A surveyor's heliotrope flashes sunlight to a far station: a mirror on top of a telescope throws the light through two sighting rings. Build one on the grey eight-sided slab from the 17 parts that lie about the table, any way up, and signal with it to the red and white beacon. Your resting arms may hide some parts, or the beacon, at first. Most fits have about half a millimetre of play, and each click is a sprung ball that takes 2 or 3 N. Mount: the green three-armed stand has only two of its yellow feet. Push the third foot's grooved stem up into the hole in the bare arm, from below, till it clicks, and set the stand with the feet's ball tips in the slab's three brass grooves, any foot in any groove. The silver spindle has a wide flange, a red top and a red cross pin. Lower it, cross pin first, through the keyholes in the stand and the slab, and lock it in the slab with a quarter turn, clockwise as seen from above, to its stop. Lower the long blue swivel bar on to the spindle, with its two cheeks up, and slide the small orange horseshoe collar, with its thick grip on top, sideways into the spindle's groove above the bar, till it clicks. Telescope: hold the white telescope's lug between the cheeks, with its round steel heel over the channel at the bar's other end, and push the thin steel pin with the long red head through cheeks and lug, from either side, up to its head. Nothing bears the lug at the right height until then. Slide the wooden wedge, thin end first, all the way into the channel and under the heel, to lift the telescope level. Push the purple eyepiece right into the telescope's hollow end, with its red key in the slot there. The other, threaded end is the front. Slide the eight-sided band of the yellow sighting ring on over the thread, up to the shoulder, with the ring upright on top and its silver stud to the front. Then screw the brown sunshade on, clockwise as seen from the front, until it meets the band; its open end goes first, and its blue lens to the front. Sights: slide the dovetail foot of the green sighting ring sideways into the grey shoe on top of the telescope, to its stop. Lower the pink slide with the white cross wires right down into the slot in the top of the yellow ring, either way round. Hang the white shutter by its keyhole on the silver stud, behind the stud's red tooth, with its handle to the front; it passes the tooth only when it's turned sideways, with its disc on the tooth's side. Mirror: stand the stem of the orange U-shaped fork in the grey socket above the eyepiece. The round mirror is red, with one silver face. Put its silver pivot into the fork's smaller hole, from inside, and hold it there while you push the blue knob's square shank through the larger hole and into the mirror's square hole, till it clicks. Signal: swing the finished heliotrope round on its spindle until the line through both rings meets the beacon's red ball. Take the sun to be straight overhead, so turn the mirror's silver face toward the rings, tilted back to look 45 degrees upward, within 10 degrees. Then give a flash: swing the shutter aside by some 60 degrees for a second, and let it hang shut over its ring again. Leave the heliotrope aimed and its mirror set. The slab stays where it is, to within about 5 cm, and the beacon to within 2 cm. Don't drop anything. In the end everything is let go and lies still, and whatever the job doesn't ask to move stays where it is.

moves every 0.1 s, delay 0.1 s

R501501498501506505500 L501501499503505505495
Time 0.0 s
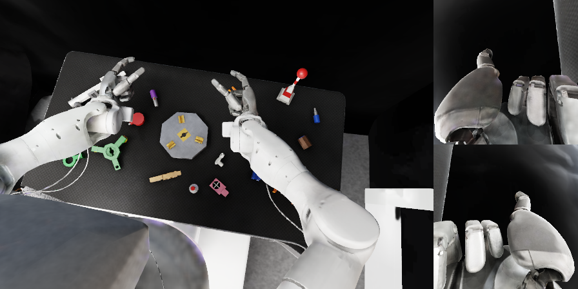C579 R504664334422508562449436443095e558613229 L434669349584510554451557566096e368616251

R502501497501512510500 L501501498507510510495
R503505492500514511494 L500501496509511512494
R506504491501514512494 L500502494508511512500
R507506489501512512495e494526480 L500503492507511511494
R507506489501511511500e493527478 L499502492507511510500
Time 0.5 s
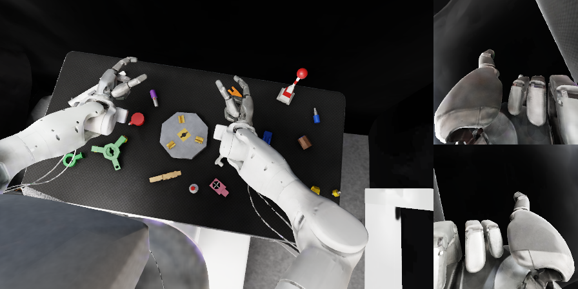C579 R506664332435494576450429451090e557619225 L435670347589520541454541579088e368614252

R505507491500508508500 L499502494505507506500
R505505492500507508500 L499502494504506506500e496502496
R508504491501508509500 L499503491505508508500e494501496
R507505490501507509500e492519480 L497504492504507507500
R507504490501506509494e490521478 L498503492504508506492
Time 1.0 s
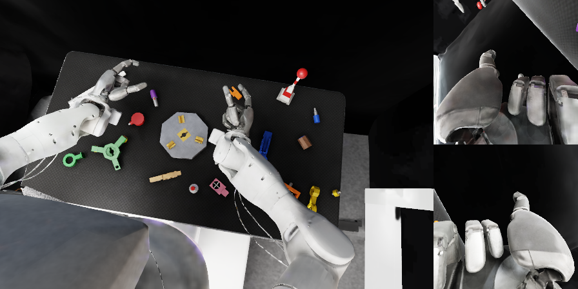C579 R510666328452481586456421458087e554629217 L434672342591531529463525590083e366613252

R508507488500507510494 L498503490505508507492
R508506490501507510500 L497503490505508508500
R508505490501506510500 L497502490505508507500
R509504490501506510500e489515480 L497502490505508506500
R509504490501506509500e486517478 L497503490504508507500e494501495
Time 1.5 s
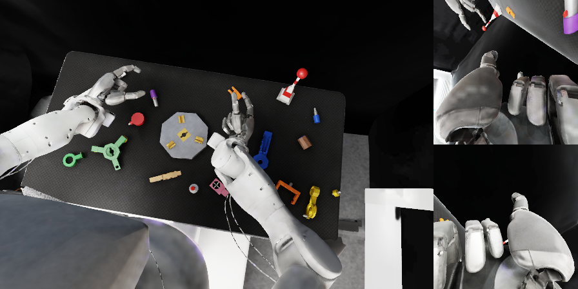C579 R514668323466473590465415461081e551636209 L434673337590540519474514595074e364610252

R504506492500504507500 L498502494503505505500e494503494
R505504493500504507494 L496504493502504504492
R508503491501505508494 L497503490503507505492
R509504490501505509500e487512481 L496502489504508506500
R507504492501504507500e484512481 L497502492503506505500
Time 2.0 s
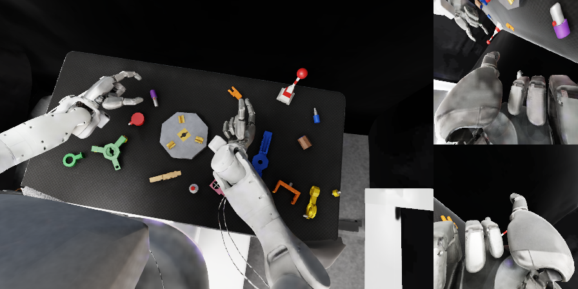C579 R519670319479468592474411463075e547642201 L432675332587548511485506599066e362610250

R506506491500503508500 L497502492503505504496
R508504491500504509500 L497503490504507505500e494501495
R509504491501504509500e486508483 L496503490504507506500e494501495
R507503492501503507500e483510483 L496504491502505505500
R507505491500504508495 L496503491503506505496
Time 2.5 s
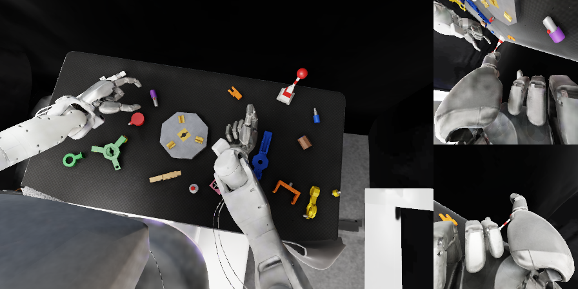C579 R524671314492463593486408463075e540647192 L431677326582557503498498600062e359609249

R509504491501504509495 L495503490503507505500
R509504490501504509500 L495502489503507505500
R508504491501503508500e482507485 L496502490503506505500
R508503492501503508500e478508484 L496502491504506505500
R508505490500504509500 L496502490504507505500e494501494
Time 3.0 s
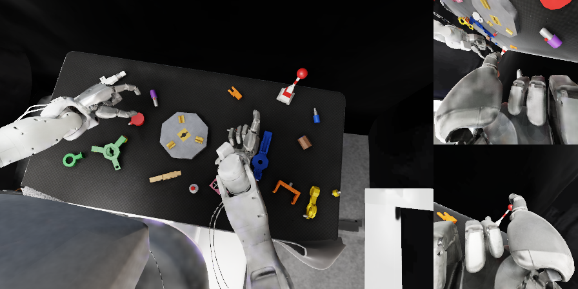C579 R530673310504462592497408462070e534649185 L429678321577564497511492599058e357607248

R509504490501504509500 L495503489503507505500e494501494
R509504491501503509500 L494505489502506505500
R509504492500503509494e485503488 L496503490503506505492
R510504491500503508494e482503488 L496502489504507505492
R508505490501503509500 L495502489504507505500
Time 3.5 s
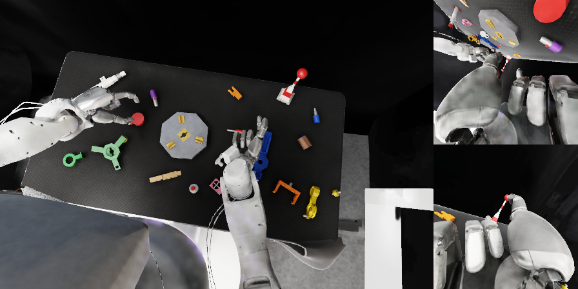C579 R535674306515462591508409460066e529650179 L427680316570571492522489597053e355606247

R509503491501503509500 L494502490503507505500
R505502495500501505500 L497501494502504503500
R505503494500501505500 L497501494502503503496
R509503492501503508500e490501492 L495503491503505504500e495500495
R510504491501503509500e489501492 L494503490503507505500e495500495
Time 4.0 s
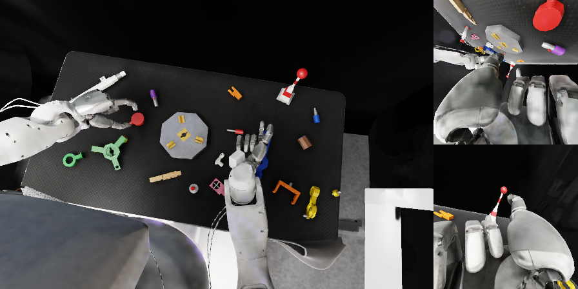C579 R539676301525464590520411459063e525651175 L424681310562577489535485593046e353603246

R509504491501503508500 L495504488502507505500
R506502494500502505500 L497501494502504503500
R505502495500501505494 L497501494502504503496
R508503493501502507494 L495502490503506504500
R510503491501503509500 L494503489503506505500
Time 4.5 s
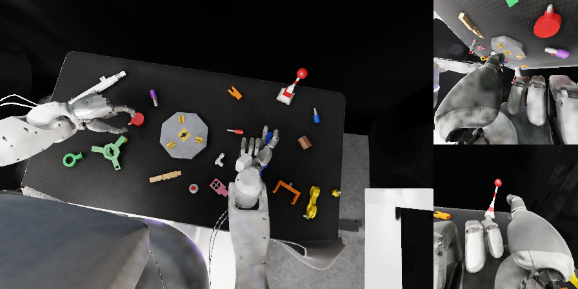C579 R544677297533467588529415457059e522651171 L422683305555582486546485588042e351602244

R510503491501503509500 L494503490503506505500
R506503494500501505500 L497501494502504503500
R506503494500501505500 L497501493502504503500
R509503492500502508500 L495503490503506504500
R510504491501503509500e504497493 L494503490503506505500
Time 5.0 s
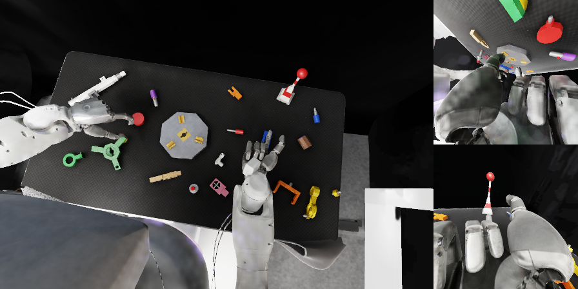C579 R548679293541470586539420454058e521650168 L420685300547587485555485582041e349600243

R510504491501503508500e505497493 L494502490503506505500
R507502494500501505500 L496501494502504503500
R506502494500501505494 L496502494502504503500
R509503492500502507494 L495503490502506504500
R510504491500502509500 L494503489503507504500
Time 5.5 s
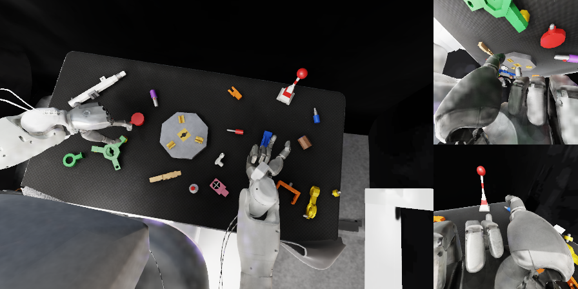C579 R553680289548475584547426452053e522649166 L417686295538591485564486575041e348598242

R510504491501502509500 L494502490503507505500
R506503494501502505500 L496501494502504503500
R506502494500502505500 L496502494502504503500
R509502492500502508500 L494503490503506504500
R510504491501502508500e504497494 L494502490503506505500
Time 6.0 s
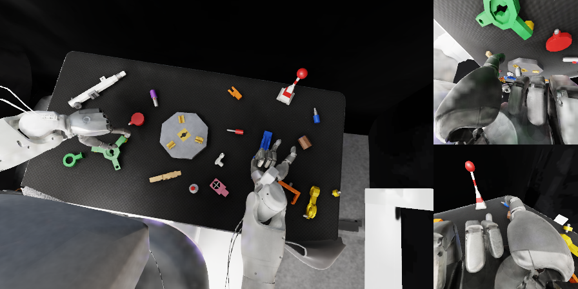C579 R558681285554481582554433449051e521648163 L414688290530594485573488567041e347596241

R510504491501503508500e505497494 L494503490503506505500e499490502
R507502494500502505500 L496502494502504503500e501491503
R507502494500501505495 L497500496502504503500
R509503492500502508495 L495502491503506504500
R510504491500503509500 L493503490503506505500
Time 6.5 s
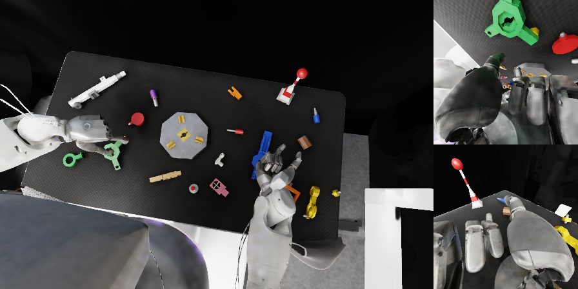C579 R563683281559488580561441446048e522647161 L412689286521597487580491559041e346593241

R510504491501502508500 L493503491503506505500
R507502494501501505500 L496502494502504503500
R507503494500502506500 L496502494502504503500e501493503
R508503492500503508500 L494503492502506504500e502491504
R509503491501503508500e504497495 L495502493503507505500
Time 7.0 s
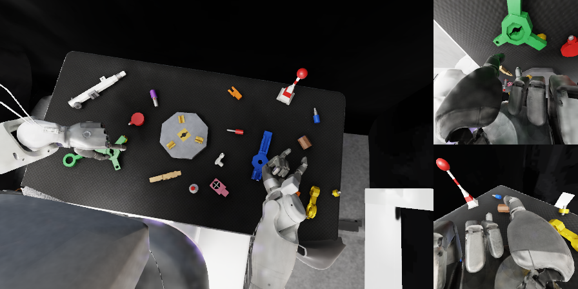C579 R568684277563495577566450443046e521647159 L408691281512599489586495550041e345591240

R510504491501502508500e506497495 L494503491503507505500
R508503494500501505500 L495502494502504503500
R506502495500502505500 L495504494501502502500
R508502493500503506500 L494506492501502502500e502495503
R508503492500502507500 L493507491501503502500e502493504
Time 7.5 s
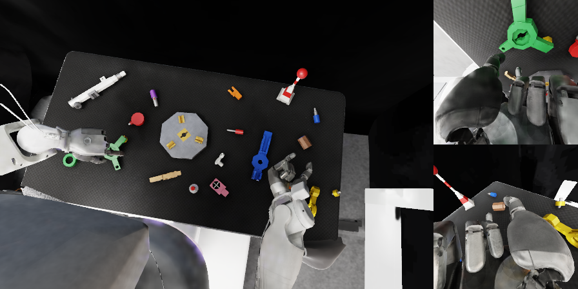C579 R572686274566502575568458440046e522646158 L406692278505600492591499542041e345589240

R508504492501502507500 L494506493502503502500
R508504493501503507500 L493507492502503502500
R508503492500503508500 L496504495
R509503491500503508500e507497496 L499501498e505494506
R510503491501503508500e510496495 Le506493508
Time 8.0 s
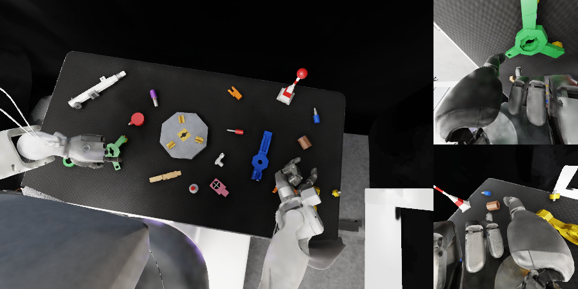C579 R577687269569511571570470436046e521646158 L402696273501600494593501538041e345588241

R511503491501503508500 L501498502
R507503494500502505500 L501500501
R506503494500502505500
R508503492501503507500
R510503491501504508500e509496495 Le506493508
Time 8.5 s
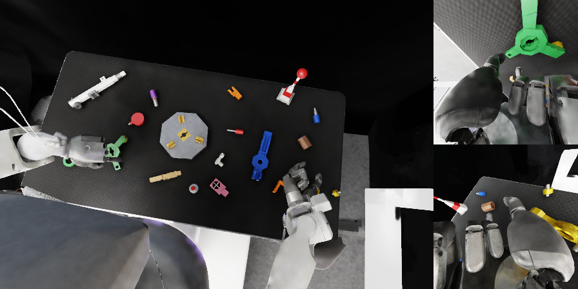C579 R581688266571518568571478433046e523645156 L403696273501600494593501538041e346586242

R510504491501504508500e512495494 Le507492509
R507502494500502504500 L501498502
R506502494500502505500
R508503492501504508500
R510504491501504508500e509495496
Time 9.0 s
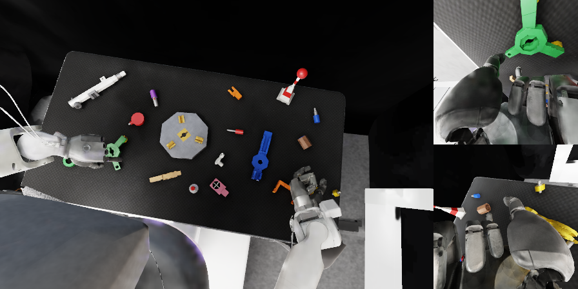C579 R586690261572527564568489427046e526644155 L403696273501600494593501538041e348584244

R509504492501504508500e513493494 Le507494507
R511503490500504507500 Le507494507
R510503490501505508500
R509504491501505509500
R508503492501504508500e511493495
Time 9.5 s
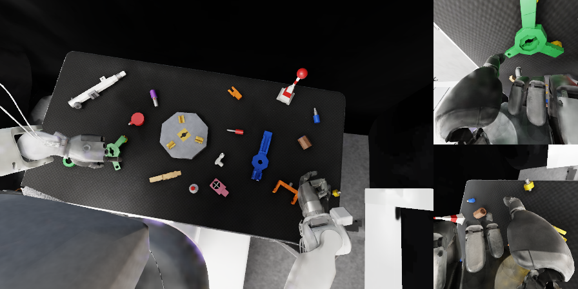C579 R591691256572537558562501422046e529642153 L403696274502600495593501538041e349583246

R509503491501505507500e513491493
R510503490501505507500
R509503491502505508500 Le506496506
R507503492501505507500 Le506496506
R506503493501505506500e507495496
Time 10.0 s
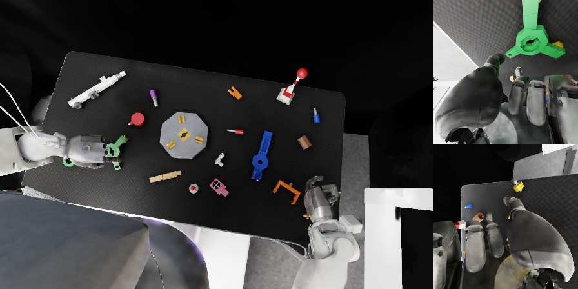C579 R596693252572546553554512417046e532640152 L403696273501600494593501538041e350582247

R506503493501504506500e509493495
R507502493501504505500
R505502494501504505500
R504502495501504504500
R503502496501503503500
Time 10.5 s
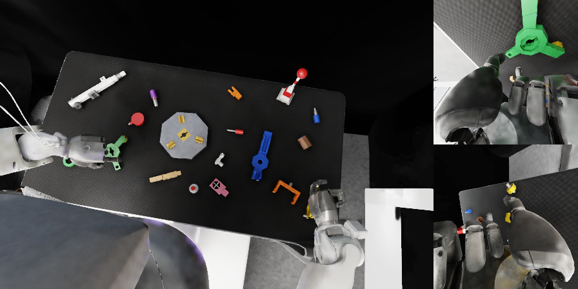C579 R599694248571552548546519413046e533639151 L403696273501600494593501538041e351582247

R503503496501502503500e504497498
R503503496e505496498 Le505497505
R503502496500501501500 Le505497505
R502502497
R502502497500501501500
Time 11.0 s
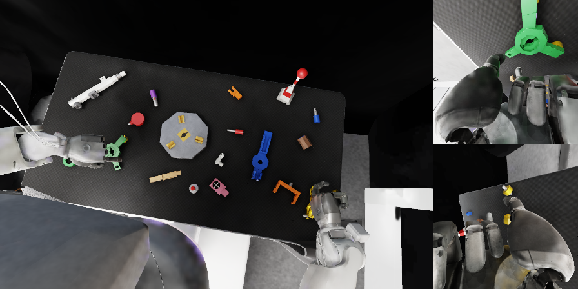C579 R600695247570554547542521412046e534638150 L403696273502600495593501538041e352581248

R502502497500501502500
R501502497
R501502498500501501500
R502502498
R502502497501501501500
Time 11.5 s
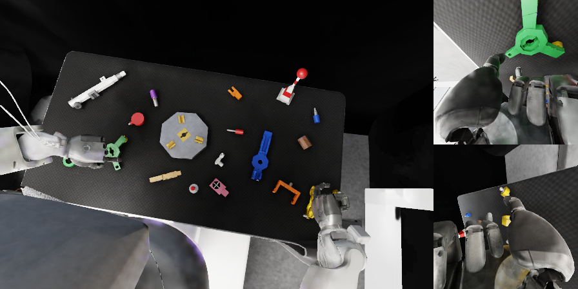C579 R601696245570555546541522411046e534638150 L403696273501600494593501538041e352581249

R501502498501501501500
R501502498500501501500 Le504498504
R502502498500501501500 Le505497504
R502502497500502501500
R502501498
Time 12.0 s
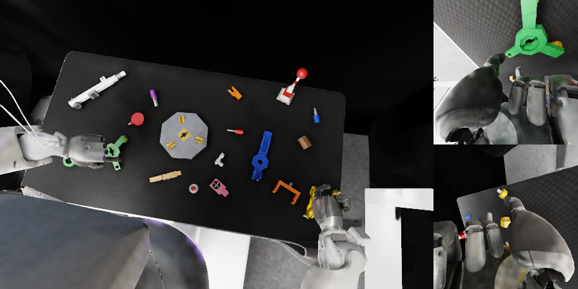C579 R602697244570556545539523411046e534638150 L403696273501600494593501538041e353580249

hold
hold
hold
hold
hold
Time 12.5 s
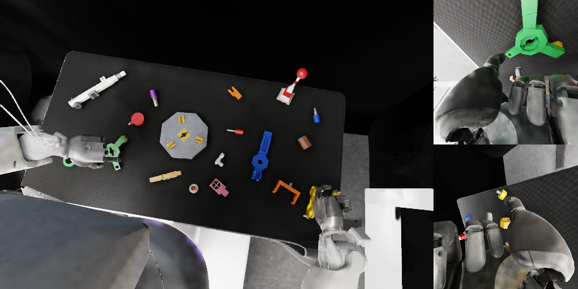C579 R602697244570557544537524410046e534638151 L403696273501600494593501538041e353580250

R501500500496505500500
R501500501492511500500
R502499503490513499500
R503499503490513498500
R503501502494508499500
R502503502498503500500
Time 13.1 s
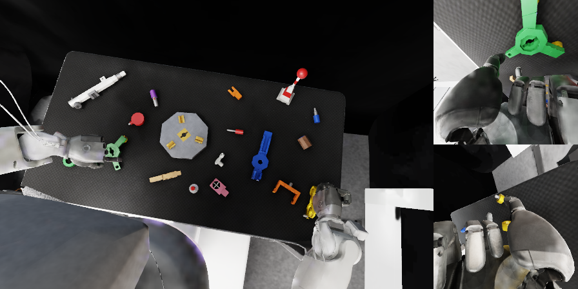C579 R604697244577560521520509402046e532641153 L403696273501600494593501538041e353580250

R502503501
R502502501499501500500
R502503500499502500500
R502503500e507497499
R502503500499501500500e508496499
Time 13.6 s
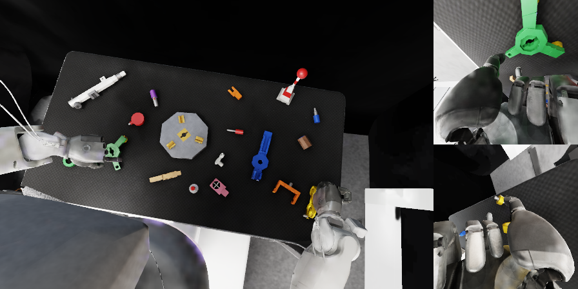C579 R605698245578560518517508402046e532642155 L403696273501600494593501538041e353580250

R503502500498501499500
R502503501498502499500
R502503501
R502503500499501500500
R502502500
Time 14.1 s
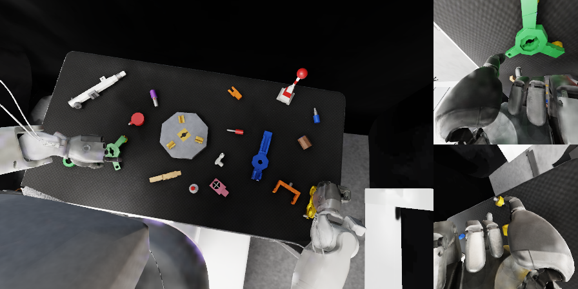C579 R606700245578560515515505401046e534641156 L403696273501600494593501538041e353580250

R502502500499501500500
hold
hold
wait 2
R502504500 L500506500
R503507501 L501512500
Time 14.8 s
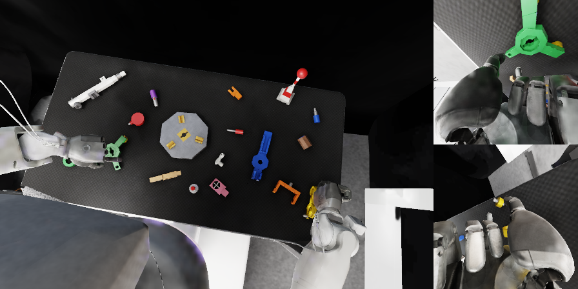C579 R606701245579560513513504401046e534642157 L403696274501600495593501538041e353580250

R504507502 L502515499
R504505501 L501513499
R503505501 L501512499
R503507501 L501513500
R504507502 L502515500501501501500
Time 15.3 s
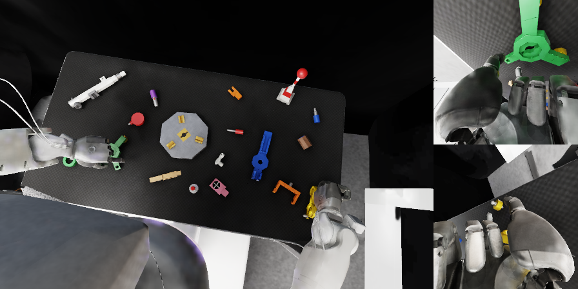C579 R608704245579561513513504401046e535642159 L403703274501600495592501538041e356585252

R504506502 L502513499
R503505501 L501508499
R503504501500500501500 L500506500
R502503501501500501494 L501505500
R502503501501500500494 L501504499
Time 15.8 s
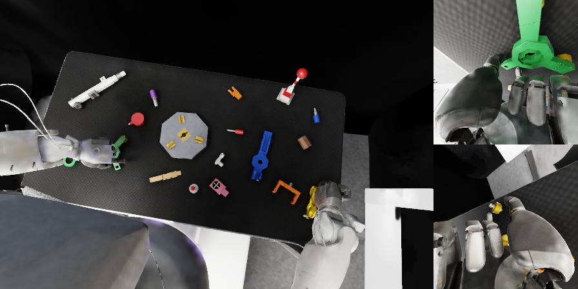C579 R610707246578561513513504401046e537643161 L403708274500600496593501537041e358589254

R501503500500500500487 L500502499500500500486e496505497
R500501501500500500490 L500501500500500500486e495504496
R500500501500500500489 L499501499500500500487
R500500500500500500493 L500501499500500500493
hold
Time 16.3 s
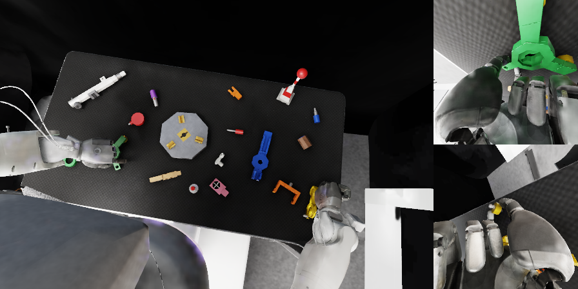C579 R610708246578561513513505401025e537643161 L404709274501600496593501537022e358590253

hold
hold
hold
R500500500500500500479 L500500500500500500484
R500500500500500500479 L500500500500500500484
R500500500500500500481 L500500500500500500485
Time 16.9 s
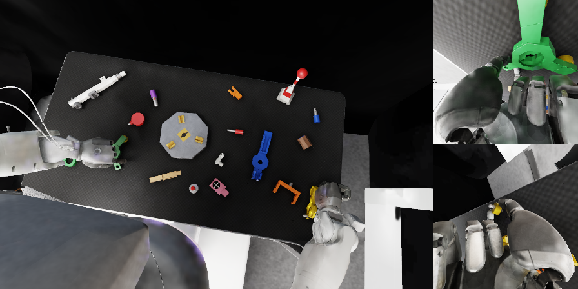C579 R610708246578561513513504401022e537643161 L404709274501600496593501537019e357590253

R500500500500500500481 L500500500500500500485
R500500500500500500481 L499500500500500500485
R500498500 L499498500
R500495500 L500495500
R500490500 L500490501
R500487500 L500486501
R500487500 L500485501
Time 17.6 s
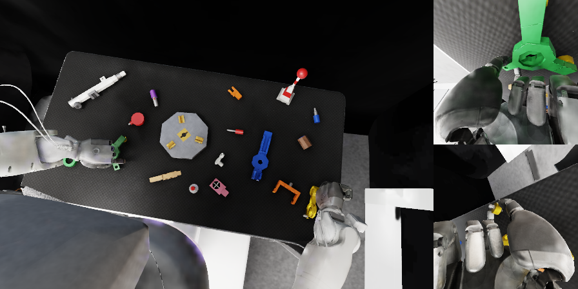C579 R610706246578561513513504401022e537642160 L404707273501600495593501537018e356589253

R500487500 L500485501
R500486500 L500485502
R500486500 L500485502
R500486500 L500485501
R500489500 L500488501
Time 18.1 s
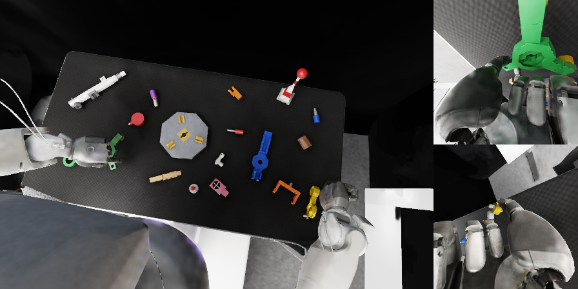C579 R610698246578561513513504401022e537641158 L404698273501600495593501537018e353583250

R500495499 L501494502
Re504497497 L501498501
hold
hold
hold
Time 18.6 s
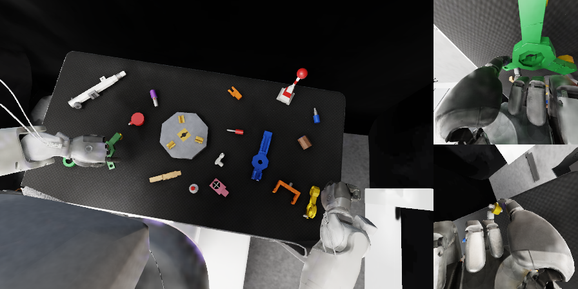C579 R610696246578561513513504401022e538640157 L404696273501600496593501537018e352581249

hold
R495497502
R491495503
R490496502
R491496502
R492496502
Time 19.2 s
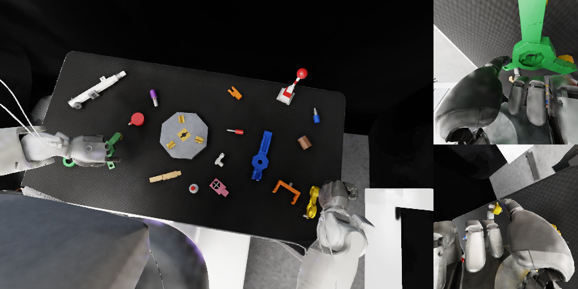C579 R607694247578561513513505401022e536640156 L404696274501600496593501537018e352581249

R492497501
R494498501e504495495
R495498501e505495495
R496497501
R495498501
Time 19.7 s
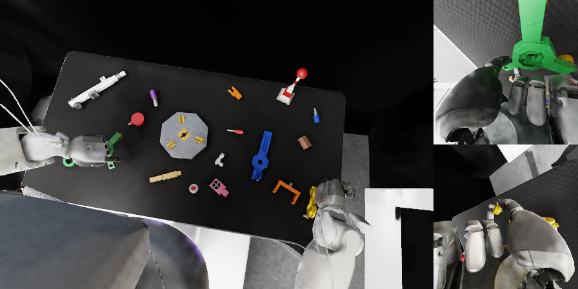C579 R604692248578561513513505401022e536639154 L404696274501600496593501537018e352581249

R495499500
R496499500
R496499501
R496498501
R497499500e505496496
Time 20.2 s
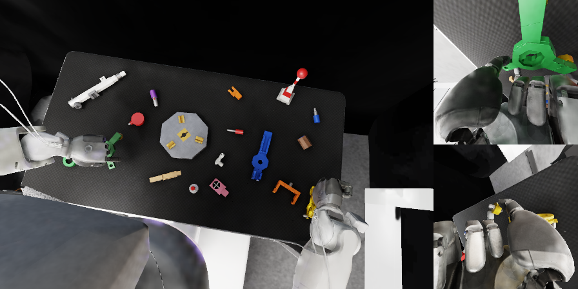C579 R602691248578561513513505401022e536639154 L404696274501600496593501537018e352581249

R497499500e506495496
R498498501
R497499501
R497499500
R497499500
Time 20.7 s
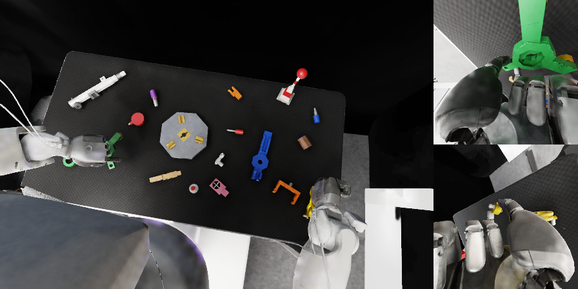C579 R600690249578561513513505401022e537638153 L404696274501600496593501537018e352581249

R497499500
R497499500
R497499500
R497499501
hold
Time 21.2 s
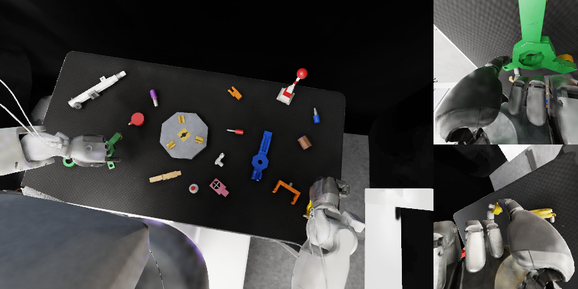C579 R599689249578561513513505401022e536638152 L404696274501600496593501537018e352581249

Re504497498
Re504497498
hold
hold
hold
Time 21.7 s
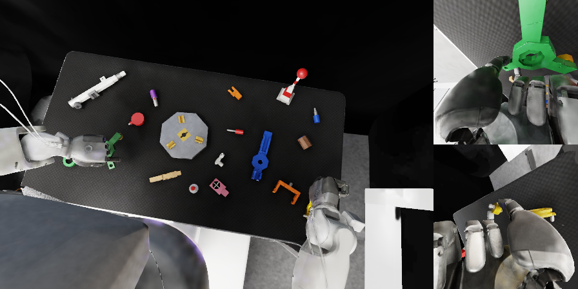C579 R598689249578561513513504401022e537638152 L404696274501600496593501537018e352581249

L512494508e504499504
L543478526502498497490e513496511
L579457539502496494490e523492519
L602441536500497492490e531490523
L606434519498500491490e533489522
L591440502496502492490e530490517
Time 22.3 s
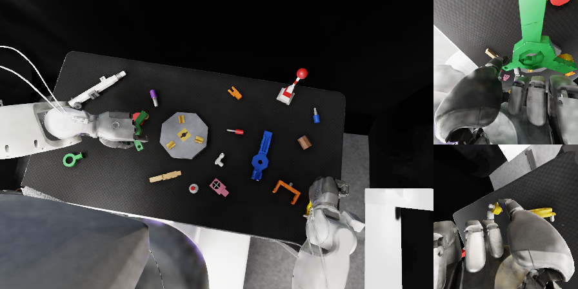C579 R598689249578561513513504401022e537638152 L439676288511599497590492542018e361578256

L557461495496502495490e520494510
L521486496e508498504
L503498498
hold
hold
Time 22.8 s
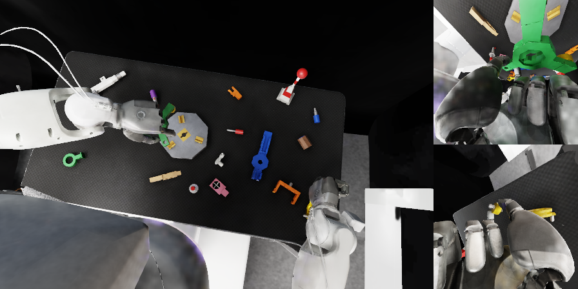C579 R598689249578561513513504401022e537638152 L459662287517598492590487541018e369575260

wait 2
R498501503500499500490e501500501
R493502512502496499490e501502504
R485502525504493496490e502504509
R475502538505490494490e503506513
R465501549507487493490e504508518
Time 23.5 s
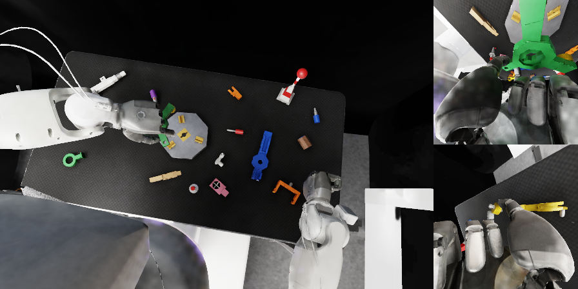C579 R593690257579557521521507402022e538639155 L459662287517598492590488541018e369575260

R455498556509484492490e505509522
R445495561511481491490e506508524
R434491563513478491490e506508527
R424487561514475490490e506507529
R414483555516472490490e506506530
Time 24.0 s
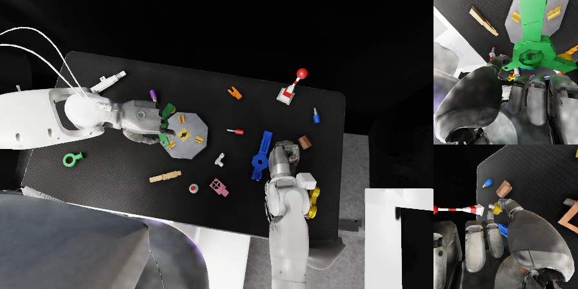C579 R563688287573537558555519419022e540643167 L459662287517598492590488541018e369575260

R407481547517470490490e507504530
R402481535517469490490e507502531
R400482522516468491490e507501530
R402485508515467491490e507499529
R408490495514468492490e507498528
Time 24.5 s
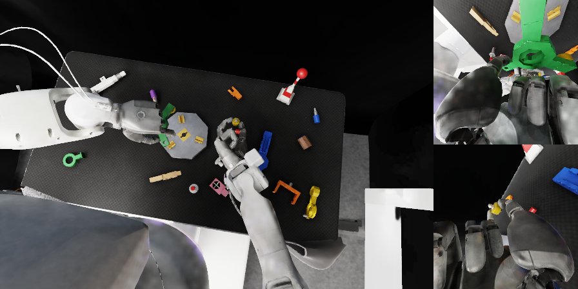C579 R511680306530503595592524470022e544645182 L459662287517598492590488541018e369575260

R417495484512469493490e506497526
R428499477510470494490e506496523
R441503473508473494490e505495520
R454506472507477495490e505495517
R466507474505481496490e504496514
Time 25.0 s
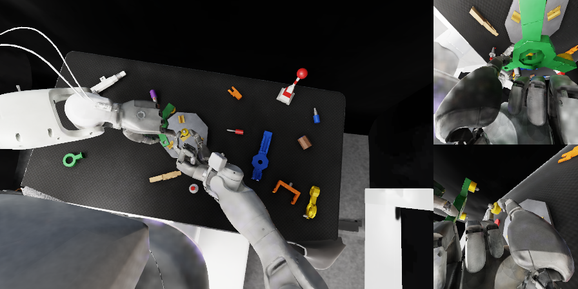C579 R472679294475483595595513527022e547643194 L459662287517598492590488541018e369575260

R478506480503487497490e503497509
R488504489501493498490e502498505
R496501496501497499490e501499502
hold
hold
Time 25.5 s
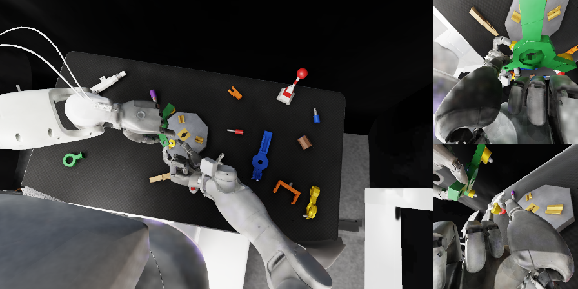C579 R463681287459481589590508543022e548642198 L459662287517598492590488541018e369575260

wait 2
R500495499499502500490
R499489498498503500490
R499488497497503500490
R499488497498504500490
R499487496498504500490
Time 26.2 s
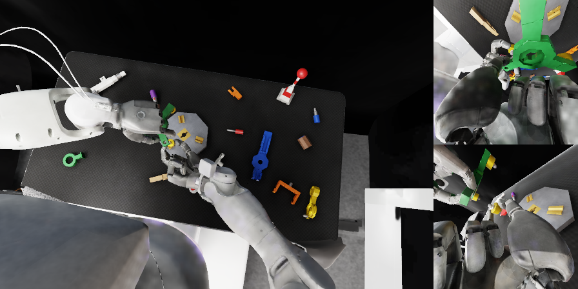C579 R463677287463483591592509539022e549641195 L459662287517598492590488541018e369575260

R499487496498504500490
R499488497498503500490
R499487497498503500490e505497497
R500492498
hold
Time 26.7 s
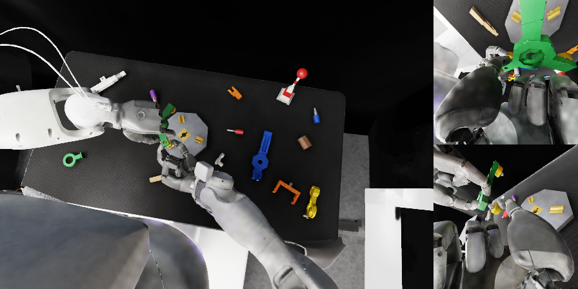C579 R462670285468486594594510533022e551640192 L459662287517598492590488541018e369575260

hold
hold
R500500500499500500490
R500499499498500499490
R500498499
R500497499
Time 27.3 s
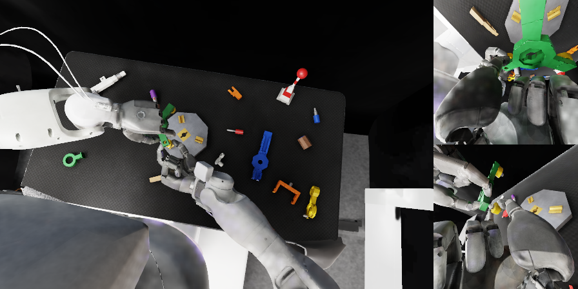C579 R463669285468488594594510533022e552640192 L459662287517598492590488541018e369575260

R499495499
R499495499
R500496499
R500496499
R500496499
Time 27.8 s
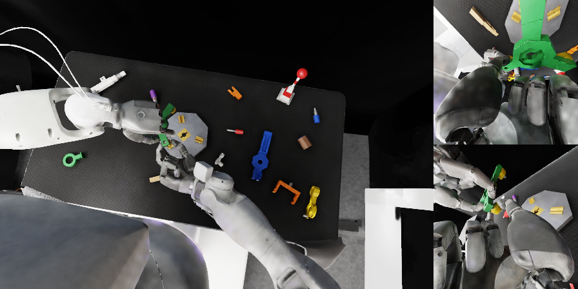C579 R462667284468488594594510533022e553639192 L459662287517598492590488541018e369575260

R499496500
R499496500
R500495499
R500497499
hold
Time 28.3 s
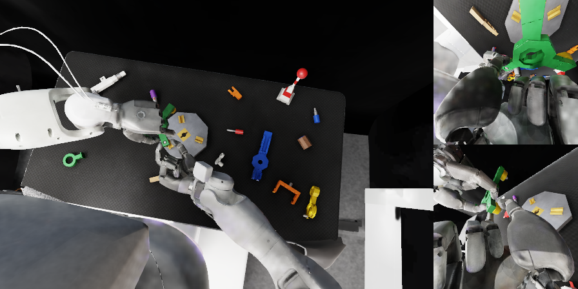C579 R462666284468488594594509533022e553639192 L459662287517598492590487541018e369575260

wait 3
R499499500500500500514
R500499500500500500508
R500499500500500500507
hold
hold
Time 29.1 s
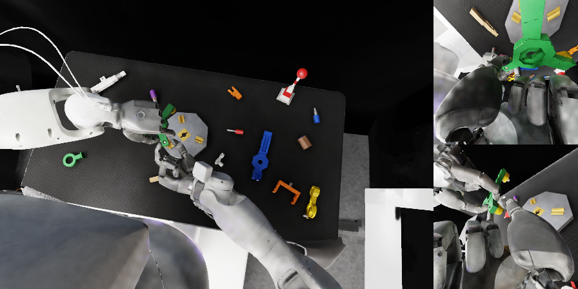C579 R462665284468488594594510533025e553639192 L459662287517598493590488541018e369575260

hold
R500501500500500500512
R500501500500500500512
R500500500500500500507
hold
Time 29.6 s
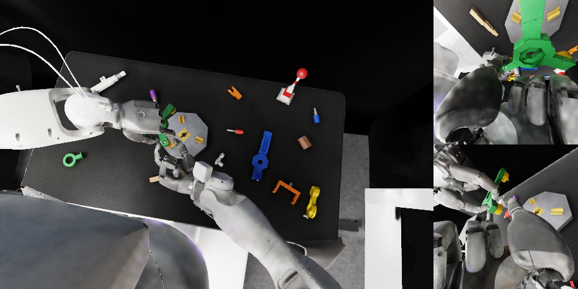C579 R462665284468488594594510533034e553639191 L459662287517598493590488541018e369575260

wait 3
R502504496
R503508491
R504510489
R504507493
R504507493
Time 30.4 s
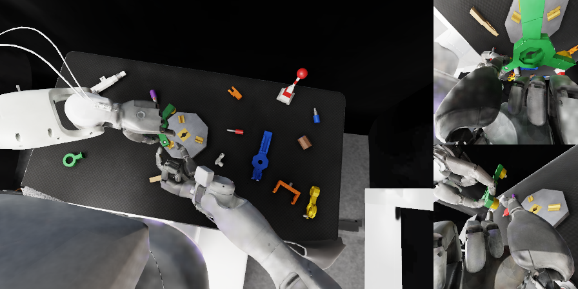C579 R463668281468488594594510533035e554638190 L459662287517598492590488541018e369575260

R504509491
R504510490
R504507492
R508504495498500499500 L501502501500497501490
R512502496497501499500 L502503501500495501490
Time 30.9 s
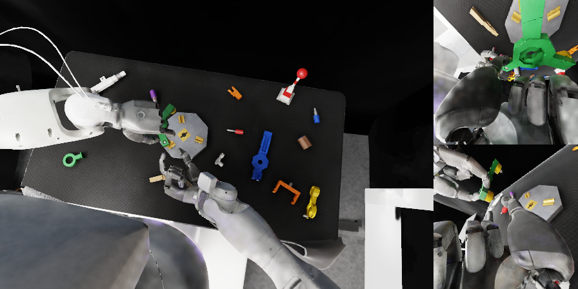C579 R466671277468489594594510533035e556637187 L459662287517598493590488542018e369575260

R514501496497501499500 L502503501499494500490
R514501496496500499500 L502503501499494500490
R514502496496500498500 L501503501500494501490
R512502496497500498500 L501503501500495501490
R512502496497500499500 L502504502499495500490
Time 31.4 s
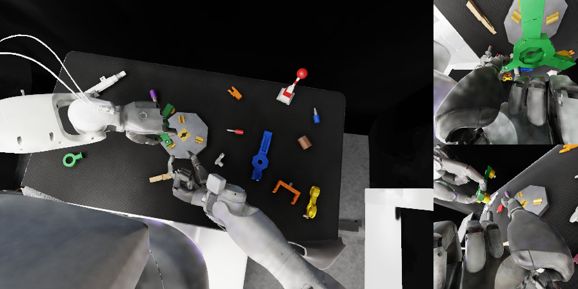C579 R472672275469495595595510531035e560632185 L460664288517598494585489551018e369576260

R513501496 L502504502499495500490
R514501495498500499500 L502505501499496501490
R514501495497501499500 L503505501500496501490
R514502496 L503504502500495501490
R514502496498500499500 L503504501499495500490
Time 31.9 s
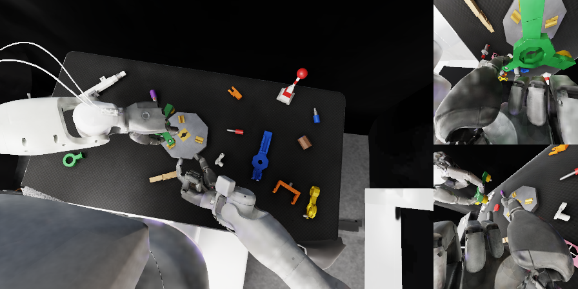C579 R479672273470499595595510530035e564628183 L462666289517598494581490557018e370577261

R514501496 L503505501499496500490
R512501496498500499500 L502504501500496501490
R512501496497500499500 L503504502500496501490
R513501496 L504505502499496500490
R514502495498500499500 L503506502499496500490
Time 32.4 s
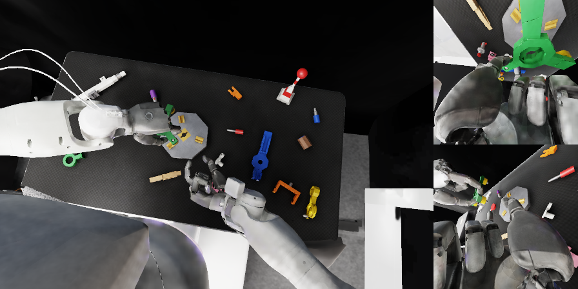C579 R486672271470503595595509530035e569622182 L464668289517598494576491565018e371579262

R514502495497501499500 L503506502500495501490
R514501496 L504506502500495501490
R514501496498500499500 L504506502499496500490
R514501496497500499500 L503506502499496500490
R512501496 L503505502500496501490
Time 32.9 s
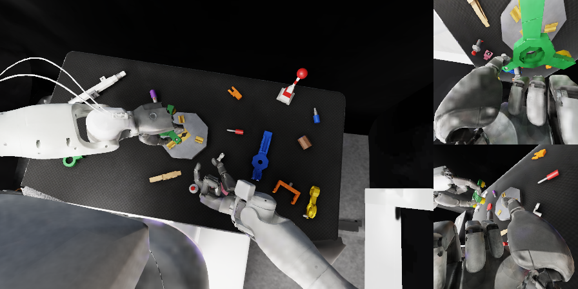C579 R493673269471507595595509529035e572616181 L466671290517598494570492571018e373581263

R512501496498500499500 L505506502500495501490
R513501496496501499500 L506508503499494501490
R514501496496501499500 L506510503499494501490
R514502496496500498500 L506510503499494500490
R514501495496500498500 L506509502499493500490
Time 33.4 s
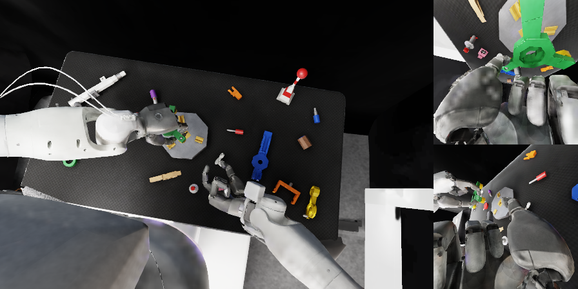C579 R500673268472513595596509527035e575611180 L469675292517598495563493577018e376584264

R509501497 L504506502500495501490
R503501499 L505507502500495501490
L506510503499493500490
L507512503499493500490
L508512504499493501490
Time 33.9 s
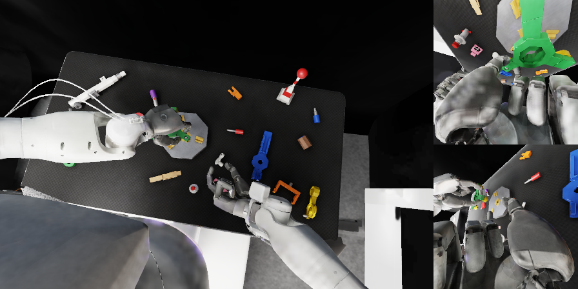C579 R503674267472516595596509527035e576607180 L472679293517598496553495584018e380588265

L507509502499494501490
L506509502499495501490
L506510503499494501490
L506510502500494500490
L505509502500495500490
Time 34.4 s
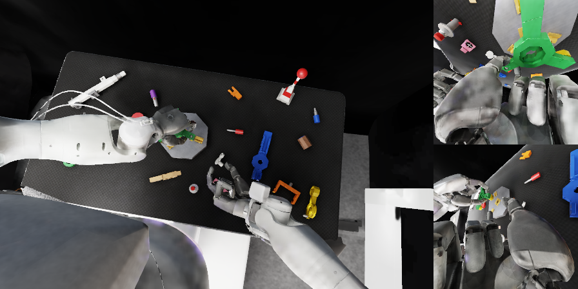C579 R503674267472516595596509527035e576607180 L475684295516599496543497590018e385593266

L504508502499495501490
L504507502499496501490
L503506501500497500490
L502506501
L502506501500498500490
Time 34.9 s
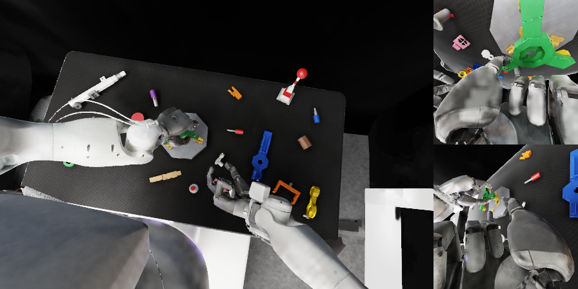C579 R503674267472516595596509527035e576607180 L477688296516599496537497593018e388596266

L502506501
L502505501e507499501
L502504501500499501490e507498501
L502503501
Re498503495 L501504500
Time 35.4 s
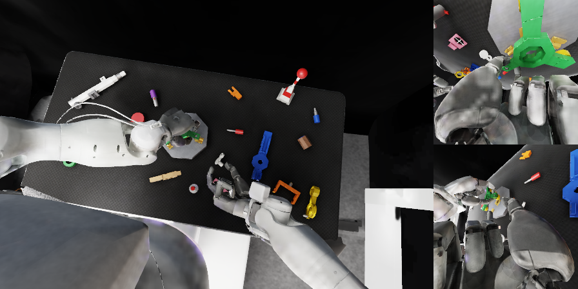C579 R503674267472516595596509527035e576607180 L478690297516599497534498594018e391597267

Re498503495 L500504500500499500490
R500501498 L500504501
L501503501
L501503500500499500490
L501503500
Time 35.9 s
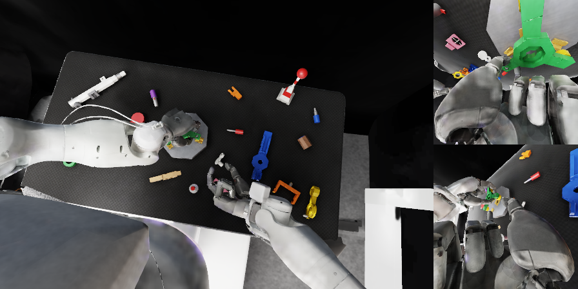C579 R503674266472516595596509527035e576608179 L479692297516599497533498594018e392598266

L501504501
L501503501500499500490e506498501
L501503500e507497501
L501502502
L500503501500499501490
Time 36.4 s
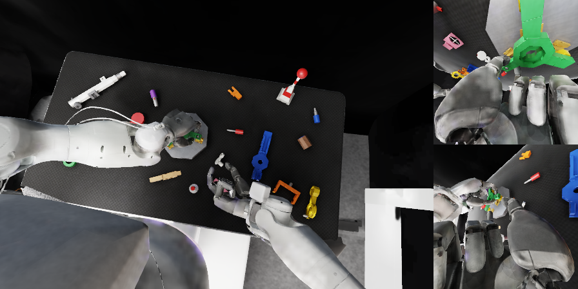C579 R503674267472516595596509527035e576608179 L479694297516599497532498595018e394598267

hold
hold
hold
hold
L500502500500500501490
L500503500501500503490
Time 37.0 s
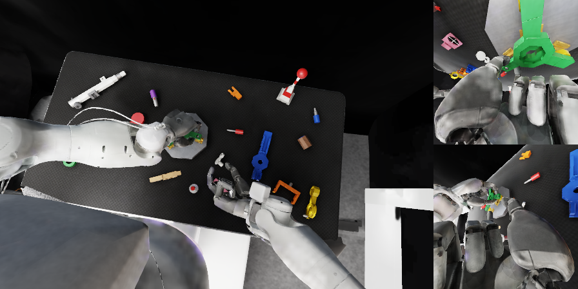C579 R503674267472516595596509527035e576608179 L480695297515599497531498595018e395599267

L500503499501500503490
L500503499502501503490
L499503500502501503490
L500503500501500503490
hold
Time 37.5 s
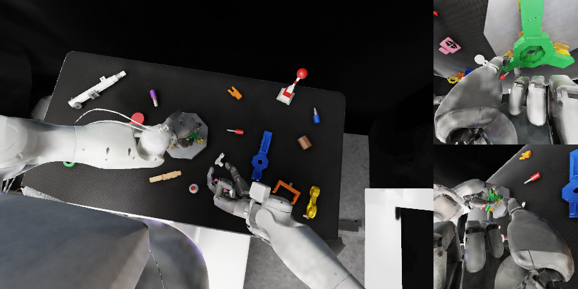C579 R503674267472516595596509527035e576608179 L479696297511599499532498595018e397599267

Le504496501
Le503496501
hold
hold
hold
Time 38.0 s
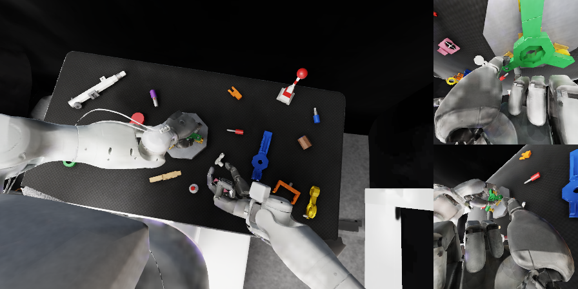C579 R503674267472516595596509527035e576608179 L479697297509600499532498595018e398598267

hold
L500500499501500501490
L500502499
L501503500
L500503499
L500503499
L500503500
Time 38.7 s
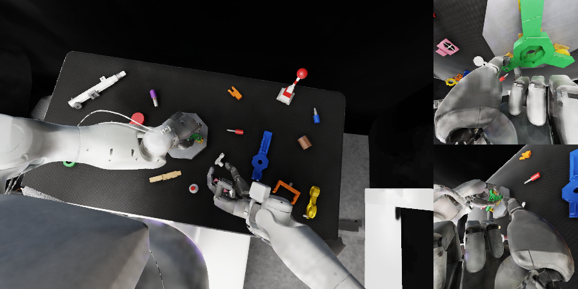C579 R503674267472516595596509527035e576608179 L480698297508600500532497595018e399598267

L500503500
hold
hold
Le504496501
Le504496501
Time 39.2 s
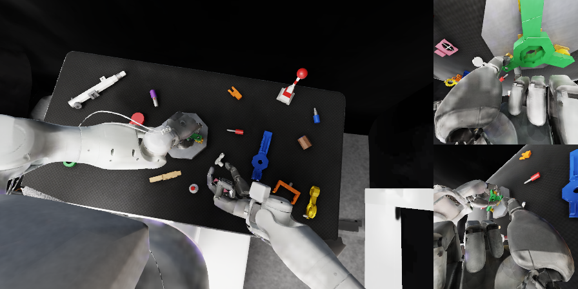C579 R503674267472516595596509527035e576608179 L480698297508600500531497595018e399599267

hold
hold
hold
R499500500502495494500 L500501499499500500514
R498500499504491488500 L500501499499500500507
R498500500505490486500 L500501499500500500517
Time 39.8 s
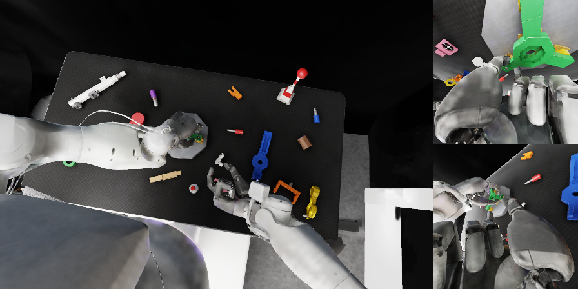C579 R503674266468516593595502532035e576608179 L480698297508600500532498595020e400598267

R497500500505489485500 L500500499500500500512
R497500500505491488500 L499494500500500500507
R497499500504493491500 L499488500
R497500499503494491500 L499485501
R498500500503496494500 L499489501
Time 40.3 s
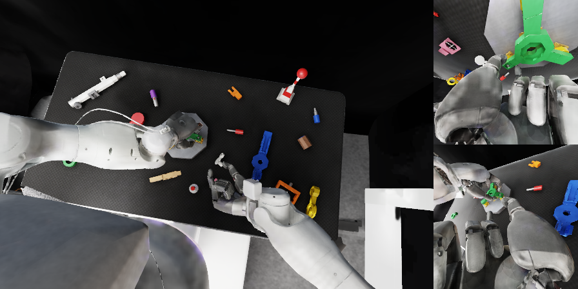C579 R501674266458517589587480545035e577606181 L479696296508600500532498595031e399596267

R498500500503495494500 L499490501
R497500499503494493500 L499487501e501485502
R497499499504493492500 L499485501e501483502
R498499500503495494500 L500489501
R498500500502496495500 L494493501
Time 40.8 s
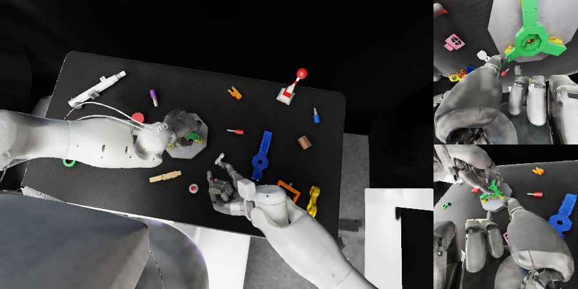C579 R499674266450518585577465553035e577606183 L479689296508600500532498595031e398590268

R498500499503496494500 L489493501
R497499500503495494500 L487492502
R497500500503495494500 L487493501e495485500
R498500500502496496500 L490494501e498486500
R498500499502496496500 L491493501
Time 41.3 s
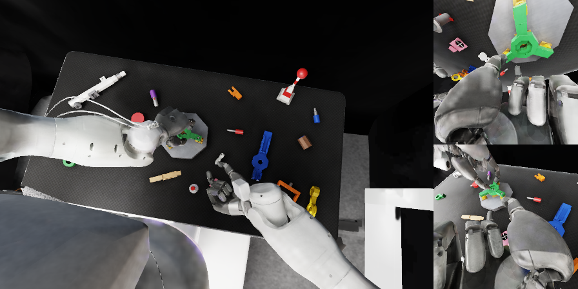C579 R498674265445519581568454557035e577606184 L474686297508600500532498595031e394585268

R497500499503495494500 L488493501
R497500499504495494500 L487492501
R497499500504495494500 L488492501
R498499500502496496500 L492494501e500487499
R496499499504494493500 L497498501e506489500
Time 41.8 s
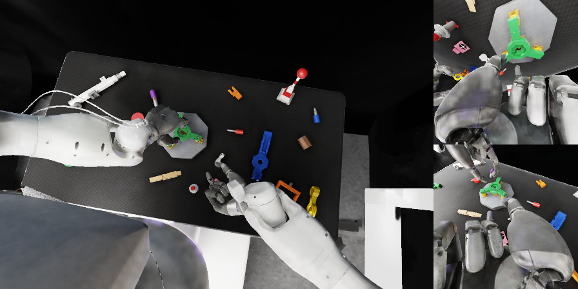C579 R497674265440521577558445560035e577607185 L468682297508600500531498595031e390580268

R494500498507490489500
R493500498508488488500
R493499498508488488500
R493499498508488489500
R493499499508488489500 Le508492500
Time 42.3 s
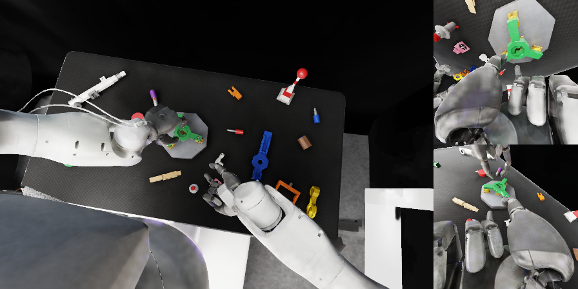C579 R494674264430524568533427560035e577608187 L467682297508600500532498595031e392578268

R493499499509488489500e501497511 Le510491500
R493499498509488489500e501496511
R495498500510488489500
R494499498510488490500
R494499498510487491500
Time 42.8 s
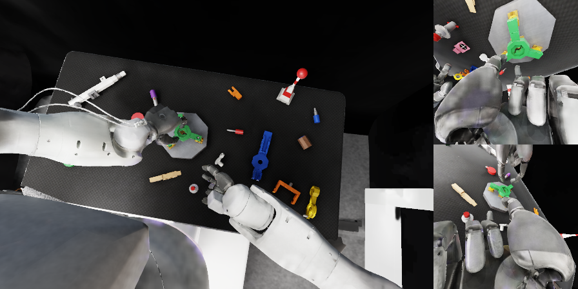C579 R490674262422529555503414551035e577608192 L468682297508600500532498595031e394576268

R493499498509487491500 Le511491500
R493498499510487491500 Le512490500
R494499498510487491500
R494499498510487492500
R494499498510487492500
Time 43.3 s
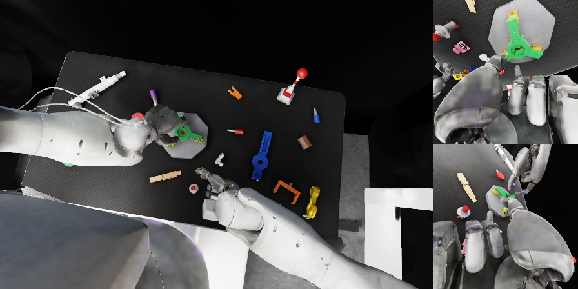C579 R487673261416535541477408532035e576607195 L468682297508600500532498595031e397574268

R494499498510487492500
R494499498511486493500e501493511 Le510492499
R494499498511486493500e501492511 Le510492499
R495497501511486493500
R494499498510486494500
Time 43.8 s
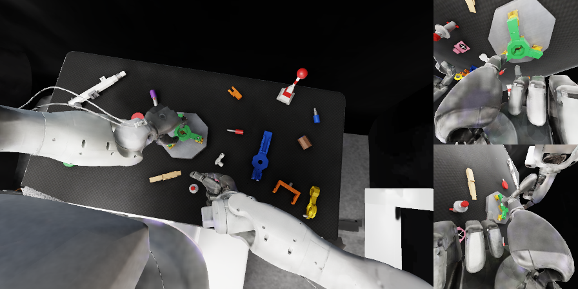C579 R484673259413540528460408508035e576605199 L468682297508600500532498595031e399573268

R495500498511486494500
R495500498511486494500
R495499498510486494500
R496500498510485495500 Le507495499
R496500498510485495500 Le507495499
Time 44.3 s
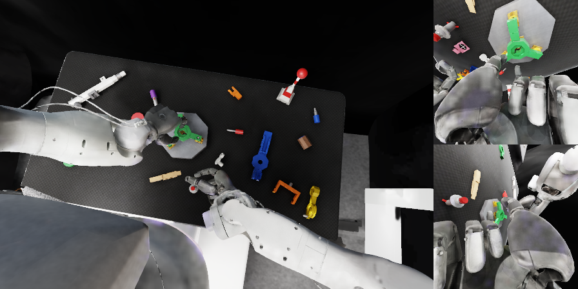C579 R481673258412547512452416475035e576604202 L467682297508600500531498595031e400572268

R496500498510486495500e500493508
R496500498511486496500e500492509
R496499500511485496500
R496500498510485496500
R497500498510485496500
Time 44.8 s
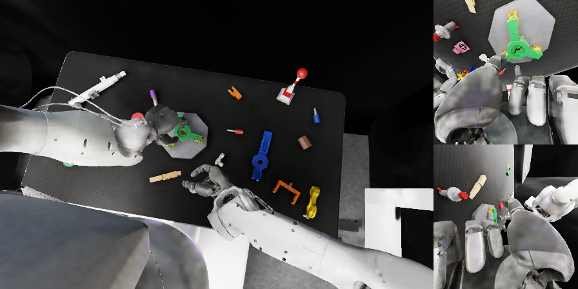C579 R479673257415552499456426449035e576601205 L468682297508600500532498595031e401571268

R497500498510484496500
R497500498510484496500
R497500498510485497500
R497500498510485497496
R497500498510484497500 Le505496499
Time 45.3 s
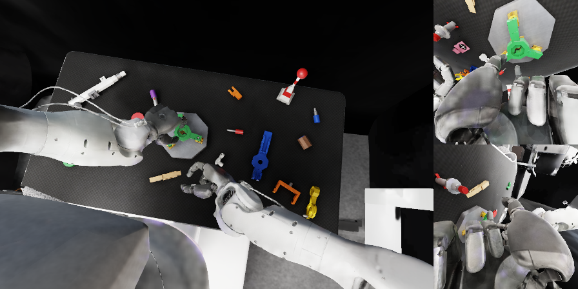C579 R477673255422560484471443423035e576600207 L468682297508600500532498595031e401571268

R497500498509484497500 Le505496499
R498501498509484497500
R498501498509484497500
R498500498509484497500
R498500499509484498500
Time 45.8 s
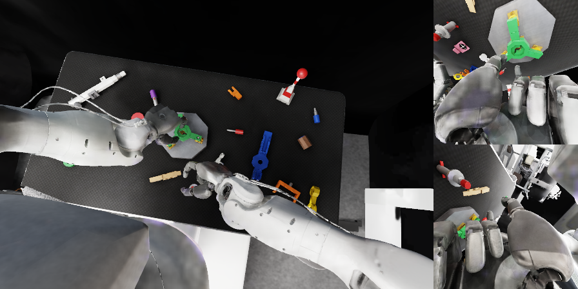C579 R476673254430567474492458410034e576600209 L468682297508600500532497595031e402571268

R498500499509484498500
R498501498508483497500
R498501498508483497500
R498500499508484497500
R499500499508484497500
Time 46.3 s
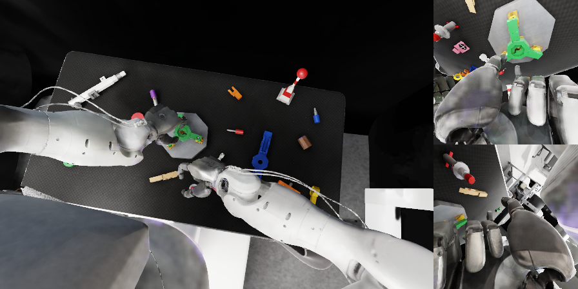C579 R475674253443575466520473406034e574599213 L468682297508600500532498595031e403570268

R499501499508483498500
R499501499508483498500
R499501499507483497500
R499500499507483497500
R500500499507483497500
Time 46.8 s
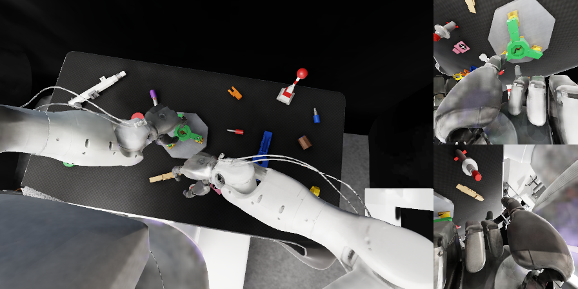C579 R474674252460583462550486415034e572598219 L468682297508600500532498595031e403570268

R500501499507483497500
R500501499507483497500
R500501499507483497500
R500501499507483497500
R500501499506482497500
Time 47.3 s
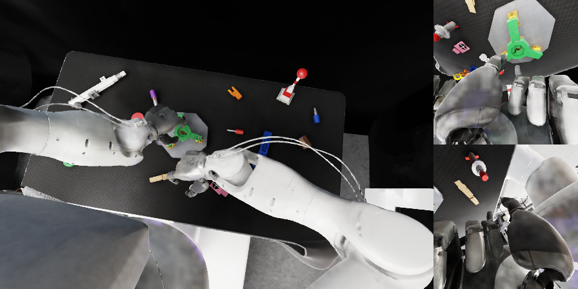C579 R474674251475589463572492431034e568596225 L468682297508600500532498595031e403570268

R500501499506482496500
R501501500506483496500
R501501500506483496500
R501501500506483496500
R501502500506482496500e485485519
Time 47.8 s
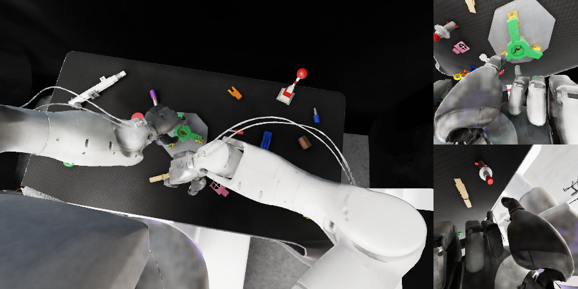C579 R475675251494595469592493461034e563594234 L468682297508600500532498595031e403570268

R501502500506482496500e483482520
R502500501506483496500
R502501500506483496500
R503502500505482495500e475474522
R503503500505482495500e466464525
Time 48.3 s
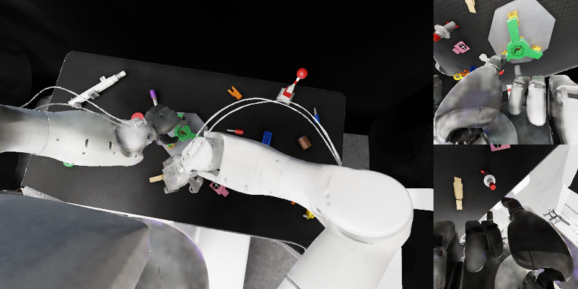C579 R476677250510597480599488492034e555587242 L468682297508600500532498595031e403570268

R502501503504489497500
R502502502502496499500
R503503501e488487506
R502503501501499499500e484483508
R502501502501498499500
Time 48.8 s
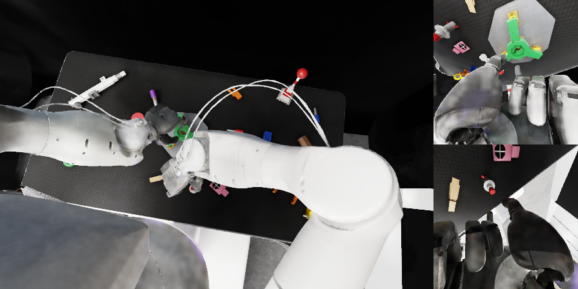C579 R477678250515598485599485504034e546577249 L468682297508600500532498595031e403570268

R502502500500498499500
R502503501e488490505
R502503501501498499500e484486506
R502501502
R502502500501498500500
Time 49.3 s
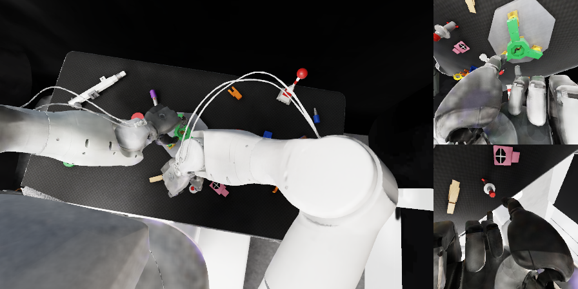C579 R478679251518598487598483508034e539572251 L468682297508600500532498595031e403570268

R502503500e487491504
R502503500500499499500e483488505
R501501502
hold
hold
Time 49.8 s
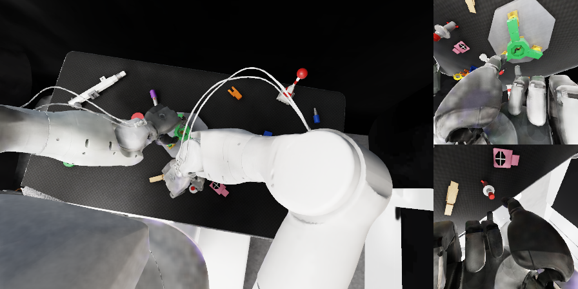C579 R479680251519597488598482510034e535569253 L468682297508600500532498595031e403570268

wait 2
R501506500
R501512500
R501514499
R501510499e484498505
R501510499e481496506
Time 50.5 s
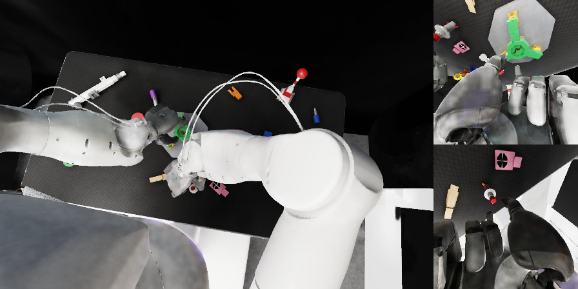C579 R480684251519598488598482510034e534572253 L468682297508600500532498595031e403570268

R500512500
R500514498
R500510499
R501509499e490502503
R501509499e489502503
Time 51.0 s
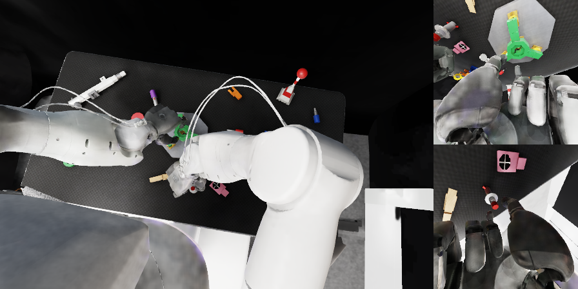C579 R480690250519597488598482510034e528574255 L468682297508600500532498595031e403570268

R500505500501500500487
R500502500500500500487
R500500500500500500495
hold
hold
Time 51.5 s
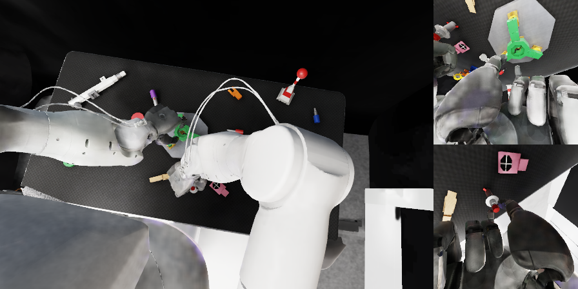C579 R480692250519598488598482510020e526574256 L468682297508600500532498595031e403570268

hold
R500500500500500500492
R500500500500500500492
hold
hold
hold
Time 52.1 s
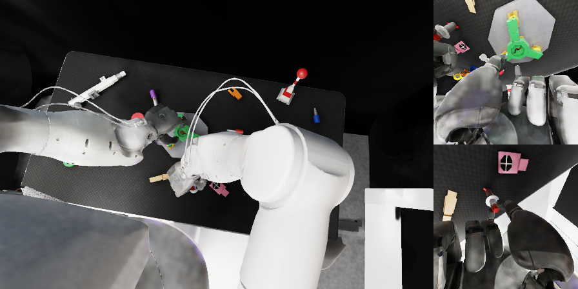C579 R480692250519598489598482510013e526574256 L468682297508600500532498595031e403570268

hold
R500500500500500500488
R500500500500500500488
R500500500500500500491
R500500500500500500491
R500500500500500500491
R500498500
R500495500
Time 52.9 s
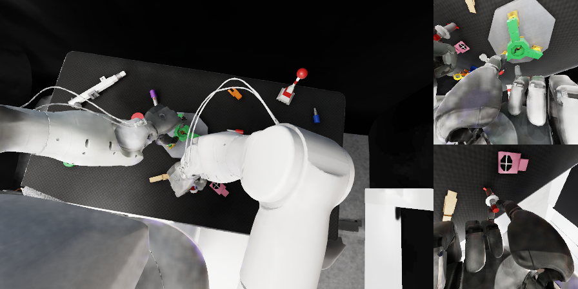C579 R480692250519598489598482510012e526574256 L468682297508600500532498595031e403570268

R500490500
R500487500
R500486501
R500486501e496484498
R500485500e495484498
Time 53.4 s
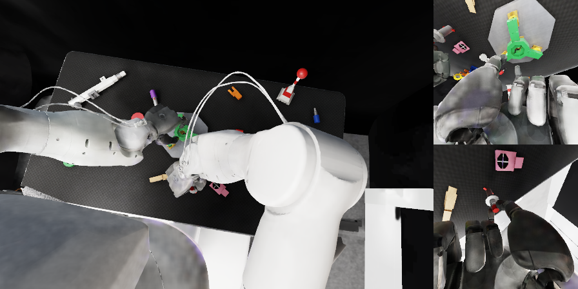C579 R480686250519598488598482510012e527569255 L468682297508600500532498595031e403570268

R500485500
R500486501
R500489501
R500494500
hold
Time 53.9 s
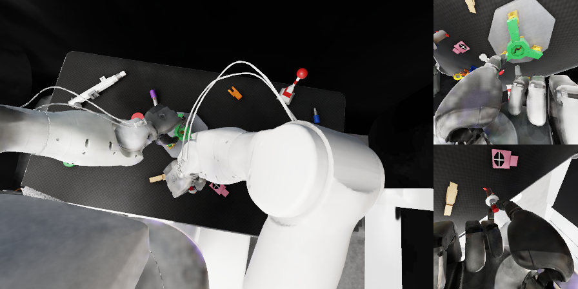C579 R480680250519598489598482510012e526563254 L468682297508600500532498595031e402570268

hold
hold
L495500496501501497500
L490501493502501494500
L488502492502500493500
L488502492502500494500
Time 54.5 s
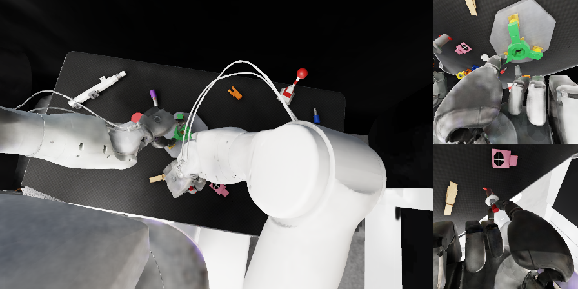C579 R480680250519598489598482510012e527562253 L465682295514599502532494594031e400571268

L490501493502500495500
L490501495502500494500
L489502495502499493500
L488503495501499493500
L490503496501499494500
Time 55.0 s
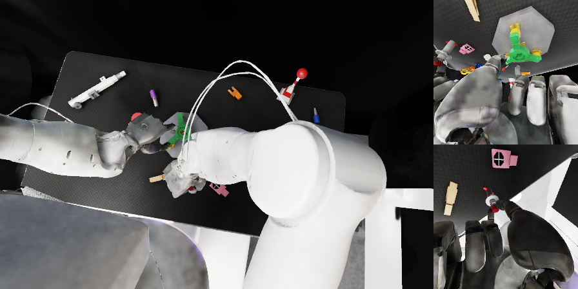C579 R480680250519598489598482510012e527562253 L459683292526596505531486594031e394573268

L491502497502499495500
L493501498501499497500
L494502498501499495500e481511498
L494502498502498493500e475516497
L491503499501497494500
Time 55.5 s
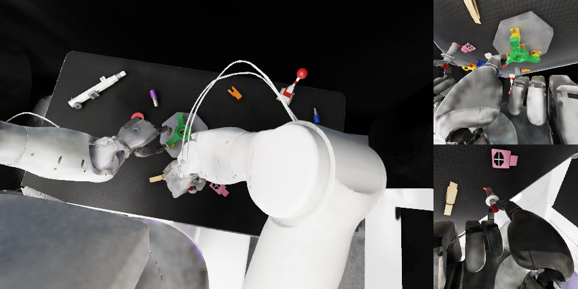C579 R480680250519598489598482510012e527562253 L456683290535593509528481594031e387577267

L493502499501498495500
L495501499501498495500e478515494
L496501499501498496500e474516493
L493503499501497495500
L495502499501497494500
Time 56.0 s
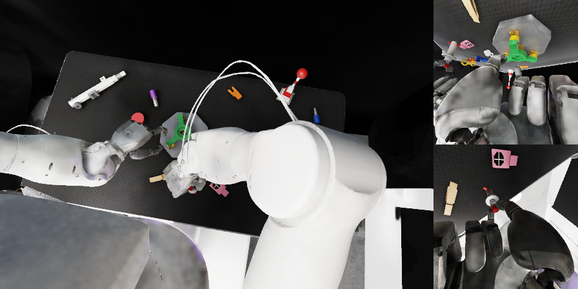C579 R480680250519598489598482510012e527562253 L453684290544589512522476594031e377584264

L496502499501497494500e480518491
L496501499502497494500e477521488
L494503499501496495500
L497502499502495491500
L497502499504493486500e473538477
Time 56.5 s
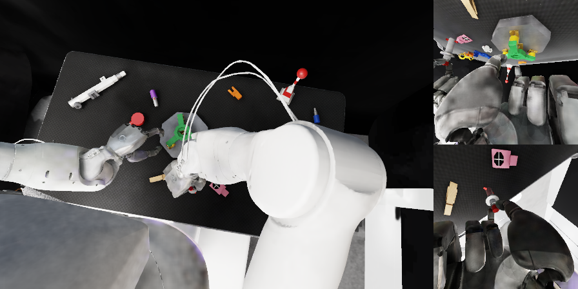C579 R480680250519598489598482510012e527562253 L451685289551584517515472595031e370591261

L497503497504492485500e464550464
L495505495503491487500
L497504496501494493500
L498504497501495494500e489526475
L502500498503495491500e489535466
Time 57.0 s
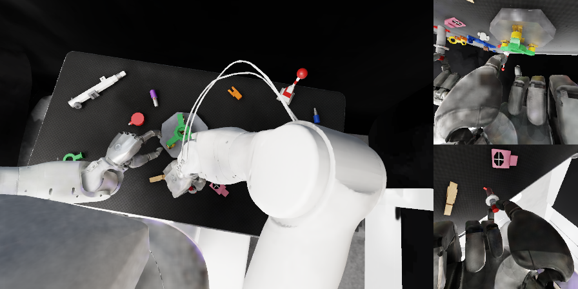C579 R480680250519598489598482510012e527562253 L451685288566569529497464593031e359610248

L499506493501494491500
L500504496500497495500
L500503498
hold
hold
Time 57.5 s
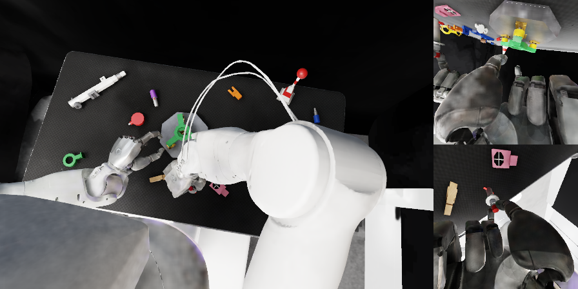C579 R480680250519598489598482510012e527562253 L452685288571560535487462592031e356622237

hold
R500500503499508500491
R500499505499516500491
R500498508499519501491
R500497511499519501491
R500497513499518500491e506497497
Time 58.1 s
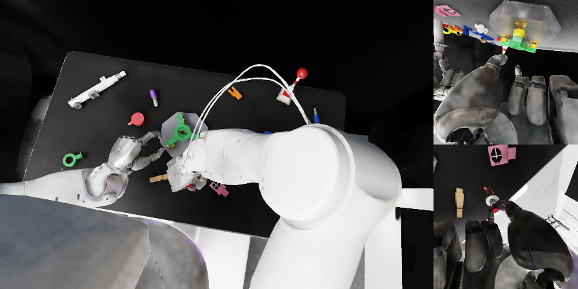C579 R480679253515597483598483488012e531562252 L452685288572560536487462592031e356622237

R499497513499518500491e504496497
R499498508500511500491
R499498508500510500491
R498497512500514500491
R498498511500511500491
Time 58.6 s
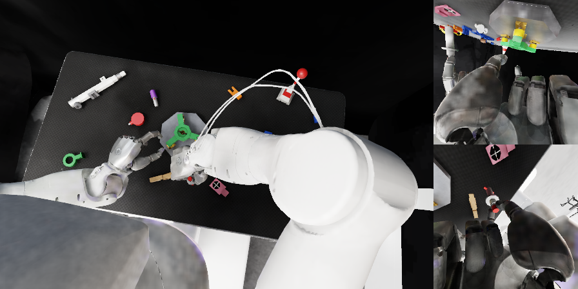C579 R479678257510597479592483465012e534562251 L452685288572560536487462592031e356622237

R498498510500511500491
R497498512500514500491
R498498511500512500491
R498498511500512500491
R497497512500513500491
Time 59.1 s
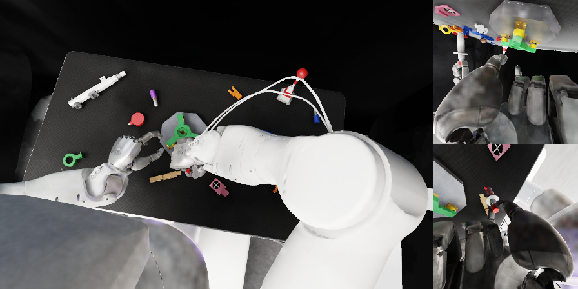C579 R478676263505597477581483445012e536562250 L452685288572560536487462592031e356622237

R497497511500512500491
R498498511500512499491
R497498513500513499491
R497498511500512500491
R497498511500512500491
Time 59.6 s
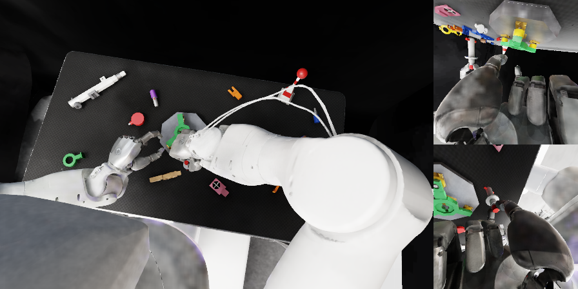C579 R476675270500597476564482425012e538562249 L452685288572560536487462592031e356622237

R497498513501513500491
R497499511501512499491
R497499511500512499491
R497498512500513500491
R497499511501512500491
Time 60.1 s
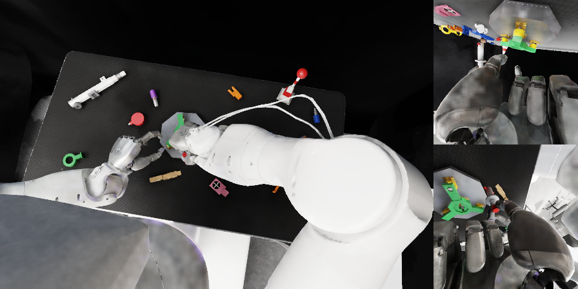C579 R474674276495597478545482412011e539563249 L452685288572560536487462592031e356622237

R497499511501512500491
R496499512501514500491
R497499511501512500491
R497499511500512500491
R496499513501514499491
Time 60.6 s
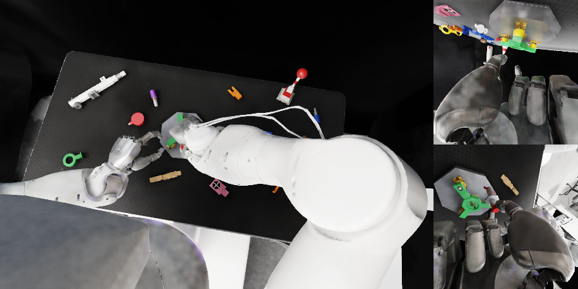C579 R473673282490598481523483404011e539564249 L452685288572560536487462592031e356622237

R496500511501511499492
R496500511501511500492
R497500513501514500492
R497500511501512500492
R497500510501511500492
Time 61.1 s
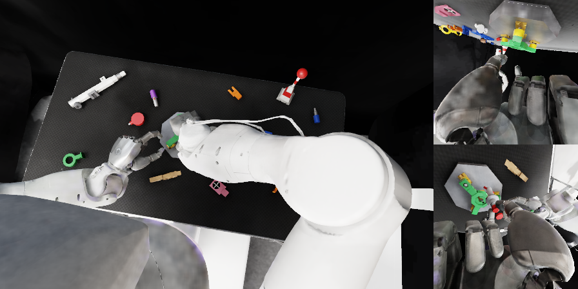C579 R471673289487598485499485401011e537566251 L452685288572560536487462592031e356622237

R497501510501512500492
R497501510501511500492e483495505
R498501506501507500492e481490505
R497499507501506500492
R498501507501508500492
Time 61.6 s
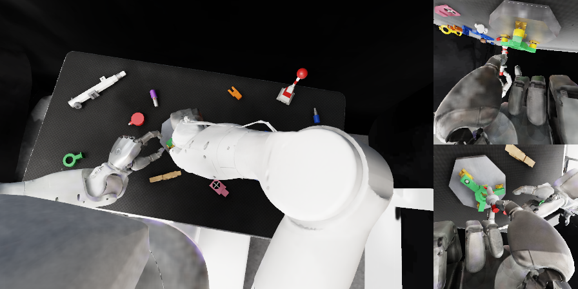C579 R470673293485598489481486403011e532565253 L452685288572560536487462592032e356622237

R498502507501508500492e483495504
R498502507500507500492e479492504
R497499507501505499492
R498501505501504500492
R499503504
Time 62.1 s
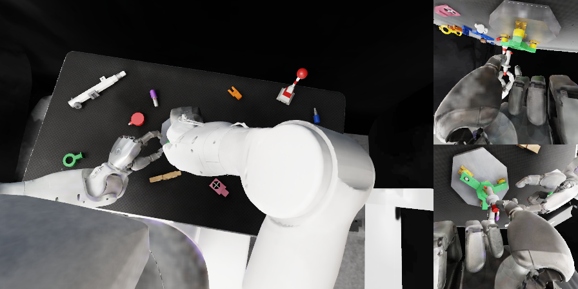C579 R469674297484598492469487406011e525563254 L452685288572560536487462592032e356622237

R499504503500502500492e485496502
R499503504e483494502
R498501504
R500502503501501500492
R499502503
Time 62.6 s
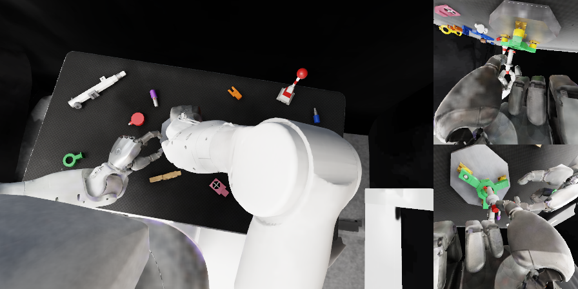C579 R468675298483598492467487407011e521563255 L452685288572560536487462592032e356622237

R499502503500501500492e491499501
R500502502500502500492e490498501
R499501503
R499502503
R499503503500501500492
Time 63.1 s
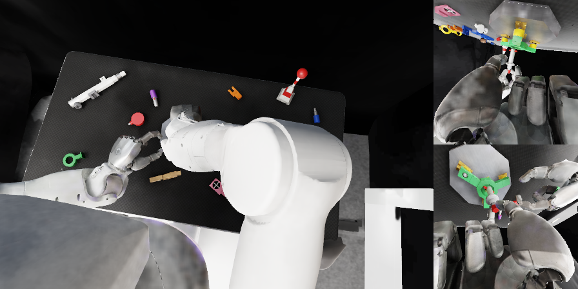C579 R468676300483598493464487407011e518563255 L452685288572560536487462592032e356622237

R500503502
R500502502500501499492
R500501502
hold
hold
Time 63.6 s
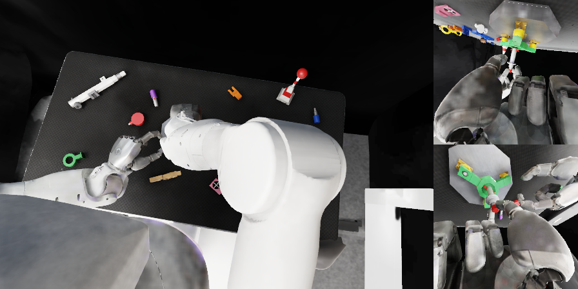C579 R468677301484598493463488408011e517564256 L452685288572560536487462592032e356622237

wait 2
R499502500503502499492
R498503500505504498492
R497503499505504498492
R498501500502502499492
hold
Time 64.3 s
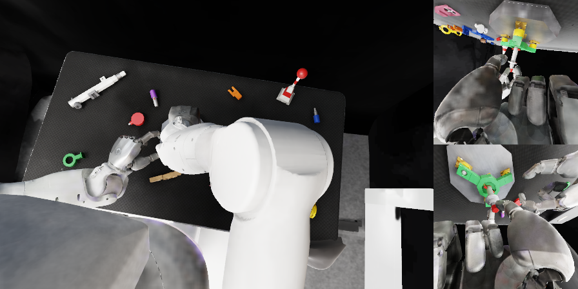C579 R467678301485599500458494409011e515565256 L452685288572560536487462592032e356622237

hold
hold
hold
R500500500501501500492
hold
R500502500
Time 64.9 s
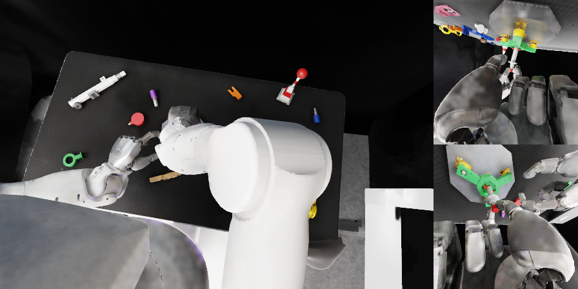C579 R467678301486599500458494410011e514565256 L452685288572560536487462592032e356622237

R500503500
R500503500e491498500
R500503500e490498500
R500502500
R500503500
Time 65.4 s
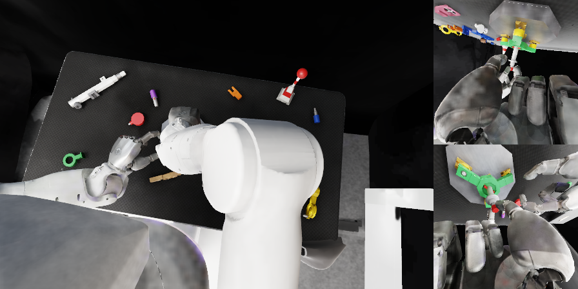C579 R467679301486599500458494410011e512565256 L452685288572560536487462592032e356622237

R500503500
R500503500
R500503500
R500503500
R500503500
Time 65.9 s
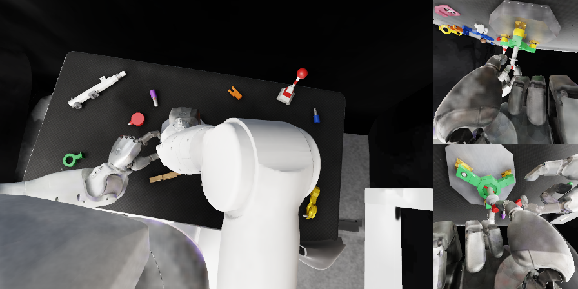C579 R467681301486599500458494410011e511566256 L452685288572560536487462591032e356622237

R500502500
hold
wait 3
R500504500
R500507499501501499492
R499505499
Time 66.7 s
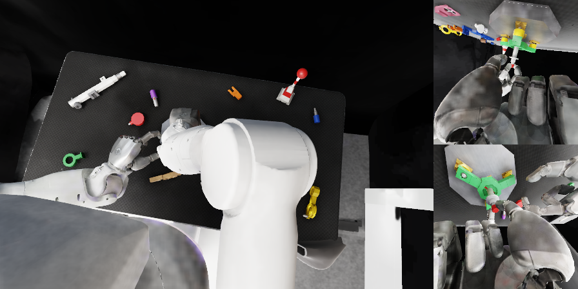C579 R467682301486599501457495410011e511567257 L452685288572560536487462591032e356622237

R499504499
R500505500
R500505500
R500503500501492500492
R500502500501485500492
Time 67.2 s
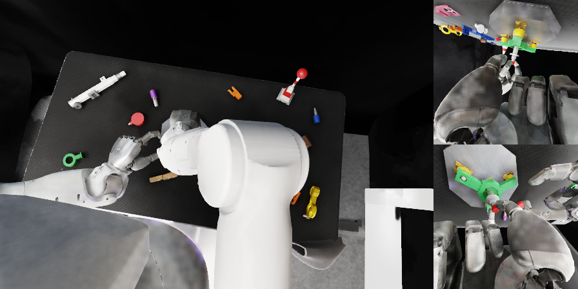C579 R467685301487599501457495410011e510569257 L452685288572560536487462591032e356622237

R500502500500483500492
R501502500500483500492
R501501500500483500492
R501501500500483500492e518506500
R500502500500483500492e521508500
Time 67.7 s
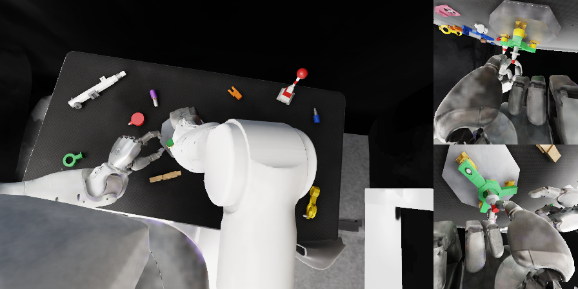C579 R467686300487599498490496401011e512569257 L452685288572560536487462591032e356622237

R501503500499484500492
R501502500499483500492
R501501500500483500492
R501502500500483500492e513508500
R501502500500483500492e515510499
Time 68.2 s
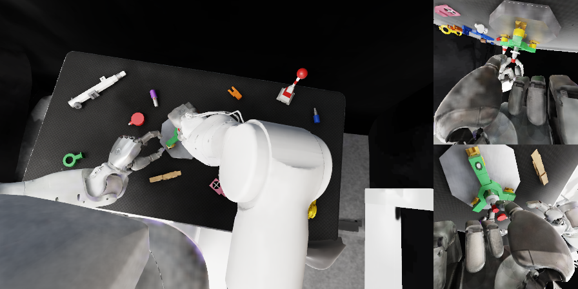C579 R467687300489599493523496403011e517572257 L452685288572560536487462591032e356622237

R502502500500484500492
R501502500500483500492
R500503500500488500492
R500504500499493500492e507509500
R500503500499496500492e509509499
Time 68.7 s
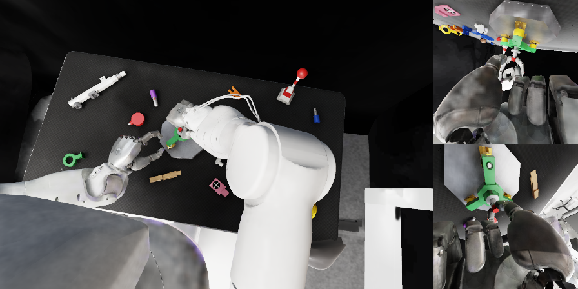C579 R468688300491599490548496412011e520576257 L452685288572560536487462591032e356622237

R501502500500496500492
R501502500500495500492
R500502500500494500492
R500501500500494500492
R500501500500494500492e506507499
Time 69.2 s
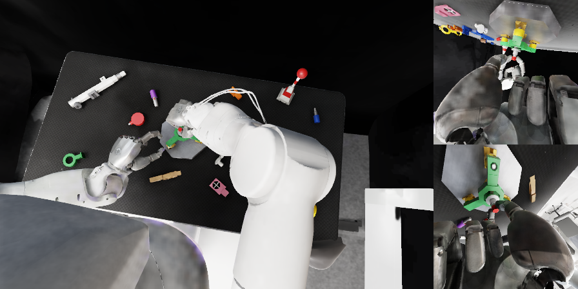C579 R468689300491599489555496417011e522578257 L452685288572560536487462591032e356622237

R500502500500494500492e507508499
R501503499500500500492
R501504499500505499492
R501502499499504500492
hold
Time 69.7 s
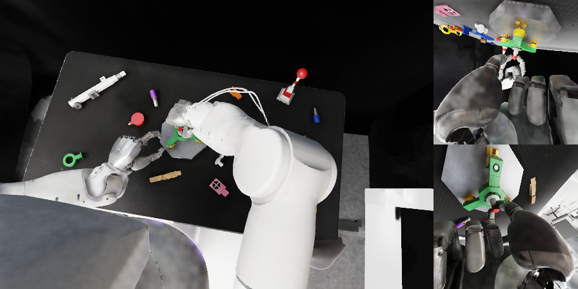C579 R468689301492599490558496418011e524580257 L452685288572560536487462591032e356622237

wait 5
R501502499
R500504499
R500504500
R500504500e506507499
R500504499e507507499
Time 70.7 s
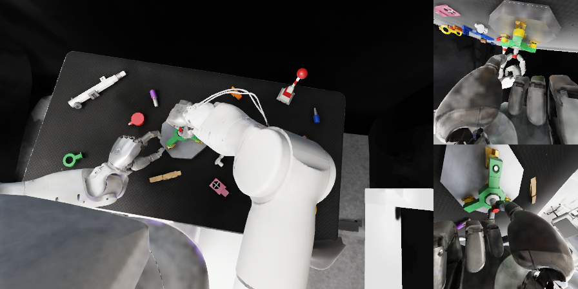C579 R468691301492599489557496418010e524582257 L452685288572560536487462591032e356622237

R501503500
hold
hold
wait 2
R500501500501508500492
R500501500501515500492
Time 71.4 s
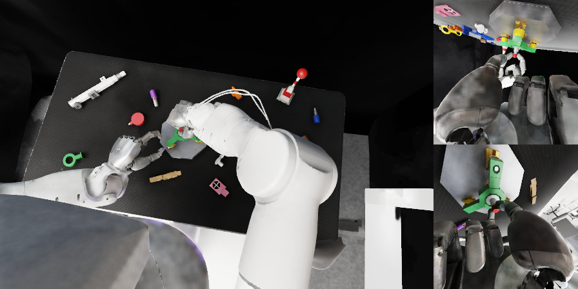C579 R468691301491599489555496417010e526583257 L452685288572560536487462591032e356622237

R500501500500517500492
R500501500500517500492
R500501500500517500492
R500501500500517500492
R500501500501517500493
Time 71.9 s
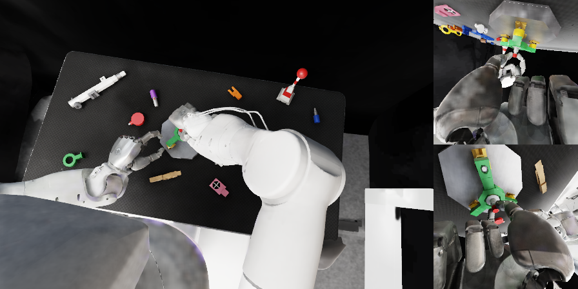C579 R468691301488599493528496404010e528582256 L452685288572560536487462591032e356622237

R500501500501516500493
R500501500500517500493
R500501500500517500493
R500501500500517500493
R500501500500517500493
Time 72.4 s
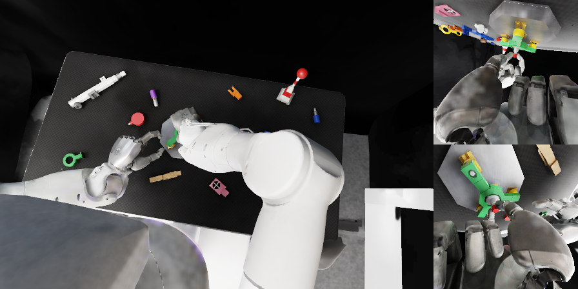C579 R467691301487599497497497400010e528583256 L452685288572560536487462591032e356622237

R500501500500517500493
R500501500500517500493
R500501500500517500493e484496504
R500501500500517500493e471488506
R500501500500510500493
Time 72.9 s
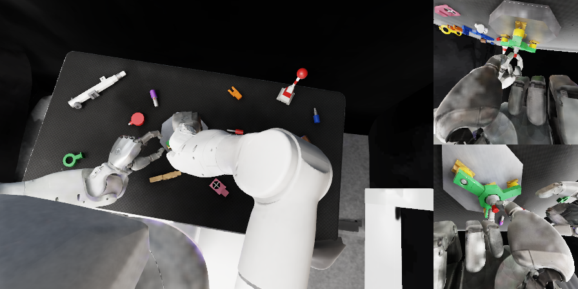C579 R467691300486599500470496405010e525583257 L452685288572560536487462591032e356622237

R500500500500500500493
R500500500500500500493
R500499498500506501493
R500499497
hold
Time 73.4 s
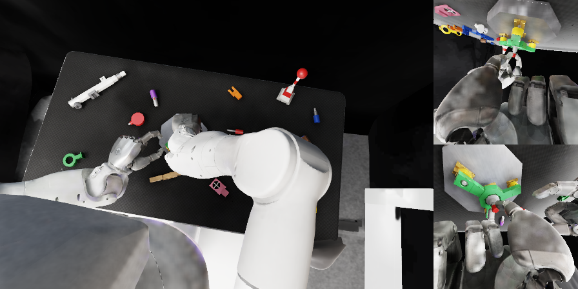C579 R467691299485599500465495406010e524583257 L452685288572560536487462591032e356622237

hold
hold
R500499501501500500514
R500500501501500500510
R500500501500500500505
hold
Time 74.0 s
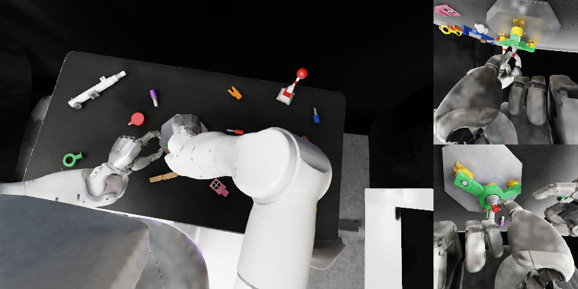C579 R467691299485599500465495406016e524582257 L452685288572560536487462591032e356622237

hold
hold
R500500500500500500510
R500500500500500500510
R500500500500500500506
hold
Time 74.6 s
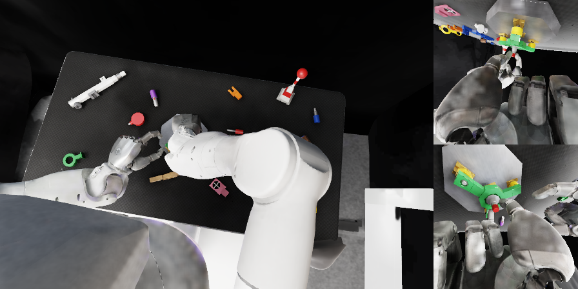C579 R467691299485599500465495406023e524583257 L452685288572560536487462591032e356622237

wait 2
R500500500501493502500
R500500500502486504500
R501500500502484505500
R501500500502484505500e504495499
R502500500501484505500e503496499
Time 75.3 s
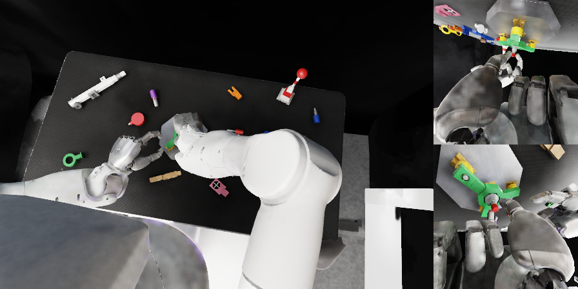C579 R467691299479598499485496401024e528582256 L452685288572560536487462591032e356622237

R500498501501484505500
R501500500500484504500
R501501499500484505500
R501501500500484505500
R502501500500484505500
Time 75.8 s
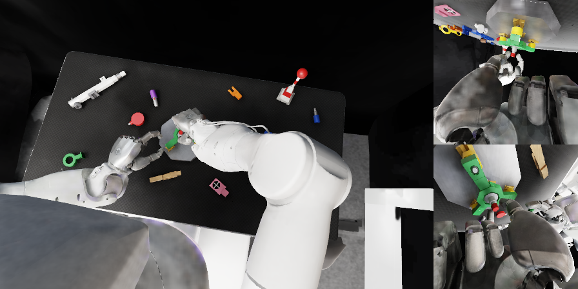C579 R467691299472596494513497401024e530583255 L452685288572560536487462591032e356622237

R501500499499484505500
R501501499499484504500
R500501500499484504500
R500501499498484505500
R500501499499491503493
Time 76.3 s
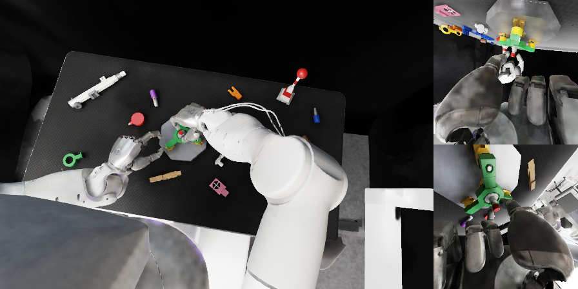C579 R468691299466592482545499411024e531588255 L452685288572560536487462591032e356622237

R500501499500498500493
hold
hold
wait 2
R499500500500500500493
R499500500500500500493
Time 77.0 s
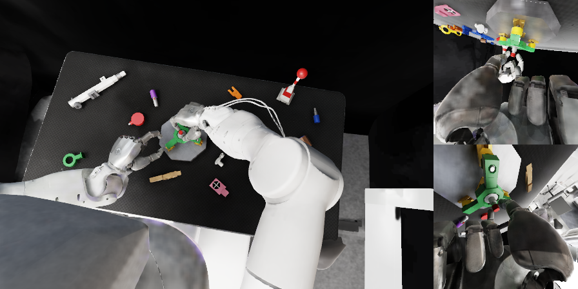C579 R468691299466592480550499413018e531589255 L452685288572560536487462591032e356622237

hold
hold
hold
hold
R500500500500500500488
R500500500500500500488
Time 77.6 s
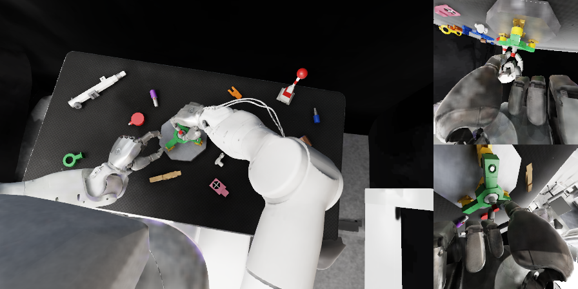C579 R468691299466592480550499413012e531589255 L452685288572560536487462591032e356622237

R500500500499500500491
R500500500499500500491
R500500499500500500491
R500500499500507500491
R501500500500515500491
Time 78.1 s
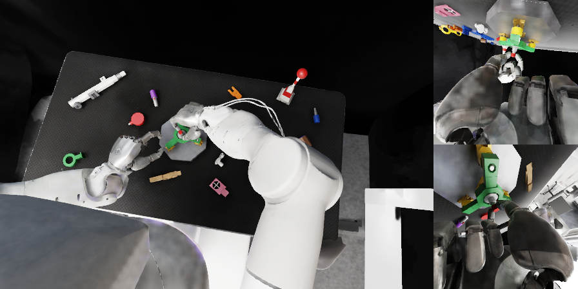C579 R467691299466592480548499412012e531589255 L452685288572560536487462591032e356622237

R501500500500518500491
R501500500500518500491
R501500500500518500491
R500500500500517500491
R500500500500517500491
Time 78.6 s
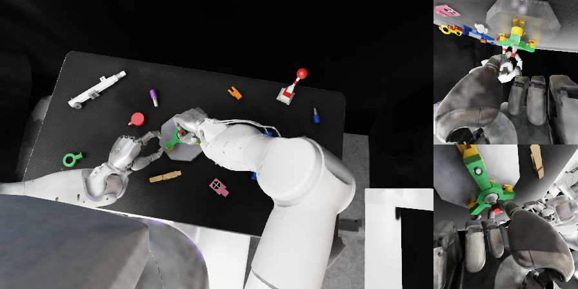C579 R467691299461592493517499401012e534587254 L452685288572560536487462591032e356622237

R501500500499518500491e504502498
R501500500499518501491e503503499
R501500500500518501491
R500500500500518500491
R500500499500518500491
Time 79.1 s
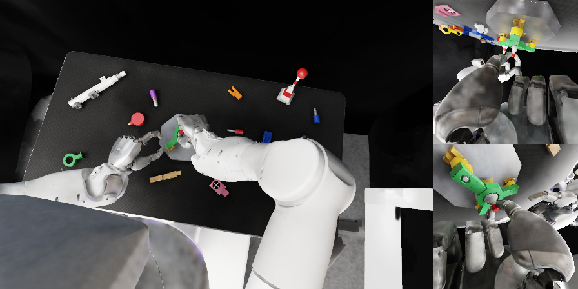C579 R467691299460592506484499401012e535587254 L452685288572560536487462591032e356622237

R500501499500510500491
R499501500
hold
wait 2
R500500500500500500514
R500500500500500500509
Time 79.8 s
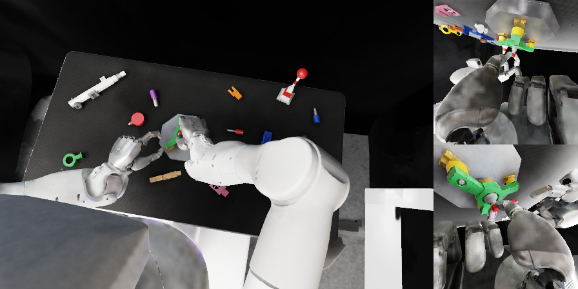C579 R467691299461592510472499404011e533588254 L452685288572560536487462591032e356622237

hold
hold
hold
hold
R500500500500500500514
R500500500500500500514
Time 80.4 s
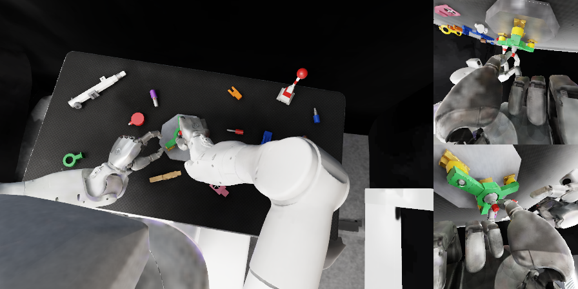C579 R467691299461592510472499404016e533588254 L452685288572560536487462591032e356622237

R500500500500500500508
hold
hold
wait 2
R502494500
R504488499
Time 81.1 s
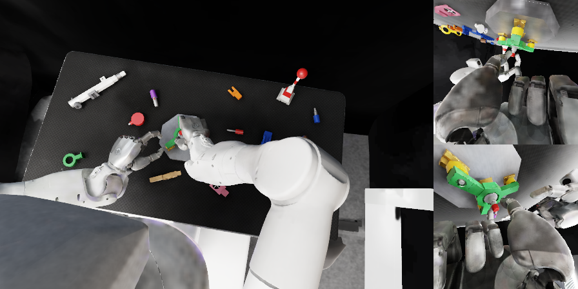C579 R467690299461592510472499404028e533587254 L452685288572560536487462591032e356622237

R505486500
R503490500
R503490500
R504488499
R505486500
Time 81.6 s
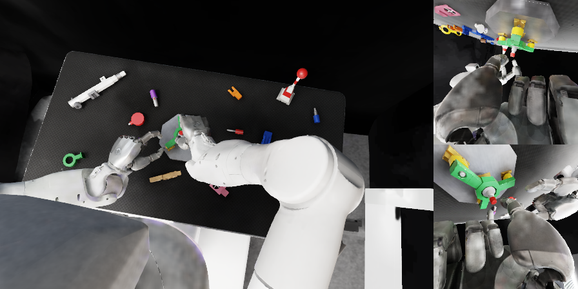C579 R469685298461592510472499404028e536582253 L452685288572560536487462591032e356622237

R504490500
R502496500496507502500
R502499500492514504500
R503500499491515505500
R504501499491515506500e501500500
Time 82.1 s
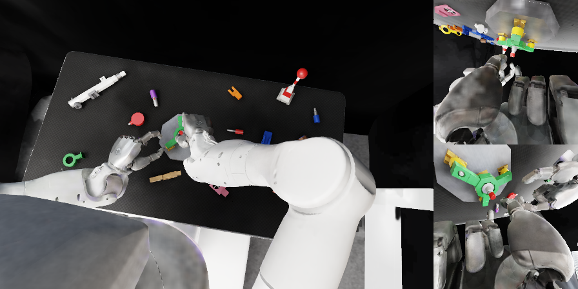C579 R470681298460591509462493408028e538580252 L452685288572560536487462591032e356622237

R504502498491515506500e500499500
R503500499492514506500
R506501499491515507500
R507501498491515507500
R507501498491515507500e504499498
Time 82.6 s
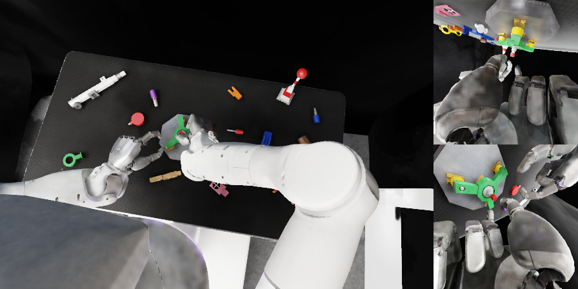C579 R472682298450587506439470426028e542582251 L452685288572560536487462591032e356622237

R508501498492515507500e502497499
R507500499493514507505
R508501498492514508505
R509502498492515508500
R510502498492515508500e508501495
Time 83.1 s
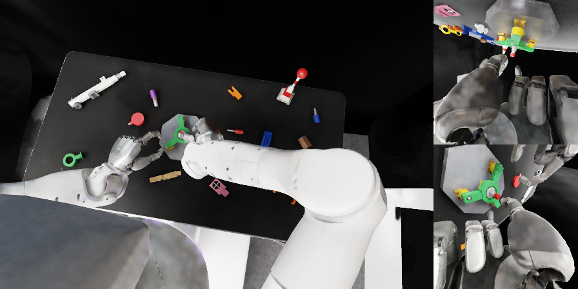C579 R476682297440580508428451451032e546584248 L452685288572560536487462591032e356622237

R510502497492515508500e507499496
R509500499493514508500
R510501498493514509500
R511502497492514509500
R512503497492515509500e511504491
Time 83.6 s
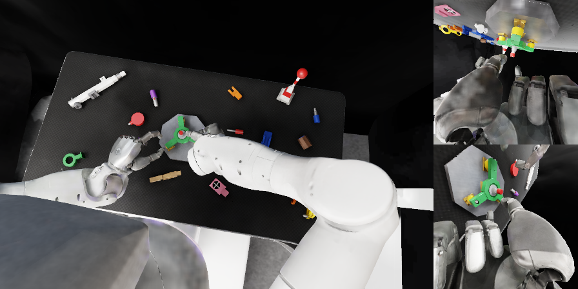C579 R480683296432572513427436477032e551586245 L452685288572560536487462591032e356622237

R512502497493515509500e510503491
R511501498494514509505
R512502497493514510505
R512503496493514510500
R512503497494515509500
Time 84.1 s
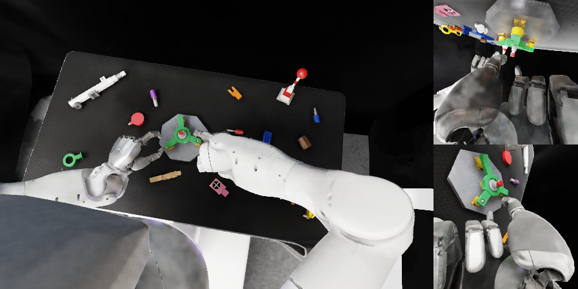C579 R486683294425562523438422505036e558590239 L452685288572560536487462591032e356622237

R513503497494515510500
R513503496494514510500e511504487
R513503496494514510500e510503488
R512501497494514510500
R513502496494514510500
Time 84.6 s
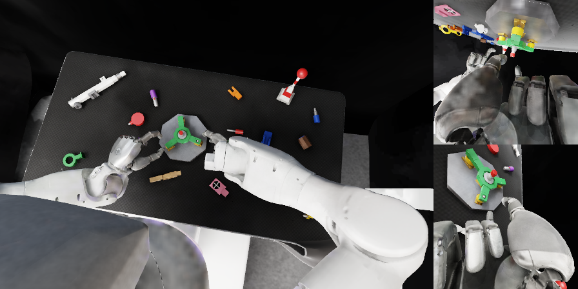C579 R493685293422550539460414531036e565594231 L452685288572560536487462591032e356622237

R513502496494514510500
R513503496494515510505
R513503496495515510505
R514503496495514510500
R514503496495514510500
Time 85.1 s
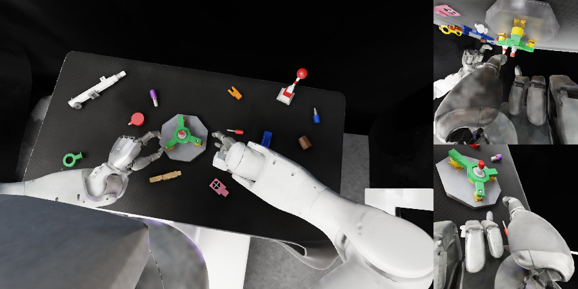C579 R499686291426540555488413547040e570598223 L452685288572560536487462591032e356622237

R514503496495515510500
R514503496495515510500
R514503496495514510500
R513503495495514511500
R514503496496515511500
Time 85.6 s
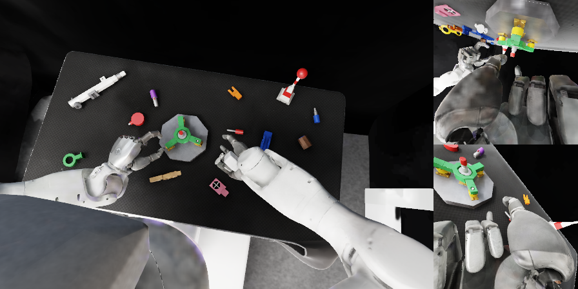C579 R506687289436532570519418555040e573600215 L452685288572560536487462591032e356622237

R514503496496515510500
R514503496495514510505
R514503496495514510505
R514503496496515510500
R514503496496515510500
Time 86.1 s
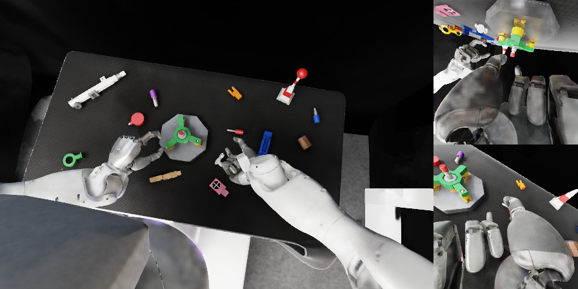C579 R513688287452527583549430551044e575601209 L452685288572560536487462591032e356622237

R514503496495514510500
R514503496496514510500
R513503496496514510500
R513503496495514511500
R514503496496515511500
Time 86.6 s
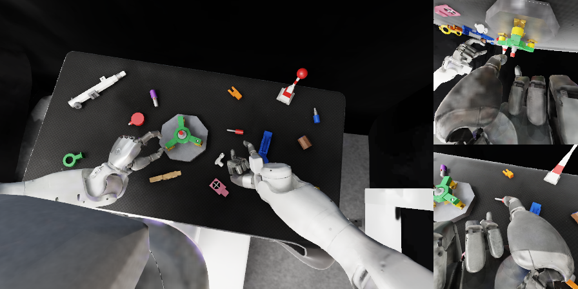C579 R520689285470527592574446540044e577601204 L452685288572560536487462591032e356622237

R514503496496515510500
R513503496496514510500
R513503496496514510500
R514503496496514511500
R513503497496514511500
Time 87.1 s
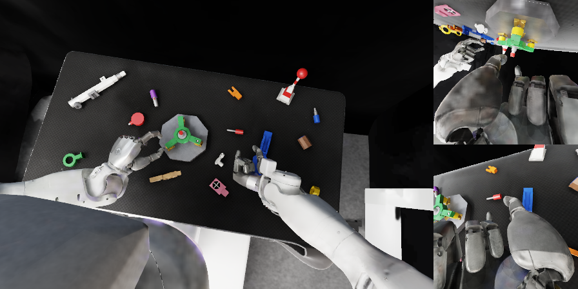C579 R527691284490530595591465520044e578601201 L452685288572560536487462591032e356622237

R513503497496514510500
R513503496496514510500
R513503496496514511500
R512503497496514510500
R508502498497508506500
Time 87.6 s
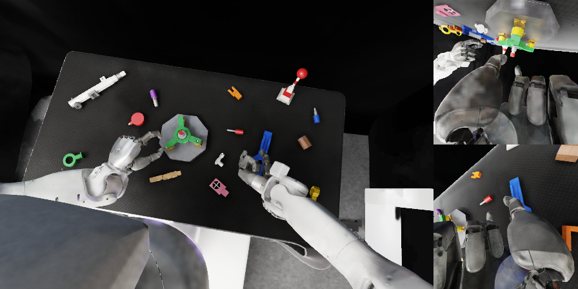C579 R534693282509537592599485496044e578601198 L452685288572560536487462591032e356622237

R506502498498507506500
R508502498497510508500
R508502498497509507500
R507502499498508506500
R507502499498508506500
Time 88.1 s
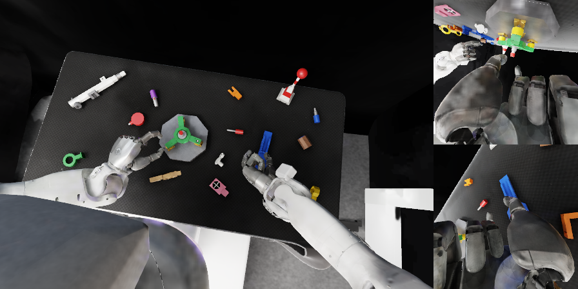C579 R538694281518544588598497481044e578601197 L452685288572560536487462591032e356622237

R507502499498507506500
R506501499498506505500e500504493
R504502499499503503500e499505493
R503506496499502501500
R503503500
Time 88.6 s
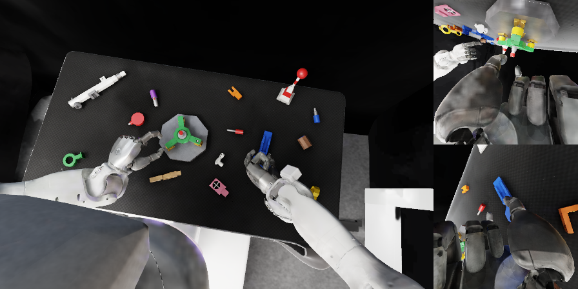C579 R541695281524548585596505471044e578602195 L452685288572560536487462591032e356622237

R503502501499501501500
R503502500
R502502500500501501500
R502501500
R503502500500501501500e499505494
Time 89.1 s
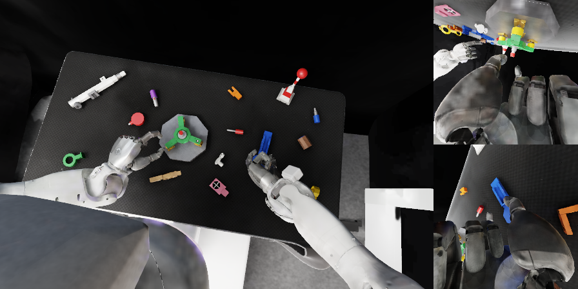C579 R542696281525548584595506469044e578603195 L452685288572560536487462591032e356622237

R503502500499501502500e499506493
R502505497
R502502499500501501500
R502502500
R502502500499501501500
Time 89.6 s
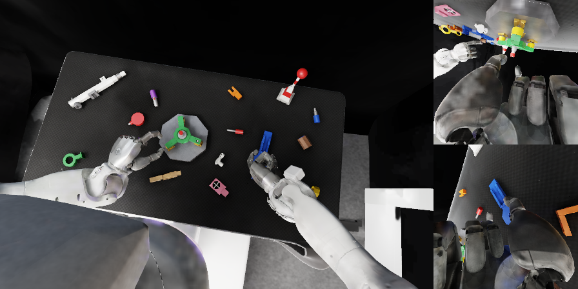C579 R544697281525549583594507467044e578604193 L452685288572560536487462591032e356622237

R502502500
hold
Re499504495
Re499504495
R499503497
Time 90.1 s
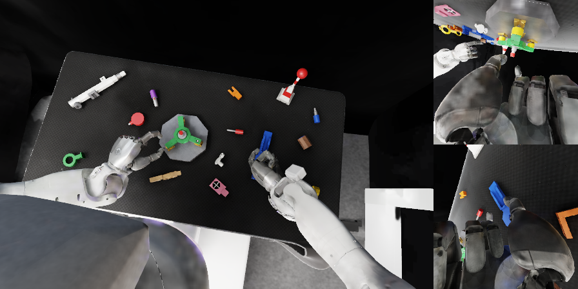C579 R545697282526550583594508466044e577605192 L452685288572560536487462591032e356622237

hold
hold
hold
hold
hold
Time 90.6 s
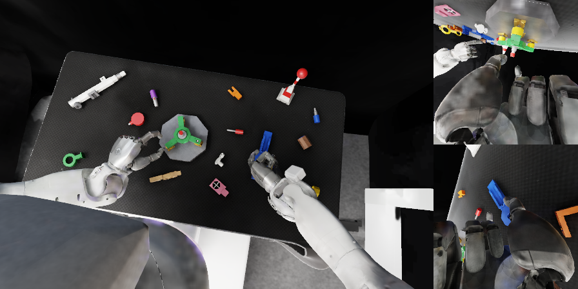C579 R545698281526550583594508466044e577606192 L452685288572560536487462591032e356622237

R501505503
R502510506
R500511508
R500508505
R500508505
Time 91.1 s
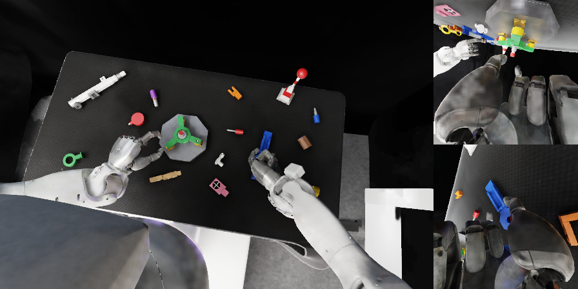C579 R545701283526550582594508466044e576608194 L452685288572560536487462591032e356622237

R501511507499500501500e493515498
R500512508e492518498
R499511502
R499506503
R501505503
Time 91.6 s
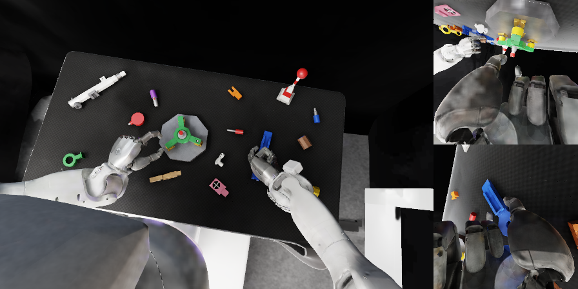C579 R546706286525551582594508466044e573615194 L452685288572560536487462591032e356622237

R500504502
R500503502e496508495
R500502501500500500488e496509493
R499503498499500500488
R500501499499500500487
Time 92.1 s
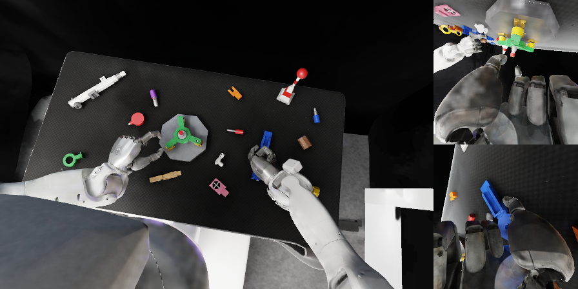C579 R546708287525551582594508466038e572618193 L452685288572560536487462591032e356622237

R500500500500500500494
hold
hold
hold
hold
R500500500500500500473
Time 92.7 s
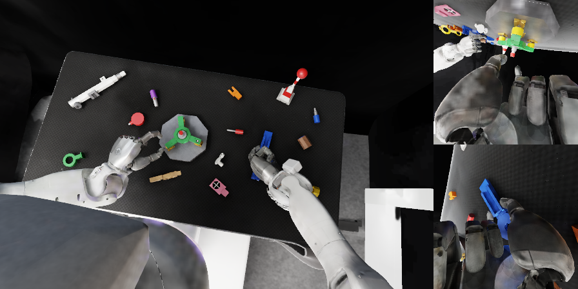C579 R546708287525552582594508466029e572618193 L452685288572560536487462591032e356622237

R500500500500500500473
R500500500500500500475
R500500500500500500475
R500500500500500500475
R500497500
R500495500
R501491500
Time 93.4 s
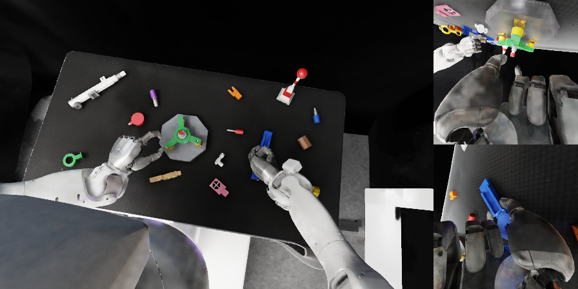C579 R546707287525552582594508466028e572617193 L452685288572560536487462591032e356622237

R501487500e502497490
R501486500e502497489
R499489497
R500486499
R501486500
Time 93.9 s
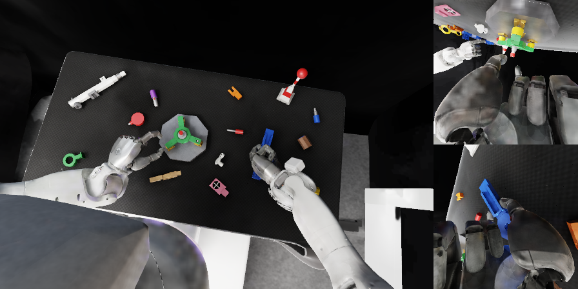C579 R546700287525552582594508466028e573615190 L452685288572560536487462591032e356622237

R501486500
R501489500e501498492
R501495499e499502493
R499502497
R499500500
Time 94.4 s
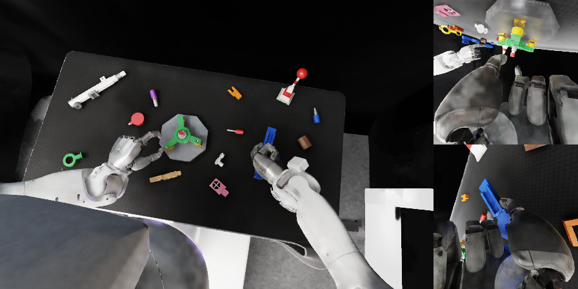C579 R546695287525551582594508466028e575613187 L452685288572560536487462591032e356622237

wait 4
R495499503500496500490 L500497497502501498500
R491498507500492501490 L500495494503503495500
R489498509500491501490 L499497492502504495500
R489498509500491501490 L499497492502503495500
R493498505500495501490 L499498495501502497500e497511481
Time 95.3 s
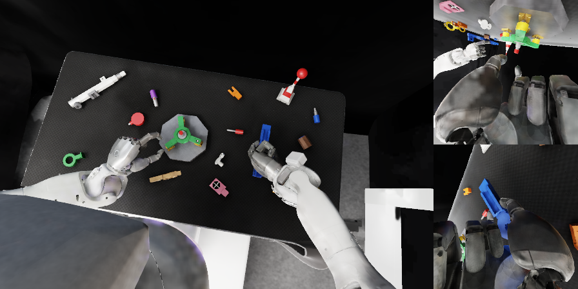C579 R542695290515552584597509477028e574614189 L452682286577554535488459590032e354625231

R493498505501497501490e495509499 L499499495500502498500
R490498506500495501490e494512500 L500495495501502498500
R487500505499494501490 L501492495502502497500
R488498507500495501490 L502493494502503497500e498505487
R488497507500495501490 L501493494501503497500e498506485
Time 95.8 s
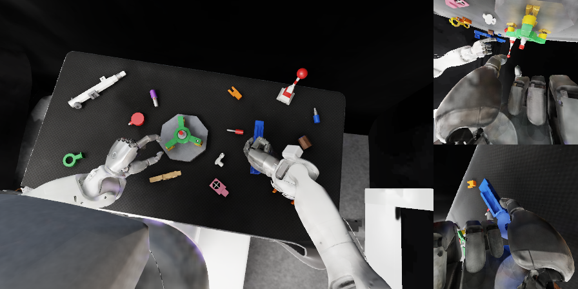C579 R537693293507552585598511486028e571618191 L452679283581549533490457590032e353627225

R487497507500494501490 L501495493500503497500
R489498507501495500490 L501495495501503498500
R489498506501496500490 L501494496501503499500
R488498506500495501490 L501494497501503499500e499505487
R487497506500495501490 L502494497501503499500e499507484
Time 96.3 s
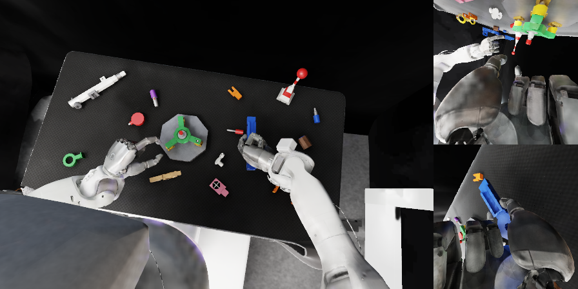C579 R531692296498551586599511495028e570621194 L453676281584545529493455589032e352628222

R487497506500495500490 L502496494499504498500
R487497506500495500490 L502494496500504498500
R487497506500495501490 L502494497501503499500
R487497506500495501490 L502494496500503499500e500504489
R490498505500496500490 L501495497500503499500e501506486
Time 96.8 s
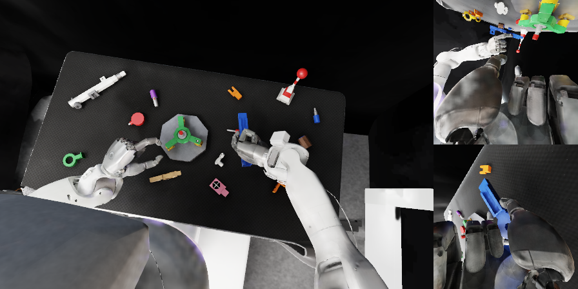C579 R525691299491551585599512503028e568622198 L454673279587542525497455589032e352629219

R490498504500496500490 L501499496499503499500
R488498504500496501490 L502499499500504500500
R486497505500496501490e499497512 L502499500500504500500
R486497505500495500490e500495513 L502499500500504499500e503505494
R489495507501496500490 L502499500500504499500e503506492
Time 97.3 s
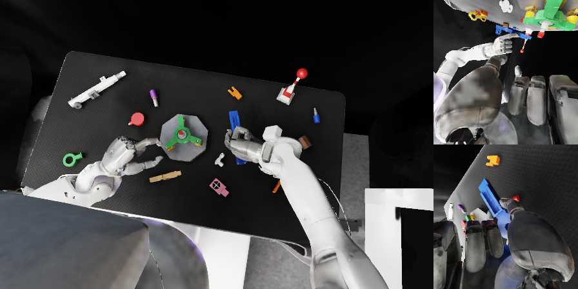C579 R518690302483552584598513512028e566623203 L454671279589541518503455589032e352631216

R487497505500496500490 L502500498499503500500
R486498504500495500490 L501499499499503500500
R488497504500496501490 L501499500500503500500
R489497504500496501490e500495511
R487497503500496500490e500493513
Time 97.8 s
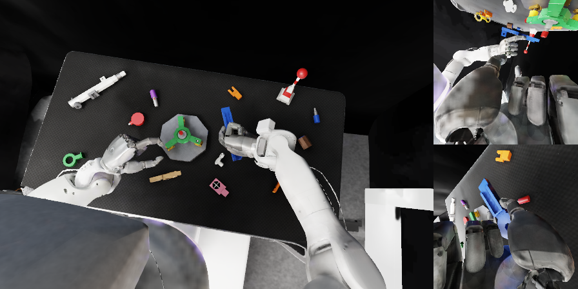C579 R512688304476551582597514520028e564624207 L455671278590541513507455589032e353632215

R488495505501496500490 Le502504494
R487497504501496500490 Le502504494
R486497504500495500490
R486497504500495500490e497495514
R486497504500496500490e498493514
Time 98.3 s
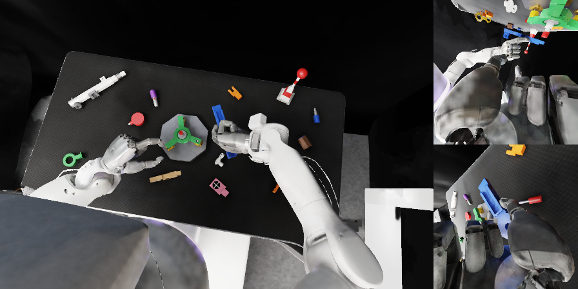C579 R505687306469551580595513528028e563623213 L455671278590541512508456589032e353633214

R489496505501497500490
R488497503500496500490
R487498502500496500490
R486497503500496500490
R486497502500495500490e498491514 Le502504495
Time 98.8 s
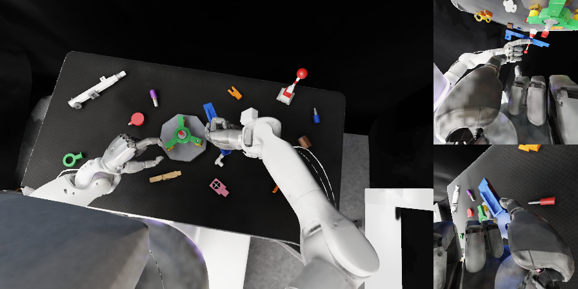C579 R498686307464551578593513535028e561621218 L455671278590541513508455589032e353633213

R486496502500496500490e498489515 Le502504494
R487495505501496500490
R486497503501496500490
R488498502500496500490
R488498502500496500490e496492513
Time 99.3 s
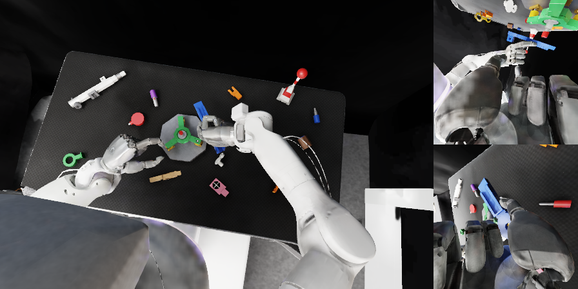C579 R491684309458551575590513542028e559619224 L455671278590541513508455589032e354634212

R486497502500496499490e496490514
R486495503501496499490
R486497501500496500490
R486498501500496500490
R486497502500496499490e494491514
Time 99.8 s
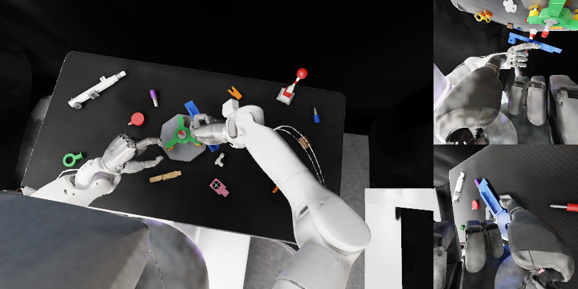C579 R484683309453551572587512549028e556617229 L455671278590541513508455589032e354634212

R485498501500496499490e494488515
R488495503501497500490
R488497501500496500490
R487498500500496499490
R485498500500496499490
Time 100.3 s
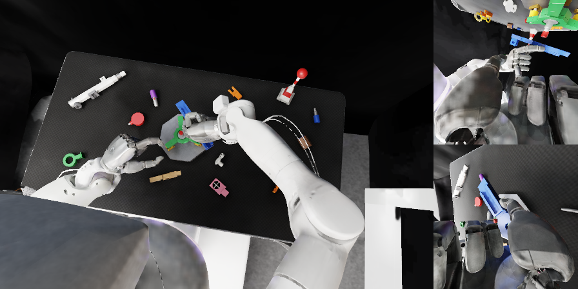C579 R477682310448552568583511555028e552614235 L455671278590541513508455589032e354634212

R485498500500496500490e492490513
R486498500500496500490e492488513
R488497502501497499490 Le502503496
R489498500501497499490 Le502503496
R490498500500497500490
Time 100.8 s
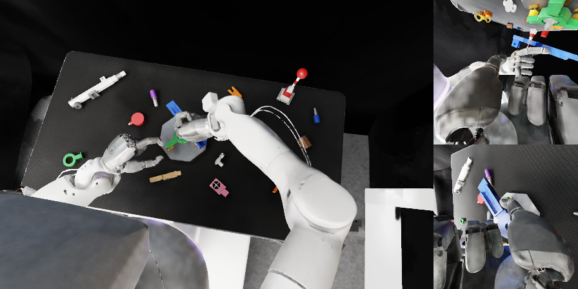C579 R471681310445552565579510560028e549611239 L455671279590541513508455589032e354634211

R491499500e493491509
R495500500500499500490e495489509
R496498502
R494500500500499499490
R493501499
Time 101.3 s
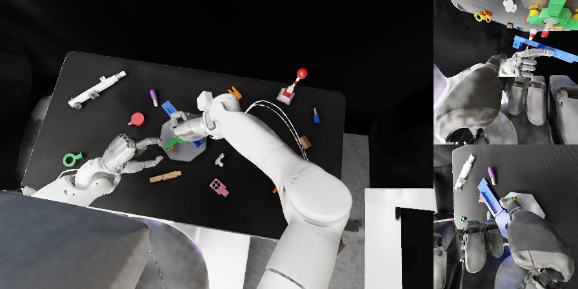C579 R467681310443552563578509562028e546608242 L455671278590541513508455589032e354635211

R494501499
R495501500
R496501500500499500490e495493506
R496501499e495491507
R496499501
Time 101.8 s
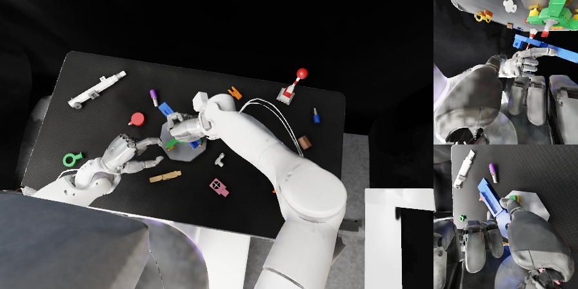C579 R464682309442553562577509564028e544607244 L455671278590541513508455589032e354635211

R496500500
R496501500
R497501500
R497501499
R497501500500499500490
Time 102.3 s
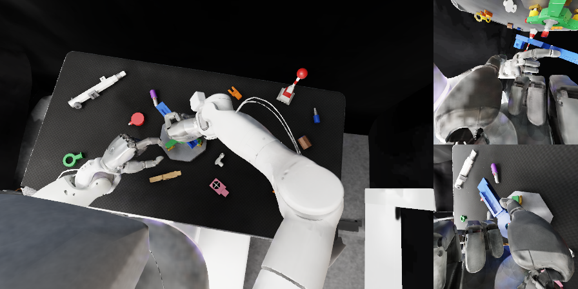C579 R462681309442553562576509564028e543606246 L455671278590541513508455589032e354635211

R496501499e495494505
R496501499e496494505
R496499501
R497500500
R498500500
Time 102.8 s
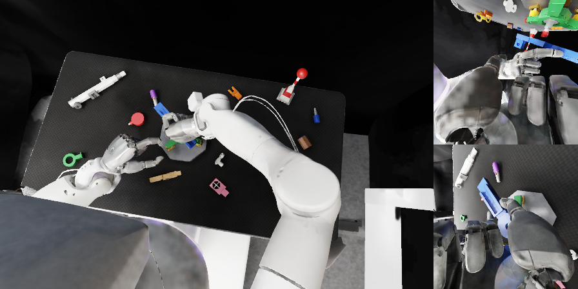C579 R460682309441553561576509565028e541605247 L455671278590541513508455589032e354635211

hold
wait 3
R500502500499499499490
R500503500498499498490
R500503500498499498490
R500503500498500497490
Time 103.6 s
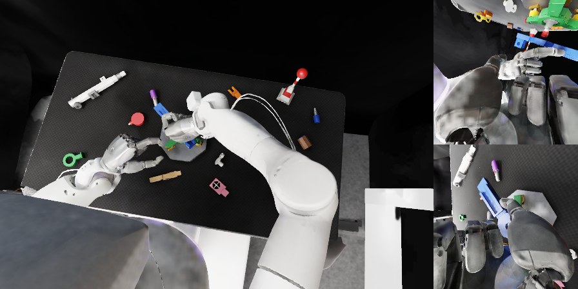C579 R460683309442554560576509565028e540605247 L455671278590541513508455589032e354635211

R500503500497500497490
R499503500497499498490
R499503500
hold
hold
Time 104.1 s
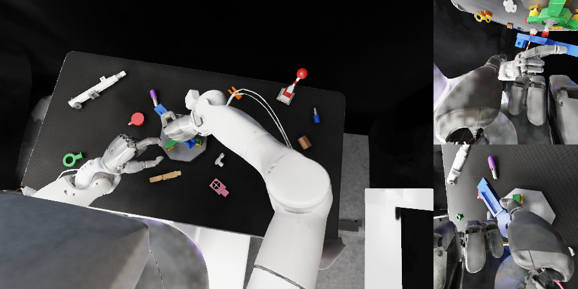C579 R460684309443559558575508565028e537605249 L455671278590541513508455589032e354635211

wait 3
R501500500499500499490
R501502500
R500503501
R500504500
R500504499
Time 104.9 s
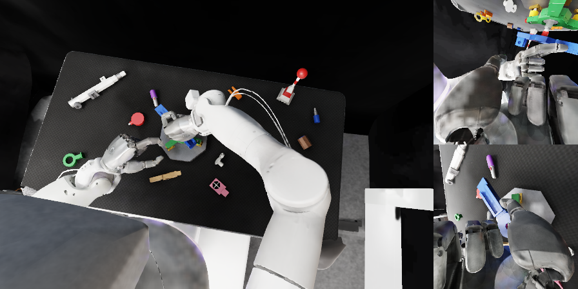C579 R460685309444560557575508565028e537605249 L455671278590541513508455589032e354635211

R500506499
R500507500
R499505500
R499504500
R500505500
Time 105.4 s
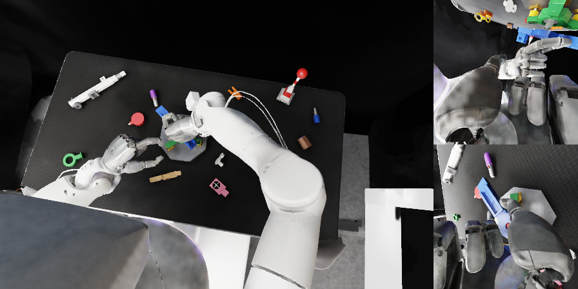C579 R460688309444560557575508565028e536607249 L455671278590541513508455589032e354635211

R500505500
R500504500
R500503499
R500503499e497497503
R500504500e496497503
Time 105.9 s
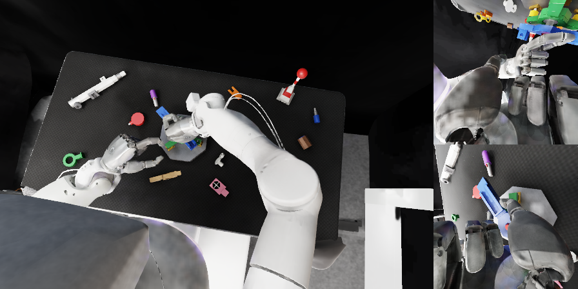C579 R460690309444560557575509565028e534608249 L455671278590541513508455589032e354635211

R500503501
R500503500
R500502500
R500503500
R500503500
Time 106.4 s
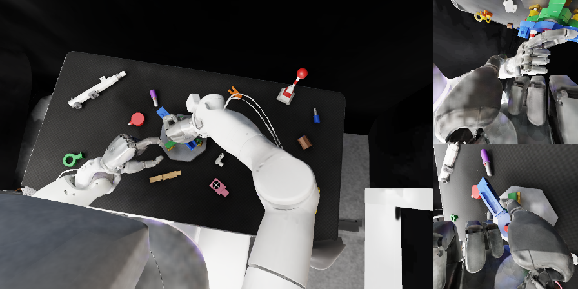C579 R460691309444560557575508565028e533608249 L455671278590541513508455589032e354635211

R500504499
R500504500
R500503500
R500502500
hold
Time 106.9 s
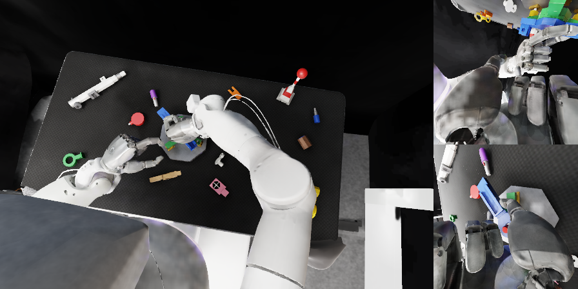C579 R460693309444560557575509565028e532609249 L455671278590541513508455589032e354635211

hold
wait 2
R500501500500500500514
R500500500500500500507
R500500499500500500507
hold
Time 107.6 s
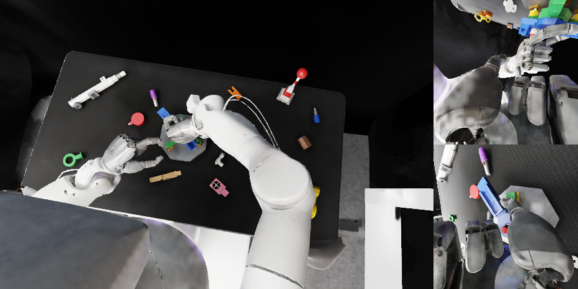C579 R460693309444560557575508565030e532609249 L455671278590541513508455589032e354635211

hold
hold
R500500501500500500515
R500500500500500500515
R500500499500500500508
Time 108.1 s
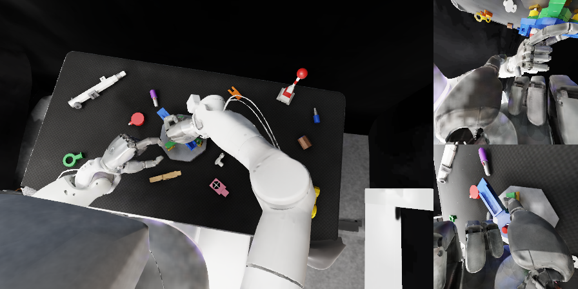C579 R460693309444560557575509565039e532609249 L455671278590541513508455589032e354635211

hold
hold
hold
R503495498
R505491495
R507489495
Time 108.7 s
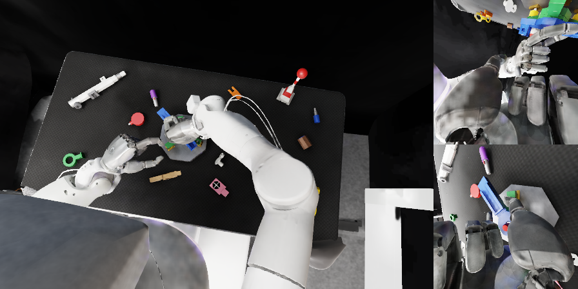C579 R460692308444560557575509565043e534608249 L455671278590541513508455589032e354635211

R506492496
R506492496
R506490495
R507488495
R505492496
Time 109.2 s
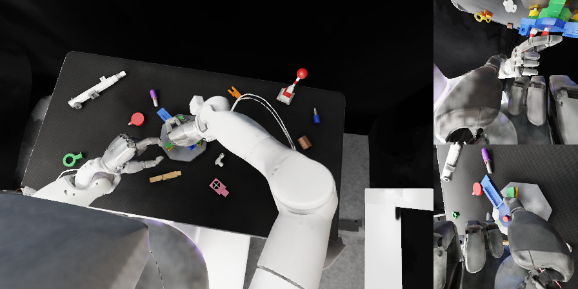C579 R463687305444560557575509565043e540604248 L455671278590541513508455589032e354635211

R503492500505496494500
R501489503509492489500
R502486505510491490500
R502486505508492492500
R503487505507494493500e498480505
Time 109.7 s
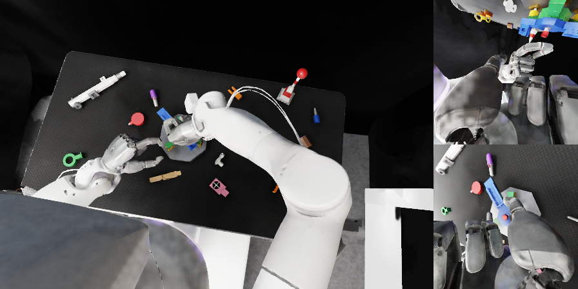C579 R465681306446560558568491573043e542597249 L455671278590541513508455589032e354635211

R503487504507493493500e497480505
R504486506508492493500
R505488505508492493500
R505489505507493493500
R506489506507492493500
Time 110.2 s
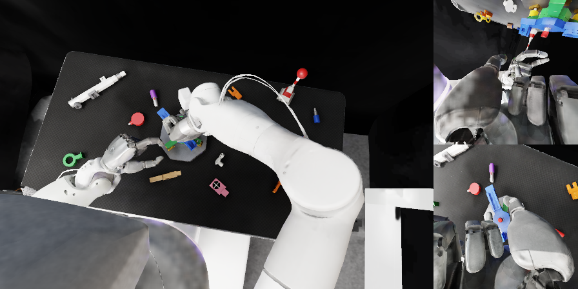C579 R467675308445559559557474578043e541589251 L455671278590541513508455589032e354635211

R506489506507492494500e495479504
R507490505507492494500e493476504
R507489507508491493500
R507491506507492494500
R508492505507491495500
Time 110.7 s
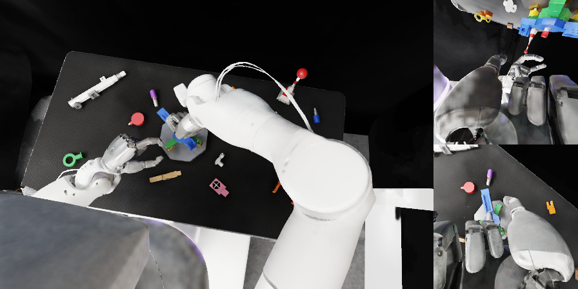C579 R471670311444558559539456581043e539580252 L455671278590541513508455589032e354635211

R509493506508490494500e491478502
R508494505507492495500e488475503
R507491507508491495500
R510494506508490494500
R508495505506492495500
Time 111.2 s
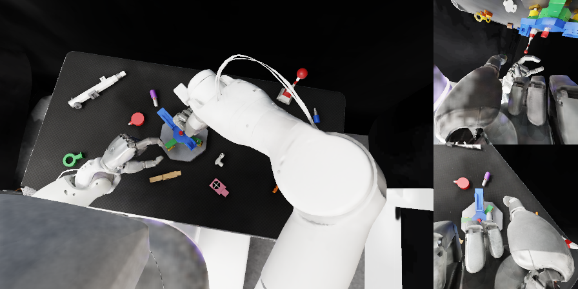C579 R475667314440556557522443579043e537572252 L455671278590541513508455589032e354635211

R509496505506492496496e492486501
R510497506508490495500e491485500
R508496506507491495500
R509498505507491495500
R510498506508490495500
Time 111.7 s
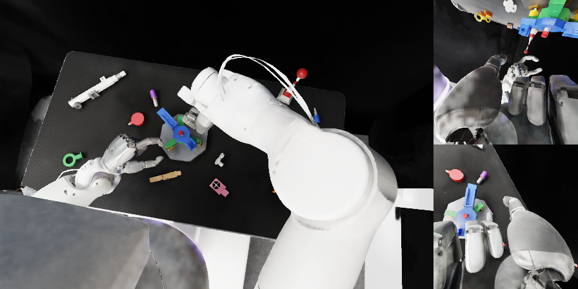C579 R481665317436555554502431572042e535566252 L455671278590541513508455589032e354635211

R508498505506492496500
R509499505506492495500
R511500506507490494500
R509500505506491496500
R509500505506491496500
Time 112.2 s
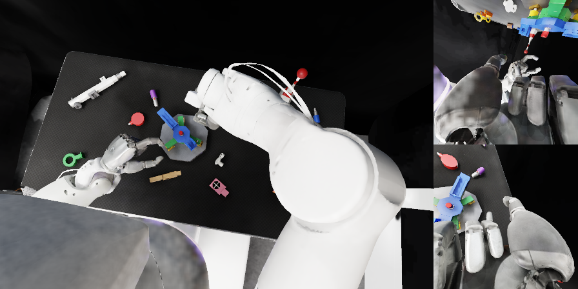C579 R486664320432554549483423561042e534564252 L455671278590541513508455589032e354635211

R511501505507490495500
R509501505506491495500
R510502505507491495500
R511502506508490494500
R509502504506492495500
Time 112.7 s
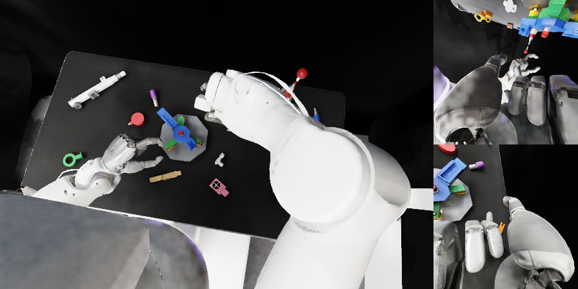C579 R491665323429555545468419548042e534563251 L455671278590541513508455589032e354635211

R509502504506491495500
R511504505507490494500
R509503505505492495500
R509504505505491495500
R510505505507490494500
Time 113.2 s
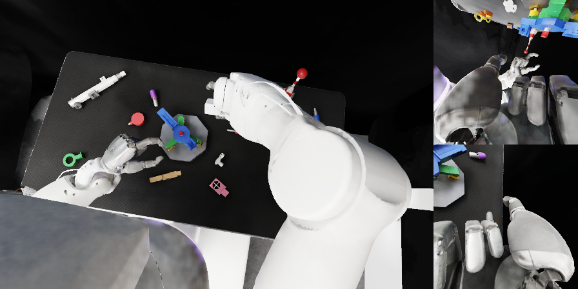C579 R496666326428557539453418532042e533563252 L455671278590541513508455589032e354635211

R509504504506491494500
R509504504505491494500
R510506505506490493500
R509506504506492494500
R508506504505492494495
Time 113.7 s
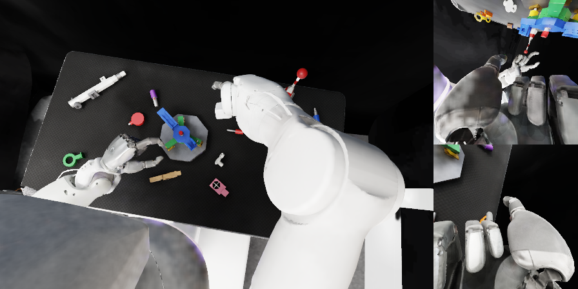C579 R502669329429562533438422511042e531565253 L455671278590541513508455589032e354635211

R510506504506490493495
R508506504505491494500
R508507504505492494500
R509507504506491492500
R509507503505492493500
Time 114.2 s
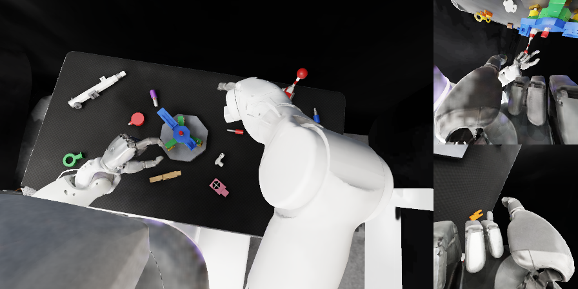C579 R507672331432567528428431493037e530567254 L455671278590541513508455589032e354635211

R508507504505492493500
R509508504505491492500
R508508503505492493500
R507508503505492493500
R509509504505491491500
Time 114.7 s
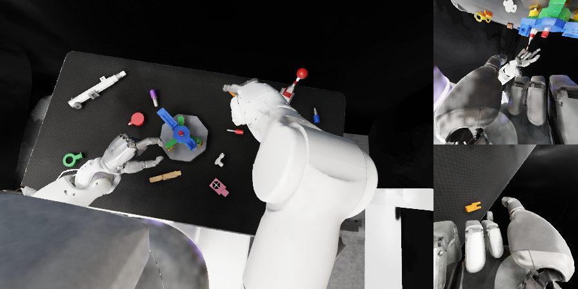C579 R512676333437574525422443475037e528570255 L455671278590541513508455589032e354635211

R508508504505493492500
R507509504505493492500
R508510504505492490500
R506509503504493492500e502510501
R506509503504493492500e504511500
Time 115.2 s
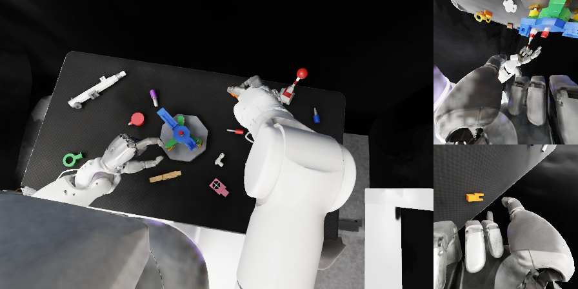C579 R516680335446581524419459458037e525575256 L455671278590541513508455589032e354635211

R510511503505493490500
R507510503504493491500
R505510503504493491500
R506511503505493490500
R505511502504494491500
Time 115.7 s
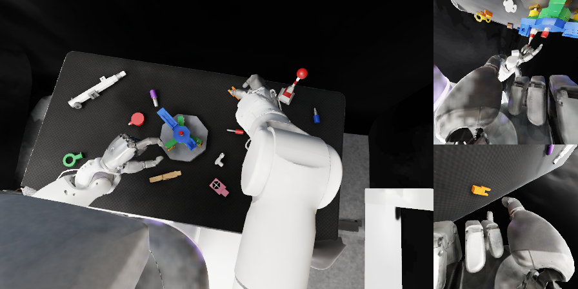C579 R520685337458587525420477445037e524580257 L455671278590541513508455589032e354635211

R504510503503494492500
R503510503503495492500e502512499
R503510502503495492500e504511499
R505508501503496493500
R502507501502498496500
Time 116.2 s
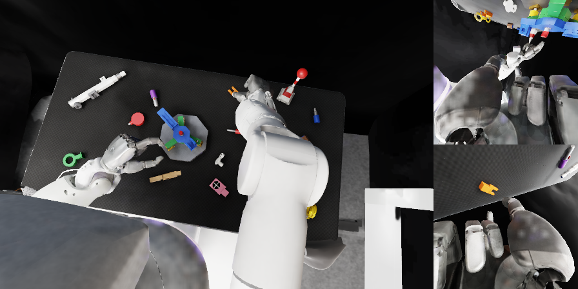C579 R523690339469591527423493436037e523586257 L455671278590541513508455589032e354635211

R500507501
R501507501500499499500
R501507500
R500506500500499499500
R499506500
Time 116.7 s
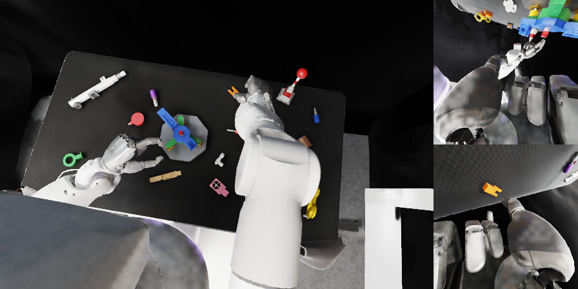C579 R523693340471592528424496435037e522590257 L455671278590541513508455589032e354635211

R499505500500500499500e506506498
R500505500e508506498
R503504501501500499500
R501504500
R501503500
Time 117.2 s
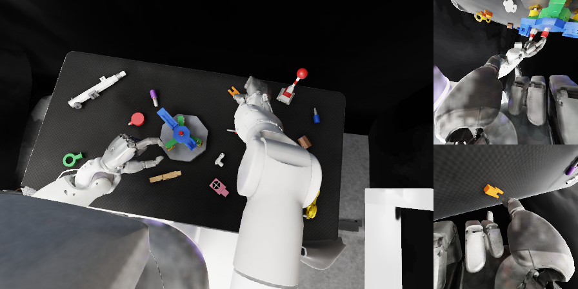C579 R523695340473592528425498434037e524593256 L455671278590541513508455589032e354635211

R500503500
R500504500
R500504500500499499500
R500504500
R500504501
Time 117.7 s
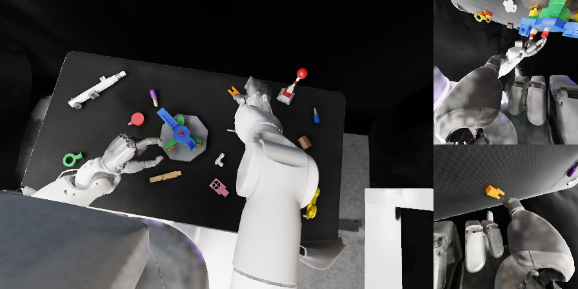C579 R524697341473592529425499434037e524595256 L455671278590541513508455589032e354635211

R500504500
R499504499500500499500
R499502500e505503498
Re506502498
R503500500
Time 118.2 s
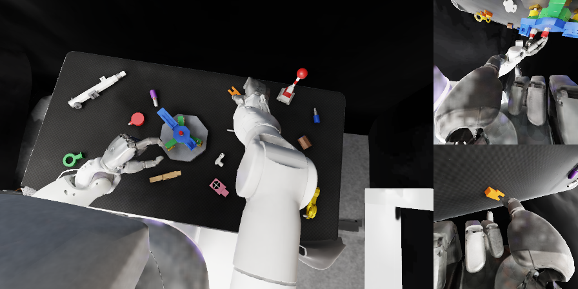C579 R523698341474592529426500433037e524597255 L455671278590541513508455589032e354635211

hold
hold
hold
hold
hold
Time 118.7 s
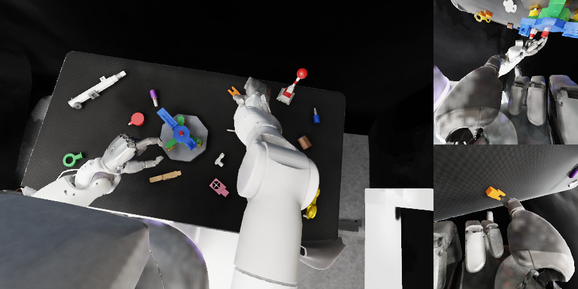C579 R523698341474592529425500433037e525597255 L455671278590541513508455589032e354635211

hold
R499506500
R498512501
R496515501
R497511501
R497511500
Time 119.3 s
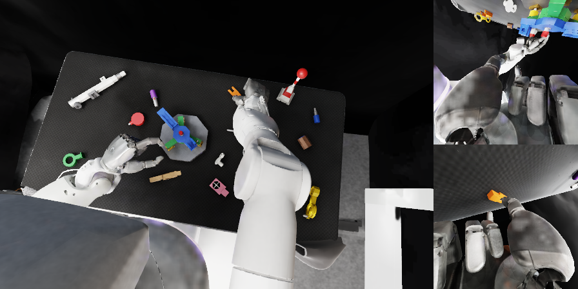C579 R523702342475592529425500433037e523603254 L455671278590541513508455589032e354635211

R497513501
R496515501
R496511500
R497508500
R498506501
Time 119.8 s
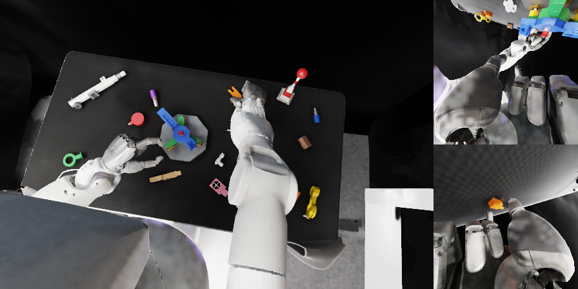C579 R522708343475592529425500433037e521612251 L455671278590541513508455589032e354635211

R498506499
R498505499
R499503500499500501487
R499503500499499501487
R499502500500500500487
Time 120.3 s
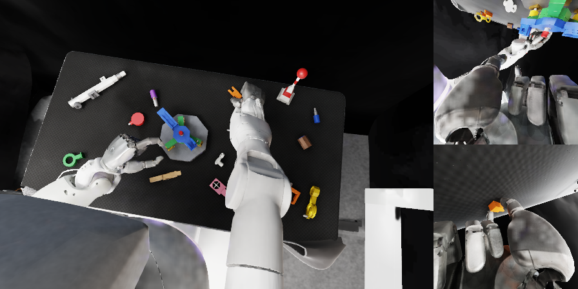C579 R522710343474592528425500433026e520616249 L455671278590541513508455589032e354635211

R499501499500500500493
R500500499500500500483
R500500500500500500486
R500500500500500500488
R500501499500500500488
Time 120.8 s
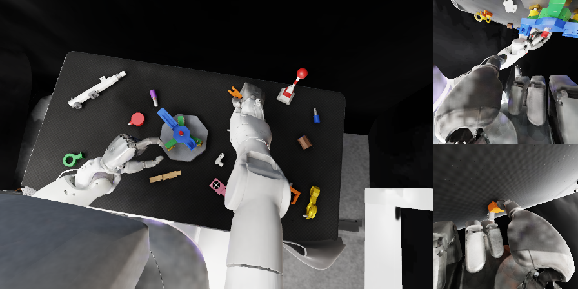C579 R521710343474592529426500433015e520617249 L455671278590541513508455589032e354635211

R500500500500500500488
R500498500
R500495500
R500489501
R501485502e513479508
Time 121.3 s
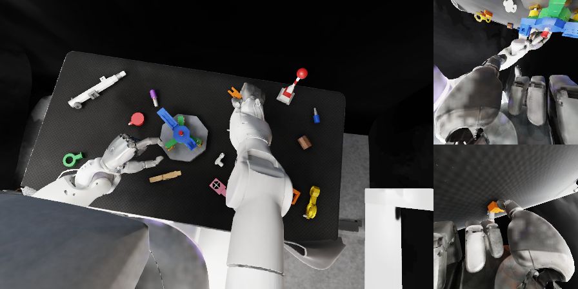C579 R521710342474592528426499433015e520615250 L455671278590541513508455589032e354635211

R501483502e514479506
R503484501
R501484502
R501484502
R501484501
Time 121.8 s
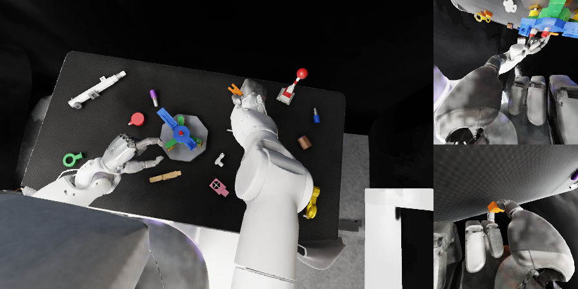C579 R521701342474592528426499433015e525603253 L455671278590541513508455589032e354635211

R501487501
R501494502
R501498501
hold
hold
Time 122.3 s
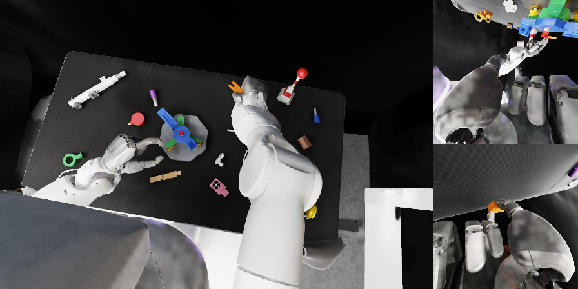C579 R521698343474592528426499433015e526599254 L455671278590541513508455589032e354635211

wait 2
R498499498500492500490 L502500504492497499500
R495499496500485500490 L504500508485494498500
R494499494500486500490 L506500511486494498500
R493498493500488500490 L507500512489494499500
R493498492500489500490 L507499513490495499500
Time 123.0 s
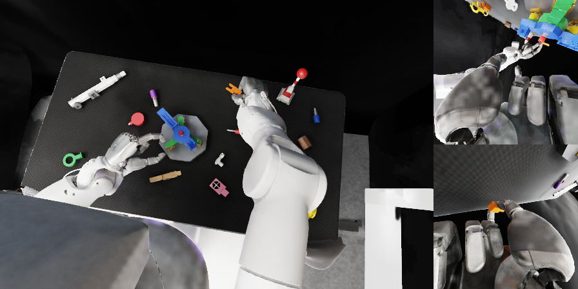C579 R519697341469592523439500421015e528598254 L457671282590541512500472596032e355635211

R496498495500493500490 L504499508494497499500
R495498495500493500490 L504499508494497499500
R492498493500491500490 L506500511492496499500
R491498492500491500490 L507499513491496499500
R492498493500492500490 L506499511492496499500
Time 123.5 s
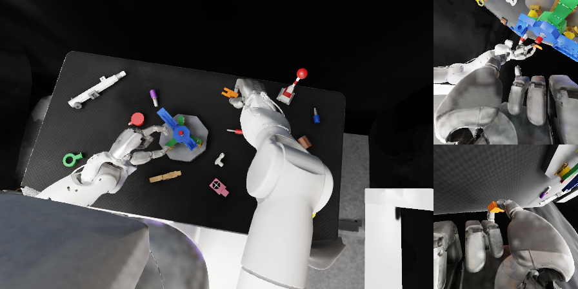C579 R516696337466592519451500413015e529596254 L460671287590542513493485599032e357637212

R492497492501492500490 L506499511493496499500
R491497491501491500490 L506499512492496499500
R491497491500491500490 L506499513491496499500
R491497492500492500490 L506499512492496499500
R491496492500492500490 L506499510493497499500
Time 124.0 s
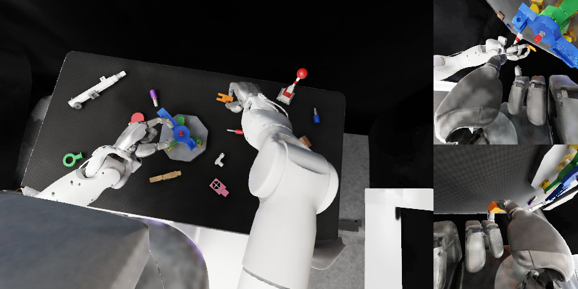C579 R511695332464592513467500405015e530593255 L463671294590542513485502599032e361639215

R490497491500491500490 L506500509492497499500
R490497491501491500490 L505500510492496499500
R489497491501492500490 L505499510492496499500
R493497495500495500490 L503499506495498500500e502499507
R493497495500495500490e507498498 L502499504495498500500e501498506
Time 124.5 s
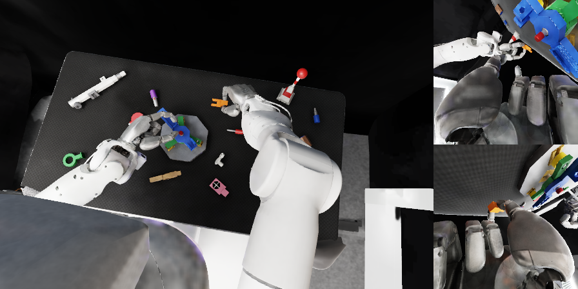C579 R506693328462592508482501402015e530590255 L466671299590543513479516596032e365641218

R491498491500493499490e508497498 L502499505493496499500
R492498490500492500490 L503499505493496499500
R490497491500492500490 L503500505493497499500
R492498493500494500490 L502500504494498499500
R491497494500494500490
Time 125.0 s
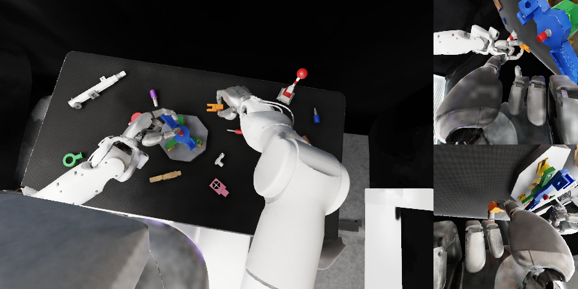C579 R502692323462592503495501400015e532589255 L467671301589543512474528592032e366641219

R490497492500493500490
R489497491501492500490e506498498
R490497490500492500490e507499498
R494498492500495500490
R491498493500494500490
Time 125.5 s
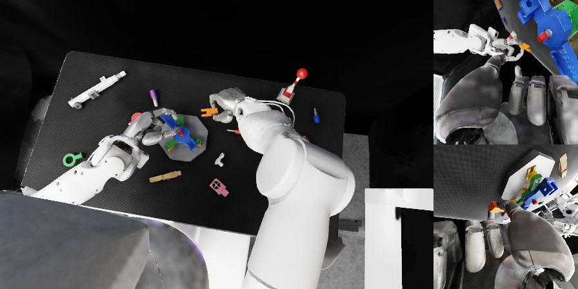C579 R497691319462593498508501400015e533587254 L467671302589543512473529592032e366641220

R490498492500492500490
R489498490500492500490
R489498490500492500490e506500498
R491498493500494500490e508501497
R494499493500495500490
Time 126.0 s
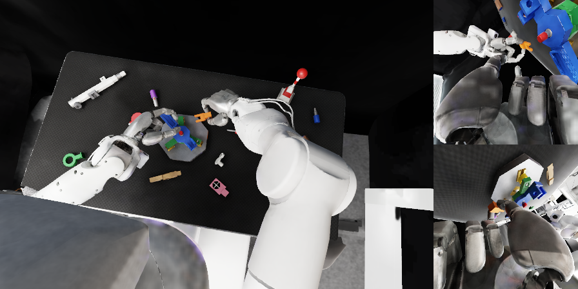C579 R492690314463593494521502402015e533586254 L467671302589543512473529592032e367641220

R492499492500494500490
R491499493500494500490
R492499493500494500490
R493499494500495500490e507503497
R494499495500495500490e509504497
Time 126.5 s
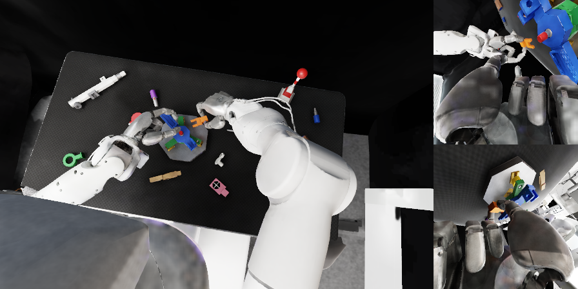C579 R488689311464593490531502405015e533586254 L467671302589543512473529592032e367641220

R497500495500497500490
R496501496
R496501497500498500490
R495501497
R496502497e505504498
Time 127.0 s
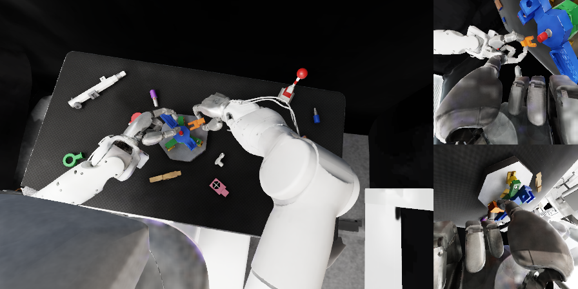C579 R486690309465593488536502407015e535587254 L467671302589543512473529592033e367641220

R496502497500499500490e507505497
R498502497
R497501497500499500490
R498501497
R497501498
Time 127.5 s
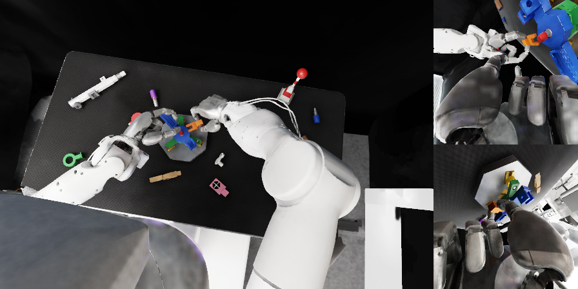C579 R484690307465593488538502407015e536588253 L467671302589543512473529592033e367641220

R497501498500499500490
R497501498e505505497
R497501497500498500490e507506497
R499502497
R498501498
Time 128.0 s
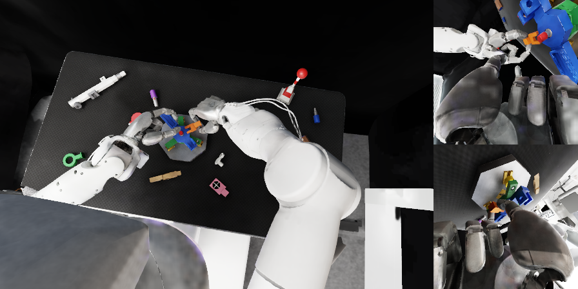C579 R483691306465593487540502408015e537589252 L467671302589543512473529592033e367641220

R497501498
R497501498500499500490
R498500499
hold
hold
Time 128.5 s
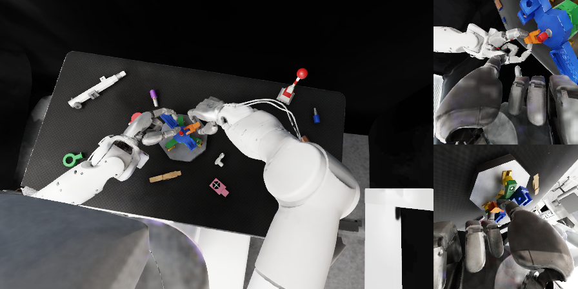C579 R482691305466593487540502409015e537590253 L467671302589543512473529592033e367641220

hold
R497501499500499501490
R495502498500498502490
R495502497
R495501498
R495500498
R495500498e504503498
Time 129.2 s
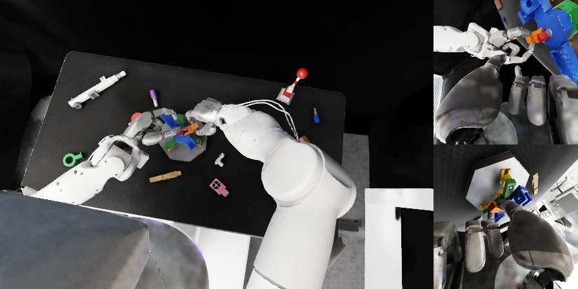C579 R480692304464592486542503409015e536591253 L467671302589543512473529592033e367641220

R497500499e506504497
R499501498
R498500498
R497500498
R497500499
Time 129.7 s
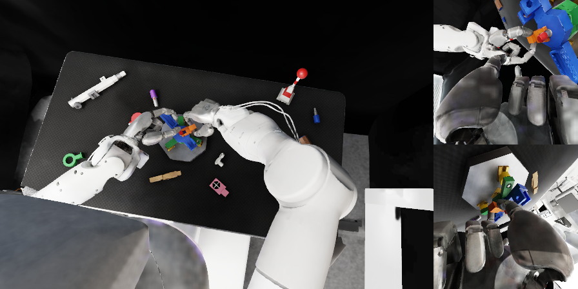C579 R478692304464592486542503409015e538592252 L467671302589543512473529592033e367641220

R497500499
R497500498
R497500498
R497500499
R498500499e504504498
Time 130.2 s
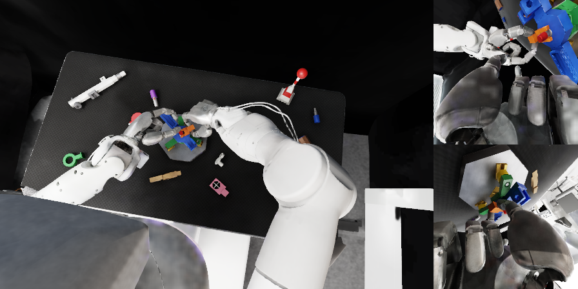C579 R477692303464592486542503409015e537591252 L467671302589543512473529592033e367641220

R498500499e505504497
R498500498
R497500498
R497500498
R498500499
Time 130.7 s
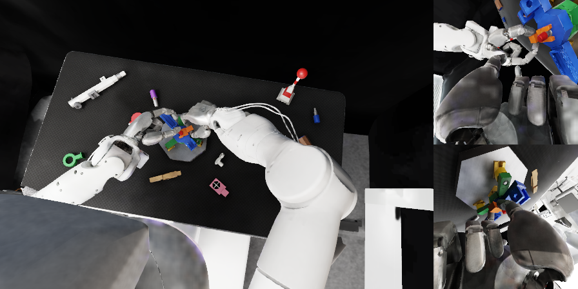C579 R475692302464592486542503409014e538592252 L467671302589543512473529592033e367641220

hold
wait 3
R499500500500500500514 L498500503501494506500
R499500500500500500508 L496501507502488511500
R500500500500500500520 L495502509501489513500
R500500500500500500514 L494503510499492513500
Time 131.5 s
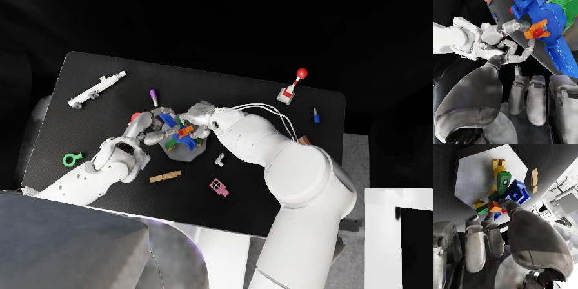C579 R475692302464592486542503409019e538592252 L466671303584550521463525589033e367641220

R500500500500500500508 L496501507499495509500
R502494500 L497506501497498507500e536524465
R503489501 L496507502496501508500
R505486503 L495506505496501509500
R504490502 L496504504498501506500e525508489
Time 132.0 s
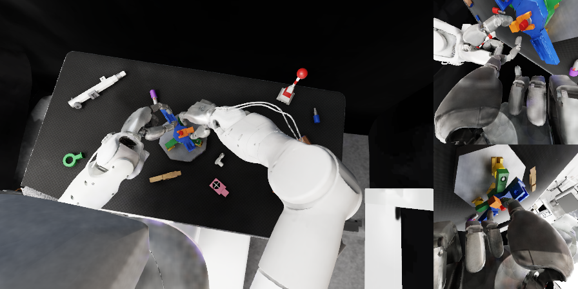C579 R475689302464592486542503409031e539590251 L463673308569568524452519586033e382650210

R504490502 L498504502498504505505
R504488501e509495496 L496504503497507507505
R504486502e510494495 L494503505497508507500e506500506
R504491502 L496503503499505505500e512503498
R508497502500505498500 L498504501499507504500
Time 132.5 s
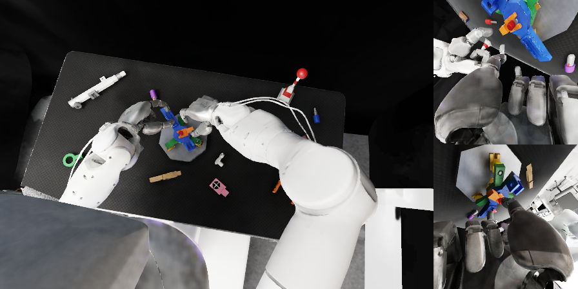C579 R477683303464592486542503409031e543586250 L460675310563577515458517589035e388652211

R512502501500509497500 L496505502498510505500
R513503501500510497500 L495503504498510506500e501498510
R513503501500508497500 L497502502499508504500e505500505
R514502501500507498500 L499502501500507502500
R514502501500506498500 L498502501500507503500
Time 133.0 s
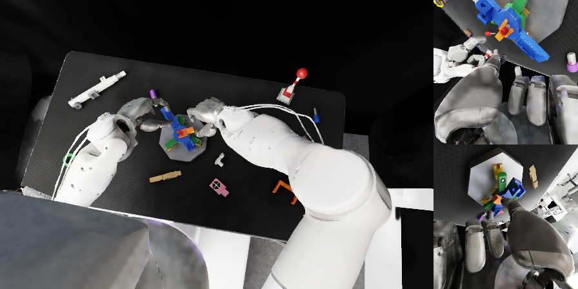C579 R483684303467594491529501404031e546584248 L459677310558581503471517594035e388651214

R514503501500506498500 L498502501500506503500
R514503501500506498500 L498502501500506502500
R511502501500504498500 L498502501499505502500
R510502501501504498500 L499501501500504502505e501499504
R513503501501505498500 L499501501500505502505e500499504
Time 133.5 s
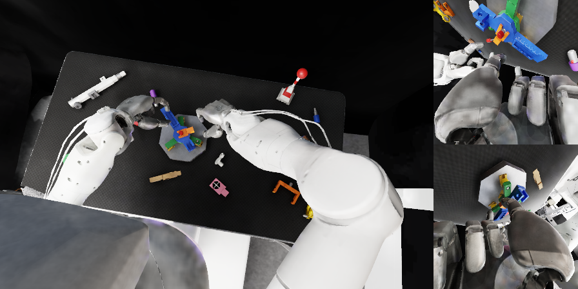C579 R489685303470595494520500402031e549583247 L458678311554584497480516597036e386650218

R514503501500505498500 L499501500500506502500
R514503501500505498500 L499501501500506502500
R514503501500505498500 L498502501500505502500
R514503501500505498500 L498501501500505502500
R510502501500503499500 L499501501500504502500
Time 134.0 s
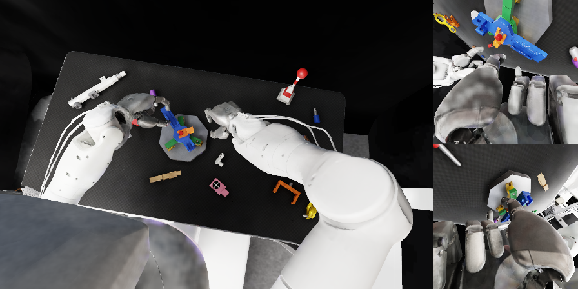C579 R496687304473596497511500401031e551582245 L457678311551586492489516598039e385648221

R511502500500503499500 L499501501500504501500
R513503501500504498500 L499502500500505501500
R514503501500505498500 L498502501500505502500
R514503501500505498500 L498501501500505502500e491493511
R514503501501505498500 L499501501500505502500e491492511
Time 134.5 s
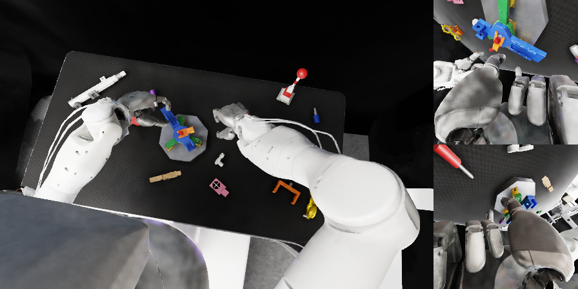C579 R502688304475597498505499400031e553582244 L457679311548587488496516599039e383647224

R514503501501505498500 L498501502501505502500
R512503500500504498500 L499501500500505502500
R512503501500504498500 L498501500500505502500
R513503501500504498500 L499501501500505502500
R514504501500505498500 L498502501500505502500
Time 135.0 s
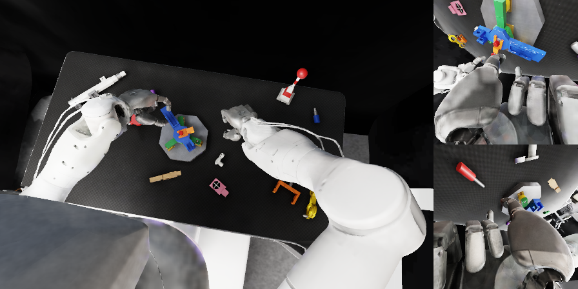C579 R508690304479598500497500400031e555582243 L457680311544588484505516599039e380644228

R514504501500505498500 L499501501501506502500
R514504501500505498500 L499501501501506502500
R514504501500505498500 L499501501500505502500
R511504500500503498500 L498501501500504502500
R510506500500503498500 L499501501500504502500e493492509
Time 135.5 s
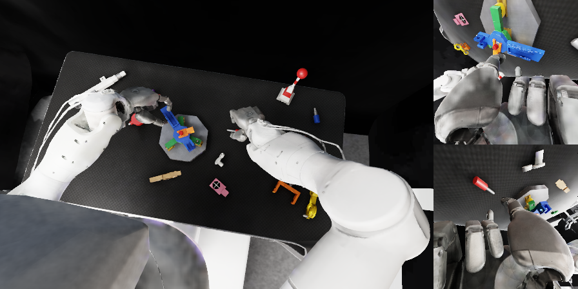C579 R516692304483598502488500401031e556583242 L456680312538590480515516598039e379641232

R511508501500503498500 L499502500500505502500e493491510
R510508501500503499500 L497500502501505502500
R508507501500503499500 L498501501501505501500
R508507500 L499501501501505501500
R507506500500502499500 L499501501501504502500
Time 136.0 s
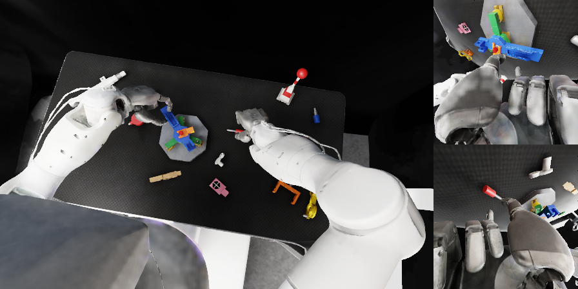C579 R521696304485599503483500401031e556585241 L456681312534591477524516596039e377637236

R507505500 L499500501500504502500
R505504501500502499500 L499501500500503501500
R502502500 L499502502501508503505
L498503502501515505505e497480522
L498501503502517506500e498475526
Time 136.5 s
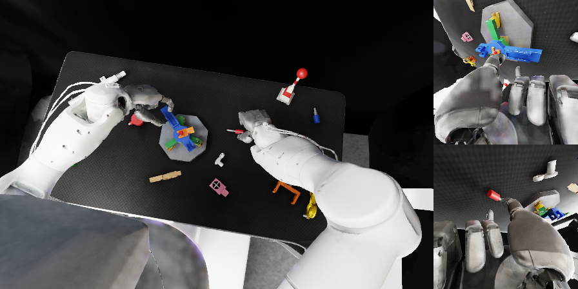C579 R523698304487599503480500402031e556586241 L455682312526593474535516592042e377634241

L496501505503516507500
L498502504503517507500
L499502504503517506500
L500500503502509503500e502480516
L500500502501508503500e501479516
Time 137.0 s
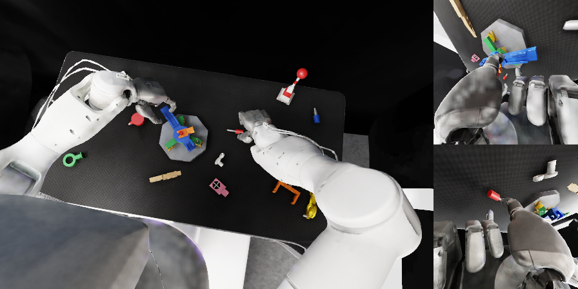C579 R523698304487599503480500402031e556586241 L454684313508596472558518579043e379624251

L497501504502511506500
L500500503502510504500
L500502502502506502500
L500503502501504501500e502486508
L500503501500503501500e503484510
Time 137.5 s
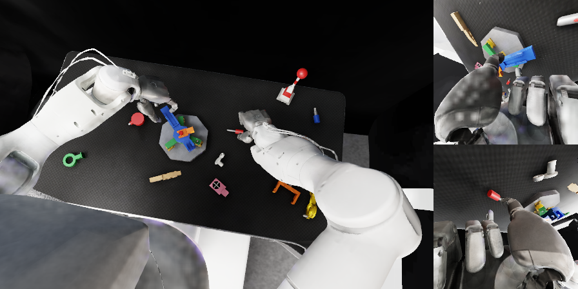C579 R523698304487599503480500402031e556586241 L454685314498597474568520571043e381617257

L499501504502502502500
L500503502501503501500
L500503502501503501500
L500503501501503501500
L500503501500503501500e505490506
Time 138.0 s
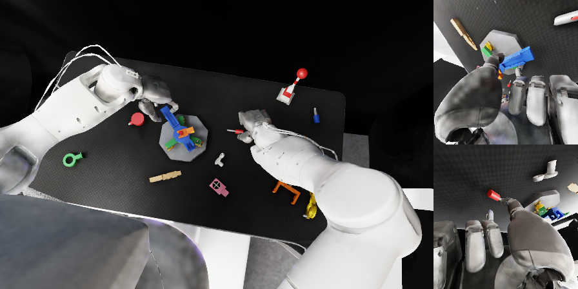C579 R523698304487599503480500402031e556586241 L454686315495597476571521567043e383613259

L500503501500502501500e505489507
L500499503
hold
hold
hold
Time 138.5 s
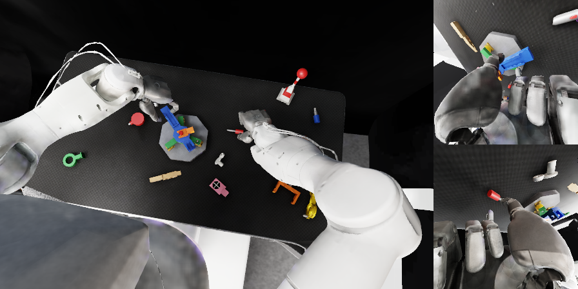C579 R523698304487599503480500402031e556586241 L454687315493597476572521566043e385611261

hold
L502506500500504500500
L505511501500507501500
L507513500500508501500
L506509499500505500500
L504507499500504500500
L503508500500505500500e521479511
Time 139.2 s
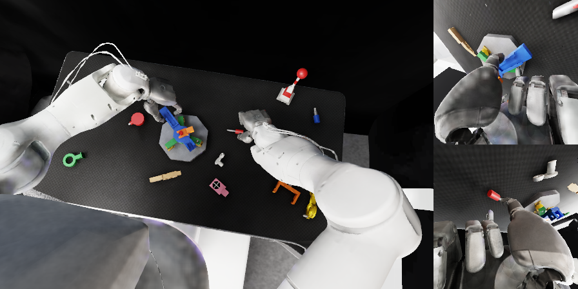C579 R523698304487599503480500402032e556586241 L455692315490597477578522558043e392611262

L503503502500503500490
L502499503501501500490
hold
hold
hold
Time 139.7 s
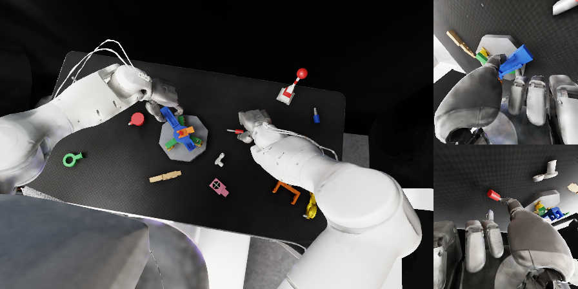C579 R523698304487599503480500402032e556586241 L456694315490597477580522556036e397606265

hold
L499500500500500501494
L499500500500500501494
hold
hold
hold
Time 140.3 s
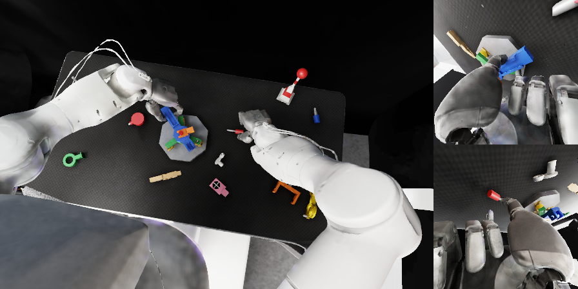C579 R523698304487599503480500402032e556586241 L456694315489597477580522556031e396606265

hold
L496500497500493500500
L493500493500487500500
L490500492500484499500
L490500492499484499500
L491500491499485500500
L492500490500485500500
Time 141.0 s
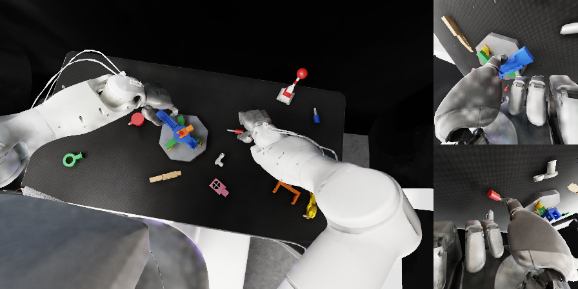C579 R523698304487599503480500402032e556586241 L453694312495597476564522574031e384605263

L492500490500484500500
L492500490499484500500
L494500489499484500500
L494501489500484500500
L495501488500485500500
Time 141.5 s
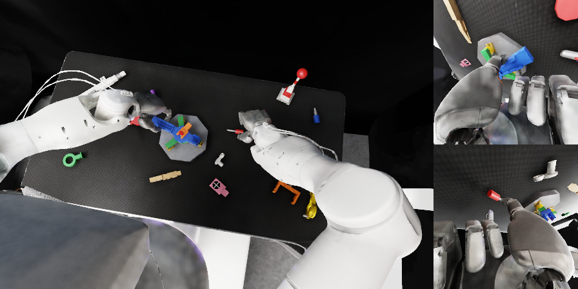C579 R523698304487599503480500402032e556586241 L450693307502597475539522589031e373606259

L496500488500485500500
L497500488499485499500
L497501488499485499500
L498501492500491500500
L499501493500492500500e497498499
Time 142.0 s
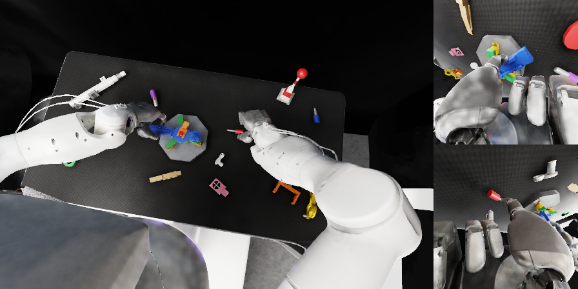C579 R523698304487599503480500402032e556586241 L448693302509597477515522597031e367608255

L500500492500489500500e497499499
L500500492500491500500
L500500493499492499500
L500500493499491499500
L501500493500491500500
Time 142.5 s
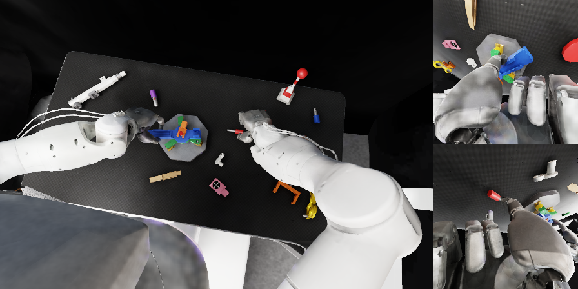C579 R523698304487599503480500402032e556586241 L448693299513597478500522598031e365608254

L501501494500493500500
L502498497500494500500
L502497498501495501500
L502497498501496500500
L502498498501496500500
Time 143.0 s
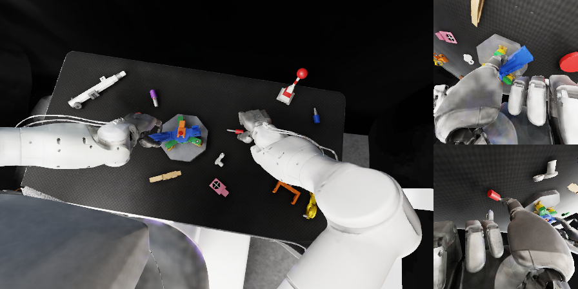C579 R523698304487599503480500402032e556586241 L448694295516597480485522596031e375592263

L501500496500495500500e520480509
L502498497500496500500
L502499499
L501500498500497500500e513490504
L501500497500496500500e517487505
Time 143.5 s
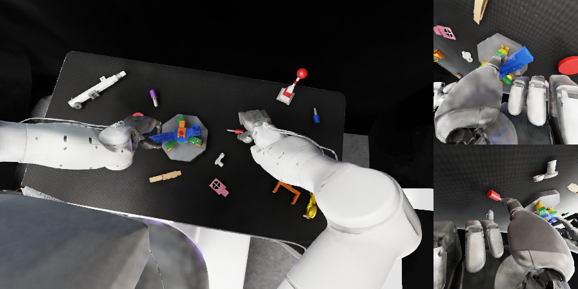C579 R523698304487599503480500402032e556586241 L448694294517597481478522595030e382585266

L502499497501496500500
L502499497500496500500
L502500497500496500500
L502500497500495500500e516491503
L501499497500496500500
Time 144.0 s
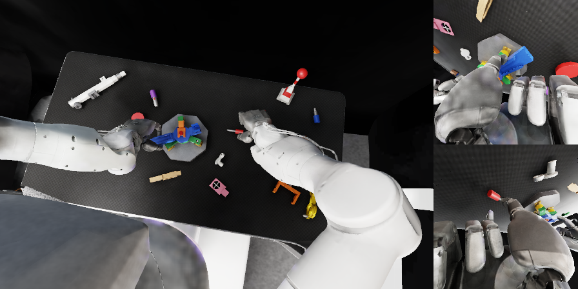C579 R523698304487599503480500402032e556586241 L449694293518597483472522593030e388581267

L501499498
Le505497501
Le504497500
hold
hold
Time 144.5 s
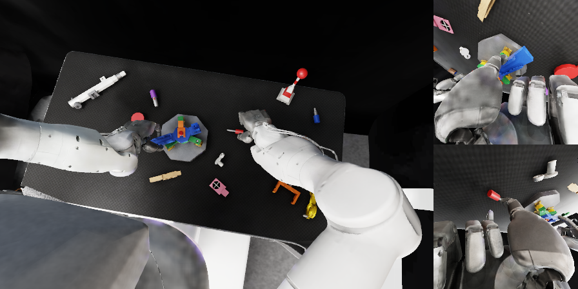C579 R523698304487599503480500402032e556586241 L449693292519597484468522592030e392579268

hold
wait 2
L500500500500500500518
L500500500500500500518
L500500501500500500509
hold
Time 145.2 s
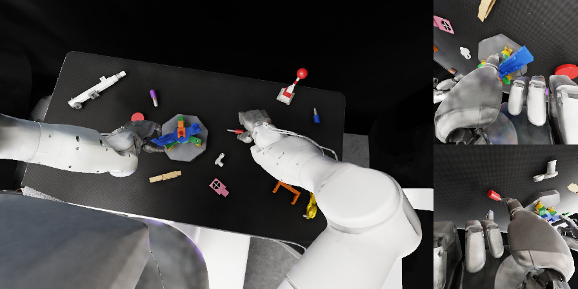C579 R523698304487599503480500402032e556586241 L449693292519597484468522592043e392579268

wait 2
L499494501
L498488501
L498486502
L498490502e513481499
L498489502e517478499
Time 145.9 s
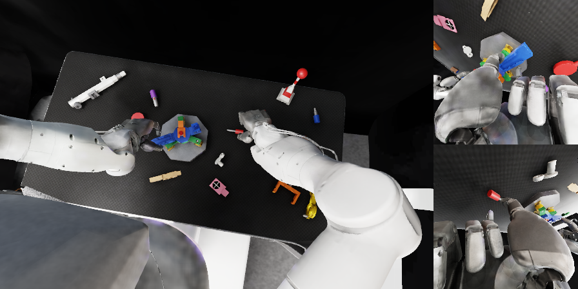C579 R523698304487599503480500402032e556586241 L449690292519597483469522592043e390576267

L500485503
L499486503
L498490502
L499495501e511489498
Le513492499
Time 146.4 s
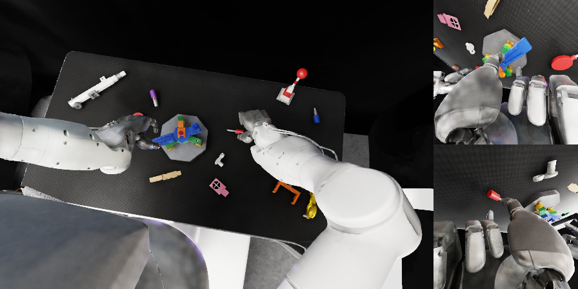C579 R523698304487599503480500402032e556586241 L448684293519597483468522592043e394568267

L502499501
hold
hold
L504500503500500498500e497503501
L515500510500501493500e490512502
L525499521501502488500e482523503
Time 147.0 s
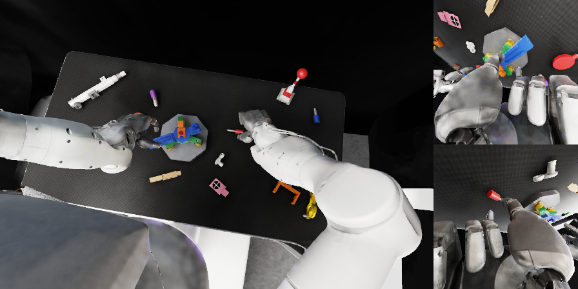C579 R523698304487599503480500402032e556586241 L450683294522596484469523592043e395568266

L527497534502501484500e474532502
L517496547504499483500e467540498
L496498558506496484500e462545493
L466503566507492487500e458547486
L431510568507489492500e456546479
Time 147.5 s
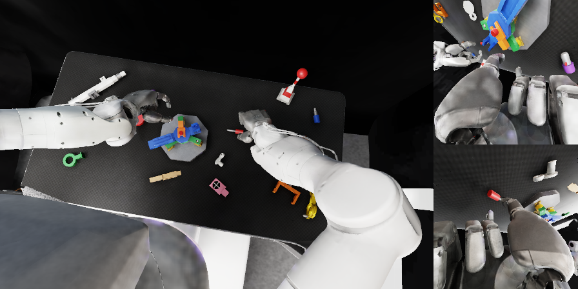C579 R523698304487599503480500402032e556586241 L458681315546588490476523594043e382584266

L398519561507486497500e456541473
L373526545505485503500e459535469
L360529525502485507500e463528467
L360527507500486510500e468520468
L374522493499488510500e474513472
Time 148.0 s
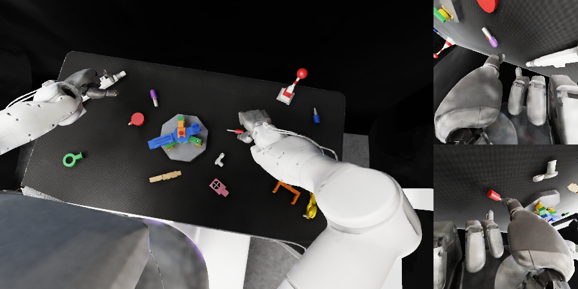C579 R523698304487599503480500402032e556586241 L397691343546588513452511587043e359604251

L402515487498491508500e481508478
L442508489498494505500e489504487
L479503494499498502500e496501495
L497501498
hold
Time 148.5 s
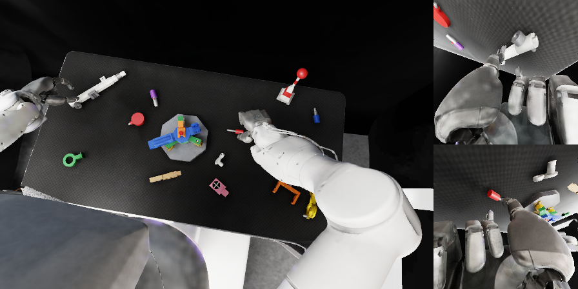C579 R523698304487599503480500402032e556586241 L362696339535592516442508581043e352608243

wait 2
R500506500500499500500
R499512500
R498515500500498500500
R498509500
R498509499499499500500 L501506501
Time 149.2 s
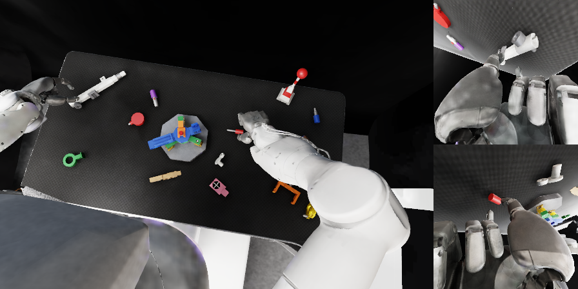C579 R523702305487599503482500402032e554590242 L362696339535592516442508581043e352608243

R498511500500498500500 L502512502
R498514499 L504514502
R499510500 L504509501
R499506499499499500500 L504509501
R499503500 L503512502
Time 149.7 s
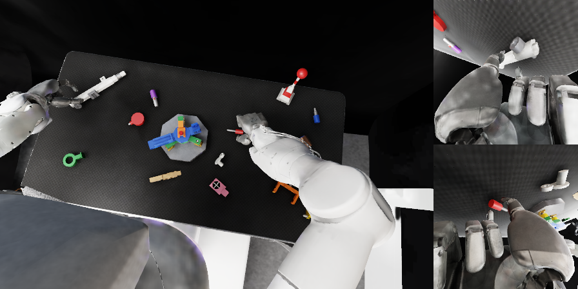C579 R522707305487599502484500401032e552593243 L363701340535592516442508581043e355611244

R499504500 L504514502
R499503500 L503510502
R499503499 L503508501
R499503500 L503508501
R499503500500499500487 L502505501500500500488
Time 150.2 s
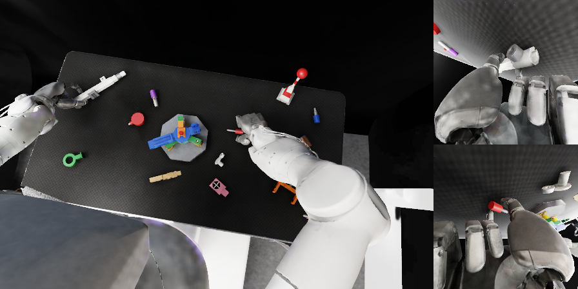C579 R522709305487599502485500401032e552595244 L364707340535592516442508581043e361616246

R500503500500499500487 L501501501500500500488
R500502500500500500487 L500500500500500500487
R500501500500500500494 L500500500500500500494
R500500500501500500484 L500499501500500500472
R499500500500500500487 L500499501500500500475
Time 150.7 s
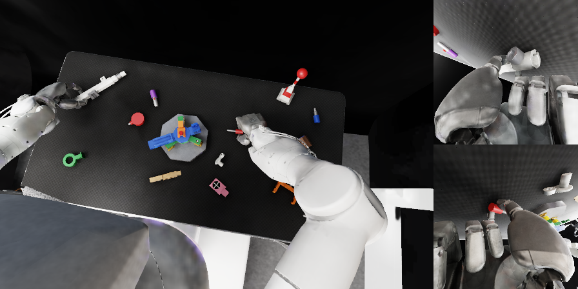C579 R522710305487599502485500401014e551596244 L365708341535592516442508581027e362617247

R500500499500500500489 L500500500500500500477
R500500500500500500489 L500500500500500500477
R500500500500500500489 L500500500500500500477
R500498500 L500497500
R500495500 L500495500
R500490500 L499490501
R500487500 L499487501
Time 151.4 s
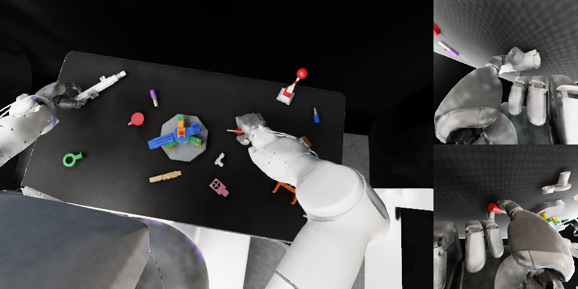C579 R522708305487599502486500401013e552594243 L365706341535592515442508581027e361615246

R501486501 L498485501
R501486500 L498485500
R501485500 L498485500
R501485501 L498485500
R501485501 L499485500
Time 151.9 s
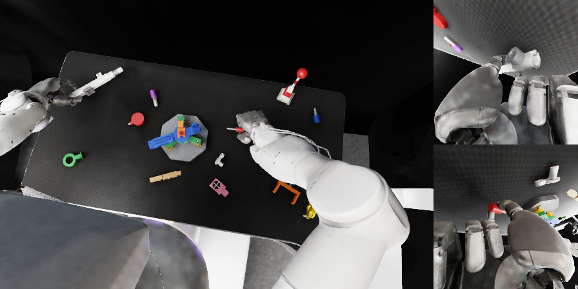C579 R522701305487599502486500401013e554588243 L365699341535592515442508581027e355610245

R501489500 L499488500
R501495500 L499495501
L499499500
hold
hold
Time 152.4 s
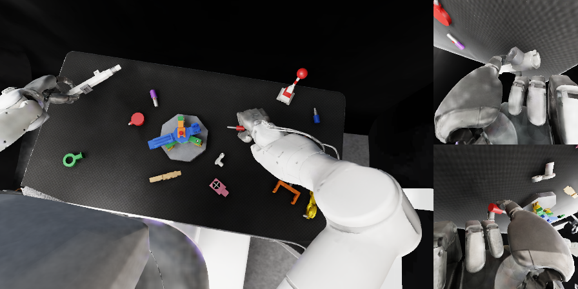C579 R522697305487599502485500401013e555585242 L365695341535592516442508581027e352607243

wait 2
R499499499499503501490 L500494500
R498499499497506503490 L500488500
R498499499496507504490 L499485501
R498500498497507504490 L499485501
R498500499498505503490 L499490500
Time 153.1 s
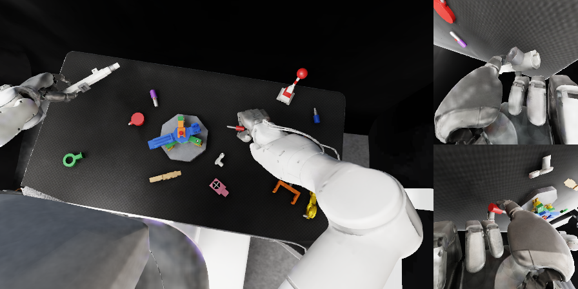C579 R521697304484599499479496402013e556585241 L365691341535592515442508581027e350605242

R495500496496508505490 L499497500
R491498494494513507490
R489498492494514507490
R489498492494513507490
R492499494495509505490
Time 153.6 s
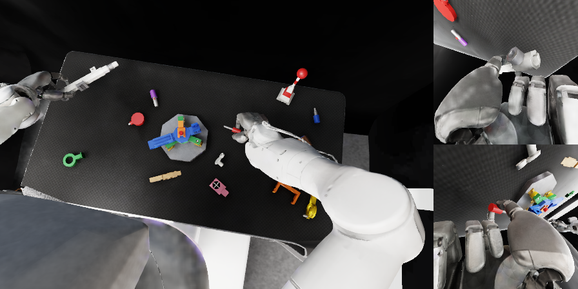C579 R517696302472596495460484410013e558586240 L365689341535593516442508581027e349604242

R492499494496508504490
R489498492496510505490
R489498492496510506490
R490498493496510505490
R490498492495510505490
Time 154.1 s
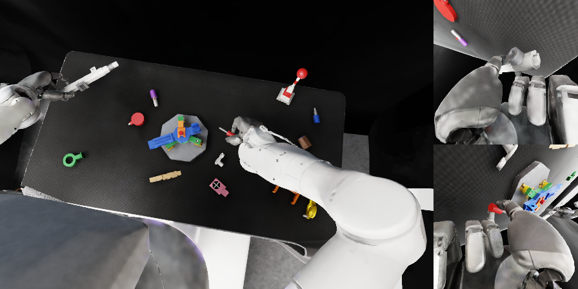C579 R512695298462592493447472420013e560587238 L365689341535593516442508581027e349604242

R489497492495509505490
R493499495497506503490
R493499495498506503490
R490498493497508505490
R489498492496509505490
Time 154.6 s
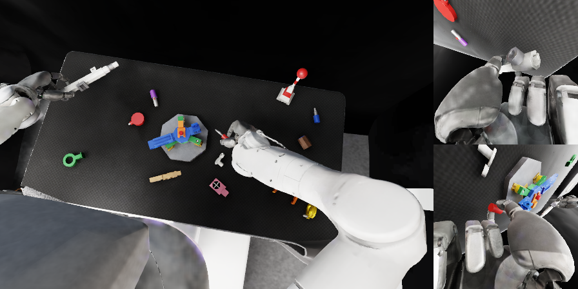C579 R507694294454589493438462431013e560587237 L365689341535592516442508581027e349604242

R492499495497507503490e497496504
R492498495497507504490e496495505
R488496495497508505490
R488497493496508505490
R492499494497506503490
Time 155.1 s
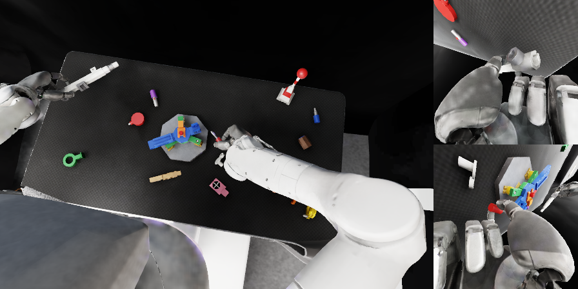C579 R502693291446584494433453443013e560587238 L365689341535592516442508581027e349604242

R492499494497507503490
R490498494497508504490e496496505
R490498494497507504490e494495506
R490497496498506504490
R495499497498504502490
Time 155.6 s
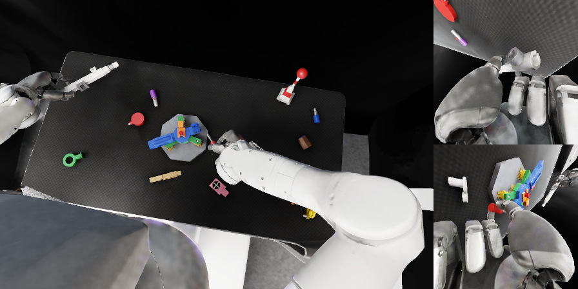C579 R497692288440580496430446454013e559587239 L365689341535592516442508581027e349604242

R496499497498504502490
R493498497498505503490e495496505
R493499496498505503490e494496506
R493498499498504502490
R494499498498505502490
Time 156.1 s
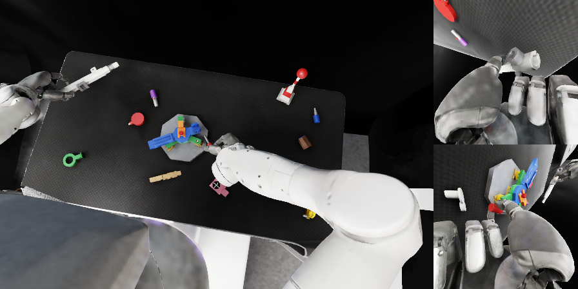C579 R494691286436577498429440463013e558586240 L365689341535592516442508581027e349604242

R495499497499504502490
R496500497499503502490
R496500500499503501490e495496505
R496500500e493494507
R496498501500501501490
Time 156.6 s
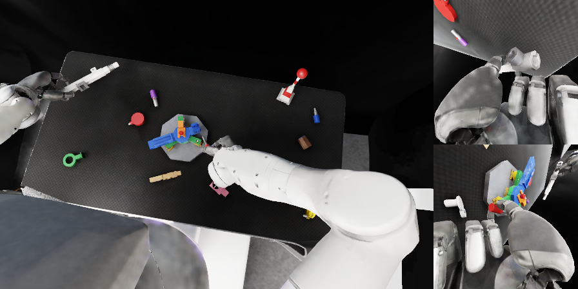C579 R492691284434575501428437470013e557586240 L365689341535592516442508581027e349604242

R497499501499502501490
R496499501
R496500500499501501490
R497500500499502501490
R497500500e495496505
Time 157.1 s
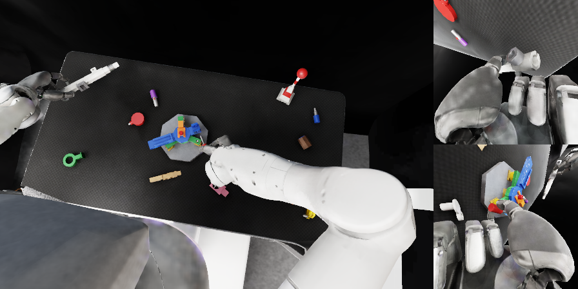C579 R489691285433574501429435472013e556586241 L365689341535592516442508581027e349604242

R497499501499502501490e494495505
R496498502
R496500501500501501490
R496500500500502501490
R497500500
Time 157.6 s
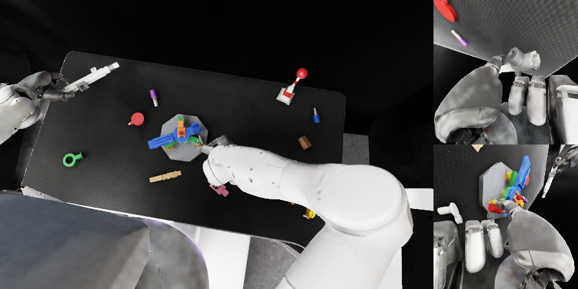C579 R488690285431573502429434475013e554585243 L365689341535592516442508581027e349604242

hold
hold
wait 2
L502500500e500500500
L508501499498499498490e502500502
L516503499496499496490e504499505
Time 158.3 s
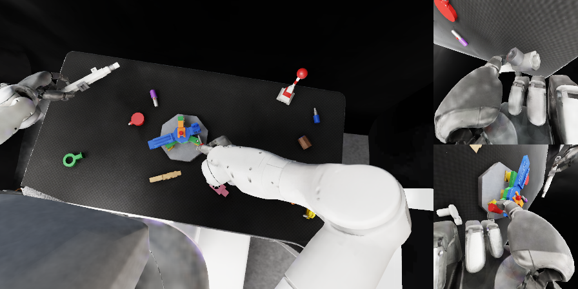C579 R487690285431573503429434476013e554586243 L366689341535592515442509581027e350604242

L525504498493499494490e507499508
L532505497491498492490e509498510
L539505495490498491490e511497512
L545504492488499491490e513496514
L550502489486500490490e515496515
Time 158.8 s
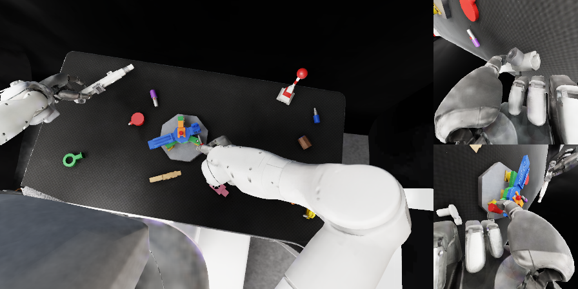C579 R487690285431573503429434476013e554586243 L382692338548588502442530576027e354603247

L554500487484501489490e517495516
L556498484483501490490e519493517
L558494480482502490490e519491517
L558491477481503490490e520489517
L555488475481504491490e521488516
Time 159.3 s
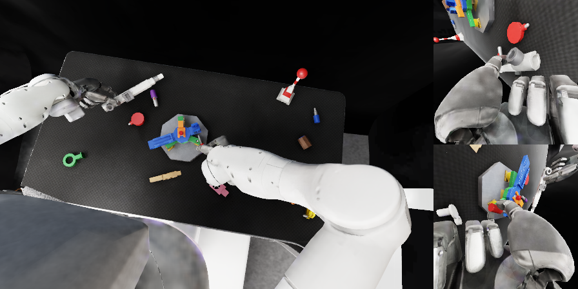C579 R487690285431573503429434476013e554586243 L408692331562575478451560563027e362600255

L553484473481504492490e522486515
L550481471481505493490e522485514
L546479471482506494490e522484513
L541477472483506495490e522484511
L537476473484506495490e521483510
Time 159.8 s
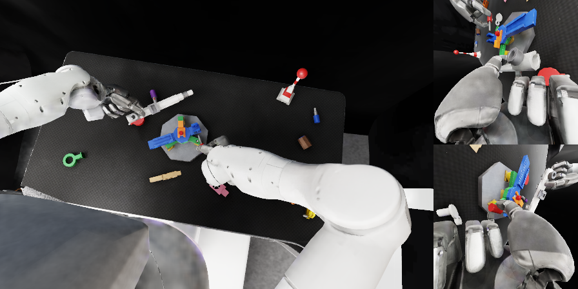C579 R487690285431573503429434476013e554586243 L437682314569549447467587537027e375592263

L532475474485505496490e521483508
L528475476486505497490e520484507
L524476479488505497490e519485506
L520478481489505497490e517486504
L516480484491504497490e515488503
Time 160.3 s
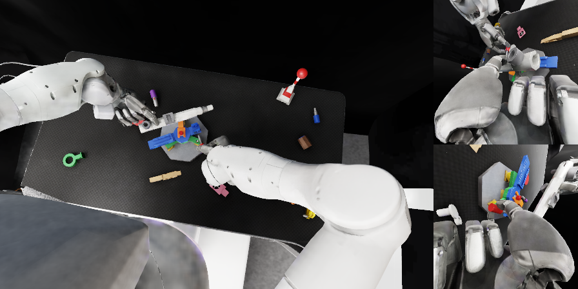C579 R487690285431573503429434476013e554586243 L452670302567528431476596515027e385584267

L513483488493503498490e513489502
L509486491494503499490e510492502
L506490493496502499490e507494501
L503495496e504496500
L502498498e502499500
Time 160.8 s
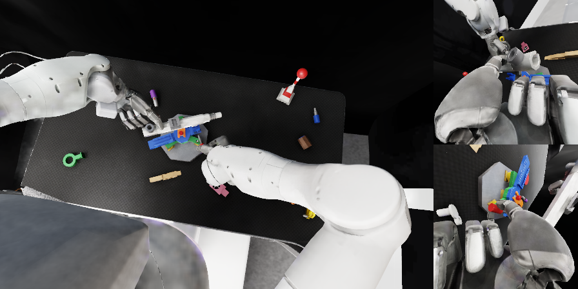C579 R487690285431573503429434476013e554586243 L458663296565518426480598506027e390579268

hold
hold
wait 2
R499500501 L499504501
R499499502 L499508501500499500490
R499499502500501499490 L500509499
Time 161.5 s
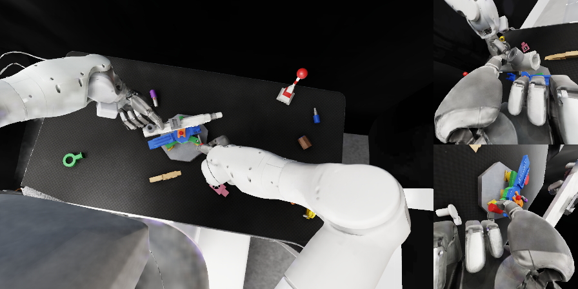C579 R487690285431573503429434476013e554586243 L458663296565518426480598506027e391579268

R498500503 L500508499e514496502
R498500502 L500508500500499500490e517494502
R499500502 L501506500
R499500502e493494505 L499506499500499500490
Re493494505 L499505499
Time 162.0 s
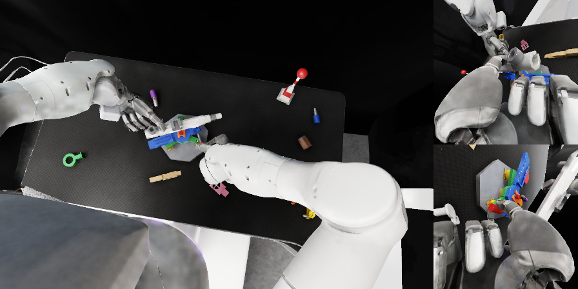C579 R487690286432573504428434477013e553585244 L458667296566518427480598505027e396579268

R498498501 L500505500e509499501
L500505500e510499501
L501504500500499500490
L500504500
L499504500
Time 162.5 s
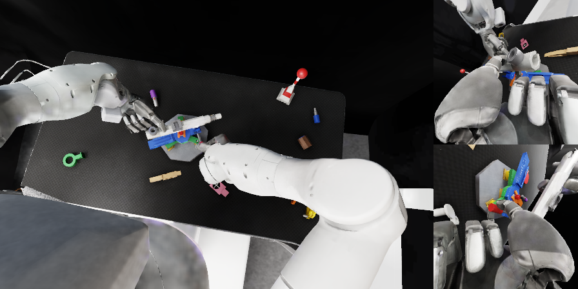C579 R486690287432573504428434477013e552584245 L458670296567518428480598505027e398580269

L499503500
L500503499
L500503500
L499503500500499499490e505500500
Re496496503 L499503499e505499500
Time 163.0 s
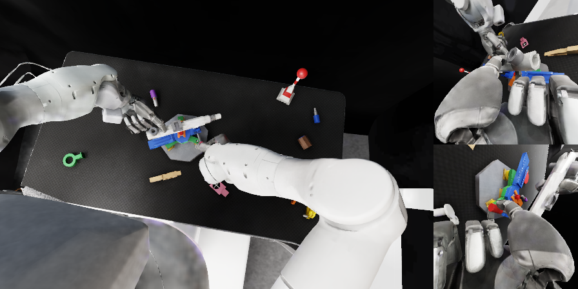C579 R486690287432573504428434477013e551584245 L458671297568518428480598505027e398581269

Re496496503 L501503499
L500504500
L500504500
L500503500
hold
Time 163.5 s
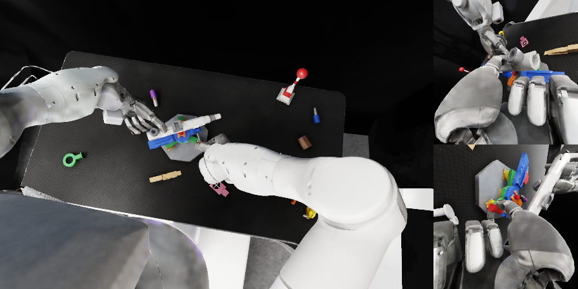C579 R486690287432573504428434477013e551583246 L458673297568517429480598505027e399582269

hold
hold
hold
R500501500500501497490 L499502499
R500501500499501495490 L499503499
R499500501499501497490 L500504499
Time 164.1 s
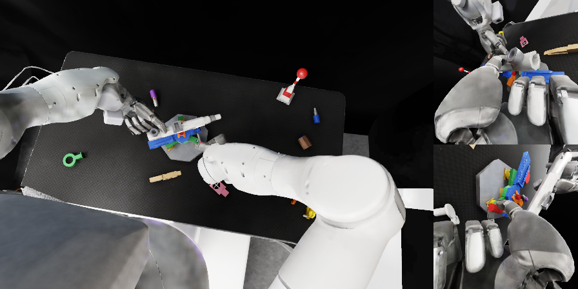C579 R486690286434575504426436477013e550583246 L457674296568517429481598505027e400583269

L500504500
L500503500
L500503500
L500504500
Re495496503 L500504499
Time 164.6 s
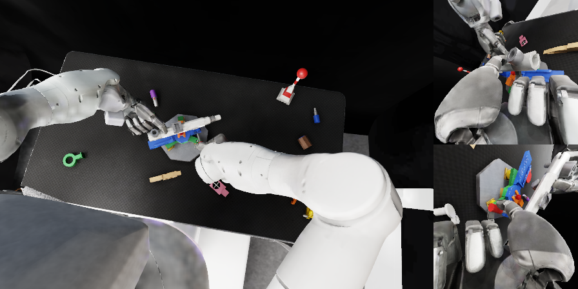C579 R486690287435576504425437478013e548582247 L457676296568517429481598505027e400584269

Re495495503 L500503499
L499503500
L499504500
L500504500
L500503500
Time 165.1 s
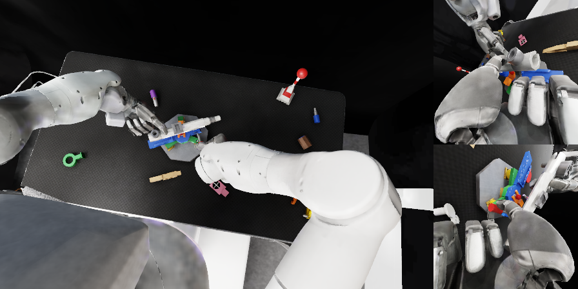C579 R486690287435576504425437478013e547581248 L457677296568517429481598505027e400586269

L500503500
L500504500
L500504500
L500503500
L500503500
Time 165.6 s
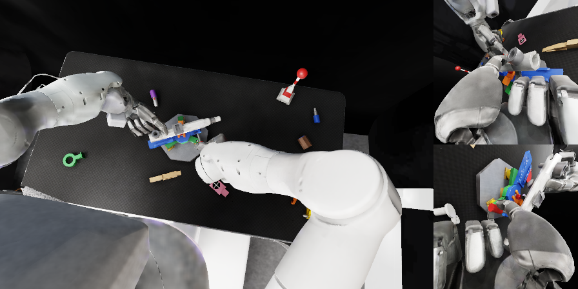C579 R486690287435576504425437478013e547581248 L457679296568517429480598505027e401588269

L500502499
hold
hold
hold
R499500500501500500490 L500500501501501500490
R499500501502501500490 L499500501
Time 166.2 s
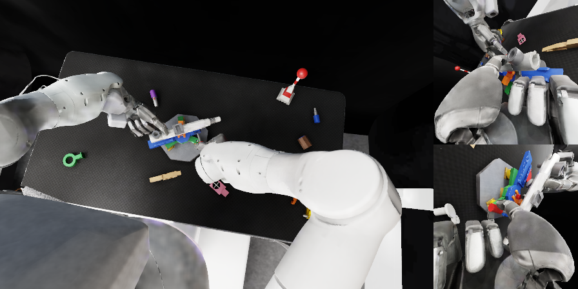C579 R486690287435576504425437478013e547581248 L457680296568517429481598505027e401588269

R498500503
R498500504
R498500504
R498500504
R498500505
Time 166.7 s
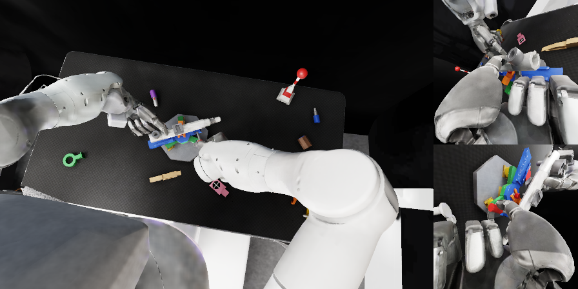C579 R485690288435576505425438478013e546582248 L457680296568517429481598505027e401588269

R498501505
R498500505
R498500504
R498500505
R498500505e493497504
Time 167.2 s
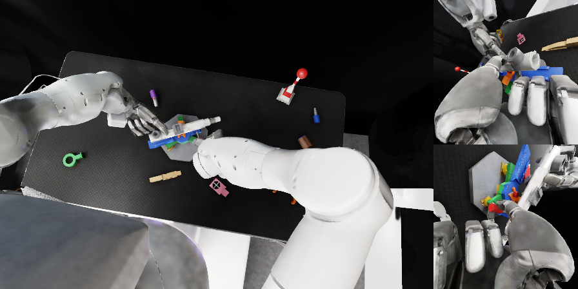C579 R484690291435576505425438478013e545582249 L457680296568517429481598506027e401588269

R499500504e493497504
R499500504
R499500505
R499500504
R499500503
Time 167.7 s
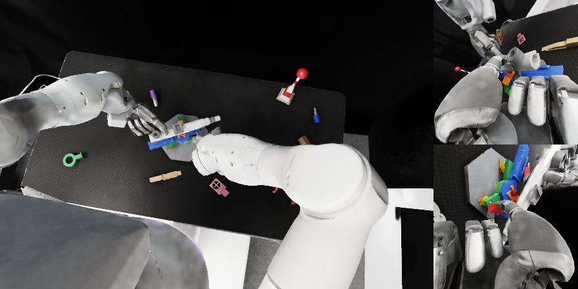C579 R484690293435576505425438478013e543581250 L457680296568517429481598506027e401588269

R499500503
R499500504
R499500504
R499500504
R499500503
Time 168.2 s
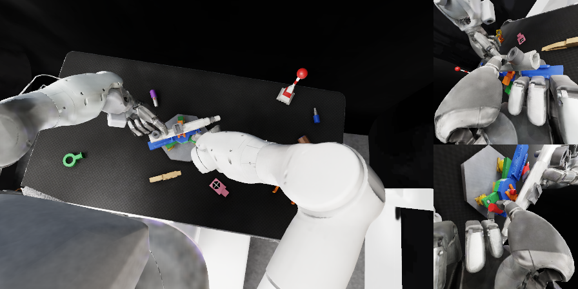C579 R483690294435576505425438478013e542581251 L457680296568517429481598506027e401588269

R499500503
R499500503
R499500504
R499500504 Le496503500
R499500503 Le496503500
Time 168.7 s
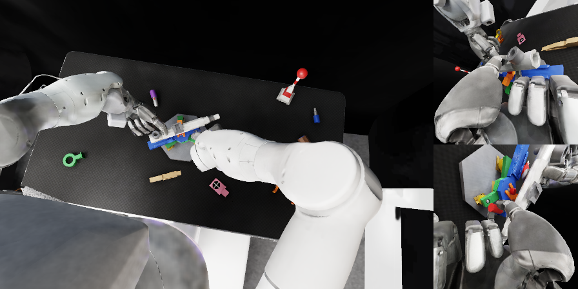C579 R483690296435576505425438478013e541581251 L457680296568518428480598506027e401588269

R500500502
hold
Re496498502
Re496498502
hold
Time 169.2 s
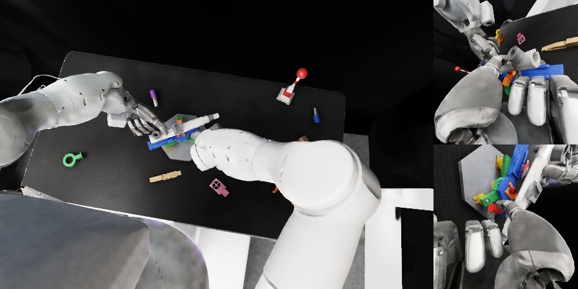C579 R483690296435576505425437478013e540581251 L457680296568518429481598506027e400588269

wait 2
R500500500
R501500499
R501500499
R501500498
R501499497
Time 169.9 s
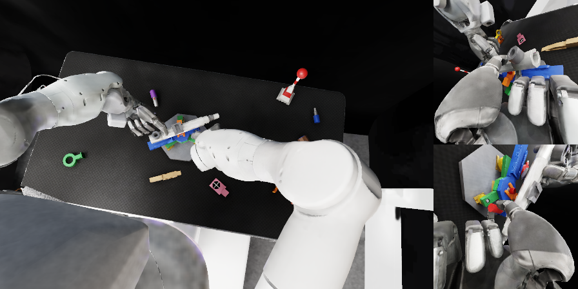C579 R483690296435576505425438478013e540581251 L457680296568517428481598505027e400589269

R501500498
hold
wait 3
R501500500500497501490
R501500500499494502490 L500499501498500500490
R500500501499496501490
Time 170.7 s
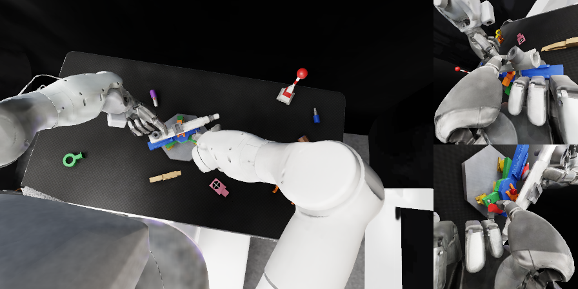C579 R483690295434575503426437476013e541580251 L457680297568517428481598505027e400589269

R499500502
R498500503
R498500503
R498500502
R498500502
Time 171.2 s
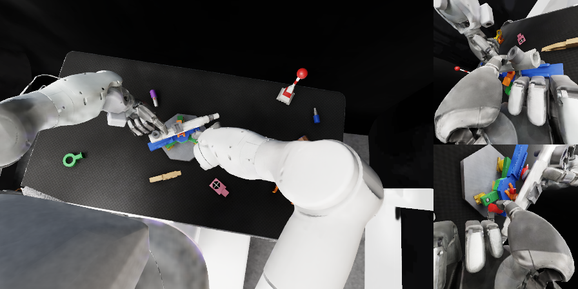C579 R483690296434575502427437475013e540580251 L457680297568517428480598504026e400589268

R498500503
R498500502
R498501502
R498501503
R498500503
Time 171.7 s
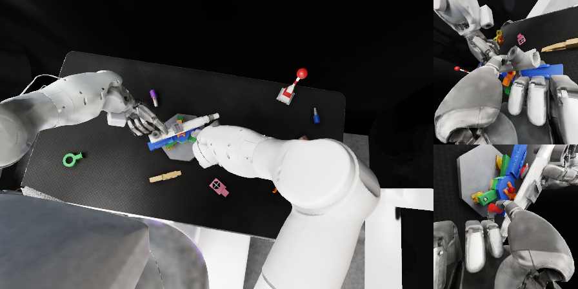C579 R482690298434575502427437474013e540580252 L457679297568516428481598504026e400589268

R499500502
hold
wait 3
R499500501
hold
hold
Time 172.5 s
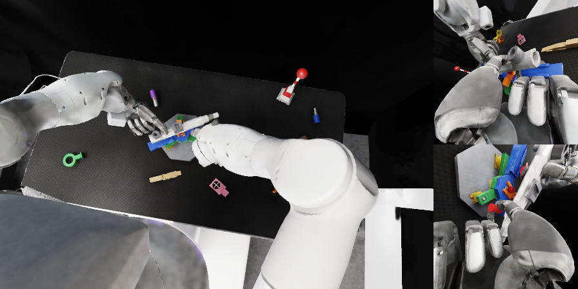C579 R482691298434575501427437475013e539581252 L457679297568516428481598504026e400589268

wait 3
L500500500499499500514
L500500500498499500500
L500501500504500502508
L499502500511501503500
L499500501515502504500
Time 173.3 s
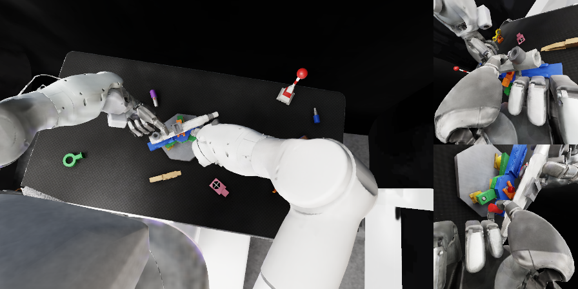C579 R482691299434575501427437475013e539581252 L457680296567520429479597508033e400587268

L499501501517502505500
L499501501518501506500
L499501501518501506500
L499501501518502505500
L499502501518501505500
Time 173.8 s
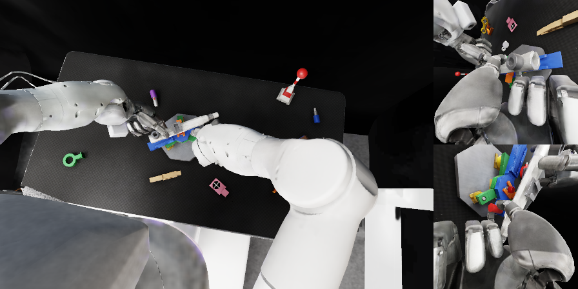C579 R482691299434575501427437475013e539581252 L457681296562546436472589536033e400574268

L499503501518500504500e495487497
L498504501518501504500e494491498
L498505501518500503500
L498505500517499502500
L497502501509499501505
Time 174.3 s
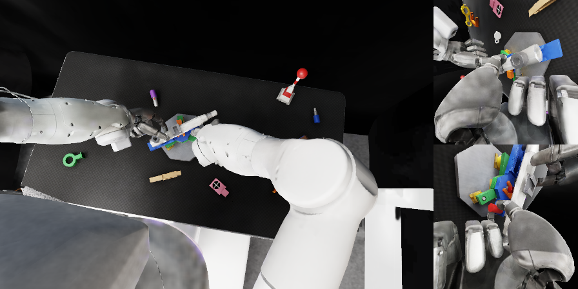C579 R482691299434575501427437475013e539581252 L457683295557570457467567567033e400567267

L497499502502500500505
L495496505500500500508
L492494507500499501507e489497499
L491492508500499501506e488496498
L490492508
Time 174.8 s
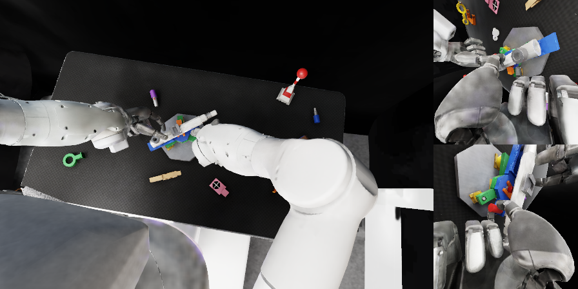C579 R482691299434575501427437475013e539581252 L454681297556573461467563570039e398565266

L490492508
L493494506
L497498503
L498501501
L498501501
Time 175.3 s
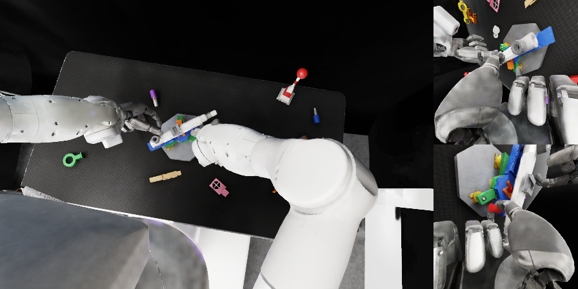C579 R482691299434575501427437475013e539581252 L452677299556573461467563570041e395563266

L498501501
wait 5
R499500501500500501514 L496497497504502498500
R499500501500500501508 L493494493509505496500
R500500500500500500505 L493493494510505496500
R501500499500500500510 L492493493508504497500
R500500500500500500510 L492493492508504498500
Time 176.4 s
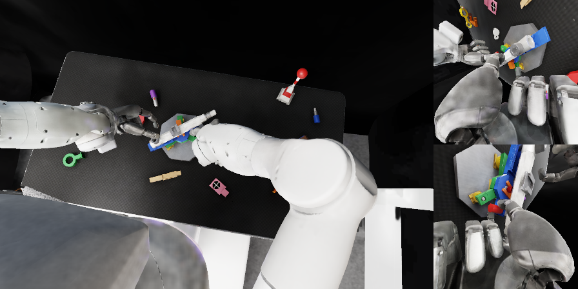C579 R482691299434575501427436475019e539581252 L448676297557574465474557578041e392561264

R500500500500500500506 L492493492508504497500
L492494492507503497500
R503496500 L492494492508503497496
R505491500 L493494491508503497500
R506489500 L492495490508503498500
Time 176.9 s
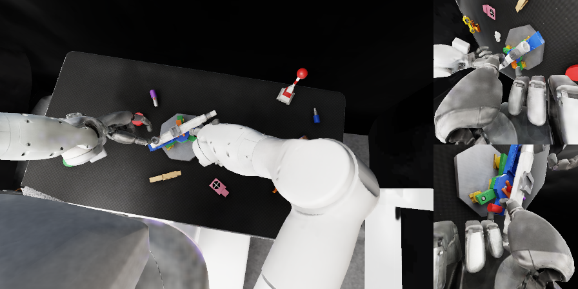C579 R482690299434575501428436475026e539580252 L444673292559576472481547586041e387559263

R506490500 L492495490508503498500
R506490500 L493496490508502497500
R506490500 L493497489508502497500
R506490501 L493498488508502498500
R506490500 L493497489508502498500
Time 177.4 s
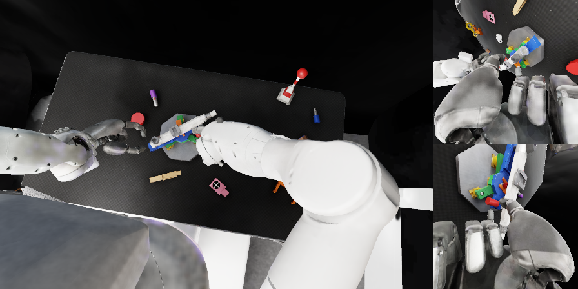C579 R485684299434575501428436475026e543575250 L440671286561577481487533594040e382559262

R504493500 L495498492505502498500
R505495498 L496500491504501499500e486507498
R507495494 L496502488505501499500e484509498
R507494493 L495503488506501499500
R507494494 L495503487506501499500
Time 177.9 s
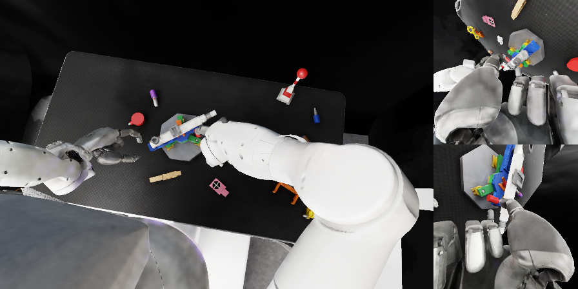C579 R488681297434575501428436475026e545572248 L437671280562577488491523597040e376562260

R508494495 L495502487506501499500
R507495495 L496502489505501499500e454523483
R504497497 L495505491504499499496
L497508490503499500500
L498509490502499500500
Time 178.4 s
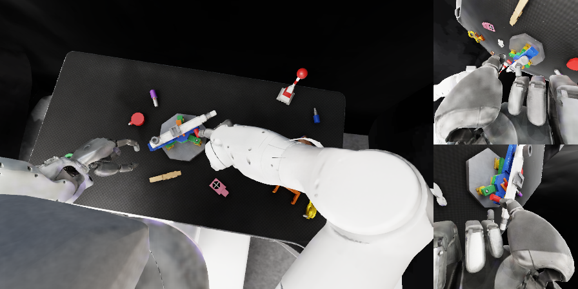C579 R491678295433575501428436475026e548570246 L435673274563578494493514599037e362571256

L498509489502499500500e477523486
L498509489503499500500e478524485
L497509489502498500500
L498509489502499500500
L499505493e487516488
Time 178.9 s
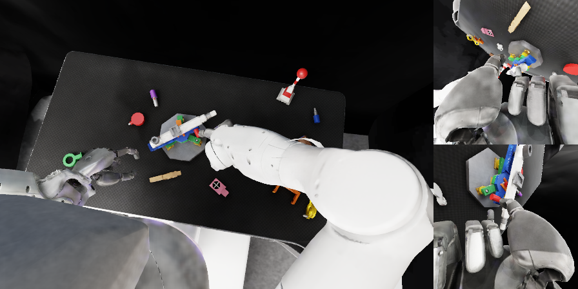C579 R491678295434575501428436475026e548570246 L434678268563578498491509599035e353582250

L499507495501499500500e490515490
L500511494502498501500
L501512492
L502512492e495518493
Re496497502 L501512492501499500500e494519491
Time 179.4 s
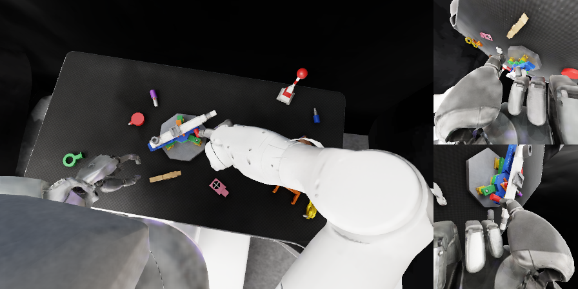C579 R491678295434575501428436475026e548570246 L434682265562579501490506599035e351589247

Re496497502 L500512491
L501510493501499501500
L501508495e496514492
L501508496e494514490
L500509496
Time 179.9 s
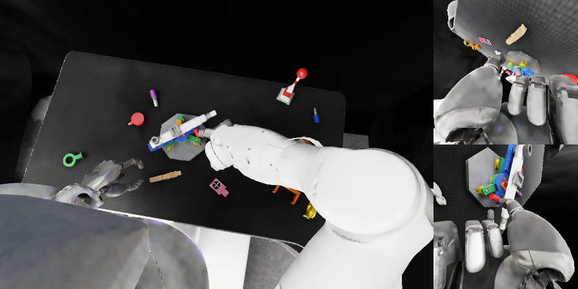C579 R491678295434575501427436474026e547569246 L435688261561579503489504599035e349597244

L502508497
L503506498e497512491
L502505498e493513487
L499507496
L501505498501499500500
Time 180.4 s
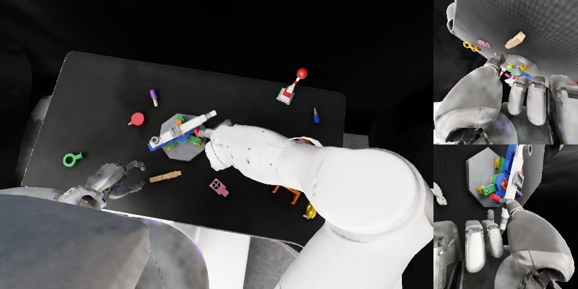C579 R491678295434575501427436475026e547569246 L435692260561579503489505599035e347602240

L502504499
L502504498e494509487
L501503499e491510483
L498505497
L501503499
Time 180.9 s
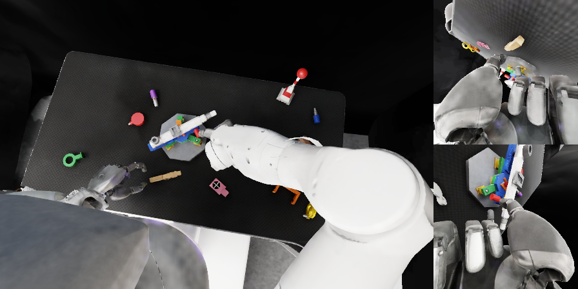C579 R491678295434575501427436475026e547569246 L436694259561579505487504599035e346606237

L502502499
L501502499e495508487
L501503499e493509484
L499505496
L501503498
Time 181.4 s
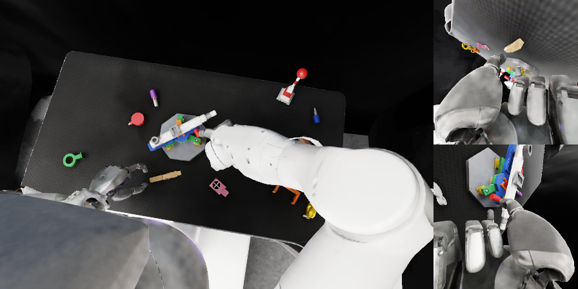C579 R491678295434575501427436475026e547569246 L436695259561579505487504599035e345609233

L501503500
L501502500e496507488
L501502499e495508485
L499504496
hold
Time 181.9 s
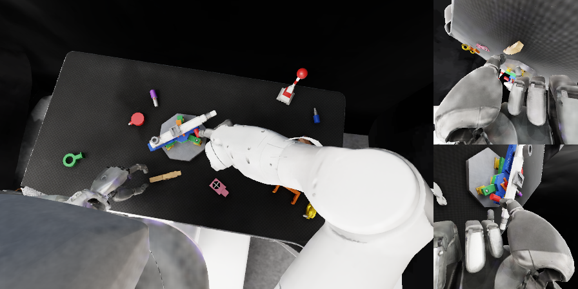C579 R491678295434575501427436475026e547569246 L436697258561579505487504599035e344612229

hold
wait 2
L502505501
L505510501
L507512500
L505509500e502512491
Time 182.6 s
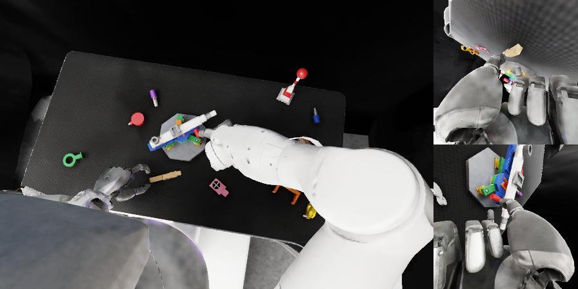C579 R491678295434575501427436475026e547569246 L438700258561579505488504599035e346614230

L504509500e501512488
L503513497
L506513500
L505508501
L504505500e501508490
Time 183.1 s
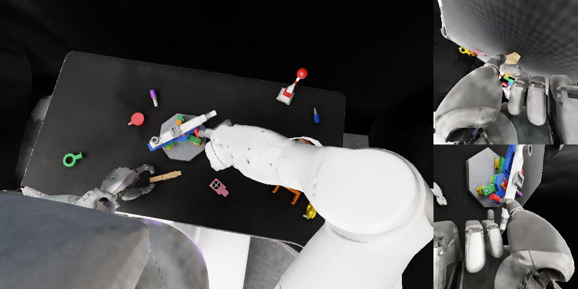C579 R491678295434575501427436475026e547569246 L440706259561579505488504599035e348620228

L503505500e499509487
L501506497
L502503499
L501502500499500500487
L501501500499500499487
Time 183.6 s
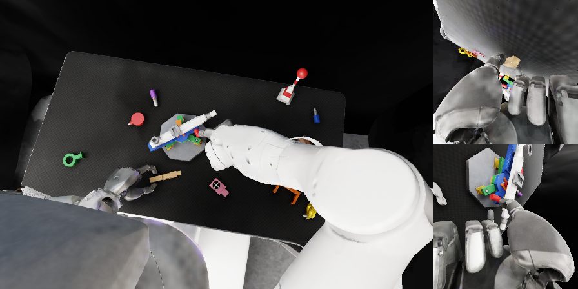C579 R491678295434575501427436475026e547569246 L441708259561579504488504599031e349623225

L500500500500500499487e498504491
L500500500500500500493e498503491
L499502498
hold
hold
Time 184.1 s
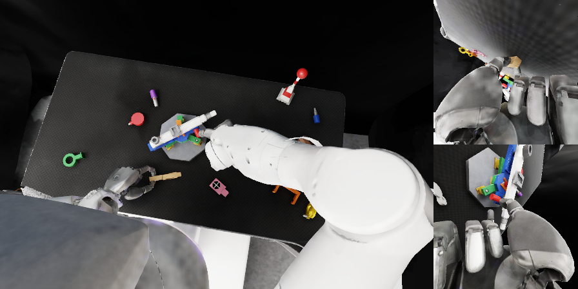C579 R491678295434575501427436475026e547569246 L441708259561579504488504599014e349624223

hold
L500501499500500500488
L500501499500500500488
L499501499500500500489
L499501499500500500489
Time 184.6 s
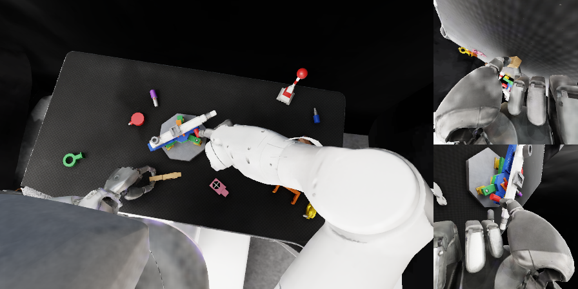C579 R491678295434575501427436475026e547569246 L441708259562579504488504599014e349624223

L500501499500500501489
L500499499
L499496499
L499491500
L500486501
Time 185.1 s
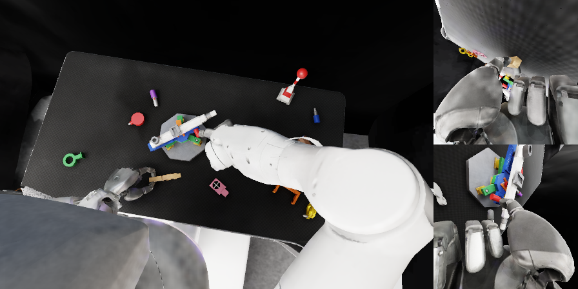C579 R491678295434575501427436475026e547569246 L441707258561579504488504599014e348623223

L500485502e492495490
L500485502e492496489
L499486499
L499485501
L499485502
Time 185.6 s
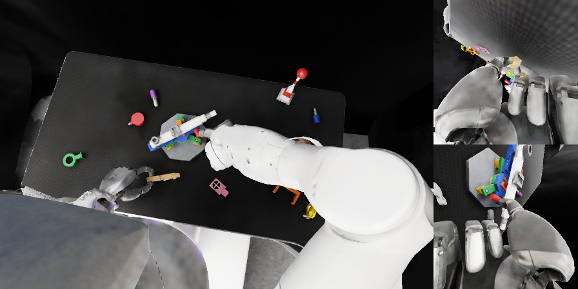C579 R491678295434575501427436475026e547569246 L441700258561579504488505599014e345620220

L500488502
L500494502
L500498501
hold
L500499501
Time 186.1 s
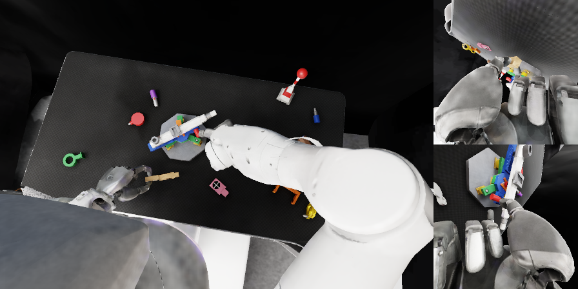C579 R491678295434575501427436475026e547569246 L441696258561579504488504599014e344618220

L500499501
L500499501
L500499501
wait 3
R496499499503499501500 L496497503499498499490
R493498498506497503500 L491494506499496498490
R493498497506497504500 L489493507500495498490
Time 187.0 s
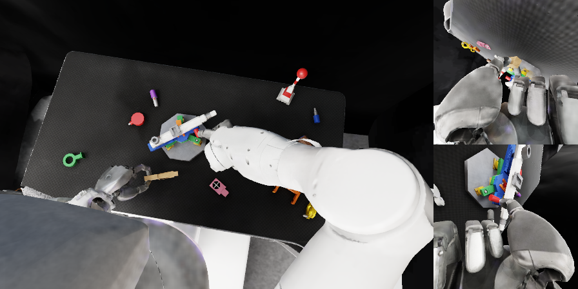C579 R490678294433574502428436473026e547569246 L441695259561579504487505599014e343618220

R493498497506497504500 L489493506500495499490
R494499498505497503500 L491495505499496499490
R495500497504498503500 L491496506499497500490
R494500496505498503500 L490495507500497500490e495496492
R493500495505498502500 L489495508500496500490e495496491
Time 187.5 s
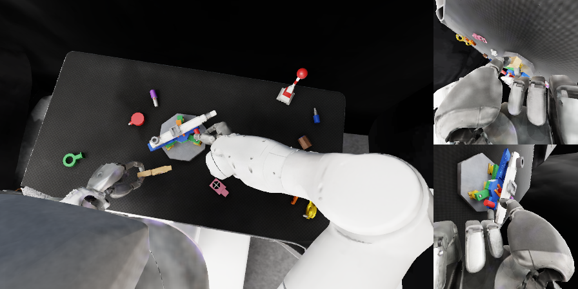C579 R486677293428569505434435462026e550571245 L436692262563578508479506598014e341614218

R492500495504498502500 L488496504499496500490
R492500495504498503500 L488495506499497500490
R493500495505498503500 L488495507500497500490
R495501497504499502500 L492496506500497500490
R494501496504499502500 L492497507500497500490
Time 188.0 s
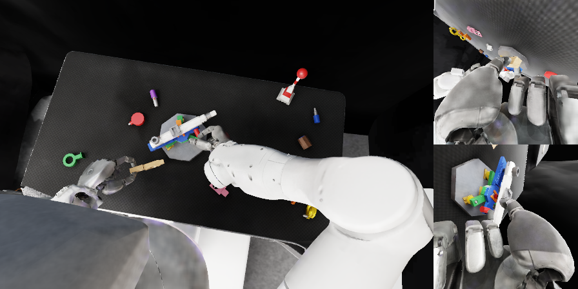C579 R482677290424564509440435453026e551575244 L429689266562577513473506596014e338611215

R493502495505499503500 L490497509500497501490
R492503494505498503500 L489497509500496501490
R492502494504498503500 L488497509500496501490
R492502494504499503500 L488497509501496501490
R492503494505499502500 L489497509501496501490
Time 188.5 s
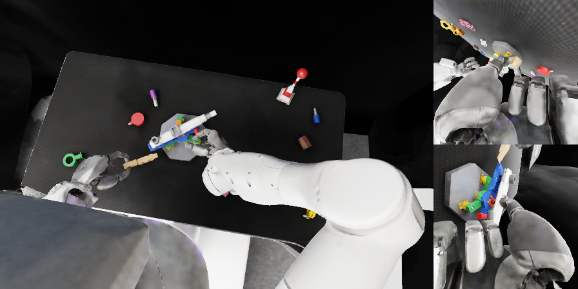C579 R478678287420559512445436446026e552580244 L424687270560578517467506594014e337608215

R495502495504499501500 L493498506
R493503495504499502500 L496501506e500503495
R490504494506498504500 L497504508500498501490e501506496
R490506492506498504500 L497507506
R490506492506499503500 L497505509500498500490
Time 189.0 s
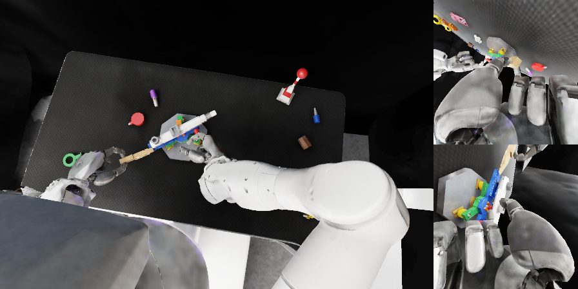C579 R473679284417554515450439439026e553586244 L421688274558579520463504593014e337609214

R490505492506499503500 L497505509
R494503495503499502500 L499503505
R495504496503499502500
R493505495505499502500
R493506494505500502500
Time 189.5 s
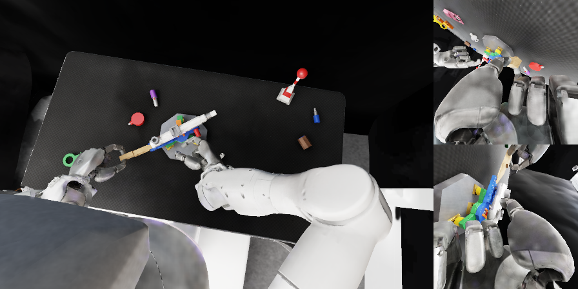C579 R470681282414549517454442433026e552593243 L420689277558579521461504592014e337610214

R493505495504500502500e504520491
R494505495503499502500e506519490
R497506496503500502500 Le500503494
R496504497503500502500 Le500504494
R496503497503500501500 L500502497
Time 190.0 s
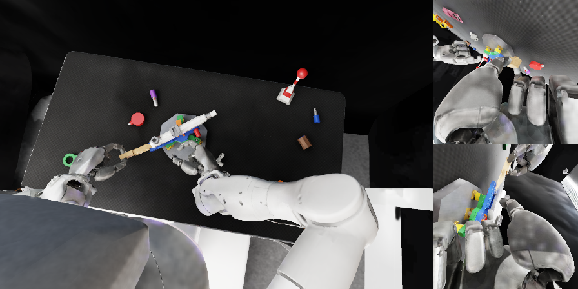C579 R466684279412543520457446428026e553602240 L420689277558579521461504592014e337610213

R497502498e504513491
R497503498502500501500e505515489
R499505497503500501500
R497503498503500501500
R497503499503500501500
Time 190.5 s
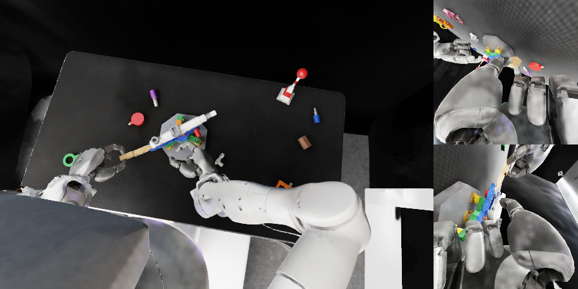C579 R464685278411541522458449425026e554608236 L420689277558579521461504592014e337611213

R498503499503500501500e504514488
R498502498502500501500e505515486
R500504497501501501500
R499503499502500501500
R498503499502500501500
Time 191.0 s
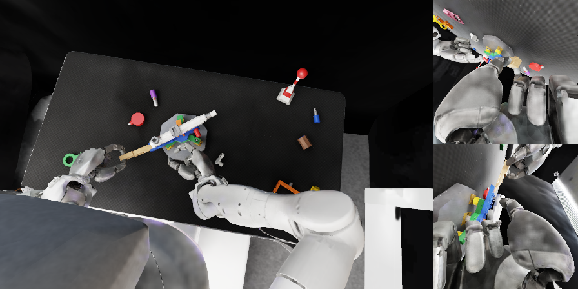C579 R463686277410538524459451423026e555614232 L420689277558579521461504592014e337611213

R497502499502500501500e502513489 Le500503494
R498502498503500501500e503514486 Le500504494
R500505497 L500502498
R498503498502500501500
R498502500
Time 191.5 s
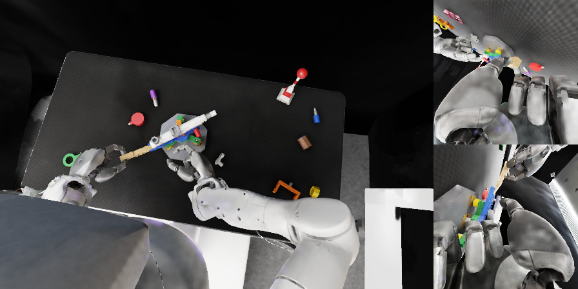C579 R461687276410535525460454421026e555618229 L420689277558579520461505592014e337612212

Re501508491
Re502506492
R502502498
hold
hold
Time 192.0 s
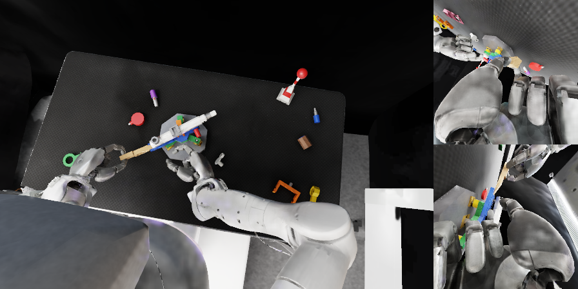C579 R461687276409534525461454420026e555620226 L420689277558579521461505592014e337612211

hold
hold
hold
L501500500500498500490
L502500500
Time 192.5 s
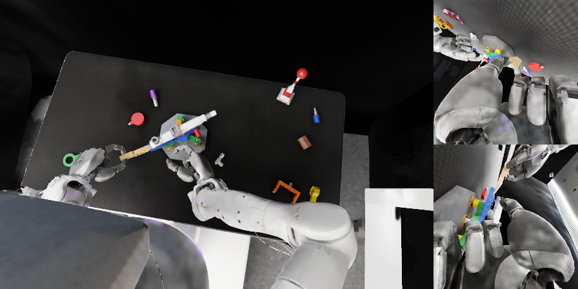C579 R461687276409534525461454420026e555620226 L420689277558579521461504592014e338612211

L503500501499498500490
L503500501
L504500502
L503500502
L503500502
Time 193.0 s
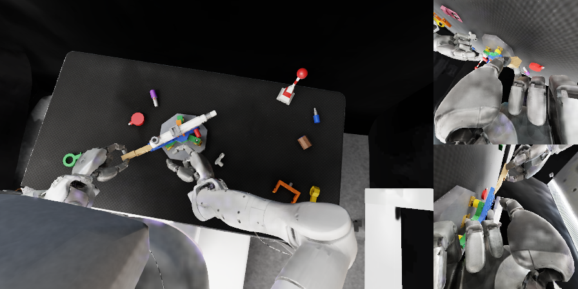C579 R461687276409534525461454420026e555620226 L422689277557579521459505591014e338613212

L503500502
L503500502
Le501504496
Le501503495
L500501498
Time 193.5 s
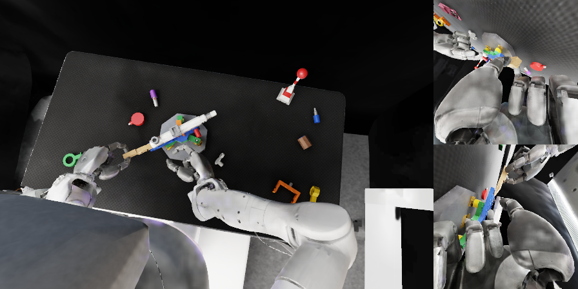C579 R461687276409534525461454420026e555620226 L423689279557579522459505591014e339615211

hold
hold
hold
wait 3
L501501500
L502501501501500499490
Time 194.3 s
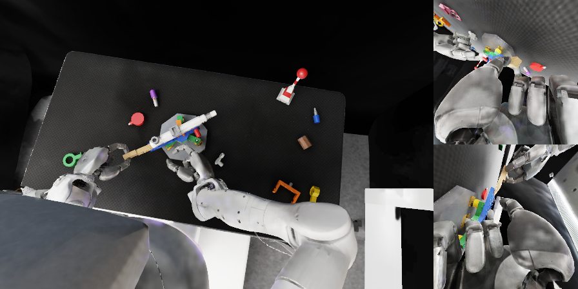C579 R461687276409534525461454420026e555620226 L423689278557579521459505591014e339615211

L502501502
L503501501
L503501501
L503501502
L503501501
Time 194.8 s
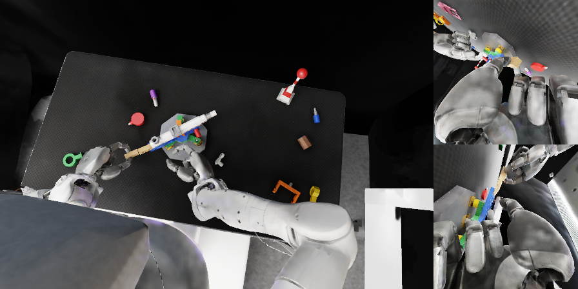C579 R461687276409534525461454420026e555620226 L424690279558578522459505591014e340617211

L503500501
L503500501
L503500501e502506494
L503501501e503507494
L504502499
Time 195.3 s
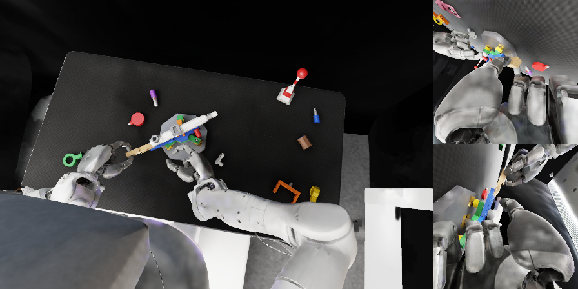C579 R461687276409534525461454420026e555620226 L425690280558578523459504591014e341618210

L504500501
L502500501
hold
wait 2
L500500500499500499490
hold
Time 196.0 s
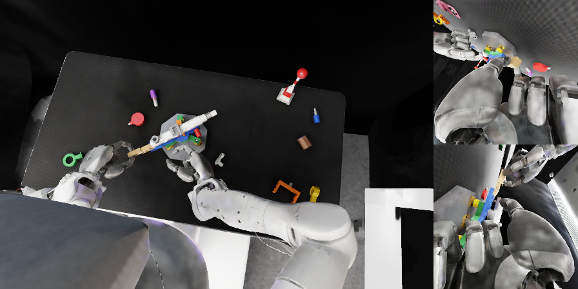C579 R461687276409534525461454420026e555620226 L427690280558578522459505591014e341619210

L503500502
L507500503
L508500503
L508500503
L505500502
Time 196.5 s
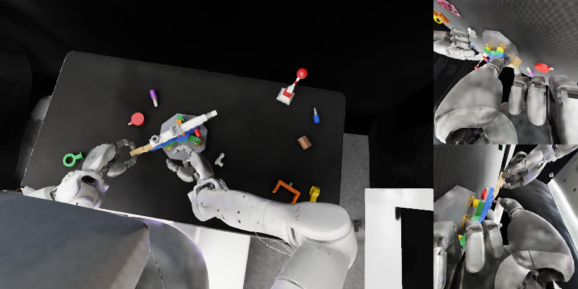C579 R461687276409534525461454420026e555620226 L429690281558578522459505591014e342621210

L505500502e504508494
L505500502e505509493
L506501500
L505501501
L505501502
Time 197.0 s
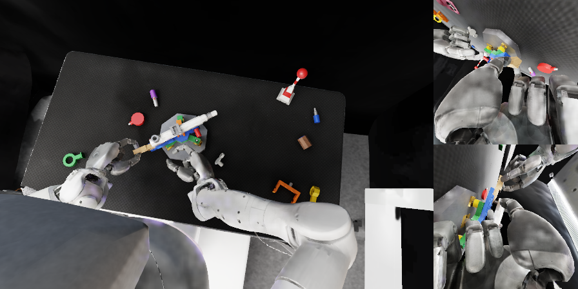C579 R461687276409534525461454420026e555620226 L432690282558578522459505591014e345625209

L504500502
L504500501
L503500501e504507493
L503500501e505508491
L504501500
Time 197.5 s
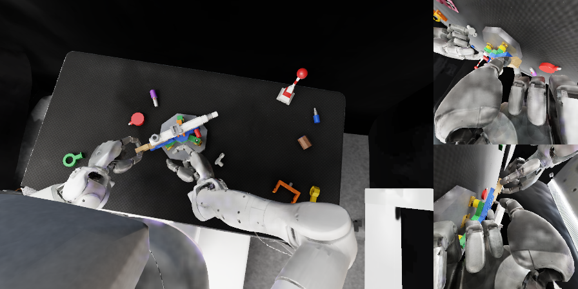C579 R461687276409534525461454420026e555620226 L433690284558578522459505591014e346627208

L504501500
L504500501
L504500501
L504500501e505507493
L504500501e506508491
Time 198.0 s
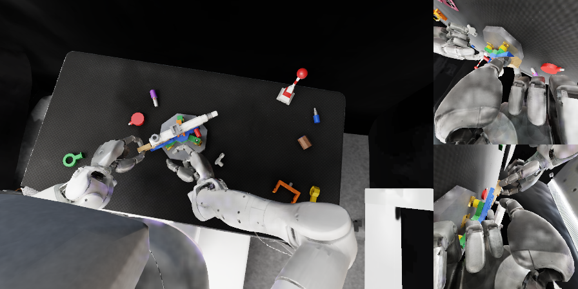C579 R461687276409534525461454420026e555620226 L435690284558578522459505591014e348629208

L504501499
L504501500
L502500500
Le502503496
Le502503496
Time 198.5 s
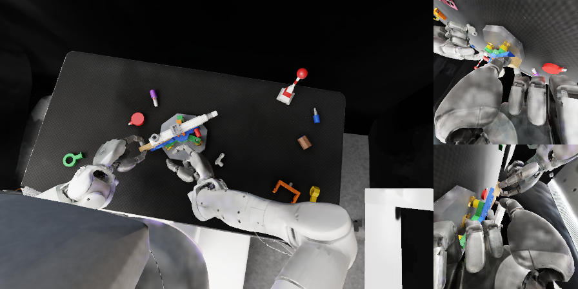C579 R461687276409534525461454420026e555620226 L436690285558578522459505591014e350631206

hold
hold
hold
hold
L501500500500500500514
L501500500500500500507
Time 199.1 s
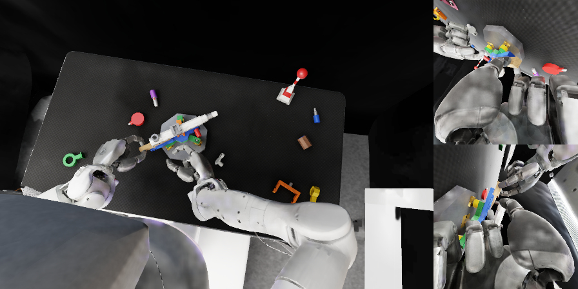C579 R461687276409534525461454420026e555620226 L436690285558578522458506591014e350632205

L500500500500500500505
hold
hold
hold
L500500500500500500514
L500501500500500500514
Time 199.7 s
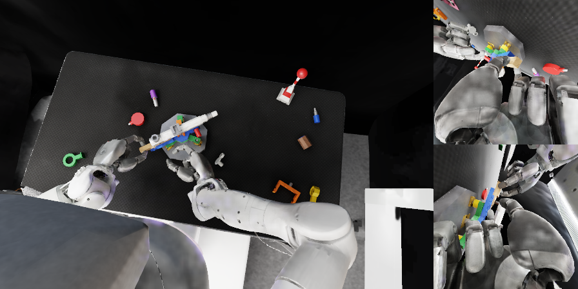C579 R461687276409534525461454420026e555620226 L437690285559578522459506591017e350632205

L500501500500500500508
hold
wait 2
L497494499
L495489498
L493488498
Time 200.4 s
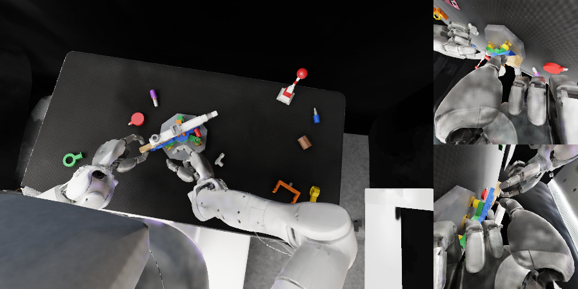C579 R461687276409534525461454420026e555620226 L436689284559578522459506591029e350631205

L495492498
L494492498e498499490
L494489498e497498488
L494490496
L495492498
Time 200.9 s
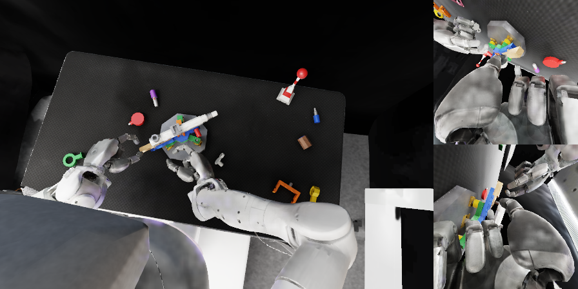C579 R461687276409534525461454420026e555620226 L433682283559578522459506591029e347628202

L498497502502506505500
L499499505505512510500
L499498510507513511500e501501505
L500498513507513511500e503504505
L502500513505513510500
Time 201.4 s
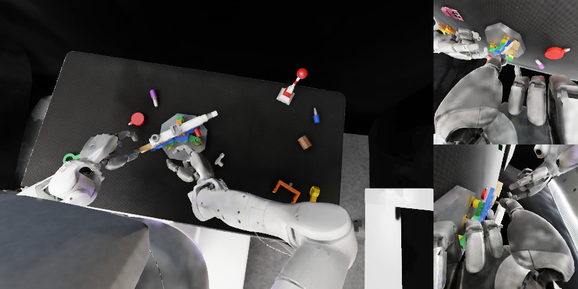C579 R461687276409534525461454420026e555620226 L432681285552583519472495596029e345626203

L501499515505512510500
L500499512504508507500
L501500511504507506500
L501501513505509508500
L501499513505509507500
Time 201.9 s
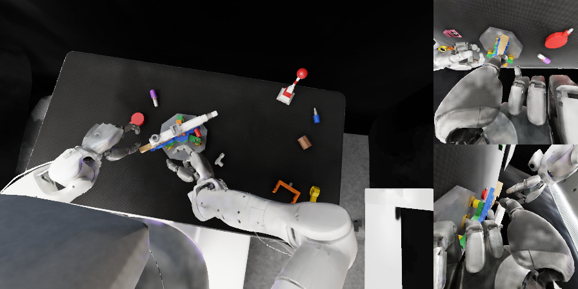C579 R461687276409534525461454420026e555620226 L433681292541590518494483598029e347627209

L501500513504508507505
L502501514504509508505
L502500514504509508500
L501500514504508507500
L501501514505509508500
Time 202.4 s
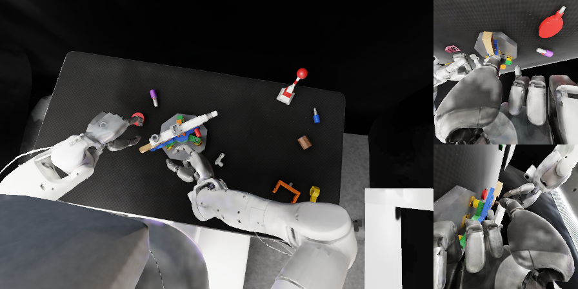C579 R461687276409534525461454420026e555620226 L434682299531593519514476596033e349627216

L502501514505509508500e502493519
L502501514504508507500e502491521
L500500516505508508500
L501501515505509508500
L502501514504509508500
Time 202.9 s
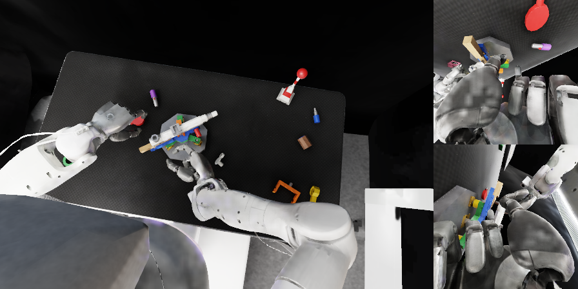C579 R461687276409534525461454420026e555620226 L434683306520595523533472590033e351625225

L502501514504508508500e503487523
L502502514504508507500e503484524
L499499518505508508500
L501501515505509508500
L502502514504509508500
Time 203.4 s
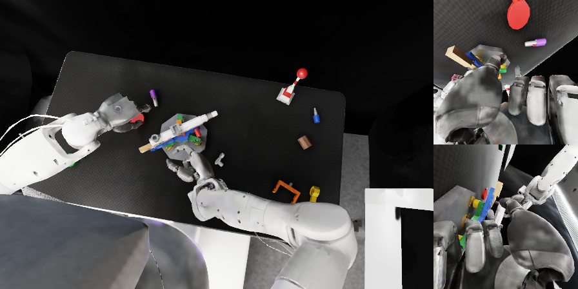C579 R461687276409534525461454420026e555620226 L435684312511596527549472582033e353621234

L502502513504509508505e507485521
L502502514504509508505e507482523
L501499517505508508500
L503502514505508508500
L502503514505509508500
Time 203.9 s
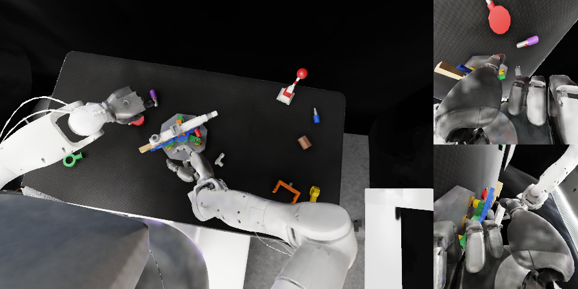C579 R461687276409534525461454420026e555620226 L435687319500594533568476569037e358615244

L501501515504508507500
L502501514504508508500
L502503514505509508500
L502501514505509507500
L502502514504509508500
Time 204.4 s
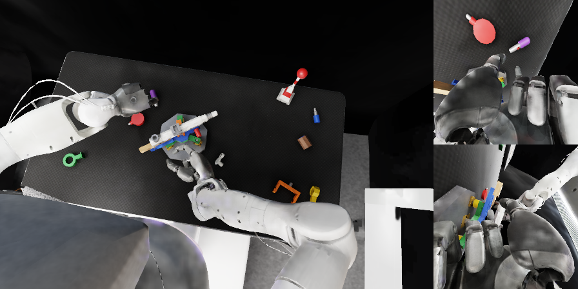C579 R461687276409534525461454420026e555620226 L435689326492591541581482556037e364608253

L503503514504509509500
L503503513504508508500
L502501507502505504500
L502501506502505503500
L500504508503506505500e517488511
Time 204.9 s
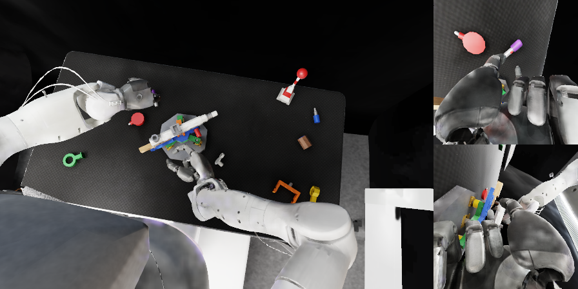C579 R461687276409534525461454420026e555620226 L436691331487587547589490544037e372602260

L502503509503506506500e519487511
L503501510503505505500
L502501506502504503500
L501503504501503502500
L500504505e515492506
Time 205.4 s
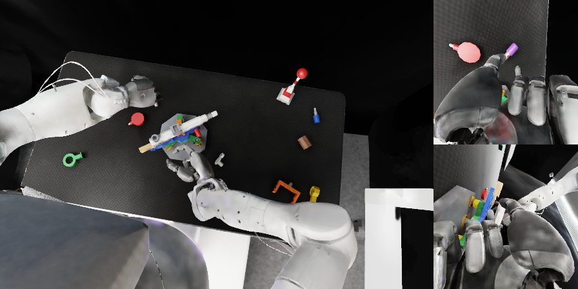C579 R461687276409534525461454420026e555620226 L436693335485584552594495535037e379599263

L500504504501501501500e517490507
L502500506
L501503504500501501500
L500503503
L501503502501501501500e514493504
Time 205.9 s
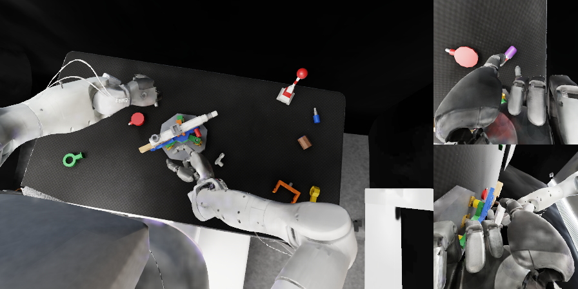C579 R461687276409534525461454420026e555620226 L436695337484583553594497533037e385597265

L500503502e516491505
L502499505
L501501504500501501500
L501503502
L500503502e512497502
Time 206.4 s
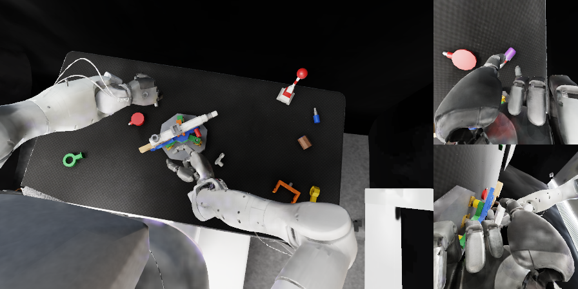C579 R461687276409534525461454420026e555620226 L436696339483582554595498532037e390596267

L500502502501501501500e513496503
L502500504
L500502503
L500503502
L501502502500501500500
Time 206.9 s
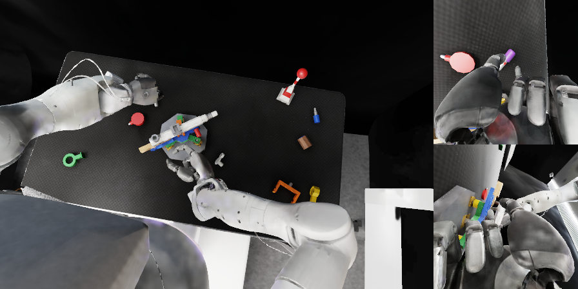C579 R461687276409534525461454420026e555620226 L436698340483582555595499531037e393596267

Le507498501
Le506496501
L501498501
hold
hold
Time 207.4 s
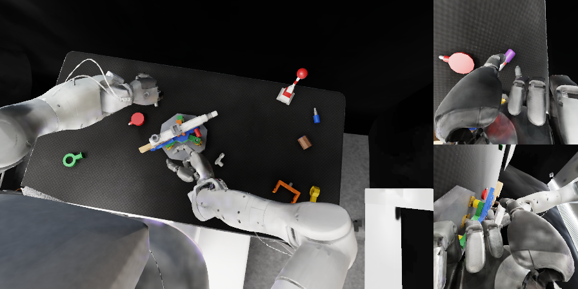C579 R461687276409534525461454420026e555620226 L436698340484582555595499530037e395596267

hold
hold
hold
hold
L500505502
L500511504
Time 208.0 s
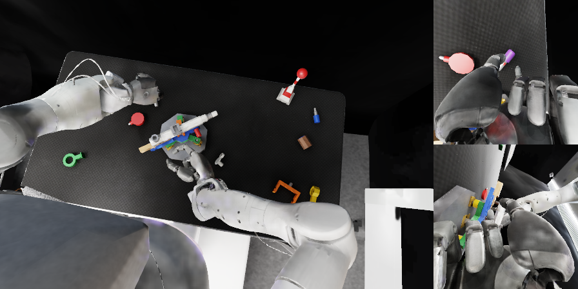C579 R461687276409534525461454420026e555620226 L436698340484582555595499530037e395596267

L500515502
L501511501
L501510501
L500512503
L500515503
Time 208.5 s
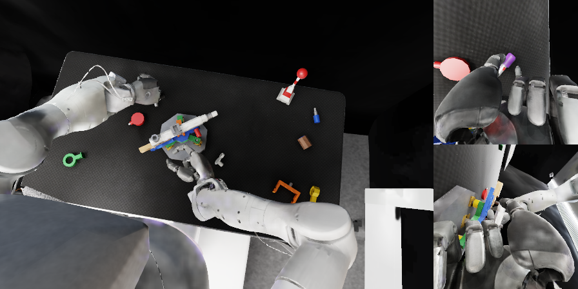C579 R461687276409534525461454420026e555620226 L435704343483582555595499530037e399604266

L501511501
L501507499
L500505501
L500506500
L501505500
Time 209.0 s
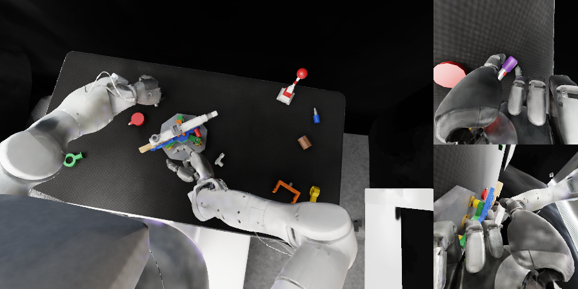C579 R461687276409534525461454420026e555620226 L435708344483582555595499530037e402611263

L501503500500500501488
L501502499500500501488
L500501499500500500487
L499500500500500500494
hold
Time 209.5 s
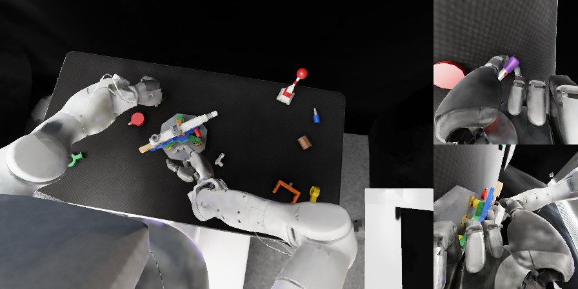C579 R461687276409534525461454420026e555620226 L436709344483582555595499530022e404613262

hold
hold
hold
L500500500500500500481
L500500500500500500481
L500500500500500500484
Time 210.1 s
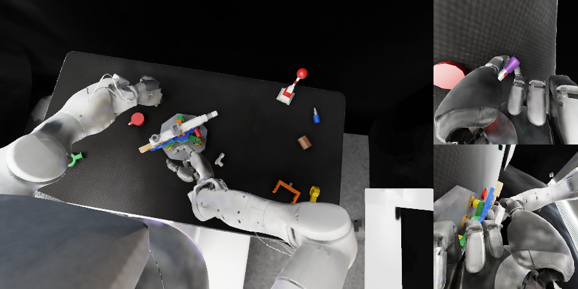C579 R461687276409534525461454420026e555620226 L435709344483582555595499530020e403613262

L500500500500500500484
L500500500500500500484
L500498500
L500495500
L499490501
L499486501
L499484502
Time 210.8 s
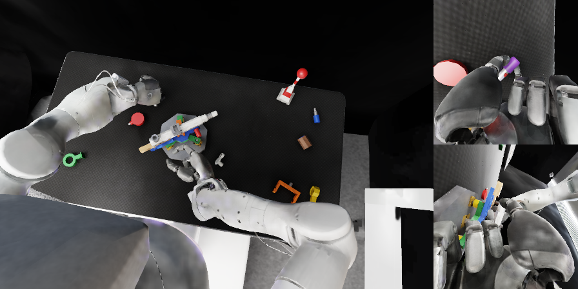C579 R461687276409534525461454420026e555620226 L436707344483582555595500530020e401609264

L499485502
L499485501
L500485501
L500485502
L499488501
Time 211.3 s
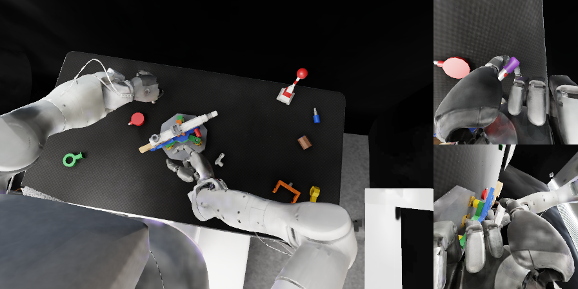C579 R461687276409534525461454420026e555620226 L436699344483582555595500530020e398600267

L499494501
hold
hold
hold
R500494500501500502500 L499498498498497500490
R500488500502500503500 L498496496497494499490
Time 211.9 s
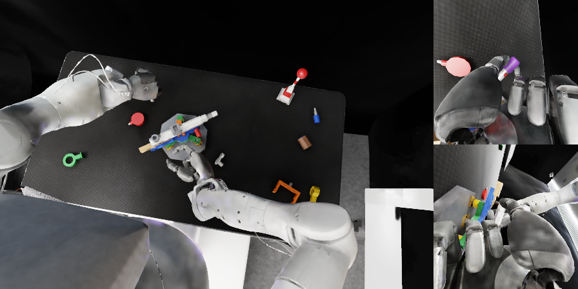C579 R461687276409534525461454420026e556620226 L435697344482582555595500531020e396597267

R500486500501500503500 L497494496498493499490
R501486500501500503500e508502489 L497494496498493499490
R501486500502501503500e508503486 L497494496497493499490
R502493498 L498496497498496499490
R500492502 L498496496498497500490
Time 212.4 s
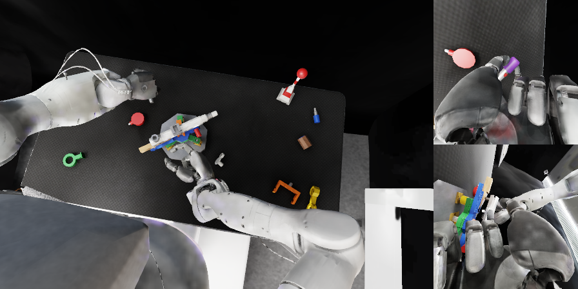C579 R461680276408528527463455419026e559621222 L434694341478585548591500542020e393593268

R498490506501500501500 L498495494498495500490
R498488508502500502500e502503494 L497493493498494499490
R498488507502500502500e502504492 L497493493498495499490
R499490505 L497493494498495500490
R498488506502500502500 L497494494497494500490
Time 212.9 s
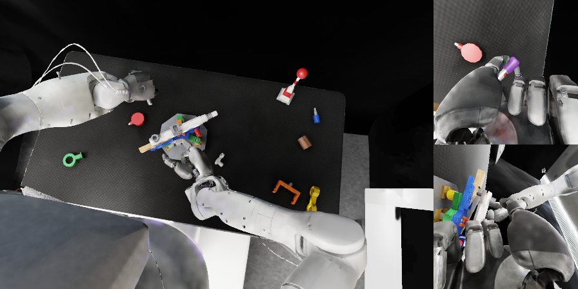C579 R460674279407525528463456418026e560621221 L433692337474587543587502549020e390588268

R498490506 L497495495498496499490
R497495505501500498500 L497495492498495499490
R495496506502500496500e498502501 L496494490497493500490
R494495507502501496500e497504500 L496492490496493500490
R495498505501501495500 L496492489497493499490
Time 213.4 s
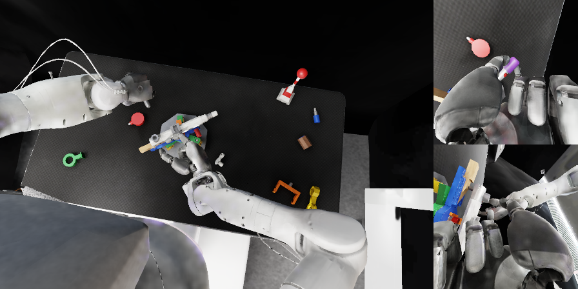C579 R459670282408526529463459417026e559620222 L432689334471589536582504557020e387585267

R495496506502500495500 L496493490497494499490
R497497504 L496494490497493500490
Re500508491 L497494488496493500490
Re501511487 L497494488496493500490
R501503498 L496494489496493500490
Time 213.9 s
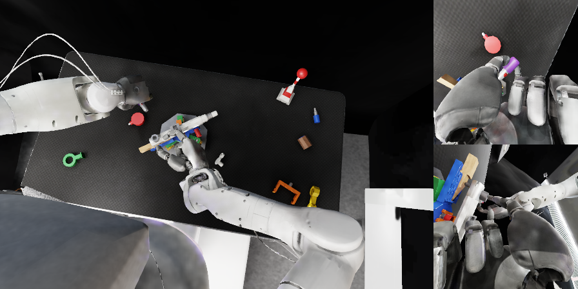C579 R457669284410530530460463416026e558621222 L430686327467591525573508567020e383580266

L497495490497494500490
L497496489497493500490
Re500509489 L497496488496493500490
Re500510487 L497495488496493501490e499491499
R501503498 L497495488496492501490e499491499
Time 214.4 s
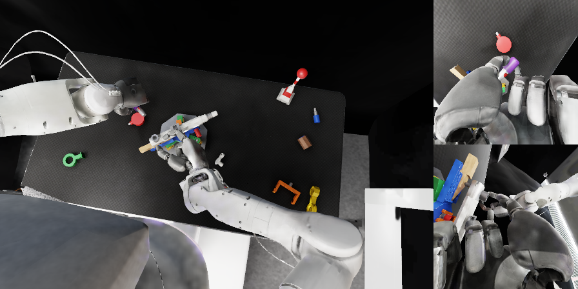C579 R457669285410530530460464416026e558623220 L428684321465592515565513575020e380577265

L499496490497494500490
L498497490497494500490
Re499510487 L498497488496493501490
Re499511486 L498496487496493501490
R500503498 L497496487496492501490
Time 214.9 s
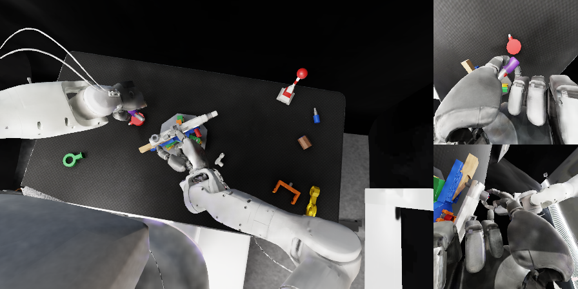C579 R457669284410530530460463416026e558625217 L427682314462592503554520582020e379574264

L498498492497495500490
L499498492497495501490
Re498509488 L499498488495492501490
Re498510487 L498498487495492501490
R500503498 L498498488496492501490
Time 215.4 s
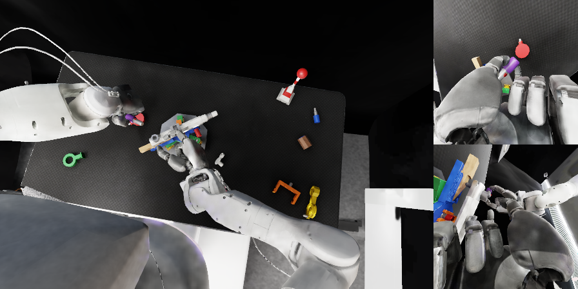C579 R457669285410530530460463416026e558627214 L426680309461592492544526586020e377573264

L498498488495492502490
L498498487495491502490
L499498486495491502490
Re498508488 L499499489496493502490
Re498509488 L500499489496493502490
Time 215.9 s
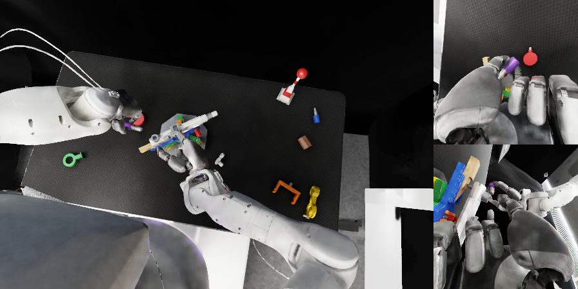C579 R457669284410531530460463416026e558628212 L425679302460589477528536589020e376573263

R500502498 L500500487495491502490
L499500486494490502490
L499500490496493502490
L500500491496493502490e506496502
Re497507490 L500501488494490502490e509496502
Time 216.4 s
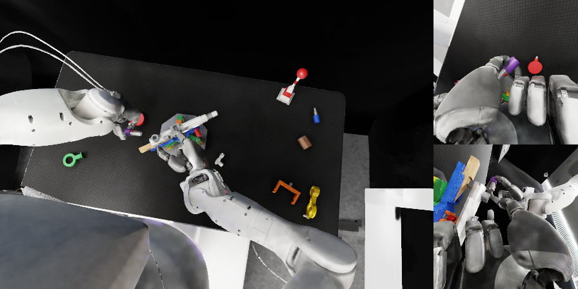C579 R457670284410531530460463416026e557630210 L425679296462585463512545589020e376574263

Re497507489 L500500488495490503490
R500502499 L500501487494490504490
L502501487494489503490
L501501489495490503490e515493503
L500501494497495502490e517488503
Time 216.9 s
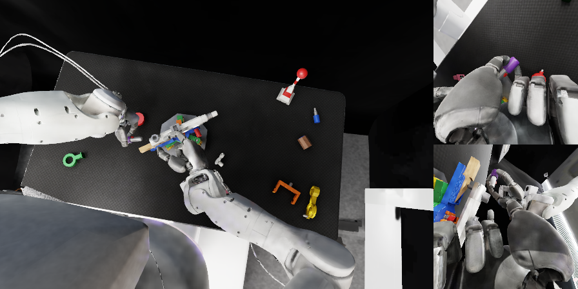C579 R457670284410531530460463416026e557632208 L425680289466578447492554584020e380573265

L502500496498495502490
Re497506492 L502501493496492502490
Re497506491 L502502492495491503490e518493503
R499501498 L502502493496493502490e522490503
L503500496497494502490
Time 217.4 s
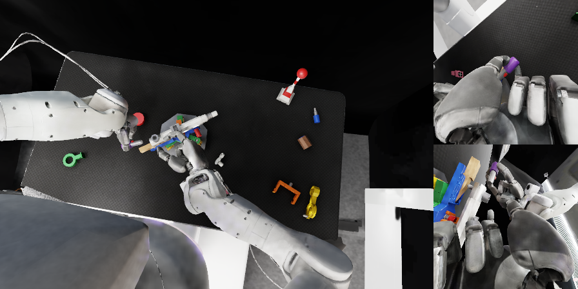C579 R457670284410531530460463416026e556633206 L425681286470572438480559578020e387570266

L503501496497493503490
L503502495497493503490e518495501
L502502495497494502490e522492501
L503501498498495501490
Re497504494 L503501498498497501490
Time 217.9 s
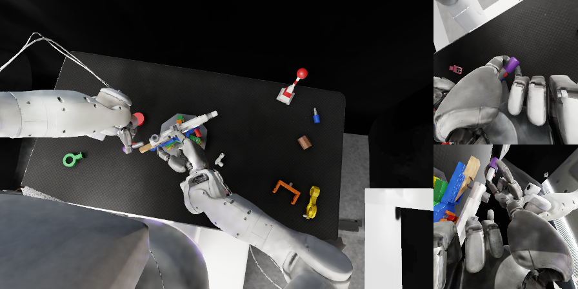C579 R457670284410531530460463416026e556633205 L427682283476567430467562571020e396567267

Re497505493 L503501499499498501490e518495500
L504501499e522493499
L505500501500499500490
L504501500499498500490
L503501499499498501490
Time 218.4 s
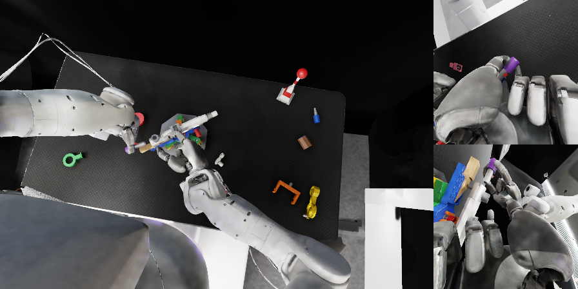C579 R457670284410531530460463416026e555634204 L428682283478566428464563569020e401566267

L503501499e514498499
L503501500499499501490e515498499
L504501501499498500490
L504501499
L503501499499498501490
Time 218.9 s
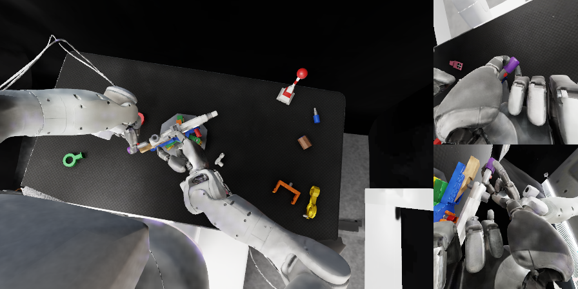C579 R457670284410531530460463416026e555635203 L430683283480564426461564566020e406566267

Re498503495 L503501499
Re498503495
hold
hold
hold
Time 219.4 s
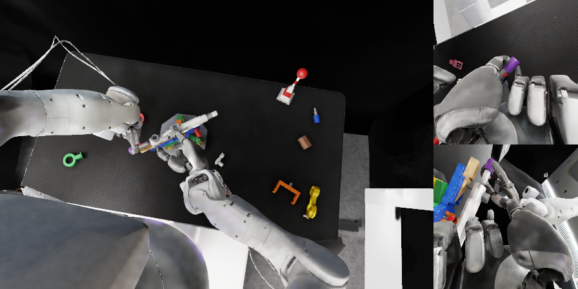C579 R457670284410531530460463416026e555635203 L431683283480564425460564565020e406567267

hold
hold
hold
hold
L502501501501500500490
L503501501502500499490
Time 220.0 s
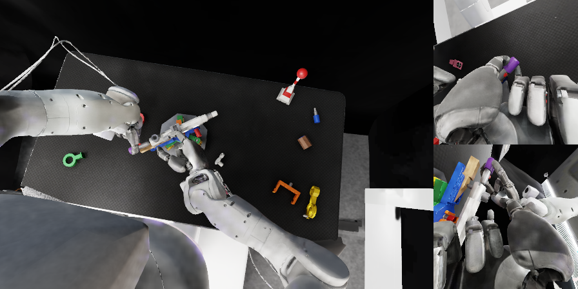C579 R457670284410531530460463416026e555635202 L431683283480564426460564566020e406567267

L504501501
L504500502
L504500502
L504500502e509500499
L504500502e509500499
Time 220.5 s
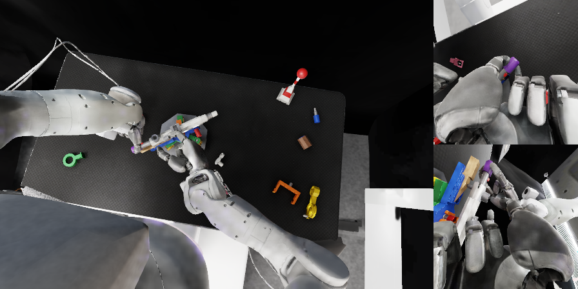C579 R457670284410531530460463416026e555635202 L433683283481565427460563567020e407567267

L504500502
L504500501
L503500501
L503500501
L503500501
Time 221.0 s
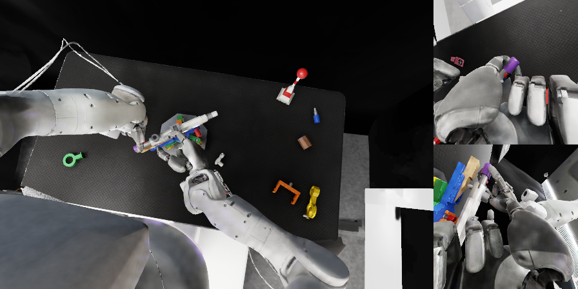C579 R457670284410531530460463416026e555635202 L435683284481565427460563566020e410568266

L503500501
L503500501
L502500501
L502500501
L503500501
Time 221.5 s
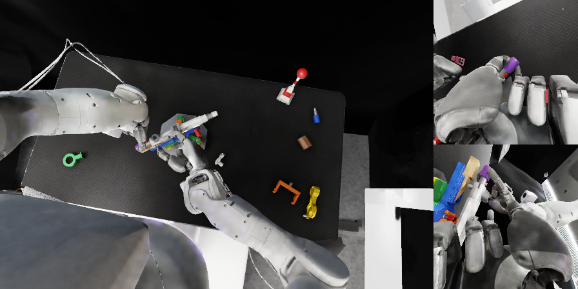C579 R457670284410531530460463416026e555635202 L436683285481565427460563566019e411568266

L503500501
L503500501
L502500501
hold
hold
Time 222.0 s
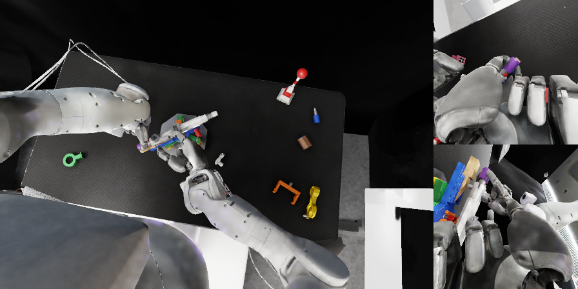C579 R457670284410531530460463416026e555635202 L437683286481565427460563567019e412569266

hold
hold
L500500500500500500514
L500500500500500500508
L500500500500500500507
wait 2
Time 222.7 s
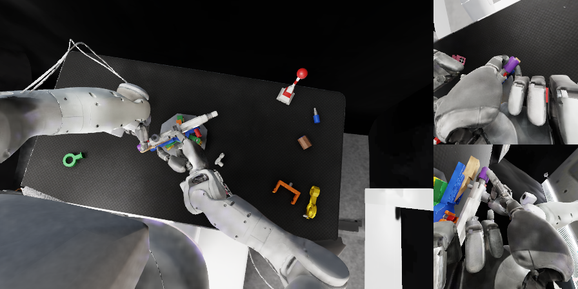C579 R457670284410531530460463416026e555635202 L437683286481565427460563566023e412569266

hold
L500500500500500500510
L500500500500500500510
L500500500500500500506
hold
hold
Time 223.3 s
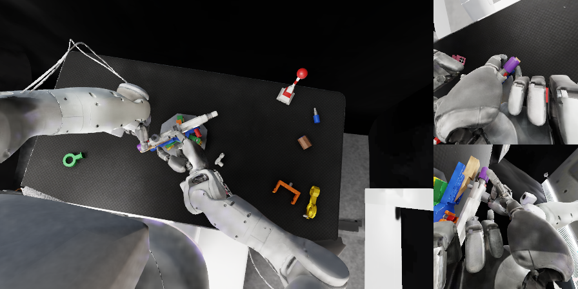C579 R457670284410531530460463416026e555635202 L437683286481565427460563566031e410568266

hold
L500500500502496494500
L500500500503492487500
L499499501504490484500
L499500501505489484500
L499500502505489485500
L499500501504489485500
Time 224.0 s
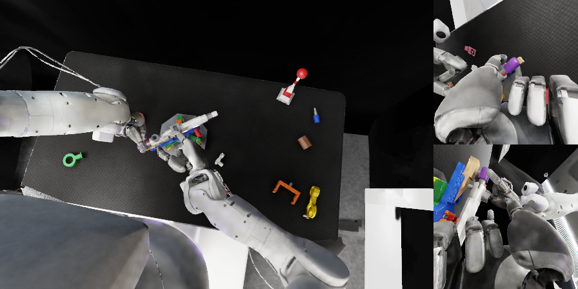C579 R457670284410531530460463416026e555635202 L438683285509571430466568565031e398566266

L499500501504489485500
L498500501504489485500
L498500501504489485500
L499500501504489485500
L499500500504489485500
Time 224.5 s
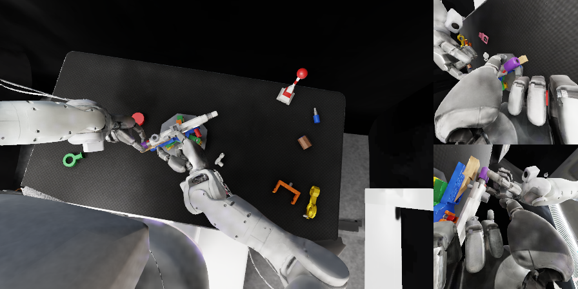C579 R457670284410531530460463416026e555635202 L437683286542569441473572564031e382568264

L499501500504489485500
L499501500503488485500
L499500500503488486500
L499501500504488486500
L499501500504488486500
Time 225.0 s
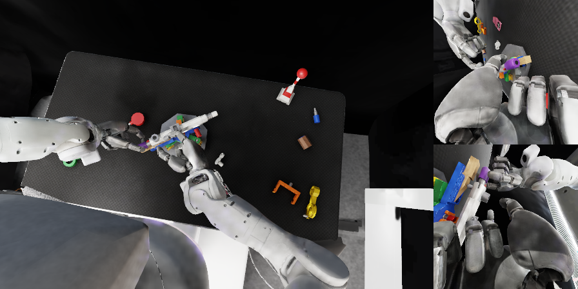C579 R457670284410531530460463416026e555635202 L437683286568558455479574564031e370574261

L498501499503488486500
L499501500503487486500
L499502500503487486500
L499501499503488486500
L498501499503487487500
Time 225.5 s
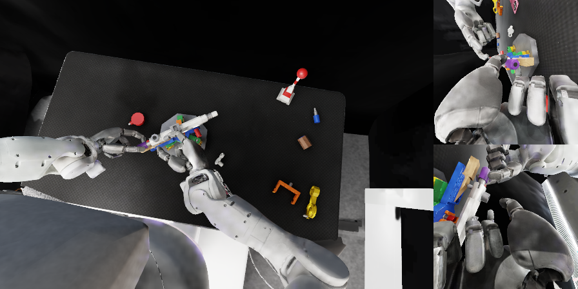C579 R457670284410531530460463416026e555635202 L437683286589539477484575565031e359585255

L498502499503487487500
L499502499501493492493e489519488
L499502499500498498493e493509492
hold
hold
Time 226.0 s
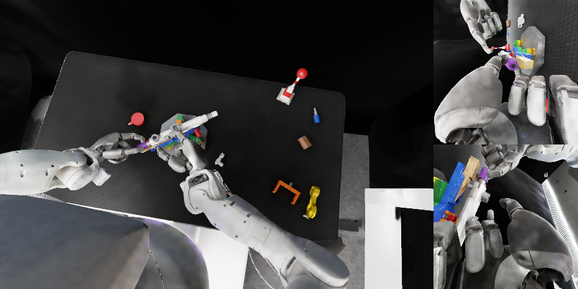C579 R457670284410531530460463416026e555635202 L436684286597524493487575565027e354594250

hold
hold
L500500500500500500493
L500500500500500500493
hold
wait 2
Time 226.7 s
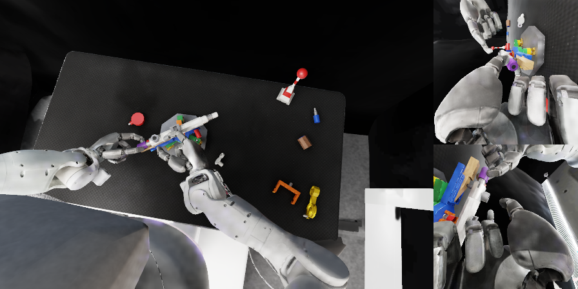C579 R457670284410531530460463416026e555635202 L436684286597524493486575565021e354594250

hold
L500500500500500500482
L500500500500500500482
L500500500500500500483
hold
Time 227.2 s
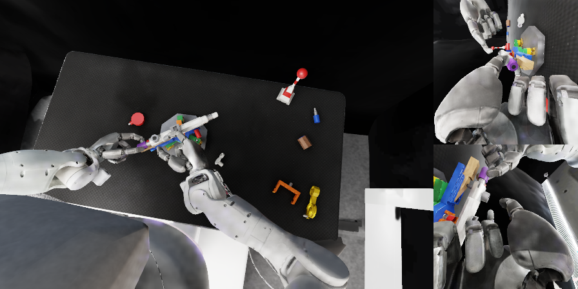C579 R457670284410531530460463416026e555635202 L436684286597524493486575565021e354595250

hold
L500500500508500504490
L500500500515500507490
L500500499516500508490
L500500499516500508490e493511491
L500500500517500507490e491514488
L498502499517500507490
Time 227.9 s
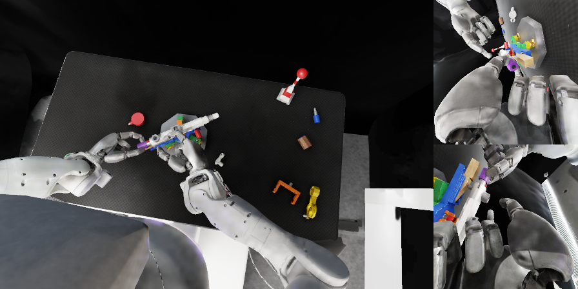C579 R457670284410531530460463416026e555635202 L436683286593536500479555581021e353596248

L500501499517500508490
L501500499516500508490
L500500499516500507490e499512495
L500501499517500507490e483528470
L499502499516500508490
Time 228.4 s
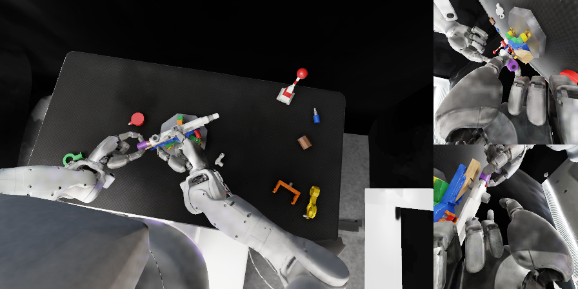C579 R457670284410531530460463416026e555635202 L437683286587547514474520594021e353603245

L496503498518499509490e481538450
L496504498519499509490e488536453
L495505497518499510490e494532458
L496506496517499509490
L498505496516499508490
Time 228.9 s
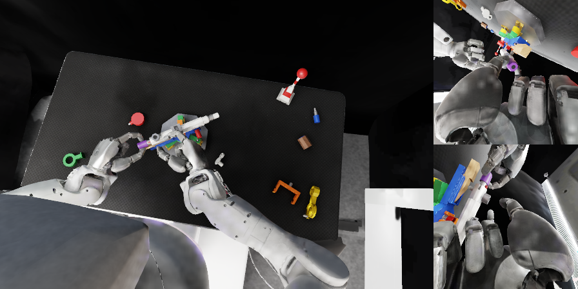C579 R457670284410531530460463416026e555635202 L437682286580552529473488596021e346618226

L500502498516499507490
L499503498515499507490
L500503498515500507490
L500503498516500508490
L500502498509499504490
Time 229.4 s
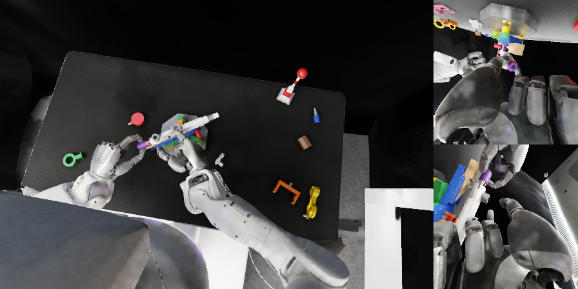C579 R457670284410531530460463416026e555635202 L437683285572550548478451585021e349629213

L500502498
hold
hold
hold
L500501500500500500514
L500501500500500500507
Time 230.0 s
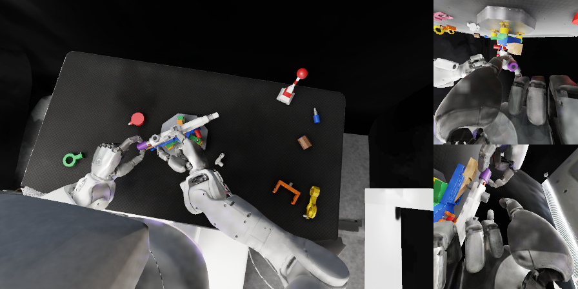C579 R457670284410531530460463416026e555635202 L436684285571549551478447582021e351632208

L500500499499500500506
L500500500
hold
hold
L500499500500500500510
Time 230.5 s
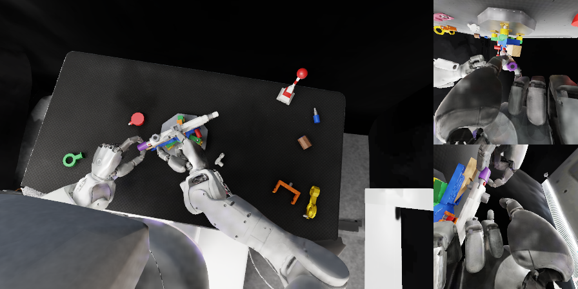C579 R457670284410531530460463416026e555635202 L436684285571550550478448582023e351632208

L500499500500500500510
L500500500500500500506
hold
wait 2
L500500500493499497500
L500500500486498494500
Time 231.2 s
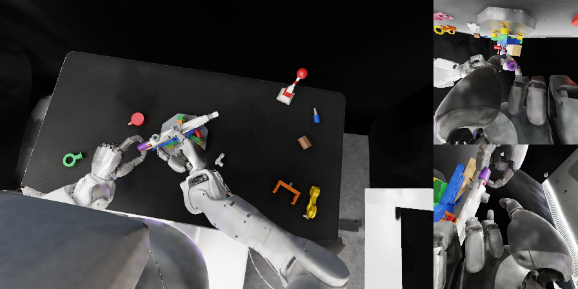C579 R457670284410531530460463416026e555635202 L437684285571550549477450584031e351632208

L500499500484499494500
L500499500483499494500e495496493
L500499500483498494500e496498490
L500501498482498494500
L499500500483498494500
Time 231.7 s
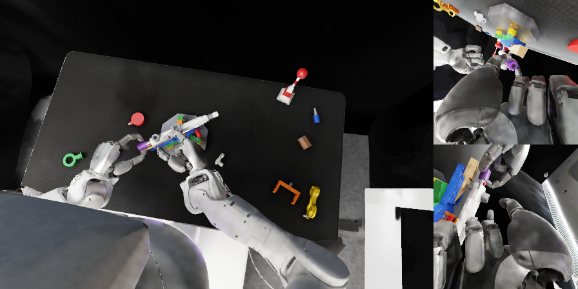C579 R457670284410531530460463416026e555635202 L437683285575555537471478593031e348630207

L499500500483499494500
L500500500483499494500
L500499501484498494500
L500499501483498495500
L500499500483499495500
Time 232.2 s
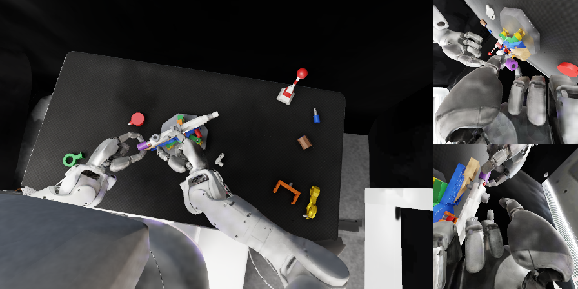C579 R457670284410531530460463416026e555635202 L436683285581555522467512594031e346626208

L499499500483499495500
L499500501482499495500
L500500501483499495500
L500499501483499495500
L500499501483499495500
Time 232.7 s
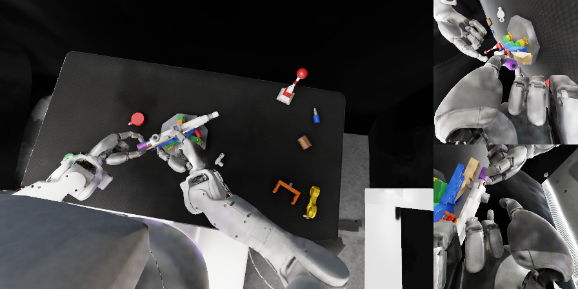C579 R457670284410531530460463416026e555635202 L436683286586550504468548581031e344624210

L500499501483500495500
L500500500482500495500
L499500501483499495500
L500499501491500497493e499496508
L500499501498500499493e499496506
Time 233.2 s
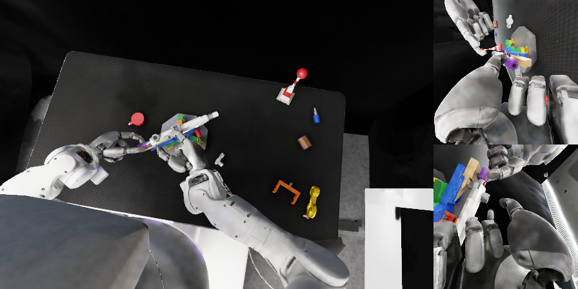C579 R457670284410531530460463416026e555635202 L436683286591541490473574562031e345624212

L499499502
hold
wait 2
L500500500500500500494
L500500500500500500494
hold
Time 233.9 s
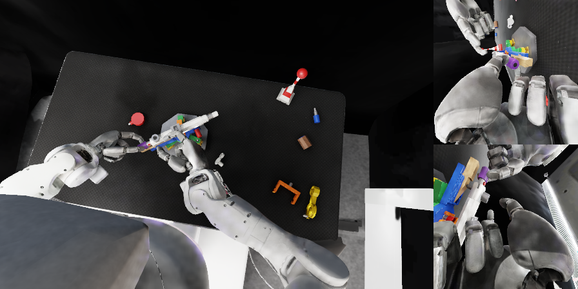C579 R457670284410531530460463416026e555635202 L436683286591541490473574562022e345623214

hold
hold
hold
L500500500500500500481
L500500500500500500481
L500500500500500500483
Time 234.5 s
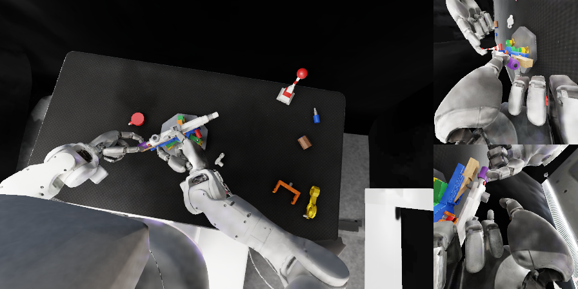C579 R457670284410531530460463416026e555635202 L436683286591541490473574562020e344623214

L500500500500500500484
L500500500500500500484
L500500500507500503490
L500500500515500506490
L500501499517500507490
L500500499517500507490
L500500499517500507490
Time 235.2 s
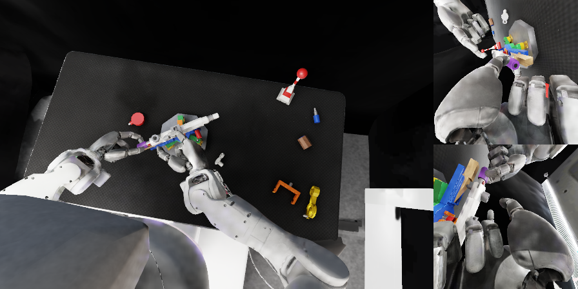C579 R457670284410531530460463416027e555635202 L436683286587550500467557575020e344623212

L500501499517500507490
L501501499516500507490
L501500499516500507490e501500503
L500500500517500507490e501501503
L500500501517500507490
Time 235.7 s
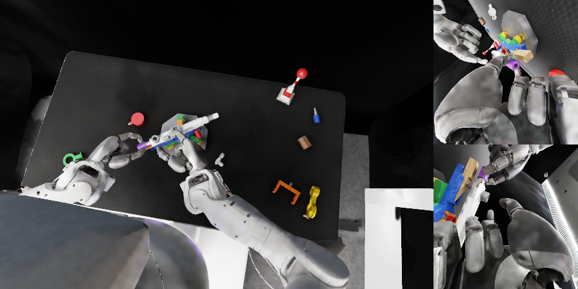C579 R457670284410531530460463416027e555635202 L436683286580558515462529588020e344623211

L500500500516499507490
L500500499516500507490
L501501499510500504490
hold
hold
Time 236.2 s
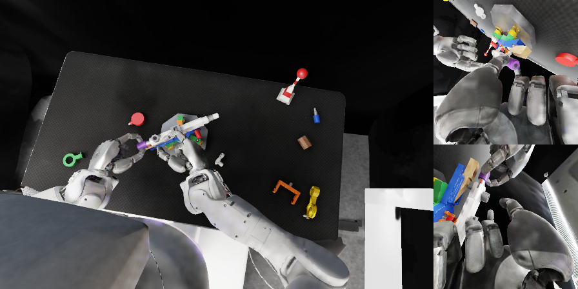C579 R457670284410531530460463416027e555635202 L436683286573560532460499592020e346626211

hold
hold
L501500500501500501490
L502500501502500501490
L503500501502500501490
L502500501504500502490
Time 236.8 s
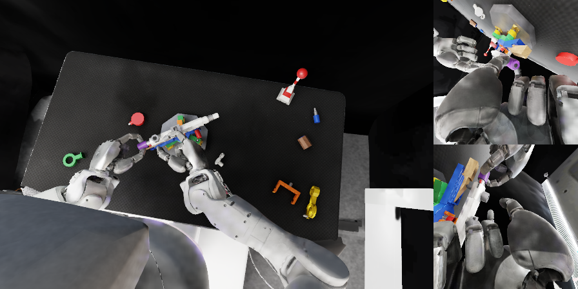C579 R457670284410531530460463416027e555635202 L437683286572560534460497592020e346627211

L502500500505500502490e505508490
L501500500506500502490e505510487
L501501499505500502490
L502500500505500502490
L502500500506500502490
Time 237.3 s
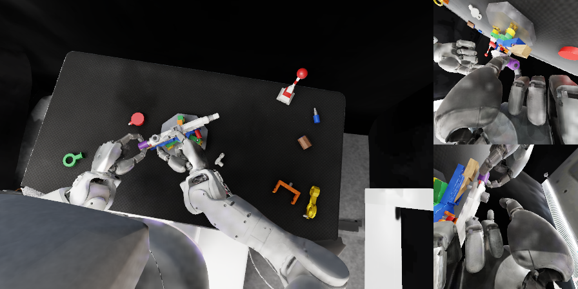C579 R457670284410531530460463416027e555635202 L437683286570560539460487591020e348630207

L501500500506500502490e506509488
L501500500505500502490e507510485
L502500499498500499490
L503500500492500497490
L502500500494501498490
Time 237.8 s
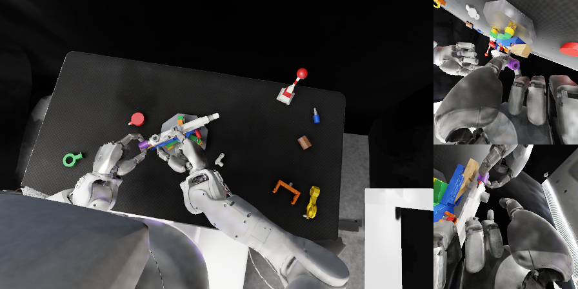C579 R457670284410531530460463416027e555635202 L438683286569559541460484590020e350632204

hold
Le501502496
Le502502496
hold
hold
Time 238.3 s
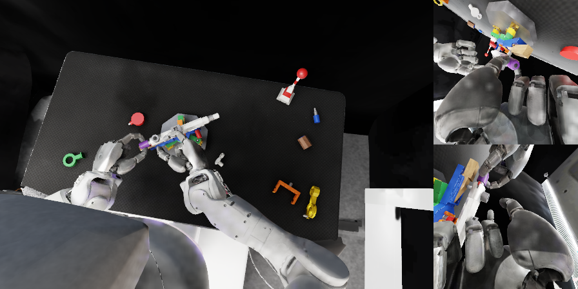C579 R457670284410531530460463416027e555635202 L438683286570559539460488591020e350632204

hold
L500500500503500502490
L500500500506500503490
L501500500504499501490
L503500501e506507491
L503500501e506507490
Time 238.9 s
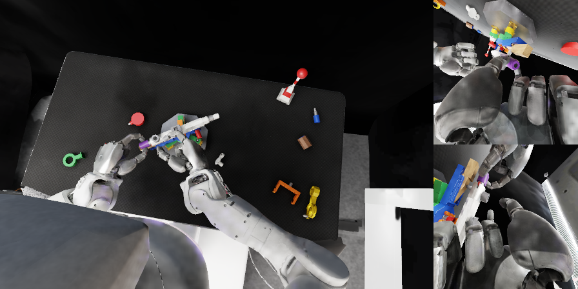C579 R457670284410531530460463416027e555635202 L439683286569559542460482590020e351633203

L503500500
L503500501
L503500501
L503500501
L503500501e506506492
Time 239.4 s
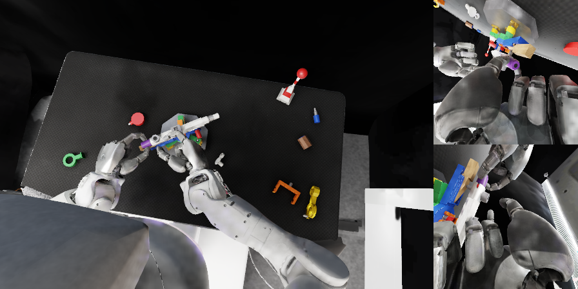C579 R457670284410531530460463416027e555635202 L440683287569559543460482590020e353635201

L502500501e506506491
hold
hold
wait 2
R505498498 L501501500500501500514
R510495497 L501501500500501500508
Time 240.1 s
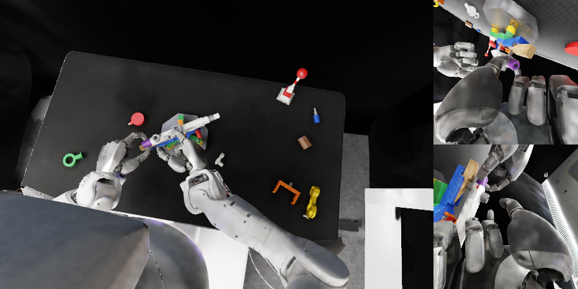C579 R458669284410531530460463416027e555635202 L441683287569559543460482590020e355637199

R513494496 L500500500500500500506
R513494495
R511495496
R511495496 L500500500500500500515
R511494496 L500500500500500500515e503503493
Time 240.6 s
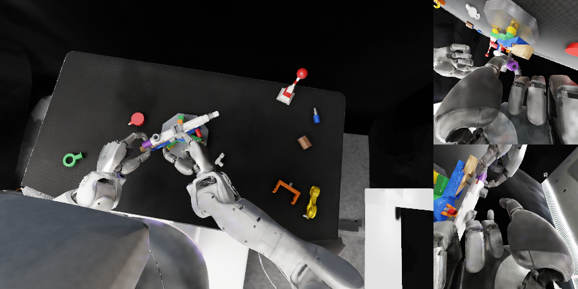C579 R463666282410531530460463416027e560631199 L441683287569559542460482590026e355637199

R512495495 L500500500500500500508e504503493
R512494495
R511495496
R506498498 L496495499
L493491497
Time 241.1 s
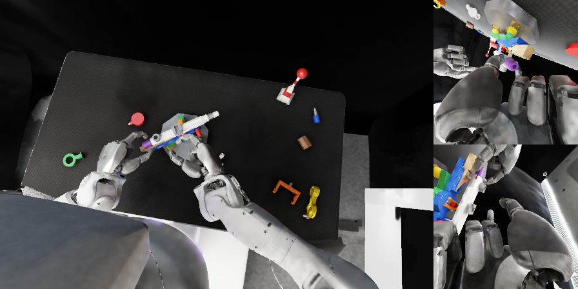C579 R469664280410531530460463416027e564627197 L441683287569559542460482590035e355637198

L493492496
L494493496
L496496498
L497496498
L496494498e499498492
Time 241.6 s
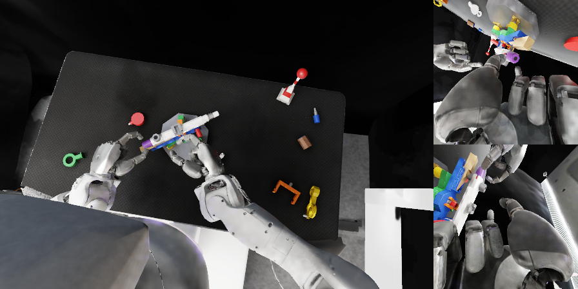C579 R469664280410531530460463416027e565627196 L438679285569559542460482590035e352634196

L496495497e499498491
L497496496
L496496498
L496496498
L497496498
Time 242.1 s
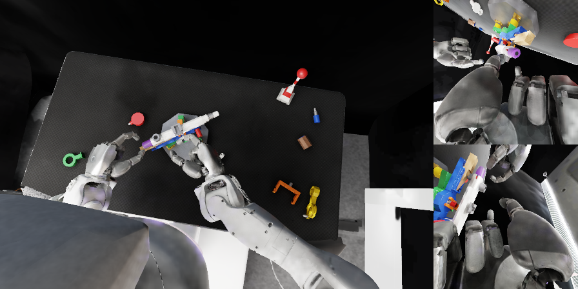C579 R469664280410531530460463416027e565627196 L436677284569559542460482590035e350633194

L498497499
L498497500
L498497501
L498497501e502502493
L499497500e503502492
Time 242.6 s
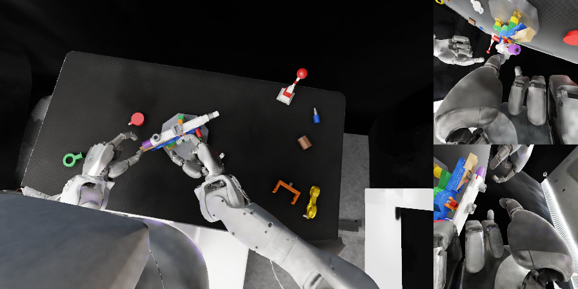C579 R469664280410531530460463416027e565627196 L435675284569559542460482590035e349631194

L500498499
L499497500
L498497500
L498497501
L498497501
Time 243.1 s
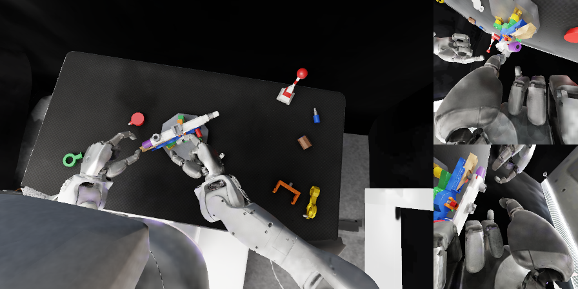C579 R469664280410531530460463416027e565627196 L435673284569559542460482590035e349631193

L498497500
L498498500
L499498500e502502494
Le503503494
hold
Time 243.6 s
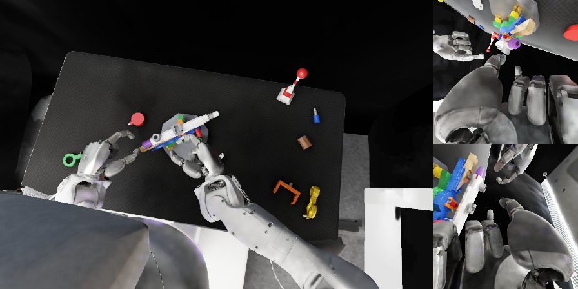C579 R469664280410531530460463416027e565627196 L434672284569559542460482590035e349631192

hold
hold
R507506500498501499500e502497499
R526521498492504496500e510488496
R552539494485508491500e519476492
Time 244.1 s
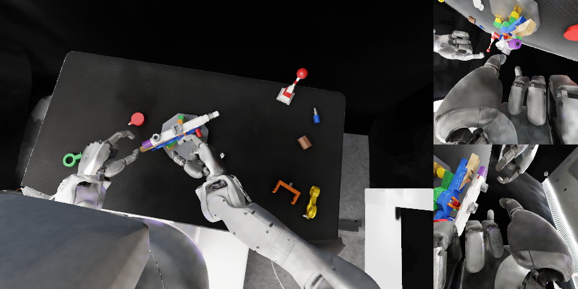C579 R470664280410531530459462417027e565627196 L434672284569559542460482590035e349631191

R580551488479512486500e525464488
R604555480474517484500e527453485
R623550470471521483500e526444482
R636537459472525481500e522439480
R640521449473528481500e515436478
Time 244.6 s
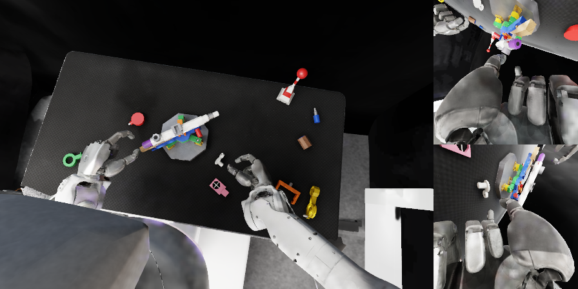C579 R514689271429563531431446451027e577606190 L434672284569559542460482590035e349631191

R635504443476529483500e508438478
R620489442480528485500e502443479
R598480447485525488500e498452482
R570481455489520491500e496463487
R541487472494512494500e497479493
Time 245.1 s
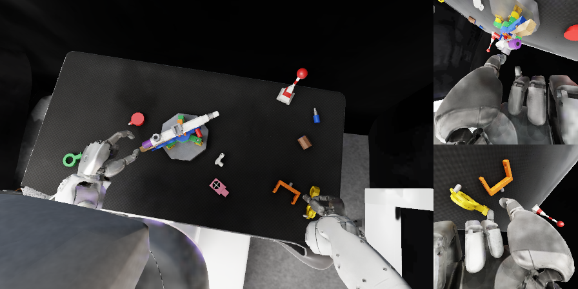C579 R579691242466590525409461514027e581576179 L434672284569559542460482590035e349631191

R516494489498505498500e498492497
R503499498
R500500500
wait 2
R500506501500500499506
R499512502500499500506
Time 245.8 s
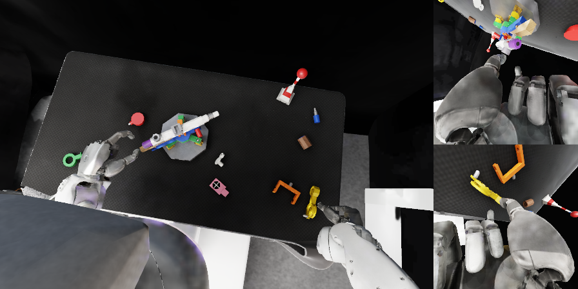C579 R589688235473593523409467526028e580571177 L434672284569559542460482590036e349631191

R497514502
R497512501
R497512501
R498514502
R498515502
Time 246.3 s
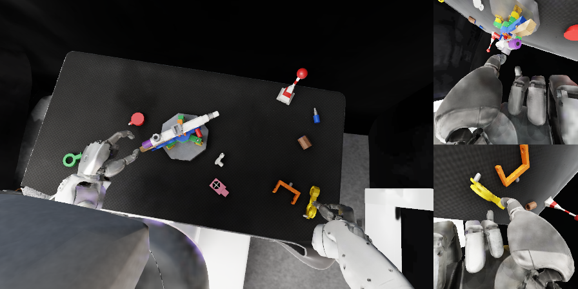C579 R588695236472593523409467526031e581577179 L434672284569559542460482590036e349631191

R497512502
R497512502
R498514501501500500500
R497515501
R497512501
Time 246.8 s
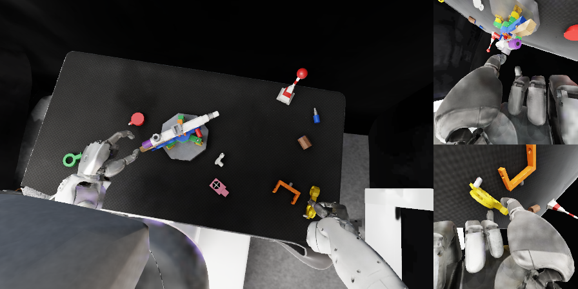C579 R587701237472593524409466525031e581582181 L434672284569559542460482590036e349631191

R498510502
R499510502
R499506501500499500488
R499502500500499500488
R500500499500500500495
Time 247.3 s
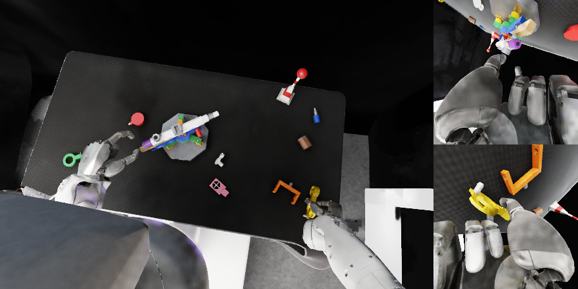C579 R586706238472593524409466525024e581587183 L434672284569559542460482590036e349631191

hold
hold
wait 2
R500500500500500500492
R500500500500500500492
hold
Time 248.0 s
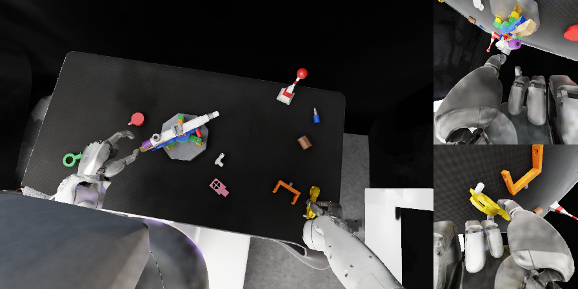C579 R586706238472593524409466525016e581587183 L434672284569559542460482590036e349631191

hold
hold
hold
R500500500500500500487
R500500500500500500487
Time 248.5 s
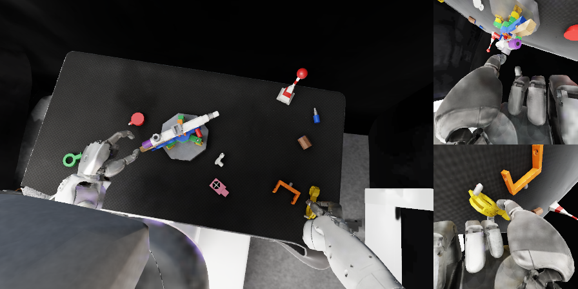C579 R586706238472593524409466525015e581587183 L434672284569559542460482590036e349631191

R500500500500500500488
R500500500500500500488
R500500500500500500488
R500498500
R500495500
R500490500
R500487501
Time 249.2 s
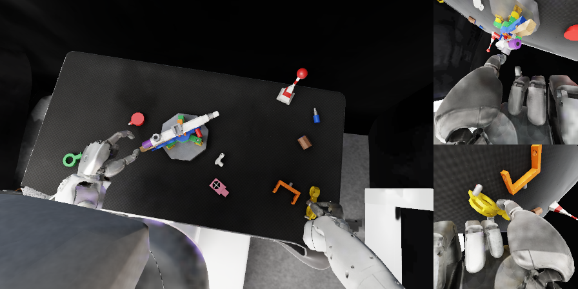C579 R586705238472593524409466525015e581586182 L434672284569559542460482590036e349631191

R501485501
R501485501
R501485500
R500486500
R500486500
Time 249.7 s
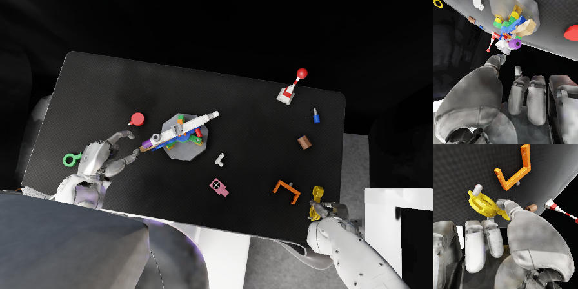C579 R586698238472593524409466525014e581580180 L434672284569559542460482590036e349631191

R500488501
R501494501
hold
hold
hold
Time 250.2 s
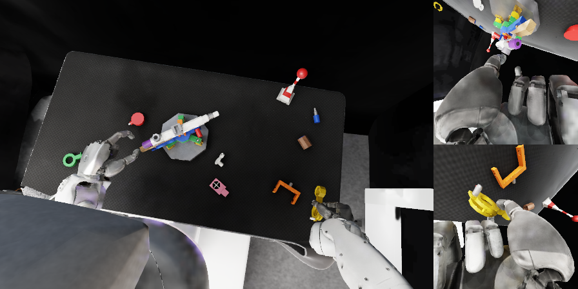C579 R586694238472593524409466525014e581577179 L434672284569559542460482590036e349631191

R497499501500506506490 L504500504493502499500
R495499502500512511490 L508499507486505497500
R495498504501511510490 L509497509489504497500
R494498505501508507490 L510497509492503498500
R494499504500507506490 L511498509492503497500
R493499504500506506490 L511498509493503497500
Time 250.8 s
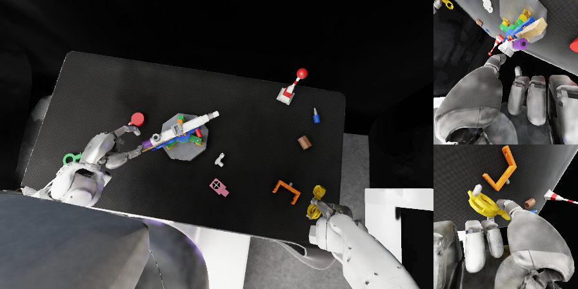C579 R583693239463588530421453539014e581576179 L438671288574562526466501594036e350632197

R493499504500506506490 L511498509493502498500
R493499505500506506490 L511498509493502499500
R494498505500505505490 L511498509494502499500
R493498505500505505490 L511498510494502498500
R493499504500505505490 L511498510494502498500
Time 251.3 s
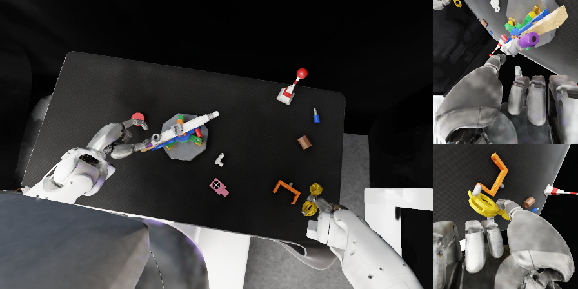C579 R580692241457584534431446547014e581577179 L444670292577562515471514595036e354636203

R493499505501505505490 L511498509495502498500
R493498505501505505490 L511498509495502498500
R493498505500505505490 L511498509494502499500
R493498505500505505490 L511498509494502499500
R493498506500504505490 L512498509495502498500
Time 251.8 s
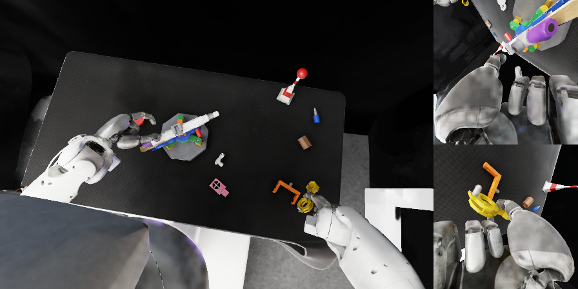C579 R576691244453579539441439553014e581577179 L450670297579561505475525593036e359639209

R494499505500503504490 L510498508496501498500
R494499505500504503490 L510498508495501499500
R493499505500505504490 L511498508495502499500
R493498505500505505490 L511497509495502498500
R493498505500504505490 L511498509495502498500
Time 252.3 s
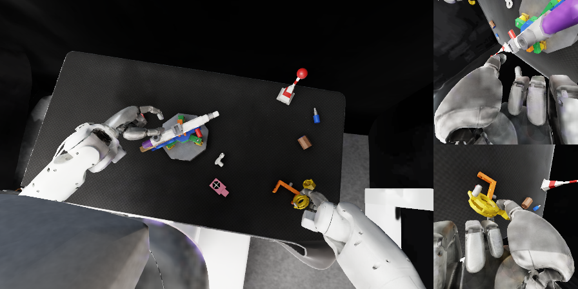C579 R573691246451576542450436557014e581578180 L455669301580559498478533592036e364641215

R493498506500504504490 L512498509495502499500
R493498506500504504490 L511498509495502499500
R493498506500504504490 L511498509495501499500
R493499506500504505490 L511498509495501499500
R493499506500505505490 L512497509495502498500
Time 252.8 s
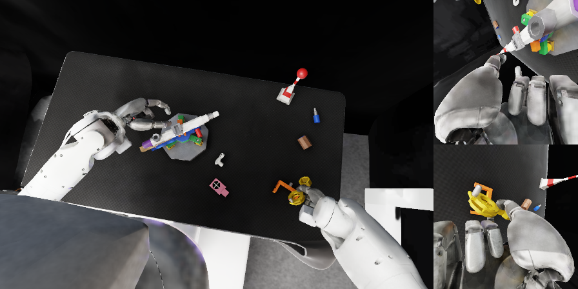C579 R570690249448572546460432561014e581579180 L460668306582557490482543589036e370642221

R492498506500505504490 L512498509494502498500
R493498506500504504490 L512498509494502499500
R493498506500504505490 L511497509495502499500
R492498507500505505490 L511497509495502498500
R492498508500505504490 L512498509495502498500e508494517
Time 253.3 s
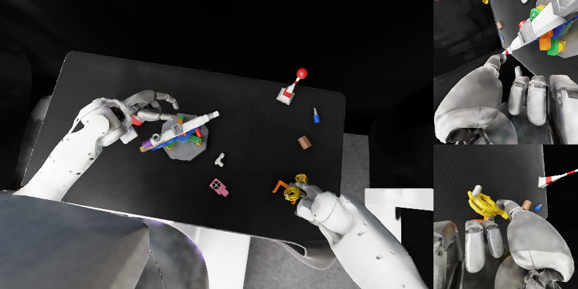C579 R566689252446567551473429565014e581581181 L467667311583553480487553584036e377642229

R492498507500504504490 L512498509495502498500e507492518
R492498507500504505490 L510497510495502499500
R492498507500505505490 L512497508494502499500
R493498506500504504490 L510498507495501499500
R493498507500504504490 L510498507495502498500
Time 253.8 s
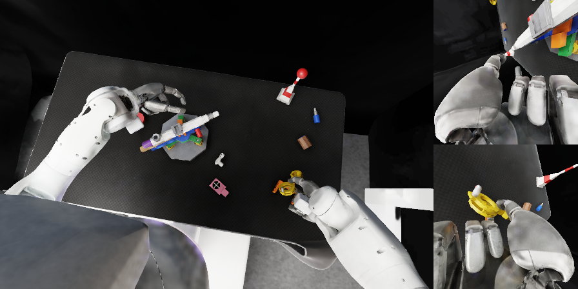C579 R562688255445563555484427566014e581582182 L472667315583548472491561579036e382639237

R492497508500505505490 L511498508494502498500
R491497508500505506490 L512497509494502498500e510488519
R491498508500505506490 L512498509494502499500e509486520
R491498509500505505490 L510497511495502499500
R490497510500505505490 L511497508494503498500
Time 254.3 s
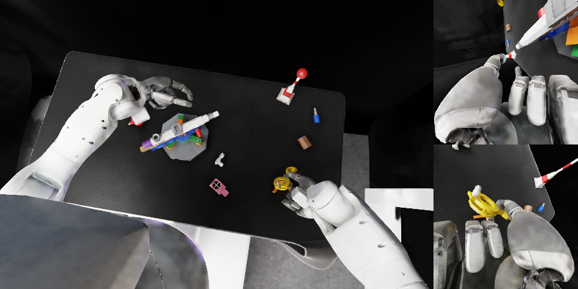C579 R557686260444557560498426567014e581584183 L478667320583542464496570571036e389634245

R490497510500506506490 L511497508494503498500
R490497510500506506490 L511497508493502498500
R490497510500505506490 L511497507493502498500e514484516
R492498508500504505490 L508497506495502498500e510484514
R492498508499505505490 L505497506495502498500
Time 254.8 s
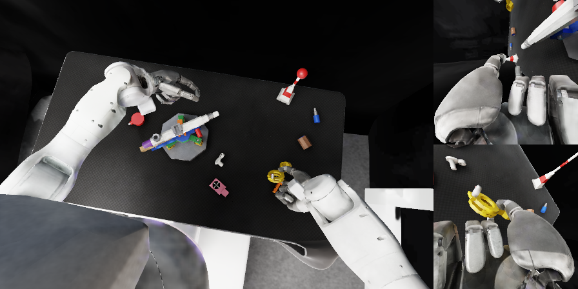C579 R552685265445551566513427567014e581587185 L483666324583534456501578562036e398628252

R491498509499506505490 L505499503494503498500
R490497510500505505490 L506497503494503498500
R490497510500505506490 L506497504493502499500
R492498508500505505490 L505498503494502499500
R492498508500505505490 L503498501
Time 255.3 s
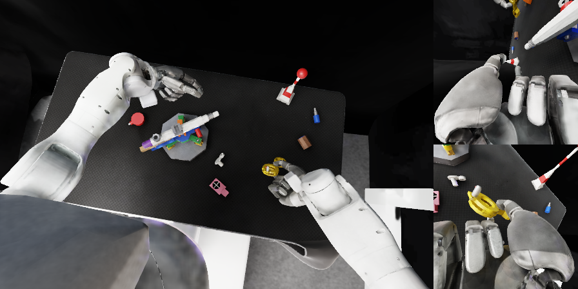C579 R548683269446547570525429566014e581589186 L485666326582527449505585553036e405622257

R491498509499505505490 L502498501e498494504
R490498510499505506490 L500499500e495495504
R490497511500505506490 L498499502
R491497509500504505490
R491498509499505505490
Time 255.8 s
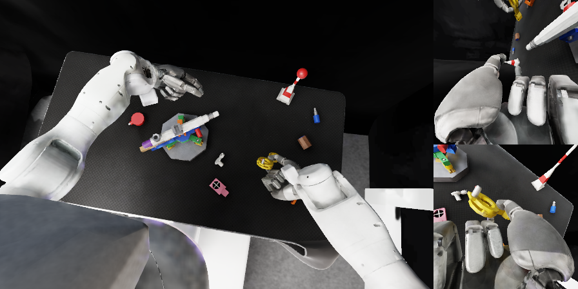C579 R543682274449542575539433563014e581592188 L486665326581525448507586551036e407619259

R491498510499505505490
R491497510500505506490
R491497510500506506490
R491498509499505505490
R491498509499504505490 Le496496503
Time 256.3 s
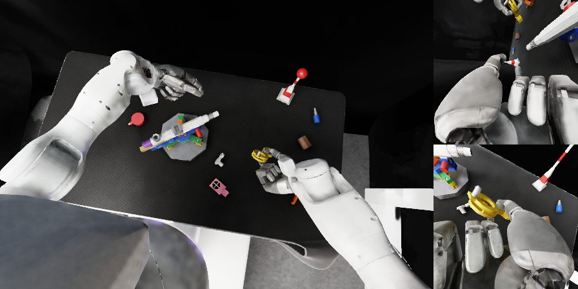C579 R538680279453537580552439559014e580595191 L486665326581525448507586551036e407619259

R491497510500505506490 Le495495503
R490498510500505506490
R490498510499505506490
R491498509499505505490
R492498509499505505490
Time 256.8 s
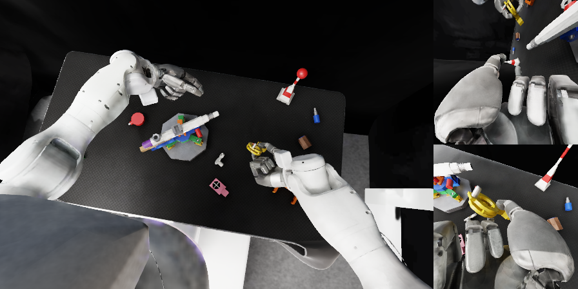C579 R534679284457533584564446554014e579599193 L486665326581525448507586551036e406618260

R491498510499505505490
R491498510499505506490
R490498510499505506490
R492498509500505505490
R492498509500505505490
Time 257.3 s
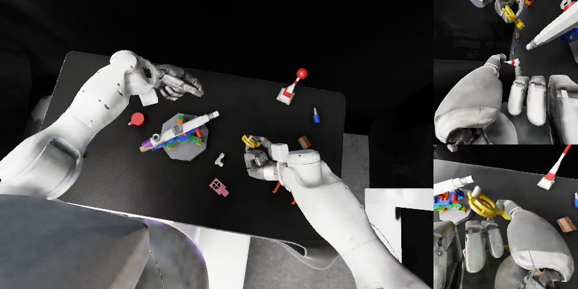C579 R529678290462530587574454548014e578602195 L486665326581525448507586551036e406618260

R491498510499505506490 Le496495503
R490497511499505506490 Le496495503
R491498510499505506490
R492498508499504505490
R492498509499505505490
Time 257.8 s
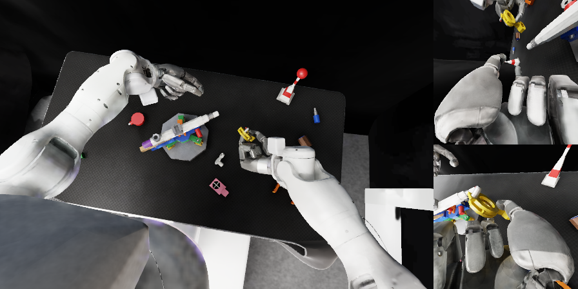C579 R525677294467528590582462542014e577606197 L486665327582525448507586551036e405617260

R491498511499506506490
R491498511499505506490
R491498510499505506490
R492498508500505505490
R492498509500505505490e498502507
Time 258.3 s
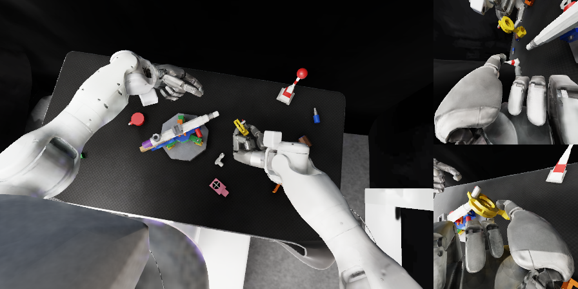C579 R521675300473526593590472534014e574610200 L486665326581525448507586551036e405616261

R492498510499505506490e497503508
R492496513499506506490
R491498511499506506490 Le497495503
R493499508500504504490 Le497495503
R493499507499504504490
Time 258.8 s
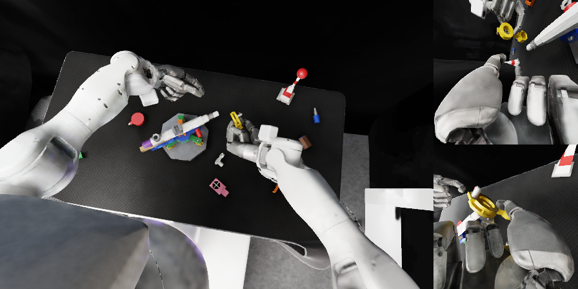C579 R517674305480525595595482525014e573613203 L486665326582525448507586551036e405615261

R493498508499505505490
R493498508499504505490
R494499508499504504490
R494499507500504504490
R495499506500503504490
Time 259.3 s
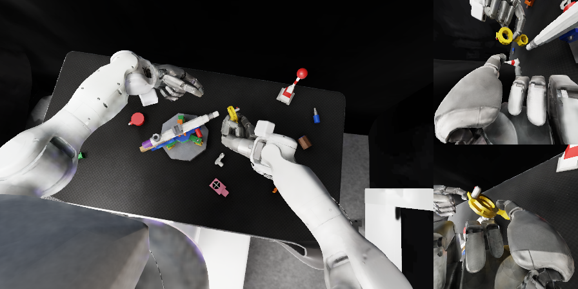C579 R514674309486526596598490517014e570615205 L486665326581525447507586551036e405615261

R497500504499502503490
R496499503
R495499503
R495499504500501501490
R496499504
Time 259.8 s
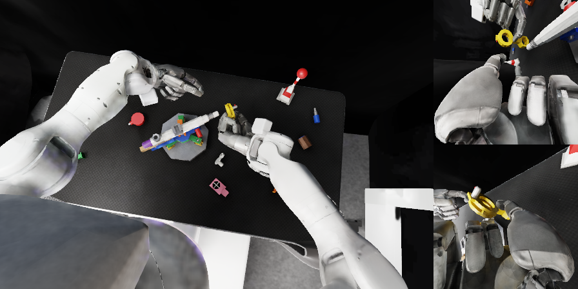C579 R511673311488526596599494514014e569617206 L486665326581525448507586551036e405615261

R496499503
R497500503 Le498495503
R497500503500501501490 Le498495503
R497499502
R497499502
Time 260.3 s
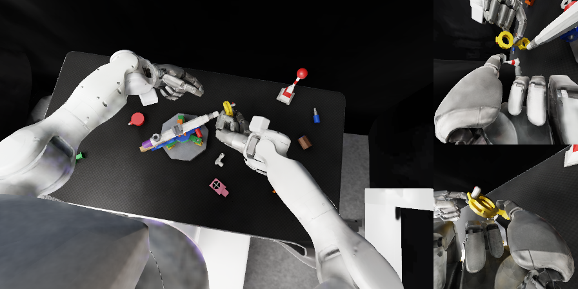C579 R510673313488526596599495513014e568618207 L486665326582525448507586551036e404614262

R497500502
R497500503
R497500503500501501490
R497499502
R497500502
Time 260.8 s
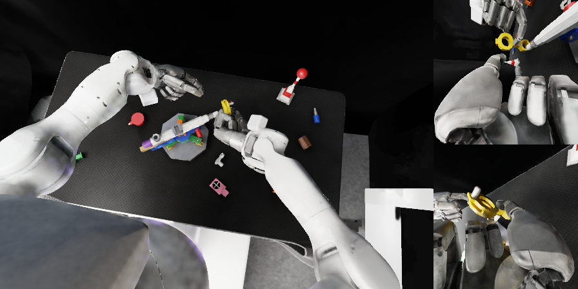C579 R508673314489526596599496512014e567619208 L486665326581525448507586551036e404614262

R497500502
R497499502
R498499502
hold
hold
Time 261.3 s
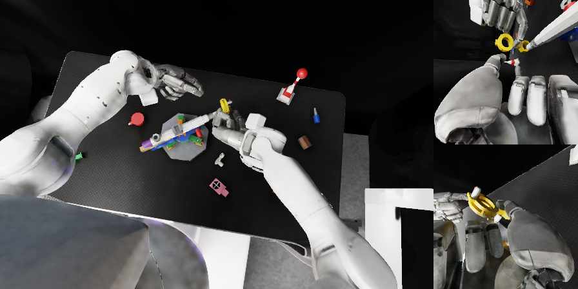C579 R507673315489526596599496512013e566620209 L486665326581525448507586551036e404614262

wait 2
R499501501500499501490
R498501502499498502490
R497500502499497501490
R497500502499497501490
R498501502499497502490
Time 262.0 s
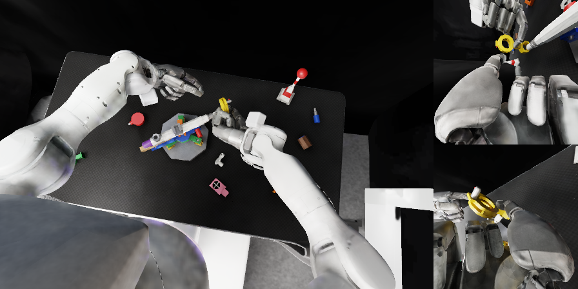C579 R507673315486527595599498515013e566620210 L486665326581525448507586551036e404614262

R498501502499497502490
R497500502499497501490
R497500503499497501490
R497500503499497502490
R497500502499497502490
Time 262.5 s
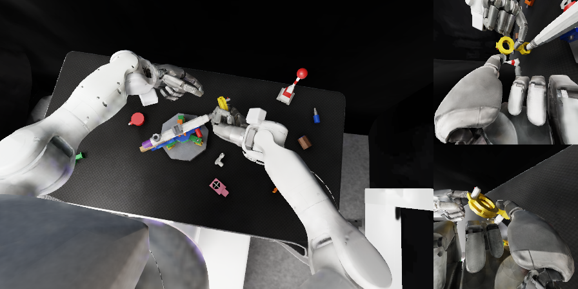C579 R505673317481528594598501520013e565620212 L486665326581525448507586551036e404614262

R498500501
hold
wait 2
R498501499
R496501498499499500490
R494500497
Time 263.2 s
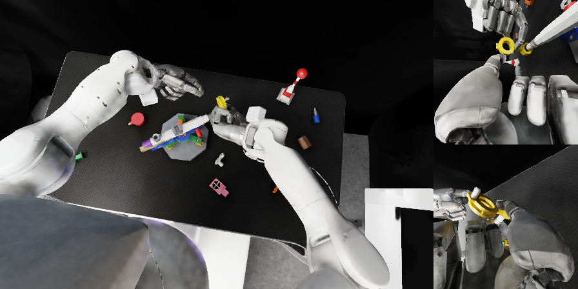C579 R504674317478529593597502522013e564620213 L486665326581525448507586551036e404614262

R493499497
R494500498
R494501498
R494500497
R495500497e502496502
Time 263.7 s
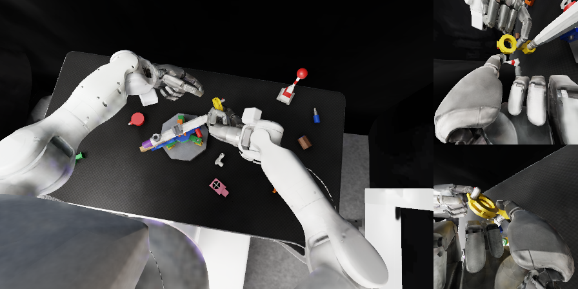C579 R501673315477529593597502523013e564621213 L486665326581525448507586551036e404614262

R496500498e502496503
R497498500
R497500499
R497500499
R496500498
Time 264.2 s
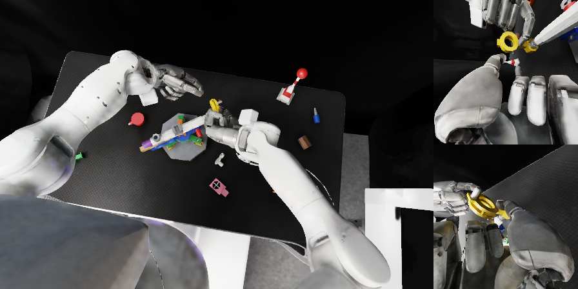C579 R499673314477529593597502523013e564620214 L486665326581525448507586551036e404614262

R496500498
R497500499
hold
R498500499
R497500499
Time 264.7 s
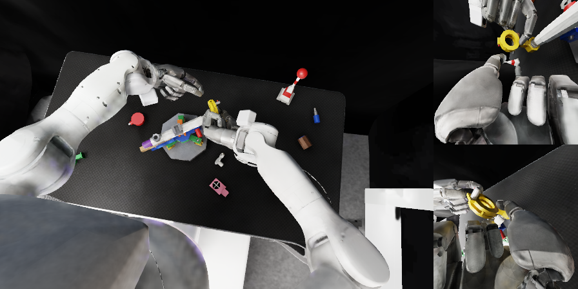C579 R498673314477529593597502523013e564620214 L486665326581525448507586551036e404614262

R497501499
R497500499
R497500498
R497500498
R498500499
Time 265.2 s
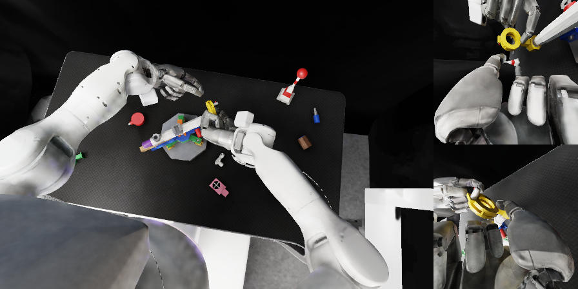C579 R496673313477529593597502523013e564620213 L486665326581525448507586551036e404614262

hold
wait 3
R499500500499499501490
hold
R498500499
R496500498
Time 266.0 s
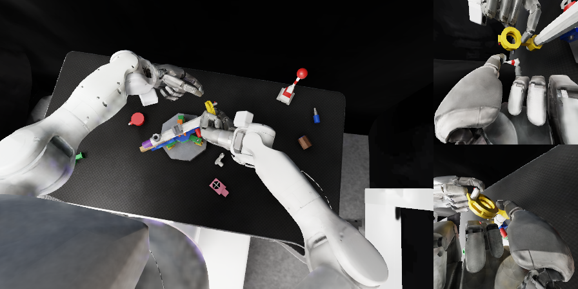C579 R495673313477530593597503523013e564621214 L486665326581525448507586551036e404614262

R495500498
R496500498
R497501498
R497501499
R497500499
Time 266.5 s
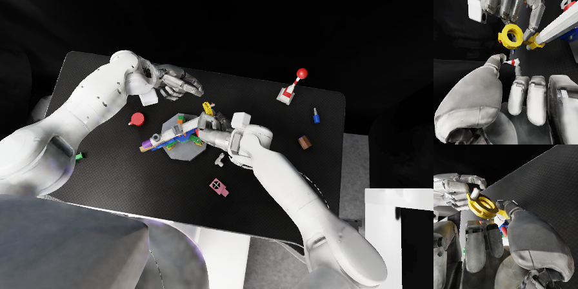C579 R494673312477530593597503523013e564621213 L486665326581525448507586551036e404614262

R497500498
R498500498
R498501499
R497501499
R496500499
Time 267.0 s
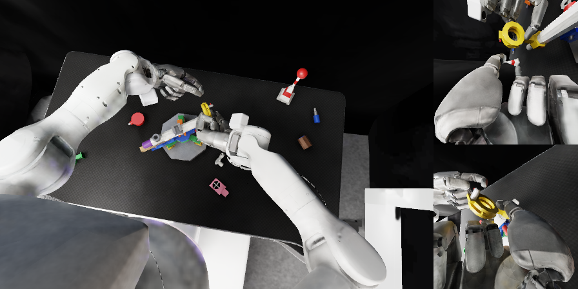C579 R492673311477530593597503523013e564621213 L486665326581525448507586551036e404614262

R497500498
R497500498
R497501499
R497501499
R497500498
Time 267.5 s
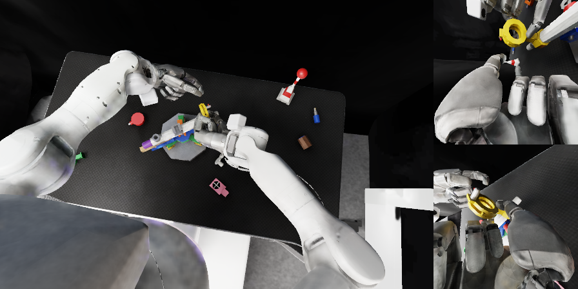C579 R491673311477530593597503523013e563622213 L486665326581525448507586551036e404614262

R498500499
hold
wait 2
R500501499499499501514
R500500499499499500508
R500500500500500500505
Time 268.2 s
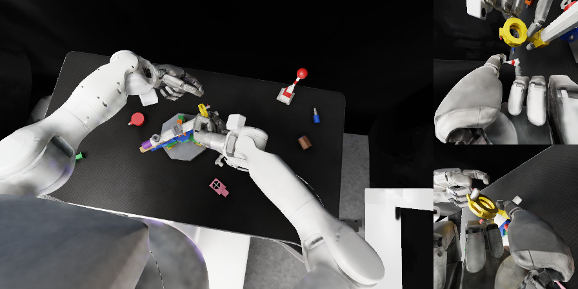C579 R490673310476530592597504524013e563622213 L486665326581525448507586551036e404614262

hold
hold
hold
R500500500500500500516
R500500500500500500516
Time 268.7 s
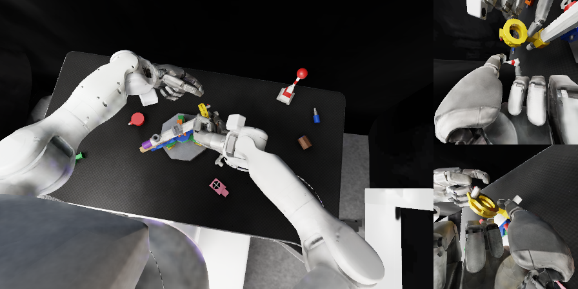C579 R490673310476530592597504524017e563622213 L486665326581525448507586551036e404614262

R500500500500500500509
hold
hold
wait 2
R503499494
R505498489
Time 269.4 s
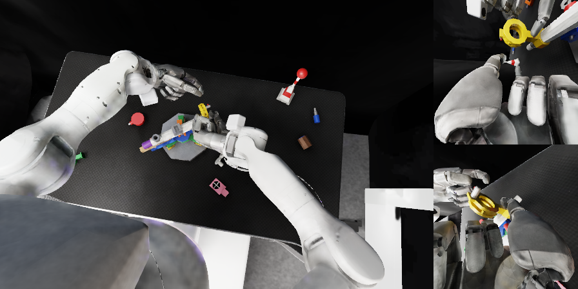C579 R490673310476530592597504524031e563621213 L486665326581525448507586551036e404614262

R507498488
R505498491
R505498491
R506498489
R507498488
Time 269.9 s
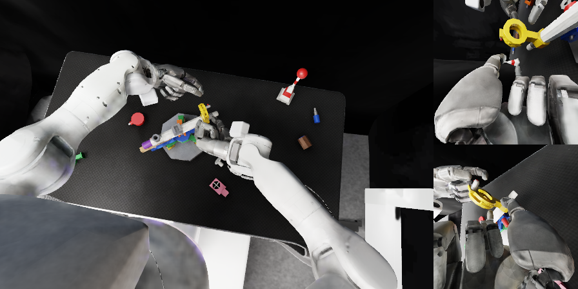C579 R492672305476530592597504524031e567619209 L486665326581525448507586551036e404614262

R505498491
R504500496504498493500
R503501499508495487500
R504501500509494485500
R506500500508494485500
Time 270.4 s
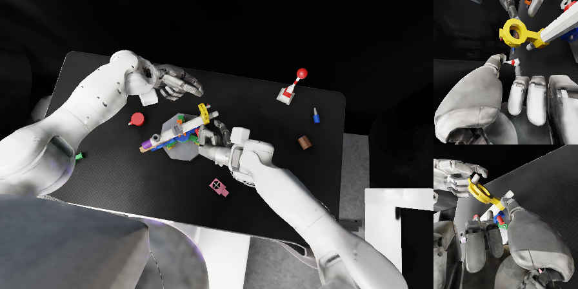C579 R495672301475526593595489529031e569617207 L486665326581525448507586551036e404614262

R508501500508494486500
R508501500509494486500
R509502499508493486505
R511502499508492485505
R512502499508492485500
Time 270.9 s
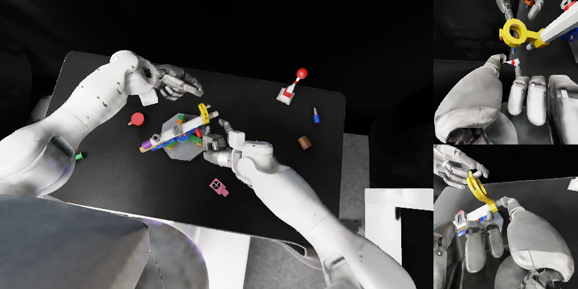C579 R498673301470519594586463535033e570614207 L486665326581525448507586551036e404614262

R512502499508492486500
R513502499507491486500
R514502499507491486500
R514502500507491487500
R514503499506491487500
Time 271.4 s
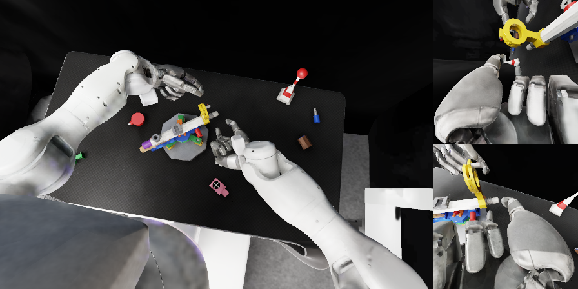C579 R506674301459515590563434540035e573610206 L486665326581525448507586551036e404614262

R509502500503495491500
R509501500503495492505
R512502499505492489505
R511502499503494492500
R510502500503494492500
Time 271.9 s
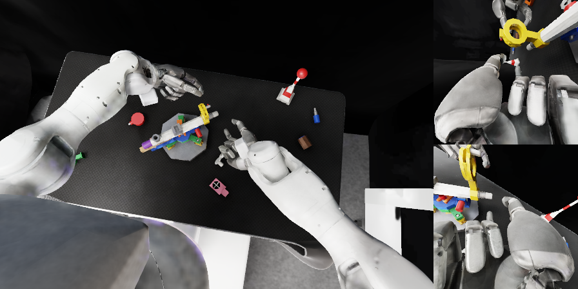C579 R511675300450517585544421541039e574607206 L486665326581525448507586551036e404614262

R513503500504492489500
R511502499503494492500
R511501499503494492500
R513502499504492490500
R512502500503493491500
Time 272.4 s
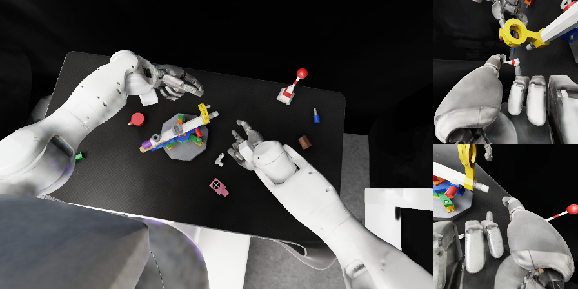C579 R517676300443521579525412541039e575604206 L486665326581525448507586551036e404614262

R511502500502493492500
R513502500503492490500
R512501500503493491500
R512501499502493492505
R513502499502492491505
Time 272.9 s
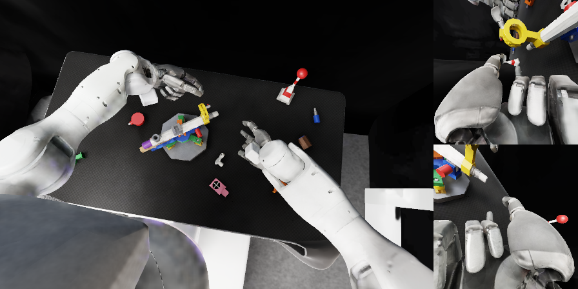C579 R523677299436527572504408538040e576601206 L486665326581525448507586551036e404614262

R512502500503492491500
R512502500502492491500
R513502499502492491500
R512501500502493492500
R512502500501492491500
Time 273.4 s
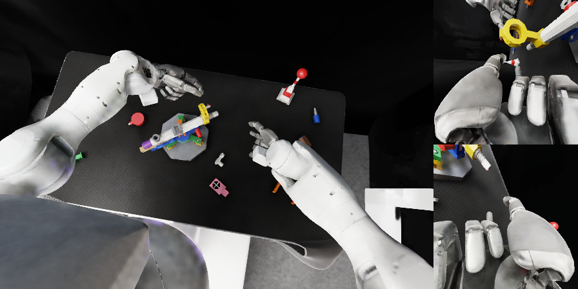C579 R529679299432535564484407534043e577599206 L486665326581525448507586551036e404614262

R513502500502491490500
R513502500502493491500
R513502499501493492500
R513502499501492491500
R513502499501492491500
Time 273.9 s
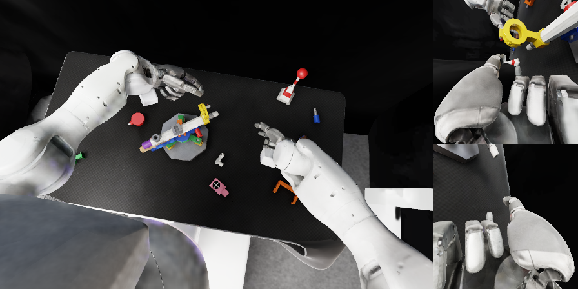C579 R535680299430545555465411528043e577597206 L486665326581525448507586551036e404614262

R513503499501492491505
R513503499500492491505e500490506
R512502499500492491500e500490507
R513498503502491491500
R513502500500491491500
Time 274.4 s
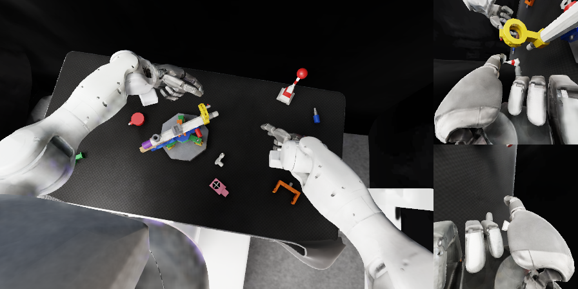C579 R543682298431558544444419519047e577593208 L486665326581525448507586551036e404614262

R512503500500492491500
R512502500500492491500
R513503499500492491500
R512502499500493492500
R512503499500492491500e499490508
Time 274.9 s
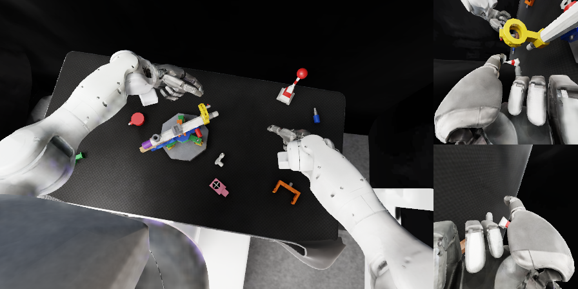C579 R549683298436568535430429510047e577592209 L486665326581525448507586551036e404614262

R513503499500491490500e498489509
R512499503500492491500
R512502500499492491500
R513503500499492491500
R512502500499492491500
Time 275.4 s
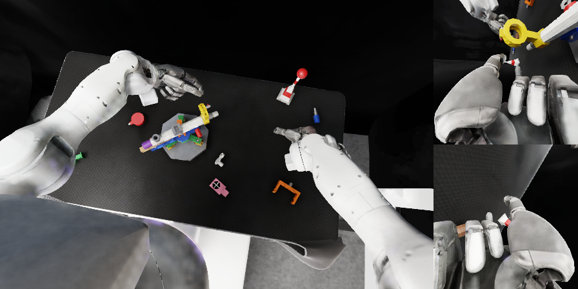C579 R557685297445580524417444498047e577588212 L486665326581525448507586551036e404614262

R512503499499492491500
R512503499499492491500e497490509
R512503499499492491500e496489511
R512499503500492491500
R512502500499492490500
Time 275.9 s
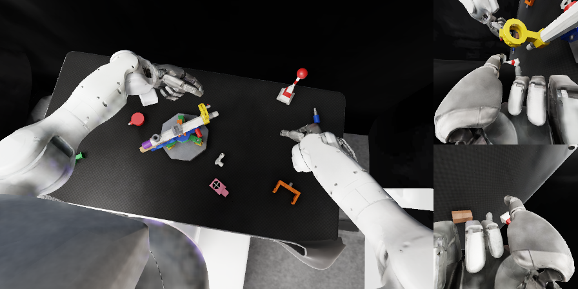C579 R563687297455588516411457487047e576586215 L486665326581525448507586551036e404614262

R511503499499492491500
R512504500499492491500
R513504500499492490500e495492512
R510503499499493491500e494490513
R510500502499492491500
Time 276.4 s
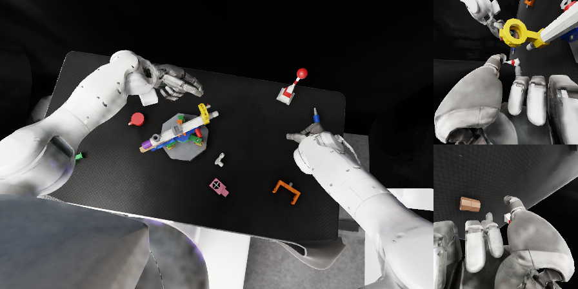C579 R570689295470595508407473475047e574584219 L486665326581525448507586551036e404614262

R511503500498492491500
R511503500499493491500
R506502500499496495500
R505502500499496495500e494494510
R507503499499495494500e492493512
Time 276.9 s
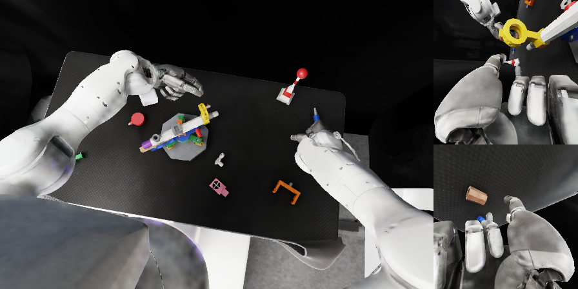C579 R575690296484599504408486464047e572582222 L486665326581525448507586551036e404614262

R507501502499494494500
R507502500499495494500
R504502500499496496500
R504502500500498497500
R504503499e494497509
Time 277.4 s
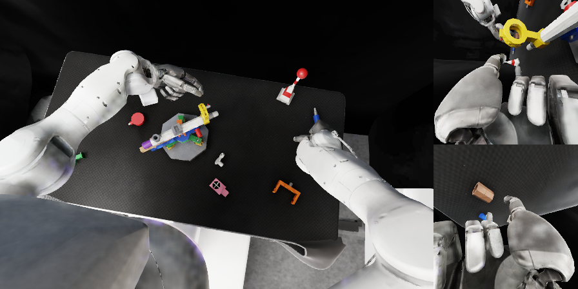C579 R579691296494600501410495456047e569580226 L486665326581525448507586551036e404614262

R504504499499499499500e493497510
R503502502
R503503500500499499500
R503503499
R503502499500499499500
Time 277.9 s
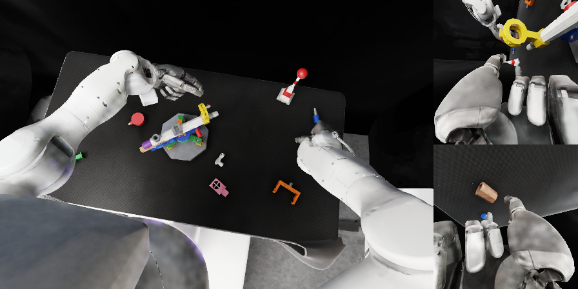C579 R581693296496600501411497455047e567580229 L486665326581525448507586551036e404614262

R503502499e494498508
R502503500500499499500e493497509
R501501502
R502502500499499499500
R503502500
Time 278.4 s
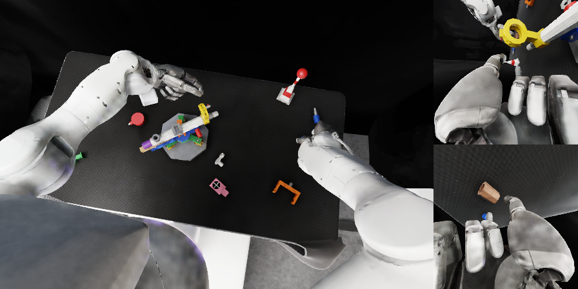C579 R582694296498600501412498453047e566580231 L486665326581525448507586551036e404614262

R503503499500499499500
R503503499
R502502499e495499506
R502502500499499499500e494498507
hold
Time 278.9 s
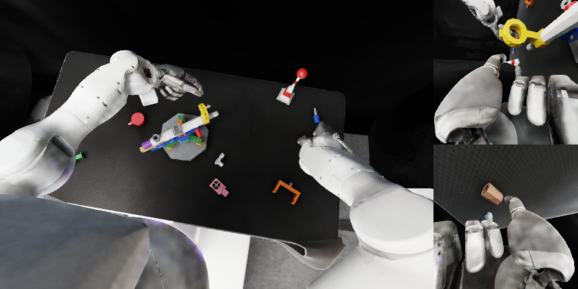C579 R584695295499600500412499453047e565580233 L486665326581525448507586551036e404614262

hold
hold
hold
R500506499
R500512499
R499515499
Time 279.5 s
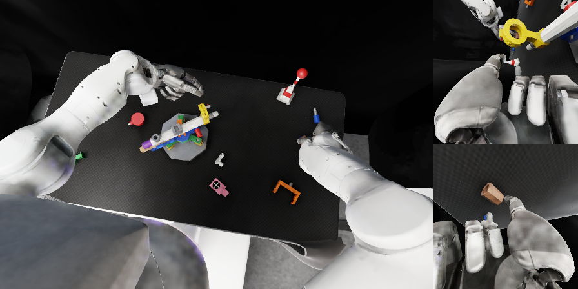C579 R584696295500600499412499452047e564581234 L486665326581525448507586551036e404614262

R499511500
R499510500
R500512500
R500515499
R499511500
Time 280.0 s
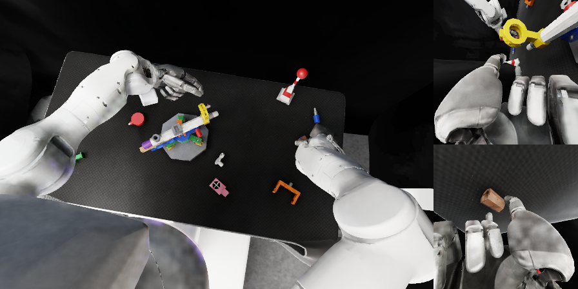C579 R584704295500600499412499452047e562587235 L486665326581525448507586551036e404614262

R499509500
R500508500
R500505499499501500490
R500502500500501500490
R500500501500500500495
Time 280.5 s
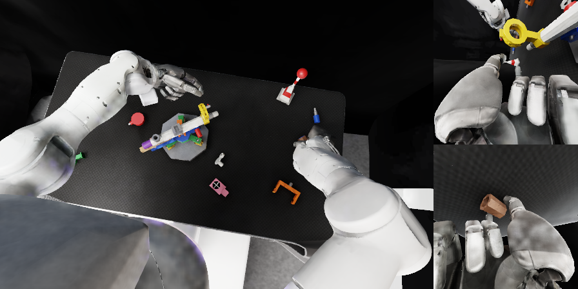C579 R584707295500600499412499452043e561591236 L486665326581525448507586551036e404614262

hold
hold
hold
R500500500500500500493
R500500500500500500493
hold
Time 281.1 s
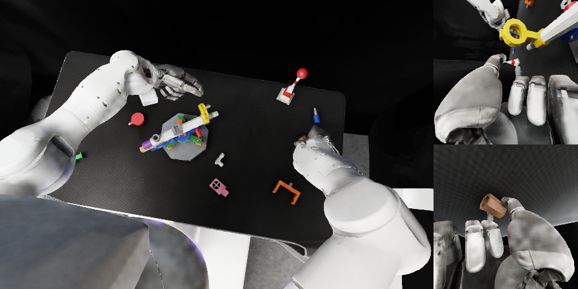C579 R584707295500600499412499452034e561591236 L486665326581525448507586551036e404614262

hold
hold
hold
R500500500500500500469
R500500500500500500469
R500500500500500500472
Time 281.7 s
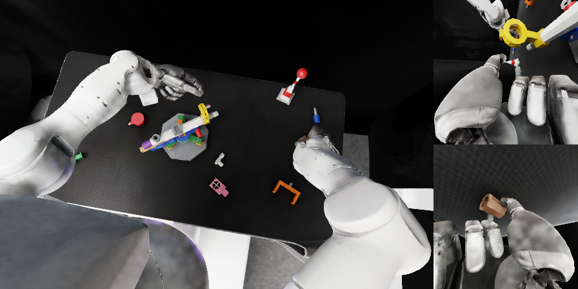C579 R584707295500600499412499452031e561591236 L486665326581525448507586551036e404614262

R500500500500500500472
R500500500500500500472
R500498500
R500495500
R500490500
R500487500
R501485500
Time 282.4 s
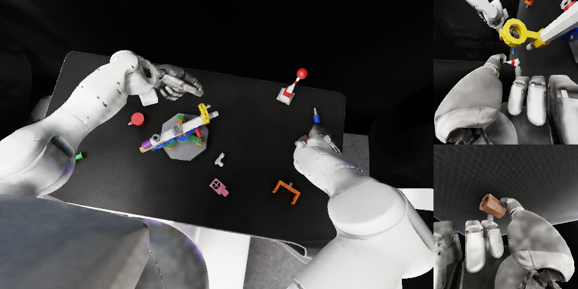C579 R583705295500600499412499452031e561588236 L486665326581525448507586551036e404614262

R501485500
R501486500e500485501
R501486500e499485501
R499485502
R500488501
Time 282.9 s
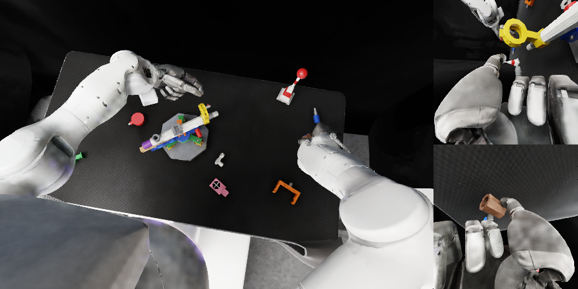C579 R583697295500600499412499452031e562581235 L486665326581525448507586551036e404614262

R501494500
hold
hold
hold
L497497503503498495500
L494493507505497491500
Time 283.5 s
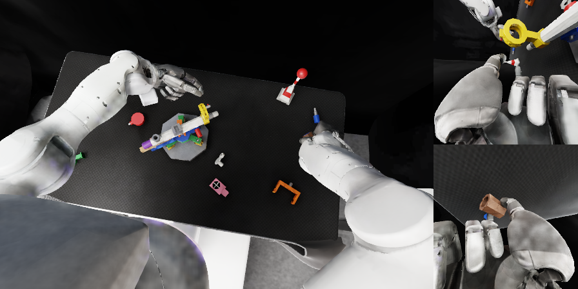C579 R583695295500600499412499452031e563579235 L486665326582524448508585552036e404614262

L491493509505496490500
L496495505504498494500
L498500501
hold
hold
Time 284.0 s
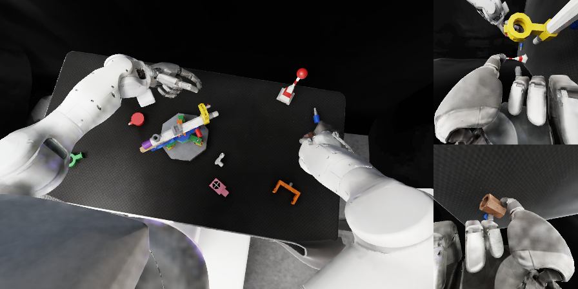C579 R584695295500600499412499452031e563579235 L483662329586518453515580558036e400615261

hold
R499500501e499500501
R496500503501501501490e499500501
R492499506503503503490e498500502
R489498509504505505490e498500503
R486498512504506507490e497500503
R483497514505507508490e496500504
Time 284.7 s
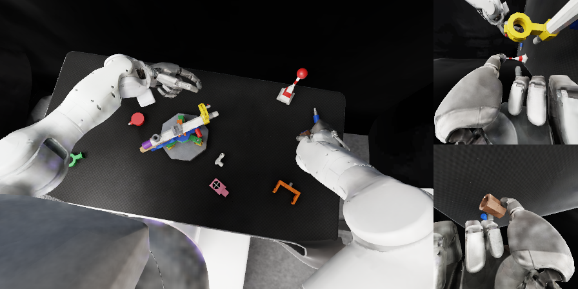C579 R580694298494600503410496457031e562579236 L483662329586518453515580558036e400615261

R480496516506508508490e495500505
R477495518507509509490e494500506
R476494519507511511490e494500506
R475494520507512512490e494500506
R474493521508512512490e493500507
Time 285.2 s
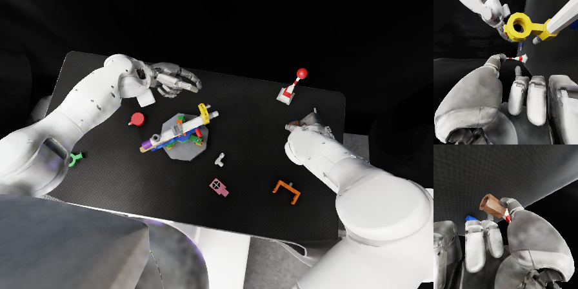C579 R569692307478596517405483473031e559579238 L483662329586518453515580558036e400615261

R473492521508513512490e492500507
R473491521507514513490e492500507
R473491520506515513490e492500507
R473492519506516513490e491500507
R473492517506516513490e491500507
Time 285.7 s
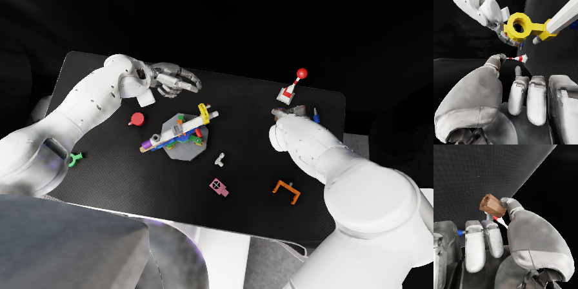C579 R556688317464586535407464493031e556579241 L483662329586518453515580558036e400615261

R474492515505516513490e491500507
R475493513504516513490e491500507
R475494511503516513490e491501507
R475495509502517512490e490501507
R476497507501517511490e490501507
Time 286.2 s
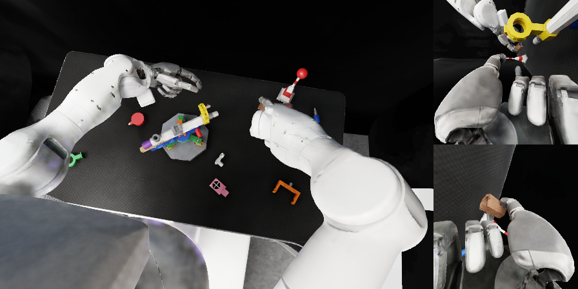C579 R541683325458571556423440519031e551579245 L483662329586518453515580558036e400615261

R476498504500515511490e490501506
R476499502499515511490e491500506
R477499501498514510490e491500506
R477500499497513510490e492500505
R478500497496513509490e492500504
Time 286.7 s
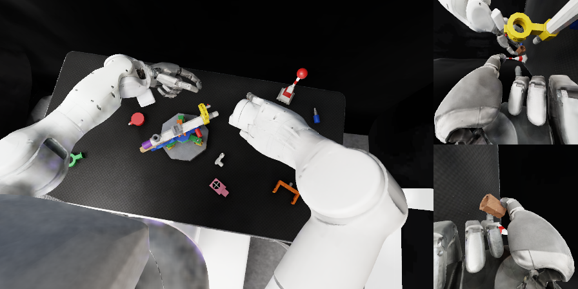C579 R530682326462565566443427538031e547579248 L483662329586518453515580558036e400615261

R479501496496511508490e493500504
R480501495496510507490e493500504
R482502494496509506490e494500503
R484502494497507506490e495500503
R486501495497506505490e496500502
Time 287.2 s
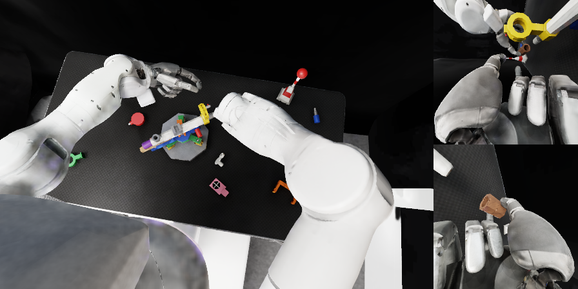C579 R519683324466564569466423554031e543579250 L483662329586518453515580558036e400615261

R488500497497505503490e496500502
R492501497498504502490e497500502
R496501498e499500501
R498500499e500500500
hold
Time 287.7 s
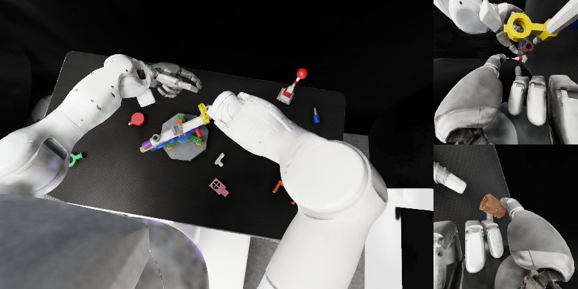C579 R515683322468565569473424559031e541579251 L483662329586518453515580558036e400615261

hold
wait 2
R498500499506499503490
R495500499513499506490
R496501497514500508490
R497501496514500507490e511506494
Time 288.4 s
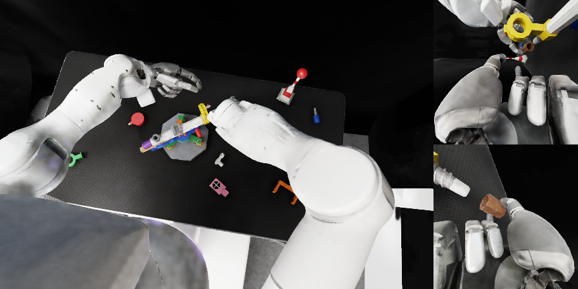C579 R513683322464554576477416549031e545581249 L483662329586518453515580558036e400615261

R499501498508500504490e504502498
R498501498507500504490
R497500499510500505490
R498501497509500504490
R497500498508500504490
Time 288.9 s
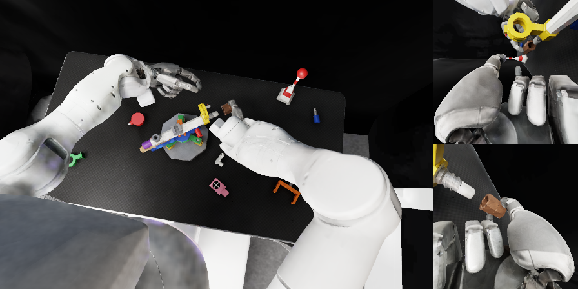C579 R512683321459535584485406532031e549584246 L483662329586518453515580558036e400615261

R497500498508500504490
R497501498509500504490
R498501499506500503490
R498501498506500503490
R498500499509500504490
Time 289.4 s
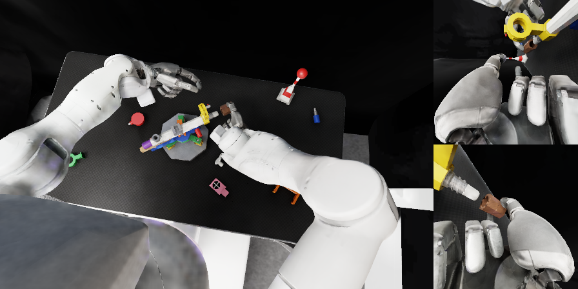C579 R510683320457520588492402519031e551588245 L483662329586518453515580558036e400615261

R498501497509500504490
R498501498506500503490
R498501499506500503490
R497500499508500504490
R497501498508500504490
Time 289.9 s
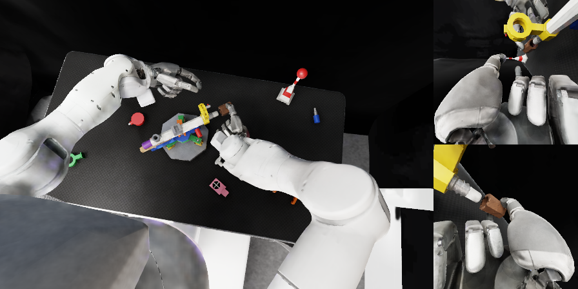C579 R509683319457505590498400504031e552593244 L483662329586518453515580558036e400615261

R498501498506500503490
hold
hold
hold
hold
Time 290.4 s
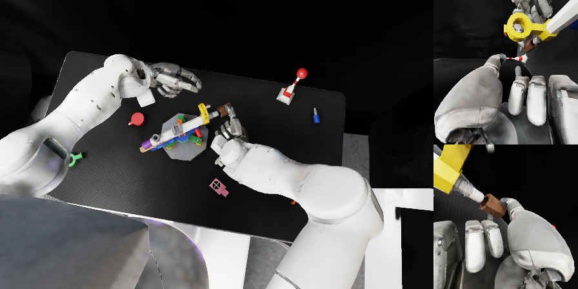C579 R508683319457497590502400498031e552596243 L483662329586518453515580558036e400615261

R498499500
R497499499499500501490
R496500498
R497500498
R496500498
R496500498
R496501498
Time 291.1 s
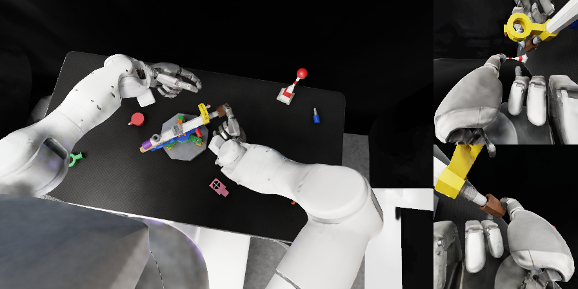C579 R506683318457497590503400498031e551596243 L483662329586518453515580558036e400615261

R496501498
R496501497
R496501497
R495500498
R495500498e503504497
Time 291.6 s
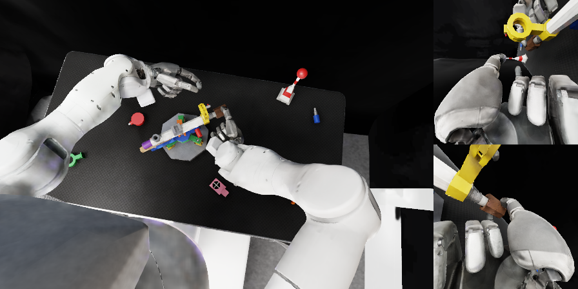C579 R504683317457497590503400498031e551596244 L483662329586518453515580558036e400615261

R496501498e503505496
R499502497
R498500498
R497500498
R497501498
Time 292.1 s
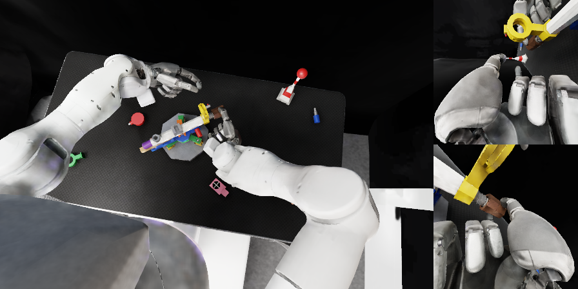C579 R502683316457497590503400498031e552598242 L483662329586518453515580558036e400615261

R498501498
R498501497
R498501497
R499503497
R498502497
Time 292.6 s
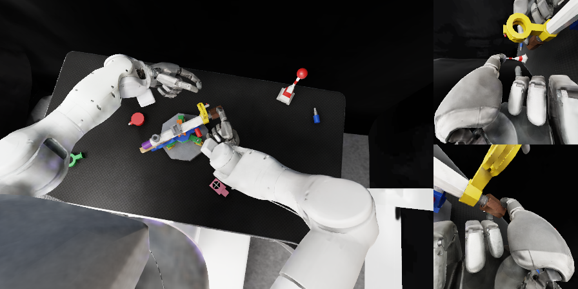C579 R501683316457497590503400498031e555603238 L483662329586518453515580558036e400615261

R497501498
R498502497
R499501498
hold
hold
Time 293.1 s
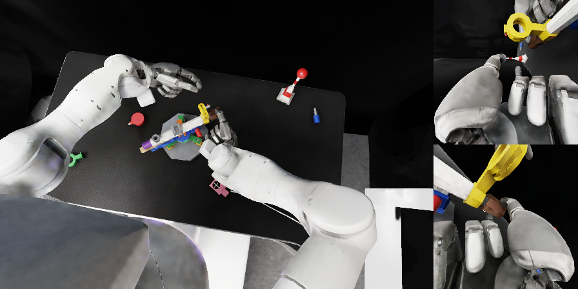C579 R500683315457497590503400498031e557607235 L483662329586518453515580558036e400615261

hold
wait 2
R500500500493500496490
R501500501486500493490
R500498501485500493490
R500498501485500493490
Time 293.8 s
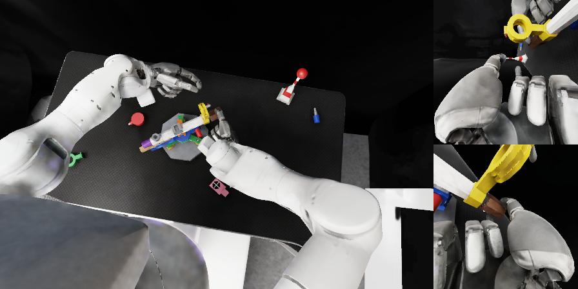C579 R500683315457512590496401512031e557603237 L483662329586518453515580558036e400615261

R499499501485499493490
R499498501485499492490
R499499501484500492490
R498499502485500493490
R498498501485500493490
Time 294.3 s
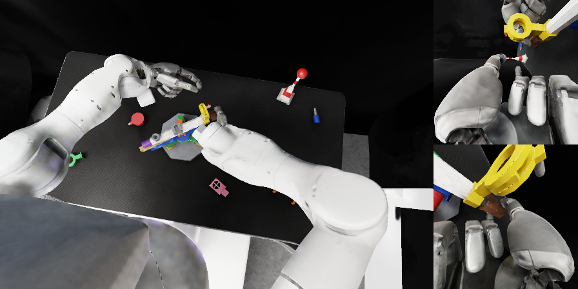C579 R500683315460541582483409537031e554597241 L483662329586518453515580558036e400615261

R499498501484500492490e478477520
R498499501485500492490e467464526
R497497503486499493490
R498497502492499496514
R498497501498499498508e488489505
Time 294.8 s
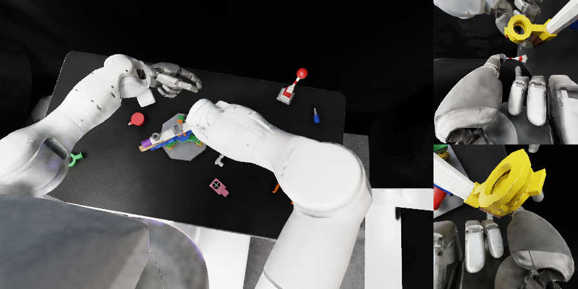C579 R500683315468568566472427562031e540583251 L483662329586518453515580558036e400615261

R500500500500500499508e495495502
R499499501
hold
hold
R500500501500500500511
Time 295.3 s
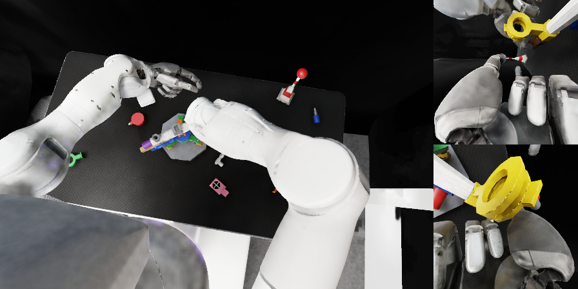C579 R499683315469569565471428563034e538581253 L483662329586518453515580558036e400615261

R500500501500500500511
R500500500500500500506
hold
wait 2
R500500500506498505500
R500500500512497509500
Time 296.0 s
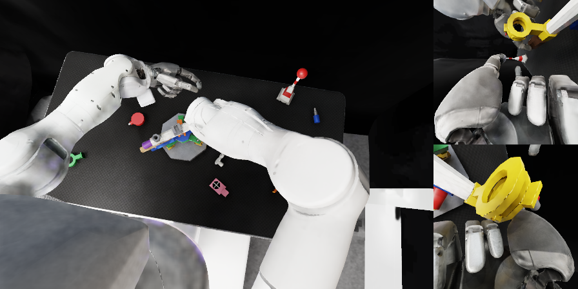C579 R499683315467567566472426561043e539581252 L483662329586518453515580558036e400615261

R503501499513497510500e513496493
R502501499514496510500e510497494
R500498500515496509500
R502501498514496509500
R502501498514496509500
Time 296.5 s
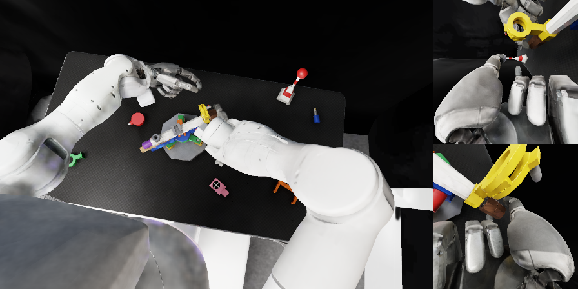C579 R499683315452541578483409537043e546582248 L483662329586518453515580558036e400615261

R502501498514496508500
R501502499514496508500
R501502499514496508500
R502502498514495508500
R502502498514495508500
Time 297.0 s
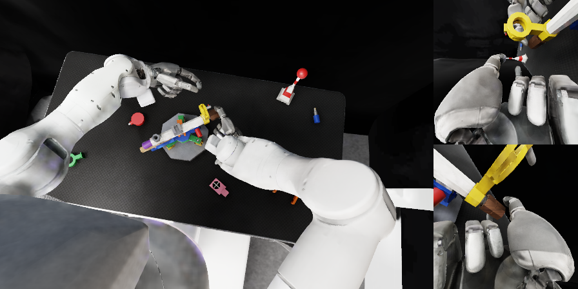C579 R499683315441510580496401510043e551590245 L483662329586518453515580558036e400615261

R501503499515496507500
R501503499515496507500
R500503498515495507500
R500502498515495506500e499528491
R499503498515495506500e498530490
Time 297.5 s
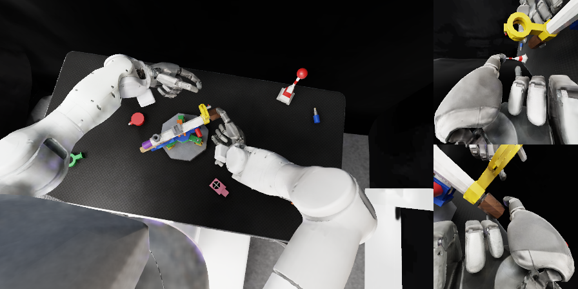C579 R500683315435479573510402481043e550601242 L483662329586518453515580558036e400615261

R502504498515496506500
R500503498515496505500
R499503498516496505500
R498503498516496506500e489540481
R499505497515496505500
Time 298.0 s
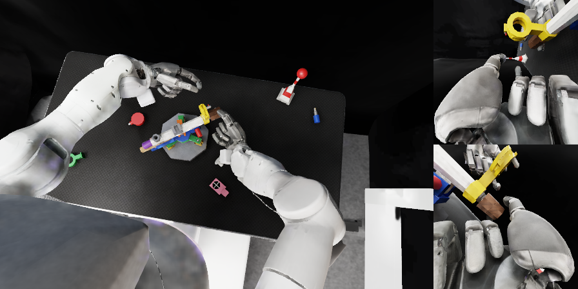C579 R500683315433452557523414454043e546617238 L483662329586518453515580558036e400615261

R500505497508498502500
R498503498
hold
hold
hold
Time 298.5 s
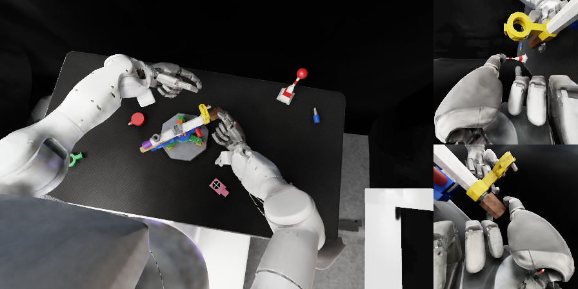C579 R500684314433444550526420446043e542626233 L483662329586518453515580558036e400615261

R500501499497503496493
R500501498493506491493
R503499499496504494490
R504498501500501499493
hold
hold
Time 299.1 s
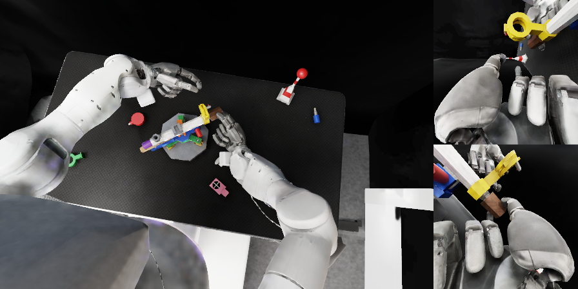C579 R501684314432452556517416449033e548623232 L483662329586518453515580558036e400615261

hold
hold
R500500500500500500470
R500500500500500500470
R500500500500500500470
hold
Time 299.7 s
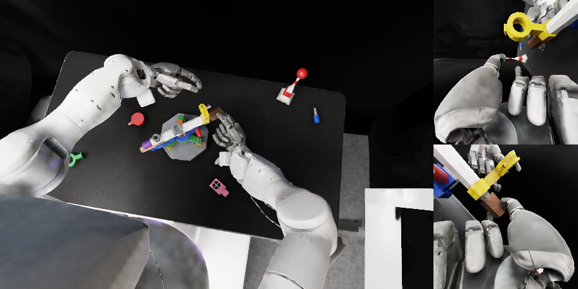C579 R501684314432452556518416449033e547623232 L483662329586518453515580558036e400615261

hold
R500500500492500496490
R501500500485500493490
R503498501483500492490e527478492
R502498500483500492490e523481491
R503499500483500491490
R502499501483500491490
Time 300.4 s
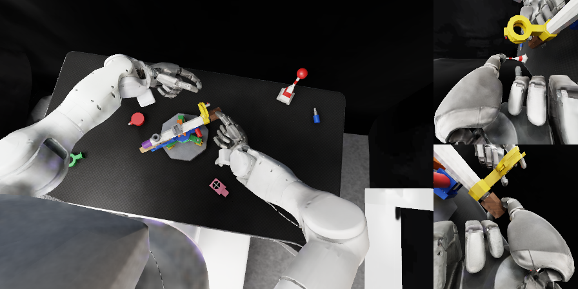C579 R500684314428478565506403475033e558613230 L483662329586518453515580558036e400615261

R502498501484500492490
R501498501484500492490
R501498501483500492490
R501498500483500492490
R501498501484500491490
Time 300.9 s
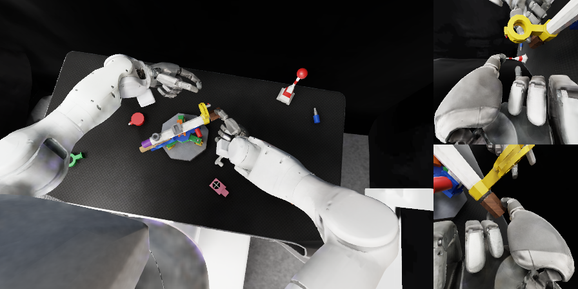C579 R500684314426511567491401506033e562602232 L483662329586518453515580558036e400615261

R500498501484500491490
R500499501483500492490
R500499501483500492490
R500499501483500491490
R500499501483500491490
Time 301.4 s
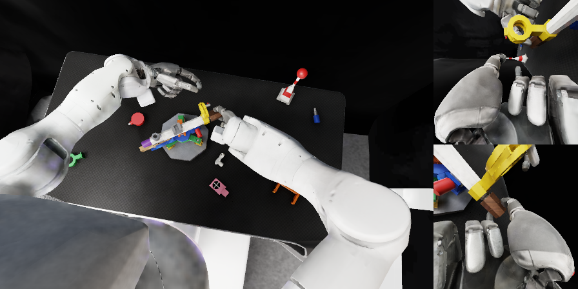C579 R500683314430542558477410537033e558593238 L483662329586518453515580558037e400615261

R500499501483500492490
R499499500483500492490
R499499501484499491490e466475525
R499499501484499491490e459475525
R498497502491499495514
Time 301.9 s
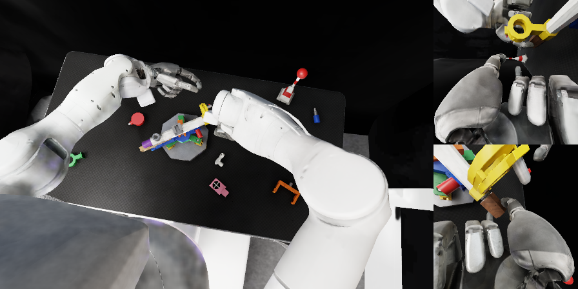C579 R500683314438566542466428561033e547584248 L483662329586518453515580558037e400615261

R499499501498500498506
R500500500500500500506
hold
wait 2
R501500500500500500510
R500500500500500500510
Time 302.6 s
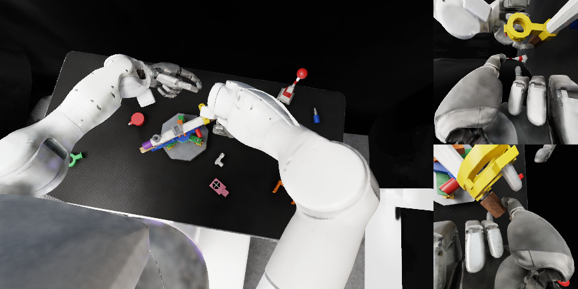C579 R500683315440571537462435566036e541581251 L483662329586518453515580558037e400615261

R500500500500500500506
hold
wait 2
R500500500507500503500
R500501500514501507500
R503502498516502509500
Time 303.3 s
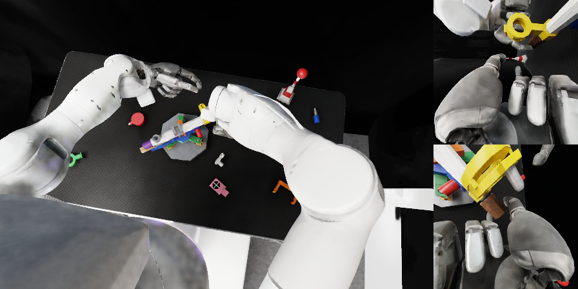C579 R499683315438566542465429560043e544582249 L483662329586518453515580558037e400615261

R503501498516501509500e522506485
R503501499516501509500e517507487
R501500500516501509500
R502502498515501509500
R502502498516501509500
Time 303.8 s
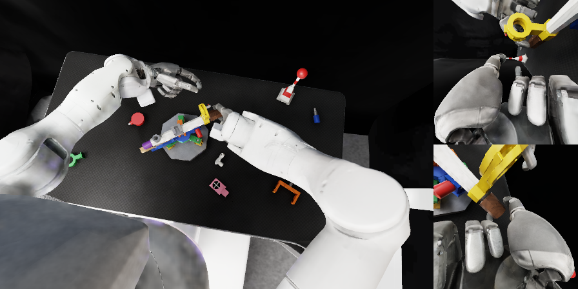C579 R500683315429539559479409536043e556588241 L483662329586518453515580558037e400615261

R502502498516501509500
R501502498515500509500
R501502499516500509500
R501502499516501509500
R501503498515501508500
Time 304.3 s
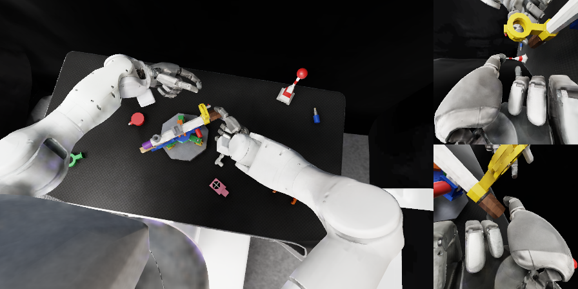C579 R500683314426507567496400506043e559597236 L483662329586518453515580558037e400615261

R501503499516500508500
R500502499516500509500
R499503498515500509500
R499503498509499505500
R498502498
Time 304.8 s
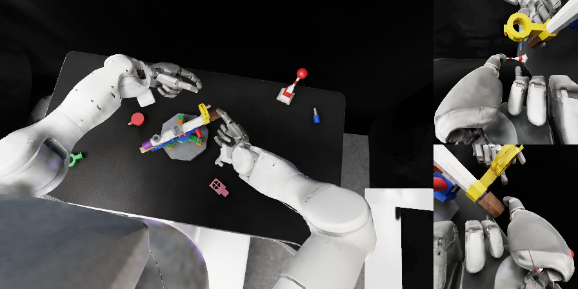C579 R500683314427477565511403478043e557608234 L483662329586518453515580558037e400615261

hold
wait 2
R500500500496500499493
R500500500493500497493
R501499501496500498490
R501499500499500499493
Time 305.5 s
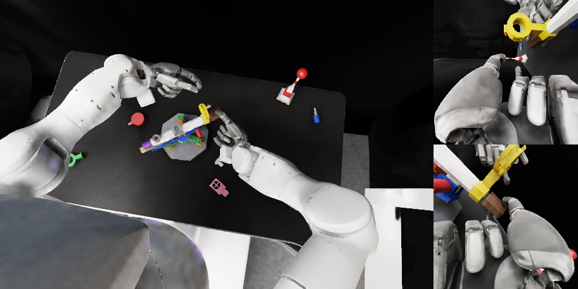C579 R500684314426481565510402482037e557607234 L483662329586518453515580558037e400615261

hold
hold
hold
hold
R500500500500500500470
R500500500500500500470
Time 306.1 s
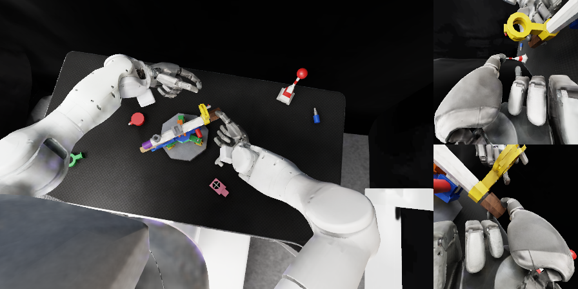C579 R500683314426482565509402483032e558606234 L483662329586518453515580558037e400615261

R500500500500500500472
R500500500500500500472
R500500500500500500472
R500500500494500497490
R500500500487500494490
R500498501485500493490
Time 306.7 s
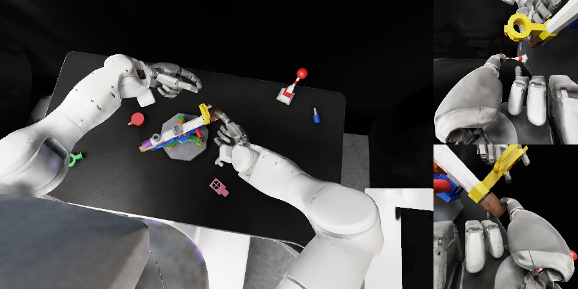C579 R500684314426488566506401490031e558604235 L483662329586518453515580558037e400615261

R500498501485500493490
R500498501485500493490
R500498501485500493490
R500498501485500493490
R499498501485499492490
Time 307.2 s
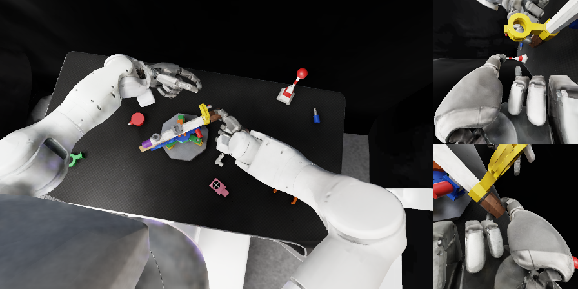C579 R500683314426515566494401516031e560595236 L483662329586518453515580558037e400615261

R499498501485499492490
R499499501485500493490
R499499501485500493490
R499499501485500493490
R499499501485500492490
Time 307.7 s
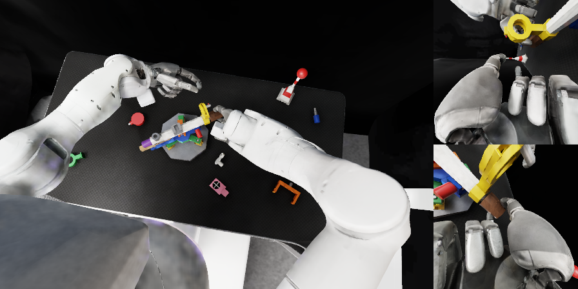C579 R500683314430545556480413546031e554586243 L483662329586518453515580558037e400615261

R498499501485499492490
R498499501485499493490
R498499501485500493490
R498499501492500495514e478489512
R498499501499499498508e489492505
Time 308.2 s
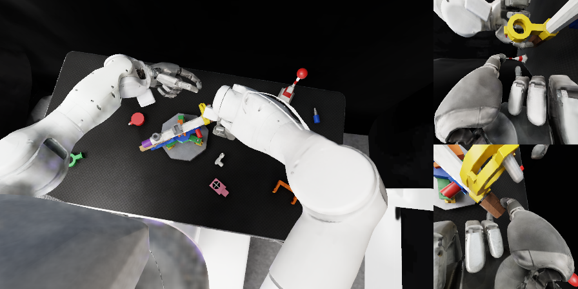C579 R500683314438567540470432567031e543581250 L483662329586518453515580558037e400615261

R499499501501499500508
hold
hold
hold
R499500500500500500511
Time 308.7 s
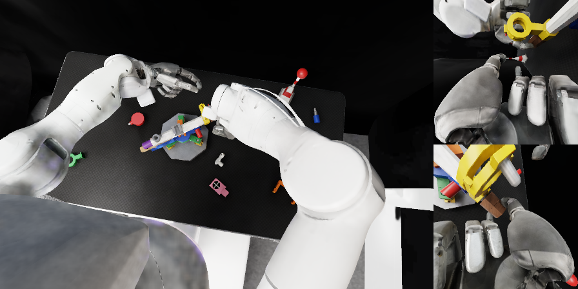C579 R499683315438568540469432567034e541579251 L483662329586518453515580558037e400615261

R500500500500500500511
R500500500500500500506
hold
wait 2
R500500500507500503500
R500500500515500507500
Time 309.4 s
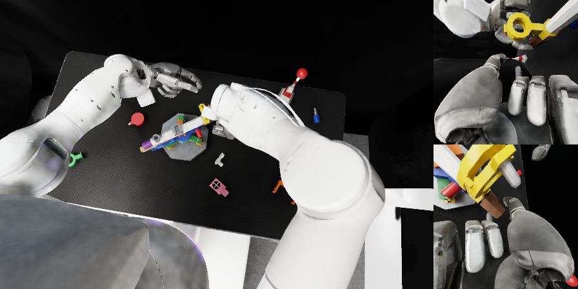C579 R499683315437566541469430565043e542580250 L483662329586518453515580558037e400615261

R503501498516500508500
R503501498516500507500e521508487
R502501499517500507500
R501502499517500508500
R501502498517500508500
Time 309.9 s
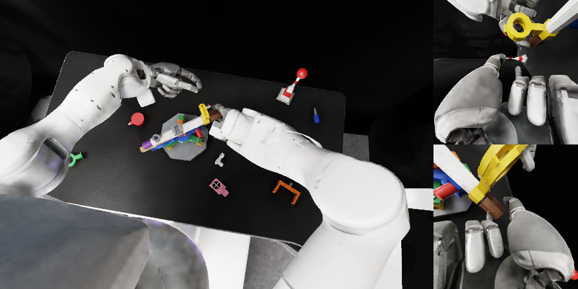C579 R499683315429541558480410539043e553585244 L483662329586518453515580558037e400615261

R501502498516500507500
R501502498516501507500
R501502499517501507500
R501502498517500507500
R501502498516500507500
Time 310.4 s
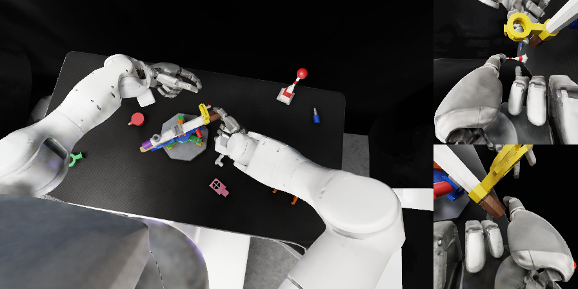C579 R499683314426511566493401508043e558594239 L483662329586518453515580558037e400615261

R501502499516500508500
R500503499517500508500
R499503498517500507500
R499503498516500507500
R499503498516501507500
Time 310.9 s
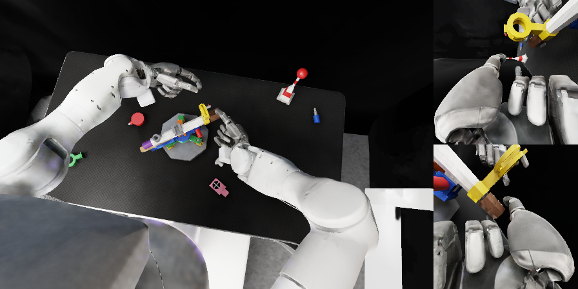C579 R500683314427479565507403476043e555607236 L483662329586518453515580558037e400615261

R498503498517501507500e487534490
R497503498517500508500e484537488
R500505497516500508500
R498502498509500504500
R499504497
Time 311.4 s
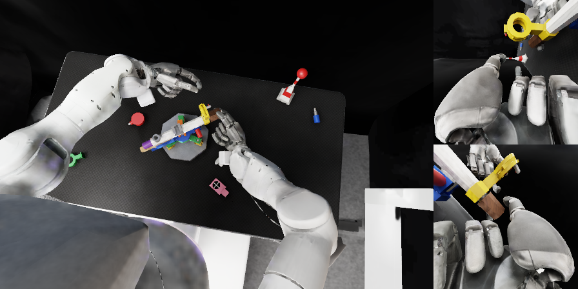C579 R500683314432451555518416449043e548623232 L483662329586518453515580558037e400615261

hold
hold
hold
R501501499497501499493
R501501499494501498493
R502500500496501498490
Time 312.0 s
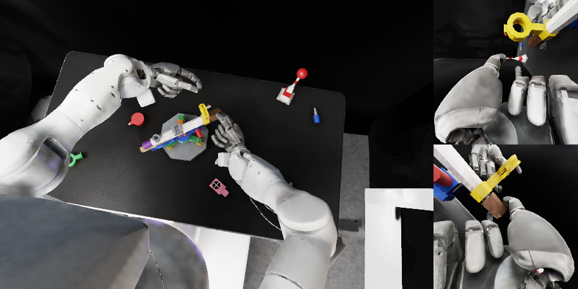C579 R499684313432452556518416449042e548624230 L483662329586518453515580558037e400615261

R501499500499501499493e504501495
Re502504495
hold
hold
hold
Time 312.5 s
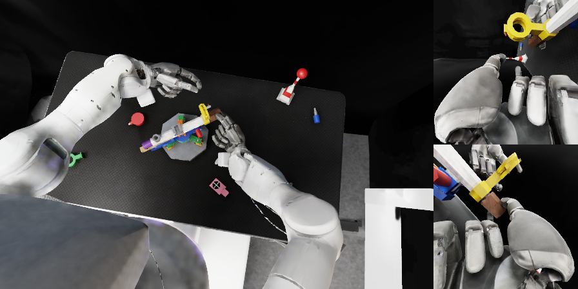C579 R500684313432455558516414452032e550623229 L483662329586518453515580558037e400615261

R500500500501500500470
R500500500500500500470
R500500500500500500472
R501500501500500500472
R500500500500500500472
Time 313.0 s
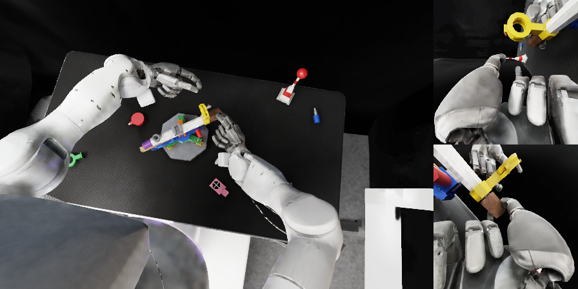C579 R500684313432455558516414452032e551623229 L483662329586518453515580558037e400615261

R500500500493500497490
R500499500486500494490
R502498500484499492490
R502499500484499492490
R502499501483500492490e517483493
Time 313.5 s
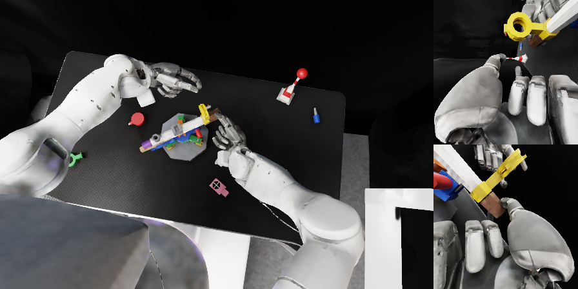C579 R499684313429473565508405470031e557616229 L483662329586518453515580558037e400615261

R501498501483500492490e514484494
R502499500484500492490
R501498501484500492490
R501498501484500492490
R501498500484500492490
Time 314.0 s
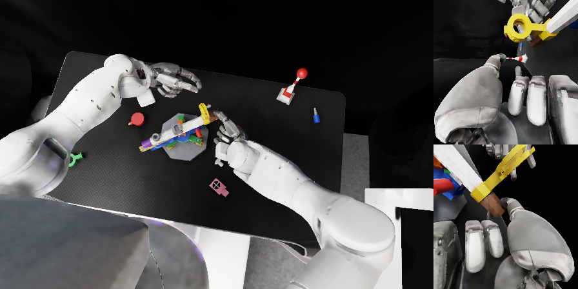C579 R499684313427505568493400501031e563606229 L483662329586518453515580558037e400615261

R500498501484500493490
R500499501483500492490
R500498501483500492490
R499498501484500492490
R499499501484500492490
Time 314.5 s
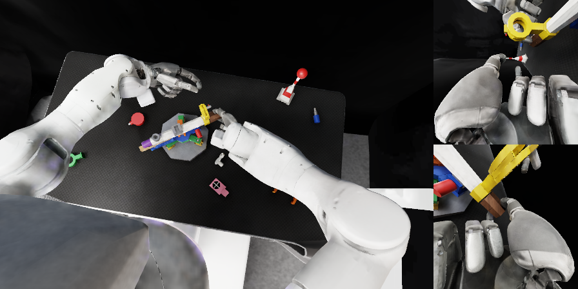C579 R499683313429534562481406529031e562599233 L483662329586518453515580558037e400615261

R499499501484500493490
R499499501484500493490
R499499501483499492490e473473526
R498498501484499492490e466470528
R497496503485499492490
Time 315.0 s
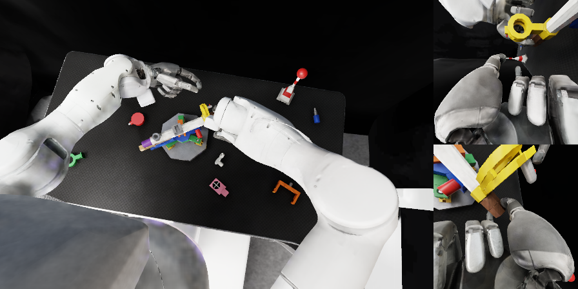C579 R499684313436561547469423556031e553589244 L483662329586518453515580558037e400615261

R498498502491500495514
R498499502498500498508
R500500500500500500508
hold
hold
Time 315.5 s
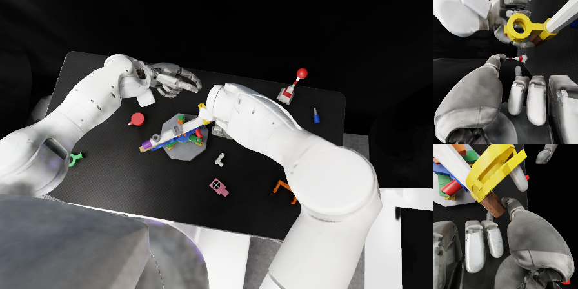C579 R499683314441571538463434566034e544583250 L483662329586518453515580558037e400615261

hold
R500500500500500500510
R500500500500500500510
R500500500500500500506
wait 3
R500500500507500504500
R500500500514500507500
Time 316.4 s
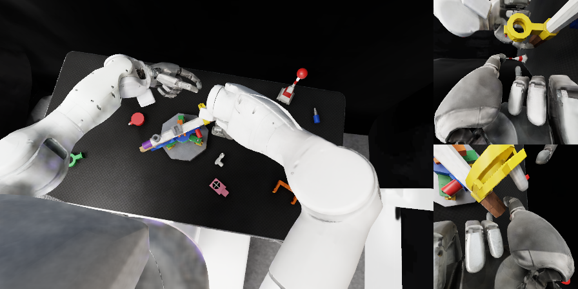C579 R499683314441571538463434566043e544583250 L483662329586518453515580558037e400615261

R504502498516501508500e522505485
R503502498516502509500e519504486
R502500500516501509500
R502501498516501509500
R502501498516501509500
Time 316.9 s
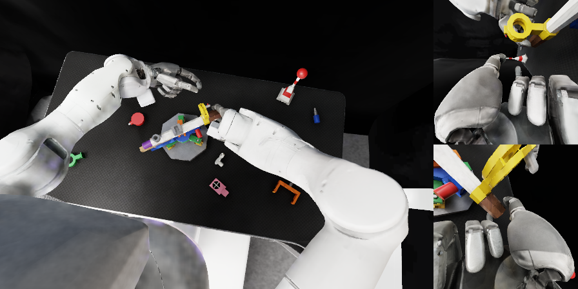C579 R499683314432547556476413543043e555588242 L483662329586518453515580558037e400615261

R502502498515501508500
R501502498516501508500
R501502498516500509500
R501503498515500509500
R501503499516501509500
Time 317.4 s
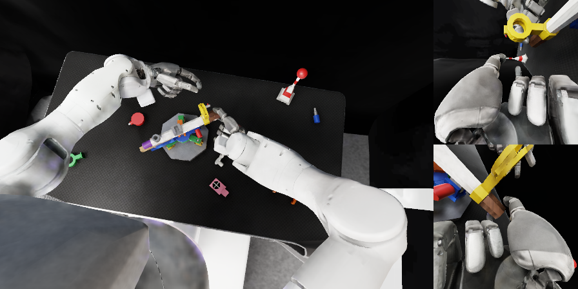C579 R499683314427513567493401511043e560597235 L483662329586518453515580558037e400615261

R500503498516500509500
R500503498516500508500
R500502499516500508500
R499502498515499509500
R499502498508500505500
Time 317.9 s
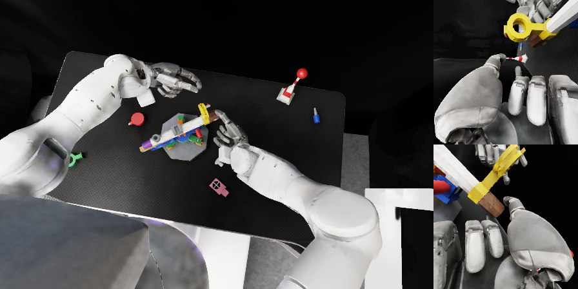C579 R500683313428480566510402480043e558608233 L483662329586518453515580558037e400615261

R498502499
hold
hold
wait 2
R499500499499499500493
R498500499499499499493
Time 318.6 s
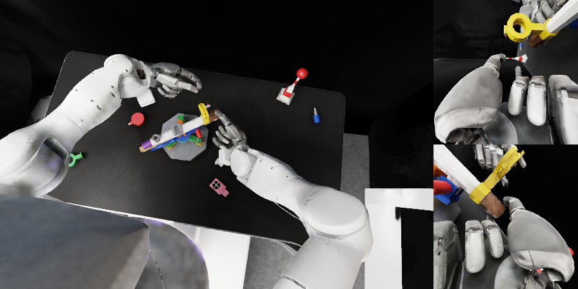C579 R499683313428475565512404477043e557611233 L483662329586518453515580558037e400615261

R499500500499500499490
R500500500500500500493
hold
hold
hold
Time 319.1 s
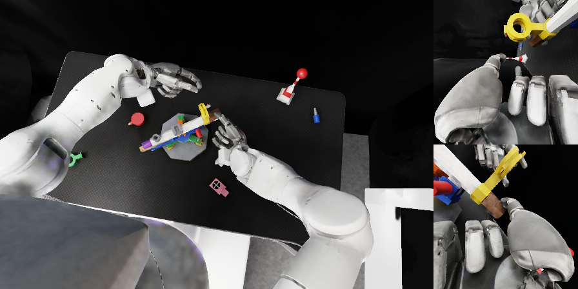C579 R499684313428476565512403477032e557610233 L483662329586518453515580558037e400615261

hold
R500500500500500500470
R500500500500500500470
R500500500500500500471
R500500500500500500471
R500500500500500500471
R500500500493500497490
R500499500486500494490
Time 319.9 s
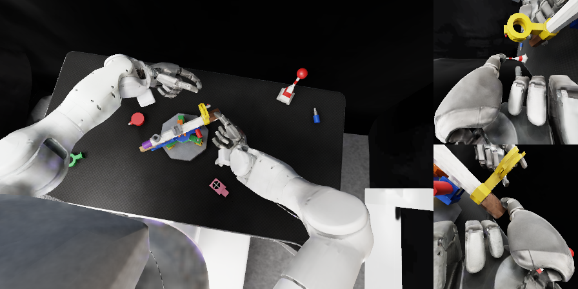C579 R499684313428476565512403477032e557610233 L483662329586518453515580558037e400615261

R500498500485499493490
R500499500485499493490
R501499501485500493490
R500498501485500493490
R500498500485500492490
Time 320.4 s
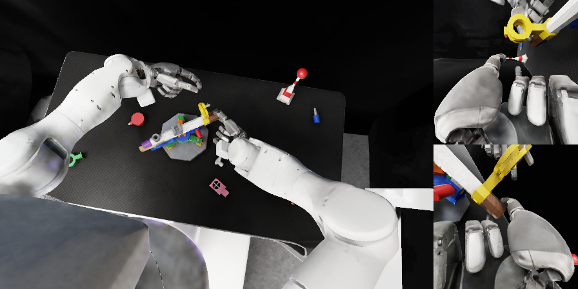C579 R499683313426506567498400508032e560600234 L483662329586518453515580558037e400615261

R500498500485500492490
R499499501485500493490
R499499501485500493490
R499499501485500493490
R499499501485499493490
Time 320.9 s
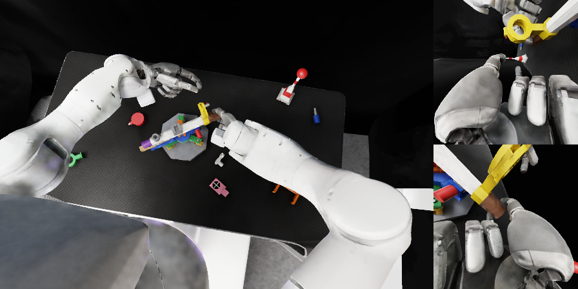C579 R498683313429535561485408536032e558591239 L483662329586518453515580558037e400615261

R499499501485499493490
R499499501485500492490
R499499500485500492490
R499500500485500493490
R499500500492500496514
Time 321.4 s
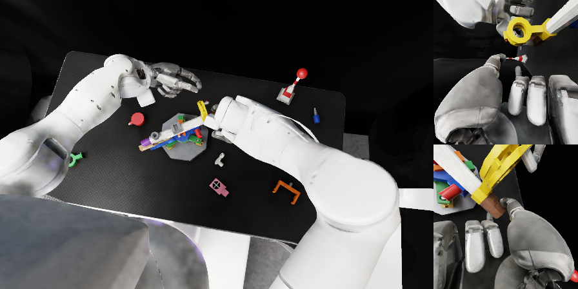C579 R498683314435559547474424560031e550585246 L483662329586518453515580558037e400615261

R499500500498499498510e492493505
R500501499499500500510e495495503
R499499501
hold
hold
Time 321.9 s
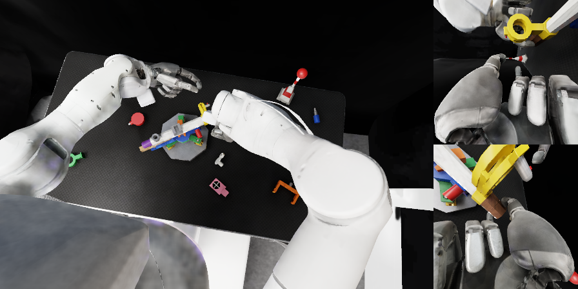C579 R498683313436563544472428563035e546582248 L483662329586518453515580558037e400615261

R501500500500500500509
R500500500500500500509
R500499501500500500506
R500500500
hold
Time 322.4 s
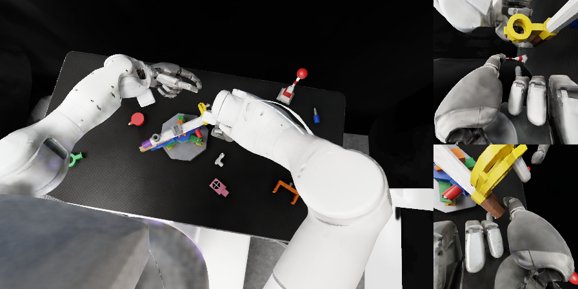C579 R498683314437563544472428563043e546582248 L483662329586518453515580558037e400615261

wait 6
R503496497
R506492493
R509490493
R507493495e499484499
R506493495500500500487e497482500
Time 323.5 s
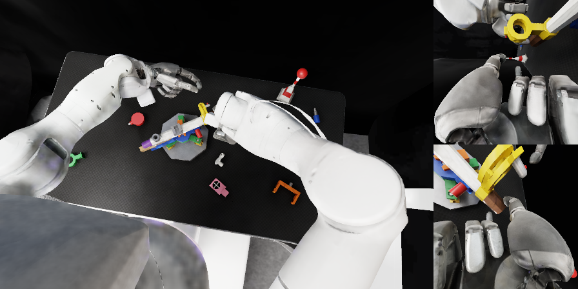C579 R500680311436563544472428563043e549579246 L483662329586518453515580558037e400615261

R505490495501499500487
R507490493501500500494
R506493495
R504497499e497491501
Re494493503
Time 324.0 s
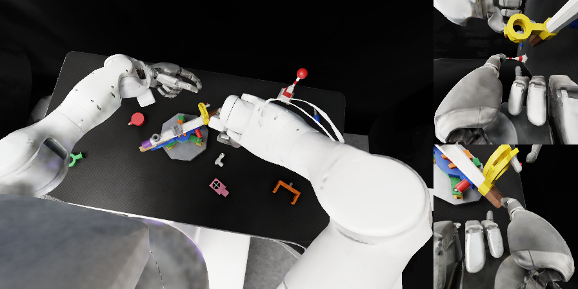C579 R503677308436563544472428563032e550573245 L483662329586518453515580558037e400615261

R499498501
hold
hold
R501502498498502501500e500501500
R503509490493508503500e504506499
R506519480488515507500e509513496
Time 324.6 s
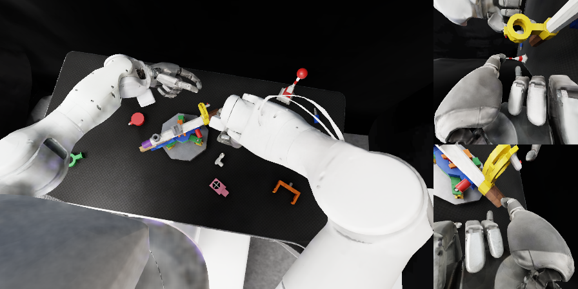C579 R503677307436563544473428564032e549572246 L483662329586518453515580558037e400615261

R507526470482521511500e513519493
R507529463478526513500e515523491
R506529458475529514500e517524488
R504526456473530516500e517525485
R503522458474531516500e517524484
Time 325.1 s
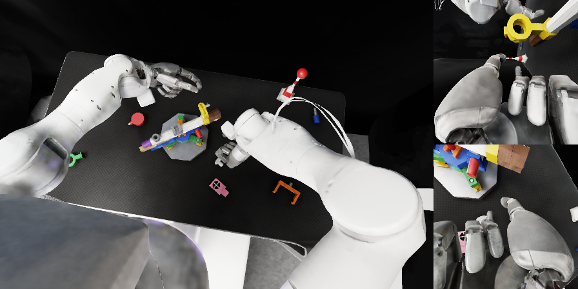C579 R506691289442567547524459588032e556583241 L483662329586518453515580558037e400615261

R502518463475530515500e516522483
R502514469477527514500e513520483
R502510475481523512500e511516485
R502506482487517509500e509511488
R502503490492510506500e505506493
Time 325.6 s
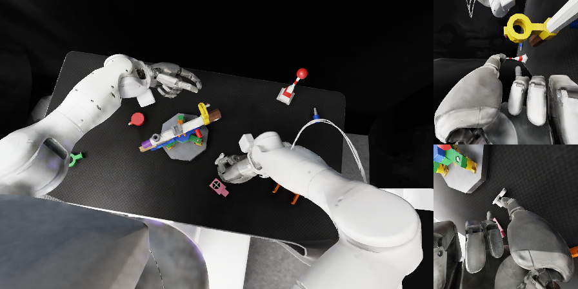C579 R507698273447572546570506572032e563593233 L483662329586518453515580558037e400615261

R501501496497504502500e502502497
hold
hold
hold
hold
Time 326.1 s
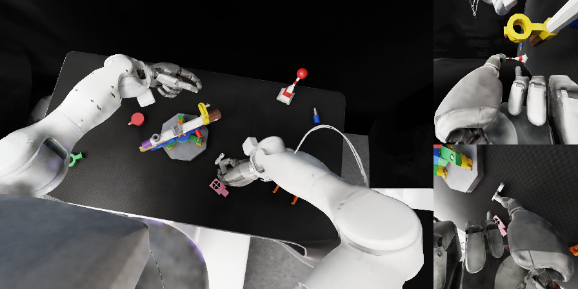C579 R507699271448572545574511567032e564594232 L483662329586518453515580558037e400615261

R498505502
R496511504
R495513503
R495513503
R495513503
R495513503
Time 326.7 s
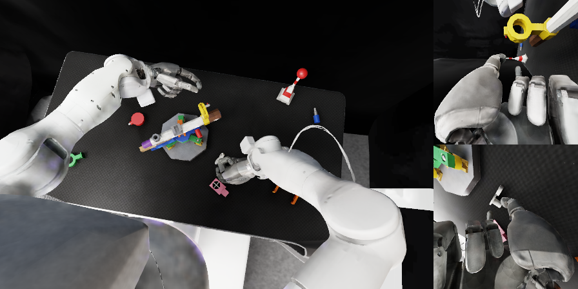C579 R506703273448572546574511567032e561598234 L483662329586518453515580558037e400615261

R496510502
R497507501
R498504501
R498503501
R499504501499499500487
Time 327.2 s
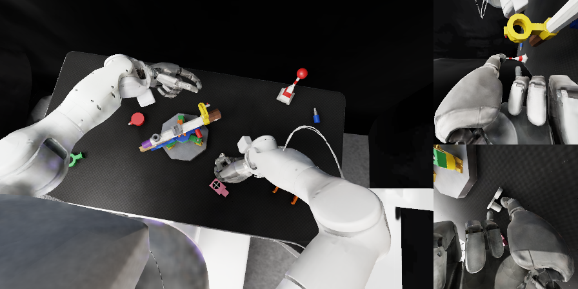C579 R504708274448572546574511567032e558601236 L483662329586518453515580558037e400615261

R499504500499499500487
R499503499500500500487
R500502499500500500493
R500501499500500500486
R500500499500500500490
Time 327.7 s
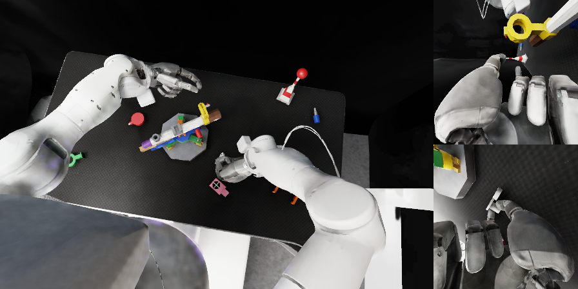C579 R504709274448572545573511567012e557602237 L483662329586518453515580558037e400615261

R500500500500500500491
R500500500500500500491
R500500500500500500491
R500498500
R500495500
R500490500
R500487500
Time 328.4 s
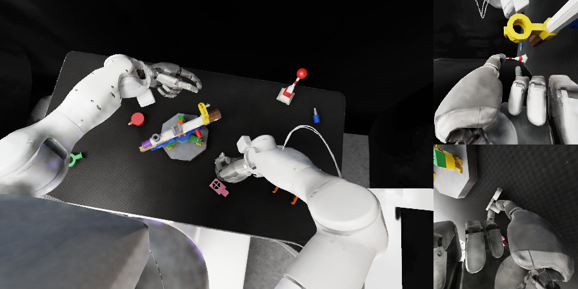C579 R504708274448572545573511567012e557602236 L483662329586518453515580558037e400615261

R501486500
R501486500
R501485501
R501485501
R501486500
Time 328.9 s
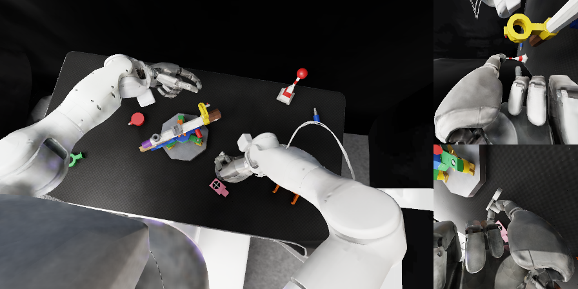C579 R504700274448572545573511567012e561596235 L483662329586518453515580558037e400615261

R501489500
R501495500
hold
hold
hold
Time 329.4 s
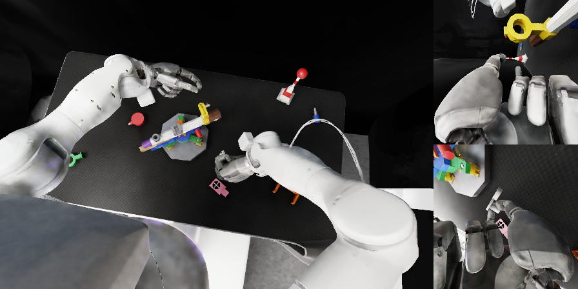C579 R504697274448572545573511567011e562593234 L483662329586518453515580558037e400615261

R501500500504494496491
R501499501508488493491
R500498502510486493491
R501498502511487493491
R502498502511487493492
R502498502511487493492e494485509
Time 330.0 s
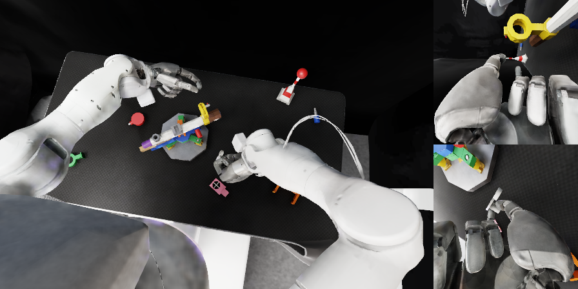C579 R505697274447572545557491581011e562590235 L483662329586518453515580558037e400615261

R502498503511487494492e493484510
R501497504512486494492
R501498502512487494492
R501498503512487494492
R502498503513487495492
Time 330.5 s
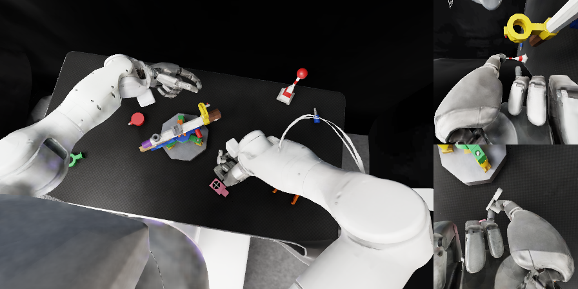C579 R506696275444568547534467588011e560585237 L483662329586518453515580558037e400615261

R502498502513487495492e497489503
R502498502512488495492e496489503
R501497504513488496492
R502498502513488496492
R502498502513488496492
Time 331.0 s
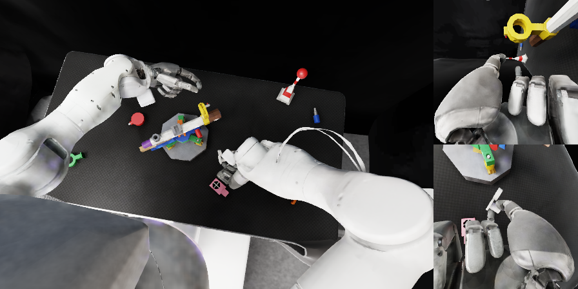C579 R507695276438562548509445583011e560581238 L483662329586518453515580558037e400615261

R501498502514488496492
R501498502514488496492
R502498502513488496492
R502498502513488497492
R501498502514488497492
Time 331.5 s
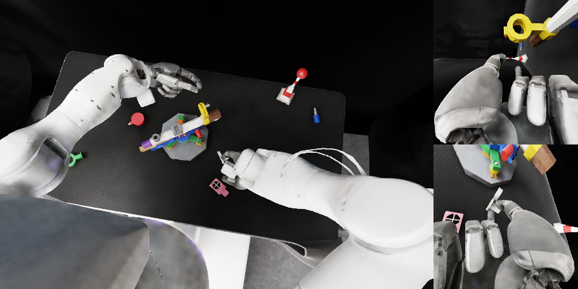C579 R507694277432555548487426566011e561579237 L483662329586518453515580558037e400615261

R501499502514489497492
R501499502514489498492
R501499501514488498492
R501499501514488497492
R501499501514489497492
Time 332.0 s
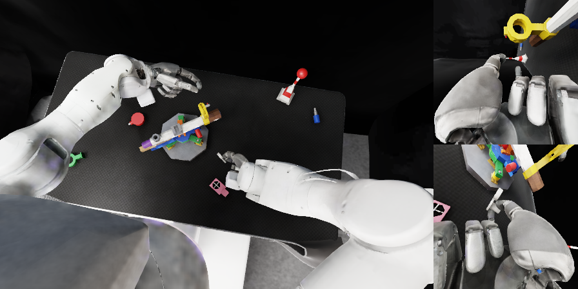C579 R508693278424546546471413539011e561580237 L483662329586518453515580558037e400615261

R500499501514489498492
R500500501514488498492
R501500501514488498492
R501500501514489498492
R500500501514489498492
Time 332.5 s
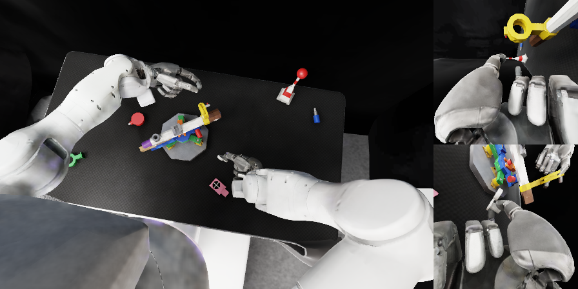C579 R509693279416538540462408507011e561582237 L483662329586518453515580558037e400615261

R500500500514488498492
R500500500514488498492e507513492
R500500501514489498492e510515488
R503502501513490498492
R501501501514489498492
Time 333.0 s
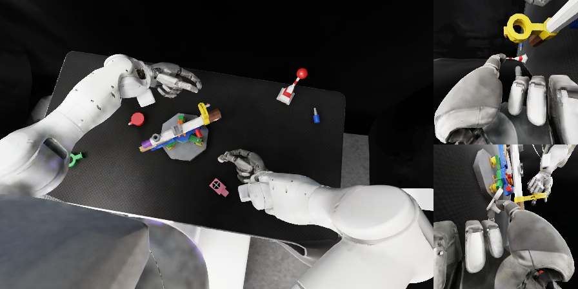C579 R509692280410532530460412474011e563588235 L483662329586518453515580558037e400615261

R499501500514488498492e505513493
R500501500513488497492e507514490
R503502500513489496492
R500501501514489497492
R499502501513488497492e510519482
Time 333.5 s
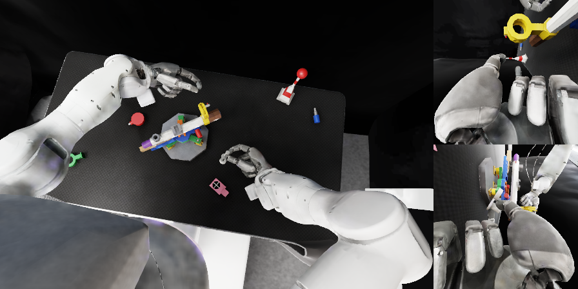C579 R508692280406530517466425443011e564594232 L483662329586518453515580558037e400615261

R502503499513489496492
R502503499513489495492
R500503500512488495492
R500503500512488495492
R500504499512488495492e503516485
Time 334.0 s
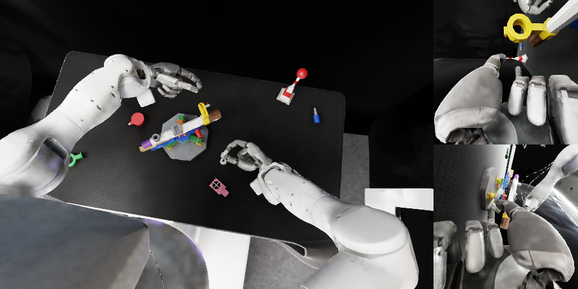C579 R508693281406535504476445420011e567602225 L483662329586518453515580558037e400615261

R500505498511488494492
R499505498510487493492
R498504500510487492492
R498504500510488492492
R497504500509487491492
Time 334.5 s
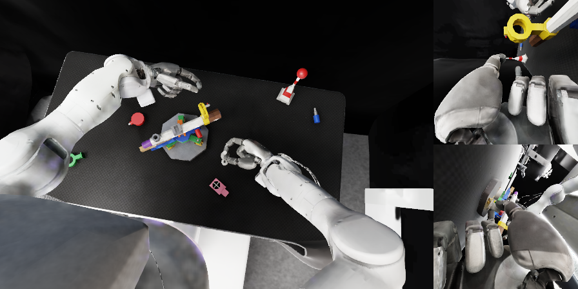C579 R507695281413547490492465407011e567608221 L483662329586518453515580558037e400615261

R497505499508487490492
R496504502508487489492
R497505501507487489492
R496505501506487488492e497498505
R496506501505488488492e498498505
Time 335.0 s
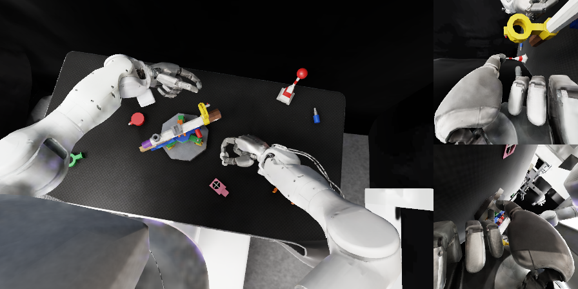C579 R506697280426564479509478403011e566607224 L483662329586518453515580558037e400615261

R498504499502493493492
R497503500501495494492
R497505499501494493492
R496505500501493493492
R497504500501495494492
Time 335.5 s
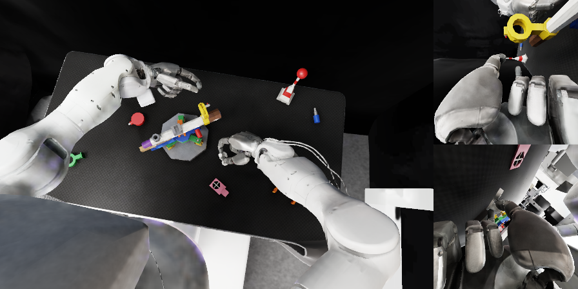C579 R504700280442576472521480404011e564606227 L483662329586518453515580558037e400615261

R498504501501498497492
R499504500
R499505499
R499504500
R499504500
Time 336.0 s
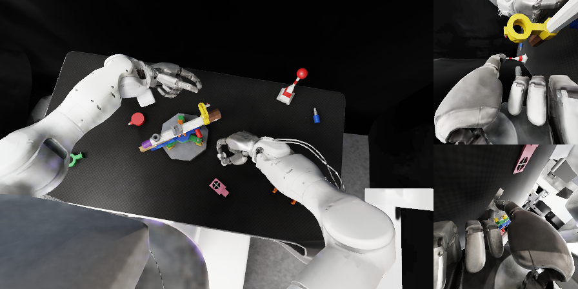C579 R504702280446579471523480405011e563606228 L483662329586518453515580558037e400615261

R499503500e500507496
R498503499e500507496
R500505498
R500504500
R499503500
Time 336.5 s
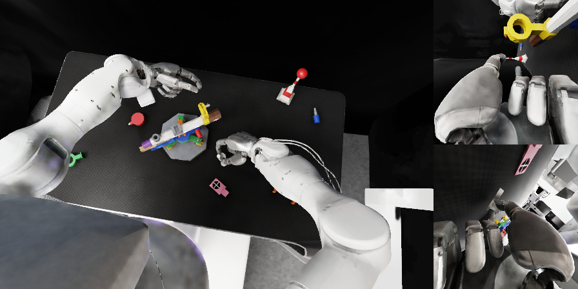C579 R503704280446579471523480405011e563608227 L483662329586518453515580558037e400615261

R499503500
R499503500
hold
R500502500
R500503500
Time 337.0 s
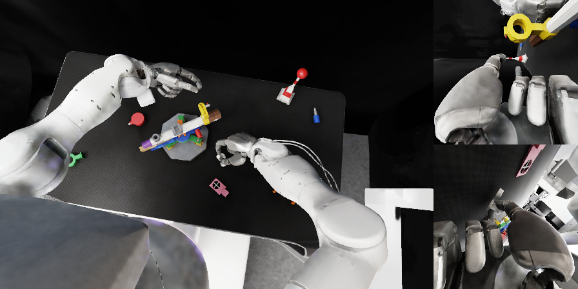C579 R503706280446579471523480405010e562609228 L483662329586518453515580558037e400615261

R500502500
hold
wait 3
R500500500500500500514
R500500500500500500508
hold
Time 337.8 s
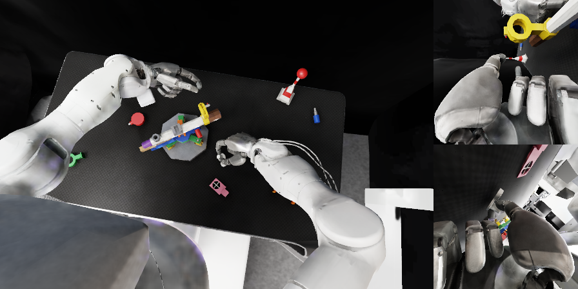C579 R503706280446579471523480405010e561610228 L483662329586518453515580558037e400615261

hold
hold
hold
R500500500500500500513
R500500500500500500513
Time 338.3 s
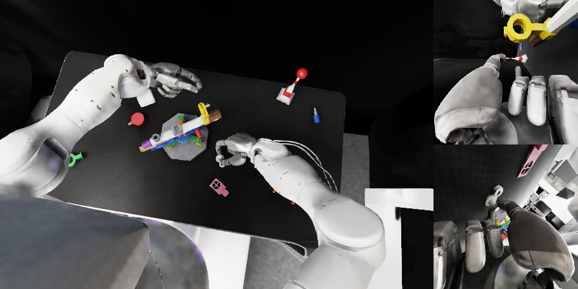C579 R503706280446579471523480405017e562610228 L483662329586518453515580558037e400615261

R500500500500500500507
hold
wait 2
R503495500
R507490500
R508491500
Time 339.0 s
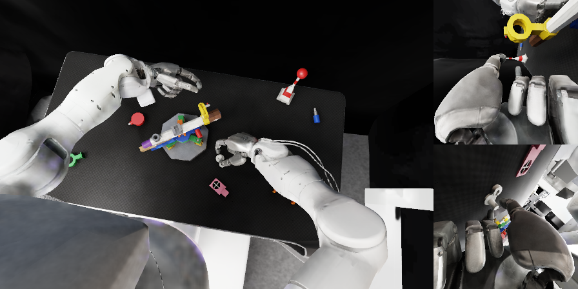C579 R504705280446579471523481405025e562609227 L483662329586518453515580558037e400615261

R507491499
R508490499
R508491500
R504496499505504497500
R501500499511508493500
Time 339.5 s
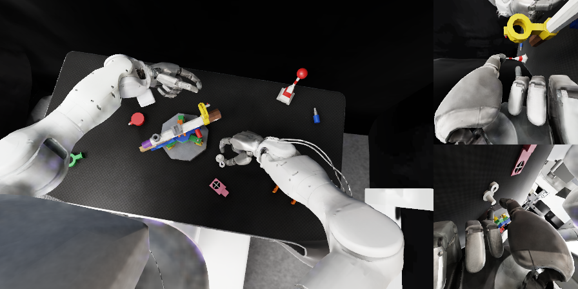C579 R507700280446579471523481405025e565606226 L483662329586518453515580558037e400615261

R502500499512510493500
R502499498512510494500
R502498496512511494500
R501497496512512495500
R501496495511513497500
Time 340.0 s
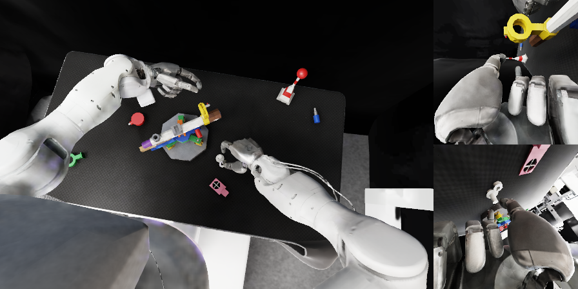C579 R507700279454589501502503400025e571603218 L483662329586518453515580558037e400615261

R501495494511513499500
R501494494510514500500
R500494493508515502500
R499493493506516504500
R499494494504516505500
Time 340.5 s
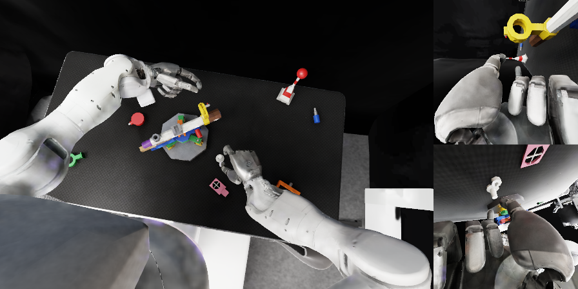C579 R507697276458586530476521405025e573604213 L483662329586518453515580558037e400615261

R500494496503516506505e501513485
R499495496501515507505e500514484
R501499494499516508500
R499498499499516508500
R500505496498510505500
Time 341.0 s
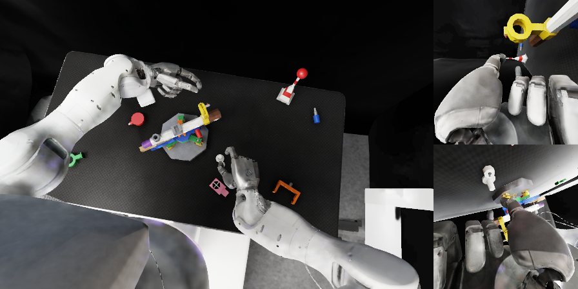C579 R506692276459579546447520418030e572611205 L483662329586518453515580558037e400615261

R501509493497505502500
R500505499
R499504500499502501500
R499503502
R499504500499502501500
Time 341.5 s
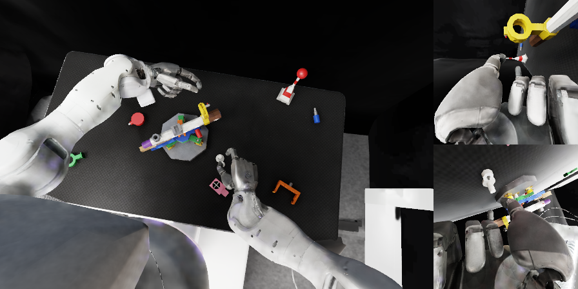C579 R506694276460578547440516422030e571618197 L483662329586518453515580558037e400615261

R500503502500502501500
R499504501499502501500
R499502502500502502500e495510488
R499504500499502501500e494511486
R499505497
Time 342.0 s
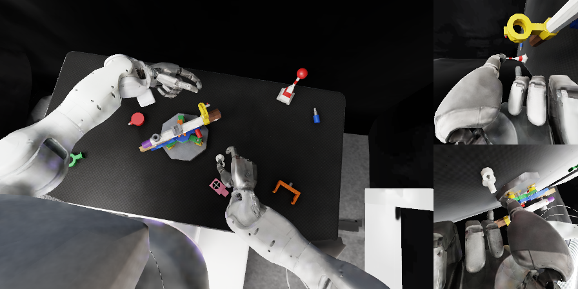C579 R506696277460578549436514424030e569622194 L483662329586518453515580558037e400615261

hold
hold
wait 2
R498506502500498500500
R496511503500497500500
R495512503500496500500
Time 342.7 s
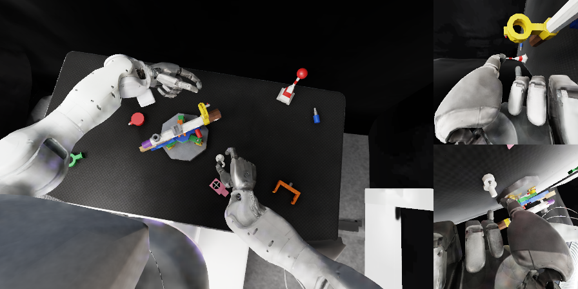C579 R506698277459578547437514424030e568624192 L483662329586518453515580558037e400615261

R496509503500497501500e493510493
R496509503500497500500e492512491
R494514500499496500500
R494513502499495500500
R496509502500497500500
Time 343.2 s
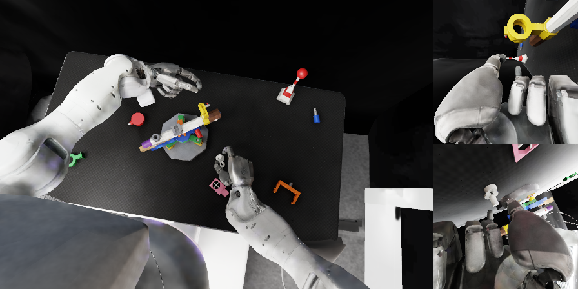C579 R503704278456578544442513419030e564628191 L483662329586518453515580558037e400615261

R497507503500498500500
R497508503500497500500
R498504502500498500487e495506496
R499501500500499501487e497504494
R498501498500500501495
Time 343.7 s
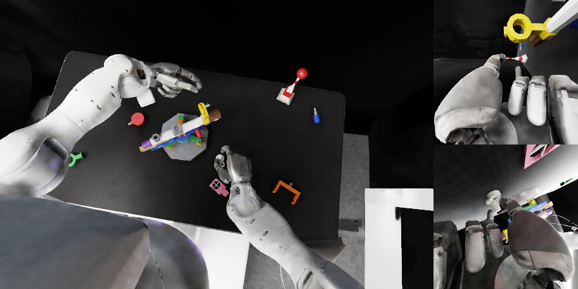C579 R502708280454578542446513417022e562631192 L483662329586518453515580558037e400615261

hold
hold
hold
hold
R500500500500500500492
R500500500500500500492
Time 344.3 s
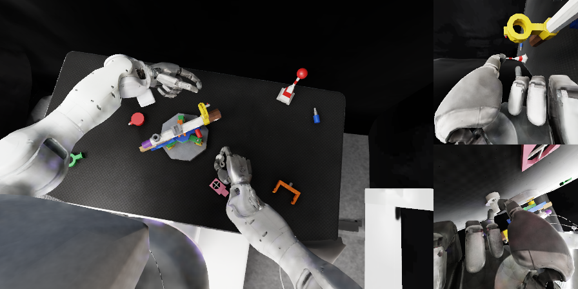C579 R502708279454578542446513417017e561631191 L483662329586518453515580558037e400615261

hold
hold
hold
hold
R500500500500500500489
R500500500500500500489
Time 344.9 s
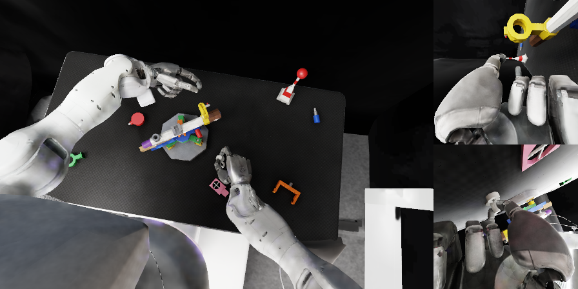C579 R502708279454578542446513417012e562631191 L483662329586518453515580558037e400615261

R500500500500500500491
R500500500500500500491
R500500500500500500491
R500498500
R500495500
R501491500
R501487500
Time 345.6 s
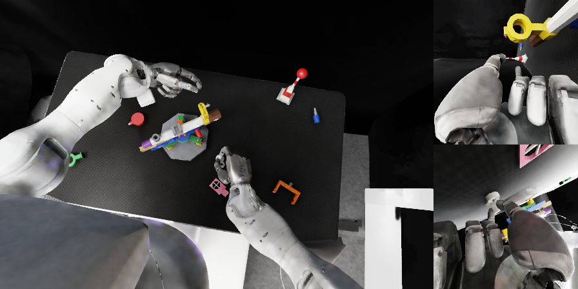C579 R502707279454578542446513417011e562631191 L483662329586518453515580558037e400615261

R501486500
R501487500
R501487500
R501486500
R501486500
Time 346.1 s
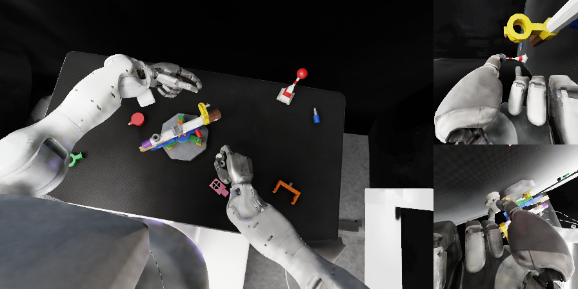C579 R502699279454578542446513417011e565627190 L483662329586518453515580558037e400615261

R501489500e503497493
R501495500e500500494
R500501498
hold
hold
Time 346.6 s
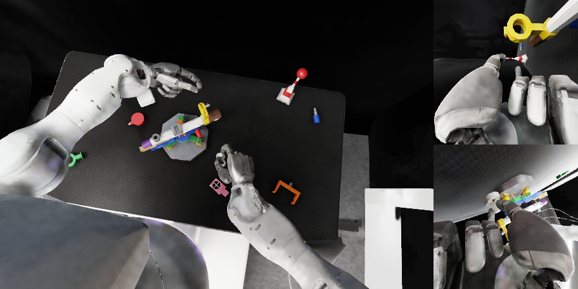C579 R502695279454578542446513417011e567625189 L483662329586518453515580558037e399616261

R500500500498500503492 L502495498502497499500
R501499501497499507492 L504490496505495499500
R502498503497499508492 L503489496506494500500
R502499503496500508492 L503489496506493500500
R501499501497500505492 L501494497504496500500
R502499502499500503492 L501494497502497501500
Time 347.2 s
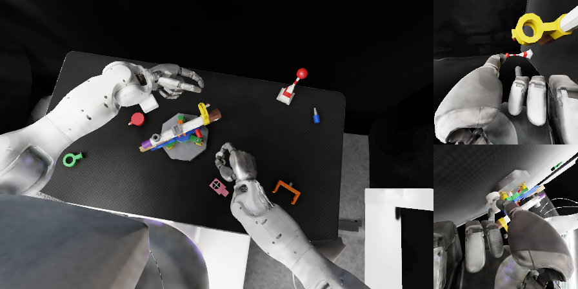C579 R502695280444574538445502416011e567625189 L486657327590521462510575566037e389617259

R502498503499500504492 L504489496503496501500
R502498503498500505492 L504488496503496500500
R501498503497499505492 L504489496503496500500
R501498503498499504492 L504489496504496500500
R502498503498500504492 L504488496504496500500
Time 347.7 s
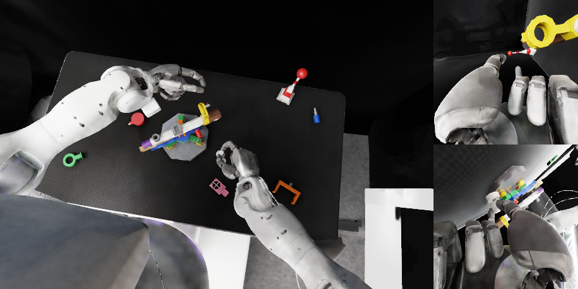C579 R503694282438570535446494416011e568624189 L488651324592524470505571570037e384617258

R502498502498500504492 L504489496503497500500
R502497504498500506492 L504490496504496501500e493493502
R503496506497500508492 L505489495505494501500e492492502
R502495507496499508492 L504487496505494501500
R502495507497499508492 L504488495505494501500
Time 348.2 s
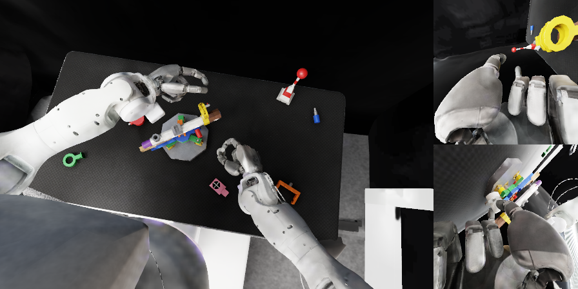C579 R504692283431565532447485416011e568624189 L491646322594526478499566575037e381615258

R502497504498500505492 L503492497503496501500
R501496506497500506492 L501498499
R502492510496500510492
R503491511496500511492 Le499493503
R502492510496499511492 Le499492504
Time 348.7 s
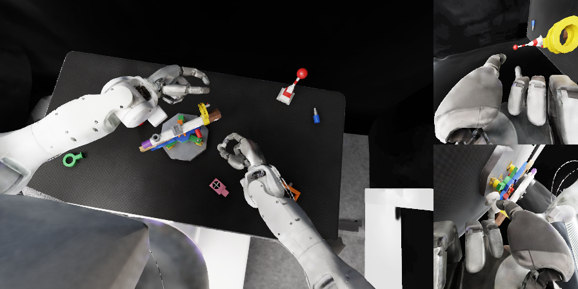C579 R505689288421555527451471418011e567624191 L492643320595528485494563578037e379614258

R501491511496499510492 L500498501
R501491511496500510492e500499509
R501493508497500507492e501498508
R502493509497499506492
R502492510497499509492
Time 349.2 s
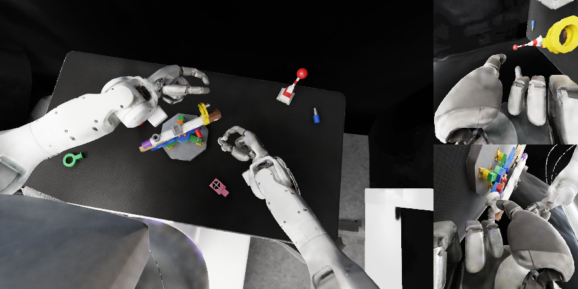C579 R506685292413544524457458420011e567625194 L492643320595528485494563578037e379613258

R501490511497500510492
R500492509497500508492 Le499492503
R500492510497500507492 Le499492503
R500492511497499508492 L499498502
R500491511497499509492
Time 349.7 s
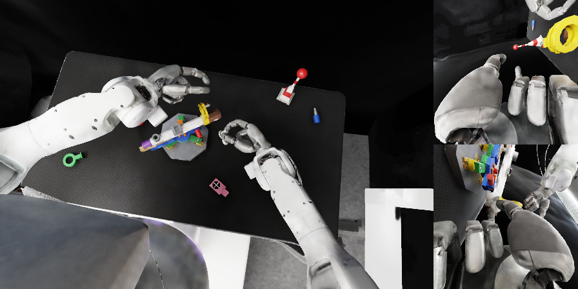C579 R506681297407531521465447422011e565626197 L492643320595528485494562578037e379611259

R500491511497500509492
R500491511497500508492
R499491511497499508492
R499491511497499508492
R499490511496500508492
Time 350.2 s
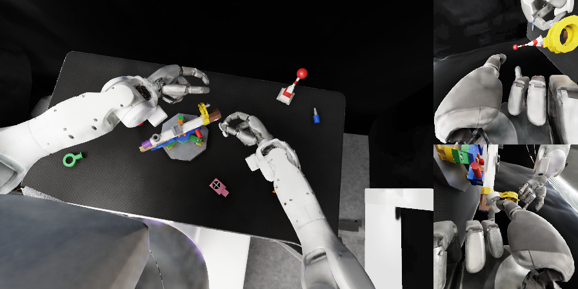C579 R507676303403517518475438425011e563628201 L492643321595528485494563578037e379611259

R499494507498500505492
R499494507498500505492 Le500493503
R498492509497500507492 Le500493503
R498490511497499508492
R498491511497499508492
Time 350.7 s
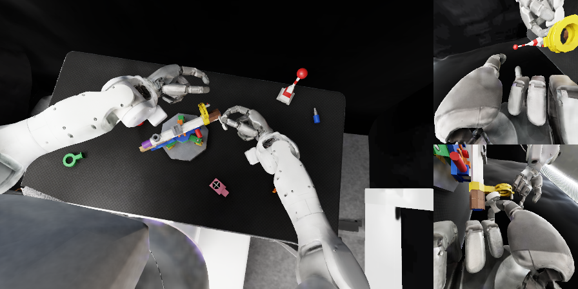C579 R506672308402505517484431429011e560629205 L492642321595528485494562578037e379609260

R499493508498500506492
R498494507498500506492
R497492509498499507492e496499511
R496491511497499508492e496499513
R497490512497500508492
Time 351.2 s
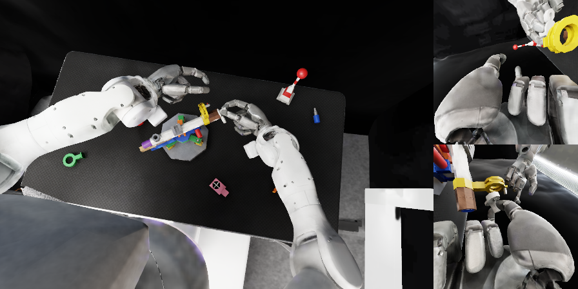C579 R505668313402492516495426433011e558630209 L492643321595528485494563578037e379609260

R497494508498500505492
R497494506498500505492
R496494507498499506492
R495494507498499506492
R496494506498500506492 Le500494502
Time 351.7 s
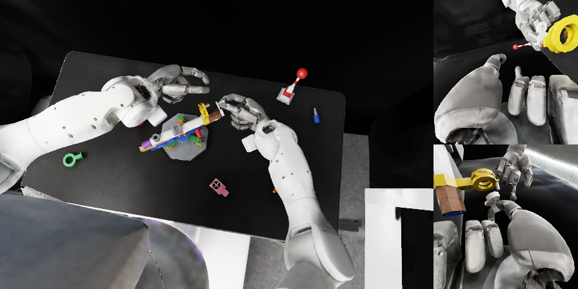C579 R504664317403482516503423436011e555631213 L492643321595528485494563578037e379609260

R497495505498500505492 Le500494502
R497495505499499504492
R497496505499500503492
R496497503499500503492
R495498502
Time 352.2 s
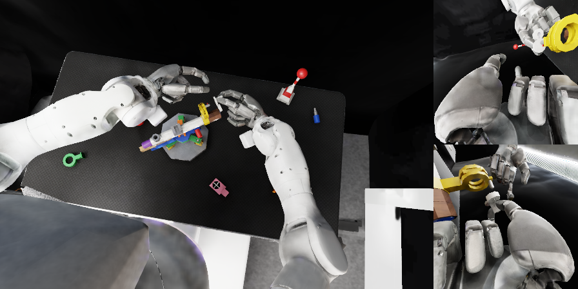C579 R502662320405475517510422438011e552632216 L492643321595528485494562578037e379608261

R495498501
R496498502499500501492
R497499502
R497499501500500502492
R497499501
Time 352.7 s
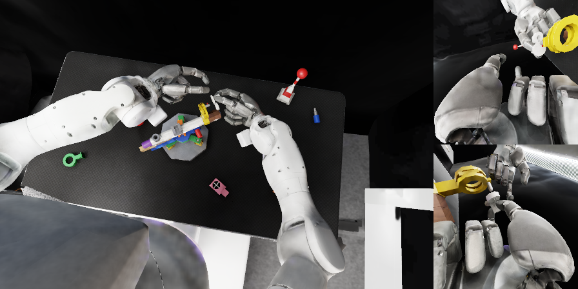C579 R500661321405473517512422439011e551632216 L492643321595528485494563578037e379607261

R497498501
R497498501499500501492
R497499501
R497499501
R497499501500500501492
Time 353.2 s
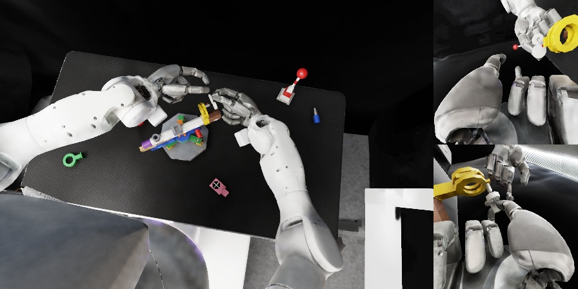C579 R498660321406471517513421440011e551633217 L492643321595528485494563578037e379607261

R497499502
R497498502500500501492
R497498501499500501492
hold
hold
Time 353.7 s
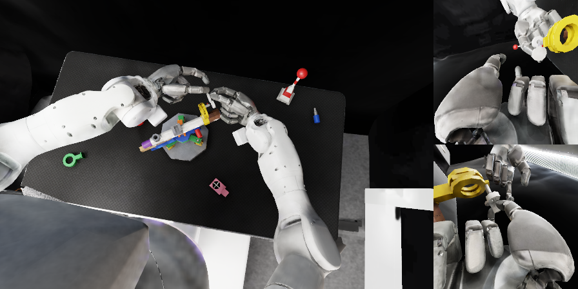C579 R497660322406470517514421440011e550633217 L492643321595528485494563578037e379607261

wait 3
R499500501
R497501501499500501492
R497501501
R497500501499499500492
hold
hold
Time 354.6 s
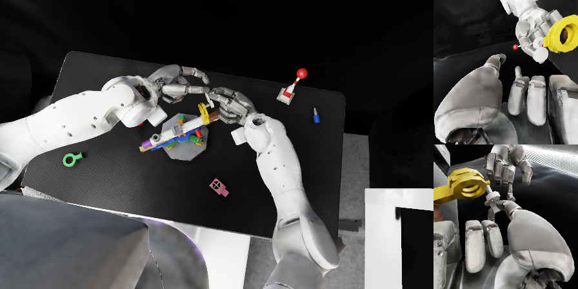C579 R496660322406470517515420441011e549633218 L492643321595528485494563578037e379607261

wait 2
R500500500
hold
R498500499
R497500498
R498501499
R498501499
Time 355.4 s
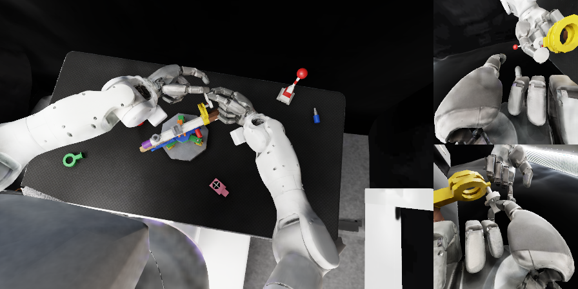C579 R495660322406469517516420442011e549633218 L492643321595528485494563578037e379607261

R498500499
R498500499
R498501499
R497501499
R497500499
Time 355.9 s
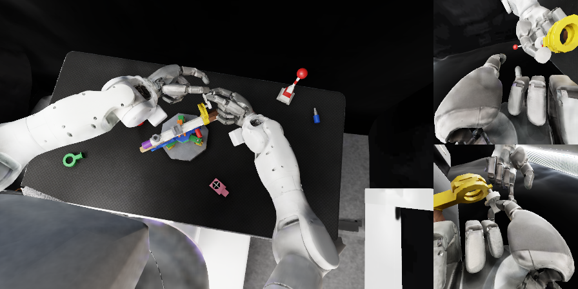C579 R494660321406470517515420442011e549633217 L492643321595528485494563578037e379607261

R497500499
R497500499
R498500499
R498500499
R498500499
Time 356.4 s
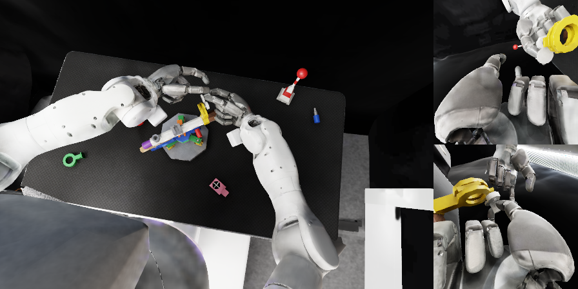C579 R492660321406469517516420442011e549634217 L492643321595528485494563578037e379607261

R498500499
hold
hold
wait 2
R500503500493501497492
R500504499486501494492
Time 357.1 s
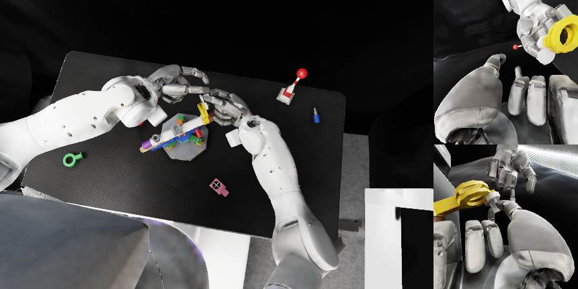C579 R491660320406471518515419443011e550634216 L492643321595528485494563578037e379607261

R502505498484500493492
R502505498485500493492
R501504499485500492492
R501504499484500492492
R501502499491500496514e509488506
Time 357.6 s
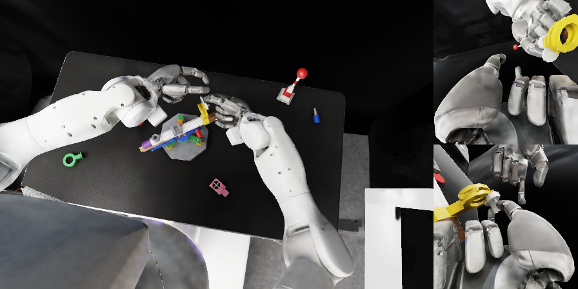C579 R492662320404490524502405469011e555630215 L492643321595528485494563578037e379607261

Re506491504
R501500500500499500496
R500499500500500500490
hold
hold
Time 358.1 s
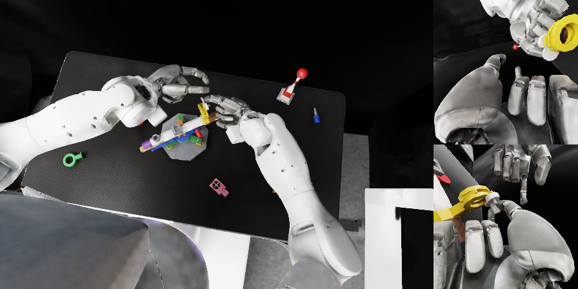C579 R492663320403493524501404473011e557627217 L492643321595528485494563578037e379607261

hold
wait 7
R501503499493500497500
R501505497487500494500
R501503498491500496500
R501503498492500496500e509482510
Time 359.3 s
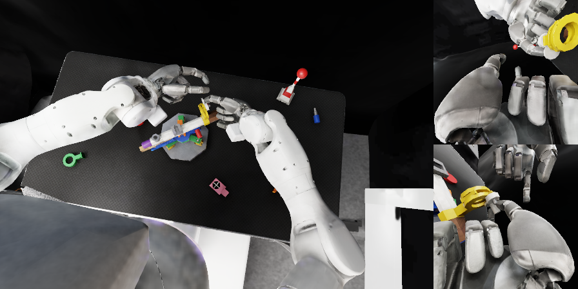C579 R492663319403500525496401484011e558625218 L492643321595528485494563578037e379607261

R502505497489500495500e510477513
R504503498491499494500
R502502497491500495500
R501502497491500496500
R502502498492500496500
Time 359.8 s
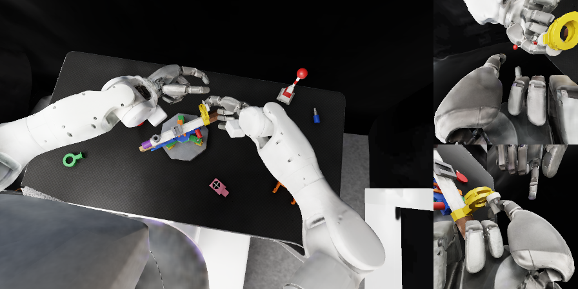C579 R492665318404511524489401499011e561617223 L492643321595528485494563578037e379607261

R502501498493500496500
R502501498494500496500
R502501498493500496500
R501501497493500496500e499472516
R501500498493499496500
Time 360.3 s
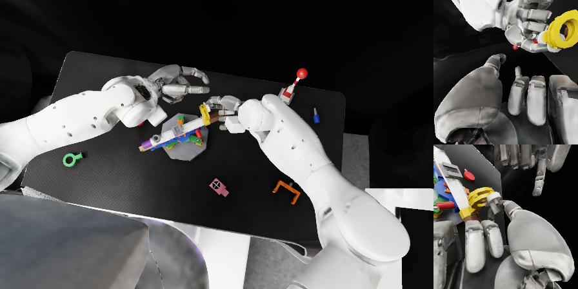C579 R493666316405521522482403514011e563603230 L492643321595528485494563578037e379607261

R500500498495499497500
R500499498495500498500
R501500497493500497500
R500500498493499496500
R500499498493499496500
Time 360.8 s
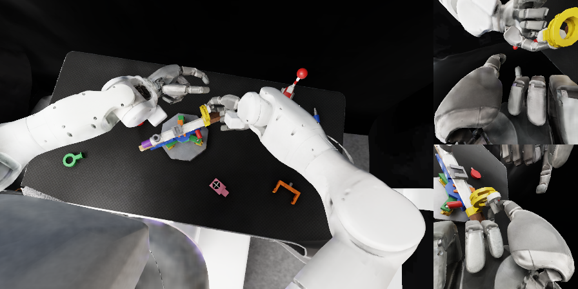C579 R494667315406529519476406526011e560591237 L492643321595528485494563578037e379607261

R500499498495500498500
R499498500
Re497495503
hold
hold
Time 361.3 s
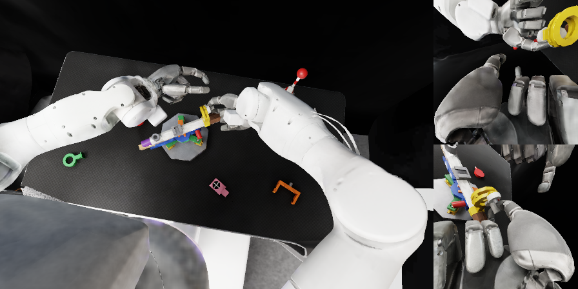C579 R494667314407533517474409532011e557584241 L492643321595528485494563578037e379607261

hold
hold
hold
hold
hold
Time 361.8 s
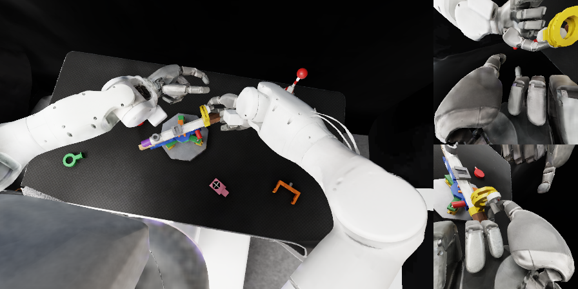C579 R494667314407532517474409531011e557584241 L492643321595528485494563578037e379607261

hold
R500500500500500500512
R500500500500500500512
R500500500500500500506
hold
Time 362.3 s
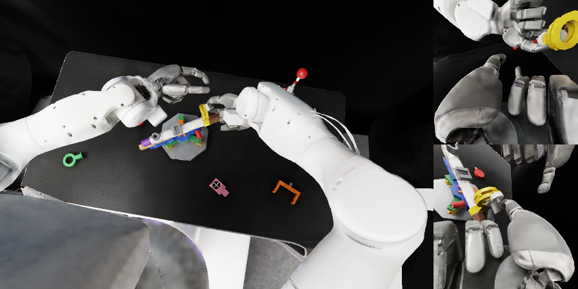C579 R494667314407532517474409531018e556584241 L492643321595528485494563578037e379607261

hold
hold
R500500500500500500509
R500500500500500500509
R500500500500500500505
hold
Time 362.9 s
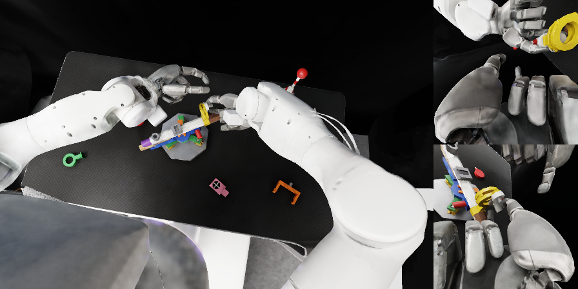C579 R494667314407532517474409531027e556584241 L492643321595528485494563578037e379607261

hold
hold
R506500501500500500505
R511499503500500500505
R513498503
R513498503e495487504
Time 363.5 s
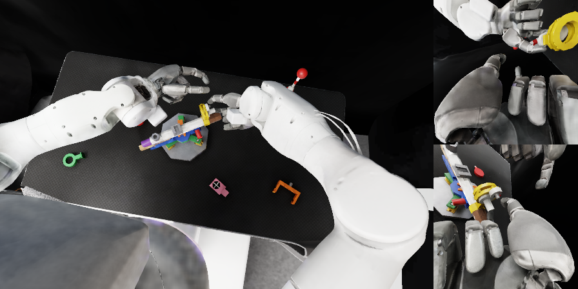C579 R496667315407532517474409531031e557583241 L492643321595528485494563578037e379607261

R514498504e494487505
R512496505
R512500499502498498500
R513503495504496497500
R513503494505496497500e498488501
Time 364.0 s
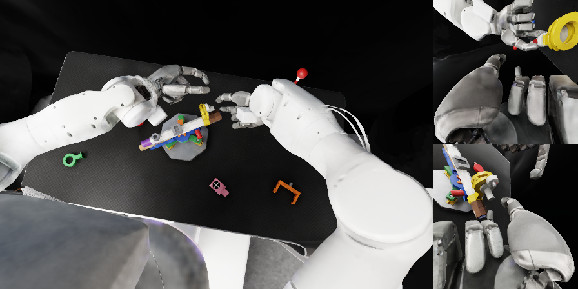C579 R503666316407533516473409530031e556579242 L492643321595528485494563578037e379607261

R513502494504496497500e496486502
R511500495504495497500
R507501497503498499500
R507501495502499499500
R509502492503498498500e498489500
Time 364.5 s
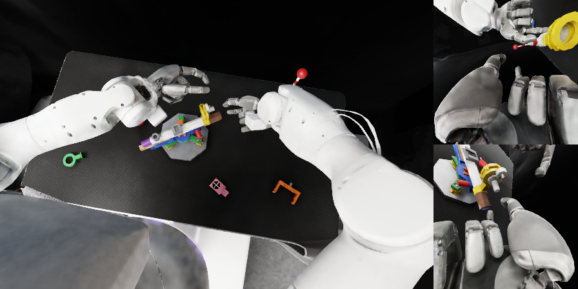C579 R509667313408536512467408521031e556575241 L492643321595528485494563578037e379607261

R511502491504497498500e498488500
R509500492504497498500
R510501491503497498500
R511501491503497498500
R511502491503497498500
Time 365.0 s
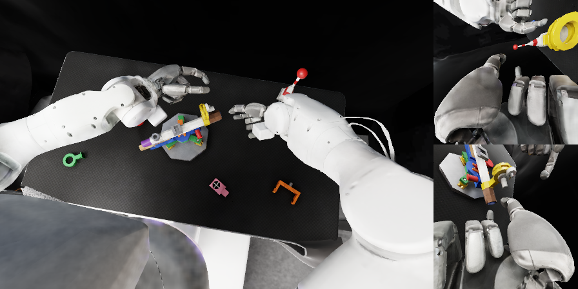C579 R514668308408539510462408513031e557571239 L492643321595528485494563578037e379607261

R509501493503498499500e499493499
R508501492503498498500e499492499
R506500491503498497500
R508501489504498498500
R509501489504497498500
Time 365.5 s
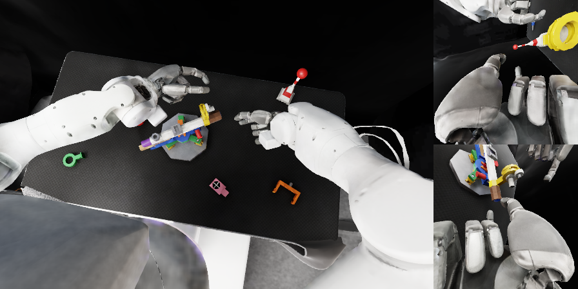C579 R519669303410542508458409506031e559568237 L492643321595528485494563578037e379607261

R509501489504498497500
R508501489504498497500
R509501489504498498500
R508501489504498498500
R507501488504497497500
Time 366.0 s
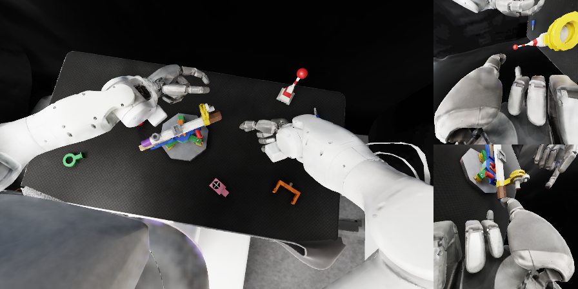C579 R522670297411545507455411498031e562566233 L492643321595528485494563578037e379607261

R506501488504497496500
R506501488504498497500
R506501488505498497500
R506501487505498497500
R504500492503499498500
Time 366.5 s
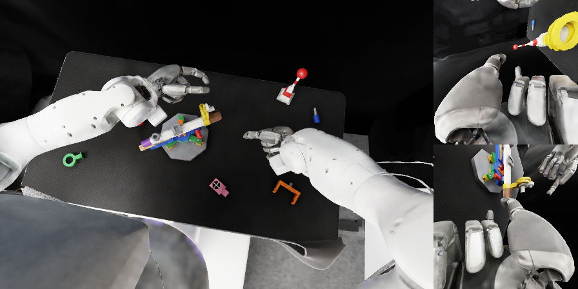C579 R526670290413550506450414489031e565564228 L492643321595528485494563578037e379607261

R503500492503498498500
R504501489504497497500
R504501487505498496500
R504501487505498496500
R504501487505498496500
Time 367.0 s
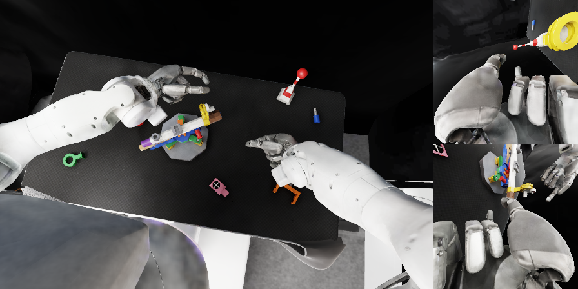C579 R527671284416554506446418481031e567562224 L492643321595528485494563578037e379607261

R503501490504498497500
R501501490504498497505
R501501488505498496505
R501501487505497496500
R501501487505497495500
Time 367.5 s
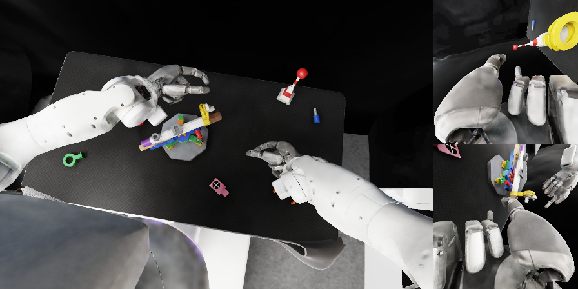C579 R529672277420559507442424471035e569561220 L492643321595528485494563578037e379607261

R502502487506498495500
R501502487506498496500
R499502487505497496500
R499502487506497495500
R499503487506497495500
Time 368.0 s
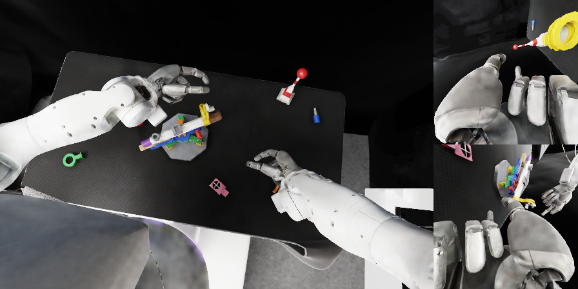C579 R529673270425565510437433461035e570560218 L492643321595528485494563578037e379607261

R499502489504498496500
R499502489505498496500
R498503488506498495500
R497504487506498494500
R497504487506497494500
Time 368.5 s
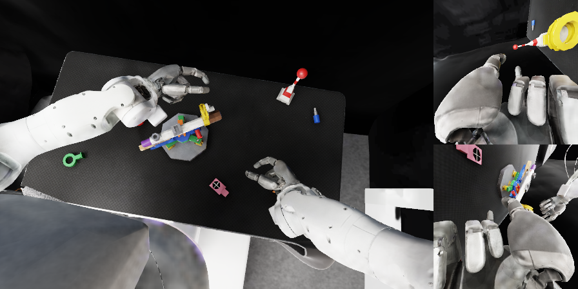C579 R528674264430570513434442453035e571560217 L492643321595528485494563578037e379607261

R498503491503498496500
R497504491503498496500
R496505489506497495500
R495506487506497495500
R495506487506497494500
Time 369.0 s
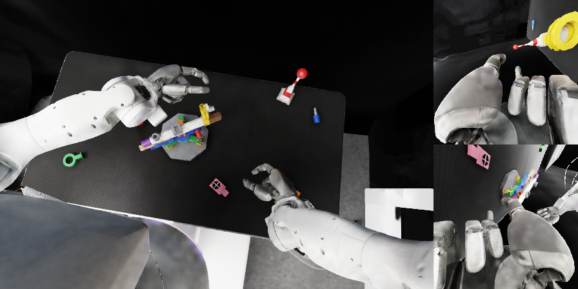C579 R526676258436575517431454443035e571563218 L492643321595528485494563578037e379607261

R497503492503498496500
R497504492503498497500
R495506490505498495500e515519478
R493507488506498494500e526531452
R495507489506499494500
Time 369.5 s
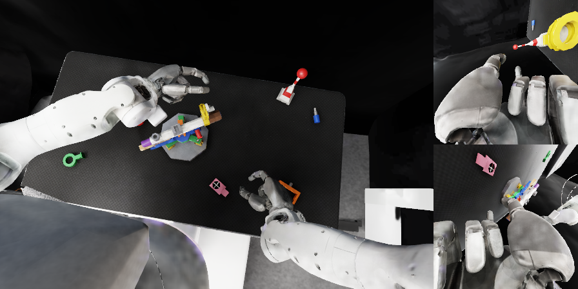C579 R524679253442579520431466436035e574569215 L492643321595528485494563578037e379607261

R498505493504500496500e513521466
R497505493503500497500e508519475
R494507492505498495500
R494510489505498495500
R494511489504498495500e502524481
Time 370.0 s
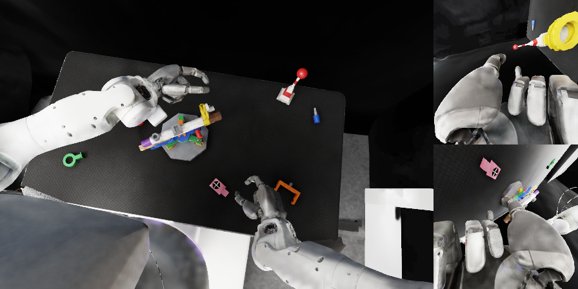C579 R521682249449582526431479431035e580582199 L492643321595528485494563578037e379607261

R497508490502500496500
R497510489502500496500
R493509495505498495500
R493515488502498495500
R492513489502498496500
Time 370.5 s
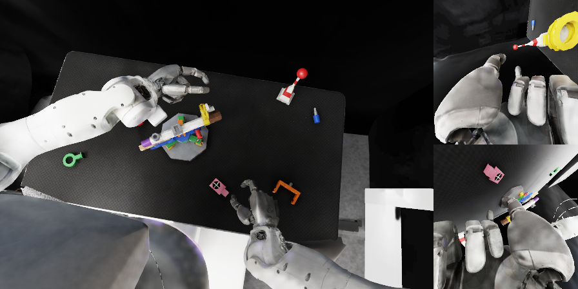C579 R518686246455584532432491427035e581592194 L492643321595528485494563578037e379607261

R494511492503497498500
R497508492501500496500e497516467
R497504495501502496500e496517459
R499509491499502496500e493519454
R500512490498502496500e491520456
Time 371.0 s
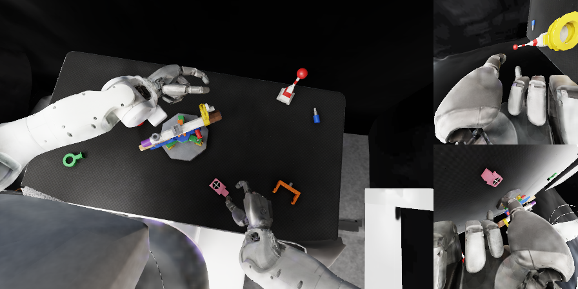C579 R514689246456583535435497424035e579599186 L492643321595528485494563578037e379607261

R502514490498502496500e491518464
R502514490498502497500e492514473
R498512490
R497506498
R497504500
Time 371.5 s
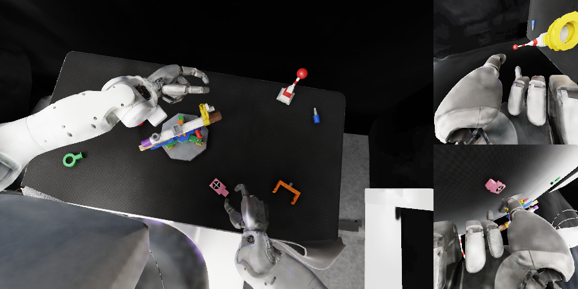C579 R513693244459585534433498426035e576606174 L492643321595528485494563578037e379607261

R497504500
R498504500501499499500e494508486
R498503500e493508483
R497505495
R498503498
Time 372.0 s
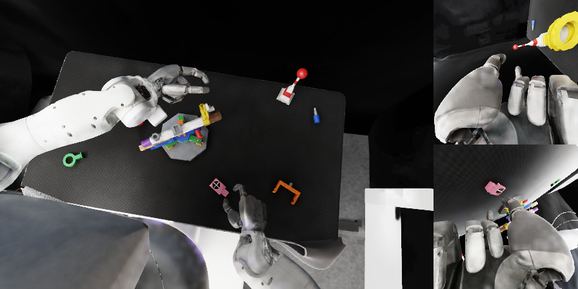C579 R512695244460585535434499425035e574610170 L492643321595528485494563578037e379607261

R499503500
R498503500e492507486
R498503500e490508482
R498505496
R498503499
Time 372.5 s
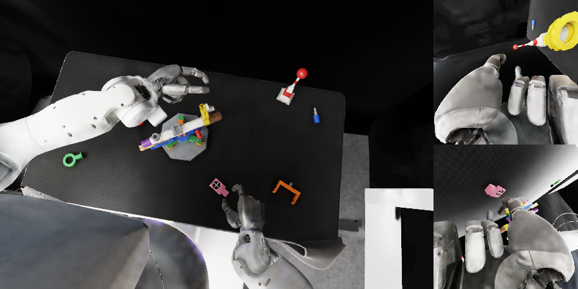C579 R511697244460585535434499425035e571613165 L492643321595528485494563578037e379607261

R498503500
R498503500e490507486
R498502500e489508483
R498503497
hold
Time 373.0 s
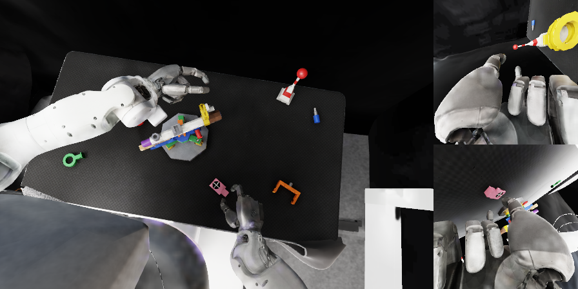C579 R510698244460585535434499425035e568615161 L492643321595528485494563578037e379607261

hold
hold
R499506501
R498511502
R496512503
R497509502e487512490
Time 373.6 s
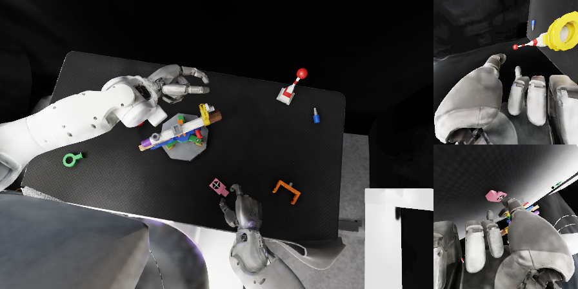C579 R510701244460585534434499425035e565618160 L492643321595528485494563578037e379607261

R497509503e485512489
R496513501
R496513503
R497509502
R498505502
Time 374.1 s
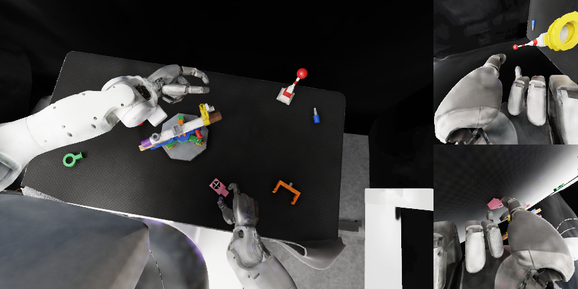C579 R508707245460585534434499425035e560624158 L492643321595528485494563578037e379607261

R499505502e490506494
R499505501e490506492
R498504499
R499502500499500500490
R500501501499500500490
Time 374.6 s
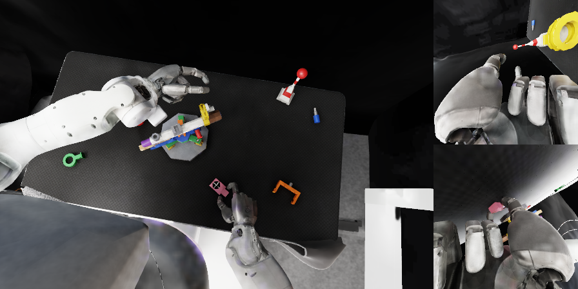C579 R507710245460585534434499425035e556626156 L492643321595528485494563578037e379607261

R500500501500500500487
R501500500500500499493e496501496
Re496501496
hold
hold
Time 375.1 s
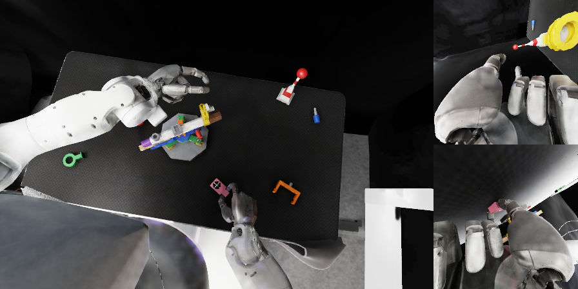C579 R508710246460585534434499425020e556627155 L492643321595528485494563578037e379607261

hold
R500500500500500500481
R500500500500500500481
R500500500500500500485
R500500500500500500485
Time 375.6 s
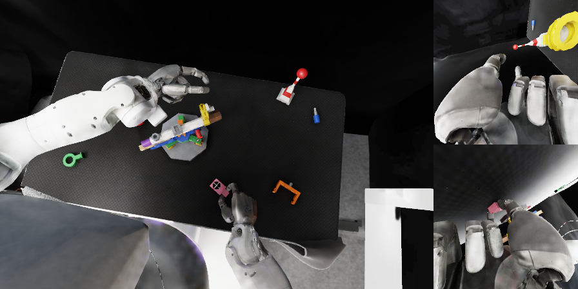C579 R507710246460585534434499425019e556627155 L492643321595528485494563578037e379607261

R500500500500500500485
R500498500
R500495500
R500490500
R500487500
R501486500
R501486500
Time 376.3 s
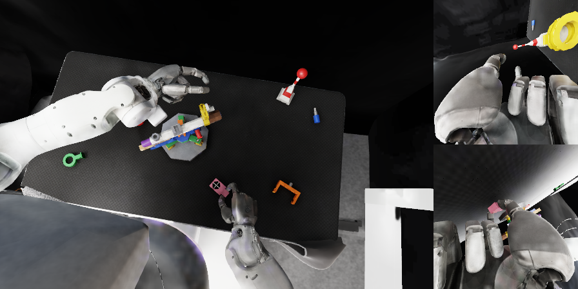C579 R507705246460585534434499425018e557624154 L492643321595528485494563578037e379607261

R500486500e499494492
R500486499e498495490
R499487498
R500490500
R500495500
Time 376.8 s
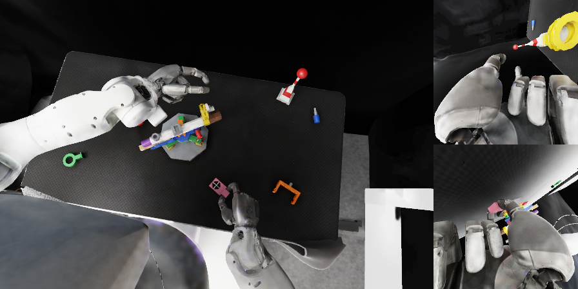C579 R507698246460585534434499425018e558621152 L492643321595528485494563578037e379607261

hold
hold
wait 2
R500498501499497499490 L499501505500502499500
R500496502499495498490 L498502511500503498500
R500495503499494497490 L497502513500504497500
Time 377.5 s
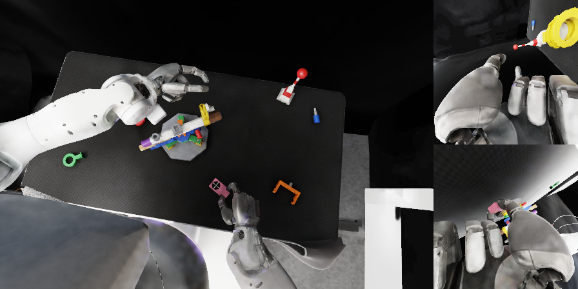C579 R507697246460586532436499423018e560620152 L491643322595527483496562578037e380607261

R499495503498493497490 L497502513500504498500
R499494503498493497490e501499500 L498502513500504498500
R499496502499496498490e497501495 L499501508500503498500
R498497501499497498490 L496500506500503499500
R498494503499496498490 L491499508499504499500
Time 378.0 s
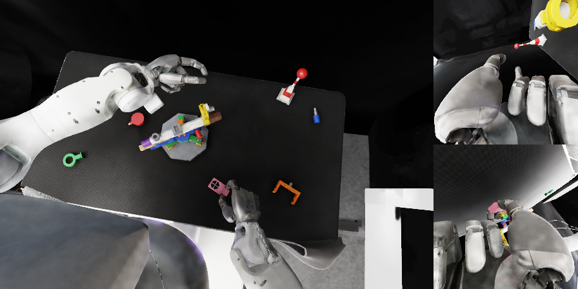C579 R507694247461589525444499417018e561619154 L489644328594524477503562578037e383608262

R499493504499495498490 L490497509499504498500
R499493504499495497490 L490497508499504498500
R499493505499495497490e500501501 L490498508499504499500
R499493505499495497490e499502501 L490498509500504499500
R497493504498496498490 L490498509500504499500
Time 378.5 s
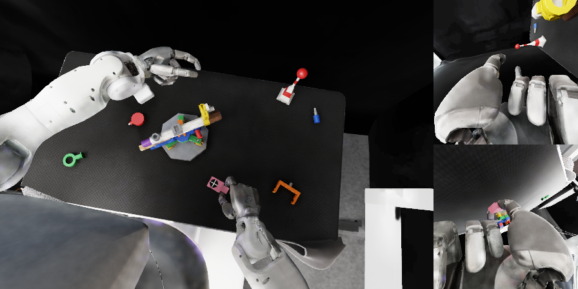C579 R506691249464591520452500412018e563618156 L484643333593521470510564576037e384607262

R498492505499496497490 L489499503499505500500
R498492506499495497490 L488500497498505501500
R498492506499495497490 L487501495497504501500
R498491507499496497490 L486502496497504501500
R498491506499496497490 L486502496498505501500
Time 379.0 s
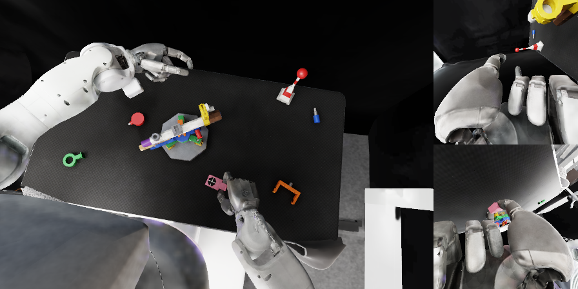C579 R505687251467593515458500409018e565618159 L478643334590521462516566574037e384606263

R498491506499495497490 L487501496498504501500
R499493506499496497490e499504503 L489501496498504501500
R498492507499496497490e498506503 L491503494498504501500
R497490508499495496490 L493505492498504502500
R497488510500494496490 L493507491497504502500
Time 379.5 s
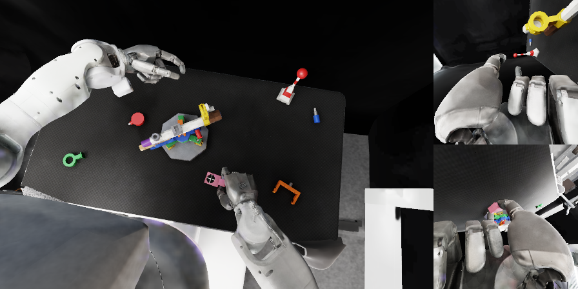C579 R504683254471595510466500406018e565619162 L472644331587520454520569570037e382605263

R497488510500494496490 L493507491497503502500
R497489509499495496490 L494507491497503502500
R498492507499496497490 L496505494498503502500
R498491508500496496490 L498502498
R497490509499495496490e497509509
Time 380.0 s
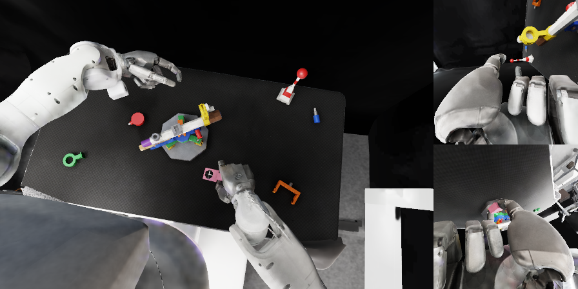C579 R503677259478597506476501403018e566622168 L469647327583521448522573565037e381605262

R497489510500495496490e496510511
R496489510500496495490
R496489510499495495490
R498490509500496497490
R498491508500497497490
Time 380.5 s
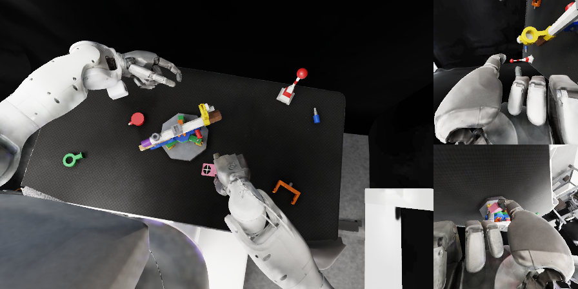C579 R501672264486599503484501401018e565626175 L469647327583521448522573565037e381605262

R497491509500496495490
R496489511500495495490
R497489511500495495490
R497489511500496495490
R497491509500497496490
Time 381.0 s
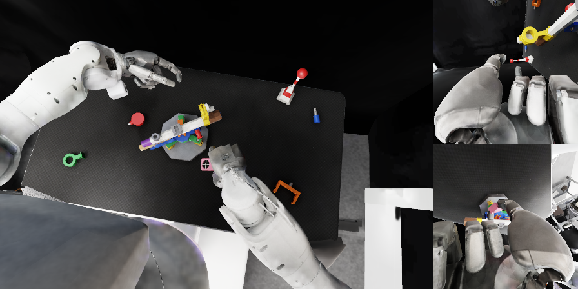C579 R500667268495600502492501400018e564628183 L469647327583522448522573565037e381605262

R497492509500496496490
R497491510500496495490e504495522
R497489511501496495490e504494524
R499489512501496494490
R498490511500495494490
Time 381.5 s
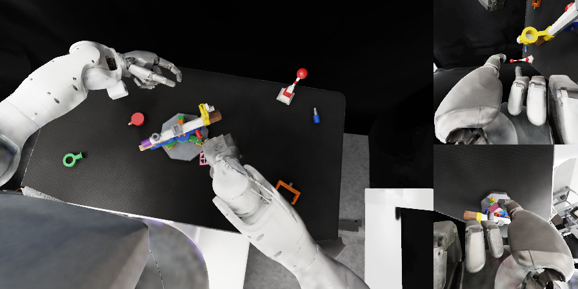C579 R498663273504600501500501400018e564628193 L469647327583522448522573565037e381605262

R497492508500497496490
R498492508501497496490e503492518
R497491510501496495490e504489522
R499489513501496494490
R497490511500496494490
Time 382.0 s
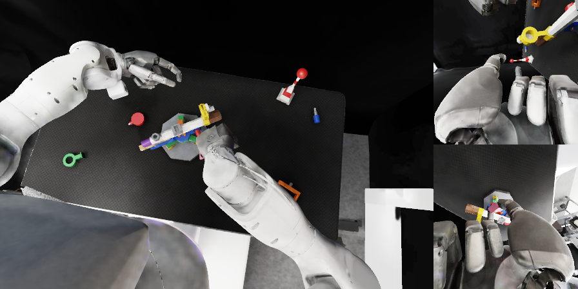C579 R497658277513599502507501400018e564626203 L469647327583522448522573565037e381605262

R496490511501496494490
R497493508501497496490e502489517
R498493508501497496490e504485518
R499491511501497494490
R498490512501497493490
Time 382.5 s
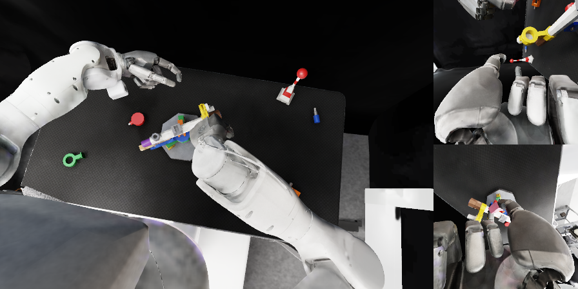C579 R496655282522597504514501401018e564621213 L469647327583522448522573565037e381605262

R497489512501496493490
R498489512501496494490
R498489512502497494490
R497490512502496493490
R497490513502496493490
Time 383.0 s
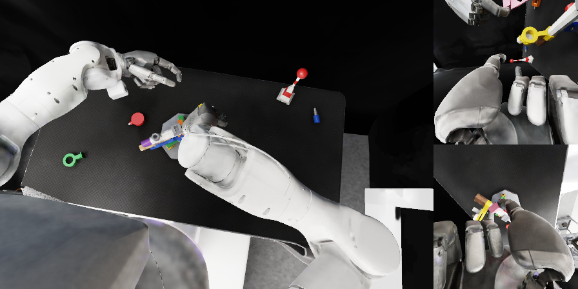C579 R494650287534594507520500402018e563610225 L469647327583522448522573565037e381605262

R497489513502496493490
R497491510501497494490
R497491510501497494490
R497492512502496492490
R496490513502496492490
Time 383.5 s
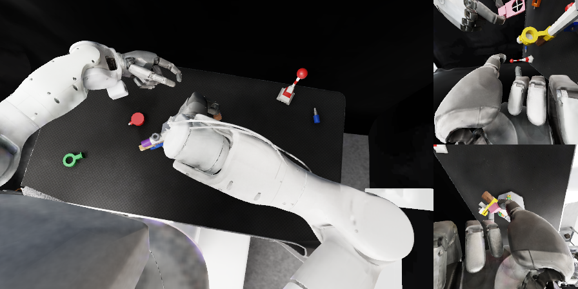C579 R493646293545589511527499404018e561599234 L469647327583522448522573565037e381605262

R496490512502496492490
R497493508502497495490
R497494508502498495490
R497494510502497492490e488476513
R496492512502496492490e487474513
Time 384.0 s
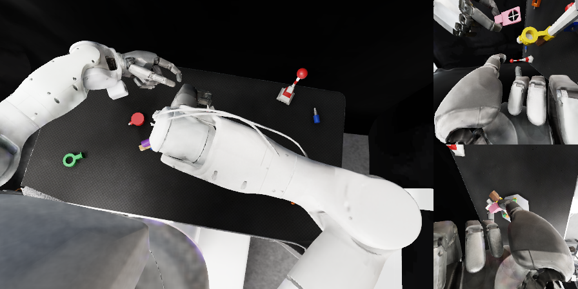C579 R492643298555582517532498405018e556589241 L469647327583522448522573565037e381605262

R496492511502497493490
R497495507502498495490
R498497506502498495490e490480507
R498497507502497494490e488475508
R497494509503497494490
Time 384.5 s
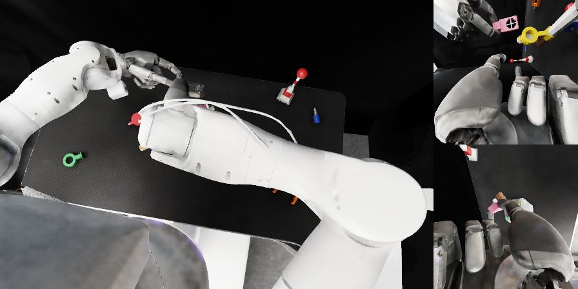C579 R491641302564574522536496407018e550579246 L469647327582522448522573565037e381605262

R498496507502498495490
R498498506501498495490e487480505
R498498506501498496490e486476505
R498495506502499497490
R499499504501499498490
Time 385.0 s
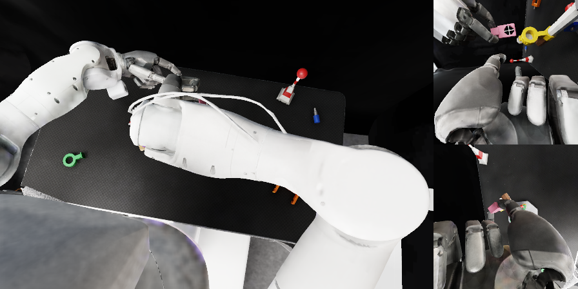C579 R490639305569568526539496408018e544571248 L469647327582522448522573565037e381605262

R499501503501499498490e489486502
R498502504e487482502
R498499505501499498490
R499500503
R499501503
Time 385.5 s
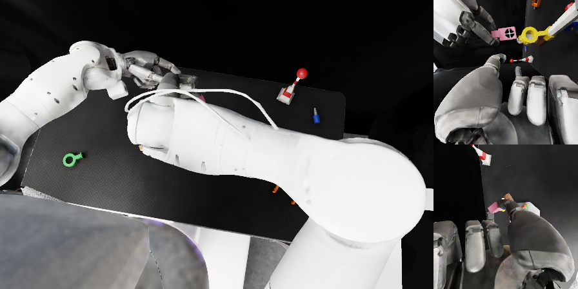C579 R489640307571565528540495409018e539565250 L469647327582522448522573565037e381605262

R499502503501500499490e488487501
R499502503501499498490e486484501
R498499504
R498501503
R499501503500500499490e489491501
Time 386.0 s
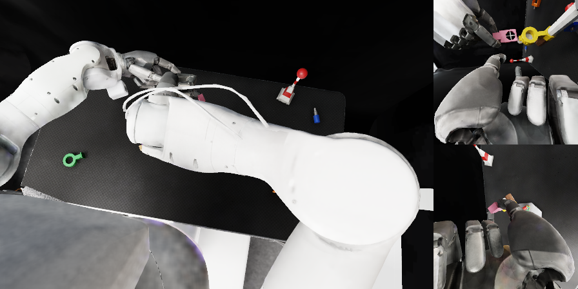C579 R489641309572563529541495409018e535561250 L469647327582522448522573565037e381605262

R499502503501499498490e487489501
R498500504
R499500502
hold
hold
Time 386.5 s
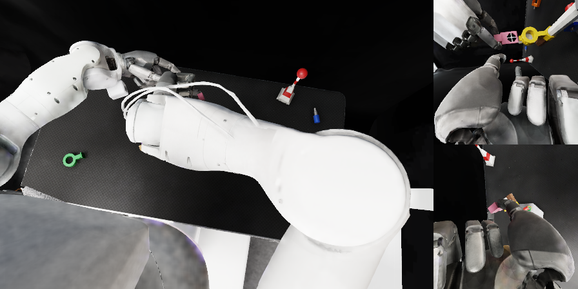C579 R489641310573562530541495409018e532559251 L469647327582522448522573565037e381605262

hold
R499501501500501500490
R499503501499502500490
R500504501499502500490
R500503502500502500490e490494501
R500503501500503500490e488492501
R499500502
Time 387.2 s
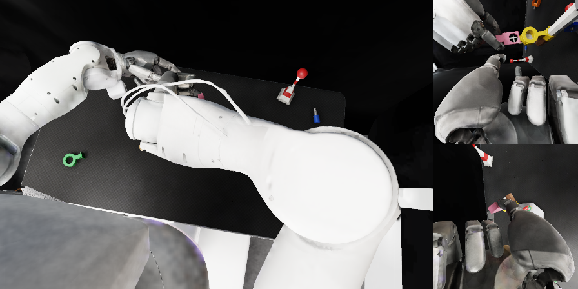C579 R489643310574562527538495408018e530558251 L469647327582522448522573565037e381605262

hold
hold
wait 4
R500502499
R500504499e493495500
R500505499e491494500
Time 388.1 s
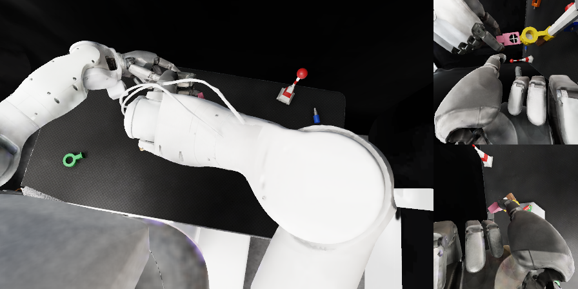C579 R489643310574562526537495407018e528558251 L469647327582522448522573565037e381605262

R499503500
R500504500
R500505500
R500505500
R500505500
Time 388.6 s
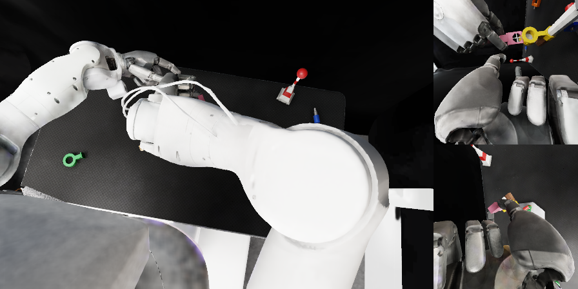C579 R489646310574562526537495407018e526557252 L469647327582522448522573565037e381605262

R500506500
R500508499
R500505499
R500505500e496499501
R500506500
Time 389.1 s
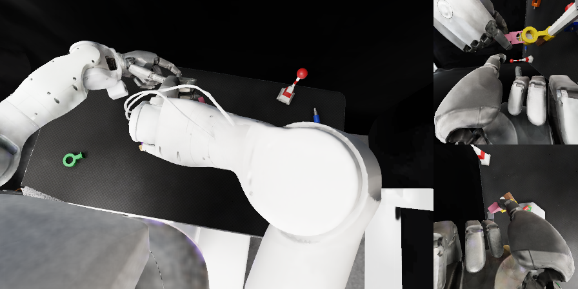C579 R489649310574562526537495407018e526559253 L469647327582522448522573565037e381605262

R500505500
R500505500
R500504500
R500504499
R500504499
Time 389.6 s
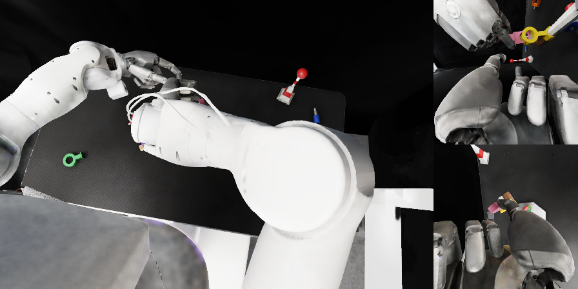C579 R489651310574562526537495407018e524560253 L469647327582522448522573565037e381605262

R500504500
R500504500
R500504500
R500503500
R500503500
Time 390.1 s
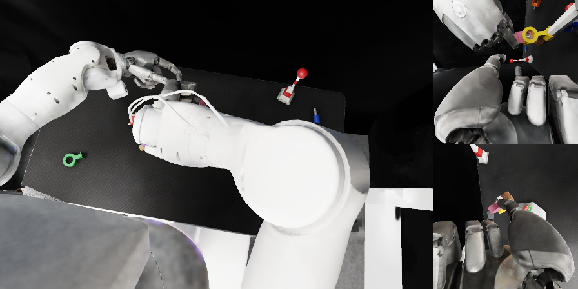C579 R489653310574562526537495407018e524561254 L469647327582522448522573565037e381605262

R500502500
R500502500e504506501
R500503500e504507501
R501504499
R501503499
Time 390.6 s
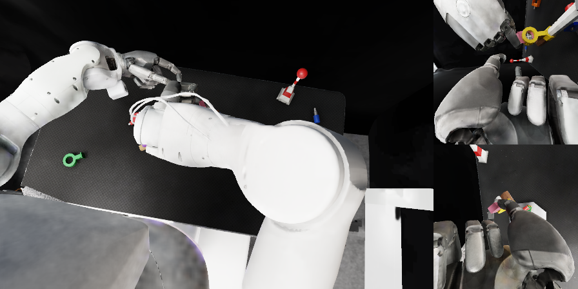C579 R489654310574562526537495407018e525563254 L469647327582522448522573565037e381605262

R500504500
R500503500
hold
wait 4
R500500500500499500514
R500500500500499500509
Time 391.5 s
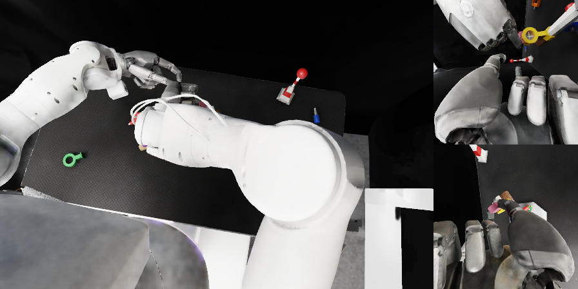C579 R489656310574562526537495407018e525564254 L469647327582522448522573565037e381605262

R500500499500500500507
hold
hold
hold
R500500501500500500514
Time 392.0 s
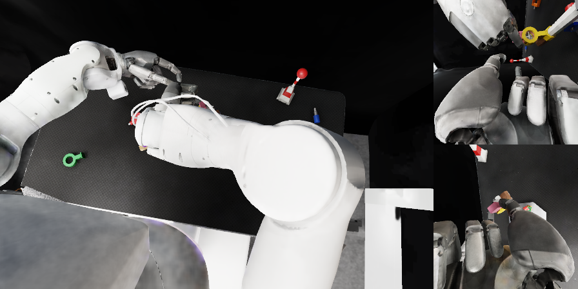C579 R489656310574562527538495407023e525564254 L469647327582522448522573565037e381605262

R500500500500500500514
R500500500500500500508
hold
hold
hold
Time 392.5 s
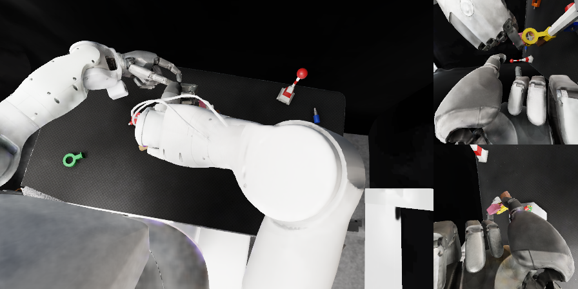C579 R489656310574562527538495407035e525563254 L469647327582522448522573565037e381605262

hold
R497495499
R493490497
R492488498
R494491499
R494491499
R493489498
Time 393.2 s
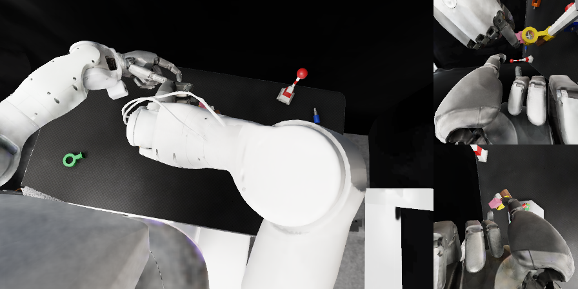C579 R486652308574562526538494407035e524561254 L469647327582522448522573565037e381605262

R493488498
R495491499
R498497499499501507500e506492496
R500502498497501515500e518493493
R501503496497502517500
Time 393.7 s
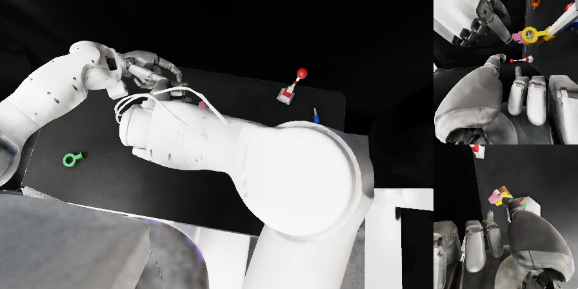C579 R483649307571566525537495407035e524559253 L469647327582522448522573565037e381605262

R501504494498503517500
R500505491499503518500
R500505490499503518500
R500504490500504518500e525502489
R500504489500504518500e523502488
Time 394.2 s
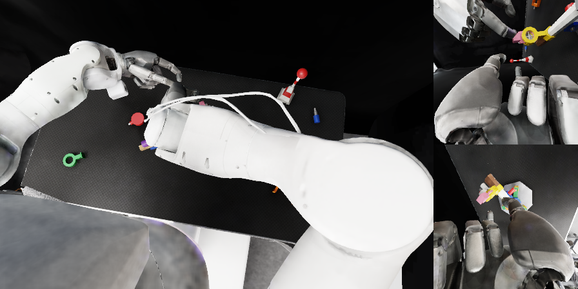C579 R482651302543588519533504406035e540561248 L469647327582522448522573565037e381605262

R500503489501505517500
R500504489501505517500
R499504489501505518500
R499504490502505517500
R500502494502503510500
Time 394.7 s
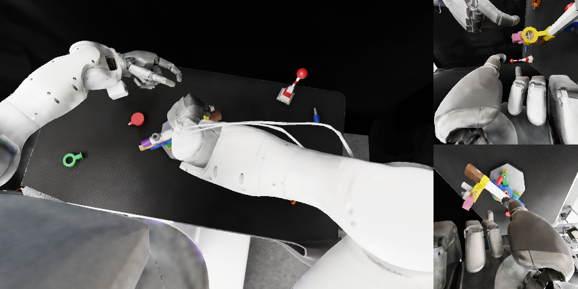C579 R481654296514597518522514404035e552565242 L469647327582522448522573565037e381605262

R501502494501503509500e509503494
R499502493502504512500e511505492
R500501494502504510500
R500502494501504510500
R499502494502504511500
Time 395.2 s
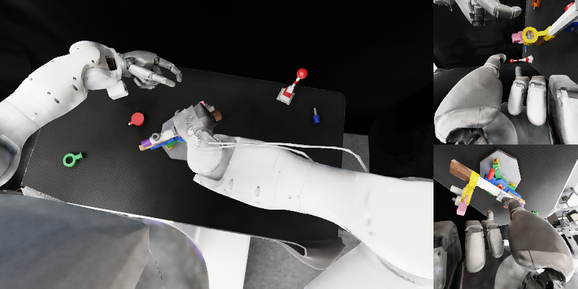C579 R480655292495598520513520403035e559569237 L469647327582522448522573565037e381605262

R500502494502504510500
R501501497501503506500
R500501497501503506500
R499501496502503508500
R500502496502503508500
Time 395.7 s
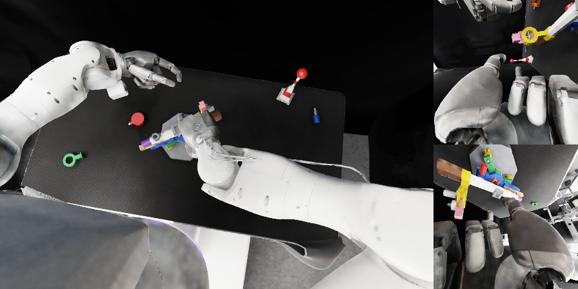C579 R480655289481595523504524403035e563573234 L469647327582522448522573565037e381605262

R500502496501503507500
R501501498501502504500
R501501498501502504500
R500501497501503506500
R500501497501503506500
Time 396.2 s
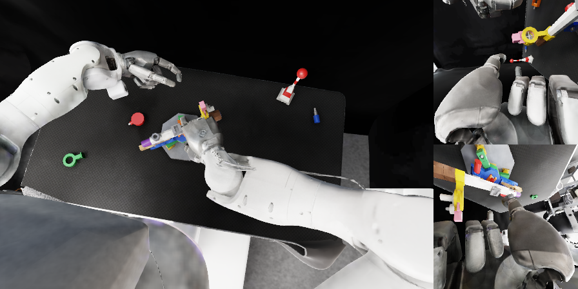C579 R479656288472592526497526404035e566577231 L469647327582522448522573565037e381605262

R500501498502503506500
R500501497502503506500e512526484
R501503497500503504500
R502504497500503504500
R500501498501503506500
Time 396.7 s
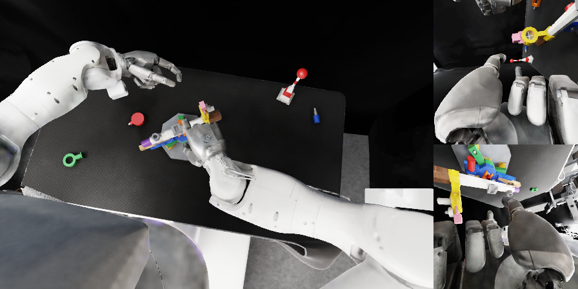C579 R479656286464589529491528404035e570586226 L469647327582522448522573565037e381605262

R501502497501504508500
R500502497502504508500e506521485
R501502498501503505500e504518487
R502504496501505508500
R500502497503507514500
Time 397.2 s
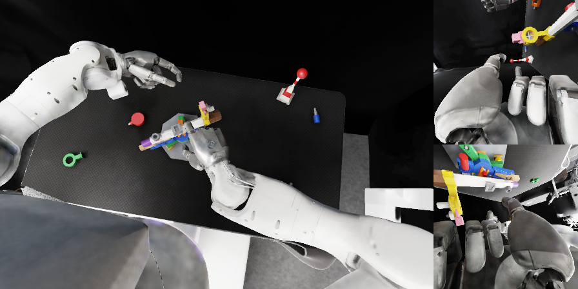C579 R478656285454582535481529406035e572595220 L469647327582522448522573565037e381605262

R501505497501505509500
R501502499e501508494
hold
hold
hold
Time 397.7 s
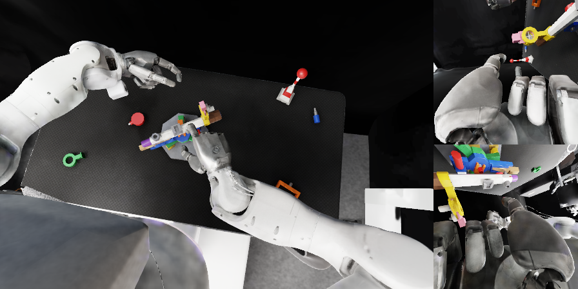C579 R478657284448576539473528408035e573601216 L469647327582522448522573565037e380605262

hold
L495505501501499501500e497501499
L480518504503496505500e488502495
L459535506505492510500e476502490
L438548506508490514500e466501485
L420557502511489517500e458500478
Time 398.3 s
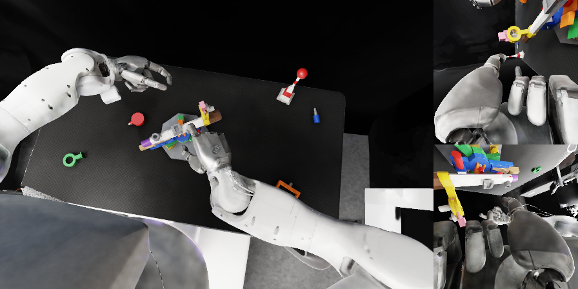C579 R478657284448576539473528408035e573601216 L457658328583534456509570571037e373605259

L406561494512489519500e453499471
L396560482513490520500e450496465
L393554470514492521500e451491459
L395545458514495520500e454488454
L403535448513498518500e459485452
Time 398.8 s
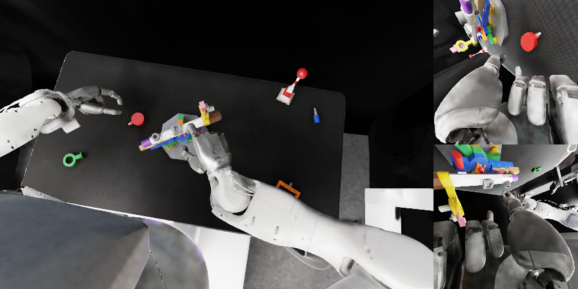C579 R478657284448576539473528408035e573601216 L407687319569570482475547585037e350602242

L415526441512500516500e465482451
L430516439511501513500e472481453
L445508441509502510500e479480458
L459502449507503508500e485482465
L473499462505502505500e490486473
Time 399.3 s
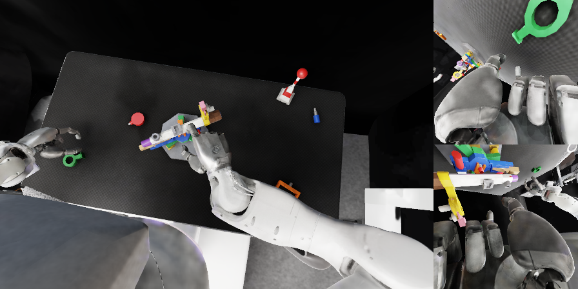C579 R478657284448576539473528408035e573601216 L370698288549587497468522592037e334594219

L485499477503501503500e495492484
L494500491e498497494
hold
hold
hold
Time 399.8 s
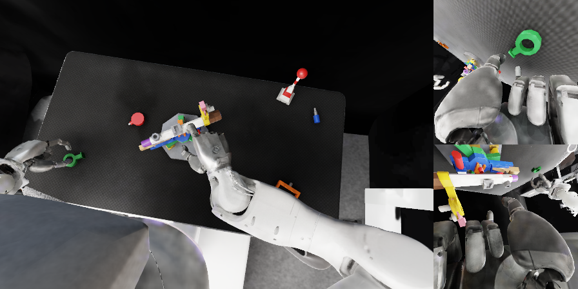C579 R478657284448576539473528408035e573601216 L365697280546589499469517594037e332591212

hold
L502505500500500500494
L503511500499500500494
L504514500
L503509500
L503509500
L503513500
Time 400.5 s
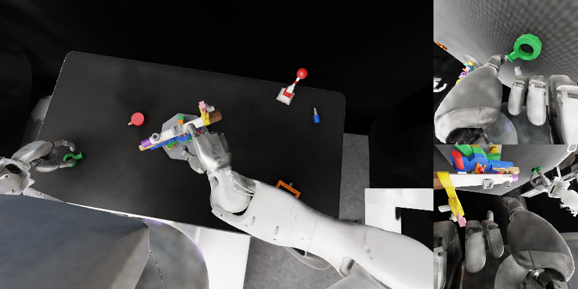C579 R478657284448576539473528408035e573601216 L366702280546589499469517594033e333593216

L505514499
L503509499
L502506500
L502506500
L502505499
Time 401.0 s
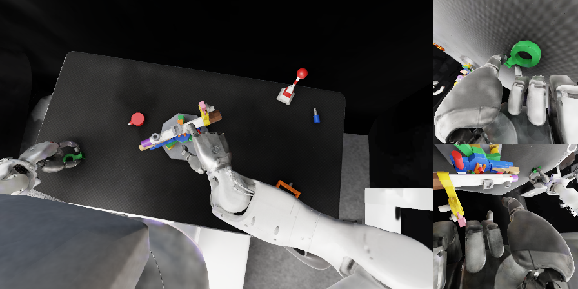C579 R478657284448576539473528408035e573601216 L367707281546589499469517593033e335597219

L501504499499500501500
L500503500499499501487
L500503500500499500487
L500503499500500500488
L500502499500500500494
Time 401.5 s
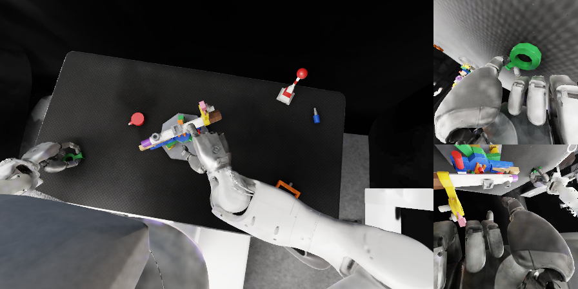C579 R478657284448576539473528408035e573601216 L367709281545589499468517593017e335598220

L500501498499500500486
L500501499499500500490
L500501499499500500491
L500501499500500500491
hold
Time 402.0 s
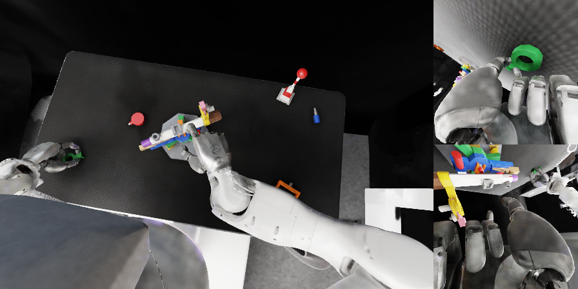C579 R478657284448576539473528408035e573601216 L368709281545589499469517593012e335598220

L500498499
L499496499
L499491500
L500487500
L499485500
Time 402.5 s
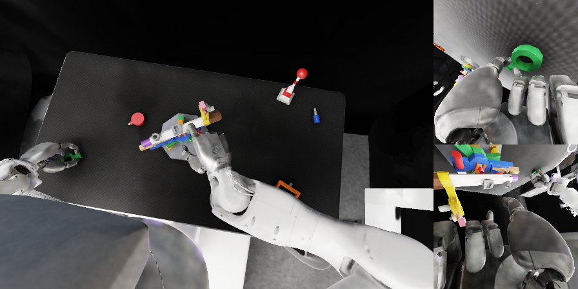C579 R478657284448576539473528408035e573601216 L368706280545589499469517593012e334596219

L499485500
L499486501
L499486501
L499486500
L499489500
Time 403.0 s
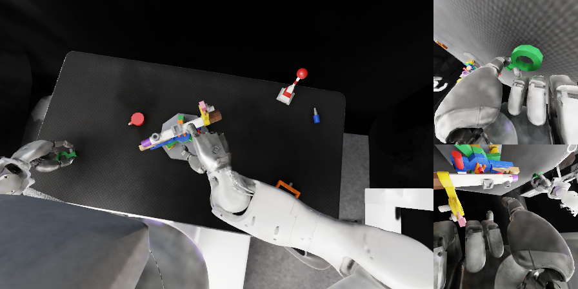C579 R478657284448576539473528408035e573601216 L368699280545589499469517593012e332592214

L499495500
hold
hold
hold
R502506499503497500500 L500498500497496498491
R504511498506493500500 L501497500494492495491
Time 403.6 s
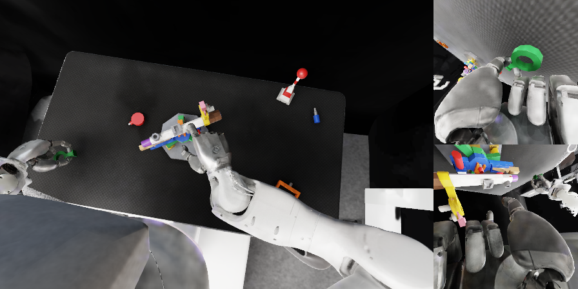C579 R479658284447576539474529408035e573601216 L368697280546589498467518593012e332590212

R505513497506493500500 L502497501494491494491
R505513497506495500500 L502497501495493495491
R504513497505495500500 L503497500496494496491
R504513497504495500500e500510493 L503497500496494496491
R504513497504495500500e500511492 L503496500496495496491
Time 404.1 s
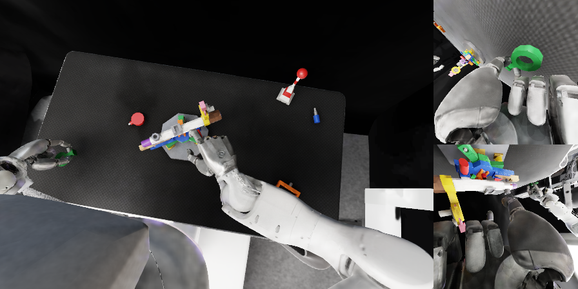C579 R481664283444572541483538409035e573603214 L369695281553585497458529586012e332590211

R504512496503496500500 L502497501497496496491
R504510498505495500500 L504496501496494495491
R504512497506493500500 L507494501494492494491
R504513497506493500500 L506493501494492494491
R502507498504497500500e499509495 L508492501493491493491
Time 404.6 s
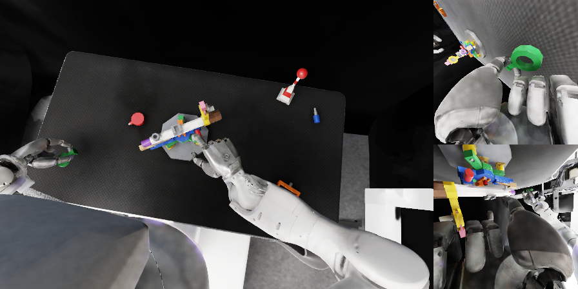C579 R483670282440568541492546412035e572606212 L371693281561579497452541578012e331589211

Re500507493 L510491500492490492491
R500502498 L507493500494493494491
L507494501494494494491
L510493501493492493491
L510493501493493494491
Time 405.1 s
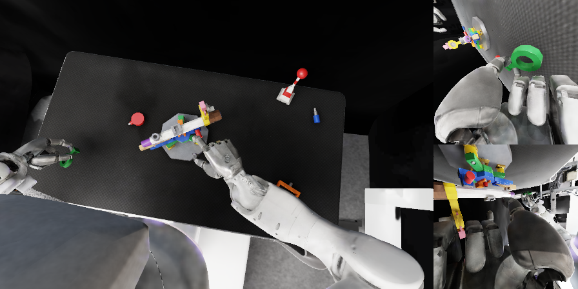C579 R484672281438567542495549413035e572609211 L375689281571570497447556564012e331588210

Re500505494 L510493501493493494491
Re500506492 L511492501493493493491
R500502499 L511492500493493494491
L511493501493493494491
L512493501493494493491
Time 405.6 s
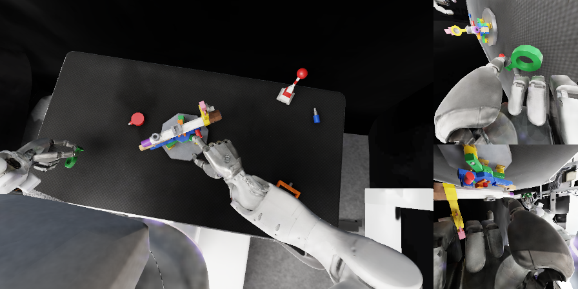C579 R484672281439567541495549413035e572610209 L380685282579561498447570548012e331588209

L512493501493494493491
L507495501495496496491
Re500505493 L508496501495496497491
Re500505492 L511494501493495495491
R501502498 L513493501493494494491
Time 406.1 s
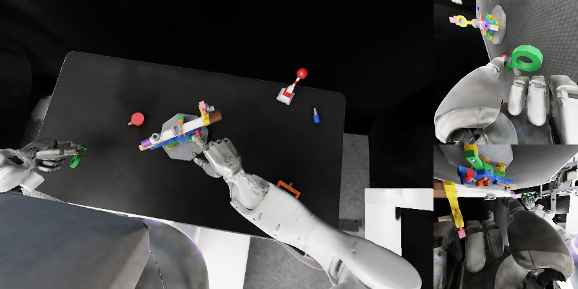C579 R483671282438567542495550413035e572611208 L385682282585553500450580534012e331588210

L509495501495496496491
L508496501495497496491
L511494501494495495491
L513494501493495495491
L510495501494496496491
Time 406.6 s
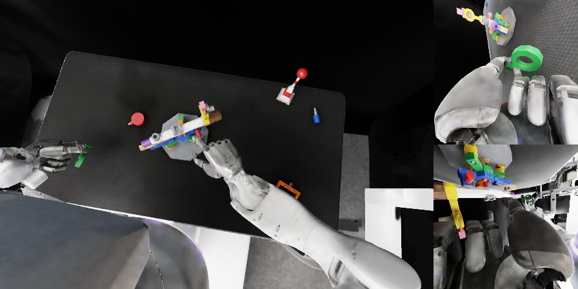C579 R484672281438567542495549413035e572611207 L391679283590544503456588518012e331588211

Re500505494 L510495501494496496491
Re499505493 L512495501493495495491
R500502499 L513494501493495495491
L510495501494496496491
L511496501494496496491
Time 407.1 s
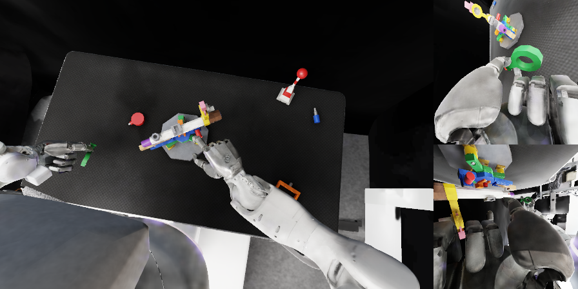C579 R484672281439567541495549413035e572612206 L397676283593537505463593504012e332589213

L513495501493496496491
L513495501493496495491
L511496501494496496491
L511496501493496497491
Re500504494 L513495501493496496491
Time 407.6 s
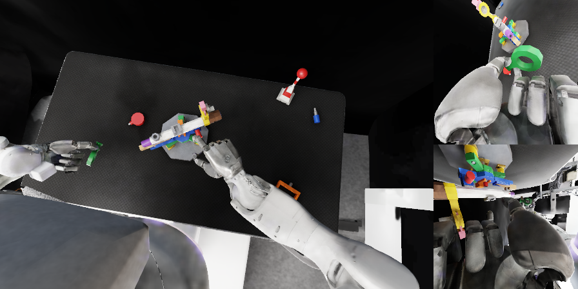C579 R484672281438567542495549413035e572613205 L402675284595531508470595491012e332590215

Re499505494 L514495501493496495491
R500502498 L512496501493496496491
L512496501493496497491
L513496501492496496491
L513496501492496496491
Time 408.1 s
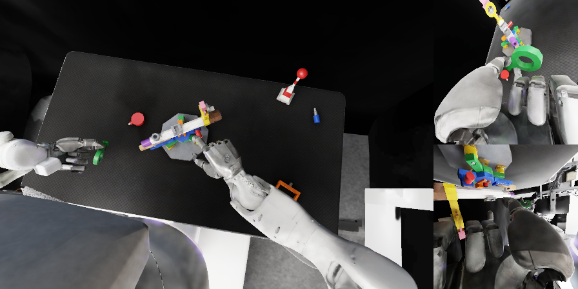C579 R484672281438567541495549413036e572614204 L410672284596524512479594475012e334591219

L512496502493496497491
L513496501493496497491
L514496501492496497491e504496512
L514496501492496496491e505496513
L512494505494496497491
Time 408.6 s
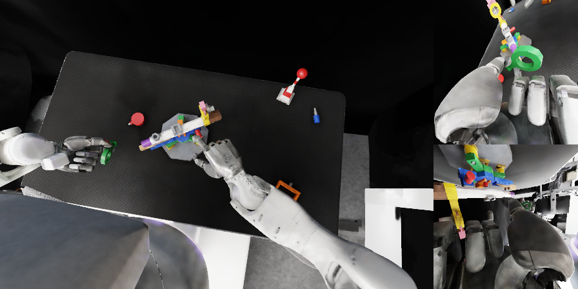C579 R484672281438567542495549413036e572614204 L417670284597520516488591459012e335591223

Re499504495 L512497501493496497491
Re499504494 L514496501492497497491
R499501498 L514497501492497497491
L513495504494496498491
L512498501492496498491
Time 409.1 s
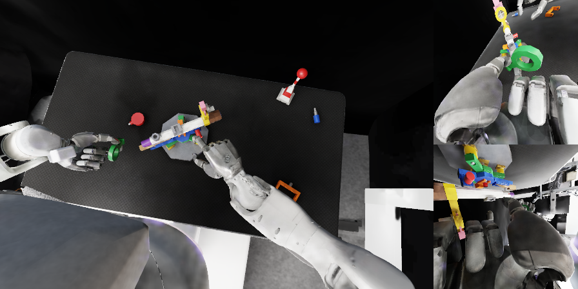C579 R484672281438567541495549413036e571615203 L423668285596517520496585447012e338589230

L513498501492496497491
L514497502492496497491
L513498501492496498491
L513498501492497498491
L513498501492496498491
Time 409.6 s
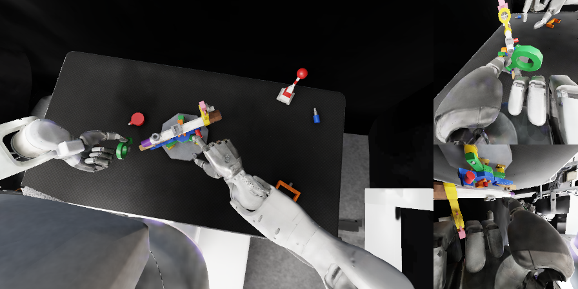C579 R484672281439567542495549413036e571615202 L430667286596516525505575435012e341589235

L514498502492496498491
L512499501493497498491
Re499504495 L512499500492496499491
Re499504495 L514499501491495499491e510494514
R500502499 L515499501491496498491e511494515
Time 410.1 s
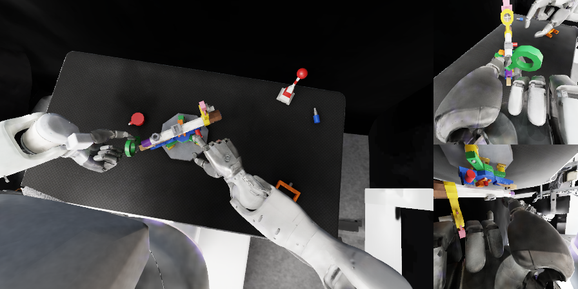C579 R484671281439567542495549413036e571616202 L437667286594517530513564424012e344589240

L512497503494497498491
L511500501493496499491
L513501501491495499491
L514500501490496499491
L511500501493497499491
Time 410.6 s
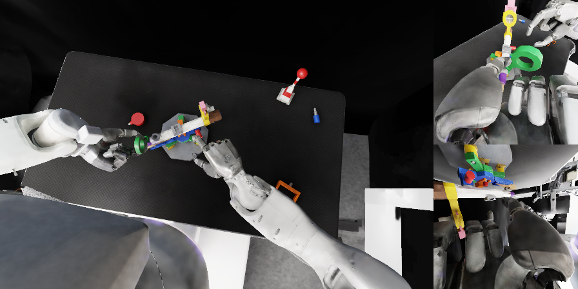C579 R484672281438567542495549413036e571616201 L444666287592519535521552417012e349589245

L512501501493496499491
L513502501491495499491e510500510
L514501501490495499491e511500510
L511500502493497499491
L511502501493496500491
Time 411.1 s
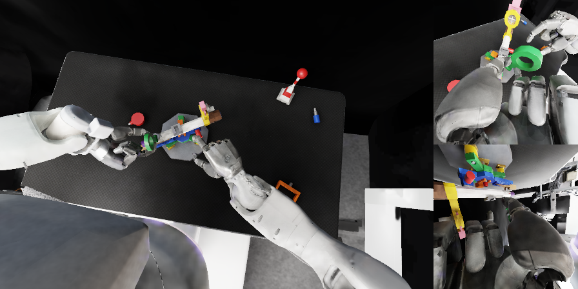C579 R484672281438567542495549413036e571616201 L450666288589523539529538412012e353590249

L513502501491495500491
L514502501491495499491
Re499504495 L509502501494496499491
Re499504495 L509503501493496500491
R500501498 L512504502491495500491
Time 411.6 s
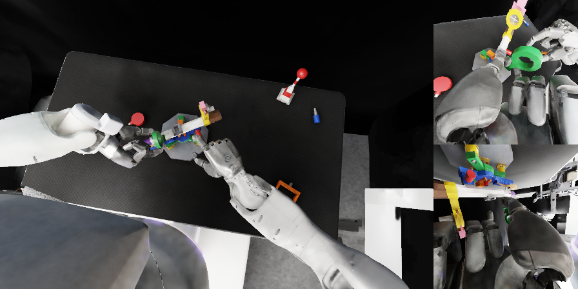C579 R484672282438567542495549413036e571617200 L456667288586527543537525410012e357592252

L513504502491495500491
L509503501493496500491
L508504501494496500491
L508505501493496500491
L508505501493496500491
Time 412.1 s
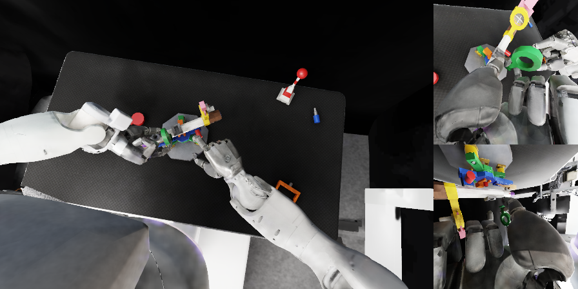C579 R484672281438567542495549413036e571617200 L461669289582533546545512411012e361594255

L507504501494496500491
L507503501495497501491
L505504502497498501491
L503505502
L503505501
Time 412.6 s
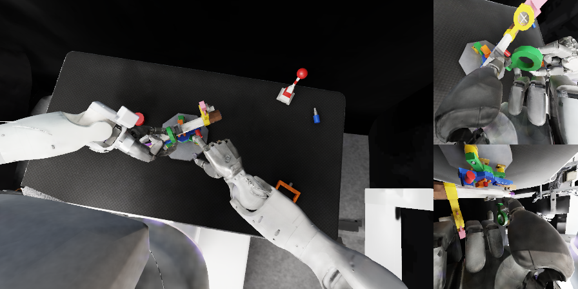C579 R484672281438567542495549413036e571617200 L464671290580538547549505413012e364596257

L503504501
L503504501499500500491
L502503502
L502503501
L502503501
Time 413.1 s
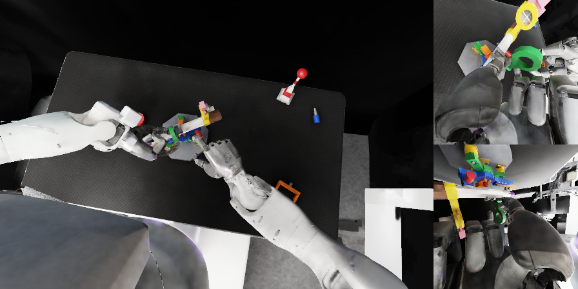C579 R484672281438567542495549413036e571617200 L465673291579538547550504413012e366597257

L502503501499499500491
L502503501
L502503501
Re499504496 L502503501
Re499504496 L502503501
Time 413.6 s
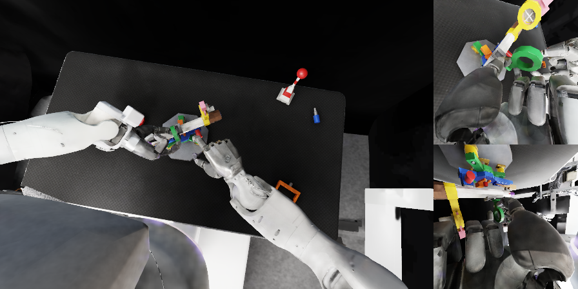C579 R484671282439567542495549413036e571617200 L466674292579538548550504414012e367598258

R499502499 L502503501
L502502501499500499491
L502502501
L501502500
hold
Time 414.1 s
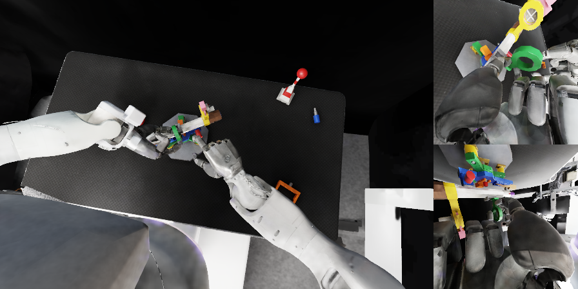C579 R484672281438567542495549413036e571618199 L467675293579538548551503414012e368599259

hold
hold
hold
L500502501499502499491
L501503502498504498491
L500502503498502499491
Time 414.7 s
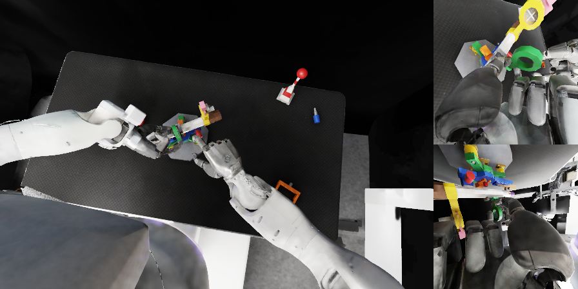C579 R484672281438567542495549413036e571618199 L467676293581538546549501413012e369600259

L499501504
L498500504
L498500504
L498500505
L498500505
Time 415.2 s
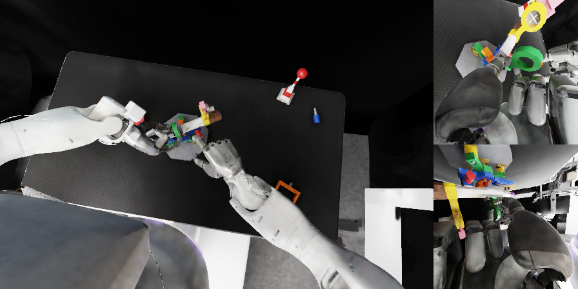C579 R484672281438567542495549413036e571618199 L467676295581538544548499412012e370600259

L498500504e499505498
L499500503e499505498
L498501503
L498501504
L499500502
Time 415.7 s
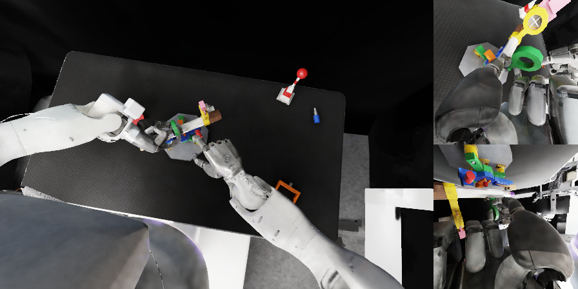C579 R484672281438567542495549413036e571618199 L466676297581538544548500412012e370601259

L499500502
L499500503
L498500504
L498501503
L499501503
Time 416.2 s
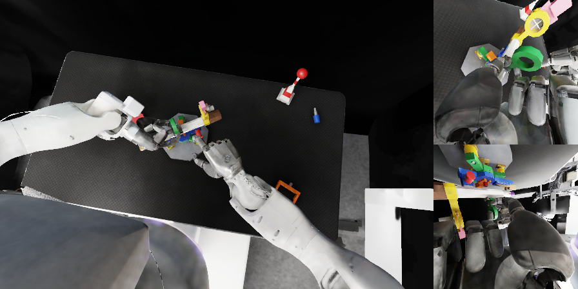C579 R484672281438567542495549413036e571618199 L465676298581538544548500412012e371601259

L499500503
L498500503
L498500503
hold
hold
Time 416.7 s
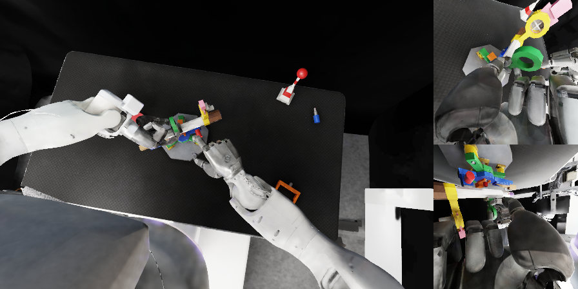C579 R484672281438567542495549413036e571618199 L465676300581538544548499412012e371602259

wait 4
L500501501499501500491
L500500501497503499491
L499500501e494528487
L496504501e497514493
L498501503
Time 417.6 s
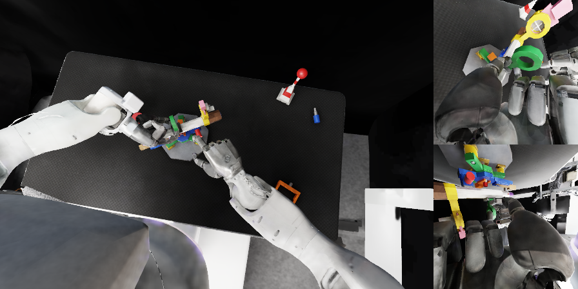C579 R484672281438567542495549413036e571618199 L465676300583538541546497411012e370609256

L499501502e500503499
hold
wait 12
R501501499500499499500e501499501
R502504498500497498500e502496503
R505507496501496495500e503493505
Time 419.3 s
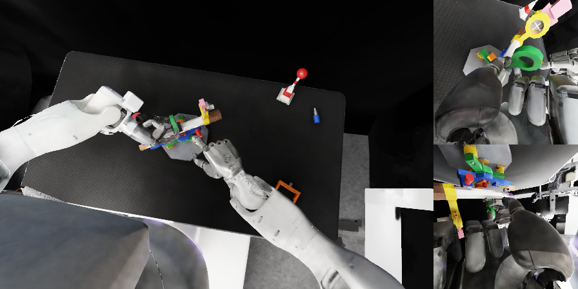C579 R483672281438567541496549413036e571618199 L465676301583538541546497411012e370611255

R509510495501494493500e505489506
R514513494501492491500e506486508
R519516493502492489500e507483509
R526518492502491487500e507480508
R534519492501490485500e508477507
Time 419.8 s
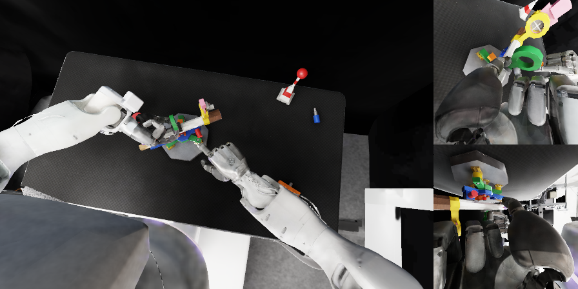C579 R490680276445577533517549414036e573610203 L465676301583538541546497411012e370611255

R542519491501491484500e508475505
R550518490500492484500e508474502
R557517488499492483500e508474499
R562515487499493483500e507475496
R564512485498494484500e507476493
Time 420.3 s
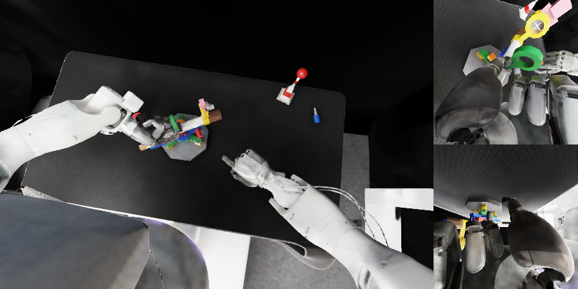C579 R516691269466591524544538419036e577598204 L465676301583538541546497411012e370611255

R565509482497495485500e506477491
R565506480496497486500e505479489
R562504477496498488500e505482487
R557503476496498489500e504486486
R550502475496499491500e503489486
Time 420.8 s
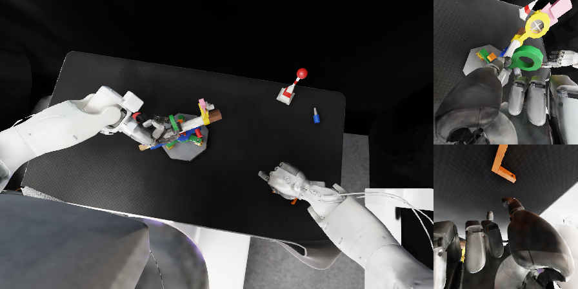C579 R549697257489598514558518421036e580587199 L465676301583538541546497411012e370611255

R543502475496500493500e502491486
R536501476496500494500e502494487
R529501479496499495500e501495489
R522500484497500496500e501497491
R515501487e501498493
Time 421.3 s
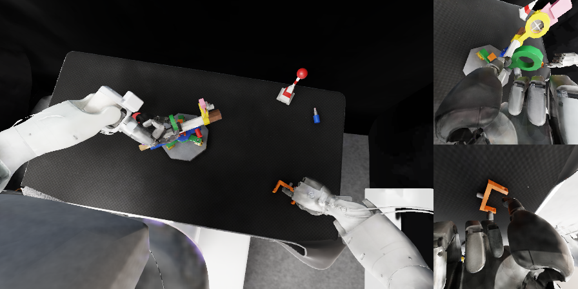C579 R569698243501600505561503421036e581583193 L465676301583538541546497411012e370611255

R509500494499500499500e500500496
R503500497e500500499
hold
hold
hold
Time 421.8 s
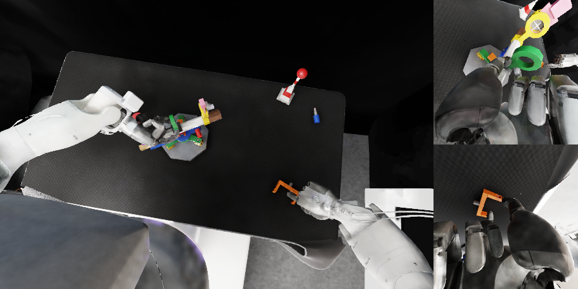C579 R572698240503600504561501421036e581583192 L465676301583538541546497411012e370611255

hold
R500506501501500500488 L499501500500500500514
R500512501500500500488 L499501500500500500507
R499515499499500500495 L499501500500500500505
R499509499
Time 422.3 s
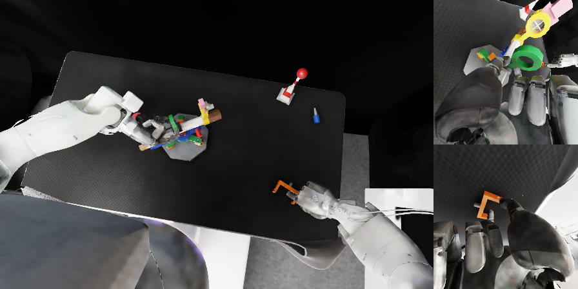C579 R572702241503600504560502420026e581584197 L465676301583538542546497411016e370611255

R500509498 L499500500500500500514
R501512500 L500500500500500500514
R500514499 L500500500500500500508
R499509499
R499505499 L498496496
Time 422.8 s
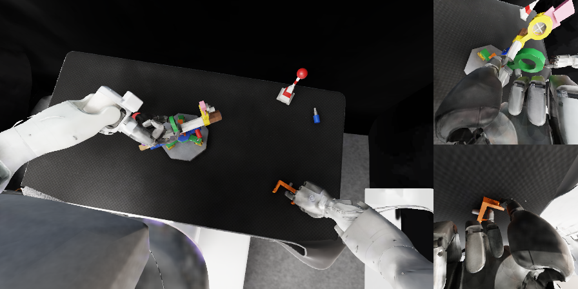C579 R572707241503600504560501420026e579587204 L464676301582538542546497411027e369611255

R500503500e501504496 L495493492
R500503500e501504495 L493492491
R501503497 L494494494e493485502
R501502499 L494494494e493483503
R501502500 L494490494
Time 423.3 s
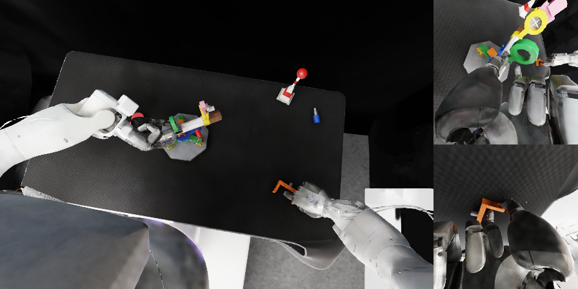C579 R572709241503600504560501420026e579588204 L462674297582538541546497411027e365608254

R500502500 L493492492
R500502500 L495494494
R500502500500500500487 L497494498507502503500
R500502500500500499487e501503495 L498494500514504506500e496482504
R500501500500500499490e502503493 L497492501516505507500e496478504
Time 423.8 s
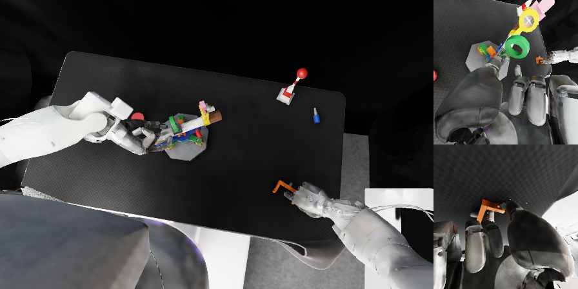C579 R572709241503600504561501420019e579589204 L460670294582538542545502411027e361604252

R501501497 L497489502517505507500
R501500499500500500492 L496490501517505507500
R501500499500500500495 L496491501517505506500
R500498499 L495491501517506505500e495483500
R500495500 L495491501517506505500e495481500
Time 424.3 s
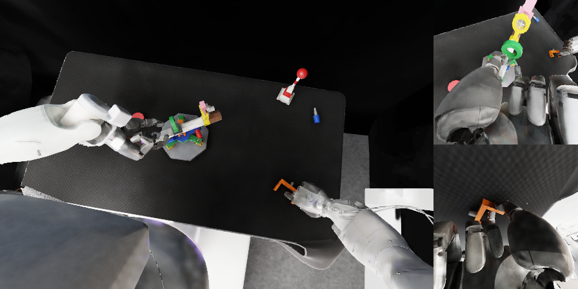C579 R572710241504600504561501420006e579589202 L457666294582535546532538413028e358596252

R501490500 L497492502512503503500
R501487500 L498497501506502501500
R501486500 L498499500505502501500
R501485501 L499498500505501501500
R501485501 L499498500505501501500e501489502
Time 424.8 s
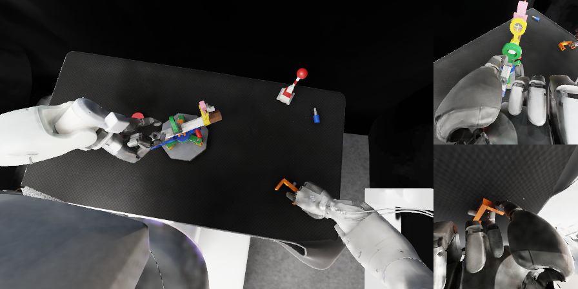C579 R572704240504600504561501421006e581586196 L456663295583530546525554420028e356591252

R500485501 L498498500505502501500e502487503
R500486500 L499496502505502501500
R501489500 L499498501503501501500
R501494501 L497497500509503502500
L495495500516505504500
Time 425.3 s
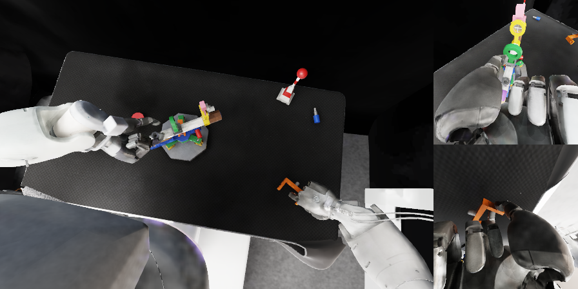C579 R572697240504600504561501420006e582584187 L455662295584528547521562424028e356588252

L495495501517506504500
L495495501517506504500
L494496500517506503500
L494496500517506503500
L494497500517506504500
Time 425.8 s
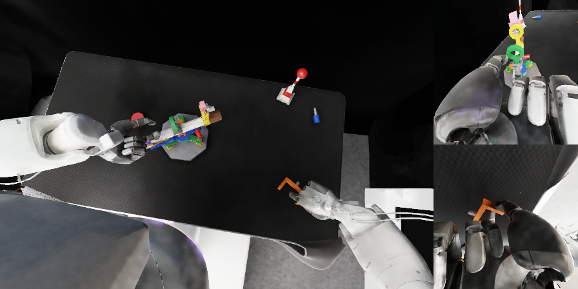C579 R572697241504600504561501420006e582584186 L452660295587520544508584446028e353586250

L494497501517507503500
L494497501517507503500
L494498501517507503500
L495498500516507503500
L495498500516507504500
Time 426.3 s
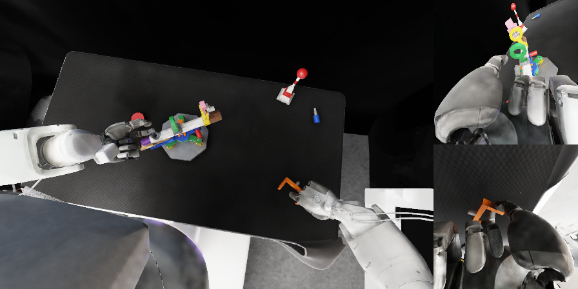C579 R572697241504600504561501420006e582584186 L449659296591513539498596472028e350585247

L495499501516507504500
L495499501516507503500
L495499500516508503500
L494499500516508504500
L494499501516508504500
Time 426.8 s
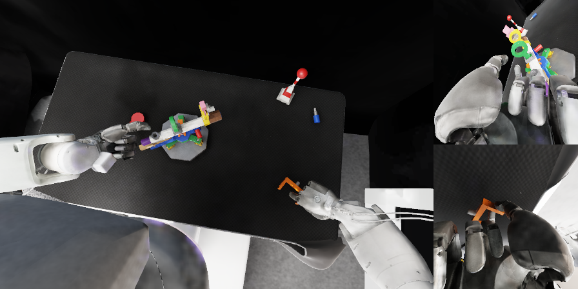C579 R572697241504600504561501420006e582584186 L446658296596509527489599507028e349584246

L495499502516508504500
L495500502516509505500
Re500497505 L496500501516509505500
Re500497506 L496499501515509504500
R500497506 L496500501515509505500
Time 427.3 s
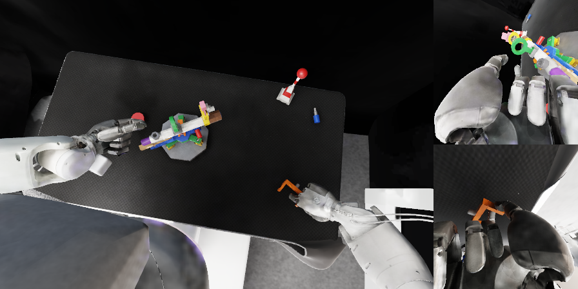C579 R572698239504600502560500420006e582584187 L444657296598511516484592536028e349583246

L495500501515509506500
L495500501515510506500e499500499
L496499502515510505500e499500499
R500499502 L496500502514509505500
L498500501508505504500
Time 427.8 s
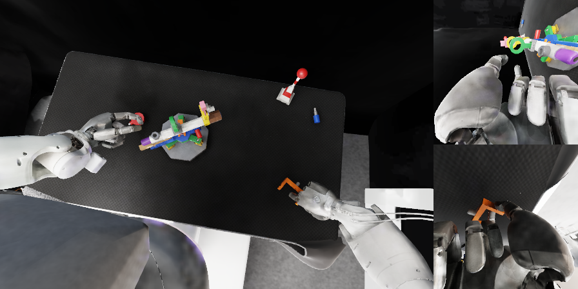C579 R572697240504600504561501420006e582584187 L441657297598519501485574565028e349582246

L498500501507505504500
L498500501510508505500
L498499501508507504500
Re500496507 L498499501508506504500
Re500496508 L498500501510508505500e499500499
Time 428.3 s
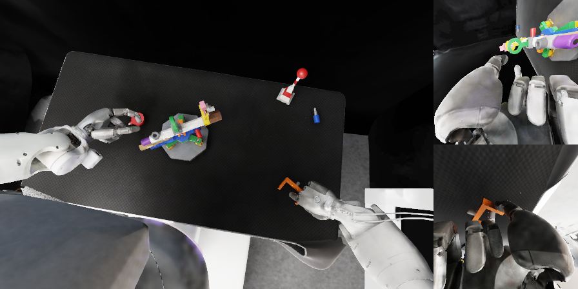C579 R572697241504600504561501420006e582584187 L440657297596527494487564576028e350580247

R501498504 L498500501509506505500e498501498
L497500501508506505500
R501501498 L497500501510509507500
L499499501508507505500
L499499502509507505500
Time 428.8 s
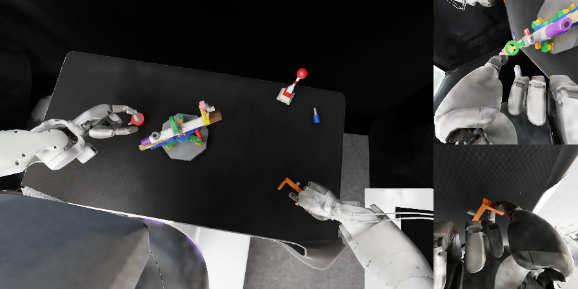C579 R572697240504600504561501420006e582583189 L439657297591539486493548588028e350579247

Re499495510 L498500502511509508500
Re499494511 L498499502512510509500e501495500
R500498503 L498498502512511509500e500495500
L498499502512510510500
L499499502512510510500
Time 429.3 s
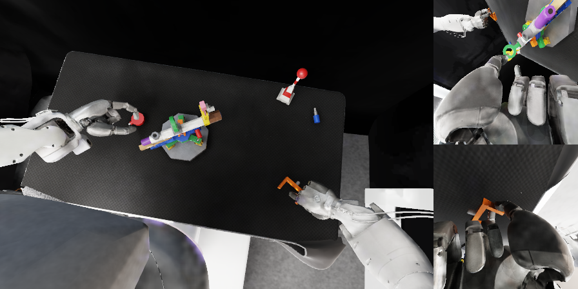C579 R572697241504600504561501420006e581581191 L438657298582554481503529596028e352576248

Re499496509 L500499501506506506500
Re499496508
hold
hold
hold
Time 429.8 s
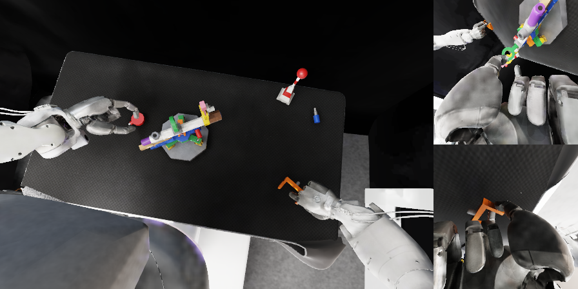C579 R572697241504600504561501420006e581581193 L438657298575563480510520598028e353573249

R496502499500506506497
R491503500500512511497
R488503497499510509497
R487501498499508507497
R486500500499508507497
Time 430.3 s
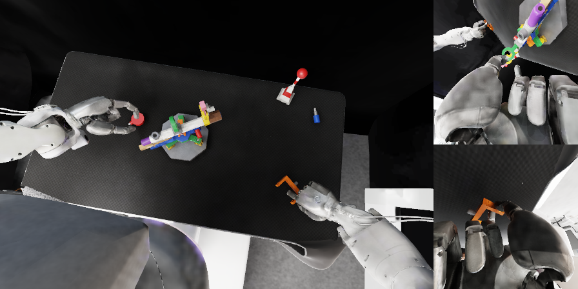C579 R569698241493600504550507414005e581582195 L438657298575563480510520597028e353573249

R488501499499506506497
R488500500500505505497
R487499500500505505497e501504492
R487499500500506505497e501504491
R487500498499506505497
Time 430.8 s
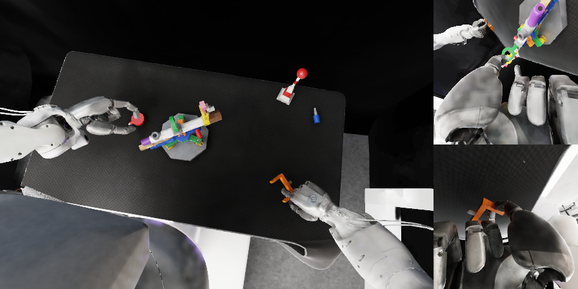C579 R561697241482598506537512408005e581583194 L438657298575563480510520597028e353573249

R486499500499505505497
R492500499500503503497
R492499500500503502497
R489498501500504504497
R487498501500504505497
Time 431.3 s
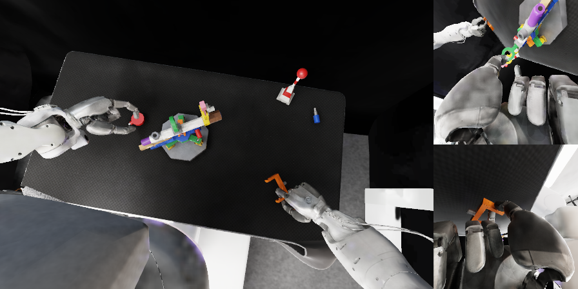C579 R556697241476597507530514406005e581584192 L438657298575563480510520597028e353573249

R486498500499504504497e500503494
R486498501499504504497e500503492
R487499498499505504497
R492500498500503503497
R493499500500502503497
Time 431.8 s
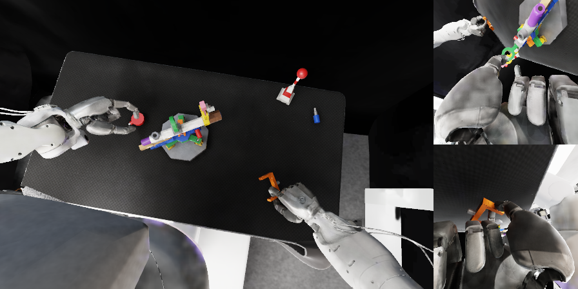C579 R548695242468594509521516403005e581585190 L438657298575563480510520597028e353573249

R489498501500503503497
R486497501500504504497
R486497501500503504497
R486497501499503504498
R486497501499504504498
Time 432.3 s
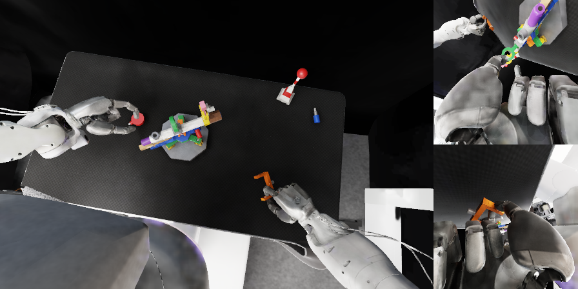C579 R542694243462592511514517403005e581585191 L438657298575563480510520597028e353573249

R487497501500504504498
R487497501500503504498
R487497501500503504498e500503497
R487497501500503504498e500504497
R487499497499503504498
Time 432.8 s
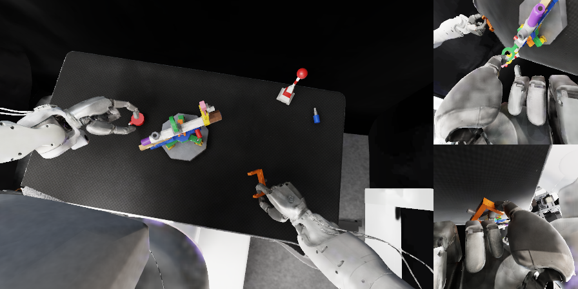C579 R535691244456589514507518402005e581586191 L438657298575563480510520597028e353573249

R487497501499503504498
R487497501499503504498
R486497501500503504498
R489497501500502503498
R489497501500502503498
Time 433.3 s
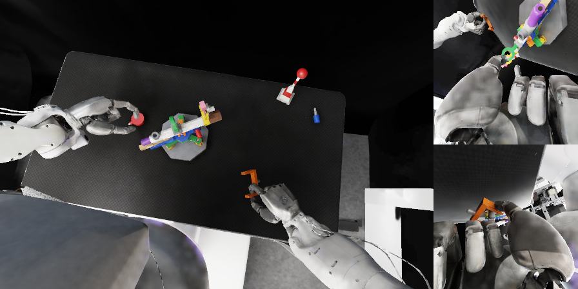C579 R528690245451586516500518402005e581587193 L438657298575563480510520597028e353573249

R488497502500502504498
R486497502499502504498e500505499
R486496501499502504498e500505497
R488498497499503504498
R487497502500503504498
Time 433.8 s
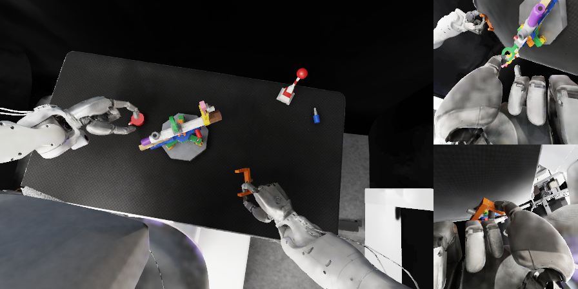C579 R522687246445582518495518402005e581588193 L438657298575563480510520597028e353573249

R486497502499502504498
R488497501500501503498
R488497501500502503498
R487497502499502504498e499506499
R487496502499502505498e499507498
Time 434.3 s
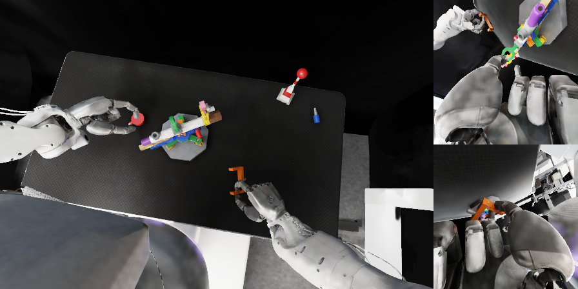C579 R515685248441578520490518402005e580590196 L438657298575563480510520597028e353573249

R487498498499502504498
R486496501500502504498
R486496502500502504498
R487497502499502504498
R488497502499501504498
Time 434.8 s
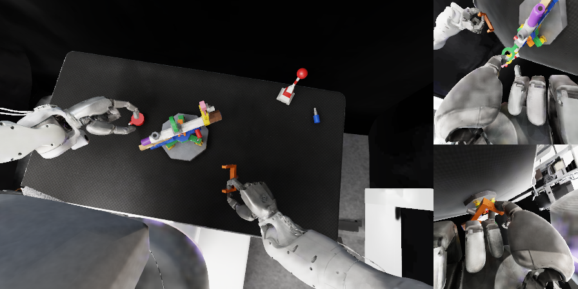C579 R508683249436573522485516402005e580592197 L438657298575563480510520597028e353573249

R488497502500501504498e499507498
R487496502500501504498e499509496
R488499499498502504498
R487497502499502505498
R486496502499501505498
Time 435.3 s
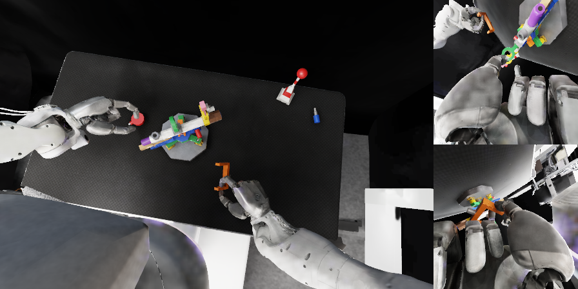C579 R502680250431568524481515403005e579596198 L438657298575563480510520597028e353573249

R486496502499501504498
R486496503500501504498e498509498
R488497502500501504498e499509496
R489499498498501504498
R487496502499501504498
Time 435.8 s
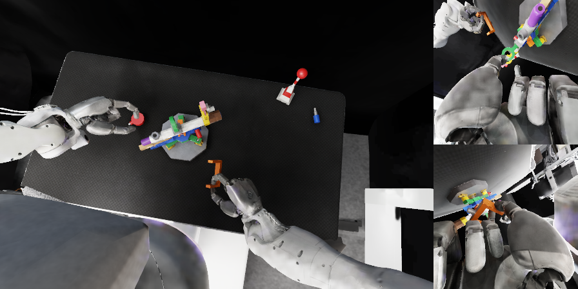C579 R495678252426563525478513403005e578599199 L438657298575563480510520597028e353573249

R486496503499501505498
R487496503499501505498
R487496503499501504498e497511496
R486496503499501504498e497512495
R487499500498501505498
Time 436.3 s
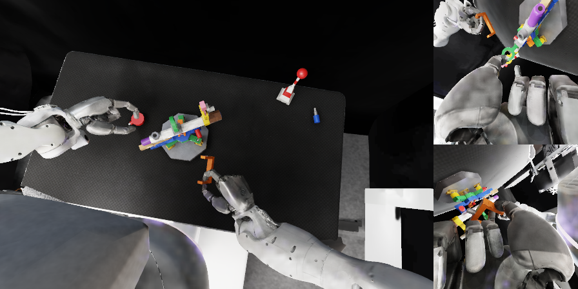C579 R489675255422557526475510404005e577603200 L438657298575563480510520597028e353573249

R488498502499501504498
R488497503500500504498
R487496503499500505498e496511497
R487496504499501505498e496512494
R487498501498501505498
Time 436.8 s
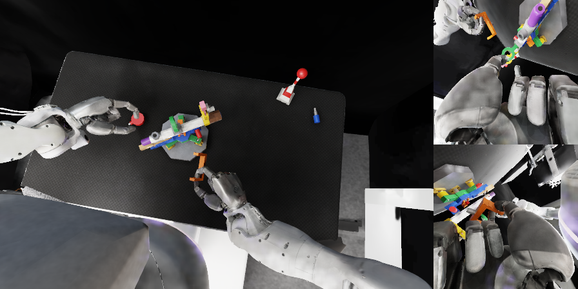C579 R483673257418551527473508404005e575608200 L438657298575563480510520597028e353573249

R486497503499500505498
R486496504499500504498
R487496504499501504498e495512496
R488496503499501504498e495513493
R488499500498500505498
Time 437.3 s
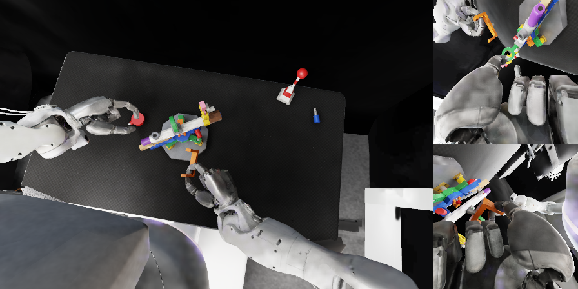C579 R476670259415544527472504404005e573613200 L438657298575563480510520597028e353573249

R488497504499500505498
R487497505499500505498
R486496505499500505498e493514495
R486496505498499505498e492515493
R487499502497500505498
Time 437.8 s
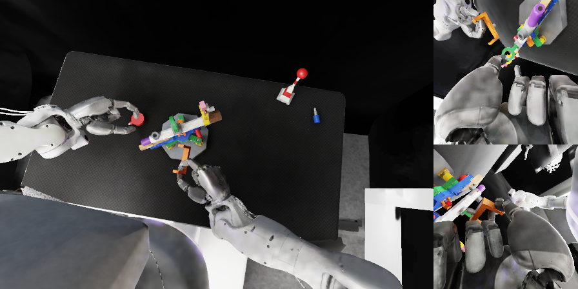C579 R470668262411537527471501404005e570619200 L438657298575563480510520597028e353573249

R487497504499500505498
R489497504499500504498
R489497505499500504498e492513495
R488497506499500505498e490515493
R487498504498499506498
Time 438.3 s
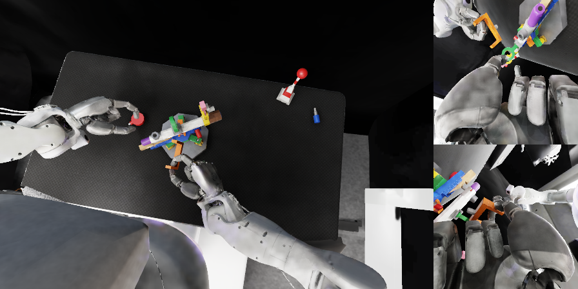C579 R465666265408530527471497404005e566624199 L438657298575563480510520597028e353573249

R487496506498499505498
R487496506498499505498
R487497507498500505498e488514497
R487497507498500505498e487515495
R490499502498499504498
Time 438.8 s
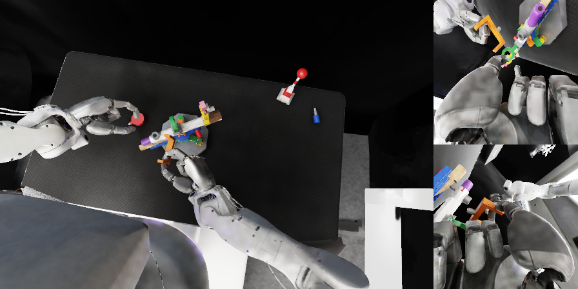C579 R459664269406522525472492404005e561630199 L438657298575563480510520597028e353573249

R491498504499499504498
R490498507498499505498
R488497509498499506498
R489497509499499505498
R489498507499499504498e488510499
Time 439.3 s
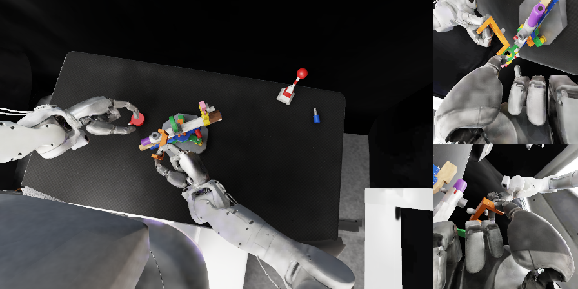C579 R455662273404514524475487404005e557634199 L438657298575563480510520597028e353573249

R490498506498499504498e489510498
R490499504498499504498
R492498505499499504498
R494499504499499503498
R495501504
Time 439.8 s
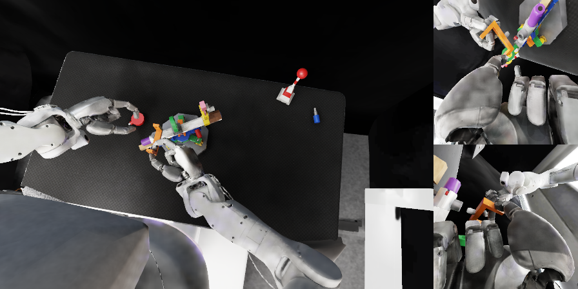C579 R451661277403508522477483404005e552638200 L438657298575563480510520597028e353573249

R495501504
R495501504
R496502504
R496501504
R496501503
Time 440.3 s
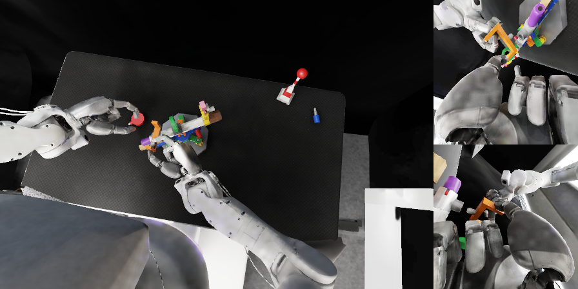C579 R449662279403508522477483404005e550639201 L438657298575563480510520597028e353573249

R497501503
R497501503
R496501502
R496501502
R497501502
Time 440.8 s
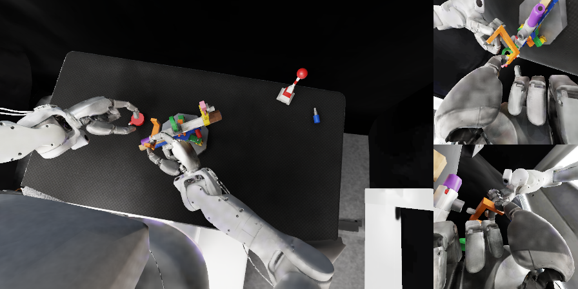C579 R449662281403508522477483404005e549640203 L438657298575563480510520597028e353573249

R497501502
R496501502
R496500502499500501498
R497500502
R497501502
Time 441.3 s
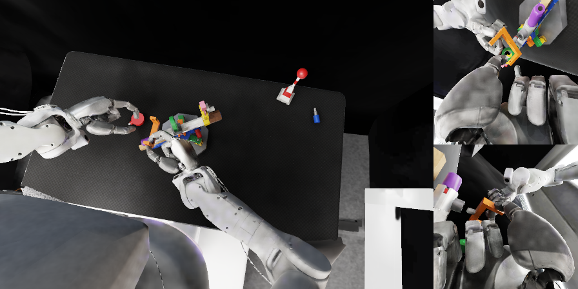C579 R448662283403507522477483404005e548640204 L438657298575563480510520597028e353573249

R497501502
R497501501
R497501500
R498500499
R498500499
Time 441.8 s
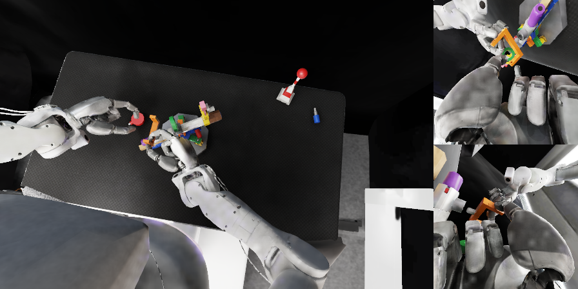C579 R448663284403507522477482404005e547641204 L438657298575563480510520597028e353573249

R498501499
R498501499
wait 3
R499502499503500499498
R498504498505500498498
R499503499504500499498
R500503500
R500503500
R500502500
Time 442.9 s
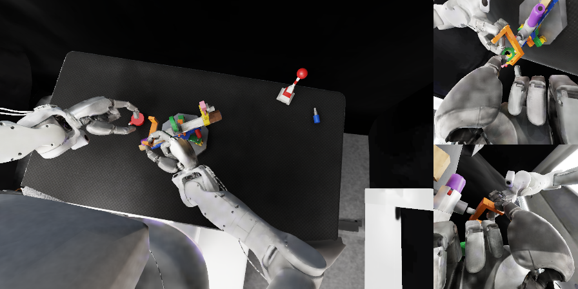C579 R447664283403508522477487403005e546641204 L438657298575563480510520597028e353573249

R500503500
R500503500
R500503500
R500503500
R500503500
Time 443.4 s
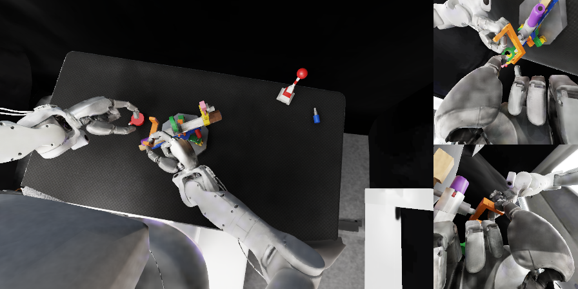C579 R447666283403507522477488404005e545642204 L438657298575563480510520597028e353573249

R500504499
R500504499
R500503500
R500503500
R500503500
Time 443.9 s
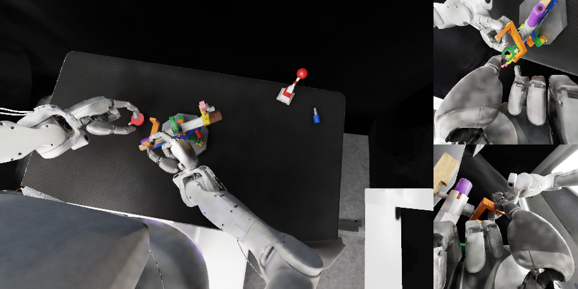C579 R447667283403507522477488404005e544642204 L438657298575563480510520597028e353573249

R500504500
R500502500
hold
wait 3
R500500500500500500514 L500500500505506502500
R500500500500500500508 L501501500510512504500
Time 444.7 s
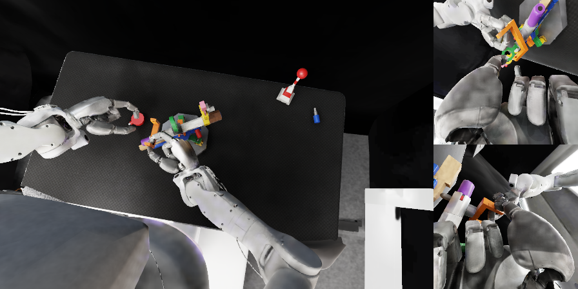C579 R447668283403507522477488404005e544642204 L438657298574564479511519598028e354573249

R500500500500500500513 L502501501511514504500
R500500500500500500509 L502501500511514504500
R505498498500500500505 L502501500510512504500e502503502
R510495496 L502500500508509503500e499504500
R513495496 L500501500506508503500
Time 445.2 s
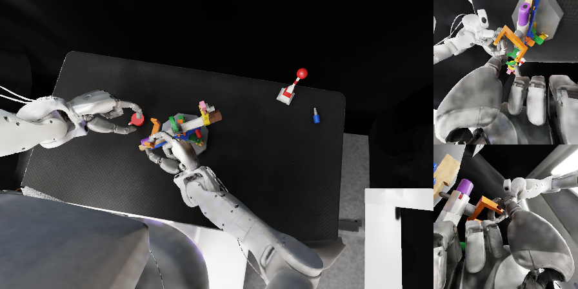C579 R447668283403507522477488403017e545642204 L439657298564573476532503595028e357572252

R510497497 L501500500505506502500
R509497497 L502500500505506502500
R511495497 L502501500506508502500
R513494496 L502500501507508503500e499504500
R510496497 L501500500505506502500e496506498
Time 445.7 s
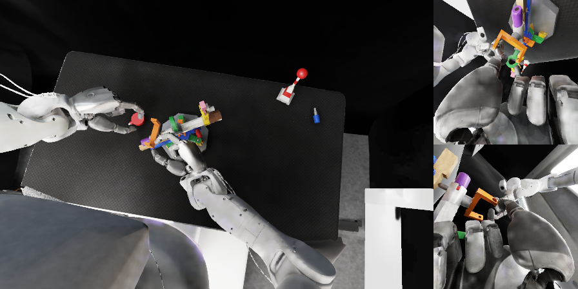C579 R454665281403507522477488403017e550639201 L440657298557579476546494589028e359572253

R508499494 L500501500503504501500
R508500491 L501501499503504502500
R510501490e506498487 L501500500504505502500
R510501490e506498486 L501499501505505502500
R509502488 L501500500505505502500e498504499
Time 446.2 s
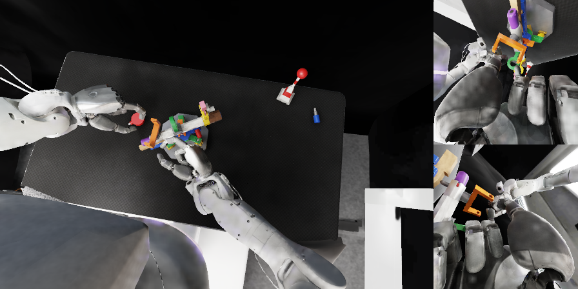C579 R458664277403507522477488404017e554637197 L440658298552582477554489583028e359572253

R508501491 L501500500503504501500e497505499
R509500491 L500501500502503501500
R510500490 L501500500504505502500
R510501489 L501500500505505502500
R510501489 L502500500504505502500
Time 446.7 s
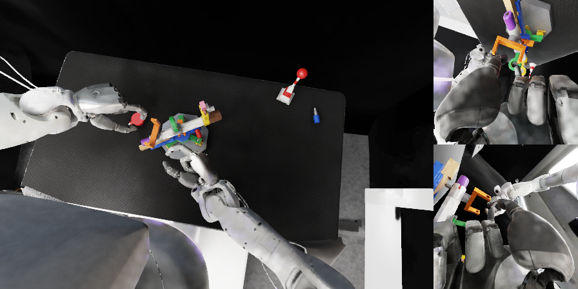C579 R463664271403507522477487403017e558635192 L441658298547586479561485578028e359573254

R510500490 L502500500504505502500
R508500492 L501500500504504501500e498504499
R508501491 L501500500504504501500e497505498
R509501490e504496487 L500501500503504502500
R510501490e504496486 L501500501504505502500
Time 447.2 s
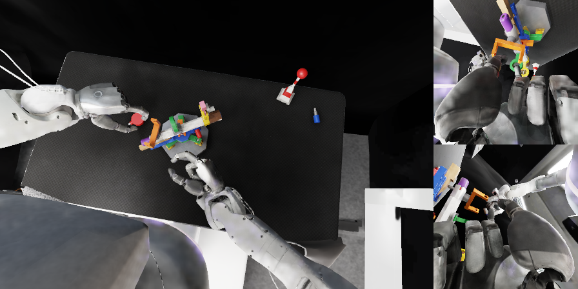C579 R467664266403507522477488403017e561632189 L441658298543588482568482571028e359573254

R509501488 L501499501504505502500
R509500489 L501499500504505502500
R508500491 L501500500503504502500
R505501496 L503500500507508503500
R502501499 L504500500511512505500e506497503
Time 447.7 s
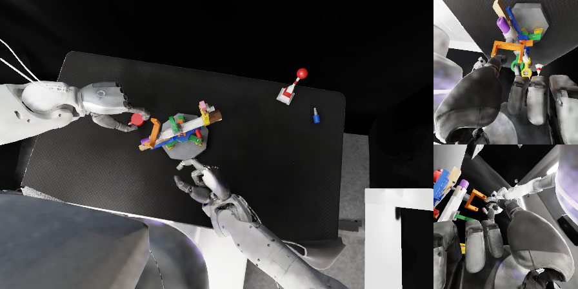C579 R471664261403507522477487403017e563629184 L442658298538591485575479563028e361572255

L504499501511513506500e507496504
Re497503492 L504499501511513506500
Re496504491 L505499500512514506500
L504500500512513506500
L504500501511513506505
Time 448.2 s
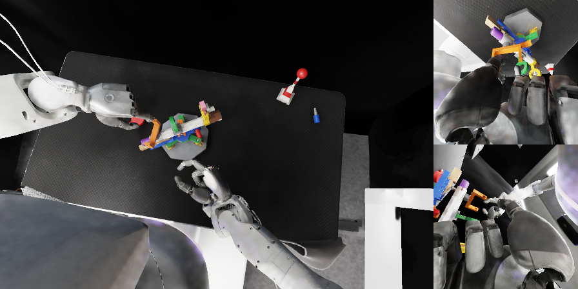C579 R471664261403507522477487403017e563630182 L444658298525597498590478538028e366568257

L505500501511513507505
L505500501512513507500
L505500501512513506500
L505501501511513507500
Re496503493 L505501500511513507500e521484504
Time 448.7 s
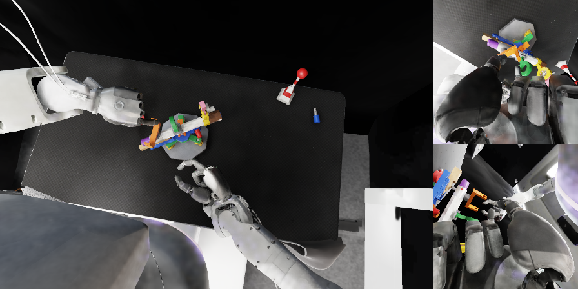C579 R472664261403507522477488404017e563630182 L446658299515598513598483513032e372564259

Re496504492 L505502500511512506500e522484503
L505501501510510506500
L503502501507508505500
L502502501504504503500
L502503501502502501500
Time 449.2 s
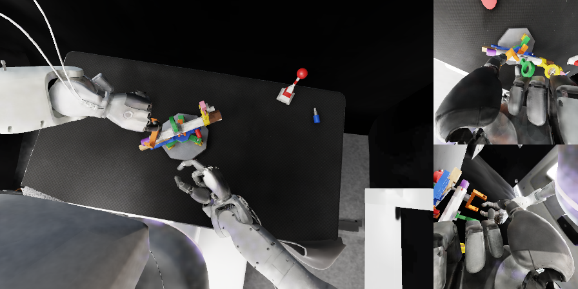C579 R472664261403507522477487404017e562631180 L448659299507596528599495491032e381558261

L501503501
L501503500501502501500
Re496503493 L501503500e509497501
Re495503492 L502503500501501501500e510497501
L502503501502502501500
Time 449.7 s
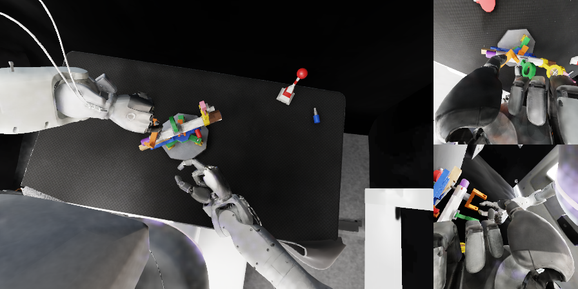C579 R472664261403508522477488403017e561631179 L448661299507595530599497488032e383558261

L501503501
L501503501501501501500
L501503501501502501500
L501504501501502501500
L501503500
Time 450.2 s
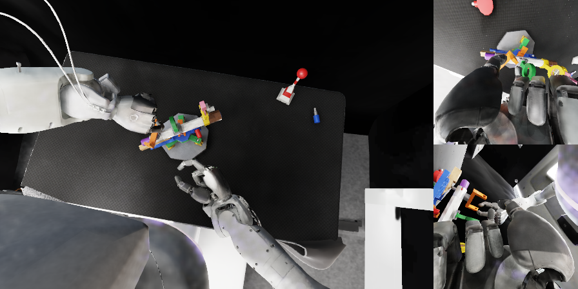C579 R472664261403507522477488404017e560632178 L449662300506594532599499485032e385558262

hold
Re497502495
Re497502495
hold
hold
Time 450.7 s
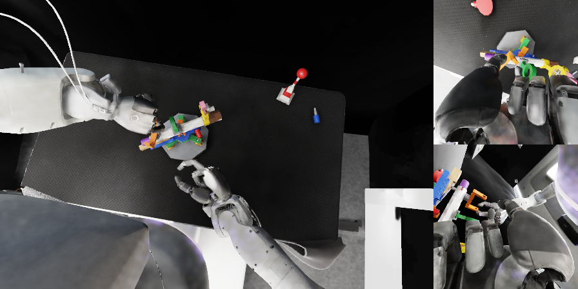C579 R471664261403507522477487403017e560632177 L449663300506594533599499484032e386558262

hold
hold
hold
hold
hold
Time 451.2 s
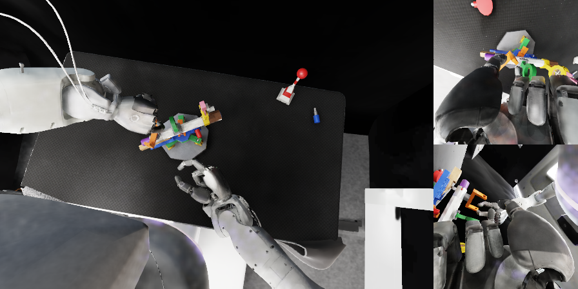C579 R472664261403507522477488404017e560632177 L449663300506594533599499484032e386558262

R503504504499500498500e500500501
R513516517497503494500e500501505
R527530534496507488500e499503511
R543541549494510483500e499503516
R562546561492514479500e499503520
R581546568490519477500e499503524
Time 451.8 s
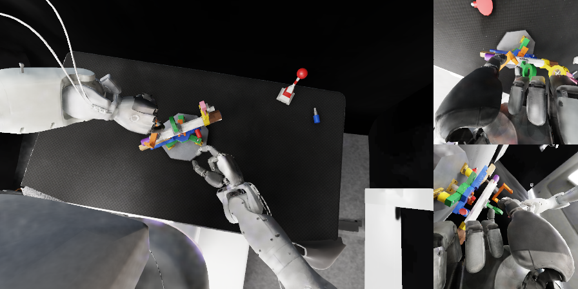C579 R487679278410530532462486408017e559633182 L449663300506594533599499484032e386558262

R598541570489523477500e499502526
R613532566488526478500e498500528
R622522557488529480500e498499529
R624513544488531483500e498497529
R620506529488531486500e498496528
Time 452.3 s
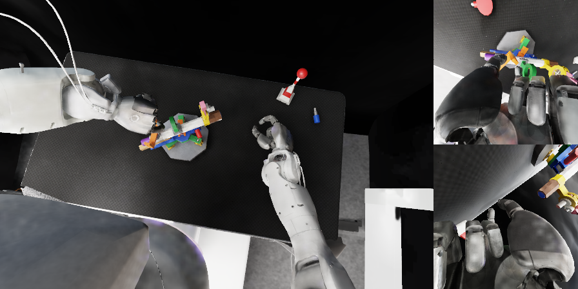C579 R545698311453570554420491441017e559633196 L449663300506594533599499484032e386558262

R609500514488530489500e498495526
R592497503489527492500e499494522
R573496496492522495500e499494519
R552496493494517497500e499495513
R529497495496510499500e499497508
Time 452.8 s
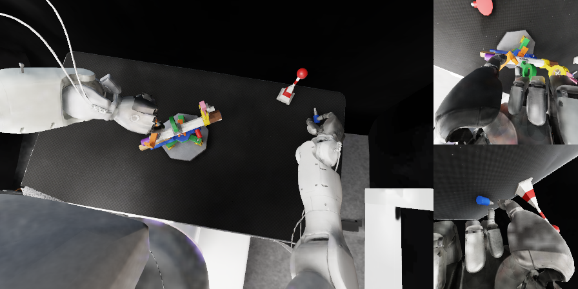C579 R594699314492585551401499487017e558631207 L449663300506594533599499484032e386558262

R509498499499503500500e500499503
hold
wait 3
L502505501501501500500
L503511503
L503514503500502500500
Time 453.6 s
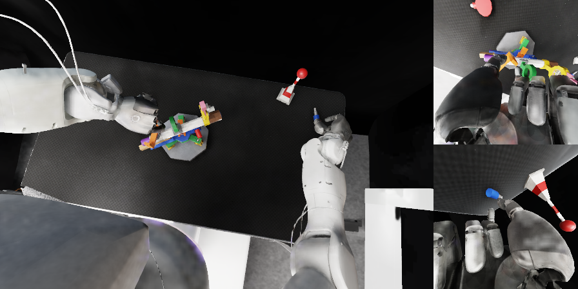C579 R599698314495587550400499492017e558630209 L449664300506594533599500484032e386559263

L502509502
L502507501499502500500
L502507502
L501505500500501500490
L500502499500501500490
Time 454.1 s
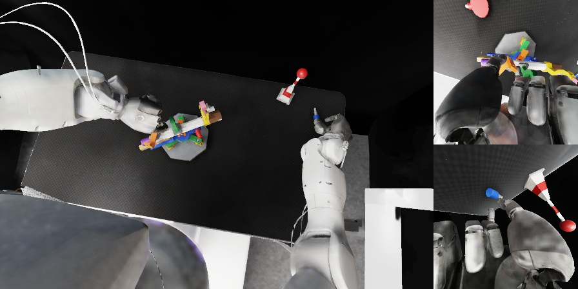C579 R599698314495587550400499492017e558630209 L450669302507594533598500481032e389563265

L500500499500500500495
hold
hold
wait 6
L498500501500493500500
L495500501500485500500
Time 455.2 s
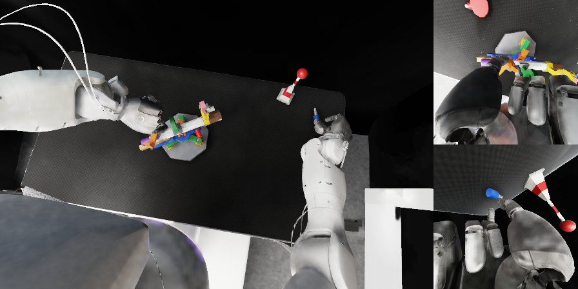C579 R599698314495587550400499492017e558630209 L450669302506594533598500483024e388563264

L493500501500482500500
L493500501500483500500
L494500500500483500500
L494500500500483500500
L494499499500483500500
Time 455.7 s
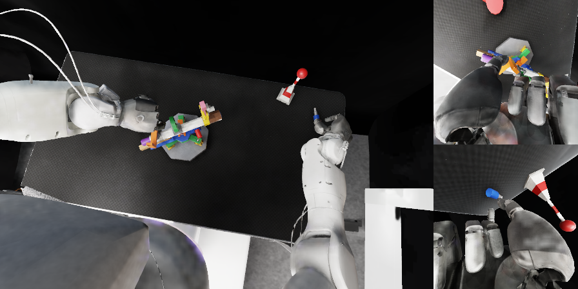C579 R599698314495587550400499492017e558630209 L448669302497594533599500511024e385561263

L494499499500482500500
L494500499500483500500
L495500498500484500500
L497500498500490500500
L497500499500491500500
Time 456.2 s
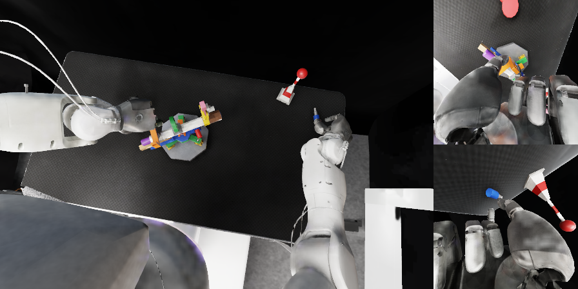C579 R599698314495587550400499492017e558630209 L445669301486594530590500543024e382560262

L497499499500488500500
L497499498500489500500
L497500498501491500500
L498500498501490500500
L498500498500490500500
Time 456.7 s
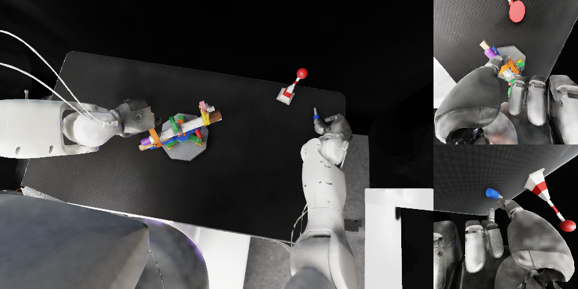C579 R599698314495587550400499492017e558630209 L443669300480594528580499560024e380560261

L498500498500493500500
L498500498500493500500
L498500498500491500500
L498500497500490500500
L498501498500492500500
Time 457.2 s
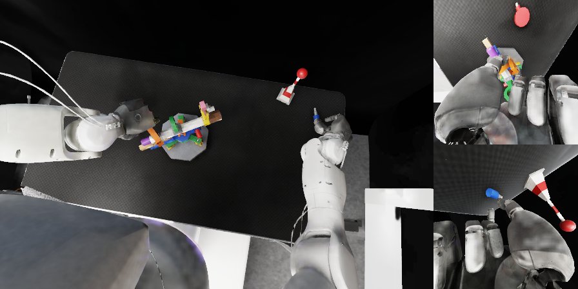C579 R599698314495587550400499492017e558630209 L442669299476594524569499572024e380561261

L498501498500492500500e495506500
L498500497500491500500e494507500
L498500497499490500500
L499500498499492500500
L499500498500497500500
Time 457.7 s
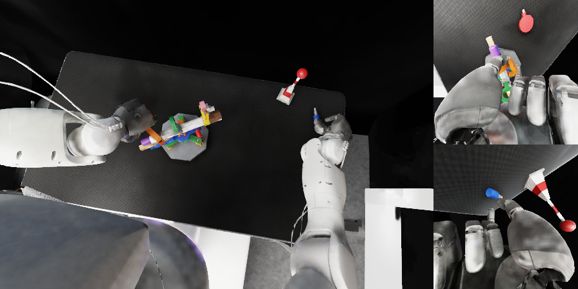C579 R599698314495587550400499492017e558630209 L442669298472594520557500582024e378563262

L500500499
hold
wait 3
L500500500500500500512
L500500500500500500512
L500500500500500500506
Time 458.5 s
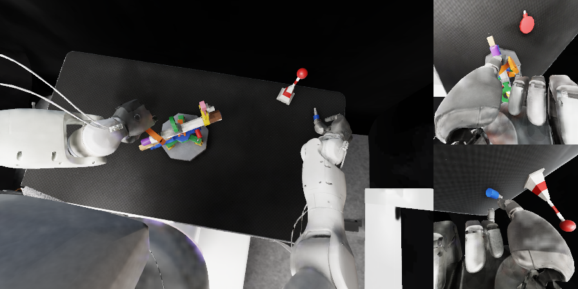C579 R599698314495587550400499492017e558630209 L441669298472594519555500583029e378563262

hold
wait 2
L504496499
L508492497
L509490496
L506493498
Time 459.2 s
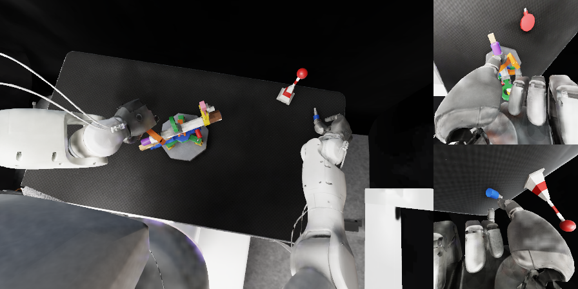C579 R599698314495587550400499492017e558630209 L444667297472594519555500583031e379562262

L507493498
L509491497
L509490497
L506493497
L499492500499497495506
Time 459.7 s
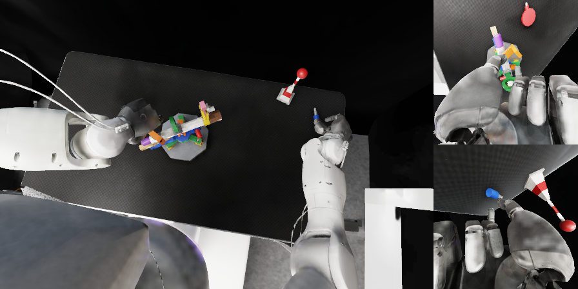C579 R599698314495587550400499492017e558630209 L448663296472594519555500583031e380560261

L493490502498494490506
L490489503498494489500
L489493504498493491506
L487497505498492492506
L486499505498491492500
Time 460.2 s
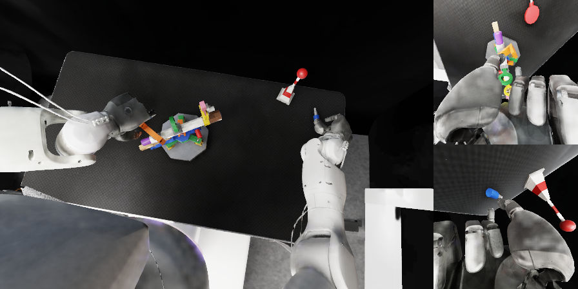C579 R599698314495587550400499492017e558630209 L444658297485598514546494589039e370561257

L491499503498494494500
L492502503498494495506
L490505504498492494506
L488506506498490494500
L491504504499493496500e496500498
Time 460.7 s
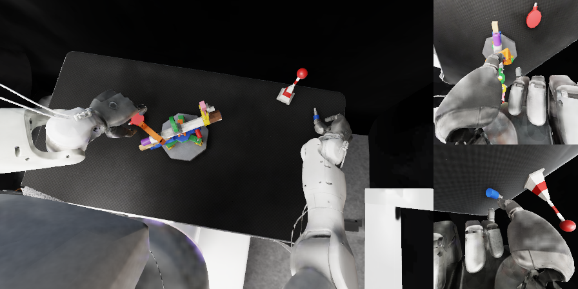C579 R599698314495587550400499492017e558630209 L439659299495599509532493595046e363564254

L492505503499494496506e498500499
L492506505499492496506
L490508505498490495500
L493506503498492496500
L493507504499492497506
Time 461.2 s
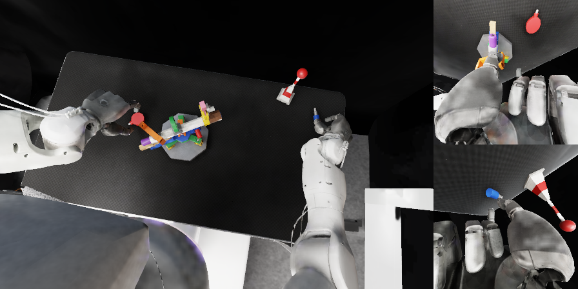C579 R599698314495587550400499492017e558630209 L434662302502600507517493598050e361566253

L492509505499491496506
L491511504499490496500
L493508504499492497500e504500503
L494508504499493497506e506498504
L494509505500492497506
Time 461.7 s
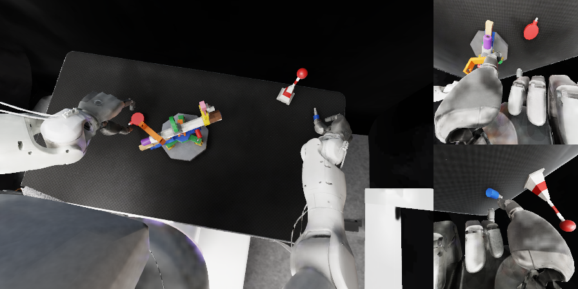C579 R599698314495587550400499492017e558630209 L430667304508600506501494600056e360569254

L492512504499490497500
L494510504499492497500
L494510504499492497506e511497507
L494511504500491497506e518492510
L495510505500492497500
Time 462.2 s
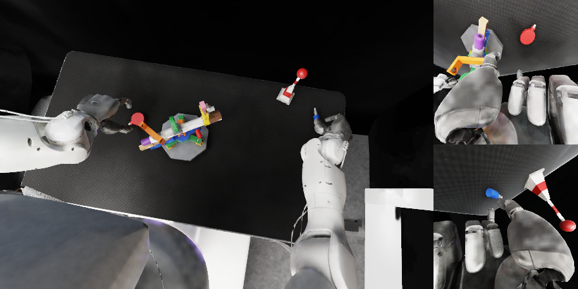C579 R599698314495587550400499492017e558630209 L427672306512599506485496599062e362570256

L495511505500492497500
L494512504500492497500e513501508
L495512504500492497500
L496512504499492497500
L495513504499492497500
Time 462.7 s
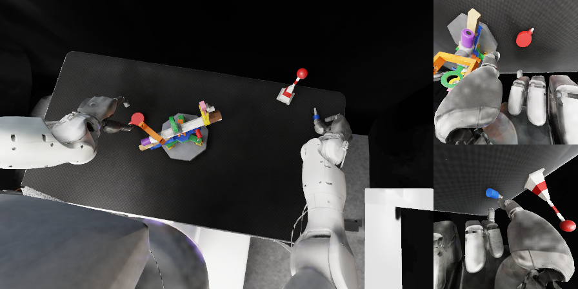C579 R599698314495587550400499492017e558630209 L424677309517598508470497595065e369570260

L496509503500494498500e515499507
L497510503500495499500e518498508
L499510506501495498500
L496513503500493497500
L496512503499493498500e512506505
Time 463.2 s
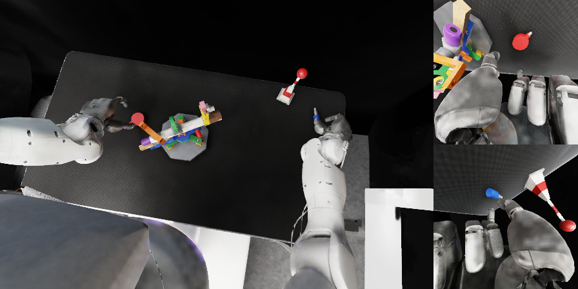C579 R599698314495587550400499492017e558630209 L422684312520597511457499590065e375573263

L496511503499494498500e516503506
L500507504501497499500
L499508502500498500500
L499508502
L499508502500499499500e511502504
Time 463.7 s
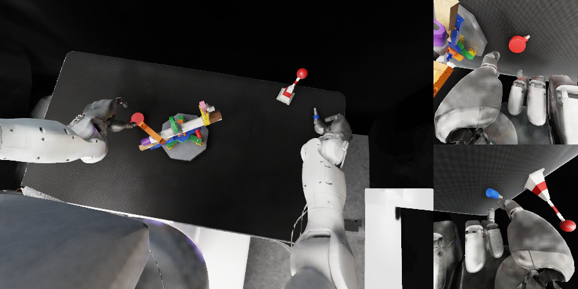C579 R599698314495587550400499492017e558630209 L420688314521597512450500587065e379576265

L499508501e514501504
L500506502
L499506501500499500500
L499505501
L500505501
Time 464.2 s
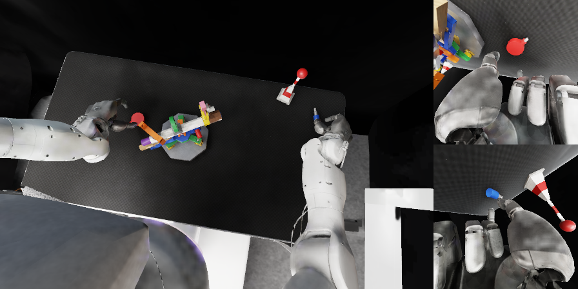C579 R599698314495587550400499492017e558630209 L419692315522597512449500586065e382578266

L500504501e510500503
L500504501e511499503
L501502502
L499503501500499500500
L499504501
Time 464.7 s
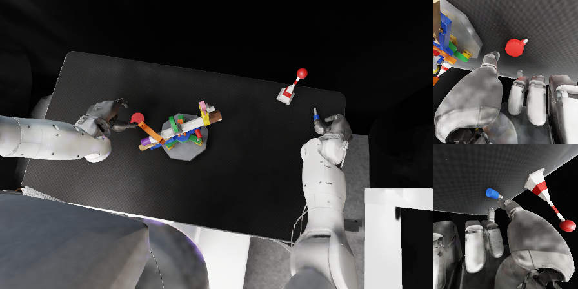C579 R599698314495587550400499492017e558630209 L419694315522597512448501586065e385579267

L500504501
L500503501
L500503501e507500502
L500504500500499499500e508501502
L500503501
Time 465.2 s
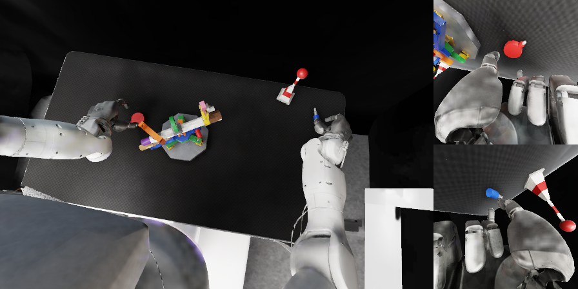C579 R599698314495587550400499492017e558630209 L419696316522597513447501585065e386580267

L499504501
L500503500
L500501499
hold
hold
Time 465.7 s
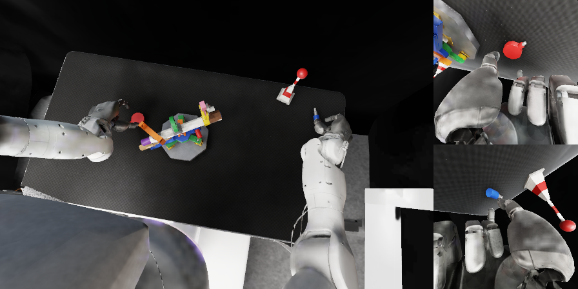C579 R599698314495587550400499492017e558630209 L419697316522597513447501585065e387582267

hold
R500506502500500499519 L501506501501500498500
R500511504500500499519 L502512501501500497500
R498513506500500500510 L501515500501500497500
R498509505 L501511500502500497500
R498509505 L501511500502500497500
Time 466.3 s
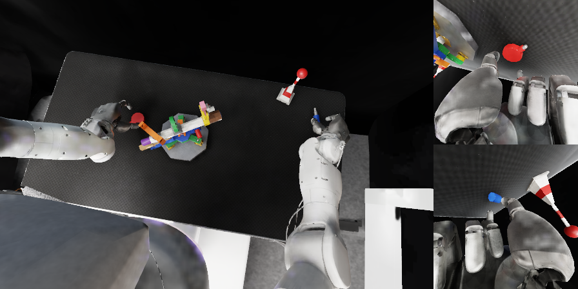C579 R599703315496587550400500492035e555631213 L420701317526595515447501585065e386587267

R499512505 L502513501502500497500
R498512506 L502515500501499496500
R498508505 L501511499501500497500
R498506504 L500507499
R498505503 L501506500501500498500
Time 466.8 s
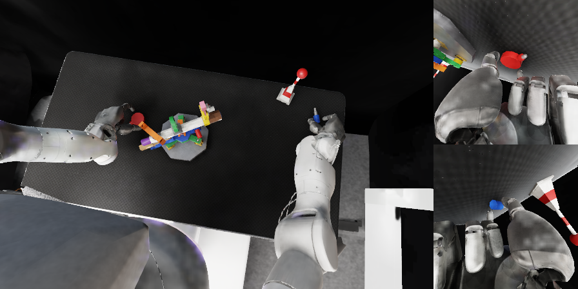C579 R599708317496587550400500492035e549631221 L420707317531593518447502585065e385594266

R498504503 L501505500e491510496
R499503502 L499505500e491509496
R499501502500500499488 L498503500500499500488
R499501501500500499488 L500501499500500500488
R499501500500500500487 L500500500500500500487
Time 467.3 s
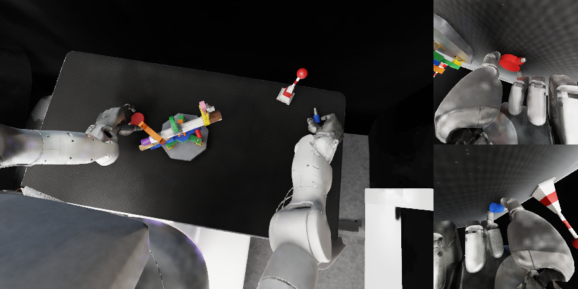C579 R599710318497587550400501492028e547630225 L420709317533593519447502585058e382597265

R500501499500500500493 L500500500500500500494
hold
hold
hold
hold
R500501500500500500483 L500500500500500500460
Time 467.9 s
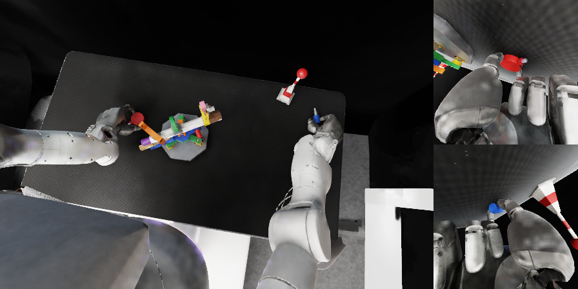C579 R599710318497586550400501492018e546630225 L420709317533593519447502585049e382597265

R500500500500500500483 L500500500500500500460
R499500500500500501486 L500500500500500500460
R499501500500500501486 L500500500500500500460
R500501500500500500486 L500500500500500500460
R500498500 L500498500
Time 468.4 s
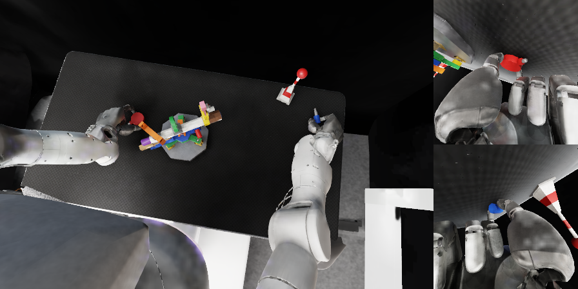C579 R599710318497586550400501492017e546630225 L420709317533593519447502585048e382597265

R499495500 L500495500
R500490500 L500490501
R501487500 L500487501
R502486499 L499485501e491489499
R501485499 L499485501e490489498
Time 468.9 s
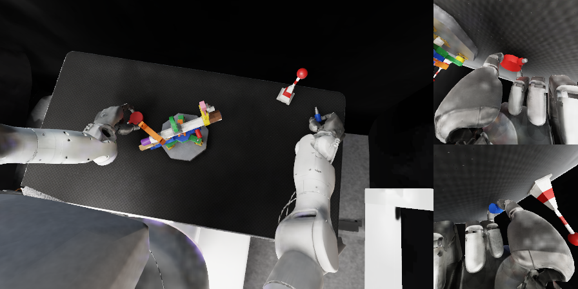C579 R598706318497587550400501492017e551631219 L421705317533593518447502585048e381593265

R501485500 L499486501
R501485500 L500485501
R501485500 L499485501
R501488500 L499488501
R501494500 L500495501
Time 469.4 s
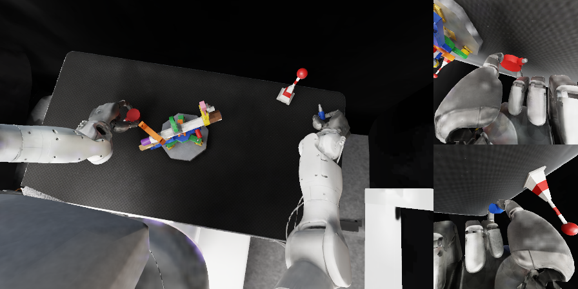C579 R598698317497587550400501492017e555630214 L421697317533593519447502585048e378588265

hold
hold
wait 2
R498499502e501499500
R494498503500498502490e502498500
R490496505500497505490e503497499
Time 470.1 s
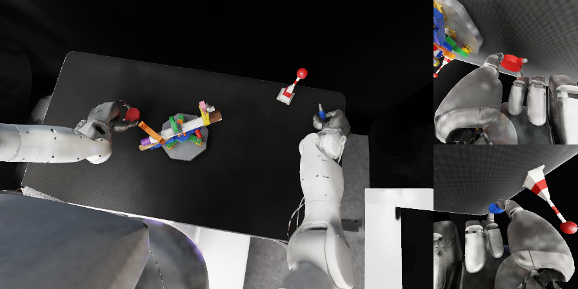C579 R598698317496587550400500492017e556630213 L421697317533593519447502585048e378587265

R484496506500497507490e504496499
R477495507500496509490e506494499
R471494507499494510490e508493499
R466494505498493512490e508492498
R460494502497492514490e509491498
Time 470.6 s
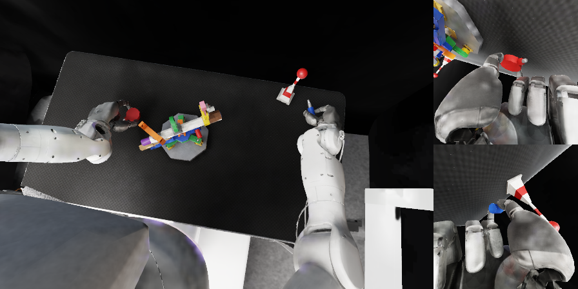C579 R585695321477585548403483483017e559627212 L421697317533593519447502585048e378587265

R455495499496491516490e510490498
R450496494494490517490e510489498
R446496488493490518490e511488497
R443495482492489519490e511487496
R442495475491488520490e511487495
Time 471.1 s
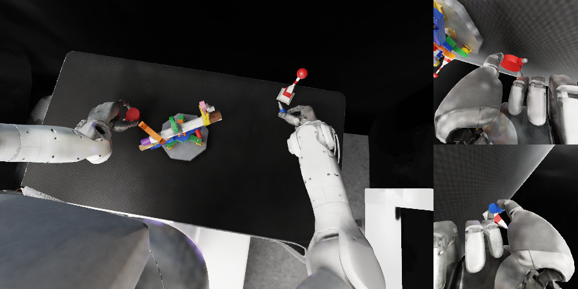C579 R558693317443576532418451471017e565621211 L421697317533593519447502585048e378587265

R442494468489489521490e511487494
R442492462488489522490e511487494
R444490457487489522490e510486494
R448487454486490522490e510486493
R453483453486491522490e509487493
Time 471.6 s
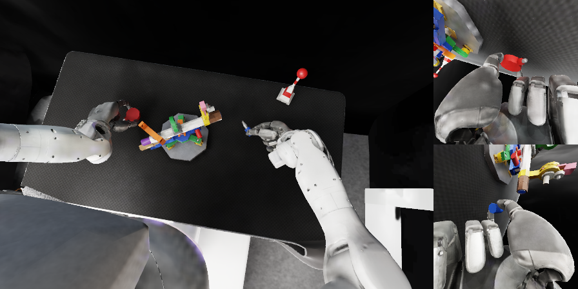C579 R526689297413549502453416472017e570615208 L421697317533593519447502585048e378587265

R457481452486493521490e509487492
R462479453486494520490e508488492
R468477456487495520490e507489493
R473476460488496519490e506489493
R477476466489497517490e505491494
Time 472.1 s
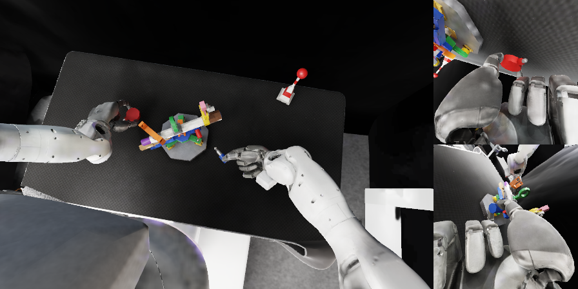C579 R505678272402509483493401493017e574608204 L421697317533593519447502585048e378587265

R482478471490498515490e504492495
R486481476491498512490e504493495
R490483482493499510490e503494496
R493488487495500507490e502496497
R497493493497500504490e501497498
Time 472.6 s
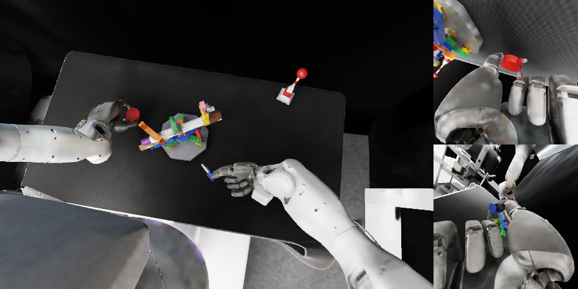C579 R497668260403483480515402509017e576605201 L421697317533593519447502585048e378587265

R499497497e500499500
hold
hold
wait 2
R495498503502499500490 L500497500501503498490
R491495507503498500490 L501495501503505496490
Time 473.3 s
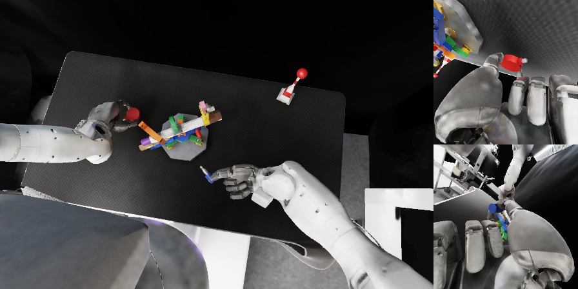C579 R496666258404479481519402511017e576604201 L421696317533592518448502585048e377587265

R489494508504498500490 L501494502503506496490
R489494508504498499490 L501494501503506496490
R491495506 L501494501503505496490
R491498506502498498490e498496512 L501494501502504497490e484505493
R489500507502498497490e497496515 L502493501502504498490e484504492
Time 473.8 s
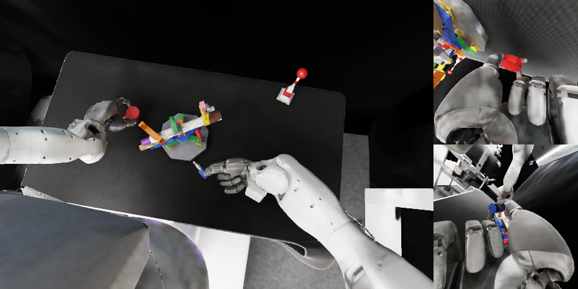C579 R491664261405482476517402507017e575605204 L422693318542589519457501590048e372587262

R488498510503498497490 L500493501502504497490
R487500508502498497490 L502492501503504497490
R487500508501498497490 L501492501503504497490
R488500508502498496490 L502492501503505497490
R491500506502498497490e496494515 L501494501502503498490e488504492
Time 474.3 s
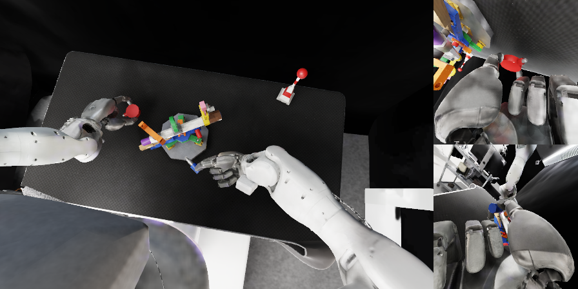C579 R485664265405488472511401504017e573605211 L423689318548586520464499593048e366588259

R490501506501498497490e496492517 L502493500502503498490e487505492
R489500510502498496490 L501492499502504498490
R488501509501497496490 L503490500503504497490
R488501509501497496490 L504490501503504497490
R488501509501498496490 L503490500503505497490
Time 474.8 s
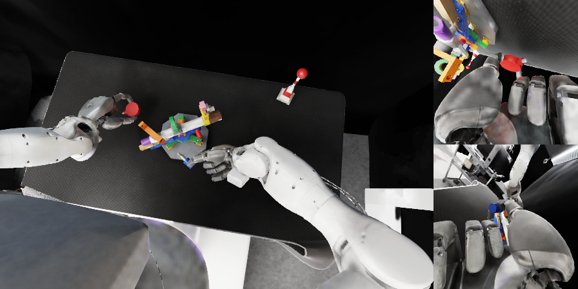C579 R479665269405495468505400502016e571604218 L424685318553582520470496595048e362589256

R488501509501498496490e492490520 L503490500503505498490e487505491
R492501506501498497490e494487518 L502493500502503499490e488506491
R493498509 L501493498502503498490
R491500508 L504489498504505497490
R489500508501500499490 L505487499504505497490
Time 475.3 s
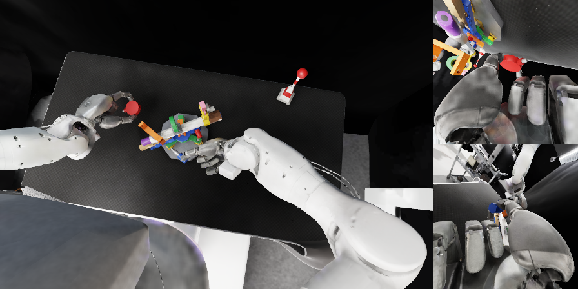C579 R474665273406500465500400501016e567601225 L426680318558579519478492597048e357590253

R490501508501499498490e491491517 L505486499504505497490
R491501508e490488519 L505487499504505497490e490505491
R494498507 L505487498505505497490e490506490
R498499502 L503489496504505497490
L505488497504505497490
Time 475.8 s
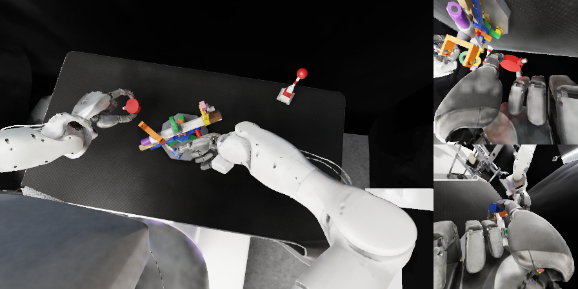C579 R470665276406502465498400500016e563599231 L428674317563575520486486598048e354591250

Re497490506 L506487498505505497490
Re497488508 L506487498505506497490
R499498501 L503492499503503499490e494505493
L503493498503503499490e493505493
L504491495503504498490
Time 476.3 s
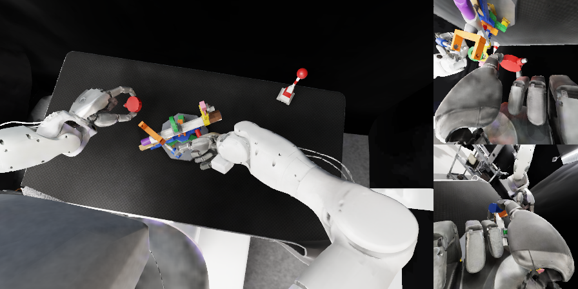C579 R470665276407502464498400500016e563596233 L431668315569570519494479598048e351591248

Re496489507 L506488495505505498490
Re496488508 L506487496506505498490
R499498501 L506488496505505498490
L503492498503503498490e495506494
L504493497503503499490e495507493
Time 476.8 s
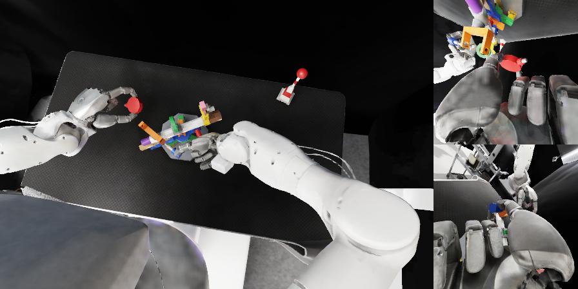C579 R470665276407502465498400500016e562594235 L434662313573566519501471596048e350592246

L505493494504504499490
Re496490507 L506489494505505498490
Re496490507 L506489494506506498490
L506490495505505498490
L507491494505505499490
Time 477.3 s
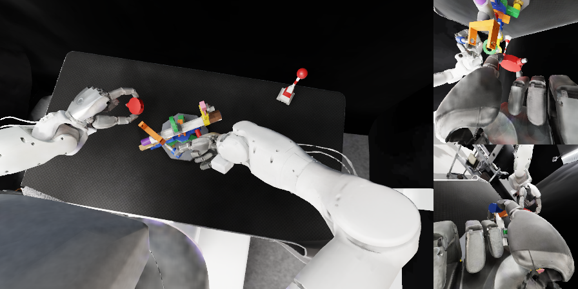C579 R470665276407502465498400500016e561592236 L437658310576562518508464593048e348593244

L507491492506505499490e496507494
L507490492507505498490e495508493
L506493490506505499490
Re496492505 L506493493505504499490
Re496492505 L506494493505504499490
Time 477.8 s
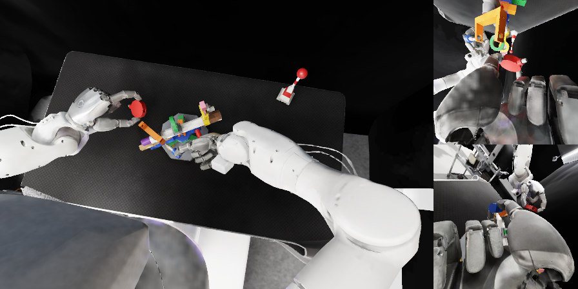C579 R470665276406502465498400500016e561591236 L440653306579559517515454587048e347595242

L508495490506505499490
L508495489507506499490e498509495
L508496489507506500490e497511493
L504500491504503500490
L504501491504503500490
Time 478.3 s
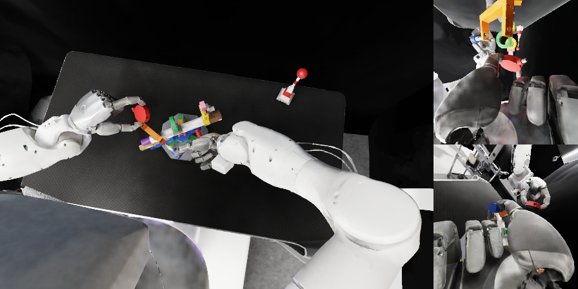C579 R470665276407502465498400500016e560590237 L444651302581556517522444580048e347598241

L505502490506504500490
Re497494504 L506503489506504500490
Re497494504 L506503490505503500490e499511494
L505502492504503500490e498513493
L503505492503503501490
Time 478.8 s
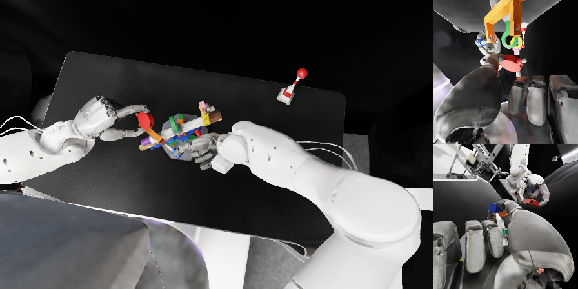C579 R470665276406502465498400500016e559588238 L447651297582554517527437572048e347601240

L502502495502502500490
L502503496
L501505496501500500490e499510494
L501505496e499512492
L500507496
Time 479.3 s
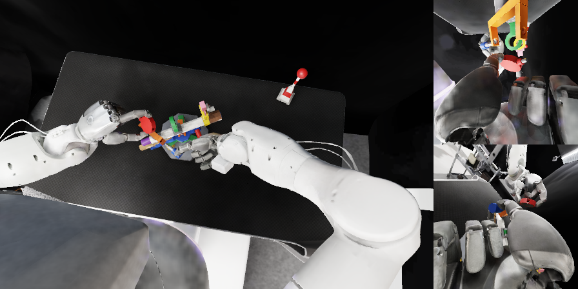C579 R470665276406502465498400500016e559588238 L448653294582554517529434570048e347604239

L501505497
L501504497
L501504497501501500490
L501503498e499510493
Re497495503 L501503498e499511492
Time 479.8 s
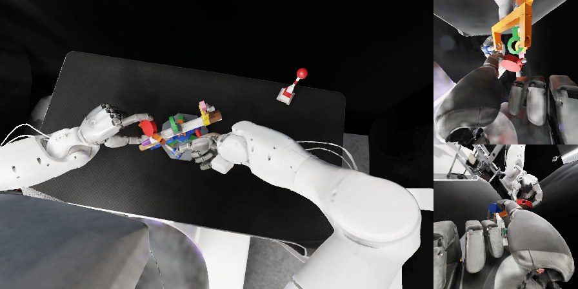C579 R470665276406502465498400500016e559588239 L449655293582554517529434569048e347606238

Re497495503 L500506496
L500503498
L500502498
L501502498
L501503498e500509493
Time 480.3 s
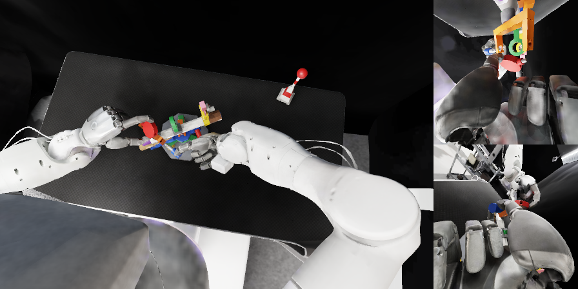C579 R470665276407502465498400500016e558587239 L449657292582554517529434569048e347609236

L501503498e500511492
L500505496
L501503497501501500490
L501502498
hold
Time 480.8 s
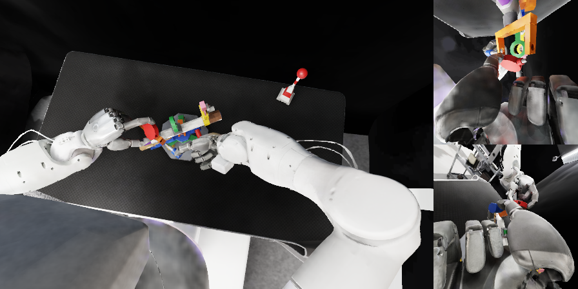C579 R470665276406502465498400500016e558587239 L449659291582554517530434569048e347612234

Le499504496
Le499504496
hold
hold
hold
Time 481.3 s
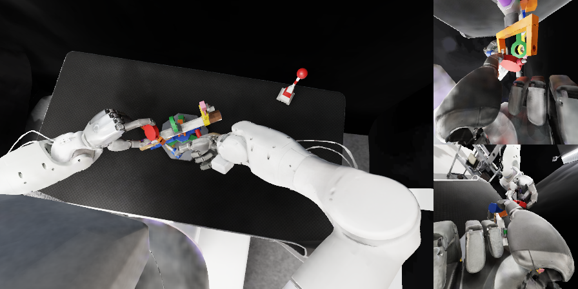C579 R470665276406502465498400500016e558587239 L449659291582554516530434569048e347613233

hold
hold
hold
hold
L499503500500500501490
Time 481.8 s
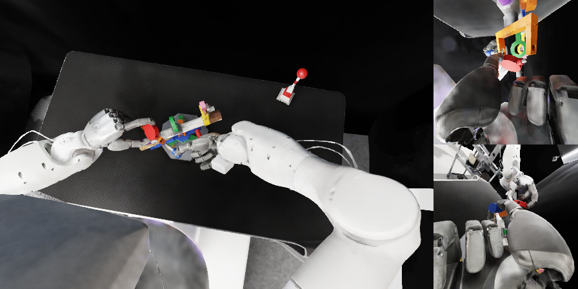C579 R470665276406502465498400500016e558587239 L449659291583554516530434569048e347613233

R499500501 L498505499501500502490
L498504499
L499504500
R499501501 L500505501
L500503500e501508494
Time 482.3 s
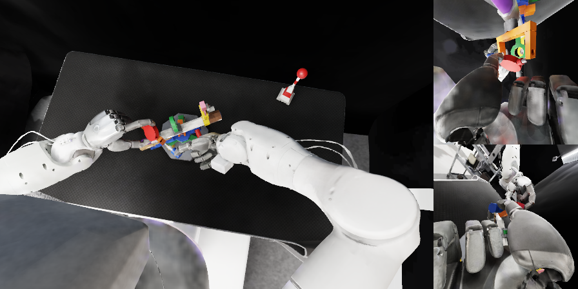C579 R470665276407502465498400500016e558587239 L448661291582555517531434568048e347613233

L500503500e500509492
R499500501 L499506499
L500504500
L499503501500500501490
R499501501 L499503501501500502490
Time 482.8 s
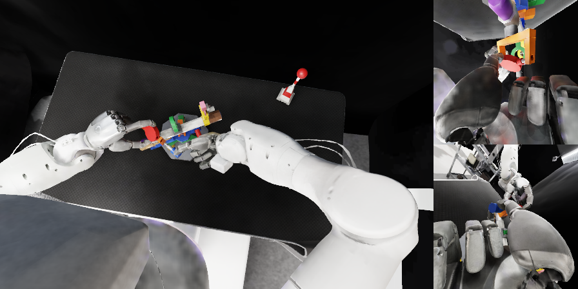C579 R469665277406502465498400500016e558587240 L448663291581556517531434568048e348616231

L499503501502500502490
R499500501 L499503501503500503490e499504494
R499500501 L500502500504500505490e499504493
R498500501 L500504499503499505490
L499503500504499505490
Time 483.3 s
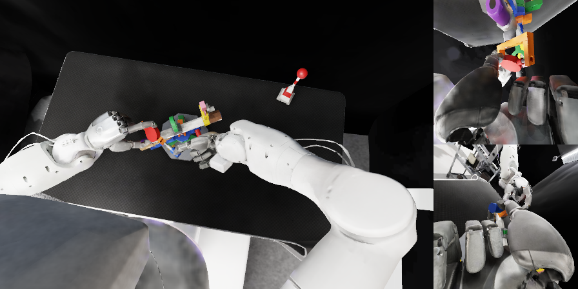C579 R469665277407502465498400500016e557587240 L448664291578559519535432565048e348617230

R499501501 L500503500505500506490
L500502500504500504490
R499500501 L500502500504500504490
R498500502500500499490e496496504 L500503500505500506490
Re496496504 L500501501503500504490
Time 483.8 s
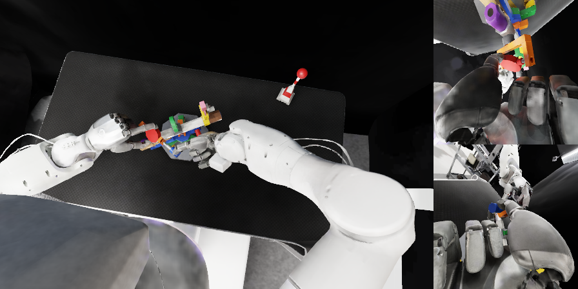C579 R469666277407502464498400500016e557587240 L448666291572565525542431559048e347617230

hold
hold
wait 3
L499500500499499500490
L499499500
L498499501
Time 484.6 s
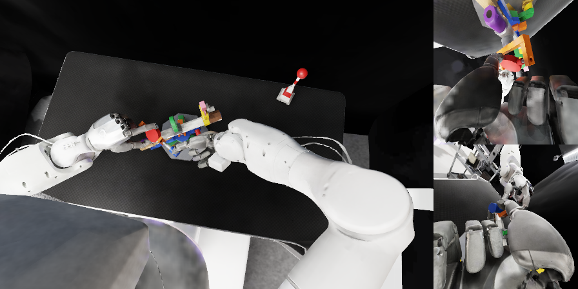C579 R468666278407503464497400500016e556586241 L448666291570566526544431558048e347616230

L497500502
L497500503
L497499503
L499499501
L499499501
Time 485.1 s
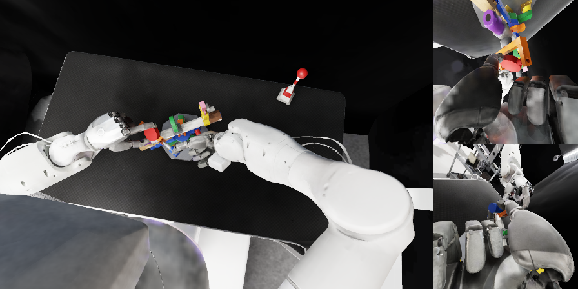C579 R468666278407503464497400500016e556586241 L447666292570567526544431558048e347616230

L498500502
L497500502
L498499502
L499499501
hold
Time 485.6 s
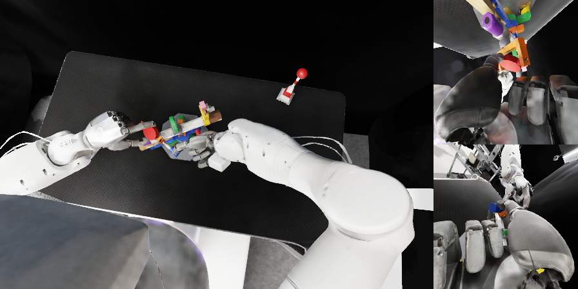C579 R468666278407503464497400500016e556586241 L446666293570567526544431558048e347616230

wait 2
R498499501499499499490
R496499503499499497490
R494499504
R493499505
R496500503
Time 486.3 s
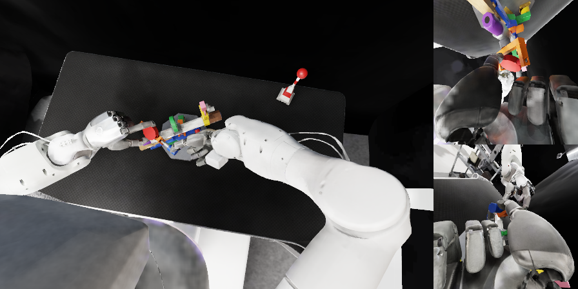C579 R467665279407505464495400501016e555586243 L446666293570567526544431558048e347615230

R497501502
R496501503
R495500502
R496500502
R496500503
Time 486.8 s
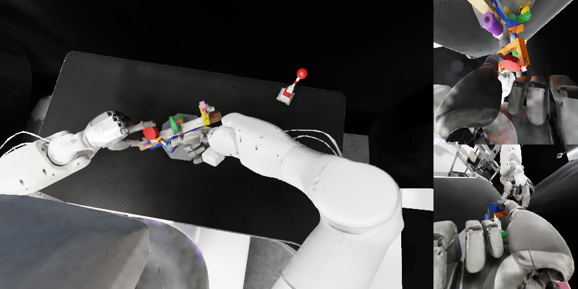C579 R464665281407505464495400501016e552586244 L446666293570567526543431558048e347615230

R497500501e494496504
R498500501e494496504
R497499502
R497500502
R497500501
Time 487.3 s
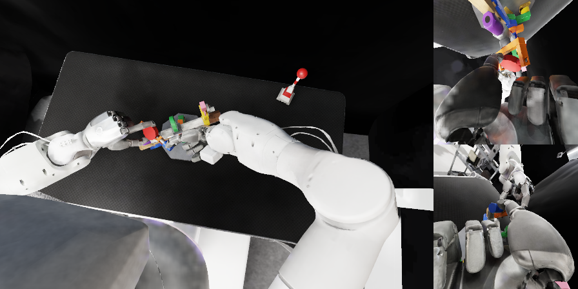C579 R463665282407505464494400501016e550585246 L446666293570566526543431558048e347615230

R497500501
R497500501
hold
R498500501
R498500502
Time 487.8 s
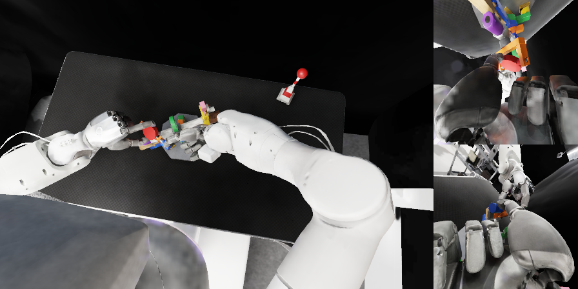C579 R462665283407505464495400501016e549586246 L446666293570567526543431558048e347615230

R497500502
R498500501
R498500501
R498500502e494497504
R498500502e494497504
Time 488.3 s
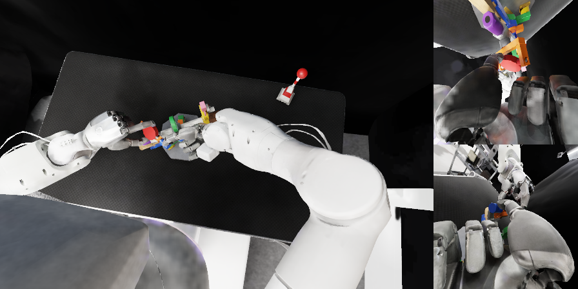C579 R461665284407505464495400501016e548586247 L446666293570567526543431558048e347615230

R498500501
hold
hold
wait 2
L500500500500500501514
L500500500500500501508
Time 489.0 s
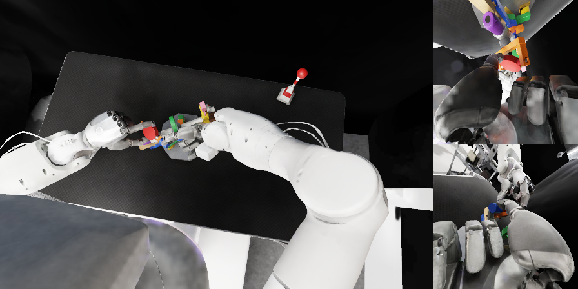C579 R460665284407505464495400501016e547585248 L446666293570567526544432558048e346615230

L499500501500499500508
hold
hold
hold
L500500500500500500515
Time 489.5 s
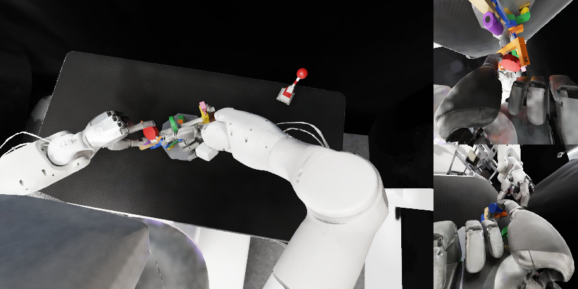C579 R460665284407505464495400501016e547585248 L446666293570567526543432559050e346615229

L500500500500500500515
L500500500500500500508
hold
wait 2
L497495499
L494490497
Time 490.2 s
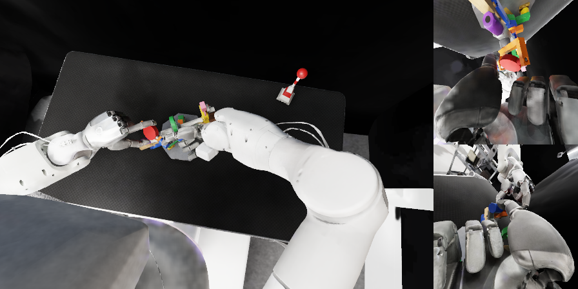C579 R460665284407505464495400501016e547585248 L446665293570567526543432559063e346615229

L492488497
L495493499
R499500499502504498490 L495493499
R497500498505507496490 L493490497
R498500497506508496490 L492488498
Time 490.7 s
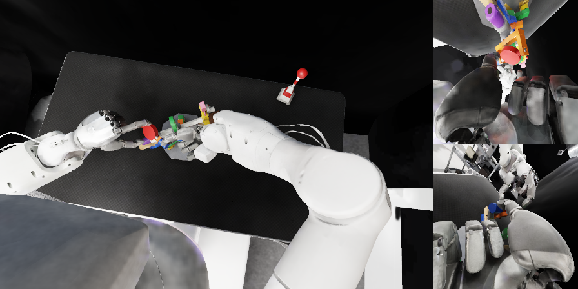C579 R459665284406507467493400499016e548584247 L443661291570567526543432559063e343612227

R499500498503505497490 L495492499
R499500499503505496490 L495492498
R498499498505507495490 L493490497
R498499497505508495490 L492489498
R498500499503506497490 L495493499
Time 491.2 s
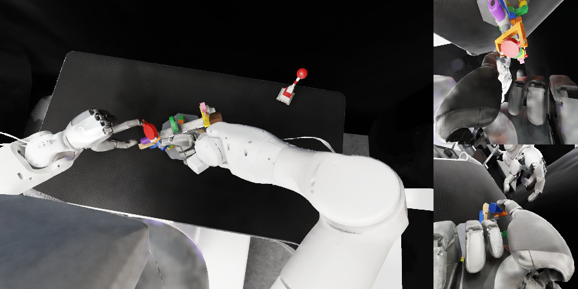C579 R458665282404517480484402492016e550581246 L439655290570567526543432559063e340607225

R498500499502505497490 L495493499
R498500498503506496490 L495492498
R498499498503505496490 L495492498
R498499499503505497490 L495493498
R498500499503505497490 L495494499
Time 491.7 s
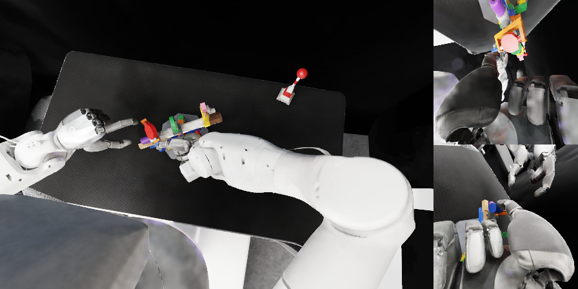C579 R457666281403524490477403489016e551580245 L437652289570567526543432559063e338604223

R499500499501502498490 L497496499
R499500499501502499490 L498496499
R499500499501503498490 L498496499
R499500499501503497490 L497496499
R499499500501503498490 L497496499
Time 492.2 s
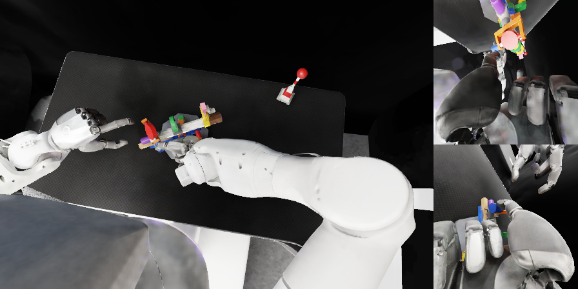C579 R456666281404529498472405488016e551580245 L435649289570567526543432559063e337602221

R498500499501503498490 L497496499
R499500499501502498490 L498496499
R499500499501502499490 L498496500
R499500500501502499490 L498497500
R499500499501502498490 L498497499
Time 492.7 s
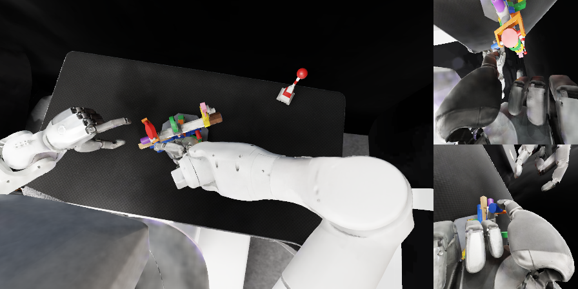C579 R456665281405532502468406487016e551580246 L434647288570567526543432559063e336601220

L499497499
R499500499501501499490 L499498500
R498500499502504497490
R497500499502506496490
R496500498502506495490
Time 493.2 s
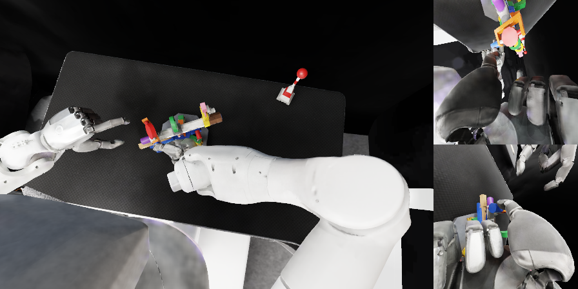C579 R455665281407536508463408486016e550580246 L434646288570567526543432559063e336600220

R497500498502506495490
R498500498501504497490
R498501499502503494490
R497500499504504491490e484495509
R498500498504502490490e480489511
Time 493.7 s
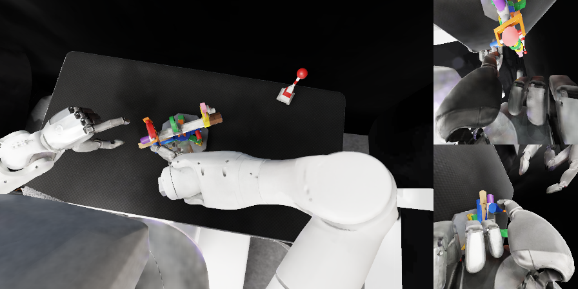C579 R454665280412543517454412487016e548582247 L434646288570567526543432559063e336600220

R499500499504500489490 Le500504497
R499499500503500493514 Le500504497
R499500500501500498507 L500502498
hold
hold
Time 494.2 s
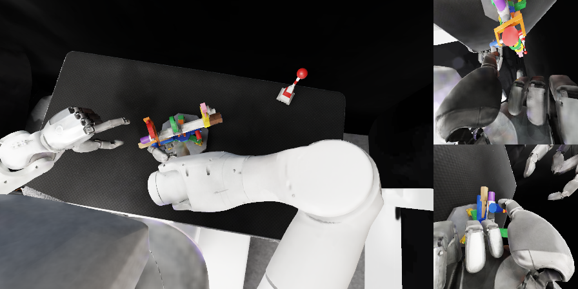C579 R453666280418554522443420483020e541578251 L434646288570567526544432559063e336601219

hold
hold
R500500500500500500510
R500500500500500500510
R500500500500500500505
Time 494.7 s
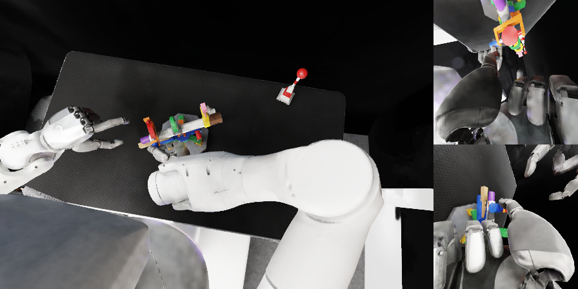C579 R453666280419554522443420483025e541578251 L433646288570567526543432559063e336601219

hold
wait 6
R500500499497498507500
R500500499493496513500
R502500501493495514500e509492494
R502499501494495514500e509495495
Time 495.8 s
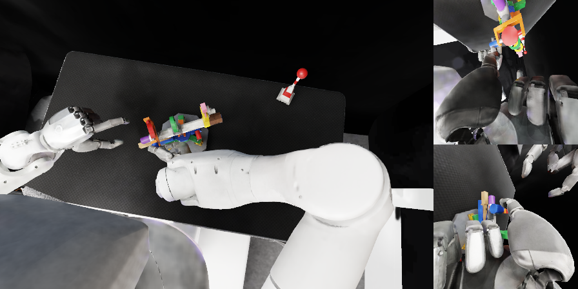C579 R453666279413546517451414486027e543578250 L433646288570567526543432559063e336601219

R501499500494495514500
R502500500493496514500
R502501500493496515500
R501501499494495515500
R501501498494495515500
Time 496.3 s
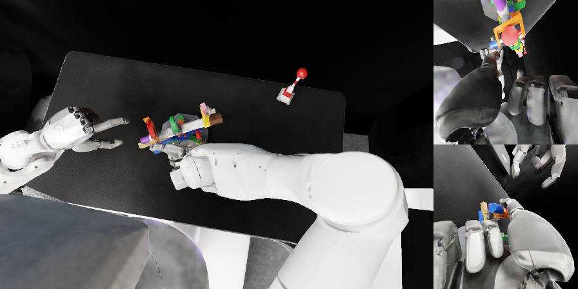C579 R453665279402522504478403494027e548579247 L433646288570567526543432559063e336601219

R501501499494495515500
R502501499495495515500
R501501499495495515500
R501502499495496515500
R500501498496496515500
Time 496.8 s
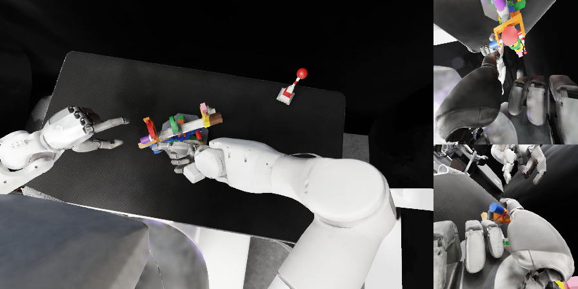C579 R454665279400493493507400503027e551587245 L433646288570567526543432559063e336601219

R500501498498497508495
R500501499499499502495
hold
hold
hold
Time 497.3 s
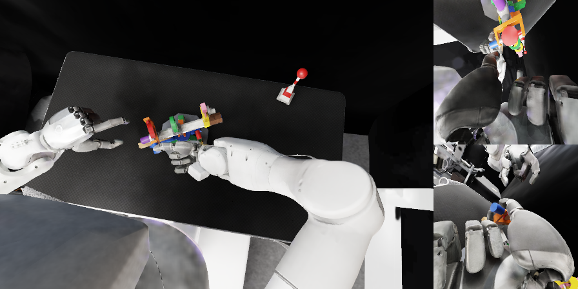C579 R454666279403480490520402507025e550592245 L433646288570567526543432559063e336601219

hold
R500500499500500500493
R500500499500500500493
hold
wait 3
R500501500500500500483
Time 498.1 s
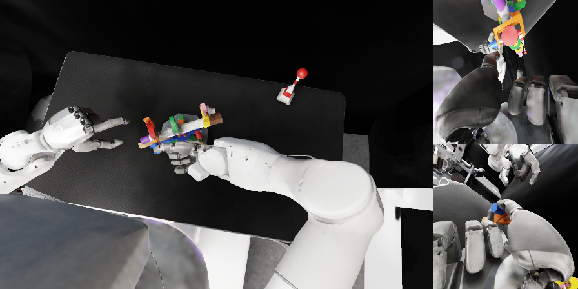C579 R454665279403480490520402507018e550592245 L433646288570567526543432559063e336601219

R500501500500500500483
R500500500500500500486
R500500500500500500486
R500500500500500500486
R500500500502500493490
R499500500505500486490
R500499501506501484490
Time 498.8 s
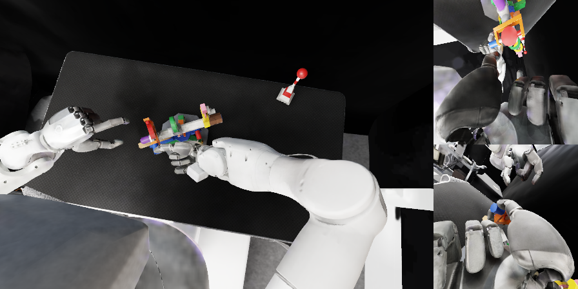C579 R454666278401487490513401505016e550590245 L433646288570567526543432559063e336601219

R500499501506501484490e502483500
R500499501506501484490e500484501
R500499501506501484490
R499499501506500484490
R499499500505500484490
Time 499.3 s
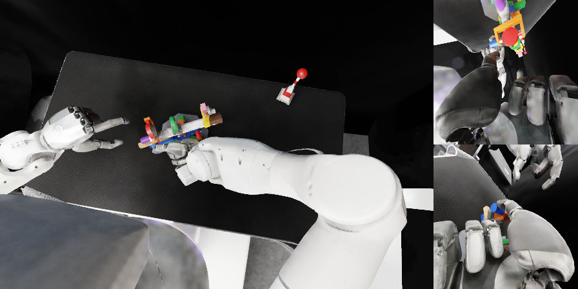C579 R454666279401515492485401495016e550581246 L433646288570567526543432559063e336601219

R499499500505501484490
R499499500506501484490
R499499500506500484490
R499499500505500484490
R499499500505500484490
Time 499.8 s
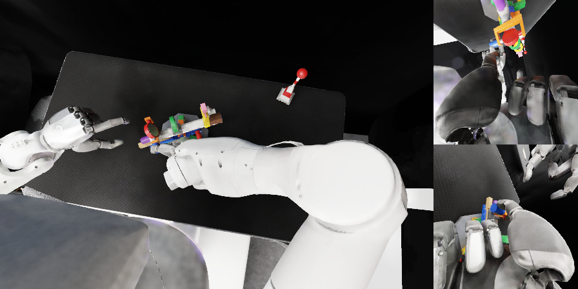C579 R454666279411545496456411486016e543572250 L433646288570567526543432559063e336601219

R499499500505500484490
R499499500505500484490
R499499499505500484490
R499499499503500491514
R499499500501499498507e491494501
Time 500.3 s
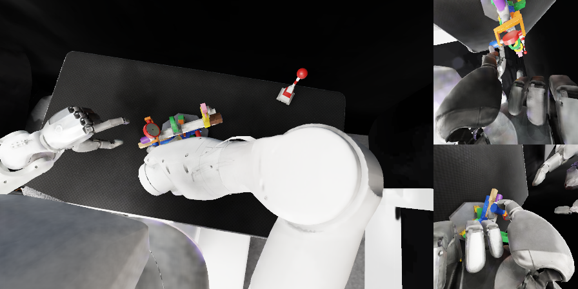C579 R453666279428570502431430478016e530564253 L433646288570567526543432559063e336601219

Re496496500
hold
hold
hold
R500500500500500500507
R500500500500500500507
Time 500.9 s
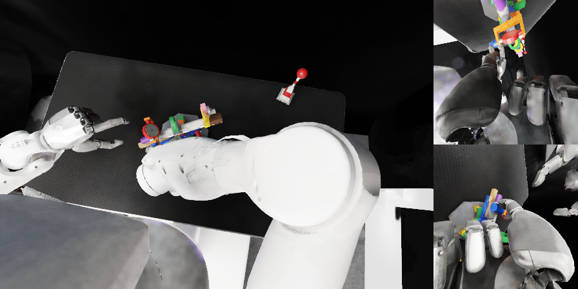C579 R453665279429570502431431477021e528562253 L433646288570567526543432559063e336601219

hold
hold
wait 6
R500500500500500500507 L500503500494496498500
R500500500500500500507 L500505500488491495500
R505497498 L499507500488490495492
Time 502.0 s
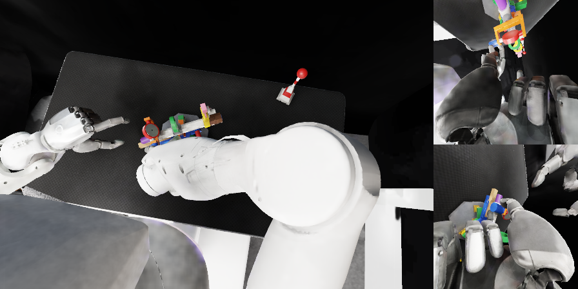C579 R453665279429570502431431477028e528562253 L434646288570567526541433562063e336601219

R509495496e499485496 L499508499490492496492
R511494497e497483495 L499508499491493497500
R510492497 L499509500491493497500
R511492496 L499510500491492496500
R511493496 L499510499492493497500
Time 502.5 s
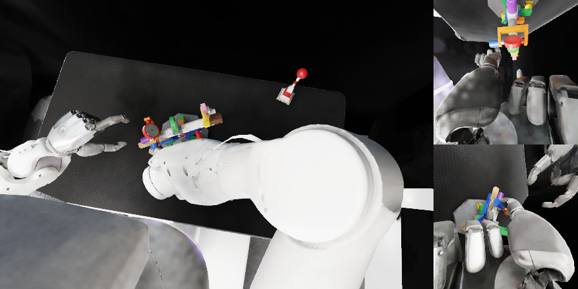C579 R458663277429571502431431478031e529556251 L433651288571566524524445580058e335602218

R509492500502500502500e504487493 L499508500493494497492
R508490504503499505500e505487492 L499507500494495497492
R508488505504498506500 L500507500494496498500
R508488505504499506500 L500507500494495498500
R507489505503499506500 L499507500495495498500
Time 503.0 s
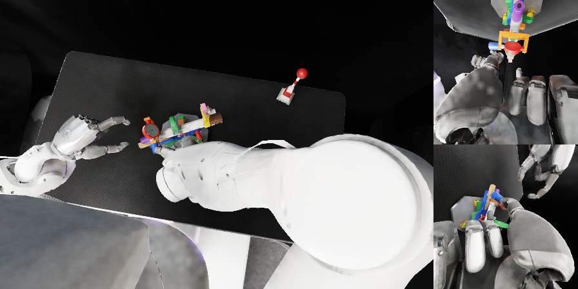C579 R463658278424565504436428473031e533551247 L433655288572565523513455588049e336603218

R508490505503499505500 L499506500496496498496
R509490505503499505500 L500505500496497498500
R509490505502499505500 L500505500496497498500
R509490506502499505500e509494492 L499506500496497499500
R509490506503499504500 L499506500496497499500
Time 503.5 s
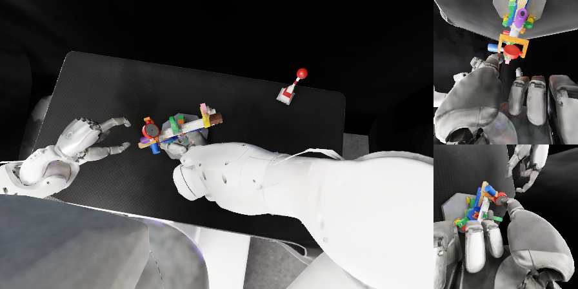C579 R467652280418557505444423468031e541550242 L433658288573565523505462592045e336604218

R509490506503499504500 L499505500496497498500
R509490506502499505500 L499505500496496498500
R510491506502499505500 L499506500496496498495
R510492507503500505500 L500506500496497498495
R510493507503500505500 L500506500496497499500
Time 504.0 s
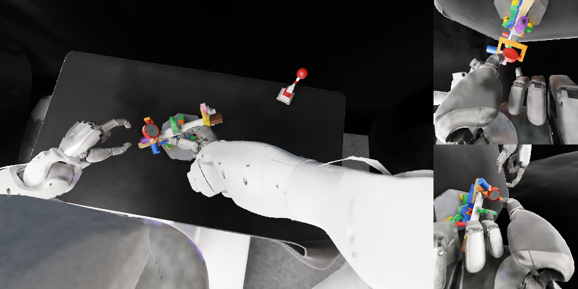C579 R472648283414550506452420464031e546548238 L433660288573564522499468595041e337605218

R510493507503499504500 L499506500496496499500
R511492507503499504500 L499506500496496498500
R511492507503499505500 L500506500496497498500
R509494506502499504500 L500506500497497499500
R509495506503499504500 L499506500496497499500
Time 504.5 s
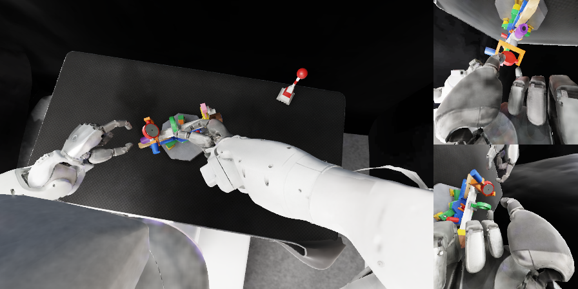C579 R477644287410542507459419459031e552549234 L432663288574564522492475597040e337607218

R510495507503499505500 L499506500496497498500
R511496507503499505500 L500507500496496498500
R512496508503499505500 L500507500495496498500
R512496508503499505500 L500507500495496498500
R511497507503499505500 L499507500495496498500
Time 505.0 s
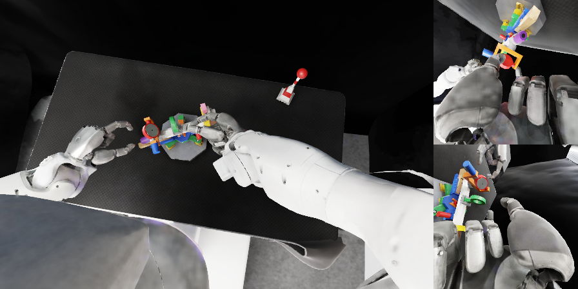C579 R483641291406534507467418453031e556551232 L432667288575563522485483597040e338608218

R506499504502500503500e509507496 L500504500497498499500
R507500504502500503500e508509497 L500505500498498499500
R511500507503499505500 L500507500496496499500
R512501508503499506500 L500508500495496498500
R512501508503499505500 L500508500495496498500
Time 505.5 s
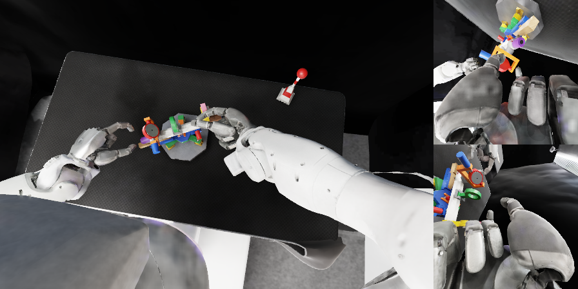C579 R488640294403525507475418449031e560555230 L432670288575563522479491597040e339610218

R511501508503499505500 L500508500495496498500
R509501506503499505500 L500506500496497498500
R509503506503499505500 L502507501497497499500
R510505507503499505500 L503509502497497499500
R510507507503499505500e510521498 L504510501497498499500
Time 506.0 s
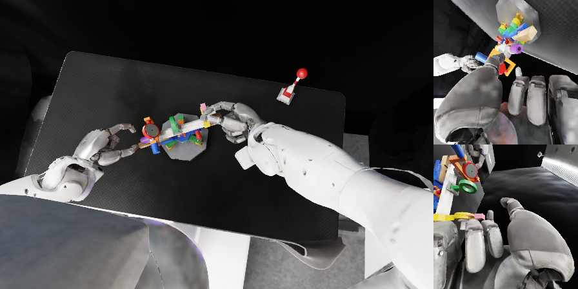C579 R492641298402517506483419444031e562560230 L433673289575562522474498596040e340612218

R510506508503499505500e511523497 L503510501497497499500
R512507508503500505500 L503510501497497498500
R509506506503499504500 L503508501498498499500
R507508505502499504500 L502504500
R507509506503499505500e506523499 Le501504495
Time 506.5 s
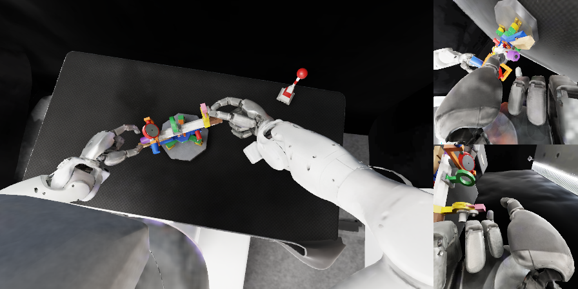C579 R498644302400507505492422438031e565570231 L435678289576562522470503595040e342616219

R507511505503499505500e507527497 Le500504495
R510513505502500505500
R508511506503499505500
R506511506503498504500
R504508503502499503500e504522495
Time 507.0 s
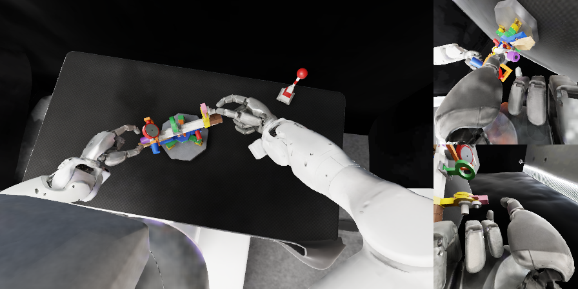C579 R502649306400497503500426433031e565581232 L435678289576562522470503595040e342617218

R502509503501499503500e505524492
R506515504501500503500
R503515503502499503500
R502513503502499504500
R503512504502499504500e497525497
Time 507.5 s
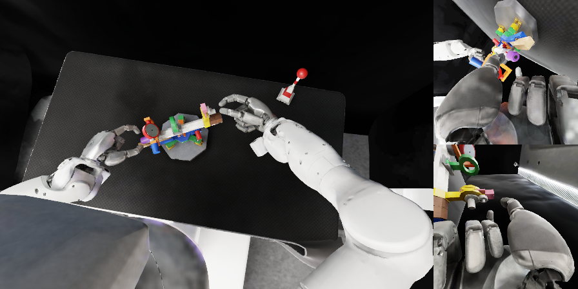C579 R504654308400491501506428430031e564591233 L435678289576562522470503595040e342617218

R502512503502499503500e499527494
R504514502501500502500
R502510502501499502500
R501508502501499502500
R500508502e498517495
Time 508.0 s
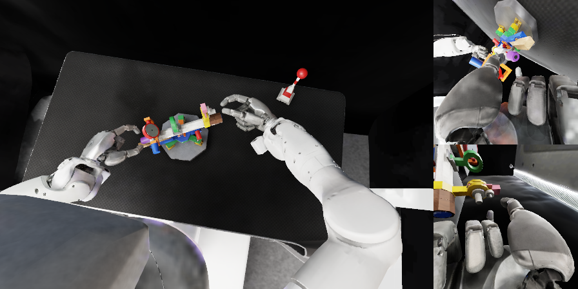C579 R506659310401486500510431428031e561601233 L435678289576562522469503595040e342617218

R498507501e500518492
R500509499
R500507500 Le500503495
R499505501501500501500 Le500503495
R498505501e498513494
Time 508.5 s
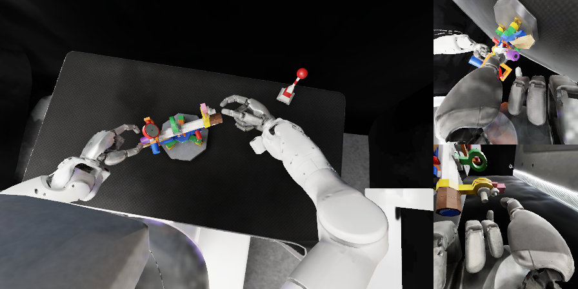C579 R506662311401485499511432428031e560606231 L435678289576562522470503595040e342618217

R498505500e500514492
R501506499
R500504500
R499504500
R499504500e498511494
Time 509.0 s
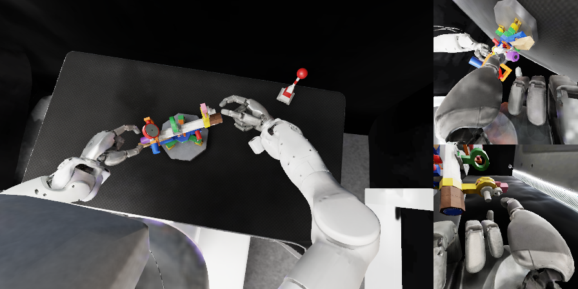C579 R505664312401484499511432427031e559611230 L434678289576562522469503595040e342618217

R499504501e498512493
R500506499
R499504500
R499504501
R499504500
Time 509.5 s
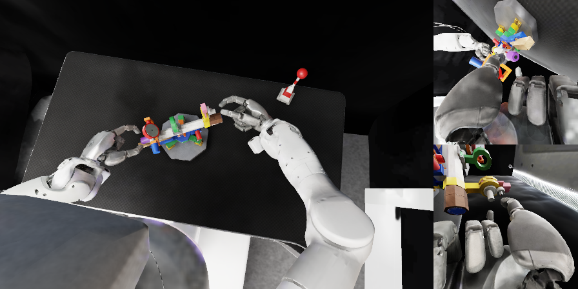C579 R505666312401484499511432427031e558614229 L435678289576562522469503595040e342618217

R499503500e497511495
R500502500e498512493
R500504499
hold
hold
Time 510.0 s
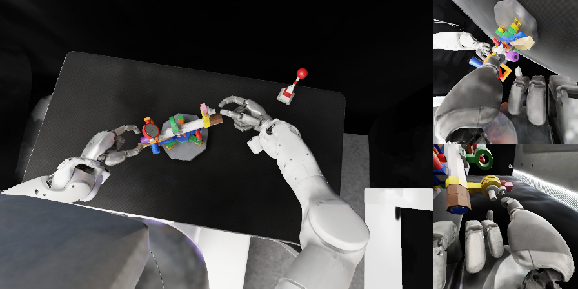C579 R505667312401484499511432427031e557617227 L435678289576562522469503595040e342618217

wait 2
L502502501
L505505502
L506505502
L505505501
L504505501
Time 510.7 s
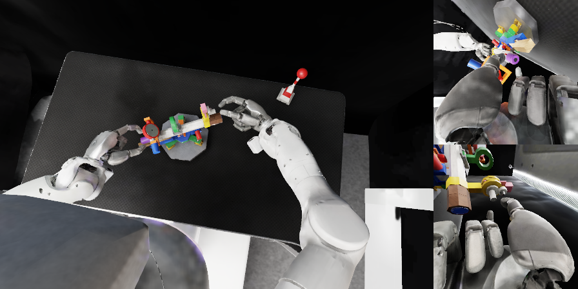C579 R504667312401484499511432427031e557617227 L436680290576562522470503595040e344620218

L504504502
L503503502
L502503501
L502503501
L503502501
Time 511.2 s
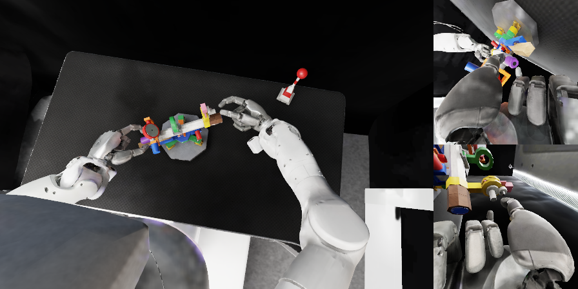C579 R504667312401484499511432427031e557617227 L438682290576562522470503595040e345622218

L503502501
L502503501
L501502500501500500488
L500500500501500500488
hold
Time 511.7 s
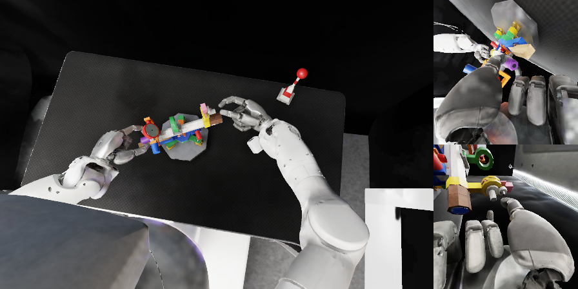C579 R504667312401484499511432427031e557617227 L439683291576562523470502595030e346623219

hold
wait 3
L500500500500500500493
L500500500500500500493
hold
hold
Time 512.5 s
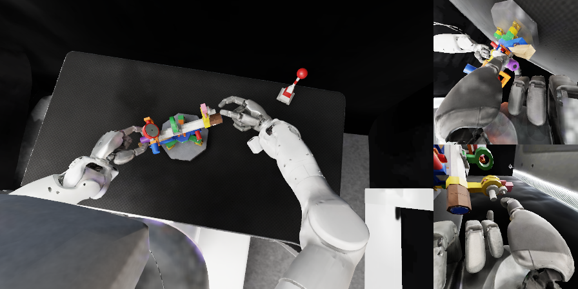C579 R504667312401484499511432427031e557617227 L439683291576561523470502595021e346623219

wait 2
L501500498500498500500
L501500497500497500500
L502500496500497499500
L502500496500497500500
L502501496500497500500
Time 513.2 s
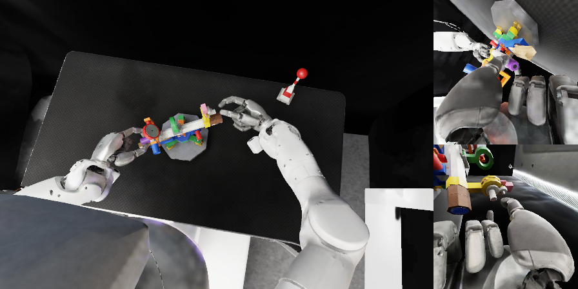C579 R504667312401484499511432427031e557617227 L439683290575561526465502594021e347624218

L501500497e502506492
L501500499e501504493
L500501500499502500500
hold
hold
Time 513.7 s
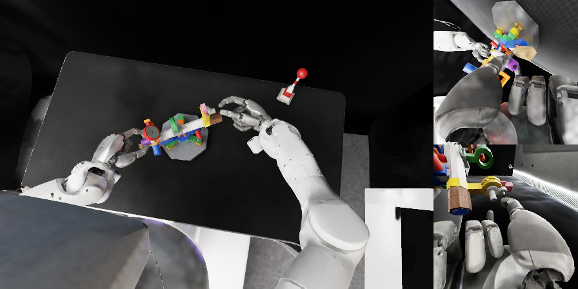C579 R504667312401484499511432427031e557617227 L440683289575561526465503594021e347625216

hold
hold
hold
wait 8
L501500499500498500500
L501500497500497500500
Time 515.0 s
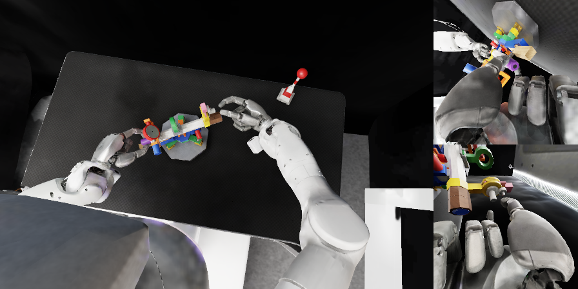C579 R504667312401484499511432427031e557617227 L439683289575561526465503594021e347625217

L501500496500497500500
L501501497500497500500
L501501499
L500500501500501500500e501503495
Le500503495
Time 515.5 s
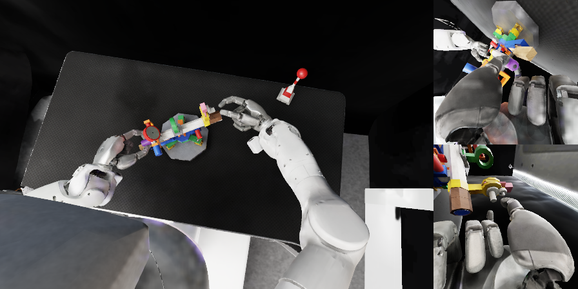C579 R504667312401484499511432427031e557617227 L440683288574561529461503592021e347626216

hold
hold
hold
hold
hold
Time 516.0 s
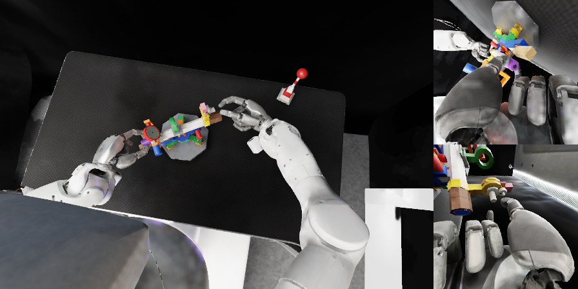C579 R504667312401484499511432427031e557617227 L440683289574561528462503593021e347626215

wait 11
R494499499502500501500
R489499498504500502500
R491500498503500501500
R491500499502500501500
R490499499503501501500e497510493
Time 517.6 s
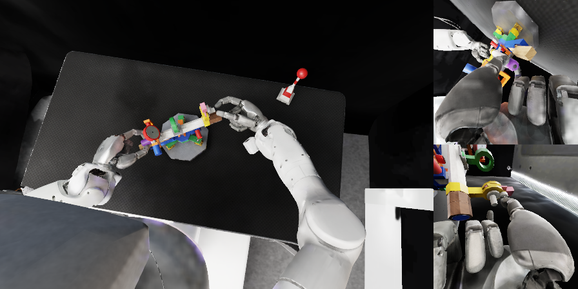C579 R501667312402483499512435425031e556619227 L440683289574561528462503593021e347626215

R490499499503501501500e497512492
R493502498501500500492
R493500499500500500492
R496499500500500500491
R499500500500500500495
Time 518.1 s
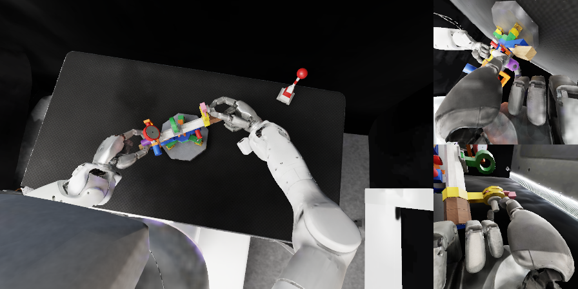C579 R497667311402482498513438423024e555621225 L440683289574561528462503593021e347626215

hold
hold
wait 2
R501499498494500498500
R502499495487500495500
R505498495485501494500e518490486
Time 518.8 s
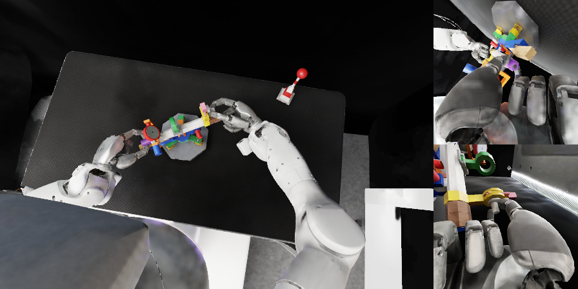C579 R496667311402483499512435425020e557621225 L440683289574561528462503593021e347626215

R505498495486500494500e515491487
R503500496492500496500
R503498498493501497500
R502498497489500496500
R503497497490500496500
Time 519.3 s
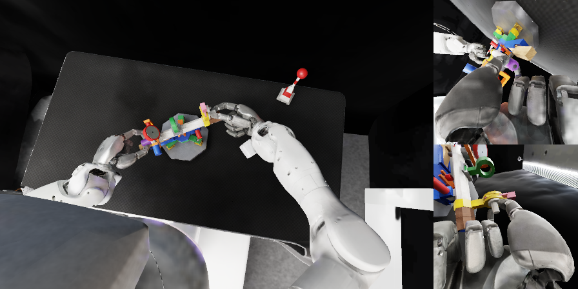C579 R497666308400493502505418443020e564616220 L440683289574561528462503593021e347626215

R503496497489500496500
R503496496486500495500
R503494497486500494500
R503494497486500494500
R502494498485500494500
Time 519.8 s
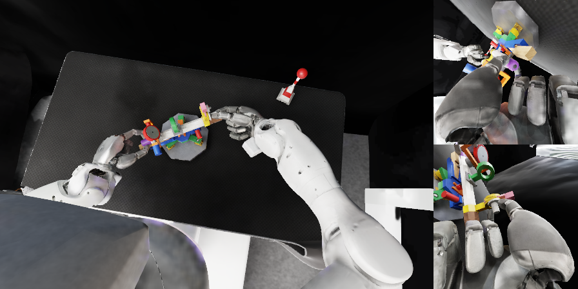C579 R498664306400502502497406465020e568610219 L440683289574561528462503593021e347626215

R502494498485500494500
R501495499492501497500
R501498500
hold
hold
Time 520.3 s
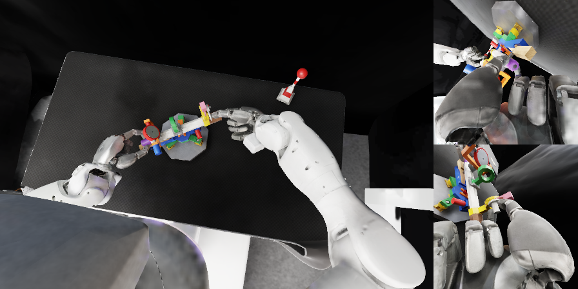C579 R499662305400509502491402480020e569606219 L440683289574561528462503593021e347626215

hold
R500498500496500498500
R500496499493500497500
R500497500496500499500
Re500495503
Re500495503
R500498501
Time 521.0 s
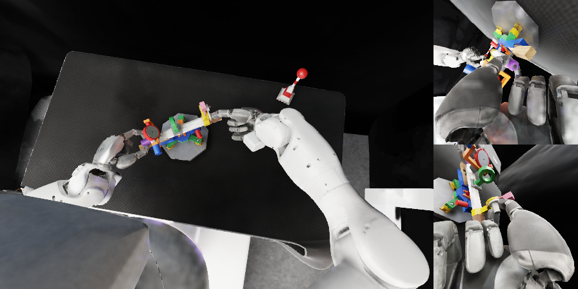C579 R499662305401511501489402487020e569605220 L440683289574561528462503593021e347626215

hold
hold
R500502500503499501500
R500503501507500502500
R499505502512500504500
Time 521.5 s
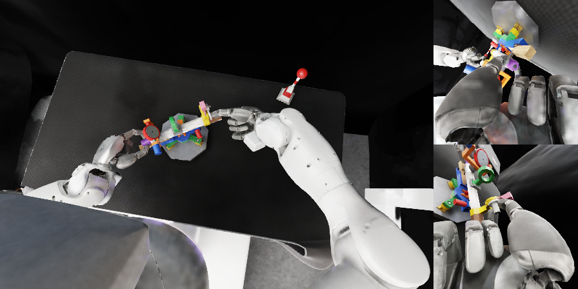C579 R499662306401510501490402483020e569605220 L440683289574561528462503593021e347626215

R499507502516500506500
R498507503517500507500
R497507503517500507500 Le501504494
R497506504517500507500 Le501504493
R497506505517500506500
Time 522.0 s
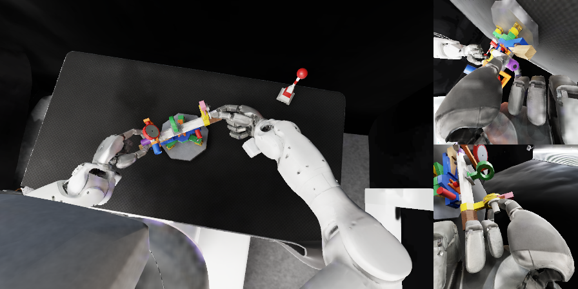C579 R499665307400498503500411454020e566611220 L440683289574561528462503592021e348627214

R496504505517500506500
R495503505516500507500
R495503506516499507500
R495502506517499507500
R496501503510500504507 L500500500500500500505
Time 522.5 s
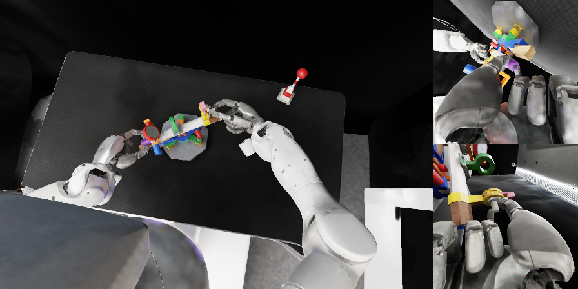C579 R498666310401487501509428431020e560619223 L440683289574561528462503593021e348627213

R497501500502500501507 L500500500500500500505
hold
hold
hold
hold
R503500501500500500507 L500500500500500500515
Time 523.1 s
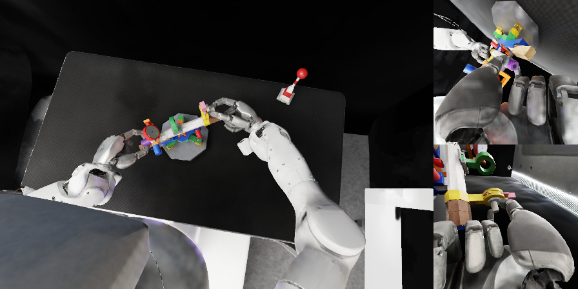C579 R497667311401483499512435425023e557621224 L440683289574561528462503593022e348627213

R506500501500500500507 L500500500500500500515
R507500500 L497495499500500500508
R508500500 L494491498
R508500500 L492491498e493493493
R507500500e499506494 L493493498e494495493
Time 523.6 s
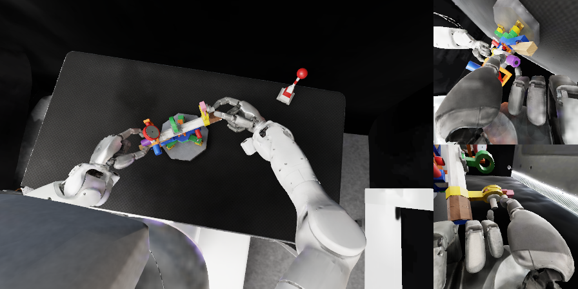C579 R500667311401483499512435425029e557621224 L439681288574561528462503593035e346626213

R506500500e499508493 L494494496
R505503498 L494493497
R504501499 L494494499
R504500500 L495495499
R504500500 L495495499
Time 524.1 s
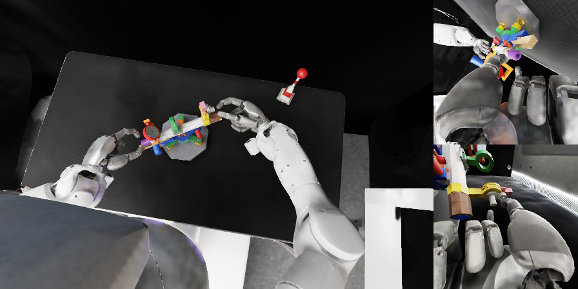C579 R503667311401483499512435425029e557623222 L436677287574561528463503593035e343622211

R504500500 L495495499
R503500500 L497496499
Re498506495 L497497499
Re497507495 L497497500
R499502499 L497497500
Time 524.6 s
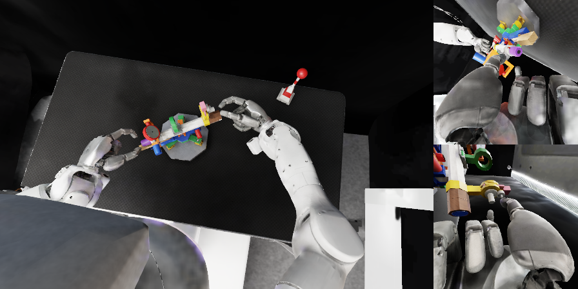C579 R504667311401483499511435425029e557624222 L434675286574561528462503593035e342620210

L497497499
L497497499
L498497500
L498498500
L497498499
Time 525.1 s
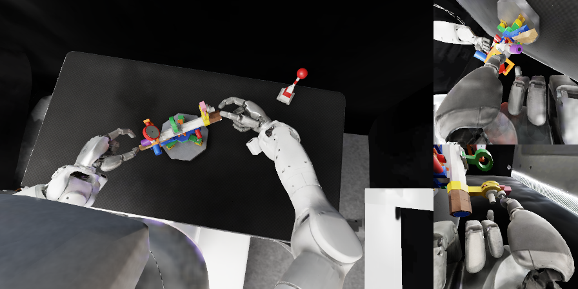C579 R504667311401483499512435425029e556624221 L433673286574561528462503593035e341618210

Re498506495 L497497499
Re497507495 L498497500e499500495
R500502499 L498497500e499501495
L498499498
L498498499
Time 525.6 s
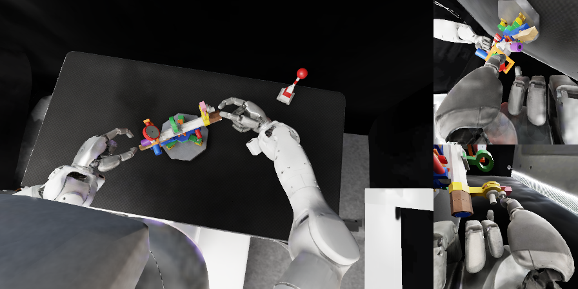C579 R504667311401483499512435425029e556626220 L432672286574561528462503593035e340618208

L499498499
hold
hold
hold
hold
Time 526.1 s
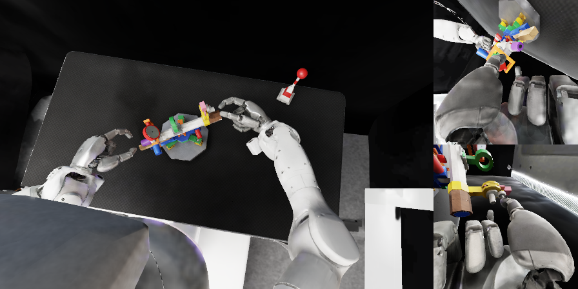C579 R504667311401483499512435425029e555626220 L432671285574561528463503593035e339617208

hold
hold
hold
hold
hold
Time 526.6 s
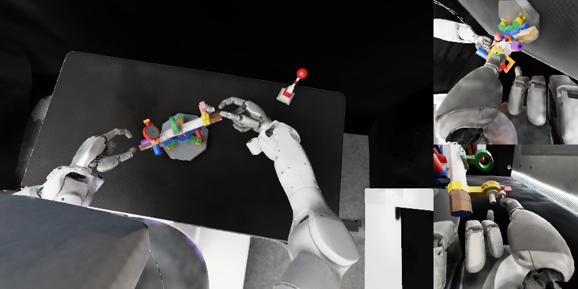C579 R504667311401483499512435425029e555626220 L431671285574561528462503593035e339617208

hold
hold
hold
hold
hold
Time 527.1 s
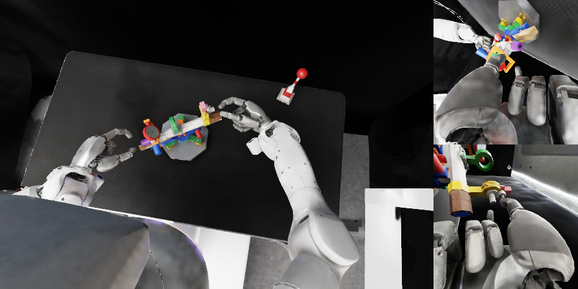C579 R504667311401483499512435425029e555626220 L431671285574561528462503593035e339617208

done
